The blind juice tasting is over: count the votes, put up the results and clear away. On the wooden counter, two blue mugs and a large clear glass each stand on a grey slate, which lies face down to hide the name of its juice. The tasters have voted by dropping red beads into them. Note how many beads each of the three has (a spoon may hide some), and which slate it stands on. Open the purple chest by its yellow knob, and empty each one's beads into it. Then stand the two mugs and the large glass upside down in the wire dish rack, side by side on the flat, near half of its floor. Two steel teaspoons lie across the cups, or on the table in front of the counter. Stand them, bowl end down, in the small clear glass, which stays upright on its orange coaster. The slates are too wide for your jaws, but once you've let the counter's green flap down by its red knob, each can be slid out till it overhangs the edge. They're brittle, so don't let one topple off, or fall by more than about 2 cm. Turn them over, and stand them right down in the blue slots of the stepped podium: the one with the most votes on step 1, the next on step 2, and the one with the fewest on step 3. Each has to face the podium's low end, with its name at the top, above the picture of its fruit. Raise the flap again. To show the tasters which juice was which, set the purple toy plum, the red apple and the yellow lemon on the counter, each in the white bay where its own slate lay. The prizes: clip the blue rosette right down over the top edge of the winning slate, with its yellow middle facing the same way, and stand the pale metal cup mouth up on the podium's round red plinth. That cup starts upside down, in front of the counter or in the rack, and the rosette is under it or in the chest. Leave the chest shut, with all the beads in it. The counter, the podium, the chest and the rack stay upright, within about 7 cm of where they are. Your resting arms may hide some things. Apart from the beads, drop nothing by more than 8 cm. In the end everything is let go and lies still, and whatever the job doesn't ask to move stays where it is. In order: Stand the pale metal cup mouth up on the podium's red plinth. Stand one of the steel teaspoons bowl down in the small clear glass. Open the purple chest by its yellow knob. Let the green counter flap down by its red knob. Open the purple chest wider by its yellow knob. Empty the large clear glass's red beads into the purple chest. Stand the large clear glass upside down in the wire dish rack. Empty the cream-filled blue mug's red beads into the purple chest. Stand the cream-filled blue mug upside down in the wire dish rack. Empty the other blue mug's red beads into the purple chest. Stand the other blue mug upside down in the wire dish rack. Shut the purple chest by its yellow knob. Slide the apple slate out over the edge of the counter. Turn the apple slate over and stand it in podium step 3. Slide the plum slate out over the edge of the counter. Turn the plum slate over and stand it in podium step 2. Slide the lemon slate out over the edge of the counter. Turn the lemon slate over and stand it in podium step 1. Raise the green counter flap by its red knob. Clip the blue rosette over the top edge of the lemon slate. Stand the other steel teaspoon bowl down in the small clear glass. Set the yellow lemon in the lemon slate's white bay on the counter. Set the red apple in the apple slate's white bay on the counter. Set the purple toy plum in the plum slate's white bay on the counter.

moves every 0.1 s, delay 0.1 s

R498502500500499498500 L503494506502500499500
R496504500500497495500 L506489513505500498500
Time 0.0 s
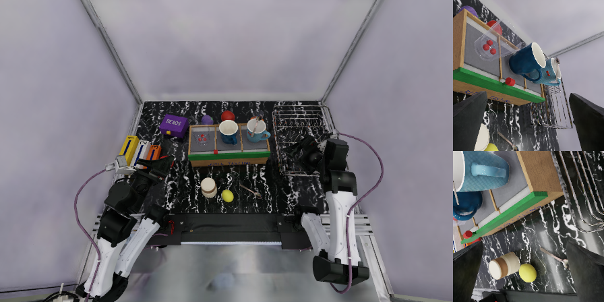C559 R557676354474557578567569472086 L441657338522504597554416491087

R486507499500492491500 L513487528506500498500
R477509498500487487500 L518485540506500497500
R463513497499480483500 L522484549504501499500
R456515497500475480500 L524481552503501501500
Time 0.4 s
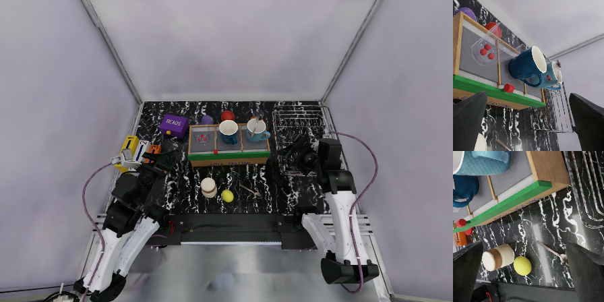C559 R550678352469560574573564479086 L444658346522505597554416492087

R448516496501470478500 L518469541502502504460
R444513497503467477500 L512456530502503507460
R439508498505464477500 L501432518505503512465
R435503499506461478500 L493421512505502517492
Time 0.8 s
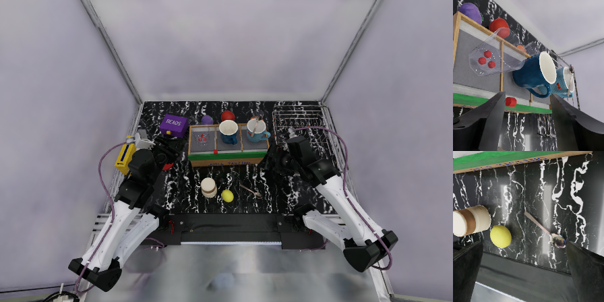C559 R530690344459576551590543508086 L451653361523515596560420498046

R433502499506460479500 L492433517501501526495
R433505498505459479500 L494451525495500534500
R435505495504458479500 L500474537490500542500
R437507492503457478500 L503490546487500547500
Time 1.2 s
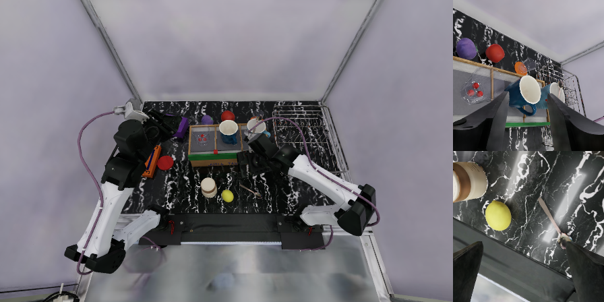C559 R508697340459586531585524546086 L451631370519520596577437497041

R441509490501458477500 L508502548487502549500
R445510489500459477500 L509506546488503549500
R450509490499462478500 L509507538490504544500
R455508490499464479500 L509500532494504538500
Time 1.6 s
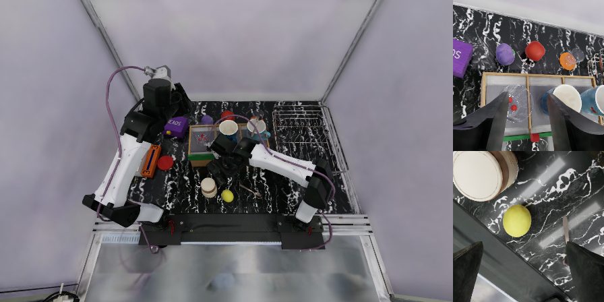C559 R488702336469594514563509577086 L459636390511543590597476500041

R464505491499470482500 L506496522498503527500
R471503491500475485500 L505494515500502518500
R481499494501483490500 L499493504501500510500
R486496497501488494500 L495488499503499505500
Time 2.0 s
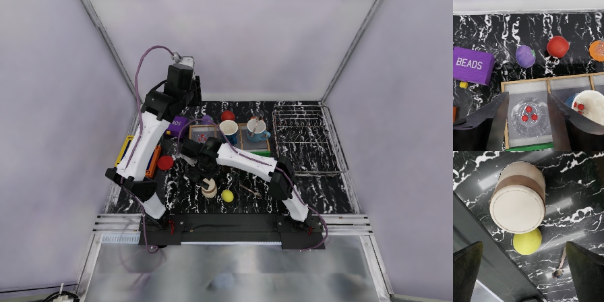C559 R474706334479598506542504591086 L464639398505549587600497496041

R496494498501493496500 L494487496503499503500
R501493499502496497500 L494486496503499502500
R505494498501497498500 L495486496504499501500
R504494498502498498500 L495487497504499501500
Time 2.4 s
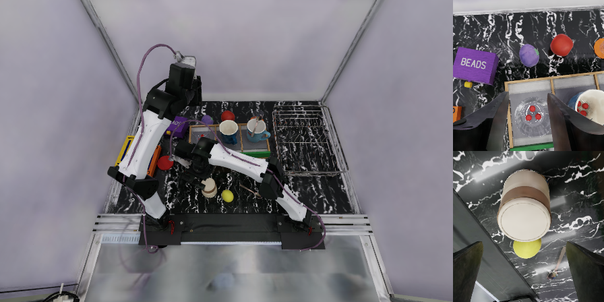C559 R472706334481598505539503592086 L463638398505549587600498496041

R502494499502498499500 L496490498503499501500
R502494499 L498491498
R501494499 L499491498
R500494499 L499495498
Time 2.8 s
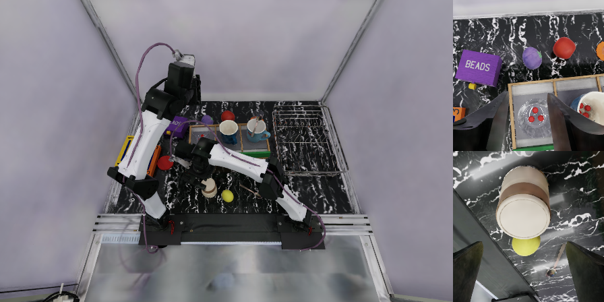C559 R473706333482598506538502593086 L462636398503547588600500496041

R500496500 L499498498
R500497501 L499499498
R500498501 L500499498
R499498501
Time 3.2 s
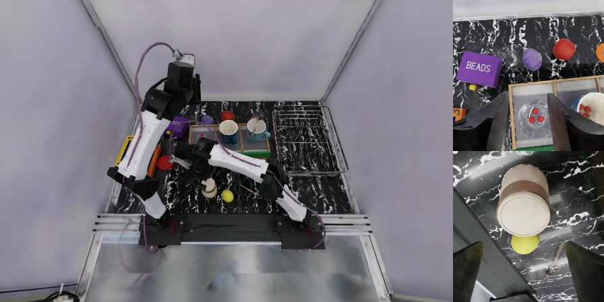C559 R473705333482598506537501593086 L462636397503547588600500496041

hold
hold
hold
hold
L501503501
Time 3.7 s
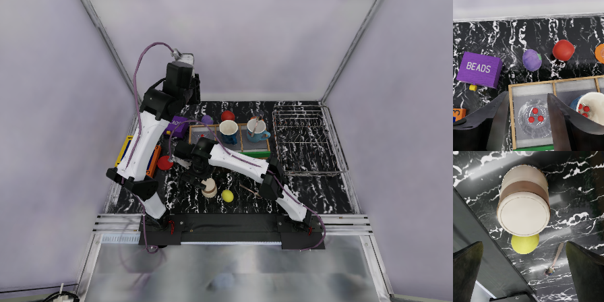C559 R473705333482598506537501593086 L462635397503546589600500496041

L501503501
L501503502
L500503502
L500503501
L501503501
L501502501
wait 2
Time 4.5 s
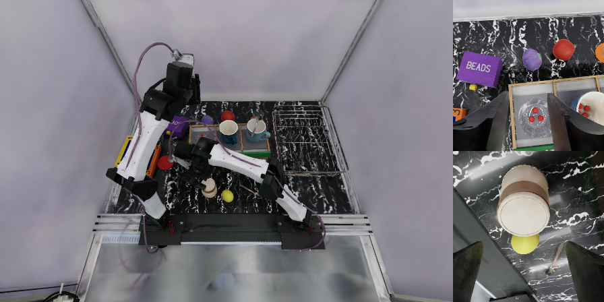C559 R473705333482598506537501593086 L462635397503546588600500496041

R496504501500500502500
R493509502501500503500
R491519502501500504500
R491530502500500503500
R494533501
R493527501501500504500
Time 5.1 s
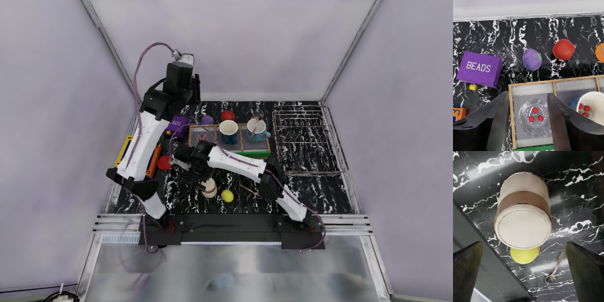C559 R472713334482598506537501593086 L462635397503546588600500496041

R493523501501500504500
R493514500501500504500
R495509500501500504500
R497509499500500503500
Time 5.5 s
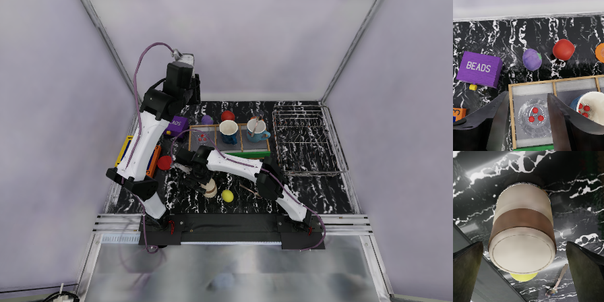C559 R471719334482598506537501593086 L462635397503546588600500496041

R501511498
R502510497
R501507498
R502506497499500501500
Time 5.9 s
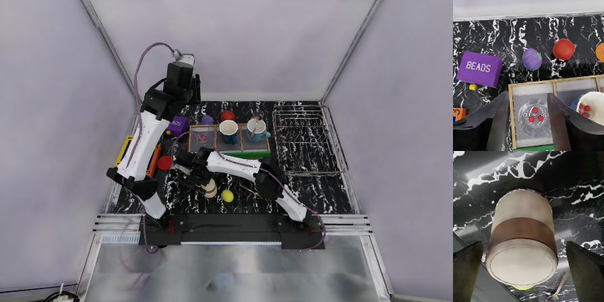C559 R471722334482598506537501593086 L462636397503547588600500496041

R503505497
R503504497499500500500
R503504496
R502500497
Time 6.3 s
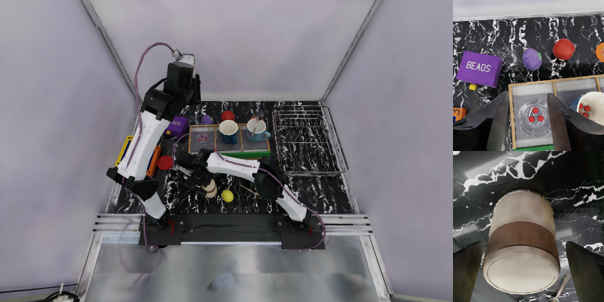C559 R472724334482598506537501593086 L462636397503547588600500496041

R502500497
R502500497
R502500497
R502500497
R501500497
R500498498
R498496499
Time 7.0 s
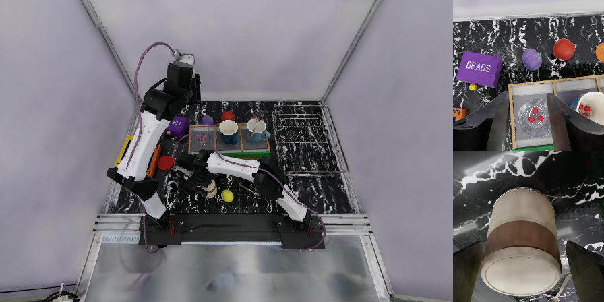C559 R473725334484598506537501593086 L462636397503547588600500496041

R498496500
R499498500
hold
hold
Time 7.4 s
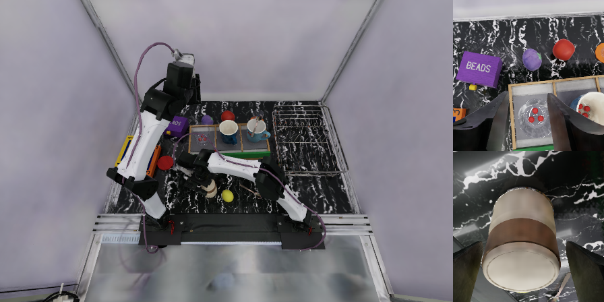C559 R472724334482598506537501593086 L462636397503547588600500496041

hold
hold
R500501499500500500468
R500501499500500500468
R500501499500500500476
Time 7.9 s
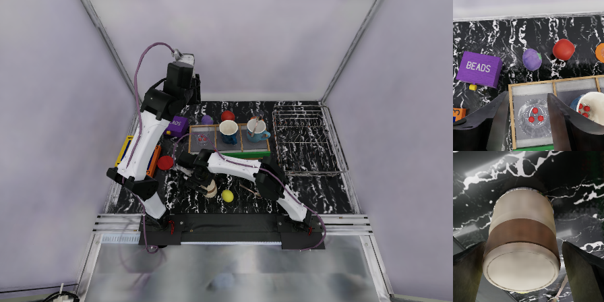C559 R472724334482598506537501593069 L462636397503547588600500496041

R500501500500500500486
R500501500500500500486
R500501500500500500486
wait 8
R502498499500500499490
R504495498499500498490
R506487497499500497490 L505501494498503494500
R508479496498499497490 L510503489495506489500
R507465496497499499490 L516501476492511478500
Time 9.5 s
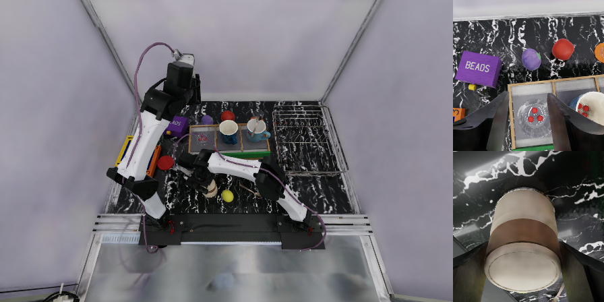C559 R473724333483598506537501593069 L463636397505547588600498496041

R502453498496499502490 L518499465489515471500
R503445501493499510490 L517494451486518462500
R507442504490499516490 L515490443485519456500
R524449507485499523490 L516489440484521454500
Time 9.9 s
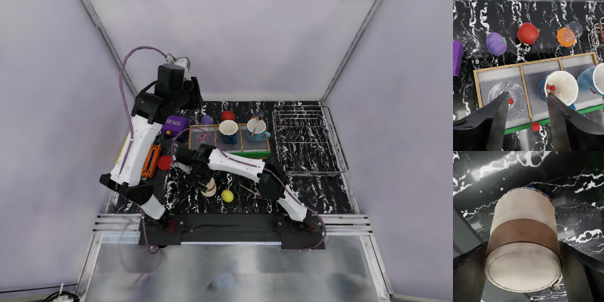C559 R472712332477597501536508593069 L467635386531551580593467485041

R537454511483500528490 L519489440484522453500
R546466509483499532490 L521486443485523452500
R542471507487498537490 L521485445485523452500
R526471508496496540490 L518483446486523453500
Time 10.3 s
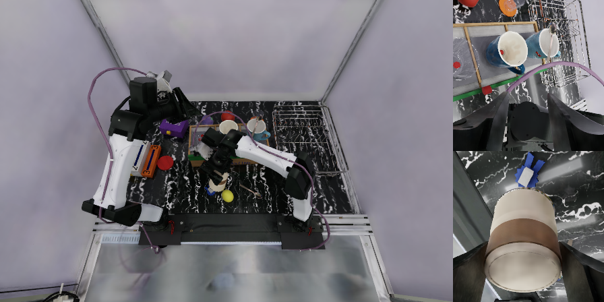C559 R488702336458590489538528588069 L468634371558544568571432483041

R513468511504494542490 L516481446487523453500
R491454520516493544490 L513482448489522456500
R478444527525492545490 L510484450490521459500
R470430530533491545490 L508487457492517466500
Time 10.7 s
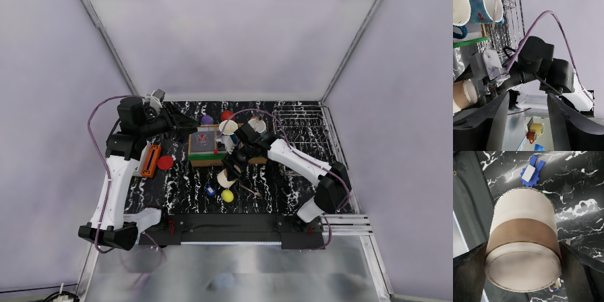C559 R497694339427568493527537589069 L470633355583519552528404490041

R469421531537491545490 L505490464494514472500
R475413527540491543490 L503496476496510481500
R482408522542491542490 L501502485497507488500
R491406513544491540490 L500503493499504494500
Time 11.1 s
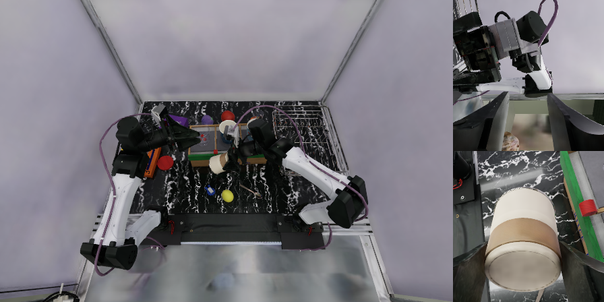C559 R490676346407536506512514598069 L471631346590502543504400495041

R498404505545491538490 L499504498500502497500
R504413499542493533490 L498504499
R507421496538494529490 L498506500
R507443497529496521490 L499507500
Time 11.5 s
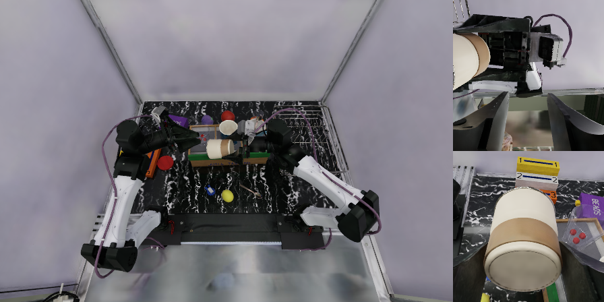C559 R491656346400505507506485599069 L471630346591499542501400495041

R506461499520498514490 L499508501
R503477502512499508490 L499507501
R501487504508500504490 L498504500
R500491506505501503490
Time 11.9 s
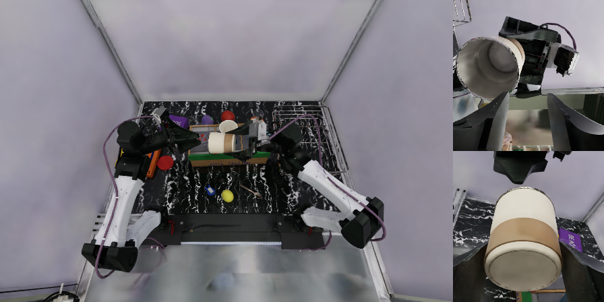C559 R492646344401490503506469595069 L471632346591499541501400496041

R500494507504501502490
R500494507504501502490
R500494507504501502490
R500496507503501501490
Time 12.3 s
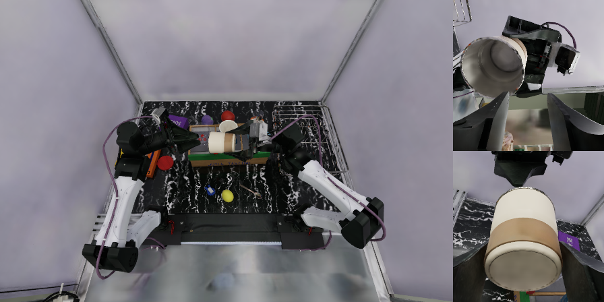C559 R493645344401489503506467594069 L470632346591499541501400495041

R499497505
R498499504
R498499503
R499497501
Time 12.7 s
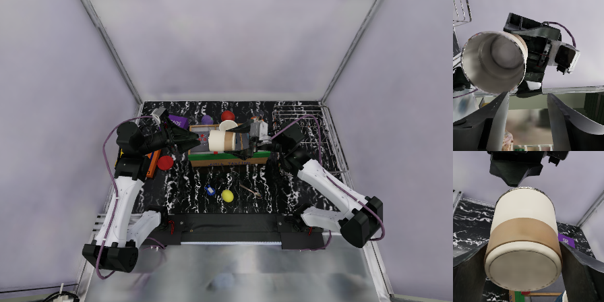C559 R492645346401489503507466594069 L470632346591499541501400495041

R500495500
R501494499
R501494499
R501495499
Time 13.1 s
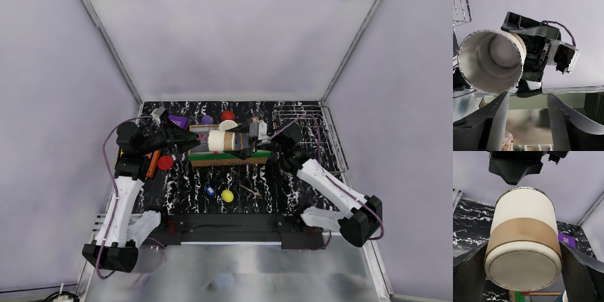C559 R492645346401489503507466594069 L470632346591499541501400495041

R500496499
R500498499
hold
hold
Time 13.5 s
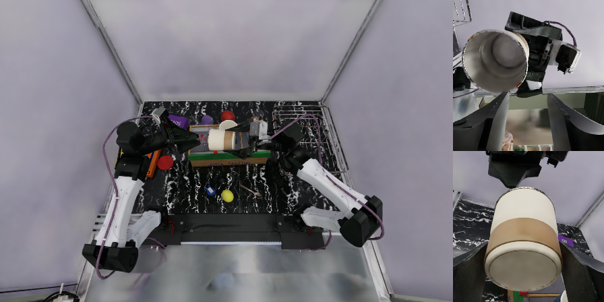C559 R492644346401488503507466594069 L470632346591499541501400495041

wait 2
L504500505500498500500
L508499510500496500500
L516499514500495499500
L520498515501495499500
L519496514502495499500
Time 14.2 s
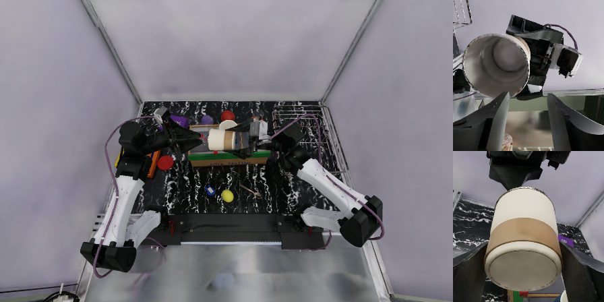C559 R492644346401488503507465594069 L474633347591500542501400496041

L515495513502495499500
L512494512503495499500
L511490507504497498500
L510489506505498498500
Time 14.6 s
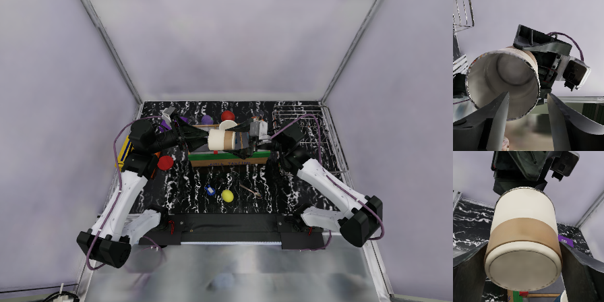C559 R492644346401488503507465594069 L479635350590502544502400499041

L510489505505498498500
L510489503504500498500
L510489501504501498500
L507489501504501498500
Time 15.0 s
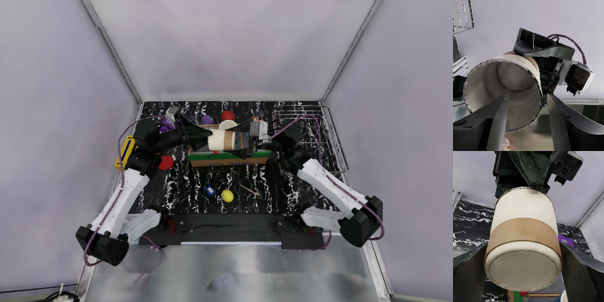C559 R492644346401488503507466594069 L482636351590502543502400499041

L504488501504500498500
L502486500504499498500
L502486499505499498500
L502486499505499498500
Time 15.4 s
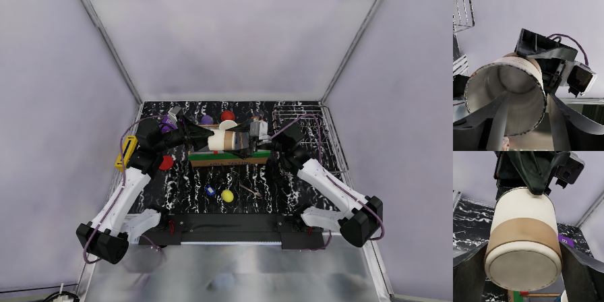C559 R492644346401488503507466594069 L482636351590502543503400500041

L502486499505500498500
L501486499504500498500
L500487500504500498500
L500491500
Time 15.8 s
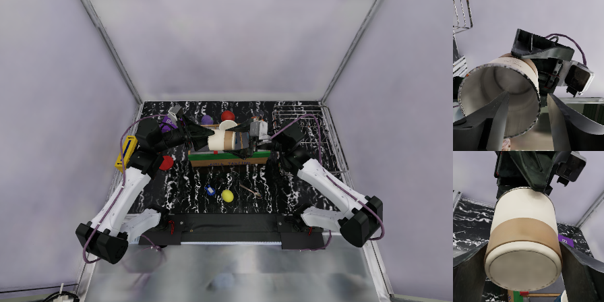C559 R492644346401488503507466594069 L483634351590500543501400496041

L500497500
hold
hold
hold
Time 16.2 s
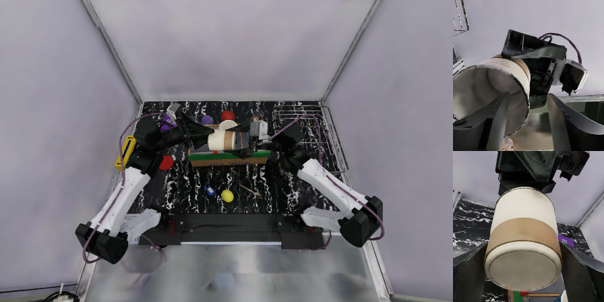C559 R492644346401488503507466594069 L483632351590498543501400494041

L500501500499500500460
L500501500499500500460
L500501500499500500473
hold
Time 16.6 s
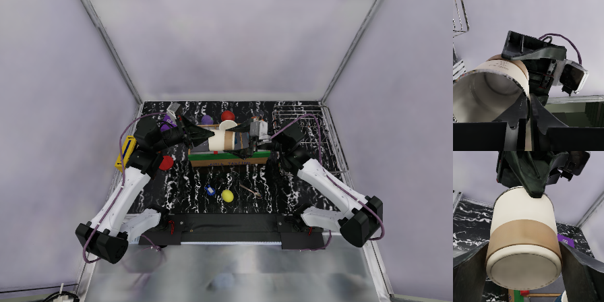C559 R492644346401488503507466594069 L483632351590498543501400494004

hold
hold
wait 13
R500500501501500500519
R500500501500500500519
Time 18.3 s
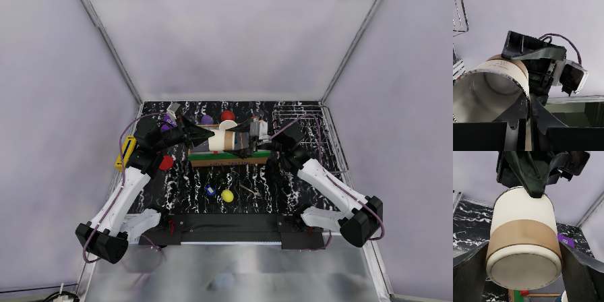C559 R492644346401488503507466594069 L483632351590498543501400495004

R500500501500500500516
hold
L500497500
L500497500
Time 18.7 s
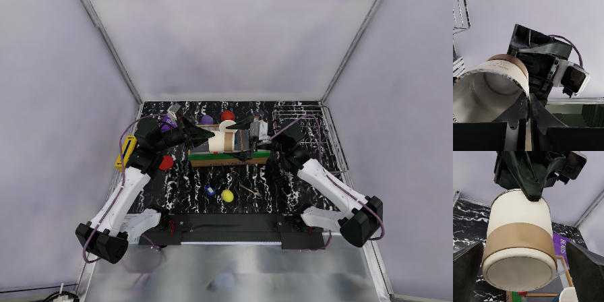C559 R492644346401488503507465593086 L483633351590500543501400498004

L500497500
R501501498 L500497500
R502501497499498500500 L500497500
R510502496 L500497500
R517503496
R527507499496504500500
R532513502494509500500
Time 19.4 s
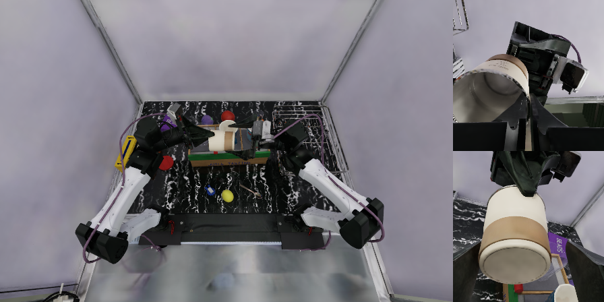C559 R496642347401487505510463592086 L483632351590498543500400496004

R533522512490519501500 L497511498500501506498
R532527522486528501500 L494520497499502510498
R527532530482537502500 L485532497499502518498
R524536535480542503500 L477538498500502523498
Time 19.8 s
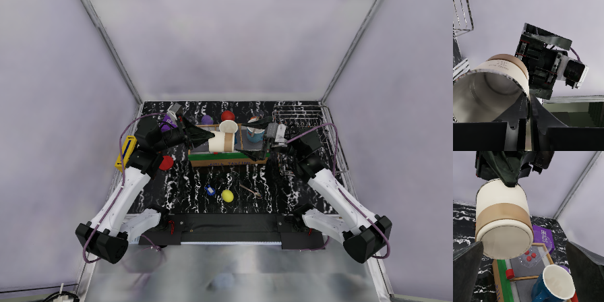C559 R506641350405482526531466589086 L482636351591504542507400495004

R521538534479543503500 L464543501502501529498
R520540532479543503500 L458548501503501534498
R522540532479544503460 L452555503502501539498
R524540530480545504460 L447560502502501542498
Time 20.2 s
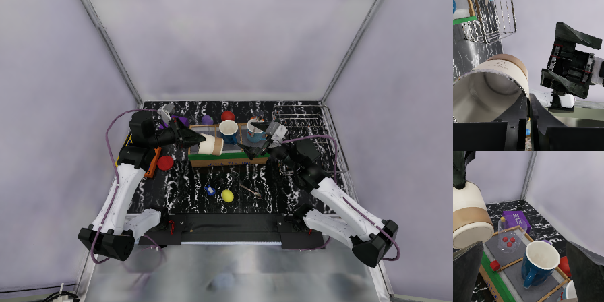C559 R509645356422483560562480576076 L471646355584527547535407489004

R526540528480546504460 L441563504503500546498
R526542527480546504484 L434565507504498549498
R526544526480547503489 L430563510504497551498
R526540523481548503500 L426561513504495552498
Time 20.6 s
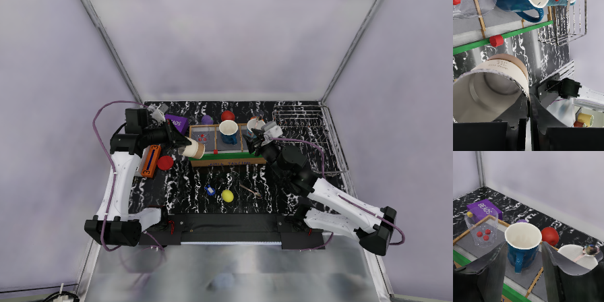C559 R512652363451492587587494549033 L455663359564557551571431487004

R525534520483548503500 L426558517503493551498
R525526516485548504500 L427555521503491550498
R525523513487545504500 L433559527499488546498
R524524510488541502500 L438561533497486544498
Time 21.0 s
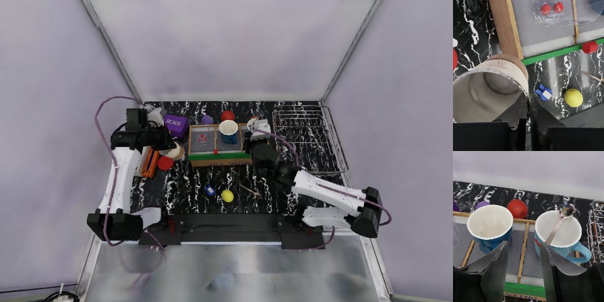C559 R514660371491507599600501509033 L437679365530576557595471490004

R522523507489534500500 L451559536496487536498
R519522505490529499500 L463556535497488530498
R517518503492523498500 L475552527498491520498
R515516502493519497500 L483549519499493514498
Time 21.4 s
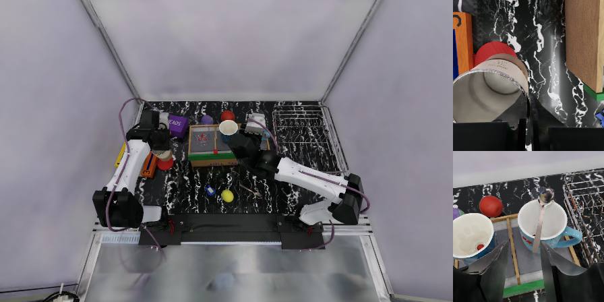C559 R515662375518516597598506481033 L428699375501585553600500499004

R514513502495514496500 L489543509499496508498
R511509502497510496500 L493538503499497505498
R511508500498507495500 L495531499499498503498
R510506498499505495500 L495526497499498503498
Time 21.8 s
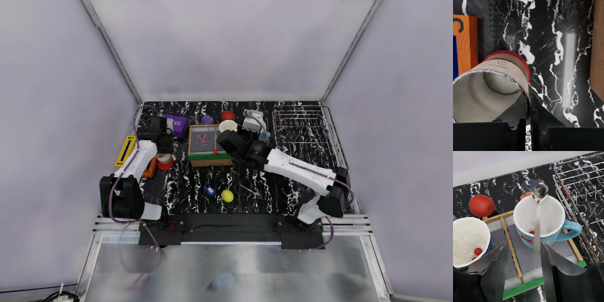C559 R515664376526520595596507472033 L426710377496585552600504500004

R510505498499504495500 L495520495498498502498
R510505499499504494500 L495515494497498502498
R509504499499504494500 L496511494497498502498
R509504499499503494500 L496509494497498502498
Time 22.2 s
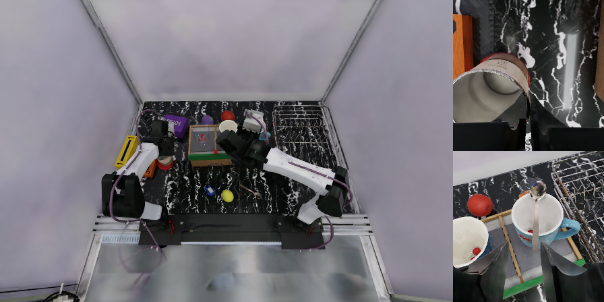C559 R516664376527521594595507471033 L426715377496585552600505501004

R508504499500503495500 L495509492496498502498
R506503499500502496500 L495508492496498502498
R504503499500501497500 L495508492496498502498
R502503500 L495508492496498502498
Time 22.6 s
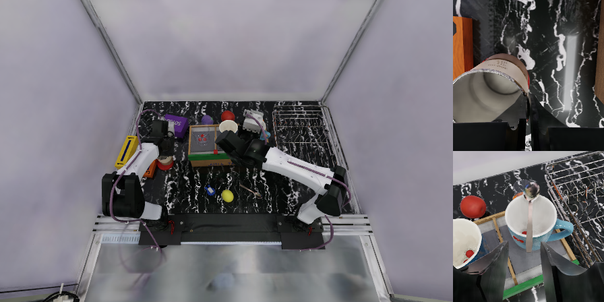C559 R518664376530519593595503468033 L426715377496585553600505501004

R501504500 L496508492496498502498
R500504500 L496507493496499502498
R500504500 L496506493496499502498
R500503500 L497506493496499502498
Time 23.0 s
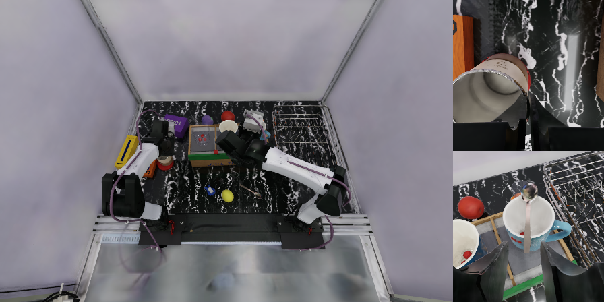C559 R518664376531519593595503468033 L426715377495585552600505501004

R499502500 L497506493496499501498
L497506493496499501498
L498506493497499501498
L498506493497499501498
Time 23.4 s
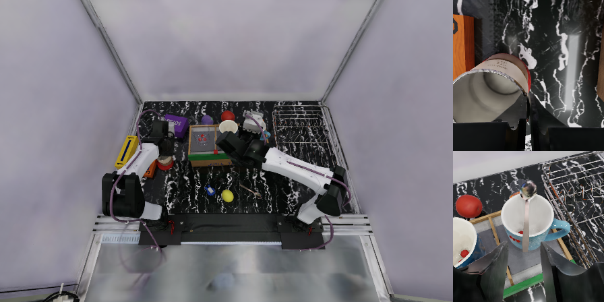C559 R518665376531519593595502468033 L426715377495585552600506501004

R498502502501500502500 L498506493497499501534
R498505504501501503500 L497506493497499501534
R499513508501502503500 L499505494497500500528
R499518512502502503500 L502496501
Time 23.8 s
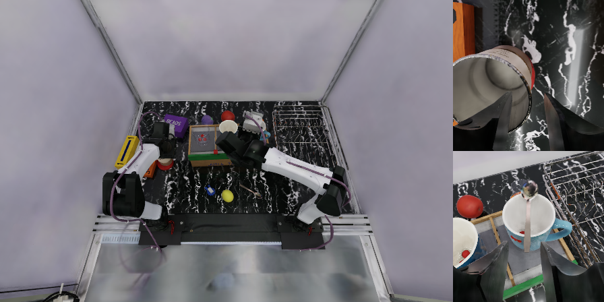C559 R518666377531519593595503468033 L424719374491588547600509502037

R500526515501502502500 L504491504502501498500
R500529516 L504490502
R500523514500501502500 L504485498500501498500
R499519512500500502500 L503479496
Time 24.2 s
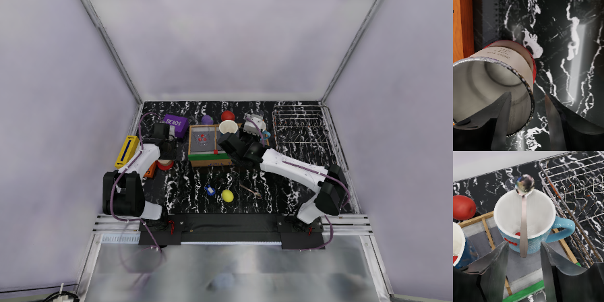C559 R521675381535518592593501464033 L424719372491589546600509502037

R497513509 L504467494
R497511505499499501500 L504458496503501498500
R496508503 L504458499504501498500
R495505502 L504461501504500498500
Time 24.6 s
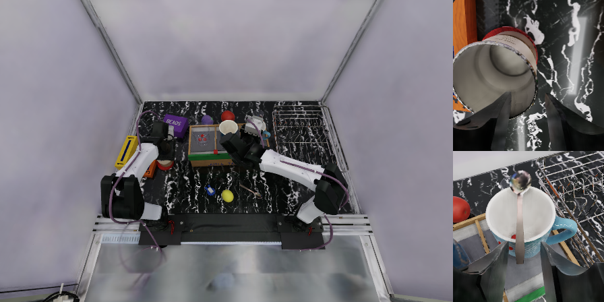C559 R522678383536518591593502463033 L424712370491589544600509502037

R496504502 L504469500503501498500
R496503501 L505471501503501498500
R496504501 L505471503505501498500
R496504501 L505473505506501498500
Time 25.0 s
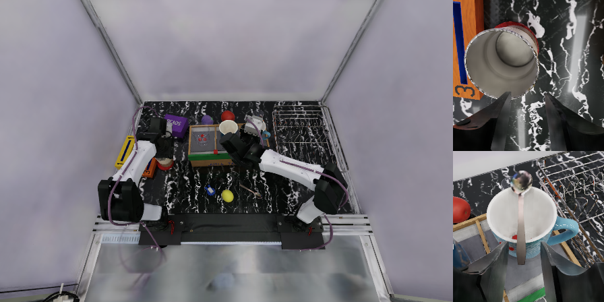C559 R522678383536517591593502463033 L424708369491590542600509502037

R496504501 L505475507507501498500
R496503501 L505476508507501498500
R497502500 L506475510508501497500
R498501500 L506474511509501497500
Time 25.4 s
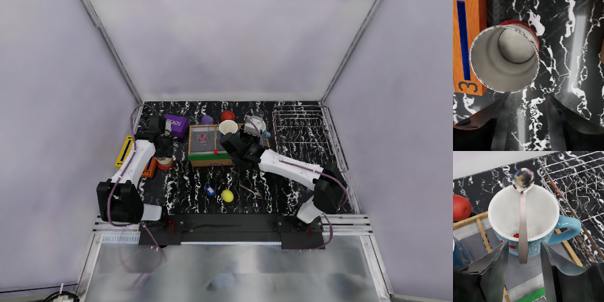C559 R521679383536518592593502464033 L424706369491590543600509502037

L506475511508501497500
L506477510508501498500
L506480509507501498500
L506483508507501498500
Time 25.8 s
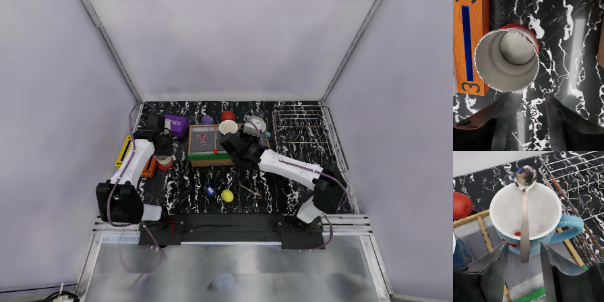C559 R521679383535519592593502464033 L424703370491589544600509502037

L505483507506501498500
L505483508507500498500
L504484507506500498500
L504489505505500498500
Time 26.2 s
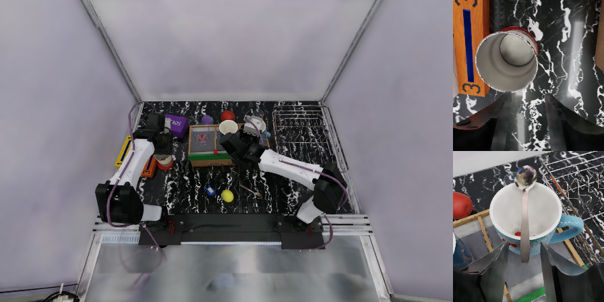C559 R521679383535519592593502464033 L425701371492588548600508502037

L502495503
L502500502
L502501502
L502501502
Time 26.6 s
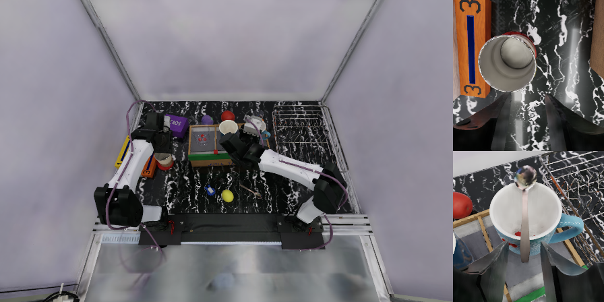C559 R521679383535519592593502464033 L425699371492587549600508502037

L501501502
L501501502
L500501502
L500501502
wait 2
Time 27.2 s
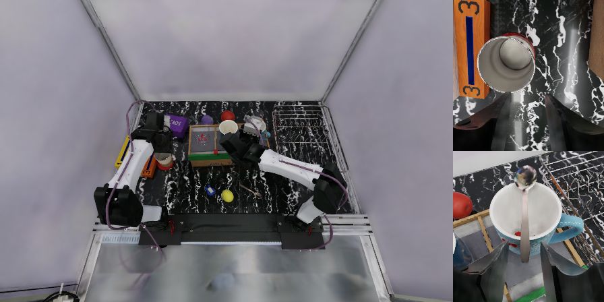C559 R521679383535519592593502464033 L425699371493586550600507502037

hold
hold
hold
hold
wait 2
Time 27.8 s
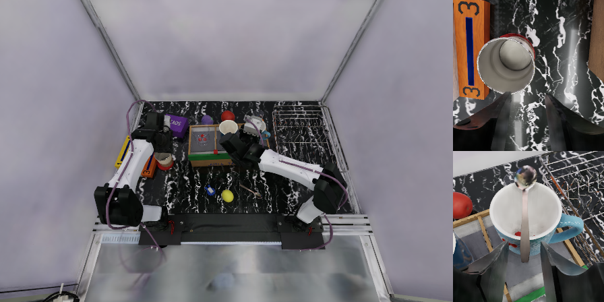C559 R521679383535519592593502464033 L425699372493586550600507502037

hold
hold
R500499500500500500467 L500499511504504499519
R500499500500500500467 L501497524509509497519
R500499500500500500479 L497500542514513496514
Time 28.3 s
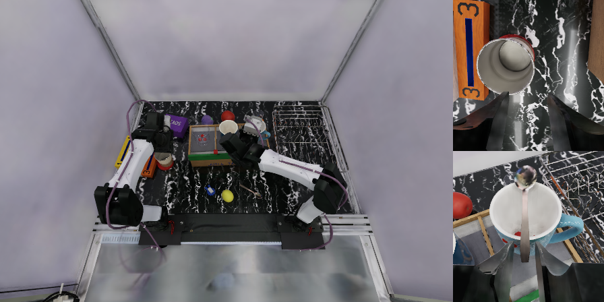C559 R521679383535519592593502464011 L426699373495585552600506500055

R500499500500500500490 L492504556518516496500
R500499500500500500490 L483514567518516496500
R500499500500500500490 L480523572518518496500
L480529565514516497500
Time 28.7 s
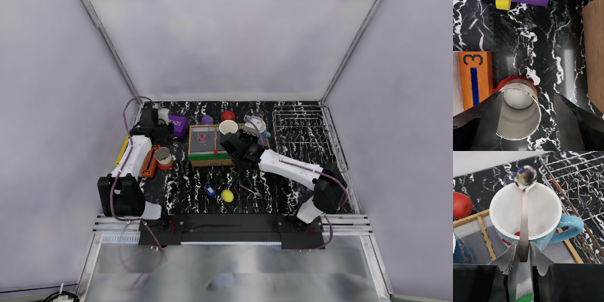C559 R521679383535519592593502464011 L422701388504578562600502491055

L482527558512514497500
R501496499500500499490 L487517542509510498500
R502494499499500498490 L490507532508507499500
R503484498498500498490 L493496522508505500500
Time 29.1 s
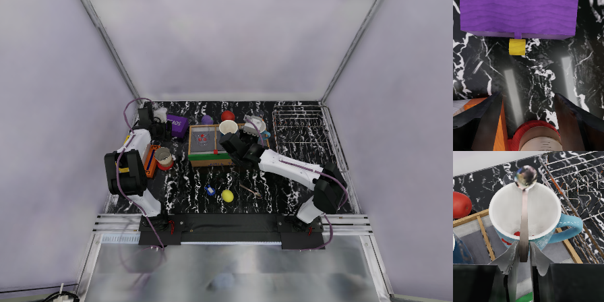C559 R521679383535520592593501464011 L416714402513575565598499481055

R503474497498499498490 L496491514507503500500
R502469502496500504490 L497492508505502500500
R502469506493500509490 L497493505503502500500
R503479518489502519490 L496494504503501500500
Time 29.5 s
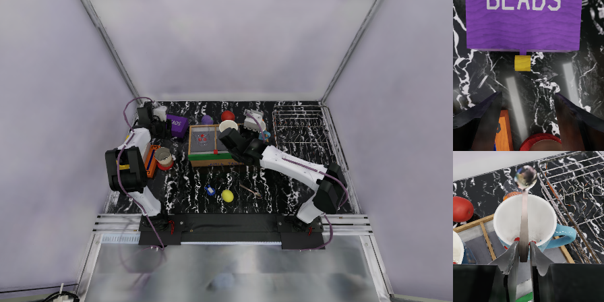C559 R521670383535521591593502464011 L416714405515573567598499479055

R503494527484504527490 L496495503
R504516539479506535490 L497496502
R503528545475508540490 L498497501
R503533546475509544490
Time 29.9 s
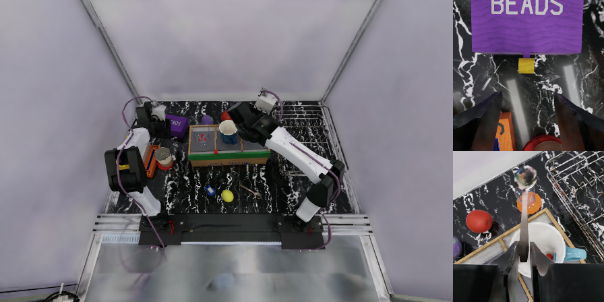C559 R525662397534542584585526453011 L415713406515572568598500479055

R500531545476510547490
R498531540478512548490
R495529537480514549490
R494532532481516549490
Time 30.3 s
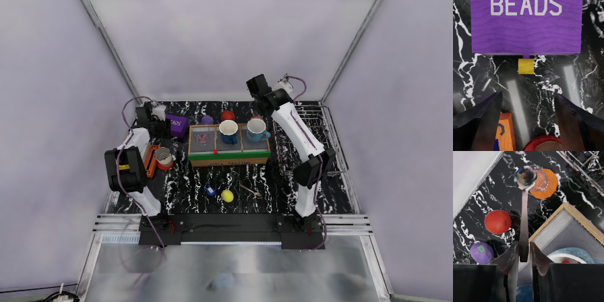C559 R531668415523569569559547434011 L415713406515571568598500478055

R493534529481517549490
R494534527481517549490
R494531528483518548490
R495528526485516543490
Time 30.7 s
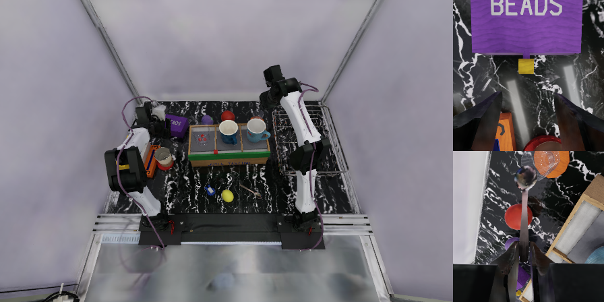C559 R535678426503585553521551417011 L415713406515571568598500478055

R495524525487514538490
R495516519491510528490
R495511515495506520490
R493504507497503513490
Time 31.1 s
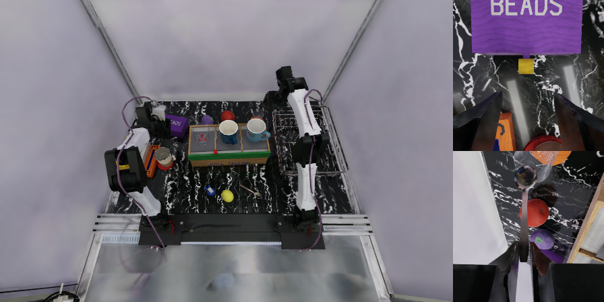C559 R539686433487589543495543410011 L415713406515571568598500478055

R491499503499501509490
R490499503500499507490
R492500502500499505490
R492501503500499505490
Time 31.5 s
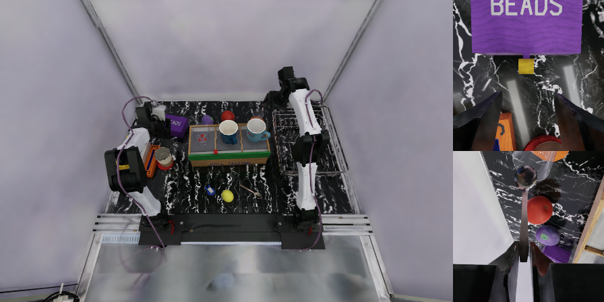C559 R539686433484589542492542409011 L415713406515571568598500478055

R493501503500499504490
R494501503501499504490
R496500503501499503490
R497499502
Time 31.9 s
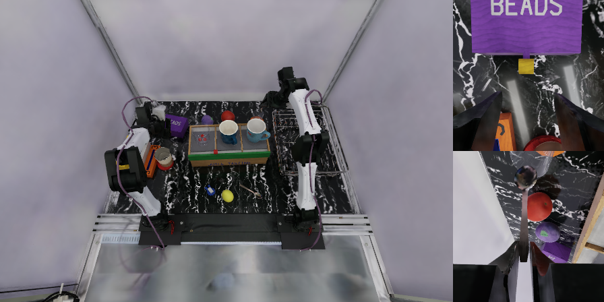C559 R538686433482589542491541409011 L415713406515571568598500478055

hold
hold
R501502500
R501502499
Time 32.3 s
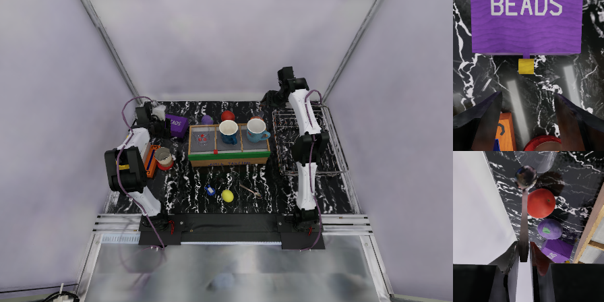C559 R537686434480588543491542410011 L415713406515571568598500478055

hold
hold
R501497499
R501496500
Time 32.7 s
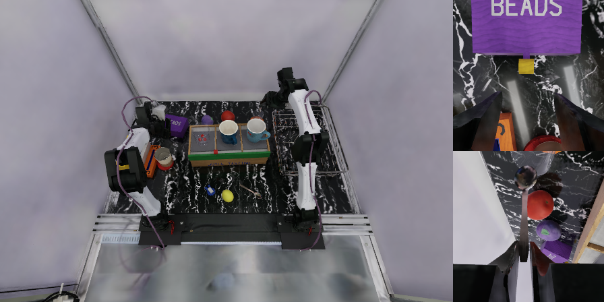C559 R537687434480589542491541409011 L415712406515571569598500478055

R501496499
R501496499
R501496499
R501496499
R501496499
R500496499
R500497499
R500497499
R500498501502500499490
R500500504503500499490
R500505505503500499490
R500510506504501498490
R500517507503501498490
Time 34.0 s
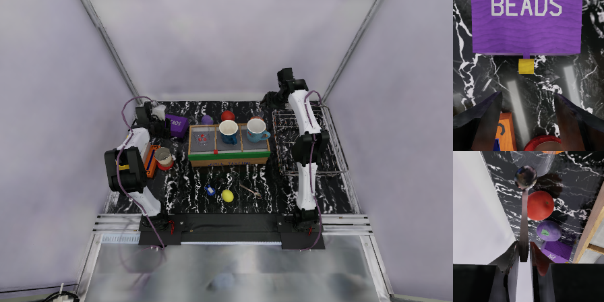C559 R537689434480588542491541409011 L415712406515571569598500478055

R500520508503501498490
R500512509504501498490
R500512508504501498490
R500510507504501498490
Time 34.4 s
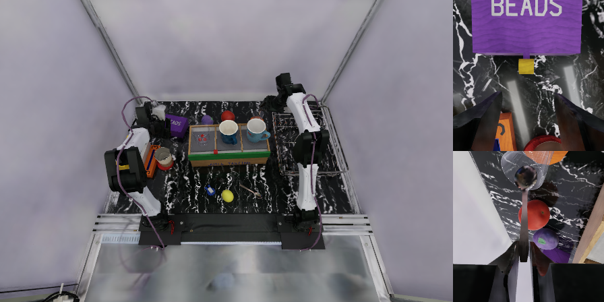C559 R537695435481589542491541409011 L415712406515571569598500478055

R500510507503500498490
R500506506503500498490
R500506506503500498490
R500510504
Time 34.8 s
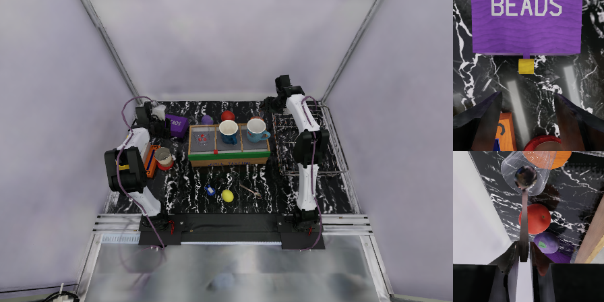C559 R537697436481588543491542410011 L415712406515571569598500478055

R501513503500501498490
R501510502
R501507503
R501510502500500498490
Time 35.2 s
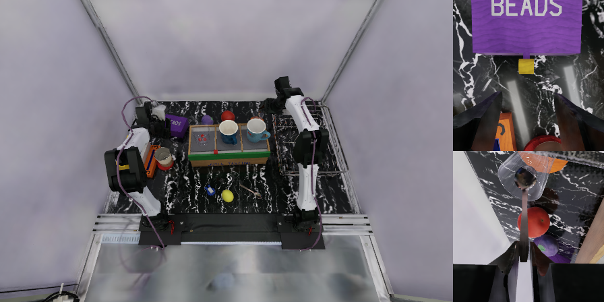C559 R537699436481588543491542410011 L415712406515571569598500478055

R501510501
R500507501
R500507501
R500506501
R501506501
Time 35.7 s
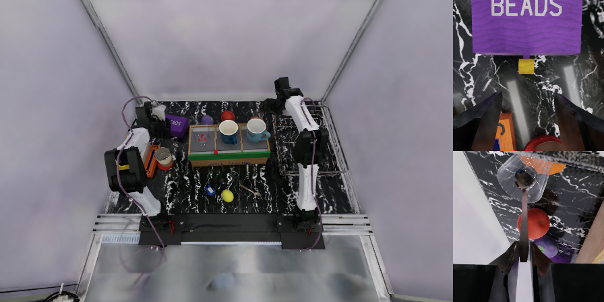C559 R537700436481588543491542410011 L415712406515571569598500478055

R501505501
R501504501
R500504500
R500503500
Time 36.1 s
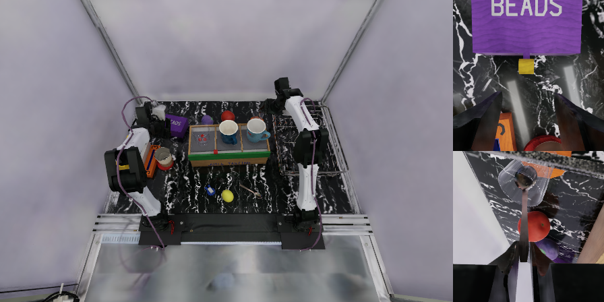C559 R538701436482588543491542410011 L415712406515571569598500478055

R500503500
R500502500
R500502500
hold
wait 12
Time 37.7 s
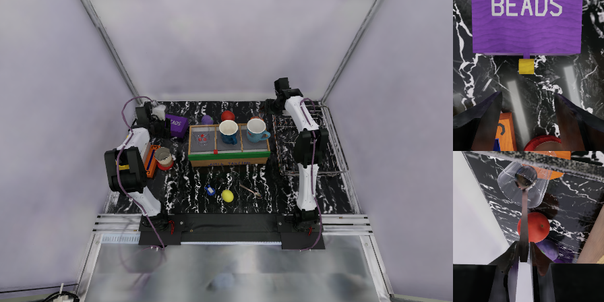C559 R538701436483589543491542410011 L415712406515571569598500478055

hold
hold
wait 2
R499499500500500500524 L500502503
R499499500500500500524 L500504507501500500500
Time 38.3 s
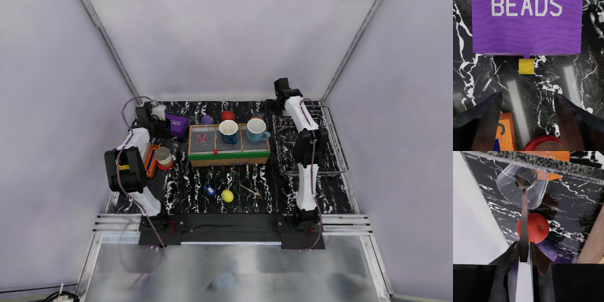C559 R538702436483589543491542410012 L415712406515571569598500478055

R500499500500500500522 L502510512
L502517517
R500497498 L504526521
R501496495498500500500 L506534521
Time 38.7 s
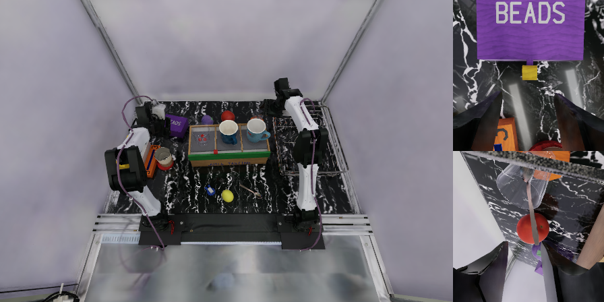C559 R538702436483589543491542410034 L414714409515570570598501479055

R502489492 L507533518
R503481489 L508528516
R503470488 L510519513
R503463487 L510514510500501499500
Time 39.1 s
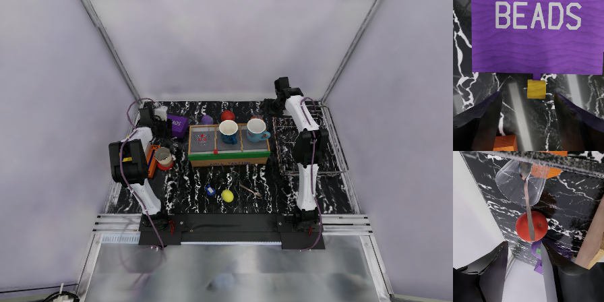C559 R538700435483590541491540409034 L414721412514571569598501480055

R502462488 L509511507
R502466489501500501500 L507511506
R502475488500500501500 L507512504
R502477489501500501500 L507512503
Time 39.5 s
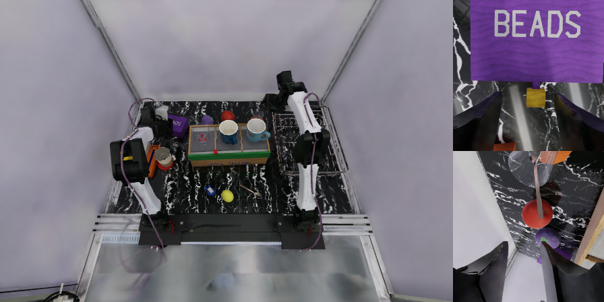C559 R538691434483589542491541409034 L414721414514570570598501480055

R502474492 L508512502497501499500
R502473493503500501500 L508512502497501499500
R502472495504500501500 L507511501
R502476496504500501500 L505508499
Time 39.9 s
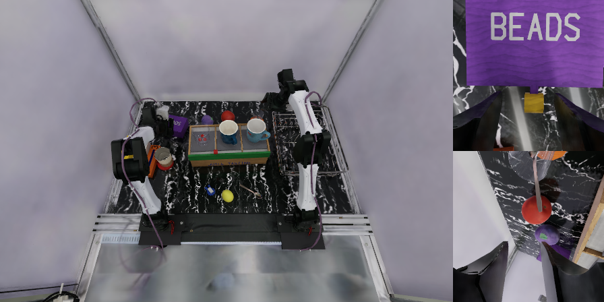C559 R538687433482588543491543410034 L416724415515571569598500479055

R502478495504500501500 L501502499
R502477496504500501500
R502477497504500501500
R502477497504500501500
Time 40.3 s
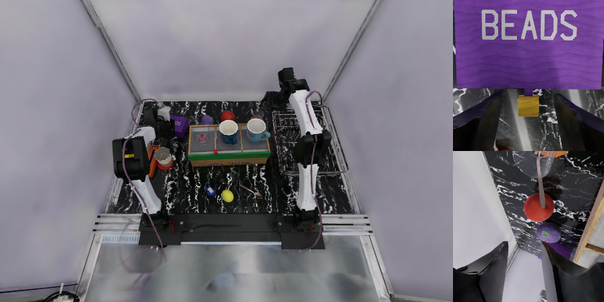C559 R538685433482588544491543410034 L416724414515571568598500479055

R502482497504500501500
R502489495
R502490495
R502490495
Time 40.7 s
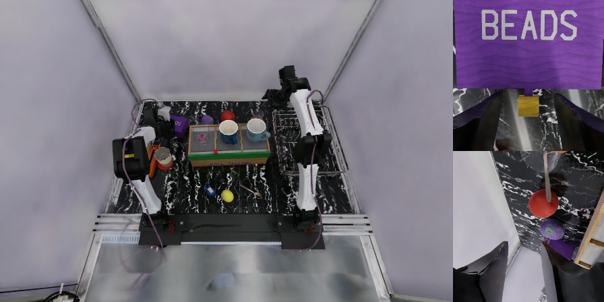C559 R538683433482587545491545411034 L416724414515571568598500479055

R502488496
R502489497
R501492498
R500496501
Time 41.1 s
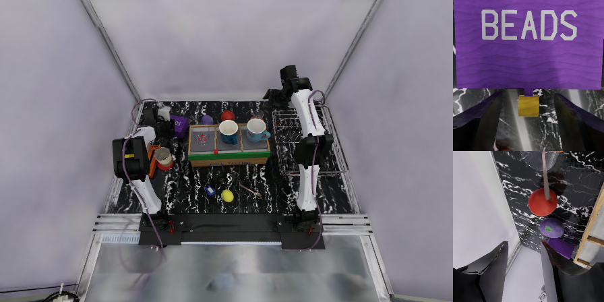C559 R539680432482587547491546412034 L416724414515571568598500479055

R499502502
R499504502
R499504502
R499504502
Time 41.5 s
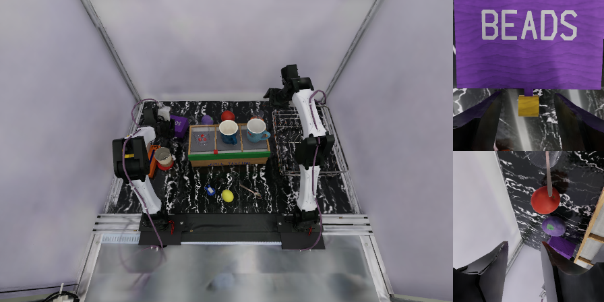C559 R539679432482586548490547412034 L416724414515571568598500479055

R499503501
R499503501
R499503501
R499503501
R499503501
R499503501
R499503501
R500503501
R500503501
R500503501
R500502501
hold
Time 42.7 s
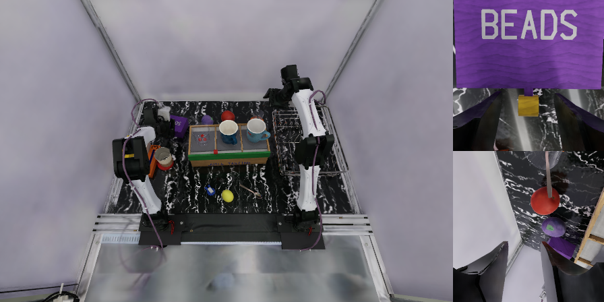C559 R539680432482586548491547412034 L416724414515571568598500479055

hold
R500498500
R500497500
R500497500 L500500501500500500460
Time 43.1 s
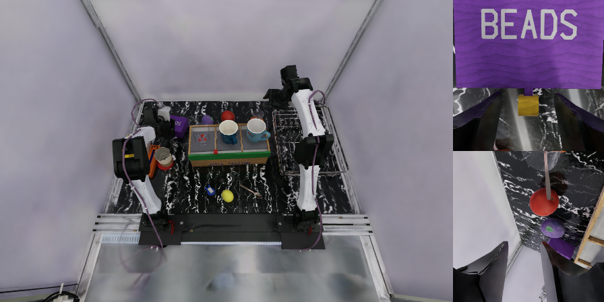C559 R539681432482586547491546412034 L416724414515572568598500479055

R500497500 L500500500500500500460
R500498500 L500500501500500500465
L500499501501500500491
L500499501501500500492
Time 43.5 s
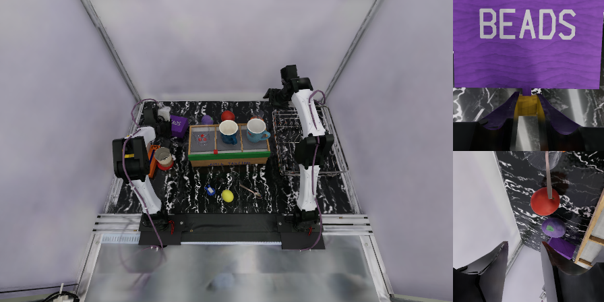C559 R539680433482586548491547412034 L416724414516572568598499478018

L500499501501500500492
L500495499500500500490
L501490498
L502478500
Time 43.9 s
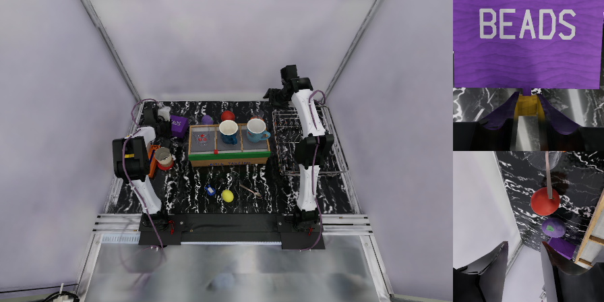C559 R539680433482586548491547412034 L416724414516572568598499478018

L503466503501500499490
L503457508
L504453512503499499490
L506454518505499498490
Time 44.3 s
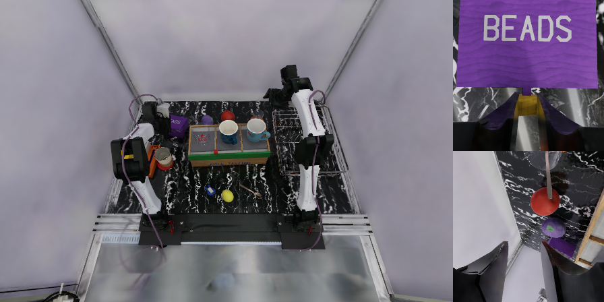C559 R539680433482586548491547412034 L416716416516572567598499478018

L507456522505499498490
L508460527506499498490
L509465531505499498490
L509478532502500499490
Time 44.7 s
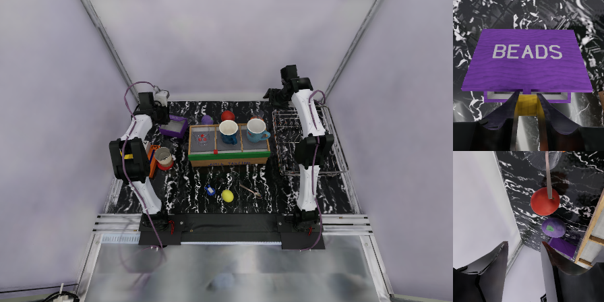C559 R539680433482586548491547412034 L418700424516566574598499479018

L510489533500500499490
L512493535501500499490
L512494537
L513495542504500499490
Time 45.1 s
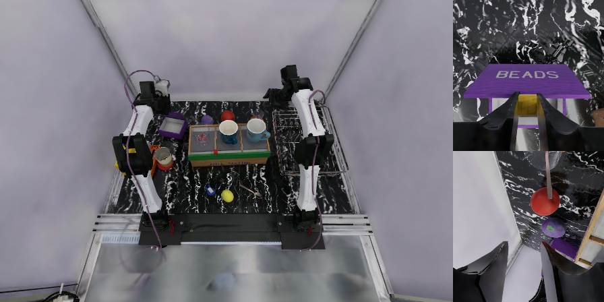C559 R539680433482586548491547412034 L419697433516567573598499480018

L514494546506501499490
L512495536506501499490
L512496534506501499490
L512498531506501499490
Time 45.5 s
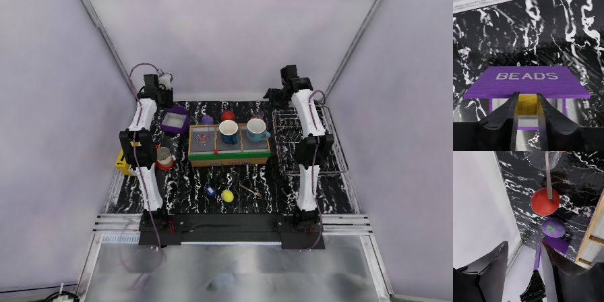C559 R539680433482586548491547412034 L421696442516566574598499480018

L512498533507501499490
L511499528507501499490
L511500525506501499490
L510501523506501499490
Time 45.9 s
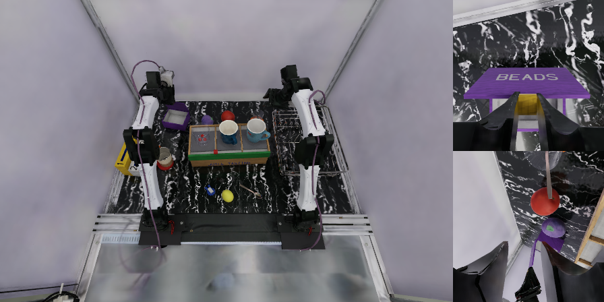C559 R539680433482586548491547412034 L422696447516564575598499480018

L511502524506501499490
L511503523506501499490
L510503521505501499490
L510504521505501499490
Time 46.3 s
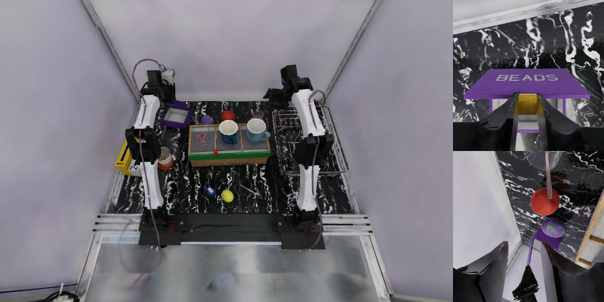C559 R539680433482586548491547412034 L423696451516563576598499480018

L510504521505501500490
L510505519505502500490
L509505517505502500490
L509505514504502500490
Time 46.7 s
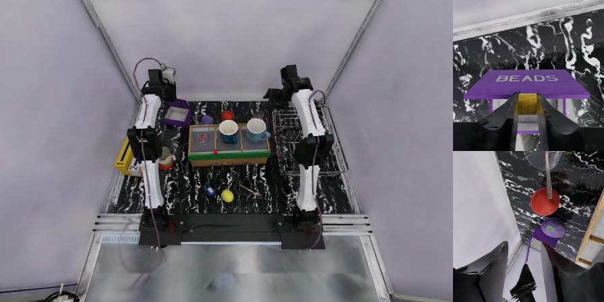C559 R539680433482586548491547412034 L423696453516562577598499480018

L509505513504501500490
L509505513504501500490
L509505513504502500490
L509504513504502500490
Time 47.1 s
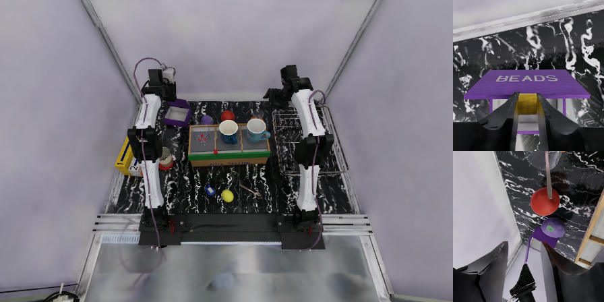C559 R539680433482586548491547412034 L423696453516562577598499480018

L508505511504501500490
L506505507
L504505503
L502505501
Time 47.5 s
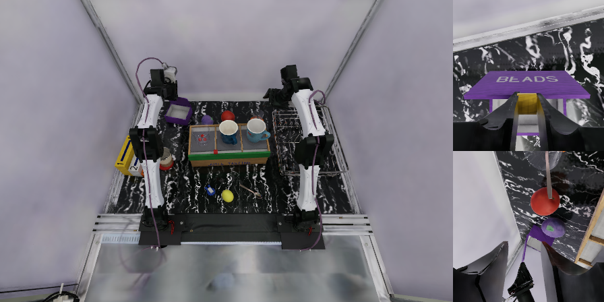C559 R539680433482586548491547412034 L425696457516559579598501479018

L501505500
L501505499
L500506499
L500505498
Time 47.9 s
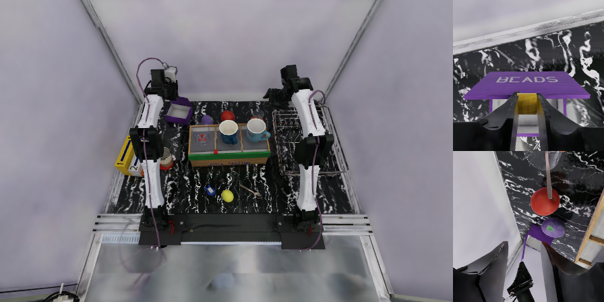C559 R539680433482586548491547412034 L425696457517558580598500479018

L500505497
L500505497
L500505497
L500505496
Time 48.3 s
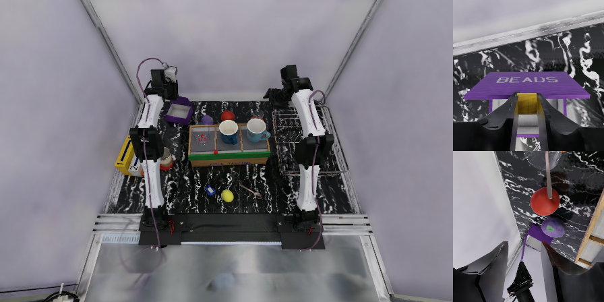C559 R539680433482586548491547412034 L425696458517557580598500480018

L500505496
R496496497502497497521 L500505496497501500538
R492493495505494493521 L500505496497501500538
R482484487509489488516 L500506495497501500532
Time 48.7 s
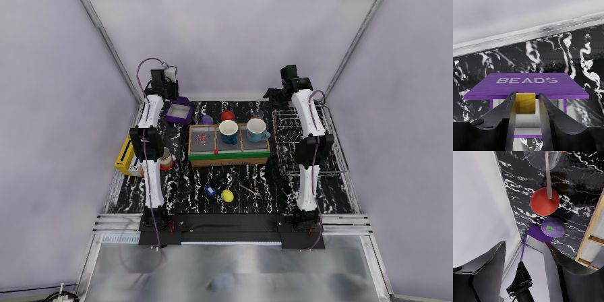C559 R539680432482586547491547412046 L425696458516557581598501480038

R472473480514484483500 L499506494496501500500
R460458469520478478500 L497504493496500500500
R455449462525475474500 L497502491496501500500
R457446456527474473500 L496497486496500500500
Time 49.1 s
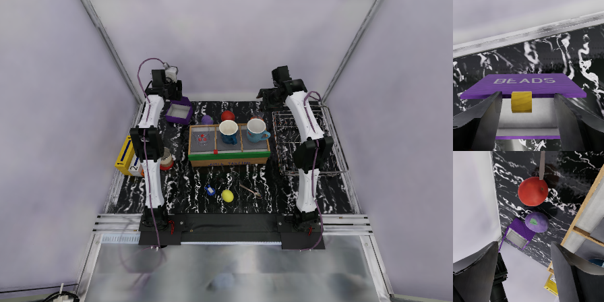C559 R526674422484583554518556419054 L426696458517557580598501479055

R461447455528475472500 L495491482496500500500
R468451453529477472500 L493479475496500500500
R474455452529479472500 L491461470
R477467452525480472500 L490441469
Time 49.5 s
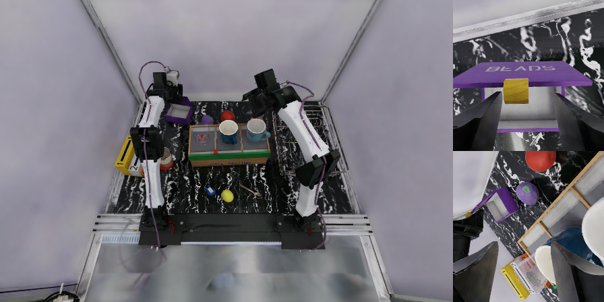C559 R511659402483570569553566446054 L426702454518564575598499478055

R477474456523482473500 L490429470505500499500
R474497463517484472500 L491432476506500500500
R472519468511485470500 L490444481505499500500
R469541473506487468500 L489462486503499500500
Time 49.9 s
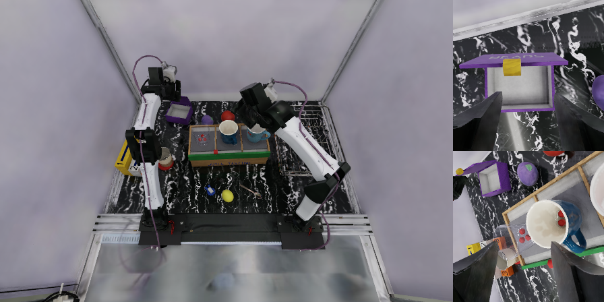C559 R500655384480561576577558473054 L427688448519561577597499477055

R467554475504487466500 L489470490503499500500
R466563475503487463500 L489471491503499500500
R465569473503487462500 L489470492504499500500
R471563472504487464500 L489470493504498500500
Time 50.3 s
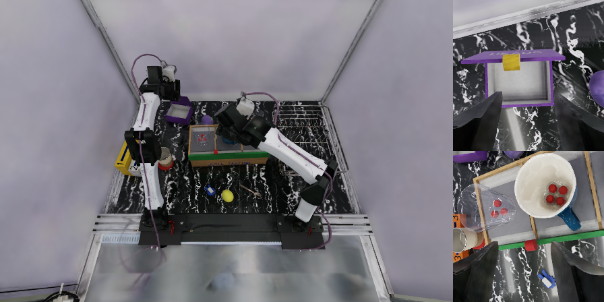C559 R487671372484565574594533491054 L427689447519563576597499477055

R478555472504489467500 L489469494505498500500
R488540480505492475500 L491470494505498500500
R494529487504495481500 L494472496505499500500
R501518496504499486500 L499480498504500500500
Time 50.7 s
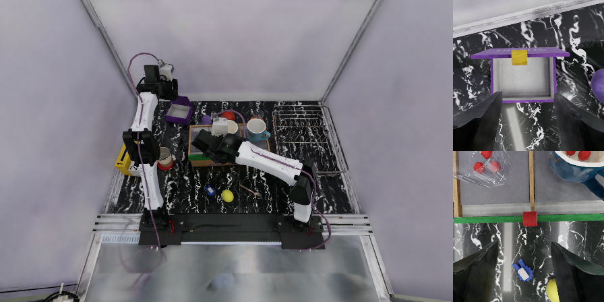C559 R479685361488568573599513505054 L424684446518561577598499478055

R504511503504501490500 L502493500
R506509505504502491500 L502507500
R506507505504502492500 L501514501497500500500
R506507504503502493500 L501514501497500500500
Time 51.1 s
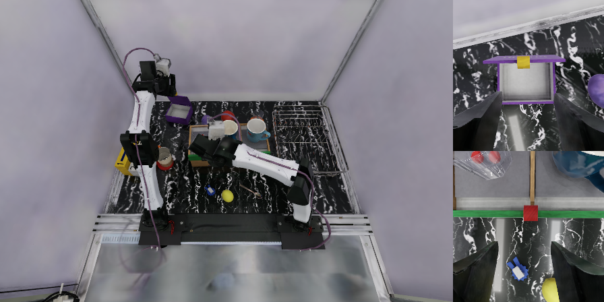C559 R479686360489567573599508507054 L424677446517557580598500478055

R505507504503502493500 L501514501
R504507503502502494500 L501513501
R503505502502501495500 L501513501
L501513501
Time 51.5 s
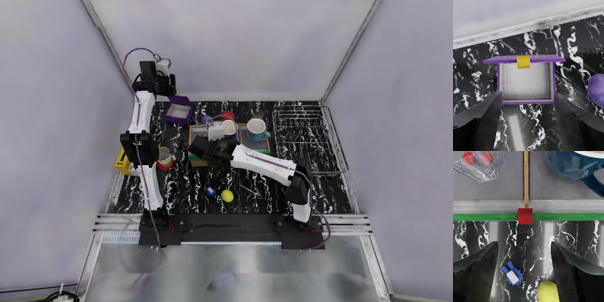C559 R480689361495566575600502505054 L424677446518557580598500478055

R500496501 L501512501
R500495501 L500510501
R499496500 L500507502
R499496500 L499505502
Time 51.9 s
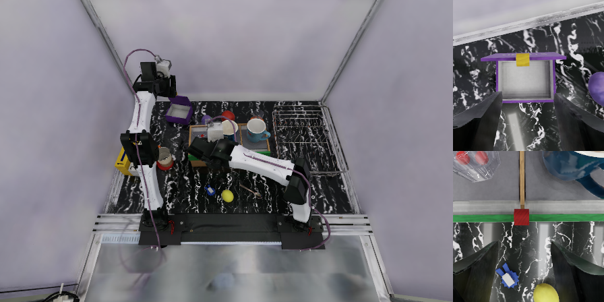C559 R480690361496566575600500505054 L424679446518559579598500478055

R499496500 L500503501
R499496500
R499496500
R499496500 L499498500
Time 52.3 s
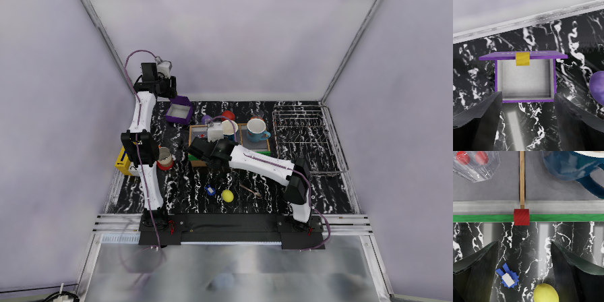C559 R480689362496565575600501505055 L424681446518560578598500478055

R499497500 L499498500
R499497500 L499498500
R499497500 L500497501
R499497500 L500496501
R499497500 L500496501
R499498500 L499496501
L499496501
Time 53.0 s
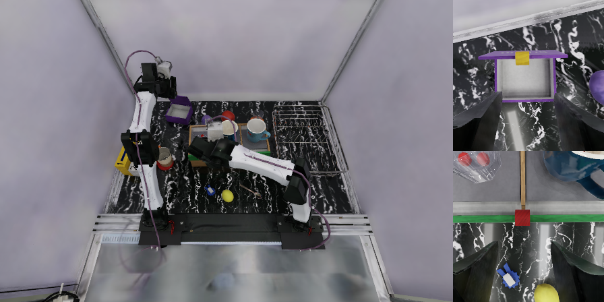C559 R480689362495565576600501505055 L424681446518560578598500478055

L499496501
R497501502500500502500 L500496501
R495503505 L500496501
R494509510500499503500 L500497501
R493515515500499503500 L499497501
R493522516 L500497501
R497528516 L500497501
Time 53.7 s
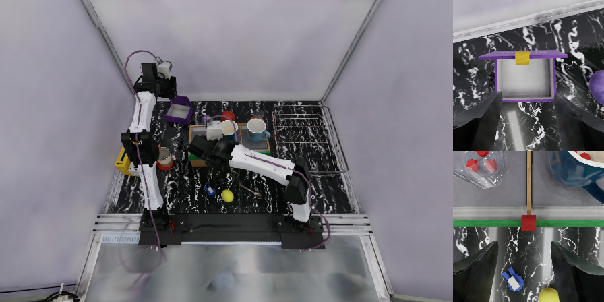C559 R478688364493563577600504506055 L424681446518560578598500478055

R499530513 L500497501
R498527510 L500498500
R498527508497499499500
R499526506497499498500
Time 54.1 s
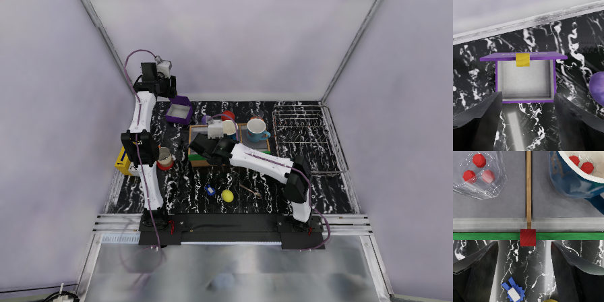C559 R478691368492563577600505506055 L424680446518559579598500478055

R500529506497500497500
R501529506496500497500
R502530505496500496500
R503532505495500496500
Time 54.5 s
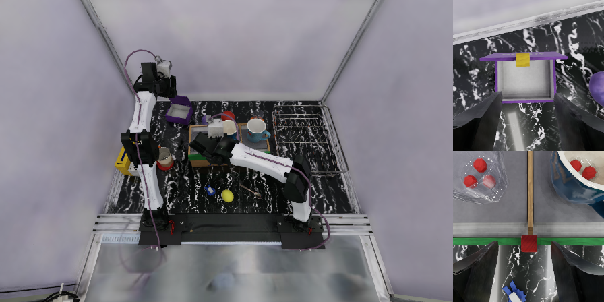C559 R478692369492562578600506506055 L424680446518559579598500478055

R503532503495500495500
R502531502495500496500
R501529501496500496500
R501528500496500496500
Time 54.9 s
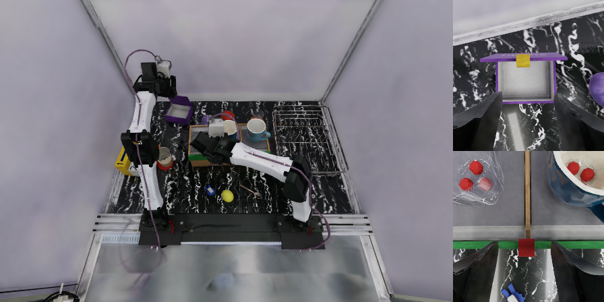C559 R478693370492563578600506505055 L424680446518559579598500478055

R501528500496500496500
R501527500496499496500
R501525500496500496500
R500516500497500498500
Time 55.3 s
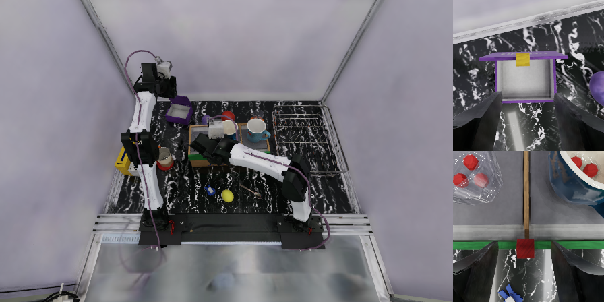C559 R479697370494564577600503505055 L424681446518559579598500478055

R499505501 L500498500
R499498500 L500498500
R500496500 L500498500
R501496500
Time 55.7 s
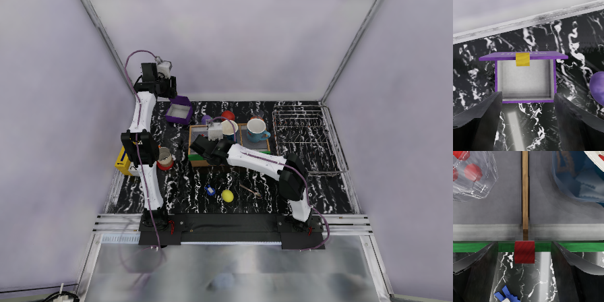C559 R479701370495566575600502506055 L424681446518559579598500478055

R501496500
R501497500 L500498500
R501496500
R501497500
R501497500 L500498500
R501497500 L500498500
R501497500
R500497499
R500497500
R500497499
R500497499
R500497500
R500497500
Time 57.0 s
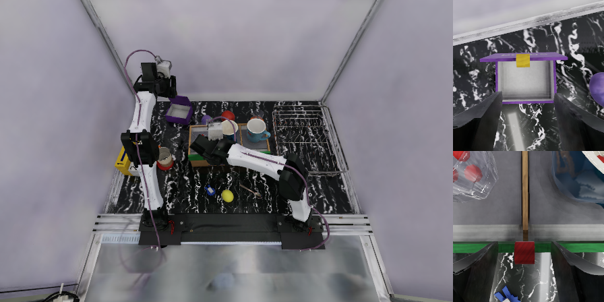C559 R479700370495566575600502505055 L424680446518559579598500478055

R500498499
hold
hold
R500499500500500500460
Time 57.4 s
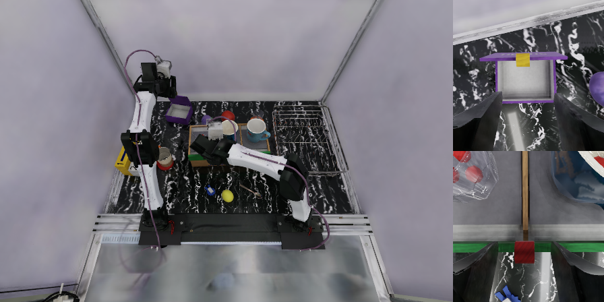C559 R479700370494566575600502505055 L424681446518559579598500478055

R500500500500500500460
R500500500500500500465
R499500500500500500490
R499500500500500500491
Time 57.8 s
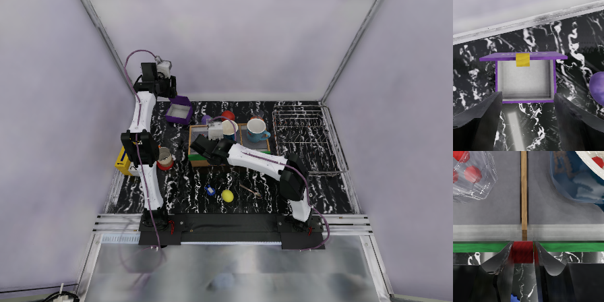C559 R479700370495566575600502505019 L424681446518559579598500478055

R499500500500500500491
R500500494
R500501489500501501490
R501506479501502502490
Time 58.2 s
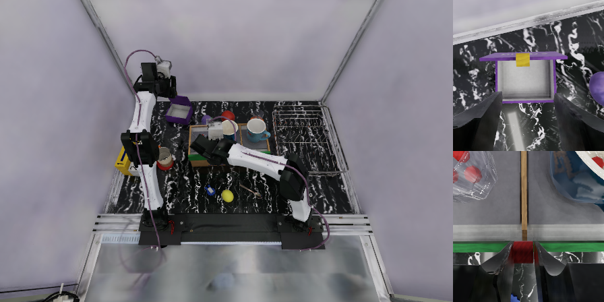C559 R479700370495566575600502505019 L424681446518559579598500478055

R501510469501502503490
R499518465501502503490
R498525469501502503490
R496530479501502503490
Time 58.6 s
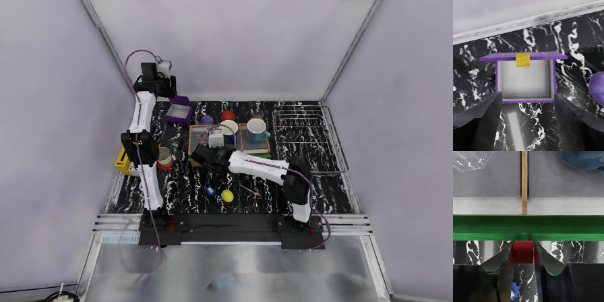C559 R480704360494566575600502506019 L424681446518559579598500478055

R495534485502502504490
R494535494502501504490
R493533500503501503490
R493527505503501503490
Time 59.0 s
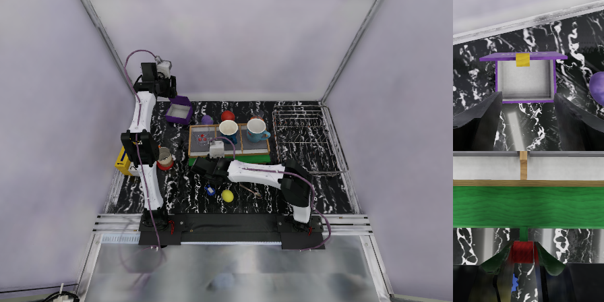C559 R480712355493567574600503507019 L424681446518559579598500478055

R493525507502501502490
R494525510502502502490
R494525510
R494524510502501501490
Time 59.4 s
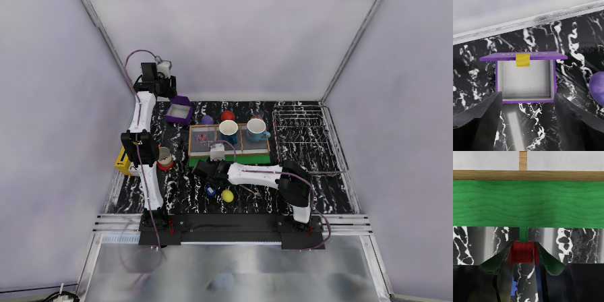C559 R480717355492566574600503507020 L424681446518559579598500478055

R494523511
R494520511
R496519511501501500490
R497519511
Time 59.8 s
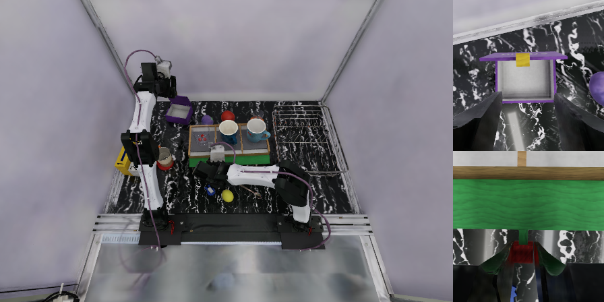C559 R480720355492566575600503507020 L424681446518559579598500478055

R498519511501502499490
R498518510
R498516510
R498513509
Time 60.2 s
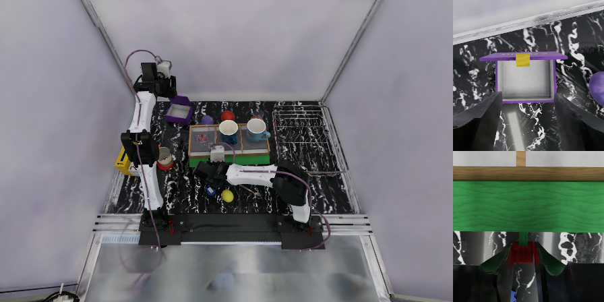C559 R480722356493567574600503507019 L424681446518559579598500478055

R499512508
R499512508
R498512508
R498511507
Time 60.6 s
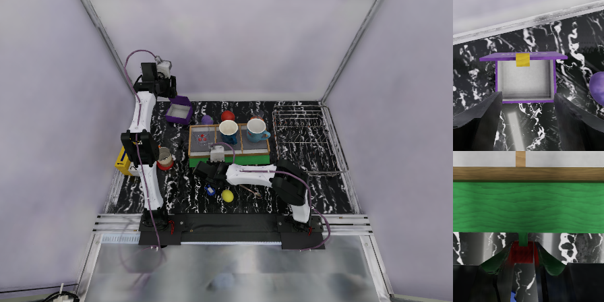C559 R480723357494567574600502506019 L424681446518559579598500478055

R499507505
R499501502
hold
hold
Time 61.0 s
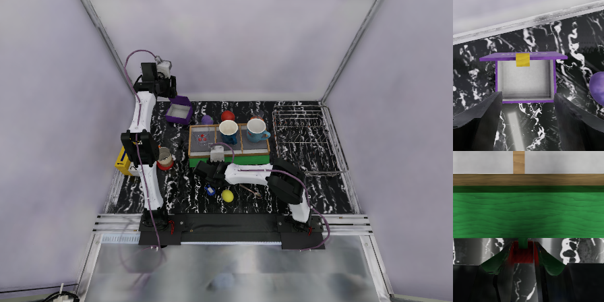C559 R480725358494566575600502506019 L424681446518559579598500478055

hold
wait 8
R500499501501500500537 L500495504505500499500
R500499501501500500537 L500491509509500499500
R501499500500500500530 L500489511516500498500
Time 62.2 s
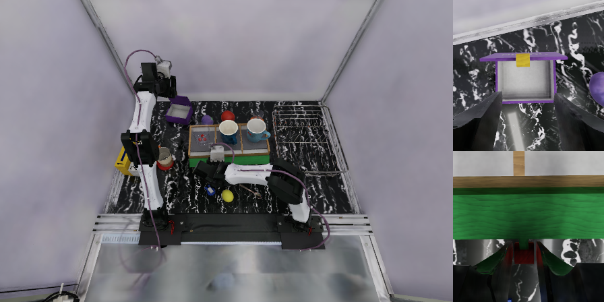C559 R479724360494564576600505504053 L424681447518558580598500478055

R504503497498499497500 L501484511521500497500
R507502493497498496500 L501477508527501495500
R508501491497499495500 L500467509534501494500
R511495487496499494500 L499467507537501493500
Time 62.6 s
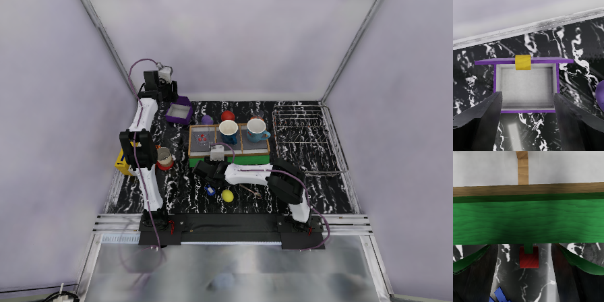C559 R479724360494564577600505504055 L424687447518548586598501479055

R513489483496499494500 L498470505538501493500
R511476477497499494500 L497474504538501493500
R509463473498499496500 L498477501537501493500
R504453474 L498481500535501493500
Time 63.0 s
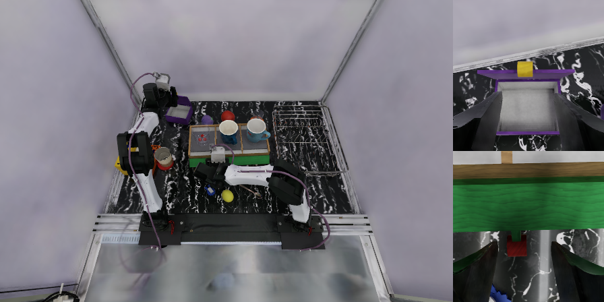C559 R482723355498566575600499504055 L423690447519524595598501480055

R501448478500499501500 L498484499532501493500
R499454484500499502500 L500491506526501494500
R500464488500499501500 L501505512518500495500
R501476492 L501515510510501496500
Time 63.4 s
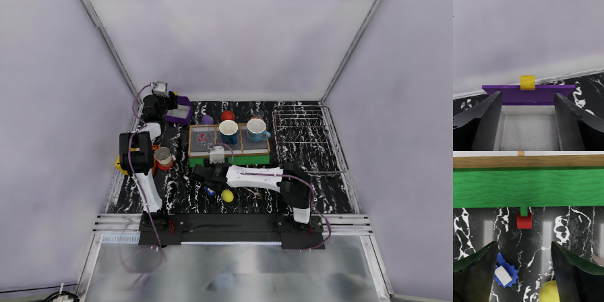C559 R480711350495565576600503504055 L423687449519498598598501481055

R502484494 L502519512504501497500
R503488495 L504511513502501498500
R502488495 L505506515
R501488496 L505504514
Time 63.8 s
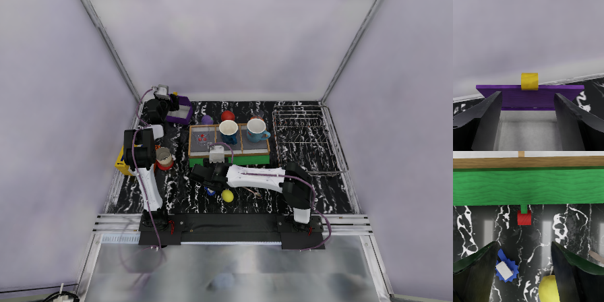C559 R480710350496566575600502504055 L423692452519497598598500481055

R500488496 L503505512
R499488497 L504506511
R500490498 L505506511
R500494498 L505507511
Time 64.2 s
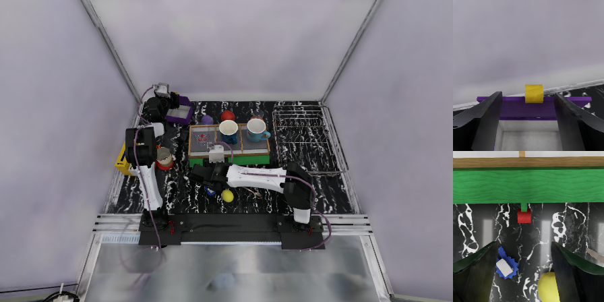C559 R480708349495566575600502505055 L422692456519495598598501481055

L506508508
R500502499 L506509507
R499503500 L506509507
R499503500 L505509506
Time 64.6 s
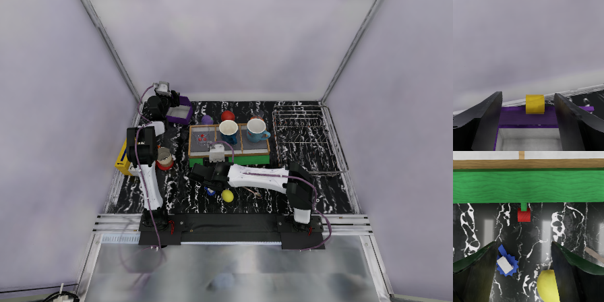C559 R481707348495566575600502505055 L423691458520493598598501480055

R499502500 L505510504
R499502500 L504512502
R499502500 L504512501
R499502500 L504512501
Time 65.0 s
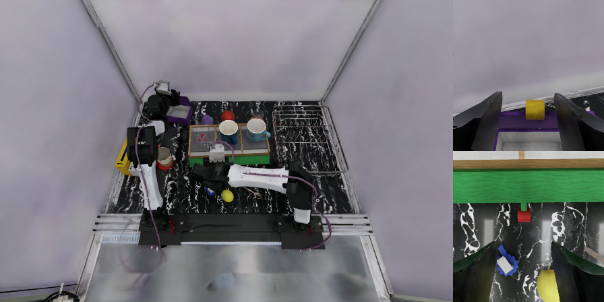C559 R481707348495566575600502505055 L423691459519493598598501481055

R499502500 L504512501
R499502500 L504511501
R499502500 L502508501
R499502500 L501504500
R499502500
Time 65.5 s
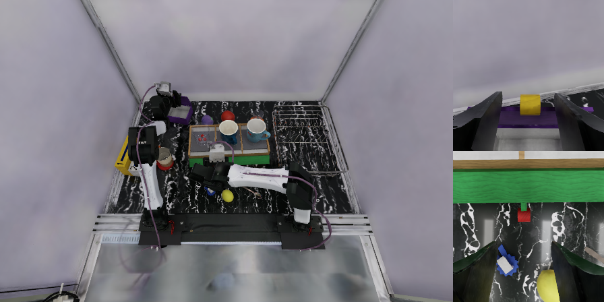C559 R481707348495566575600502505055 L424694459520495598598499480055

R499502500 L499498500
R499502500
R499502500
R499502500
R499502500
R499502500
R499502500
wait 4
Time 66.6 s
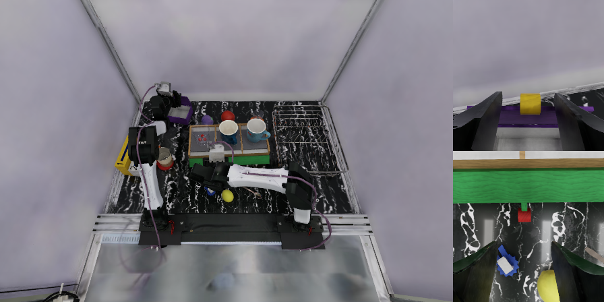C559 R481707348495566575600502505055 L424694459519495598598499481055

hold
hold
L500499500501500500460
L500499500501500500460
L500499500501500500465
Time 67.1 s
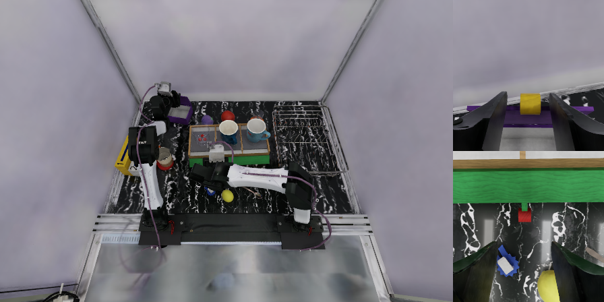C559 R480707348495566575600502505055 L425694459520495598598499480019

L499499500501500500491
L499498500501500500492
L499499500501500500492
L499505498494500501490
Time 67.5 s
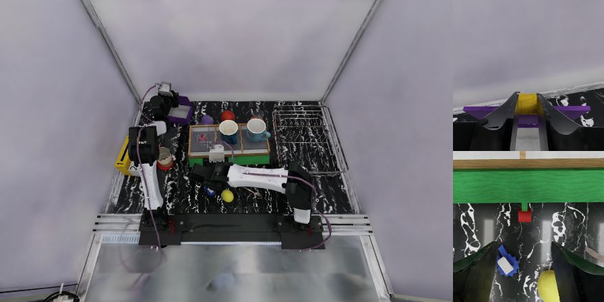C559 R480707348495566575600502505055 L425694459520495598598499480018

L499512496488500502490
L499513493481500504490
L499514489475500505490
L498514486471500505490
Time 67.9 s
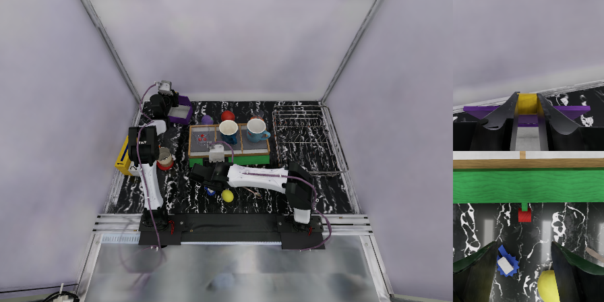C559 R480707348495566575600502505055 L425694460520500598598499480018

L498513483471500505490
L497512482471500505490
L498513479471500506490
L497514477470500507490
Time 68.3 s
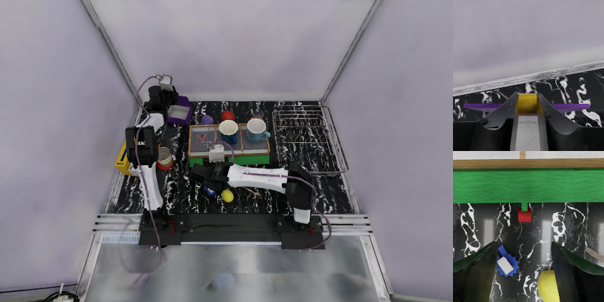C559 R480707348495566575600502505055 L425694459520522596598498480018

L497516474470500507490
L496517474470500507490
L497516476472500507490
L498511484479500506490
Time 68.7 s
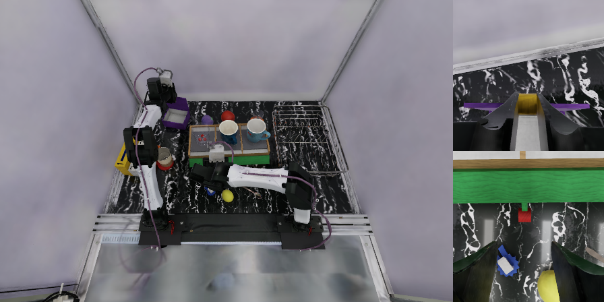C559 R480707348495566575600502505055 L423694456518540590598498481018

L500508492486501505490
L502506494491502503490
L502505493494502503490
L502504492495502503490
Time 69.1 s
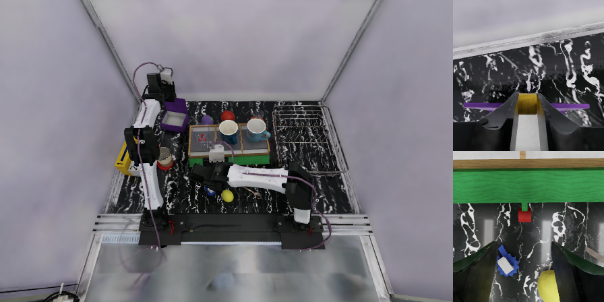C559 R480707348495566575600502505055 L423695456516550585598498482018

L502504492495502503490
L502504492496502503490
L502504493496502502490
L502504494496502502490
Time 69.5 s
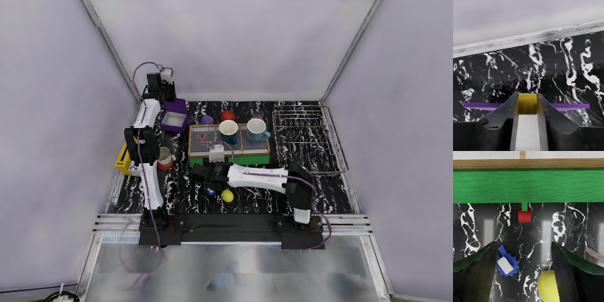C559 R480707348495566575600502505055 L423695455516551585598498482018

L502504494496502502490
L502504495497501502490
L501504497
L501504498
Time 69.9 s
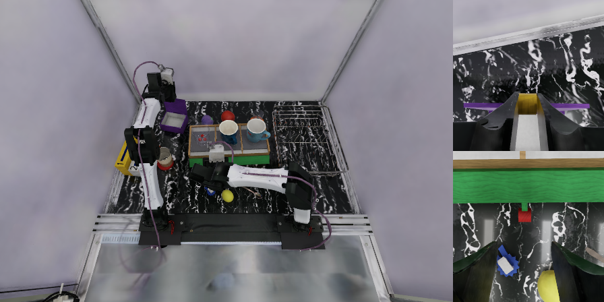C559 R480707348495566575600502505055 L423695454517553583598499481018

L501504498
L500504498
L500504498
L500504498
L500504498
L500504498
L500504498
L500504498
L500504498
L500504498
L500504498
L499504498
L499504498
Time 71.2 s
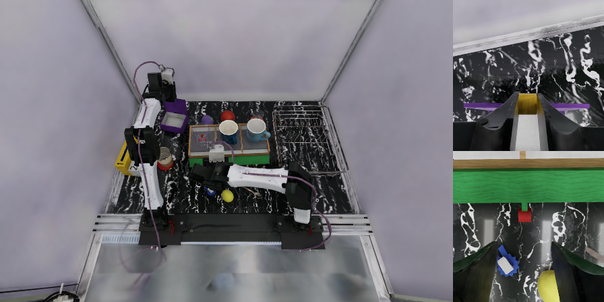C559 R480707348495566575600502505055 L423694454516552584598500481018

L499504498
L499504498
L499504498498500499508
L500504499
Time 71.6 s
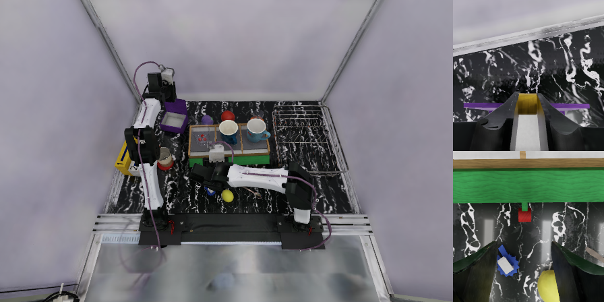C559 R480707348495566575600502505055 L423694454516552584598500481018

L500503499
L500503498
L500503499
L501500505501501498500
L502496511504502498500
L503496516506502497500
L503496520508502497500
L503496524509502497500
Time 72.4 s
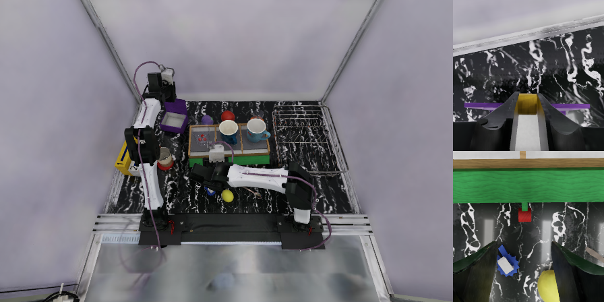C559 R480707348495566575600502505055 L423695455516552584598501481019

L504496525510502497500
L505495525510502497500
L505497522509502496500
L505499521508502497500
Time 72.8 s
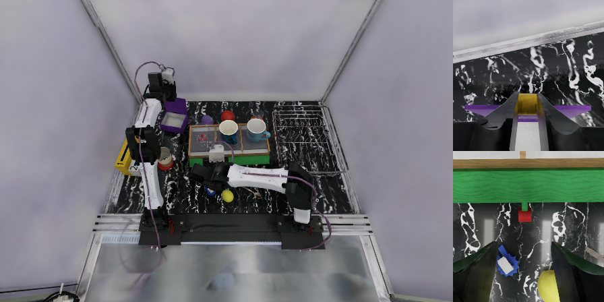C559 R480707348495566575600502505055 L423695458517550585598501480019

L505501521508501497500
L505501519507501497500
L504500517506501497500
L504500514505500497500
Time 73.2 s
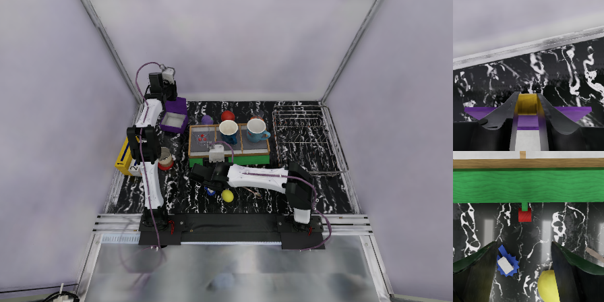C559 R480707348495566575600502505055 L423696459517548586598502480019

L503499513505500497500
L503499513505500497500
L503499513505500497500
L503499511504500497500
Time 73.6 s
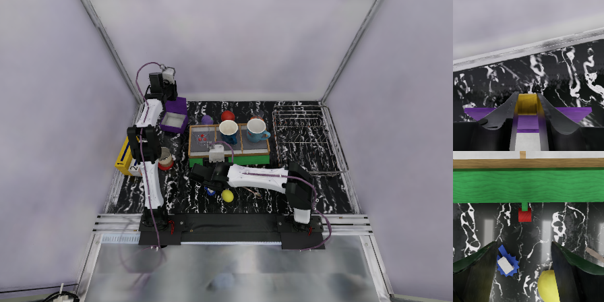C559 R480707348495566575600502505055 L424696461518546587598502479019

L502497508503500497500
L501496503
L500496501
L500495500
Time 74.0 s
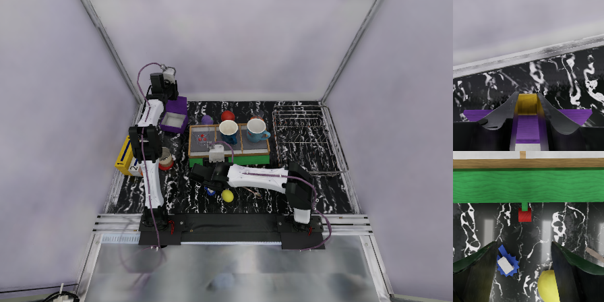C559 R480707348495566575600502505055 L424697463518544588598501480019

L500495500
L500496500
L501496500
L501496500
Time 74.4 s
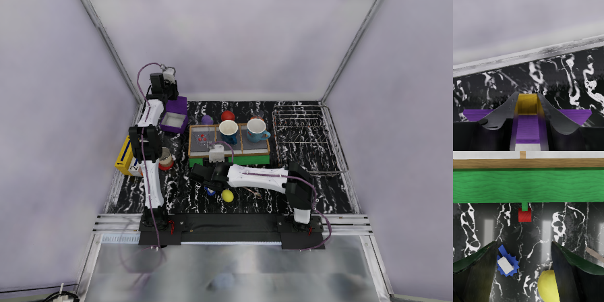C559 R480707348495566575600502505055 L424697463518544588598500480019

L501496500
L501496500
L501496500
L501496500
L501496500
L501496500
L501496500
L500496500
L500496500
L500497500
L500497500
R506500496500501501500 L500497500501500501537
R512500492 L500497500501500501537
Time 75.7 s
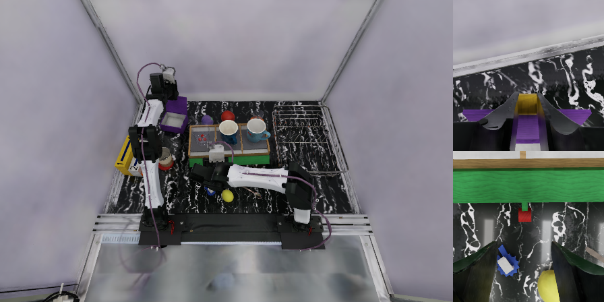C559 R480707348495566575600502505055 L425697463519544588598499479027

R528501482 L499497501501500501528
R541498473500502502500 L498497501
R547492468501502504500 L497495499
R547488468502503505500 L497494497
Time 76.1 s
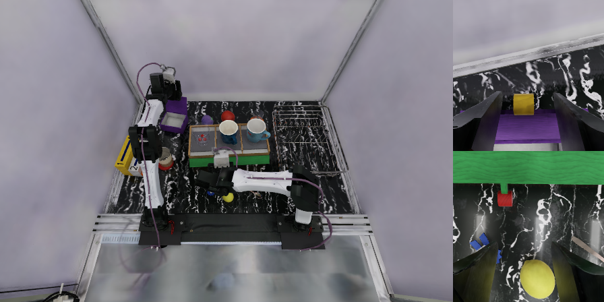C559 R490710341495567574600500507055 L425697463520544587598498478055

R539491475502502503500 L496489491
R533496483 L494484485
R522499493502503499500 L494470476
R517500500502503498500 L495460469501501500500
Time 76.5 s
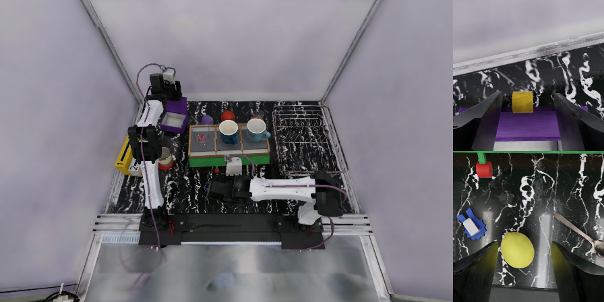C559 R497707333492567574600504508055 L425697461520545587598498478055

R513499503503503498500 L501446463505503499532
R512498503503502499500 L505435459509506498532
R511498503503502499500 L513432449513509496523
R511497503503502499500 L521430444517511495500
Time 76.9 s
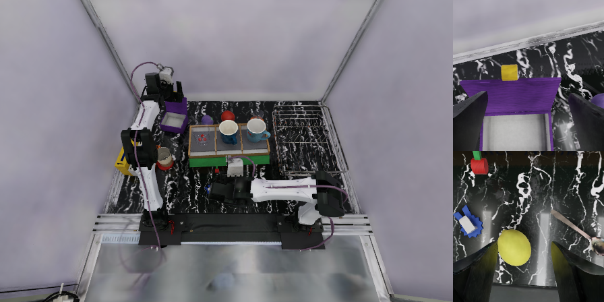C559 R499708333493568573600503507055 L428684447525543587596496474086

R508496504503502499500 L528440435518513494500
R506496504503502499500 L532445432520515494500
R504498503 L534457428520516493500
R503500502 L535465426519517493500
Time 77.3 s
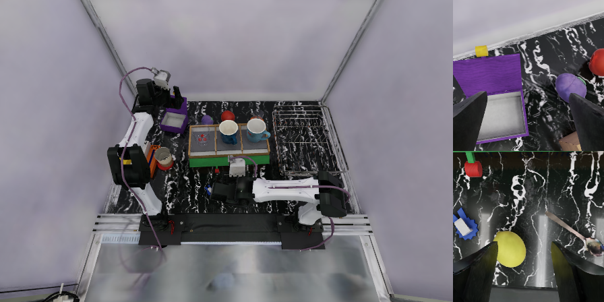C559 R500707333494566575600503506055 L434672427536532587593494463086

L536477424518517494500
L536484423518518494500
L534495423517517495500
L531503423516517495500
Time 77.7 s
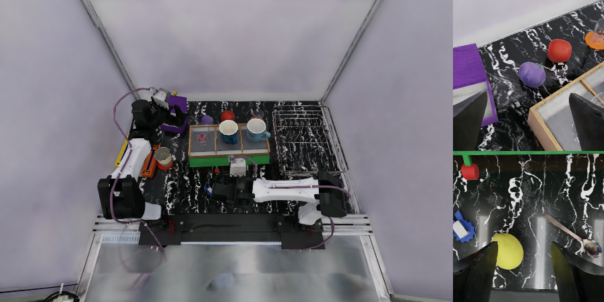C559 R501707334495565576600502505055 L445669398553516583585495447086

L527509431514515496500
L523513439512513497500
L516512458509509498500
L511512471505506498500
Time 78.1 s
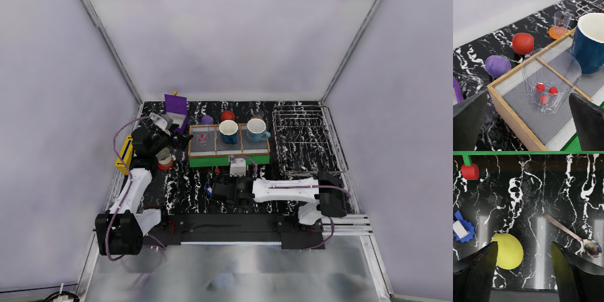C559 R501707334495565576600502505055 L452674376564506577577498436086

L506506487503503499500
L504504495
L503501500
L502501501
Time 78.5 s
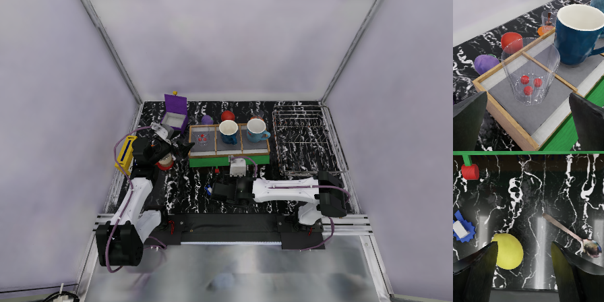C559 R501707334495565576600502505055 L453676373566504575575499434086

L501502501
L501502501
L501502501
L501502501
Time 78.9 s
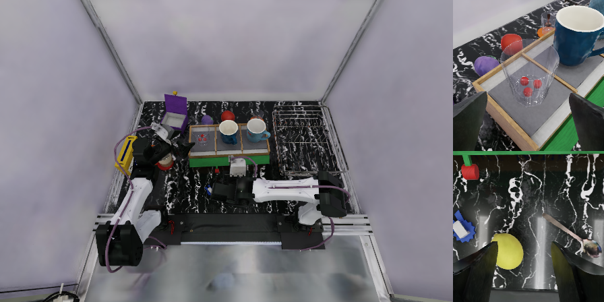C559 R501707334495565576600502505055 L453675373566503575575500434086

L500502501
L499502501
L499502501
L499502501
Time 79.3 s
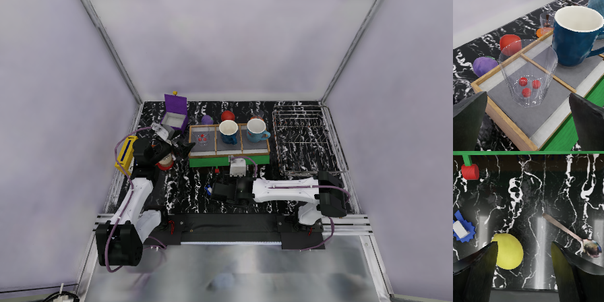C559 R501707334495565576600502505055 L453676373567503574575500433086

hold
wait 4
L500504503500499501500
L500509505499498503500
L502519509498498505500
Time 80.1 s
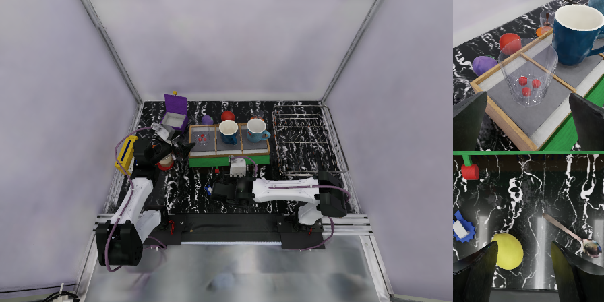C559 R501707334495565576600502505055 L454677373567504574575499433086

L504527513497497506500
L508533518497497507500
L511534521497497507500
L515525524500497506500
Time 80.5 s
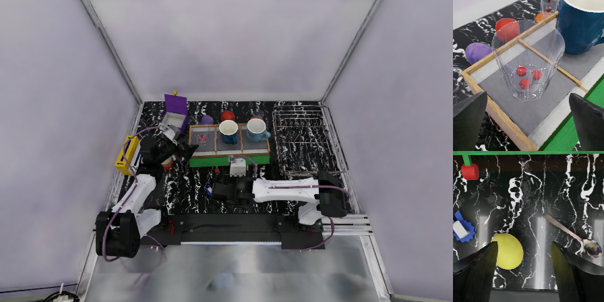C559 R501707334495565576600502505055 L456686376566512574575497434086

L515516525502497505500
L510504521504498503500
L509495521506498502500
L508487521507498501500
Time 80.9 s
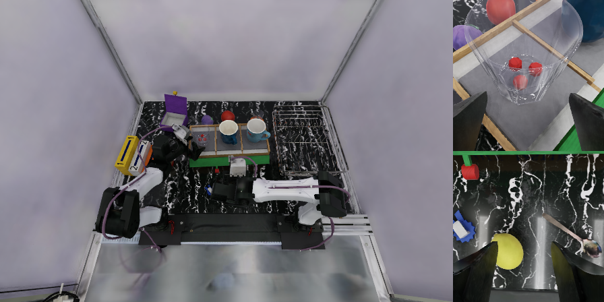C559 R501707334495565576600502505055 L461698381565521573575495434086

L511484521508499500500
L510482519508499500500
L508481517507499500500
L507481516507500500500
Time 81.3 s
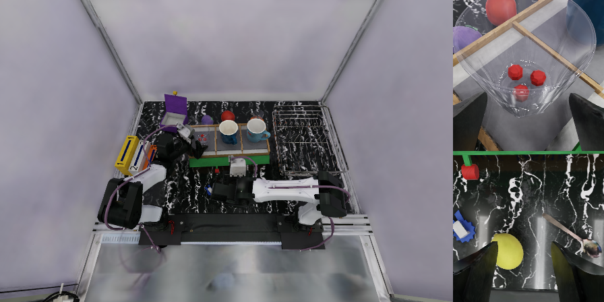C559 R501707334495565576600502505055 L464699384565521573575496434086

L507481516506500499500
L507483515506500499500
L508485513505500500500
L508484513505501500500
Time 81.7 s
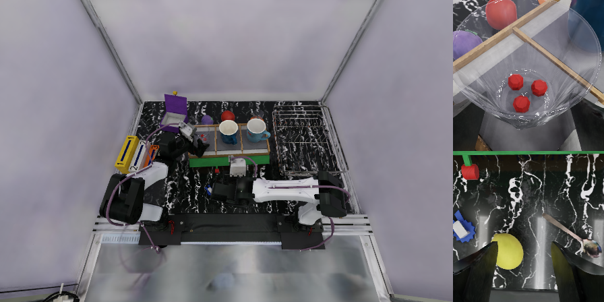C559 R501707334495565576600502505055 L466699386565521573575497434086

L506482512505500499500
L503483511505500499500
L502483509505500499500
L502483508505500499500
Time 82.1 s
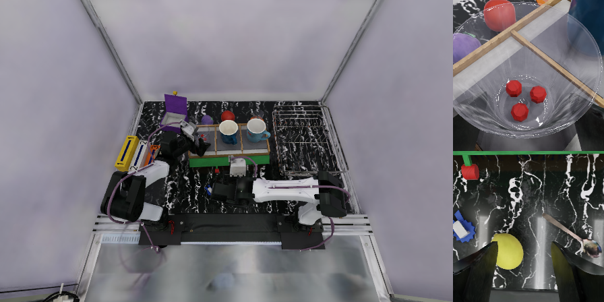C559 R501707334495565576600502505055 L467699387565521573575497434086

L502483508505500499500
L502483508505500499500
L502485507505500499500
L501490505503500500500
L501497502
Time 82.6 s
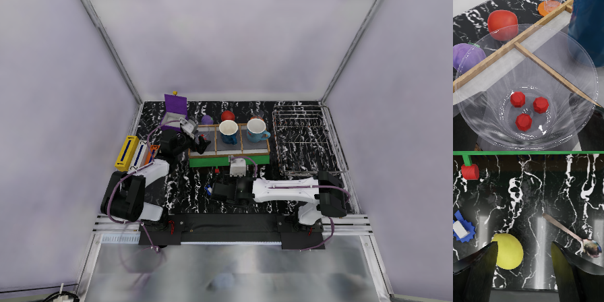C559 R501707334495565576600502505055 L468696389566518573575499433086

hold
L500502499
L499503499
L499503499
L499502499
L499502499
L499502499
L499502499
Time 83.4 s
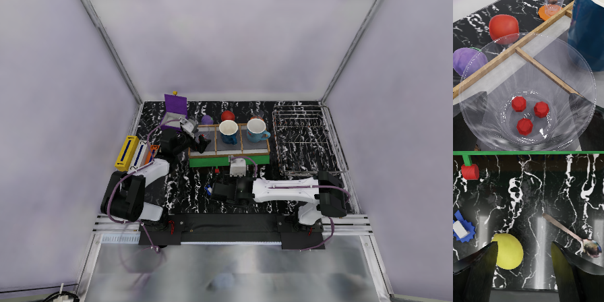C559 R501707334495565576600502505055 L468695389566517574575499433086

hold
hold
hold
hold
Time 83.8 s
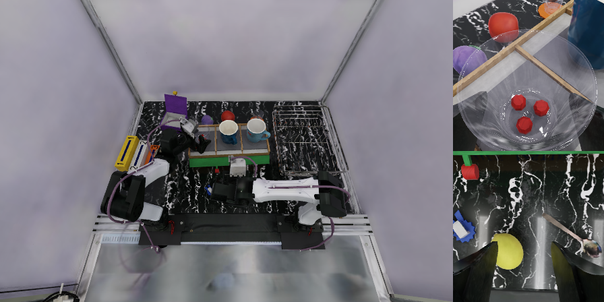C559 R501707334495565576600502505055 L468695389566518573575499433086

hold
hold
L500499500500500499474
L500499500500500499474
L500499500500500500481
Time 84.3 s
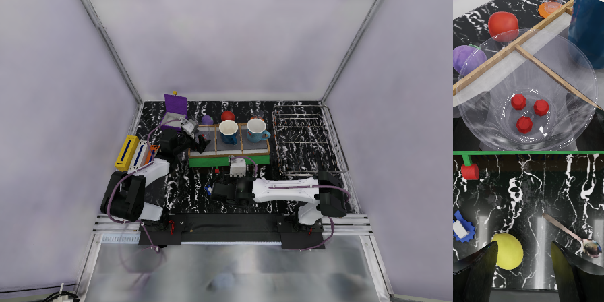C559 R501707334495565576600502505055 L468695389566518573575499433078

L500500500500500500485
L500499500500500500485
L500499500500500500485
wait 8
L499499499499500500490
L499498497497500500490
L499489496496500501490
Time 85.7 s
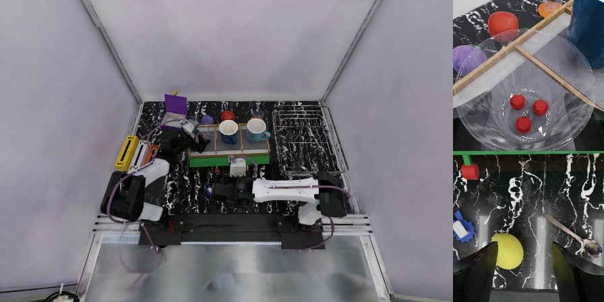C559 R501707334495565576600502505055 L468695389566519573575499433077

L500479495495500501490
L498464498498501502490
L496450502502502502490
L487444513508503503490
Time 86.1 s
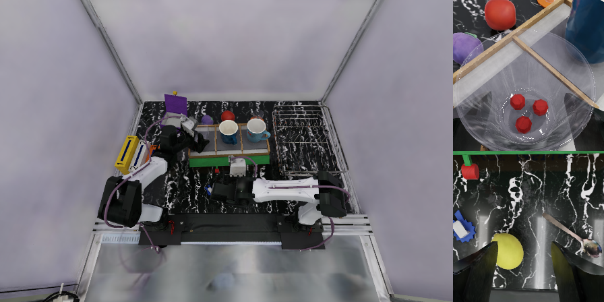C559 R501707334495565576600502505055 L467692387564529571575494434077

L478444522513504505490
L459461535514503509490
L448478543513502513490
L441495550510502516490
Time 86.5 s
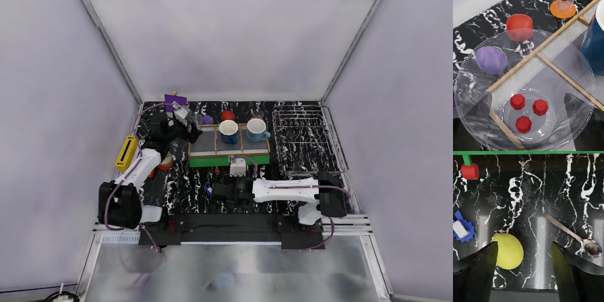C559 R501707334495565576600502505055 L455681396561528574577504436077

L438505552508502517490
L437505552508503518490
L437502553510504518490
L437499553510504518490
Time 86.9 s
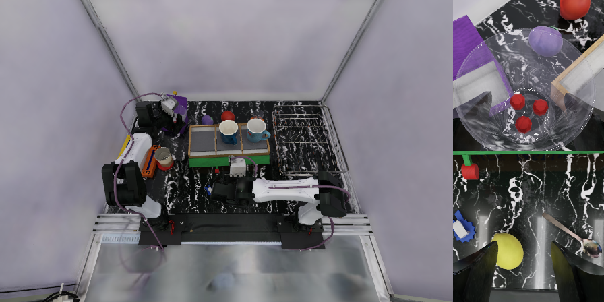C559 R501707334495565576600502505055 L432688411551540576579515440077

L437499553510505518490
L437501552509505519490
L437503550508505520490
L445505542506506525490
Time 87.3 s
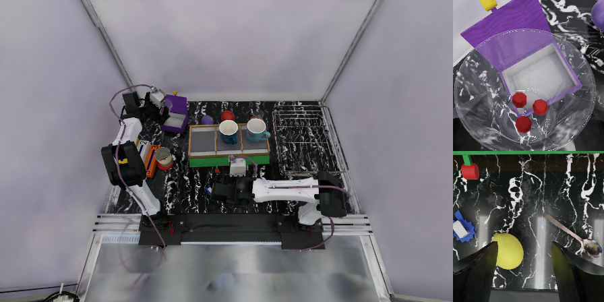C559 R501707334495565576600502505055 L410693427542547578575530441077

L452505535504507530490
L465504523502508538490
L473501516501509543490
L482501510499510547490
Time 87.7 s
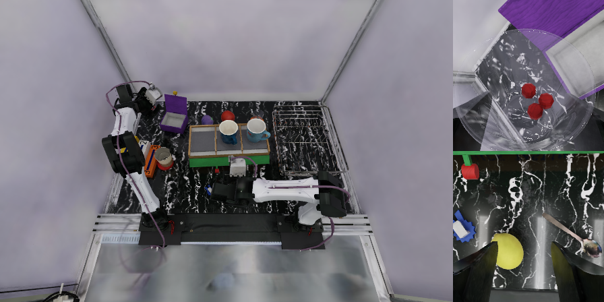C559 R501707334495565576600502505055 L397697434532557575564546438077

L488500510497510549490
L496500511496509550490
L498502511495507551490
L498501509495504551490
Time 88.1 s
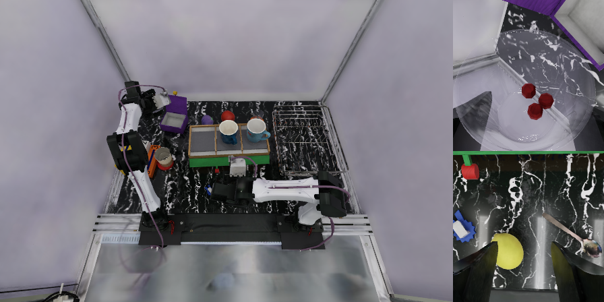C559 R501707334495565576600502505055 L394700433511573568533561428077

L496500508495502551490
L497500507494499551490
L499502504493497551490
L502504503492495550490
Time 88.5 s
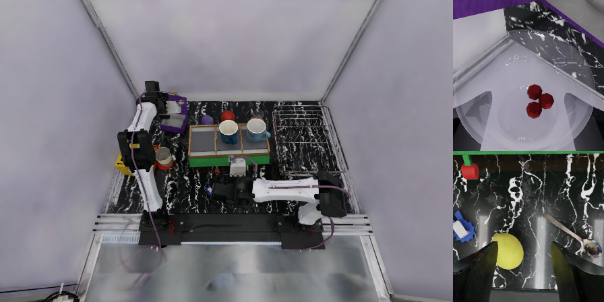C559 R501707334495565576600502505055 L398701434478577560496560420077

L504502502493494549490
L505497502495493547490
L506492502497492544490
L504488502500492538490
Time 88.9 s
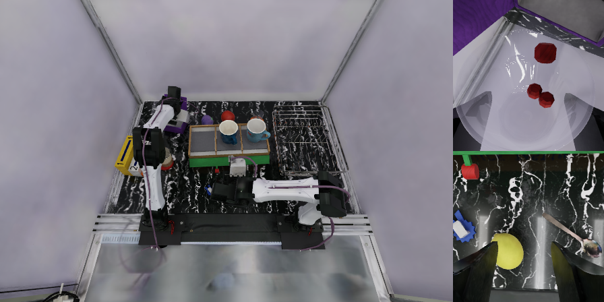C559 R501707334495565576600502505055 L404706434449570551473543414077

L503486503501492533490
L501483505504493525490
L500481506506494518490
L497479505507495513490
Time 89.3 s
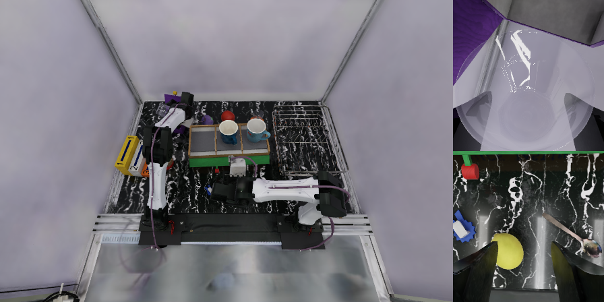C559 R501707334495565576600502505055 L407709434436561547466532412077

L496479504508495510490
L496480503508495509490
L496482503507495508490
L497482503507496508490
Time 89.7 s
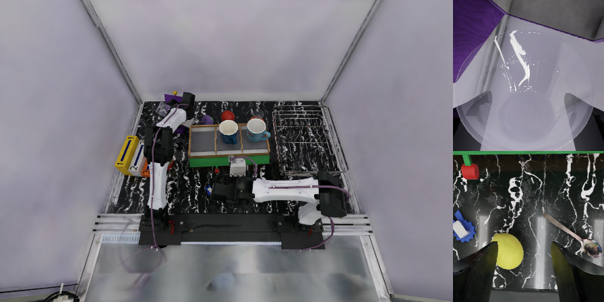C559 R501707334495565576600502505055 L407708435434558547465531412077

L497483503507496507490
L497485502506496507490
L497489501504497506490
L497492500503497504490
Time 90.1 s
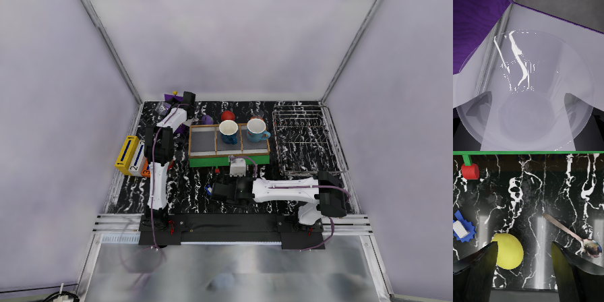C559 R501707334495565576600502505055 L407705436431554548465534412077

L497496499501498503490
L498499499
hold
hold
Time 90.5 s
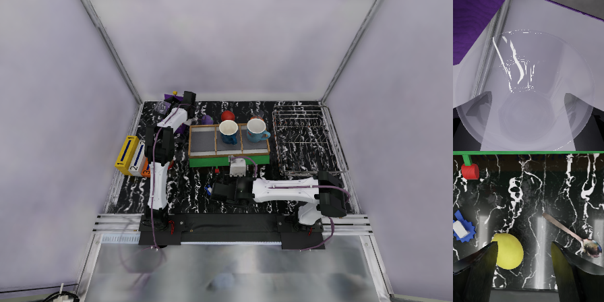C559 R501707334495565576600502505055 L406703436428550548466534412077

hold
hold
hold
R505491503503500501531 L500497498498501499490
R510482507507500502531 L499494497497501500490
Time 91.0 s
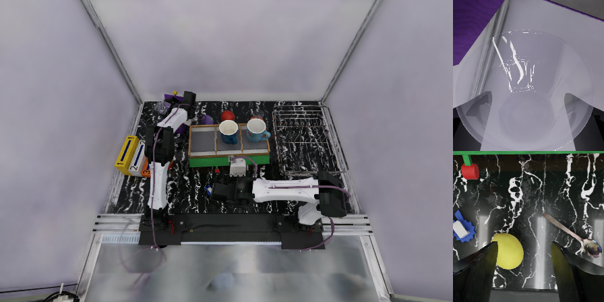C559 R501707334495565576600502505062 L406703436428550548466534412077

R520462512514500505523 L500482495496500499490
R531444517520500508500 L500472494496500499490
R541424521527500511500 L504461494501499493490
R546414524531500512500 L508459492505499488490
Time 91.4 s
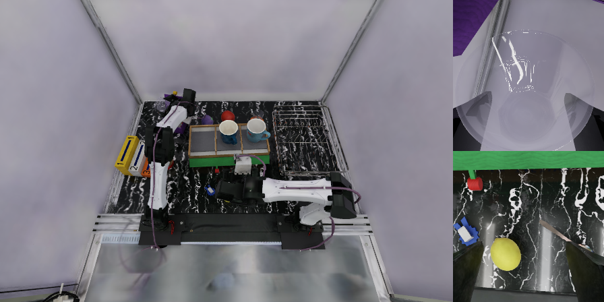C559 R506695336488556582599511507086 L406697436428550547466533412077

R547411524532501512500 L518464488512498477490
R547412524532502512500 L528468486518498468490
R544422521528503511500 L540471482523497458490
R541432520525504509500 L548468480527496451490
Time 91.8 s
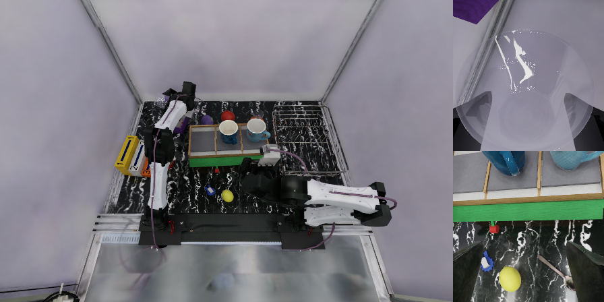C559 R519667342478529593595528514086 L411692435435557551477549416077

R531453515518504506500 L553464476527494447490
R523471511513503503500 L555464473526493445490
R512486507507503501500 L556467469521492443490
R505497505504502498500 L558472467517492442490
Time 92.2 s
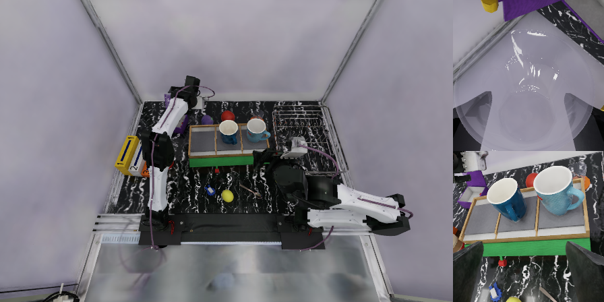C559 R528654345478512597592535516086 L427683431458565563509573432077

R501500503502501498500 L561476463512492441490
R501501502 L564477459509492440490
R501502502 L568476454504492440490
R501502502 L570474450501493439490
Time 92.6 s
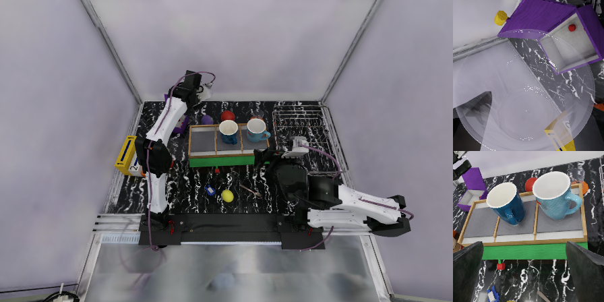C559 R528653346478512597593534517086 L443676423483569570550567446077

R501502502 L570472444496494439490
R502502502 L570470440493494439490
L569468434488495440490
L569466429485496440490
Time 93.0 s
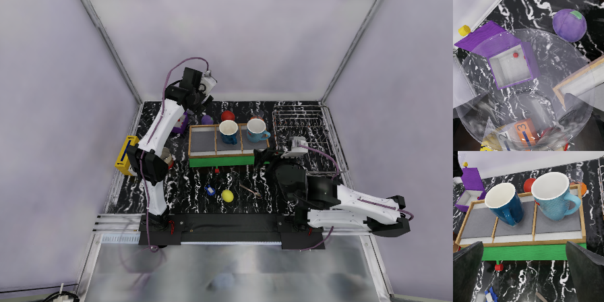C559 R528654346479511597593533516086 L461666410511569571582535453077

L568465425480497441490
L567463423477499442490
L570468427471500445490
L573473431467502448490
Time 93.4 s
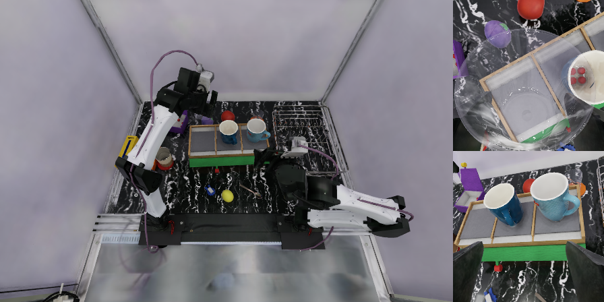C559 R528654346479511597593533516086 L477655394538565565591488460077

L580485439460505453490
L584492446456507456490
L585496452452508460490
L585501457448509464490
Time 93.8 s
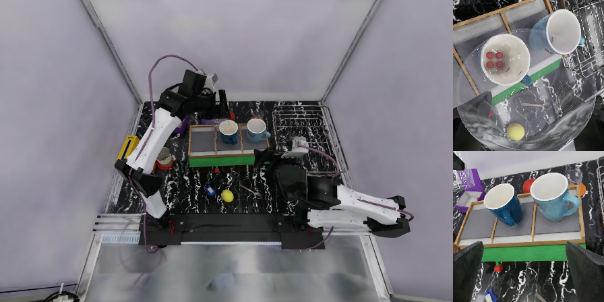C559 R528654346479511597593533516086 L496653382560565546580446473077

L581500457446509468490
L576497454445509471490
L564492453449509475490
L555487454454510477490
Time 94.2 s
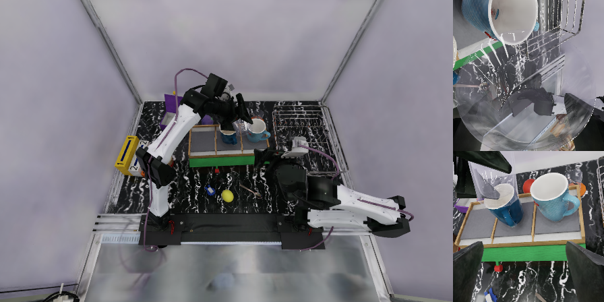C559 R528654346479511597593533516086 L515659378572566522568427498077

L540484462465510481490
L529483469474510484490
L518479475482509486490
L512477479487509487490
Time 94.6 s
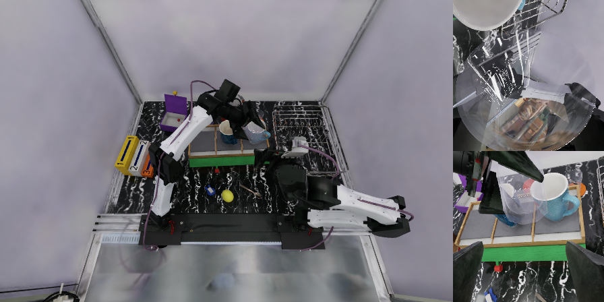C559 R528654346479511597593533516086 L527663373577563505561424520077

L508476480489509487490
L507477480491510487490
L507480479491510488490
L506481480491510489490
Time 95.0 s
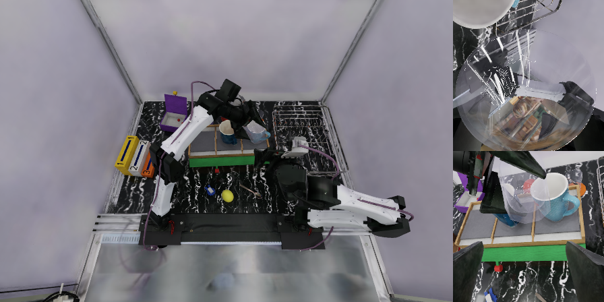C559 R528654346479511597593533516086 L527661373578562504560423521077

L505483480491509489490
L504485481492509491490
L503487483493508492490
L501490484494508494490
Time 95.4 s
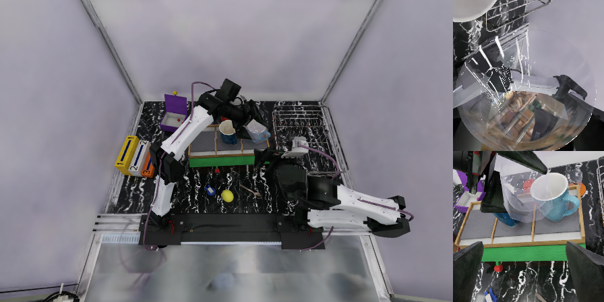C559 R528654346479511597593533516086 L529659372582558500556420523077

L500492487495506495490
L500494489496505497490
L499496492498504498490
L499496495
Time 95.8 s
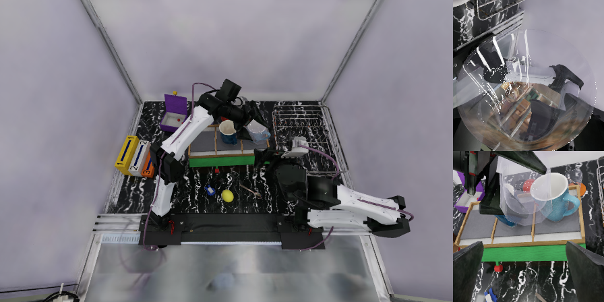C559 R528654346479511597593533516086 L529657369584554495554419523077

L499498496
L498499498
hold
hold
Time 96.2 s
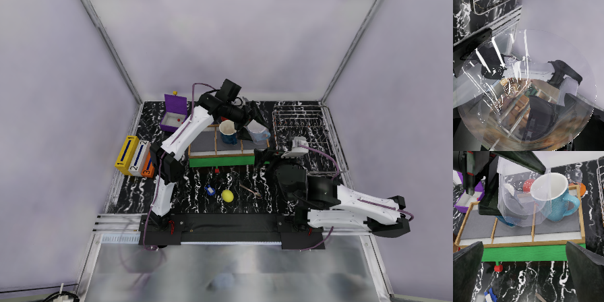C559 R528654346479511597593533516086 L529657369584553493553419523077

hold
hold
hold
hold
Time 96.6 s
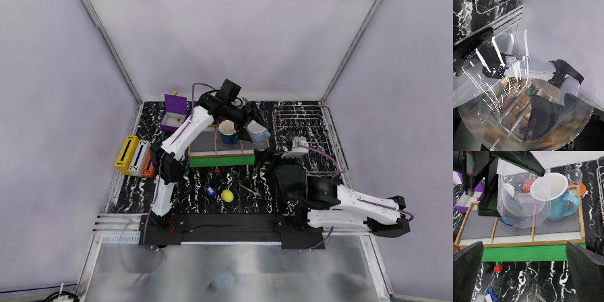C559 R528654346479511597593533516086 L529657368584554493554419523077

L500498501
R495499503500499501500 L500498501
R491498506501497502500 L500498501
R487498514501496502500 L500498501
R481498521501494502500 L500498501
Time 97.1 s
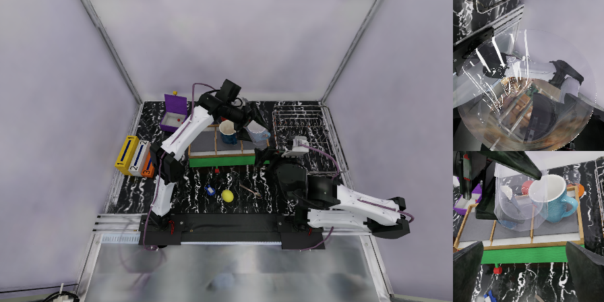C559 R528654348481511598593534515086 L529657368584554492554419523077

R480499525501494502500 L500498501
R479499524501494501500 L500498501
R480499519501493501500 L500498501
R483497513502493502500
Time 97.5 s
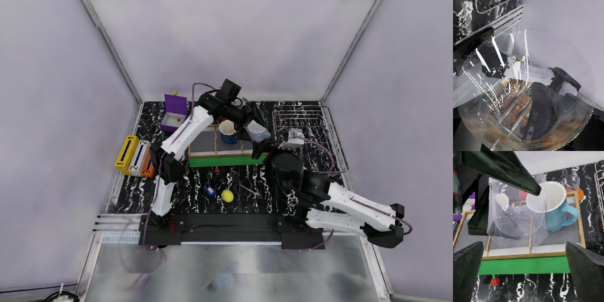C559 R526656357482512598594533513086 L529657368584554493554419523077

R486496510502494502500
R488496509502495502500
R490495509502496502500
R491496509502497502500
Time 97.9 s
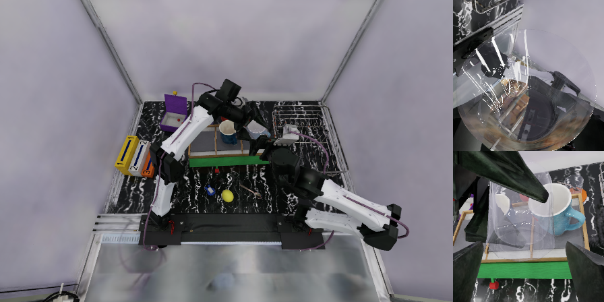C559 R525657360481512597594532514086 L529657368584554493554419523077

R491496507502497502500
R492497506501498501500
R494498506
R494497505
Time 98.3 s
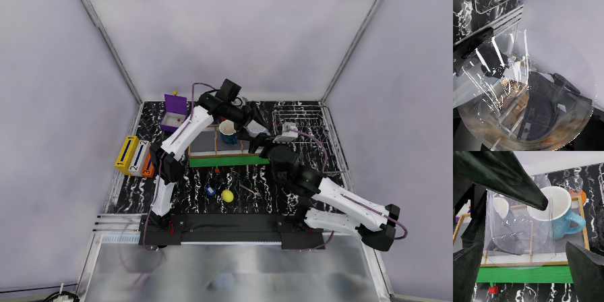C559 R525658362482513598594532513086 L529657368584554493554419523077

R494495503501498501500
R493495501502497502500
R492494500502497502500
R493493500502497502500
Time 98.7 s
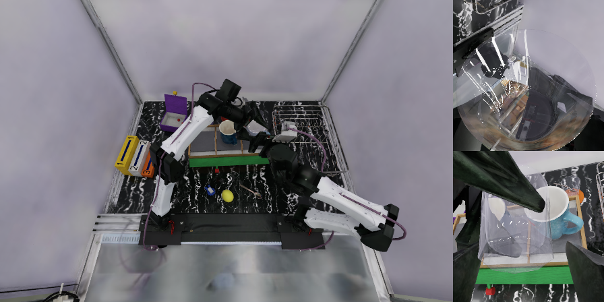C559 R525658363483513598594531512086 L529657368584554493554419523077

R493494500502497502500
R494494500502497502500
R495496500501498501500
R497497500
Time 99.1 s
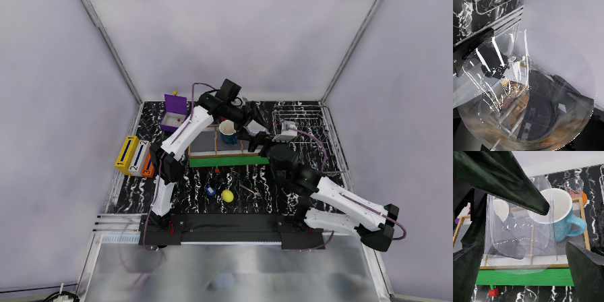C559 R524657363481512598594533514086 L529657368584554493554419523077

R498499500
hold
R500498500
R500498500
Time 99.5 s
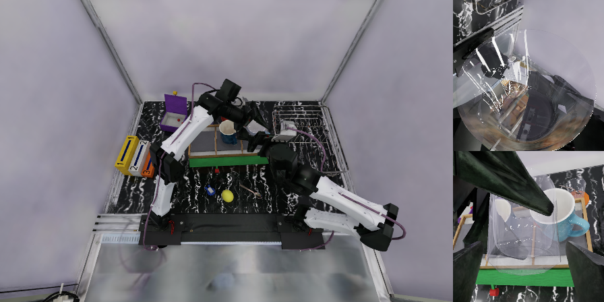C559 R524657363481512597594532514086 L529657368584554493554419523077

R500498500
R500498500
R501498500
R501498500
R500498500
R500498500
R500498500
R501498500
R501498500
R500498500
R500498499
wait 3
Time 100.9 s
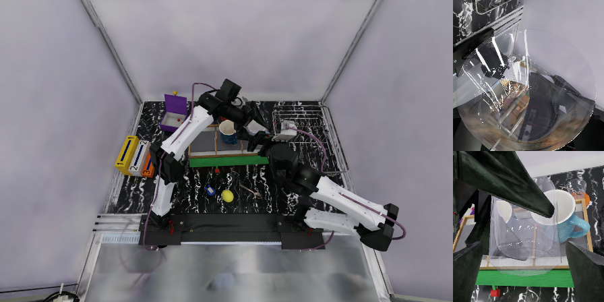C559 R523657363481512597593533514086 L529657368584554493554419523077

R501501500500500500466
R501501500500500500466
R501501500500500500475
R499500499500499501484
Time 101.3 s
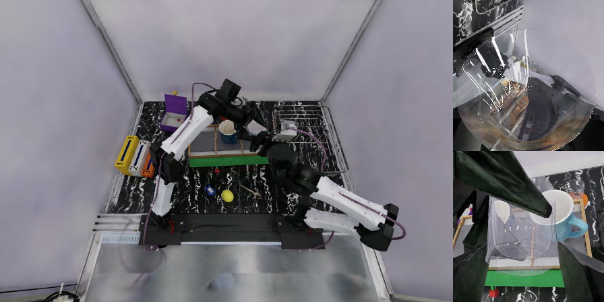C559 R524657363482512598594532514069 L529657368584554493554419523077

R499500499500499501484
R499500499500499501484
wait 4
L500500500500500500514
L500500500500500500511
L500500500500499500510
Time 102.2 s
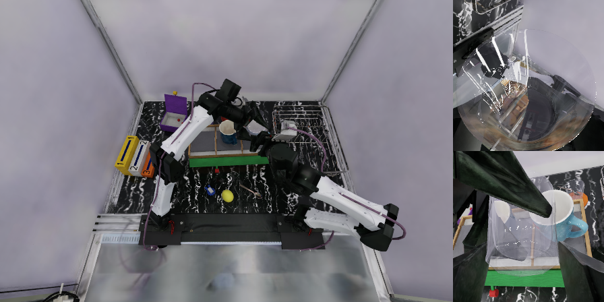C559 R524657363481512597594532515069 L529656368584554493554419522086

L500503500
L501505501
R499502501 L501507501
R499502502 L501508501
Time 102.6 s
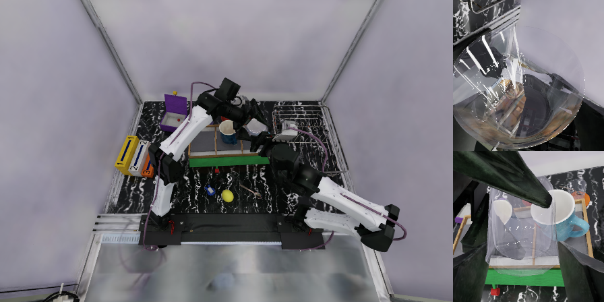C559 R524656363480511597593533515069 L529655368585553494553418522087

R499502502 L499507500498500502500
R499502502 L497507499498501502500
L489503498497501503500
L482500497496502503500
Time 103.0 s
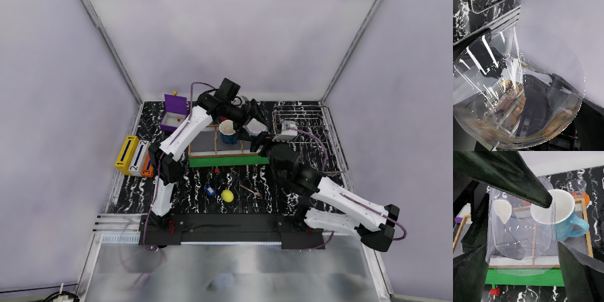C559 R524656363480512597593532515069 L529655368585553494553418522087

L469494497497501505500
R500498501 L459488498498501505500
R503500499496497500490 L453487505505498510500
R505504497492495499490 L451492507510496514500
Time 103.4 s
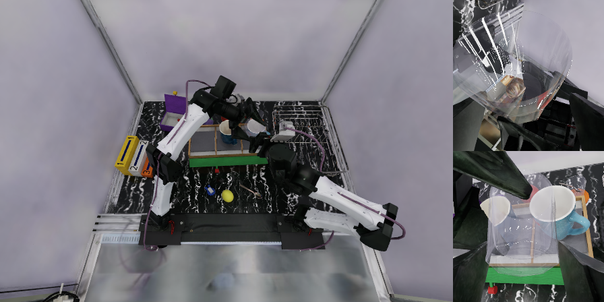C559 R523659363480514597594531515069 L521651369584554495554419521087

R513504499485492498490 L457504511518492522500
R521498500480491499490 L462523516523488530500
R531484503476492503490 L466531520527483536500
R535478503474491505490 L467530522532481538500
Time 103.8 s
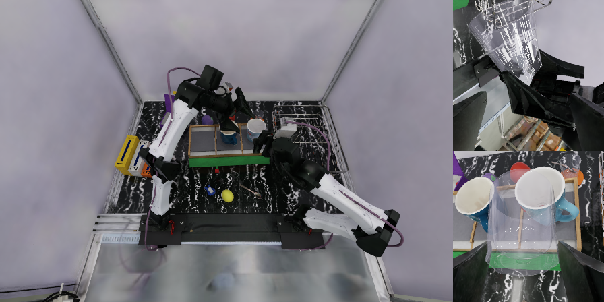C559 R529664365478530593595529513069 L512647373577563514562422510087

R539485504472492503490 L470524519535482539500
R542496502470492500490 L469523518536481539500
R546513501468493496490 L469522523537480538500
R551523499466494494490 L468523527538479539500
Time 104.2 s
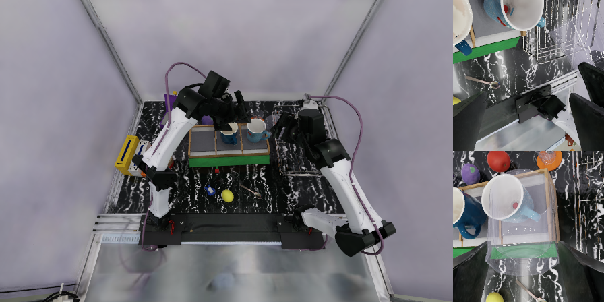C559 R548660373482556581594534497069 L507651373549573549584446496087

R557533498465496491490 L470521528538479538500
R561537498464497490490 L472518526538479538500
R562538498463497489490 L474518522533481535500
R563538497463498489490 L476516518530483532500
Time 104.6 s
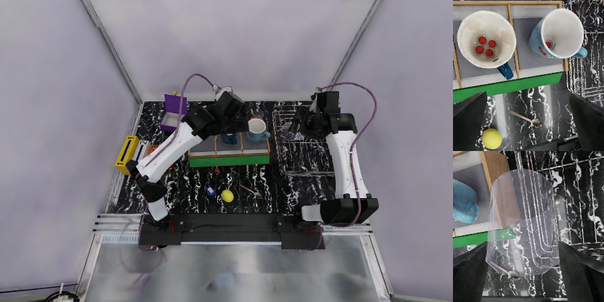C559 R567672378491580559596523482069 L504656374524565573596471494087

R558538498463498491490 L479516513521487526500
R556539498464499492490 L481516508514491521500
R545540500467499494490 L484510507509493516500
R536541501471498496490 L485508506506494513500
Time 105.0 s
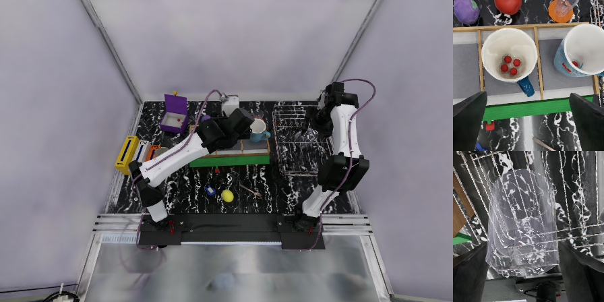C559 R588689386500597525596507472069 L502661375507552585599490498087

R521540498478498499490 L487506505504495511500
R511538497483497500490 L487508504502496511500
R504532492489497501490 L488510502501496511500
R501529491493497500490 L488511502501497511500
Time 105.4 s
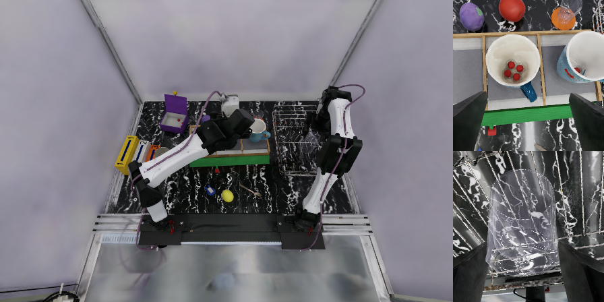C559 R593704390500600509596503471069 L501660376506550587600491499087

R500526485493497500490 L489511502500497510500
R499521482492497501490 L491511501500498509500
R499511482493497500490 L494507500500498506500
R499508481493497500490 L497506500499499504500
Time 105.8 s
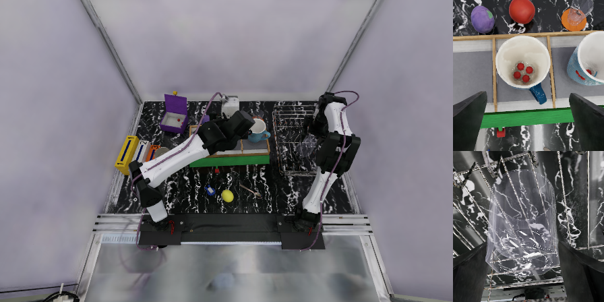C559 R593711389500600508596502472069 L498661377500549587600497501087

R499508481492497501490 L499505500
R499508482492497501490 L501505500
R499508482491497501490 L502504501
R499508482491497501490 L503503501
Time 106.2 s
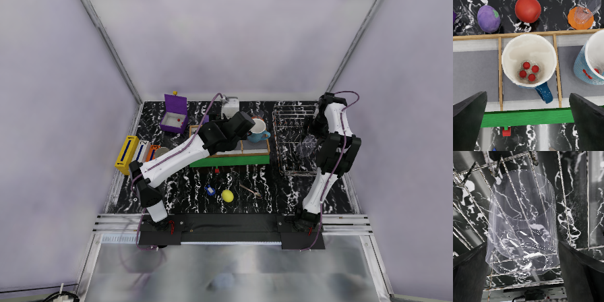C559 R593711389500600509596503472069 L498662376499549587600500501087

R499508482491497501490 L503502501
R499508482491497501490 L502501501
R499508482491497501490 L502499501
R499508482491497501490 L501498500
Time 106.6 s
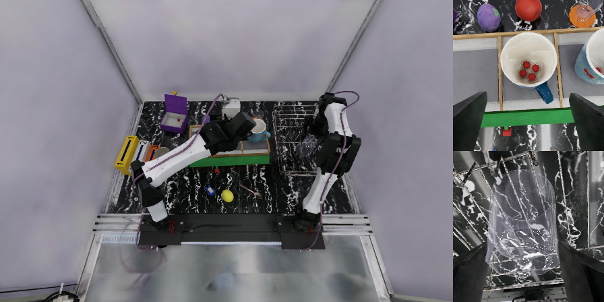C559 R593711389500600509596503472069 L498663377498550587600501501087

R499508482491498501490 L501498500
R499508482491498501490 L501498500
R499508482491497501490 L501498500
R499508482491497501490 L501498500
R499508482491497501490 L501498500
R499508482491498501490 L501498500
R499508482491498501490 L501498500
R499508482491497501490 L502498500
R499508482491497501490 L502498500
R499508482491498501490 L501498500
R499508482491498501490 L501498500
R499508482491497501490 L501497500
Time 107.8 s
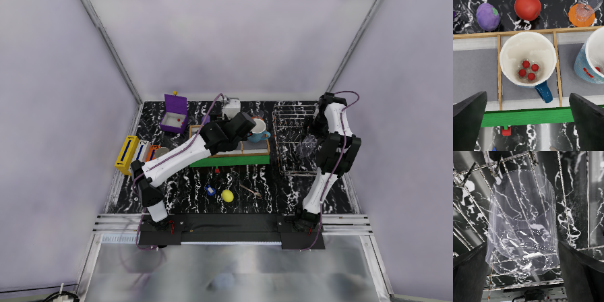C559 R593711389500600509596503472069 L498663376499550586600500501087

R499508482491497501490 L501497500
R499508482491497501490 L500498501
R499508482491498501490
R499508482491498501490
R499508482491498501490
R499508482491498501519 L502499502504499499500
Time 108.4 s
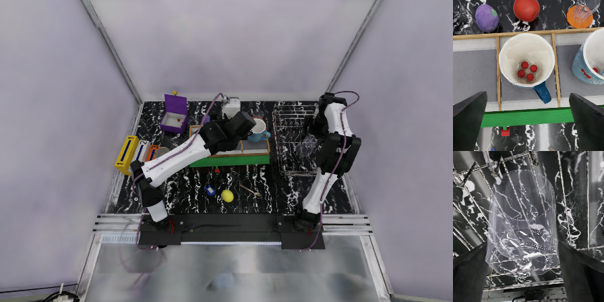C559 R593711389500600509596503472069 L498662377499550587600500501087

R499508482491497501519 L504498504508499497500
R499507482491498501517 L504502503513498496500
R499503484492498501500 L501506501517497497500
R499498484492499501500 L498508497521497496500
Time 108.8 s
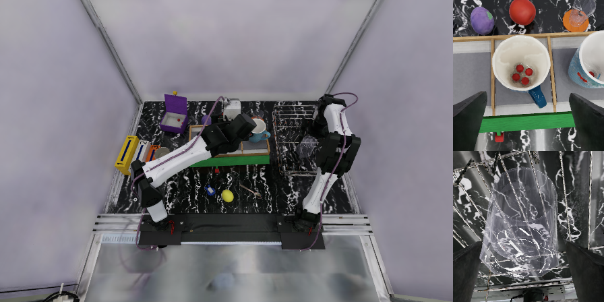C559 R593713388500600506596502473086 L500667377500545589600498501087

R498494484492499501500 L497506496524496495500
R498485486494500501500 L495511498524496495500
R499477490496500500500 L496513501523496495500
R500464496501500499500 L497516505519497497500
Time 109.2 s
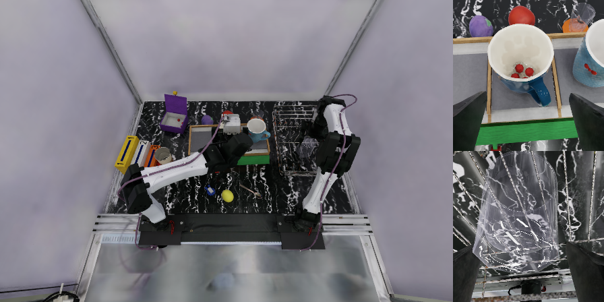C559 R593712384499600500596501474086 L500676375501529596600498499087

R501457500505500498500 L497514508515497498500
R501460500506500498500 L497506507512498497500
R500462499507500498500 L497505507509498498500
R500462498508500498500 L495510506505498501500
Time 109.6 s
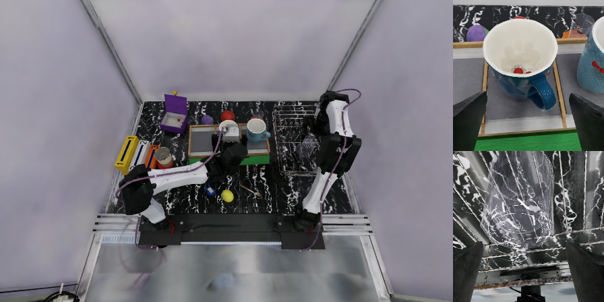C559 R593705385499600502597501474086 L500680376502518598600495499087

R500461499510500497500 L494512506503497503500
R500461500511500497500 L494515504502498504500
R500463501511500497500 L493518504501498505500
R501468501509500498500 L492517503500497505500
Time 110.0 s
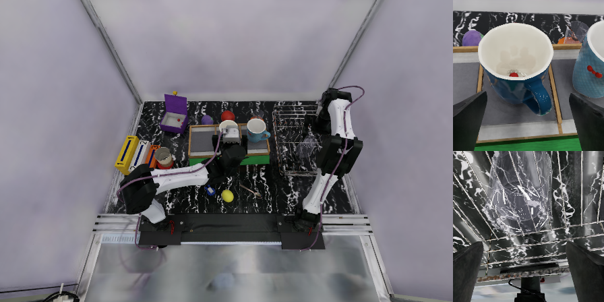C559 R593700384500600506597501474086 L501681377503515599600494498087

R501471501508500498500 L492516504499497505500
R500471500508500498500 L491516504499497505500
R500470500509501498500 L490516504499497506500
R500469500509501498500 L489516504498497506500
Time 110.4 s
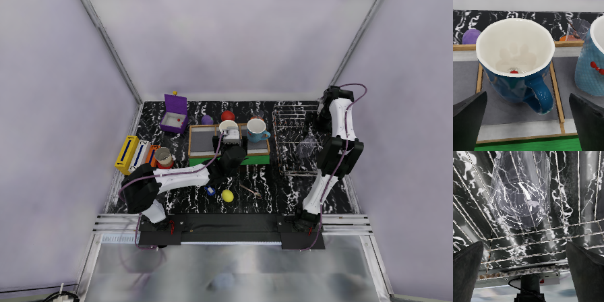C559 R593698385501600508597501474086 L501683377503515599600495498087

R500471501509501498500 L490516504498497506500
R500474501508501498500 L490515503498497505500
R500477500507501498500 L491515502498498505500
R500478500507501498500 L491514501499498505500
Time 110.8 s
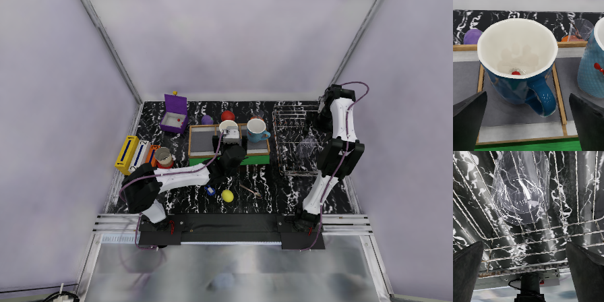C559 R593696385501599511597501474086 L500683378502516599600495499087

R500479500506501498500 L491514501499498505500
R500479500506501498500 L491514501499498505500
R500480500506501499500 L492511502499498505500
R500486500504500499500 L495506502499498503500
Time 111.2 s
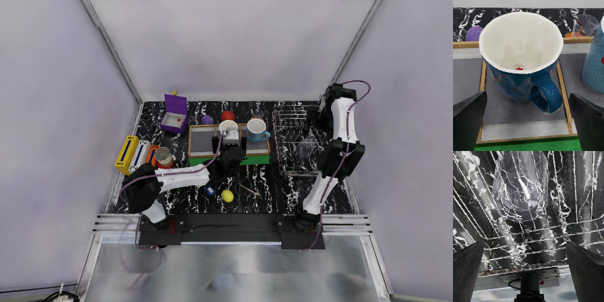C559 R593692385503599515597501474086 L499686378501517599600498499087

R499494499 L497502501
hold
R500505500
R500505501
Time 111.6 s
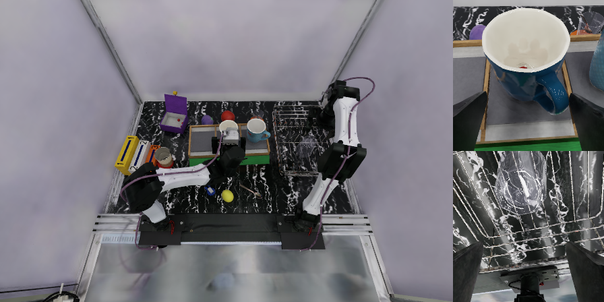C559 R593689385503598518597501474086 L498687378500517599600499500087

R500505501
R500505501
R500505501
R500505501
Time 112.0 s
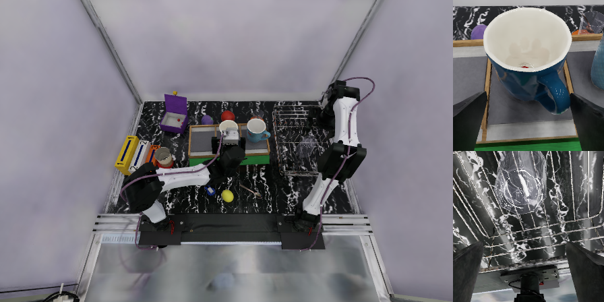C559 R593689385503598517597501474086 L498687378499517599600500501087

R500505501
R500505501
R500504501 L501498500
R500503501 L501498500
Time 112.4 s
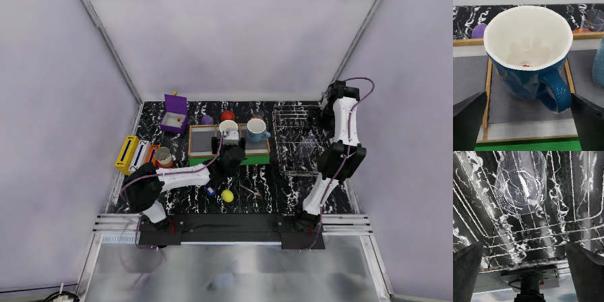C559 R593690385503599517597501474086 L498687378499518598600501501087

L501498500
L501498500
L502498500
L501498500
L501498500
L501498500501500499460
L501498500501500499460
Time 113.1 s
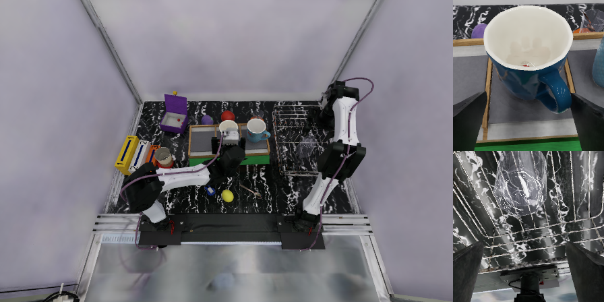C559 R593691385503599516597501474086 L498687378499518598600500501076

L501498500501500499460
L501498500501500499460
L501498500501500500462
L501499500501500500478
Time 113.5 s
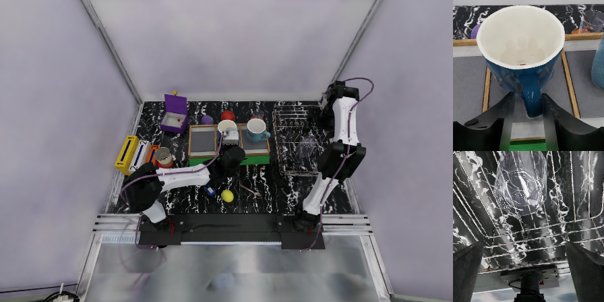C559 R593691385503599516597501474086 L498687378499517598600500501022

L501499500500500500492
L500499500500500500492
L500499500500500500492
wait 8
L499497500500500501490
L498495499499500503490
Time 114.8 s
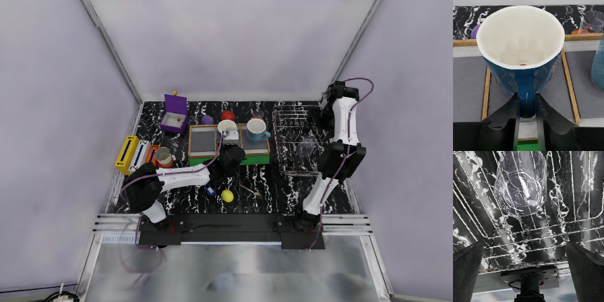C559 R593691385503599516597501474086 L498687378499517598600500501016

L497484498498500503490
L497473498498500504490
L495459500498500501490
L494446503499501496490
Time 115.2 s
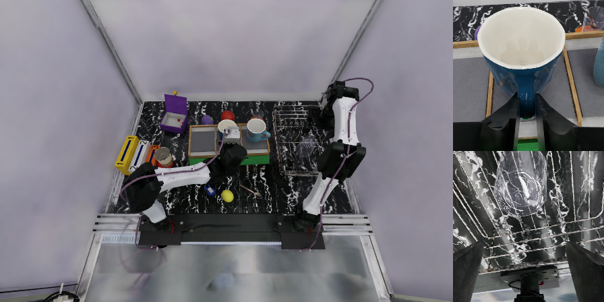C559 R593691385503599516597501474086 L498685378498521598600507501015

L485442513500499487490
L474443522500498480490
L457458536498494474490
L447471545497493471490
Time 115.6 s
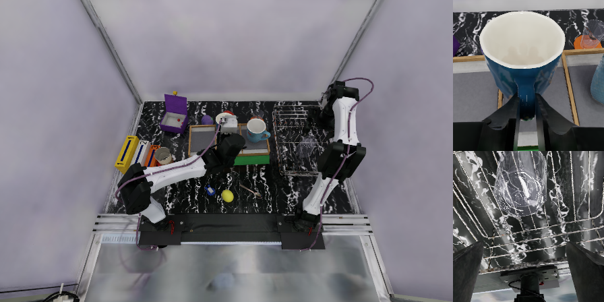C559 R593691385503599516597501474086 L493675383497523597600500503015

L444480551497493470490
L446483553498495469490
L450484552502500470490
L454482552505505471490
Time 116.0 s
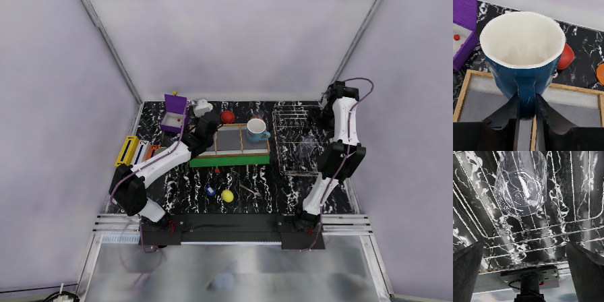C559 R593691385503599516597501474086 L467676402487534593595479521015

L456488551509509473490
L458494551511512475490
L464506546509511473490
L470514541506510471490
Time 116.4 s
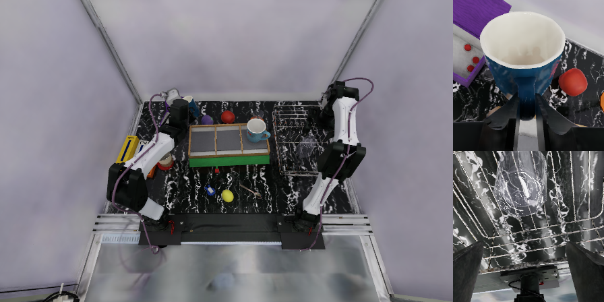C559 R593691385503599516597501474086 L445680416491537593589460524015

L485509529502507464490
L495500521501504458490
L506489514500502452490
L510481512499500449490
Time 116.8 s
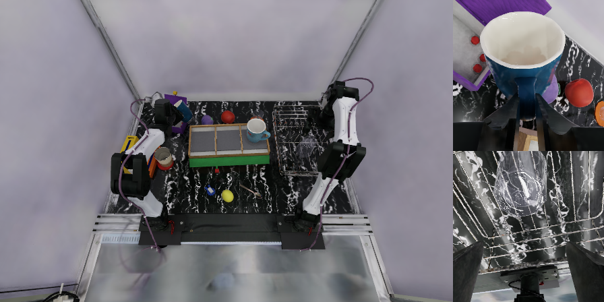C559 R593691385503599516597501474086 L434692421500547588571438533015

L509479511497500448490
L507478511495500447490
L503478512494501447490
L500480511493503447490
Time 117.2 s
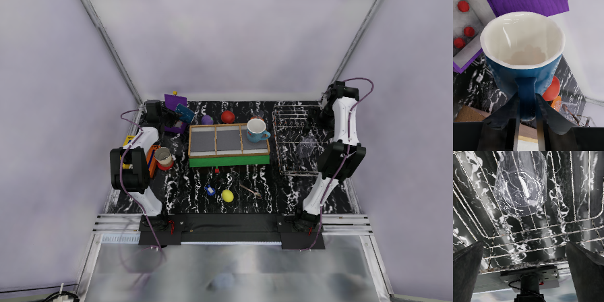C559 R593691385503599516597501474086 L431695423515554583535419547015

L497481510492505448490
L495482508492506448490
L493480507492508448490
L492478506492509449490
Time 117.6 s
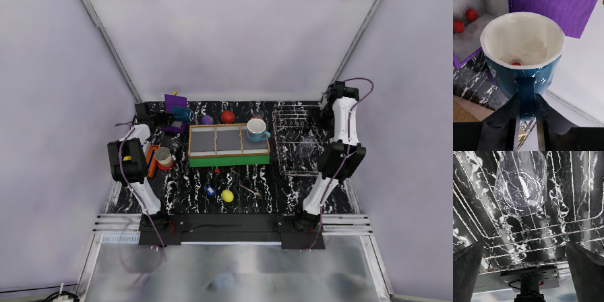C559 R593691385503599516597501474086 L423701426533555577494420560015

L491475506494510451490
L490473504495510454490
L492472502498511460490
L494472501501511466490
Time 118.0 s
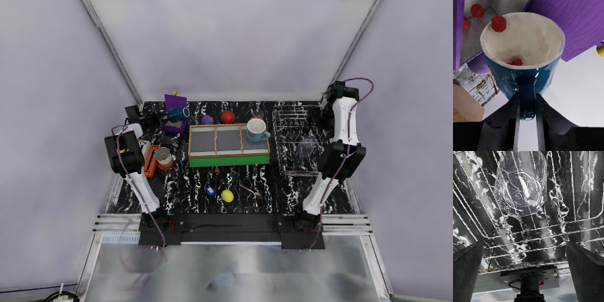C559 R593691385503599516597501474086 L414705430551548572463437568015

L498471500504511475490
L501471499506510482490
L505469497508510487490
L507469496509509490490
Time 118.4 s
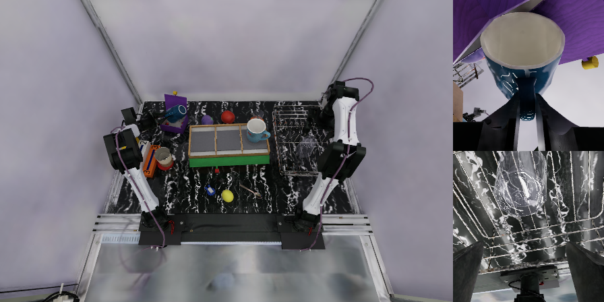C559 R593691385503599516597501474086 L411706432557542570453446570015

L507470495509509491490
L507471495509509492490
L507473494509509493490
L507473494508509493490
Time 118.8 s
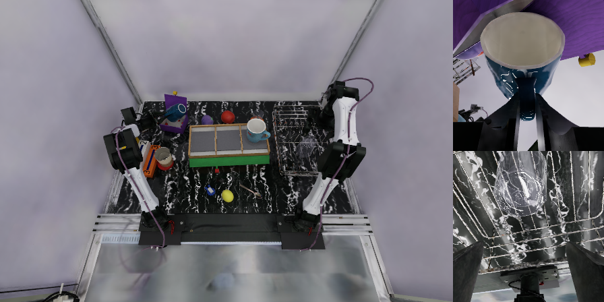C559 R593691385503599516597501474086 L411705432558540571453446570015

L507475494508509494490
L506479494506508495490
L506484494505507496490
L506490494503506496490
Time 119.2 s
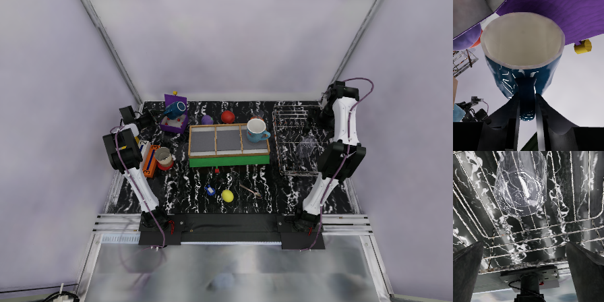C559 R593691385503599516597501474086 L412700432562534570454443568015

L505494494501504497490
L504497496
L502499498
hold
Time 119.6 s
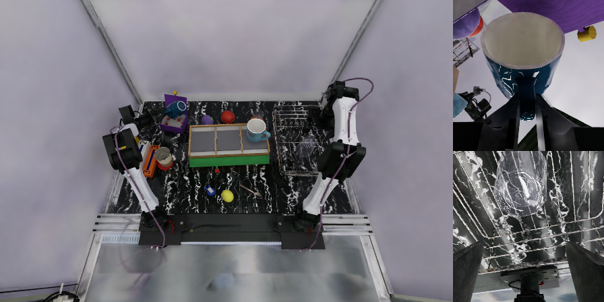C559 R593691385503599516597501474086 L413699431566531569455443569015

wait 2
R490496502502501505500 L500497499498499500490
R480493504504501510500 L501494498497499499490
R463483509509501517500 L501483498497499499490
R449473513513501523500 L501471498497499499490
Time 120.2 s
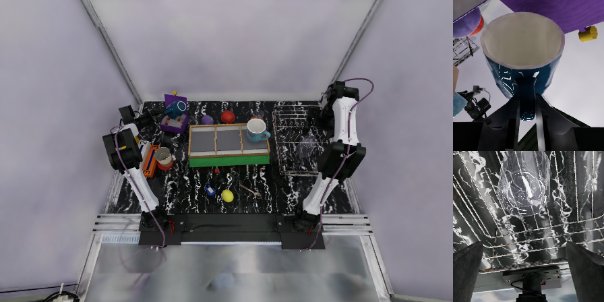C559 R591691386498598517596506473086 L413699431566532568454445570015

R433459519519500529500 L506456498500500501490
R421446523525499533500 L511442497504500503490
R415435527529499535500 L527439495508502506490
R413430528531499536500 L539443492509502507490
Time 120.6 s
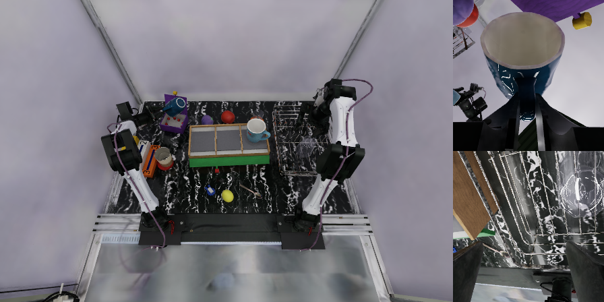C559 R573682391474591531591534476086 L413688430566531568454444569015

R414432527530499537500 L560456490510505508490
R415436526528498538500 L574468487509505509490
R418437525527497538500 L579480484508505509490
R421435524527497537500 L578486484508504510490
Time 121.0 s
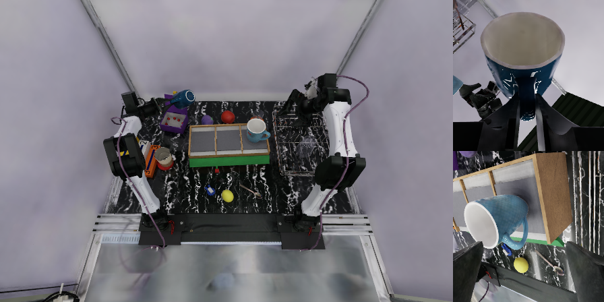C559 R552669396451573548577561485086 L432675427571528565464435567015

R430440518524496532500 L574486487509503510490
R439444513522496528500 L571484488511502510490
R455455507517496520500 L571483488512501511490
R468467502513497514500 L572482487513501511490
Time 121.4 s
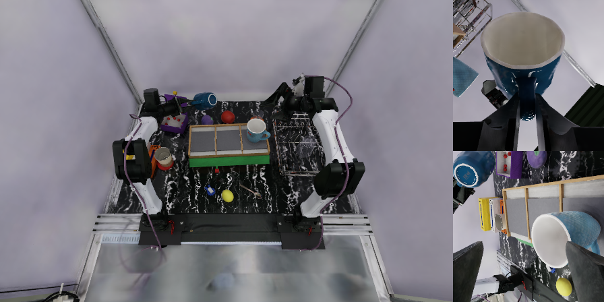C559 R532659399434549557558581497086 L458670421576529558477429567015

R481473500510497509500 L572481487513501511490
R489477499509497506500 L571479488514502511490
R493478498508497504500 L562476492514501509490
R494480497507497503500 L555472495515500508490
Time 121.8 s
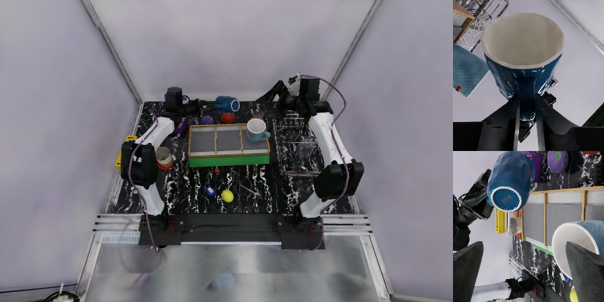C559 R528656401431542559552585500086 L487665413581531550491423563015

R494481496507497503500 L539476500514499506490
R494481496507497503500 L528484504511497505490
R495482496506497502500 L514494509507495504490
R496487496505498502500 L505501512505494504490
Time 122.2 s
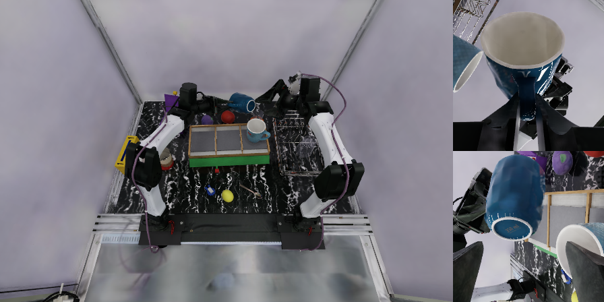C559 R527653400429539559550586504086 L499657408583528548496417556015

R497493498503499501500 L500504515504493503490
R499497500 L500504515504493503490
L500503514505494503490
R501504501 L500503514505494503490
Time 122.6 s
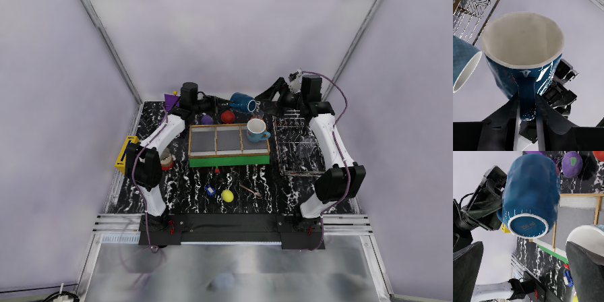C559 R526650399428535560549587508086 L499658409582529548496417556015

R501504501 L501502513504495502490
R500504501 L501500510504495502490
R500504501 L501498506503497501490
R501504501 L501495503503499500490
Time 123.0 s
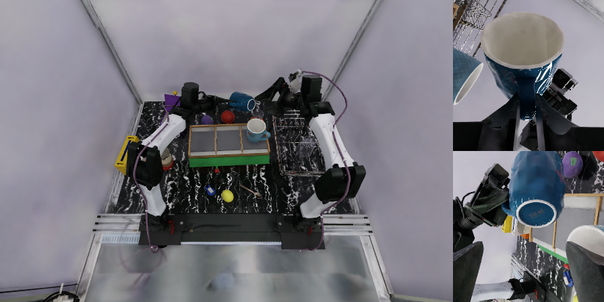C559 R526650399428535560549587508086 L498660412579531553496416555015

R501504501 L502494500
R501504501 L501495500
R501504501 L501497499
R500503501
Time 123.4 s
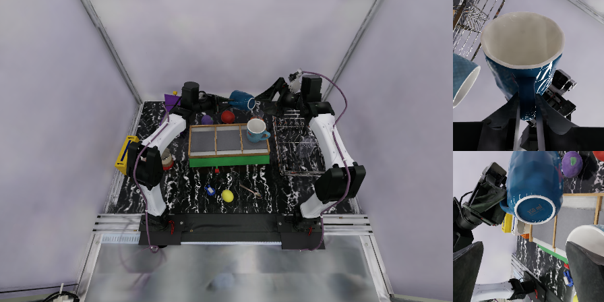C559 R526651399428536560549587508086 L499659412579530554496415553015

R500502501
R500502501
R500502501
R501502501
R501502501
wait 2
R498502505499501500500
R496503509499503500500
R489507516498504501500
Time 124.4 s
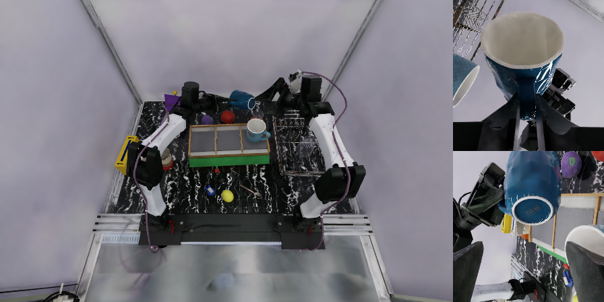C559 R526651400429536560550587507086 L499658412579529554496415552015

R484510522498505501500
R481510525499505501500
R482507524501505501500
R486500522503504502500
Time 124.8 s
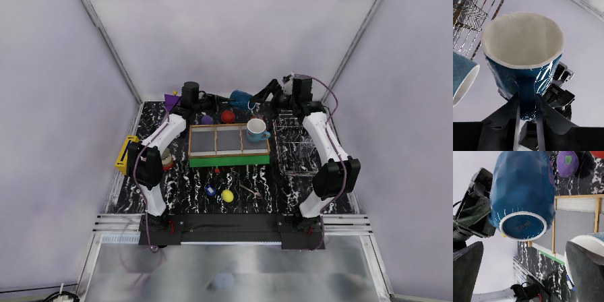C559 R521657404430540559550587500086 L499658412579529553496415552015

R490494519504503502500
R492492517505502502500
R492492515505502501500
R491489513506501501500
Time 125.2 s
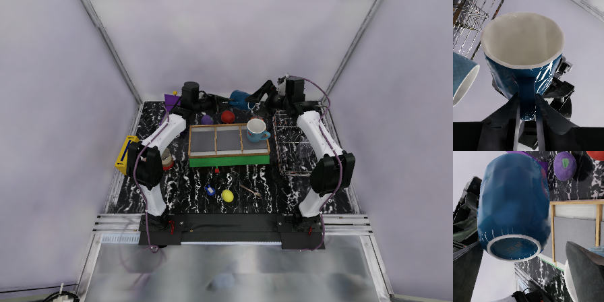C559 R517661407432542560550587496086 L499658412579529553496415553015

R491488512506500501500
R493488512505500501500
R494488512505500501500
R494488511505500501500
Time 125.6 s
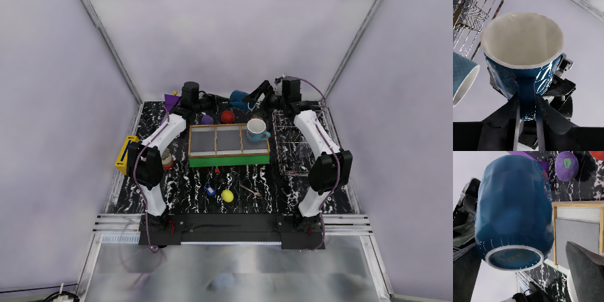C559 R515662408431542559549587496086 L499658412579529553496415553015

R496488509505500501500
R497487508505500501500
R498486508506500501500
R499486508506500501500
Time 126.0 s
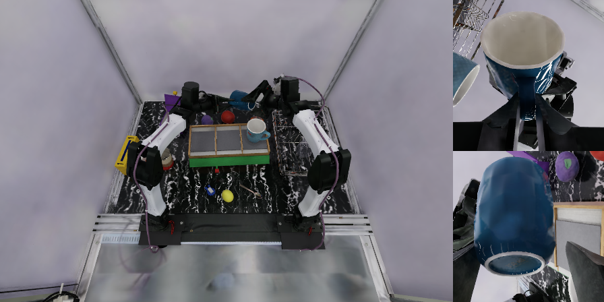C559 R514662409431542559550587496086 L499658412579529553496415553015

R499486508506500501500
R499486508506500501500
R499487507505500501500
R499490504504500501500
R500494502
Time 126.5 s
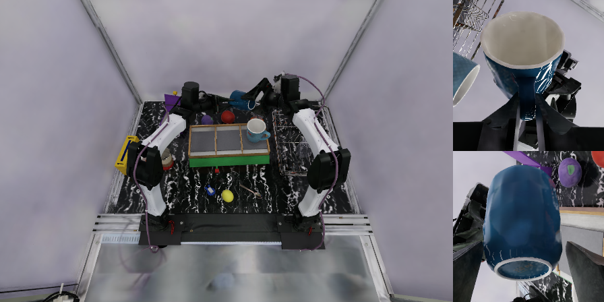C559 R513660411431539561549587499086 L499658412579529553496415553015

hold
hold
hold
hold
R500501499499500500466
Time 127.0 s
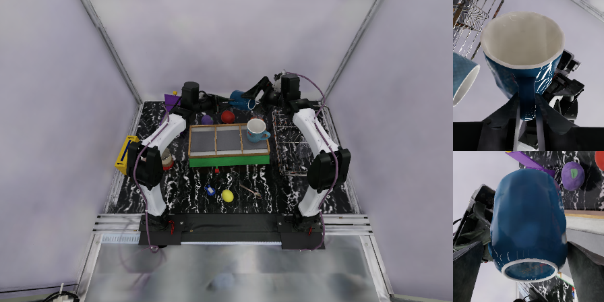C559 R513659411431538562549587501086 L499658412579529553496415553015

R500501499500500500466
R499500499500500500475
R498498498500499501481 L500502499
R498498498500499501481 L500502499
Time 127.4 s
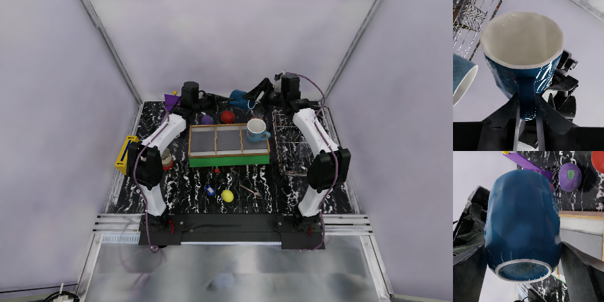C559 R514660412432539562549587500072 L499658412579529554495415552015

R498498498500499501481 L500502499
R498498498 L500502499
R498498498 L500502499
R498498498 L500502499
R498499498 L500502499
R499499498 L500502499
R498499498 L500502499
R498499498 L500502499
R499499498 L500502499
R499499498 L500502499
R499499498 L500502499
R499499498 L500502499
R499499498 L500502499
R499499498 L500502499
R499499498 L500502499
R499499498
R499498499
R499498499
R499497499
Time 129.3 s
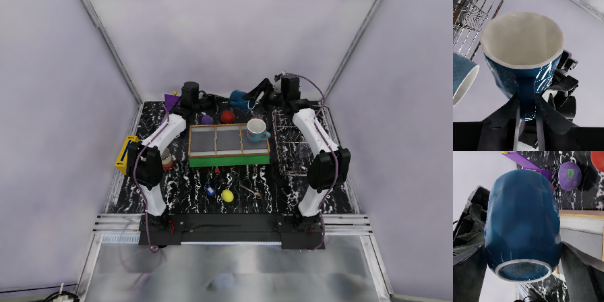C559 R514660411432539562549587499072 L499658412579529554496415553015

R499497499
R499497499
R499497499
R499497499
R499497499
R499497499
R499497499
R499497499 L500500500500500500526
R499498499 L500500500500500500526
R499498499 L500500500500500500523
R504499503 L498501502
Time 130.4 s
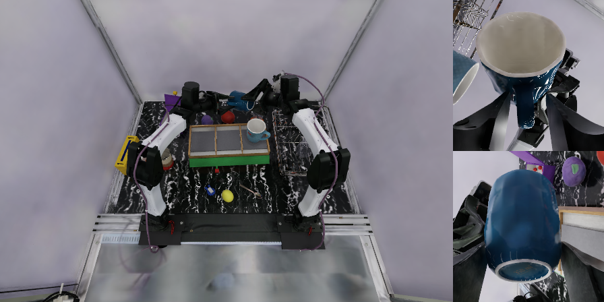C559 R512660409429538559548588501072 L500658411580529552496415552040

R508500507501504498490 L497502503
R508500507501504498490 L497502504
R508500506501504498490 L497502503
R506500506501504498490 L496502502
R505499505501503499490 L495501500
R505499504501503499490 L489499495501499501500
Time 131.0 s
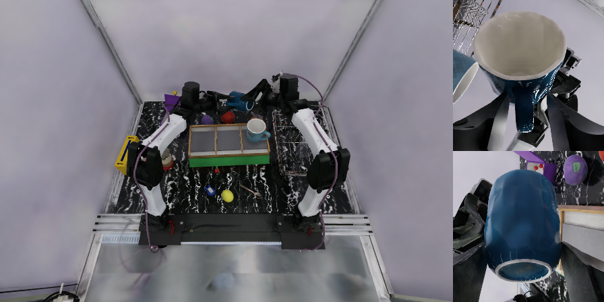C559 R512660410430539560549587500072 L500658411580529552496415552040

R504499503 L484496490502500501500
R503498502 L479496484509501504540
R501498500 L474495483515503506540
R507500501499501497490 L480500484526505509535
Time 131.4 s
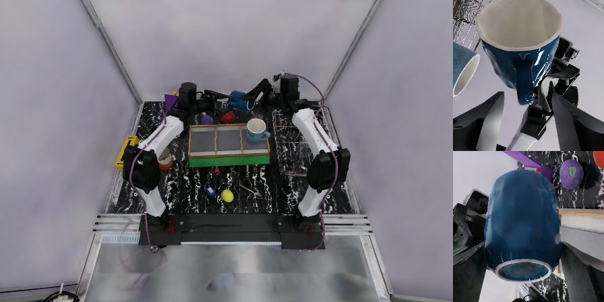C559 R513660411431539561549587499072 L495655407580527554498412547079

R515501502498503494490 L489504486535507512508
R532499506497506489490 L501512488543509515505
R547495509496509485490 L509517490547510518500
R563495509495512481490 L513518490550511519500
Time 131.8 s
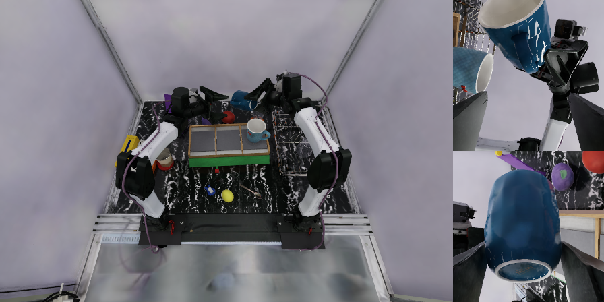C559 R518659412436543564553585497072 L493656402581520556510403520086

R574504507492513479490 L516517489552511519500
R580523497486514479490 L518517487552512519500
R582539488481513480490 L517517487553512519500
R580547476476513481490 L516517487553512519500
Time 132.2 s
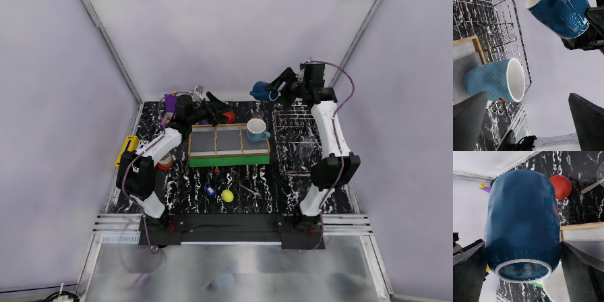C559 R544654416458552574566574486072 L498662397585509552529410469086

R578544467476512482490 L516518488553512519500
R574534457476510484490 L517520488552512519500
R571527450477509485490 L517522488551512519500
R567521440476508486490 L517525488550511519500
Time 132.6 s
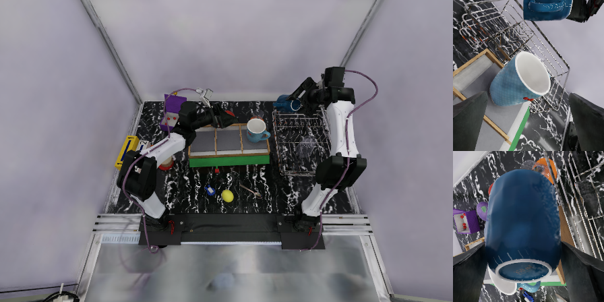C559 R567664410476570568572560464072 L502666392589502545536437432086

R563517433476507487490 L517529488548511519500
R556513425475506489490 L516530490542510518500
R552510421474506490490 L514530491536509516500
R549516425473505490490 L511528494524507512500
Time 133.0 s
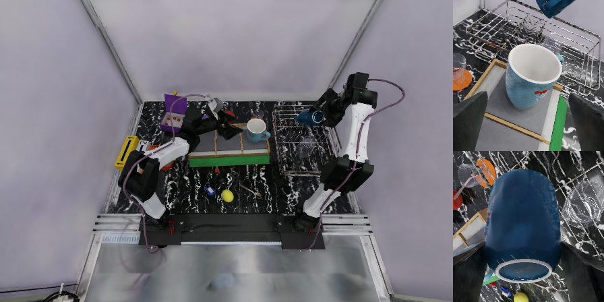C559 R592669393496584554572540443072 L507671387594499534534485407086

R547524430471504491490 L509528496514505509500
R542540441468503493490 L506525498506503507500
R539553451465502495490 L505524500501502505500
R529568463464500500490 L504525500497501504500
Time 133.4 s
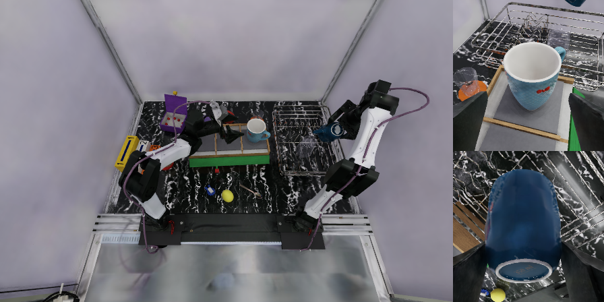C559 R609673379511591539570521432072 L509672385595499531531502405086

R521582471463499506490 L503525500496501504500
R509584479467498509490 L503525500495501503500
R503577485474498509490 L503525500495501503500
R499564487482498507490 L503522500495501503500
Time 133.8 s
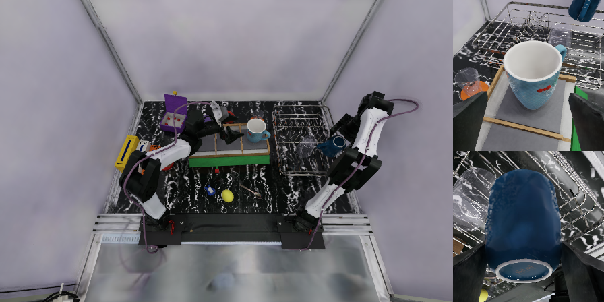C559 R615694376507599516569506428072 L509674385595500531531502405086

R496555486486498506490 L502515500496501502500
R494546483487498505490 L501505500
R493540481487498506490
R492531479487498506490
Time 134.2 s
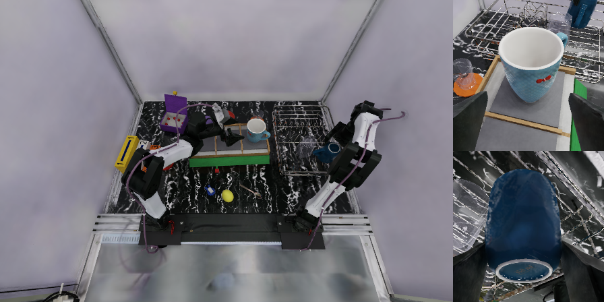C559 R616705377506599513569505428072 L510678385595503530530499405086

R490526477486498506490
R490521477486498506490
R489518477486498507490
R489516477486498507490
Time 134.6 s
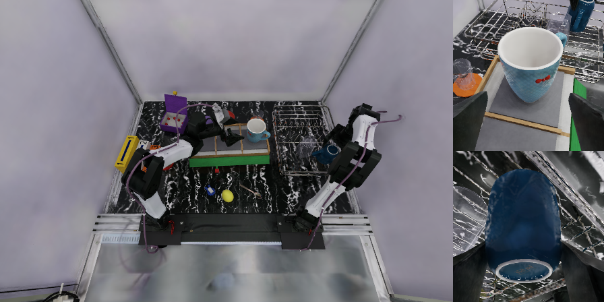C559 R616708377506599514569506428072 L510678385595503530530499405086

R489516476486498507490
R489516476486498507490
R488516476486498507490
R489515477486498506490
R489511478488498506490
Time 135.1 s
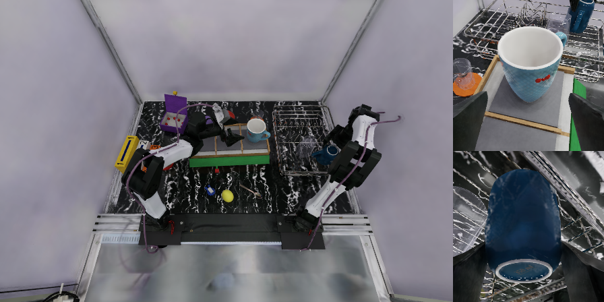C559 R615710376504599510569504428072 L510678385595503530530499405086

R491505482491499504490
R492502485493499503490
R492502486493499503490
R493502487493500503490
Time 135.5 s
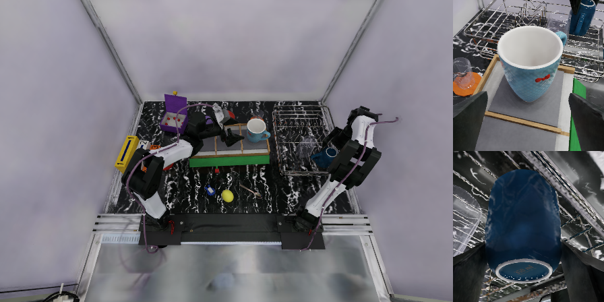C559 R615711374503600507570502429072 L510678385595503530530499405086

R494501491495500502490
R497500496
R500499501
R501499503
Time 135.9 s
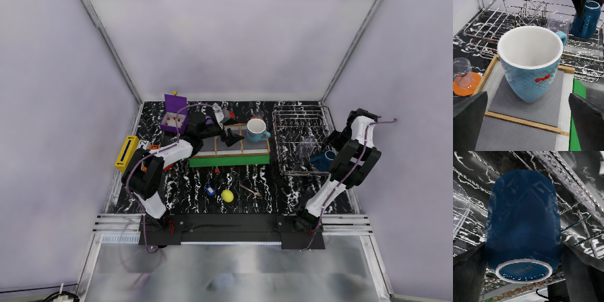C559 R613712371501600501570500429072 L510678385595503530530499405086

R501499503
R501499503
R501499503
R501499503
R501499503
R501499502
R501499502
R501499502
R501499502
R501499501501500500515 L502505501500499502500
R501499502501500500515 L503511502500499504500
R500499501501500500514 L507522504499498506500
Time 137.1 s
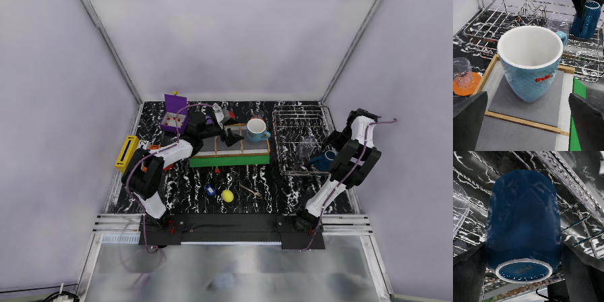C559 R613712371501600501570500429085 L510679385595504530530498405086

L512532504499498509500
R499496499500500501500 L519539506499498510500
R498493498 L524541508499498510500
R497484497499500501500 L527533510500498508500
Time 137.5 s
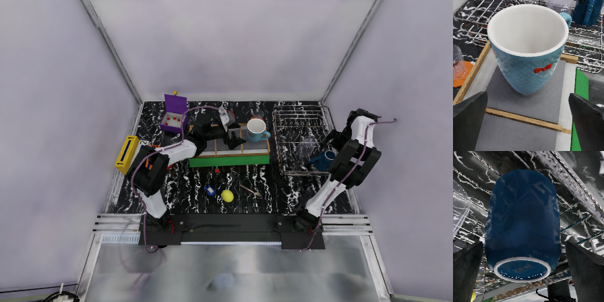C559 R613712371501600501570500429086 L514688385595511529529497404086

R496476496498500501500 L529525511501498506500
R497463498501500500500 L528514511502498503500
R498460498 L526506510503498502500
R497464496502500500500 L520502509503498501500
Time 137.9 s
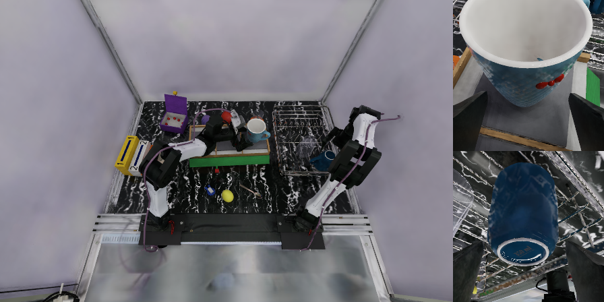C559 R614705371501600502570500429086 L524697388594517528529496404086

R497468495502500499500 L515501507503498501500
R496472495503500499500 L511501506
R497473497504500498500 L509501504
R498474498505500498500 L508502503
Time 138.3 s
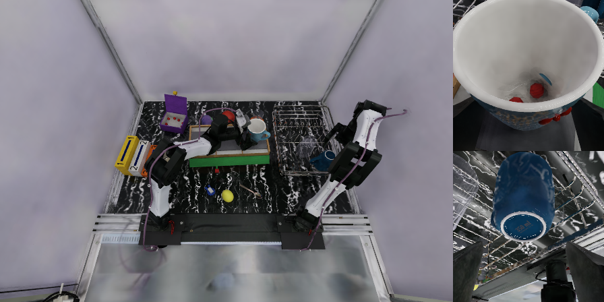C559 R613698371502600503570501429086 L528697390594517529529497404086

R499476499505500498500 L507501502
R498481499503500499500 L506501502
R498483500503500499500 L505500502
R499484501504500498500 L505500502
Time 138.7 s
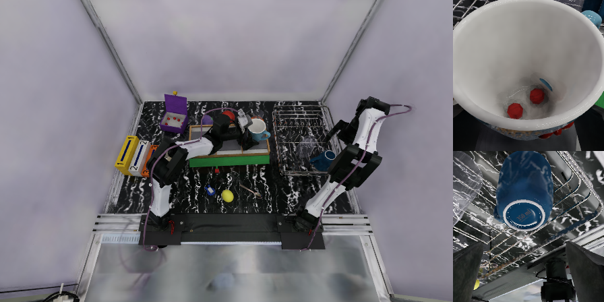C559 R613694371504600506570502429086 L529697390594517529530497405086

R500484501505500498500 L506500502
R500483502505500498500 L506500502502500500500
R500484502505500498500 L505501502
R500485502504500498500 L503501501
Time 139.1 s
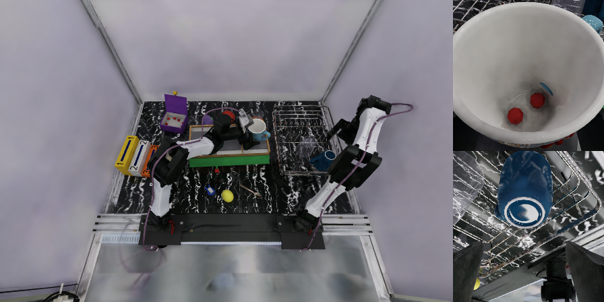C559 R614692371505600508570502429086 L530697391594517529530498405086

R499489500503500499500 L503500501
R499490500 L502498500
R499490500 L502498501
R499490500 L502498500
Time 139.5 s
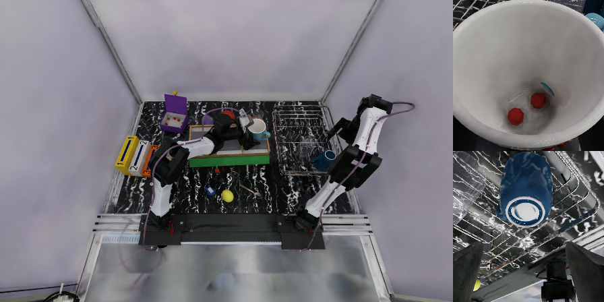C559 R614691371505600508570502429086 L530698391594517529530497404086

R499491500 L502498500
R499494500 L501499501
R498497500
L500499502
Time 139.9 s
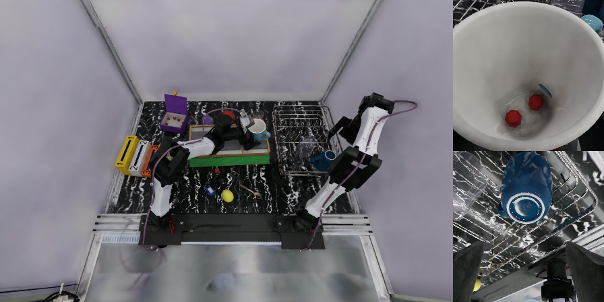C559 R614689371506599510570503429086 L531697390594517529529498404086

hold
hold
hold
hold
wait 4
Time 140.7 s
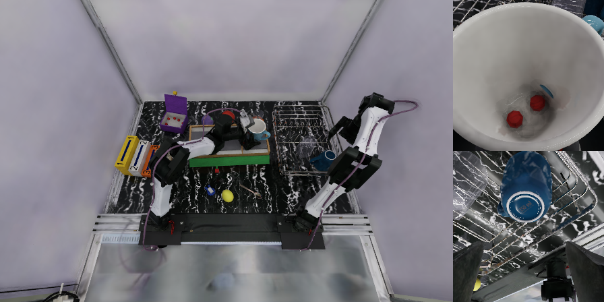C559 R614689371506599510570503429086 L531697391594517529530499404086

hold
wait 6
L500500500500500500474
L500500500500500500474
L500500500500500500481
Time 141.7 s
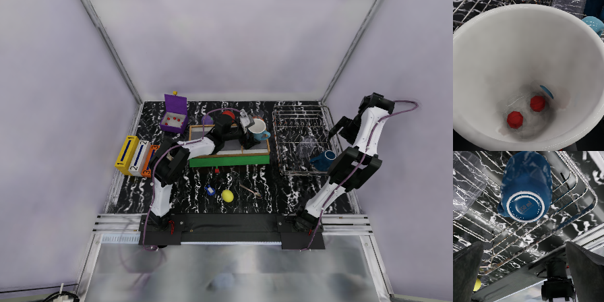C559 R614689371506599510570503429086 L531697391594517529530499405076

L500500500499500500486
L500500499500500500486
L500500500500500500486
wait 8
L499498499498500501490
L498496498497500502490
L498486497497500502490
L497476497496500503490
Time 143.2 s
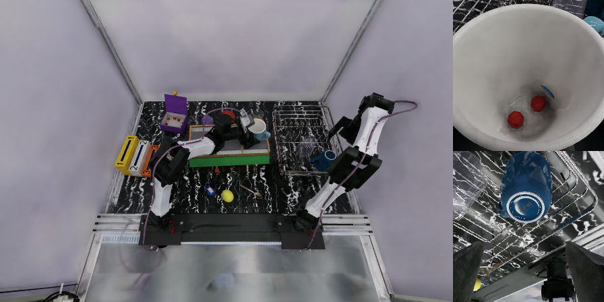C559 R614689371506599510570503429086 L531697391594518529530498405076

L494461499498500503490
L491446501500499502490
L480440512505497501490
L471433521510496500490
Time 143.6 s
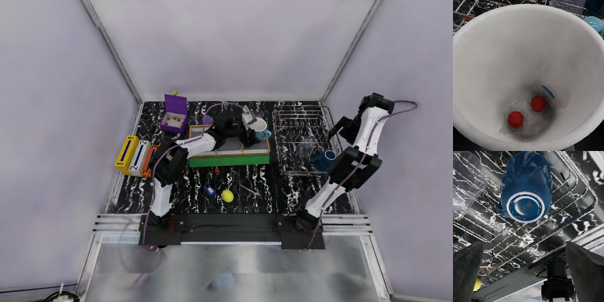C559 R614689371506599510570503429086 L531696391592528527530493405076

L454437540515493500490
L440446553517490501490
L430457556517489502490
L427465552516490504490
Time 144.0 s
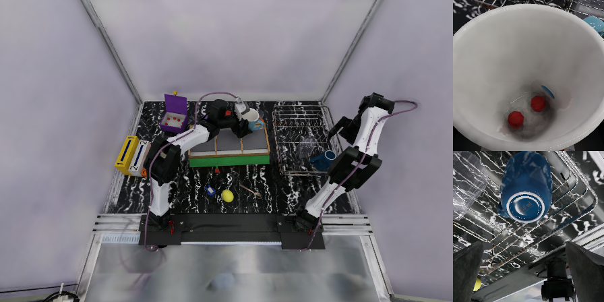C559 R614689371506599510570503429086 L518692404588531537539499408076

L428468546515491505490
L430467543516492505490
L429469539515493506490
L426473537514494506490
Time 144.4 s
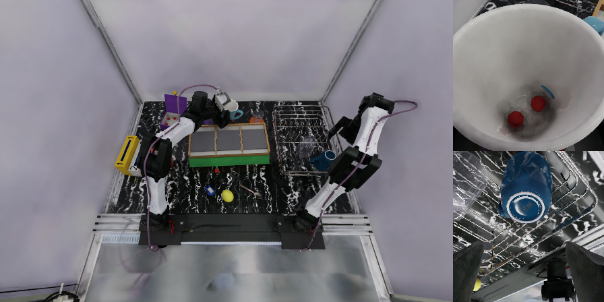C559 R614689371506599510570503429086 L494693420578536551552508415076

L423476533513494507490
L422480530512494507490
L422484525510494508490
L423487521509495508490
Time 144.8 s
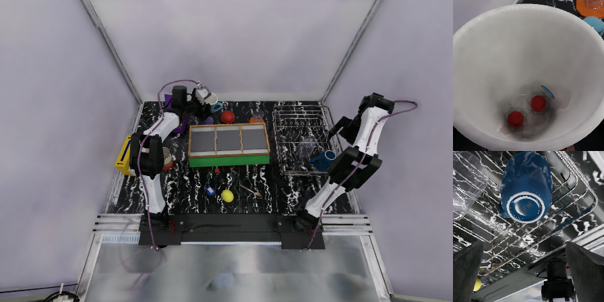C559 R614689371506599510570503429086 L467693431567540563562518423076

L422489517508496508490
L420489513508496508490
L419489509507496508490
L419488505507496509490
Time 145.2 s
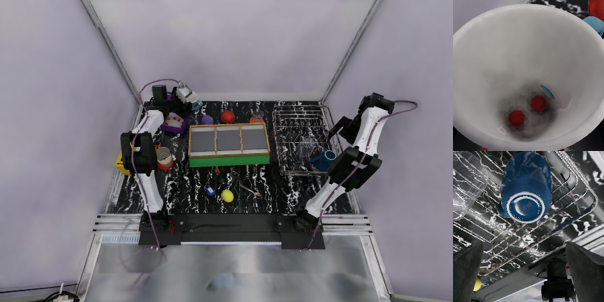C559 R614689371506599510570503429086 L436697436554545571569525432076

L420488500506496509490
L420489496506496510490
L426491493504497514490
L431492491502498519490
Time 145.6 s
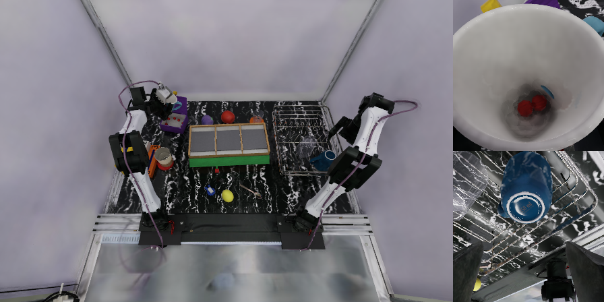C559 R614689371506599510570503429086 L408700435540551576573532440076

L445492492500501528490
L456492493498502535490
L470491496496504543490
L479490498494505547490
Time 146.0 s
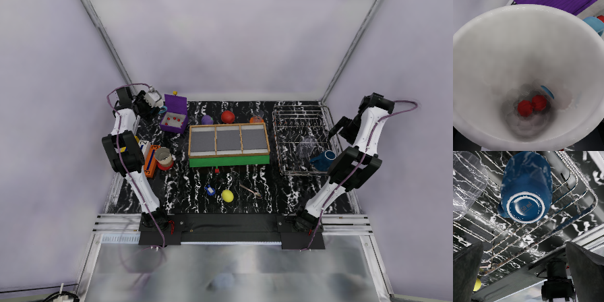C559 R614689371506599510570503429086 L393702433526562574565546440076

L488489500493505550490
L494488502492505550490
L496488501492503551490
L494486501492500551490
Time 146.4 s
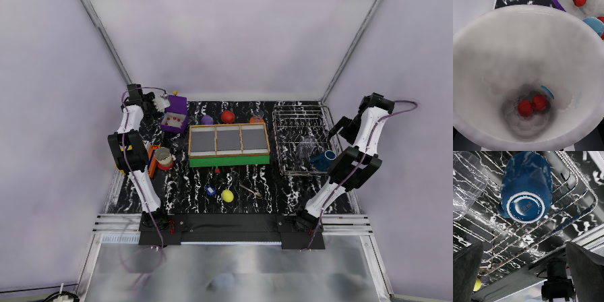C559 R614689371506599510570503429086 L391704432497576565532562429076

L496483500492498551490
L498481499492497551490
L502480499492496551490
L505478499493495551490
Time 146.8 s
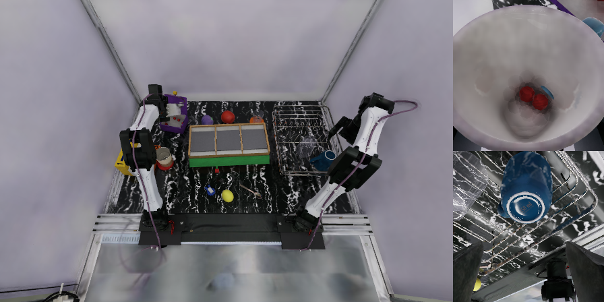C559 R614689371506599510570503429086 L394705433470576557504561421076

L508475499495494548490
L509472499496494545490
L507471499498493539490
L505470500500493534490
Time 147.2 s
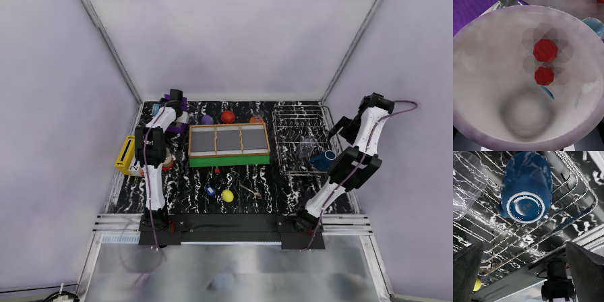C559 R614689371506599510570503429086 L401707433441563550477546414076

L502469500503494525490
L500469500505495518490
L497469499506495513490
L495470498506495510490
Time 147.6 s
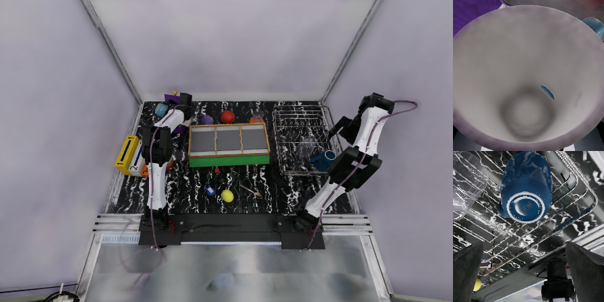C559 R614689371506599510570503429086 L403707434432555549470539413076

L495472498506495508490
L495474497505495507490
L496475497505495507490
L496475497505496507490
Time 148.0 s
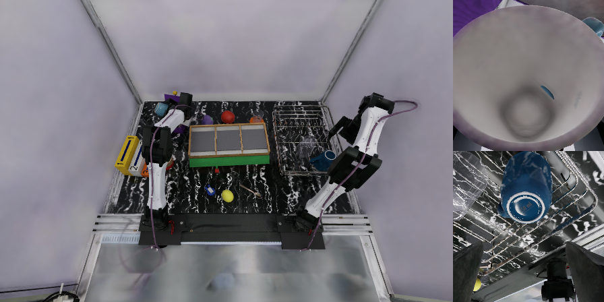C559 R614689371506599510570503429086 L403706435431553549469540413076

L496478496504496507490
L496483496503497505490
L497485497503497503490
L498488498503498502490
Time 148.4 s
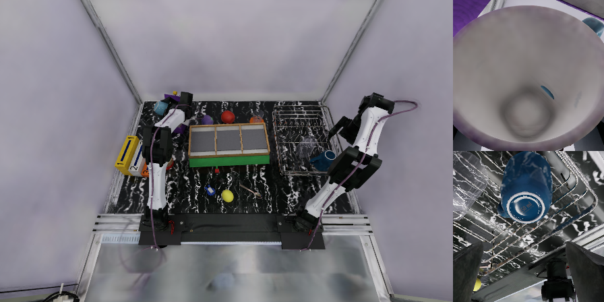C559 R614689371506599510570503429086 L403703434427549548469540413076

L499490499
L500493499
L500495500
L500496500
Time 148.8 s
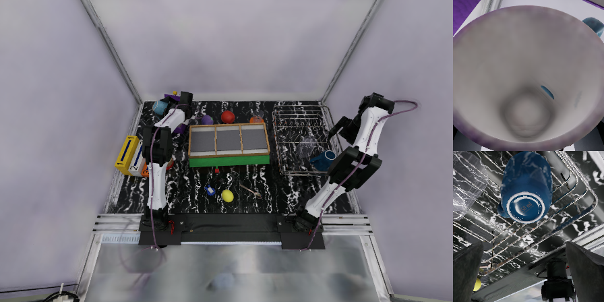C559 R614689371506599510570503429086 L402701434425547547470540413076

L500496500
L500496500
L500496500
L500496499
L501497499
L500497500
L500500500
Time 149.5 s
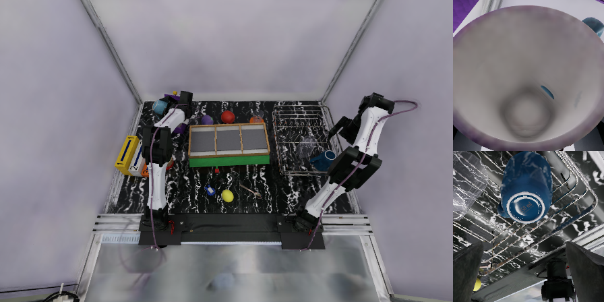C559 R614689371506599510570503429086 L402700434426546548470542414076

L500503500
L501504500
L501504500
L500504500
R493498503504501501500 L500501499497501500490
R485497507508502503500 L500497497496501500490
R467492510514504506500 L500487496496501499490
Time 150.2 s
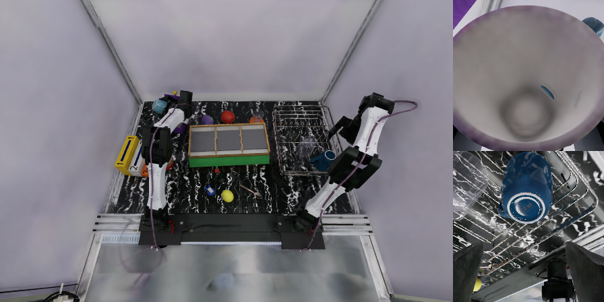C559 R613690372506599512569504428086 L402699434426546548470542414076

R450486510520505508500 L500476495495500499490
R431476510526506510500 L504466497499500494490
R421470511531507512500 L508460498504500488490
R417469513533508513500 L516471497510498478490
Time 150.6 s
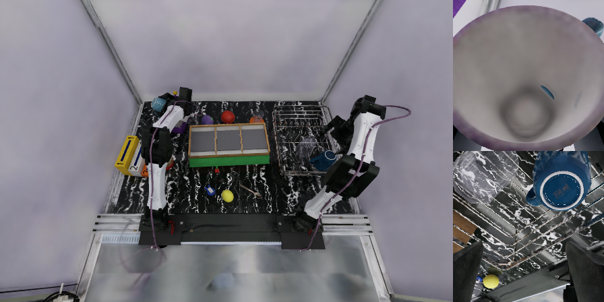C559 R596686373499596529566523428086 L402692434426548548471542414076

R418471514533509514500 L524485496513497470490
R420473516532510514500 L536503495514496461490
R422472518532511515500 L544517494515495455490
R425470519533511515500 L550524490513493450490
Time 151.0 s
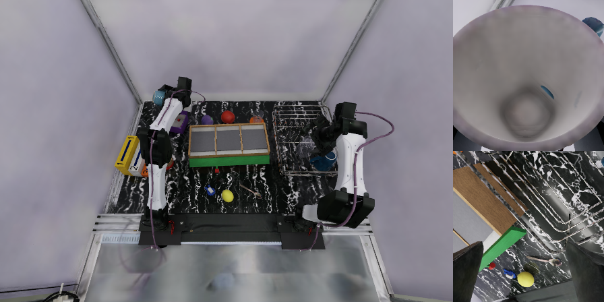C559 R570678372490583555559550436086 L410686435440558555489562422076

R428469520534513515500 L553523487512491448490
R433467520534514514500 L556517484509488447490
R436465521534515514500 L559511482508486446490
R437464520534515515500 L562506478504484446490
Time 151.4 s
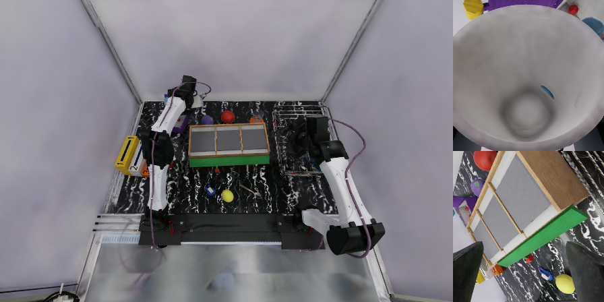C559 R543672372480563575550572453086 L425692432463573558526568431076

R438464519533515516500 L565506474501483445490
R444468515530513515500 L568504469496482446490
R450471512526511514500 L570502465493482446490
R464481510519509510500 L571496462489481447490
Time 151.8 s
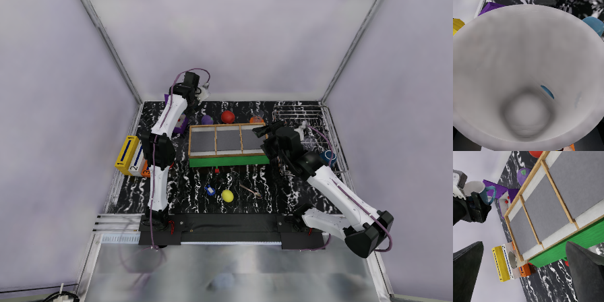C559 R523667371475544586542585469086 L441692427485581557560553440076

R473491507513506506500 L572492458486480447490
R489494507508506504500 L572485455482480448490
R498495506506505503500 L572482452478479449490
R503495506505505502500 L571477448474480450490
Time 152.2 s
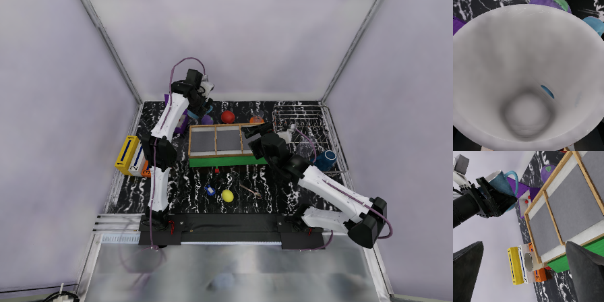C559 R513664372475533591537590477086 L461688418514586550589512455076

R504497505504504501500 L570473445471480451490
R503499504503504501500 L568470443467481453490
R503500503503503500500 L567464442465481455490
R502500502502503500500 L567461447464482456490
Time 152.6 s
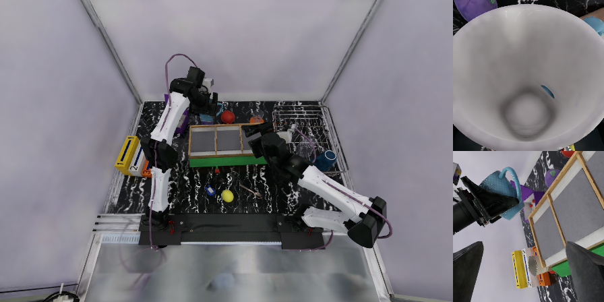C559 R513664373476531592535591478086 L477679407537584539593470477076

L567463452462483456490
L566472458459485458490
L565476464457486459490
L564485470454488462490
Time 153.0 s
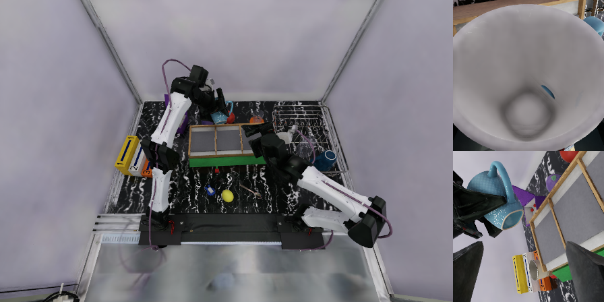C559 R514663373478530593535591479086 L491672399555578528581442504076

L563491475453490464490
L555494479456493469490
L548499481459495473490
L536501483467499479490
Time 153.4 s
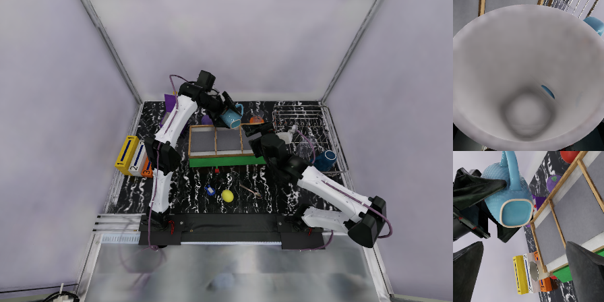C559 R514663373478529593535591479086 L506670395572568513559430540076

L527505485474501484490
L518501487481504487490
L513499489486505488490
L511498489488506489490
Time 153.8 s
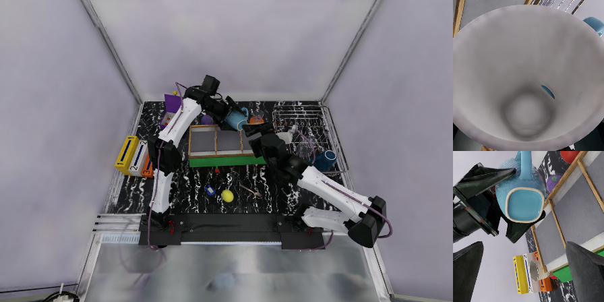C559 R514663373478529593535591479086 L510672394576565508553433552076

L510499489489506490490
L509499488489506491490
L508499488489507491490
L508500488490507491490
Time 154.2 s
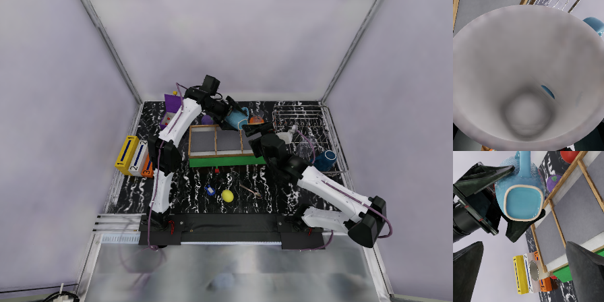C559 R514663373478529593535591479086 L511672394577563507551432553076

L507500489491506492490
L506502492492505494490
L504501494494504495490
L503499496496503496490
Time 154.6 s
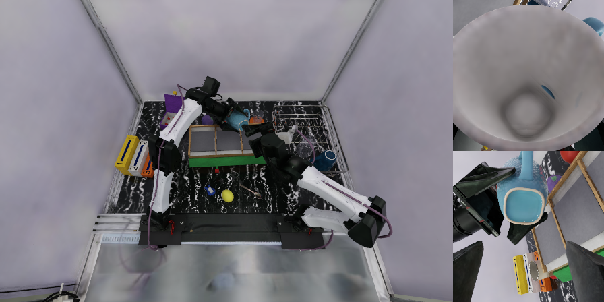C559 R514663373478529593535591479086 L512673392580560500550433556076

L502497496498502497490
L500495497
L500496499
L499498500
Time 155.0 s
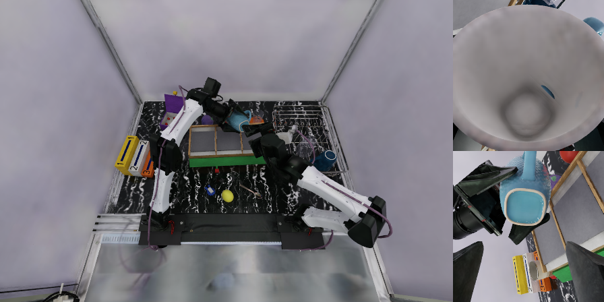C559 R514663373478530593535591479086 L513672391582558497549433556075

hold
hold
R497500503500498501500
R495500507500497501500
R492501516500496501500
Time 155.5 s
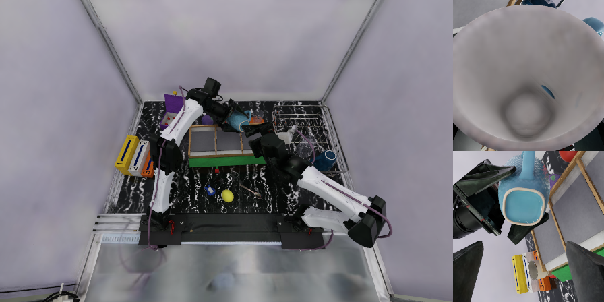C559 R513664373477531592536591479086 L513672391582558497549433556075

R491501524500497501500
R492497530502498501500
R492490529504498502500
R492481526506498503500
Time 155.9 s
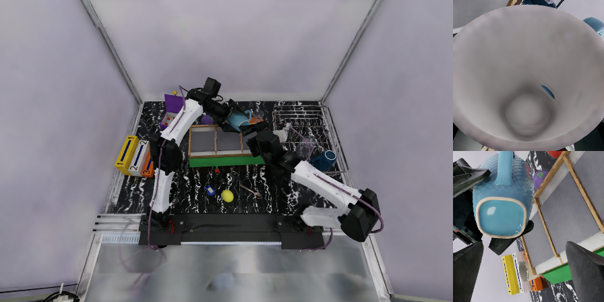C559 R511673379477538590539588473086 L513672391582558497549433556075

R494476521507498504500
R496477519507499503500
R498481518506499503500
R499482517506500502500
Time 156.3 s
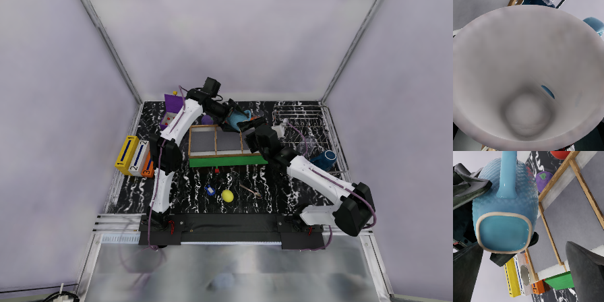C559 R509672383475537589538589474086 L512672392582558498549433556075

R500483517506501502500
R500484515506501501500 L500499498
R501485514505501501500 L500498498
R502486514505502500500 L500499498
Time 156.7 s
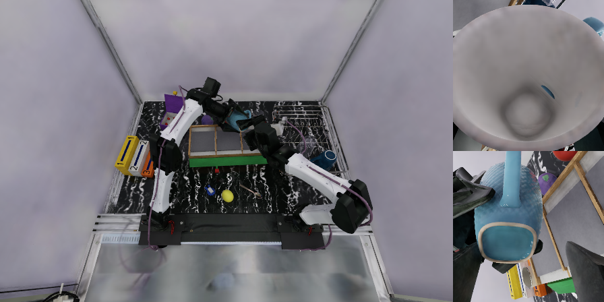C559 R509672386475537590537589474086 L512672392582558498549433556075

R503486512504502500500 L500498498
R503486511504501500500 L500498498
R504486509504501500500 L500498498
R504486508505501500500 L500498498
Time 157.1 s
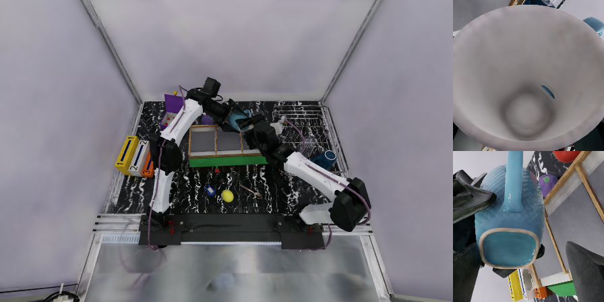C559 R508672387475537590537589474086 L512672392581558498549433556076

R504486508505501500500 L500499498
R504486508505501500500 L500499498
R503486507504501501500 L500499498
R501487505504501501500 L500498498
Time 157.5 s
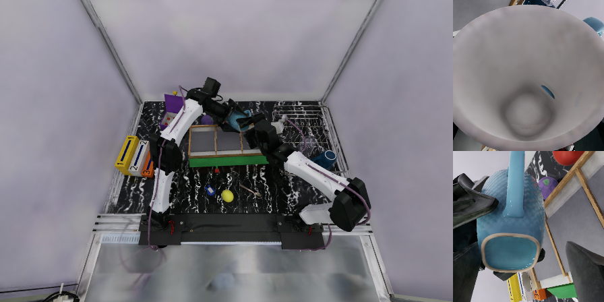C559 R510672388476536590538589475086 L512672392581558498549433556075

R498490502503500502500 L500498499
R498494501 L500498499
R499498500 L500498499
L500498499
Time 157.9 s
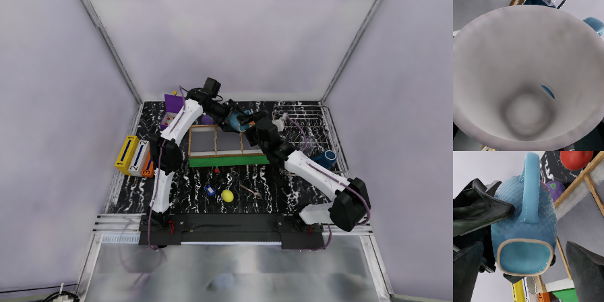C559 R509669389475533591537590477086 L512673392581558498549434556075

L500498499
L500498499
hold
hold
hold
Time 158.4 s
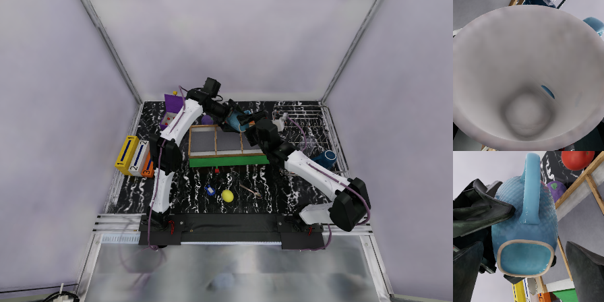C559 R509669389475533591537590478086 L512672392581558498549433556075

hold
hold
R501501500500501500466
R501501500500501500466
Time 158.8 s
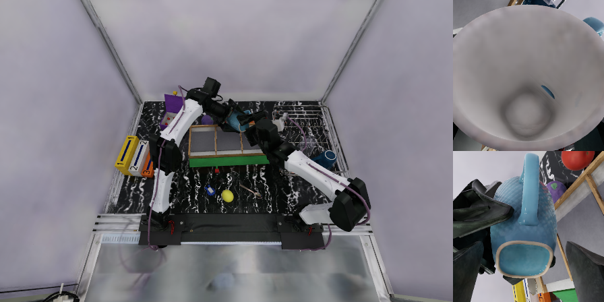C559 R509669389475533591537590478078 L512672391581558498549433556075

R501501500500501500475
R501501500500501500491
R501501500500501500491
R501501500500501500491
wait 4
L500500501500500500514
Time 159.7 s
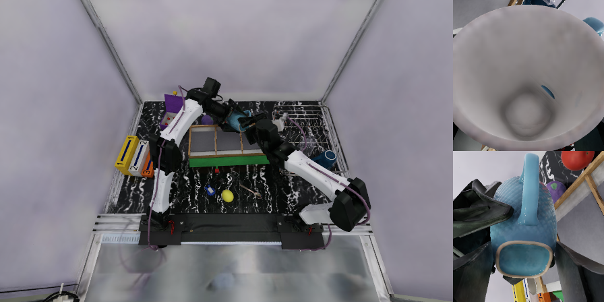C559 R509669389475533591537590478062 L512672391581558498549433556075

L500500501500501500512
L500500501500500500511
R499497500 L499504504
R497491500502499503490 L499509505501498504500
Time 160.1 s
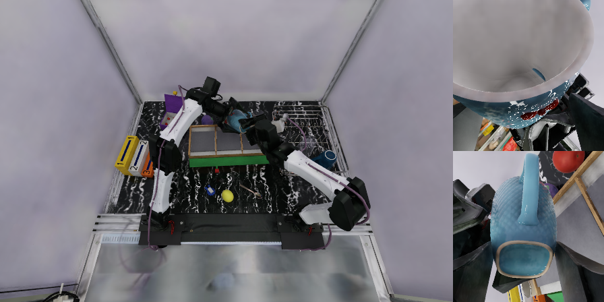C559 R510672389478536591539588475062 L513669390583555496548432556086

R497489501503498503490 L499510505501498504500
R497489501503498503490 L499509505501498504500
R497490501503498503490 L497509503500499504500
R497490501503498503490 L496507501499500503500
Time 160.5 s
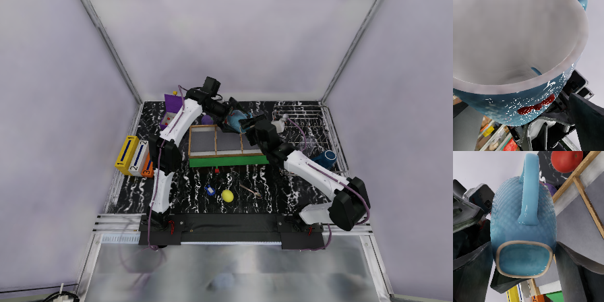C559 R510672389478536591539588474062 L513670391583556497548432555086

R497490500502498503490 L488502498498501503500
R497492500502499502490 L480499496497501503500
R498494499 L468494499499501504500
R499494500 L459490503501502504500
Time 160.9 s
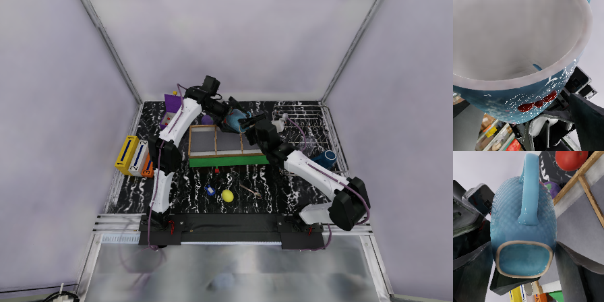C559 R510671389477535591538589476062 L511668389582557496550432554086

R508503498497498493490 L450492519511501504500
R516512495493496485490 L449503532519501506500
R534518491487493474490 L450529550527502511500
R553520488482491465490 L451546565535501515500
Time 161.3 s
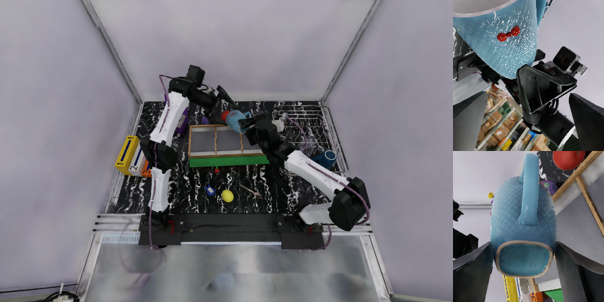C559 R511673389476538589543587475062 L498658394582557508550424541086

R571512480478488460490 L448554575540501519469
R582507471475486457490 L444555581543500522469
R584504456471483459490 L438547582545500524477
R582505443467481461490 L434543582545499526500
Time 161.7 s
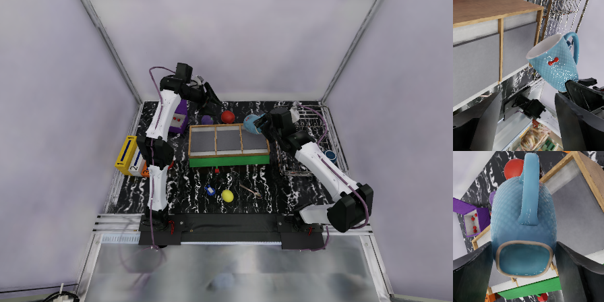C559 R531674389488556582569564466062 L483668411572563529562423513056

R575506432465479466490 L429538578543499529500
R569506424463477471490 L425532576542498531500
R561513432462474475490 L420521572541497533500
R554519442462472478490 L416517569539496534500
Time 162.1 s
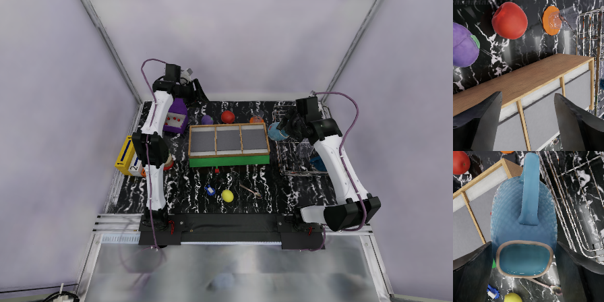C559 R557669377499576565589531466062 L462680432554563556581444485056

R545536463461471481490 L412513562536494535500
R538551480460470484490 L409508557534493536500
R528563490465474488490 L415504547529493533500
R521565494471479492490 L422498538525493530500
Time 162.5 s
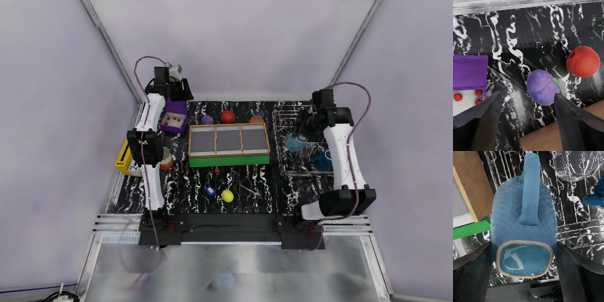C559 R571677374502588547597509478062 L442686444535559573593472477056

R512562490479486496490 L440496527519494522500
R506563487484491499490 L455498517512495516500
R502562483486495500490 L472498510508496510500
R500558481487497501490 L482496506506497506500
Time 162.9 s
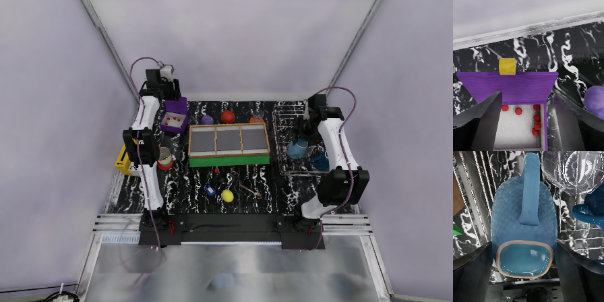C559 R575696376502594534599501489062 L426688451521553582598495478056

R499546480488498501490 L487497504504498504500
R499538479488498501490 L488498502503498503500
R500528478488498501490 L489497502503498502500
R500523475487498501490 L488497502503497502500
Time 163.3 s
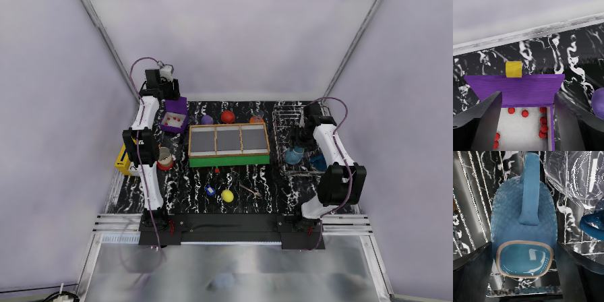C559 R575706376502594534599502489062 L425688452521552583597497478056

R499518474486498501490 L489497502503497502500
R499516473486498500490 L491496501502498501500
R499515473486498501490 L495497501
R499515472485498501490 L499498501
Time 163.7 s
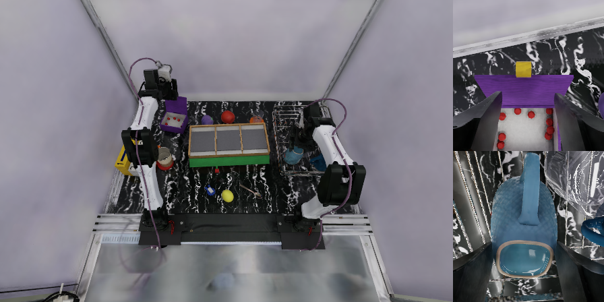C559 R575707376502594534599502489062 L422687452518551584598499480056

R499515472485498501490
R499515472485498500490 L502501500
R499515472485498500490 L502501500
R499513473486499501490 L502501500
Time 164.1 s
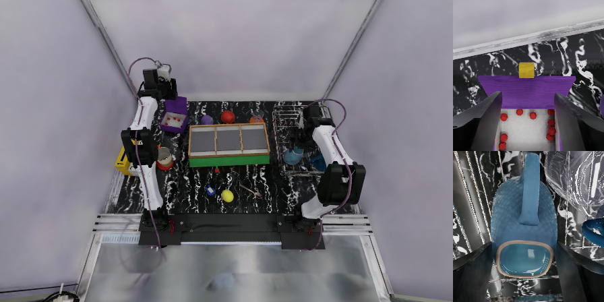C559 R575707376502594533600502490062 L422687452518550585598499480056

R499511475487499501490
R499510475487500500490
R499510475487500500490
R500510477488500500490
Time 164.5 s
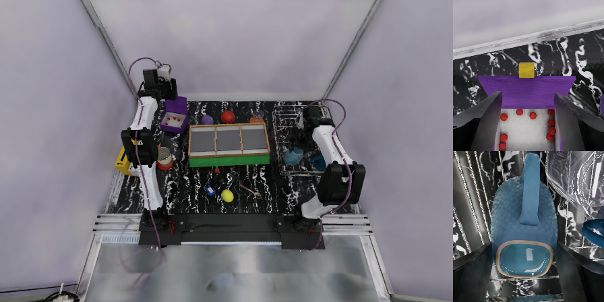C559 R575708376501594533600502491062 L422687452518550585598499480056

R500510477488500500525 L502503502
R500510477488500500525 L502505505
R500509478489500500522 L503510510
R500501489495501500500 L503515515
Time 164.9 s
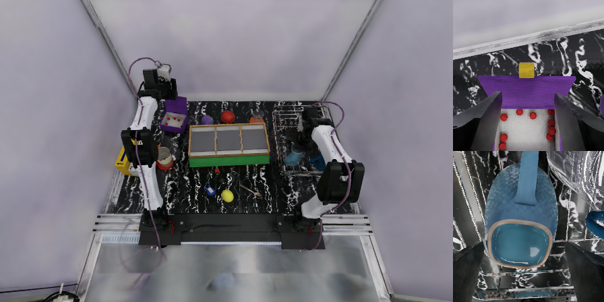C559 R575711370501598522600501491086 L422686452518550585598499480056

R500493495 L504524521
R500489498501501500500 L504536525497499500500
R500481497501501500500 L505541524495499500500
R499473496501501500500 L506538521496500500500
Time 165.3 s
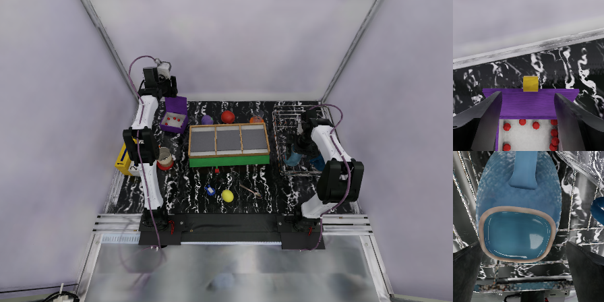C559 R575711367501598517600500491086 L422687457517548586598500480056

R499459499502501500500 L508529515496500499500
R500451503504501500500 L508522510497500499500
R500455503505500500500 L507518507
R499461502504500500500 L506520505496500499500
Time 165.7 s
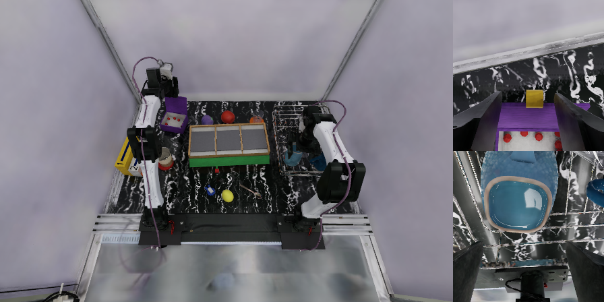C559 R575702365501599516600500491086 L422691461517548586598501481056

R499467501504501500500 L506521504496500499500
R500468504505501500500 L506522504496500499500
R500471506506501500500 L506524502495500499500
R500476506505501500500 L506524502495500499500
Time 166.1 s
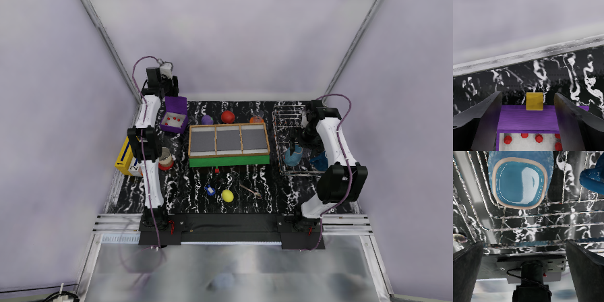C559 R575696365501599515600500491086 L422690462517547587598501481056

R500480507505501500500 L505522502496500499500
R500481510506501500500 L504516501497500499500
R500483512507501500500 L501506500
R500483513507501500500
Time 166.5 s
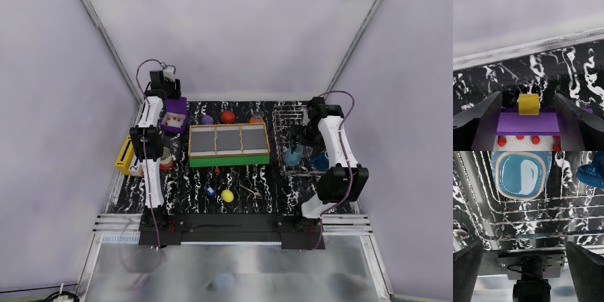C559 R575692364501599516600500491086 L424697462517551584598500480056

R500485513507501500500 L499497500
R500487512506501500500 L499497500
R500490511506501500500 L499497500
R500491510505501500500 L499497500
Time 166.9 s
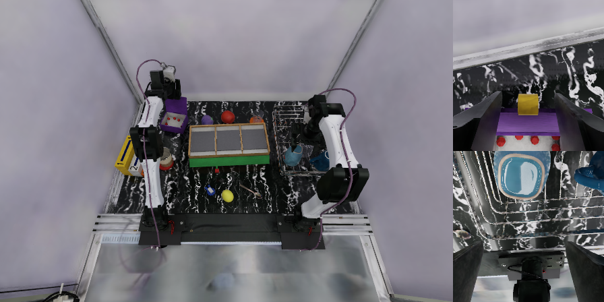C559 R575690365501598518600501492086 L424697462517551584598499480056

R500491510505501500500 L499497500
R500491510505501500500 L499497500
R500492509505501500500 L499497500
R500495506504500500500 L499497500
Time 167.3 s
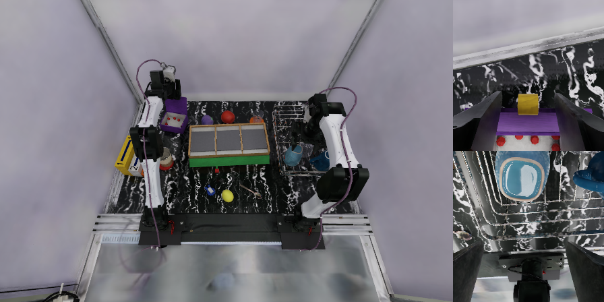C559 R575689367501598520600501492086 L424697462517551584598499480056

R500498504 L499497500
R500499504 L499497500
R500499504 L499497500
R500499503 L499498500
R500499503 L499498500
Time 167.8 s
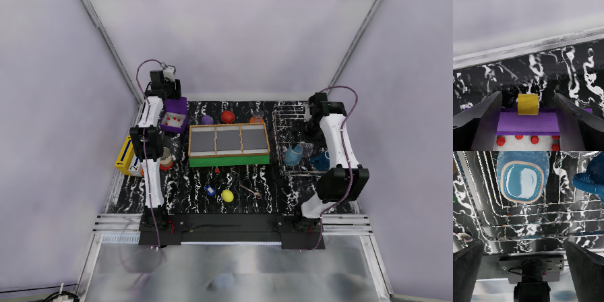C559 R575688368501598521600501492086 L424697462517551584598499480056

L500498500
L500498500
L500498500
L500498500
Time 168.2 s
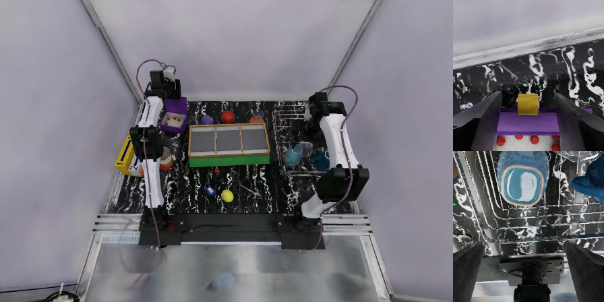C559 R575688368501597522600501492086 L424697462517551584598499480056

L500498500
L500498500
L500498500
L500498500
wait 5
R500500502504499495460 L500498500500500500460
R500501506508497490460 L500498500500500500460
R493503507514493482465 L499496494499500500471
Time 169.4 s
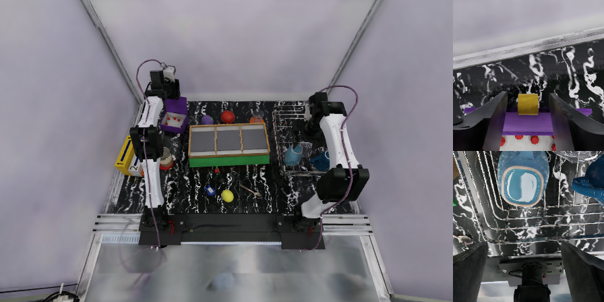C559 R575688369502597524600500492062 L424697462517551584598499480031

R485507505517488475492 L498495489
R475510503521484468495 L495493477497501501500
R472509503525482464500 L494491466496501502500
R469509504527481462500 L493494459495501502507
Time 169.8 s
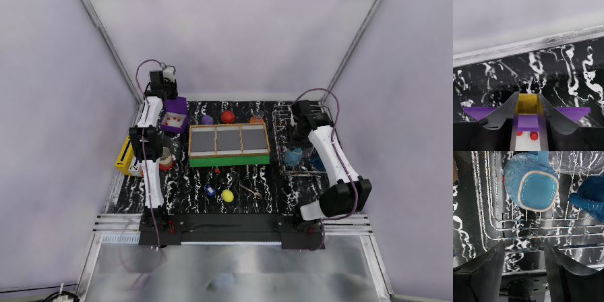C559 R565691366517588544596476512041 L423695458517552584598500481019

R469507505529481462500 L492497458495501502500
R468506506530481462500 L492502459495501501500
R466505505531481463500 L492507461496501501500
R465503503532480463500 L493511463496502501500
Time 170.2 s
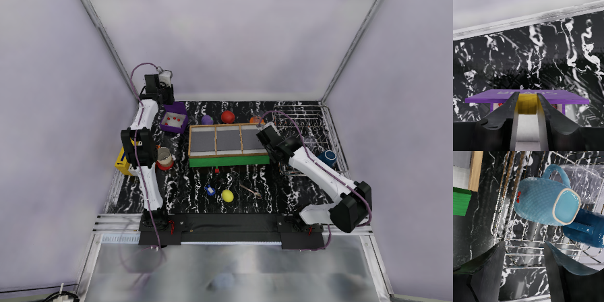C559 R552697364525568569577443528041 L421695445515558580598500482019

R463502502532479463500 L493515464496502502500
R464503501530480465500 L494519467497502502500
R464503500528481466500 L494523468497502502500
R469501499525484470500 L494527471497502502500
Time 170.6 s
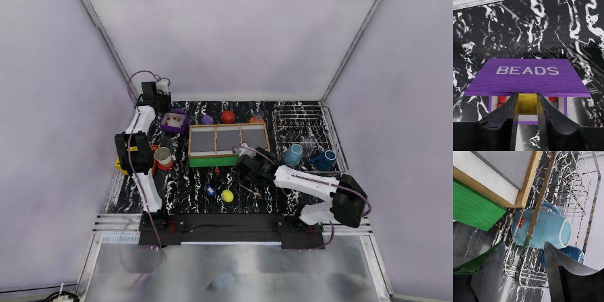C559 R539702362518541589547416529041 L418699434514562578598500482019

R473498498523486474500 L494530474496502502500
R479495498520490479500 L495534477496503502500
R484495497518492483500 L495539479495503502500
R487495497516494486500 L496543482495503502500
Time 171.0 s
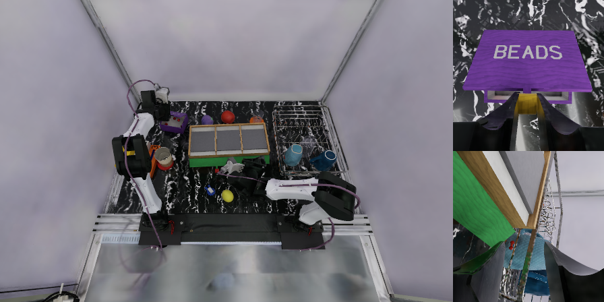C559 R531704362508522597523405520041 L417707427513565575598500482019

R490496496514494487500 L497546486495502501500
R493498498512495488500 L498542491496502501500
R495499500510496489500 L499540494497502501500
R498501507508497491500 L500537496496502501500
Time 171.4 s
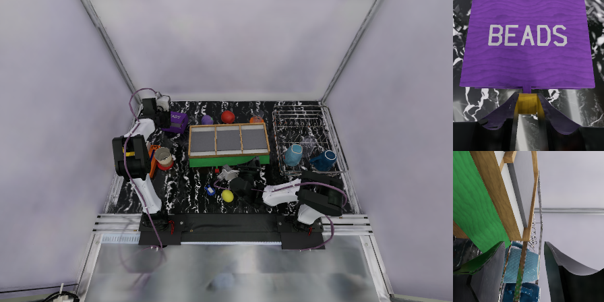C559 R527705363501512599510401512041 L416715423513568572598500482019

R501503512505498493500 L500537496495502500500
R504504517503499495500 L500532497496502500500
R507506521501500496500 L501528498497502500500
R507508517500501496500 L501524498
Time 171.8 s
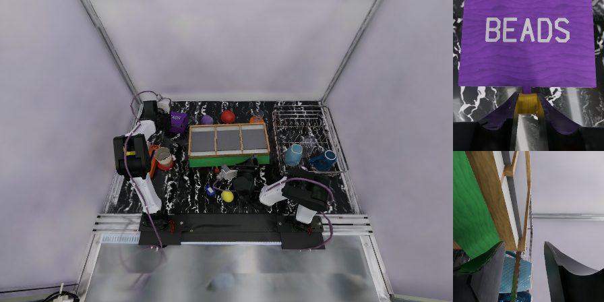C559 R526705366500508600506400508041 L416718422513569571598500482019

R505508512499501496500 L501523498
R502507506499500496500 L501522498
R500505503 L501522498
R500504502 L501520499
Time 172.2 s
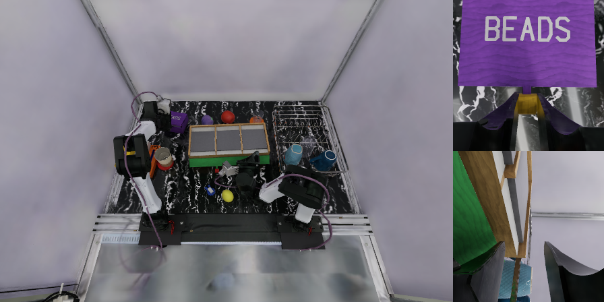C559 R528706370502508600504400508041 L416721422513570570598500482019

R500504501 L501513499
R500504501 L501504500
R500504501
R500503501
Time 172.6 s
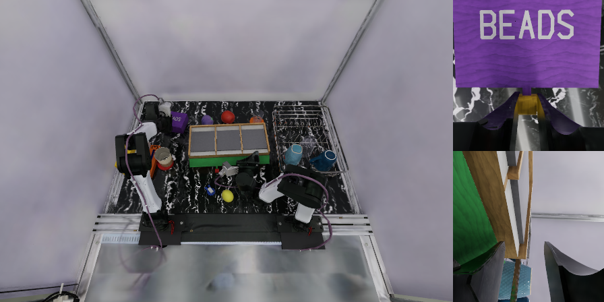C559 R528707370502508600502400508041 L416724421513571569598500481019

hold
hold
hold
hold
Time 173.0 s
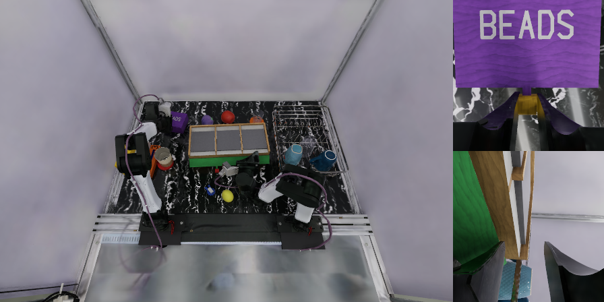C559 R528707370502508600502400508041 L416724421514571570598500481019

hold
L501500499499500500537
L501500499499500500537
L501501498499500500528
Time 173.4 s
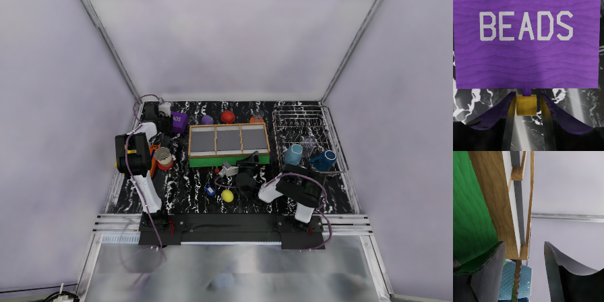C559 R528707370502508600502400508041 L416724422514570570598500480054

L501501497
L501500495
L500498493497500500500
L499492487497500499500
L499486482496500499500
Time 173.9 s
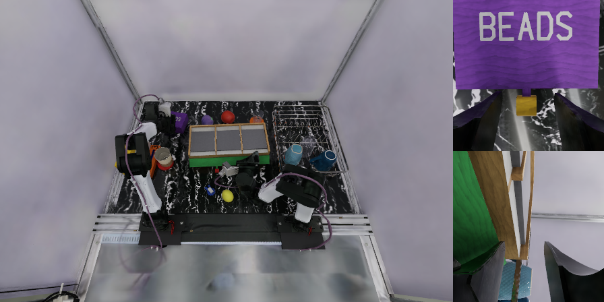C559 R528707370502508600502400508041 L416724421514570569598500480055

L498473476496500499500
L496459471497499500500
L501446477500500500500
L508442483
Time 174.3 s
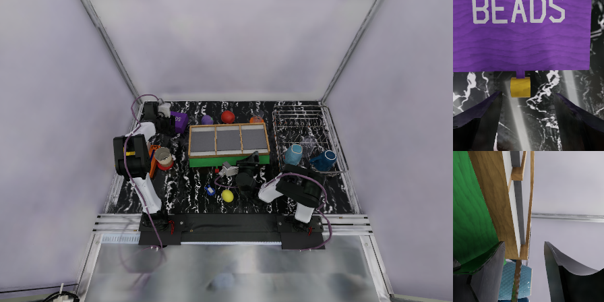C559 R528707370502508600502400508041 L416718416515573567598499479055

L527449497501504500500
L542453510501507500500
L563457520502510500460
L575463524502511500460
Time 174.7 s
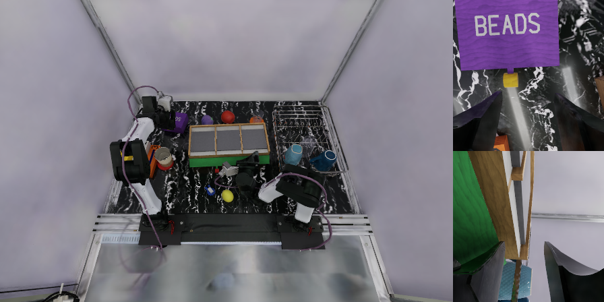C559 R528707370502508600502400508041 L426704419520570569596500471045

L578477521499510500460
L577486516497508500484
L576487509497507500490
L577483505498507500500
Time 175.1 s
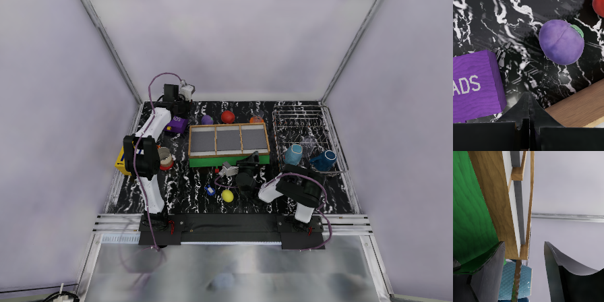C559 R528707370502508600502400508041 L453699427532568566590500456000

L578480500500507500500
L579480496500507500500
L578483489500507500500
L577485485499507500500
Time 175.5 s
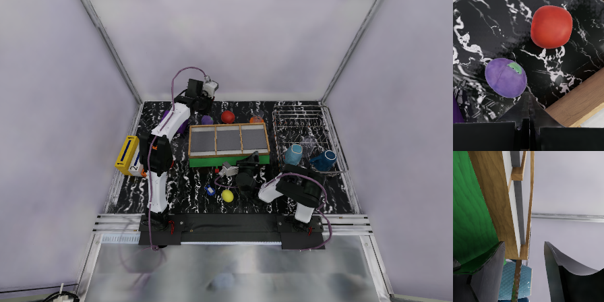C559 R528707370502508600502400508041 L481694427542566562583500444000

L575486479499506500500
L575486475499506500500
L572487470500506499500
L571487467500506499500
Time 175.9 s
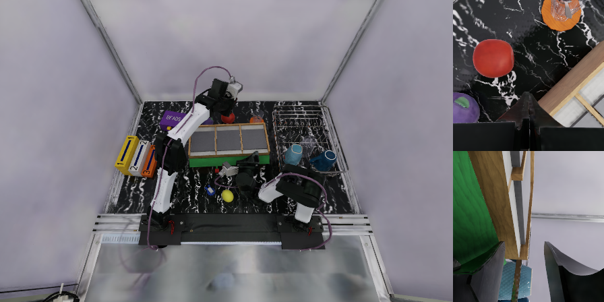C559 R528707370502508600502400508041 L508691421551564557574500433000

L560495469500505500500
L551500474500504500500
L532511482498501501500
L517517490497499502500
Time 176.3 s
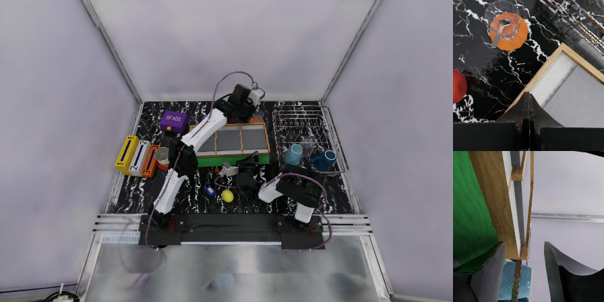C559 R528707370502508600502400508041 L526691412558563552567500426000

L505516497498497503500
L499511500498496503500
L496505501499495502500
L495502502500495501500
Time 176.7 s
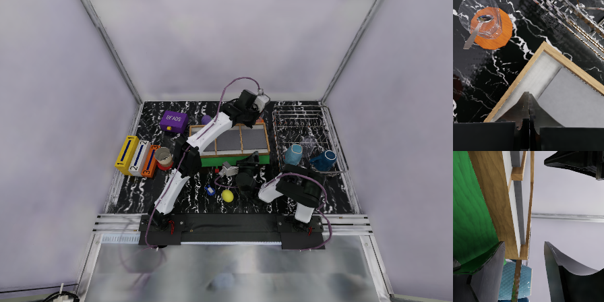C559 R528707370502508600502400508041 L530697409557566549565499424000

L495500502500495501500
L496500502500496501500
L497495502501496500500
L497494502501496500500
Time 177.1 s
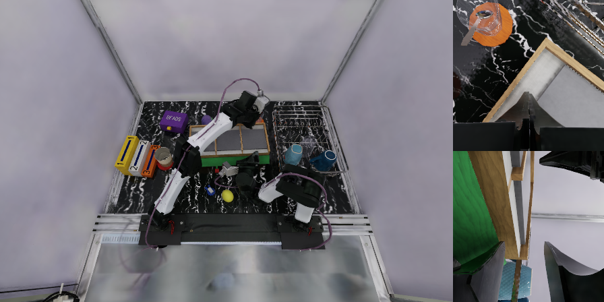C559 R528707370502508600502400508041 L530698409556567548566499425000

L497494502501496500500
L497495502
L498495501
L499495500
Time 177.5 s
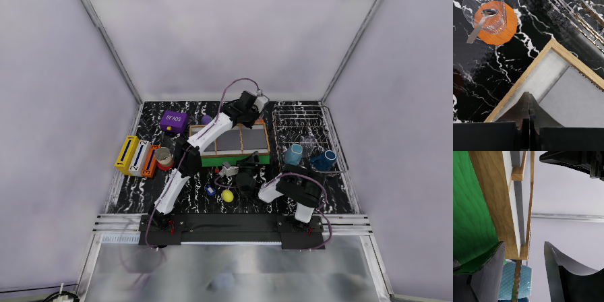C559 R528707370502508600502400508041 L529698410554567551569500427000

L500495499
L500495499
L500495499
L500495499
L500495499
L500495499
L500495499
L500495499
L500496499
L500496499
L500496499
L500496499
L500496499
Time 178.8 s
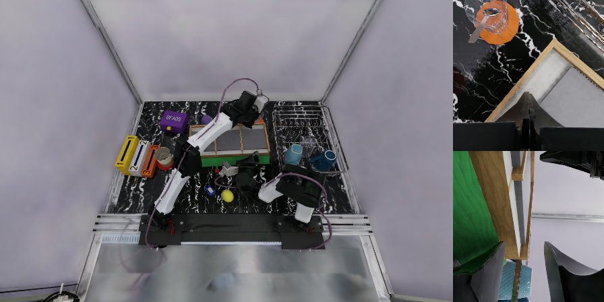C559 R528707370502508600502400508041 L529698410554567551569500428000

L500497500
hold
hold
hold
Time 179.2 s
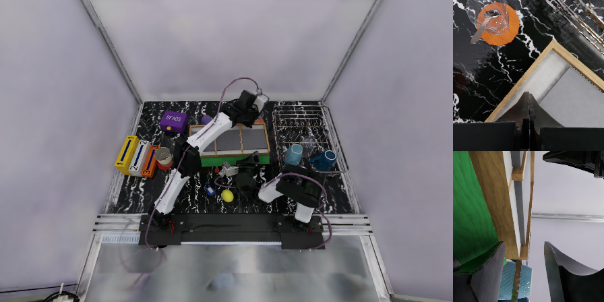C559 R528707370502508600502400508041 L528697410554567551569500428000

L501503502501500499500
L503506504
L503514504502500498500
L503521504
L502526502501500499500
L503522503501500499500
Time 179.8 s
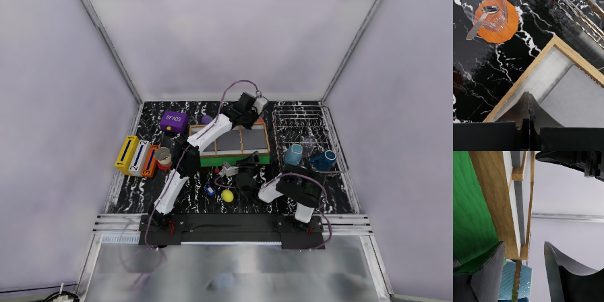C559 R528707370502508600502400508041 L528703410553568551569500428000

L504512503
L503510501
L502511494
L503512489
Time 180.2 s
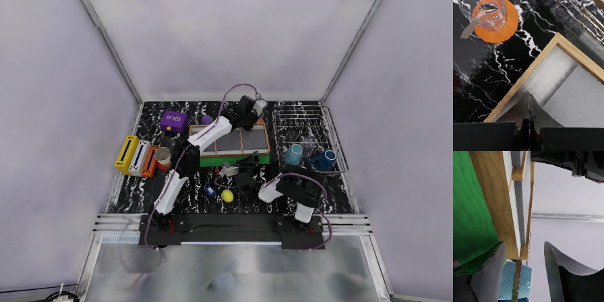C559 R528707370502508600502400508041 L528704410555566552569500428000

L503513482
L504513476
L504513473
L504515470497499501500
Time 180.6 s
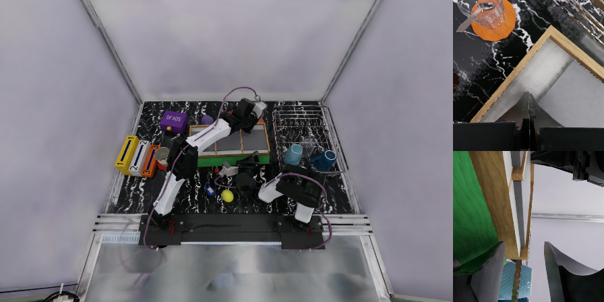C559 R528707370502508600502400508041 L528703407555564554569501428000

L504516471496499502500
L503518473496499502500
L503520477495500502500
L501520480495500502500
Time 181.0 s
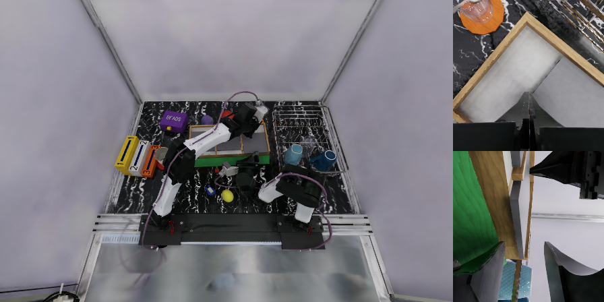C559 R528707370502508600502400508041 L530702399556563554569501428000

L500520484496500503500
L499519485496500503500
L500519485496500503500
L500519484496500503500
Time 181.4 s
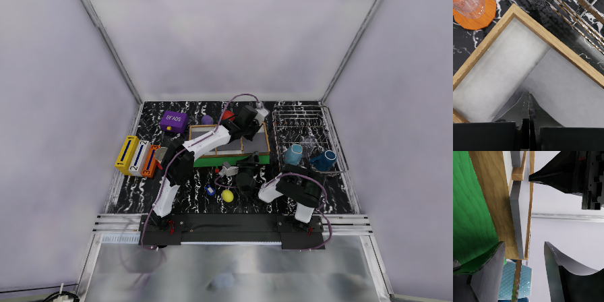C559 R528707370502508600502400508041 L530702396556564553569500427000

L499519484496500503500
L499519486496500503500
L499519490496500503500
L499519493496499503500
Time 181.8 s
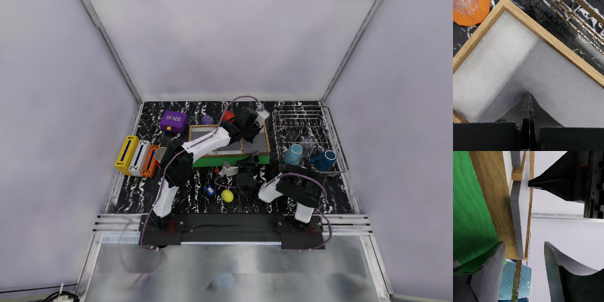C559 R528707370502508600502400508041 L530702394556564552568500427000

L498519494496499503500
L498519494497499503500
L498519494497499503500
L498518494497500503500
L498518494496500504500
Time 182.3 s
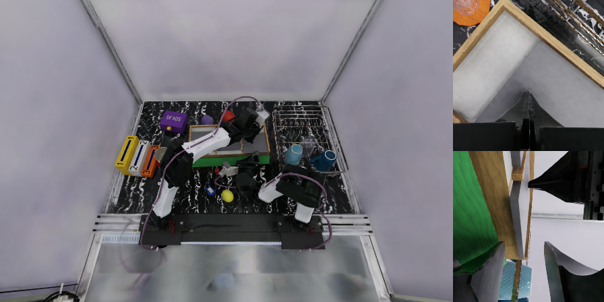C559 R528707370502508600502400508041 L530702394556563553569500427000

L498518494496500504500
L498517494496500504500
L498517495496501504500
L498517495496501504500
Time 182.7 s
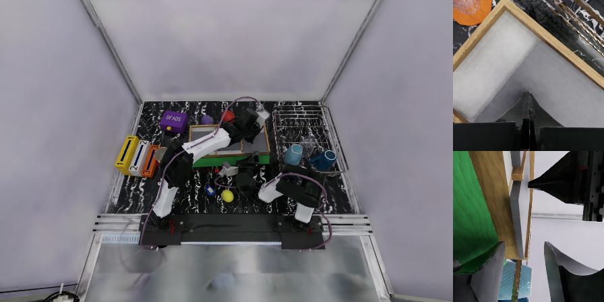C559 R528707370502508600502400508041 L530702394555563554570501428000

L498517495496501503500
L498516495496501503500
L496513494495501504500
L495510493495501505500
L495503493495501505500
L495494494495502505500
L495491504495502505500
L496488516497502503500
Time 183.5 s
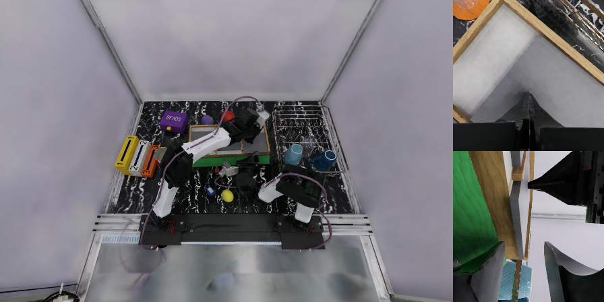C559 R528707370502508600502400508041 L529702392553568551569500428000

L498488518
L499486522
L497485527503501498500
L497484531504500498500
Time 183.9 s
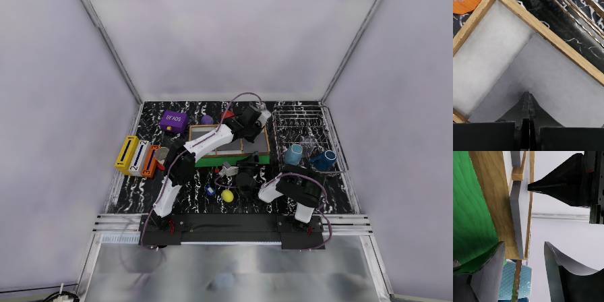C559 R528707370502508600502400508041 L530702392552571546567498426000

L496483533505500497500
L496483528505500497500
L497482527506499497500
L498481526507499497500
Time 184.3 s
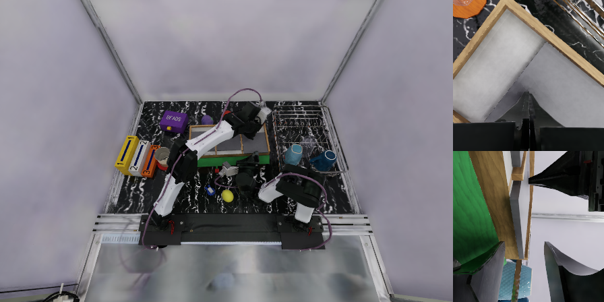C559 R528707370502508600502400508041 L530702396553572545567497426000

L498480528508499496500
L498479530508498496500
L498478530508498496500
L498478529508498496500
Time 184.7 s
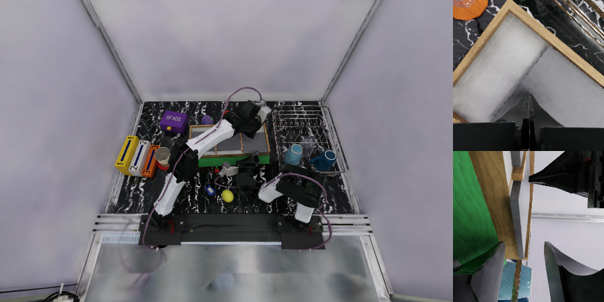C559 R528707370502508600502400508041 L530702398553572545567497426000

L497478525508499496500
L497478522508499496500
L497478522508499496500
L497478522508499496500
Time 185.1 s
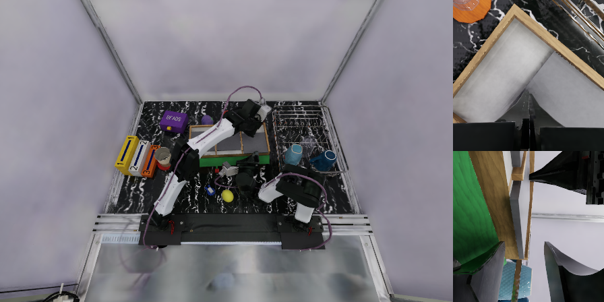C559 R528707370502508600502400508041 L530702399552572545568497426000

L497478522508499496500
L498479520508499496500
L501479515507499496500
L505481508506500496500
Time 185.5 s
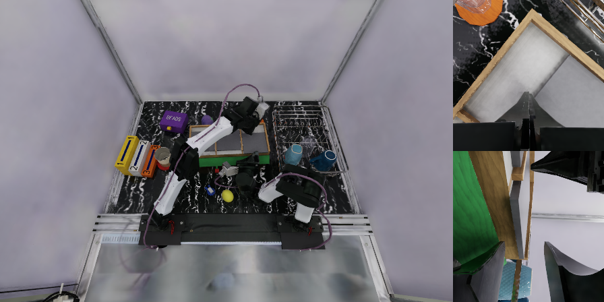C559 R528707370502508600502400508041 L528701403552571548569499427000

L508484503505501496500
L506490501503500497500
L504494500
L502495499
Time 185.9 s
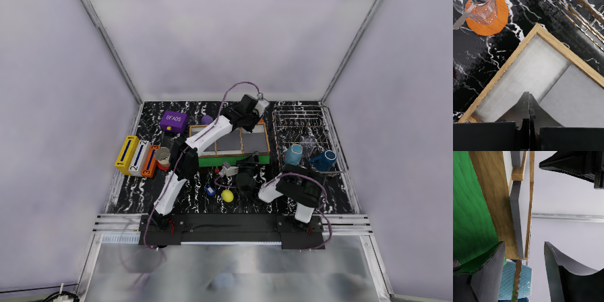C559 R528707370502508600502400508041 L529698405554568550568499427000

L501496499
L500497499
L499497499
L499497499
L499497499
L499498499
L500498499
L499498499
L499498499
L500498499
L499498499
L500498499
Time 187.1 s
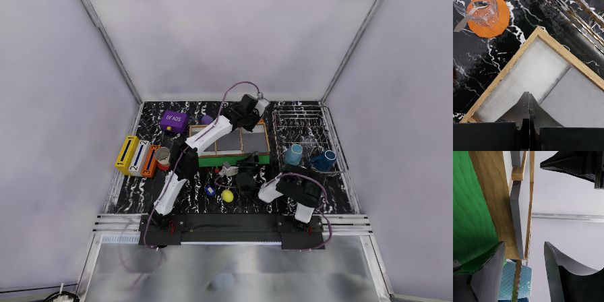C559 R528707370502508600502400508041 L529698405554567551569499427000

L501501501502500499500
L503504502503500498500
L502512502502501498500
L502519502
L502521501
L501520500501501500500
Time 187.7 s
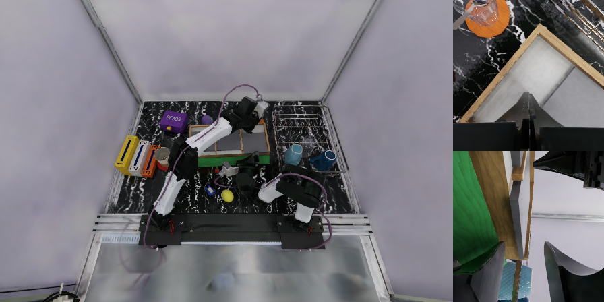C559 R528707370502508600502400508041 L529703405554567551569500428000

L502511497
L501510495500500500500
L501511488
L501512481
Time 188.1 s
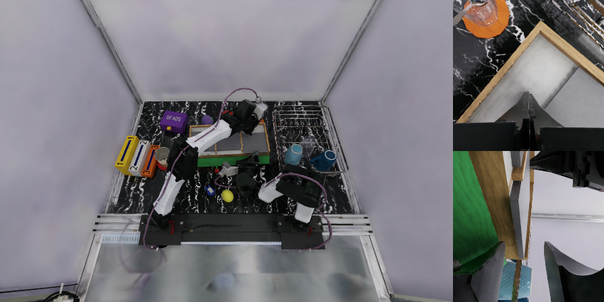C559 R528707370502508600502400508041 L529704405555564553569500428000

L501513475
L501513473497501502500
L502513476497501502500
L501514478496501503500
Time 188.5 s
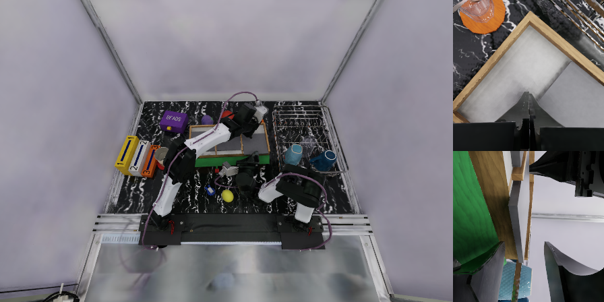C559 R528707370502508600502400508041 L529703400555563554570501428000

L501515480496501503500
L501516480496501503500
L501516480495502503500
L500517479495502504500
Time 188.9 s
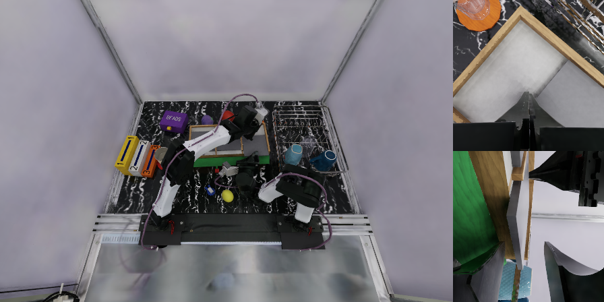C559 R528707370502508600502400508041 L530702398555562555570501429000

L500518479495503504500
L499518480495503504500
L500518483494502504500
L500518487495502504500
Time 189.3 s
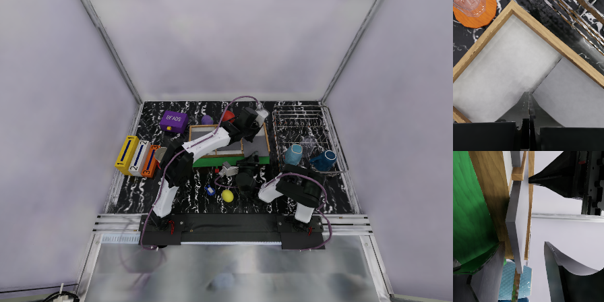C559 R528707370502508600502400508041 L530702395555563555570501428000

L499518489495502504500
L498518490495502504500
L498518490495502504500
L498518490495502504500
L498518490495502504500
L498517491495502504500
L498517491495501504500
L497517492496501504500
L497516492496501504500
L497516491496501504500
L498516490496501504500
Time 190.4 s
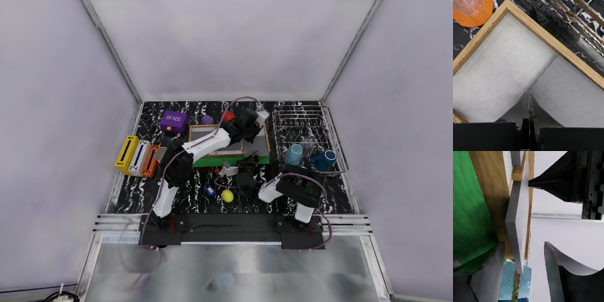C559 R528707370502508600502400508041 L530702394556562555570501428000

L497515488496501504500
L497516486496500504500
L497516487496500504500
L496516489496500504500
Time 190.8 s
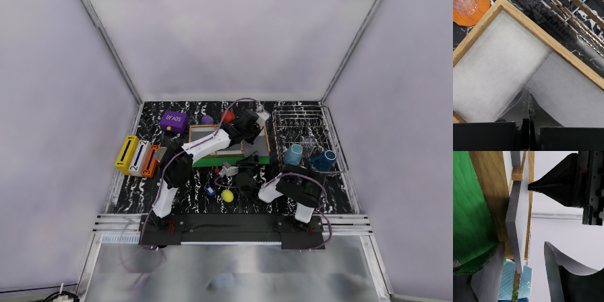C559 R528707370502508600502400508041 L531702392556562554569501428000

L496516491495500504500
L495516493495500504500
L495516494495500504500
L495516494496500504500
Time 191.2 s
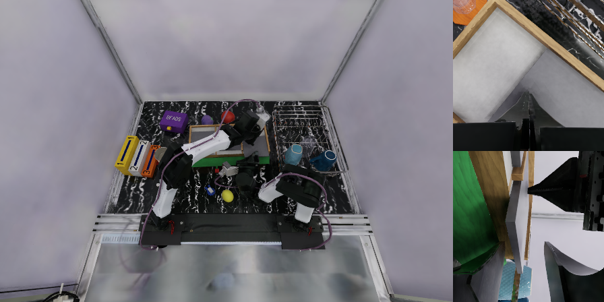C559 R528707370502508600502400508041 L531702391556562554569501428000

L495516494496500504500
L495516494495500504500
L495516494495500504500
L495516494495500504500
L495516494495500505500
L495516494495500505500
L495516494496500505500
L494512493495500505500
L492509491494500506500
L491502491493502507500
L492493492493503507500
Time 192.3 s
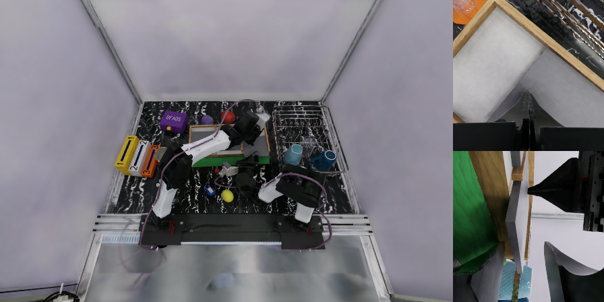C559 R528707370502508600502400508041 L531702390556563553569500427000

L493492502493506508500
L495492515495509507500
L500490532499510504500
L501488543502510502500
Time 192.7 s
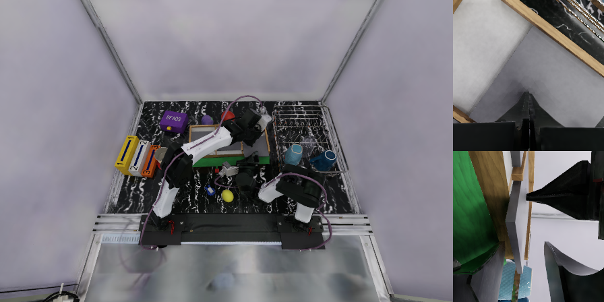C559 R528707370502508600502400508041 L530702386554574540562497422000

L499489549505506499500
L500491550507504497500
L501499539508502496500
L504507532508500495500
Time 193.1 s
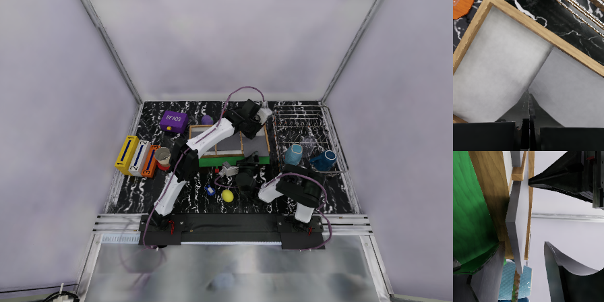C559 R528707370502508600502400508041 L530702395555575537558497419000

L502512526507499496500
L500517524506498498500
L496518517505498500500
L497514514505498499500
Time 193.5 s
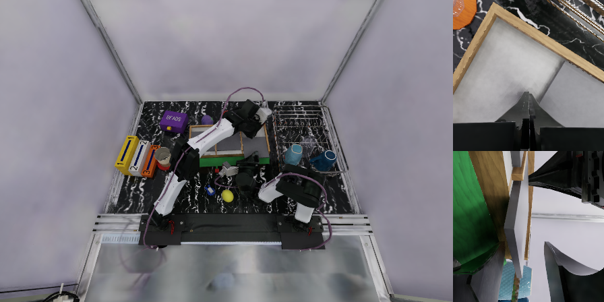C559 R528707370502508600502400508041 L531704397558572538557497418000

L497515509504498500500
L497517504503497501500
L495517500502497502500
L494517497501497503500
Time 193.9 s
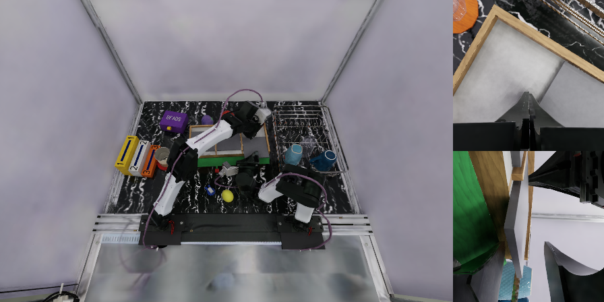C559 R528707370502508600502400508041 L531704397560569540557498418000

L494517495499497504500
L494516493498497505500
L494516490497498505500
L494515488496498505500
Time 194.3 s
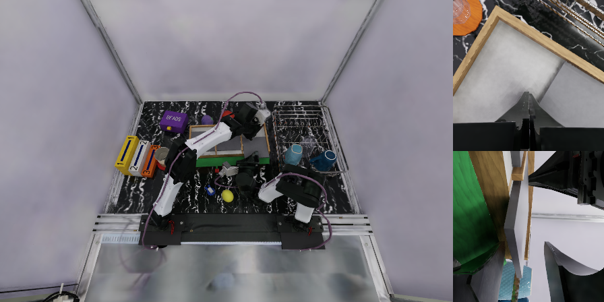C559 R528707370502508600502400508040 L531704397560567544559501419000

L494515487495499505500
L495513486495499505500
L495512485495500505500
L495512486495500505500
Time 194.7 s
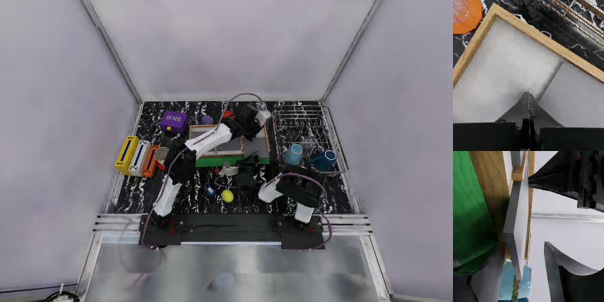C559 R528707370502508600502400508040 L531704395559567545559502419000

L495512488495500504500
L495512491495500504500
L495512491495500504500
L495512492495500504500
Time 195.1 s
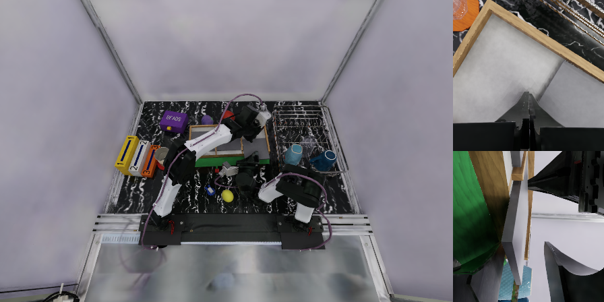C559 R528707370502508600502400508040 L531704394559567545559502419000

L495512492496500504500
L495512492496500504500
L495512492496500504500
L495512493496500504500
L495512493496500504500
L495512493496500504500
R500499500500500500460 L495512493496500504500
R500499500500500500460 L495512493496500504500
R500498500500500500473 L495512493496500504500
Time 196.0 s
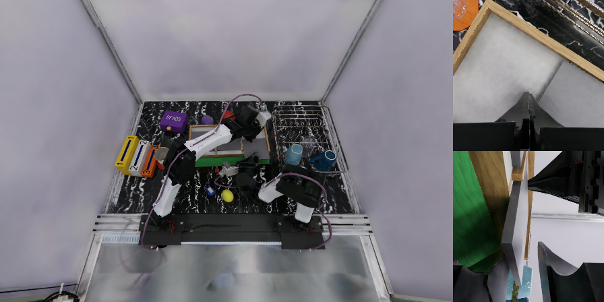C559 R528707370502508600501400508008 L531704394559568545559502419000

R500498500500500501493 L496512493496500504500
R500498500500500501493 L494511493495500504500
R500497500501500501493 L493510493494501505500
R500497500 L491504496494501506500
R500497500 L490499499493501506500
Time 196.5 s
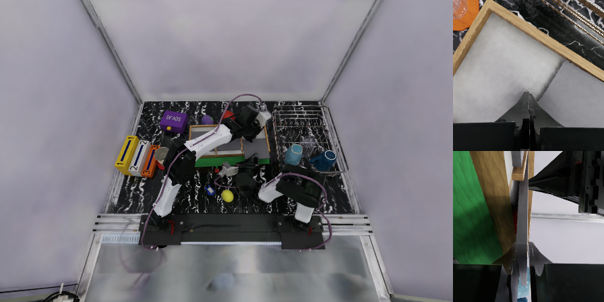C559 R528707370502508600501400508008 L531704394558568544559502420000

R500498500 L491487503494501505500
R500498500 L493477509495501503500
R500498500 L494462514499500499500
R500498500 L494446519504498495500
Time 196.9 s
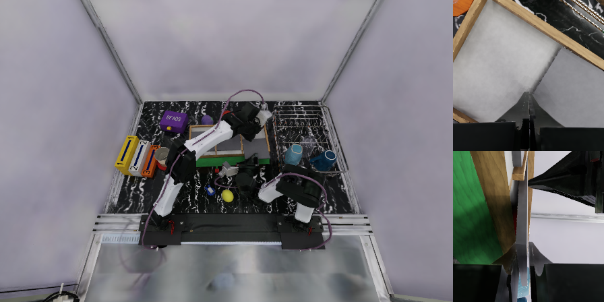C559 R528707370502508600501400508008 L529701391553576536558498418000

R501496500500500500493 L486430525510495491500
R501495499499500498493 L477420530514492488500
R502488499498500497493 L457419530516487487536
R502482499497500495493 L442410527518484485536
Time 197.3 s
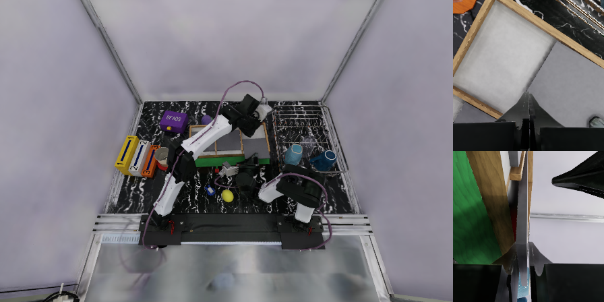C559 R528706370502508600501400508008 L526693391553576537559497420003

R501471500497499496493 L429405520521481484530
R499464500497499497493 L427404518524480482500
R496462503497496506493 L425417513525479483500
R494464504497493513493 L425431509524479485500
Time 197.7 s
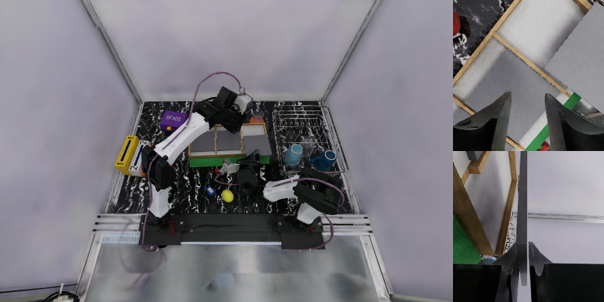C559 R528694370500508600504400508008 L501675388551570550571497430036

R492473505495488525493 L425444504523478486500
R489481505494484534493 L425450501524478487500
R485489506492479544493 L425459495524477487500
R480494507491476551493 L426465491525477487500
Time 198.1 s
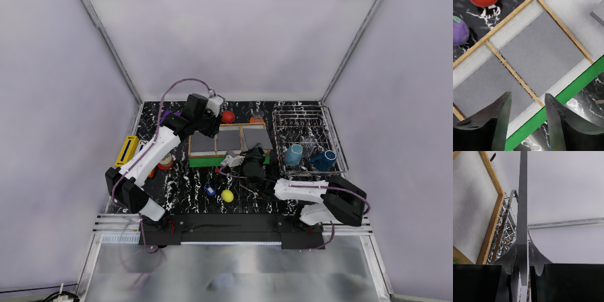C559 R528686371489508599528405511008 L480672380546564561581498441036

R477499508488474553493 L434471491524479489500
R475504507486472553493 L442475494523480490500
R474509504484470551493 L458475502521484492500
R473508500482469551493 L469477508518487494500
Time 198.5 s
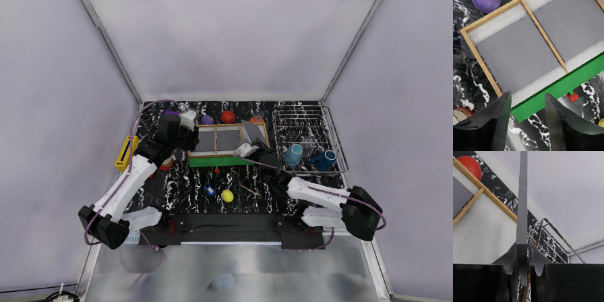C559 R524681376466503594572437528008 L459675368537555575590498457036

R473502493481467551493 L482473516517490495500
R473492487481465552493 L489470521516492495500
R476483477480464551493 L492467523515493496500
R479479469479462549493 L493465523515493496500
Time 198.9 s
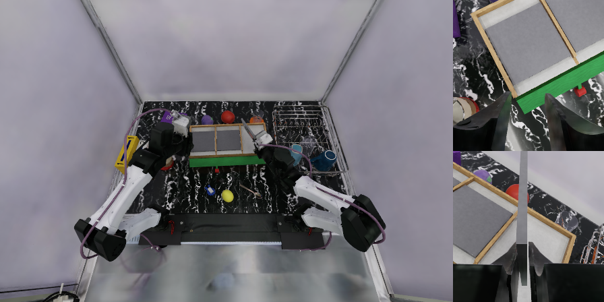C559 R521682377446500584583482553008 L457677366535554576591498459036

R484478460477460545493 L493465523515494496500
R490479454476460541493 L493465523515494496500
R495483454477463533493 L495466521515494496500
R498486455480467527493 L498469517513496496500
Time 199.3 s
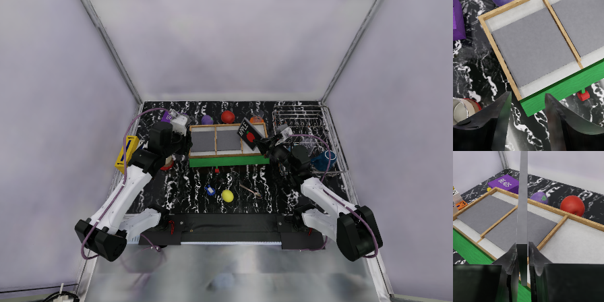C559 R522676369427489568563528572008 L454675369532551580593499463036

R500491466486476518493 L501472513511498497500
R502497476491484511493 L502477509509500497500
R499499483495490506493 L502486506506500498500
R498500488498493503493 L501495502
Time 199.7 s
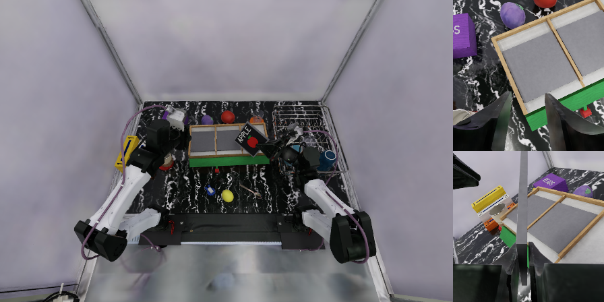C559 R524672362419485557545545577008 L455668372532542585594500465036

R497501491499495502493
R498502494500497501493 L500503498
R500504496 L500503498
R500505497 L500503498
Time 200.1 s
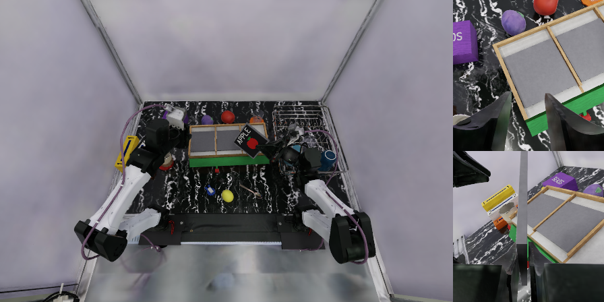C559 R524672360417484554542546578008 L455667373532541585594500465036

R500504498 L500504498
L500504498
L500504498
L500504499
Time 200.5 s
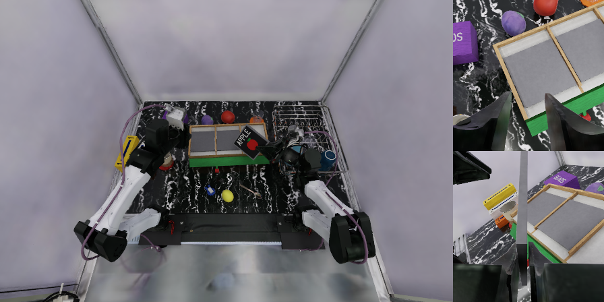C559 R524672360417484553541546578008 L455667373532541586594500465036

L500505499
R500502501 L501505499
R500502501 L500505499
R500502501 L500505499
L500505499
L501505499
L500505499
L500504499
L500503499
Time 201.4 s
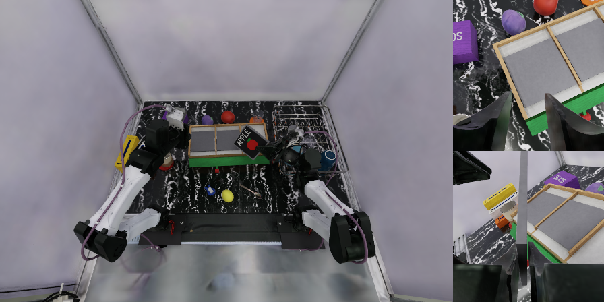C559 R524672360417484553541547578008 L455668372532541585594500465036

hold
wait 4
R493494503496498504493 L503494495501504496500
R486488505492496508493 L505489490502508493500
R469477509485491514493 L502477480505513486500
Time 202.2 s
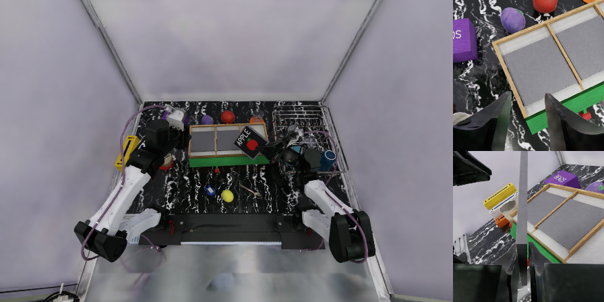C559 R523673360417485553541549577008 L455668372533542585593499464036

R453460512481486520493 L499466472508516481500
R436442517478481526493 L495455466511518477500
R428434520475479530493 L496448462512520474500
R424435521473478531493 L495448465512520474500
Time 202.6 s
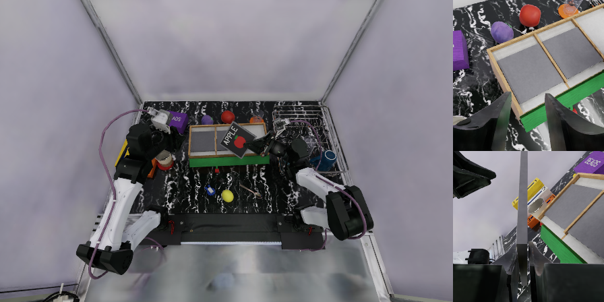C559 R508669363411485543521571567008 L449659365545528585589488456036

R424436520471478531493 L496450470511520474500
R431440518474480528493 L500457481507520474500
R438443516477482526493 L503463490504520474500
R455452512485487520493 L507476501499519476500
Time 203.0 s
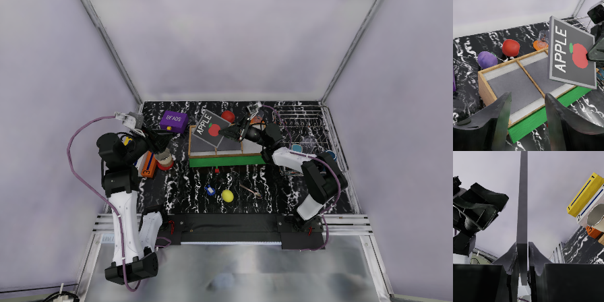C559 R481656371408474528486591539008 L443643358557502582579471446036

R468461508491491515493 L508484509496517477500
R484469504497495510493 L507492512494514483500
R494473501500498508493 L505497511494510487500
R498476500502500506493 L503496505497506493500
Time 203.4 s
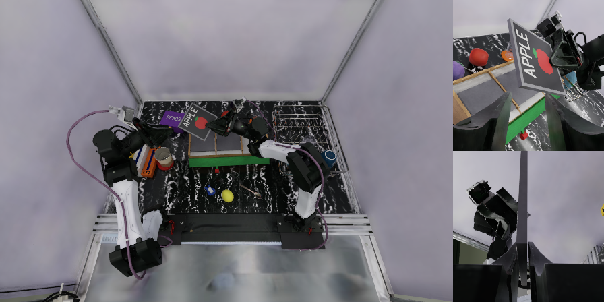C559 R474652373408469524476593529008 L443642362566496575565455439036

R499478499503500505493 L502496501499503496500
R499479499503501505493 L503494497
R499479499503501505493 L502494498
R499481499503501504493 L501496498
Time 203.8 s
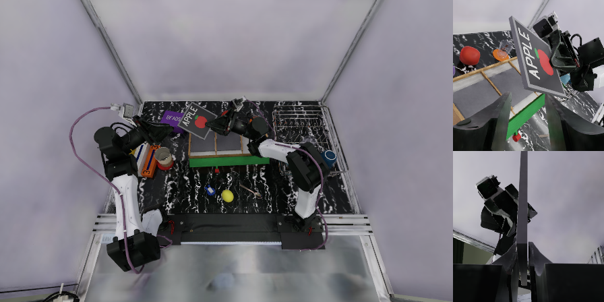C559 R473650374409467524474592529008 L443642364568495573561450439036

R499487498503500503493 L501496498
R500493499 L501497499
R501497499 L501498499
hold
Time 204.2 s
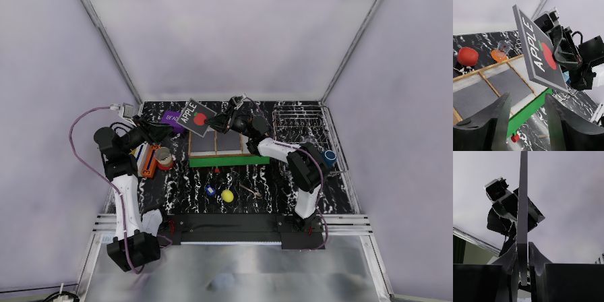C559 R473646373410464523472591531008 L443642363569494572560450438036

hold
hold
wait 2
L501500501496500495500
L502499502491499490500
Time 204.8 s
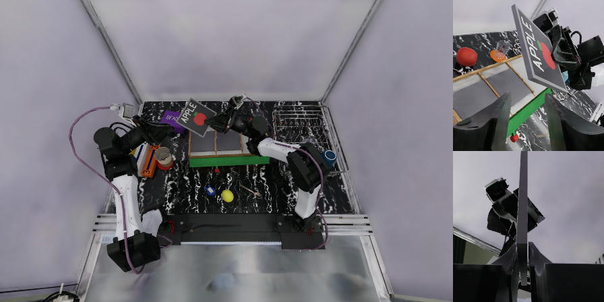C559 R473646373410464523472591531008 L444641363569494572560449438036

L506500503483500482500
L509502506476499476500
L512504508471500471500
L513506511468499469500
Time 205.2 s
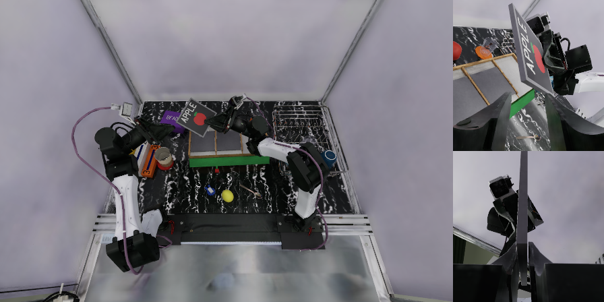C559 R473646373410464523472591531008 L446640363569493572548430447036

L513507516472498473500
L513506519478497478500
L515503523486497486500
L516501527493496492500
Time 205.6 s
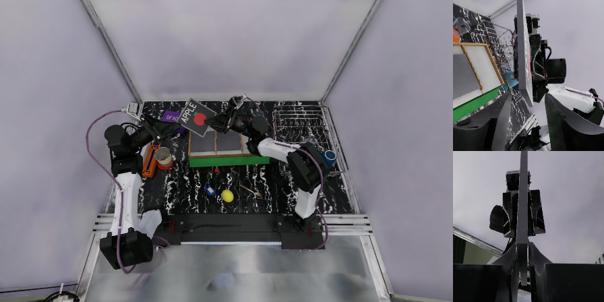C559 R473646373410464523472591531008 L451642367569495572529411466036

L517500527497496496500
L516496525500497498500
L511491518502497499500
L507487513504498500500
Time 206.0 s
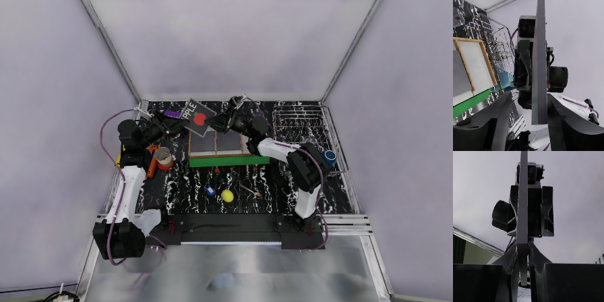C559 R473646373410464523472591531008 L457646373570498571526407472036

L503485508505498500500
L501486505505498500500
L500487504505498500500
L500488504504498500500
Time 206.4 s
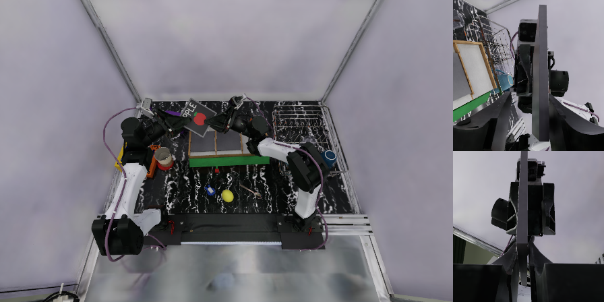C559 R473646373410464523472591531008 L458645374569498572526408472036

L500488503504498500500
L501488503504499500500
L500489503504499500500
L500492502
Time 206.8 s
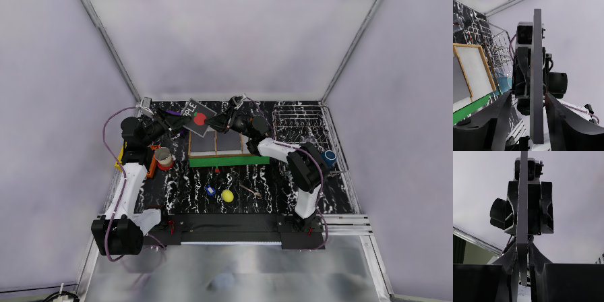C559 R473646373410464523472591531008 L458643375569496572526408470036

L500497502
hold
hold
hold
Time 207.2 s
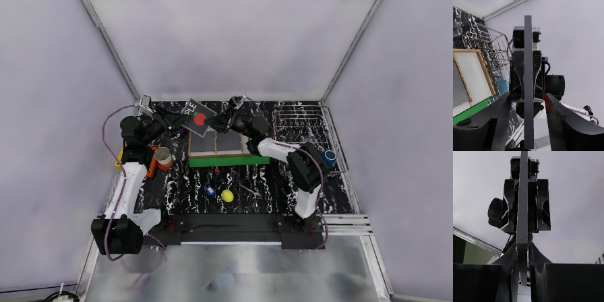C559 R473646373410464523472591531008 L458642375568495573526409469036

hold
L500500499500500500464
L500500499500500500464
L500501499499500500477
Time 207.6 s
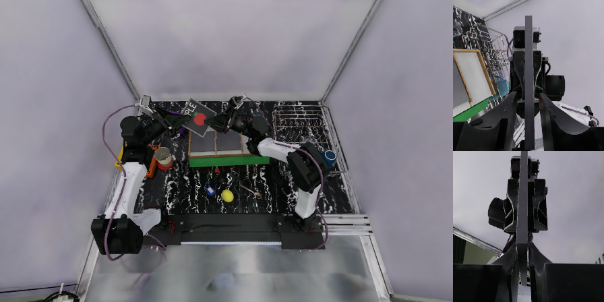C559 R473647373410464523472591531008 L458641375568494573526409468007

L499502500499500500494
L500502500499500500494
L500502500499500500494
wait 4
R500499499500500500523
R500500499500500500523
R500500500500500500520
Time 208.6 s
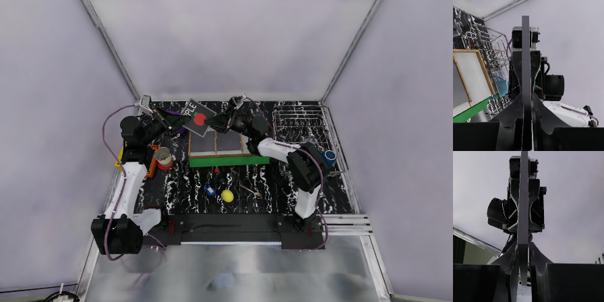C559 R473646373410464523472591531019 L458642375568495573526409469007

hold
R499504502
R498505502
R499505502
R500505501 L499498500
R502504499500500500500
R509508497
R517511494501499499500
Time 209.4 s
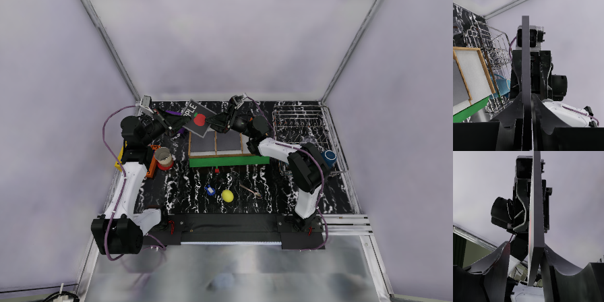C559 R474645373410463523471590532030 L458642375568496573526408470007

R523522492503502495500
R527526492505506492500
R516531487512512485520 L494502500504499504494
R502535484519516478520 L488506500507497508494
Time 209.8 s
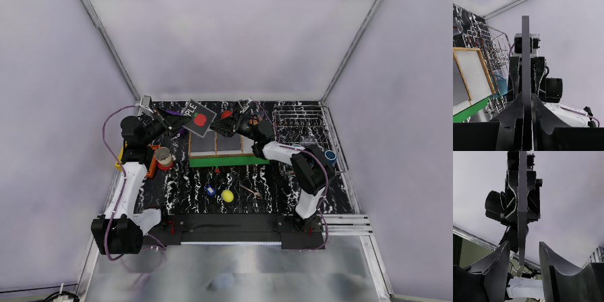C559 R481651370409467525477591534035 L458642375568495573526409469007

R483539479526521470515 L472513500512493516494
R468544477529525463500 L456520501516489522494
R460547474531527459500 L440528498519484528494
R460550477532529457500 L431535495520482533494
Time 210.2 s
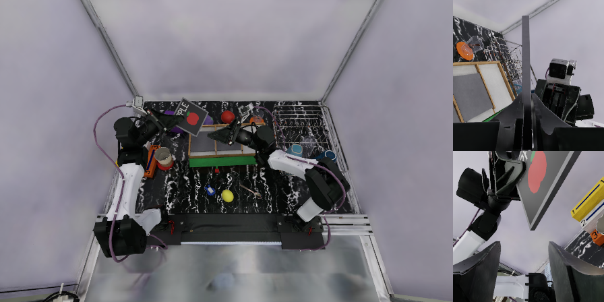C559 R472655357407479531502579561050 L446645377559495581545419462007

R463549482533531456500 L428538489518481536494
R465543485534532456500 L427538486517480538494
R465532483535531458500 L428538480514480540494
R465527482536530460500 L430538476511480541494
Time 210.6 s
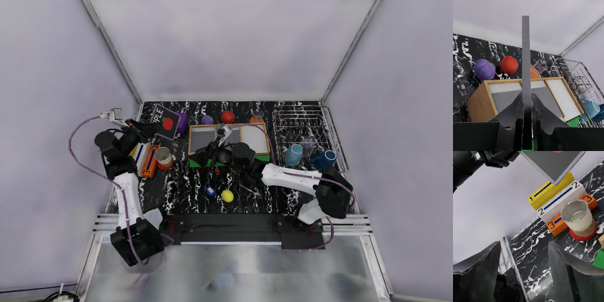C559 R457663342411496545538550578050 L421655373536497593579448467007

R466533483531527463500 L434543477505480540494
R468537483527523465500 L438550479500481537494
R476531489520517473500 L452564488490485531494
R481521491514512482500 L462574495483488526494
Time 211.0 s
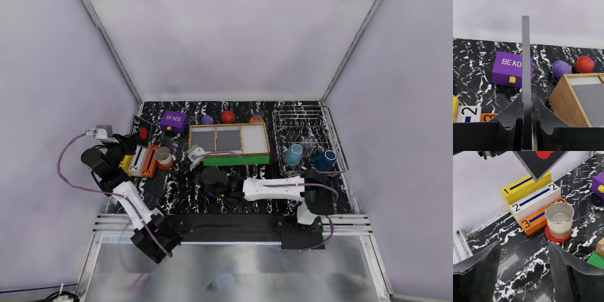C559 R443670331419505559559515580050 L400666367513502599598483488007

R492514499509508488500 L479578505478493520494
R498510503505506492500 L489582510476496516494
R500510505503505493500 L500576509479500510494
R499510504502503494500 L504567506483502507494
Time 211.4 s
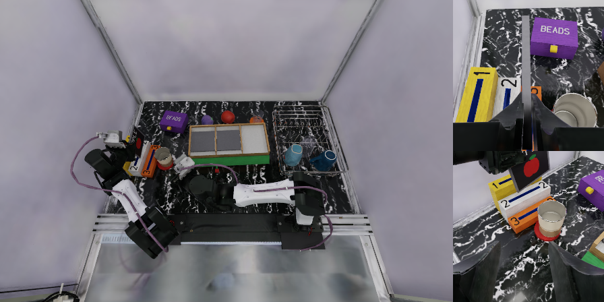C559 R441671330422506563563507577050 L395683370506519598600498494007

R498510503502502495500 L503552500489501504494
R498511502502502495500 L505539499493502501494
R498511501502502495500 L505528498497502500494
R499509500501501496500 L505520498498502500494
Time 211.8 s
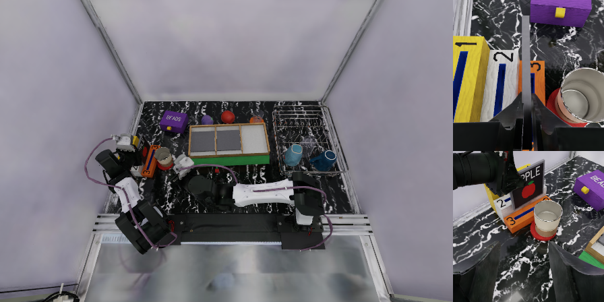C559 R441673331424507564565504576050 L396699371506532595600500494007

R499504499 L505513498
L505509498
R500497500 L505507499
R500498500 L506507499
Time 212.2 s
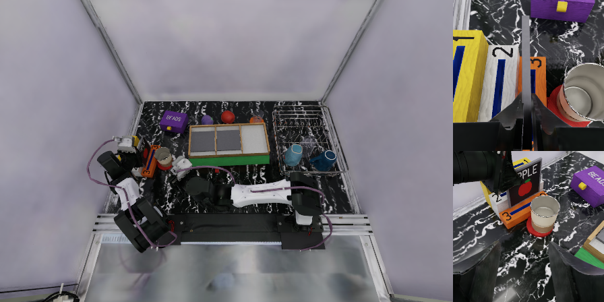C559 R441674331424508565565502576050 L395701371506532595600501494007

L506508498
L506508498
L506508498
L505505499
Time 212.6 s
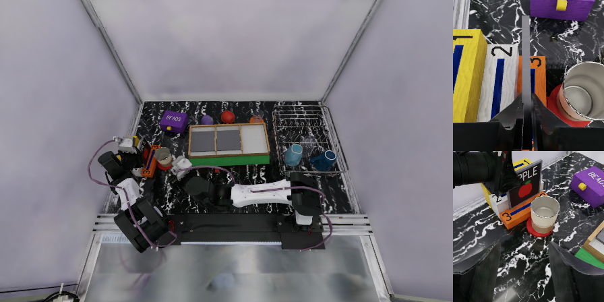C559 R441674331424508565565502576050 L396702370506533594600500493007

L504502499
L502500500
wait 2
L502500501501501499494
L502500501502502499494
L502502501503503499494
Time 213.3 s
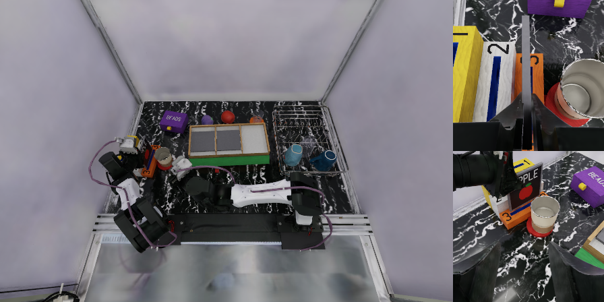C559 R441674331424508565565502576050 L397703370507533594600500492007

L501504501503504498494
L499506500502502498494
L498506500
L497503499
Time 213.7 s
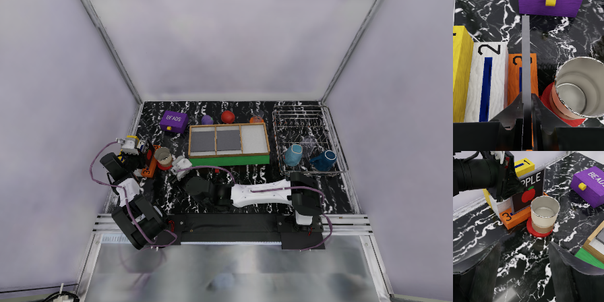C559 R441674331424508565565502576050 L398706370512532594599498488007

L496500499
L496498500
L496498499
L496498499
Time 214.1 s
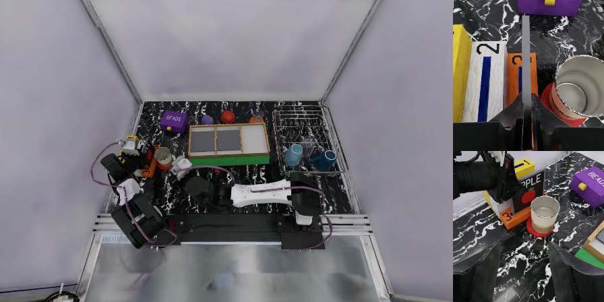C559 R441674331424508565565502576050 L398706371512531594599498488007

L496499499
L497499499
L498499499
hold
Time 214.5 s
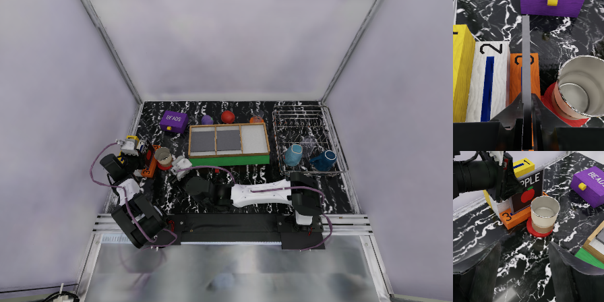C559 R441674331424508565565502576050 L398706370511531595599499489007

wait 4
L499500500
hold
L499500499
hold
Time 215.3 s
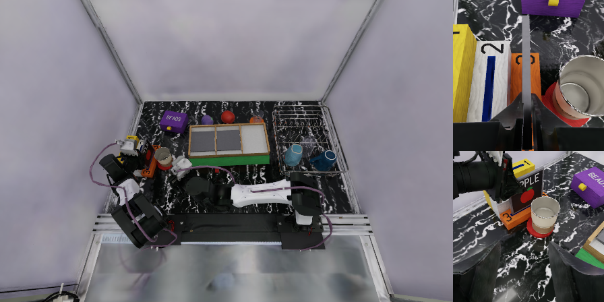C559 R441674331424508565565502576050 L397705370511530595599498489007

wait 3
L499502500499500499494
L499504500
L499507500498500498494
L500509500497500497494
L500507500498500498494
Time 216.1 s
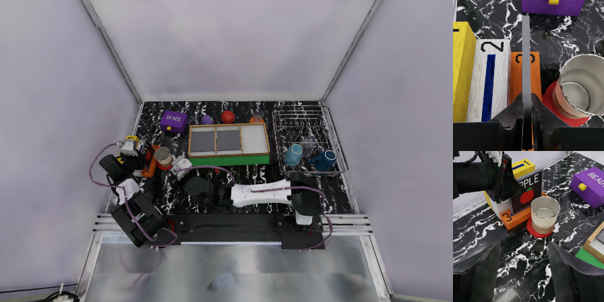C559 R441674331424508565565502576050 L397707370511531594599497489007

L500508500498500498494
L500510501497500497494
L500512501498500498494
L500513501
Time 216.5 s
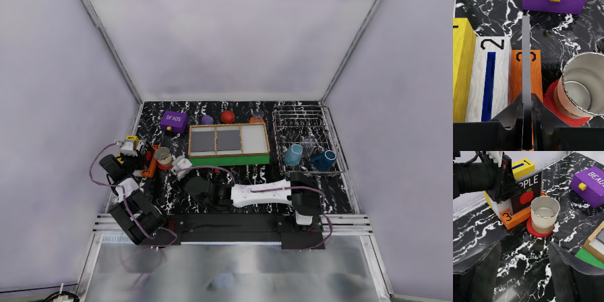C559 R441674331424508565565502576050 L396708370512532594599496489007

L500509500
L500509501500500501494
L500509501
L500509501
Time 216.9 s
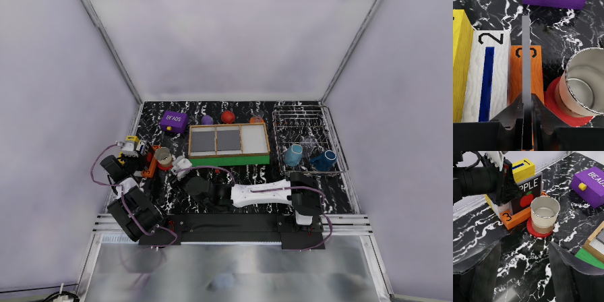C559 R441674331424508565565502576050 L396711370512533594599495489007

L500509501501500502494
L500509501501500503494
L500510500
L499513500
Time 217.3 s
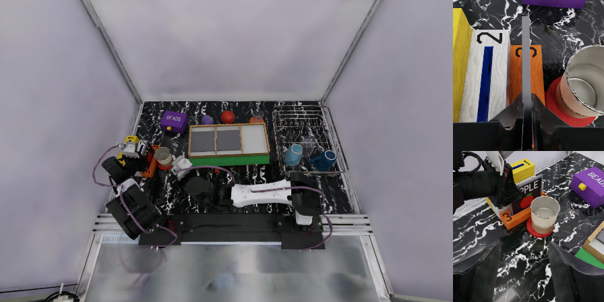C559 R441674331424508565565502576050 L397712371512531594599497489007

L499515499498499502494
L499517498497498502494
L500500500500500500494
hold
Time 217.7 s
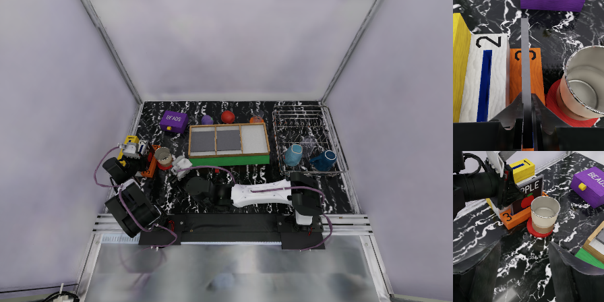C559 R441674331424508565565502576050 L397712371513528595599499487008

hold
hold
R501497502497502507490 L500501500499500500524
R502495504494503515490 L500501500499500500524
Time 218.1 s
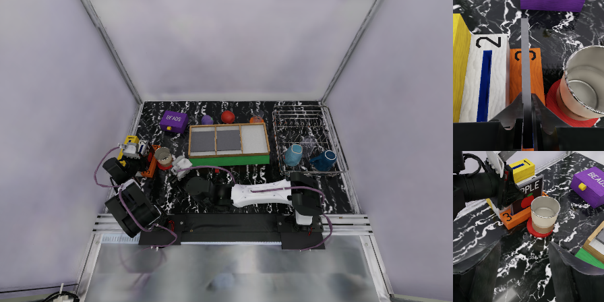C559 R441674331424508565565502576048 L397712371513528595599499487009

R507497509489507525493 L500501500499500500521
R511498512485509533500
R518503520480513541500 L501500498499501500500
R524507526477516546500 L502500495499501499500
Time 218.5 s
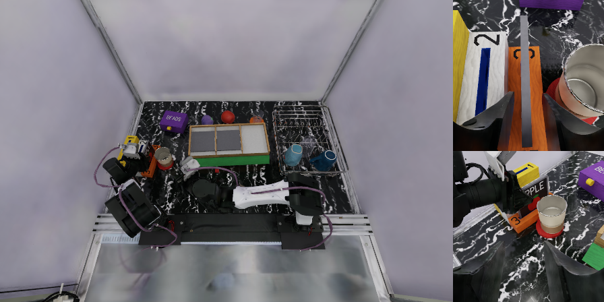C559 R443678332426500568566524571040 L397713371513529595599497487030

R527511529475517549500 L503499489499502499500
R528515529475518549500 L504496483499503498500
R526524529474517548500 L504492476498502498500
R526533529474517546500 L505490471497502496500
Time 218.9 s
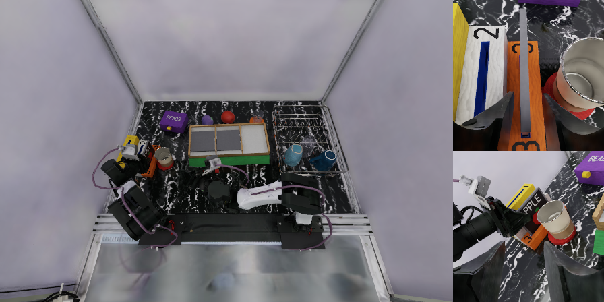C559 R452680340440489579556566551040 L397711367513530595599496487030

R527538529474517545500 L503482473495500496500
R528539529474517544500 L502477477493498495500
R527540527475516543500 L505471492488495495500
R527541527475516541500 L509470503484493495500
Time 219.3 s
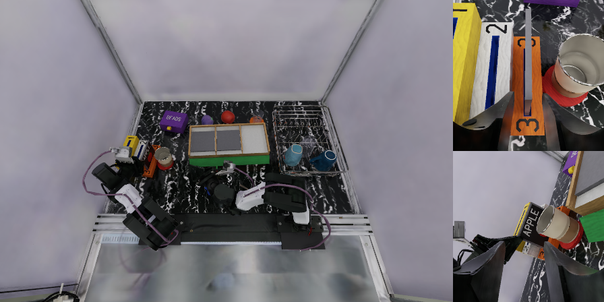C559 R458688347455489589533590528040 L395703361510531595599497490030

R522540527478514534500 L517474518478491496500
R519539527481512527500 L525480527473490497500
R511533528486509517500 L534490531468490497500
R506532529490507509500 L537499531465489498500
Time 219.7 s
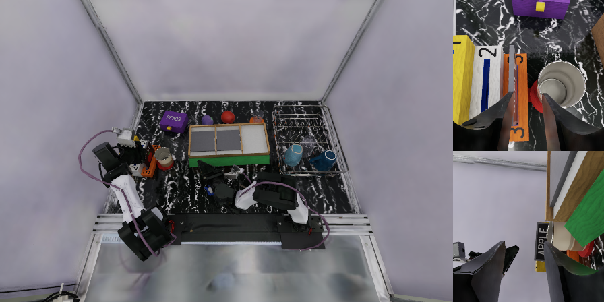C559 R465694355468495595501600506040 L404689369512544589599496488030

R500528528494505501500 L542505532464488500470
R494524526496503497500 L546505533466488502470
R491517521498502496500 L551505534472487504481
R490514516498501496500 L553505535477486505500
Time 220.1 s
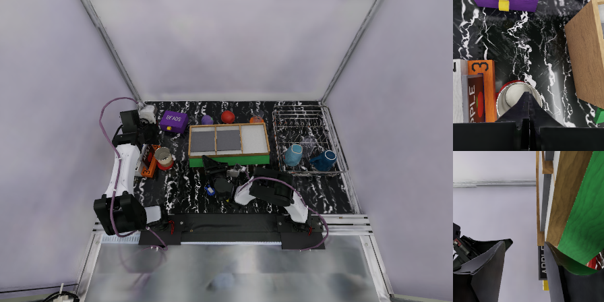C559 R468697363475497597494600501040 L422686384514569571599492488000

R491516509498500495500 L557508532482485506500
R492518506498499494500 L559508533486485506500
R492519504498499494500 L560509532489486507500
R492519504498500494500 L559509532491487507500
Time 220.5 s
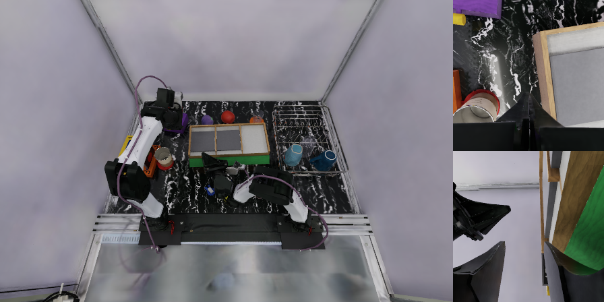C559 R467696365476497597492600501040 L444686397509581558600494493000

R493519504498500494500 L550512530495489506500
R493518504498500494500 L542517527497491505500
R494516504498500494500 L524524518498493504500
R497510503499500496500 L514525514500494503500
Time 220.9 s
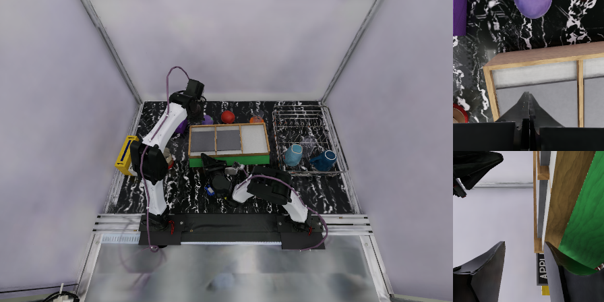C559 R466700366475499597497600500040 L464691408505584553600496497000

R498504501 L503524507500495504500
L500521504501496504500
L499519502500497504500
L499515502500497503500
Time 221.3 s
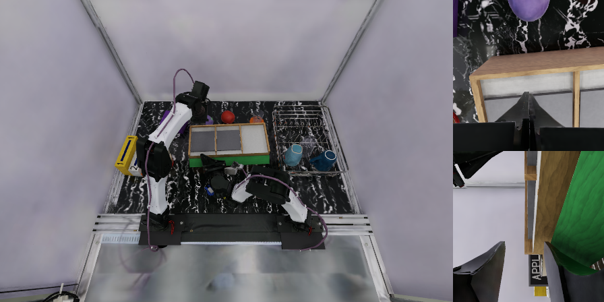C559 R466702367475500597498600500040 L465696408503586552600497499000

L500509503502497503500
L500509504502497503500
L500509503502497503500
L500508503501497503500
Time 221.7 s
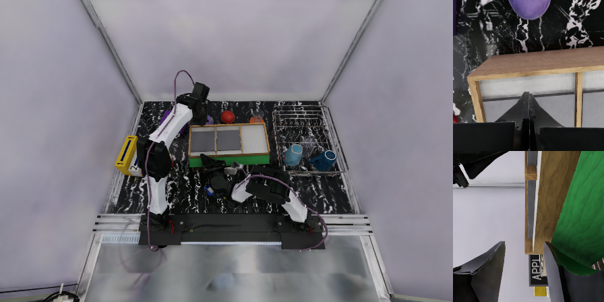C559 R465702367475500597498600500040 L465696409503585552600497499000

L500507502501498503500
L499504502
L499504502
L499504501
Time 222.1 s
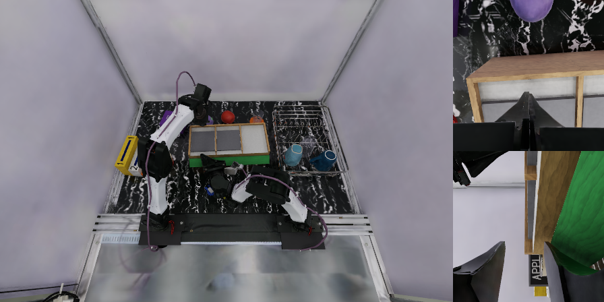C559 R465702367475500597498600500040 L465697409500585553600500501000

L499503500
hold
hold
hold
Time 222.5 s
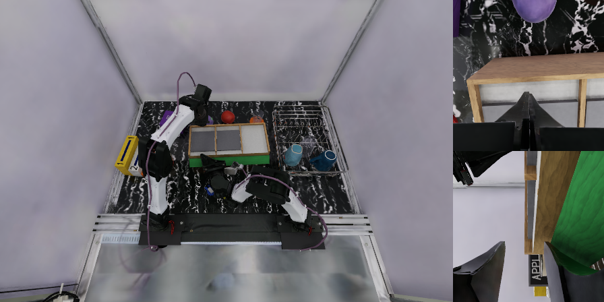C559 R465702367475500597499600500040 L465698409499585553600500501000

hold
L501503502501500499500
L503507504502500498500
L503515504
L503519504503500498500
L502518503502500498500
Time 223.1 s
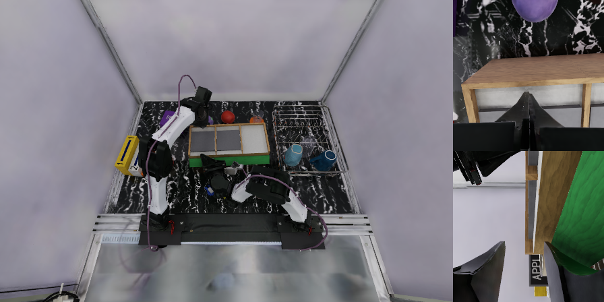C559 R465701367475500597498600500040 L465704409499585552600501501000

L502515502
L502514499
L501515496500500499500
L501517491
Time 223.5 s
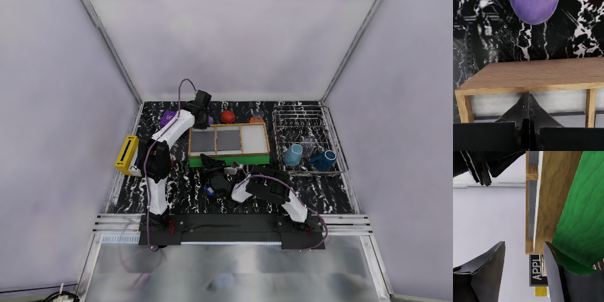C559 R465701367475500597498600500040 L465705410500583556600499501000

L502519486497500501500
L502519480496500501500
L502520475494500501500
L502520469492500500500
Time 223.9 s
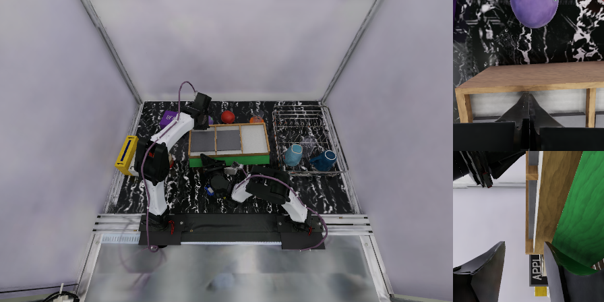C559 R465701367475500597498600500040 L465705410499579561600500503000

L501520464490501501500
L502521458488502501500
L502521454487503501500
L501520453486503502500
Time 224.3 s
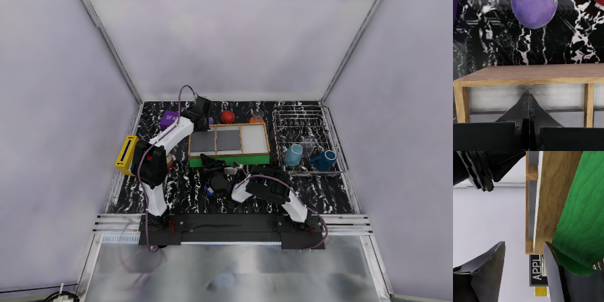C559 R465701367475500597498600500040 L466704407499576565600498504000

L499520454485503502500
L498520457485503502500
L497519459485503502500
L497518459485503503500
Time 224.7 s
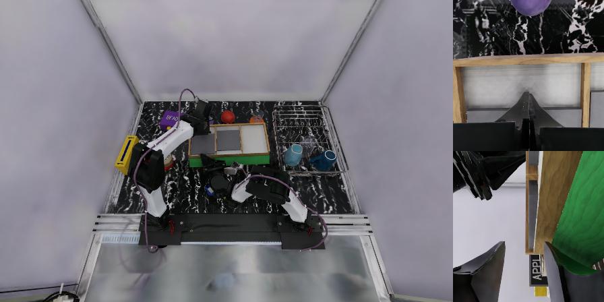C559 R465701367475500597498600500040 L467704403499576565600498504000

L497517460485503503500
L496516462485503503500
L496515462485503503500
L496514463486503503500
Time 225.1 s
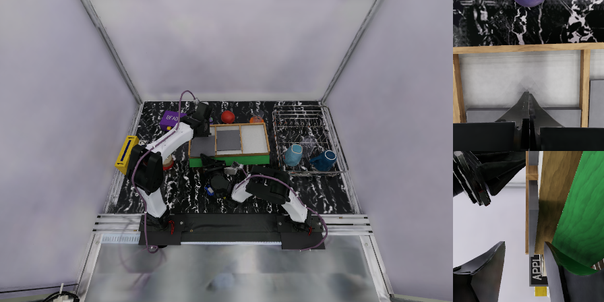C559 R465701367475500597498600500040 L467704400499577564600498504000

L496514465486503503500
L496514467487503503500
L495514470487503502500
L495514471487502502500
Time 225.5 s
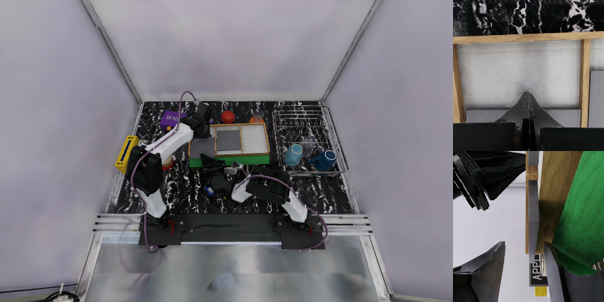C559 R465701367475500597498600500040 L467704398499578563600498503000

L495514472488503502500
L495514472488502503500
L495514472488502502500
L496513474488502503500
L495513477489502503500
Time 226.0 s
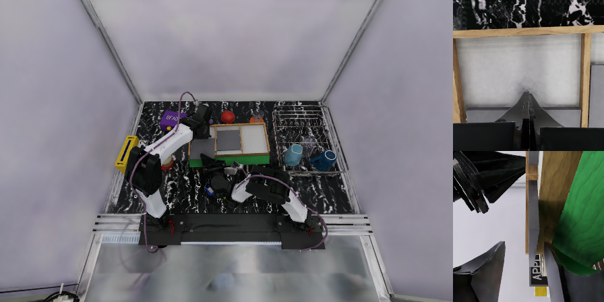C559 R465701367475500597498600500040 L467704396500579562600497503000

L495513480490502503500
L495513481490502503500
L495513482490502503500
L495513482490502503500
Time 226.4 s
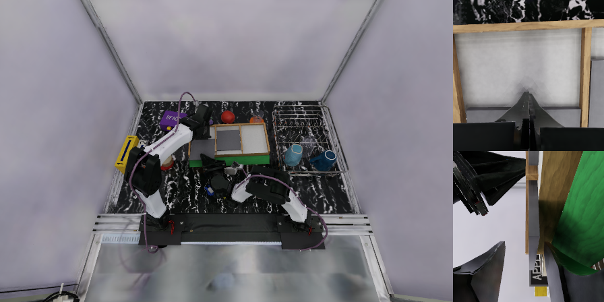C559 R465701367475500597498600500040 L467704396500579561600497503000

L495513482490502503500
L495512482490502503500
L495511481490502503500
L495510482490502503500
L495509482491502503500
L495509483491502503500
L495509483491501503500
L495509484491501503500
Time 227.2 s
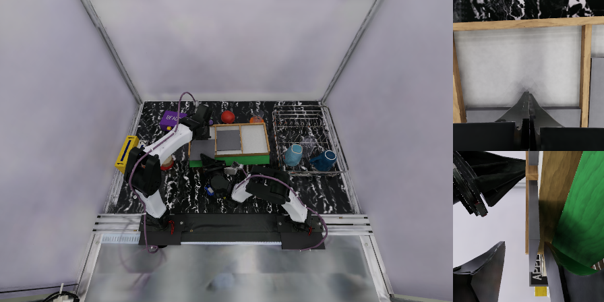C559 R465701367475500597498600500040 L468705395501580560600497502000

L495509484491501503500
L495509484491501503500
L495509484491501503500
L495509484491501503500
L495509484491501503500
L495509484491501503500
L495509484491501503500
L495509484491501503500
L495509484491501503500
L495508484492501503500
L495509484491501503500
L495509484491501503500
L495509485492501503500
L495509485492501503500
L495509485492501503500
L495509485492501503500
L495509485492501503500
L495509485492501503500
L495509485492501503500
L495509485492501503500
L495509485492501503500
L495509485492501503500
L495508482491501503500
L495507480491501503500
L495507478492501503500
L496506477492501503500
L496506480493501503500
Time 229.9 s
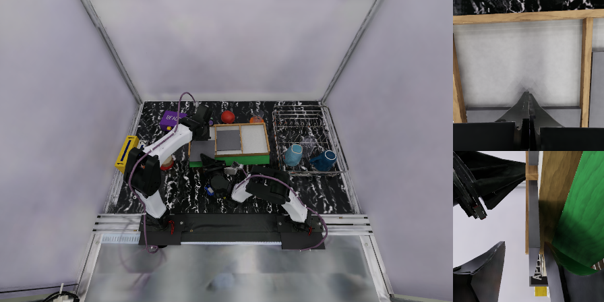C559 R465701367475500597498600500040 L468705393501581559600497502000

L496506484494501503500
L495506488494501503500
L495505489495500503500
L495505489495500503500
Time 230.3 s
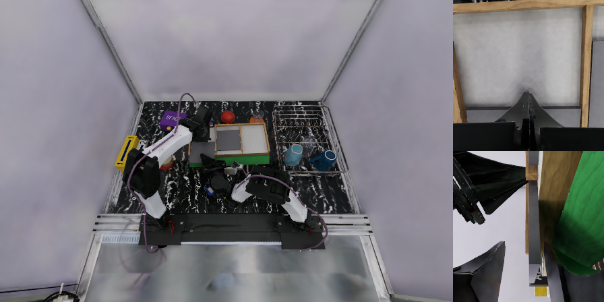C559 R465701367475500597498600500040 L468705391501582558600498502000

L495505489495500503500
L495505490495500503500
L495505492496500502500
L496505493496500502500
L496505493496500502500
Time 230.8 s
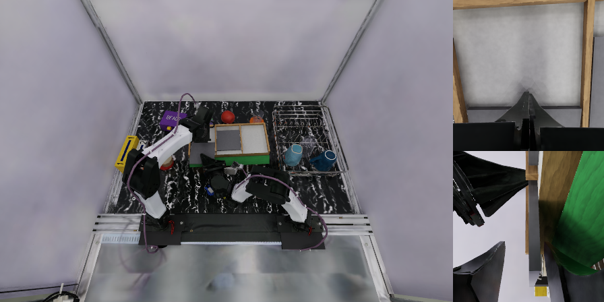C559 R465701367475500597498600500040 L468705391501582557600498501000

R500500500500500500460 L496505493496500502500
R500501500500500500460 L496505493496500502500
R500502500500500500473 L496505493496500502500
R500500500500500501492 L495505493496500502500
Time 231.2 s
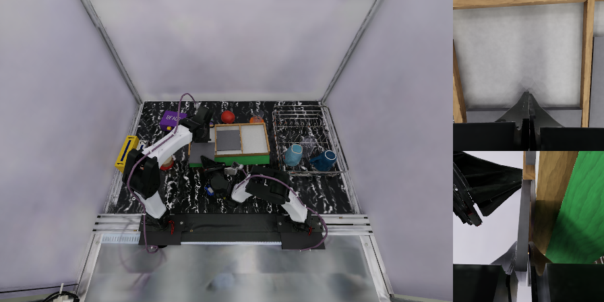C559 R465702366475500597499600500009 L468705391501582557600498502000

R500500501500500501492 L495504495496501503500
R500500501500500501492 L494502496495501503500
L493497500494501503500
L492492505493501504500
L491481509493501504500
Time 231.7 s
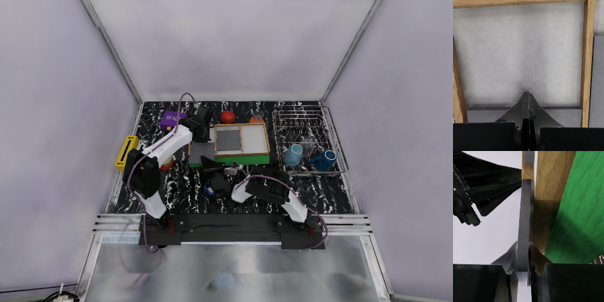C559 R465702366475500597499600500009 L468704390500584555600499501000

L492471514495501503500
L490456518501500501500
L489444522507499500500
R500497500500500500493 L479437524518498498536
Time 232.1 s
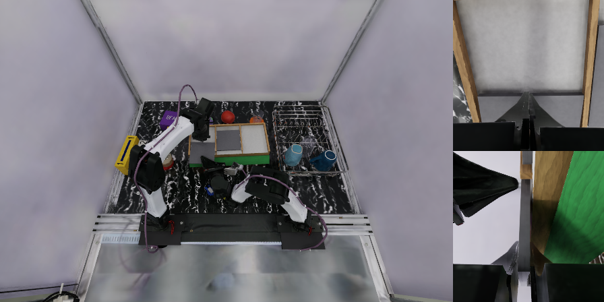C559 R465703366475500597499600499008 L466699389497589545600503500000

R500496500499500499493 L469435524525497498536
R501489500499500498493 L449440513531495499530
R501482500499500496493 L434437507537494499500
R500467500500499495493 L425437502541493500500
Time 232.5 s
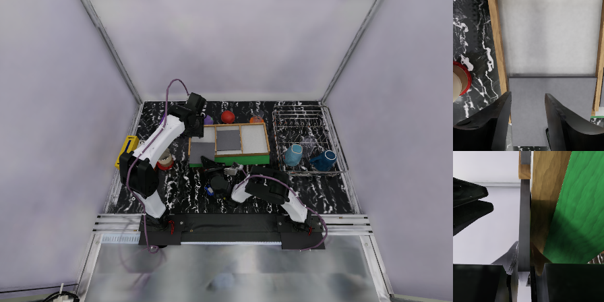C559 R465703366475502597501600499008 L454690384497585552600503502036

R500451499501498495493 L423436504543493500500
R498441498505495491493 L423439505543493502500
R495439497509493485493 L424442504542494503500
R494450497515489474493 L431446504539494503500
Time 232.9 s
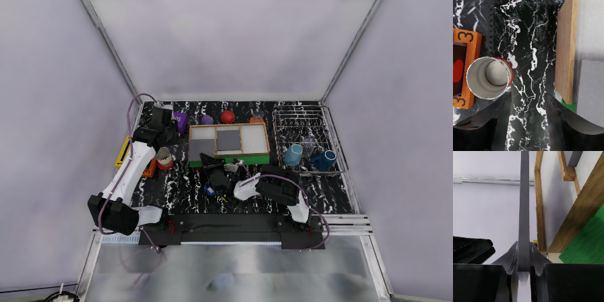C559 R465691366472501596508600501008 L429682374490570571599502512036

R494463496520486464493 L438447504536495503500
R496475496526485456493 L452451508531495504500
R499480494530484452493 L461456511526495505500
R502482493534484451493 L477460516522498505500
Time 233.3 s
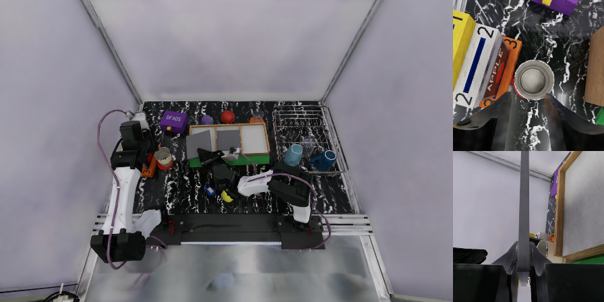C559 R462686366460496591541589522008 L412678368483557580598499522036

R506482492537484452493 L485462519519499505500
R508477492541486455493 L489462521518500505500
R510473493544486457493 L490461521518499506500
R511467492547487460493 L489462520518499506500
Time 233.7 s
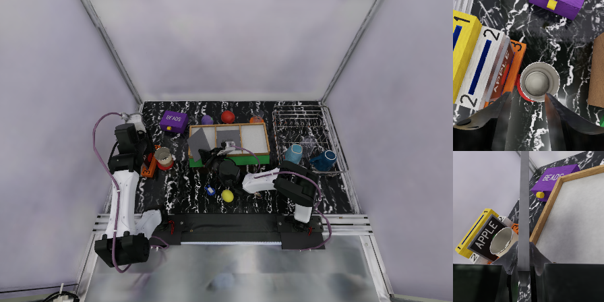C559 R463688365445493583567556549008 L412678368484556581598498521036

R512463492549488462493 L489462520517498506500
R513459492552490465493 L489464519516498505500
R514457491553491467493 L492467516515498504500
R514455490555492469493 L494470514513499503500
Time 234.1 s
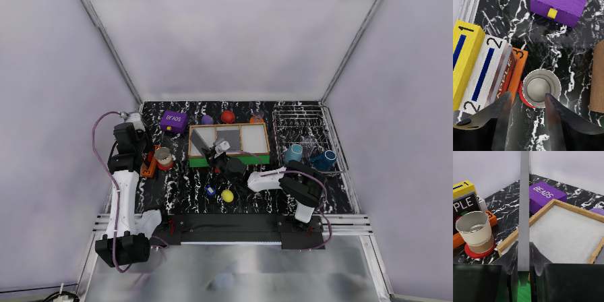C559 R467685365429486569570495571008 L410675370482552584598499521036

R515453489557493471493 L496473512511499502500
R515449487559494474493 L497478509509499502500
R516449484560495476493 L498484507507499501500
R516448481560496479493 L499493503503500501500
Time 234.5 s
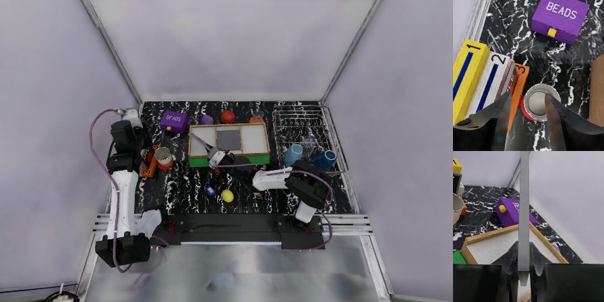C559 R470680366418480554554442560008 L409669373481543588598499521036

R516448479560497481493
R516451479555498485493
R516454479549499489493 L500502499
R515462482537500494493 L500502499
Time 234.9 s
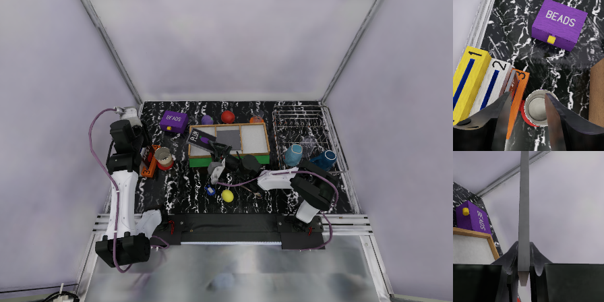C559 R474672364411475539536411526008 L409668373481542589598500521036

R514468486526500498493 L500502499
R512474489517500502493
R511477491511500504493
R510479492508500505493
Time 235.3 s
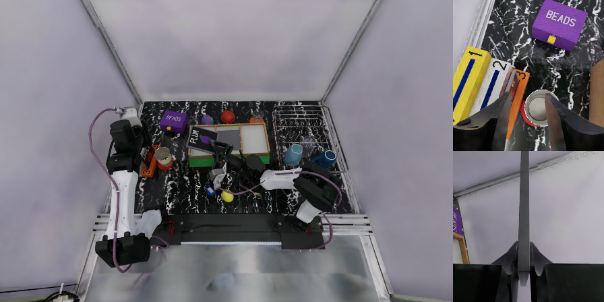C559 R475669363409474533531406510008 L409668373481542589598500521036

R509481492506500505493
R510482493505500505493
R510482493505500505493
R509483494504500505493
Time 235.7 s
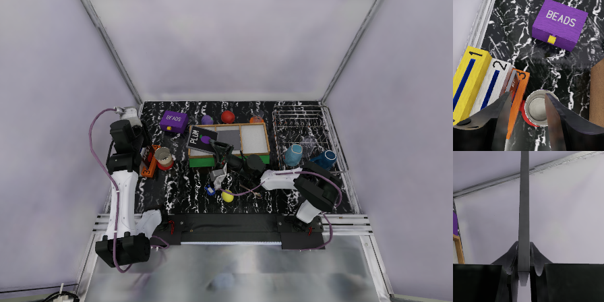C559 R476668362410472533532406508008 L409668373481542589598500521036

R506486496503501504493
R503493498
hold
R499505501
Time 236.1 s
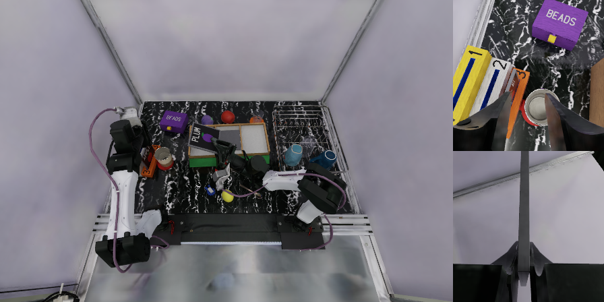C559 R477662361411467531536407504008 L409668373481543588598500521036

R499505501
R499504502
R499504502
R500504503
R499504502
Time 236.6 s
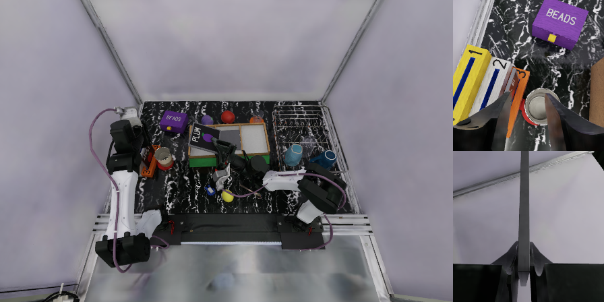C559 R478663361411467532536407504008 L409669373481543588598500521036

R499504502
R499504501
R498504501
R498503501
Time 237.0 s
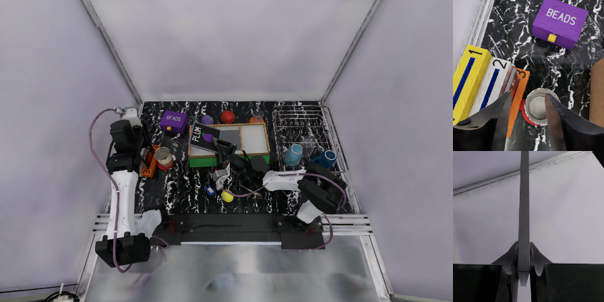C559 R478663361411467533536407505008 L409669373481543588598500521036

R499503500
R499501500
hold
hold
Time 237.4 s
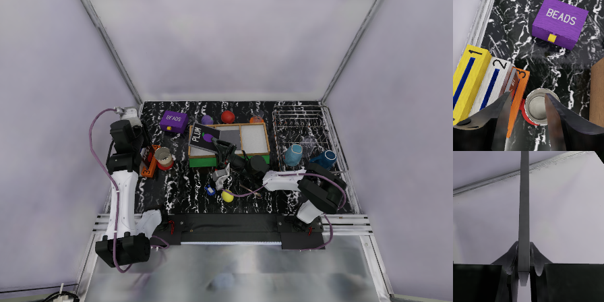C559 R477664361411468533535407505008 L409669373481543588598500521036

hold
hold
R494499504498497501493 L508501499497504494500
R488498507496494502493 L516503497493508489500
R477492519494491503493 L529496494489515480500
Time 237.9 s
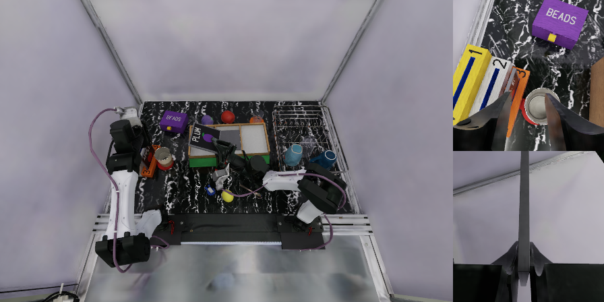C559 R477664361411469533535406506008 L410668373483544588598499520036

R467484529492489505493 L540491491485521473500
R464475537491489507493 L553478486483526466500
R464473538491488508493 L563469482482530460500
R471479529493490507493 L568461478482532458500
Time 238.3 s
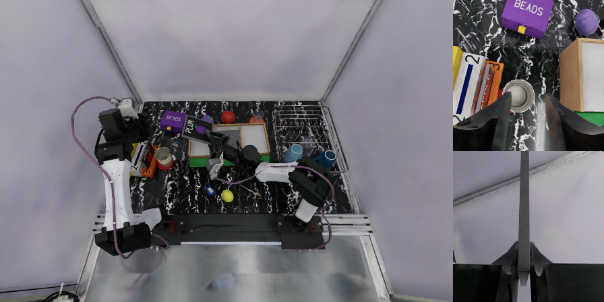C559 R468659372411466529539409514008 L418657373510553584597478503036

R477484523496492505493 L569457476482533458500
R486492511497494502493 L563461477484530463500
R491494504498495501493 L556465479485527467500
R495494501499496501493 L541476483488520475500
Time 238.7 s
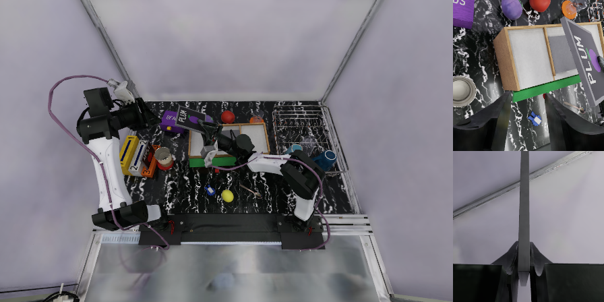C559 R463657378411464527541411519008 L432641372546551572584449482036

R496494501499497502493 L530483488491515481500
R497493501499497502493 L521492490493509487500
R498494501 L516497490494506490500
R499497501 L513499491495505492500
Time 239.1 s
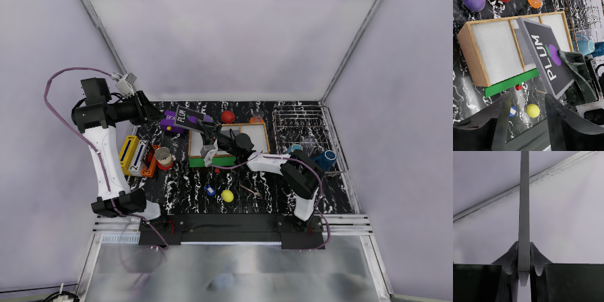C559 R462656378411463526542411520008 L436637371557549566577441477036

L511499492496505493500
L511499493496504493500
L510499494497504494500
L508500495497503495500
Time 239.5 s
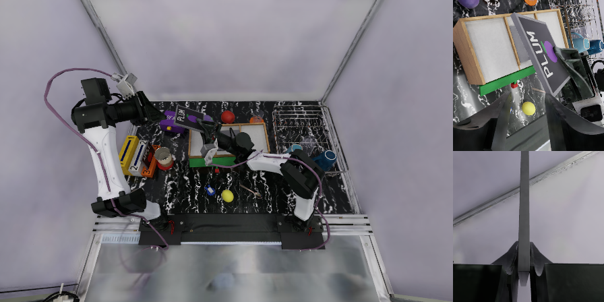C559 R462655378410463525542412521008 L438636370560548564575438477036

L506501497497503496500
L503502499498502498500
L501502500
hold
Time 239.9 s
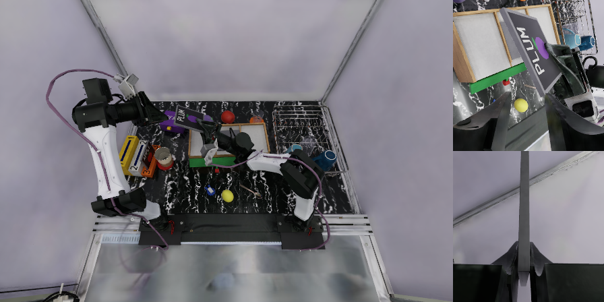C559 R462655378410463525542412521008 L439636369563547562572434477036

hold
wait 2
L501499501497496496500
L503498501493493492500
L507500502486487485500
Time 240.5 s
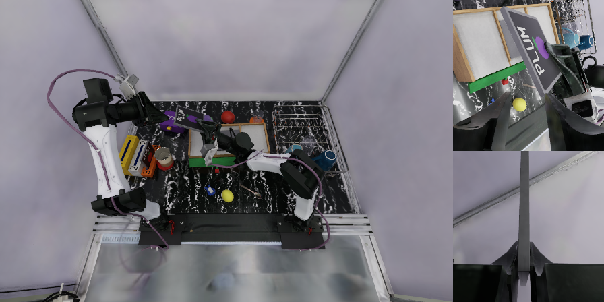C559 R462655378410463525542412521008 L439636369563547561571433479036

L509502502481484480500
L511504502478480476500
L510503502476478474500
L511504507481480478500
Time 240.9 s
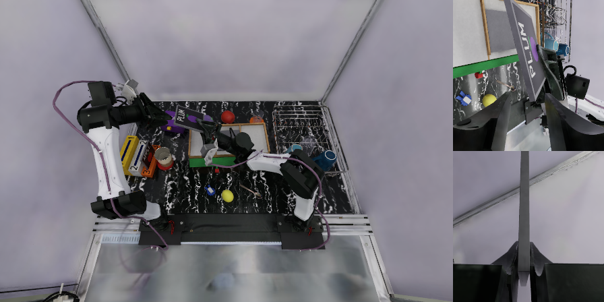C559 R462655378410463525542412521008 L442638369564547560558419502036

L511505511486483483500
L513508518493488491500
L513511523497491496500
L513513525500493500500
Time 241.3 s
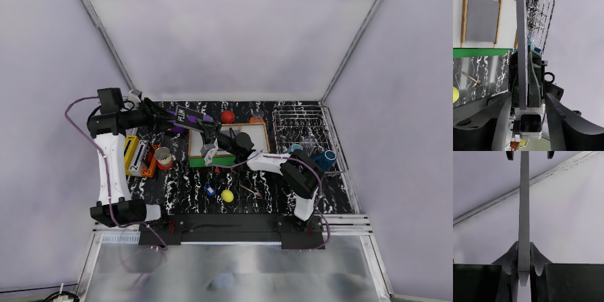C559 R462655378410463525542412521008 L449641371566546560541412523036

L511514524501494501500
L506512519502495502500
L503510514502496502500
L498507511502496502500
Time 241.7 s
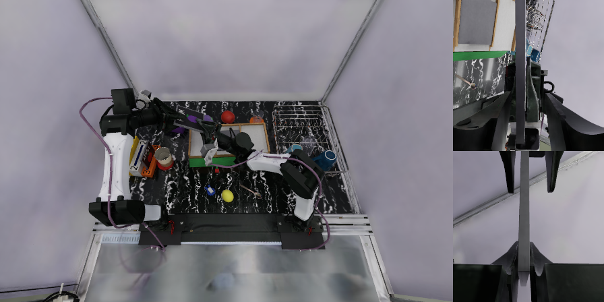C559 R462655378410463525542412521008 L453644375566546559540412524036

L497506510502496502500
L495505509502496502500
L495505508501496503500
L495506507501496503500
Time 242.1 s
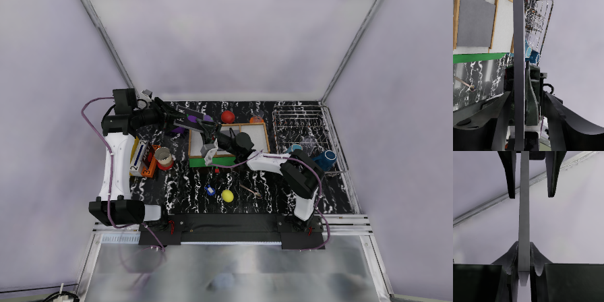C559 R462655378410463525542412521008 L454644375566546559540411524036

L495506507501496503500
L496505506501496502500
L497503504501497501500
L498500502
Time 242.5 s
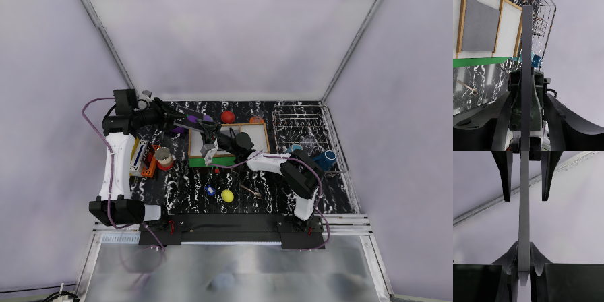C559 R462655378410463525542412521008 L453646377564547561541412525036

L500497500
L500497499
L501497498
L501498498
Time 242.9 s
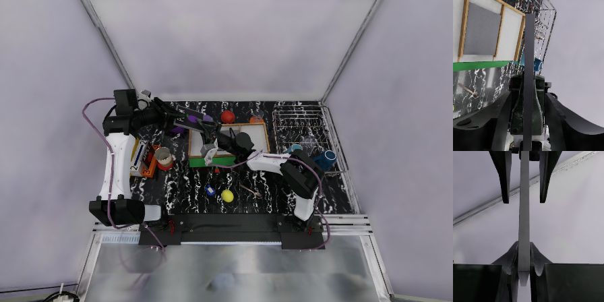C559 R462655378410463525542412521008 L452646378562547562541412525036

L501499498
hold
hold
hold
L500501500500501500464
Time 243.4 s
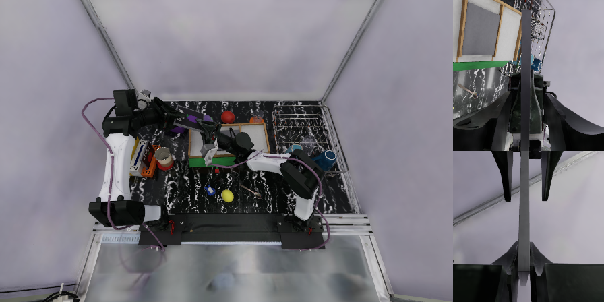C559 R462655378410463525542412521008 L452645377563546563541412524036

L500501500500501500464
L500501500500501500477
L500501500500501500494
L500501499500501500494
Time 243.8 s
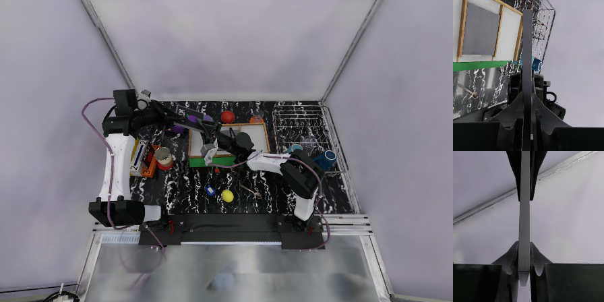C559 R462655378410463525542412521008 L452645377562546563541412524007

L500501499500501500494
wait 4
R500500500500500500523
R500500500500500500523
R499500500500500500520
L501498500
L501497501
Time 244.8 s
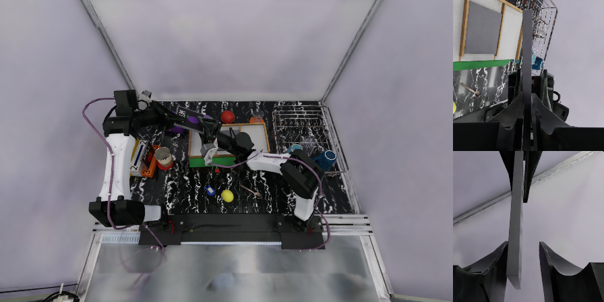C559 R462655378411463525543412520030 L453646377563547562542412524007

R500502500 L501497501
R500502500 L500497501
R501502499 L500497501
R503501498501499500500 L500497501
R512504498501499501500 L500497501
R520508497 L500497501
R528518496494501502500 L500497501
R531526493488501502500 L500497501
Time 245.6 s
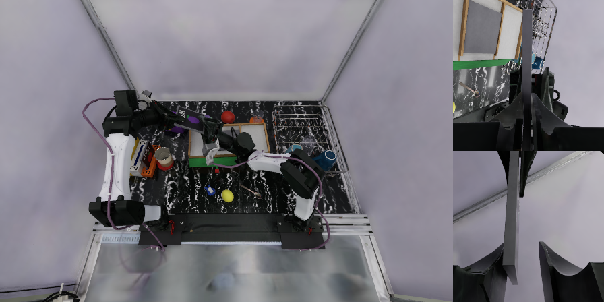C559 R465656379411462526544412519030 L453646377563547562541412524007

R519527482476502506520 L491503500503501506494
R507527476467504509520 L482508499506502513494
R486526464456505512515 L463514498511504524494
R469531452449503513500 L446519497514504532494
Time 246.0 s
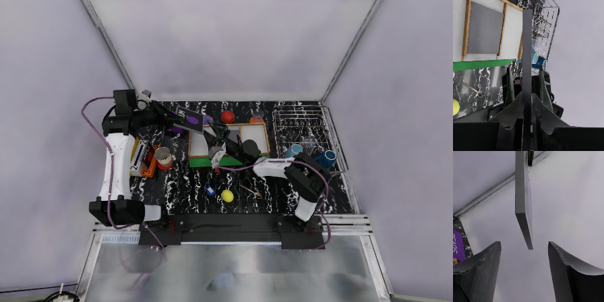C559 R468662372415464537549421537050 L450646376562549562547414520007

R460536448444503512500 L426523494516505542494
R458537451442504511500 L415526490516506548494
R458529453443505511500 L410525483514508552494
R456526452445505512500 L408524479511510553494
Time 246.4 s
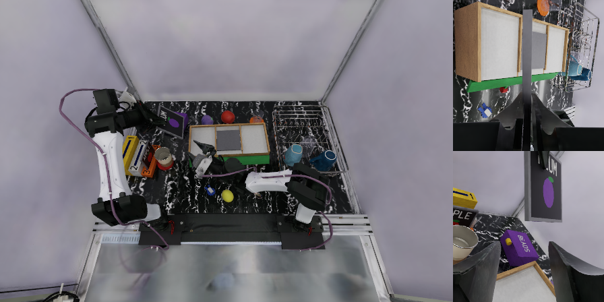C559 R455667353416475549554449567050 L431650375545556569572431509007

R458529455450504509500 L411526481507510551494
R459534458456502506500 L414528486504510548494
R469533469467501502500 L422540497501509543494
R476525477478500501500 L427549506499508538494
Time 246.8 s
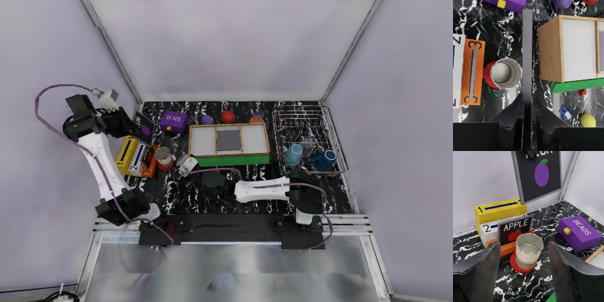C559 R441666336419487557559489580050 L406656370522564573595468500007

R487520487486500499500 L437563512497507531494
R492517493492499499500 L443569516497506527494
R495516495495499498500 L455565513497504521494
R496515496496499498500 L465558510498503517494
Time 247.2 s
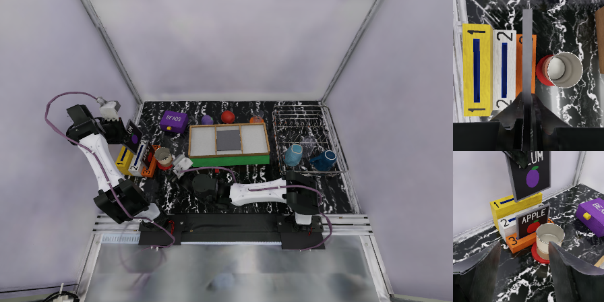C559 R437668333420492559559501580050 L390678372511572569599491493007

R496515496497499497500 L476543505499502512494
R496515495497498497500 L483535502500500508494
R496513495498498497500 L488526499499499506494
R497509496 L491522496498499504494
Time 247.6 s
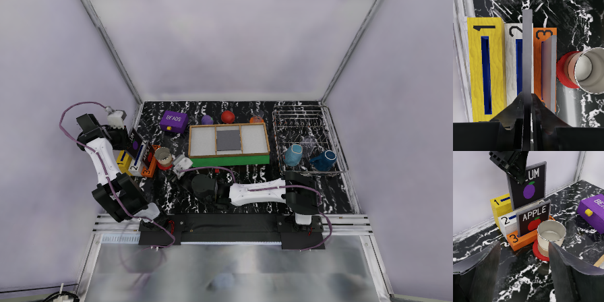C559 R437670333420495560560502580050 L387690373509573568599496491007

R498504496 L492514496498499504494
R498501498 L492510496498499504494
L493509495498499504494
L493509495498499504494
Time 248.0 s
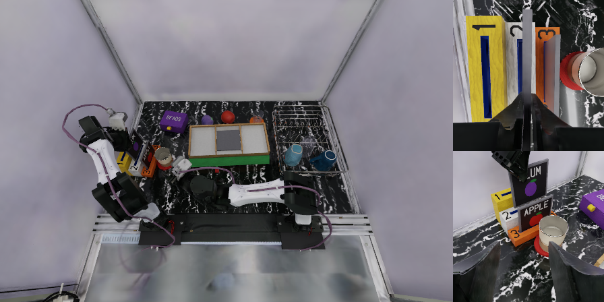C559 R437672332420496559559502580050 L387691374509573568599497490007

L493509494498499503494
L494509494498499503494
L495508494498499503494
L496504497498499503494
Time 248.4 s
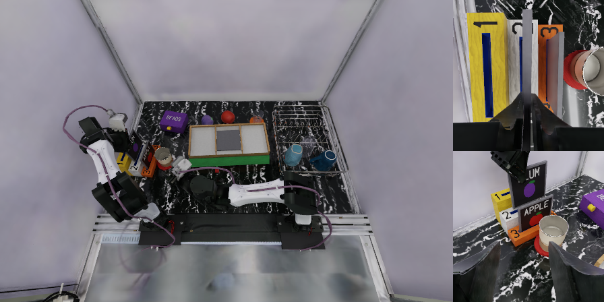C559 R437672332420496559559502581050 L386693373508574567600498491007

L498500499
L499497500
L500497501
L501497501
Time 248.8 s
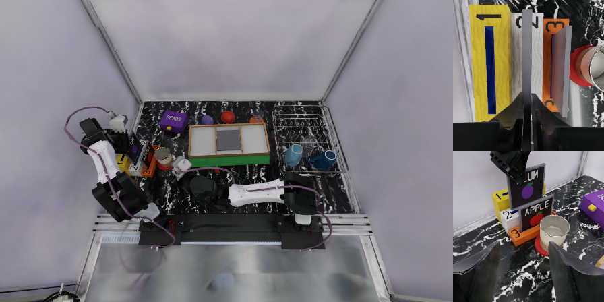C559 R437672332419496559559502581050 L385694372506575566600500492007

L502497501
L502497501
L501497501
L500497500
L500497500
L501497500
L501497501
L501498501
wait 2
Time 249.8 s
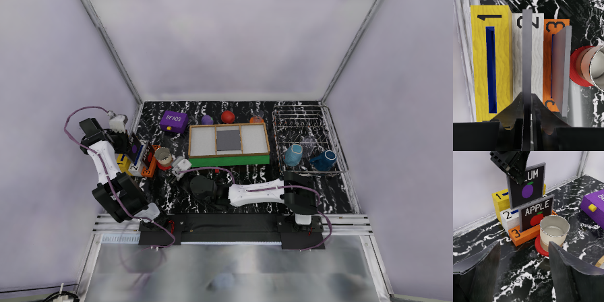C559 R437672332419496559559502581050 L385694372505575566600500492007

L499500501501500499494
L499501502502501499494
L499504502503501498494
L500507503503501498494
L501510501502501497494
L502513499501501496494
L503512498500501496494
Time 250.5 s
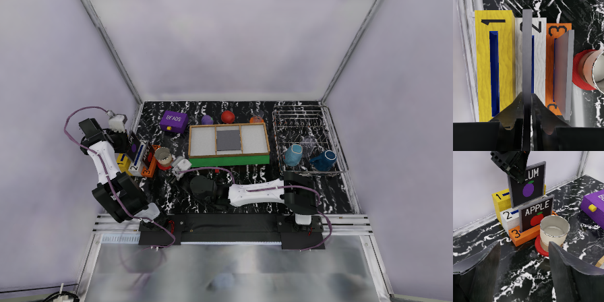C559 R437672332419496559559502581050 L384694373505573568600501492007

L503510498500501496494
L503508499500501497494
L504508498500501497494
L504509498499501497494
L504509498499501497494
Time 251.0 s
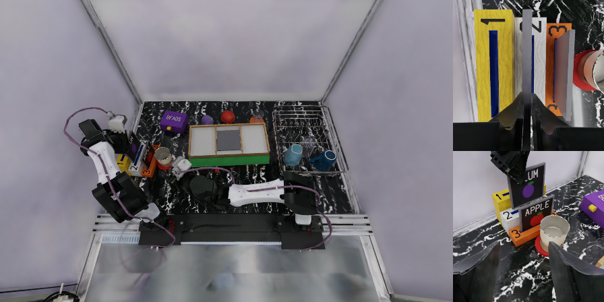C559 R437672332419496559559502581050 L384694373505573568600500492007

L503507498499501497494
L502505499
L501503500
L501503500
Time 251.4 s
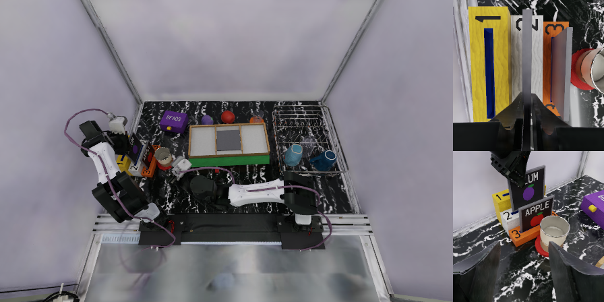C559 R437672332419496559559502581050 L384696372507573568600498491007

L500502500
L500502500
L500502500
L500502500
L500502500
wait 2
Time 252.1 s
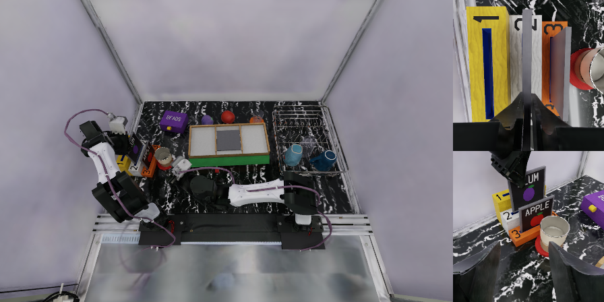C559 R437672332419496559559502581050 L385696372508573568600498491007

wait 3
L501501498499499498494
L502501497498499497494
L501500497498498496494
L500500497498498495494
L500498498498498496494
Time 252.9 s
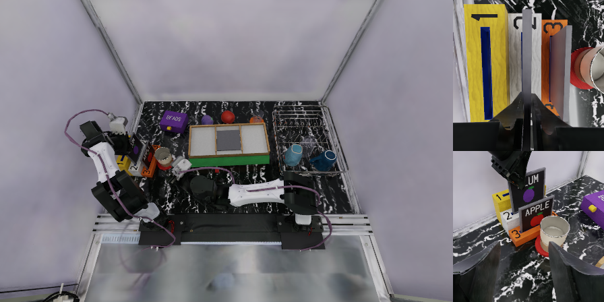C559 R437672332419496559559502581050 L385697372509574567600496491007

L500496499499498497494
L501496499499498498494
L501496499
L501496499
L501496499
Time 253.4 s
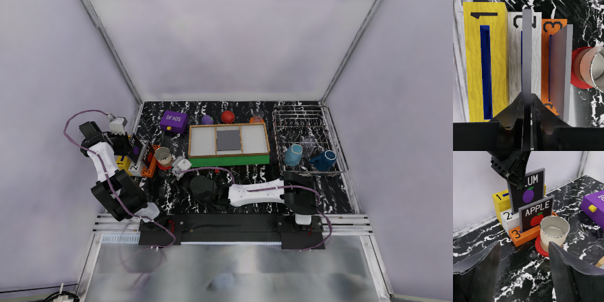C559 R437672332419496559559502581050 L385697372510574567600495492007

L500496499
L499496500
L498496501
L498497501
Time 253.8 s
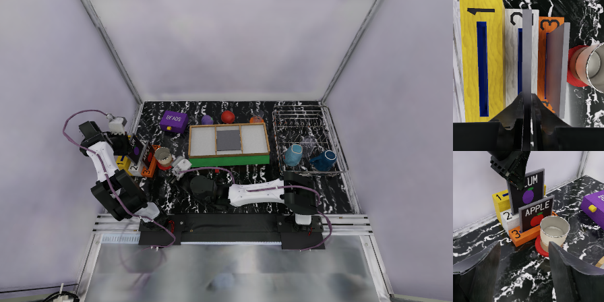C559 R437672332419496559559502581050 L385697371510575566599492493007

L498498501
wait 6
L499499502
L499499501501501502494
L499499501
L499499501
hold
hold
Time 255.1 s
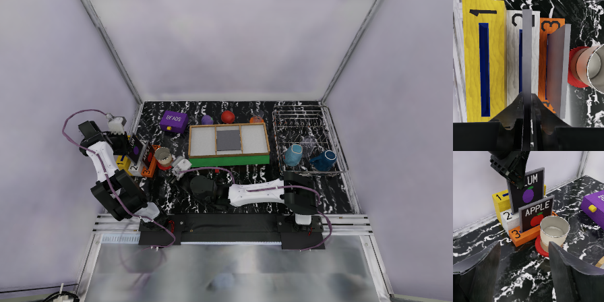C559 R437672332419496559559502581050 L385696372510574566600493493007

hold
hold
hold
hold
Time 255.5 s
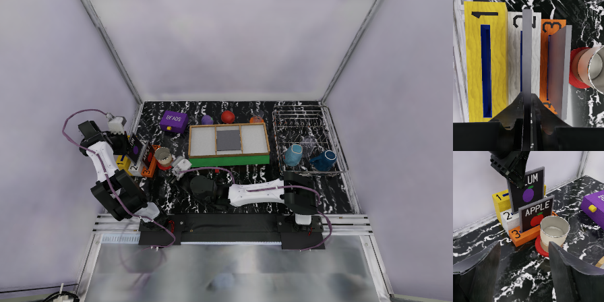C559 R437672332419496559559502581050 L384696372509574567600494493007

L502500499
L502500498499500499494
L502500499
L501500499498500498494
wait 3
L501502499
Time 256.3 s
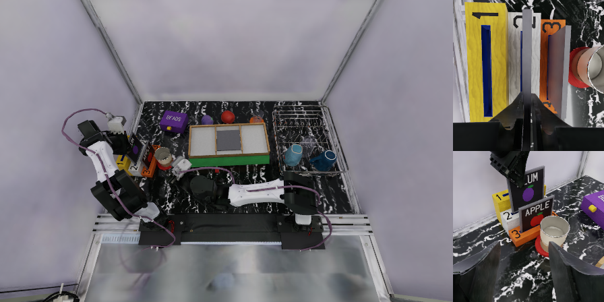C559 R437672332419496559559502581050 L385695372510574566600494493007

L501503499
L500503500
L500503501
L500502501
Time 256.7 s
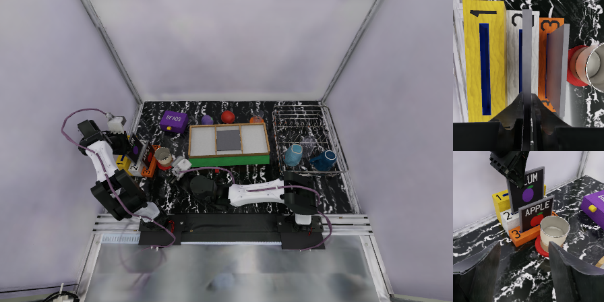C559 R437672332419496559559502581050 L385696371510575565599492493007

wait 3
L500501500
L500502501
L500505501499500499494
L499508501498500498494
L499509501
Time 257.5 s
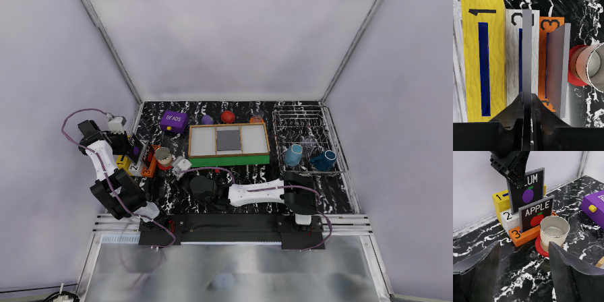C559 R437672332419496559559502581050 L385697372511575565599492493007

L499509502
L499510501498500498494
L499511501
L498513502
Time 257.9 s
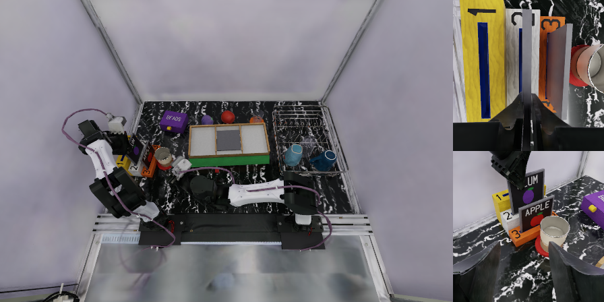C559 R437672332419496559559502581050 L384697372512576564599491493007

L499516501
L499517501
L499519500498499499494
L500500500500500500494
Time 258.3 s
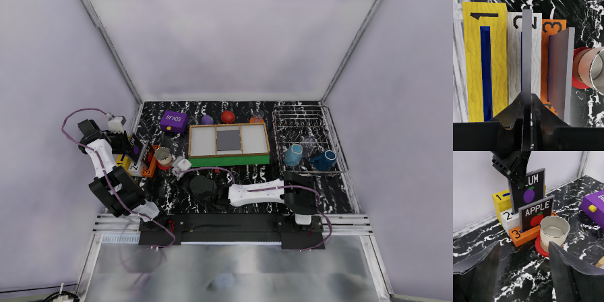C559 R437672332419496559559502581050 L384697373512575565599491492007

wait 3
L500502500
L500504500
L500507501498500499494
L499510501497500498494
L499510501497500498494
L499513500497500497494
L499516500497500497494
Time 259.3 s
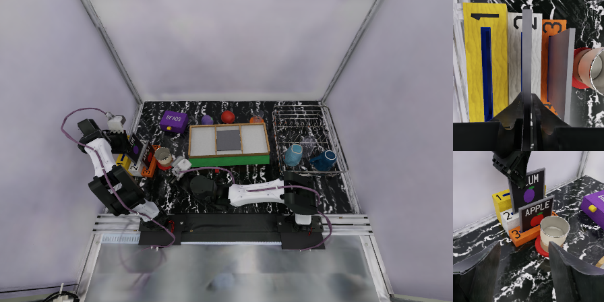C559 R437672332419496559559502581050 L384697373512576564599491493007

L499517500497500497494
L500519501496500497494
L500522501495500497494
L499523500495500497494
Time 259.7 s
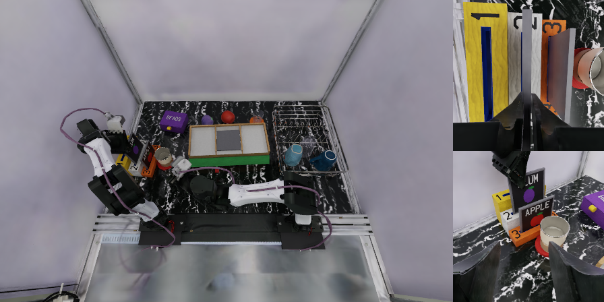C559 R437672332419496559559502581050 L383697373513575565599489493007

L498525500494500497494
L500500500500500500494
hold
hold
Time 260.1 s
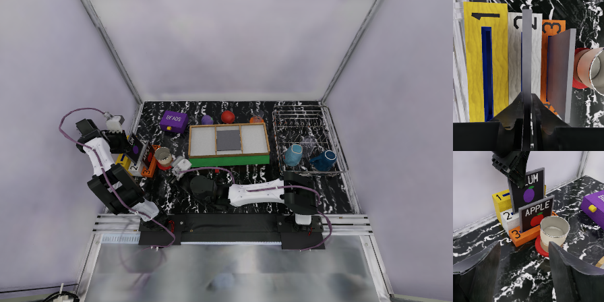C559 R437672332419496559559502581050 L383697373514575564599488493007

hold
L501500499
L501499499499500500494
L501497499
L501495499
L500494499
L500493500
L500495500
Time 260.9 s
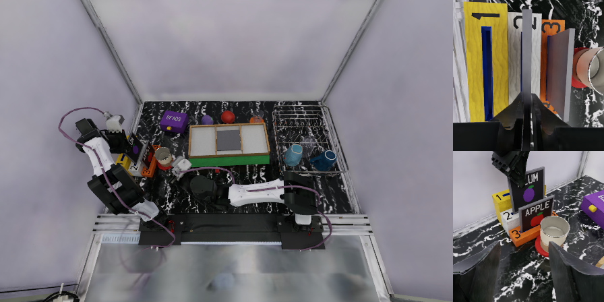C559 R437672332419496559559502581050 L383696373514575564599488493007

L500497500
hold
hold
hold
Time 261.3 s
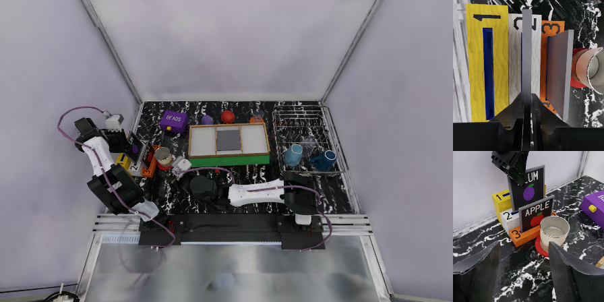C559 R437672332419496559559502581050 L383695373514575564599488493007

L500499500501500501494
L500500499501499502494
L502501498502499503494
L504502496502499504494
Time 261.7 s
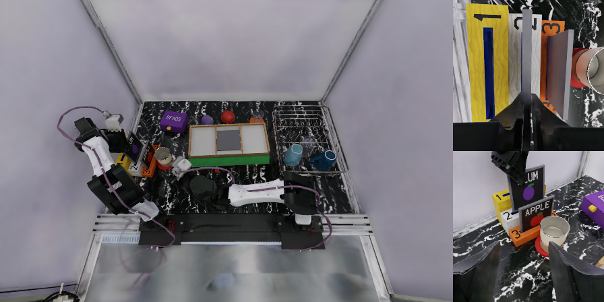C559 R437672332419496559559502581050 L383695373513576564599489493007

L506503494503499504494
L508502493503499504494
L505500495503499503494
L503500498502499502494
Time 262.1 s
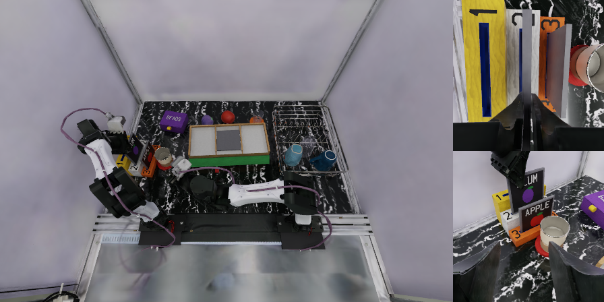C559 R437672332419496559559502581050 L385696371511576565599492493007

hold
hold
hold
hold
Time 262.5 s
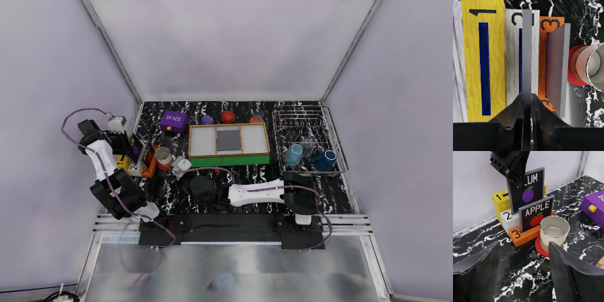C559 R437672332419496559559502581050 L385696372510575565599492493007

hold
hold
hold
hold
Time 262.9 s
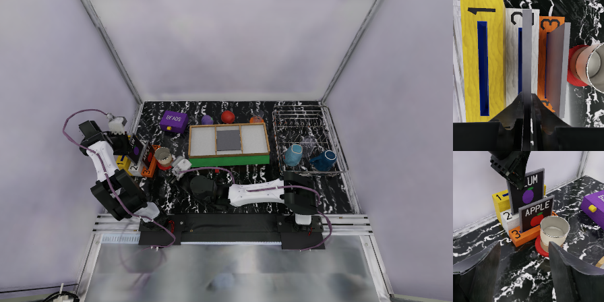C559 R437672332419496559559502581050 L385696371510575566600493494007

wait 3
L500502500
L500504500499500499494
L500507500498500498494
L499509501497500498494
L499510501497500498494
L499512502497500497494
L498514502496500497494
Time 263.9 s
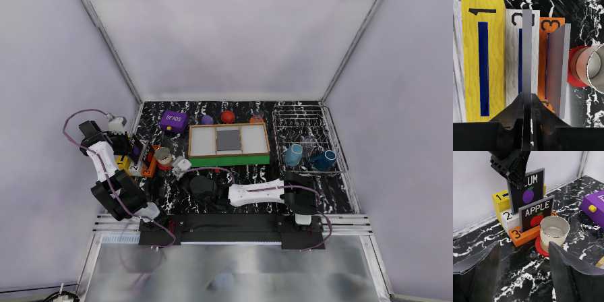C559 R437672332419496559559502581050 L385697371510575565600493494007

L498514502497500497494
L498514502497500498494
L497517503497500498494
L497518503497500499494
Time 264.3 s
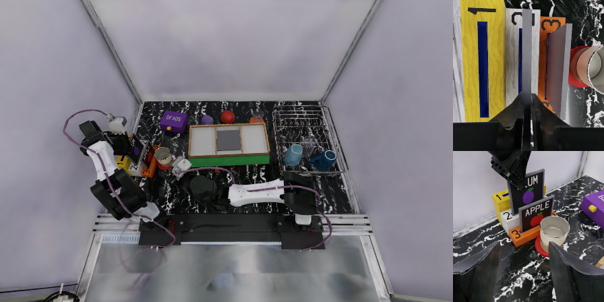C559 R437672332419496559559502581050 L385697372510575565600492494007

L497521502
L498524501497500499494
L499525499496500499494
L500500500500500500494
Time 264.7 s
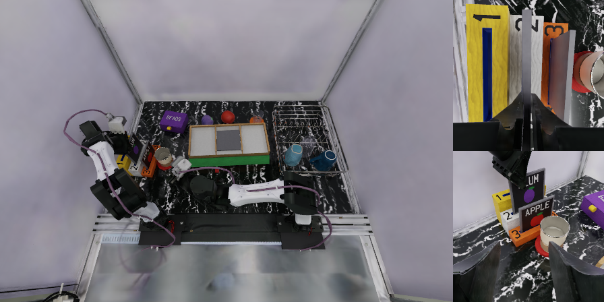C559 R437672332419496559559502581050 L384697373508573568600494494008

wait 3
L500502500
L499504500
L499507500498500499494
L499510501497500498494
L499510501497500498494
L499513501496500497494
L499516501495500497494
L499516501495500497494
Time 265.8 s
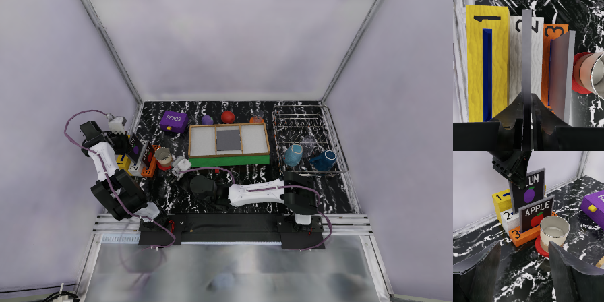C559 R437672332419496559559502581050 L384697373508573568600494494007

L499519501495500496494
L499522501494500496494
L499523501494500496494
L499526501494500495494
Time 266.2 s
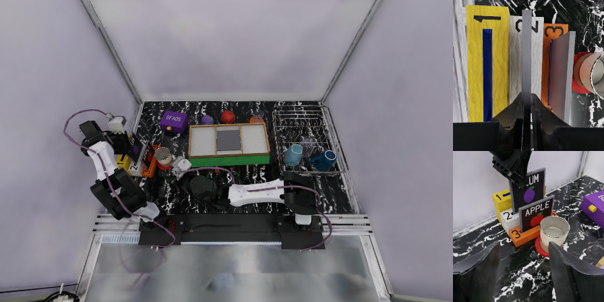C559 R437672332419496559559502581050 L384697373509573567600493494008

L499529501493500495494
L500500500500500500494
hold
hold
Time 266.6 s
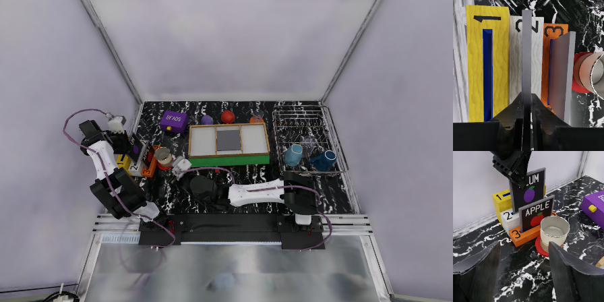C559 R437672332419496559559502581050 L384697374509574567600493495008

hold
L500500499
L501499499
L501497499
L501495499
L500494499
L500492500
L500492500
L500492500
L500492501
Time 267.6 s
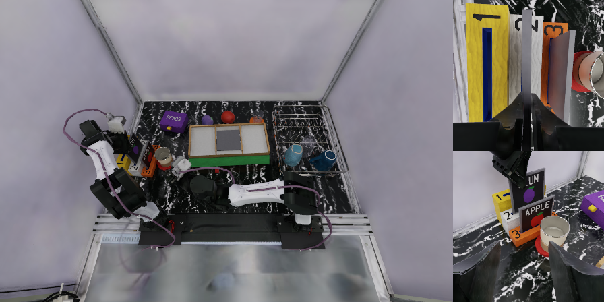C559 R437672332419496559559502581050 L384697373509574567600492495008

L500492501
L500492501
L500492501
L499493501
L499495501
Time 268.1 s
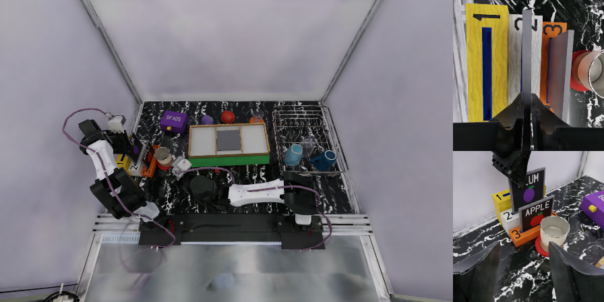C559 R437672332419496559559502581050 L384696373509574566600492495007

L500497501
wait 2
L500499500
L500499500502501500494
L501500498
L501501497
L502502496
L503503495
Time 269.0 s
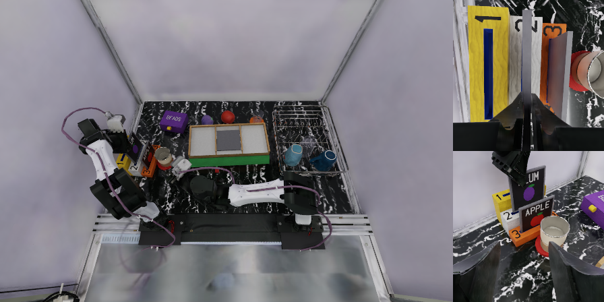C559 R437672332419496559559502581050 L384695373509574567600493495007

L503505495
L504507496
L503508496
L503508497
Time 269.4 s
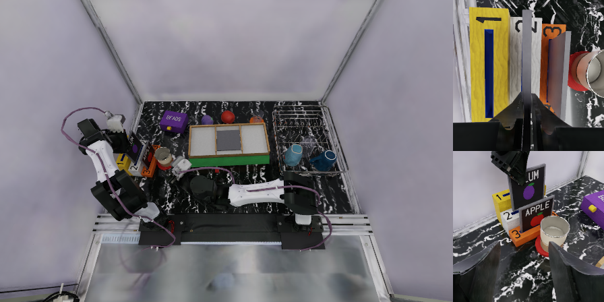C559 R437672332419496559559502581050 L384694373508573567600494494007

L503507497
L503507497
L502506497
L500503499
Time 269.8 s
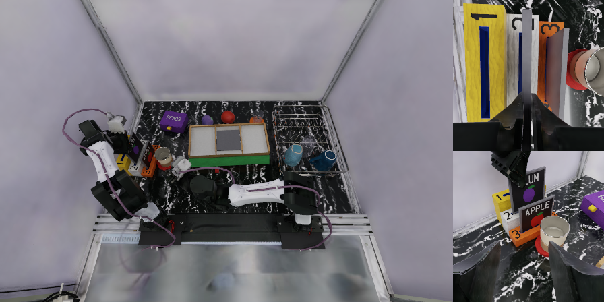C559 R437672332419496559559502581050 L385696372510574567599492493007

hold
L499498501
hold
hold
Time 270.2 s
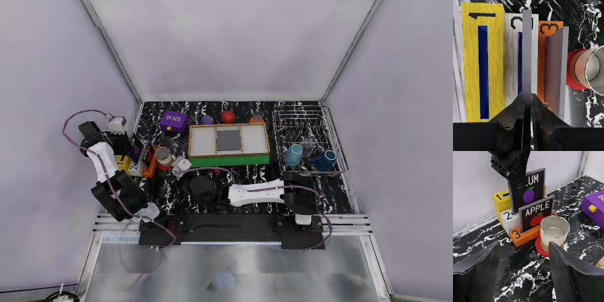C559 R437672332419496559559502581050 L385696372510573568599493493007

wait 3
L498501500501500500494
L498501501502500501494
L497501501
L498500501502501502494
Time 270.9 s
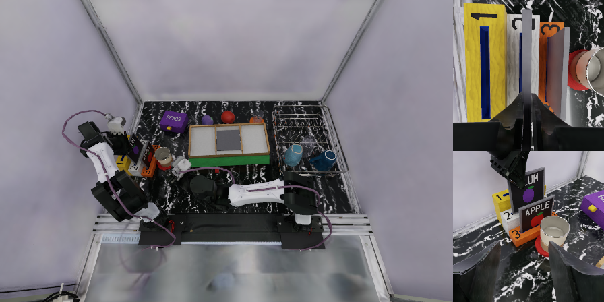C559 R437672332419496559559502581050 L385696372510572568600493493007

L498499501502501502494
L499500500
hold
hold
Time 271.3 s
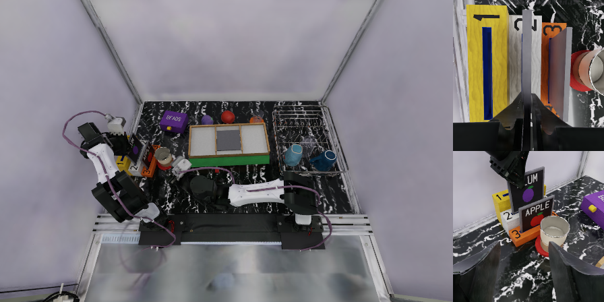C559 R437672332419496559559502581050 L384696372509571569600495492007

hold
hold
hold
hold
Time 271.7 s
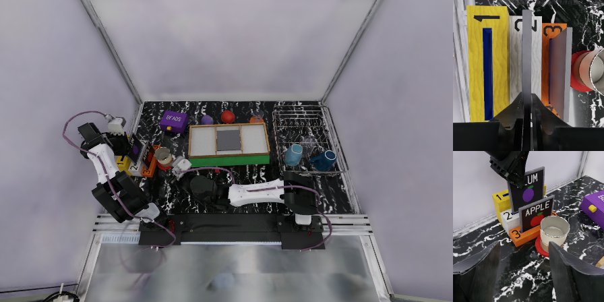C559 R437672332419496559559502581050 L384696372509571570600495492007

L501500499
L501501498498500498494
L501500498
L500500499
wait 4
L499498501
L498498502
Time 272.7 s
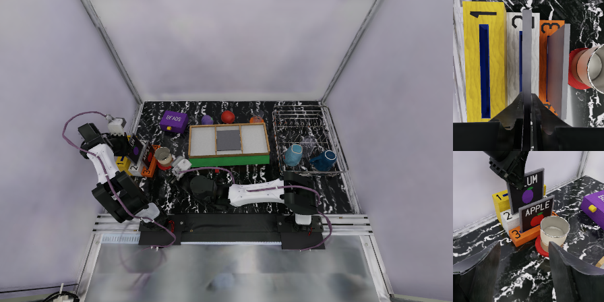C559 R437672332419496559559502581050 L385696371510572569599493492007

hold
hold
hold
hold
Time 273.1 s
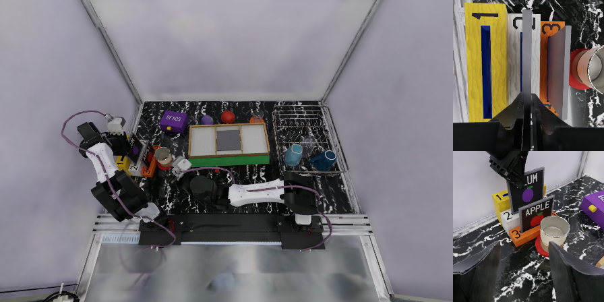C559 R437672332419496559559502581050 L384696372510572568599493492007

hold
L501500500500499498494
L502500499499499497494
L502500499499499496494
L501500500499499496494
L501500500499499497494
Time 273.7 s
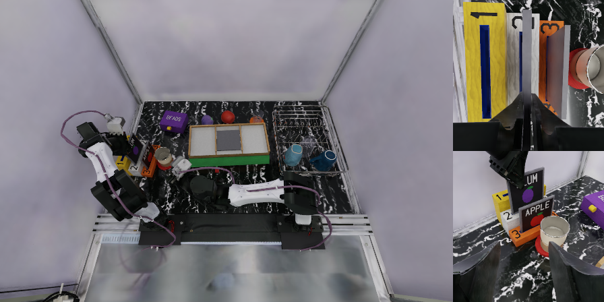C559 R437672332419496559559502581050 L384696372512572568599491492007

L502500500499499498494
L502500499
L502499499
hold
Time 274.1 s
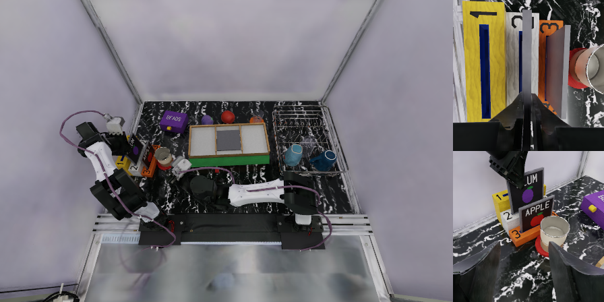C559 R437672332419496559559502581050 L384696372512573568599490493007

hold
hold
hold
L500501501500500499494
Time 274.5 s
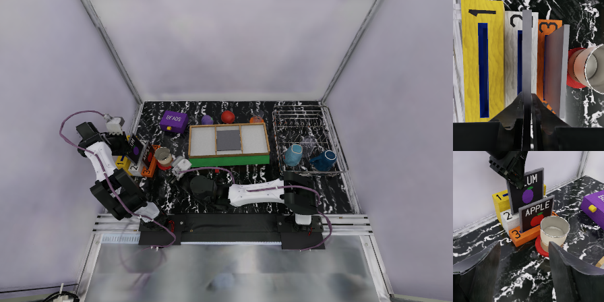C559 R437672332419496559559502581050 L385696371512573567599489494007

L500502501
L500505501499500499494
L499509501498500498494
L499509501498500498494
L499511502497500498494
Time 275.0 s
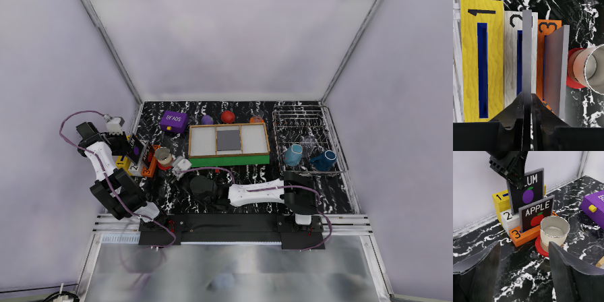C559 R437672332419496559559502581050 L385697372513573567599488494007

L498511502497500498494
L498511501497500498494
L498514501
L499517499497500500494
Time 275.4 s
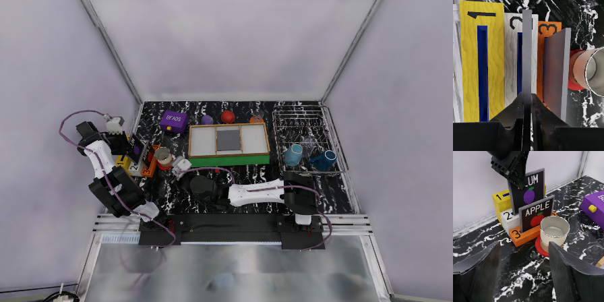C559 R437672332419496559559502581050 L384697373514573567599486493007

L499517499
L499520499
L499523499497499501494
L499524498497499502494
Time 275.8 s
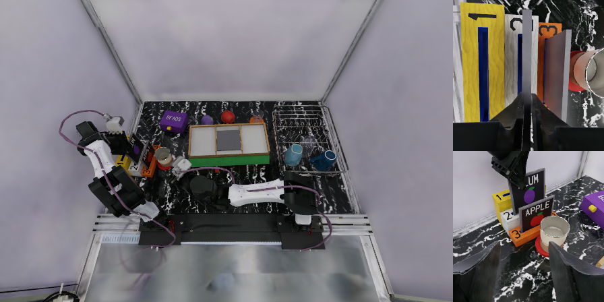C559 R437672332419496559559502581050 L384697373514572567599486494007

L499527497497499502494
L499530494496499502494
L500500500500500500494
L500500500500500500494
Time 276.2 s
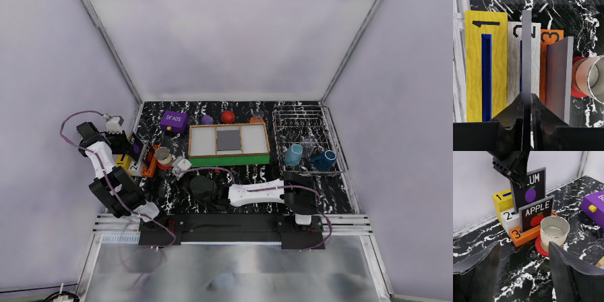C559 R437672332419496559559502581050 L384697375513570570599488494007

hold
L500502500
L500503500
L500503500
L501501499
L501500499
L501498499
L500496499
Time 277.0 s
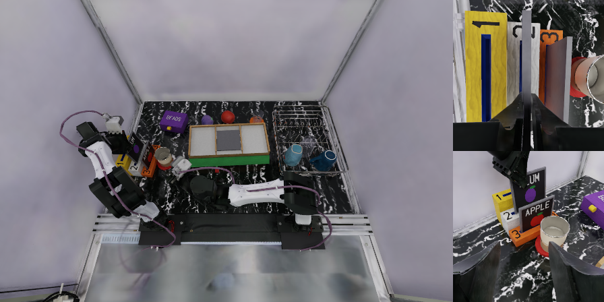C559 R437672332419496559559502581050 L384697374514570570599487494007

L499494500
L498493501
L499495501
L499498500
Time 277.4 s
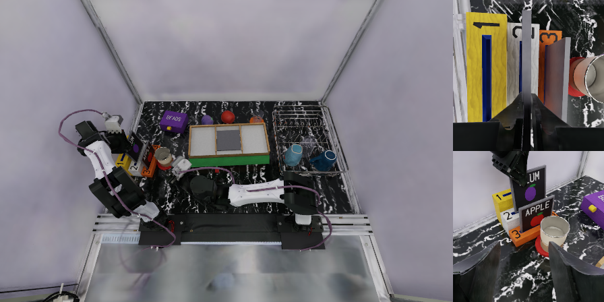C559 R437672332419496559559502581050 L384695375513570570599487494007

hold
hold
hold
hold
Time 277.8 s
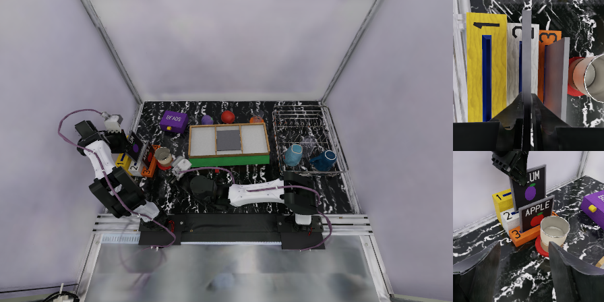C559 R437672332419496559559502581050 L384695374514570570599487494007

L500500499500500502494
L500501498
L501502495501500504494
L503503493501501505494
L503504493501500505494
L503504492501500505494
L503503493501500505494
L502503494500501505494
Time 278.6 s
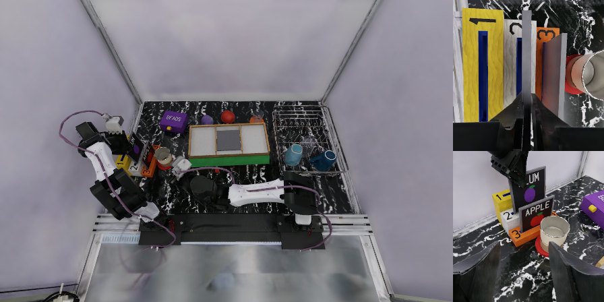C559 R437672332419496559559502581050 L385696373513570570599488494007

L501503496500501504494
L500503497500501504494
L500503497500500504494
L500503497500500504494
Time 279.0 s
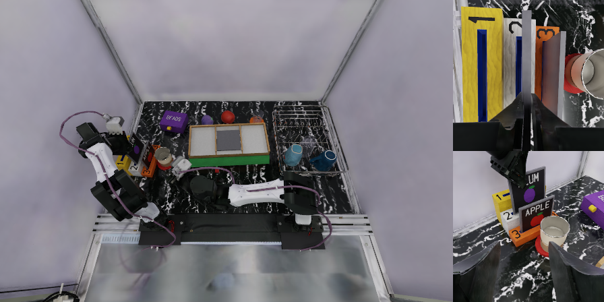C559 R437672332419496559559502581050 L385695373513570570599488493007

L500503497500500504494
L500502497500500503494
hold
hold
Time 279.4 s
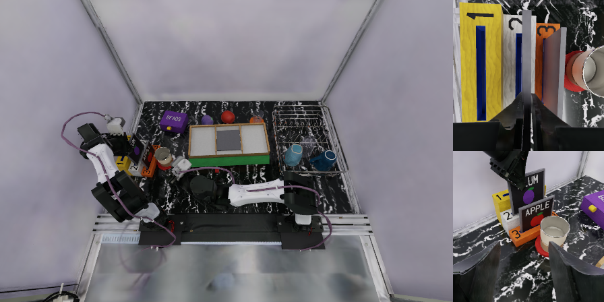C559 R437672332419496559559502581050 L385696372512571570599490493007

hold
hold
hold
hold
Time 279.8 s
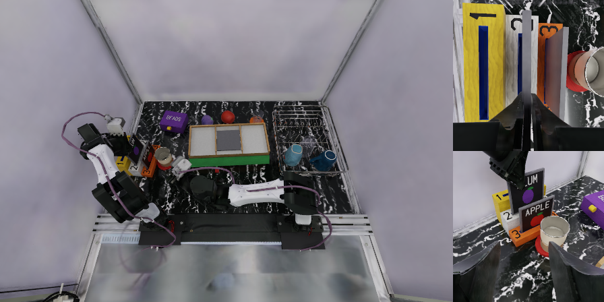C559 R436672332419496559559502581050 L385696372511571570599492493007

hold
L500500501501501501494
L500500502502501502494
L500500501502501502494
L501499501502501502494
L500498501
L500498501
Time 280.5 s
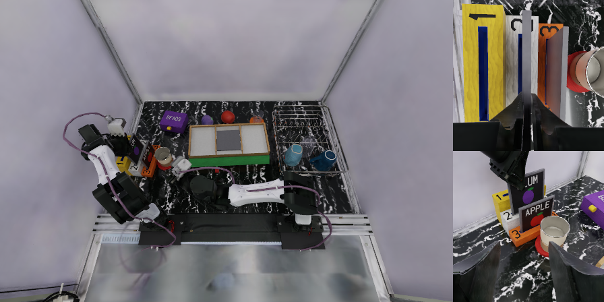C559 R436672332419496559559502581050 L385697372510570571599493493007

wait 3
L500501500
L500503500499500499494
L500506501
L500509501498500498494
L500509501497500498494
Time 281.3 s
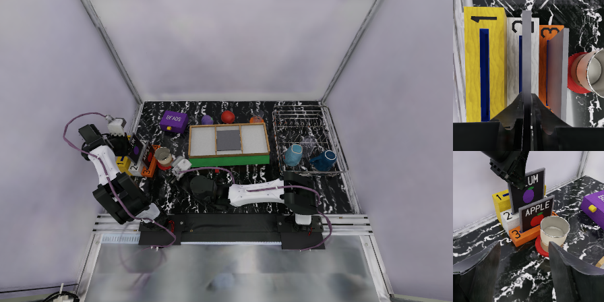C559 R436672332419496559559502581050 L385697372510569571600494492007

L499511501497500497494
L498514502496500497494
L498514501496500497494
L497515502497500498494
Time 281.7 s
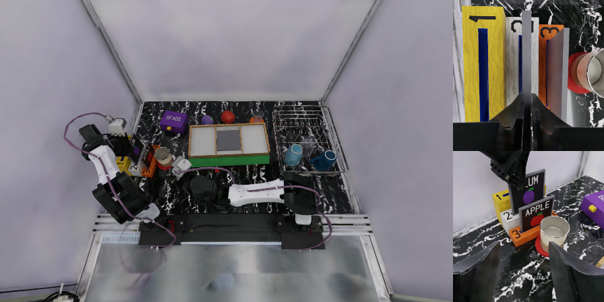C559 R436672332419496559559502581050 L385697372510570571599494492007

L497518502497500498494
L497518502497500498494
L497521500496499498494
L498524499496499498494
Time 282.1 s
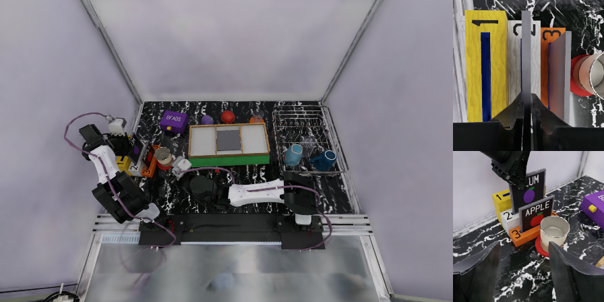C559 R436672332419496559559502581050 L384697373510569572599495491007

L498525498495499498494
L500500500500500500494
hold
hold
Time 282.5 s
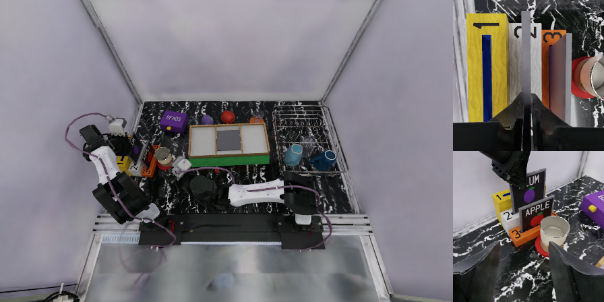C559 R436672332419496559559502581050 L384697374510568573599496491007

hold
L500503500
L500504500
L499507500498500498494
L499510501497500498494
L499510501497500498494
L499513501496500497494
L499516501496500496494
L499516501496500496494
L499519501495500496494
L499522501494500495494
L499523501494500495494
L499526501493500494494
L499529501492500494494
L500500500500500500494
L500500500
hold
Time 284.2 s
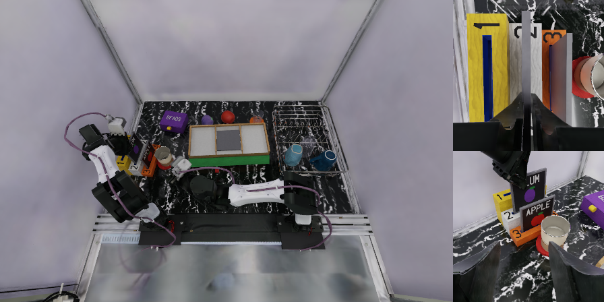C559 R436672332419496559559502581050 L384697374510567573599495491007

hold
L501500499
L501499498
L501497498
L501495498
L500493499
L500491500
L500491500
L500492500
L500492500
L500492500
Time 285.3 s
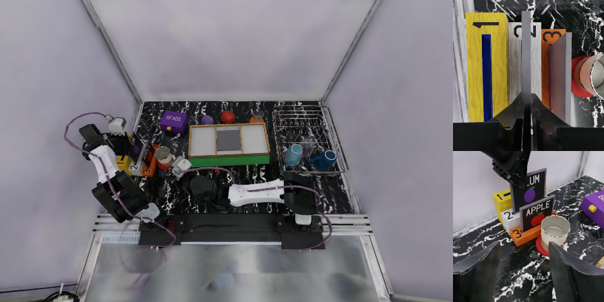C559 R436672332419496559559502581050 L384697374510568572599495491007

L499493501
L499495501
L500497500
hold
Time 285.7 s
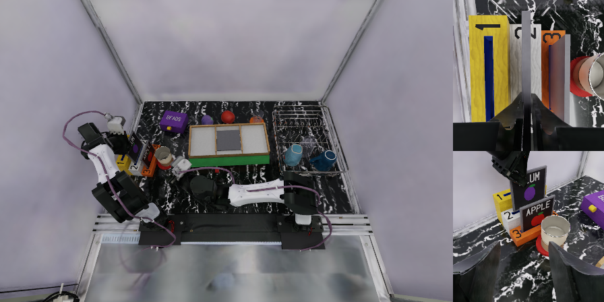C559 R436672332419496559559502581050 L384695374510568573599495491007

hold
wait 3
L499500500502500501494
L499501499503501501494
L499502498503501501494
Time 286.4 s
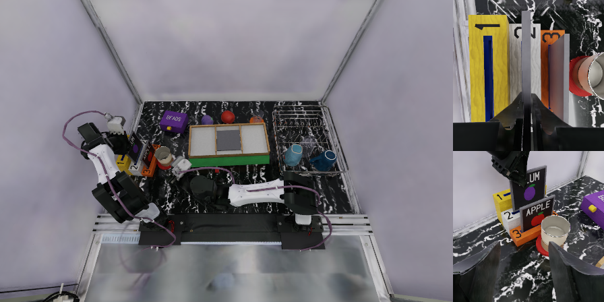C559 R436672332419496559559502581050 L384695374510568573599496491007

L500506496
L502510495
L502512496
L501510497
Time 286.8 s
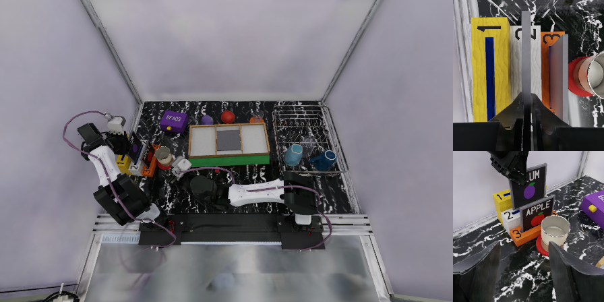C559 R436672332419496559559502581050 L385694373509567574599498490007

L500508499
L500508499
L500508499
L500508499
L501507499
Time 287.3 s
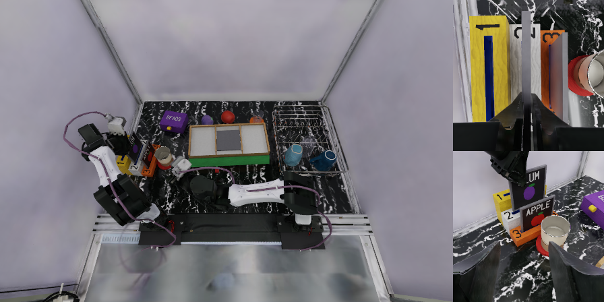C559 R436672332419496559559502581050 L385695373509567574599498490007

L501504500
L501502501
hold
hold
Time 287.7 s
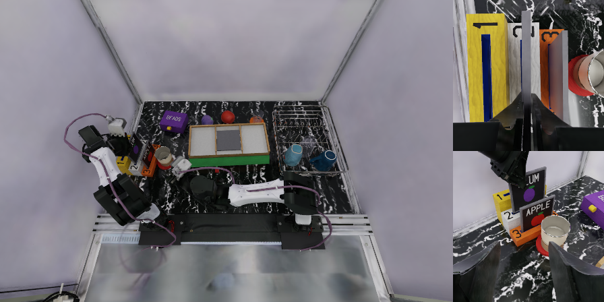C559 R436672332419496559559502581050 L385696373510566575599497489007

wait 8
L499501499
L499501499
L498501499500499500494
L499501499
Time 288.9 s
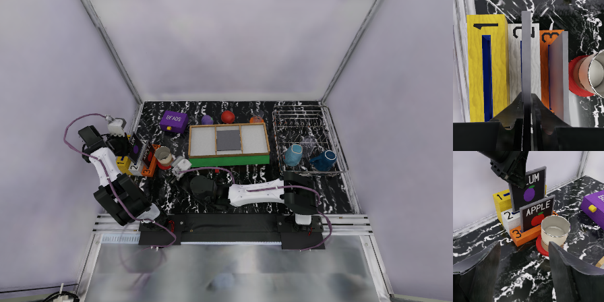C559 R436672332419496559559502581050 L385696373510566575599497489007

L498501499
L498500499
L498499500
hold
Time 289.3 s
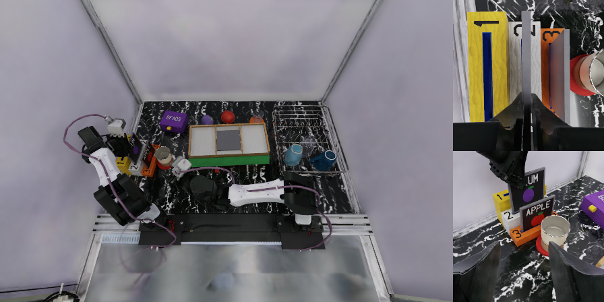C559 R436672332419496559559502581050 L384696372510566575599496490007

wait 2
L500501501500499500494
L499503501
L499506501499499499494
L499508501498499498494
L499507502498499498494
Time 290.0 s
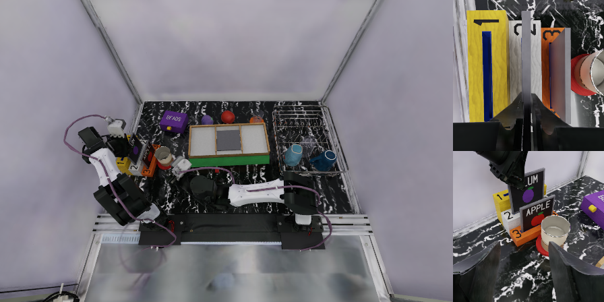C559 R436672332419496559559502581050 L384697372510566574599496490007

L498509502497499498494
L497512502497499497494
L497512501496499498494
L497514500496499498494
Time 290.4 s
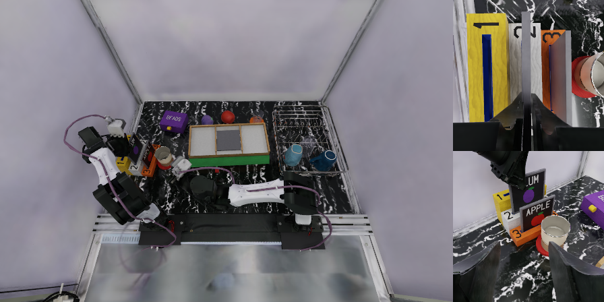C559 R436672332419496559559502581050 L384698373511565575599495490008

L498514499496499499494
L499510499
L499511499498499501494
L499512500499499502494
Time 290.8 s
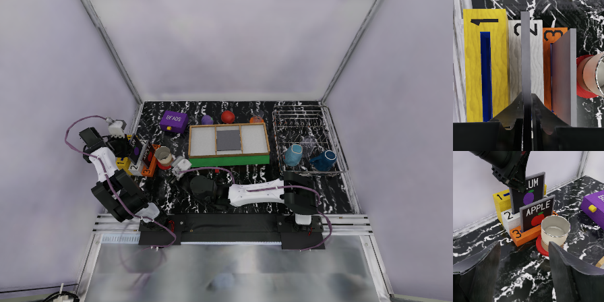C559 R436672332419496559559502581050 L384701374512566574599494490007

L498512500
L498512500499499503494
L499511500499499503494
L499511500499499503494
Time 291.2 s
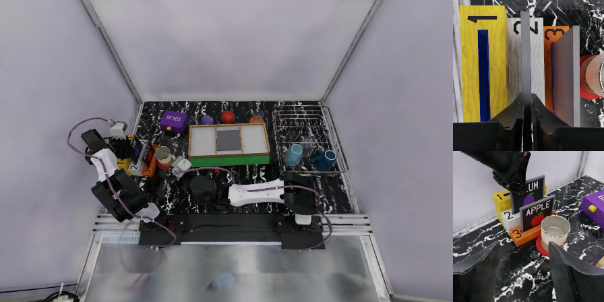C559 R436672332419496559559502581050 L384703374512566575599494490007

L498514499498498504494
L497517498498498503494
L500500500500500500494
L500500500500500500494
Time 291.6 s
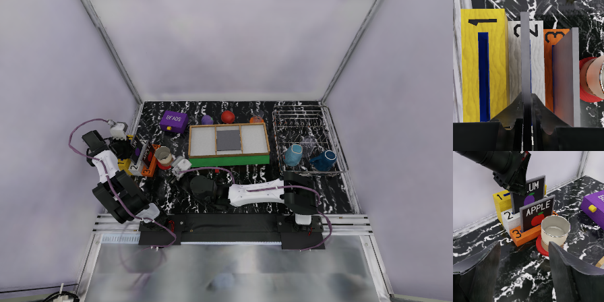C559 R436672332419496559559502581050 L384703374511564576599496489007

hold
hold
R508500497498502500490 L502501501499501500524
R516500495496503500490 L502501501499501500524
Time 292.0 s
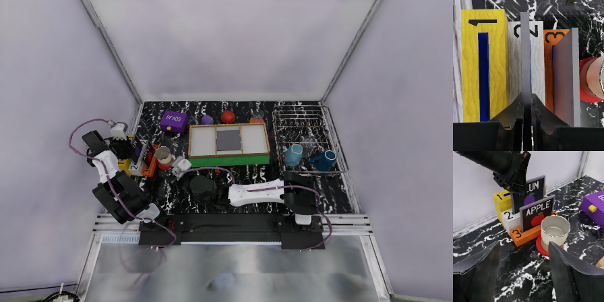C559 R436672332419496559559502581048 L384703374511564576599496489009

R535500488492505501493 L501501501499500500521
R552497481489506502500
R571492476486508504500 L501499497499500499500
R581489474485509507500 L502498494
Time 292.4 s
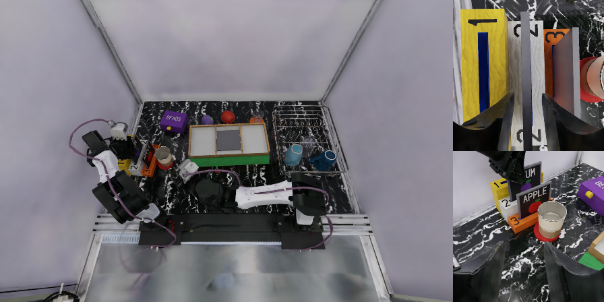C559 R448673327421501561561507579040 L384703374511564576599496489030

R588499479484510507500 L503494488498501498500
R590511483484511505500 L505490483497502498500
R588527489485511503500 L503479478498501498500
R587536492486512502500 L501468474499500499500
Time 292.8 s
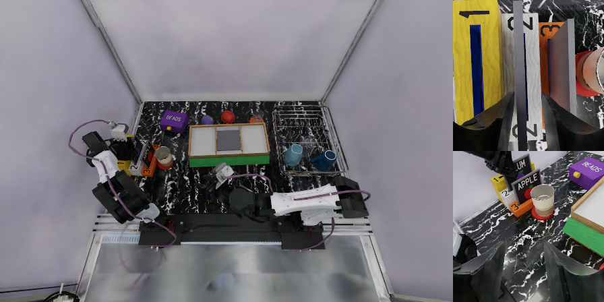C559 R475669319424502565564524573040 L385703371514566573599493488030

R583547497487512503500 L503458477500498500500
R580552500487512504500 L508455480500498500500
R566552504486511508500 L524462491498497501500
R554551506484511512500 L535469500497496501500
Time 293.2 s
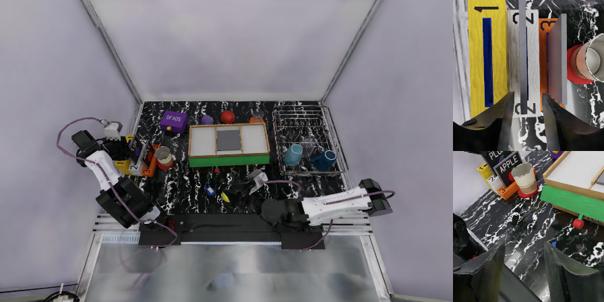C559 R499679317428505570566539565040 L384691366511565575599495490030

R528540511480511520500 L554481512496496501500
R508530515476511527500 L566487522495495501500
R486518525473513535500 L570493526495494501470
R474506533470514543500 L569497528495493502470
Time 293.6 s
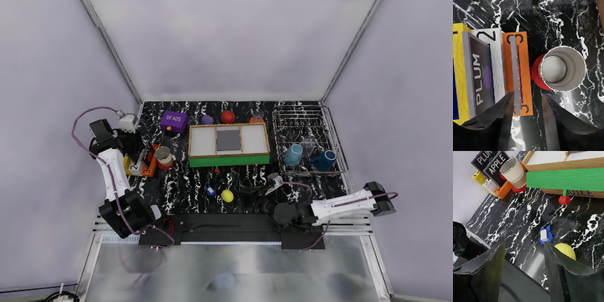C559 R505688322436505576561563548040 L408687373516569571598496481020

R470502541471514547500 L566499529495492502481
R471499544473512551500 L565498532496492503500
R481498550476512553500 L565496536497492503500
R489497553479512554500 L566493538498493503500
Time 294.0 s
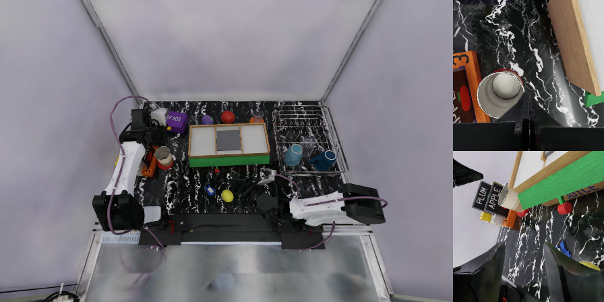C559 R497695338450508586543589517040 L434689381520575563597495475000

R497500553483511548500 L567492537499494503500
R501503551486510542500 L567492537498495503500
R499501545491507531500 L567495533497495504500
R495499540495504523500 L567497530495496504500
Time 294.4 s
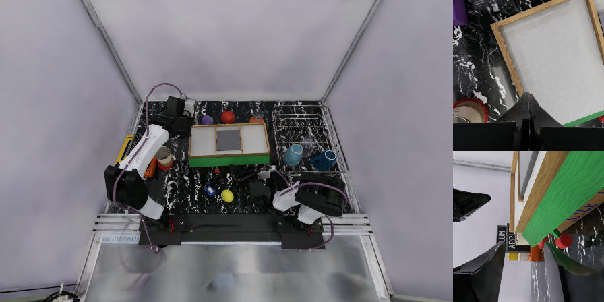C559 R499702355462509592516599497040 L457689391522578559595496471000

R489493532498501515500 L564498526495497505500
R487493526500500509500 L561499523494497505500
R489493518501499506500 L553499521495497505500
R491495514501500504500 L547499519496497505500
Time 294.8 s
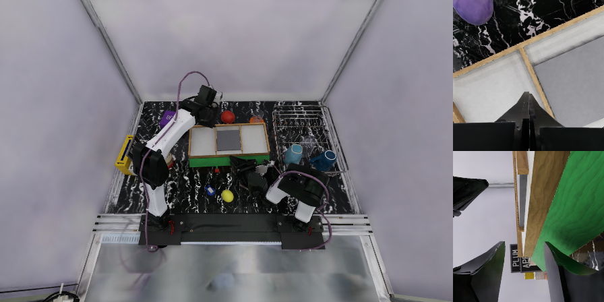C559 R498703366465508593504600493040 L482689402523581554594496466000

R495498508 L535505515497497505500
R496497505 L527509513497496505500
R497496503 L515517509497496505500
R497496503 L507520508498496505500
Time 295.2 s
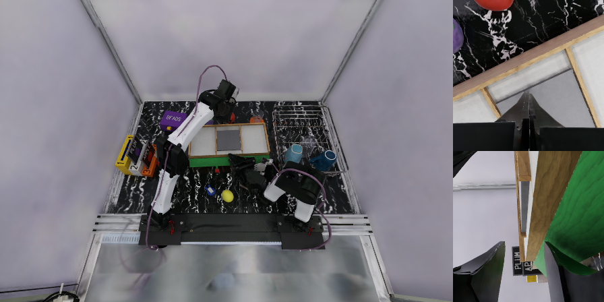C559 R497703368465508594503600493040 L498692410524582551593495463000

R497496503 L499520503498495506500
R498497503 L496515501499495505500
R499498502 L496507501500496504500
L496502501501496504500
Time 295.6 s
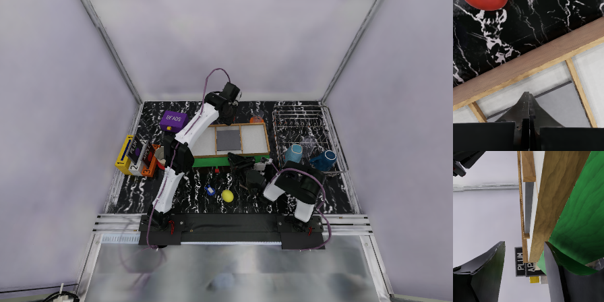C559 R497702369466507594501600493040 L499698410522585548593496464000

L495502501501496504500
L495501501501496503500
L496499501502496503500
L496498501502496503500
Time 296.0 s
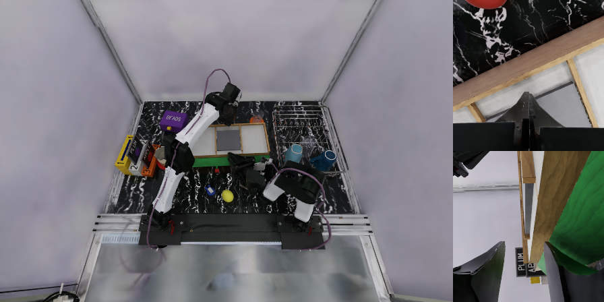C559 R497702369466507594501600493040 L499699410521585548593497464000

L496498501502497503500
L497498500501497502500
L498498500
L499498501
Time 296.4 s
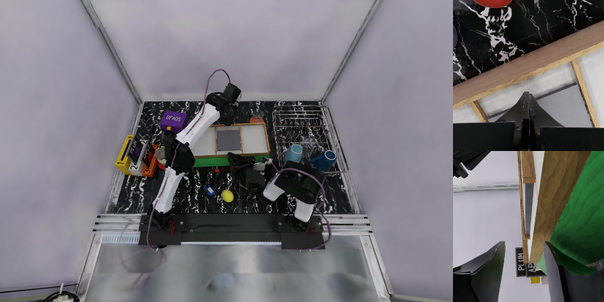C559 R497702369466507594501600493040 L498699410518585549594500467000

L500498501
hold
hold
L500503500
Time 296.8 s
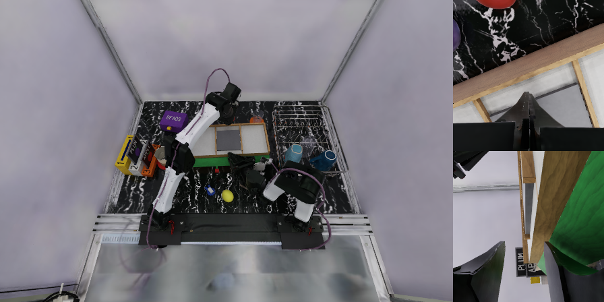C559 R497702369466507594501600493040 L498698410517585550595500468000

L500502500
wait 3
L502504503502501499500
L504507506503501498500
L504516505503501498500
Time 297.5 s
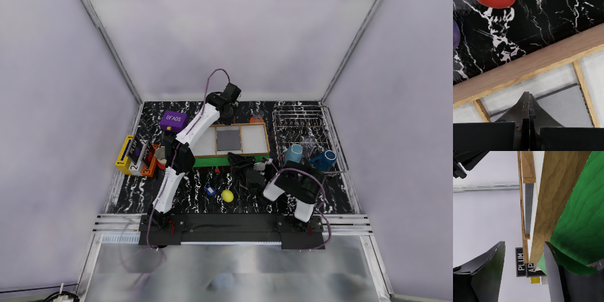C559 R497702369466507594501600493040 L498700410517585549595500468000

L503516505504501497500
L503512503504501497500
L502512502504501497500
L502513500
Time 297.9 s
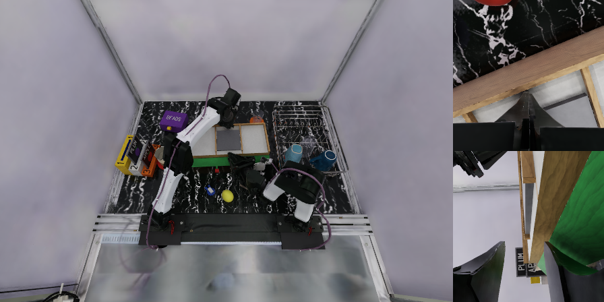C559 R497702369466507594501600493040 L498705410518585550595500468000

L502515498
L502517494
L502519489499500501500
L502519484
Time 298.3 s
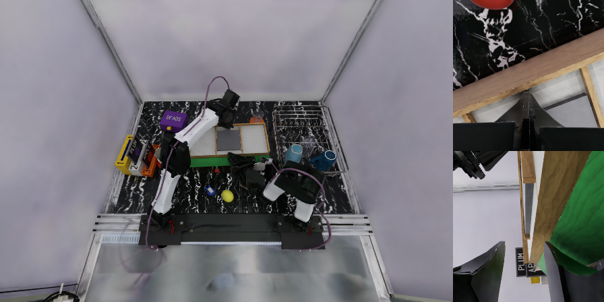C559 R497702369466507594501600493040 L498705410519583553595499468000

L502520478496500502500
L502520472495501501500
L501521467493501501500
L501521462491502502500
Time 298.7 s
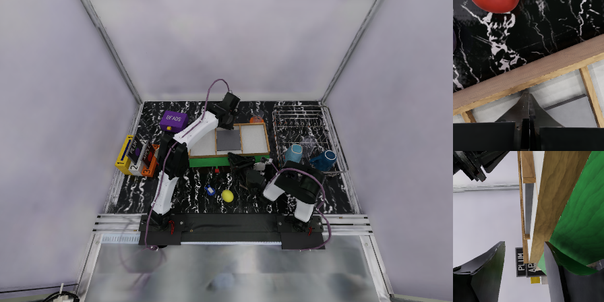C559 R497702369466507594501600493040 L498705410518579558595501470000

L501521457490502503500
L500521456489503503500
L498521454488503504500
L496519455487503504500
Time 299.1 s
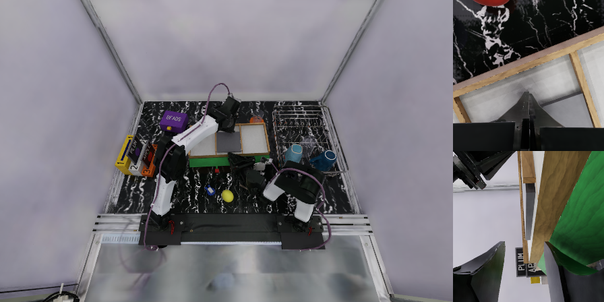C559 R497702369466507594501600493040 L499704405519578560595500470000

L495517457487502504500
L494517461488502504500
L493515463488502504500
L493514464489503504500
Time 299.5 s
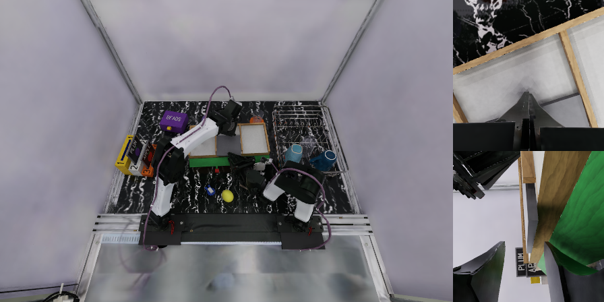C559 R497702369466507594501600493040 L500704400519579559595500470000

L492512465489503504500
L492512467490503504500
L493510468490503504500
L493509469491503504500
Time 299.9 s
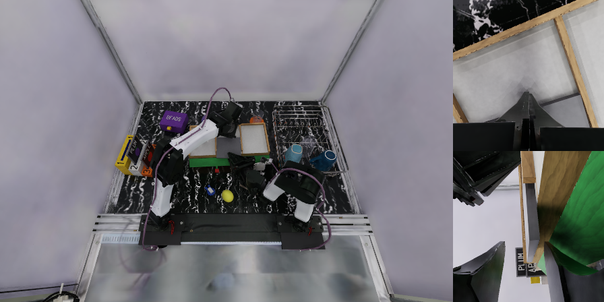C559 R497702369466507594501600493040 L500705398519580557595500469000

L493509472491502504500
L493509474491502503500
L493509476492502503500
L492509477492502503500
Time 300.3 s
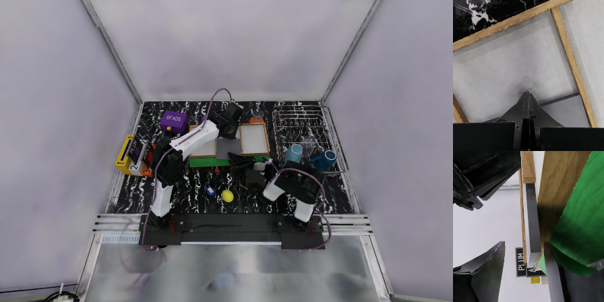C559 R497702369466507594501600493040 L501705396518580557595500469000

L492509477492502503500
L492509477492502503500
L493509479492502503500
L495508485494502503500
L496508491495501502500
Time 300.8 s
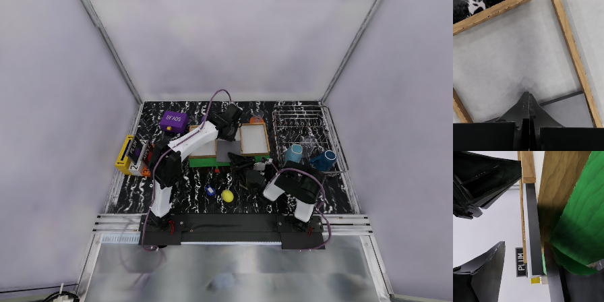C559 R497702369466507594501600493040 L500705392519583553595500468000

L496507494497501502500
L497507494497501502500
L498507495497500501500
L498507496497500502500
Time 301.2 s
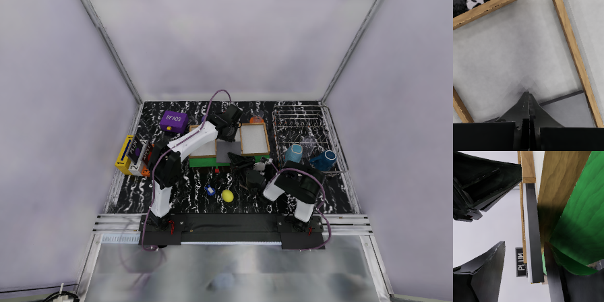C559 R497702369466507594501600493040 L500705392519583553595499468000

L498506496
R500500500500500499460 L498507496
R500500500500500499460 L498506497
R500499500500500499473 L498506497
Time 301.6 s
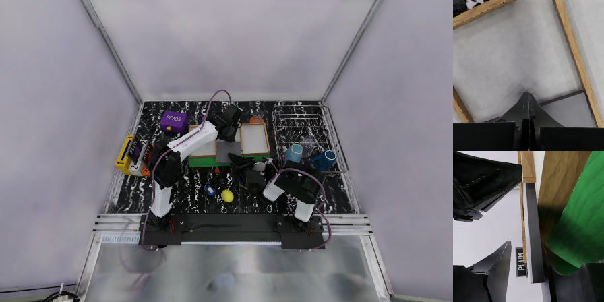C559 R497702369466507594501600493008 L500705392519583553595499468000

R500497500500500500493 L498506497
R500497500500500500493 L497505497497501502500
R500496500500500500493 L495504498496501503500
R500497500 L493498502495501504500
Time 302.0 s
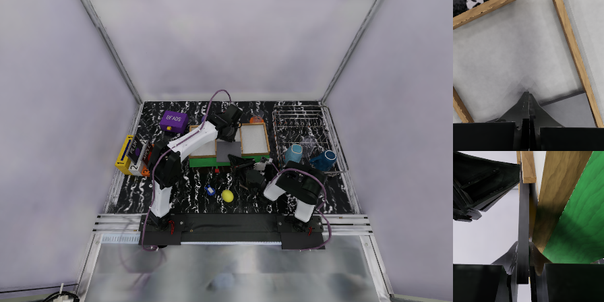C559 R497702369466508594502600493008 L500705392519583553595499468000

R500497500 L492493505494501504500
R500497500 L492482510495501504500
R500497500 L493472514496501503500
R500497501 L493458518500501501500
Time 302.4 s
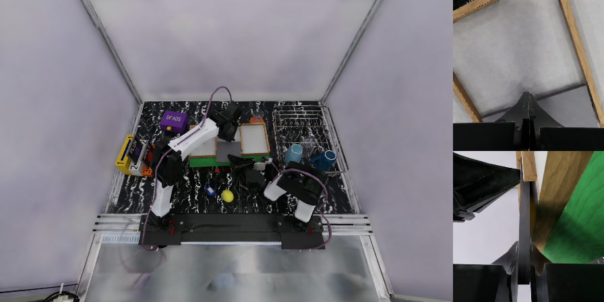C559 R497702368465508593502600492008 L498702389516588544594500466000

R500497501 L493444526506500498500
R500498500500500500493 L483434532513498494536
R501498500499500498493 L475430534517497491536
R501493500498500497493 L457433530521495490530
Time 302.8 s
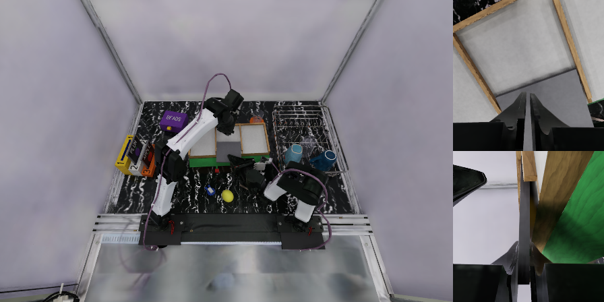C559 R497702368465508593503600492008 L496690392517588544594499466035

R501489500497500496493 L443425526526494487500
R501477500499500495493 L431419517532494486500
R501469501500500494493 L429416514537494485500
R501462500505501489493 L430426509539493487500
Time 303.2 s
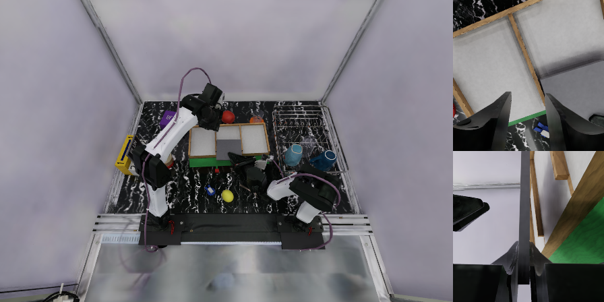C559 R497692368465508593503600493008 L474678389519583553596496472036

R501458500511501485493 L432438505539493489500
R501464497519502475493 L433454498539493492500
R502470496526504468493 L433461493539492495500
R500479492532504460493 L441467491538492497500
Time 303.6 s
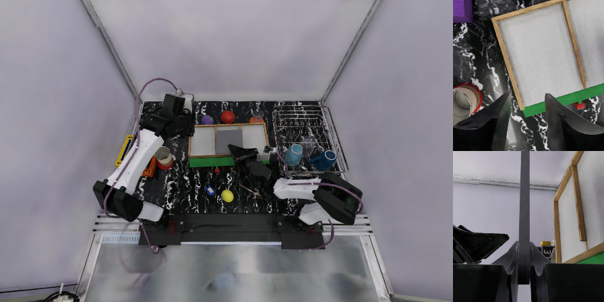C559 R497679368465499594513599506008 L453673380518571568598495479036

R499478489537504458493 L448468492536492498500
R499478488540504457493 L462471500531493499500
R499485487540504455493 L471475505525494500500
R499493486539504452493 L484471515521496501500
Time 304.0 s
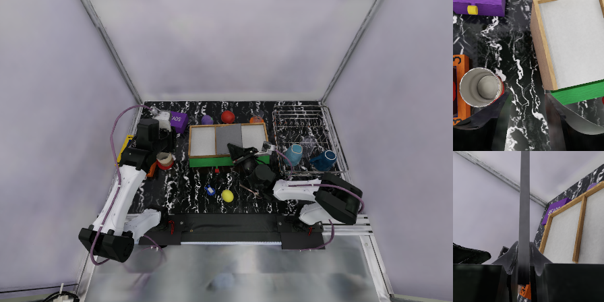C559 R496671364463478590552576539008 L437676368513556582599497486036

R498498484539503451493 L490469520518497501500
R495500482539501450493 L494466523517498501500
R493501482539500449493 L494466523517498500500
R492502481540500449493 L494466523516497500500
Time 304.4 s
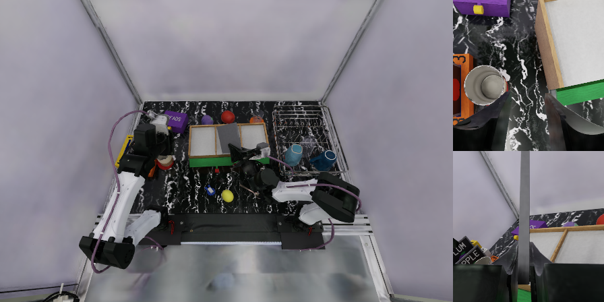C559 R496669361456467583575537554008 L436677367513555583599497486036

R492501481540500450493 L493467522516497500500
R494499482541501452493 L494469521515497500500
R496496483542502454493 L496471518514498500500
R496499484543504455493 L498475515512499500500
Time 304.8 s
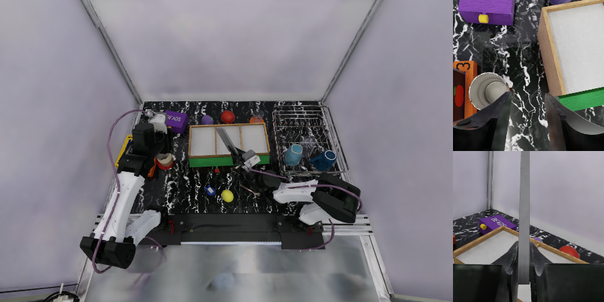C559 R495669358440462570580473554008 L435674370512550586599498487036

R496504486543505455493 L500478511509499500500
R496509489542506456493 L499483508507499500500
R496510490541506457493 L499488505505499500500
R497511492536505461493 L499494502
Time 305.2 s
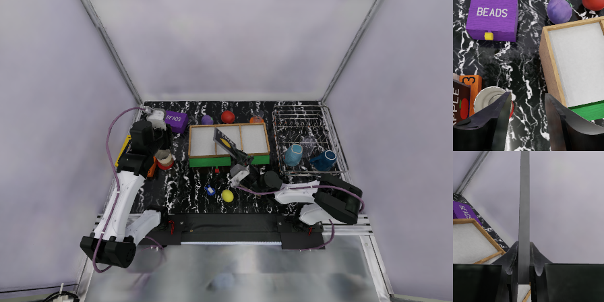C559 R495668357429462560565432534008 L435669373512544589599499487036

R498513494531505465493
R500514496522504474493
R501513497514502482493 L500501498
R501512497508501489493 L500501498
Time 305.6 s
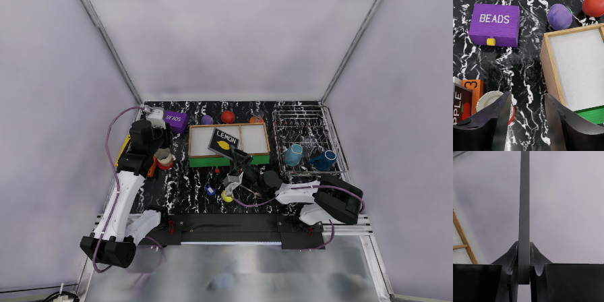C559 R495669357422468554542409506008 L435668373511542590599500488036

R501511497504500493493 L500501498
R501511497501499495493 L501501498
R501512497500499497493 L501501498
R501512497499498497493 L501501498
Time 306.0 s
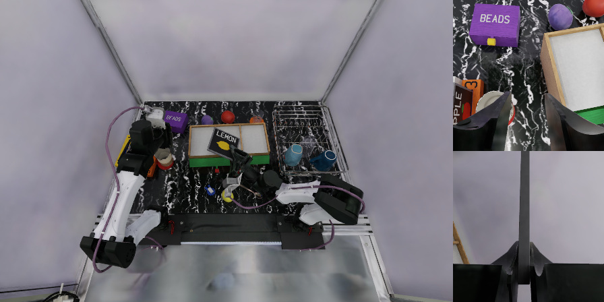C559 R495669357421468553538408502008 L435668373511542590599500488036

R501510498 L501502498
R500505499 L500502499
L500502499
L500503499
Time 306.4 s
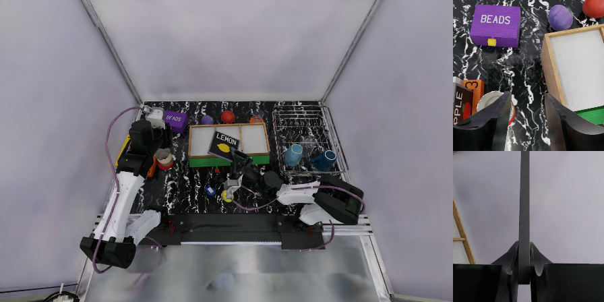C559 R496671356420471552536407503008 L435668373511541590599500488036

L501503499
L501502499
hold
hold
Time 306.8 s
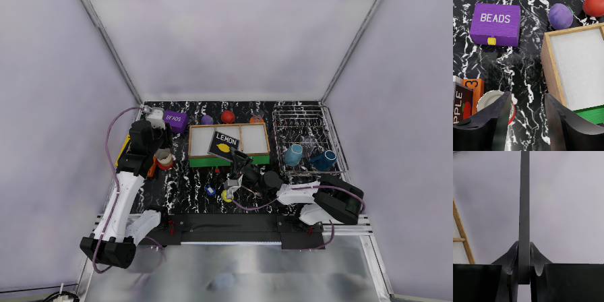C559 R496671356420471552535407503008 L435668373511542590599500488036

hold
hold
R503499503495497505493 L501498497503503504500
R505498505491494509493 L503495493506506508500
R507497514483490514493 L508491482513513516500
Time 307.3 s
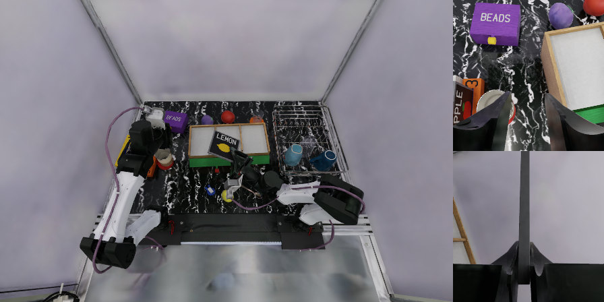C559 R496672357420471552537407506008 L434667372511541591599502487036

R507494520476487518493 L514491473518518521500
R496492528467485521493 L522491467524526527500
R484490532461482521493 L526487467530530530500
R462489534456481519493 L529487473534533531500
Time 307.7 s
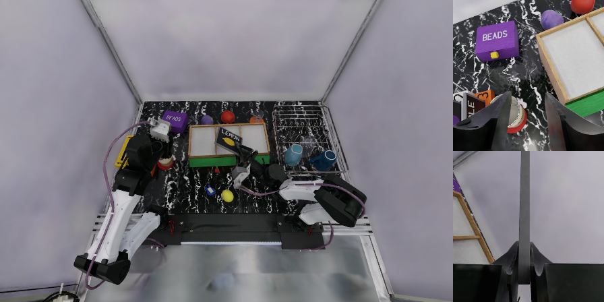C559 R499672366421471554551420531008 L439664361524525594591526469036

R449495534452480515493 L533490478536536531500
R442506532448480511493 L533493484537537531500
R444513529446480509493 L534497486538539531500
R451513526445483508493 L530497487539537530500
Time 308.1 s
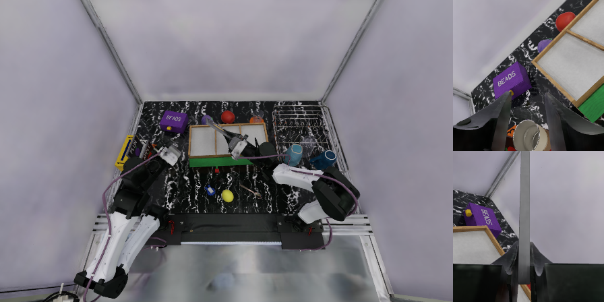C559 R484667376416479549552449568008 L446663353550506587567561458036

R456510523444485508493 L528497485539537530500
R462505519444488508493 L526499486535534527500
R465502515444489508493 L522501487530530524500
R470502512444491508493 L516505492521522517500
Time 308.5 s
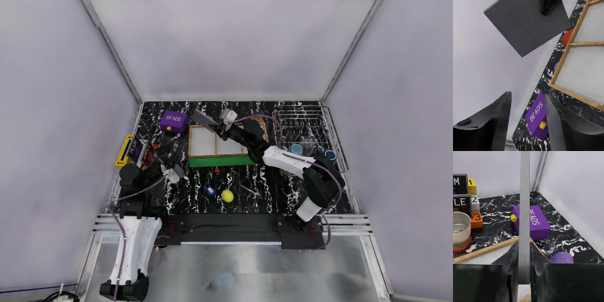C559 R472666383411494546546492588008 L448664352569497572538587468036

R474501511444492508493 L511509496512515511500
R478501508443494507493 L508511499505510506500
R482498506443495507493 L505512501501506503500
R486498500444497505493 L504512502498504502500
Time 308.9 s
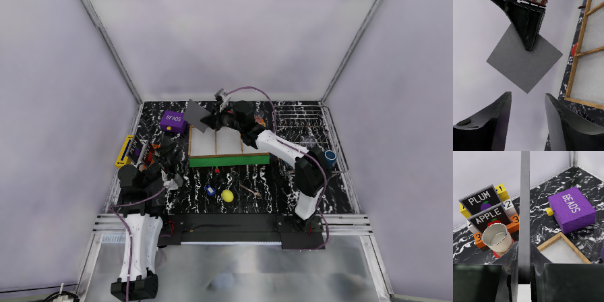C559 R465665388409506541541533585008 L449663351576495565527593476036

R489499496444498504493 L502513503497503501500
R493506487444498500493 L501514504496502500500
R495512481444498498493 L501514504496502500500
R499518473444498495493 L501512504496501500500
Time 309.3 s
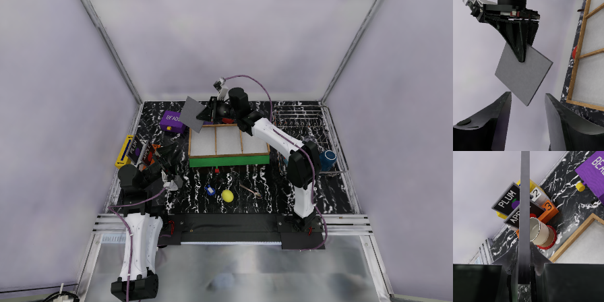C559 R461663390408523533538574555008 L450664351578496563525594476036

R502520468444499493493 L500508502
R504517465444500492493 L500503501
R506513464444501491493 L500502500
R507508464444503491493
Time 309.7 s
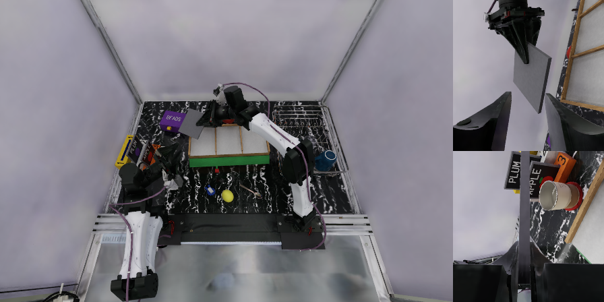C559 R461668385410539520543588519008 L450666351578497562525593474036

R509506464444504490493
R510503464445505489493
R510501464446506489493
R510498468452505490493
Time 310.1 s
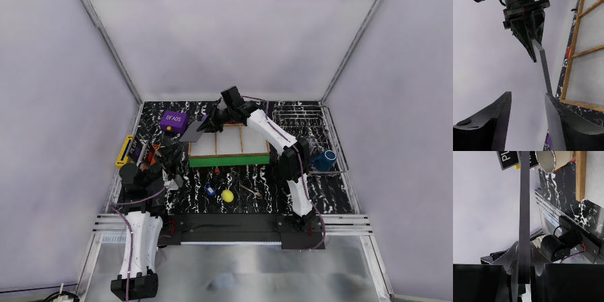C559 R462671378416554501551581470008 L450666351578497562525593474036

R509496471457505491493
R507493477468503494493
R505492483477501496493
R504491485485500498493
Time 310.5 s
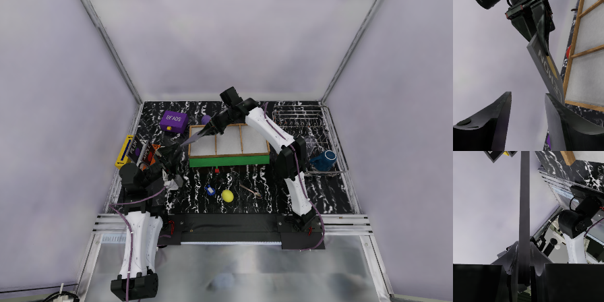C559 R463672375420559490554564445008 L450666351578497562525593474036

R503490488490499499493
R503491488492498500493
R503491488493498500493
R503492490494498500493
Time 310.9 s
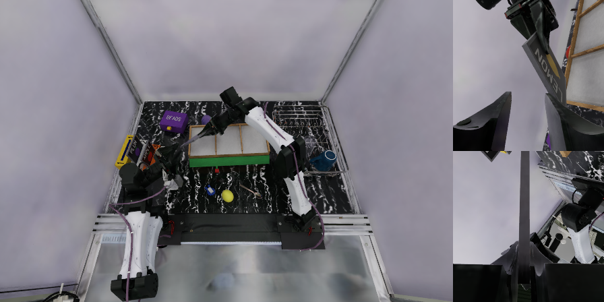C559 R463671374420559488554561442008 L450666351578497562525593473036

R502496492495498500493
R502498495497499499493
R501501497
R500503500
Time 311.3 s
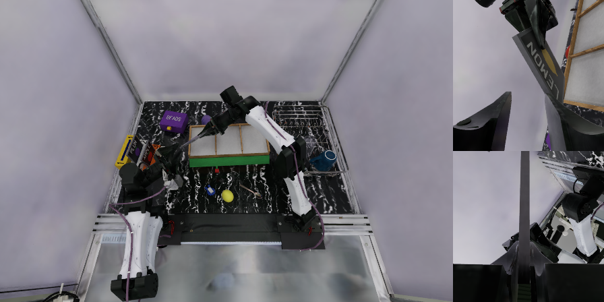C559 R464669372420558484554559440008 L450666351578497562525593473036

R500503501
R499502501
hold
hold
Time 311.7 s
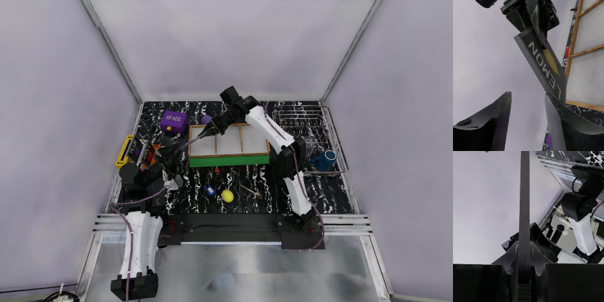C559 R464670372420558483555558439008 L450666351578497562525593473036

hold
L501500501496500496500
L501501502491500491500
L503503504483501484500
L504504506476501478500
L505503509472501474500
L504502511470500472500
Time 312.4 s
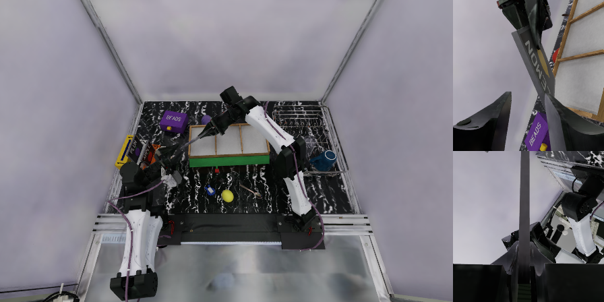C559 R464670372420558483555558439008 L451668352578497563536584459036

L507500515476498476500
L510498517482497480500
L516494519490497487500
L518491521497496492500
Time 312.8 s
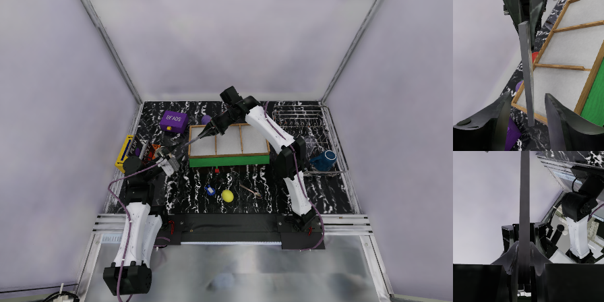C559 R464670372420558483555558439008 L454671356578497563552559439036

L519489520501497495500
L518485519504497497500
L513482514505498497500
L511479509506499497500
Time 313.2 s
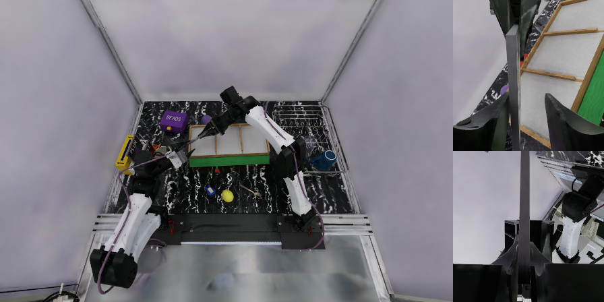C559 R464670372420558484555558439008 L461675361578501562552554434036

L506475505507499497500
L504473502508500497500
L503473501507500497500
L502473500507500497500
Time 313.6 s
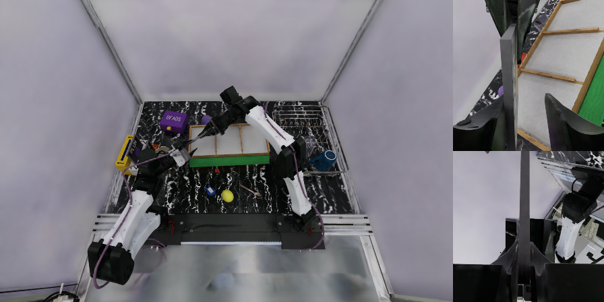C559 R464670372420558484555558440008 L462675362578501563552554434036

L503473500507500497500
L503474500507500497500
L502477500507500498500
L501485500505500498500
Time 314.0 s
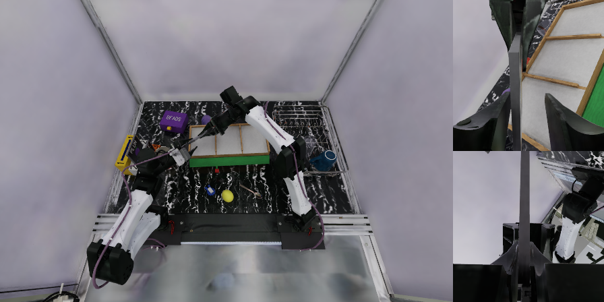C559 R464670372420558484555558440008 L463671362578497562553556436036

L500493501
hold
hold
hold
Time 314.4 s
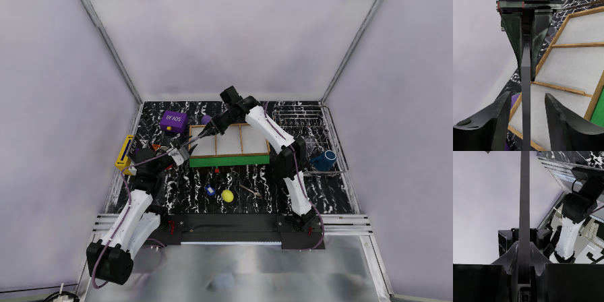C559 R464670372420558484555558440008 L463668362578495563554557438036

hold
L500501500499500500464
L500501500499500500464
L500501499499500500477
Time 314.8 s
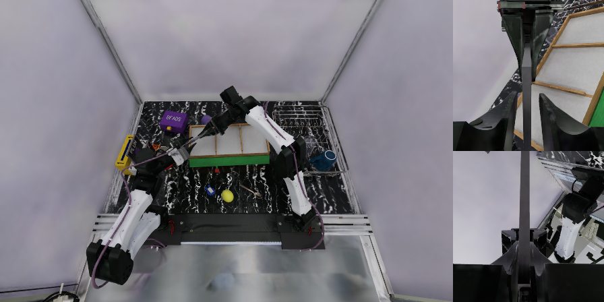C559 R464670372420558484555558440008 L463668362578495563554557438016

L500501499500500500494
L500501500499500501494
L500502500499500501494
L500502500
hold
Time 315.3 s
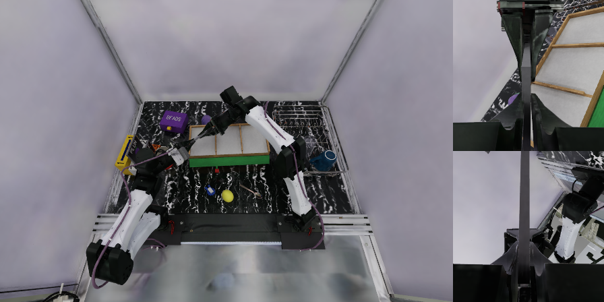C559 R464670372420558484555558440008 L463668362578495563554557438007

hold
L500502500
L500502500
L500502500
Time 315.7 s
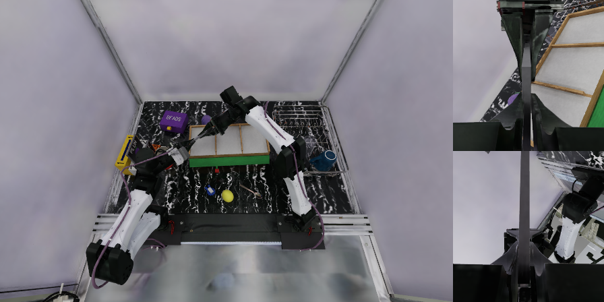C559 R464670372420558484555558440008 L463668362578495563554557437007

L500502500
L500502500
L500502500
hold
L500502500
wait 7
R500500500500500500523
R500500500500500500523
R500500500500500500520
L500497500
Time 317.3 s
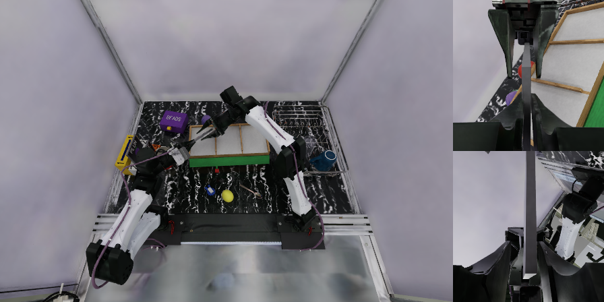C559 R464670372420558484555558440030 L462670362578498563553556436007

L500494500503500499494
L500494500503500499494
L500494501503500499494
R503500498499499500500 L500495501
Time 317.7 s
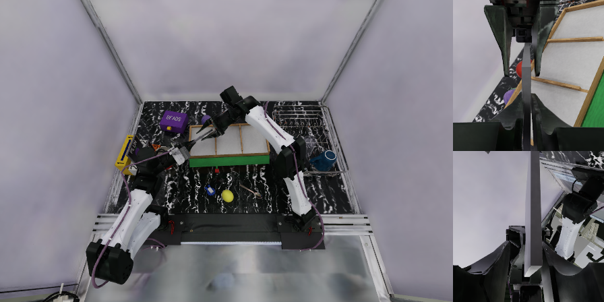C559 R464670372420558484555558440030 L463671362578498563553555436007

R505499497 L500495500
R512493495498499499500 L500497500
R520487493497498499500
R528478493498498499500
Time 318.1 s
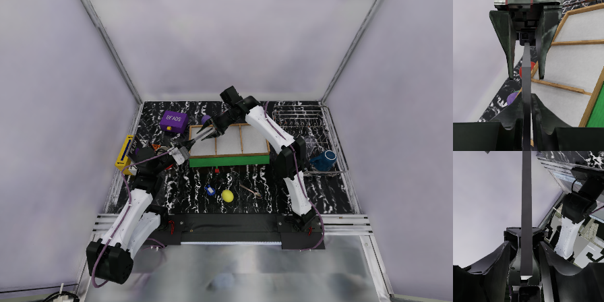C559 R464670372421559484555557439030 L463669363578496563553557437007

R533468493
R529467495501499502500 L494506504494497501494
R522472494502499502500 L488509509488493502494
R510481494508499502520 L473506519481486503494
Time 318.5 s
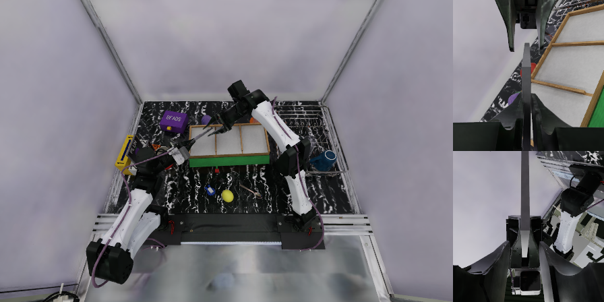C559 R472664375421559486554558439030 L462670363578498563553556436007

R500485495514499502520 L459499528475480505494
R491487493526499502515 L440485533471472506494
R485490492537500501500 L430486532466468506494
R476494486546500500500 L422491519462466506494
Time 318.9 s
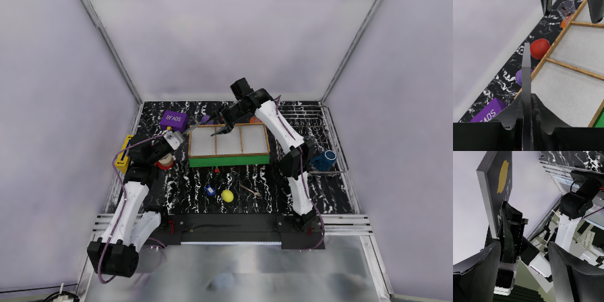C559 R473662374420560492554564446050 L451664372564511576564547439007

R471492485554500500500 L418497507460465506494
R469491487558501500500 L418498487459466505494
R469490491559502500500 L420497474459467503494
R470490494559504501500 L424500465460469501494
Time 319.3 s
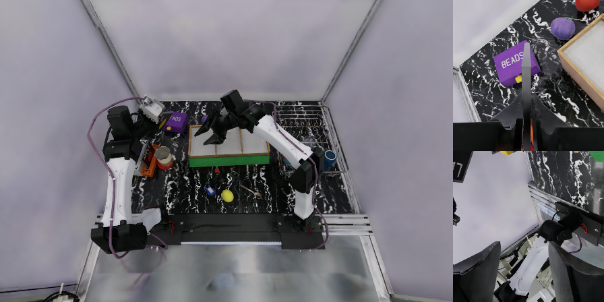C559 R463662361421559517557581486050 L423655379529542586584531457007

R471490495559504501500 L428503460461471500494
R473489494559505501500 L434514468463475497494
R473484494560505502500 L438522478466478495494
R474480493560505503500 L442538494469483492494
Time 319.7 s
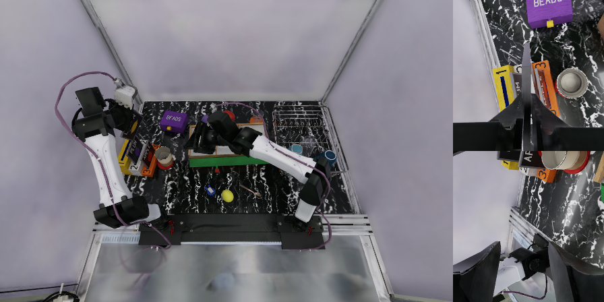C559 R454665352420548536558578524050 L401651376506563577594522474007

R475477491560506504500 L444549506472486490494
R476475490559506505500 L448555510476489490494
R478474488558506506500 L452554511480491491494
R479475486557506506500 L463547506486493493494
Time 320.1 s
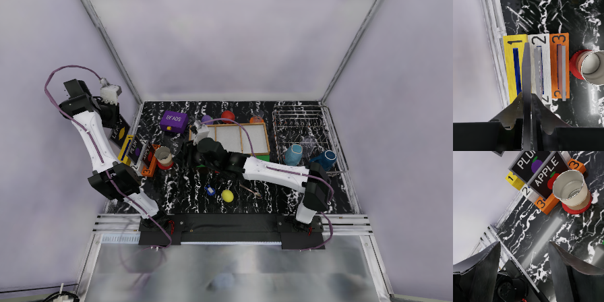C559 R444666341417520552554552566050 L379669383502582557599507487007

R479482485555506505500 L472538503490495495494
R479496485548505502500 L485528498495498497494
R481507485541505499500 L494524496497499498494
R487511490529504499500 L500522492497500497494
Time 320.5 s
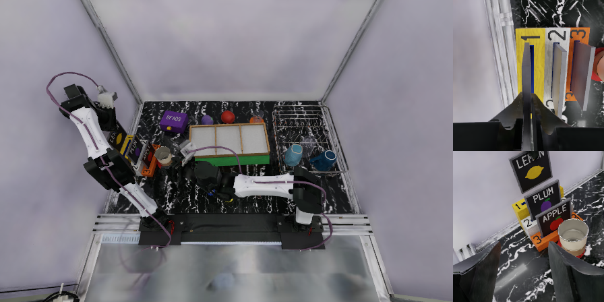C559 R435666333415493552551517585050 L372681385502586550600502491007

R492512494520504499500 L504515490497500497494
R499507499512504500500 L503502491
R502506501507504500500 L503496491
R504506502504503500500 L503493490
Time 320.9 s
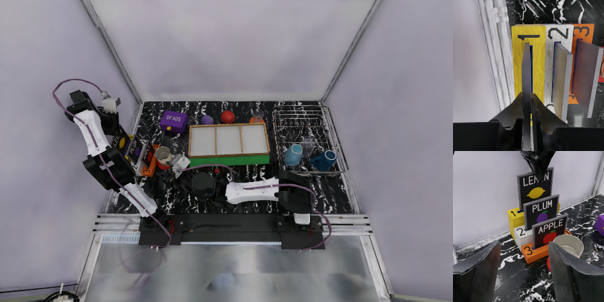C559 R432667332415485551551504586050 L372686385504587548600501491007

R504508501502503500500 L504494490
R503511501 L504494489
R503512500 L504494489
R502511500 L504494489
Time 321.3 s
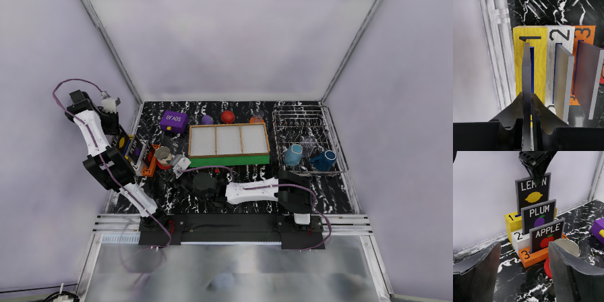C559 R433667332416483552552503585050 L372686385503587549600501491007

R501508500 L505495490
R501504500 L506497493
L505501496
L504503499
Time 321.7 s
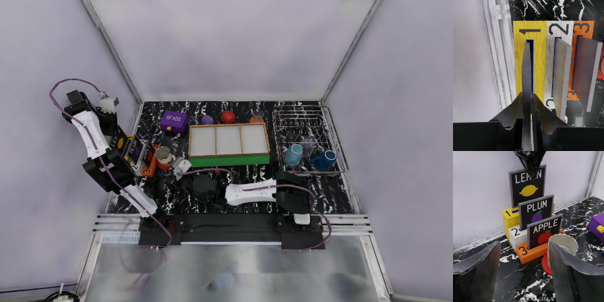C559 R433669332417484553553502585050 L372684382503587549600501492007

L502503501
L501502502
L501502502
L500502502
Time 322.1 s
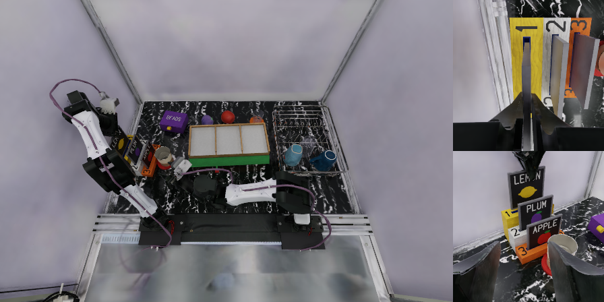C559 R433669332417484553553502584050 L373684382504588548600500491007

L500502502
L500502502
L499502502
L499502502
L499502502
L499501502
L499502502
L499501502
L499501501
L499501501
L499501501
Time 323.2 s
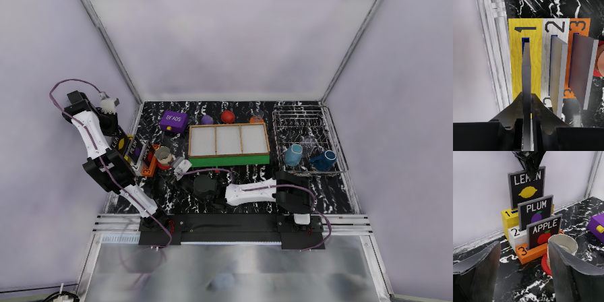C559 R433669332417484553553502584050 L373684382505588548600500491007

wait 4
L499500502
L499500503502500500494
L498502502
L498503502503500500494
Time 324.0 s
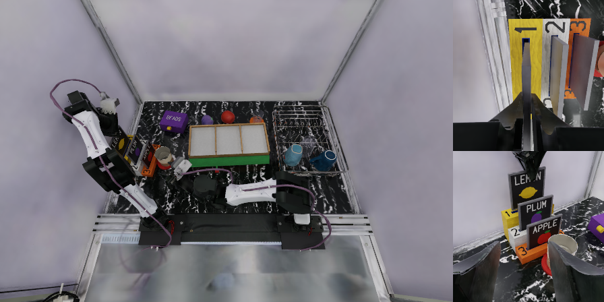C559 R433669332417484553553502584050 L373684382505587549600500491007

L499505499
L499504496
L498500496
L498496496
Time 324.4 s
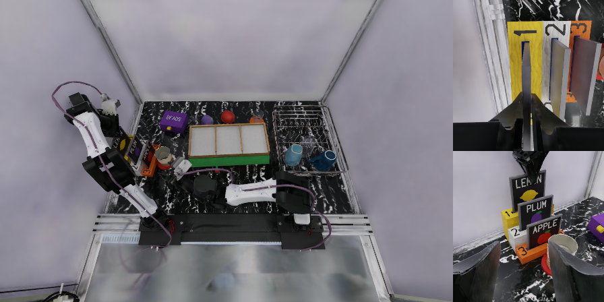C559 R433669332417484553553502584050 L373687383506587549600498491007

L500494497
L500494497
L500494497
L500494497
L500493497
L500492497
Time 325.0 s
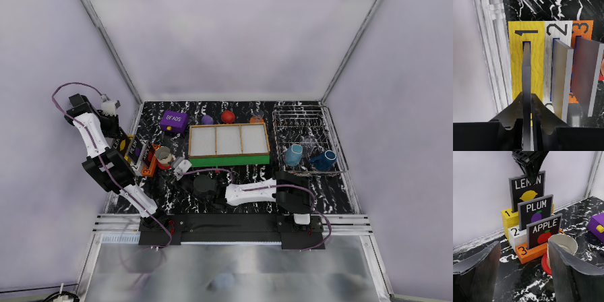C559 R433669332417484553553502584050 L373688382506587549600498491007

L501493498
L500495498
hold
L500503500
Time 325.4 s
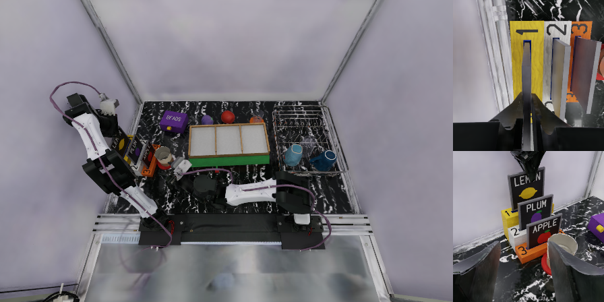C559 R433669332417484553553502584050 L373685382505586551600500491007

L500503500
L500503500
L500503500
L500503500
L500503500
L500502500
L500502500
L500502500
L500502500
L500502500
L500502500
L500502500
hold
L500504501499500499494
L500505501
L499508501498500498494
L499511502498500497494
L499511502498500497494
L499511502498500497494
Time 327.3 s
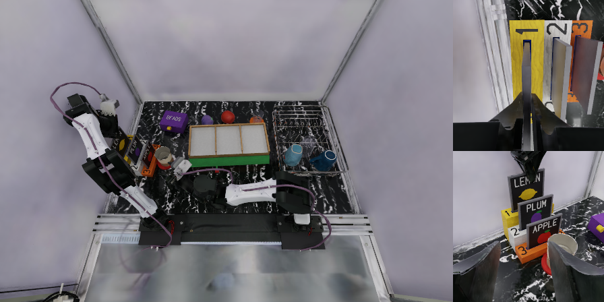C559 R433669332417484553553502584050 L373687382506587549600498491007

L498510502
L498509502
L498510503
L497510503
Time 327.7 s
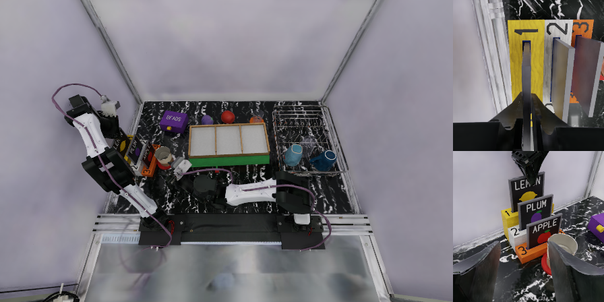C559 R433669332417484553553502584050 L372689382507587548600497491007

L497509503499500499494
L497510503500500500494
L497510503
L497509503
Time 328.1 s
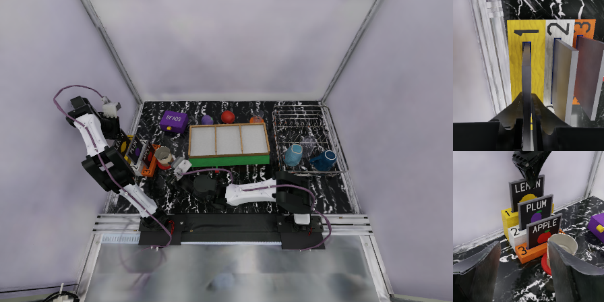C559 R433669332417484553553502584050 L372692382508588547600496491007

L498508502501500502494
L498511502
L498512502
L498515502
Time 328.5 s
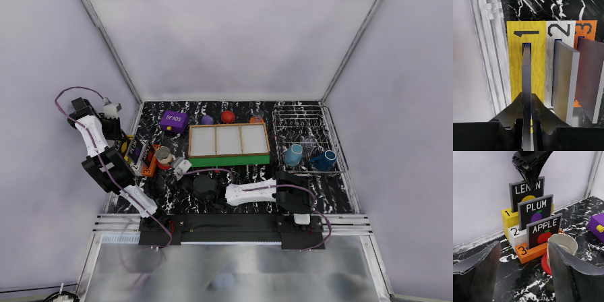C559 R433669332417484553553502584050 L372692382507587549600497491007

L500500500500500500494
hold
hold
hold
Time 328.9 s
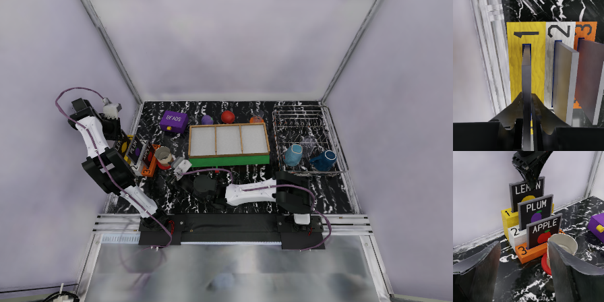C559 R433669332417484553553502584050 L373692382506586550600498491007

R501514503494502496505 L500500500500500500524
R503528507488504492505 L500500500500500500524
R512550513478509486500 L500500500500500500521
R520566518470514482500
R535576524464522479500 L501499499499500499500
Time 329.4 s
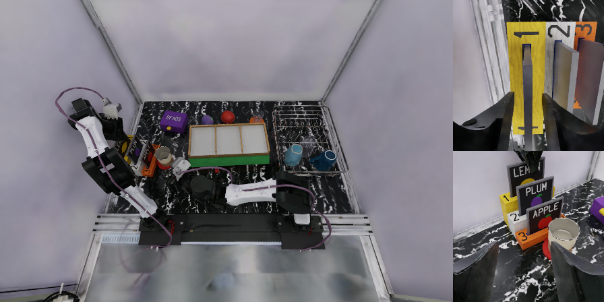C559 R434681332418501557557507582054 L373692382506586550600498491030

R548578528462529478500 L502498497
R563569531464536478500 L503492495498500499500
R572556530467541480500 L503486494498500499500
R580540527473544482500 L504475492
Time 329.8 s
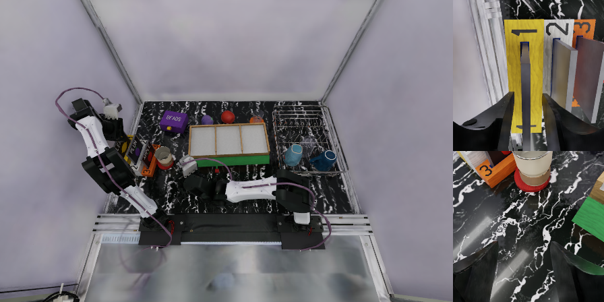C559 R449706339440543568579514560054 L373692382507587549600497491030

R586530524479546483500 L505470491498500499500
R583518521485543484500 L506468489
R577508518490540486500 L506469489498500499500
R556496516496530491500 L506476490499500499500
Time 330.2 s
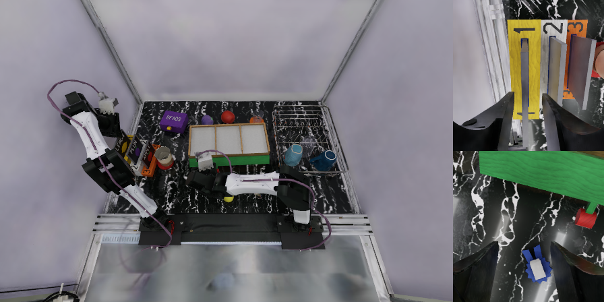C559 R471717345477565572597507525054 L373681381506586550600498491030

R538491515500522494500 L505481492499500500500
R522489513503514497500 L503490494
R512487512504509499500 L502494496
R507487512505507500500 L501498496
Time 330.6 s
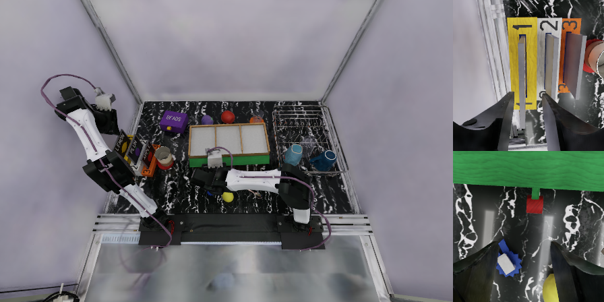C559 R479718346491569572599502511054 L374677380506586550600498491030

R505487511505506500500 L501499497
R505487512505505500500 L500499498
R504486512505505500500 L500498499
R503488511504504500500 L499498499
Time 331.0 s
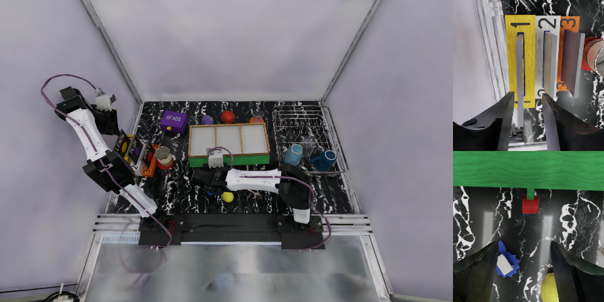C559 R479716347493568573600502508054 L375677380507587549600497491030

R502491507503503500500 L499498499
R502496503
hold
hold
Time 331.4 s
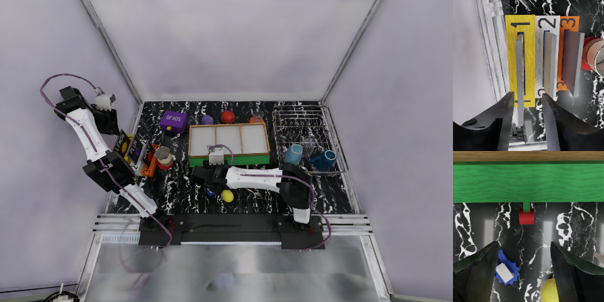C559 R480714349495565576600502505054 L375676379507587549600498491030

hold
R499501499
R499501499
hold
hold
R499501499
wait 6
R497503502
R495505504500498502500
R493512509
R493518514
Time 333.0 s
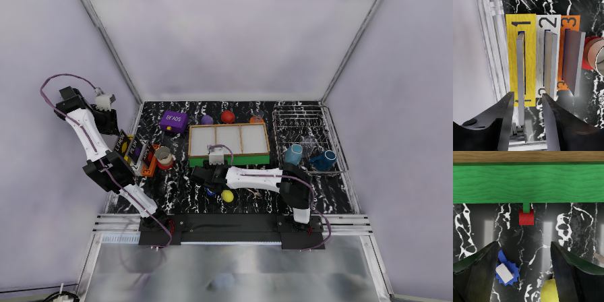C559 R479713350493565576600504506054 L374676379506587549600498491030

R497525516
R500531514498498497500
R501534510498498496500
R501532506497497496500
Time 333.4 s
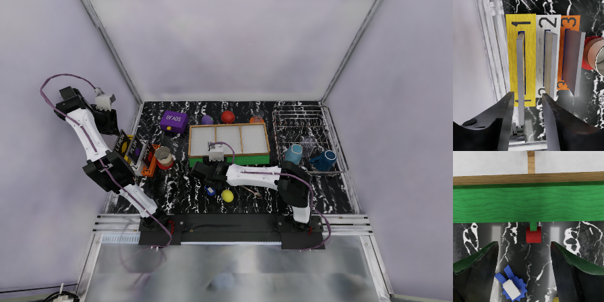C559 R478715355492563577600507505054 L374676379506587549600498491030

R501528504497498496500
R502525504497498497500
R503525504497498496500
R504526503497498496500
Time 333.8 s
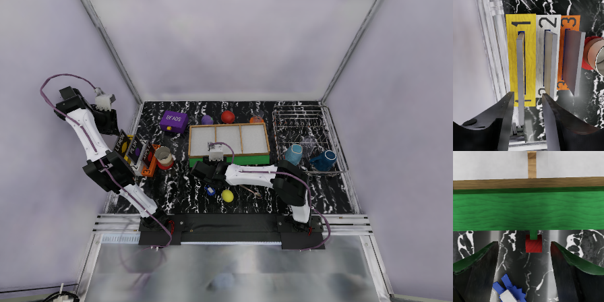C559 R477718357492563578600506505054 L374676379506587549600498491030

R505526503496499495500
R506526501496499495500
R506524500496499495500
R505521499496498496500
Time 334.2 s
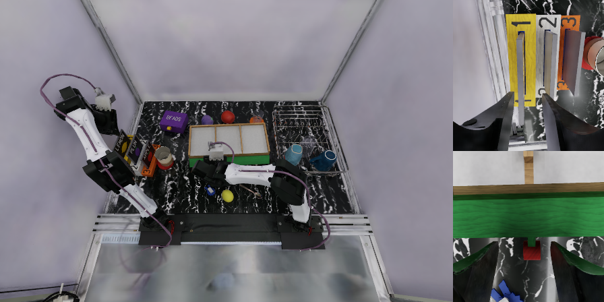C559 R478721359493563577600505504054 L374676379506587549600498491030

R504520498496498496500
R504520497496498496500
R504519497497498496500
R504519497497498496500
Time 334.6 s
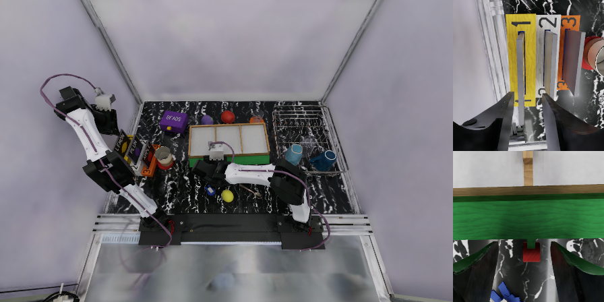C559 R478721359493563577600505505054 L374676379506587549600498491030

R504518497497499496500
R503512498498499497500
R501504500
hold
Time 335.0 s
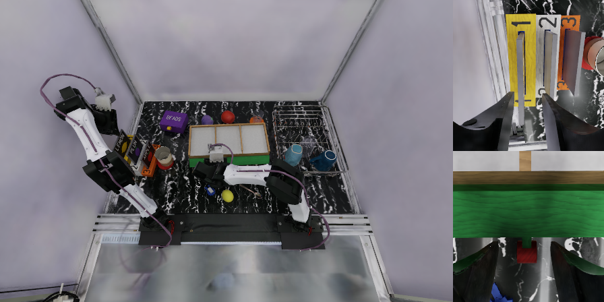C559 R479726358495566575600501506054 L374676379506587549600498491030

R500497501
R500497500
R500497500
R500497500
R500497500
R500498500
R500498500
R500498500
R500498500
R500498500
R500497500
R499497500
R499497500
R499497500
R499497500
R499497501500500501460
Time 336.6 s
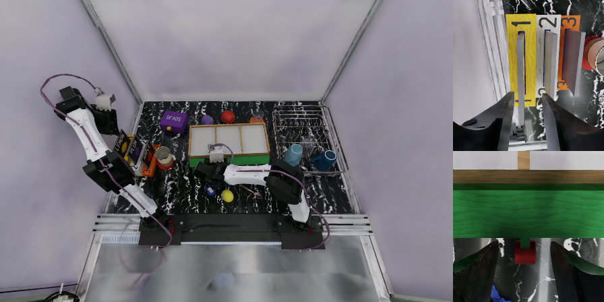C559 R479726358495566575600501506054 L374676379506587549600498491030

R500497501500500501460
R500497501500500501469
R497497500500500502493
R498497500500500502493
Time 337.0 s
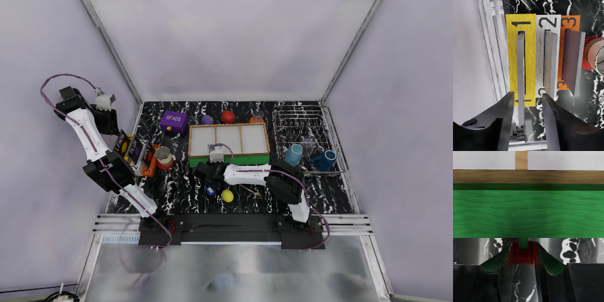C559 R480727358495566575600500506019 L374676379506587549600498491030

R498497500500500502494
R501493496500501500504
R504488492499501499500
R506477488499501498490
R508467487
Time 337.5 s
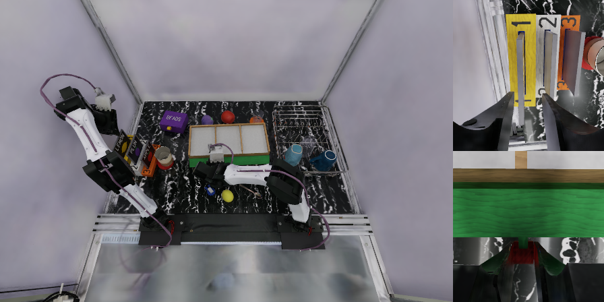C559 R480725357494566575600501506019 L374676379506587549600498491030

R507458492500501497504
R506454498500500497500
R504455508500500497500
R501457515500499497490
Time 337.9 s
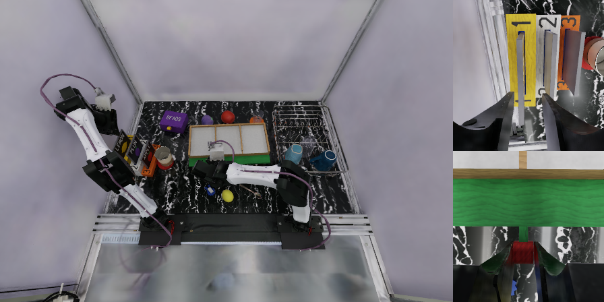C559 R480713355494567574600502507019 L374676379506587549600498491030

R499462524
R498466530501499498504
R497477529
R497488521500499498500
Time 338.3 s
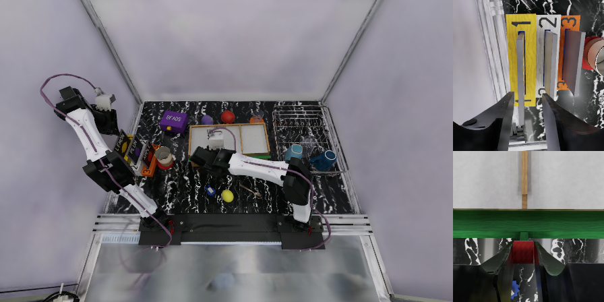C559 R479703362493566575600503507019 L374676379506587549600498491030

R497492516500499498490
R497493515
R497493516501500498504
R497493515
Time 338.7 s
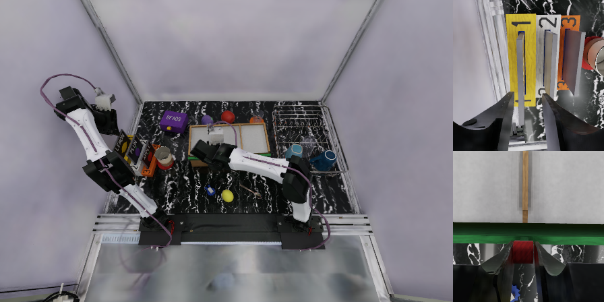C559 R479702365493567574600503507019 L374676379506587549600498491030

R497494516502501499490
R497494516503501499490
R497494516503502499504
R497494516503502499500
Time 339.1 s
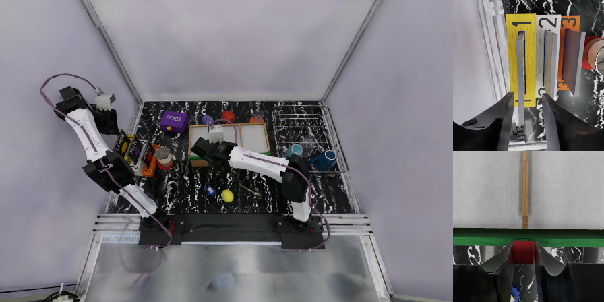C559 R479701367493568573600503507019 L374676379506587549600498491030

R497495515503502499490
R497495513503502499490
R497495511503502499504
R497495511503502499500
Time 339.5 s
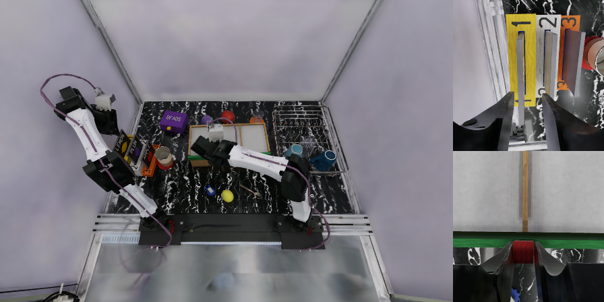C559 R479701368493568573600503507019 L374676379506587549600498491030

R497495511503502499490
R497495510503501500490
R498496507503501500504
R498496505503501501500
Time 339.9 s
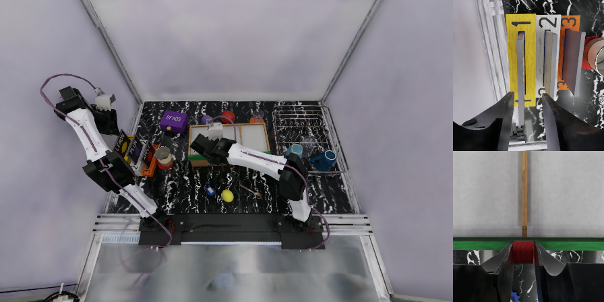C559 R479701369494568573600502506019 L374676379506587549600498491030

R498496504503501501500
R498496504503500501490
R498496504503500501490
R498496503503500501504
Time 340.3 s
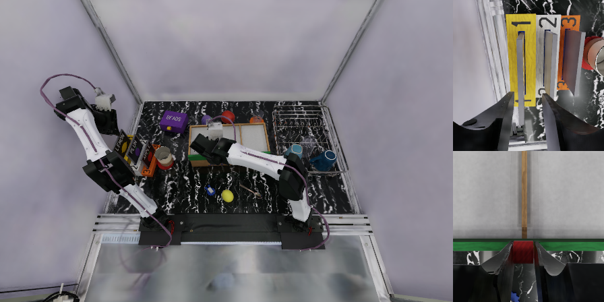C559 R479701370495568573600501506019 L374676379506587549600498491030

R498497503503500501537
R498497503502500501537
R499499500500500501529
R503507493496499498500
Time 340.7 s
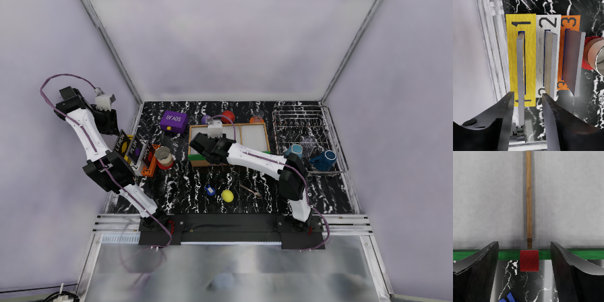C559 R477697373493562578600505505055 L374676379506587549600498491030

R505511490494498496500
R506512490494498496500
R506511490494498496500
R505510491495498497500
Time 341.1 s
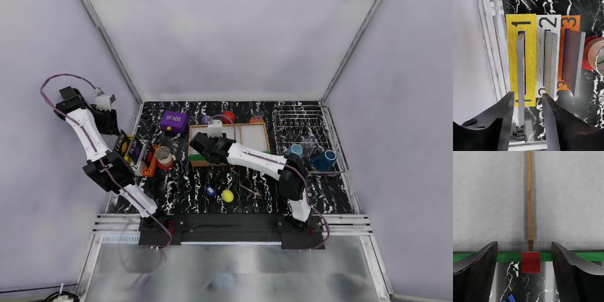C559 R477697373494562578600504504055 L374676379506587549600498491030

R503509492495498498500
R504506492496499498500
R505503492497500498500
R507496489498501498500
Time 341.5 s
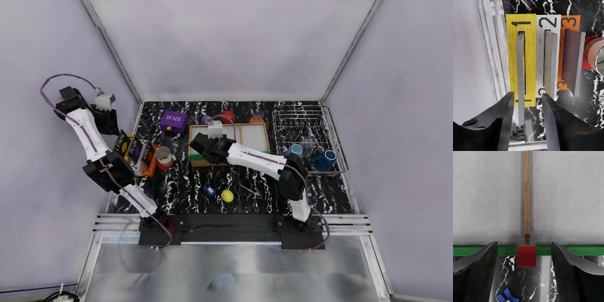C559 R479699371495566575600501506055 L374676379506587549600498491030

R508489486498502498500
R505476481
R501462476500500501500
R492458472499497505500
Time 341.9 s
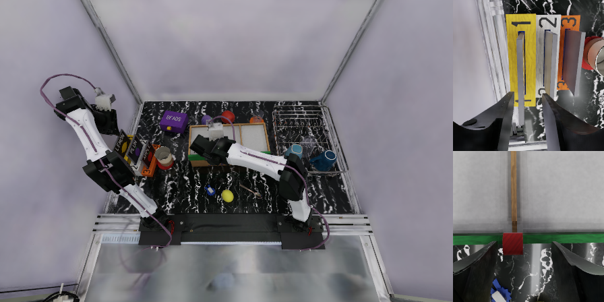C559 R481698366499569573600496506055 L374676379506587549600498491030

R489463469497493506500
R484487463492487505500
R479509458488482504500
R475536452483477501479
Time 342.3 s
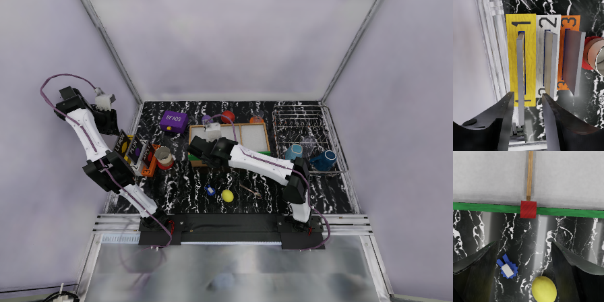C559 R478691356489572568599501515055 L374676379506587549600498491030

R475557448481473498479
R476562452481474497484
R478557458483476498500
R480542471488482500500
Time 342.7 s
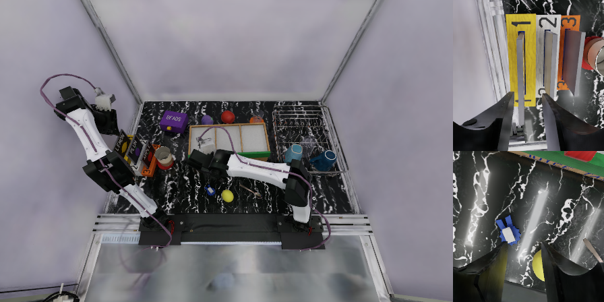C559 R476707341481585549593499537035 L374676379506587549600498491030

R485536480492488499500
R488527489496492499500
R490519494498495500500
R491514497499497500500
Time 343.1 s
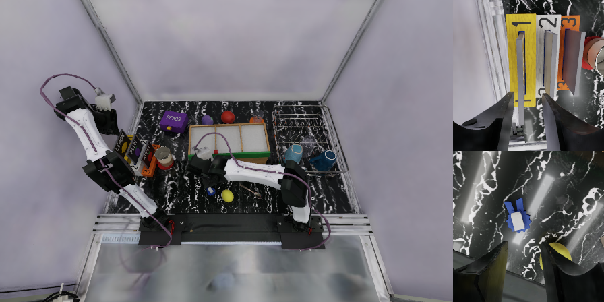C559 R474713336478588542589501545035 L374676379506587549600498491030

R492512498
R493512498
R493511498
R494511498
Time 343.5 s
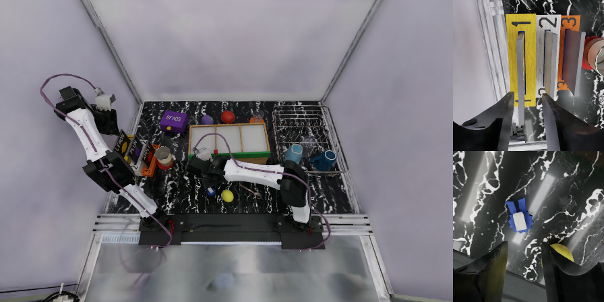C559 R473714336477588541589501546035 L374676379506587549600498491030

R496507498
R498503499
hold
hold
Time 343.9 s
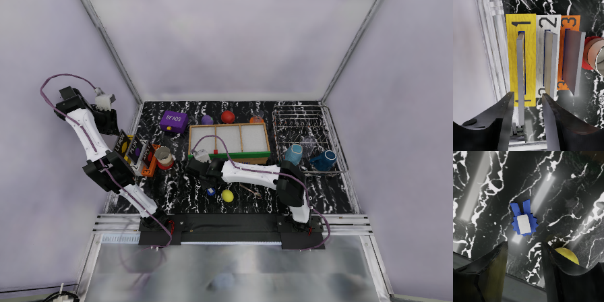C559 R472716335477588541588502547035 L374676379506587549600498491030

hold
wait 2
R498503501500497501500
R495505502501495502500
R492512502501491503500
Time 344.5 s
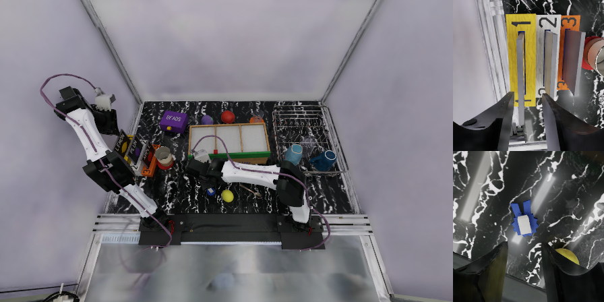C559 R472717335476588541588502548035 L374676379506587549600498491030

R489516503501488503500
R488521504501487503500
R488523505501487503500
R490519505501490503500
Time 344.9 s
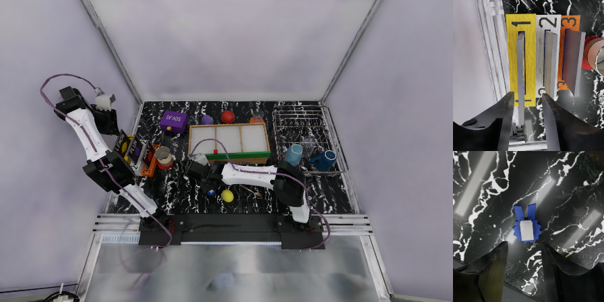C559 R471723334472588538582502557035 L374676379506587549600498491030

R493517505501493502500
R494512507501496502500
R494511507501498502500
R496510507
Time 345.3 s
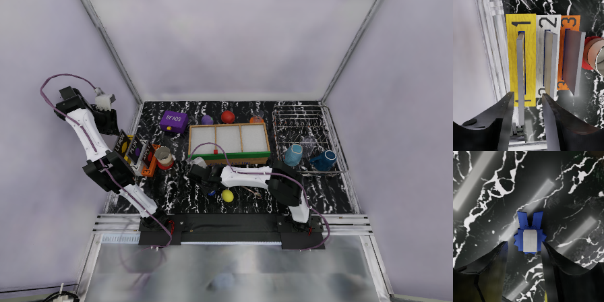C559 R470729334469588536577502564035 L374676379506587549600498491030

R498509506
R499508506
R500508506500501501500
R499506507
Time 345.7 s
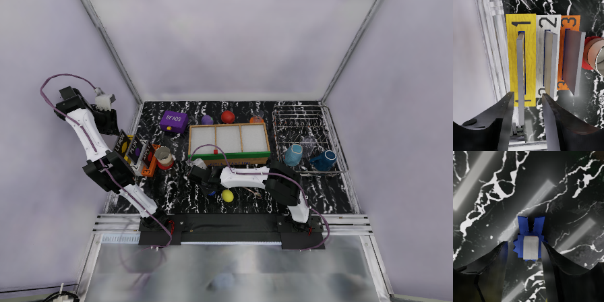C559 R470732334468588536577501564035 L374676379506587549600498491030

R500506506
R501506506499502500500
R501504505
R500502506
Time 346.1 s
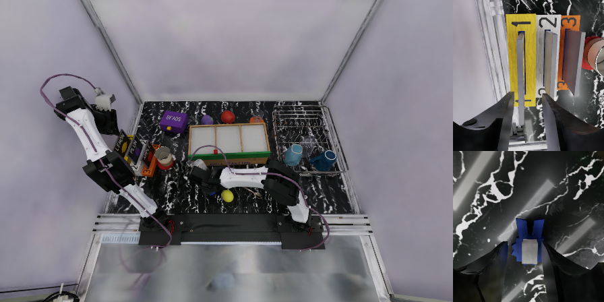C559 R470734334469588535577501564035 L374676379506587549600498491030

R500501506
R499500505
R499499505
R499499505
R499499505
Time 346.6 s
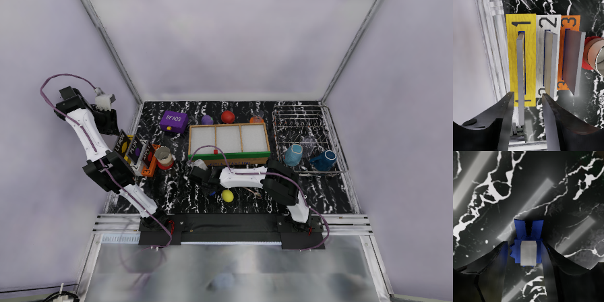C559 R471734335470589535577501564035 L374676379506587549600498491030

R498498504
R498498502
R497498500
R497497500
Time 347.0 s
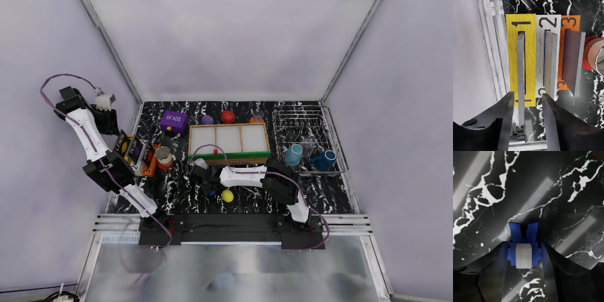C559 R471734336470589535577501563035 L374676379506587549600498491030

R497497500
R497497500
R497497500
R497497500
R497498500
R497497500
R498498500
R498498500
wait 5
R501500500500500500473
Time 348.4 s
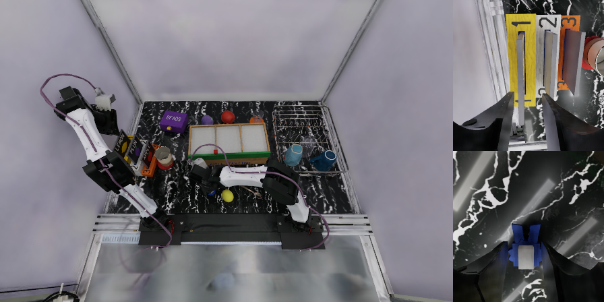C559 R470734336469588535578502563035 L374676379506587549600498491030

R501501500500500500473
R501500500500500500481
R501500500500500500492
R501500500500500500492
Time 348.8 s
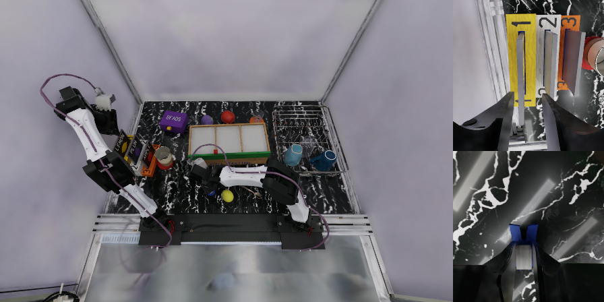C559 R470734336469588536578502563016 L374676379506587549600498491030

R501501500500500500492
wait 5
R502501499
R502501499
R502501499
R505498499500500498490 L504497500502503504506
R507495498499500497490 L507494500504506509506
R508485496498499496490 L523486494507513517505
R510474495498499495490 L537473489511519524500
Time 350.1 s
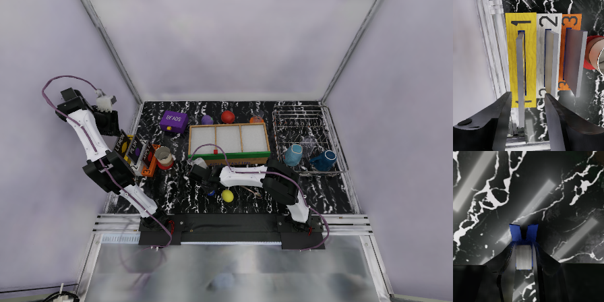C559 R470734336469588535578502563016 L375678379506587549599499490036

R505457497494497499490 L557460484515526532500
R499441501491496504490 L566453482518529536500
R492428513483497513490 L567462479518529538500
R491423526477498519490 L564472479517528537500
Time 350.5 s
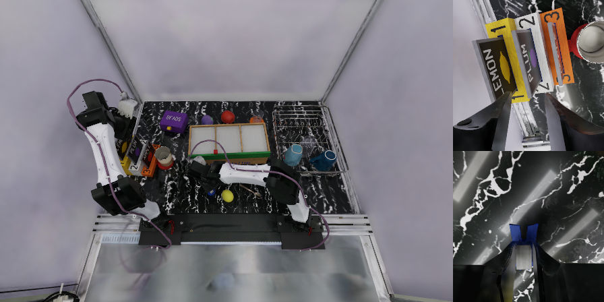C559 R469724336468591528577508563016 L398669370497579561587532462036

R494424537471505521490 L556489480515525535500
R498428539467510520490 L551498482515522533500
R498437530469515516490 L545505484514519530500
R498451520469518510490 L542506486514517528500
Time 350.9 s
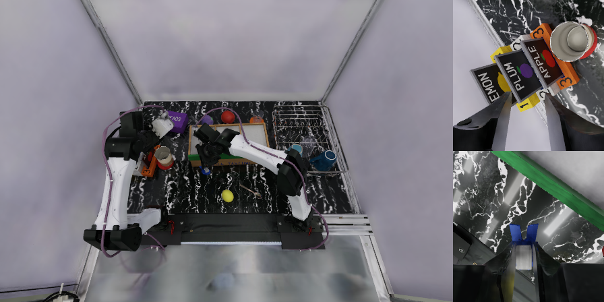C559 R466697356447583515578541548016 L421670361498570571556559442036

R500471508476514505490 L538504488515515526500
R497479502482509503490 L537504489515514525500
R500489495488505501490 L539504488516515524500
R500494494492502500490 L542503487517515524500
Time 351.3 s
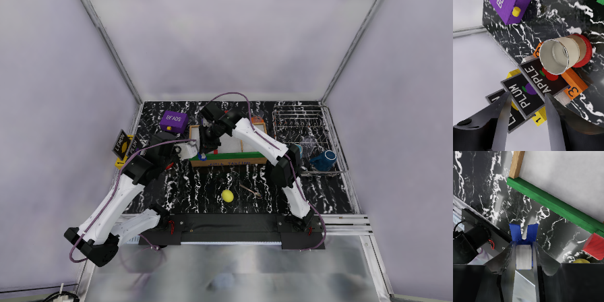C559 R464687361443582509580552530016 L437676355503563577522575438036

R502499494494501499490 L549505484518518524500
R502500495496500499490 L555506482518520525500
R501499497497499500490 L554509482517520524500
R500499497497499500490 L552509483516520523500
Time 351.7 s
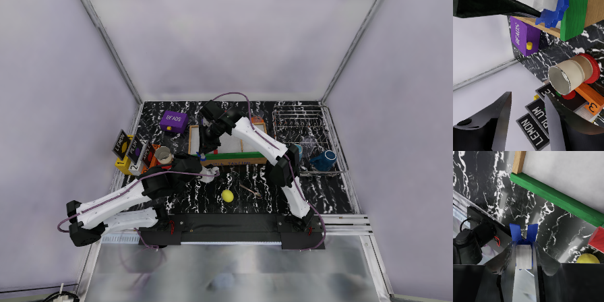C559 R464687360444583508581552528016 L456681348514555582485583446036

R500499498 L539508487513515518500
L528506490510511513500
L513497497508504506500
L504494501507501503500
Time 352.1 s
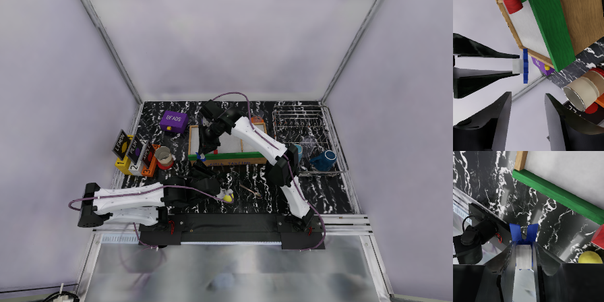C559 R464687359444583505581553527016 L467686344519554582463581455036

L500494502506499502500
L499494502506499502500
L498495502505498502500
L498495501505498502500
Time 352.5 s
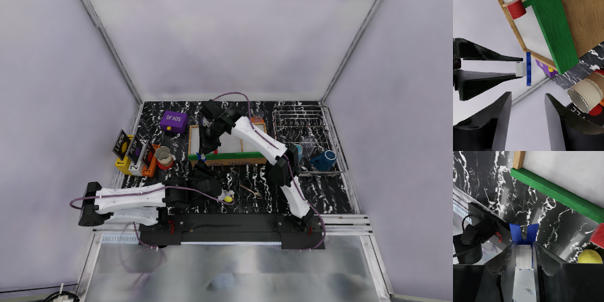C559 R464687359444583505581553527016 L467685344519553583462582457036

L498496501504499502500
L498498501503499501500
hold
hold
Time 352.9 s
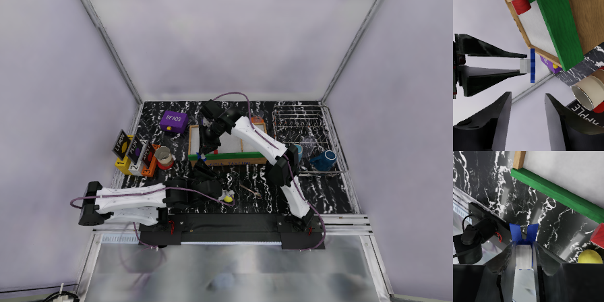C559 R464687359444583505581553527016 L467685344518550585461583459036

hold
hold
hold
L503500502500501499500
L506501504500503499500
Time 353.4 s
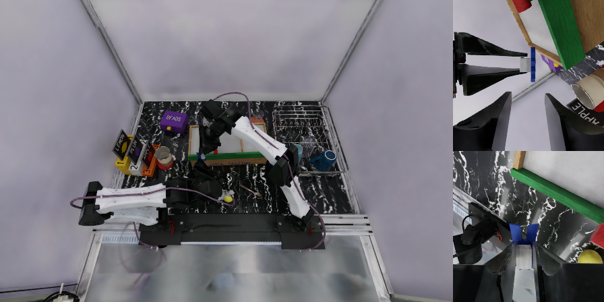C559 R464687359444583505581553527016 L467684344518549585462583460036

L508503508500503499500
L510505512499504498500
L509507516499503498500
L509509517498503498500
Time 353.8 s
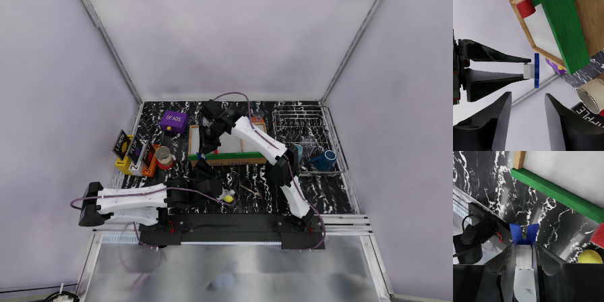C559 R464687359444583505581553527016 L468685347519548586461584462036

L510509514498503498500
L510508511498503498500
L509508510497503498500
L507509509497503498500
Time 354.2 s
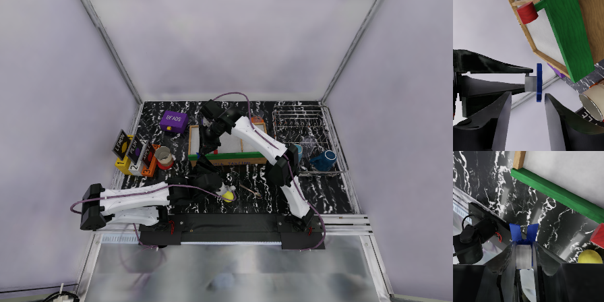C559 R464687359444583505581553527016 L469687351519547586461584462036

L506509508497502499500
L504510507497502499500
L503510506497501500500
L502508505497501499500
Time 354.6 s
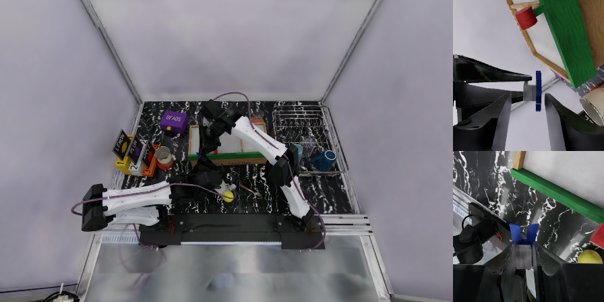C559 R464687359444583505581553527016 L469689353518548586460583462036

L503506503497501499500
L503504502497501499500
L503504502497501499500
L503504502497501499500
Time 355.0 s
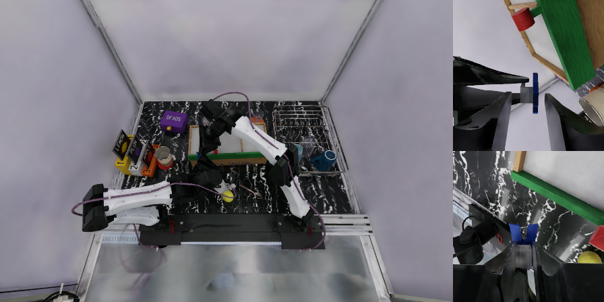C559 R464687360444583506581553527016 L469689353518548586460583462036

L503504502497501499500
L502503501
L502501501
L502499500
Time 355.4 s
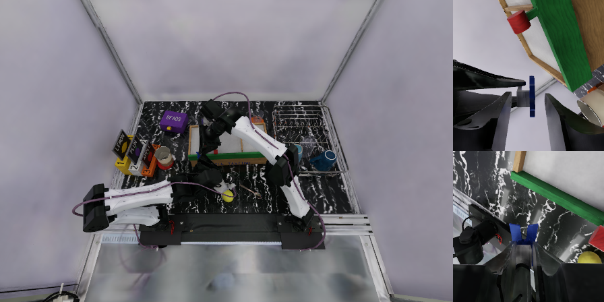C559 R464687360444583506581553527016 L469691354518550585460582460036

L502499500
L501498500
L501498500
L501497500
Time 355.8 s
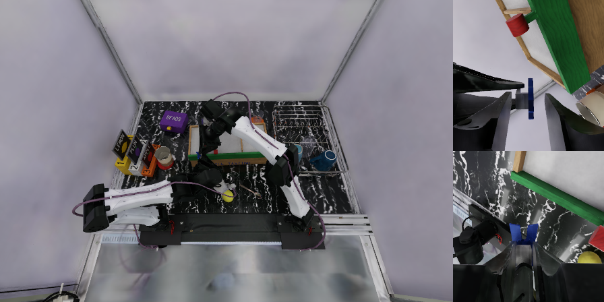C559 R464687360444583506581553527016 L469691354519551584460582459036

L501497500
L501497500
L500497500
L500497500
L500497500
L500498500
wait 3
L500499500501500500473
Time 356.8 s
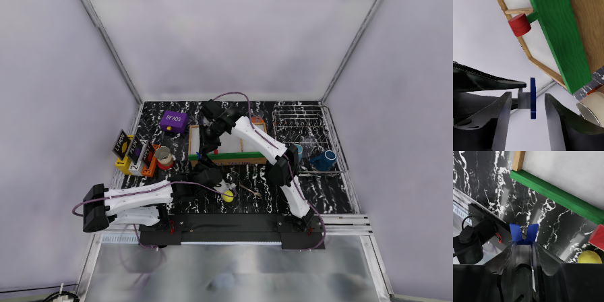C559 R464687360444583505581553527016 L469690354519551584460582460036

L500499500501500500473
L500499500501500500480
L499500500500500500492
L499500501500499500492
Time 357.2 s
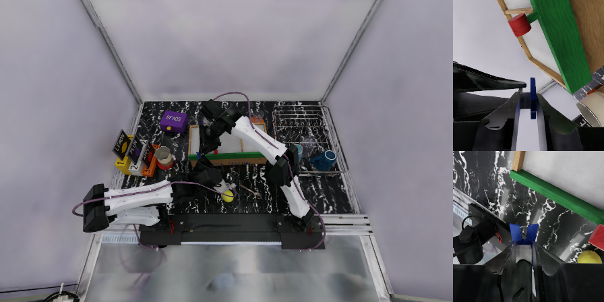C559 R464687360444583505581553527016 L469690354519551584460582460017

L499500500500499500492
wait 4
R500500500500500500514
R500500500500500500513
R500500500500500500511
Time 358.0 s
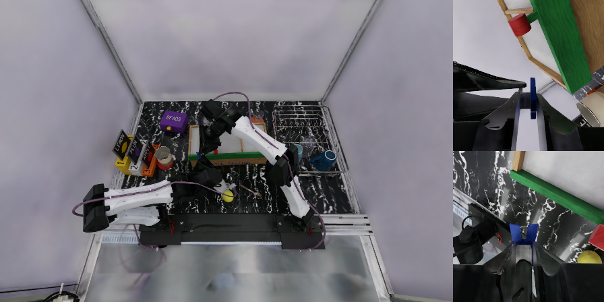C559 R464687360444583505581553527028 L469690354519550584461583460017

hold
hold
hold
hold
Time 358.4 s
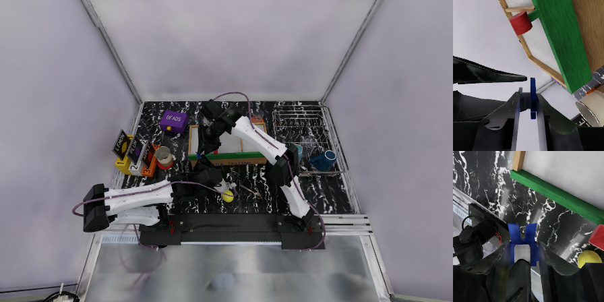C559 R464687360444583505581553527028 L469690354518550585461583459017

R502500499
R504499498499500499500
R510493498498499498500
R515487497498499497500
R518478500
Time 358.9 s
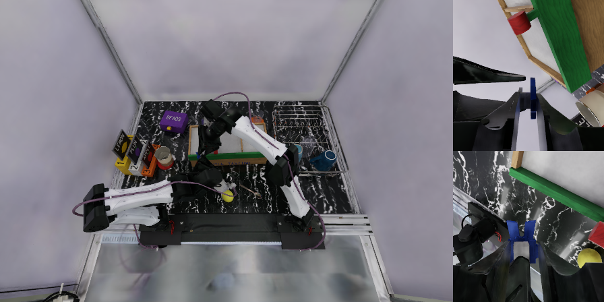C559 R465685359445583504581553526028 L469690354518550584461583459017

R520477504
R516483507499499498500 L492500500498498497490
R512491508500500498500 L484500500496495494490
R509501504499499497500 L467497502493489486490
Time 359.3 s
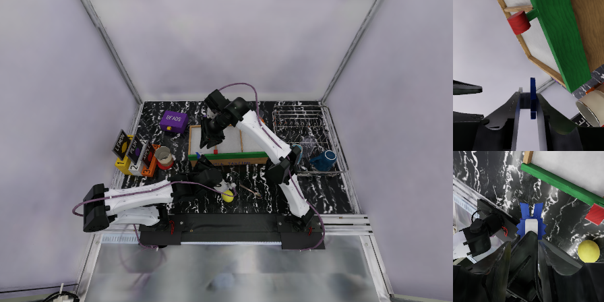C559 R468675362442581508579555527028 L468690354517551584461582458017

R506507500498499497500 L453493504491484479490
R504508500498498497500 L441488506489480472490
R503508501 L437485506488479468490
R502507501 L440485507487480467490
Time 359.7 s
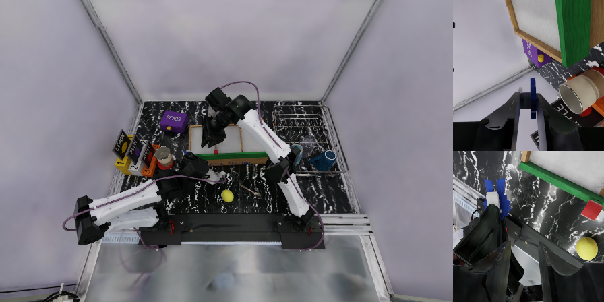C559 R469675361443582506580554526028 L450685357510552585492585449017

R503507502 L446487506488482468490
R502505502 L456492507488485469490
R501503502 L464496508488488470490
R495498505505500503522 L468499510489488469490
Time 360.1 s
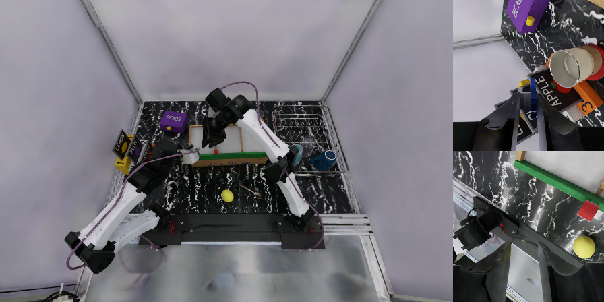C559 R470677362445583505581552526028 L429678360501556583533578447017

R489494508510501506522 L470499513490488467490
R481489508517502509516 L468503516489486465490
R475476508526503514500 L465504518488484462490
R467460502537504520500 L460502519488481459490
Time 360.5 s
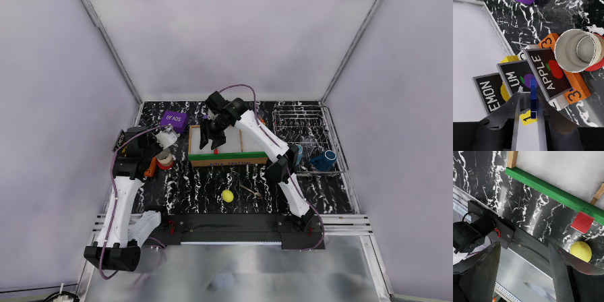C559 R469682363445583508581551528050 L411676364496563577566559455017

R460450497543504524500 L457500519488479457490
R456445493548504527500 L455499520489478458490
R453444494551505529500 L455497519491477459490
R455449493551506529500 L459499518494481465490
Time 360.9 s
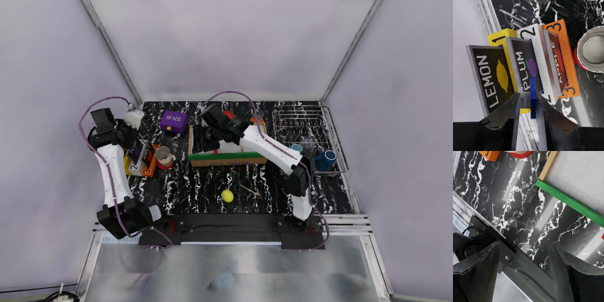C559 R459676355431566532571550550050 L390675372497574568593526476017

R458450492551507528500 L463503517495484470490
R461448490550507529500 L474507512498491478490
R465444489548507530500 L483508510500496485490
R470441487547507530500 L495507505502500490490
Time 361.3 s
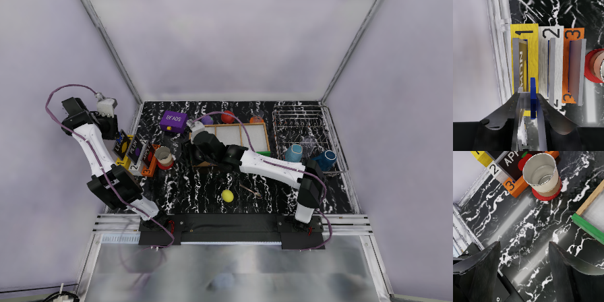C559 R446676346421536549561536571050 L375677377500578563600506492017

R475439486545506531500 L500504503503502493490
R478443483543506530500 L504500503504503494490
R479454482541506528500 L506499503504503495490
R480472483535505523500 L507499504503503495490
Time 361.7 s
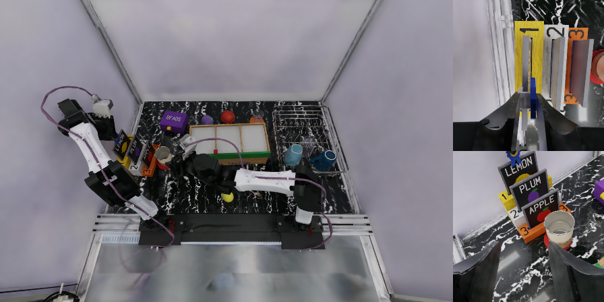C559 R436665339416496554552517583050 L373678377501578563600504494017

R483484482530504518500 L507499504503503495490
R490490487521504514500 L507499504503503495490
R495492490514503511500 L507499504503503495490
R501489494507503509500 L507499503503503496490
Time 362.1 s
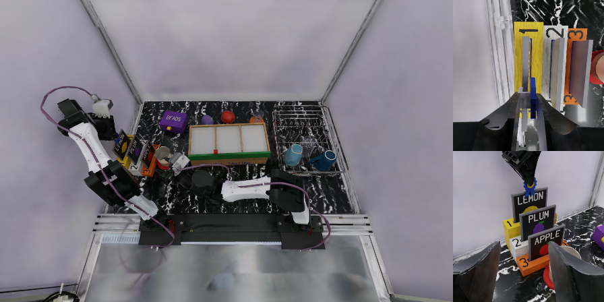C559 R428668335416476549551501586050 L374678377503577563600502493017

R505488496503503508500 L505499502502502497490
R506487497501502507500 L503499501
R506489496500502507500
R505491496500502506500
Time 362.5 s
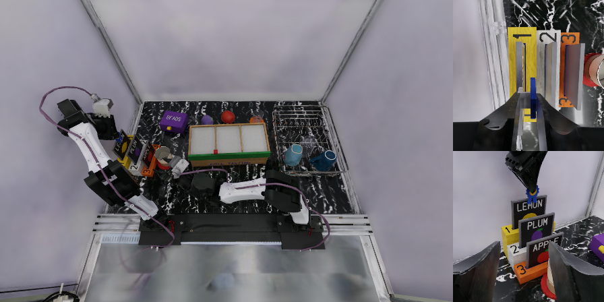C559 R428667335417473549551499586050 L375678378506576565600500491017

R505492496499502506500
R505494497499501504500
R504498498
R503501500
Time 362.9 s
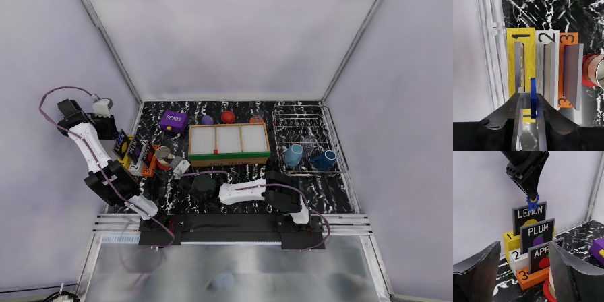C559 R429664334419469550552501585050 L375678378506576565600499491017

R502501500
hold
R501498500
R501498500
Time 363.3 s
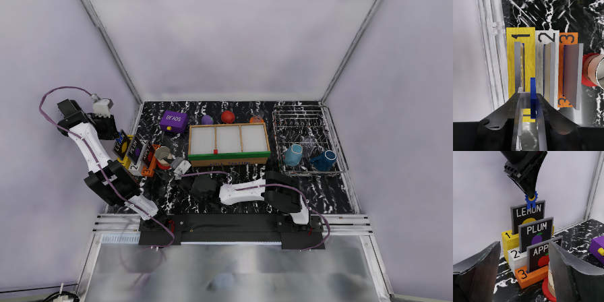C559 R429665334419470551553501585050 L375678378506576565600499491017

R501498500
R501497499
R500497499
R500497500
R501497500
R501496500
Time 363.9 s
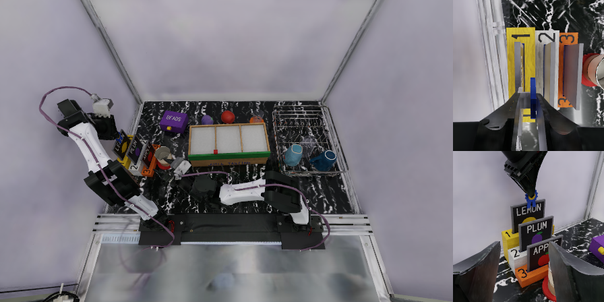C559 R429666334419470551553501585050 L375678378506576565600499491017

R501497500
R501497500
R501498500
hold
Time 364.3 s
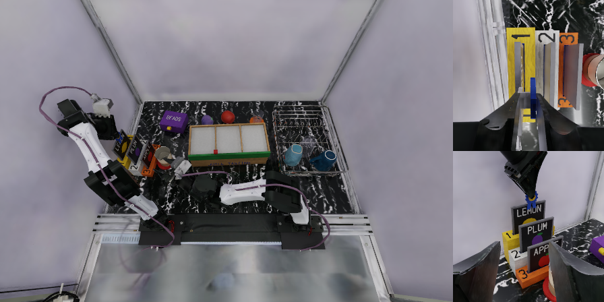C559 R429665334419469551553502585050 L375678378506576565600499491017

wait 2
R499502501
R499502501
L499500500
L498501500500501499490
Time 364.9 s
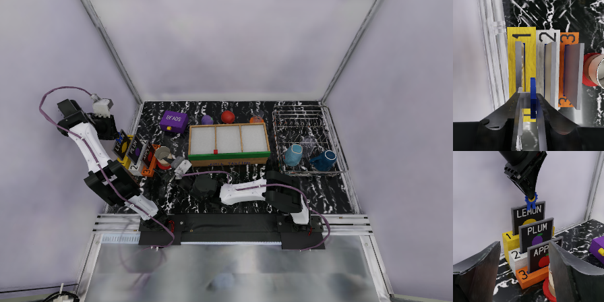C559 R430665334419469551553502585050 L375678378506576565600500491017

L496501500
L495501501
L496501501
L497500502
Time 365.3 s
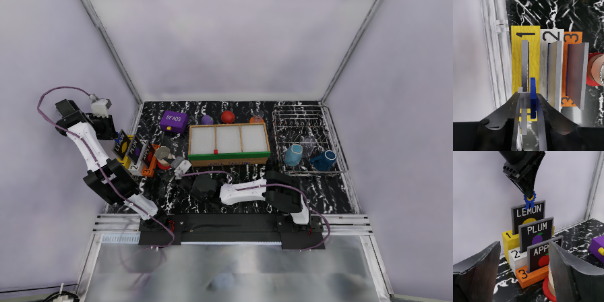C559 R430665334419470551553502585050 L373678378505577564600499493017

hold
L501499501
L503499501
L504499501
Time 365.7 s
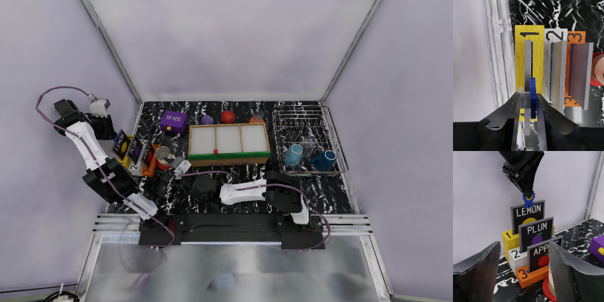C559 R430665334419470551553502585050 L372679378505577564600499493017

L503498501
L503498501
L503498501
L503499502
L503500501
hold
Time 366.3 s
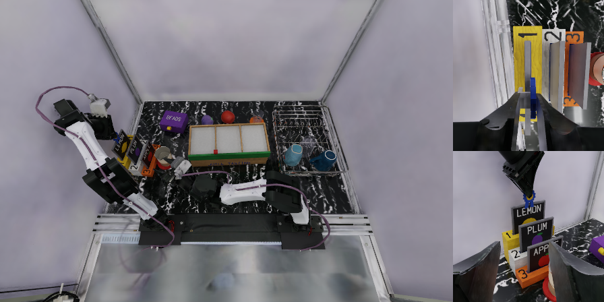C559 R430665334419470551553502585050 L372678378507576564600499491017

hold
hold
hold
hold
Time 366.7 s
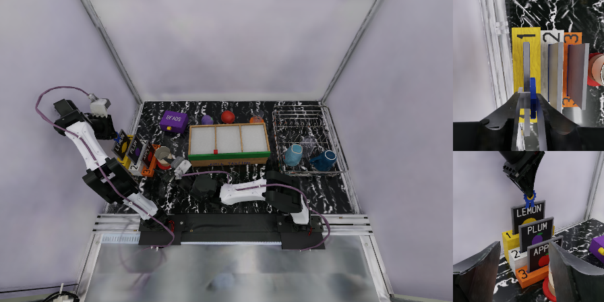C559 R430665334419470551553502585050 L372678378507576565600498491017

L499502501
L499503501499500499490
L498506502
L497509503
L497509503
L497510503
L498512503500500501490
L498513503
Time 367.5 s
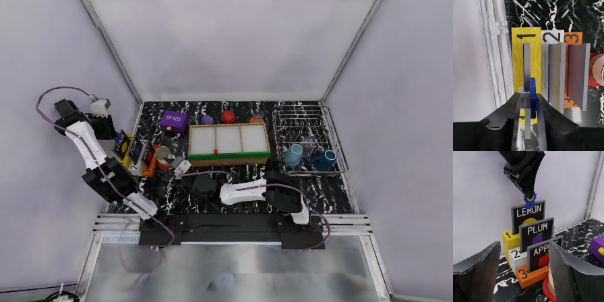C559 R430665334419470551553502585050 L372679379508576564600498491017

L499514502
L500500500500500500490
L500500500
L499495501
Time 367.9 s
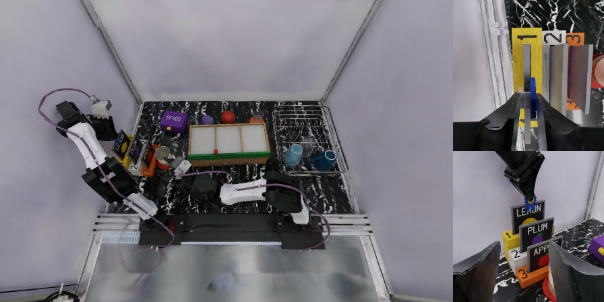C559 R430665334419470551553502585050 L372681379508576565600498490017

L499497501
L499497501
L499497501
L500497501501500502490
L500497501
L501499501501500504490
L502500501501500504490
L501504501501500504490
L500507499501500504490
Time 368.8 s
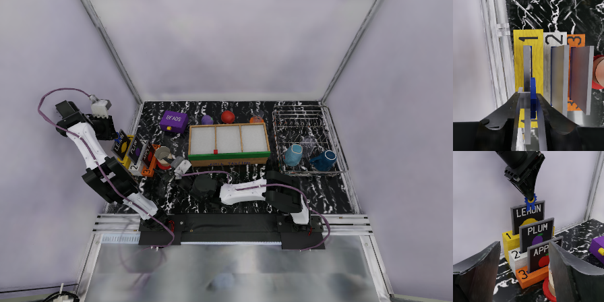C559 R430665334419470551553502585050 L372681380507575565600499490017

L501507499500500503490
L500506499501500504490
L500505499501500504490
L501506499501500503490
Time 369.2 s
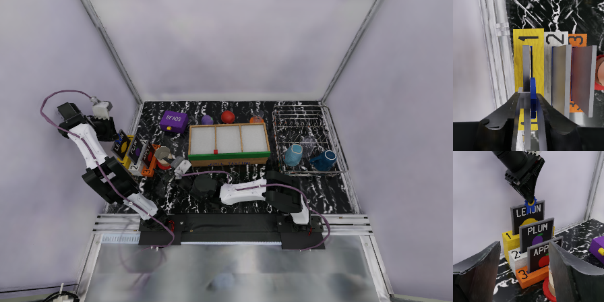C559 R430665334419470551553502585050 L372684380507575565600499490017

L501506499500499503490
L500506499501499503490
L501506499501499503490
L501507498500499503490
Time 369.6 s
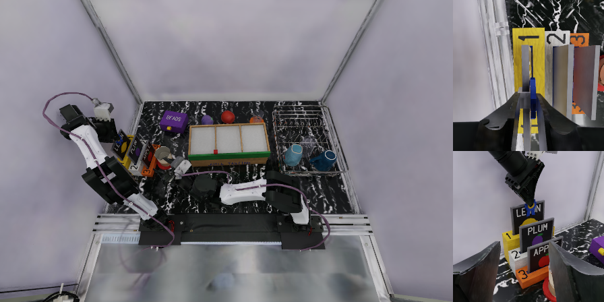C559 R430665334419470551553502585050 L372686380507575565600499490017

L501508498500499503490
L501509498
L502511497
L502514497498499501490
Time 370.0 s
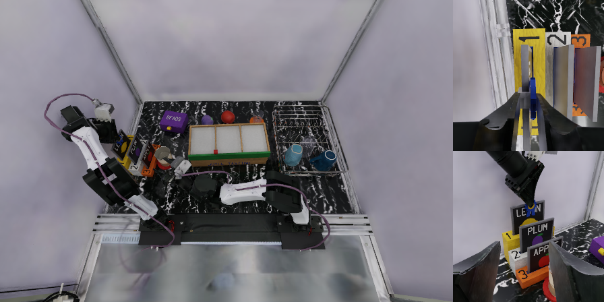C559 R430665334419470551553502585050 L372686380506574567600501490017

L501513497497499501490
L501513497497499501490
L501513497496499500490
L501513497496499500490
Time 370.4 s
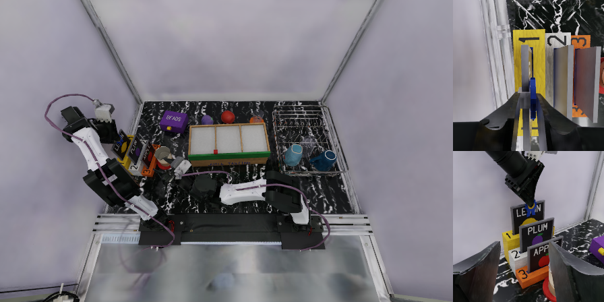C559 R429665334419470551553502585050 L372686380506574567599501490017

L501513497496499500490
L501513497496499500490
L501513497496499500490
L500500500500500500490
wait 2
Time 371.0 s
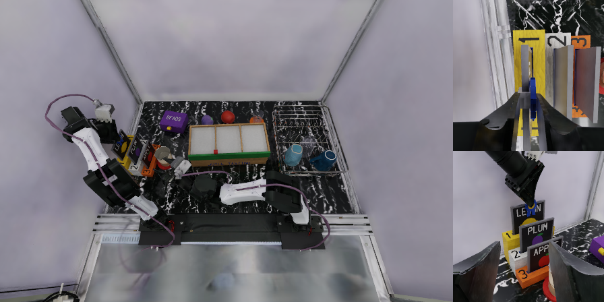C559 R429665334419470551553502585050 L372686380506574568599501490017

hold
R506512500497500494486 L500500500500500500524
R512524500493500488486 L500500500500500500524
R530540500487500478490 L500500500500500500521
R549551499482499470500
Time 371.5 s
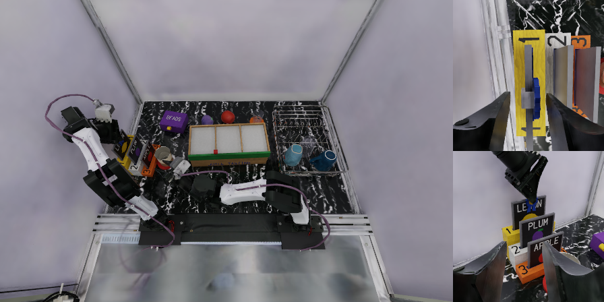C559 R430671334417479551552501585036 L372686380506574568599501490040

R570552498478499464500 L501500499
R582550499476500462500 L502499498499500499500
R588555497474499460500 L503494497
R591566493472498457500 L504490496498500498500
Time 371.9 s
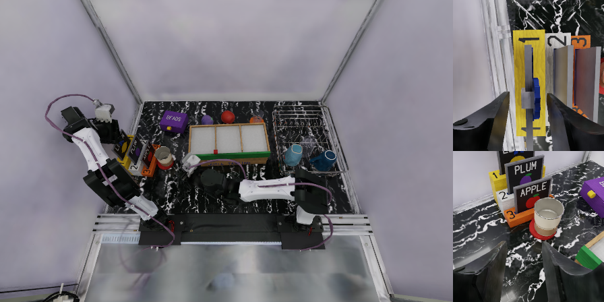C559 R451678335416513553553501585036 L372686379506574567599501490040

R594575491471497454500 L504481495
R597578488470497452500 L504472494
R600576487469497451500 L505469493
R601568485469496453500 L506471491
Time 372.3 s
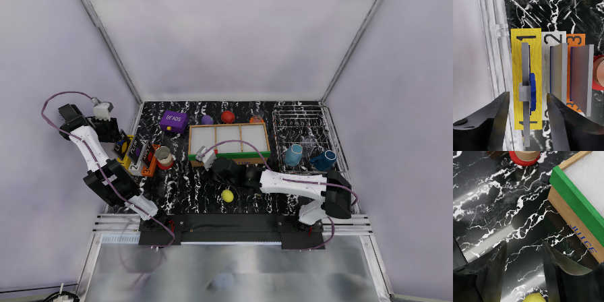C559 R476694336430556544553500585036 L373680378506574567599500490040

R598557486470496456500 L506476490500500500500
R593545488472496459500 L505480491501500501500
R581538490476496464500 L504486493
R572537493478496467500 L503487495
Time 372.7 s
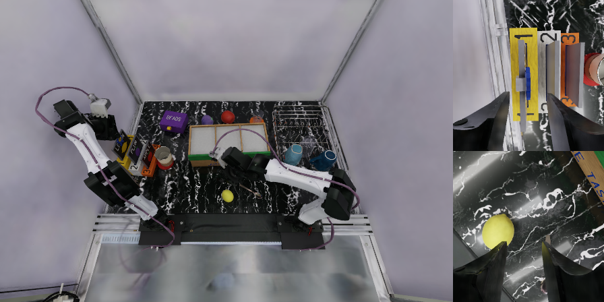C559 R502708338459587528556500583036 L374677377507575566599499490040

R555532493482497474500 L502486496502500502500
R540523494487498482500 L501486497503500502500
R523511494492497490500 L501486497503500502500
R513503493495497495500 L501486498503500503500
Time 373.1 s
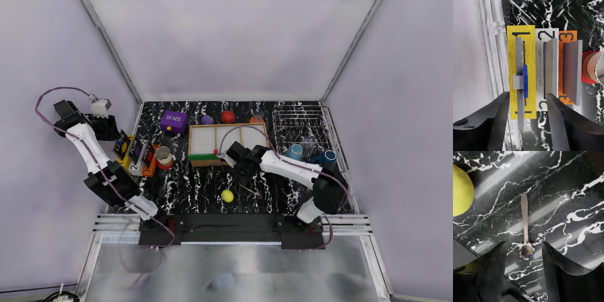C559 R514717338478596516557499582036 L375676377507575566599499490040

R509501493496497497500 L502488498502501502500
R508501494497498497500 L501493499
R508501494497498497500
R508501494497498497500 L500504500
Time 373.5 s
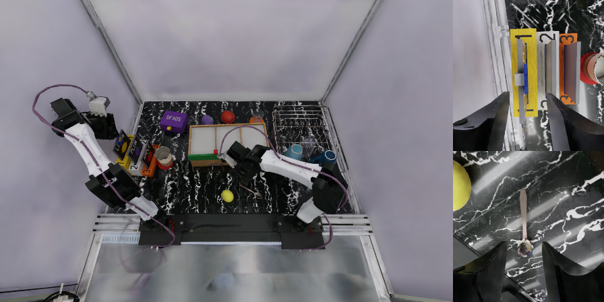C559 R515717338479597515556500583036 L375672376506573568599502489040

R507501495497498498500 L501504500
R505501497 L500504501
R503500498 L500504501
L500504501
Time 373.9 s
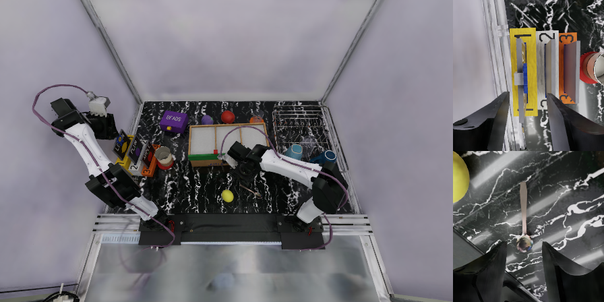C559 R517717337480597512555501584036 L375672376506574567599502489040

L500504501
L500503501
L500503501
L500503501
L500503501
L500503501
L500503501
L500503501
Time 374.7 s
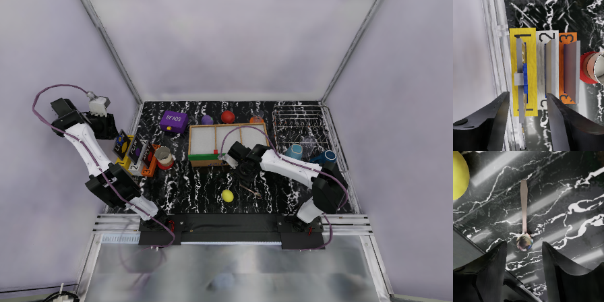C559 R517717337481597511554501584036 L375673376506574567599502489040

hold
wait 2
R497504501501501501500
R495507503502501502500
R493516504502501502500
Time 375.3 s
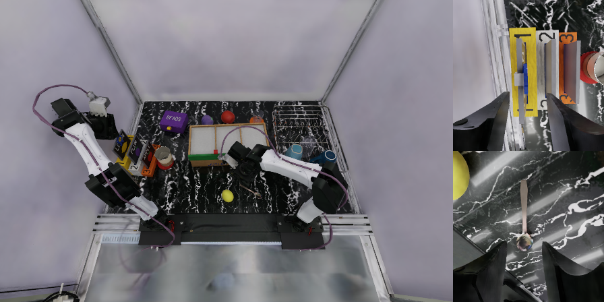C559 R517717337480597512554501584036 L375673376506574567599502489040

R493525505502501502500
R494535503
R495539503
R495534502
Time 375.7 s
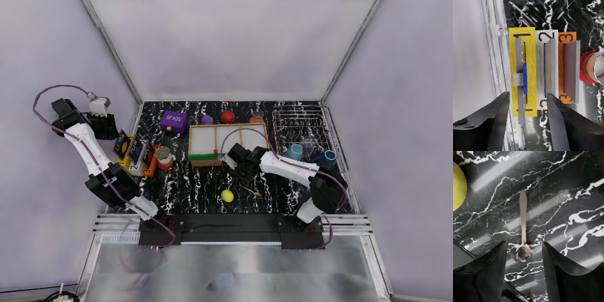C559 R516723338479597513554501584036 L375673376507574567599501489040

R496529502
R496524502
R497523500
R499522499
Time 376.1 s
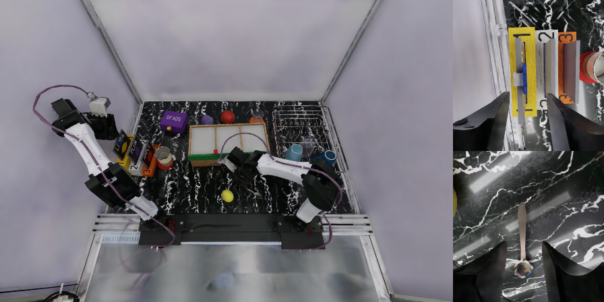C559 R515729339478597514554501584036 L375673376507574567599501489040

R500520498499501498500
R500518498
R501519497
R502517497
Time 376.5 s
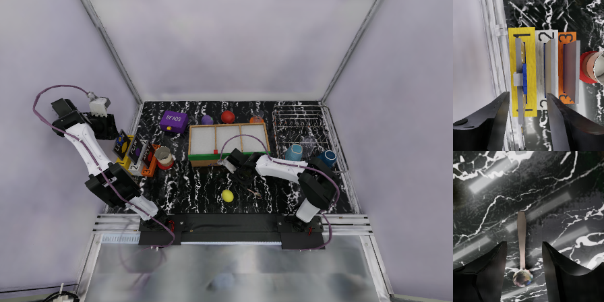C559 R515732339478597513554501584036 L375673376507574567599501489040

R503517496499501497500
R503516496498501497500
R503514496498501497500
R503512496499501497500
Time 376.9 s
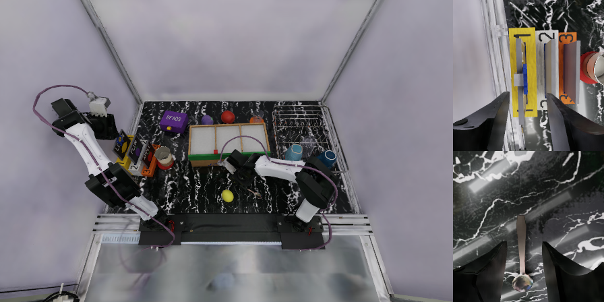C559 R515734339479597513554501584036 L375673376506574567599501489040

R503511496
R503510496
R503510496
R503509496
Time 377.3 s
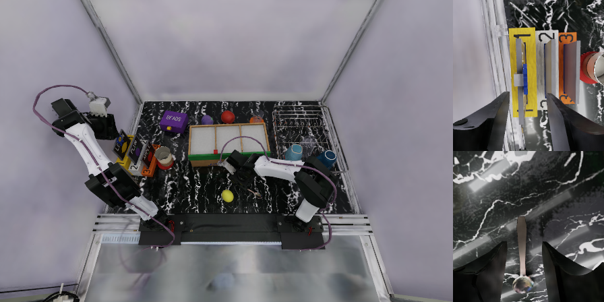C559 R515735338479597512554501584036 L375673376506574567599501489040

R502506498
R500502500
hold
hold
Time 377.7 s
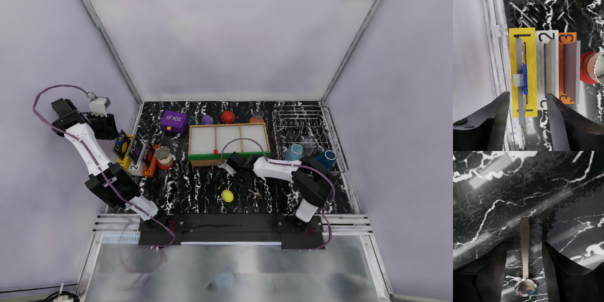C559 R515737337480597511555501584036 L375673376506574567599501489040

hold
hold
R501499501500500500464
R501500500500500500464
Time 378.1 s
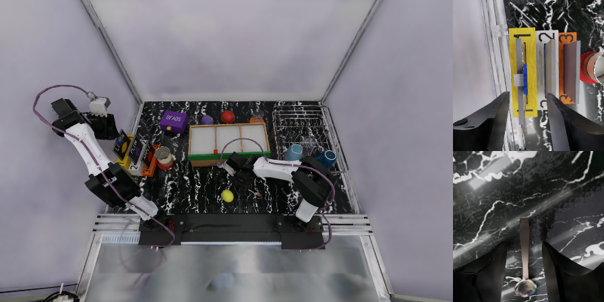C559 R515737337481597512555501584025 L375673376506574567599501489040

R500500500500500500476
R500500500500500500492
R500500500500500500492
R500500500500500500492
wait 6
R503496498499500499492
R506493496498500498492
R508482495497500497492
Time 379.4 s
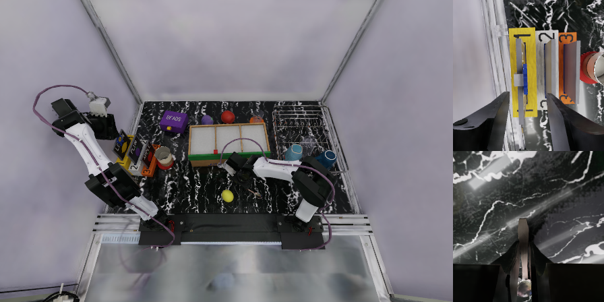C559 R516737337481597512555501583009 L375673376506574567599501489040

R509471494497499496492
R509453498498499497492
R505438506501499500492
R504427520505499504492
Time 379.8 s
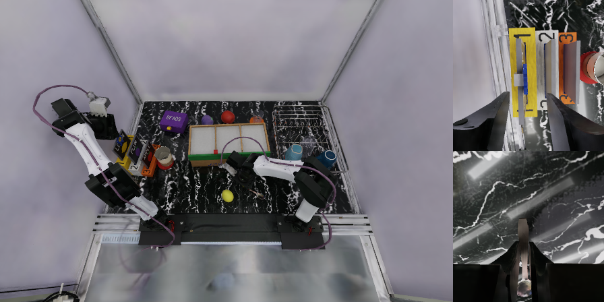C559 R517729336485598509555501583009 L375673376506574567599501489040

R507424528507499505492
R513425539508500505492
R514425545509501505492
R514425550510501506492
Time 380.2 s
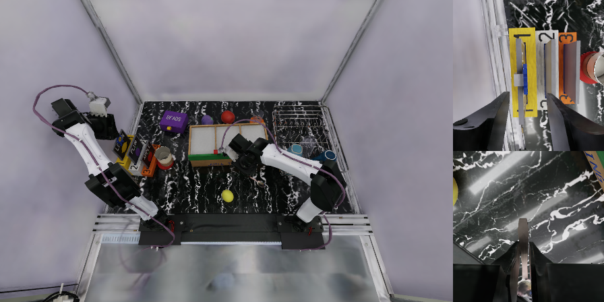C559 R517709348477596518558498581009 L375673376506574567599501489040

R512425552512501507492
R508432558514503509492
R504441563515504511492
R500452573518507515492
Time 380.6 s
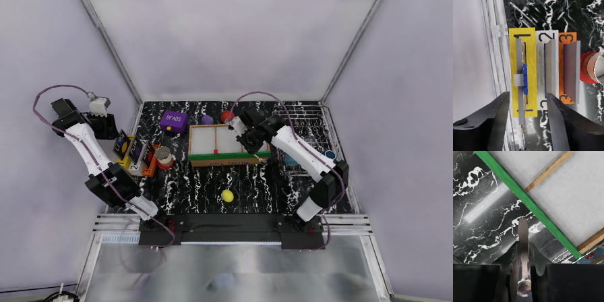C559 R518687368469588535564492576009 L375673376506574567599501489040

R496457582522510518492
R491462590526513523492
R487462597530514526492
R486461600532515528492
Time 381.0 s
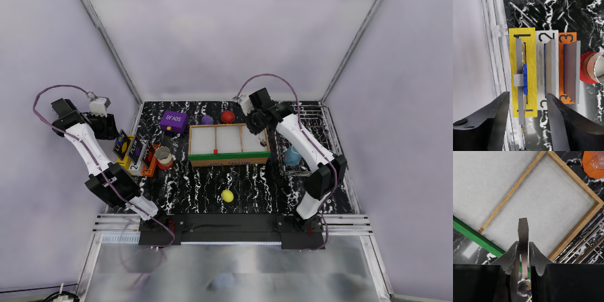C559 R519681391465576554576489564009 L375673376506574567599501489040

R487461601533516529492
R489462599533516528492
R491464597533516527492
R498469588534513524492
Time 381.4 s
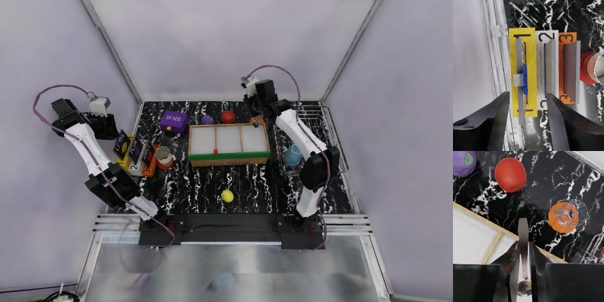C559 R516678419461552576587494549009 L375673376506574567599501489040

R505471581535511520492
R517480567536507515492
R526488556536505510492
R531500542532503505492
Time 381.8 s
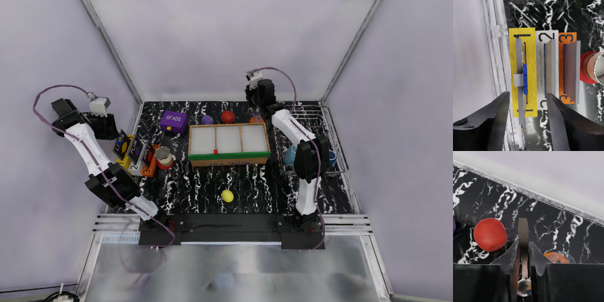C559 R519682440464527589592496538009 L375673376506574567599501489040

R531504534528501502492
R524502524522499500492
R516499516516498499492
R507487510513497499492
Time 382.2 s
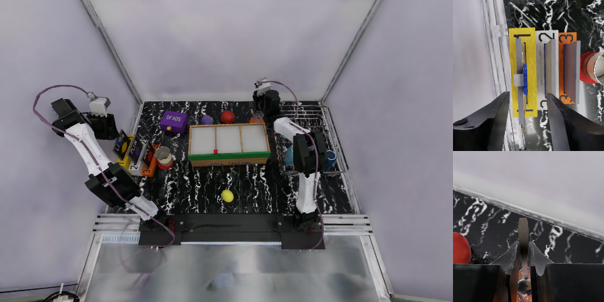C559 R529693448469517593594492533009 L375673376506574567599501489040

R501481507512497500492
R499479505510497500492
R500482504509498500492
R500486503507498499492
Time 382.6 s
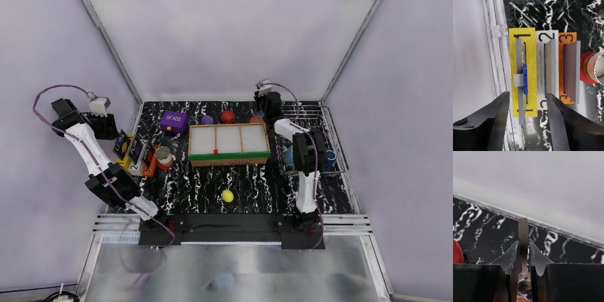C559 R529692449468512594594491533009 L375673376506574567599501489040

R500487503507498499492
R500489502505498500492
R501492502504498500492
R502496501
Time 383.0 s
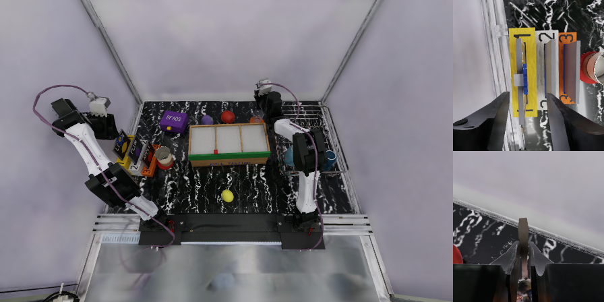C559 R528689449466508594593489534009 L375673376506574567599501489040

R502498500
R500501500
R499502499
hold
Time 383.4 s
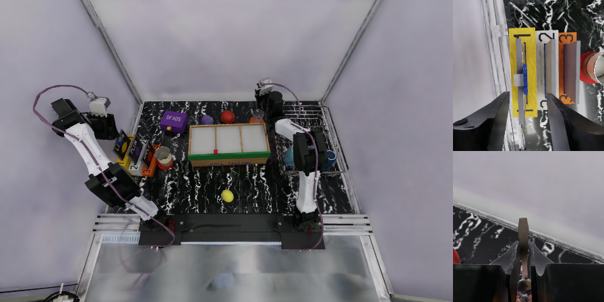C559 R529688450466506594593488535009 L375673376507574567599501489040

hold
R499502500
R499503500501500500492
R499509500
R499514500
R500521500502500500492
R501525500
R501524500
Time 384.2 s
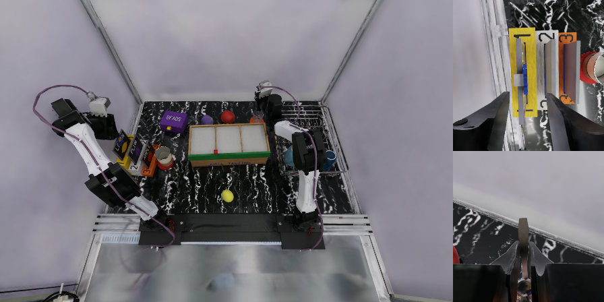C559 R529695449466507594593488535009 L375673376507574567599501489040

R501519500
R501511500503500500492
R501506500
R501508500501500500492
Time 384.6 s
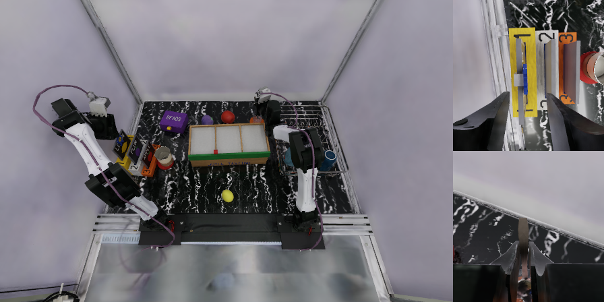C559 R529700449466506594593487535009 L375673376507574567599501489040

R501511500
R501513500
R501515499498500500492
R501516498497500500492
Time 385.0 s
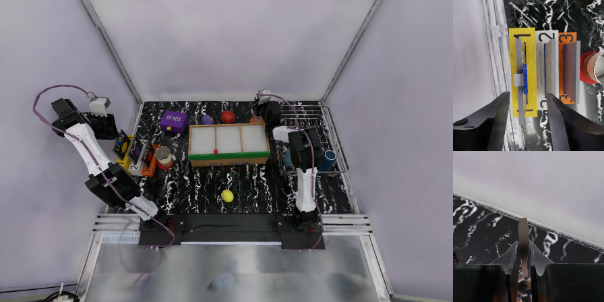C559 R530701449466504594593486534009 L375673376507574567599501489040

R501514498497500500492
R500512499497500500492
R500510499497500500492
R500509499497500500492
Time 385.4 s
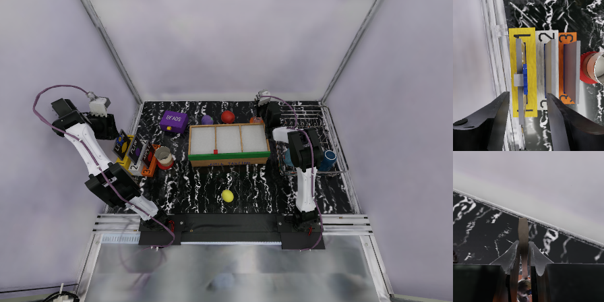C559 R530703449466505594593486534009 L375673376507574567599501489040

R499508499
R499508499
R500508499
R500507499
R500506499
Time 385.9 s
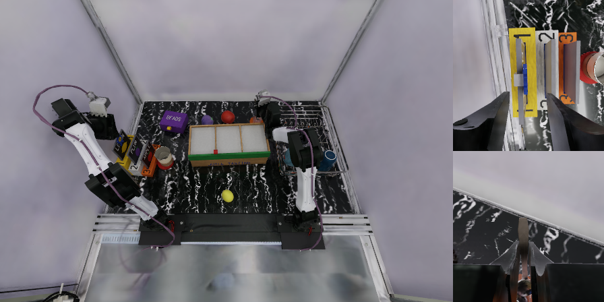C559 R530704449466505594593486534009 L375673376507574567599501489040

R499504499
R500503500
hold
hold
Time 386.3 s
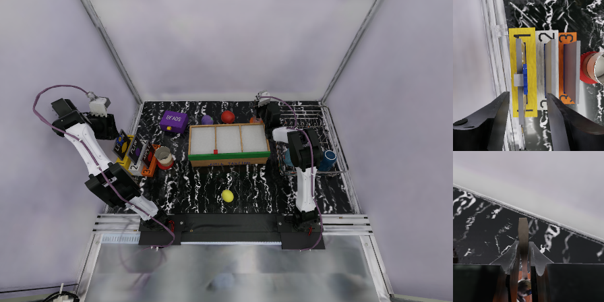C559 R530705448466507594593486535009 L375673376507574567599501489040

hold
R499498500
R499497500
R499497500
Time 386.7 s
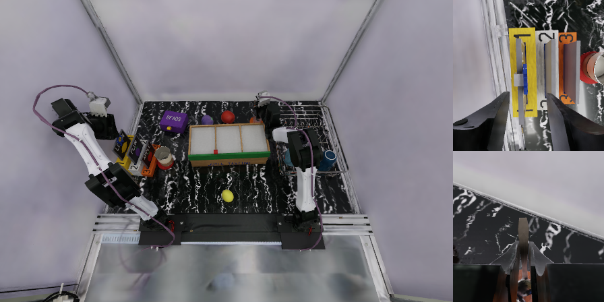C559 R530706448466508594593487535009 L375673376507574567599501489040

R500497501
R500497501
R500497501
R500497500
R500497500
R500498501
R500497500
R500497501
R500498501
R500497500501500500526
R500498500501500500526
R500498501501500500523
R500498500
R500498500
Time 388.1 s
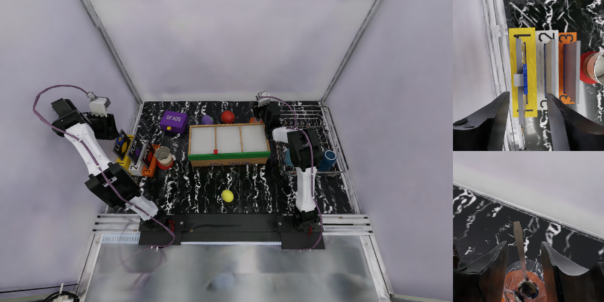C559 R530706448466508594593487535034 L375673376507574567599501489040

R500498500
R500498500
R500498501
R500498500
R501497499
R501496497
R502492492499500500500
R504488487
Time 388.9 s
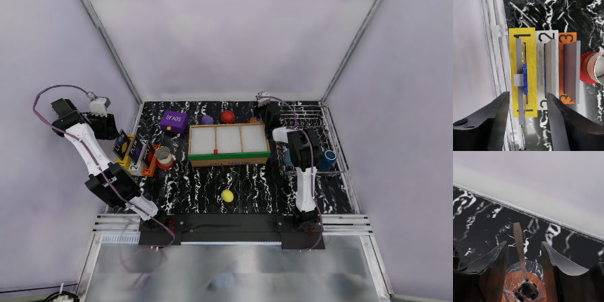C559 R530706448466507594593487535034 L375673376507574567599501489040

R505478478497499499500
R506464472497499500500
R502457460495497499540
R499459451492496499540
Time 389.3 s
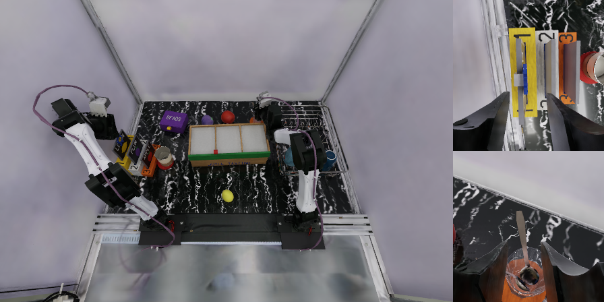C559 R532700442465510593593487536044 L375673376507574567599501489040

R492475435486494498533
R486491423481492497506
R479504413478490496500
R476510407476489496500
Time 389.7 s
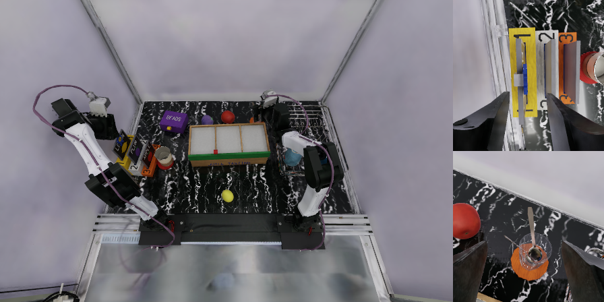C559 R531689425462516591591489540077 L375673376507574567599501489040

R479512407476491495500
R483514408476492494500
R485520411476495493500
R488528413476498491500
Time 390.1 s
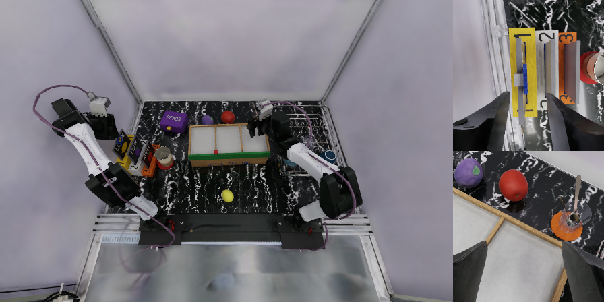C559 R522685398451529582585494553077 L375673376507574567599501489040

R490539416476502489500
R492546417476504487500
R493549419476505486500
R495549420477506485500
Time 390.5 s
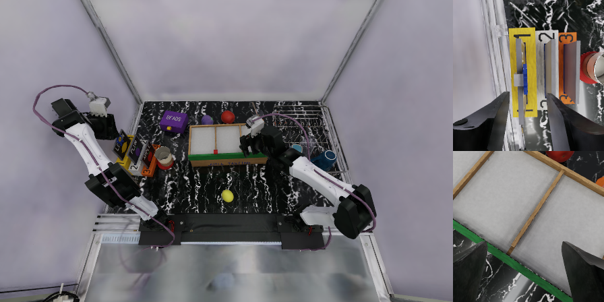C559 R512691369448548570580499560077 L375673376507574567599501489040

R495546421479506485500
R496545422480506486500
R496542423481505486500
R496541425481505485500
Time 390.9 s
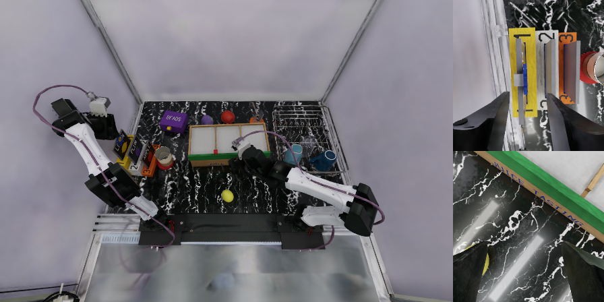C559 R504701343449564557577504564077 L375673376507574567599501489040

R496539433484504485500
R496533442486504485500
R497517462492503489500
R496505476497503493500
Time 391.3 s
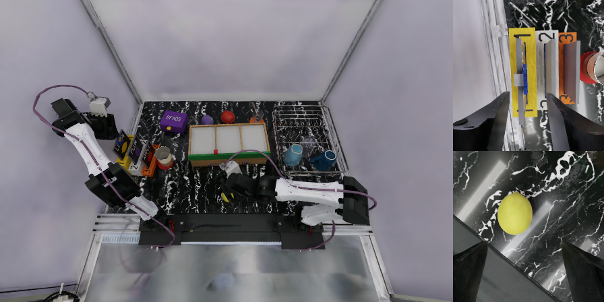C559 R499713321456579543575505566077 L375673376507574567599501489040

R501500491500503495500
R505499498502503495500
R508498503502503495500
R508498504503503495500
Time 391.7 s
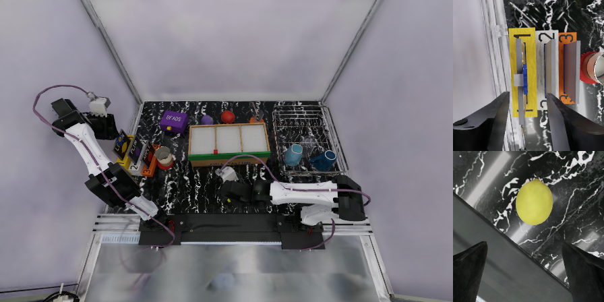C559 R498713317457580541575507566077 L375673376507574567599501489040

R508497504503503495500
R507497504503503495500
R507498503503502496500
R506500502502501497500
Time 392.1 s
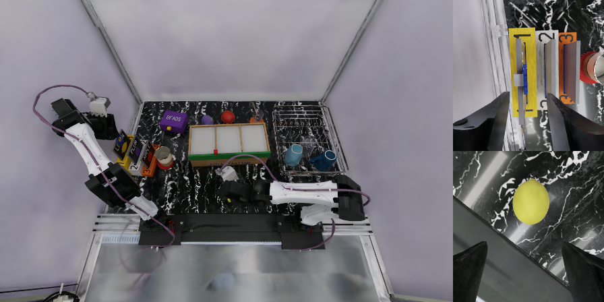C559 R498712318459580544576504565077 L375673376507574567599501489040

R505501501
R503501501
hold
hold
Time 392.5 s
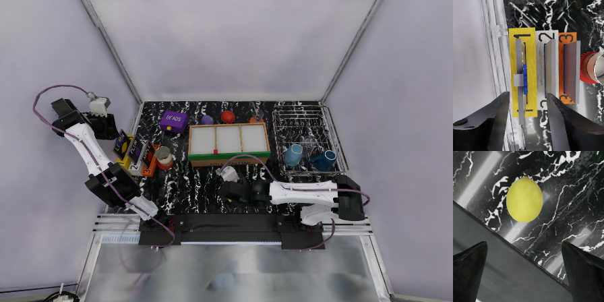C559 R500713319461581545577501564077 L375673376507574567599501489040

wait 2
R494503502500499502500
R488506504500499504500
R482517509501498505500
R478528512501498505500
R481536514500498503500
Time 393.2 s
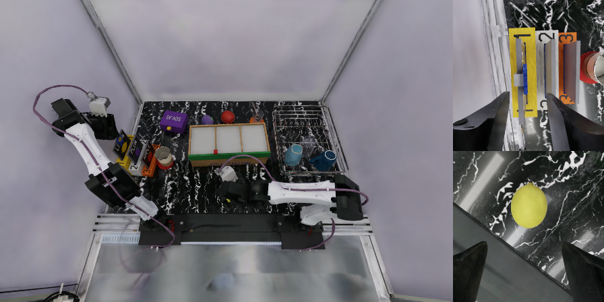C559 R497714320459579545577503564077 L375673376507574567599501489040

R485537513
R487530511499497502500
R488521506499497503500
R491518504499497502500
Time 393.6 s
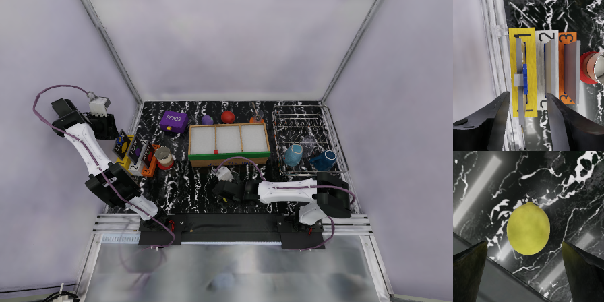C559 R493723324460579546577502563077 L375673376507574567599501489040

R494517503499497501500
R498519502498497500500
R500520502498497499500
R501518501498498499500
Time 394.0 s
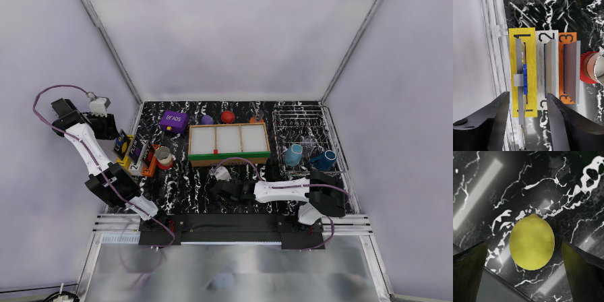C559 R491727326459578547577502563078 L375673376507574567599501489040

R501517501497498499500
R503517500497498498500
R504517500497498498500
R504515499497498498500
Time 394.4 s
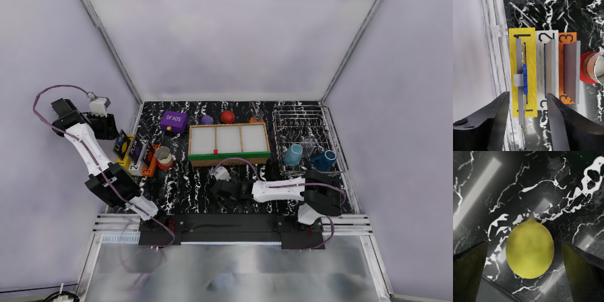C559 R491729327461579547578501563078 L375673376507574567599501489040

R504512498497497499500
R503510497498497499500
R503510497498497499500
R503510497498497499500
R503510497498497499500
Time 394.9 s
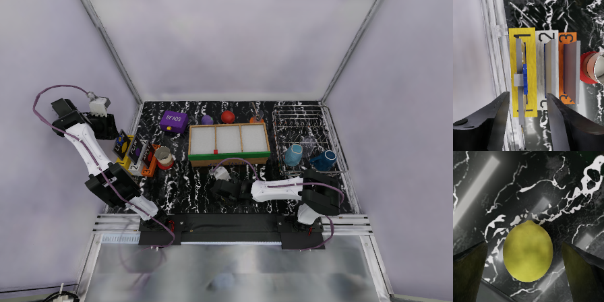C559 R491730327461579547577501563078 L375673376507574567599501489040

R503509497498498499500
R501505498
hold
hold
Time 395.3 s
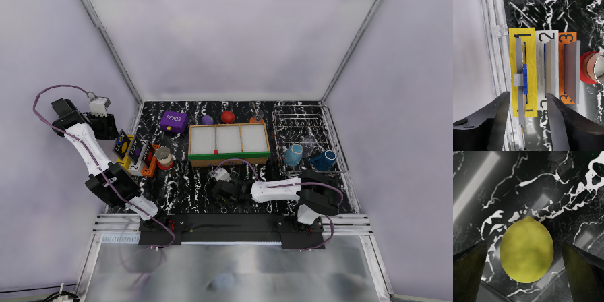C559 R492733326461581545576501565078 L375673376507574567599501489040

hold
hold
hold
R501500500500500500460
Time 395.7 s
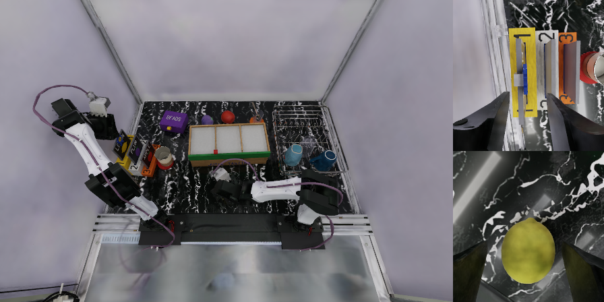C559 R492732326461581544576502565078 L375673376507574567599501489040

R501500501500500500460
R501500501500500500471
R501500500500500500489
R500500499500500500489
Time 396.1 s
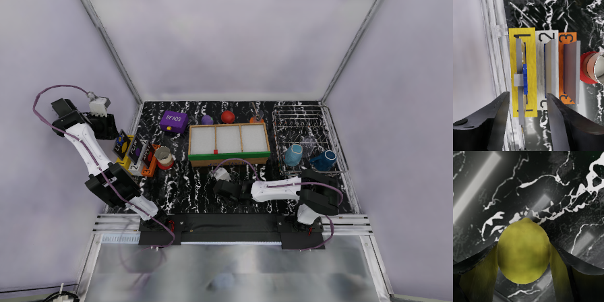C559 R492732326461581544576502565050 L375673376507574567599501489040

R500500499500500500489
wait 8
R504497499500501499490
R508494497499501497490
R513485494499501496490
R518475491499501495490
R520460488499501496490
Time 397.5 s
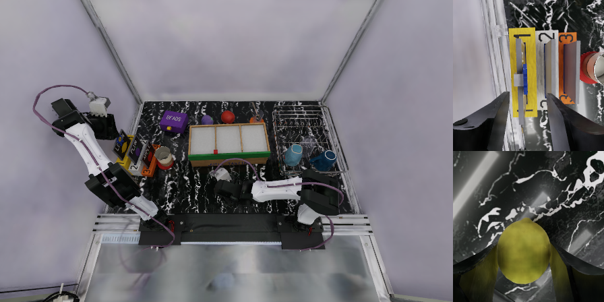C559 R494732326463582544576500565050 L375673376507574567599501489040

R518447485
R511437493501502501490
R508434502501503503490
R505438522501505503490
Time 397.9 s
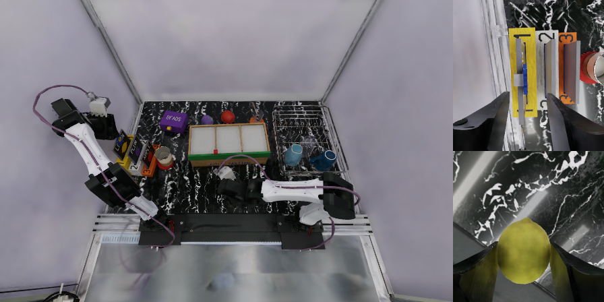C559 R498716322462582543576501565050 L375673376507574567599501489040

R504442537501506503490
R504448554500503501490
R502452561499499500490
R502460566498493498490
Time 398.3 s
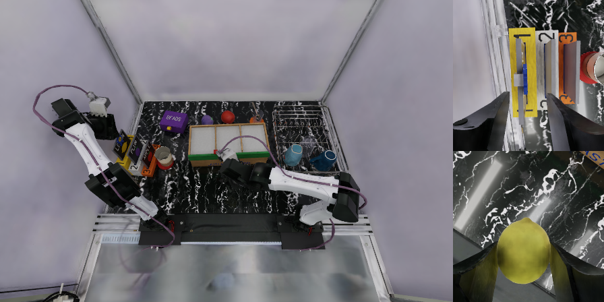C559 R498699338461579548581505558050 L375673376507574567599501489040

R504469568497489496490
R504476569497487495490
R502478570498487496490
R493484571499489497490
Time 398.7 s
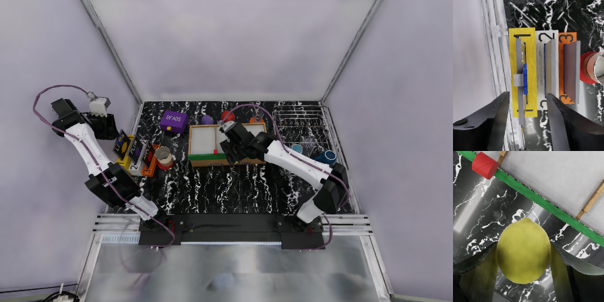C559 R499691364462581546580504560050 L375673376507574567599501489040

R487489571501491499490
R482500562502493500490
R480508553502495501490
R484516535502496501490
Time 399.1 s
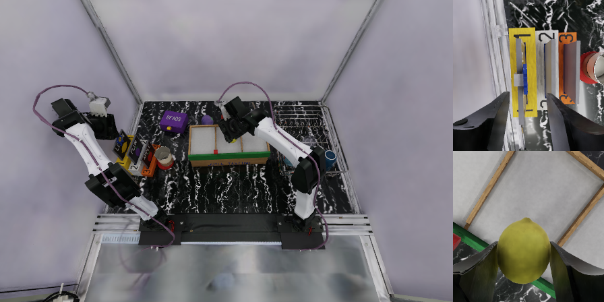C559 R495693386463581545578501562050 L375673376507574567599501489040

R485517525503497503490
R491516513503498503490
R494515508503498503490
R497514504501499502490
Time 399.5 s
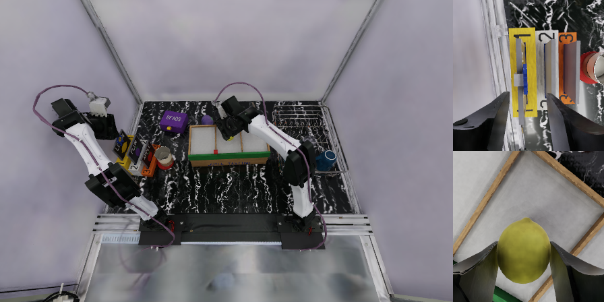C559 R493700391463581545578501563050 L375673376507574567599501489040

R498509502500499501490
R497500504
R497498504501499502490
R497498503
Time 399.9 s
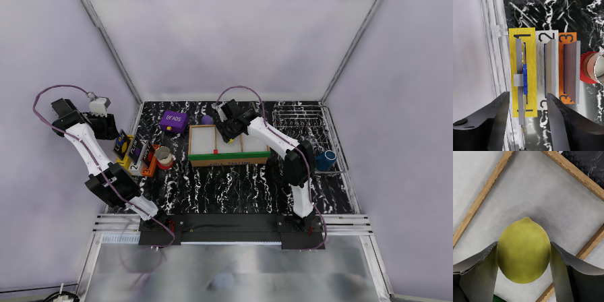C559 R493703390463582544578501563050 L375673376507574567599501489040

R497498503
R497498503
R497498503
R497498503
R498499503
R498499502
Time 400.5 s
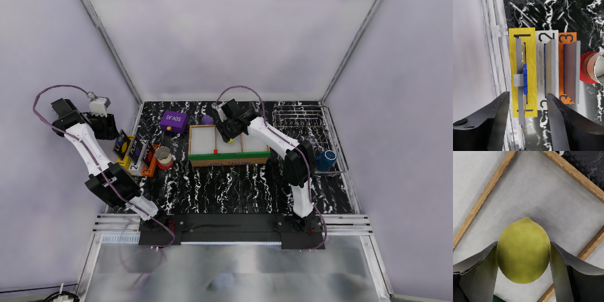C559 R493703391462581544577502563050 L375673376507574567599501489040

R499499502
hold
hold
R500498501
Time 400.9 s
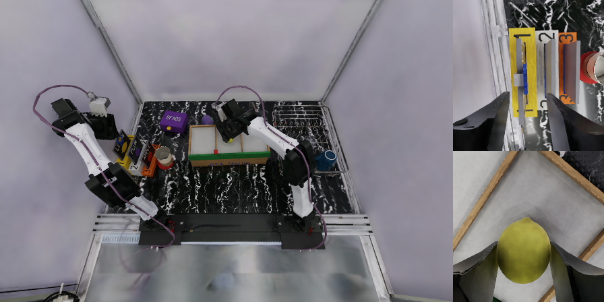C559 R493703391462581544577502564050 L375673376507574567599501489040

R500498501
R499498501
R499498501
R499498501
R499498501
R499498501
R500498501
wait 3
R500499500501500500529
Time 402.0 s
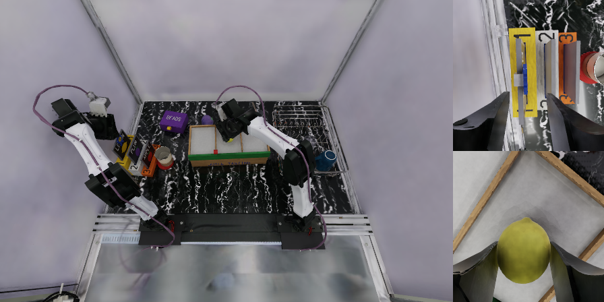C559 R493703391461581544577502564050 L375673376507574567599501489040

R500499500501500500529
R500500500500500500525
hold
hold
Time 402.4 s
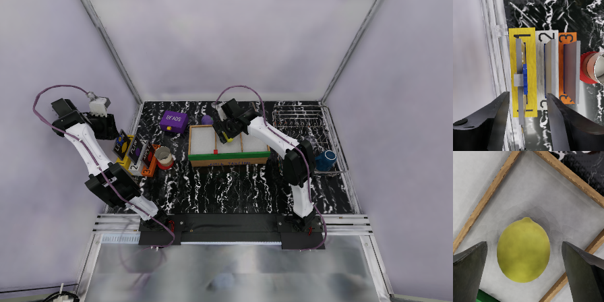C559 R492703391461581545577502564078 L375673376507574567599501489040

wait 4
R503498497
R505495494499500499500
R508487490498500498500
R512479486497500497500
R514464483497500498500
R514451483
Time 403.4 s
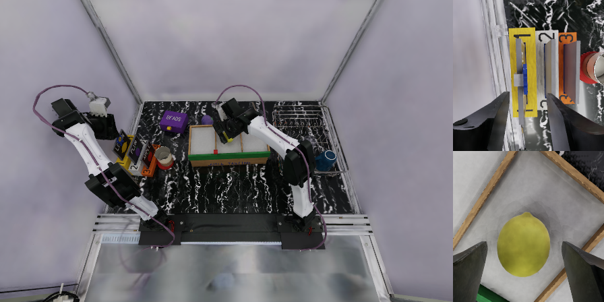C559 R493700390462582543577502564078 L375673376507574567599501489040

R512447495502501503509
R511446507504503505509
R508462530507506508506
R503478548509508510500
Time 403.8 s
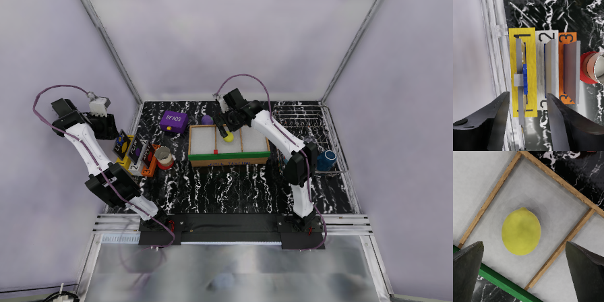C559 R495684394459577549579502562086 L375673376507574567599501489040

R498510565508510509500
R492536576507512508500
R491550579506512508500
R492549578507513509500
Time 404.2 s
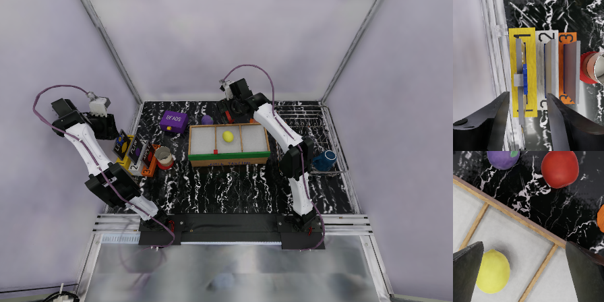C559 R495692415460571558584504554086 L375673376507574567599501489040

R495539570509512510500
R498529564510512509500
R500519547508510507500
R501513534506508505500
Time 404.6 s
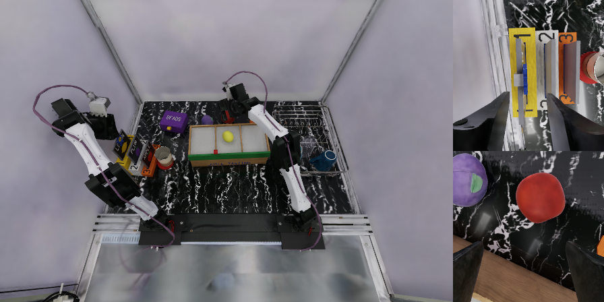C559 R495708433462567564589506546086 L375673376507574567599501489040

R500504519504505504500
R499497511503504503500
R499493508503503503500
R499493507503503503500
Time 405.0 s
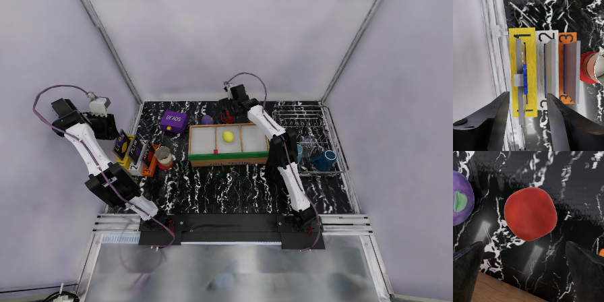C559 R495710437463565566589507544086 L375673376507574567599501489040

R499497505502503502500
R500499504501503502500
R501499503501503501500
R501500502
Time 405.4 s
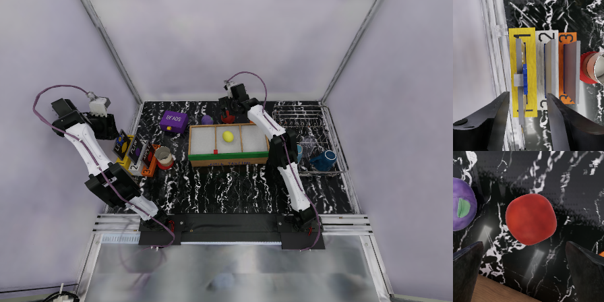C559 R494709438462564567590507543086 L375673376507574567599501489040

hold
R501502500
R500503499
R500503498
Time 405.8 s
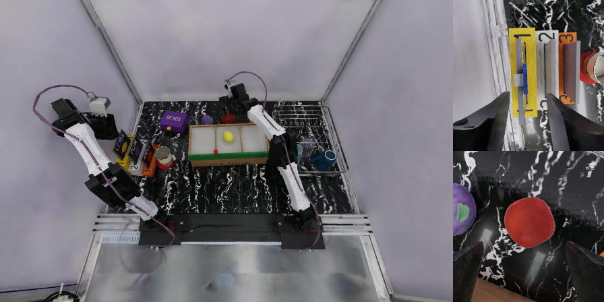C559 R494708439463563569591507542086 L375673376507574567599501489040

R500503498
R500503498
R500503498
R500503498
R500503498
R500503498
R500502499
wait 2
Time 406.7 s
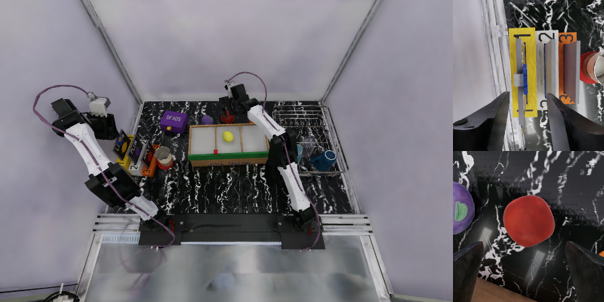C559 R495709438464563568591507541086 L375673376507574567599501489040

hold
R498503503
R497507505501499501500
R495518510
R492527515
R491534516
R492533516
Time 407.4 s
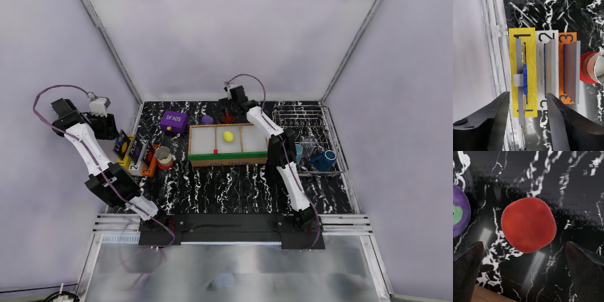C559 R493718440464564568591507541086 L375673376507574567599501489040

R492520515
R492502515505499502500
R492492516506499503500
R492490515506499503500
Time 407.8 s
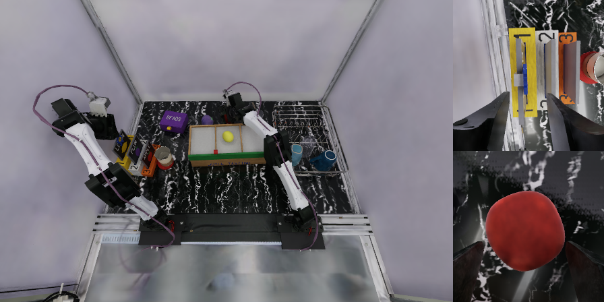C559 R493728441465567566591507541086 L375673376507574567599501489040

R493494512505499503500
R495500510503499502500
R496503508
R495503509
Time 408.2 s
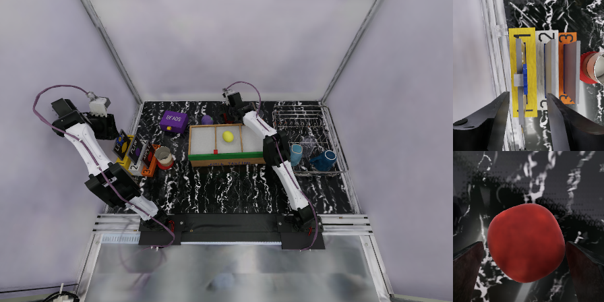C559 R492728444464565567591507541086 L375673376507574567599501489040

R496502508
R496497508503499501500
R496493507503499502500
R496490507503499502500
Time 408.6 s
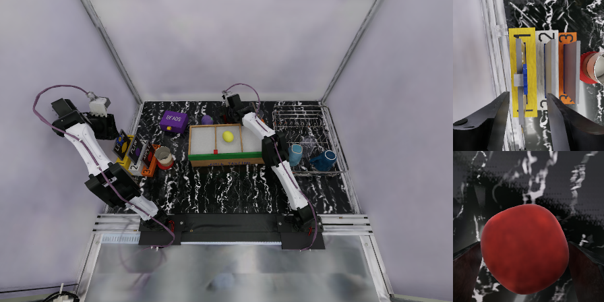C559 R491732444465566567591507541086 L375673376507574567599501489040

R496489506503499502500
R497490506503499502500
R497493505
R498494504
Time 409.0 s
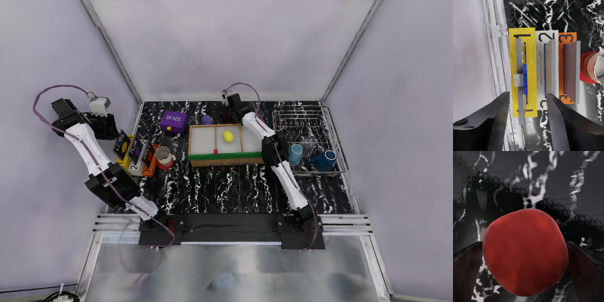C559 R491731445464565567591507541086 L375673376507574567599501489040

R498495503
R499497502
R500498501
hold
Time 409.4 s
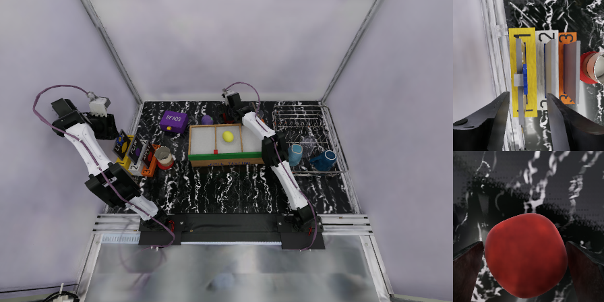C559 R490729446464563569591507541086 L375673376507574567599501489040

hold
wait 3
R500502499
R500502499
R500502499499500499472
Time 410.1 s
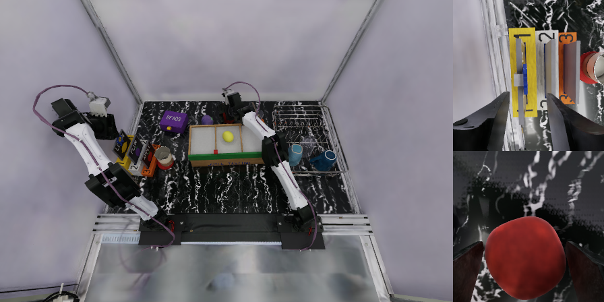C559 R490729447463562569591507542086 L375673376507574567599501489040

R500502499499500499472
R500502499499500499480
R501501499499500499483
R501501499499500499483
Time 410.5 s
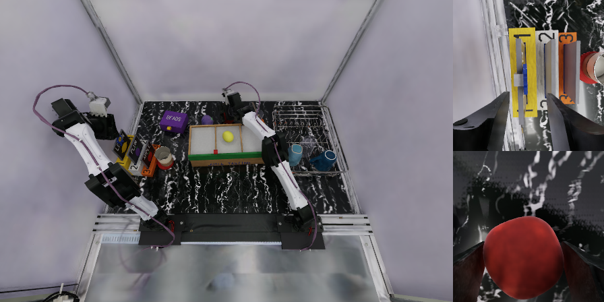C559 R490729447463562569591507542076 L375673376507574567599501489040

R501502498499500499483
R500501498 L502500504499495501540
R500501499 L503501508497489502540
R500501499 L514502518495483503535
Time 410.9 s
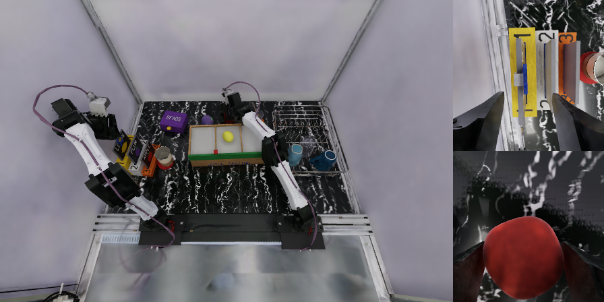C559 R490729447463563569591507542076 L375673377505575566600501492079

L525502527494480505508
L541503538494479505505
L547504543495477505500
L551510546497479504500
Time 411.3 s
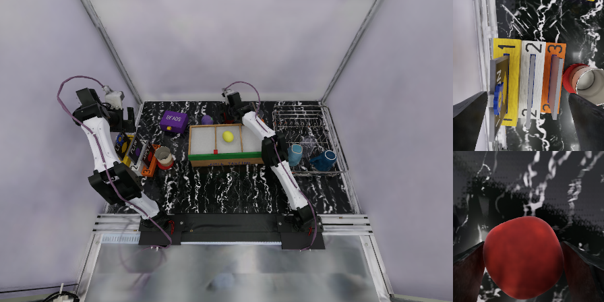C559 R490729447463563568591507542076 L390675387496579561600504500086

L552515549499480502500
R501498497 L552520549502483501500
R502495496499500500490 L553520548504484500500
R504486492 L555520546506486499500
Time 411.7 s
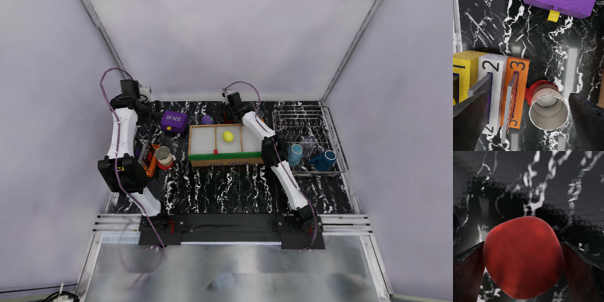C559 R490729447463563568591507542076 L412684400492583555600504508086

R506476489498500499490 L557521546506486498500
R509461483 L558521546506487498500
R510445479 L559521547505488498500
R514426475 L560521546505488499500
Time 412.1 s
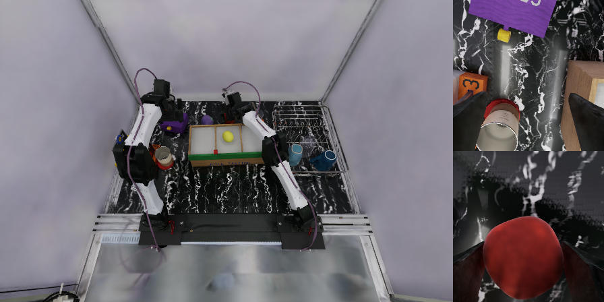C559 R493729443465568565591507542076 L433694412492584554599501513086

R516409474504499503490 L560522544504488499500
R522401470506498505490 L558523541504489499500
R528401466507498505490 L557524537503490500500
R534412460506498505490 L547521530501491501500
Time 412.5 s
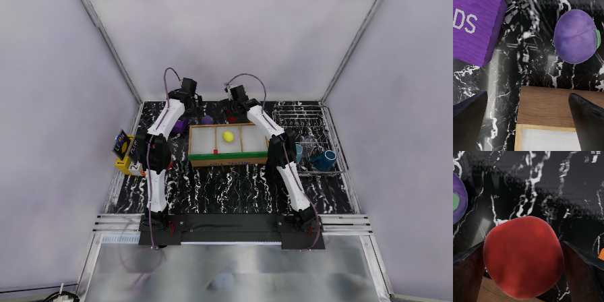C559 R498707434464567565590507543076 L454702425493583555599498517086

R538422456506498504490 L540518526501492501500
R538441447505498503490 L525512519501493502500
R537453441505497503490 L514506514502494502500
R535470437505497502490 L502502507501495503500
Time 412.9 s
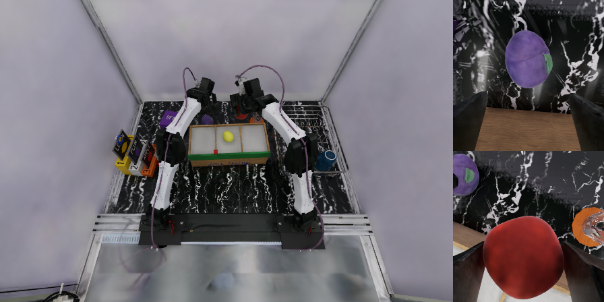C559 R511690419463566565590507543076 L468708434493583556598495519086

R532479439507497503490 L497499503501495504500
R526491449508498503490 L495499500501496504500
R521501459508498504490 L495500500501496504500
R512509476508499504490 L495501500501496504500
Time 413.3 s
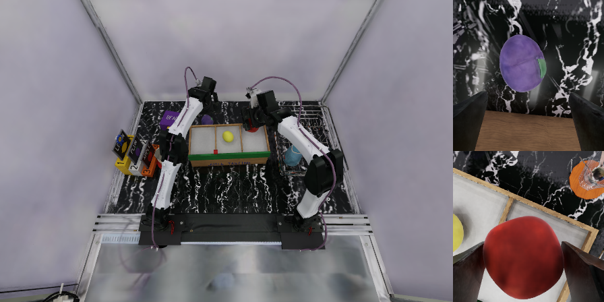C559 R521690399462567564589507545076 L468707434493582556598495520086

R507516488507499504490 L495501500501496504500
R502516498507499504490 L496502500501497504500
R500513502506499504490 L497502500500498503500
R500504503506500504490 L498502500
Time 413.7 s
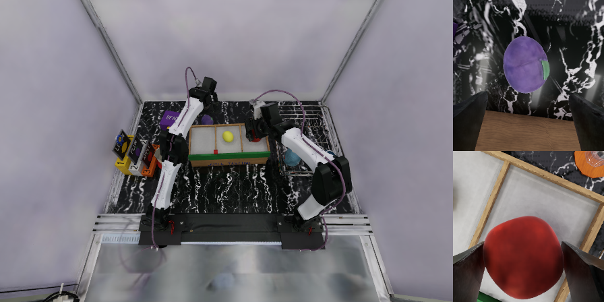C559 R524700394462568563589507546076 L467707435489581557597497523086

R499499503506500503490 L499502500
R500499500504500503490
R501499499503500502490 L501498501
R502499498503500502490 L501496501
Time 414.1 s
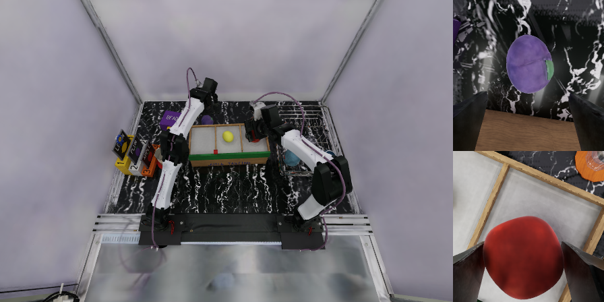C559 R523700395461566565588507546075 L467708434487582556597499523086

R502499498503500502490 L501497501
R502499498502500502490 L501498501
R502499498 L501498501
R501499498 L501498501
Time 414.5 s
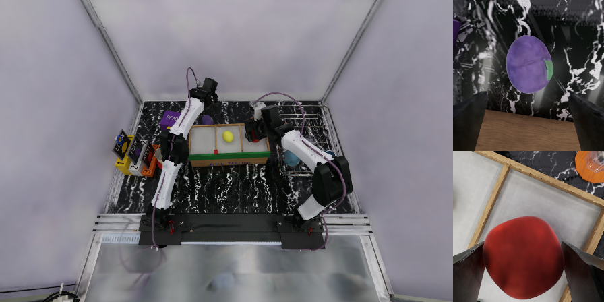C559 R523700395460564565588507547075 L467708434487582556597499523086

R501499498 L501498501
R501499498
hold
hold
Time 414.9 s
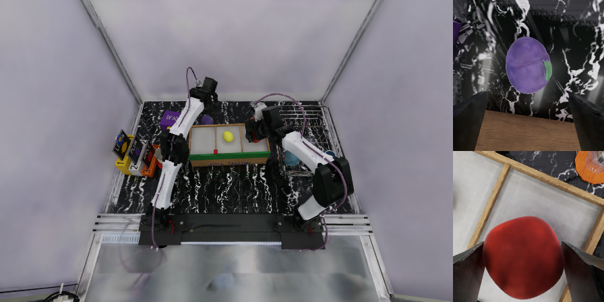C559 R523700395460564566588507547075 L467707435488581557597499523086

hold
hold
hold
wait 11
R500499501501500500514 L501504504502501499500
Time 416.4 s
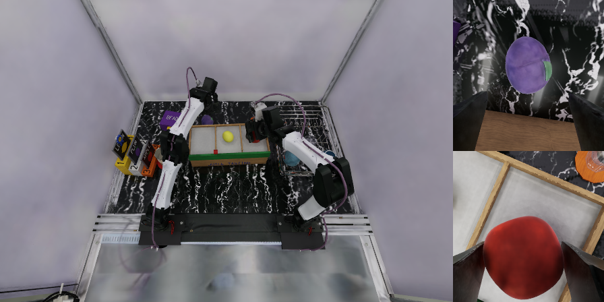C559 R523700395460564566588507547075 L467708435488582556597499523086

R500499501501500500512 L502507508504501498500
R500500500500500500510 L502519512504501498500
L502521514505501498500
R501499498 L501520518507500498500
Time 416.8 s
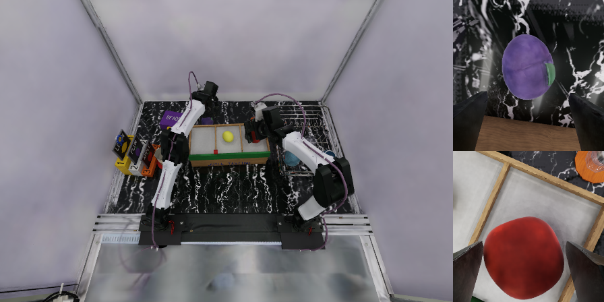C559 R523700394460564566588507547086 L467715435488583554597499523086

R502498496499500499500 L499525518506500498500
R505492491498500499500 L498526515504500499500
R507487487497500498500 L497527513
R509476484497500498500 L496525510501501500500
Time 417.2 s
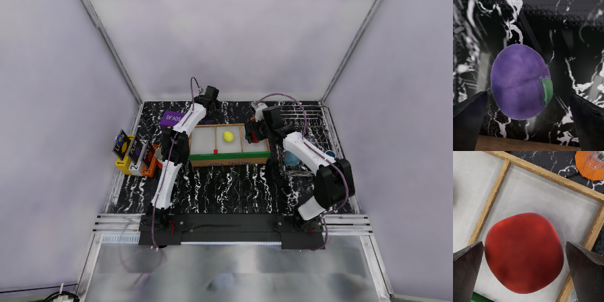C559 R525699392461565565588507546086 L469723438489581557597497523086

R509468484 L494523506
R507467489 L493517505
R505469493 L492510504
R504475495 L492507504
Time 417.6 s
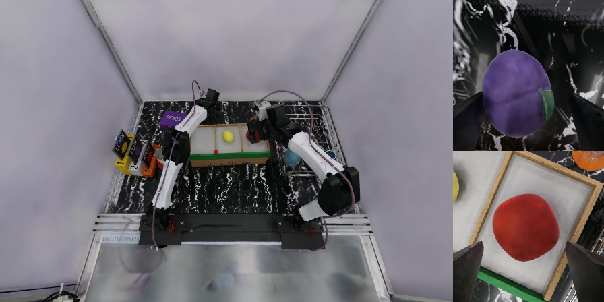C559 R527690388461566565589507546086 L469728439490582557598497522086

R503480496500500500500 L492506503
R502482497 L492506502
R501484498 L492506502
R500483501 L492506502
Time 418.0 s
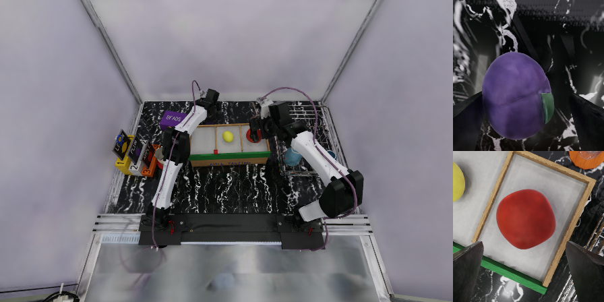C559 R528686386462567564589507546086 L469728439490582557598497521086

R499482503503499501500 L493504502
R499482504503499501500 L495501502
R498482504504499501500 L498499501
R498482504504499501500 L501498500
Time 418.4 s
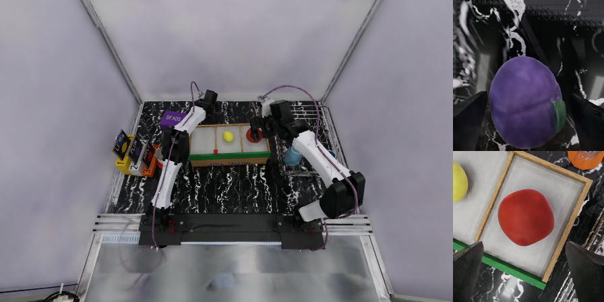C559 R528684386462566564589507545086 L467730439489582556598498522086

R498484504504499501500 L502496500
R498487504503499501500 L502496500
R498489504 L501496500
R498490504 L501496500
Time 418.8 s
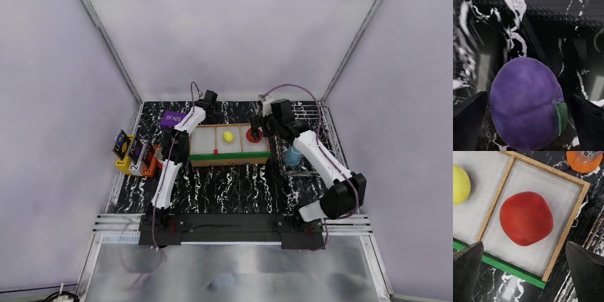C559 R528682386461565565589507546086 L467730439489582556598498522086

R498490504 L502496500
R498490504 L501496500
R498491504 L501496500
R498496503 L501496500
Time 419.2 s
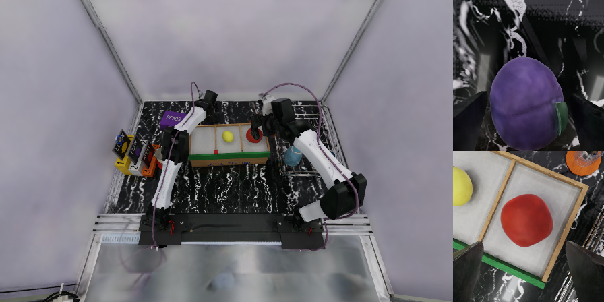C559 R528680387461564566589507546086 L467730439489582556598498522086

R499500501 L501497500
R500503500 L501496500
R500503500 L500497500
R500503500 L500497500
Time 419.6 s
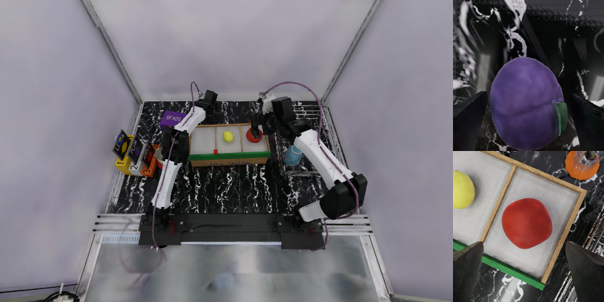C559 R528679387460563567588507546086 L467730439489582556598498522086

R500503500 L500497500
R500503500 L500497500
R500503500 L500497500
R500503500 L500497500
R500503500 L500497500
R500503500 L500497500
R500503500 L500497500
R500503500 L500497500
R500502500 L500497500
R500502500 L500498500
R500502500
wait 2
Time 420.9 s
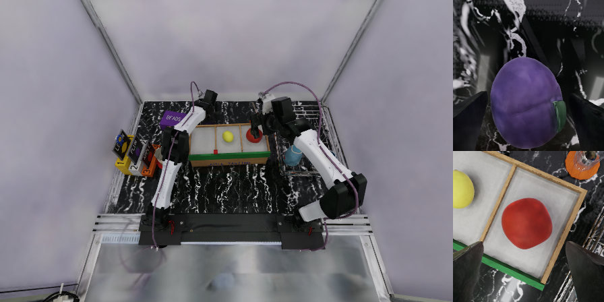C559 R528679387460563566588507547086 L467729439489581557598497522086

hold
hold
L500501500499499501466
L500501500499499501466
L500501500499499501476
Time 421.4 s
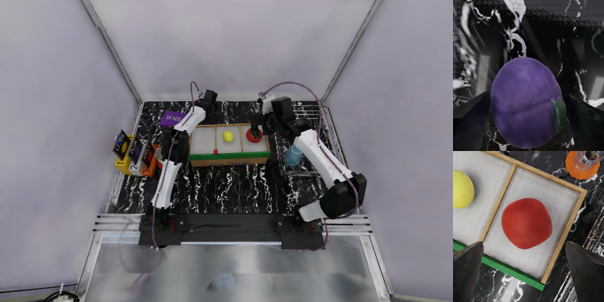C559 R528680387460563566588507547086 L467729439489582557598498522068

L499501501500499500495
L499502502500499500495
L499503501500499500495
L500503501500500500505
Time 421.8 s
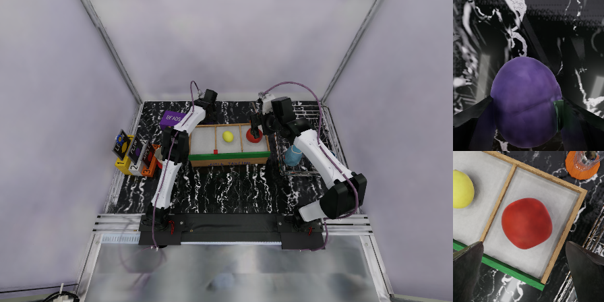C559 R528680387460563566588507547086 L467728439489582557598498522058

L500504501
L500504501
L500504501
L500504501
L500503501
L501503501
L501503501
L500500498499500501500
L499497496498500501500
L499487492
L497479489497499502500
L497465485498499501500
L497450484501499501500
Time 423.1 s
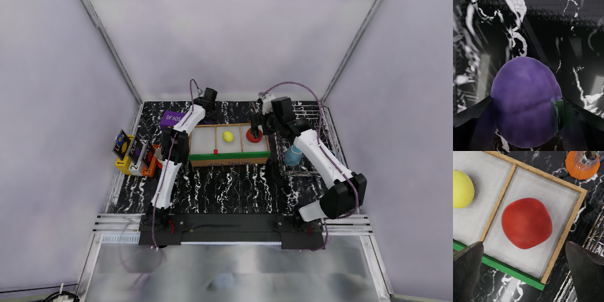C559 R528680387460563566588507547086 L466725439489582556597498522058

L491439486504499500500
L485425490507499500500
L475416497511499499500
L466416502513500499500
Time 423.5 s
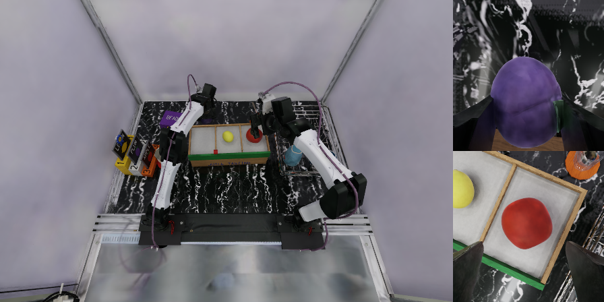C559 R528680387460563566588507547086 L466713437490581558597496522058

L460426492510505501500
L456437483506509502500
L466450459501518502500
L479457442498526502500
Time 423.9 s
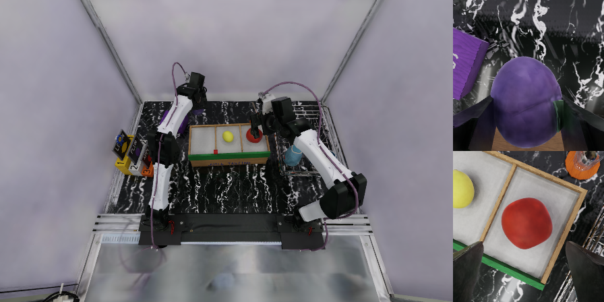C559 R528680387460563566588507547086 L453694434491576564598496520058

L488461425495533502500
L492457419495536501500
L490458416494536500500
L487464412493536501500
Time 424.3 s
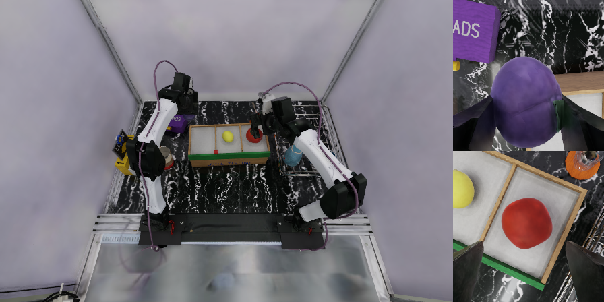C559 R528680387460563566588507547086 L449681412508579561600497492058

L490473419493532501500
L495480426493528502500
L511495449496521501500
L523508468498515501500
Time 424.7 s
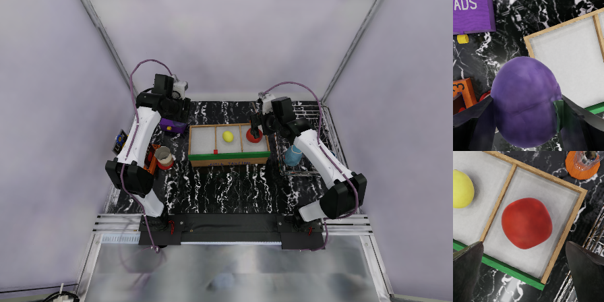C559 R528680387460563566588507547086 L446670392520579558595499469058

L540528489499509500500
L556537506501505499500
L556542515502503498500
L549546519503500498500
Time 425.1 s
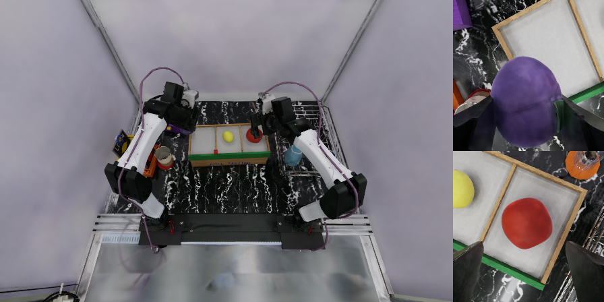C559 R528680387460563566588507547086 L457677388524581554592498461058

L532549516501499499500
L520548510
L511538505500499499500
L506531502500500499500
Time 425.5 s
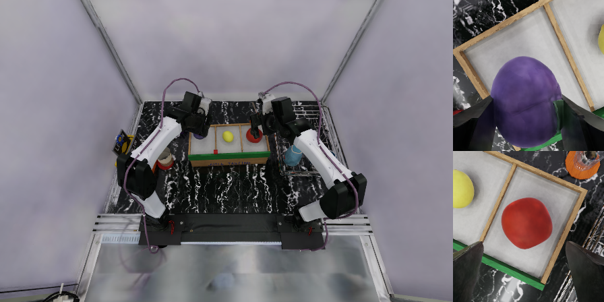C559 R528680387460563566588507547086 L466691392524581553592498460058

L503523500
L502519497499501500500
L502515496
L502510497
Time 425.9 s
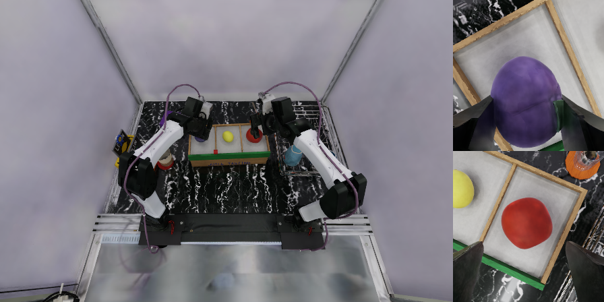C559 R528680387460563566588507547086 L467697392524581553592498461058

L502509497
L502509496
L501510495
L501510495
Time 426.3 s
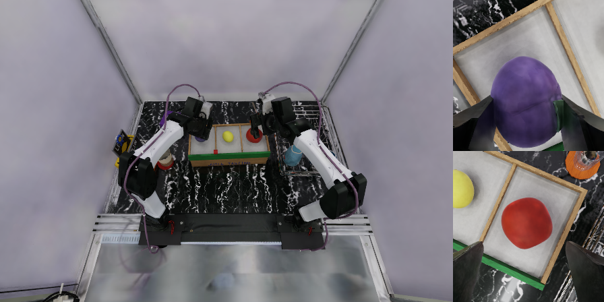C559 R528680387460563566588507547086 L467697392525581554592498461058

L501509495
L502504497
L502501499
hold
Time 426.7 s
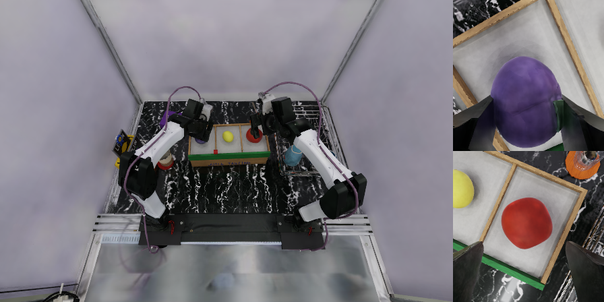C559 R528680387460563566588507547086 L467699391524582552592498460058

hold
hold
hold
L500499499500500500529
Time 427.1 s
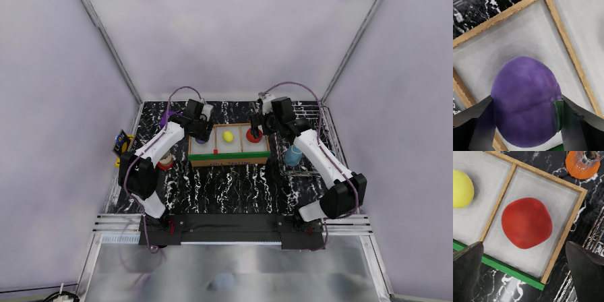C559 R528680387460563566588507547086 L467699391524582552592498460058

L500499499500500500529
L500500500500500500523
hold
hold
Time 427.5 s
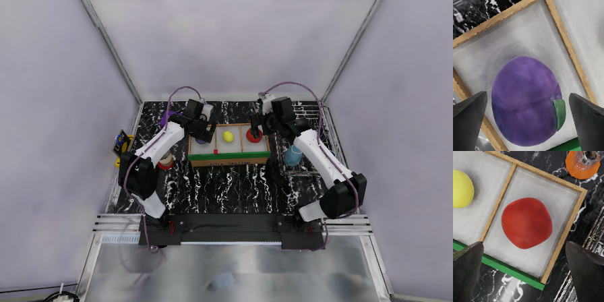C559 R528680387460563566588507547086 L467699391524582552592498460086

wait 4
L499498497499500500500
L497496494498500501500
L495488489497500501500
L493481485496500502500
L492466482497500501500
L491450482
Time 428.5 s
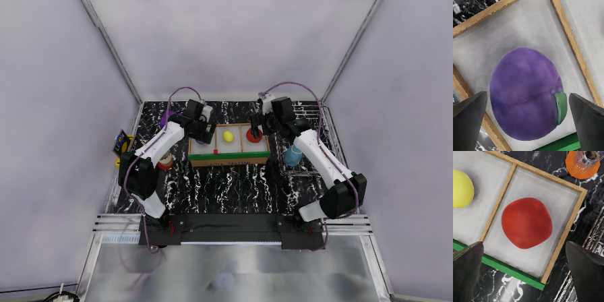C559 R528680387460563566588507547086 L466699388523585548592498460086

L492441485
L492440485
L494451489502500499500
L495463492502500499500
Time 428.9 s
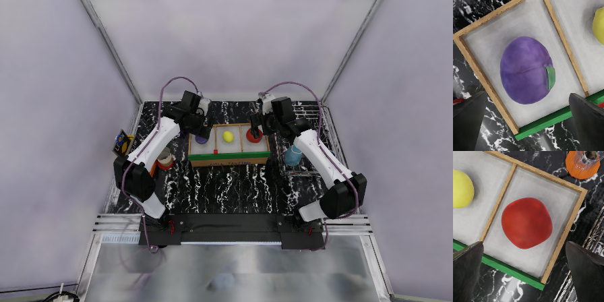C559 R528680387460563566588507547086 L465683387524582552592498460086

L495478492
L496484493
L496487495
L497486496
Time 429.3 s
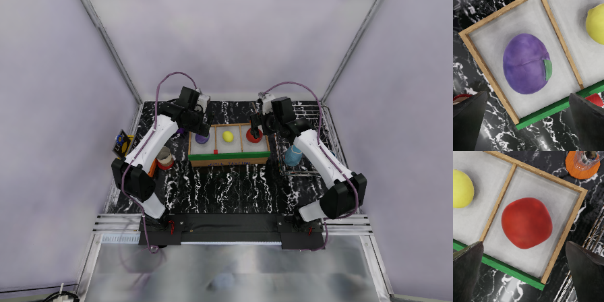C559 R528680387460563566588507547086 L465681386524583551592498460086

L497486496
L497486497
L498487497
L498489498
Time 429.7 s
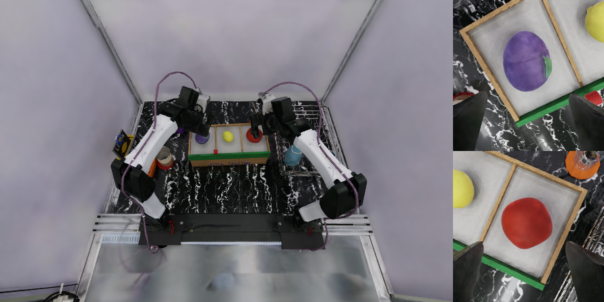C559 R528680387460563566588507547086 L465679386524582551592498460086

L499494499
hold
L500503500
L501503500
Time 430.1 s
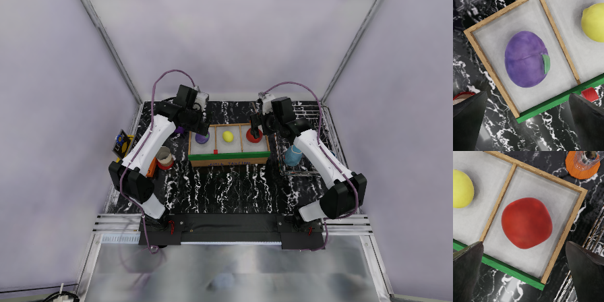C559 R528680387460563566588507547086 L465677385525581552592498460086

L501503501
L501503501
L500503501
L500503501
L500503501
L501503501
L501502500
L500503501
L500502501
L500503501
L500502501
L500502501
L500502501
L500502500
L500502500
L500502501
L500502500
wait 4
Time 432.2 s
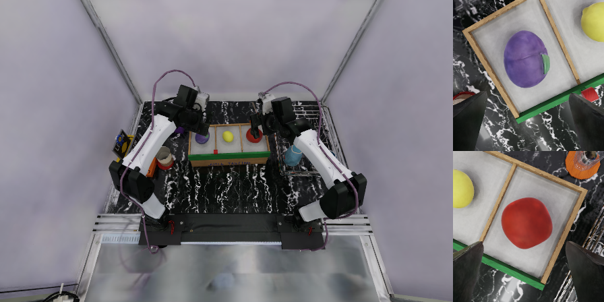C559 R528680387460563566588507547086 L465677385525582552592498460086

hold
hold
hold
hold
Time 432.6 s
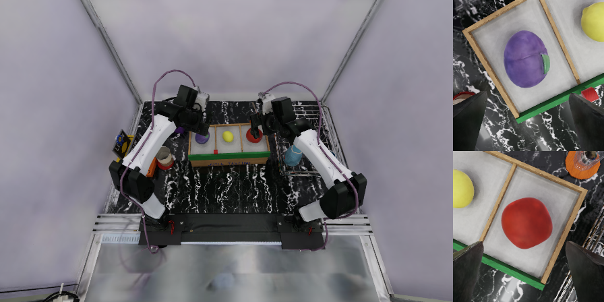C559 R528680387460563566588507547086 L465677385525582552592498460086

done
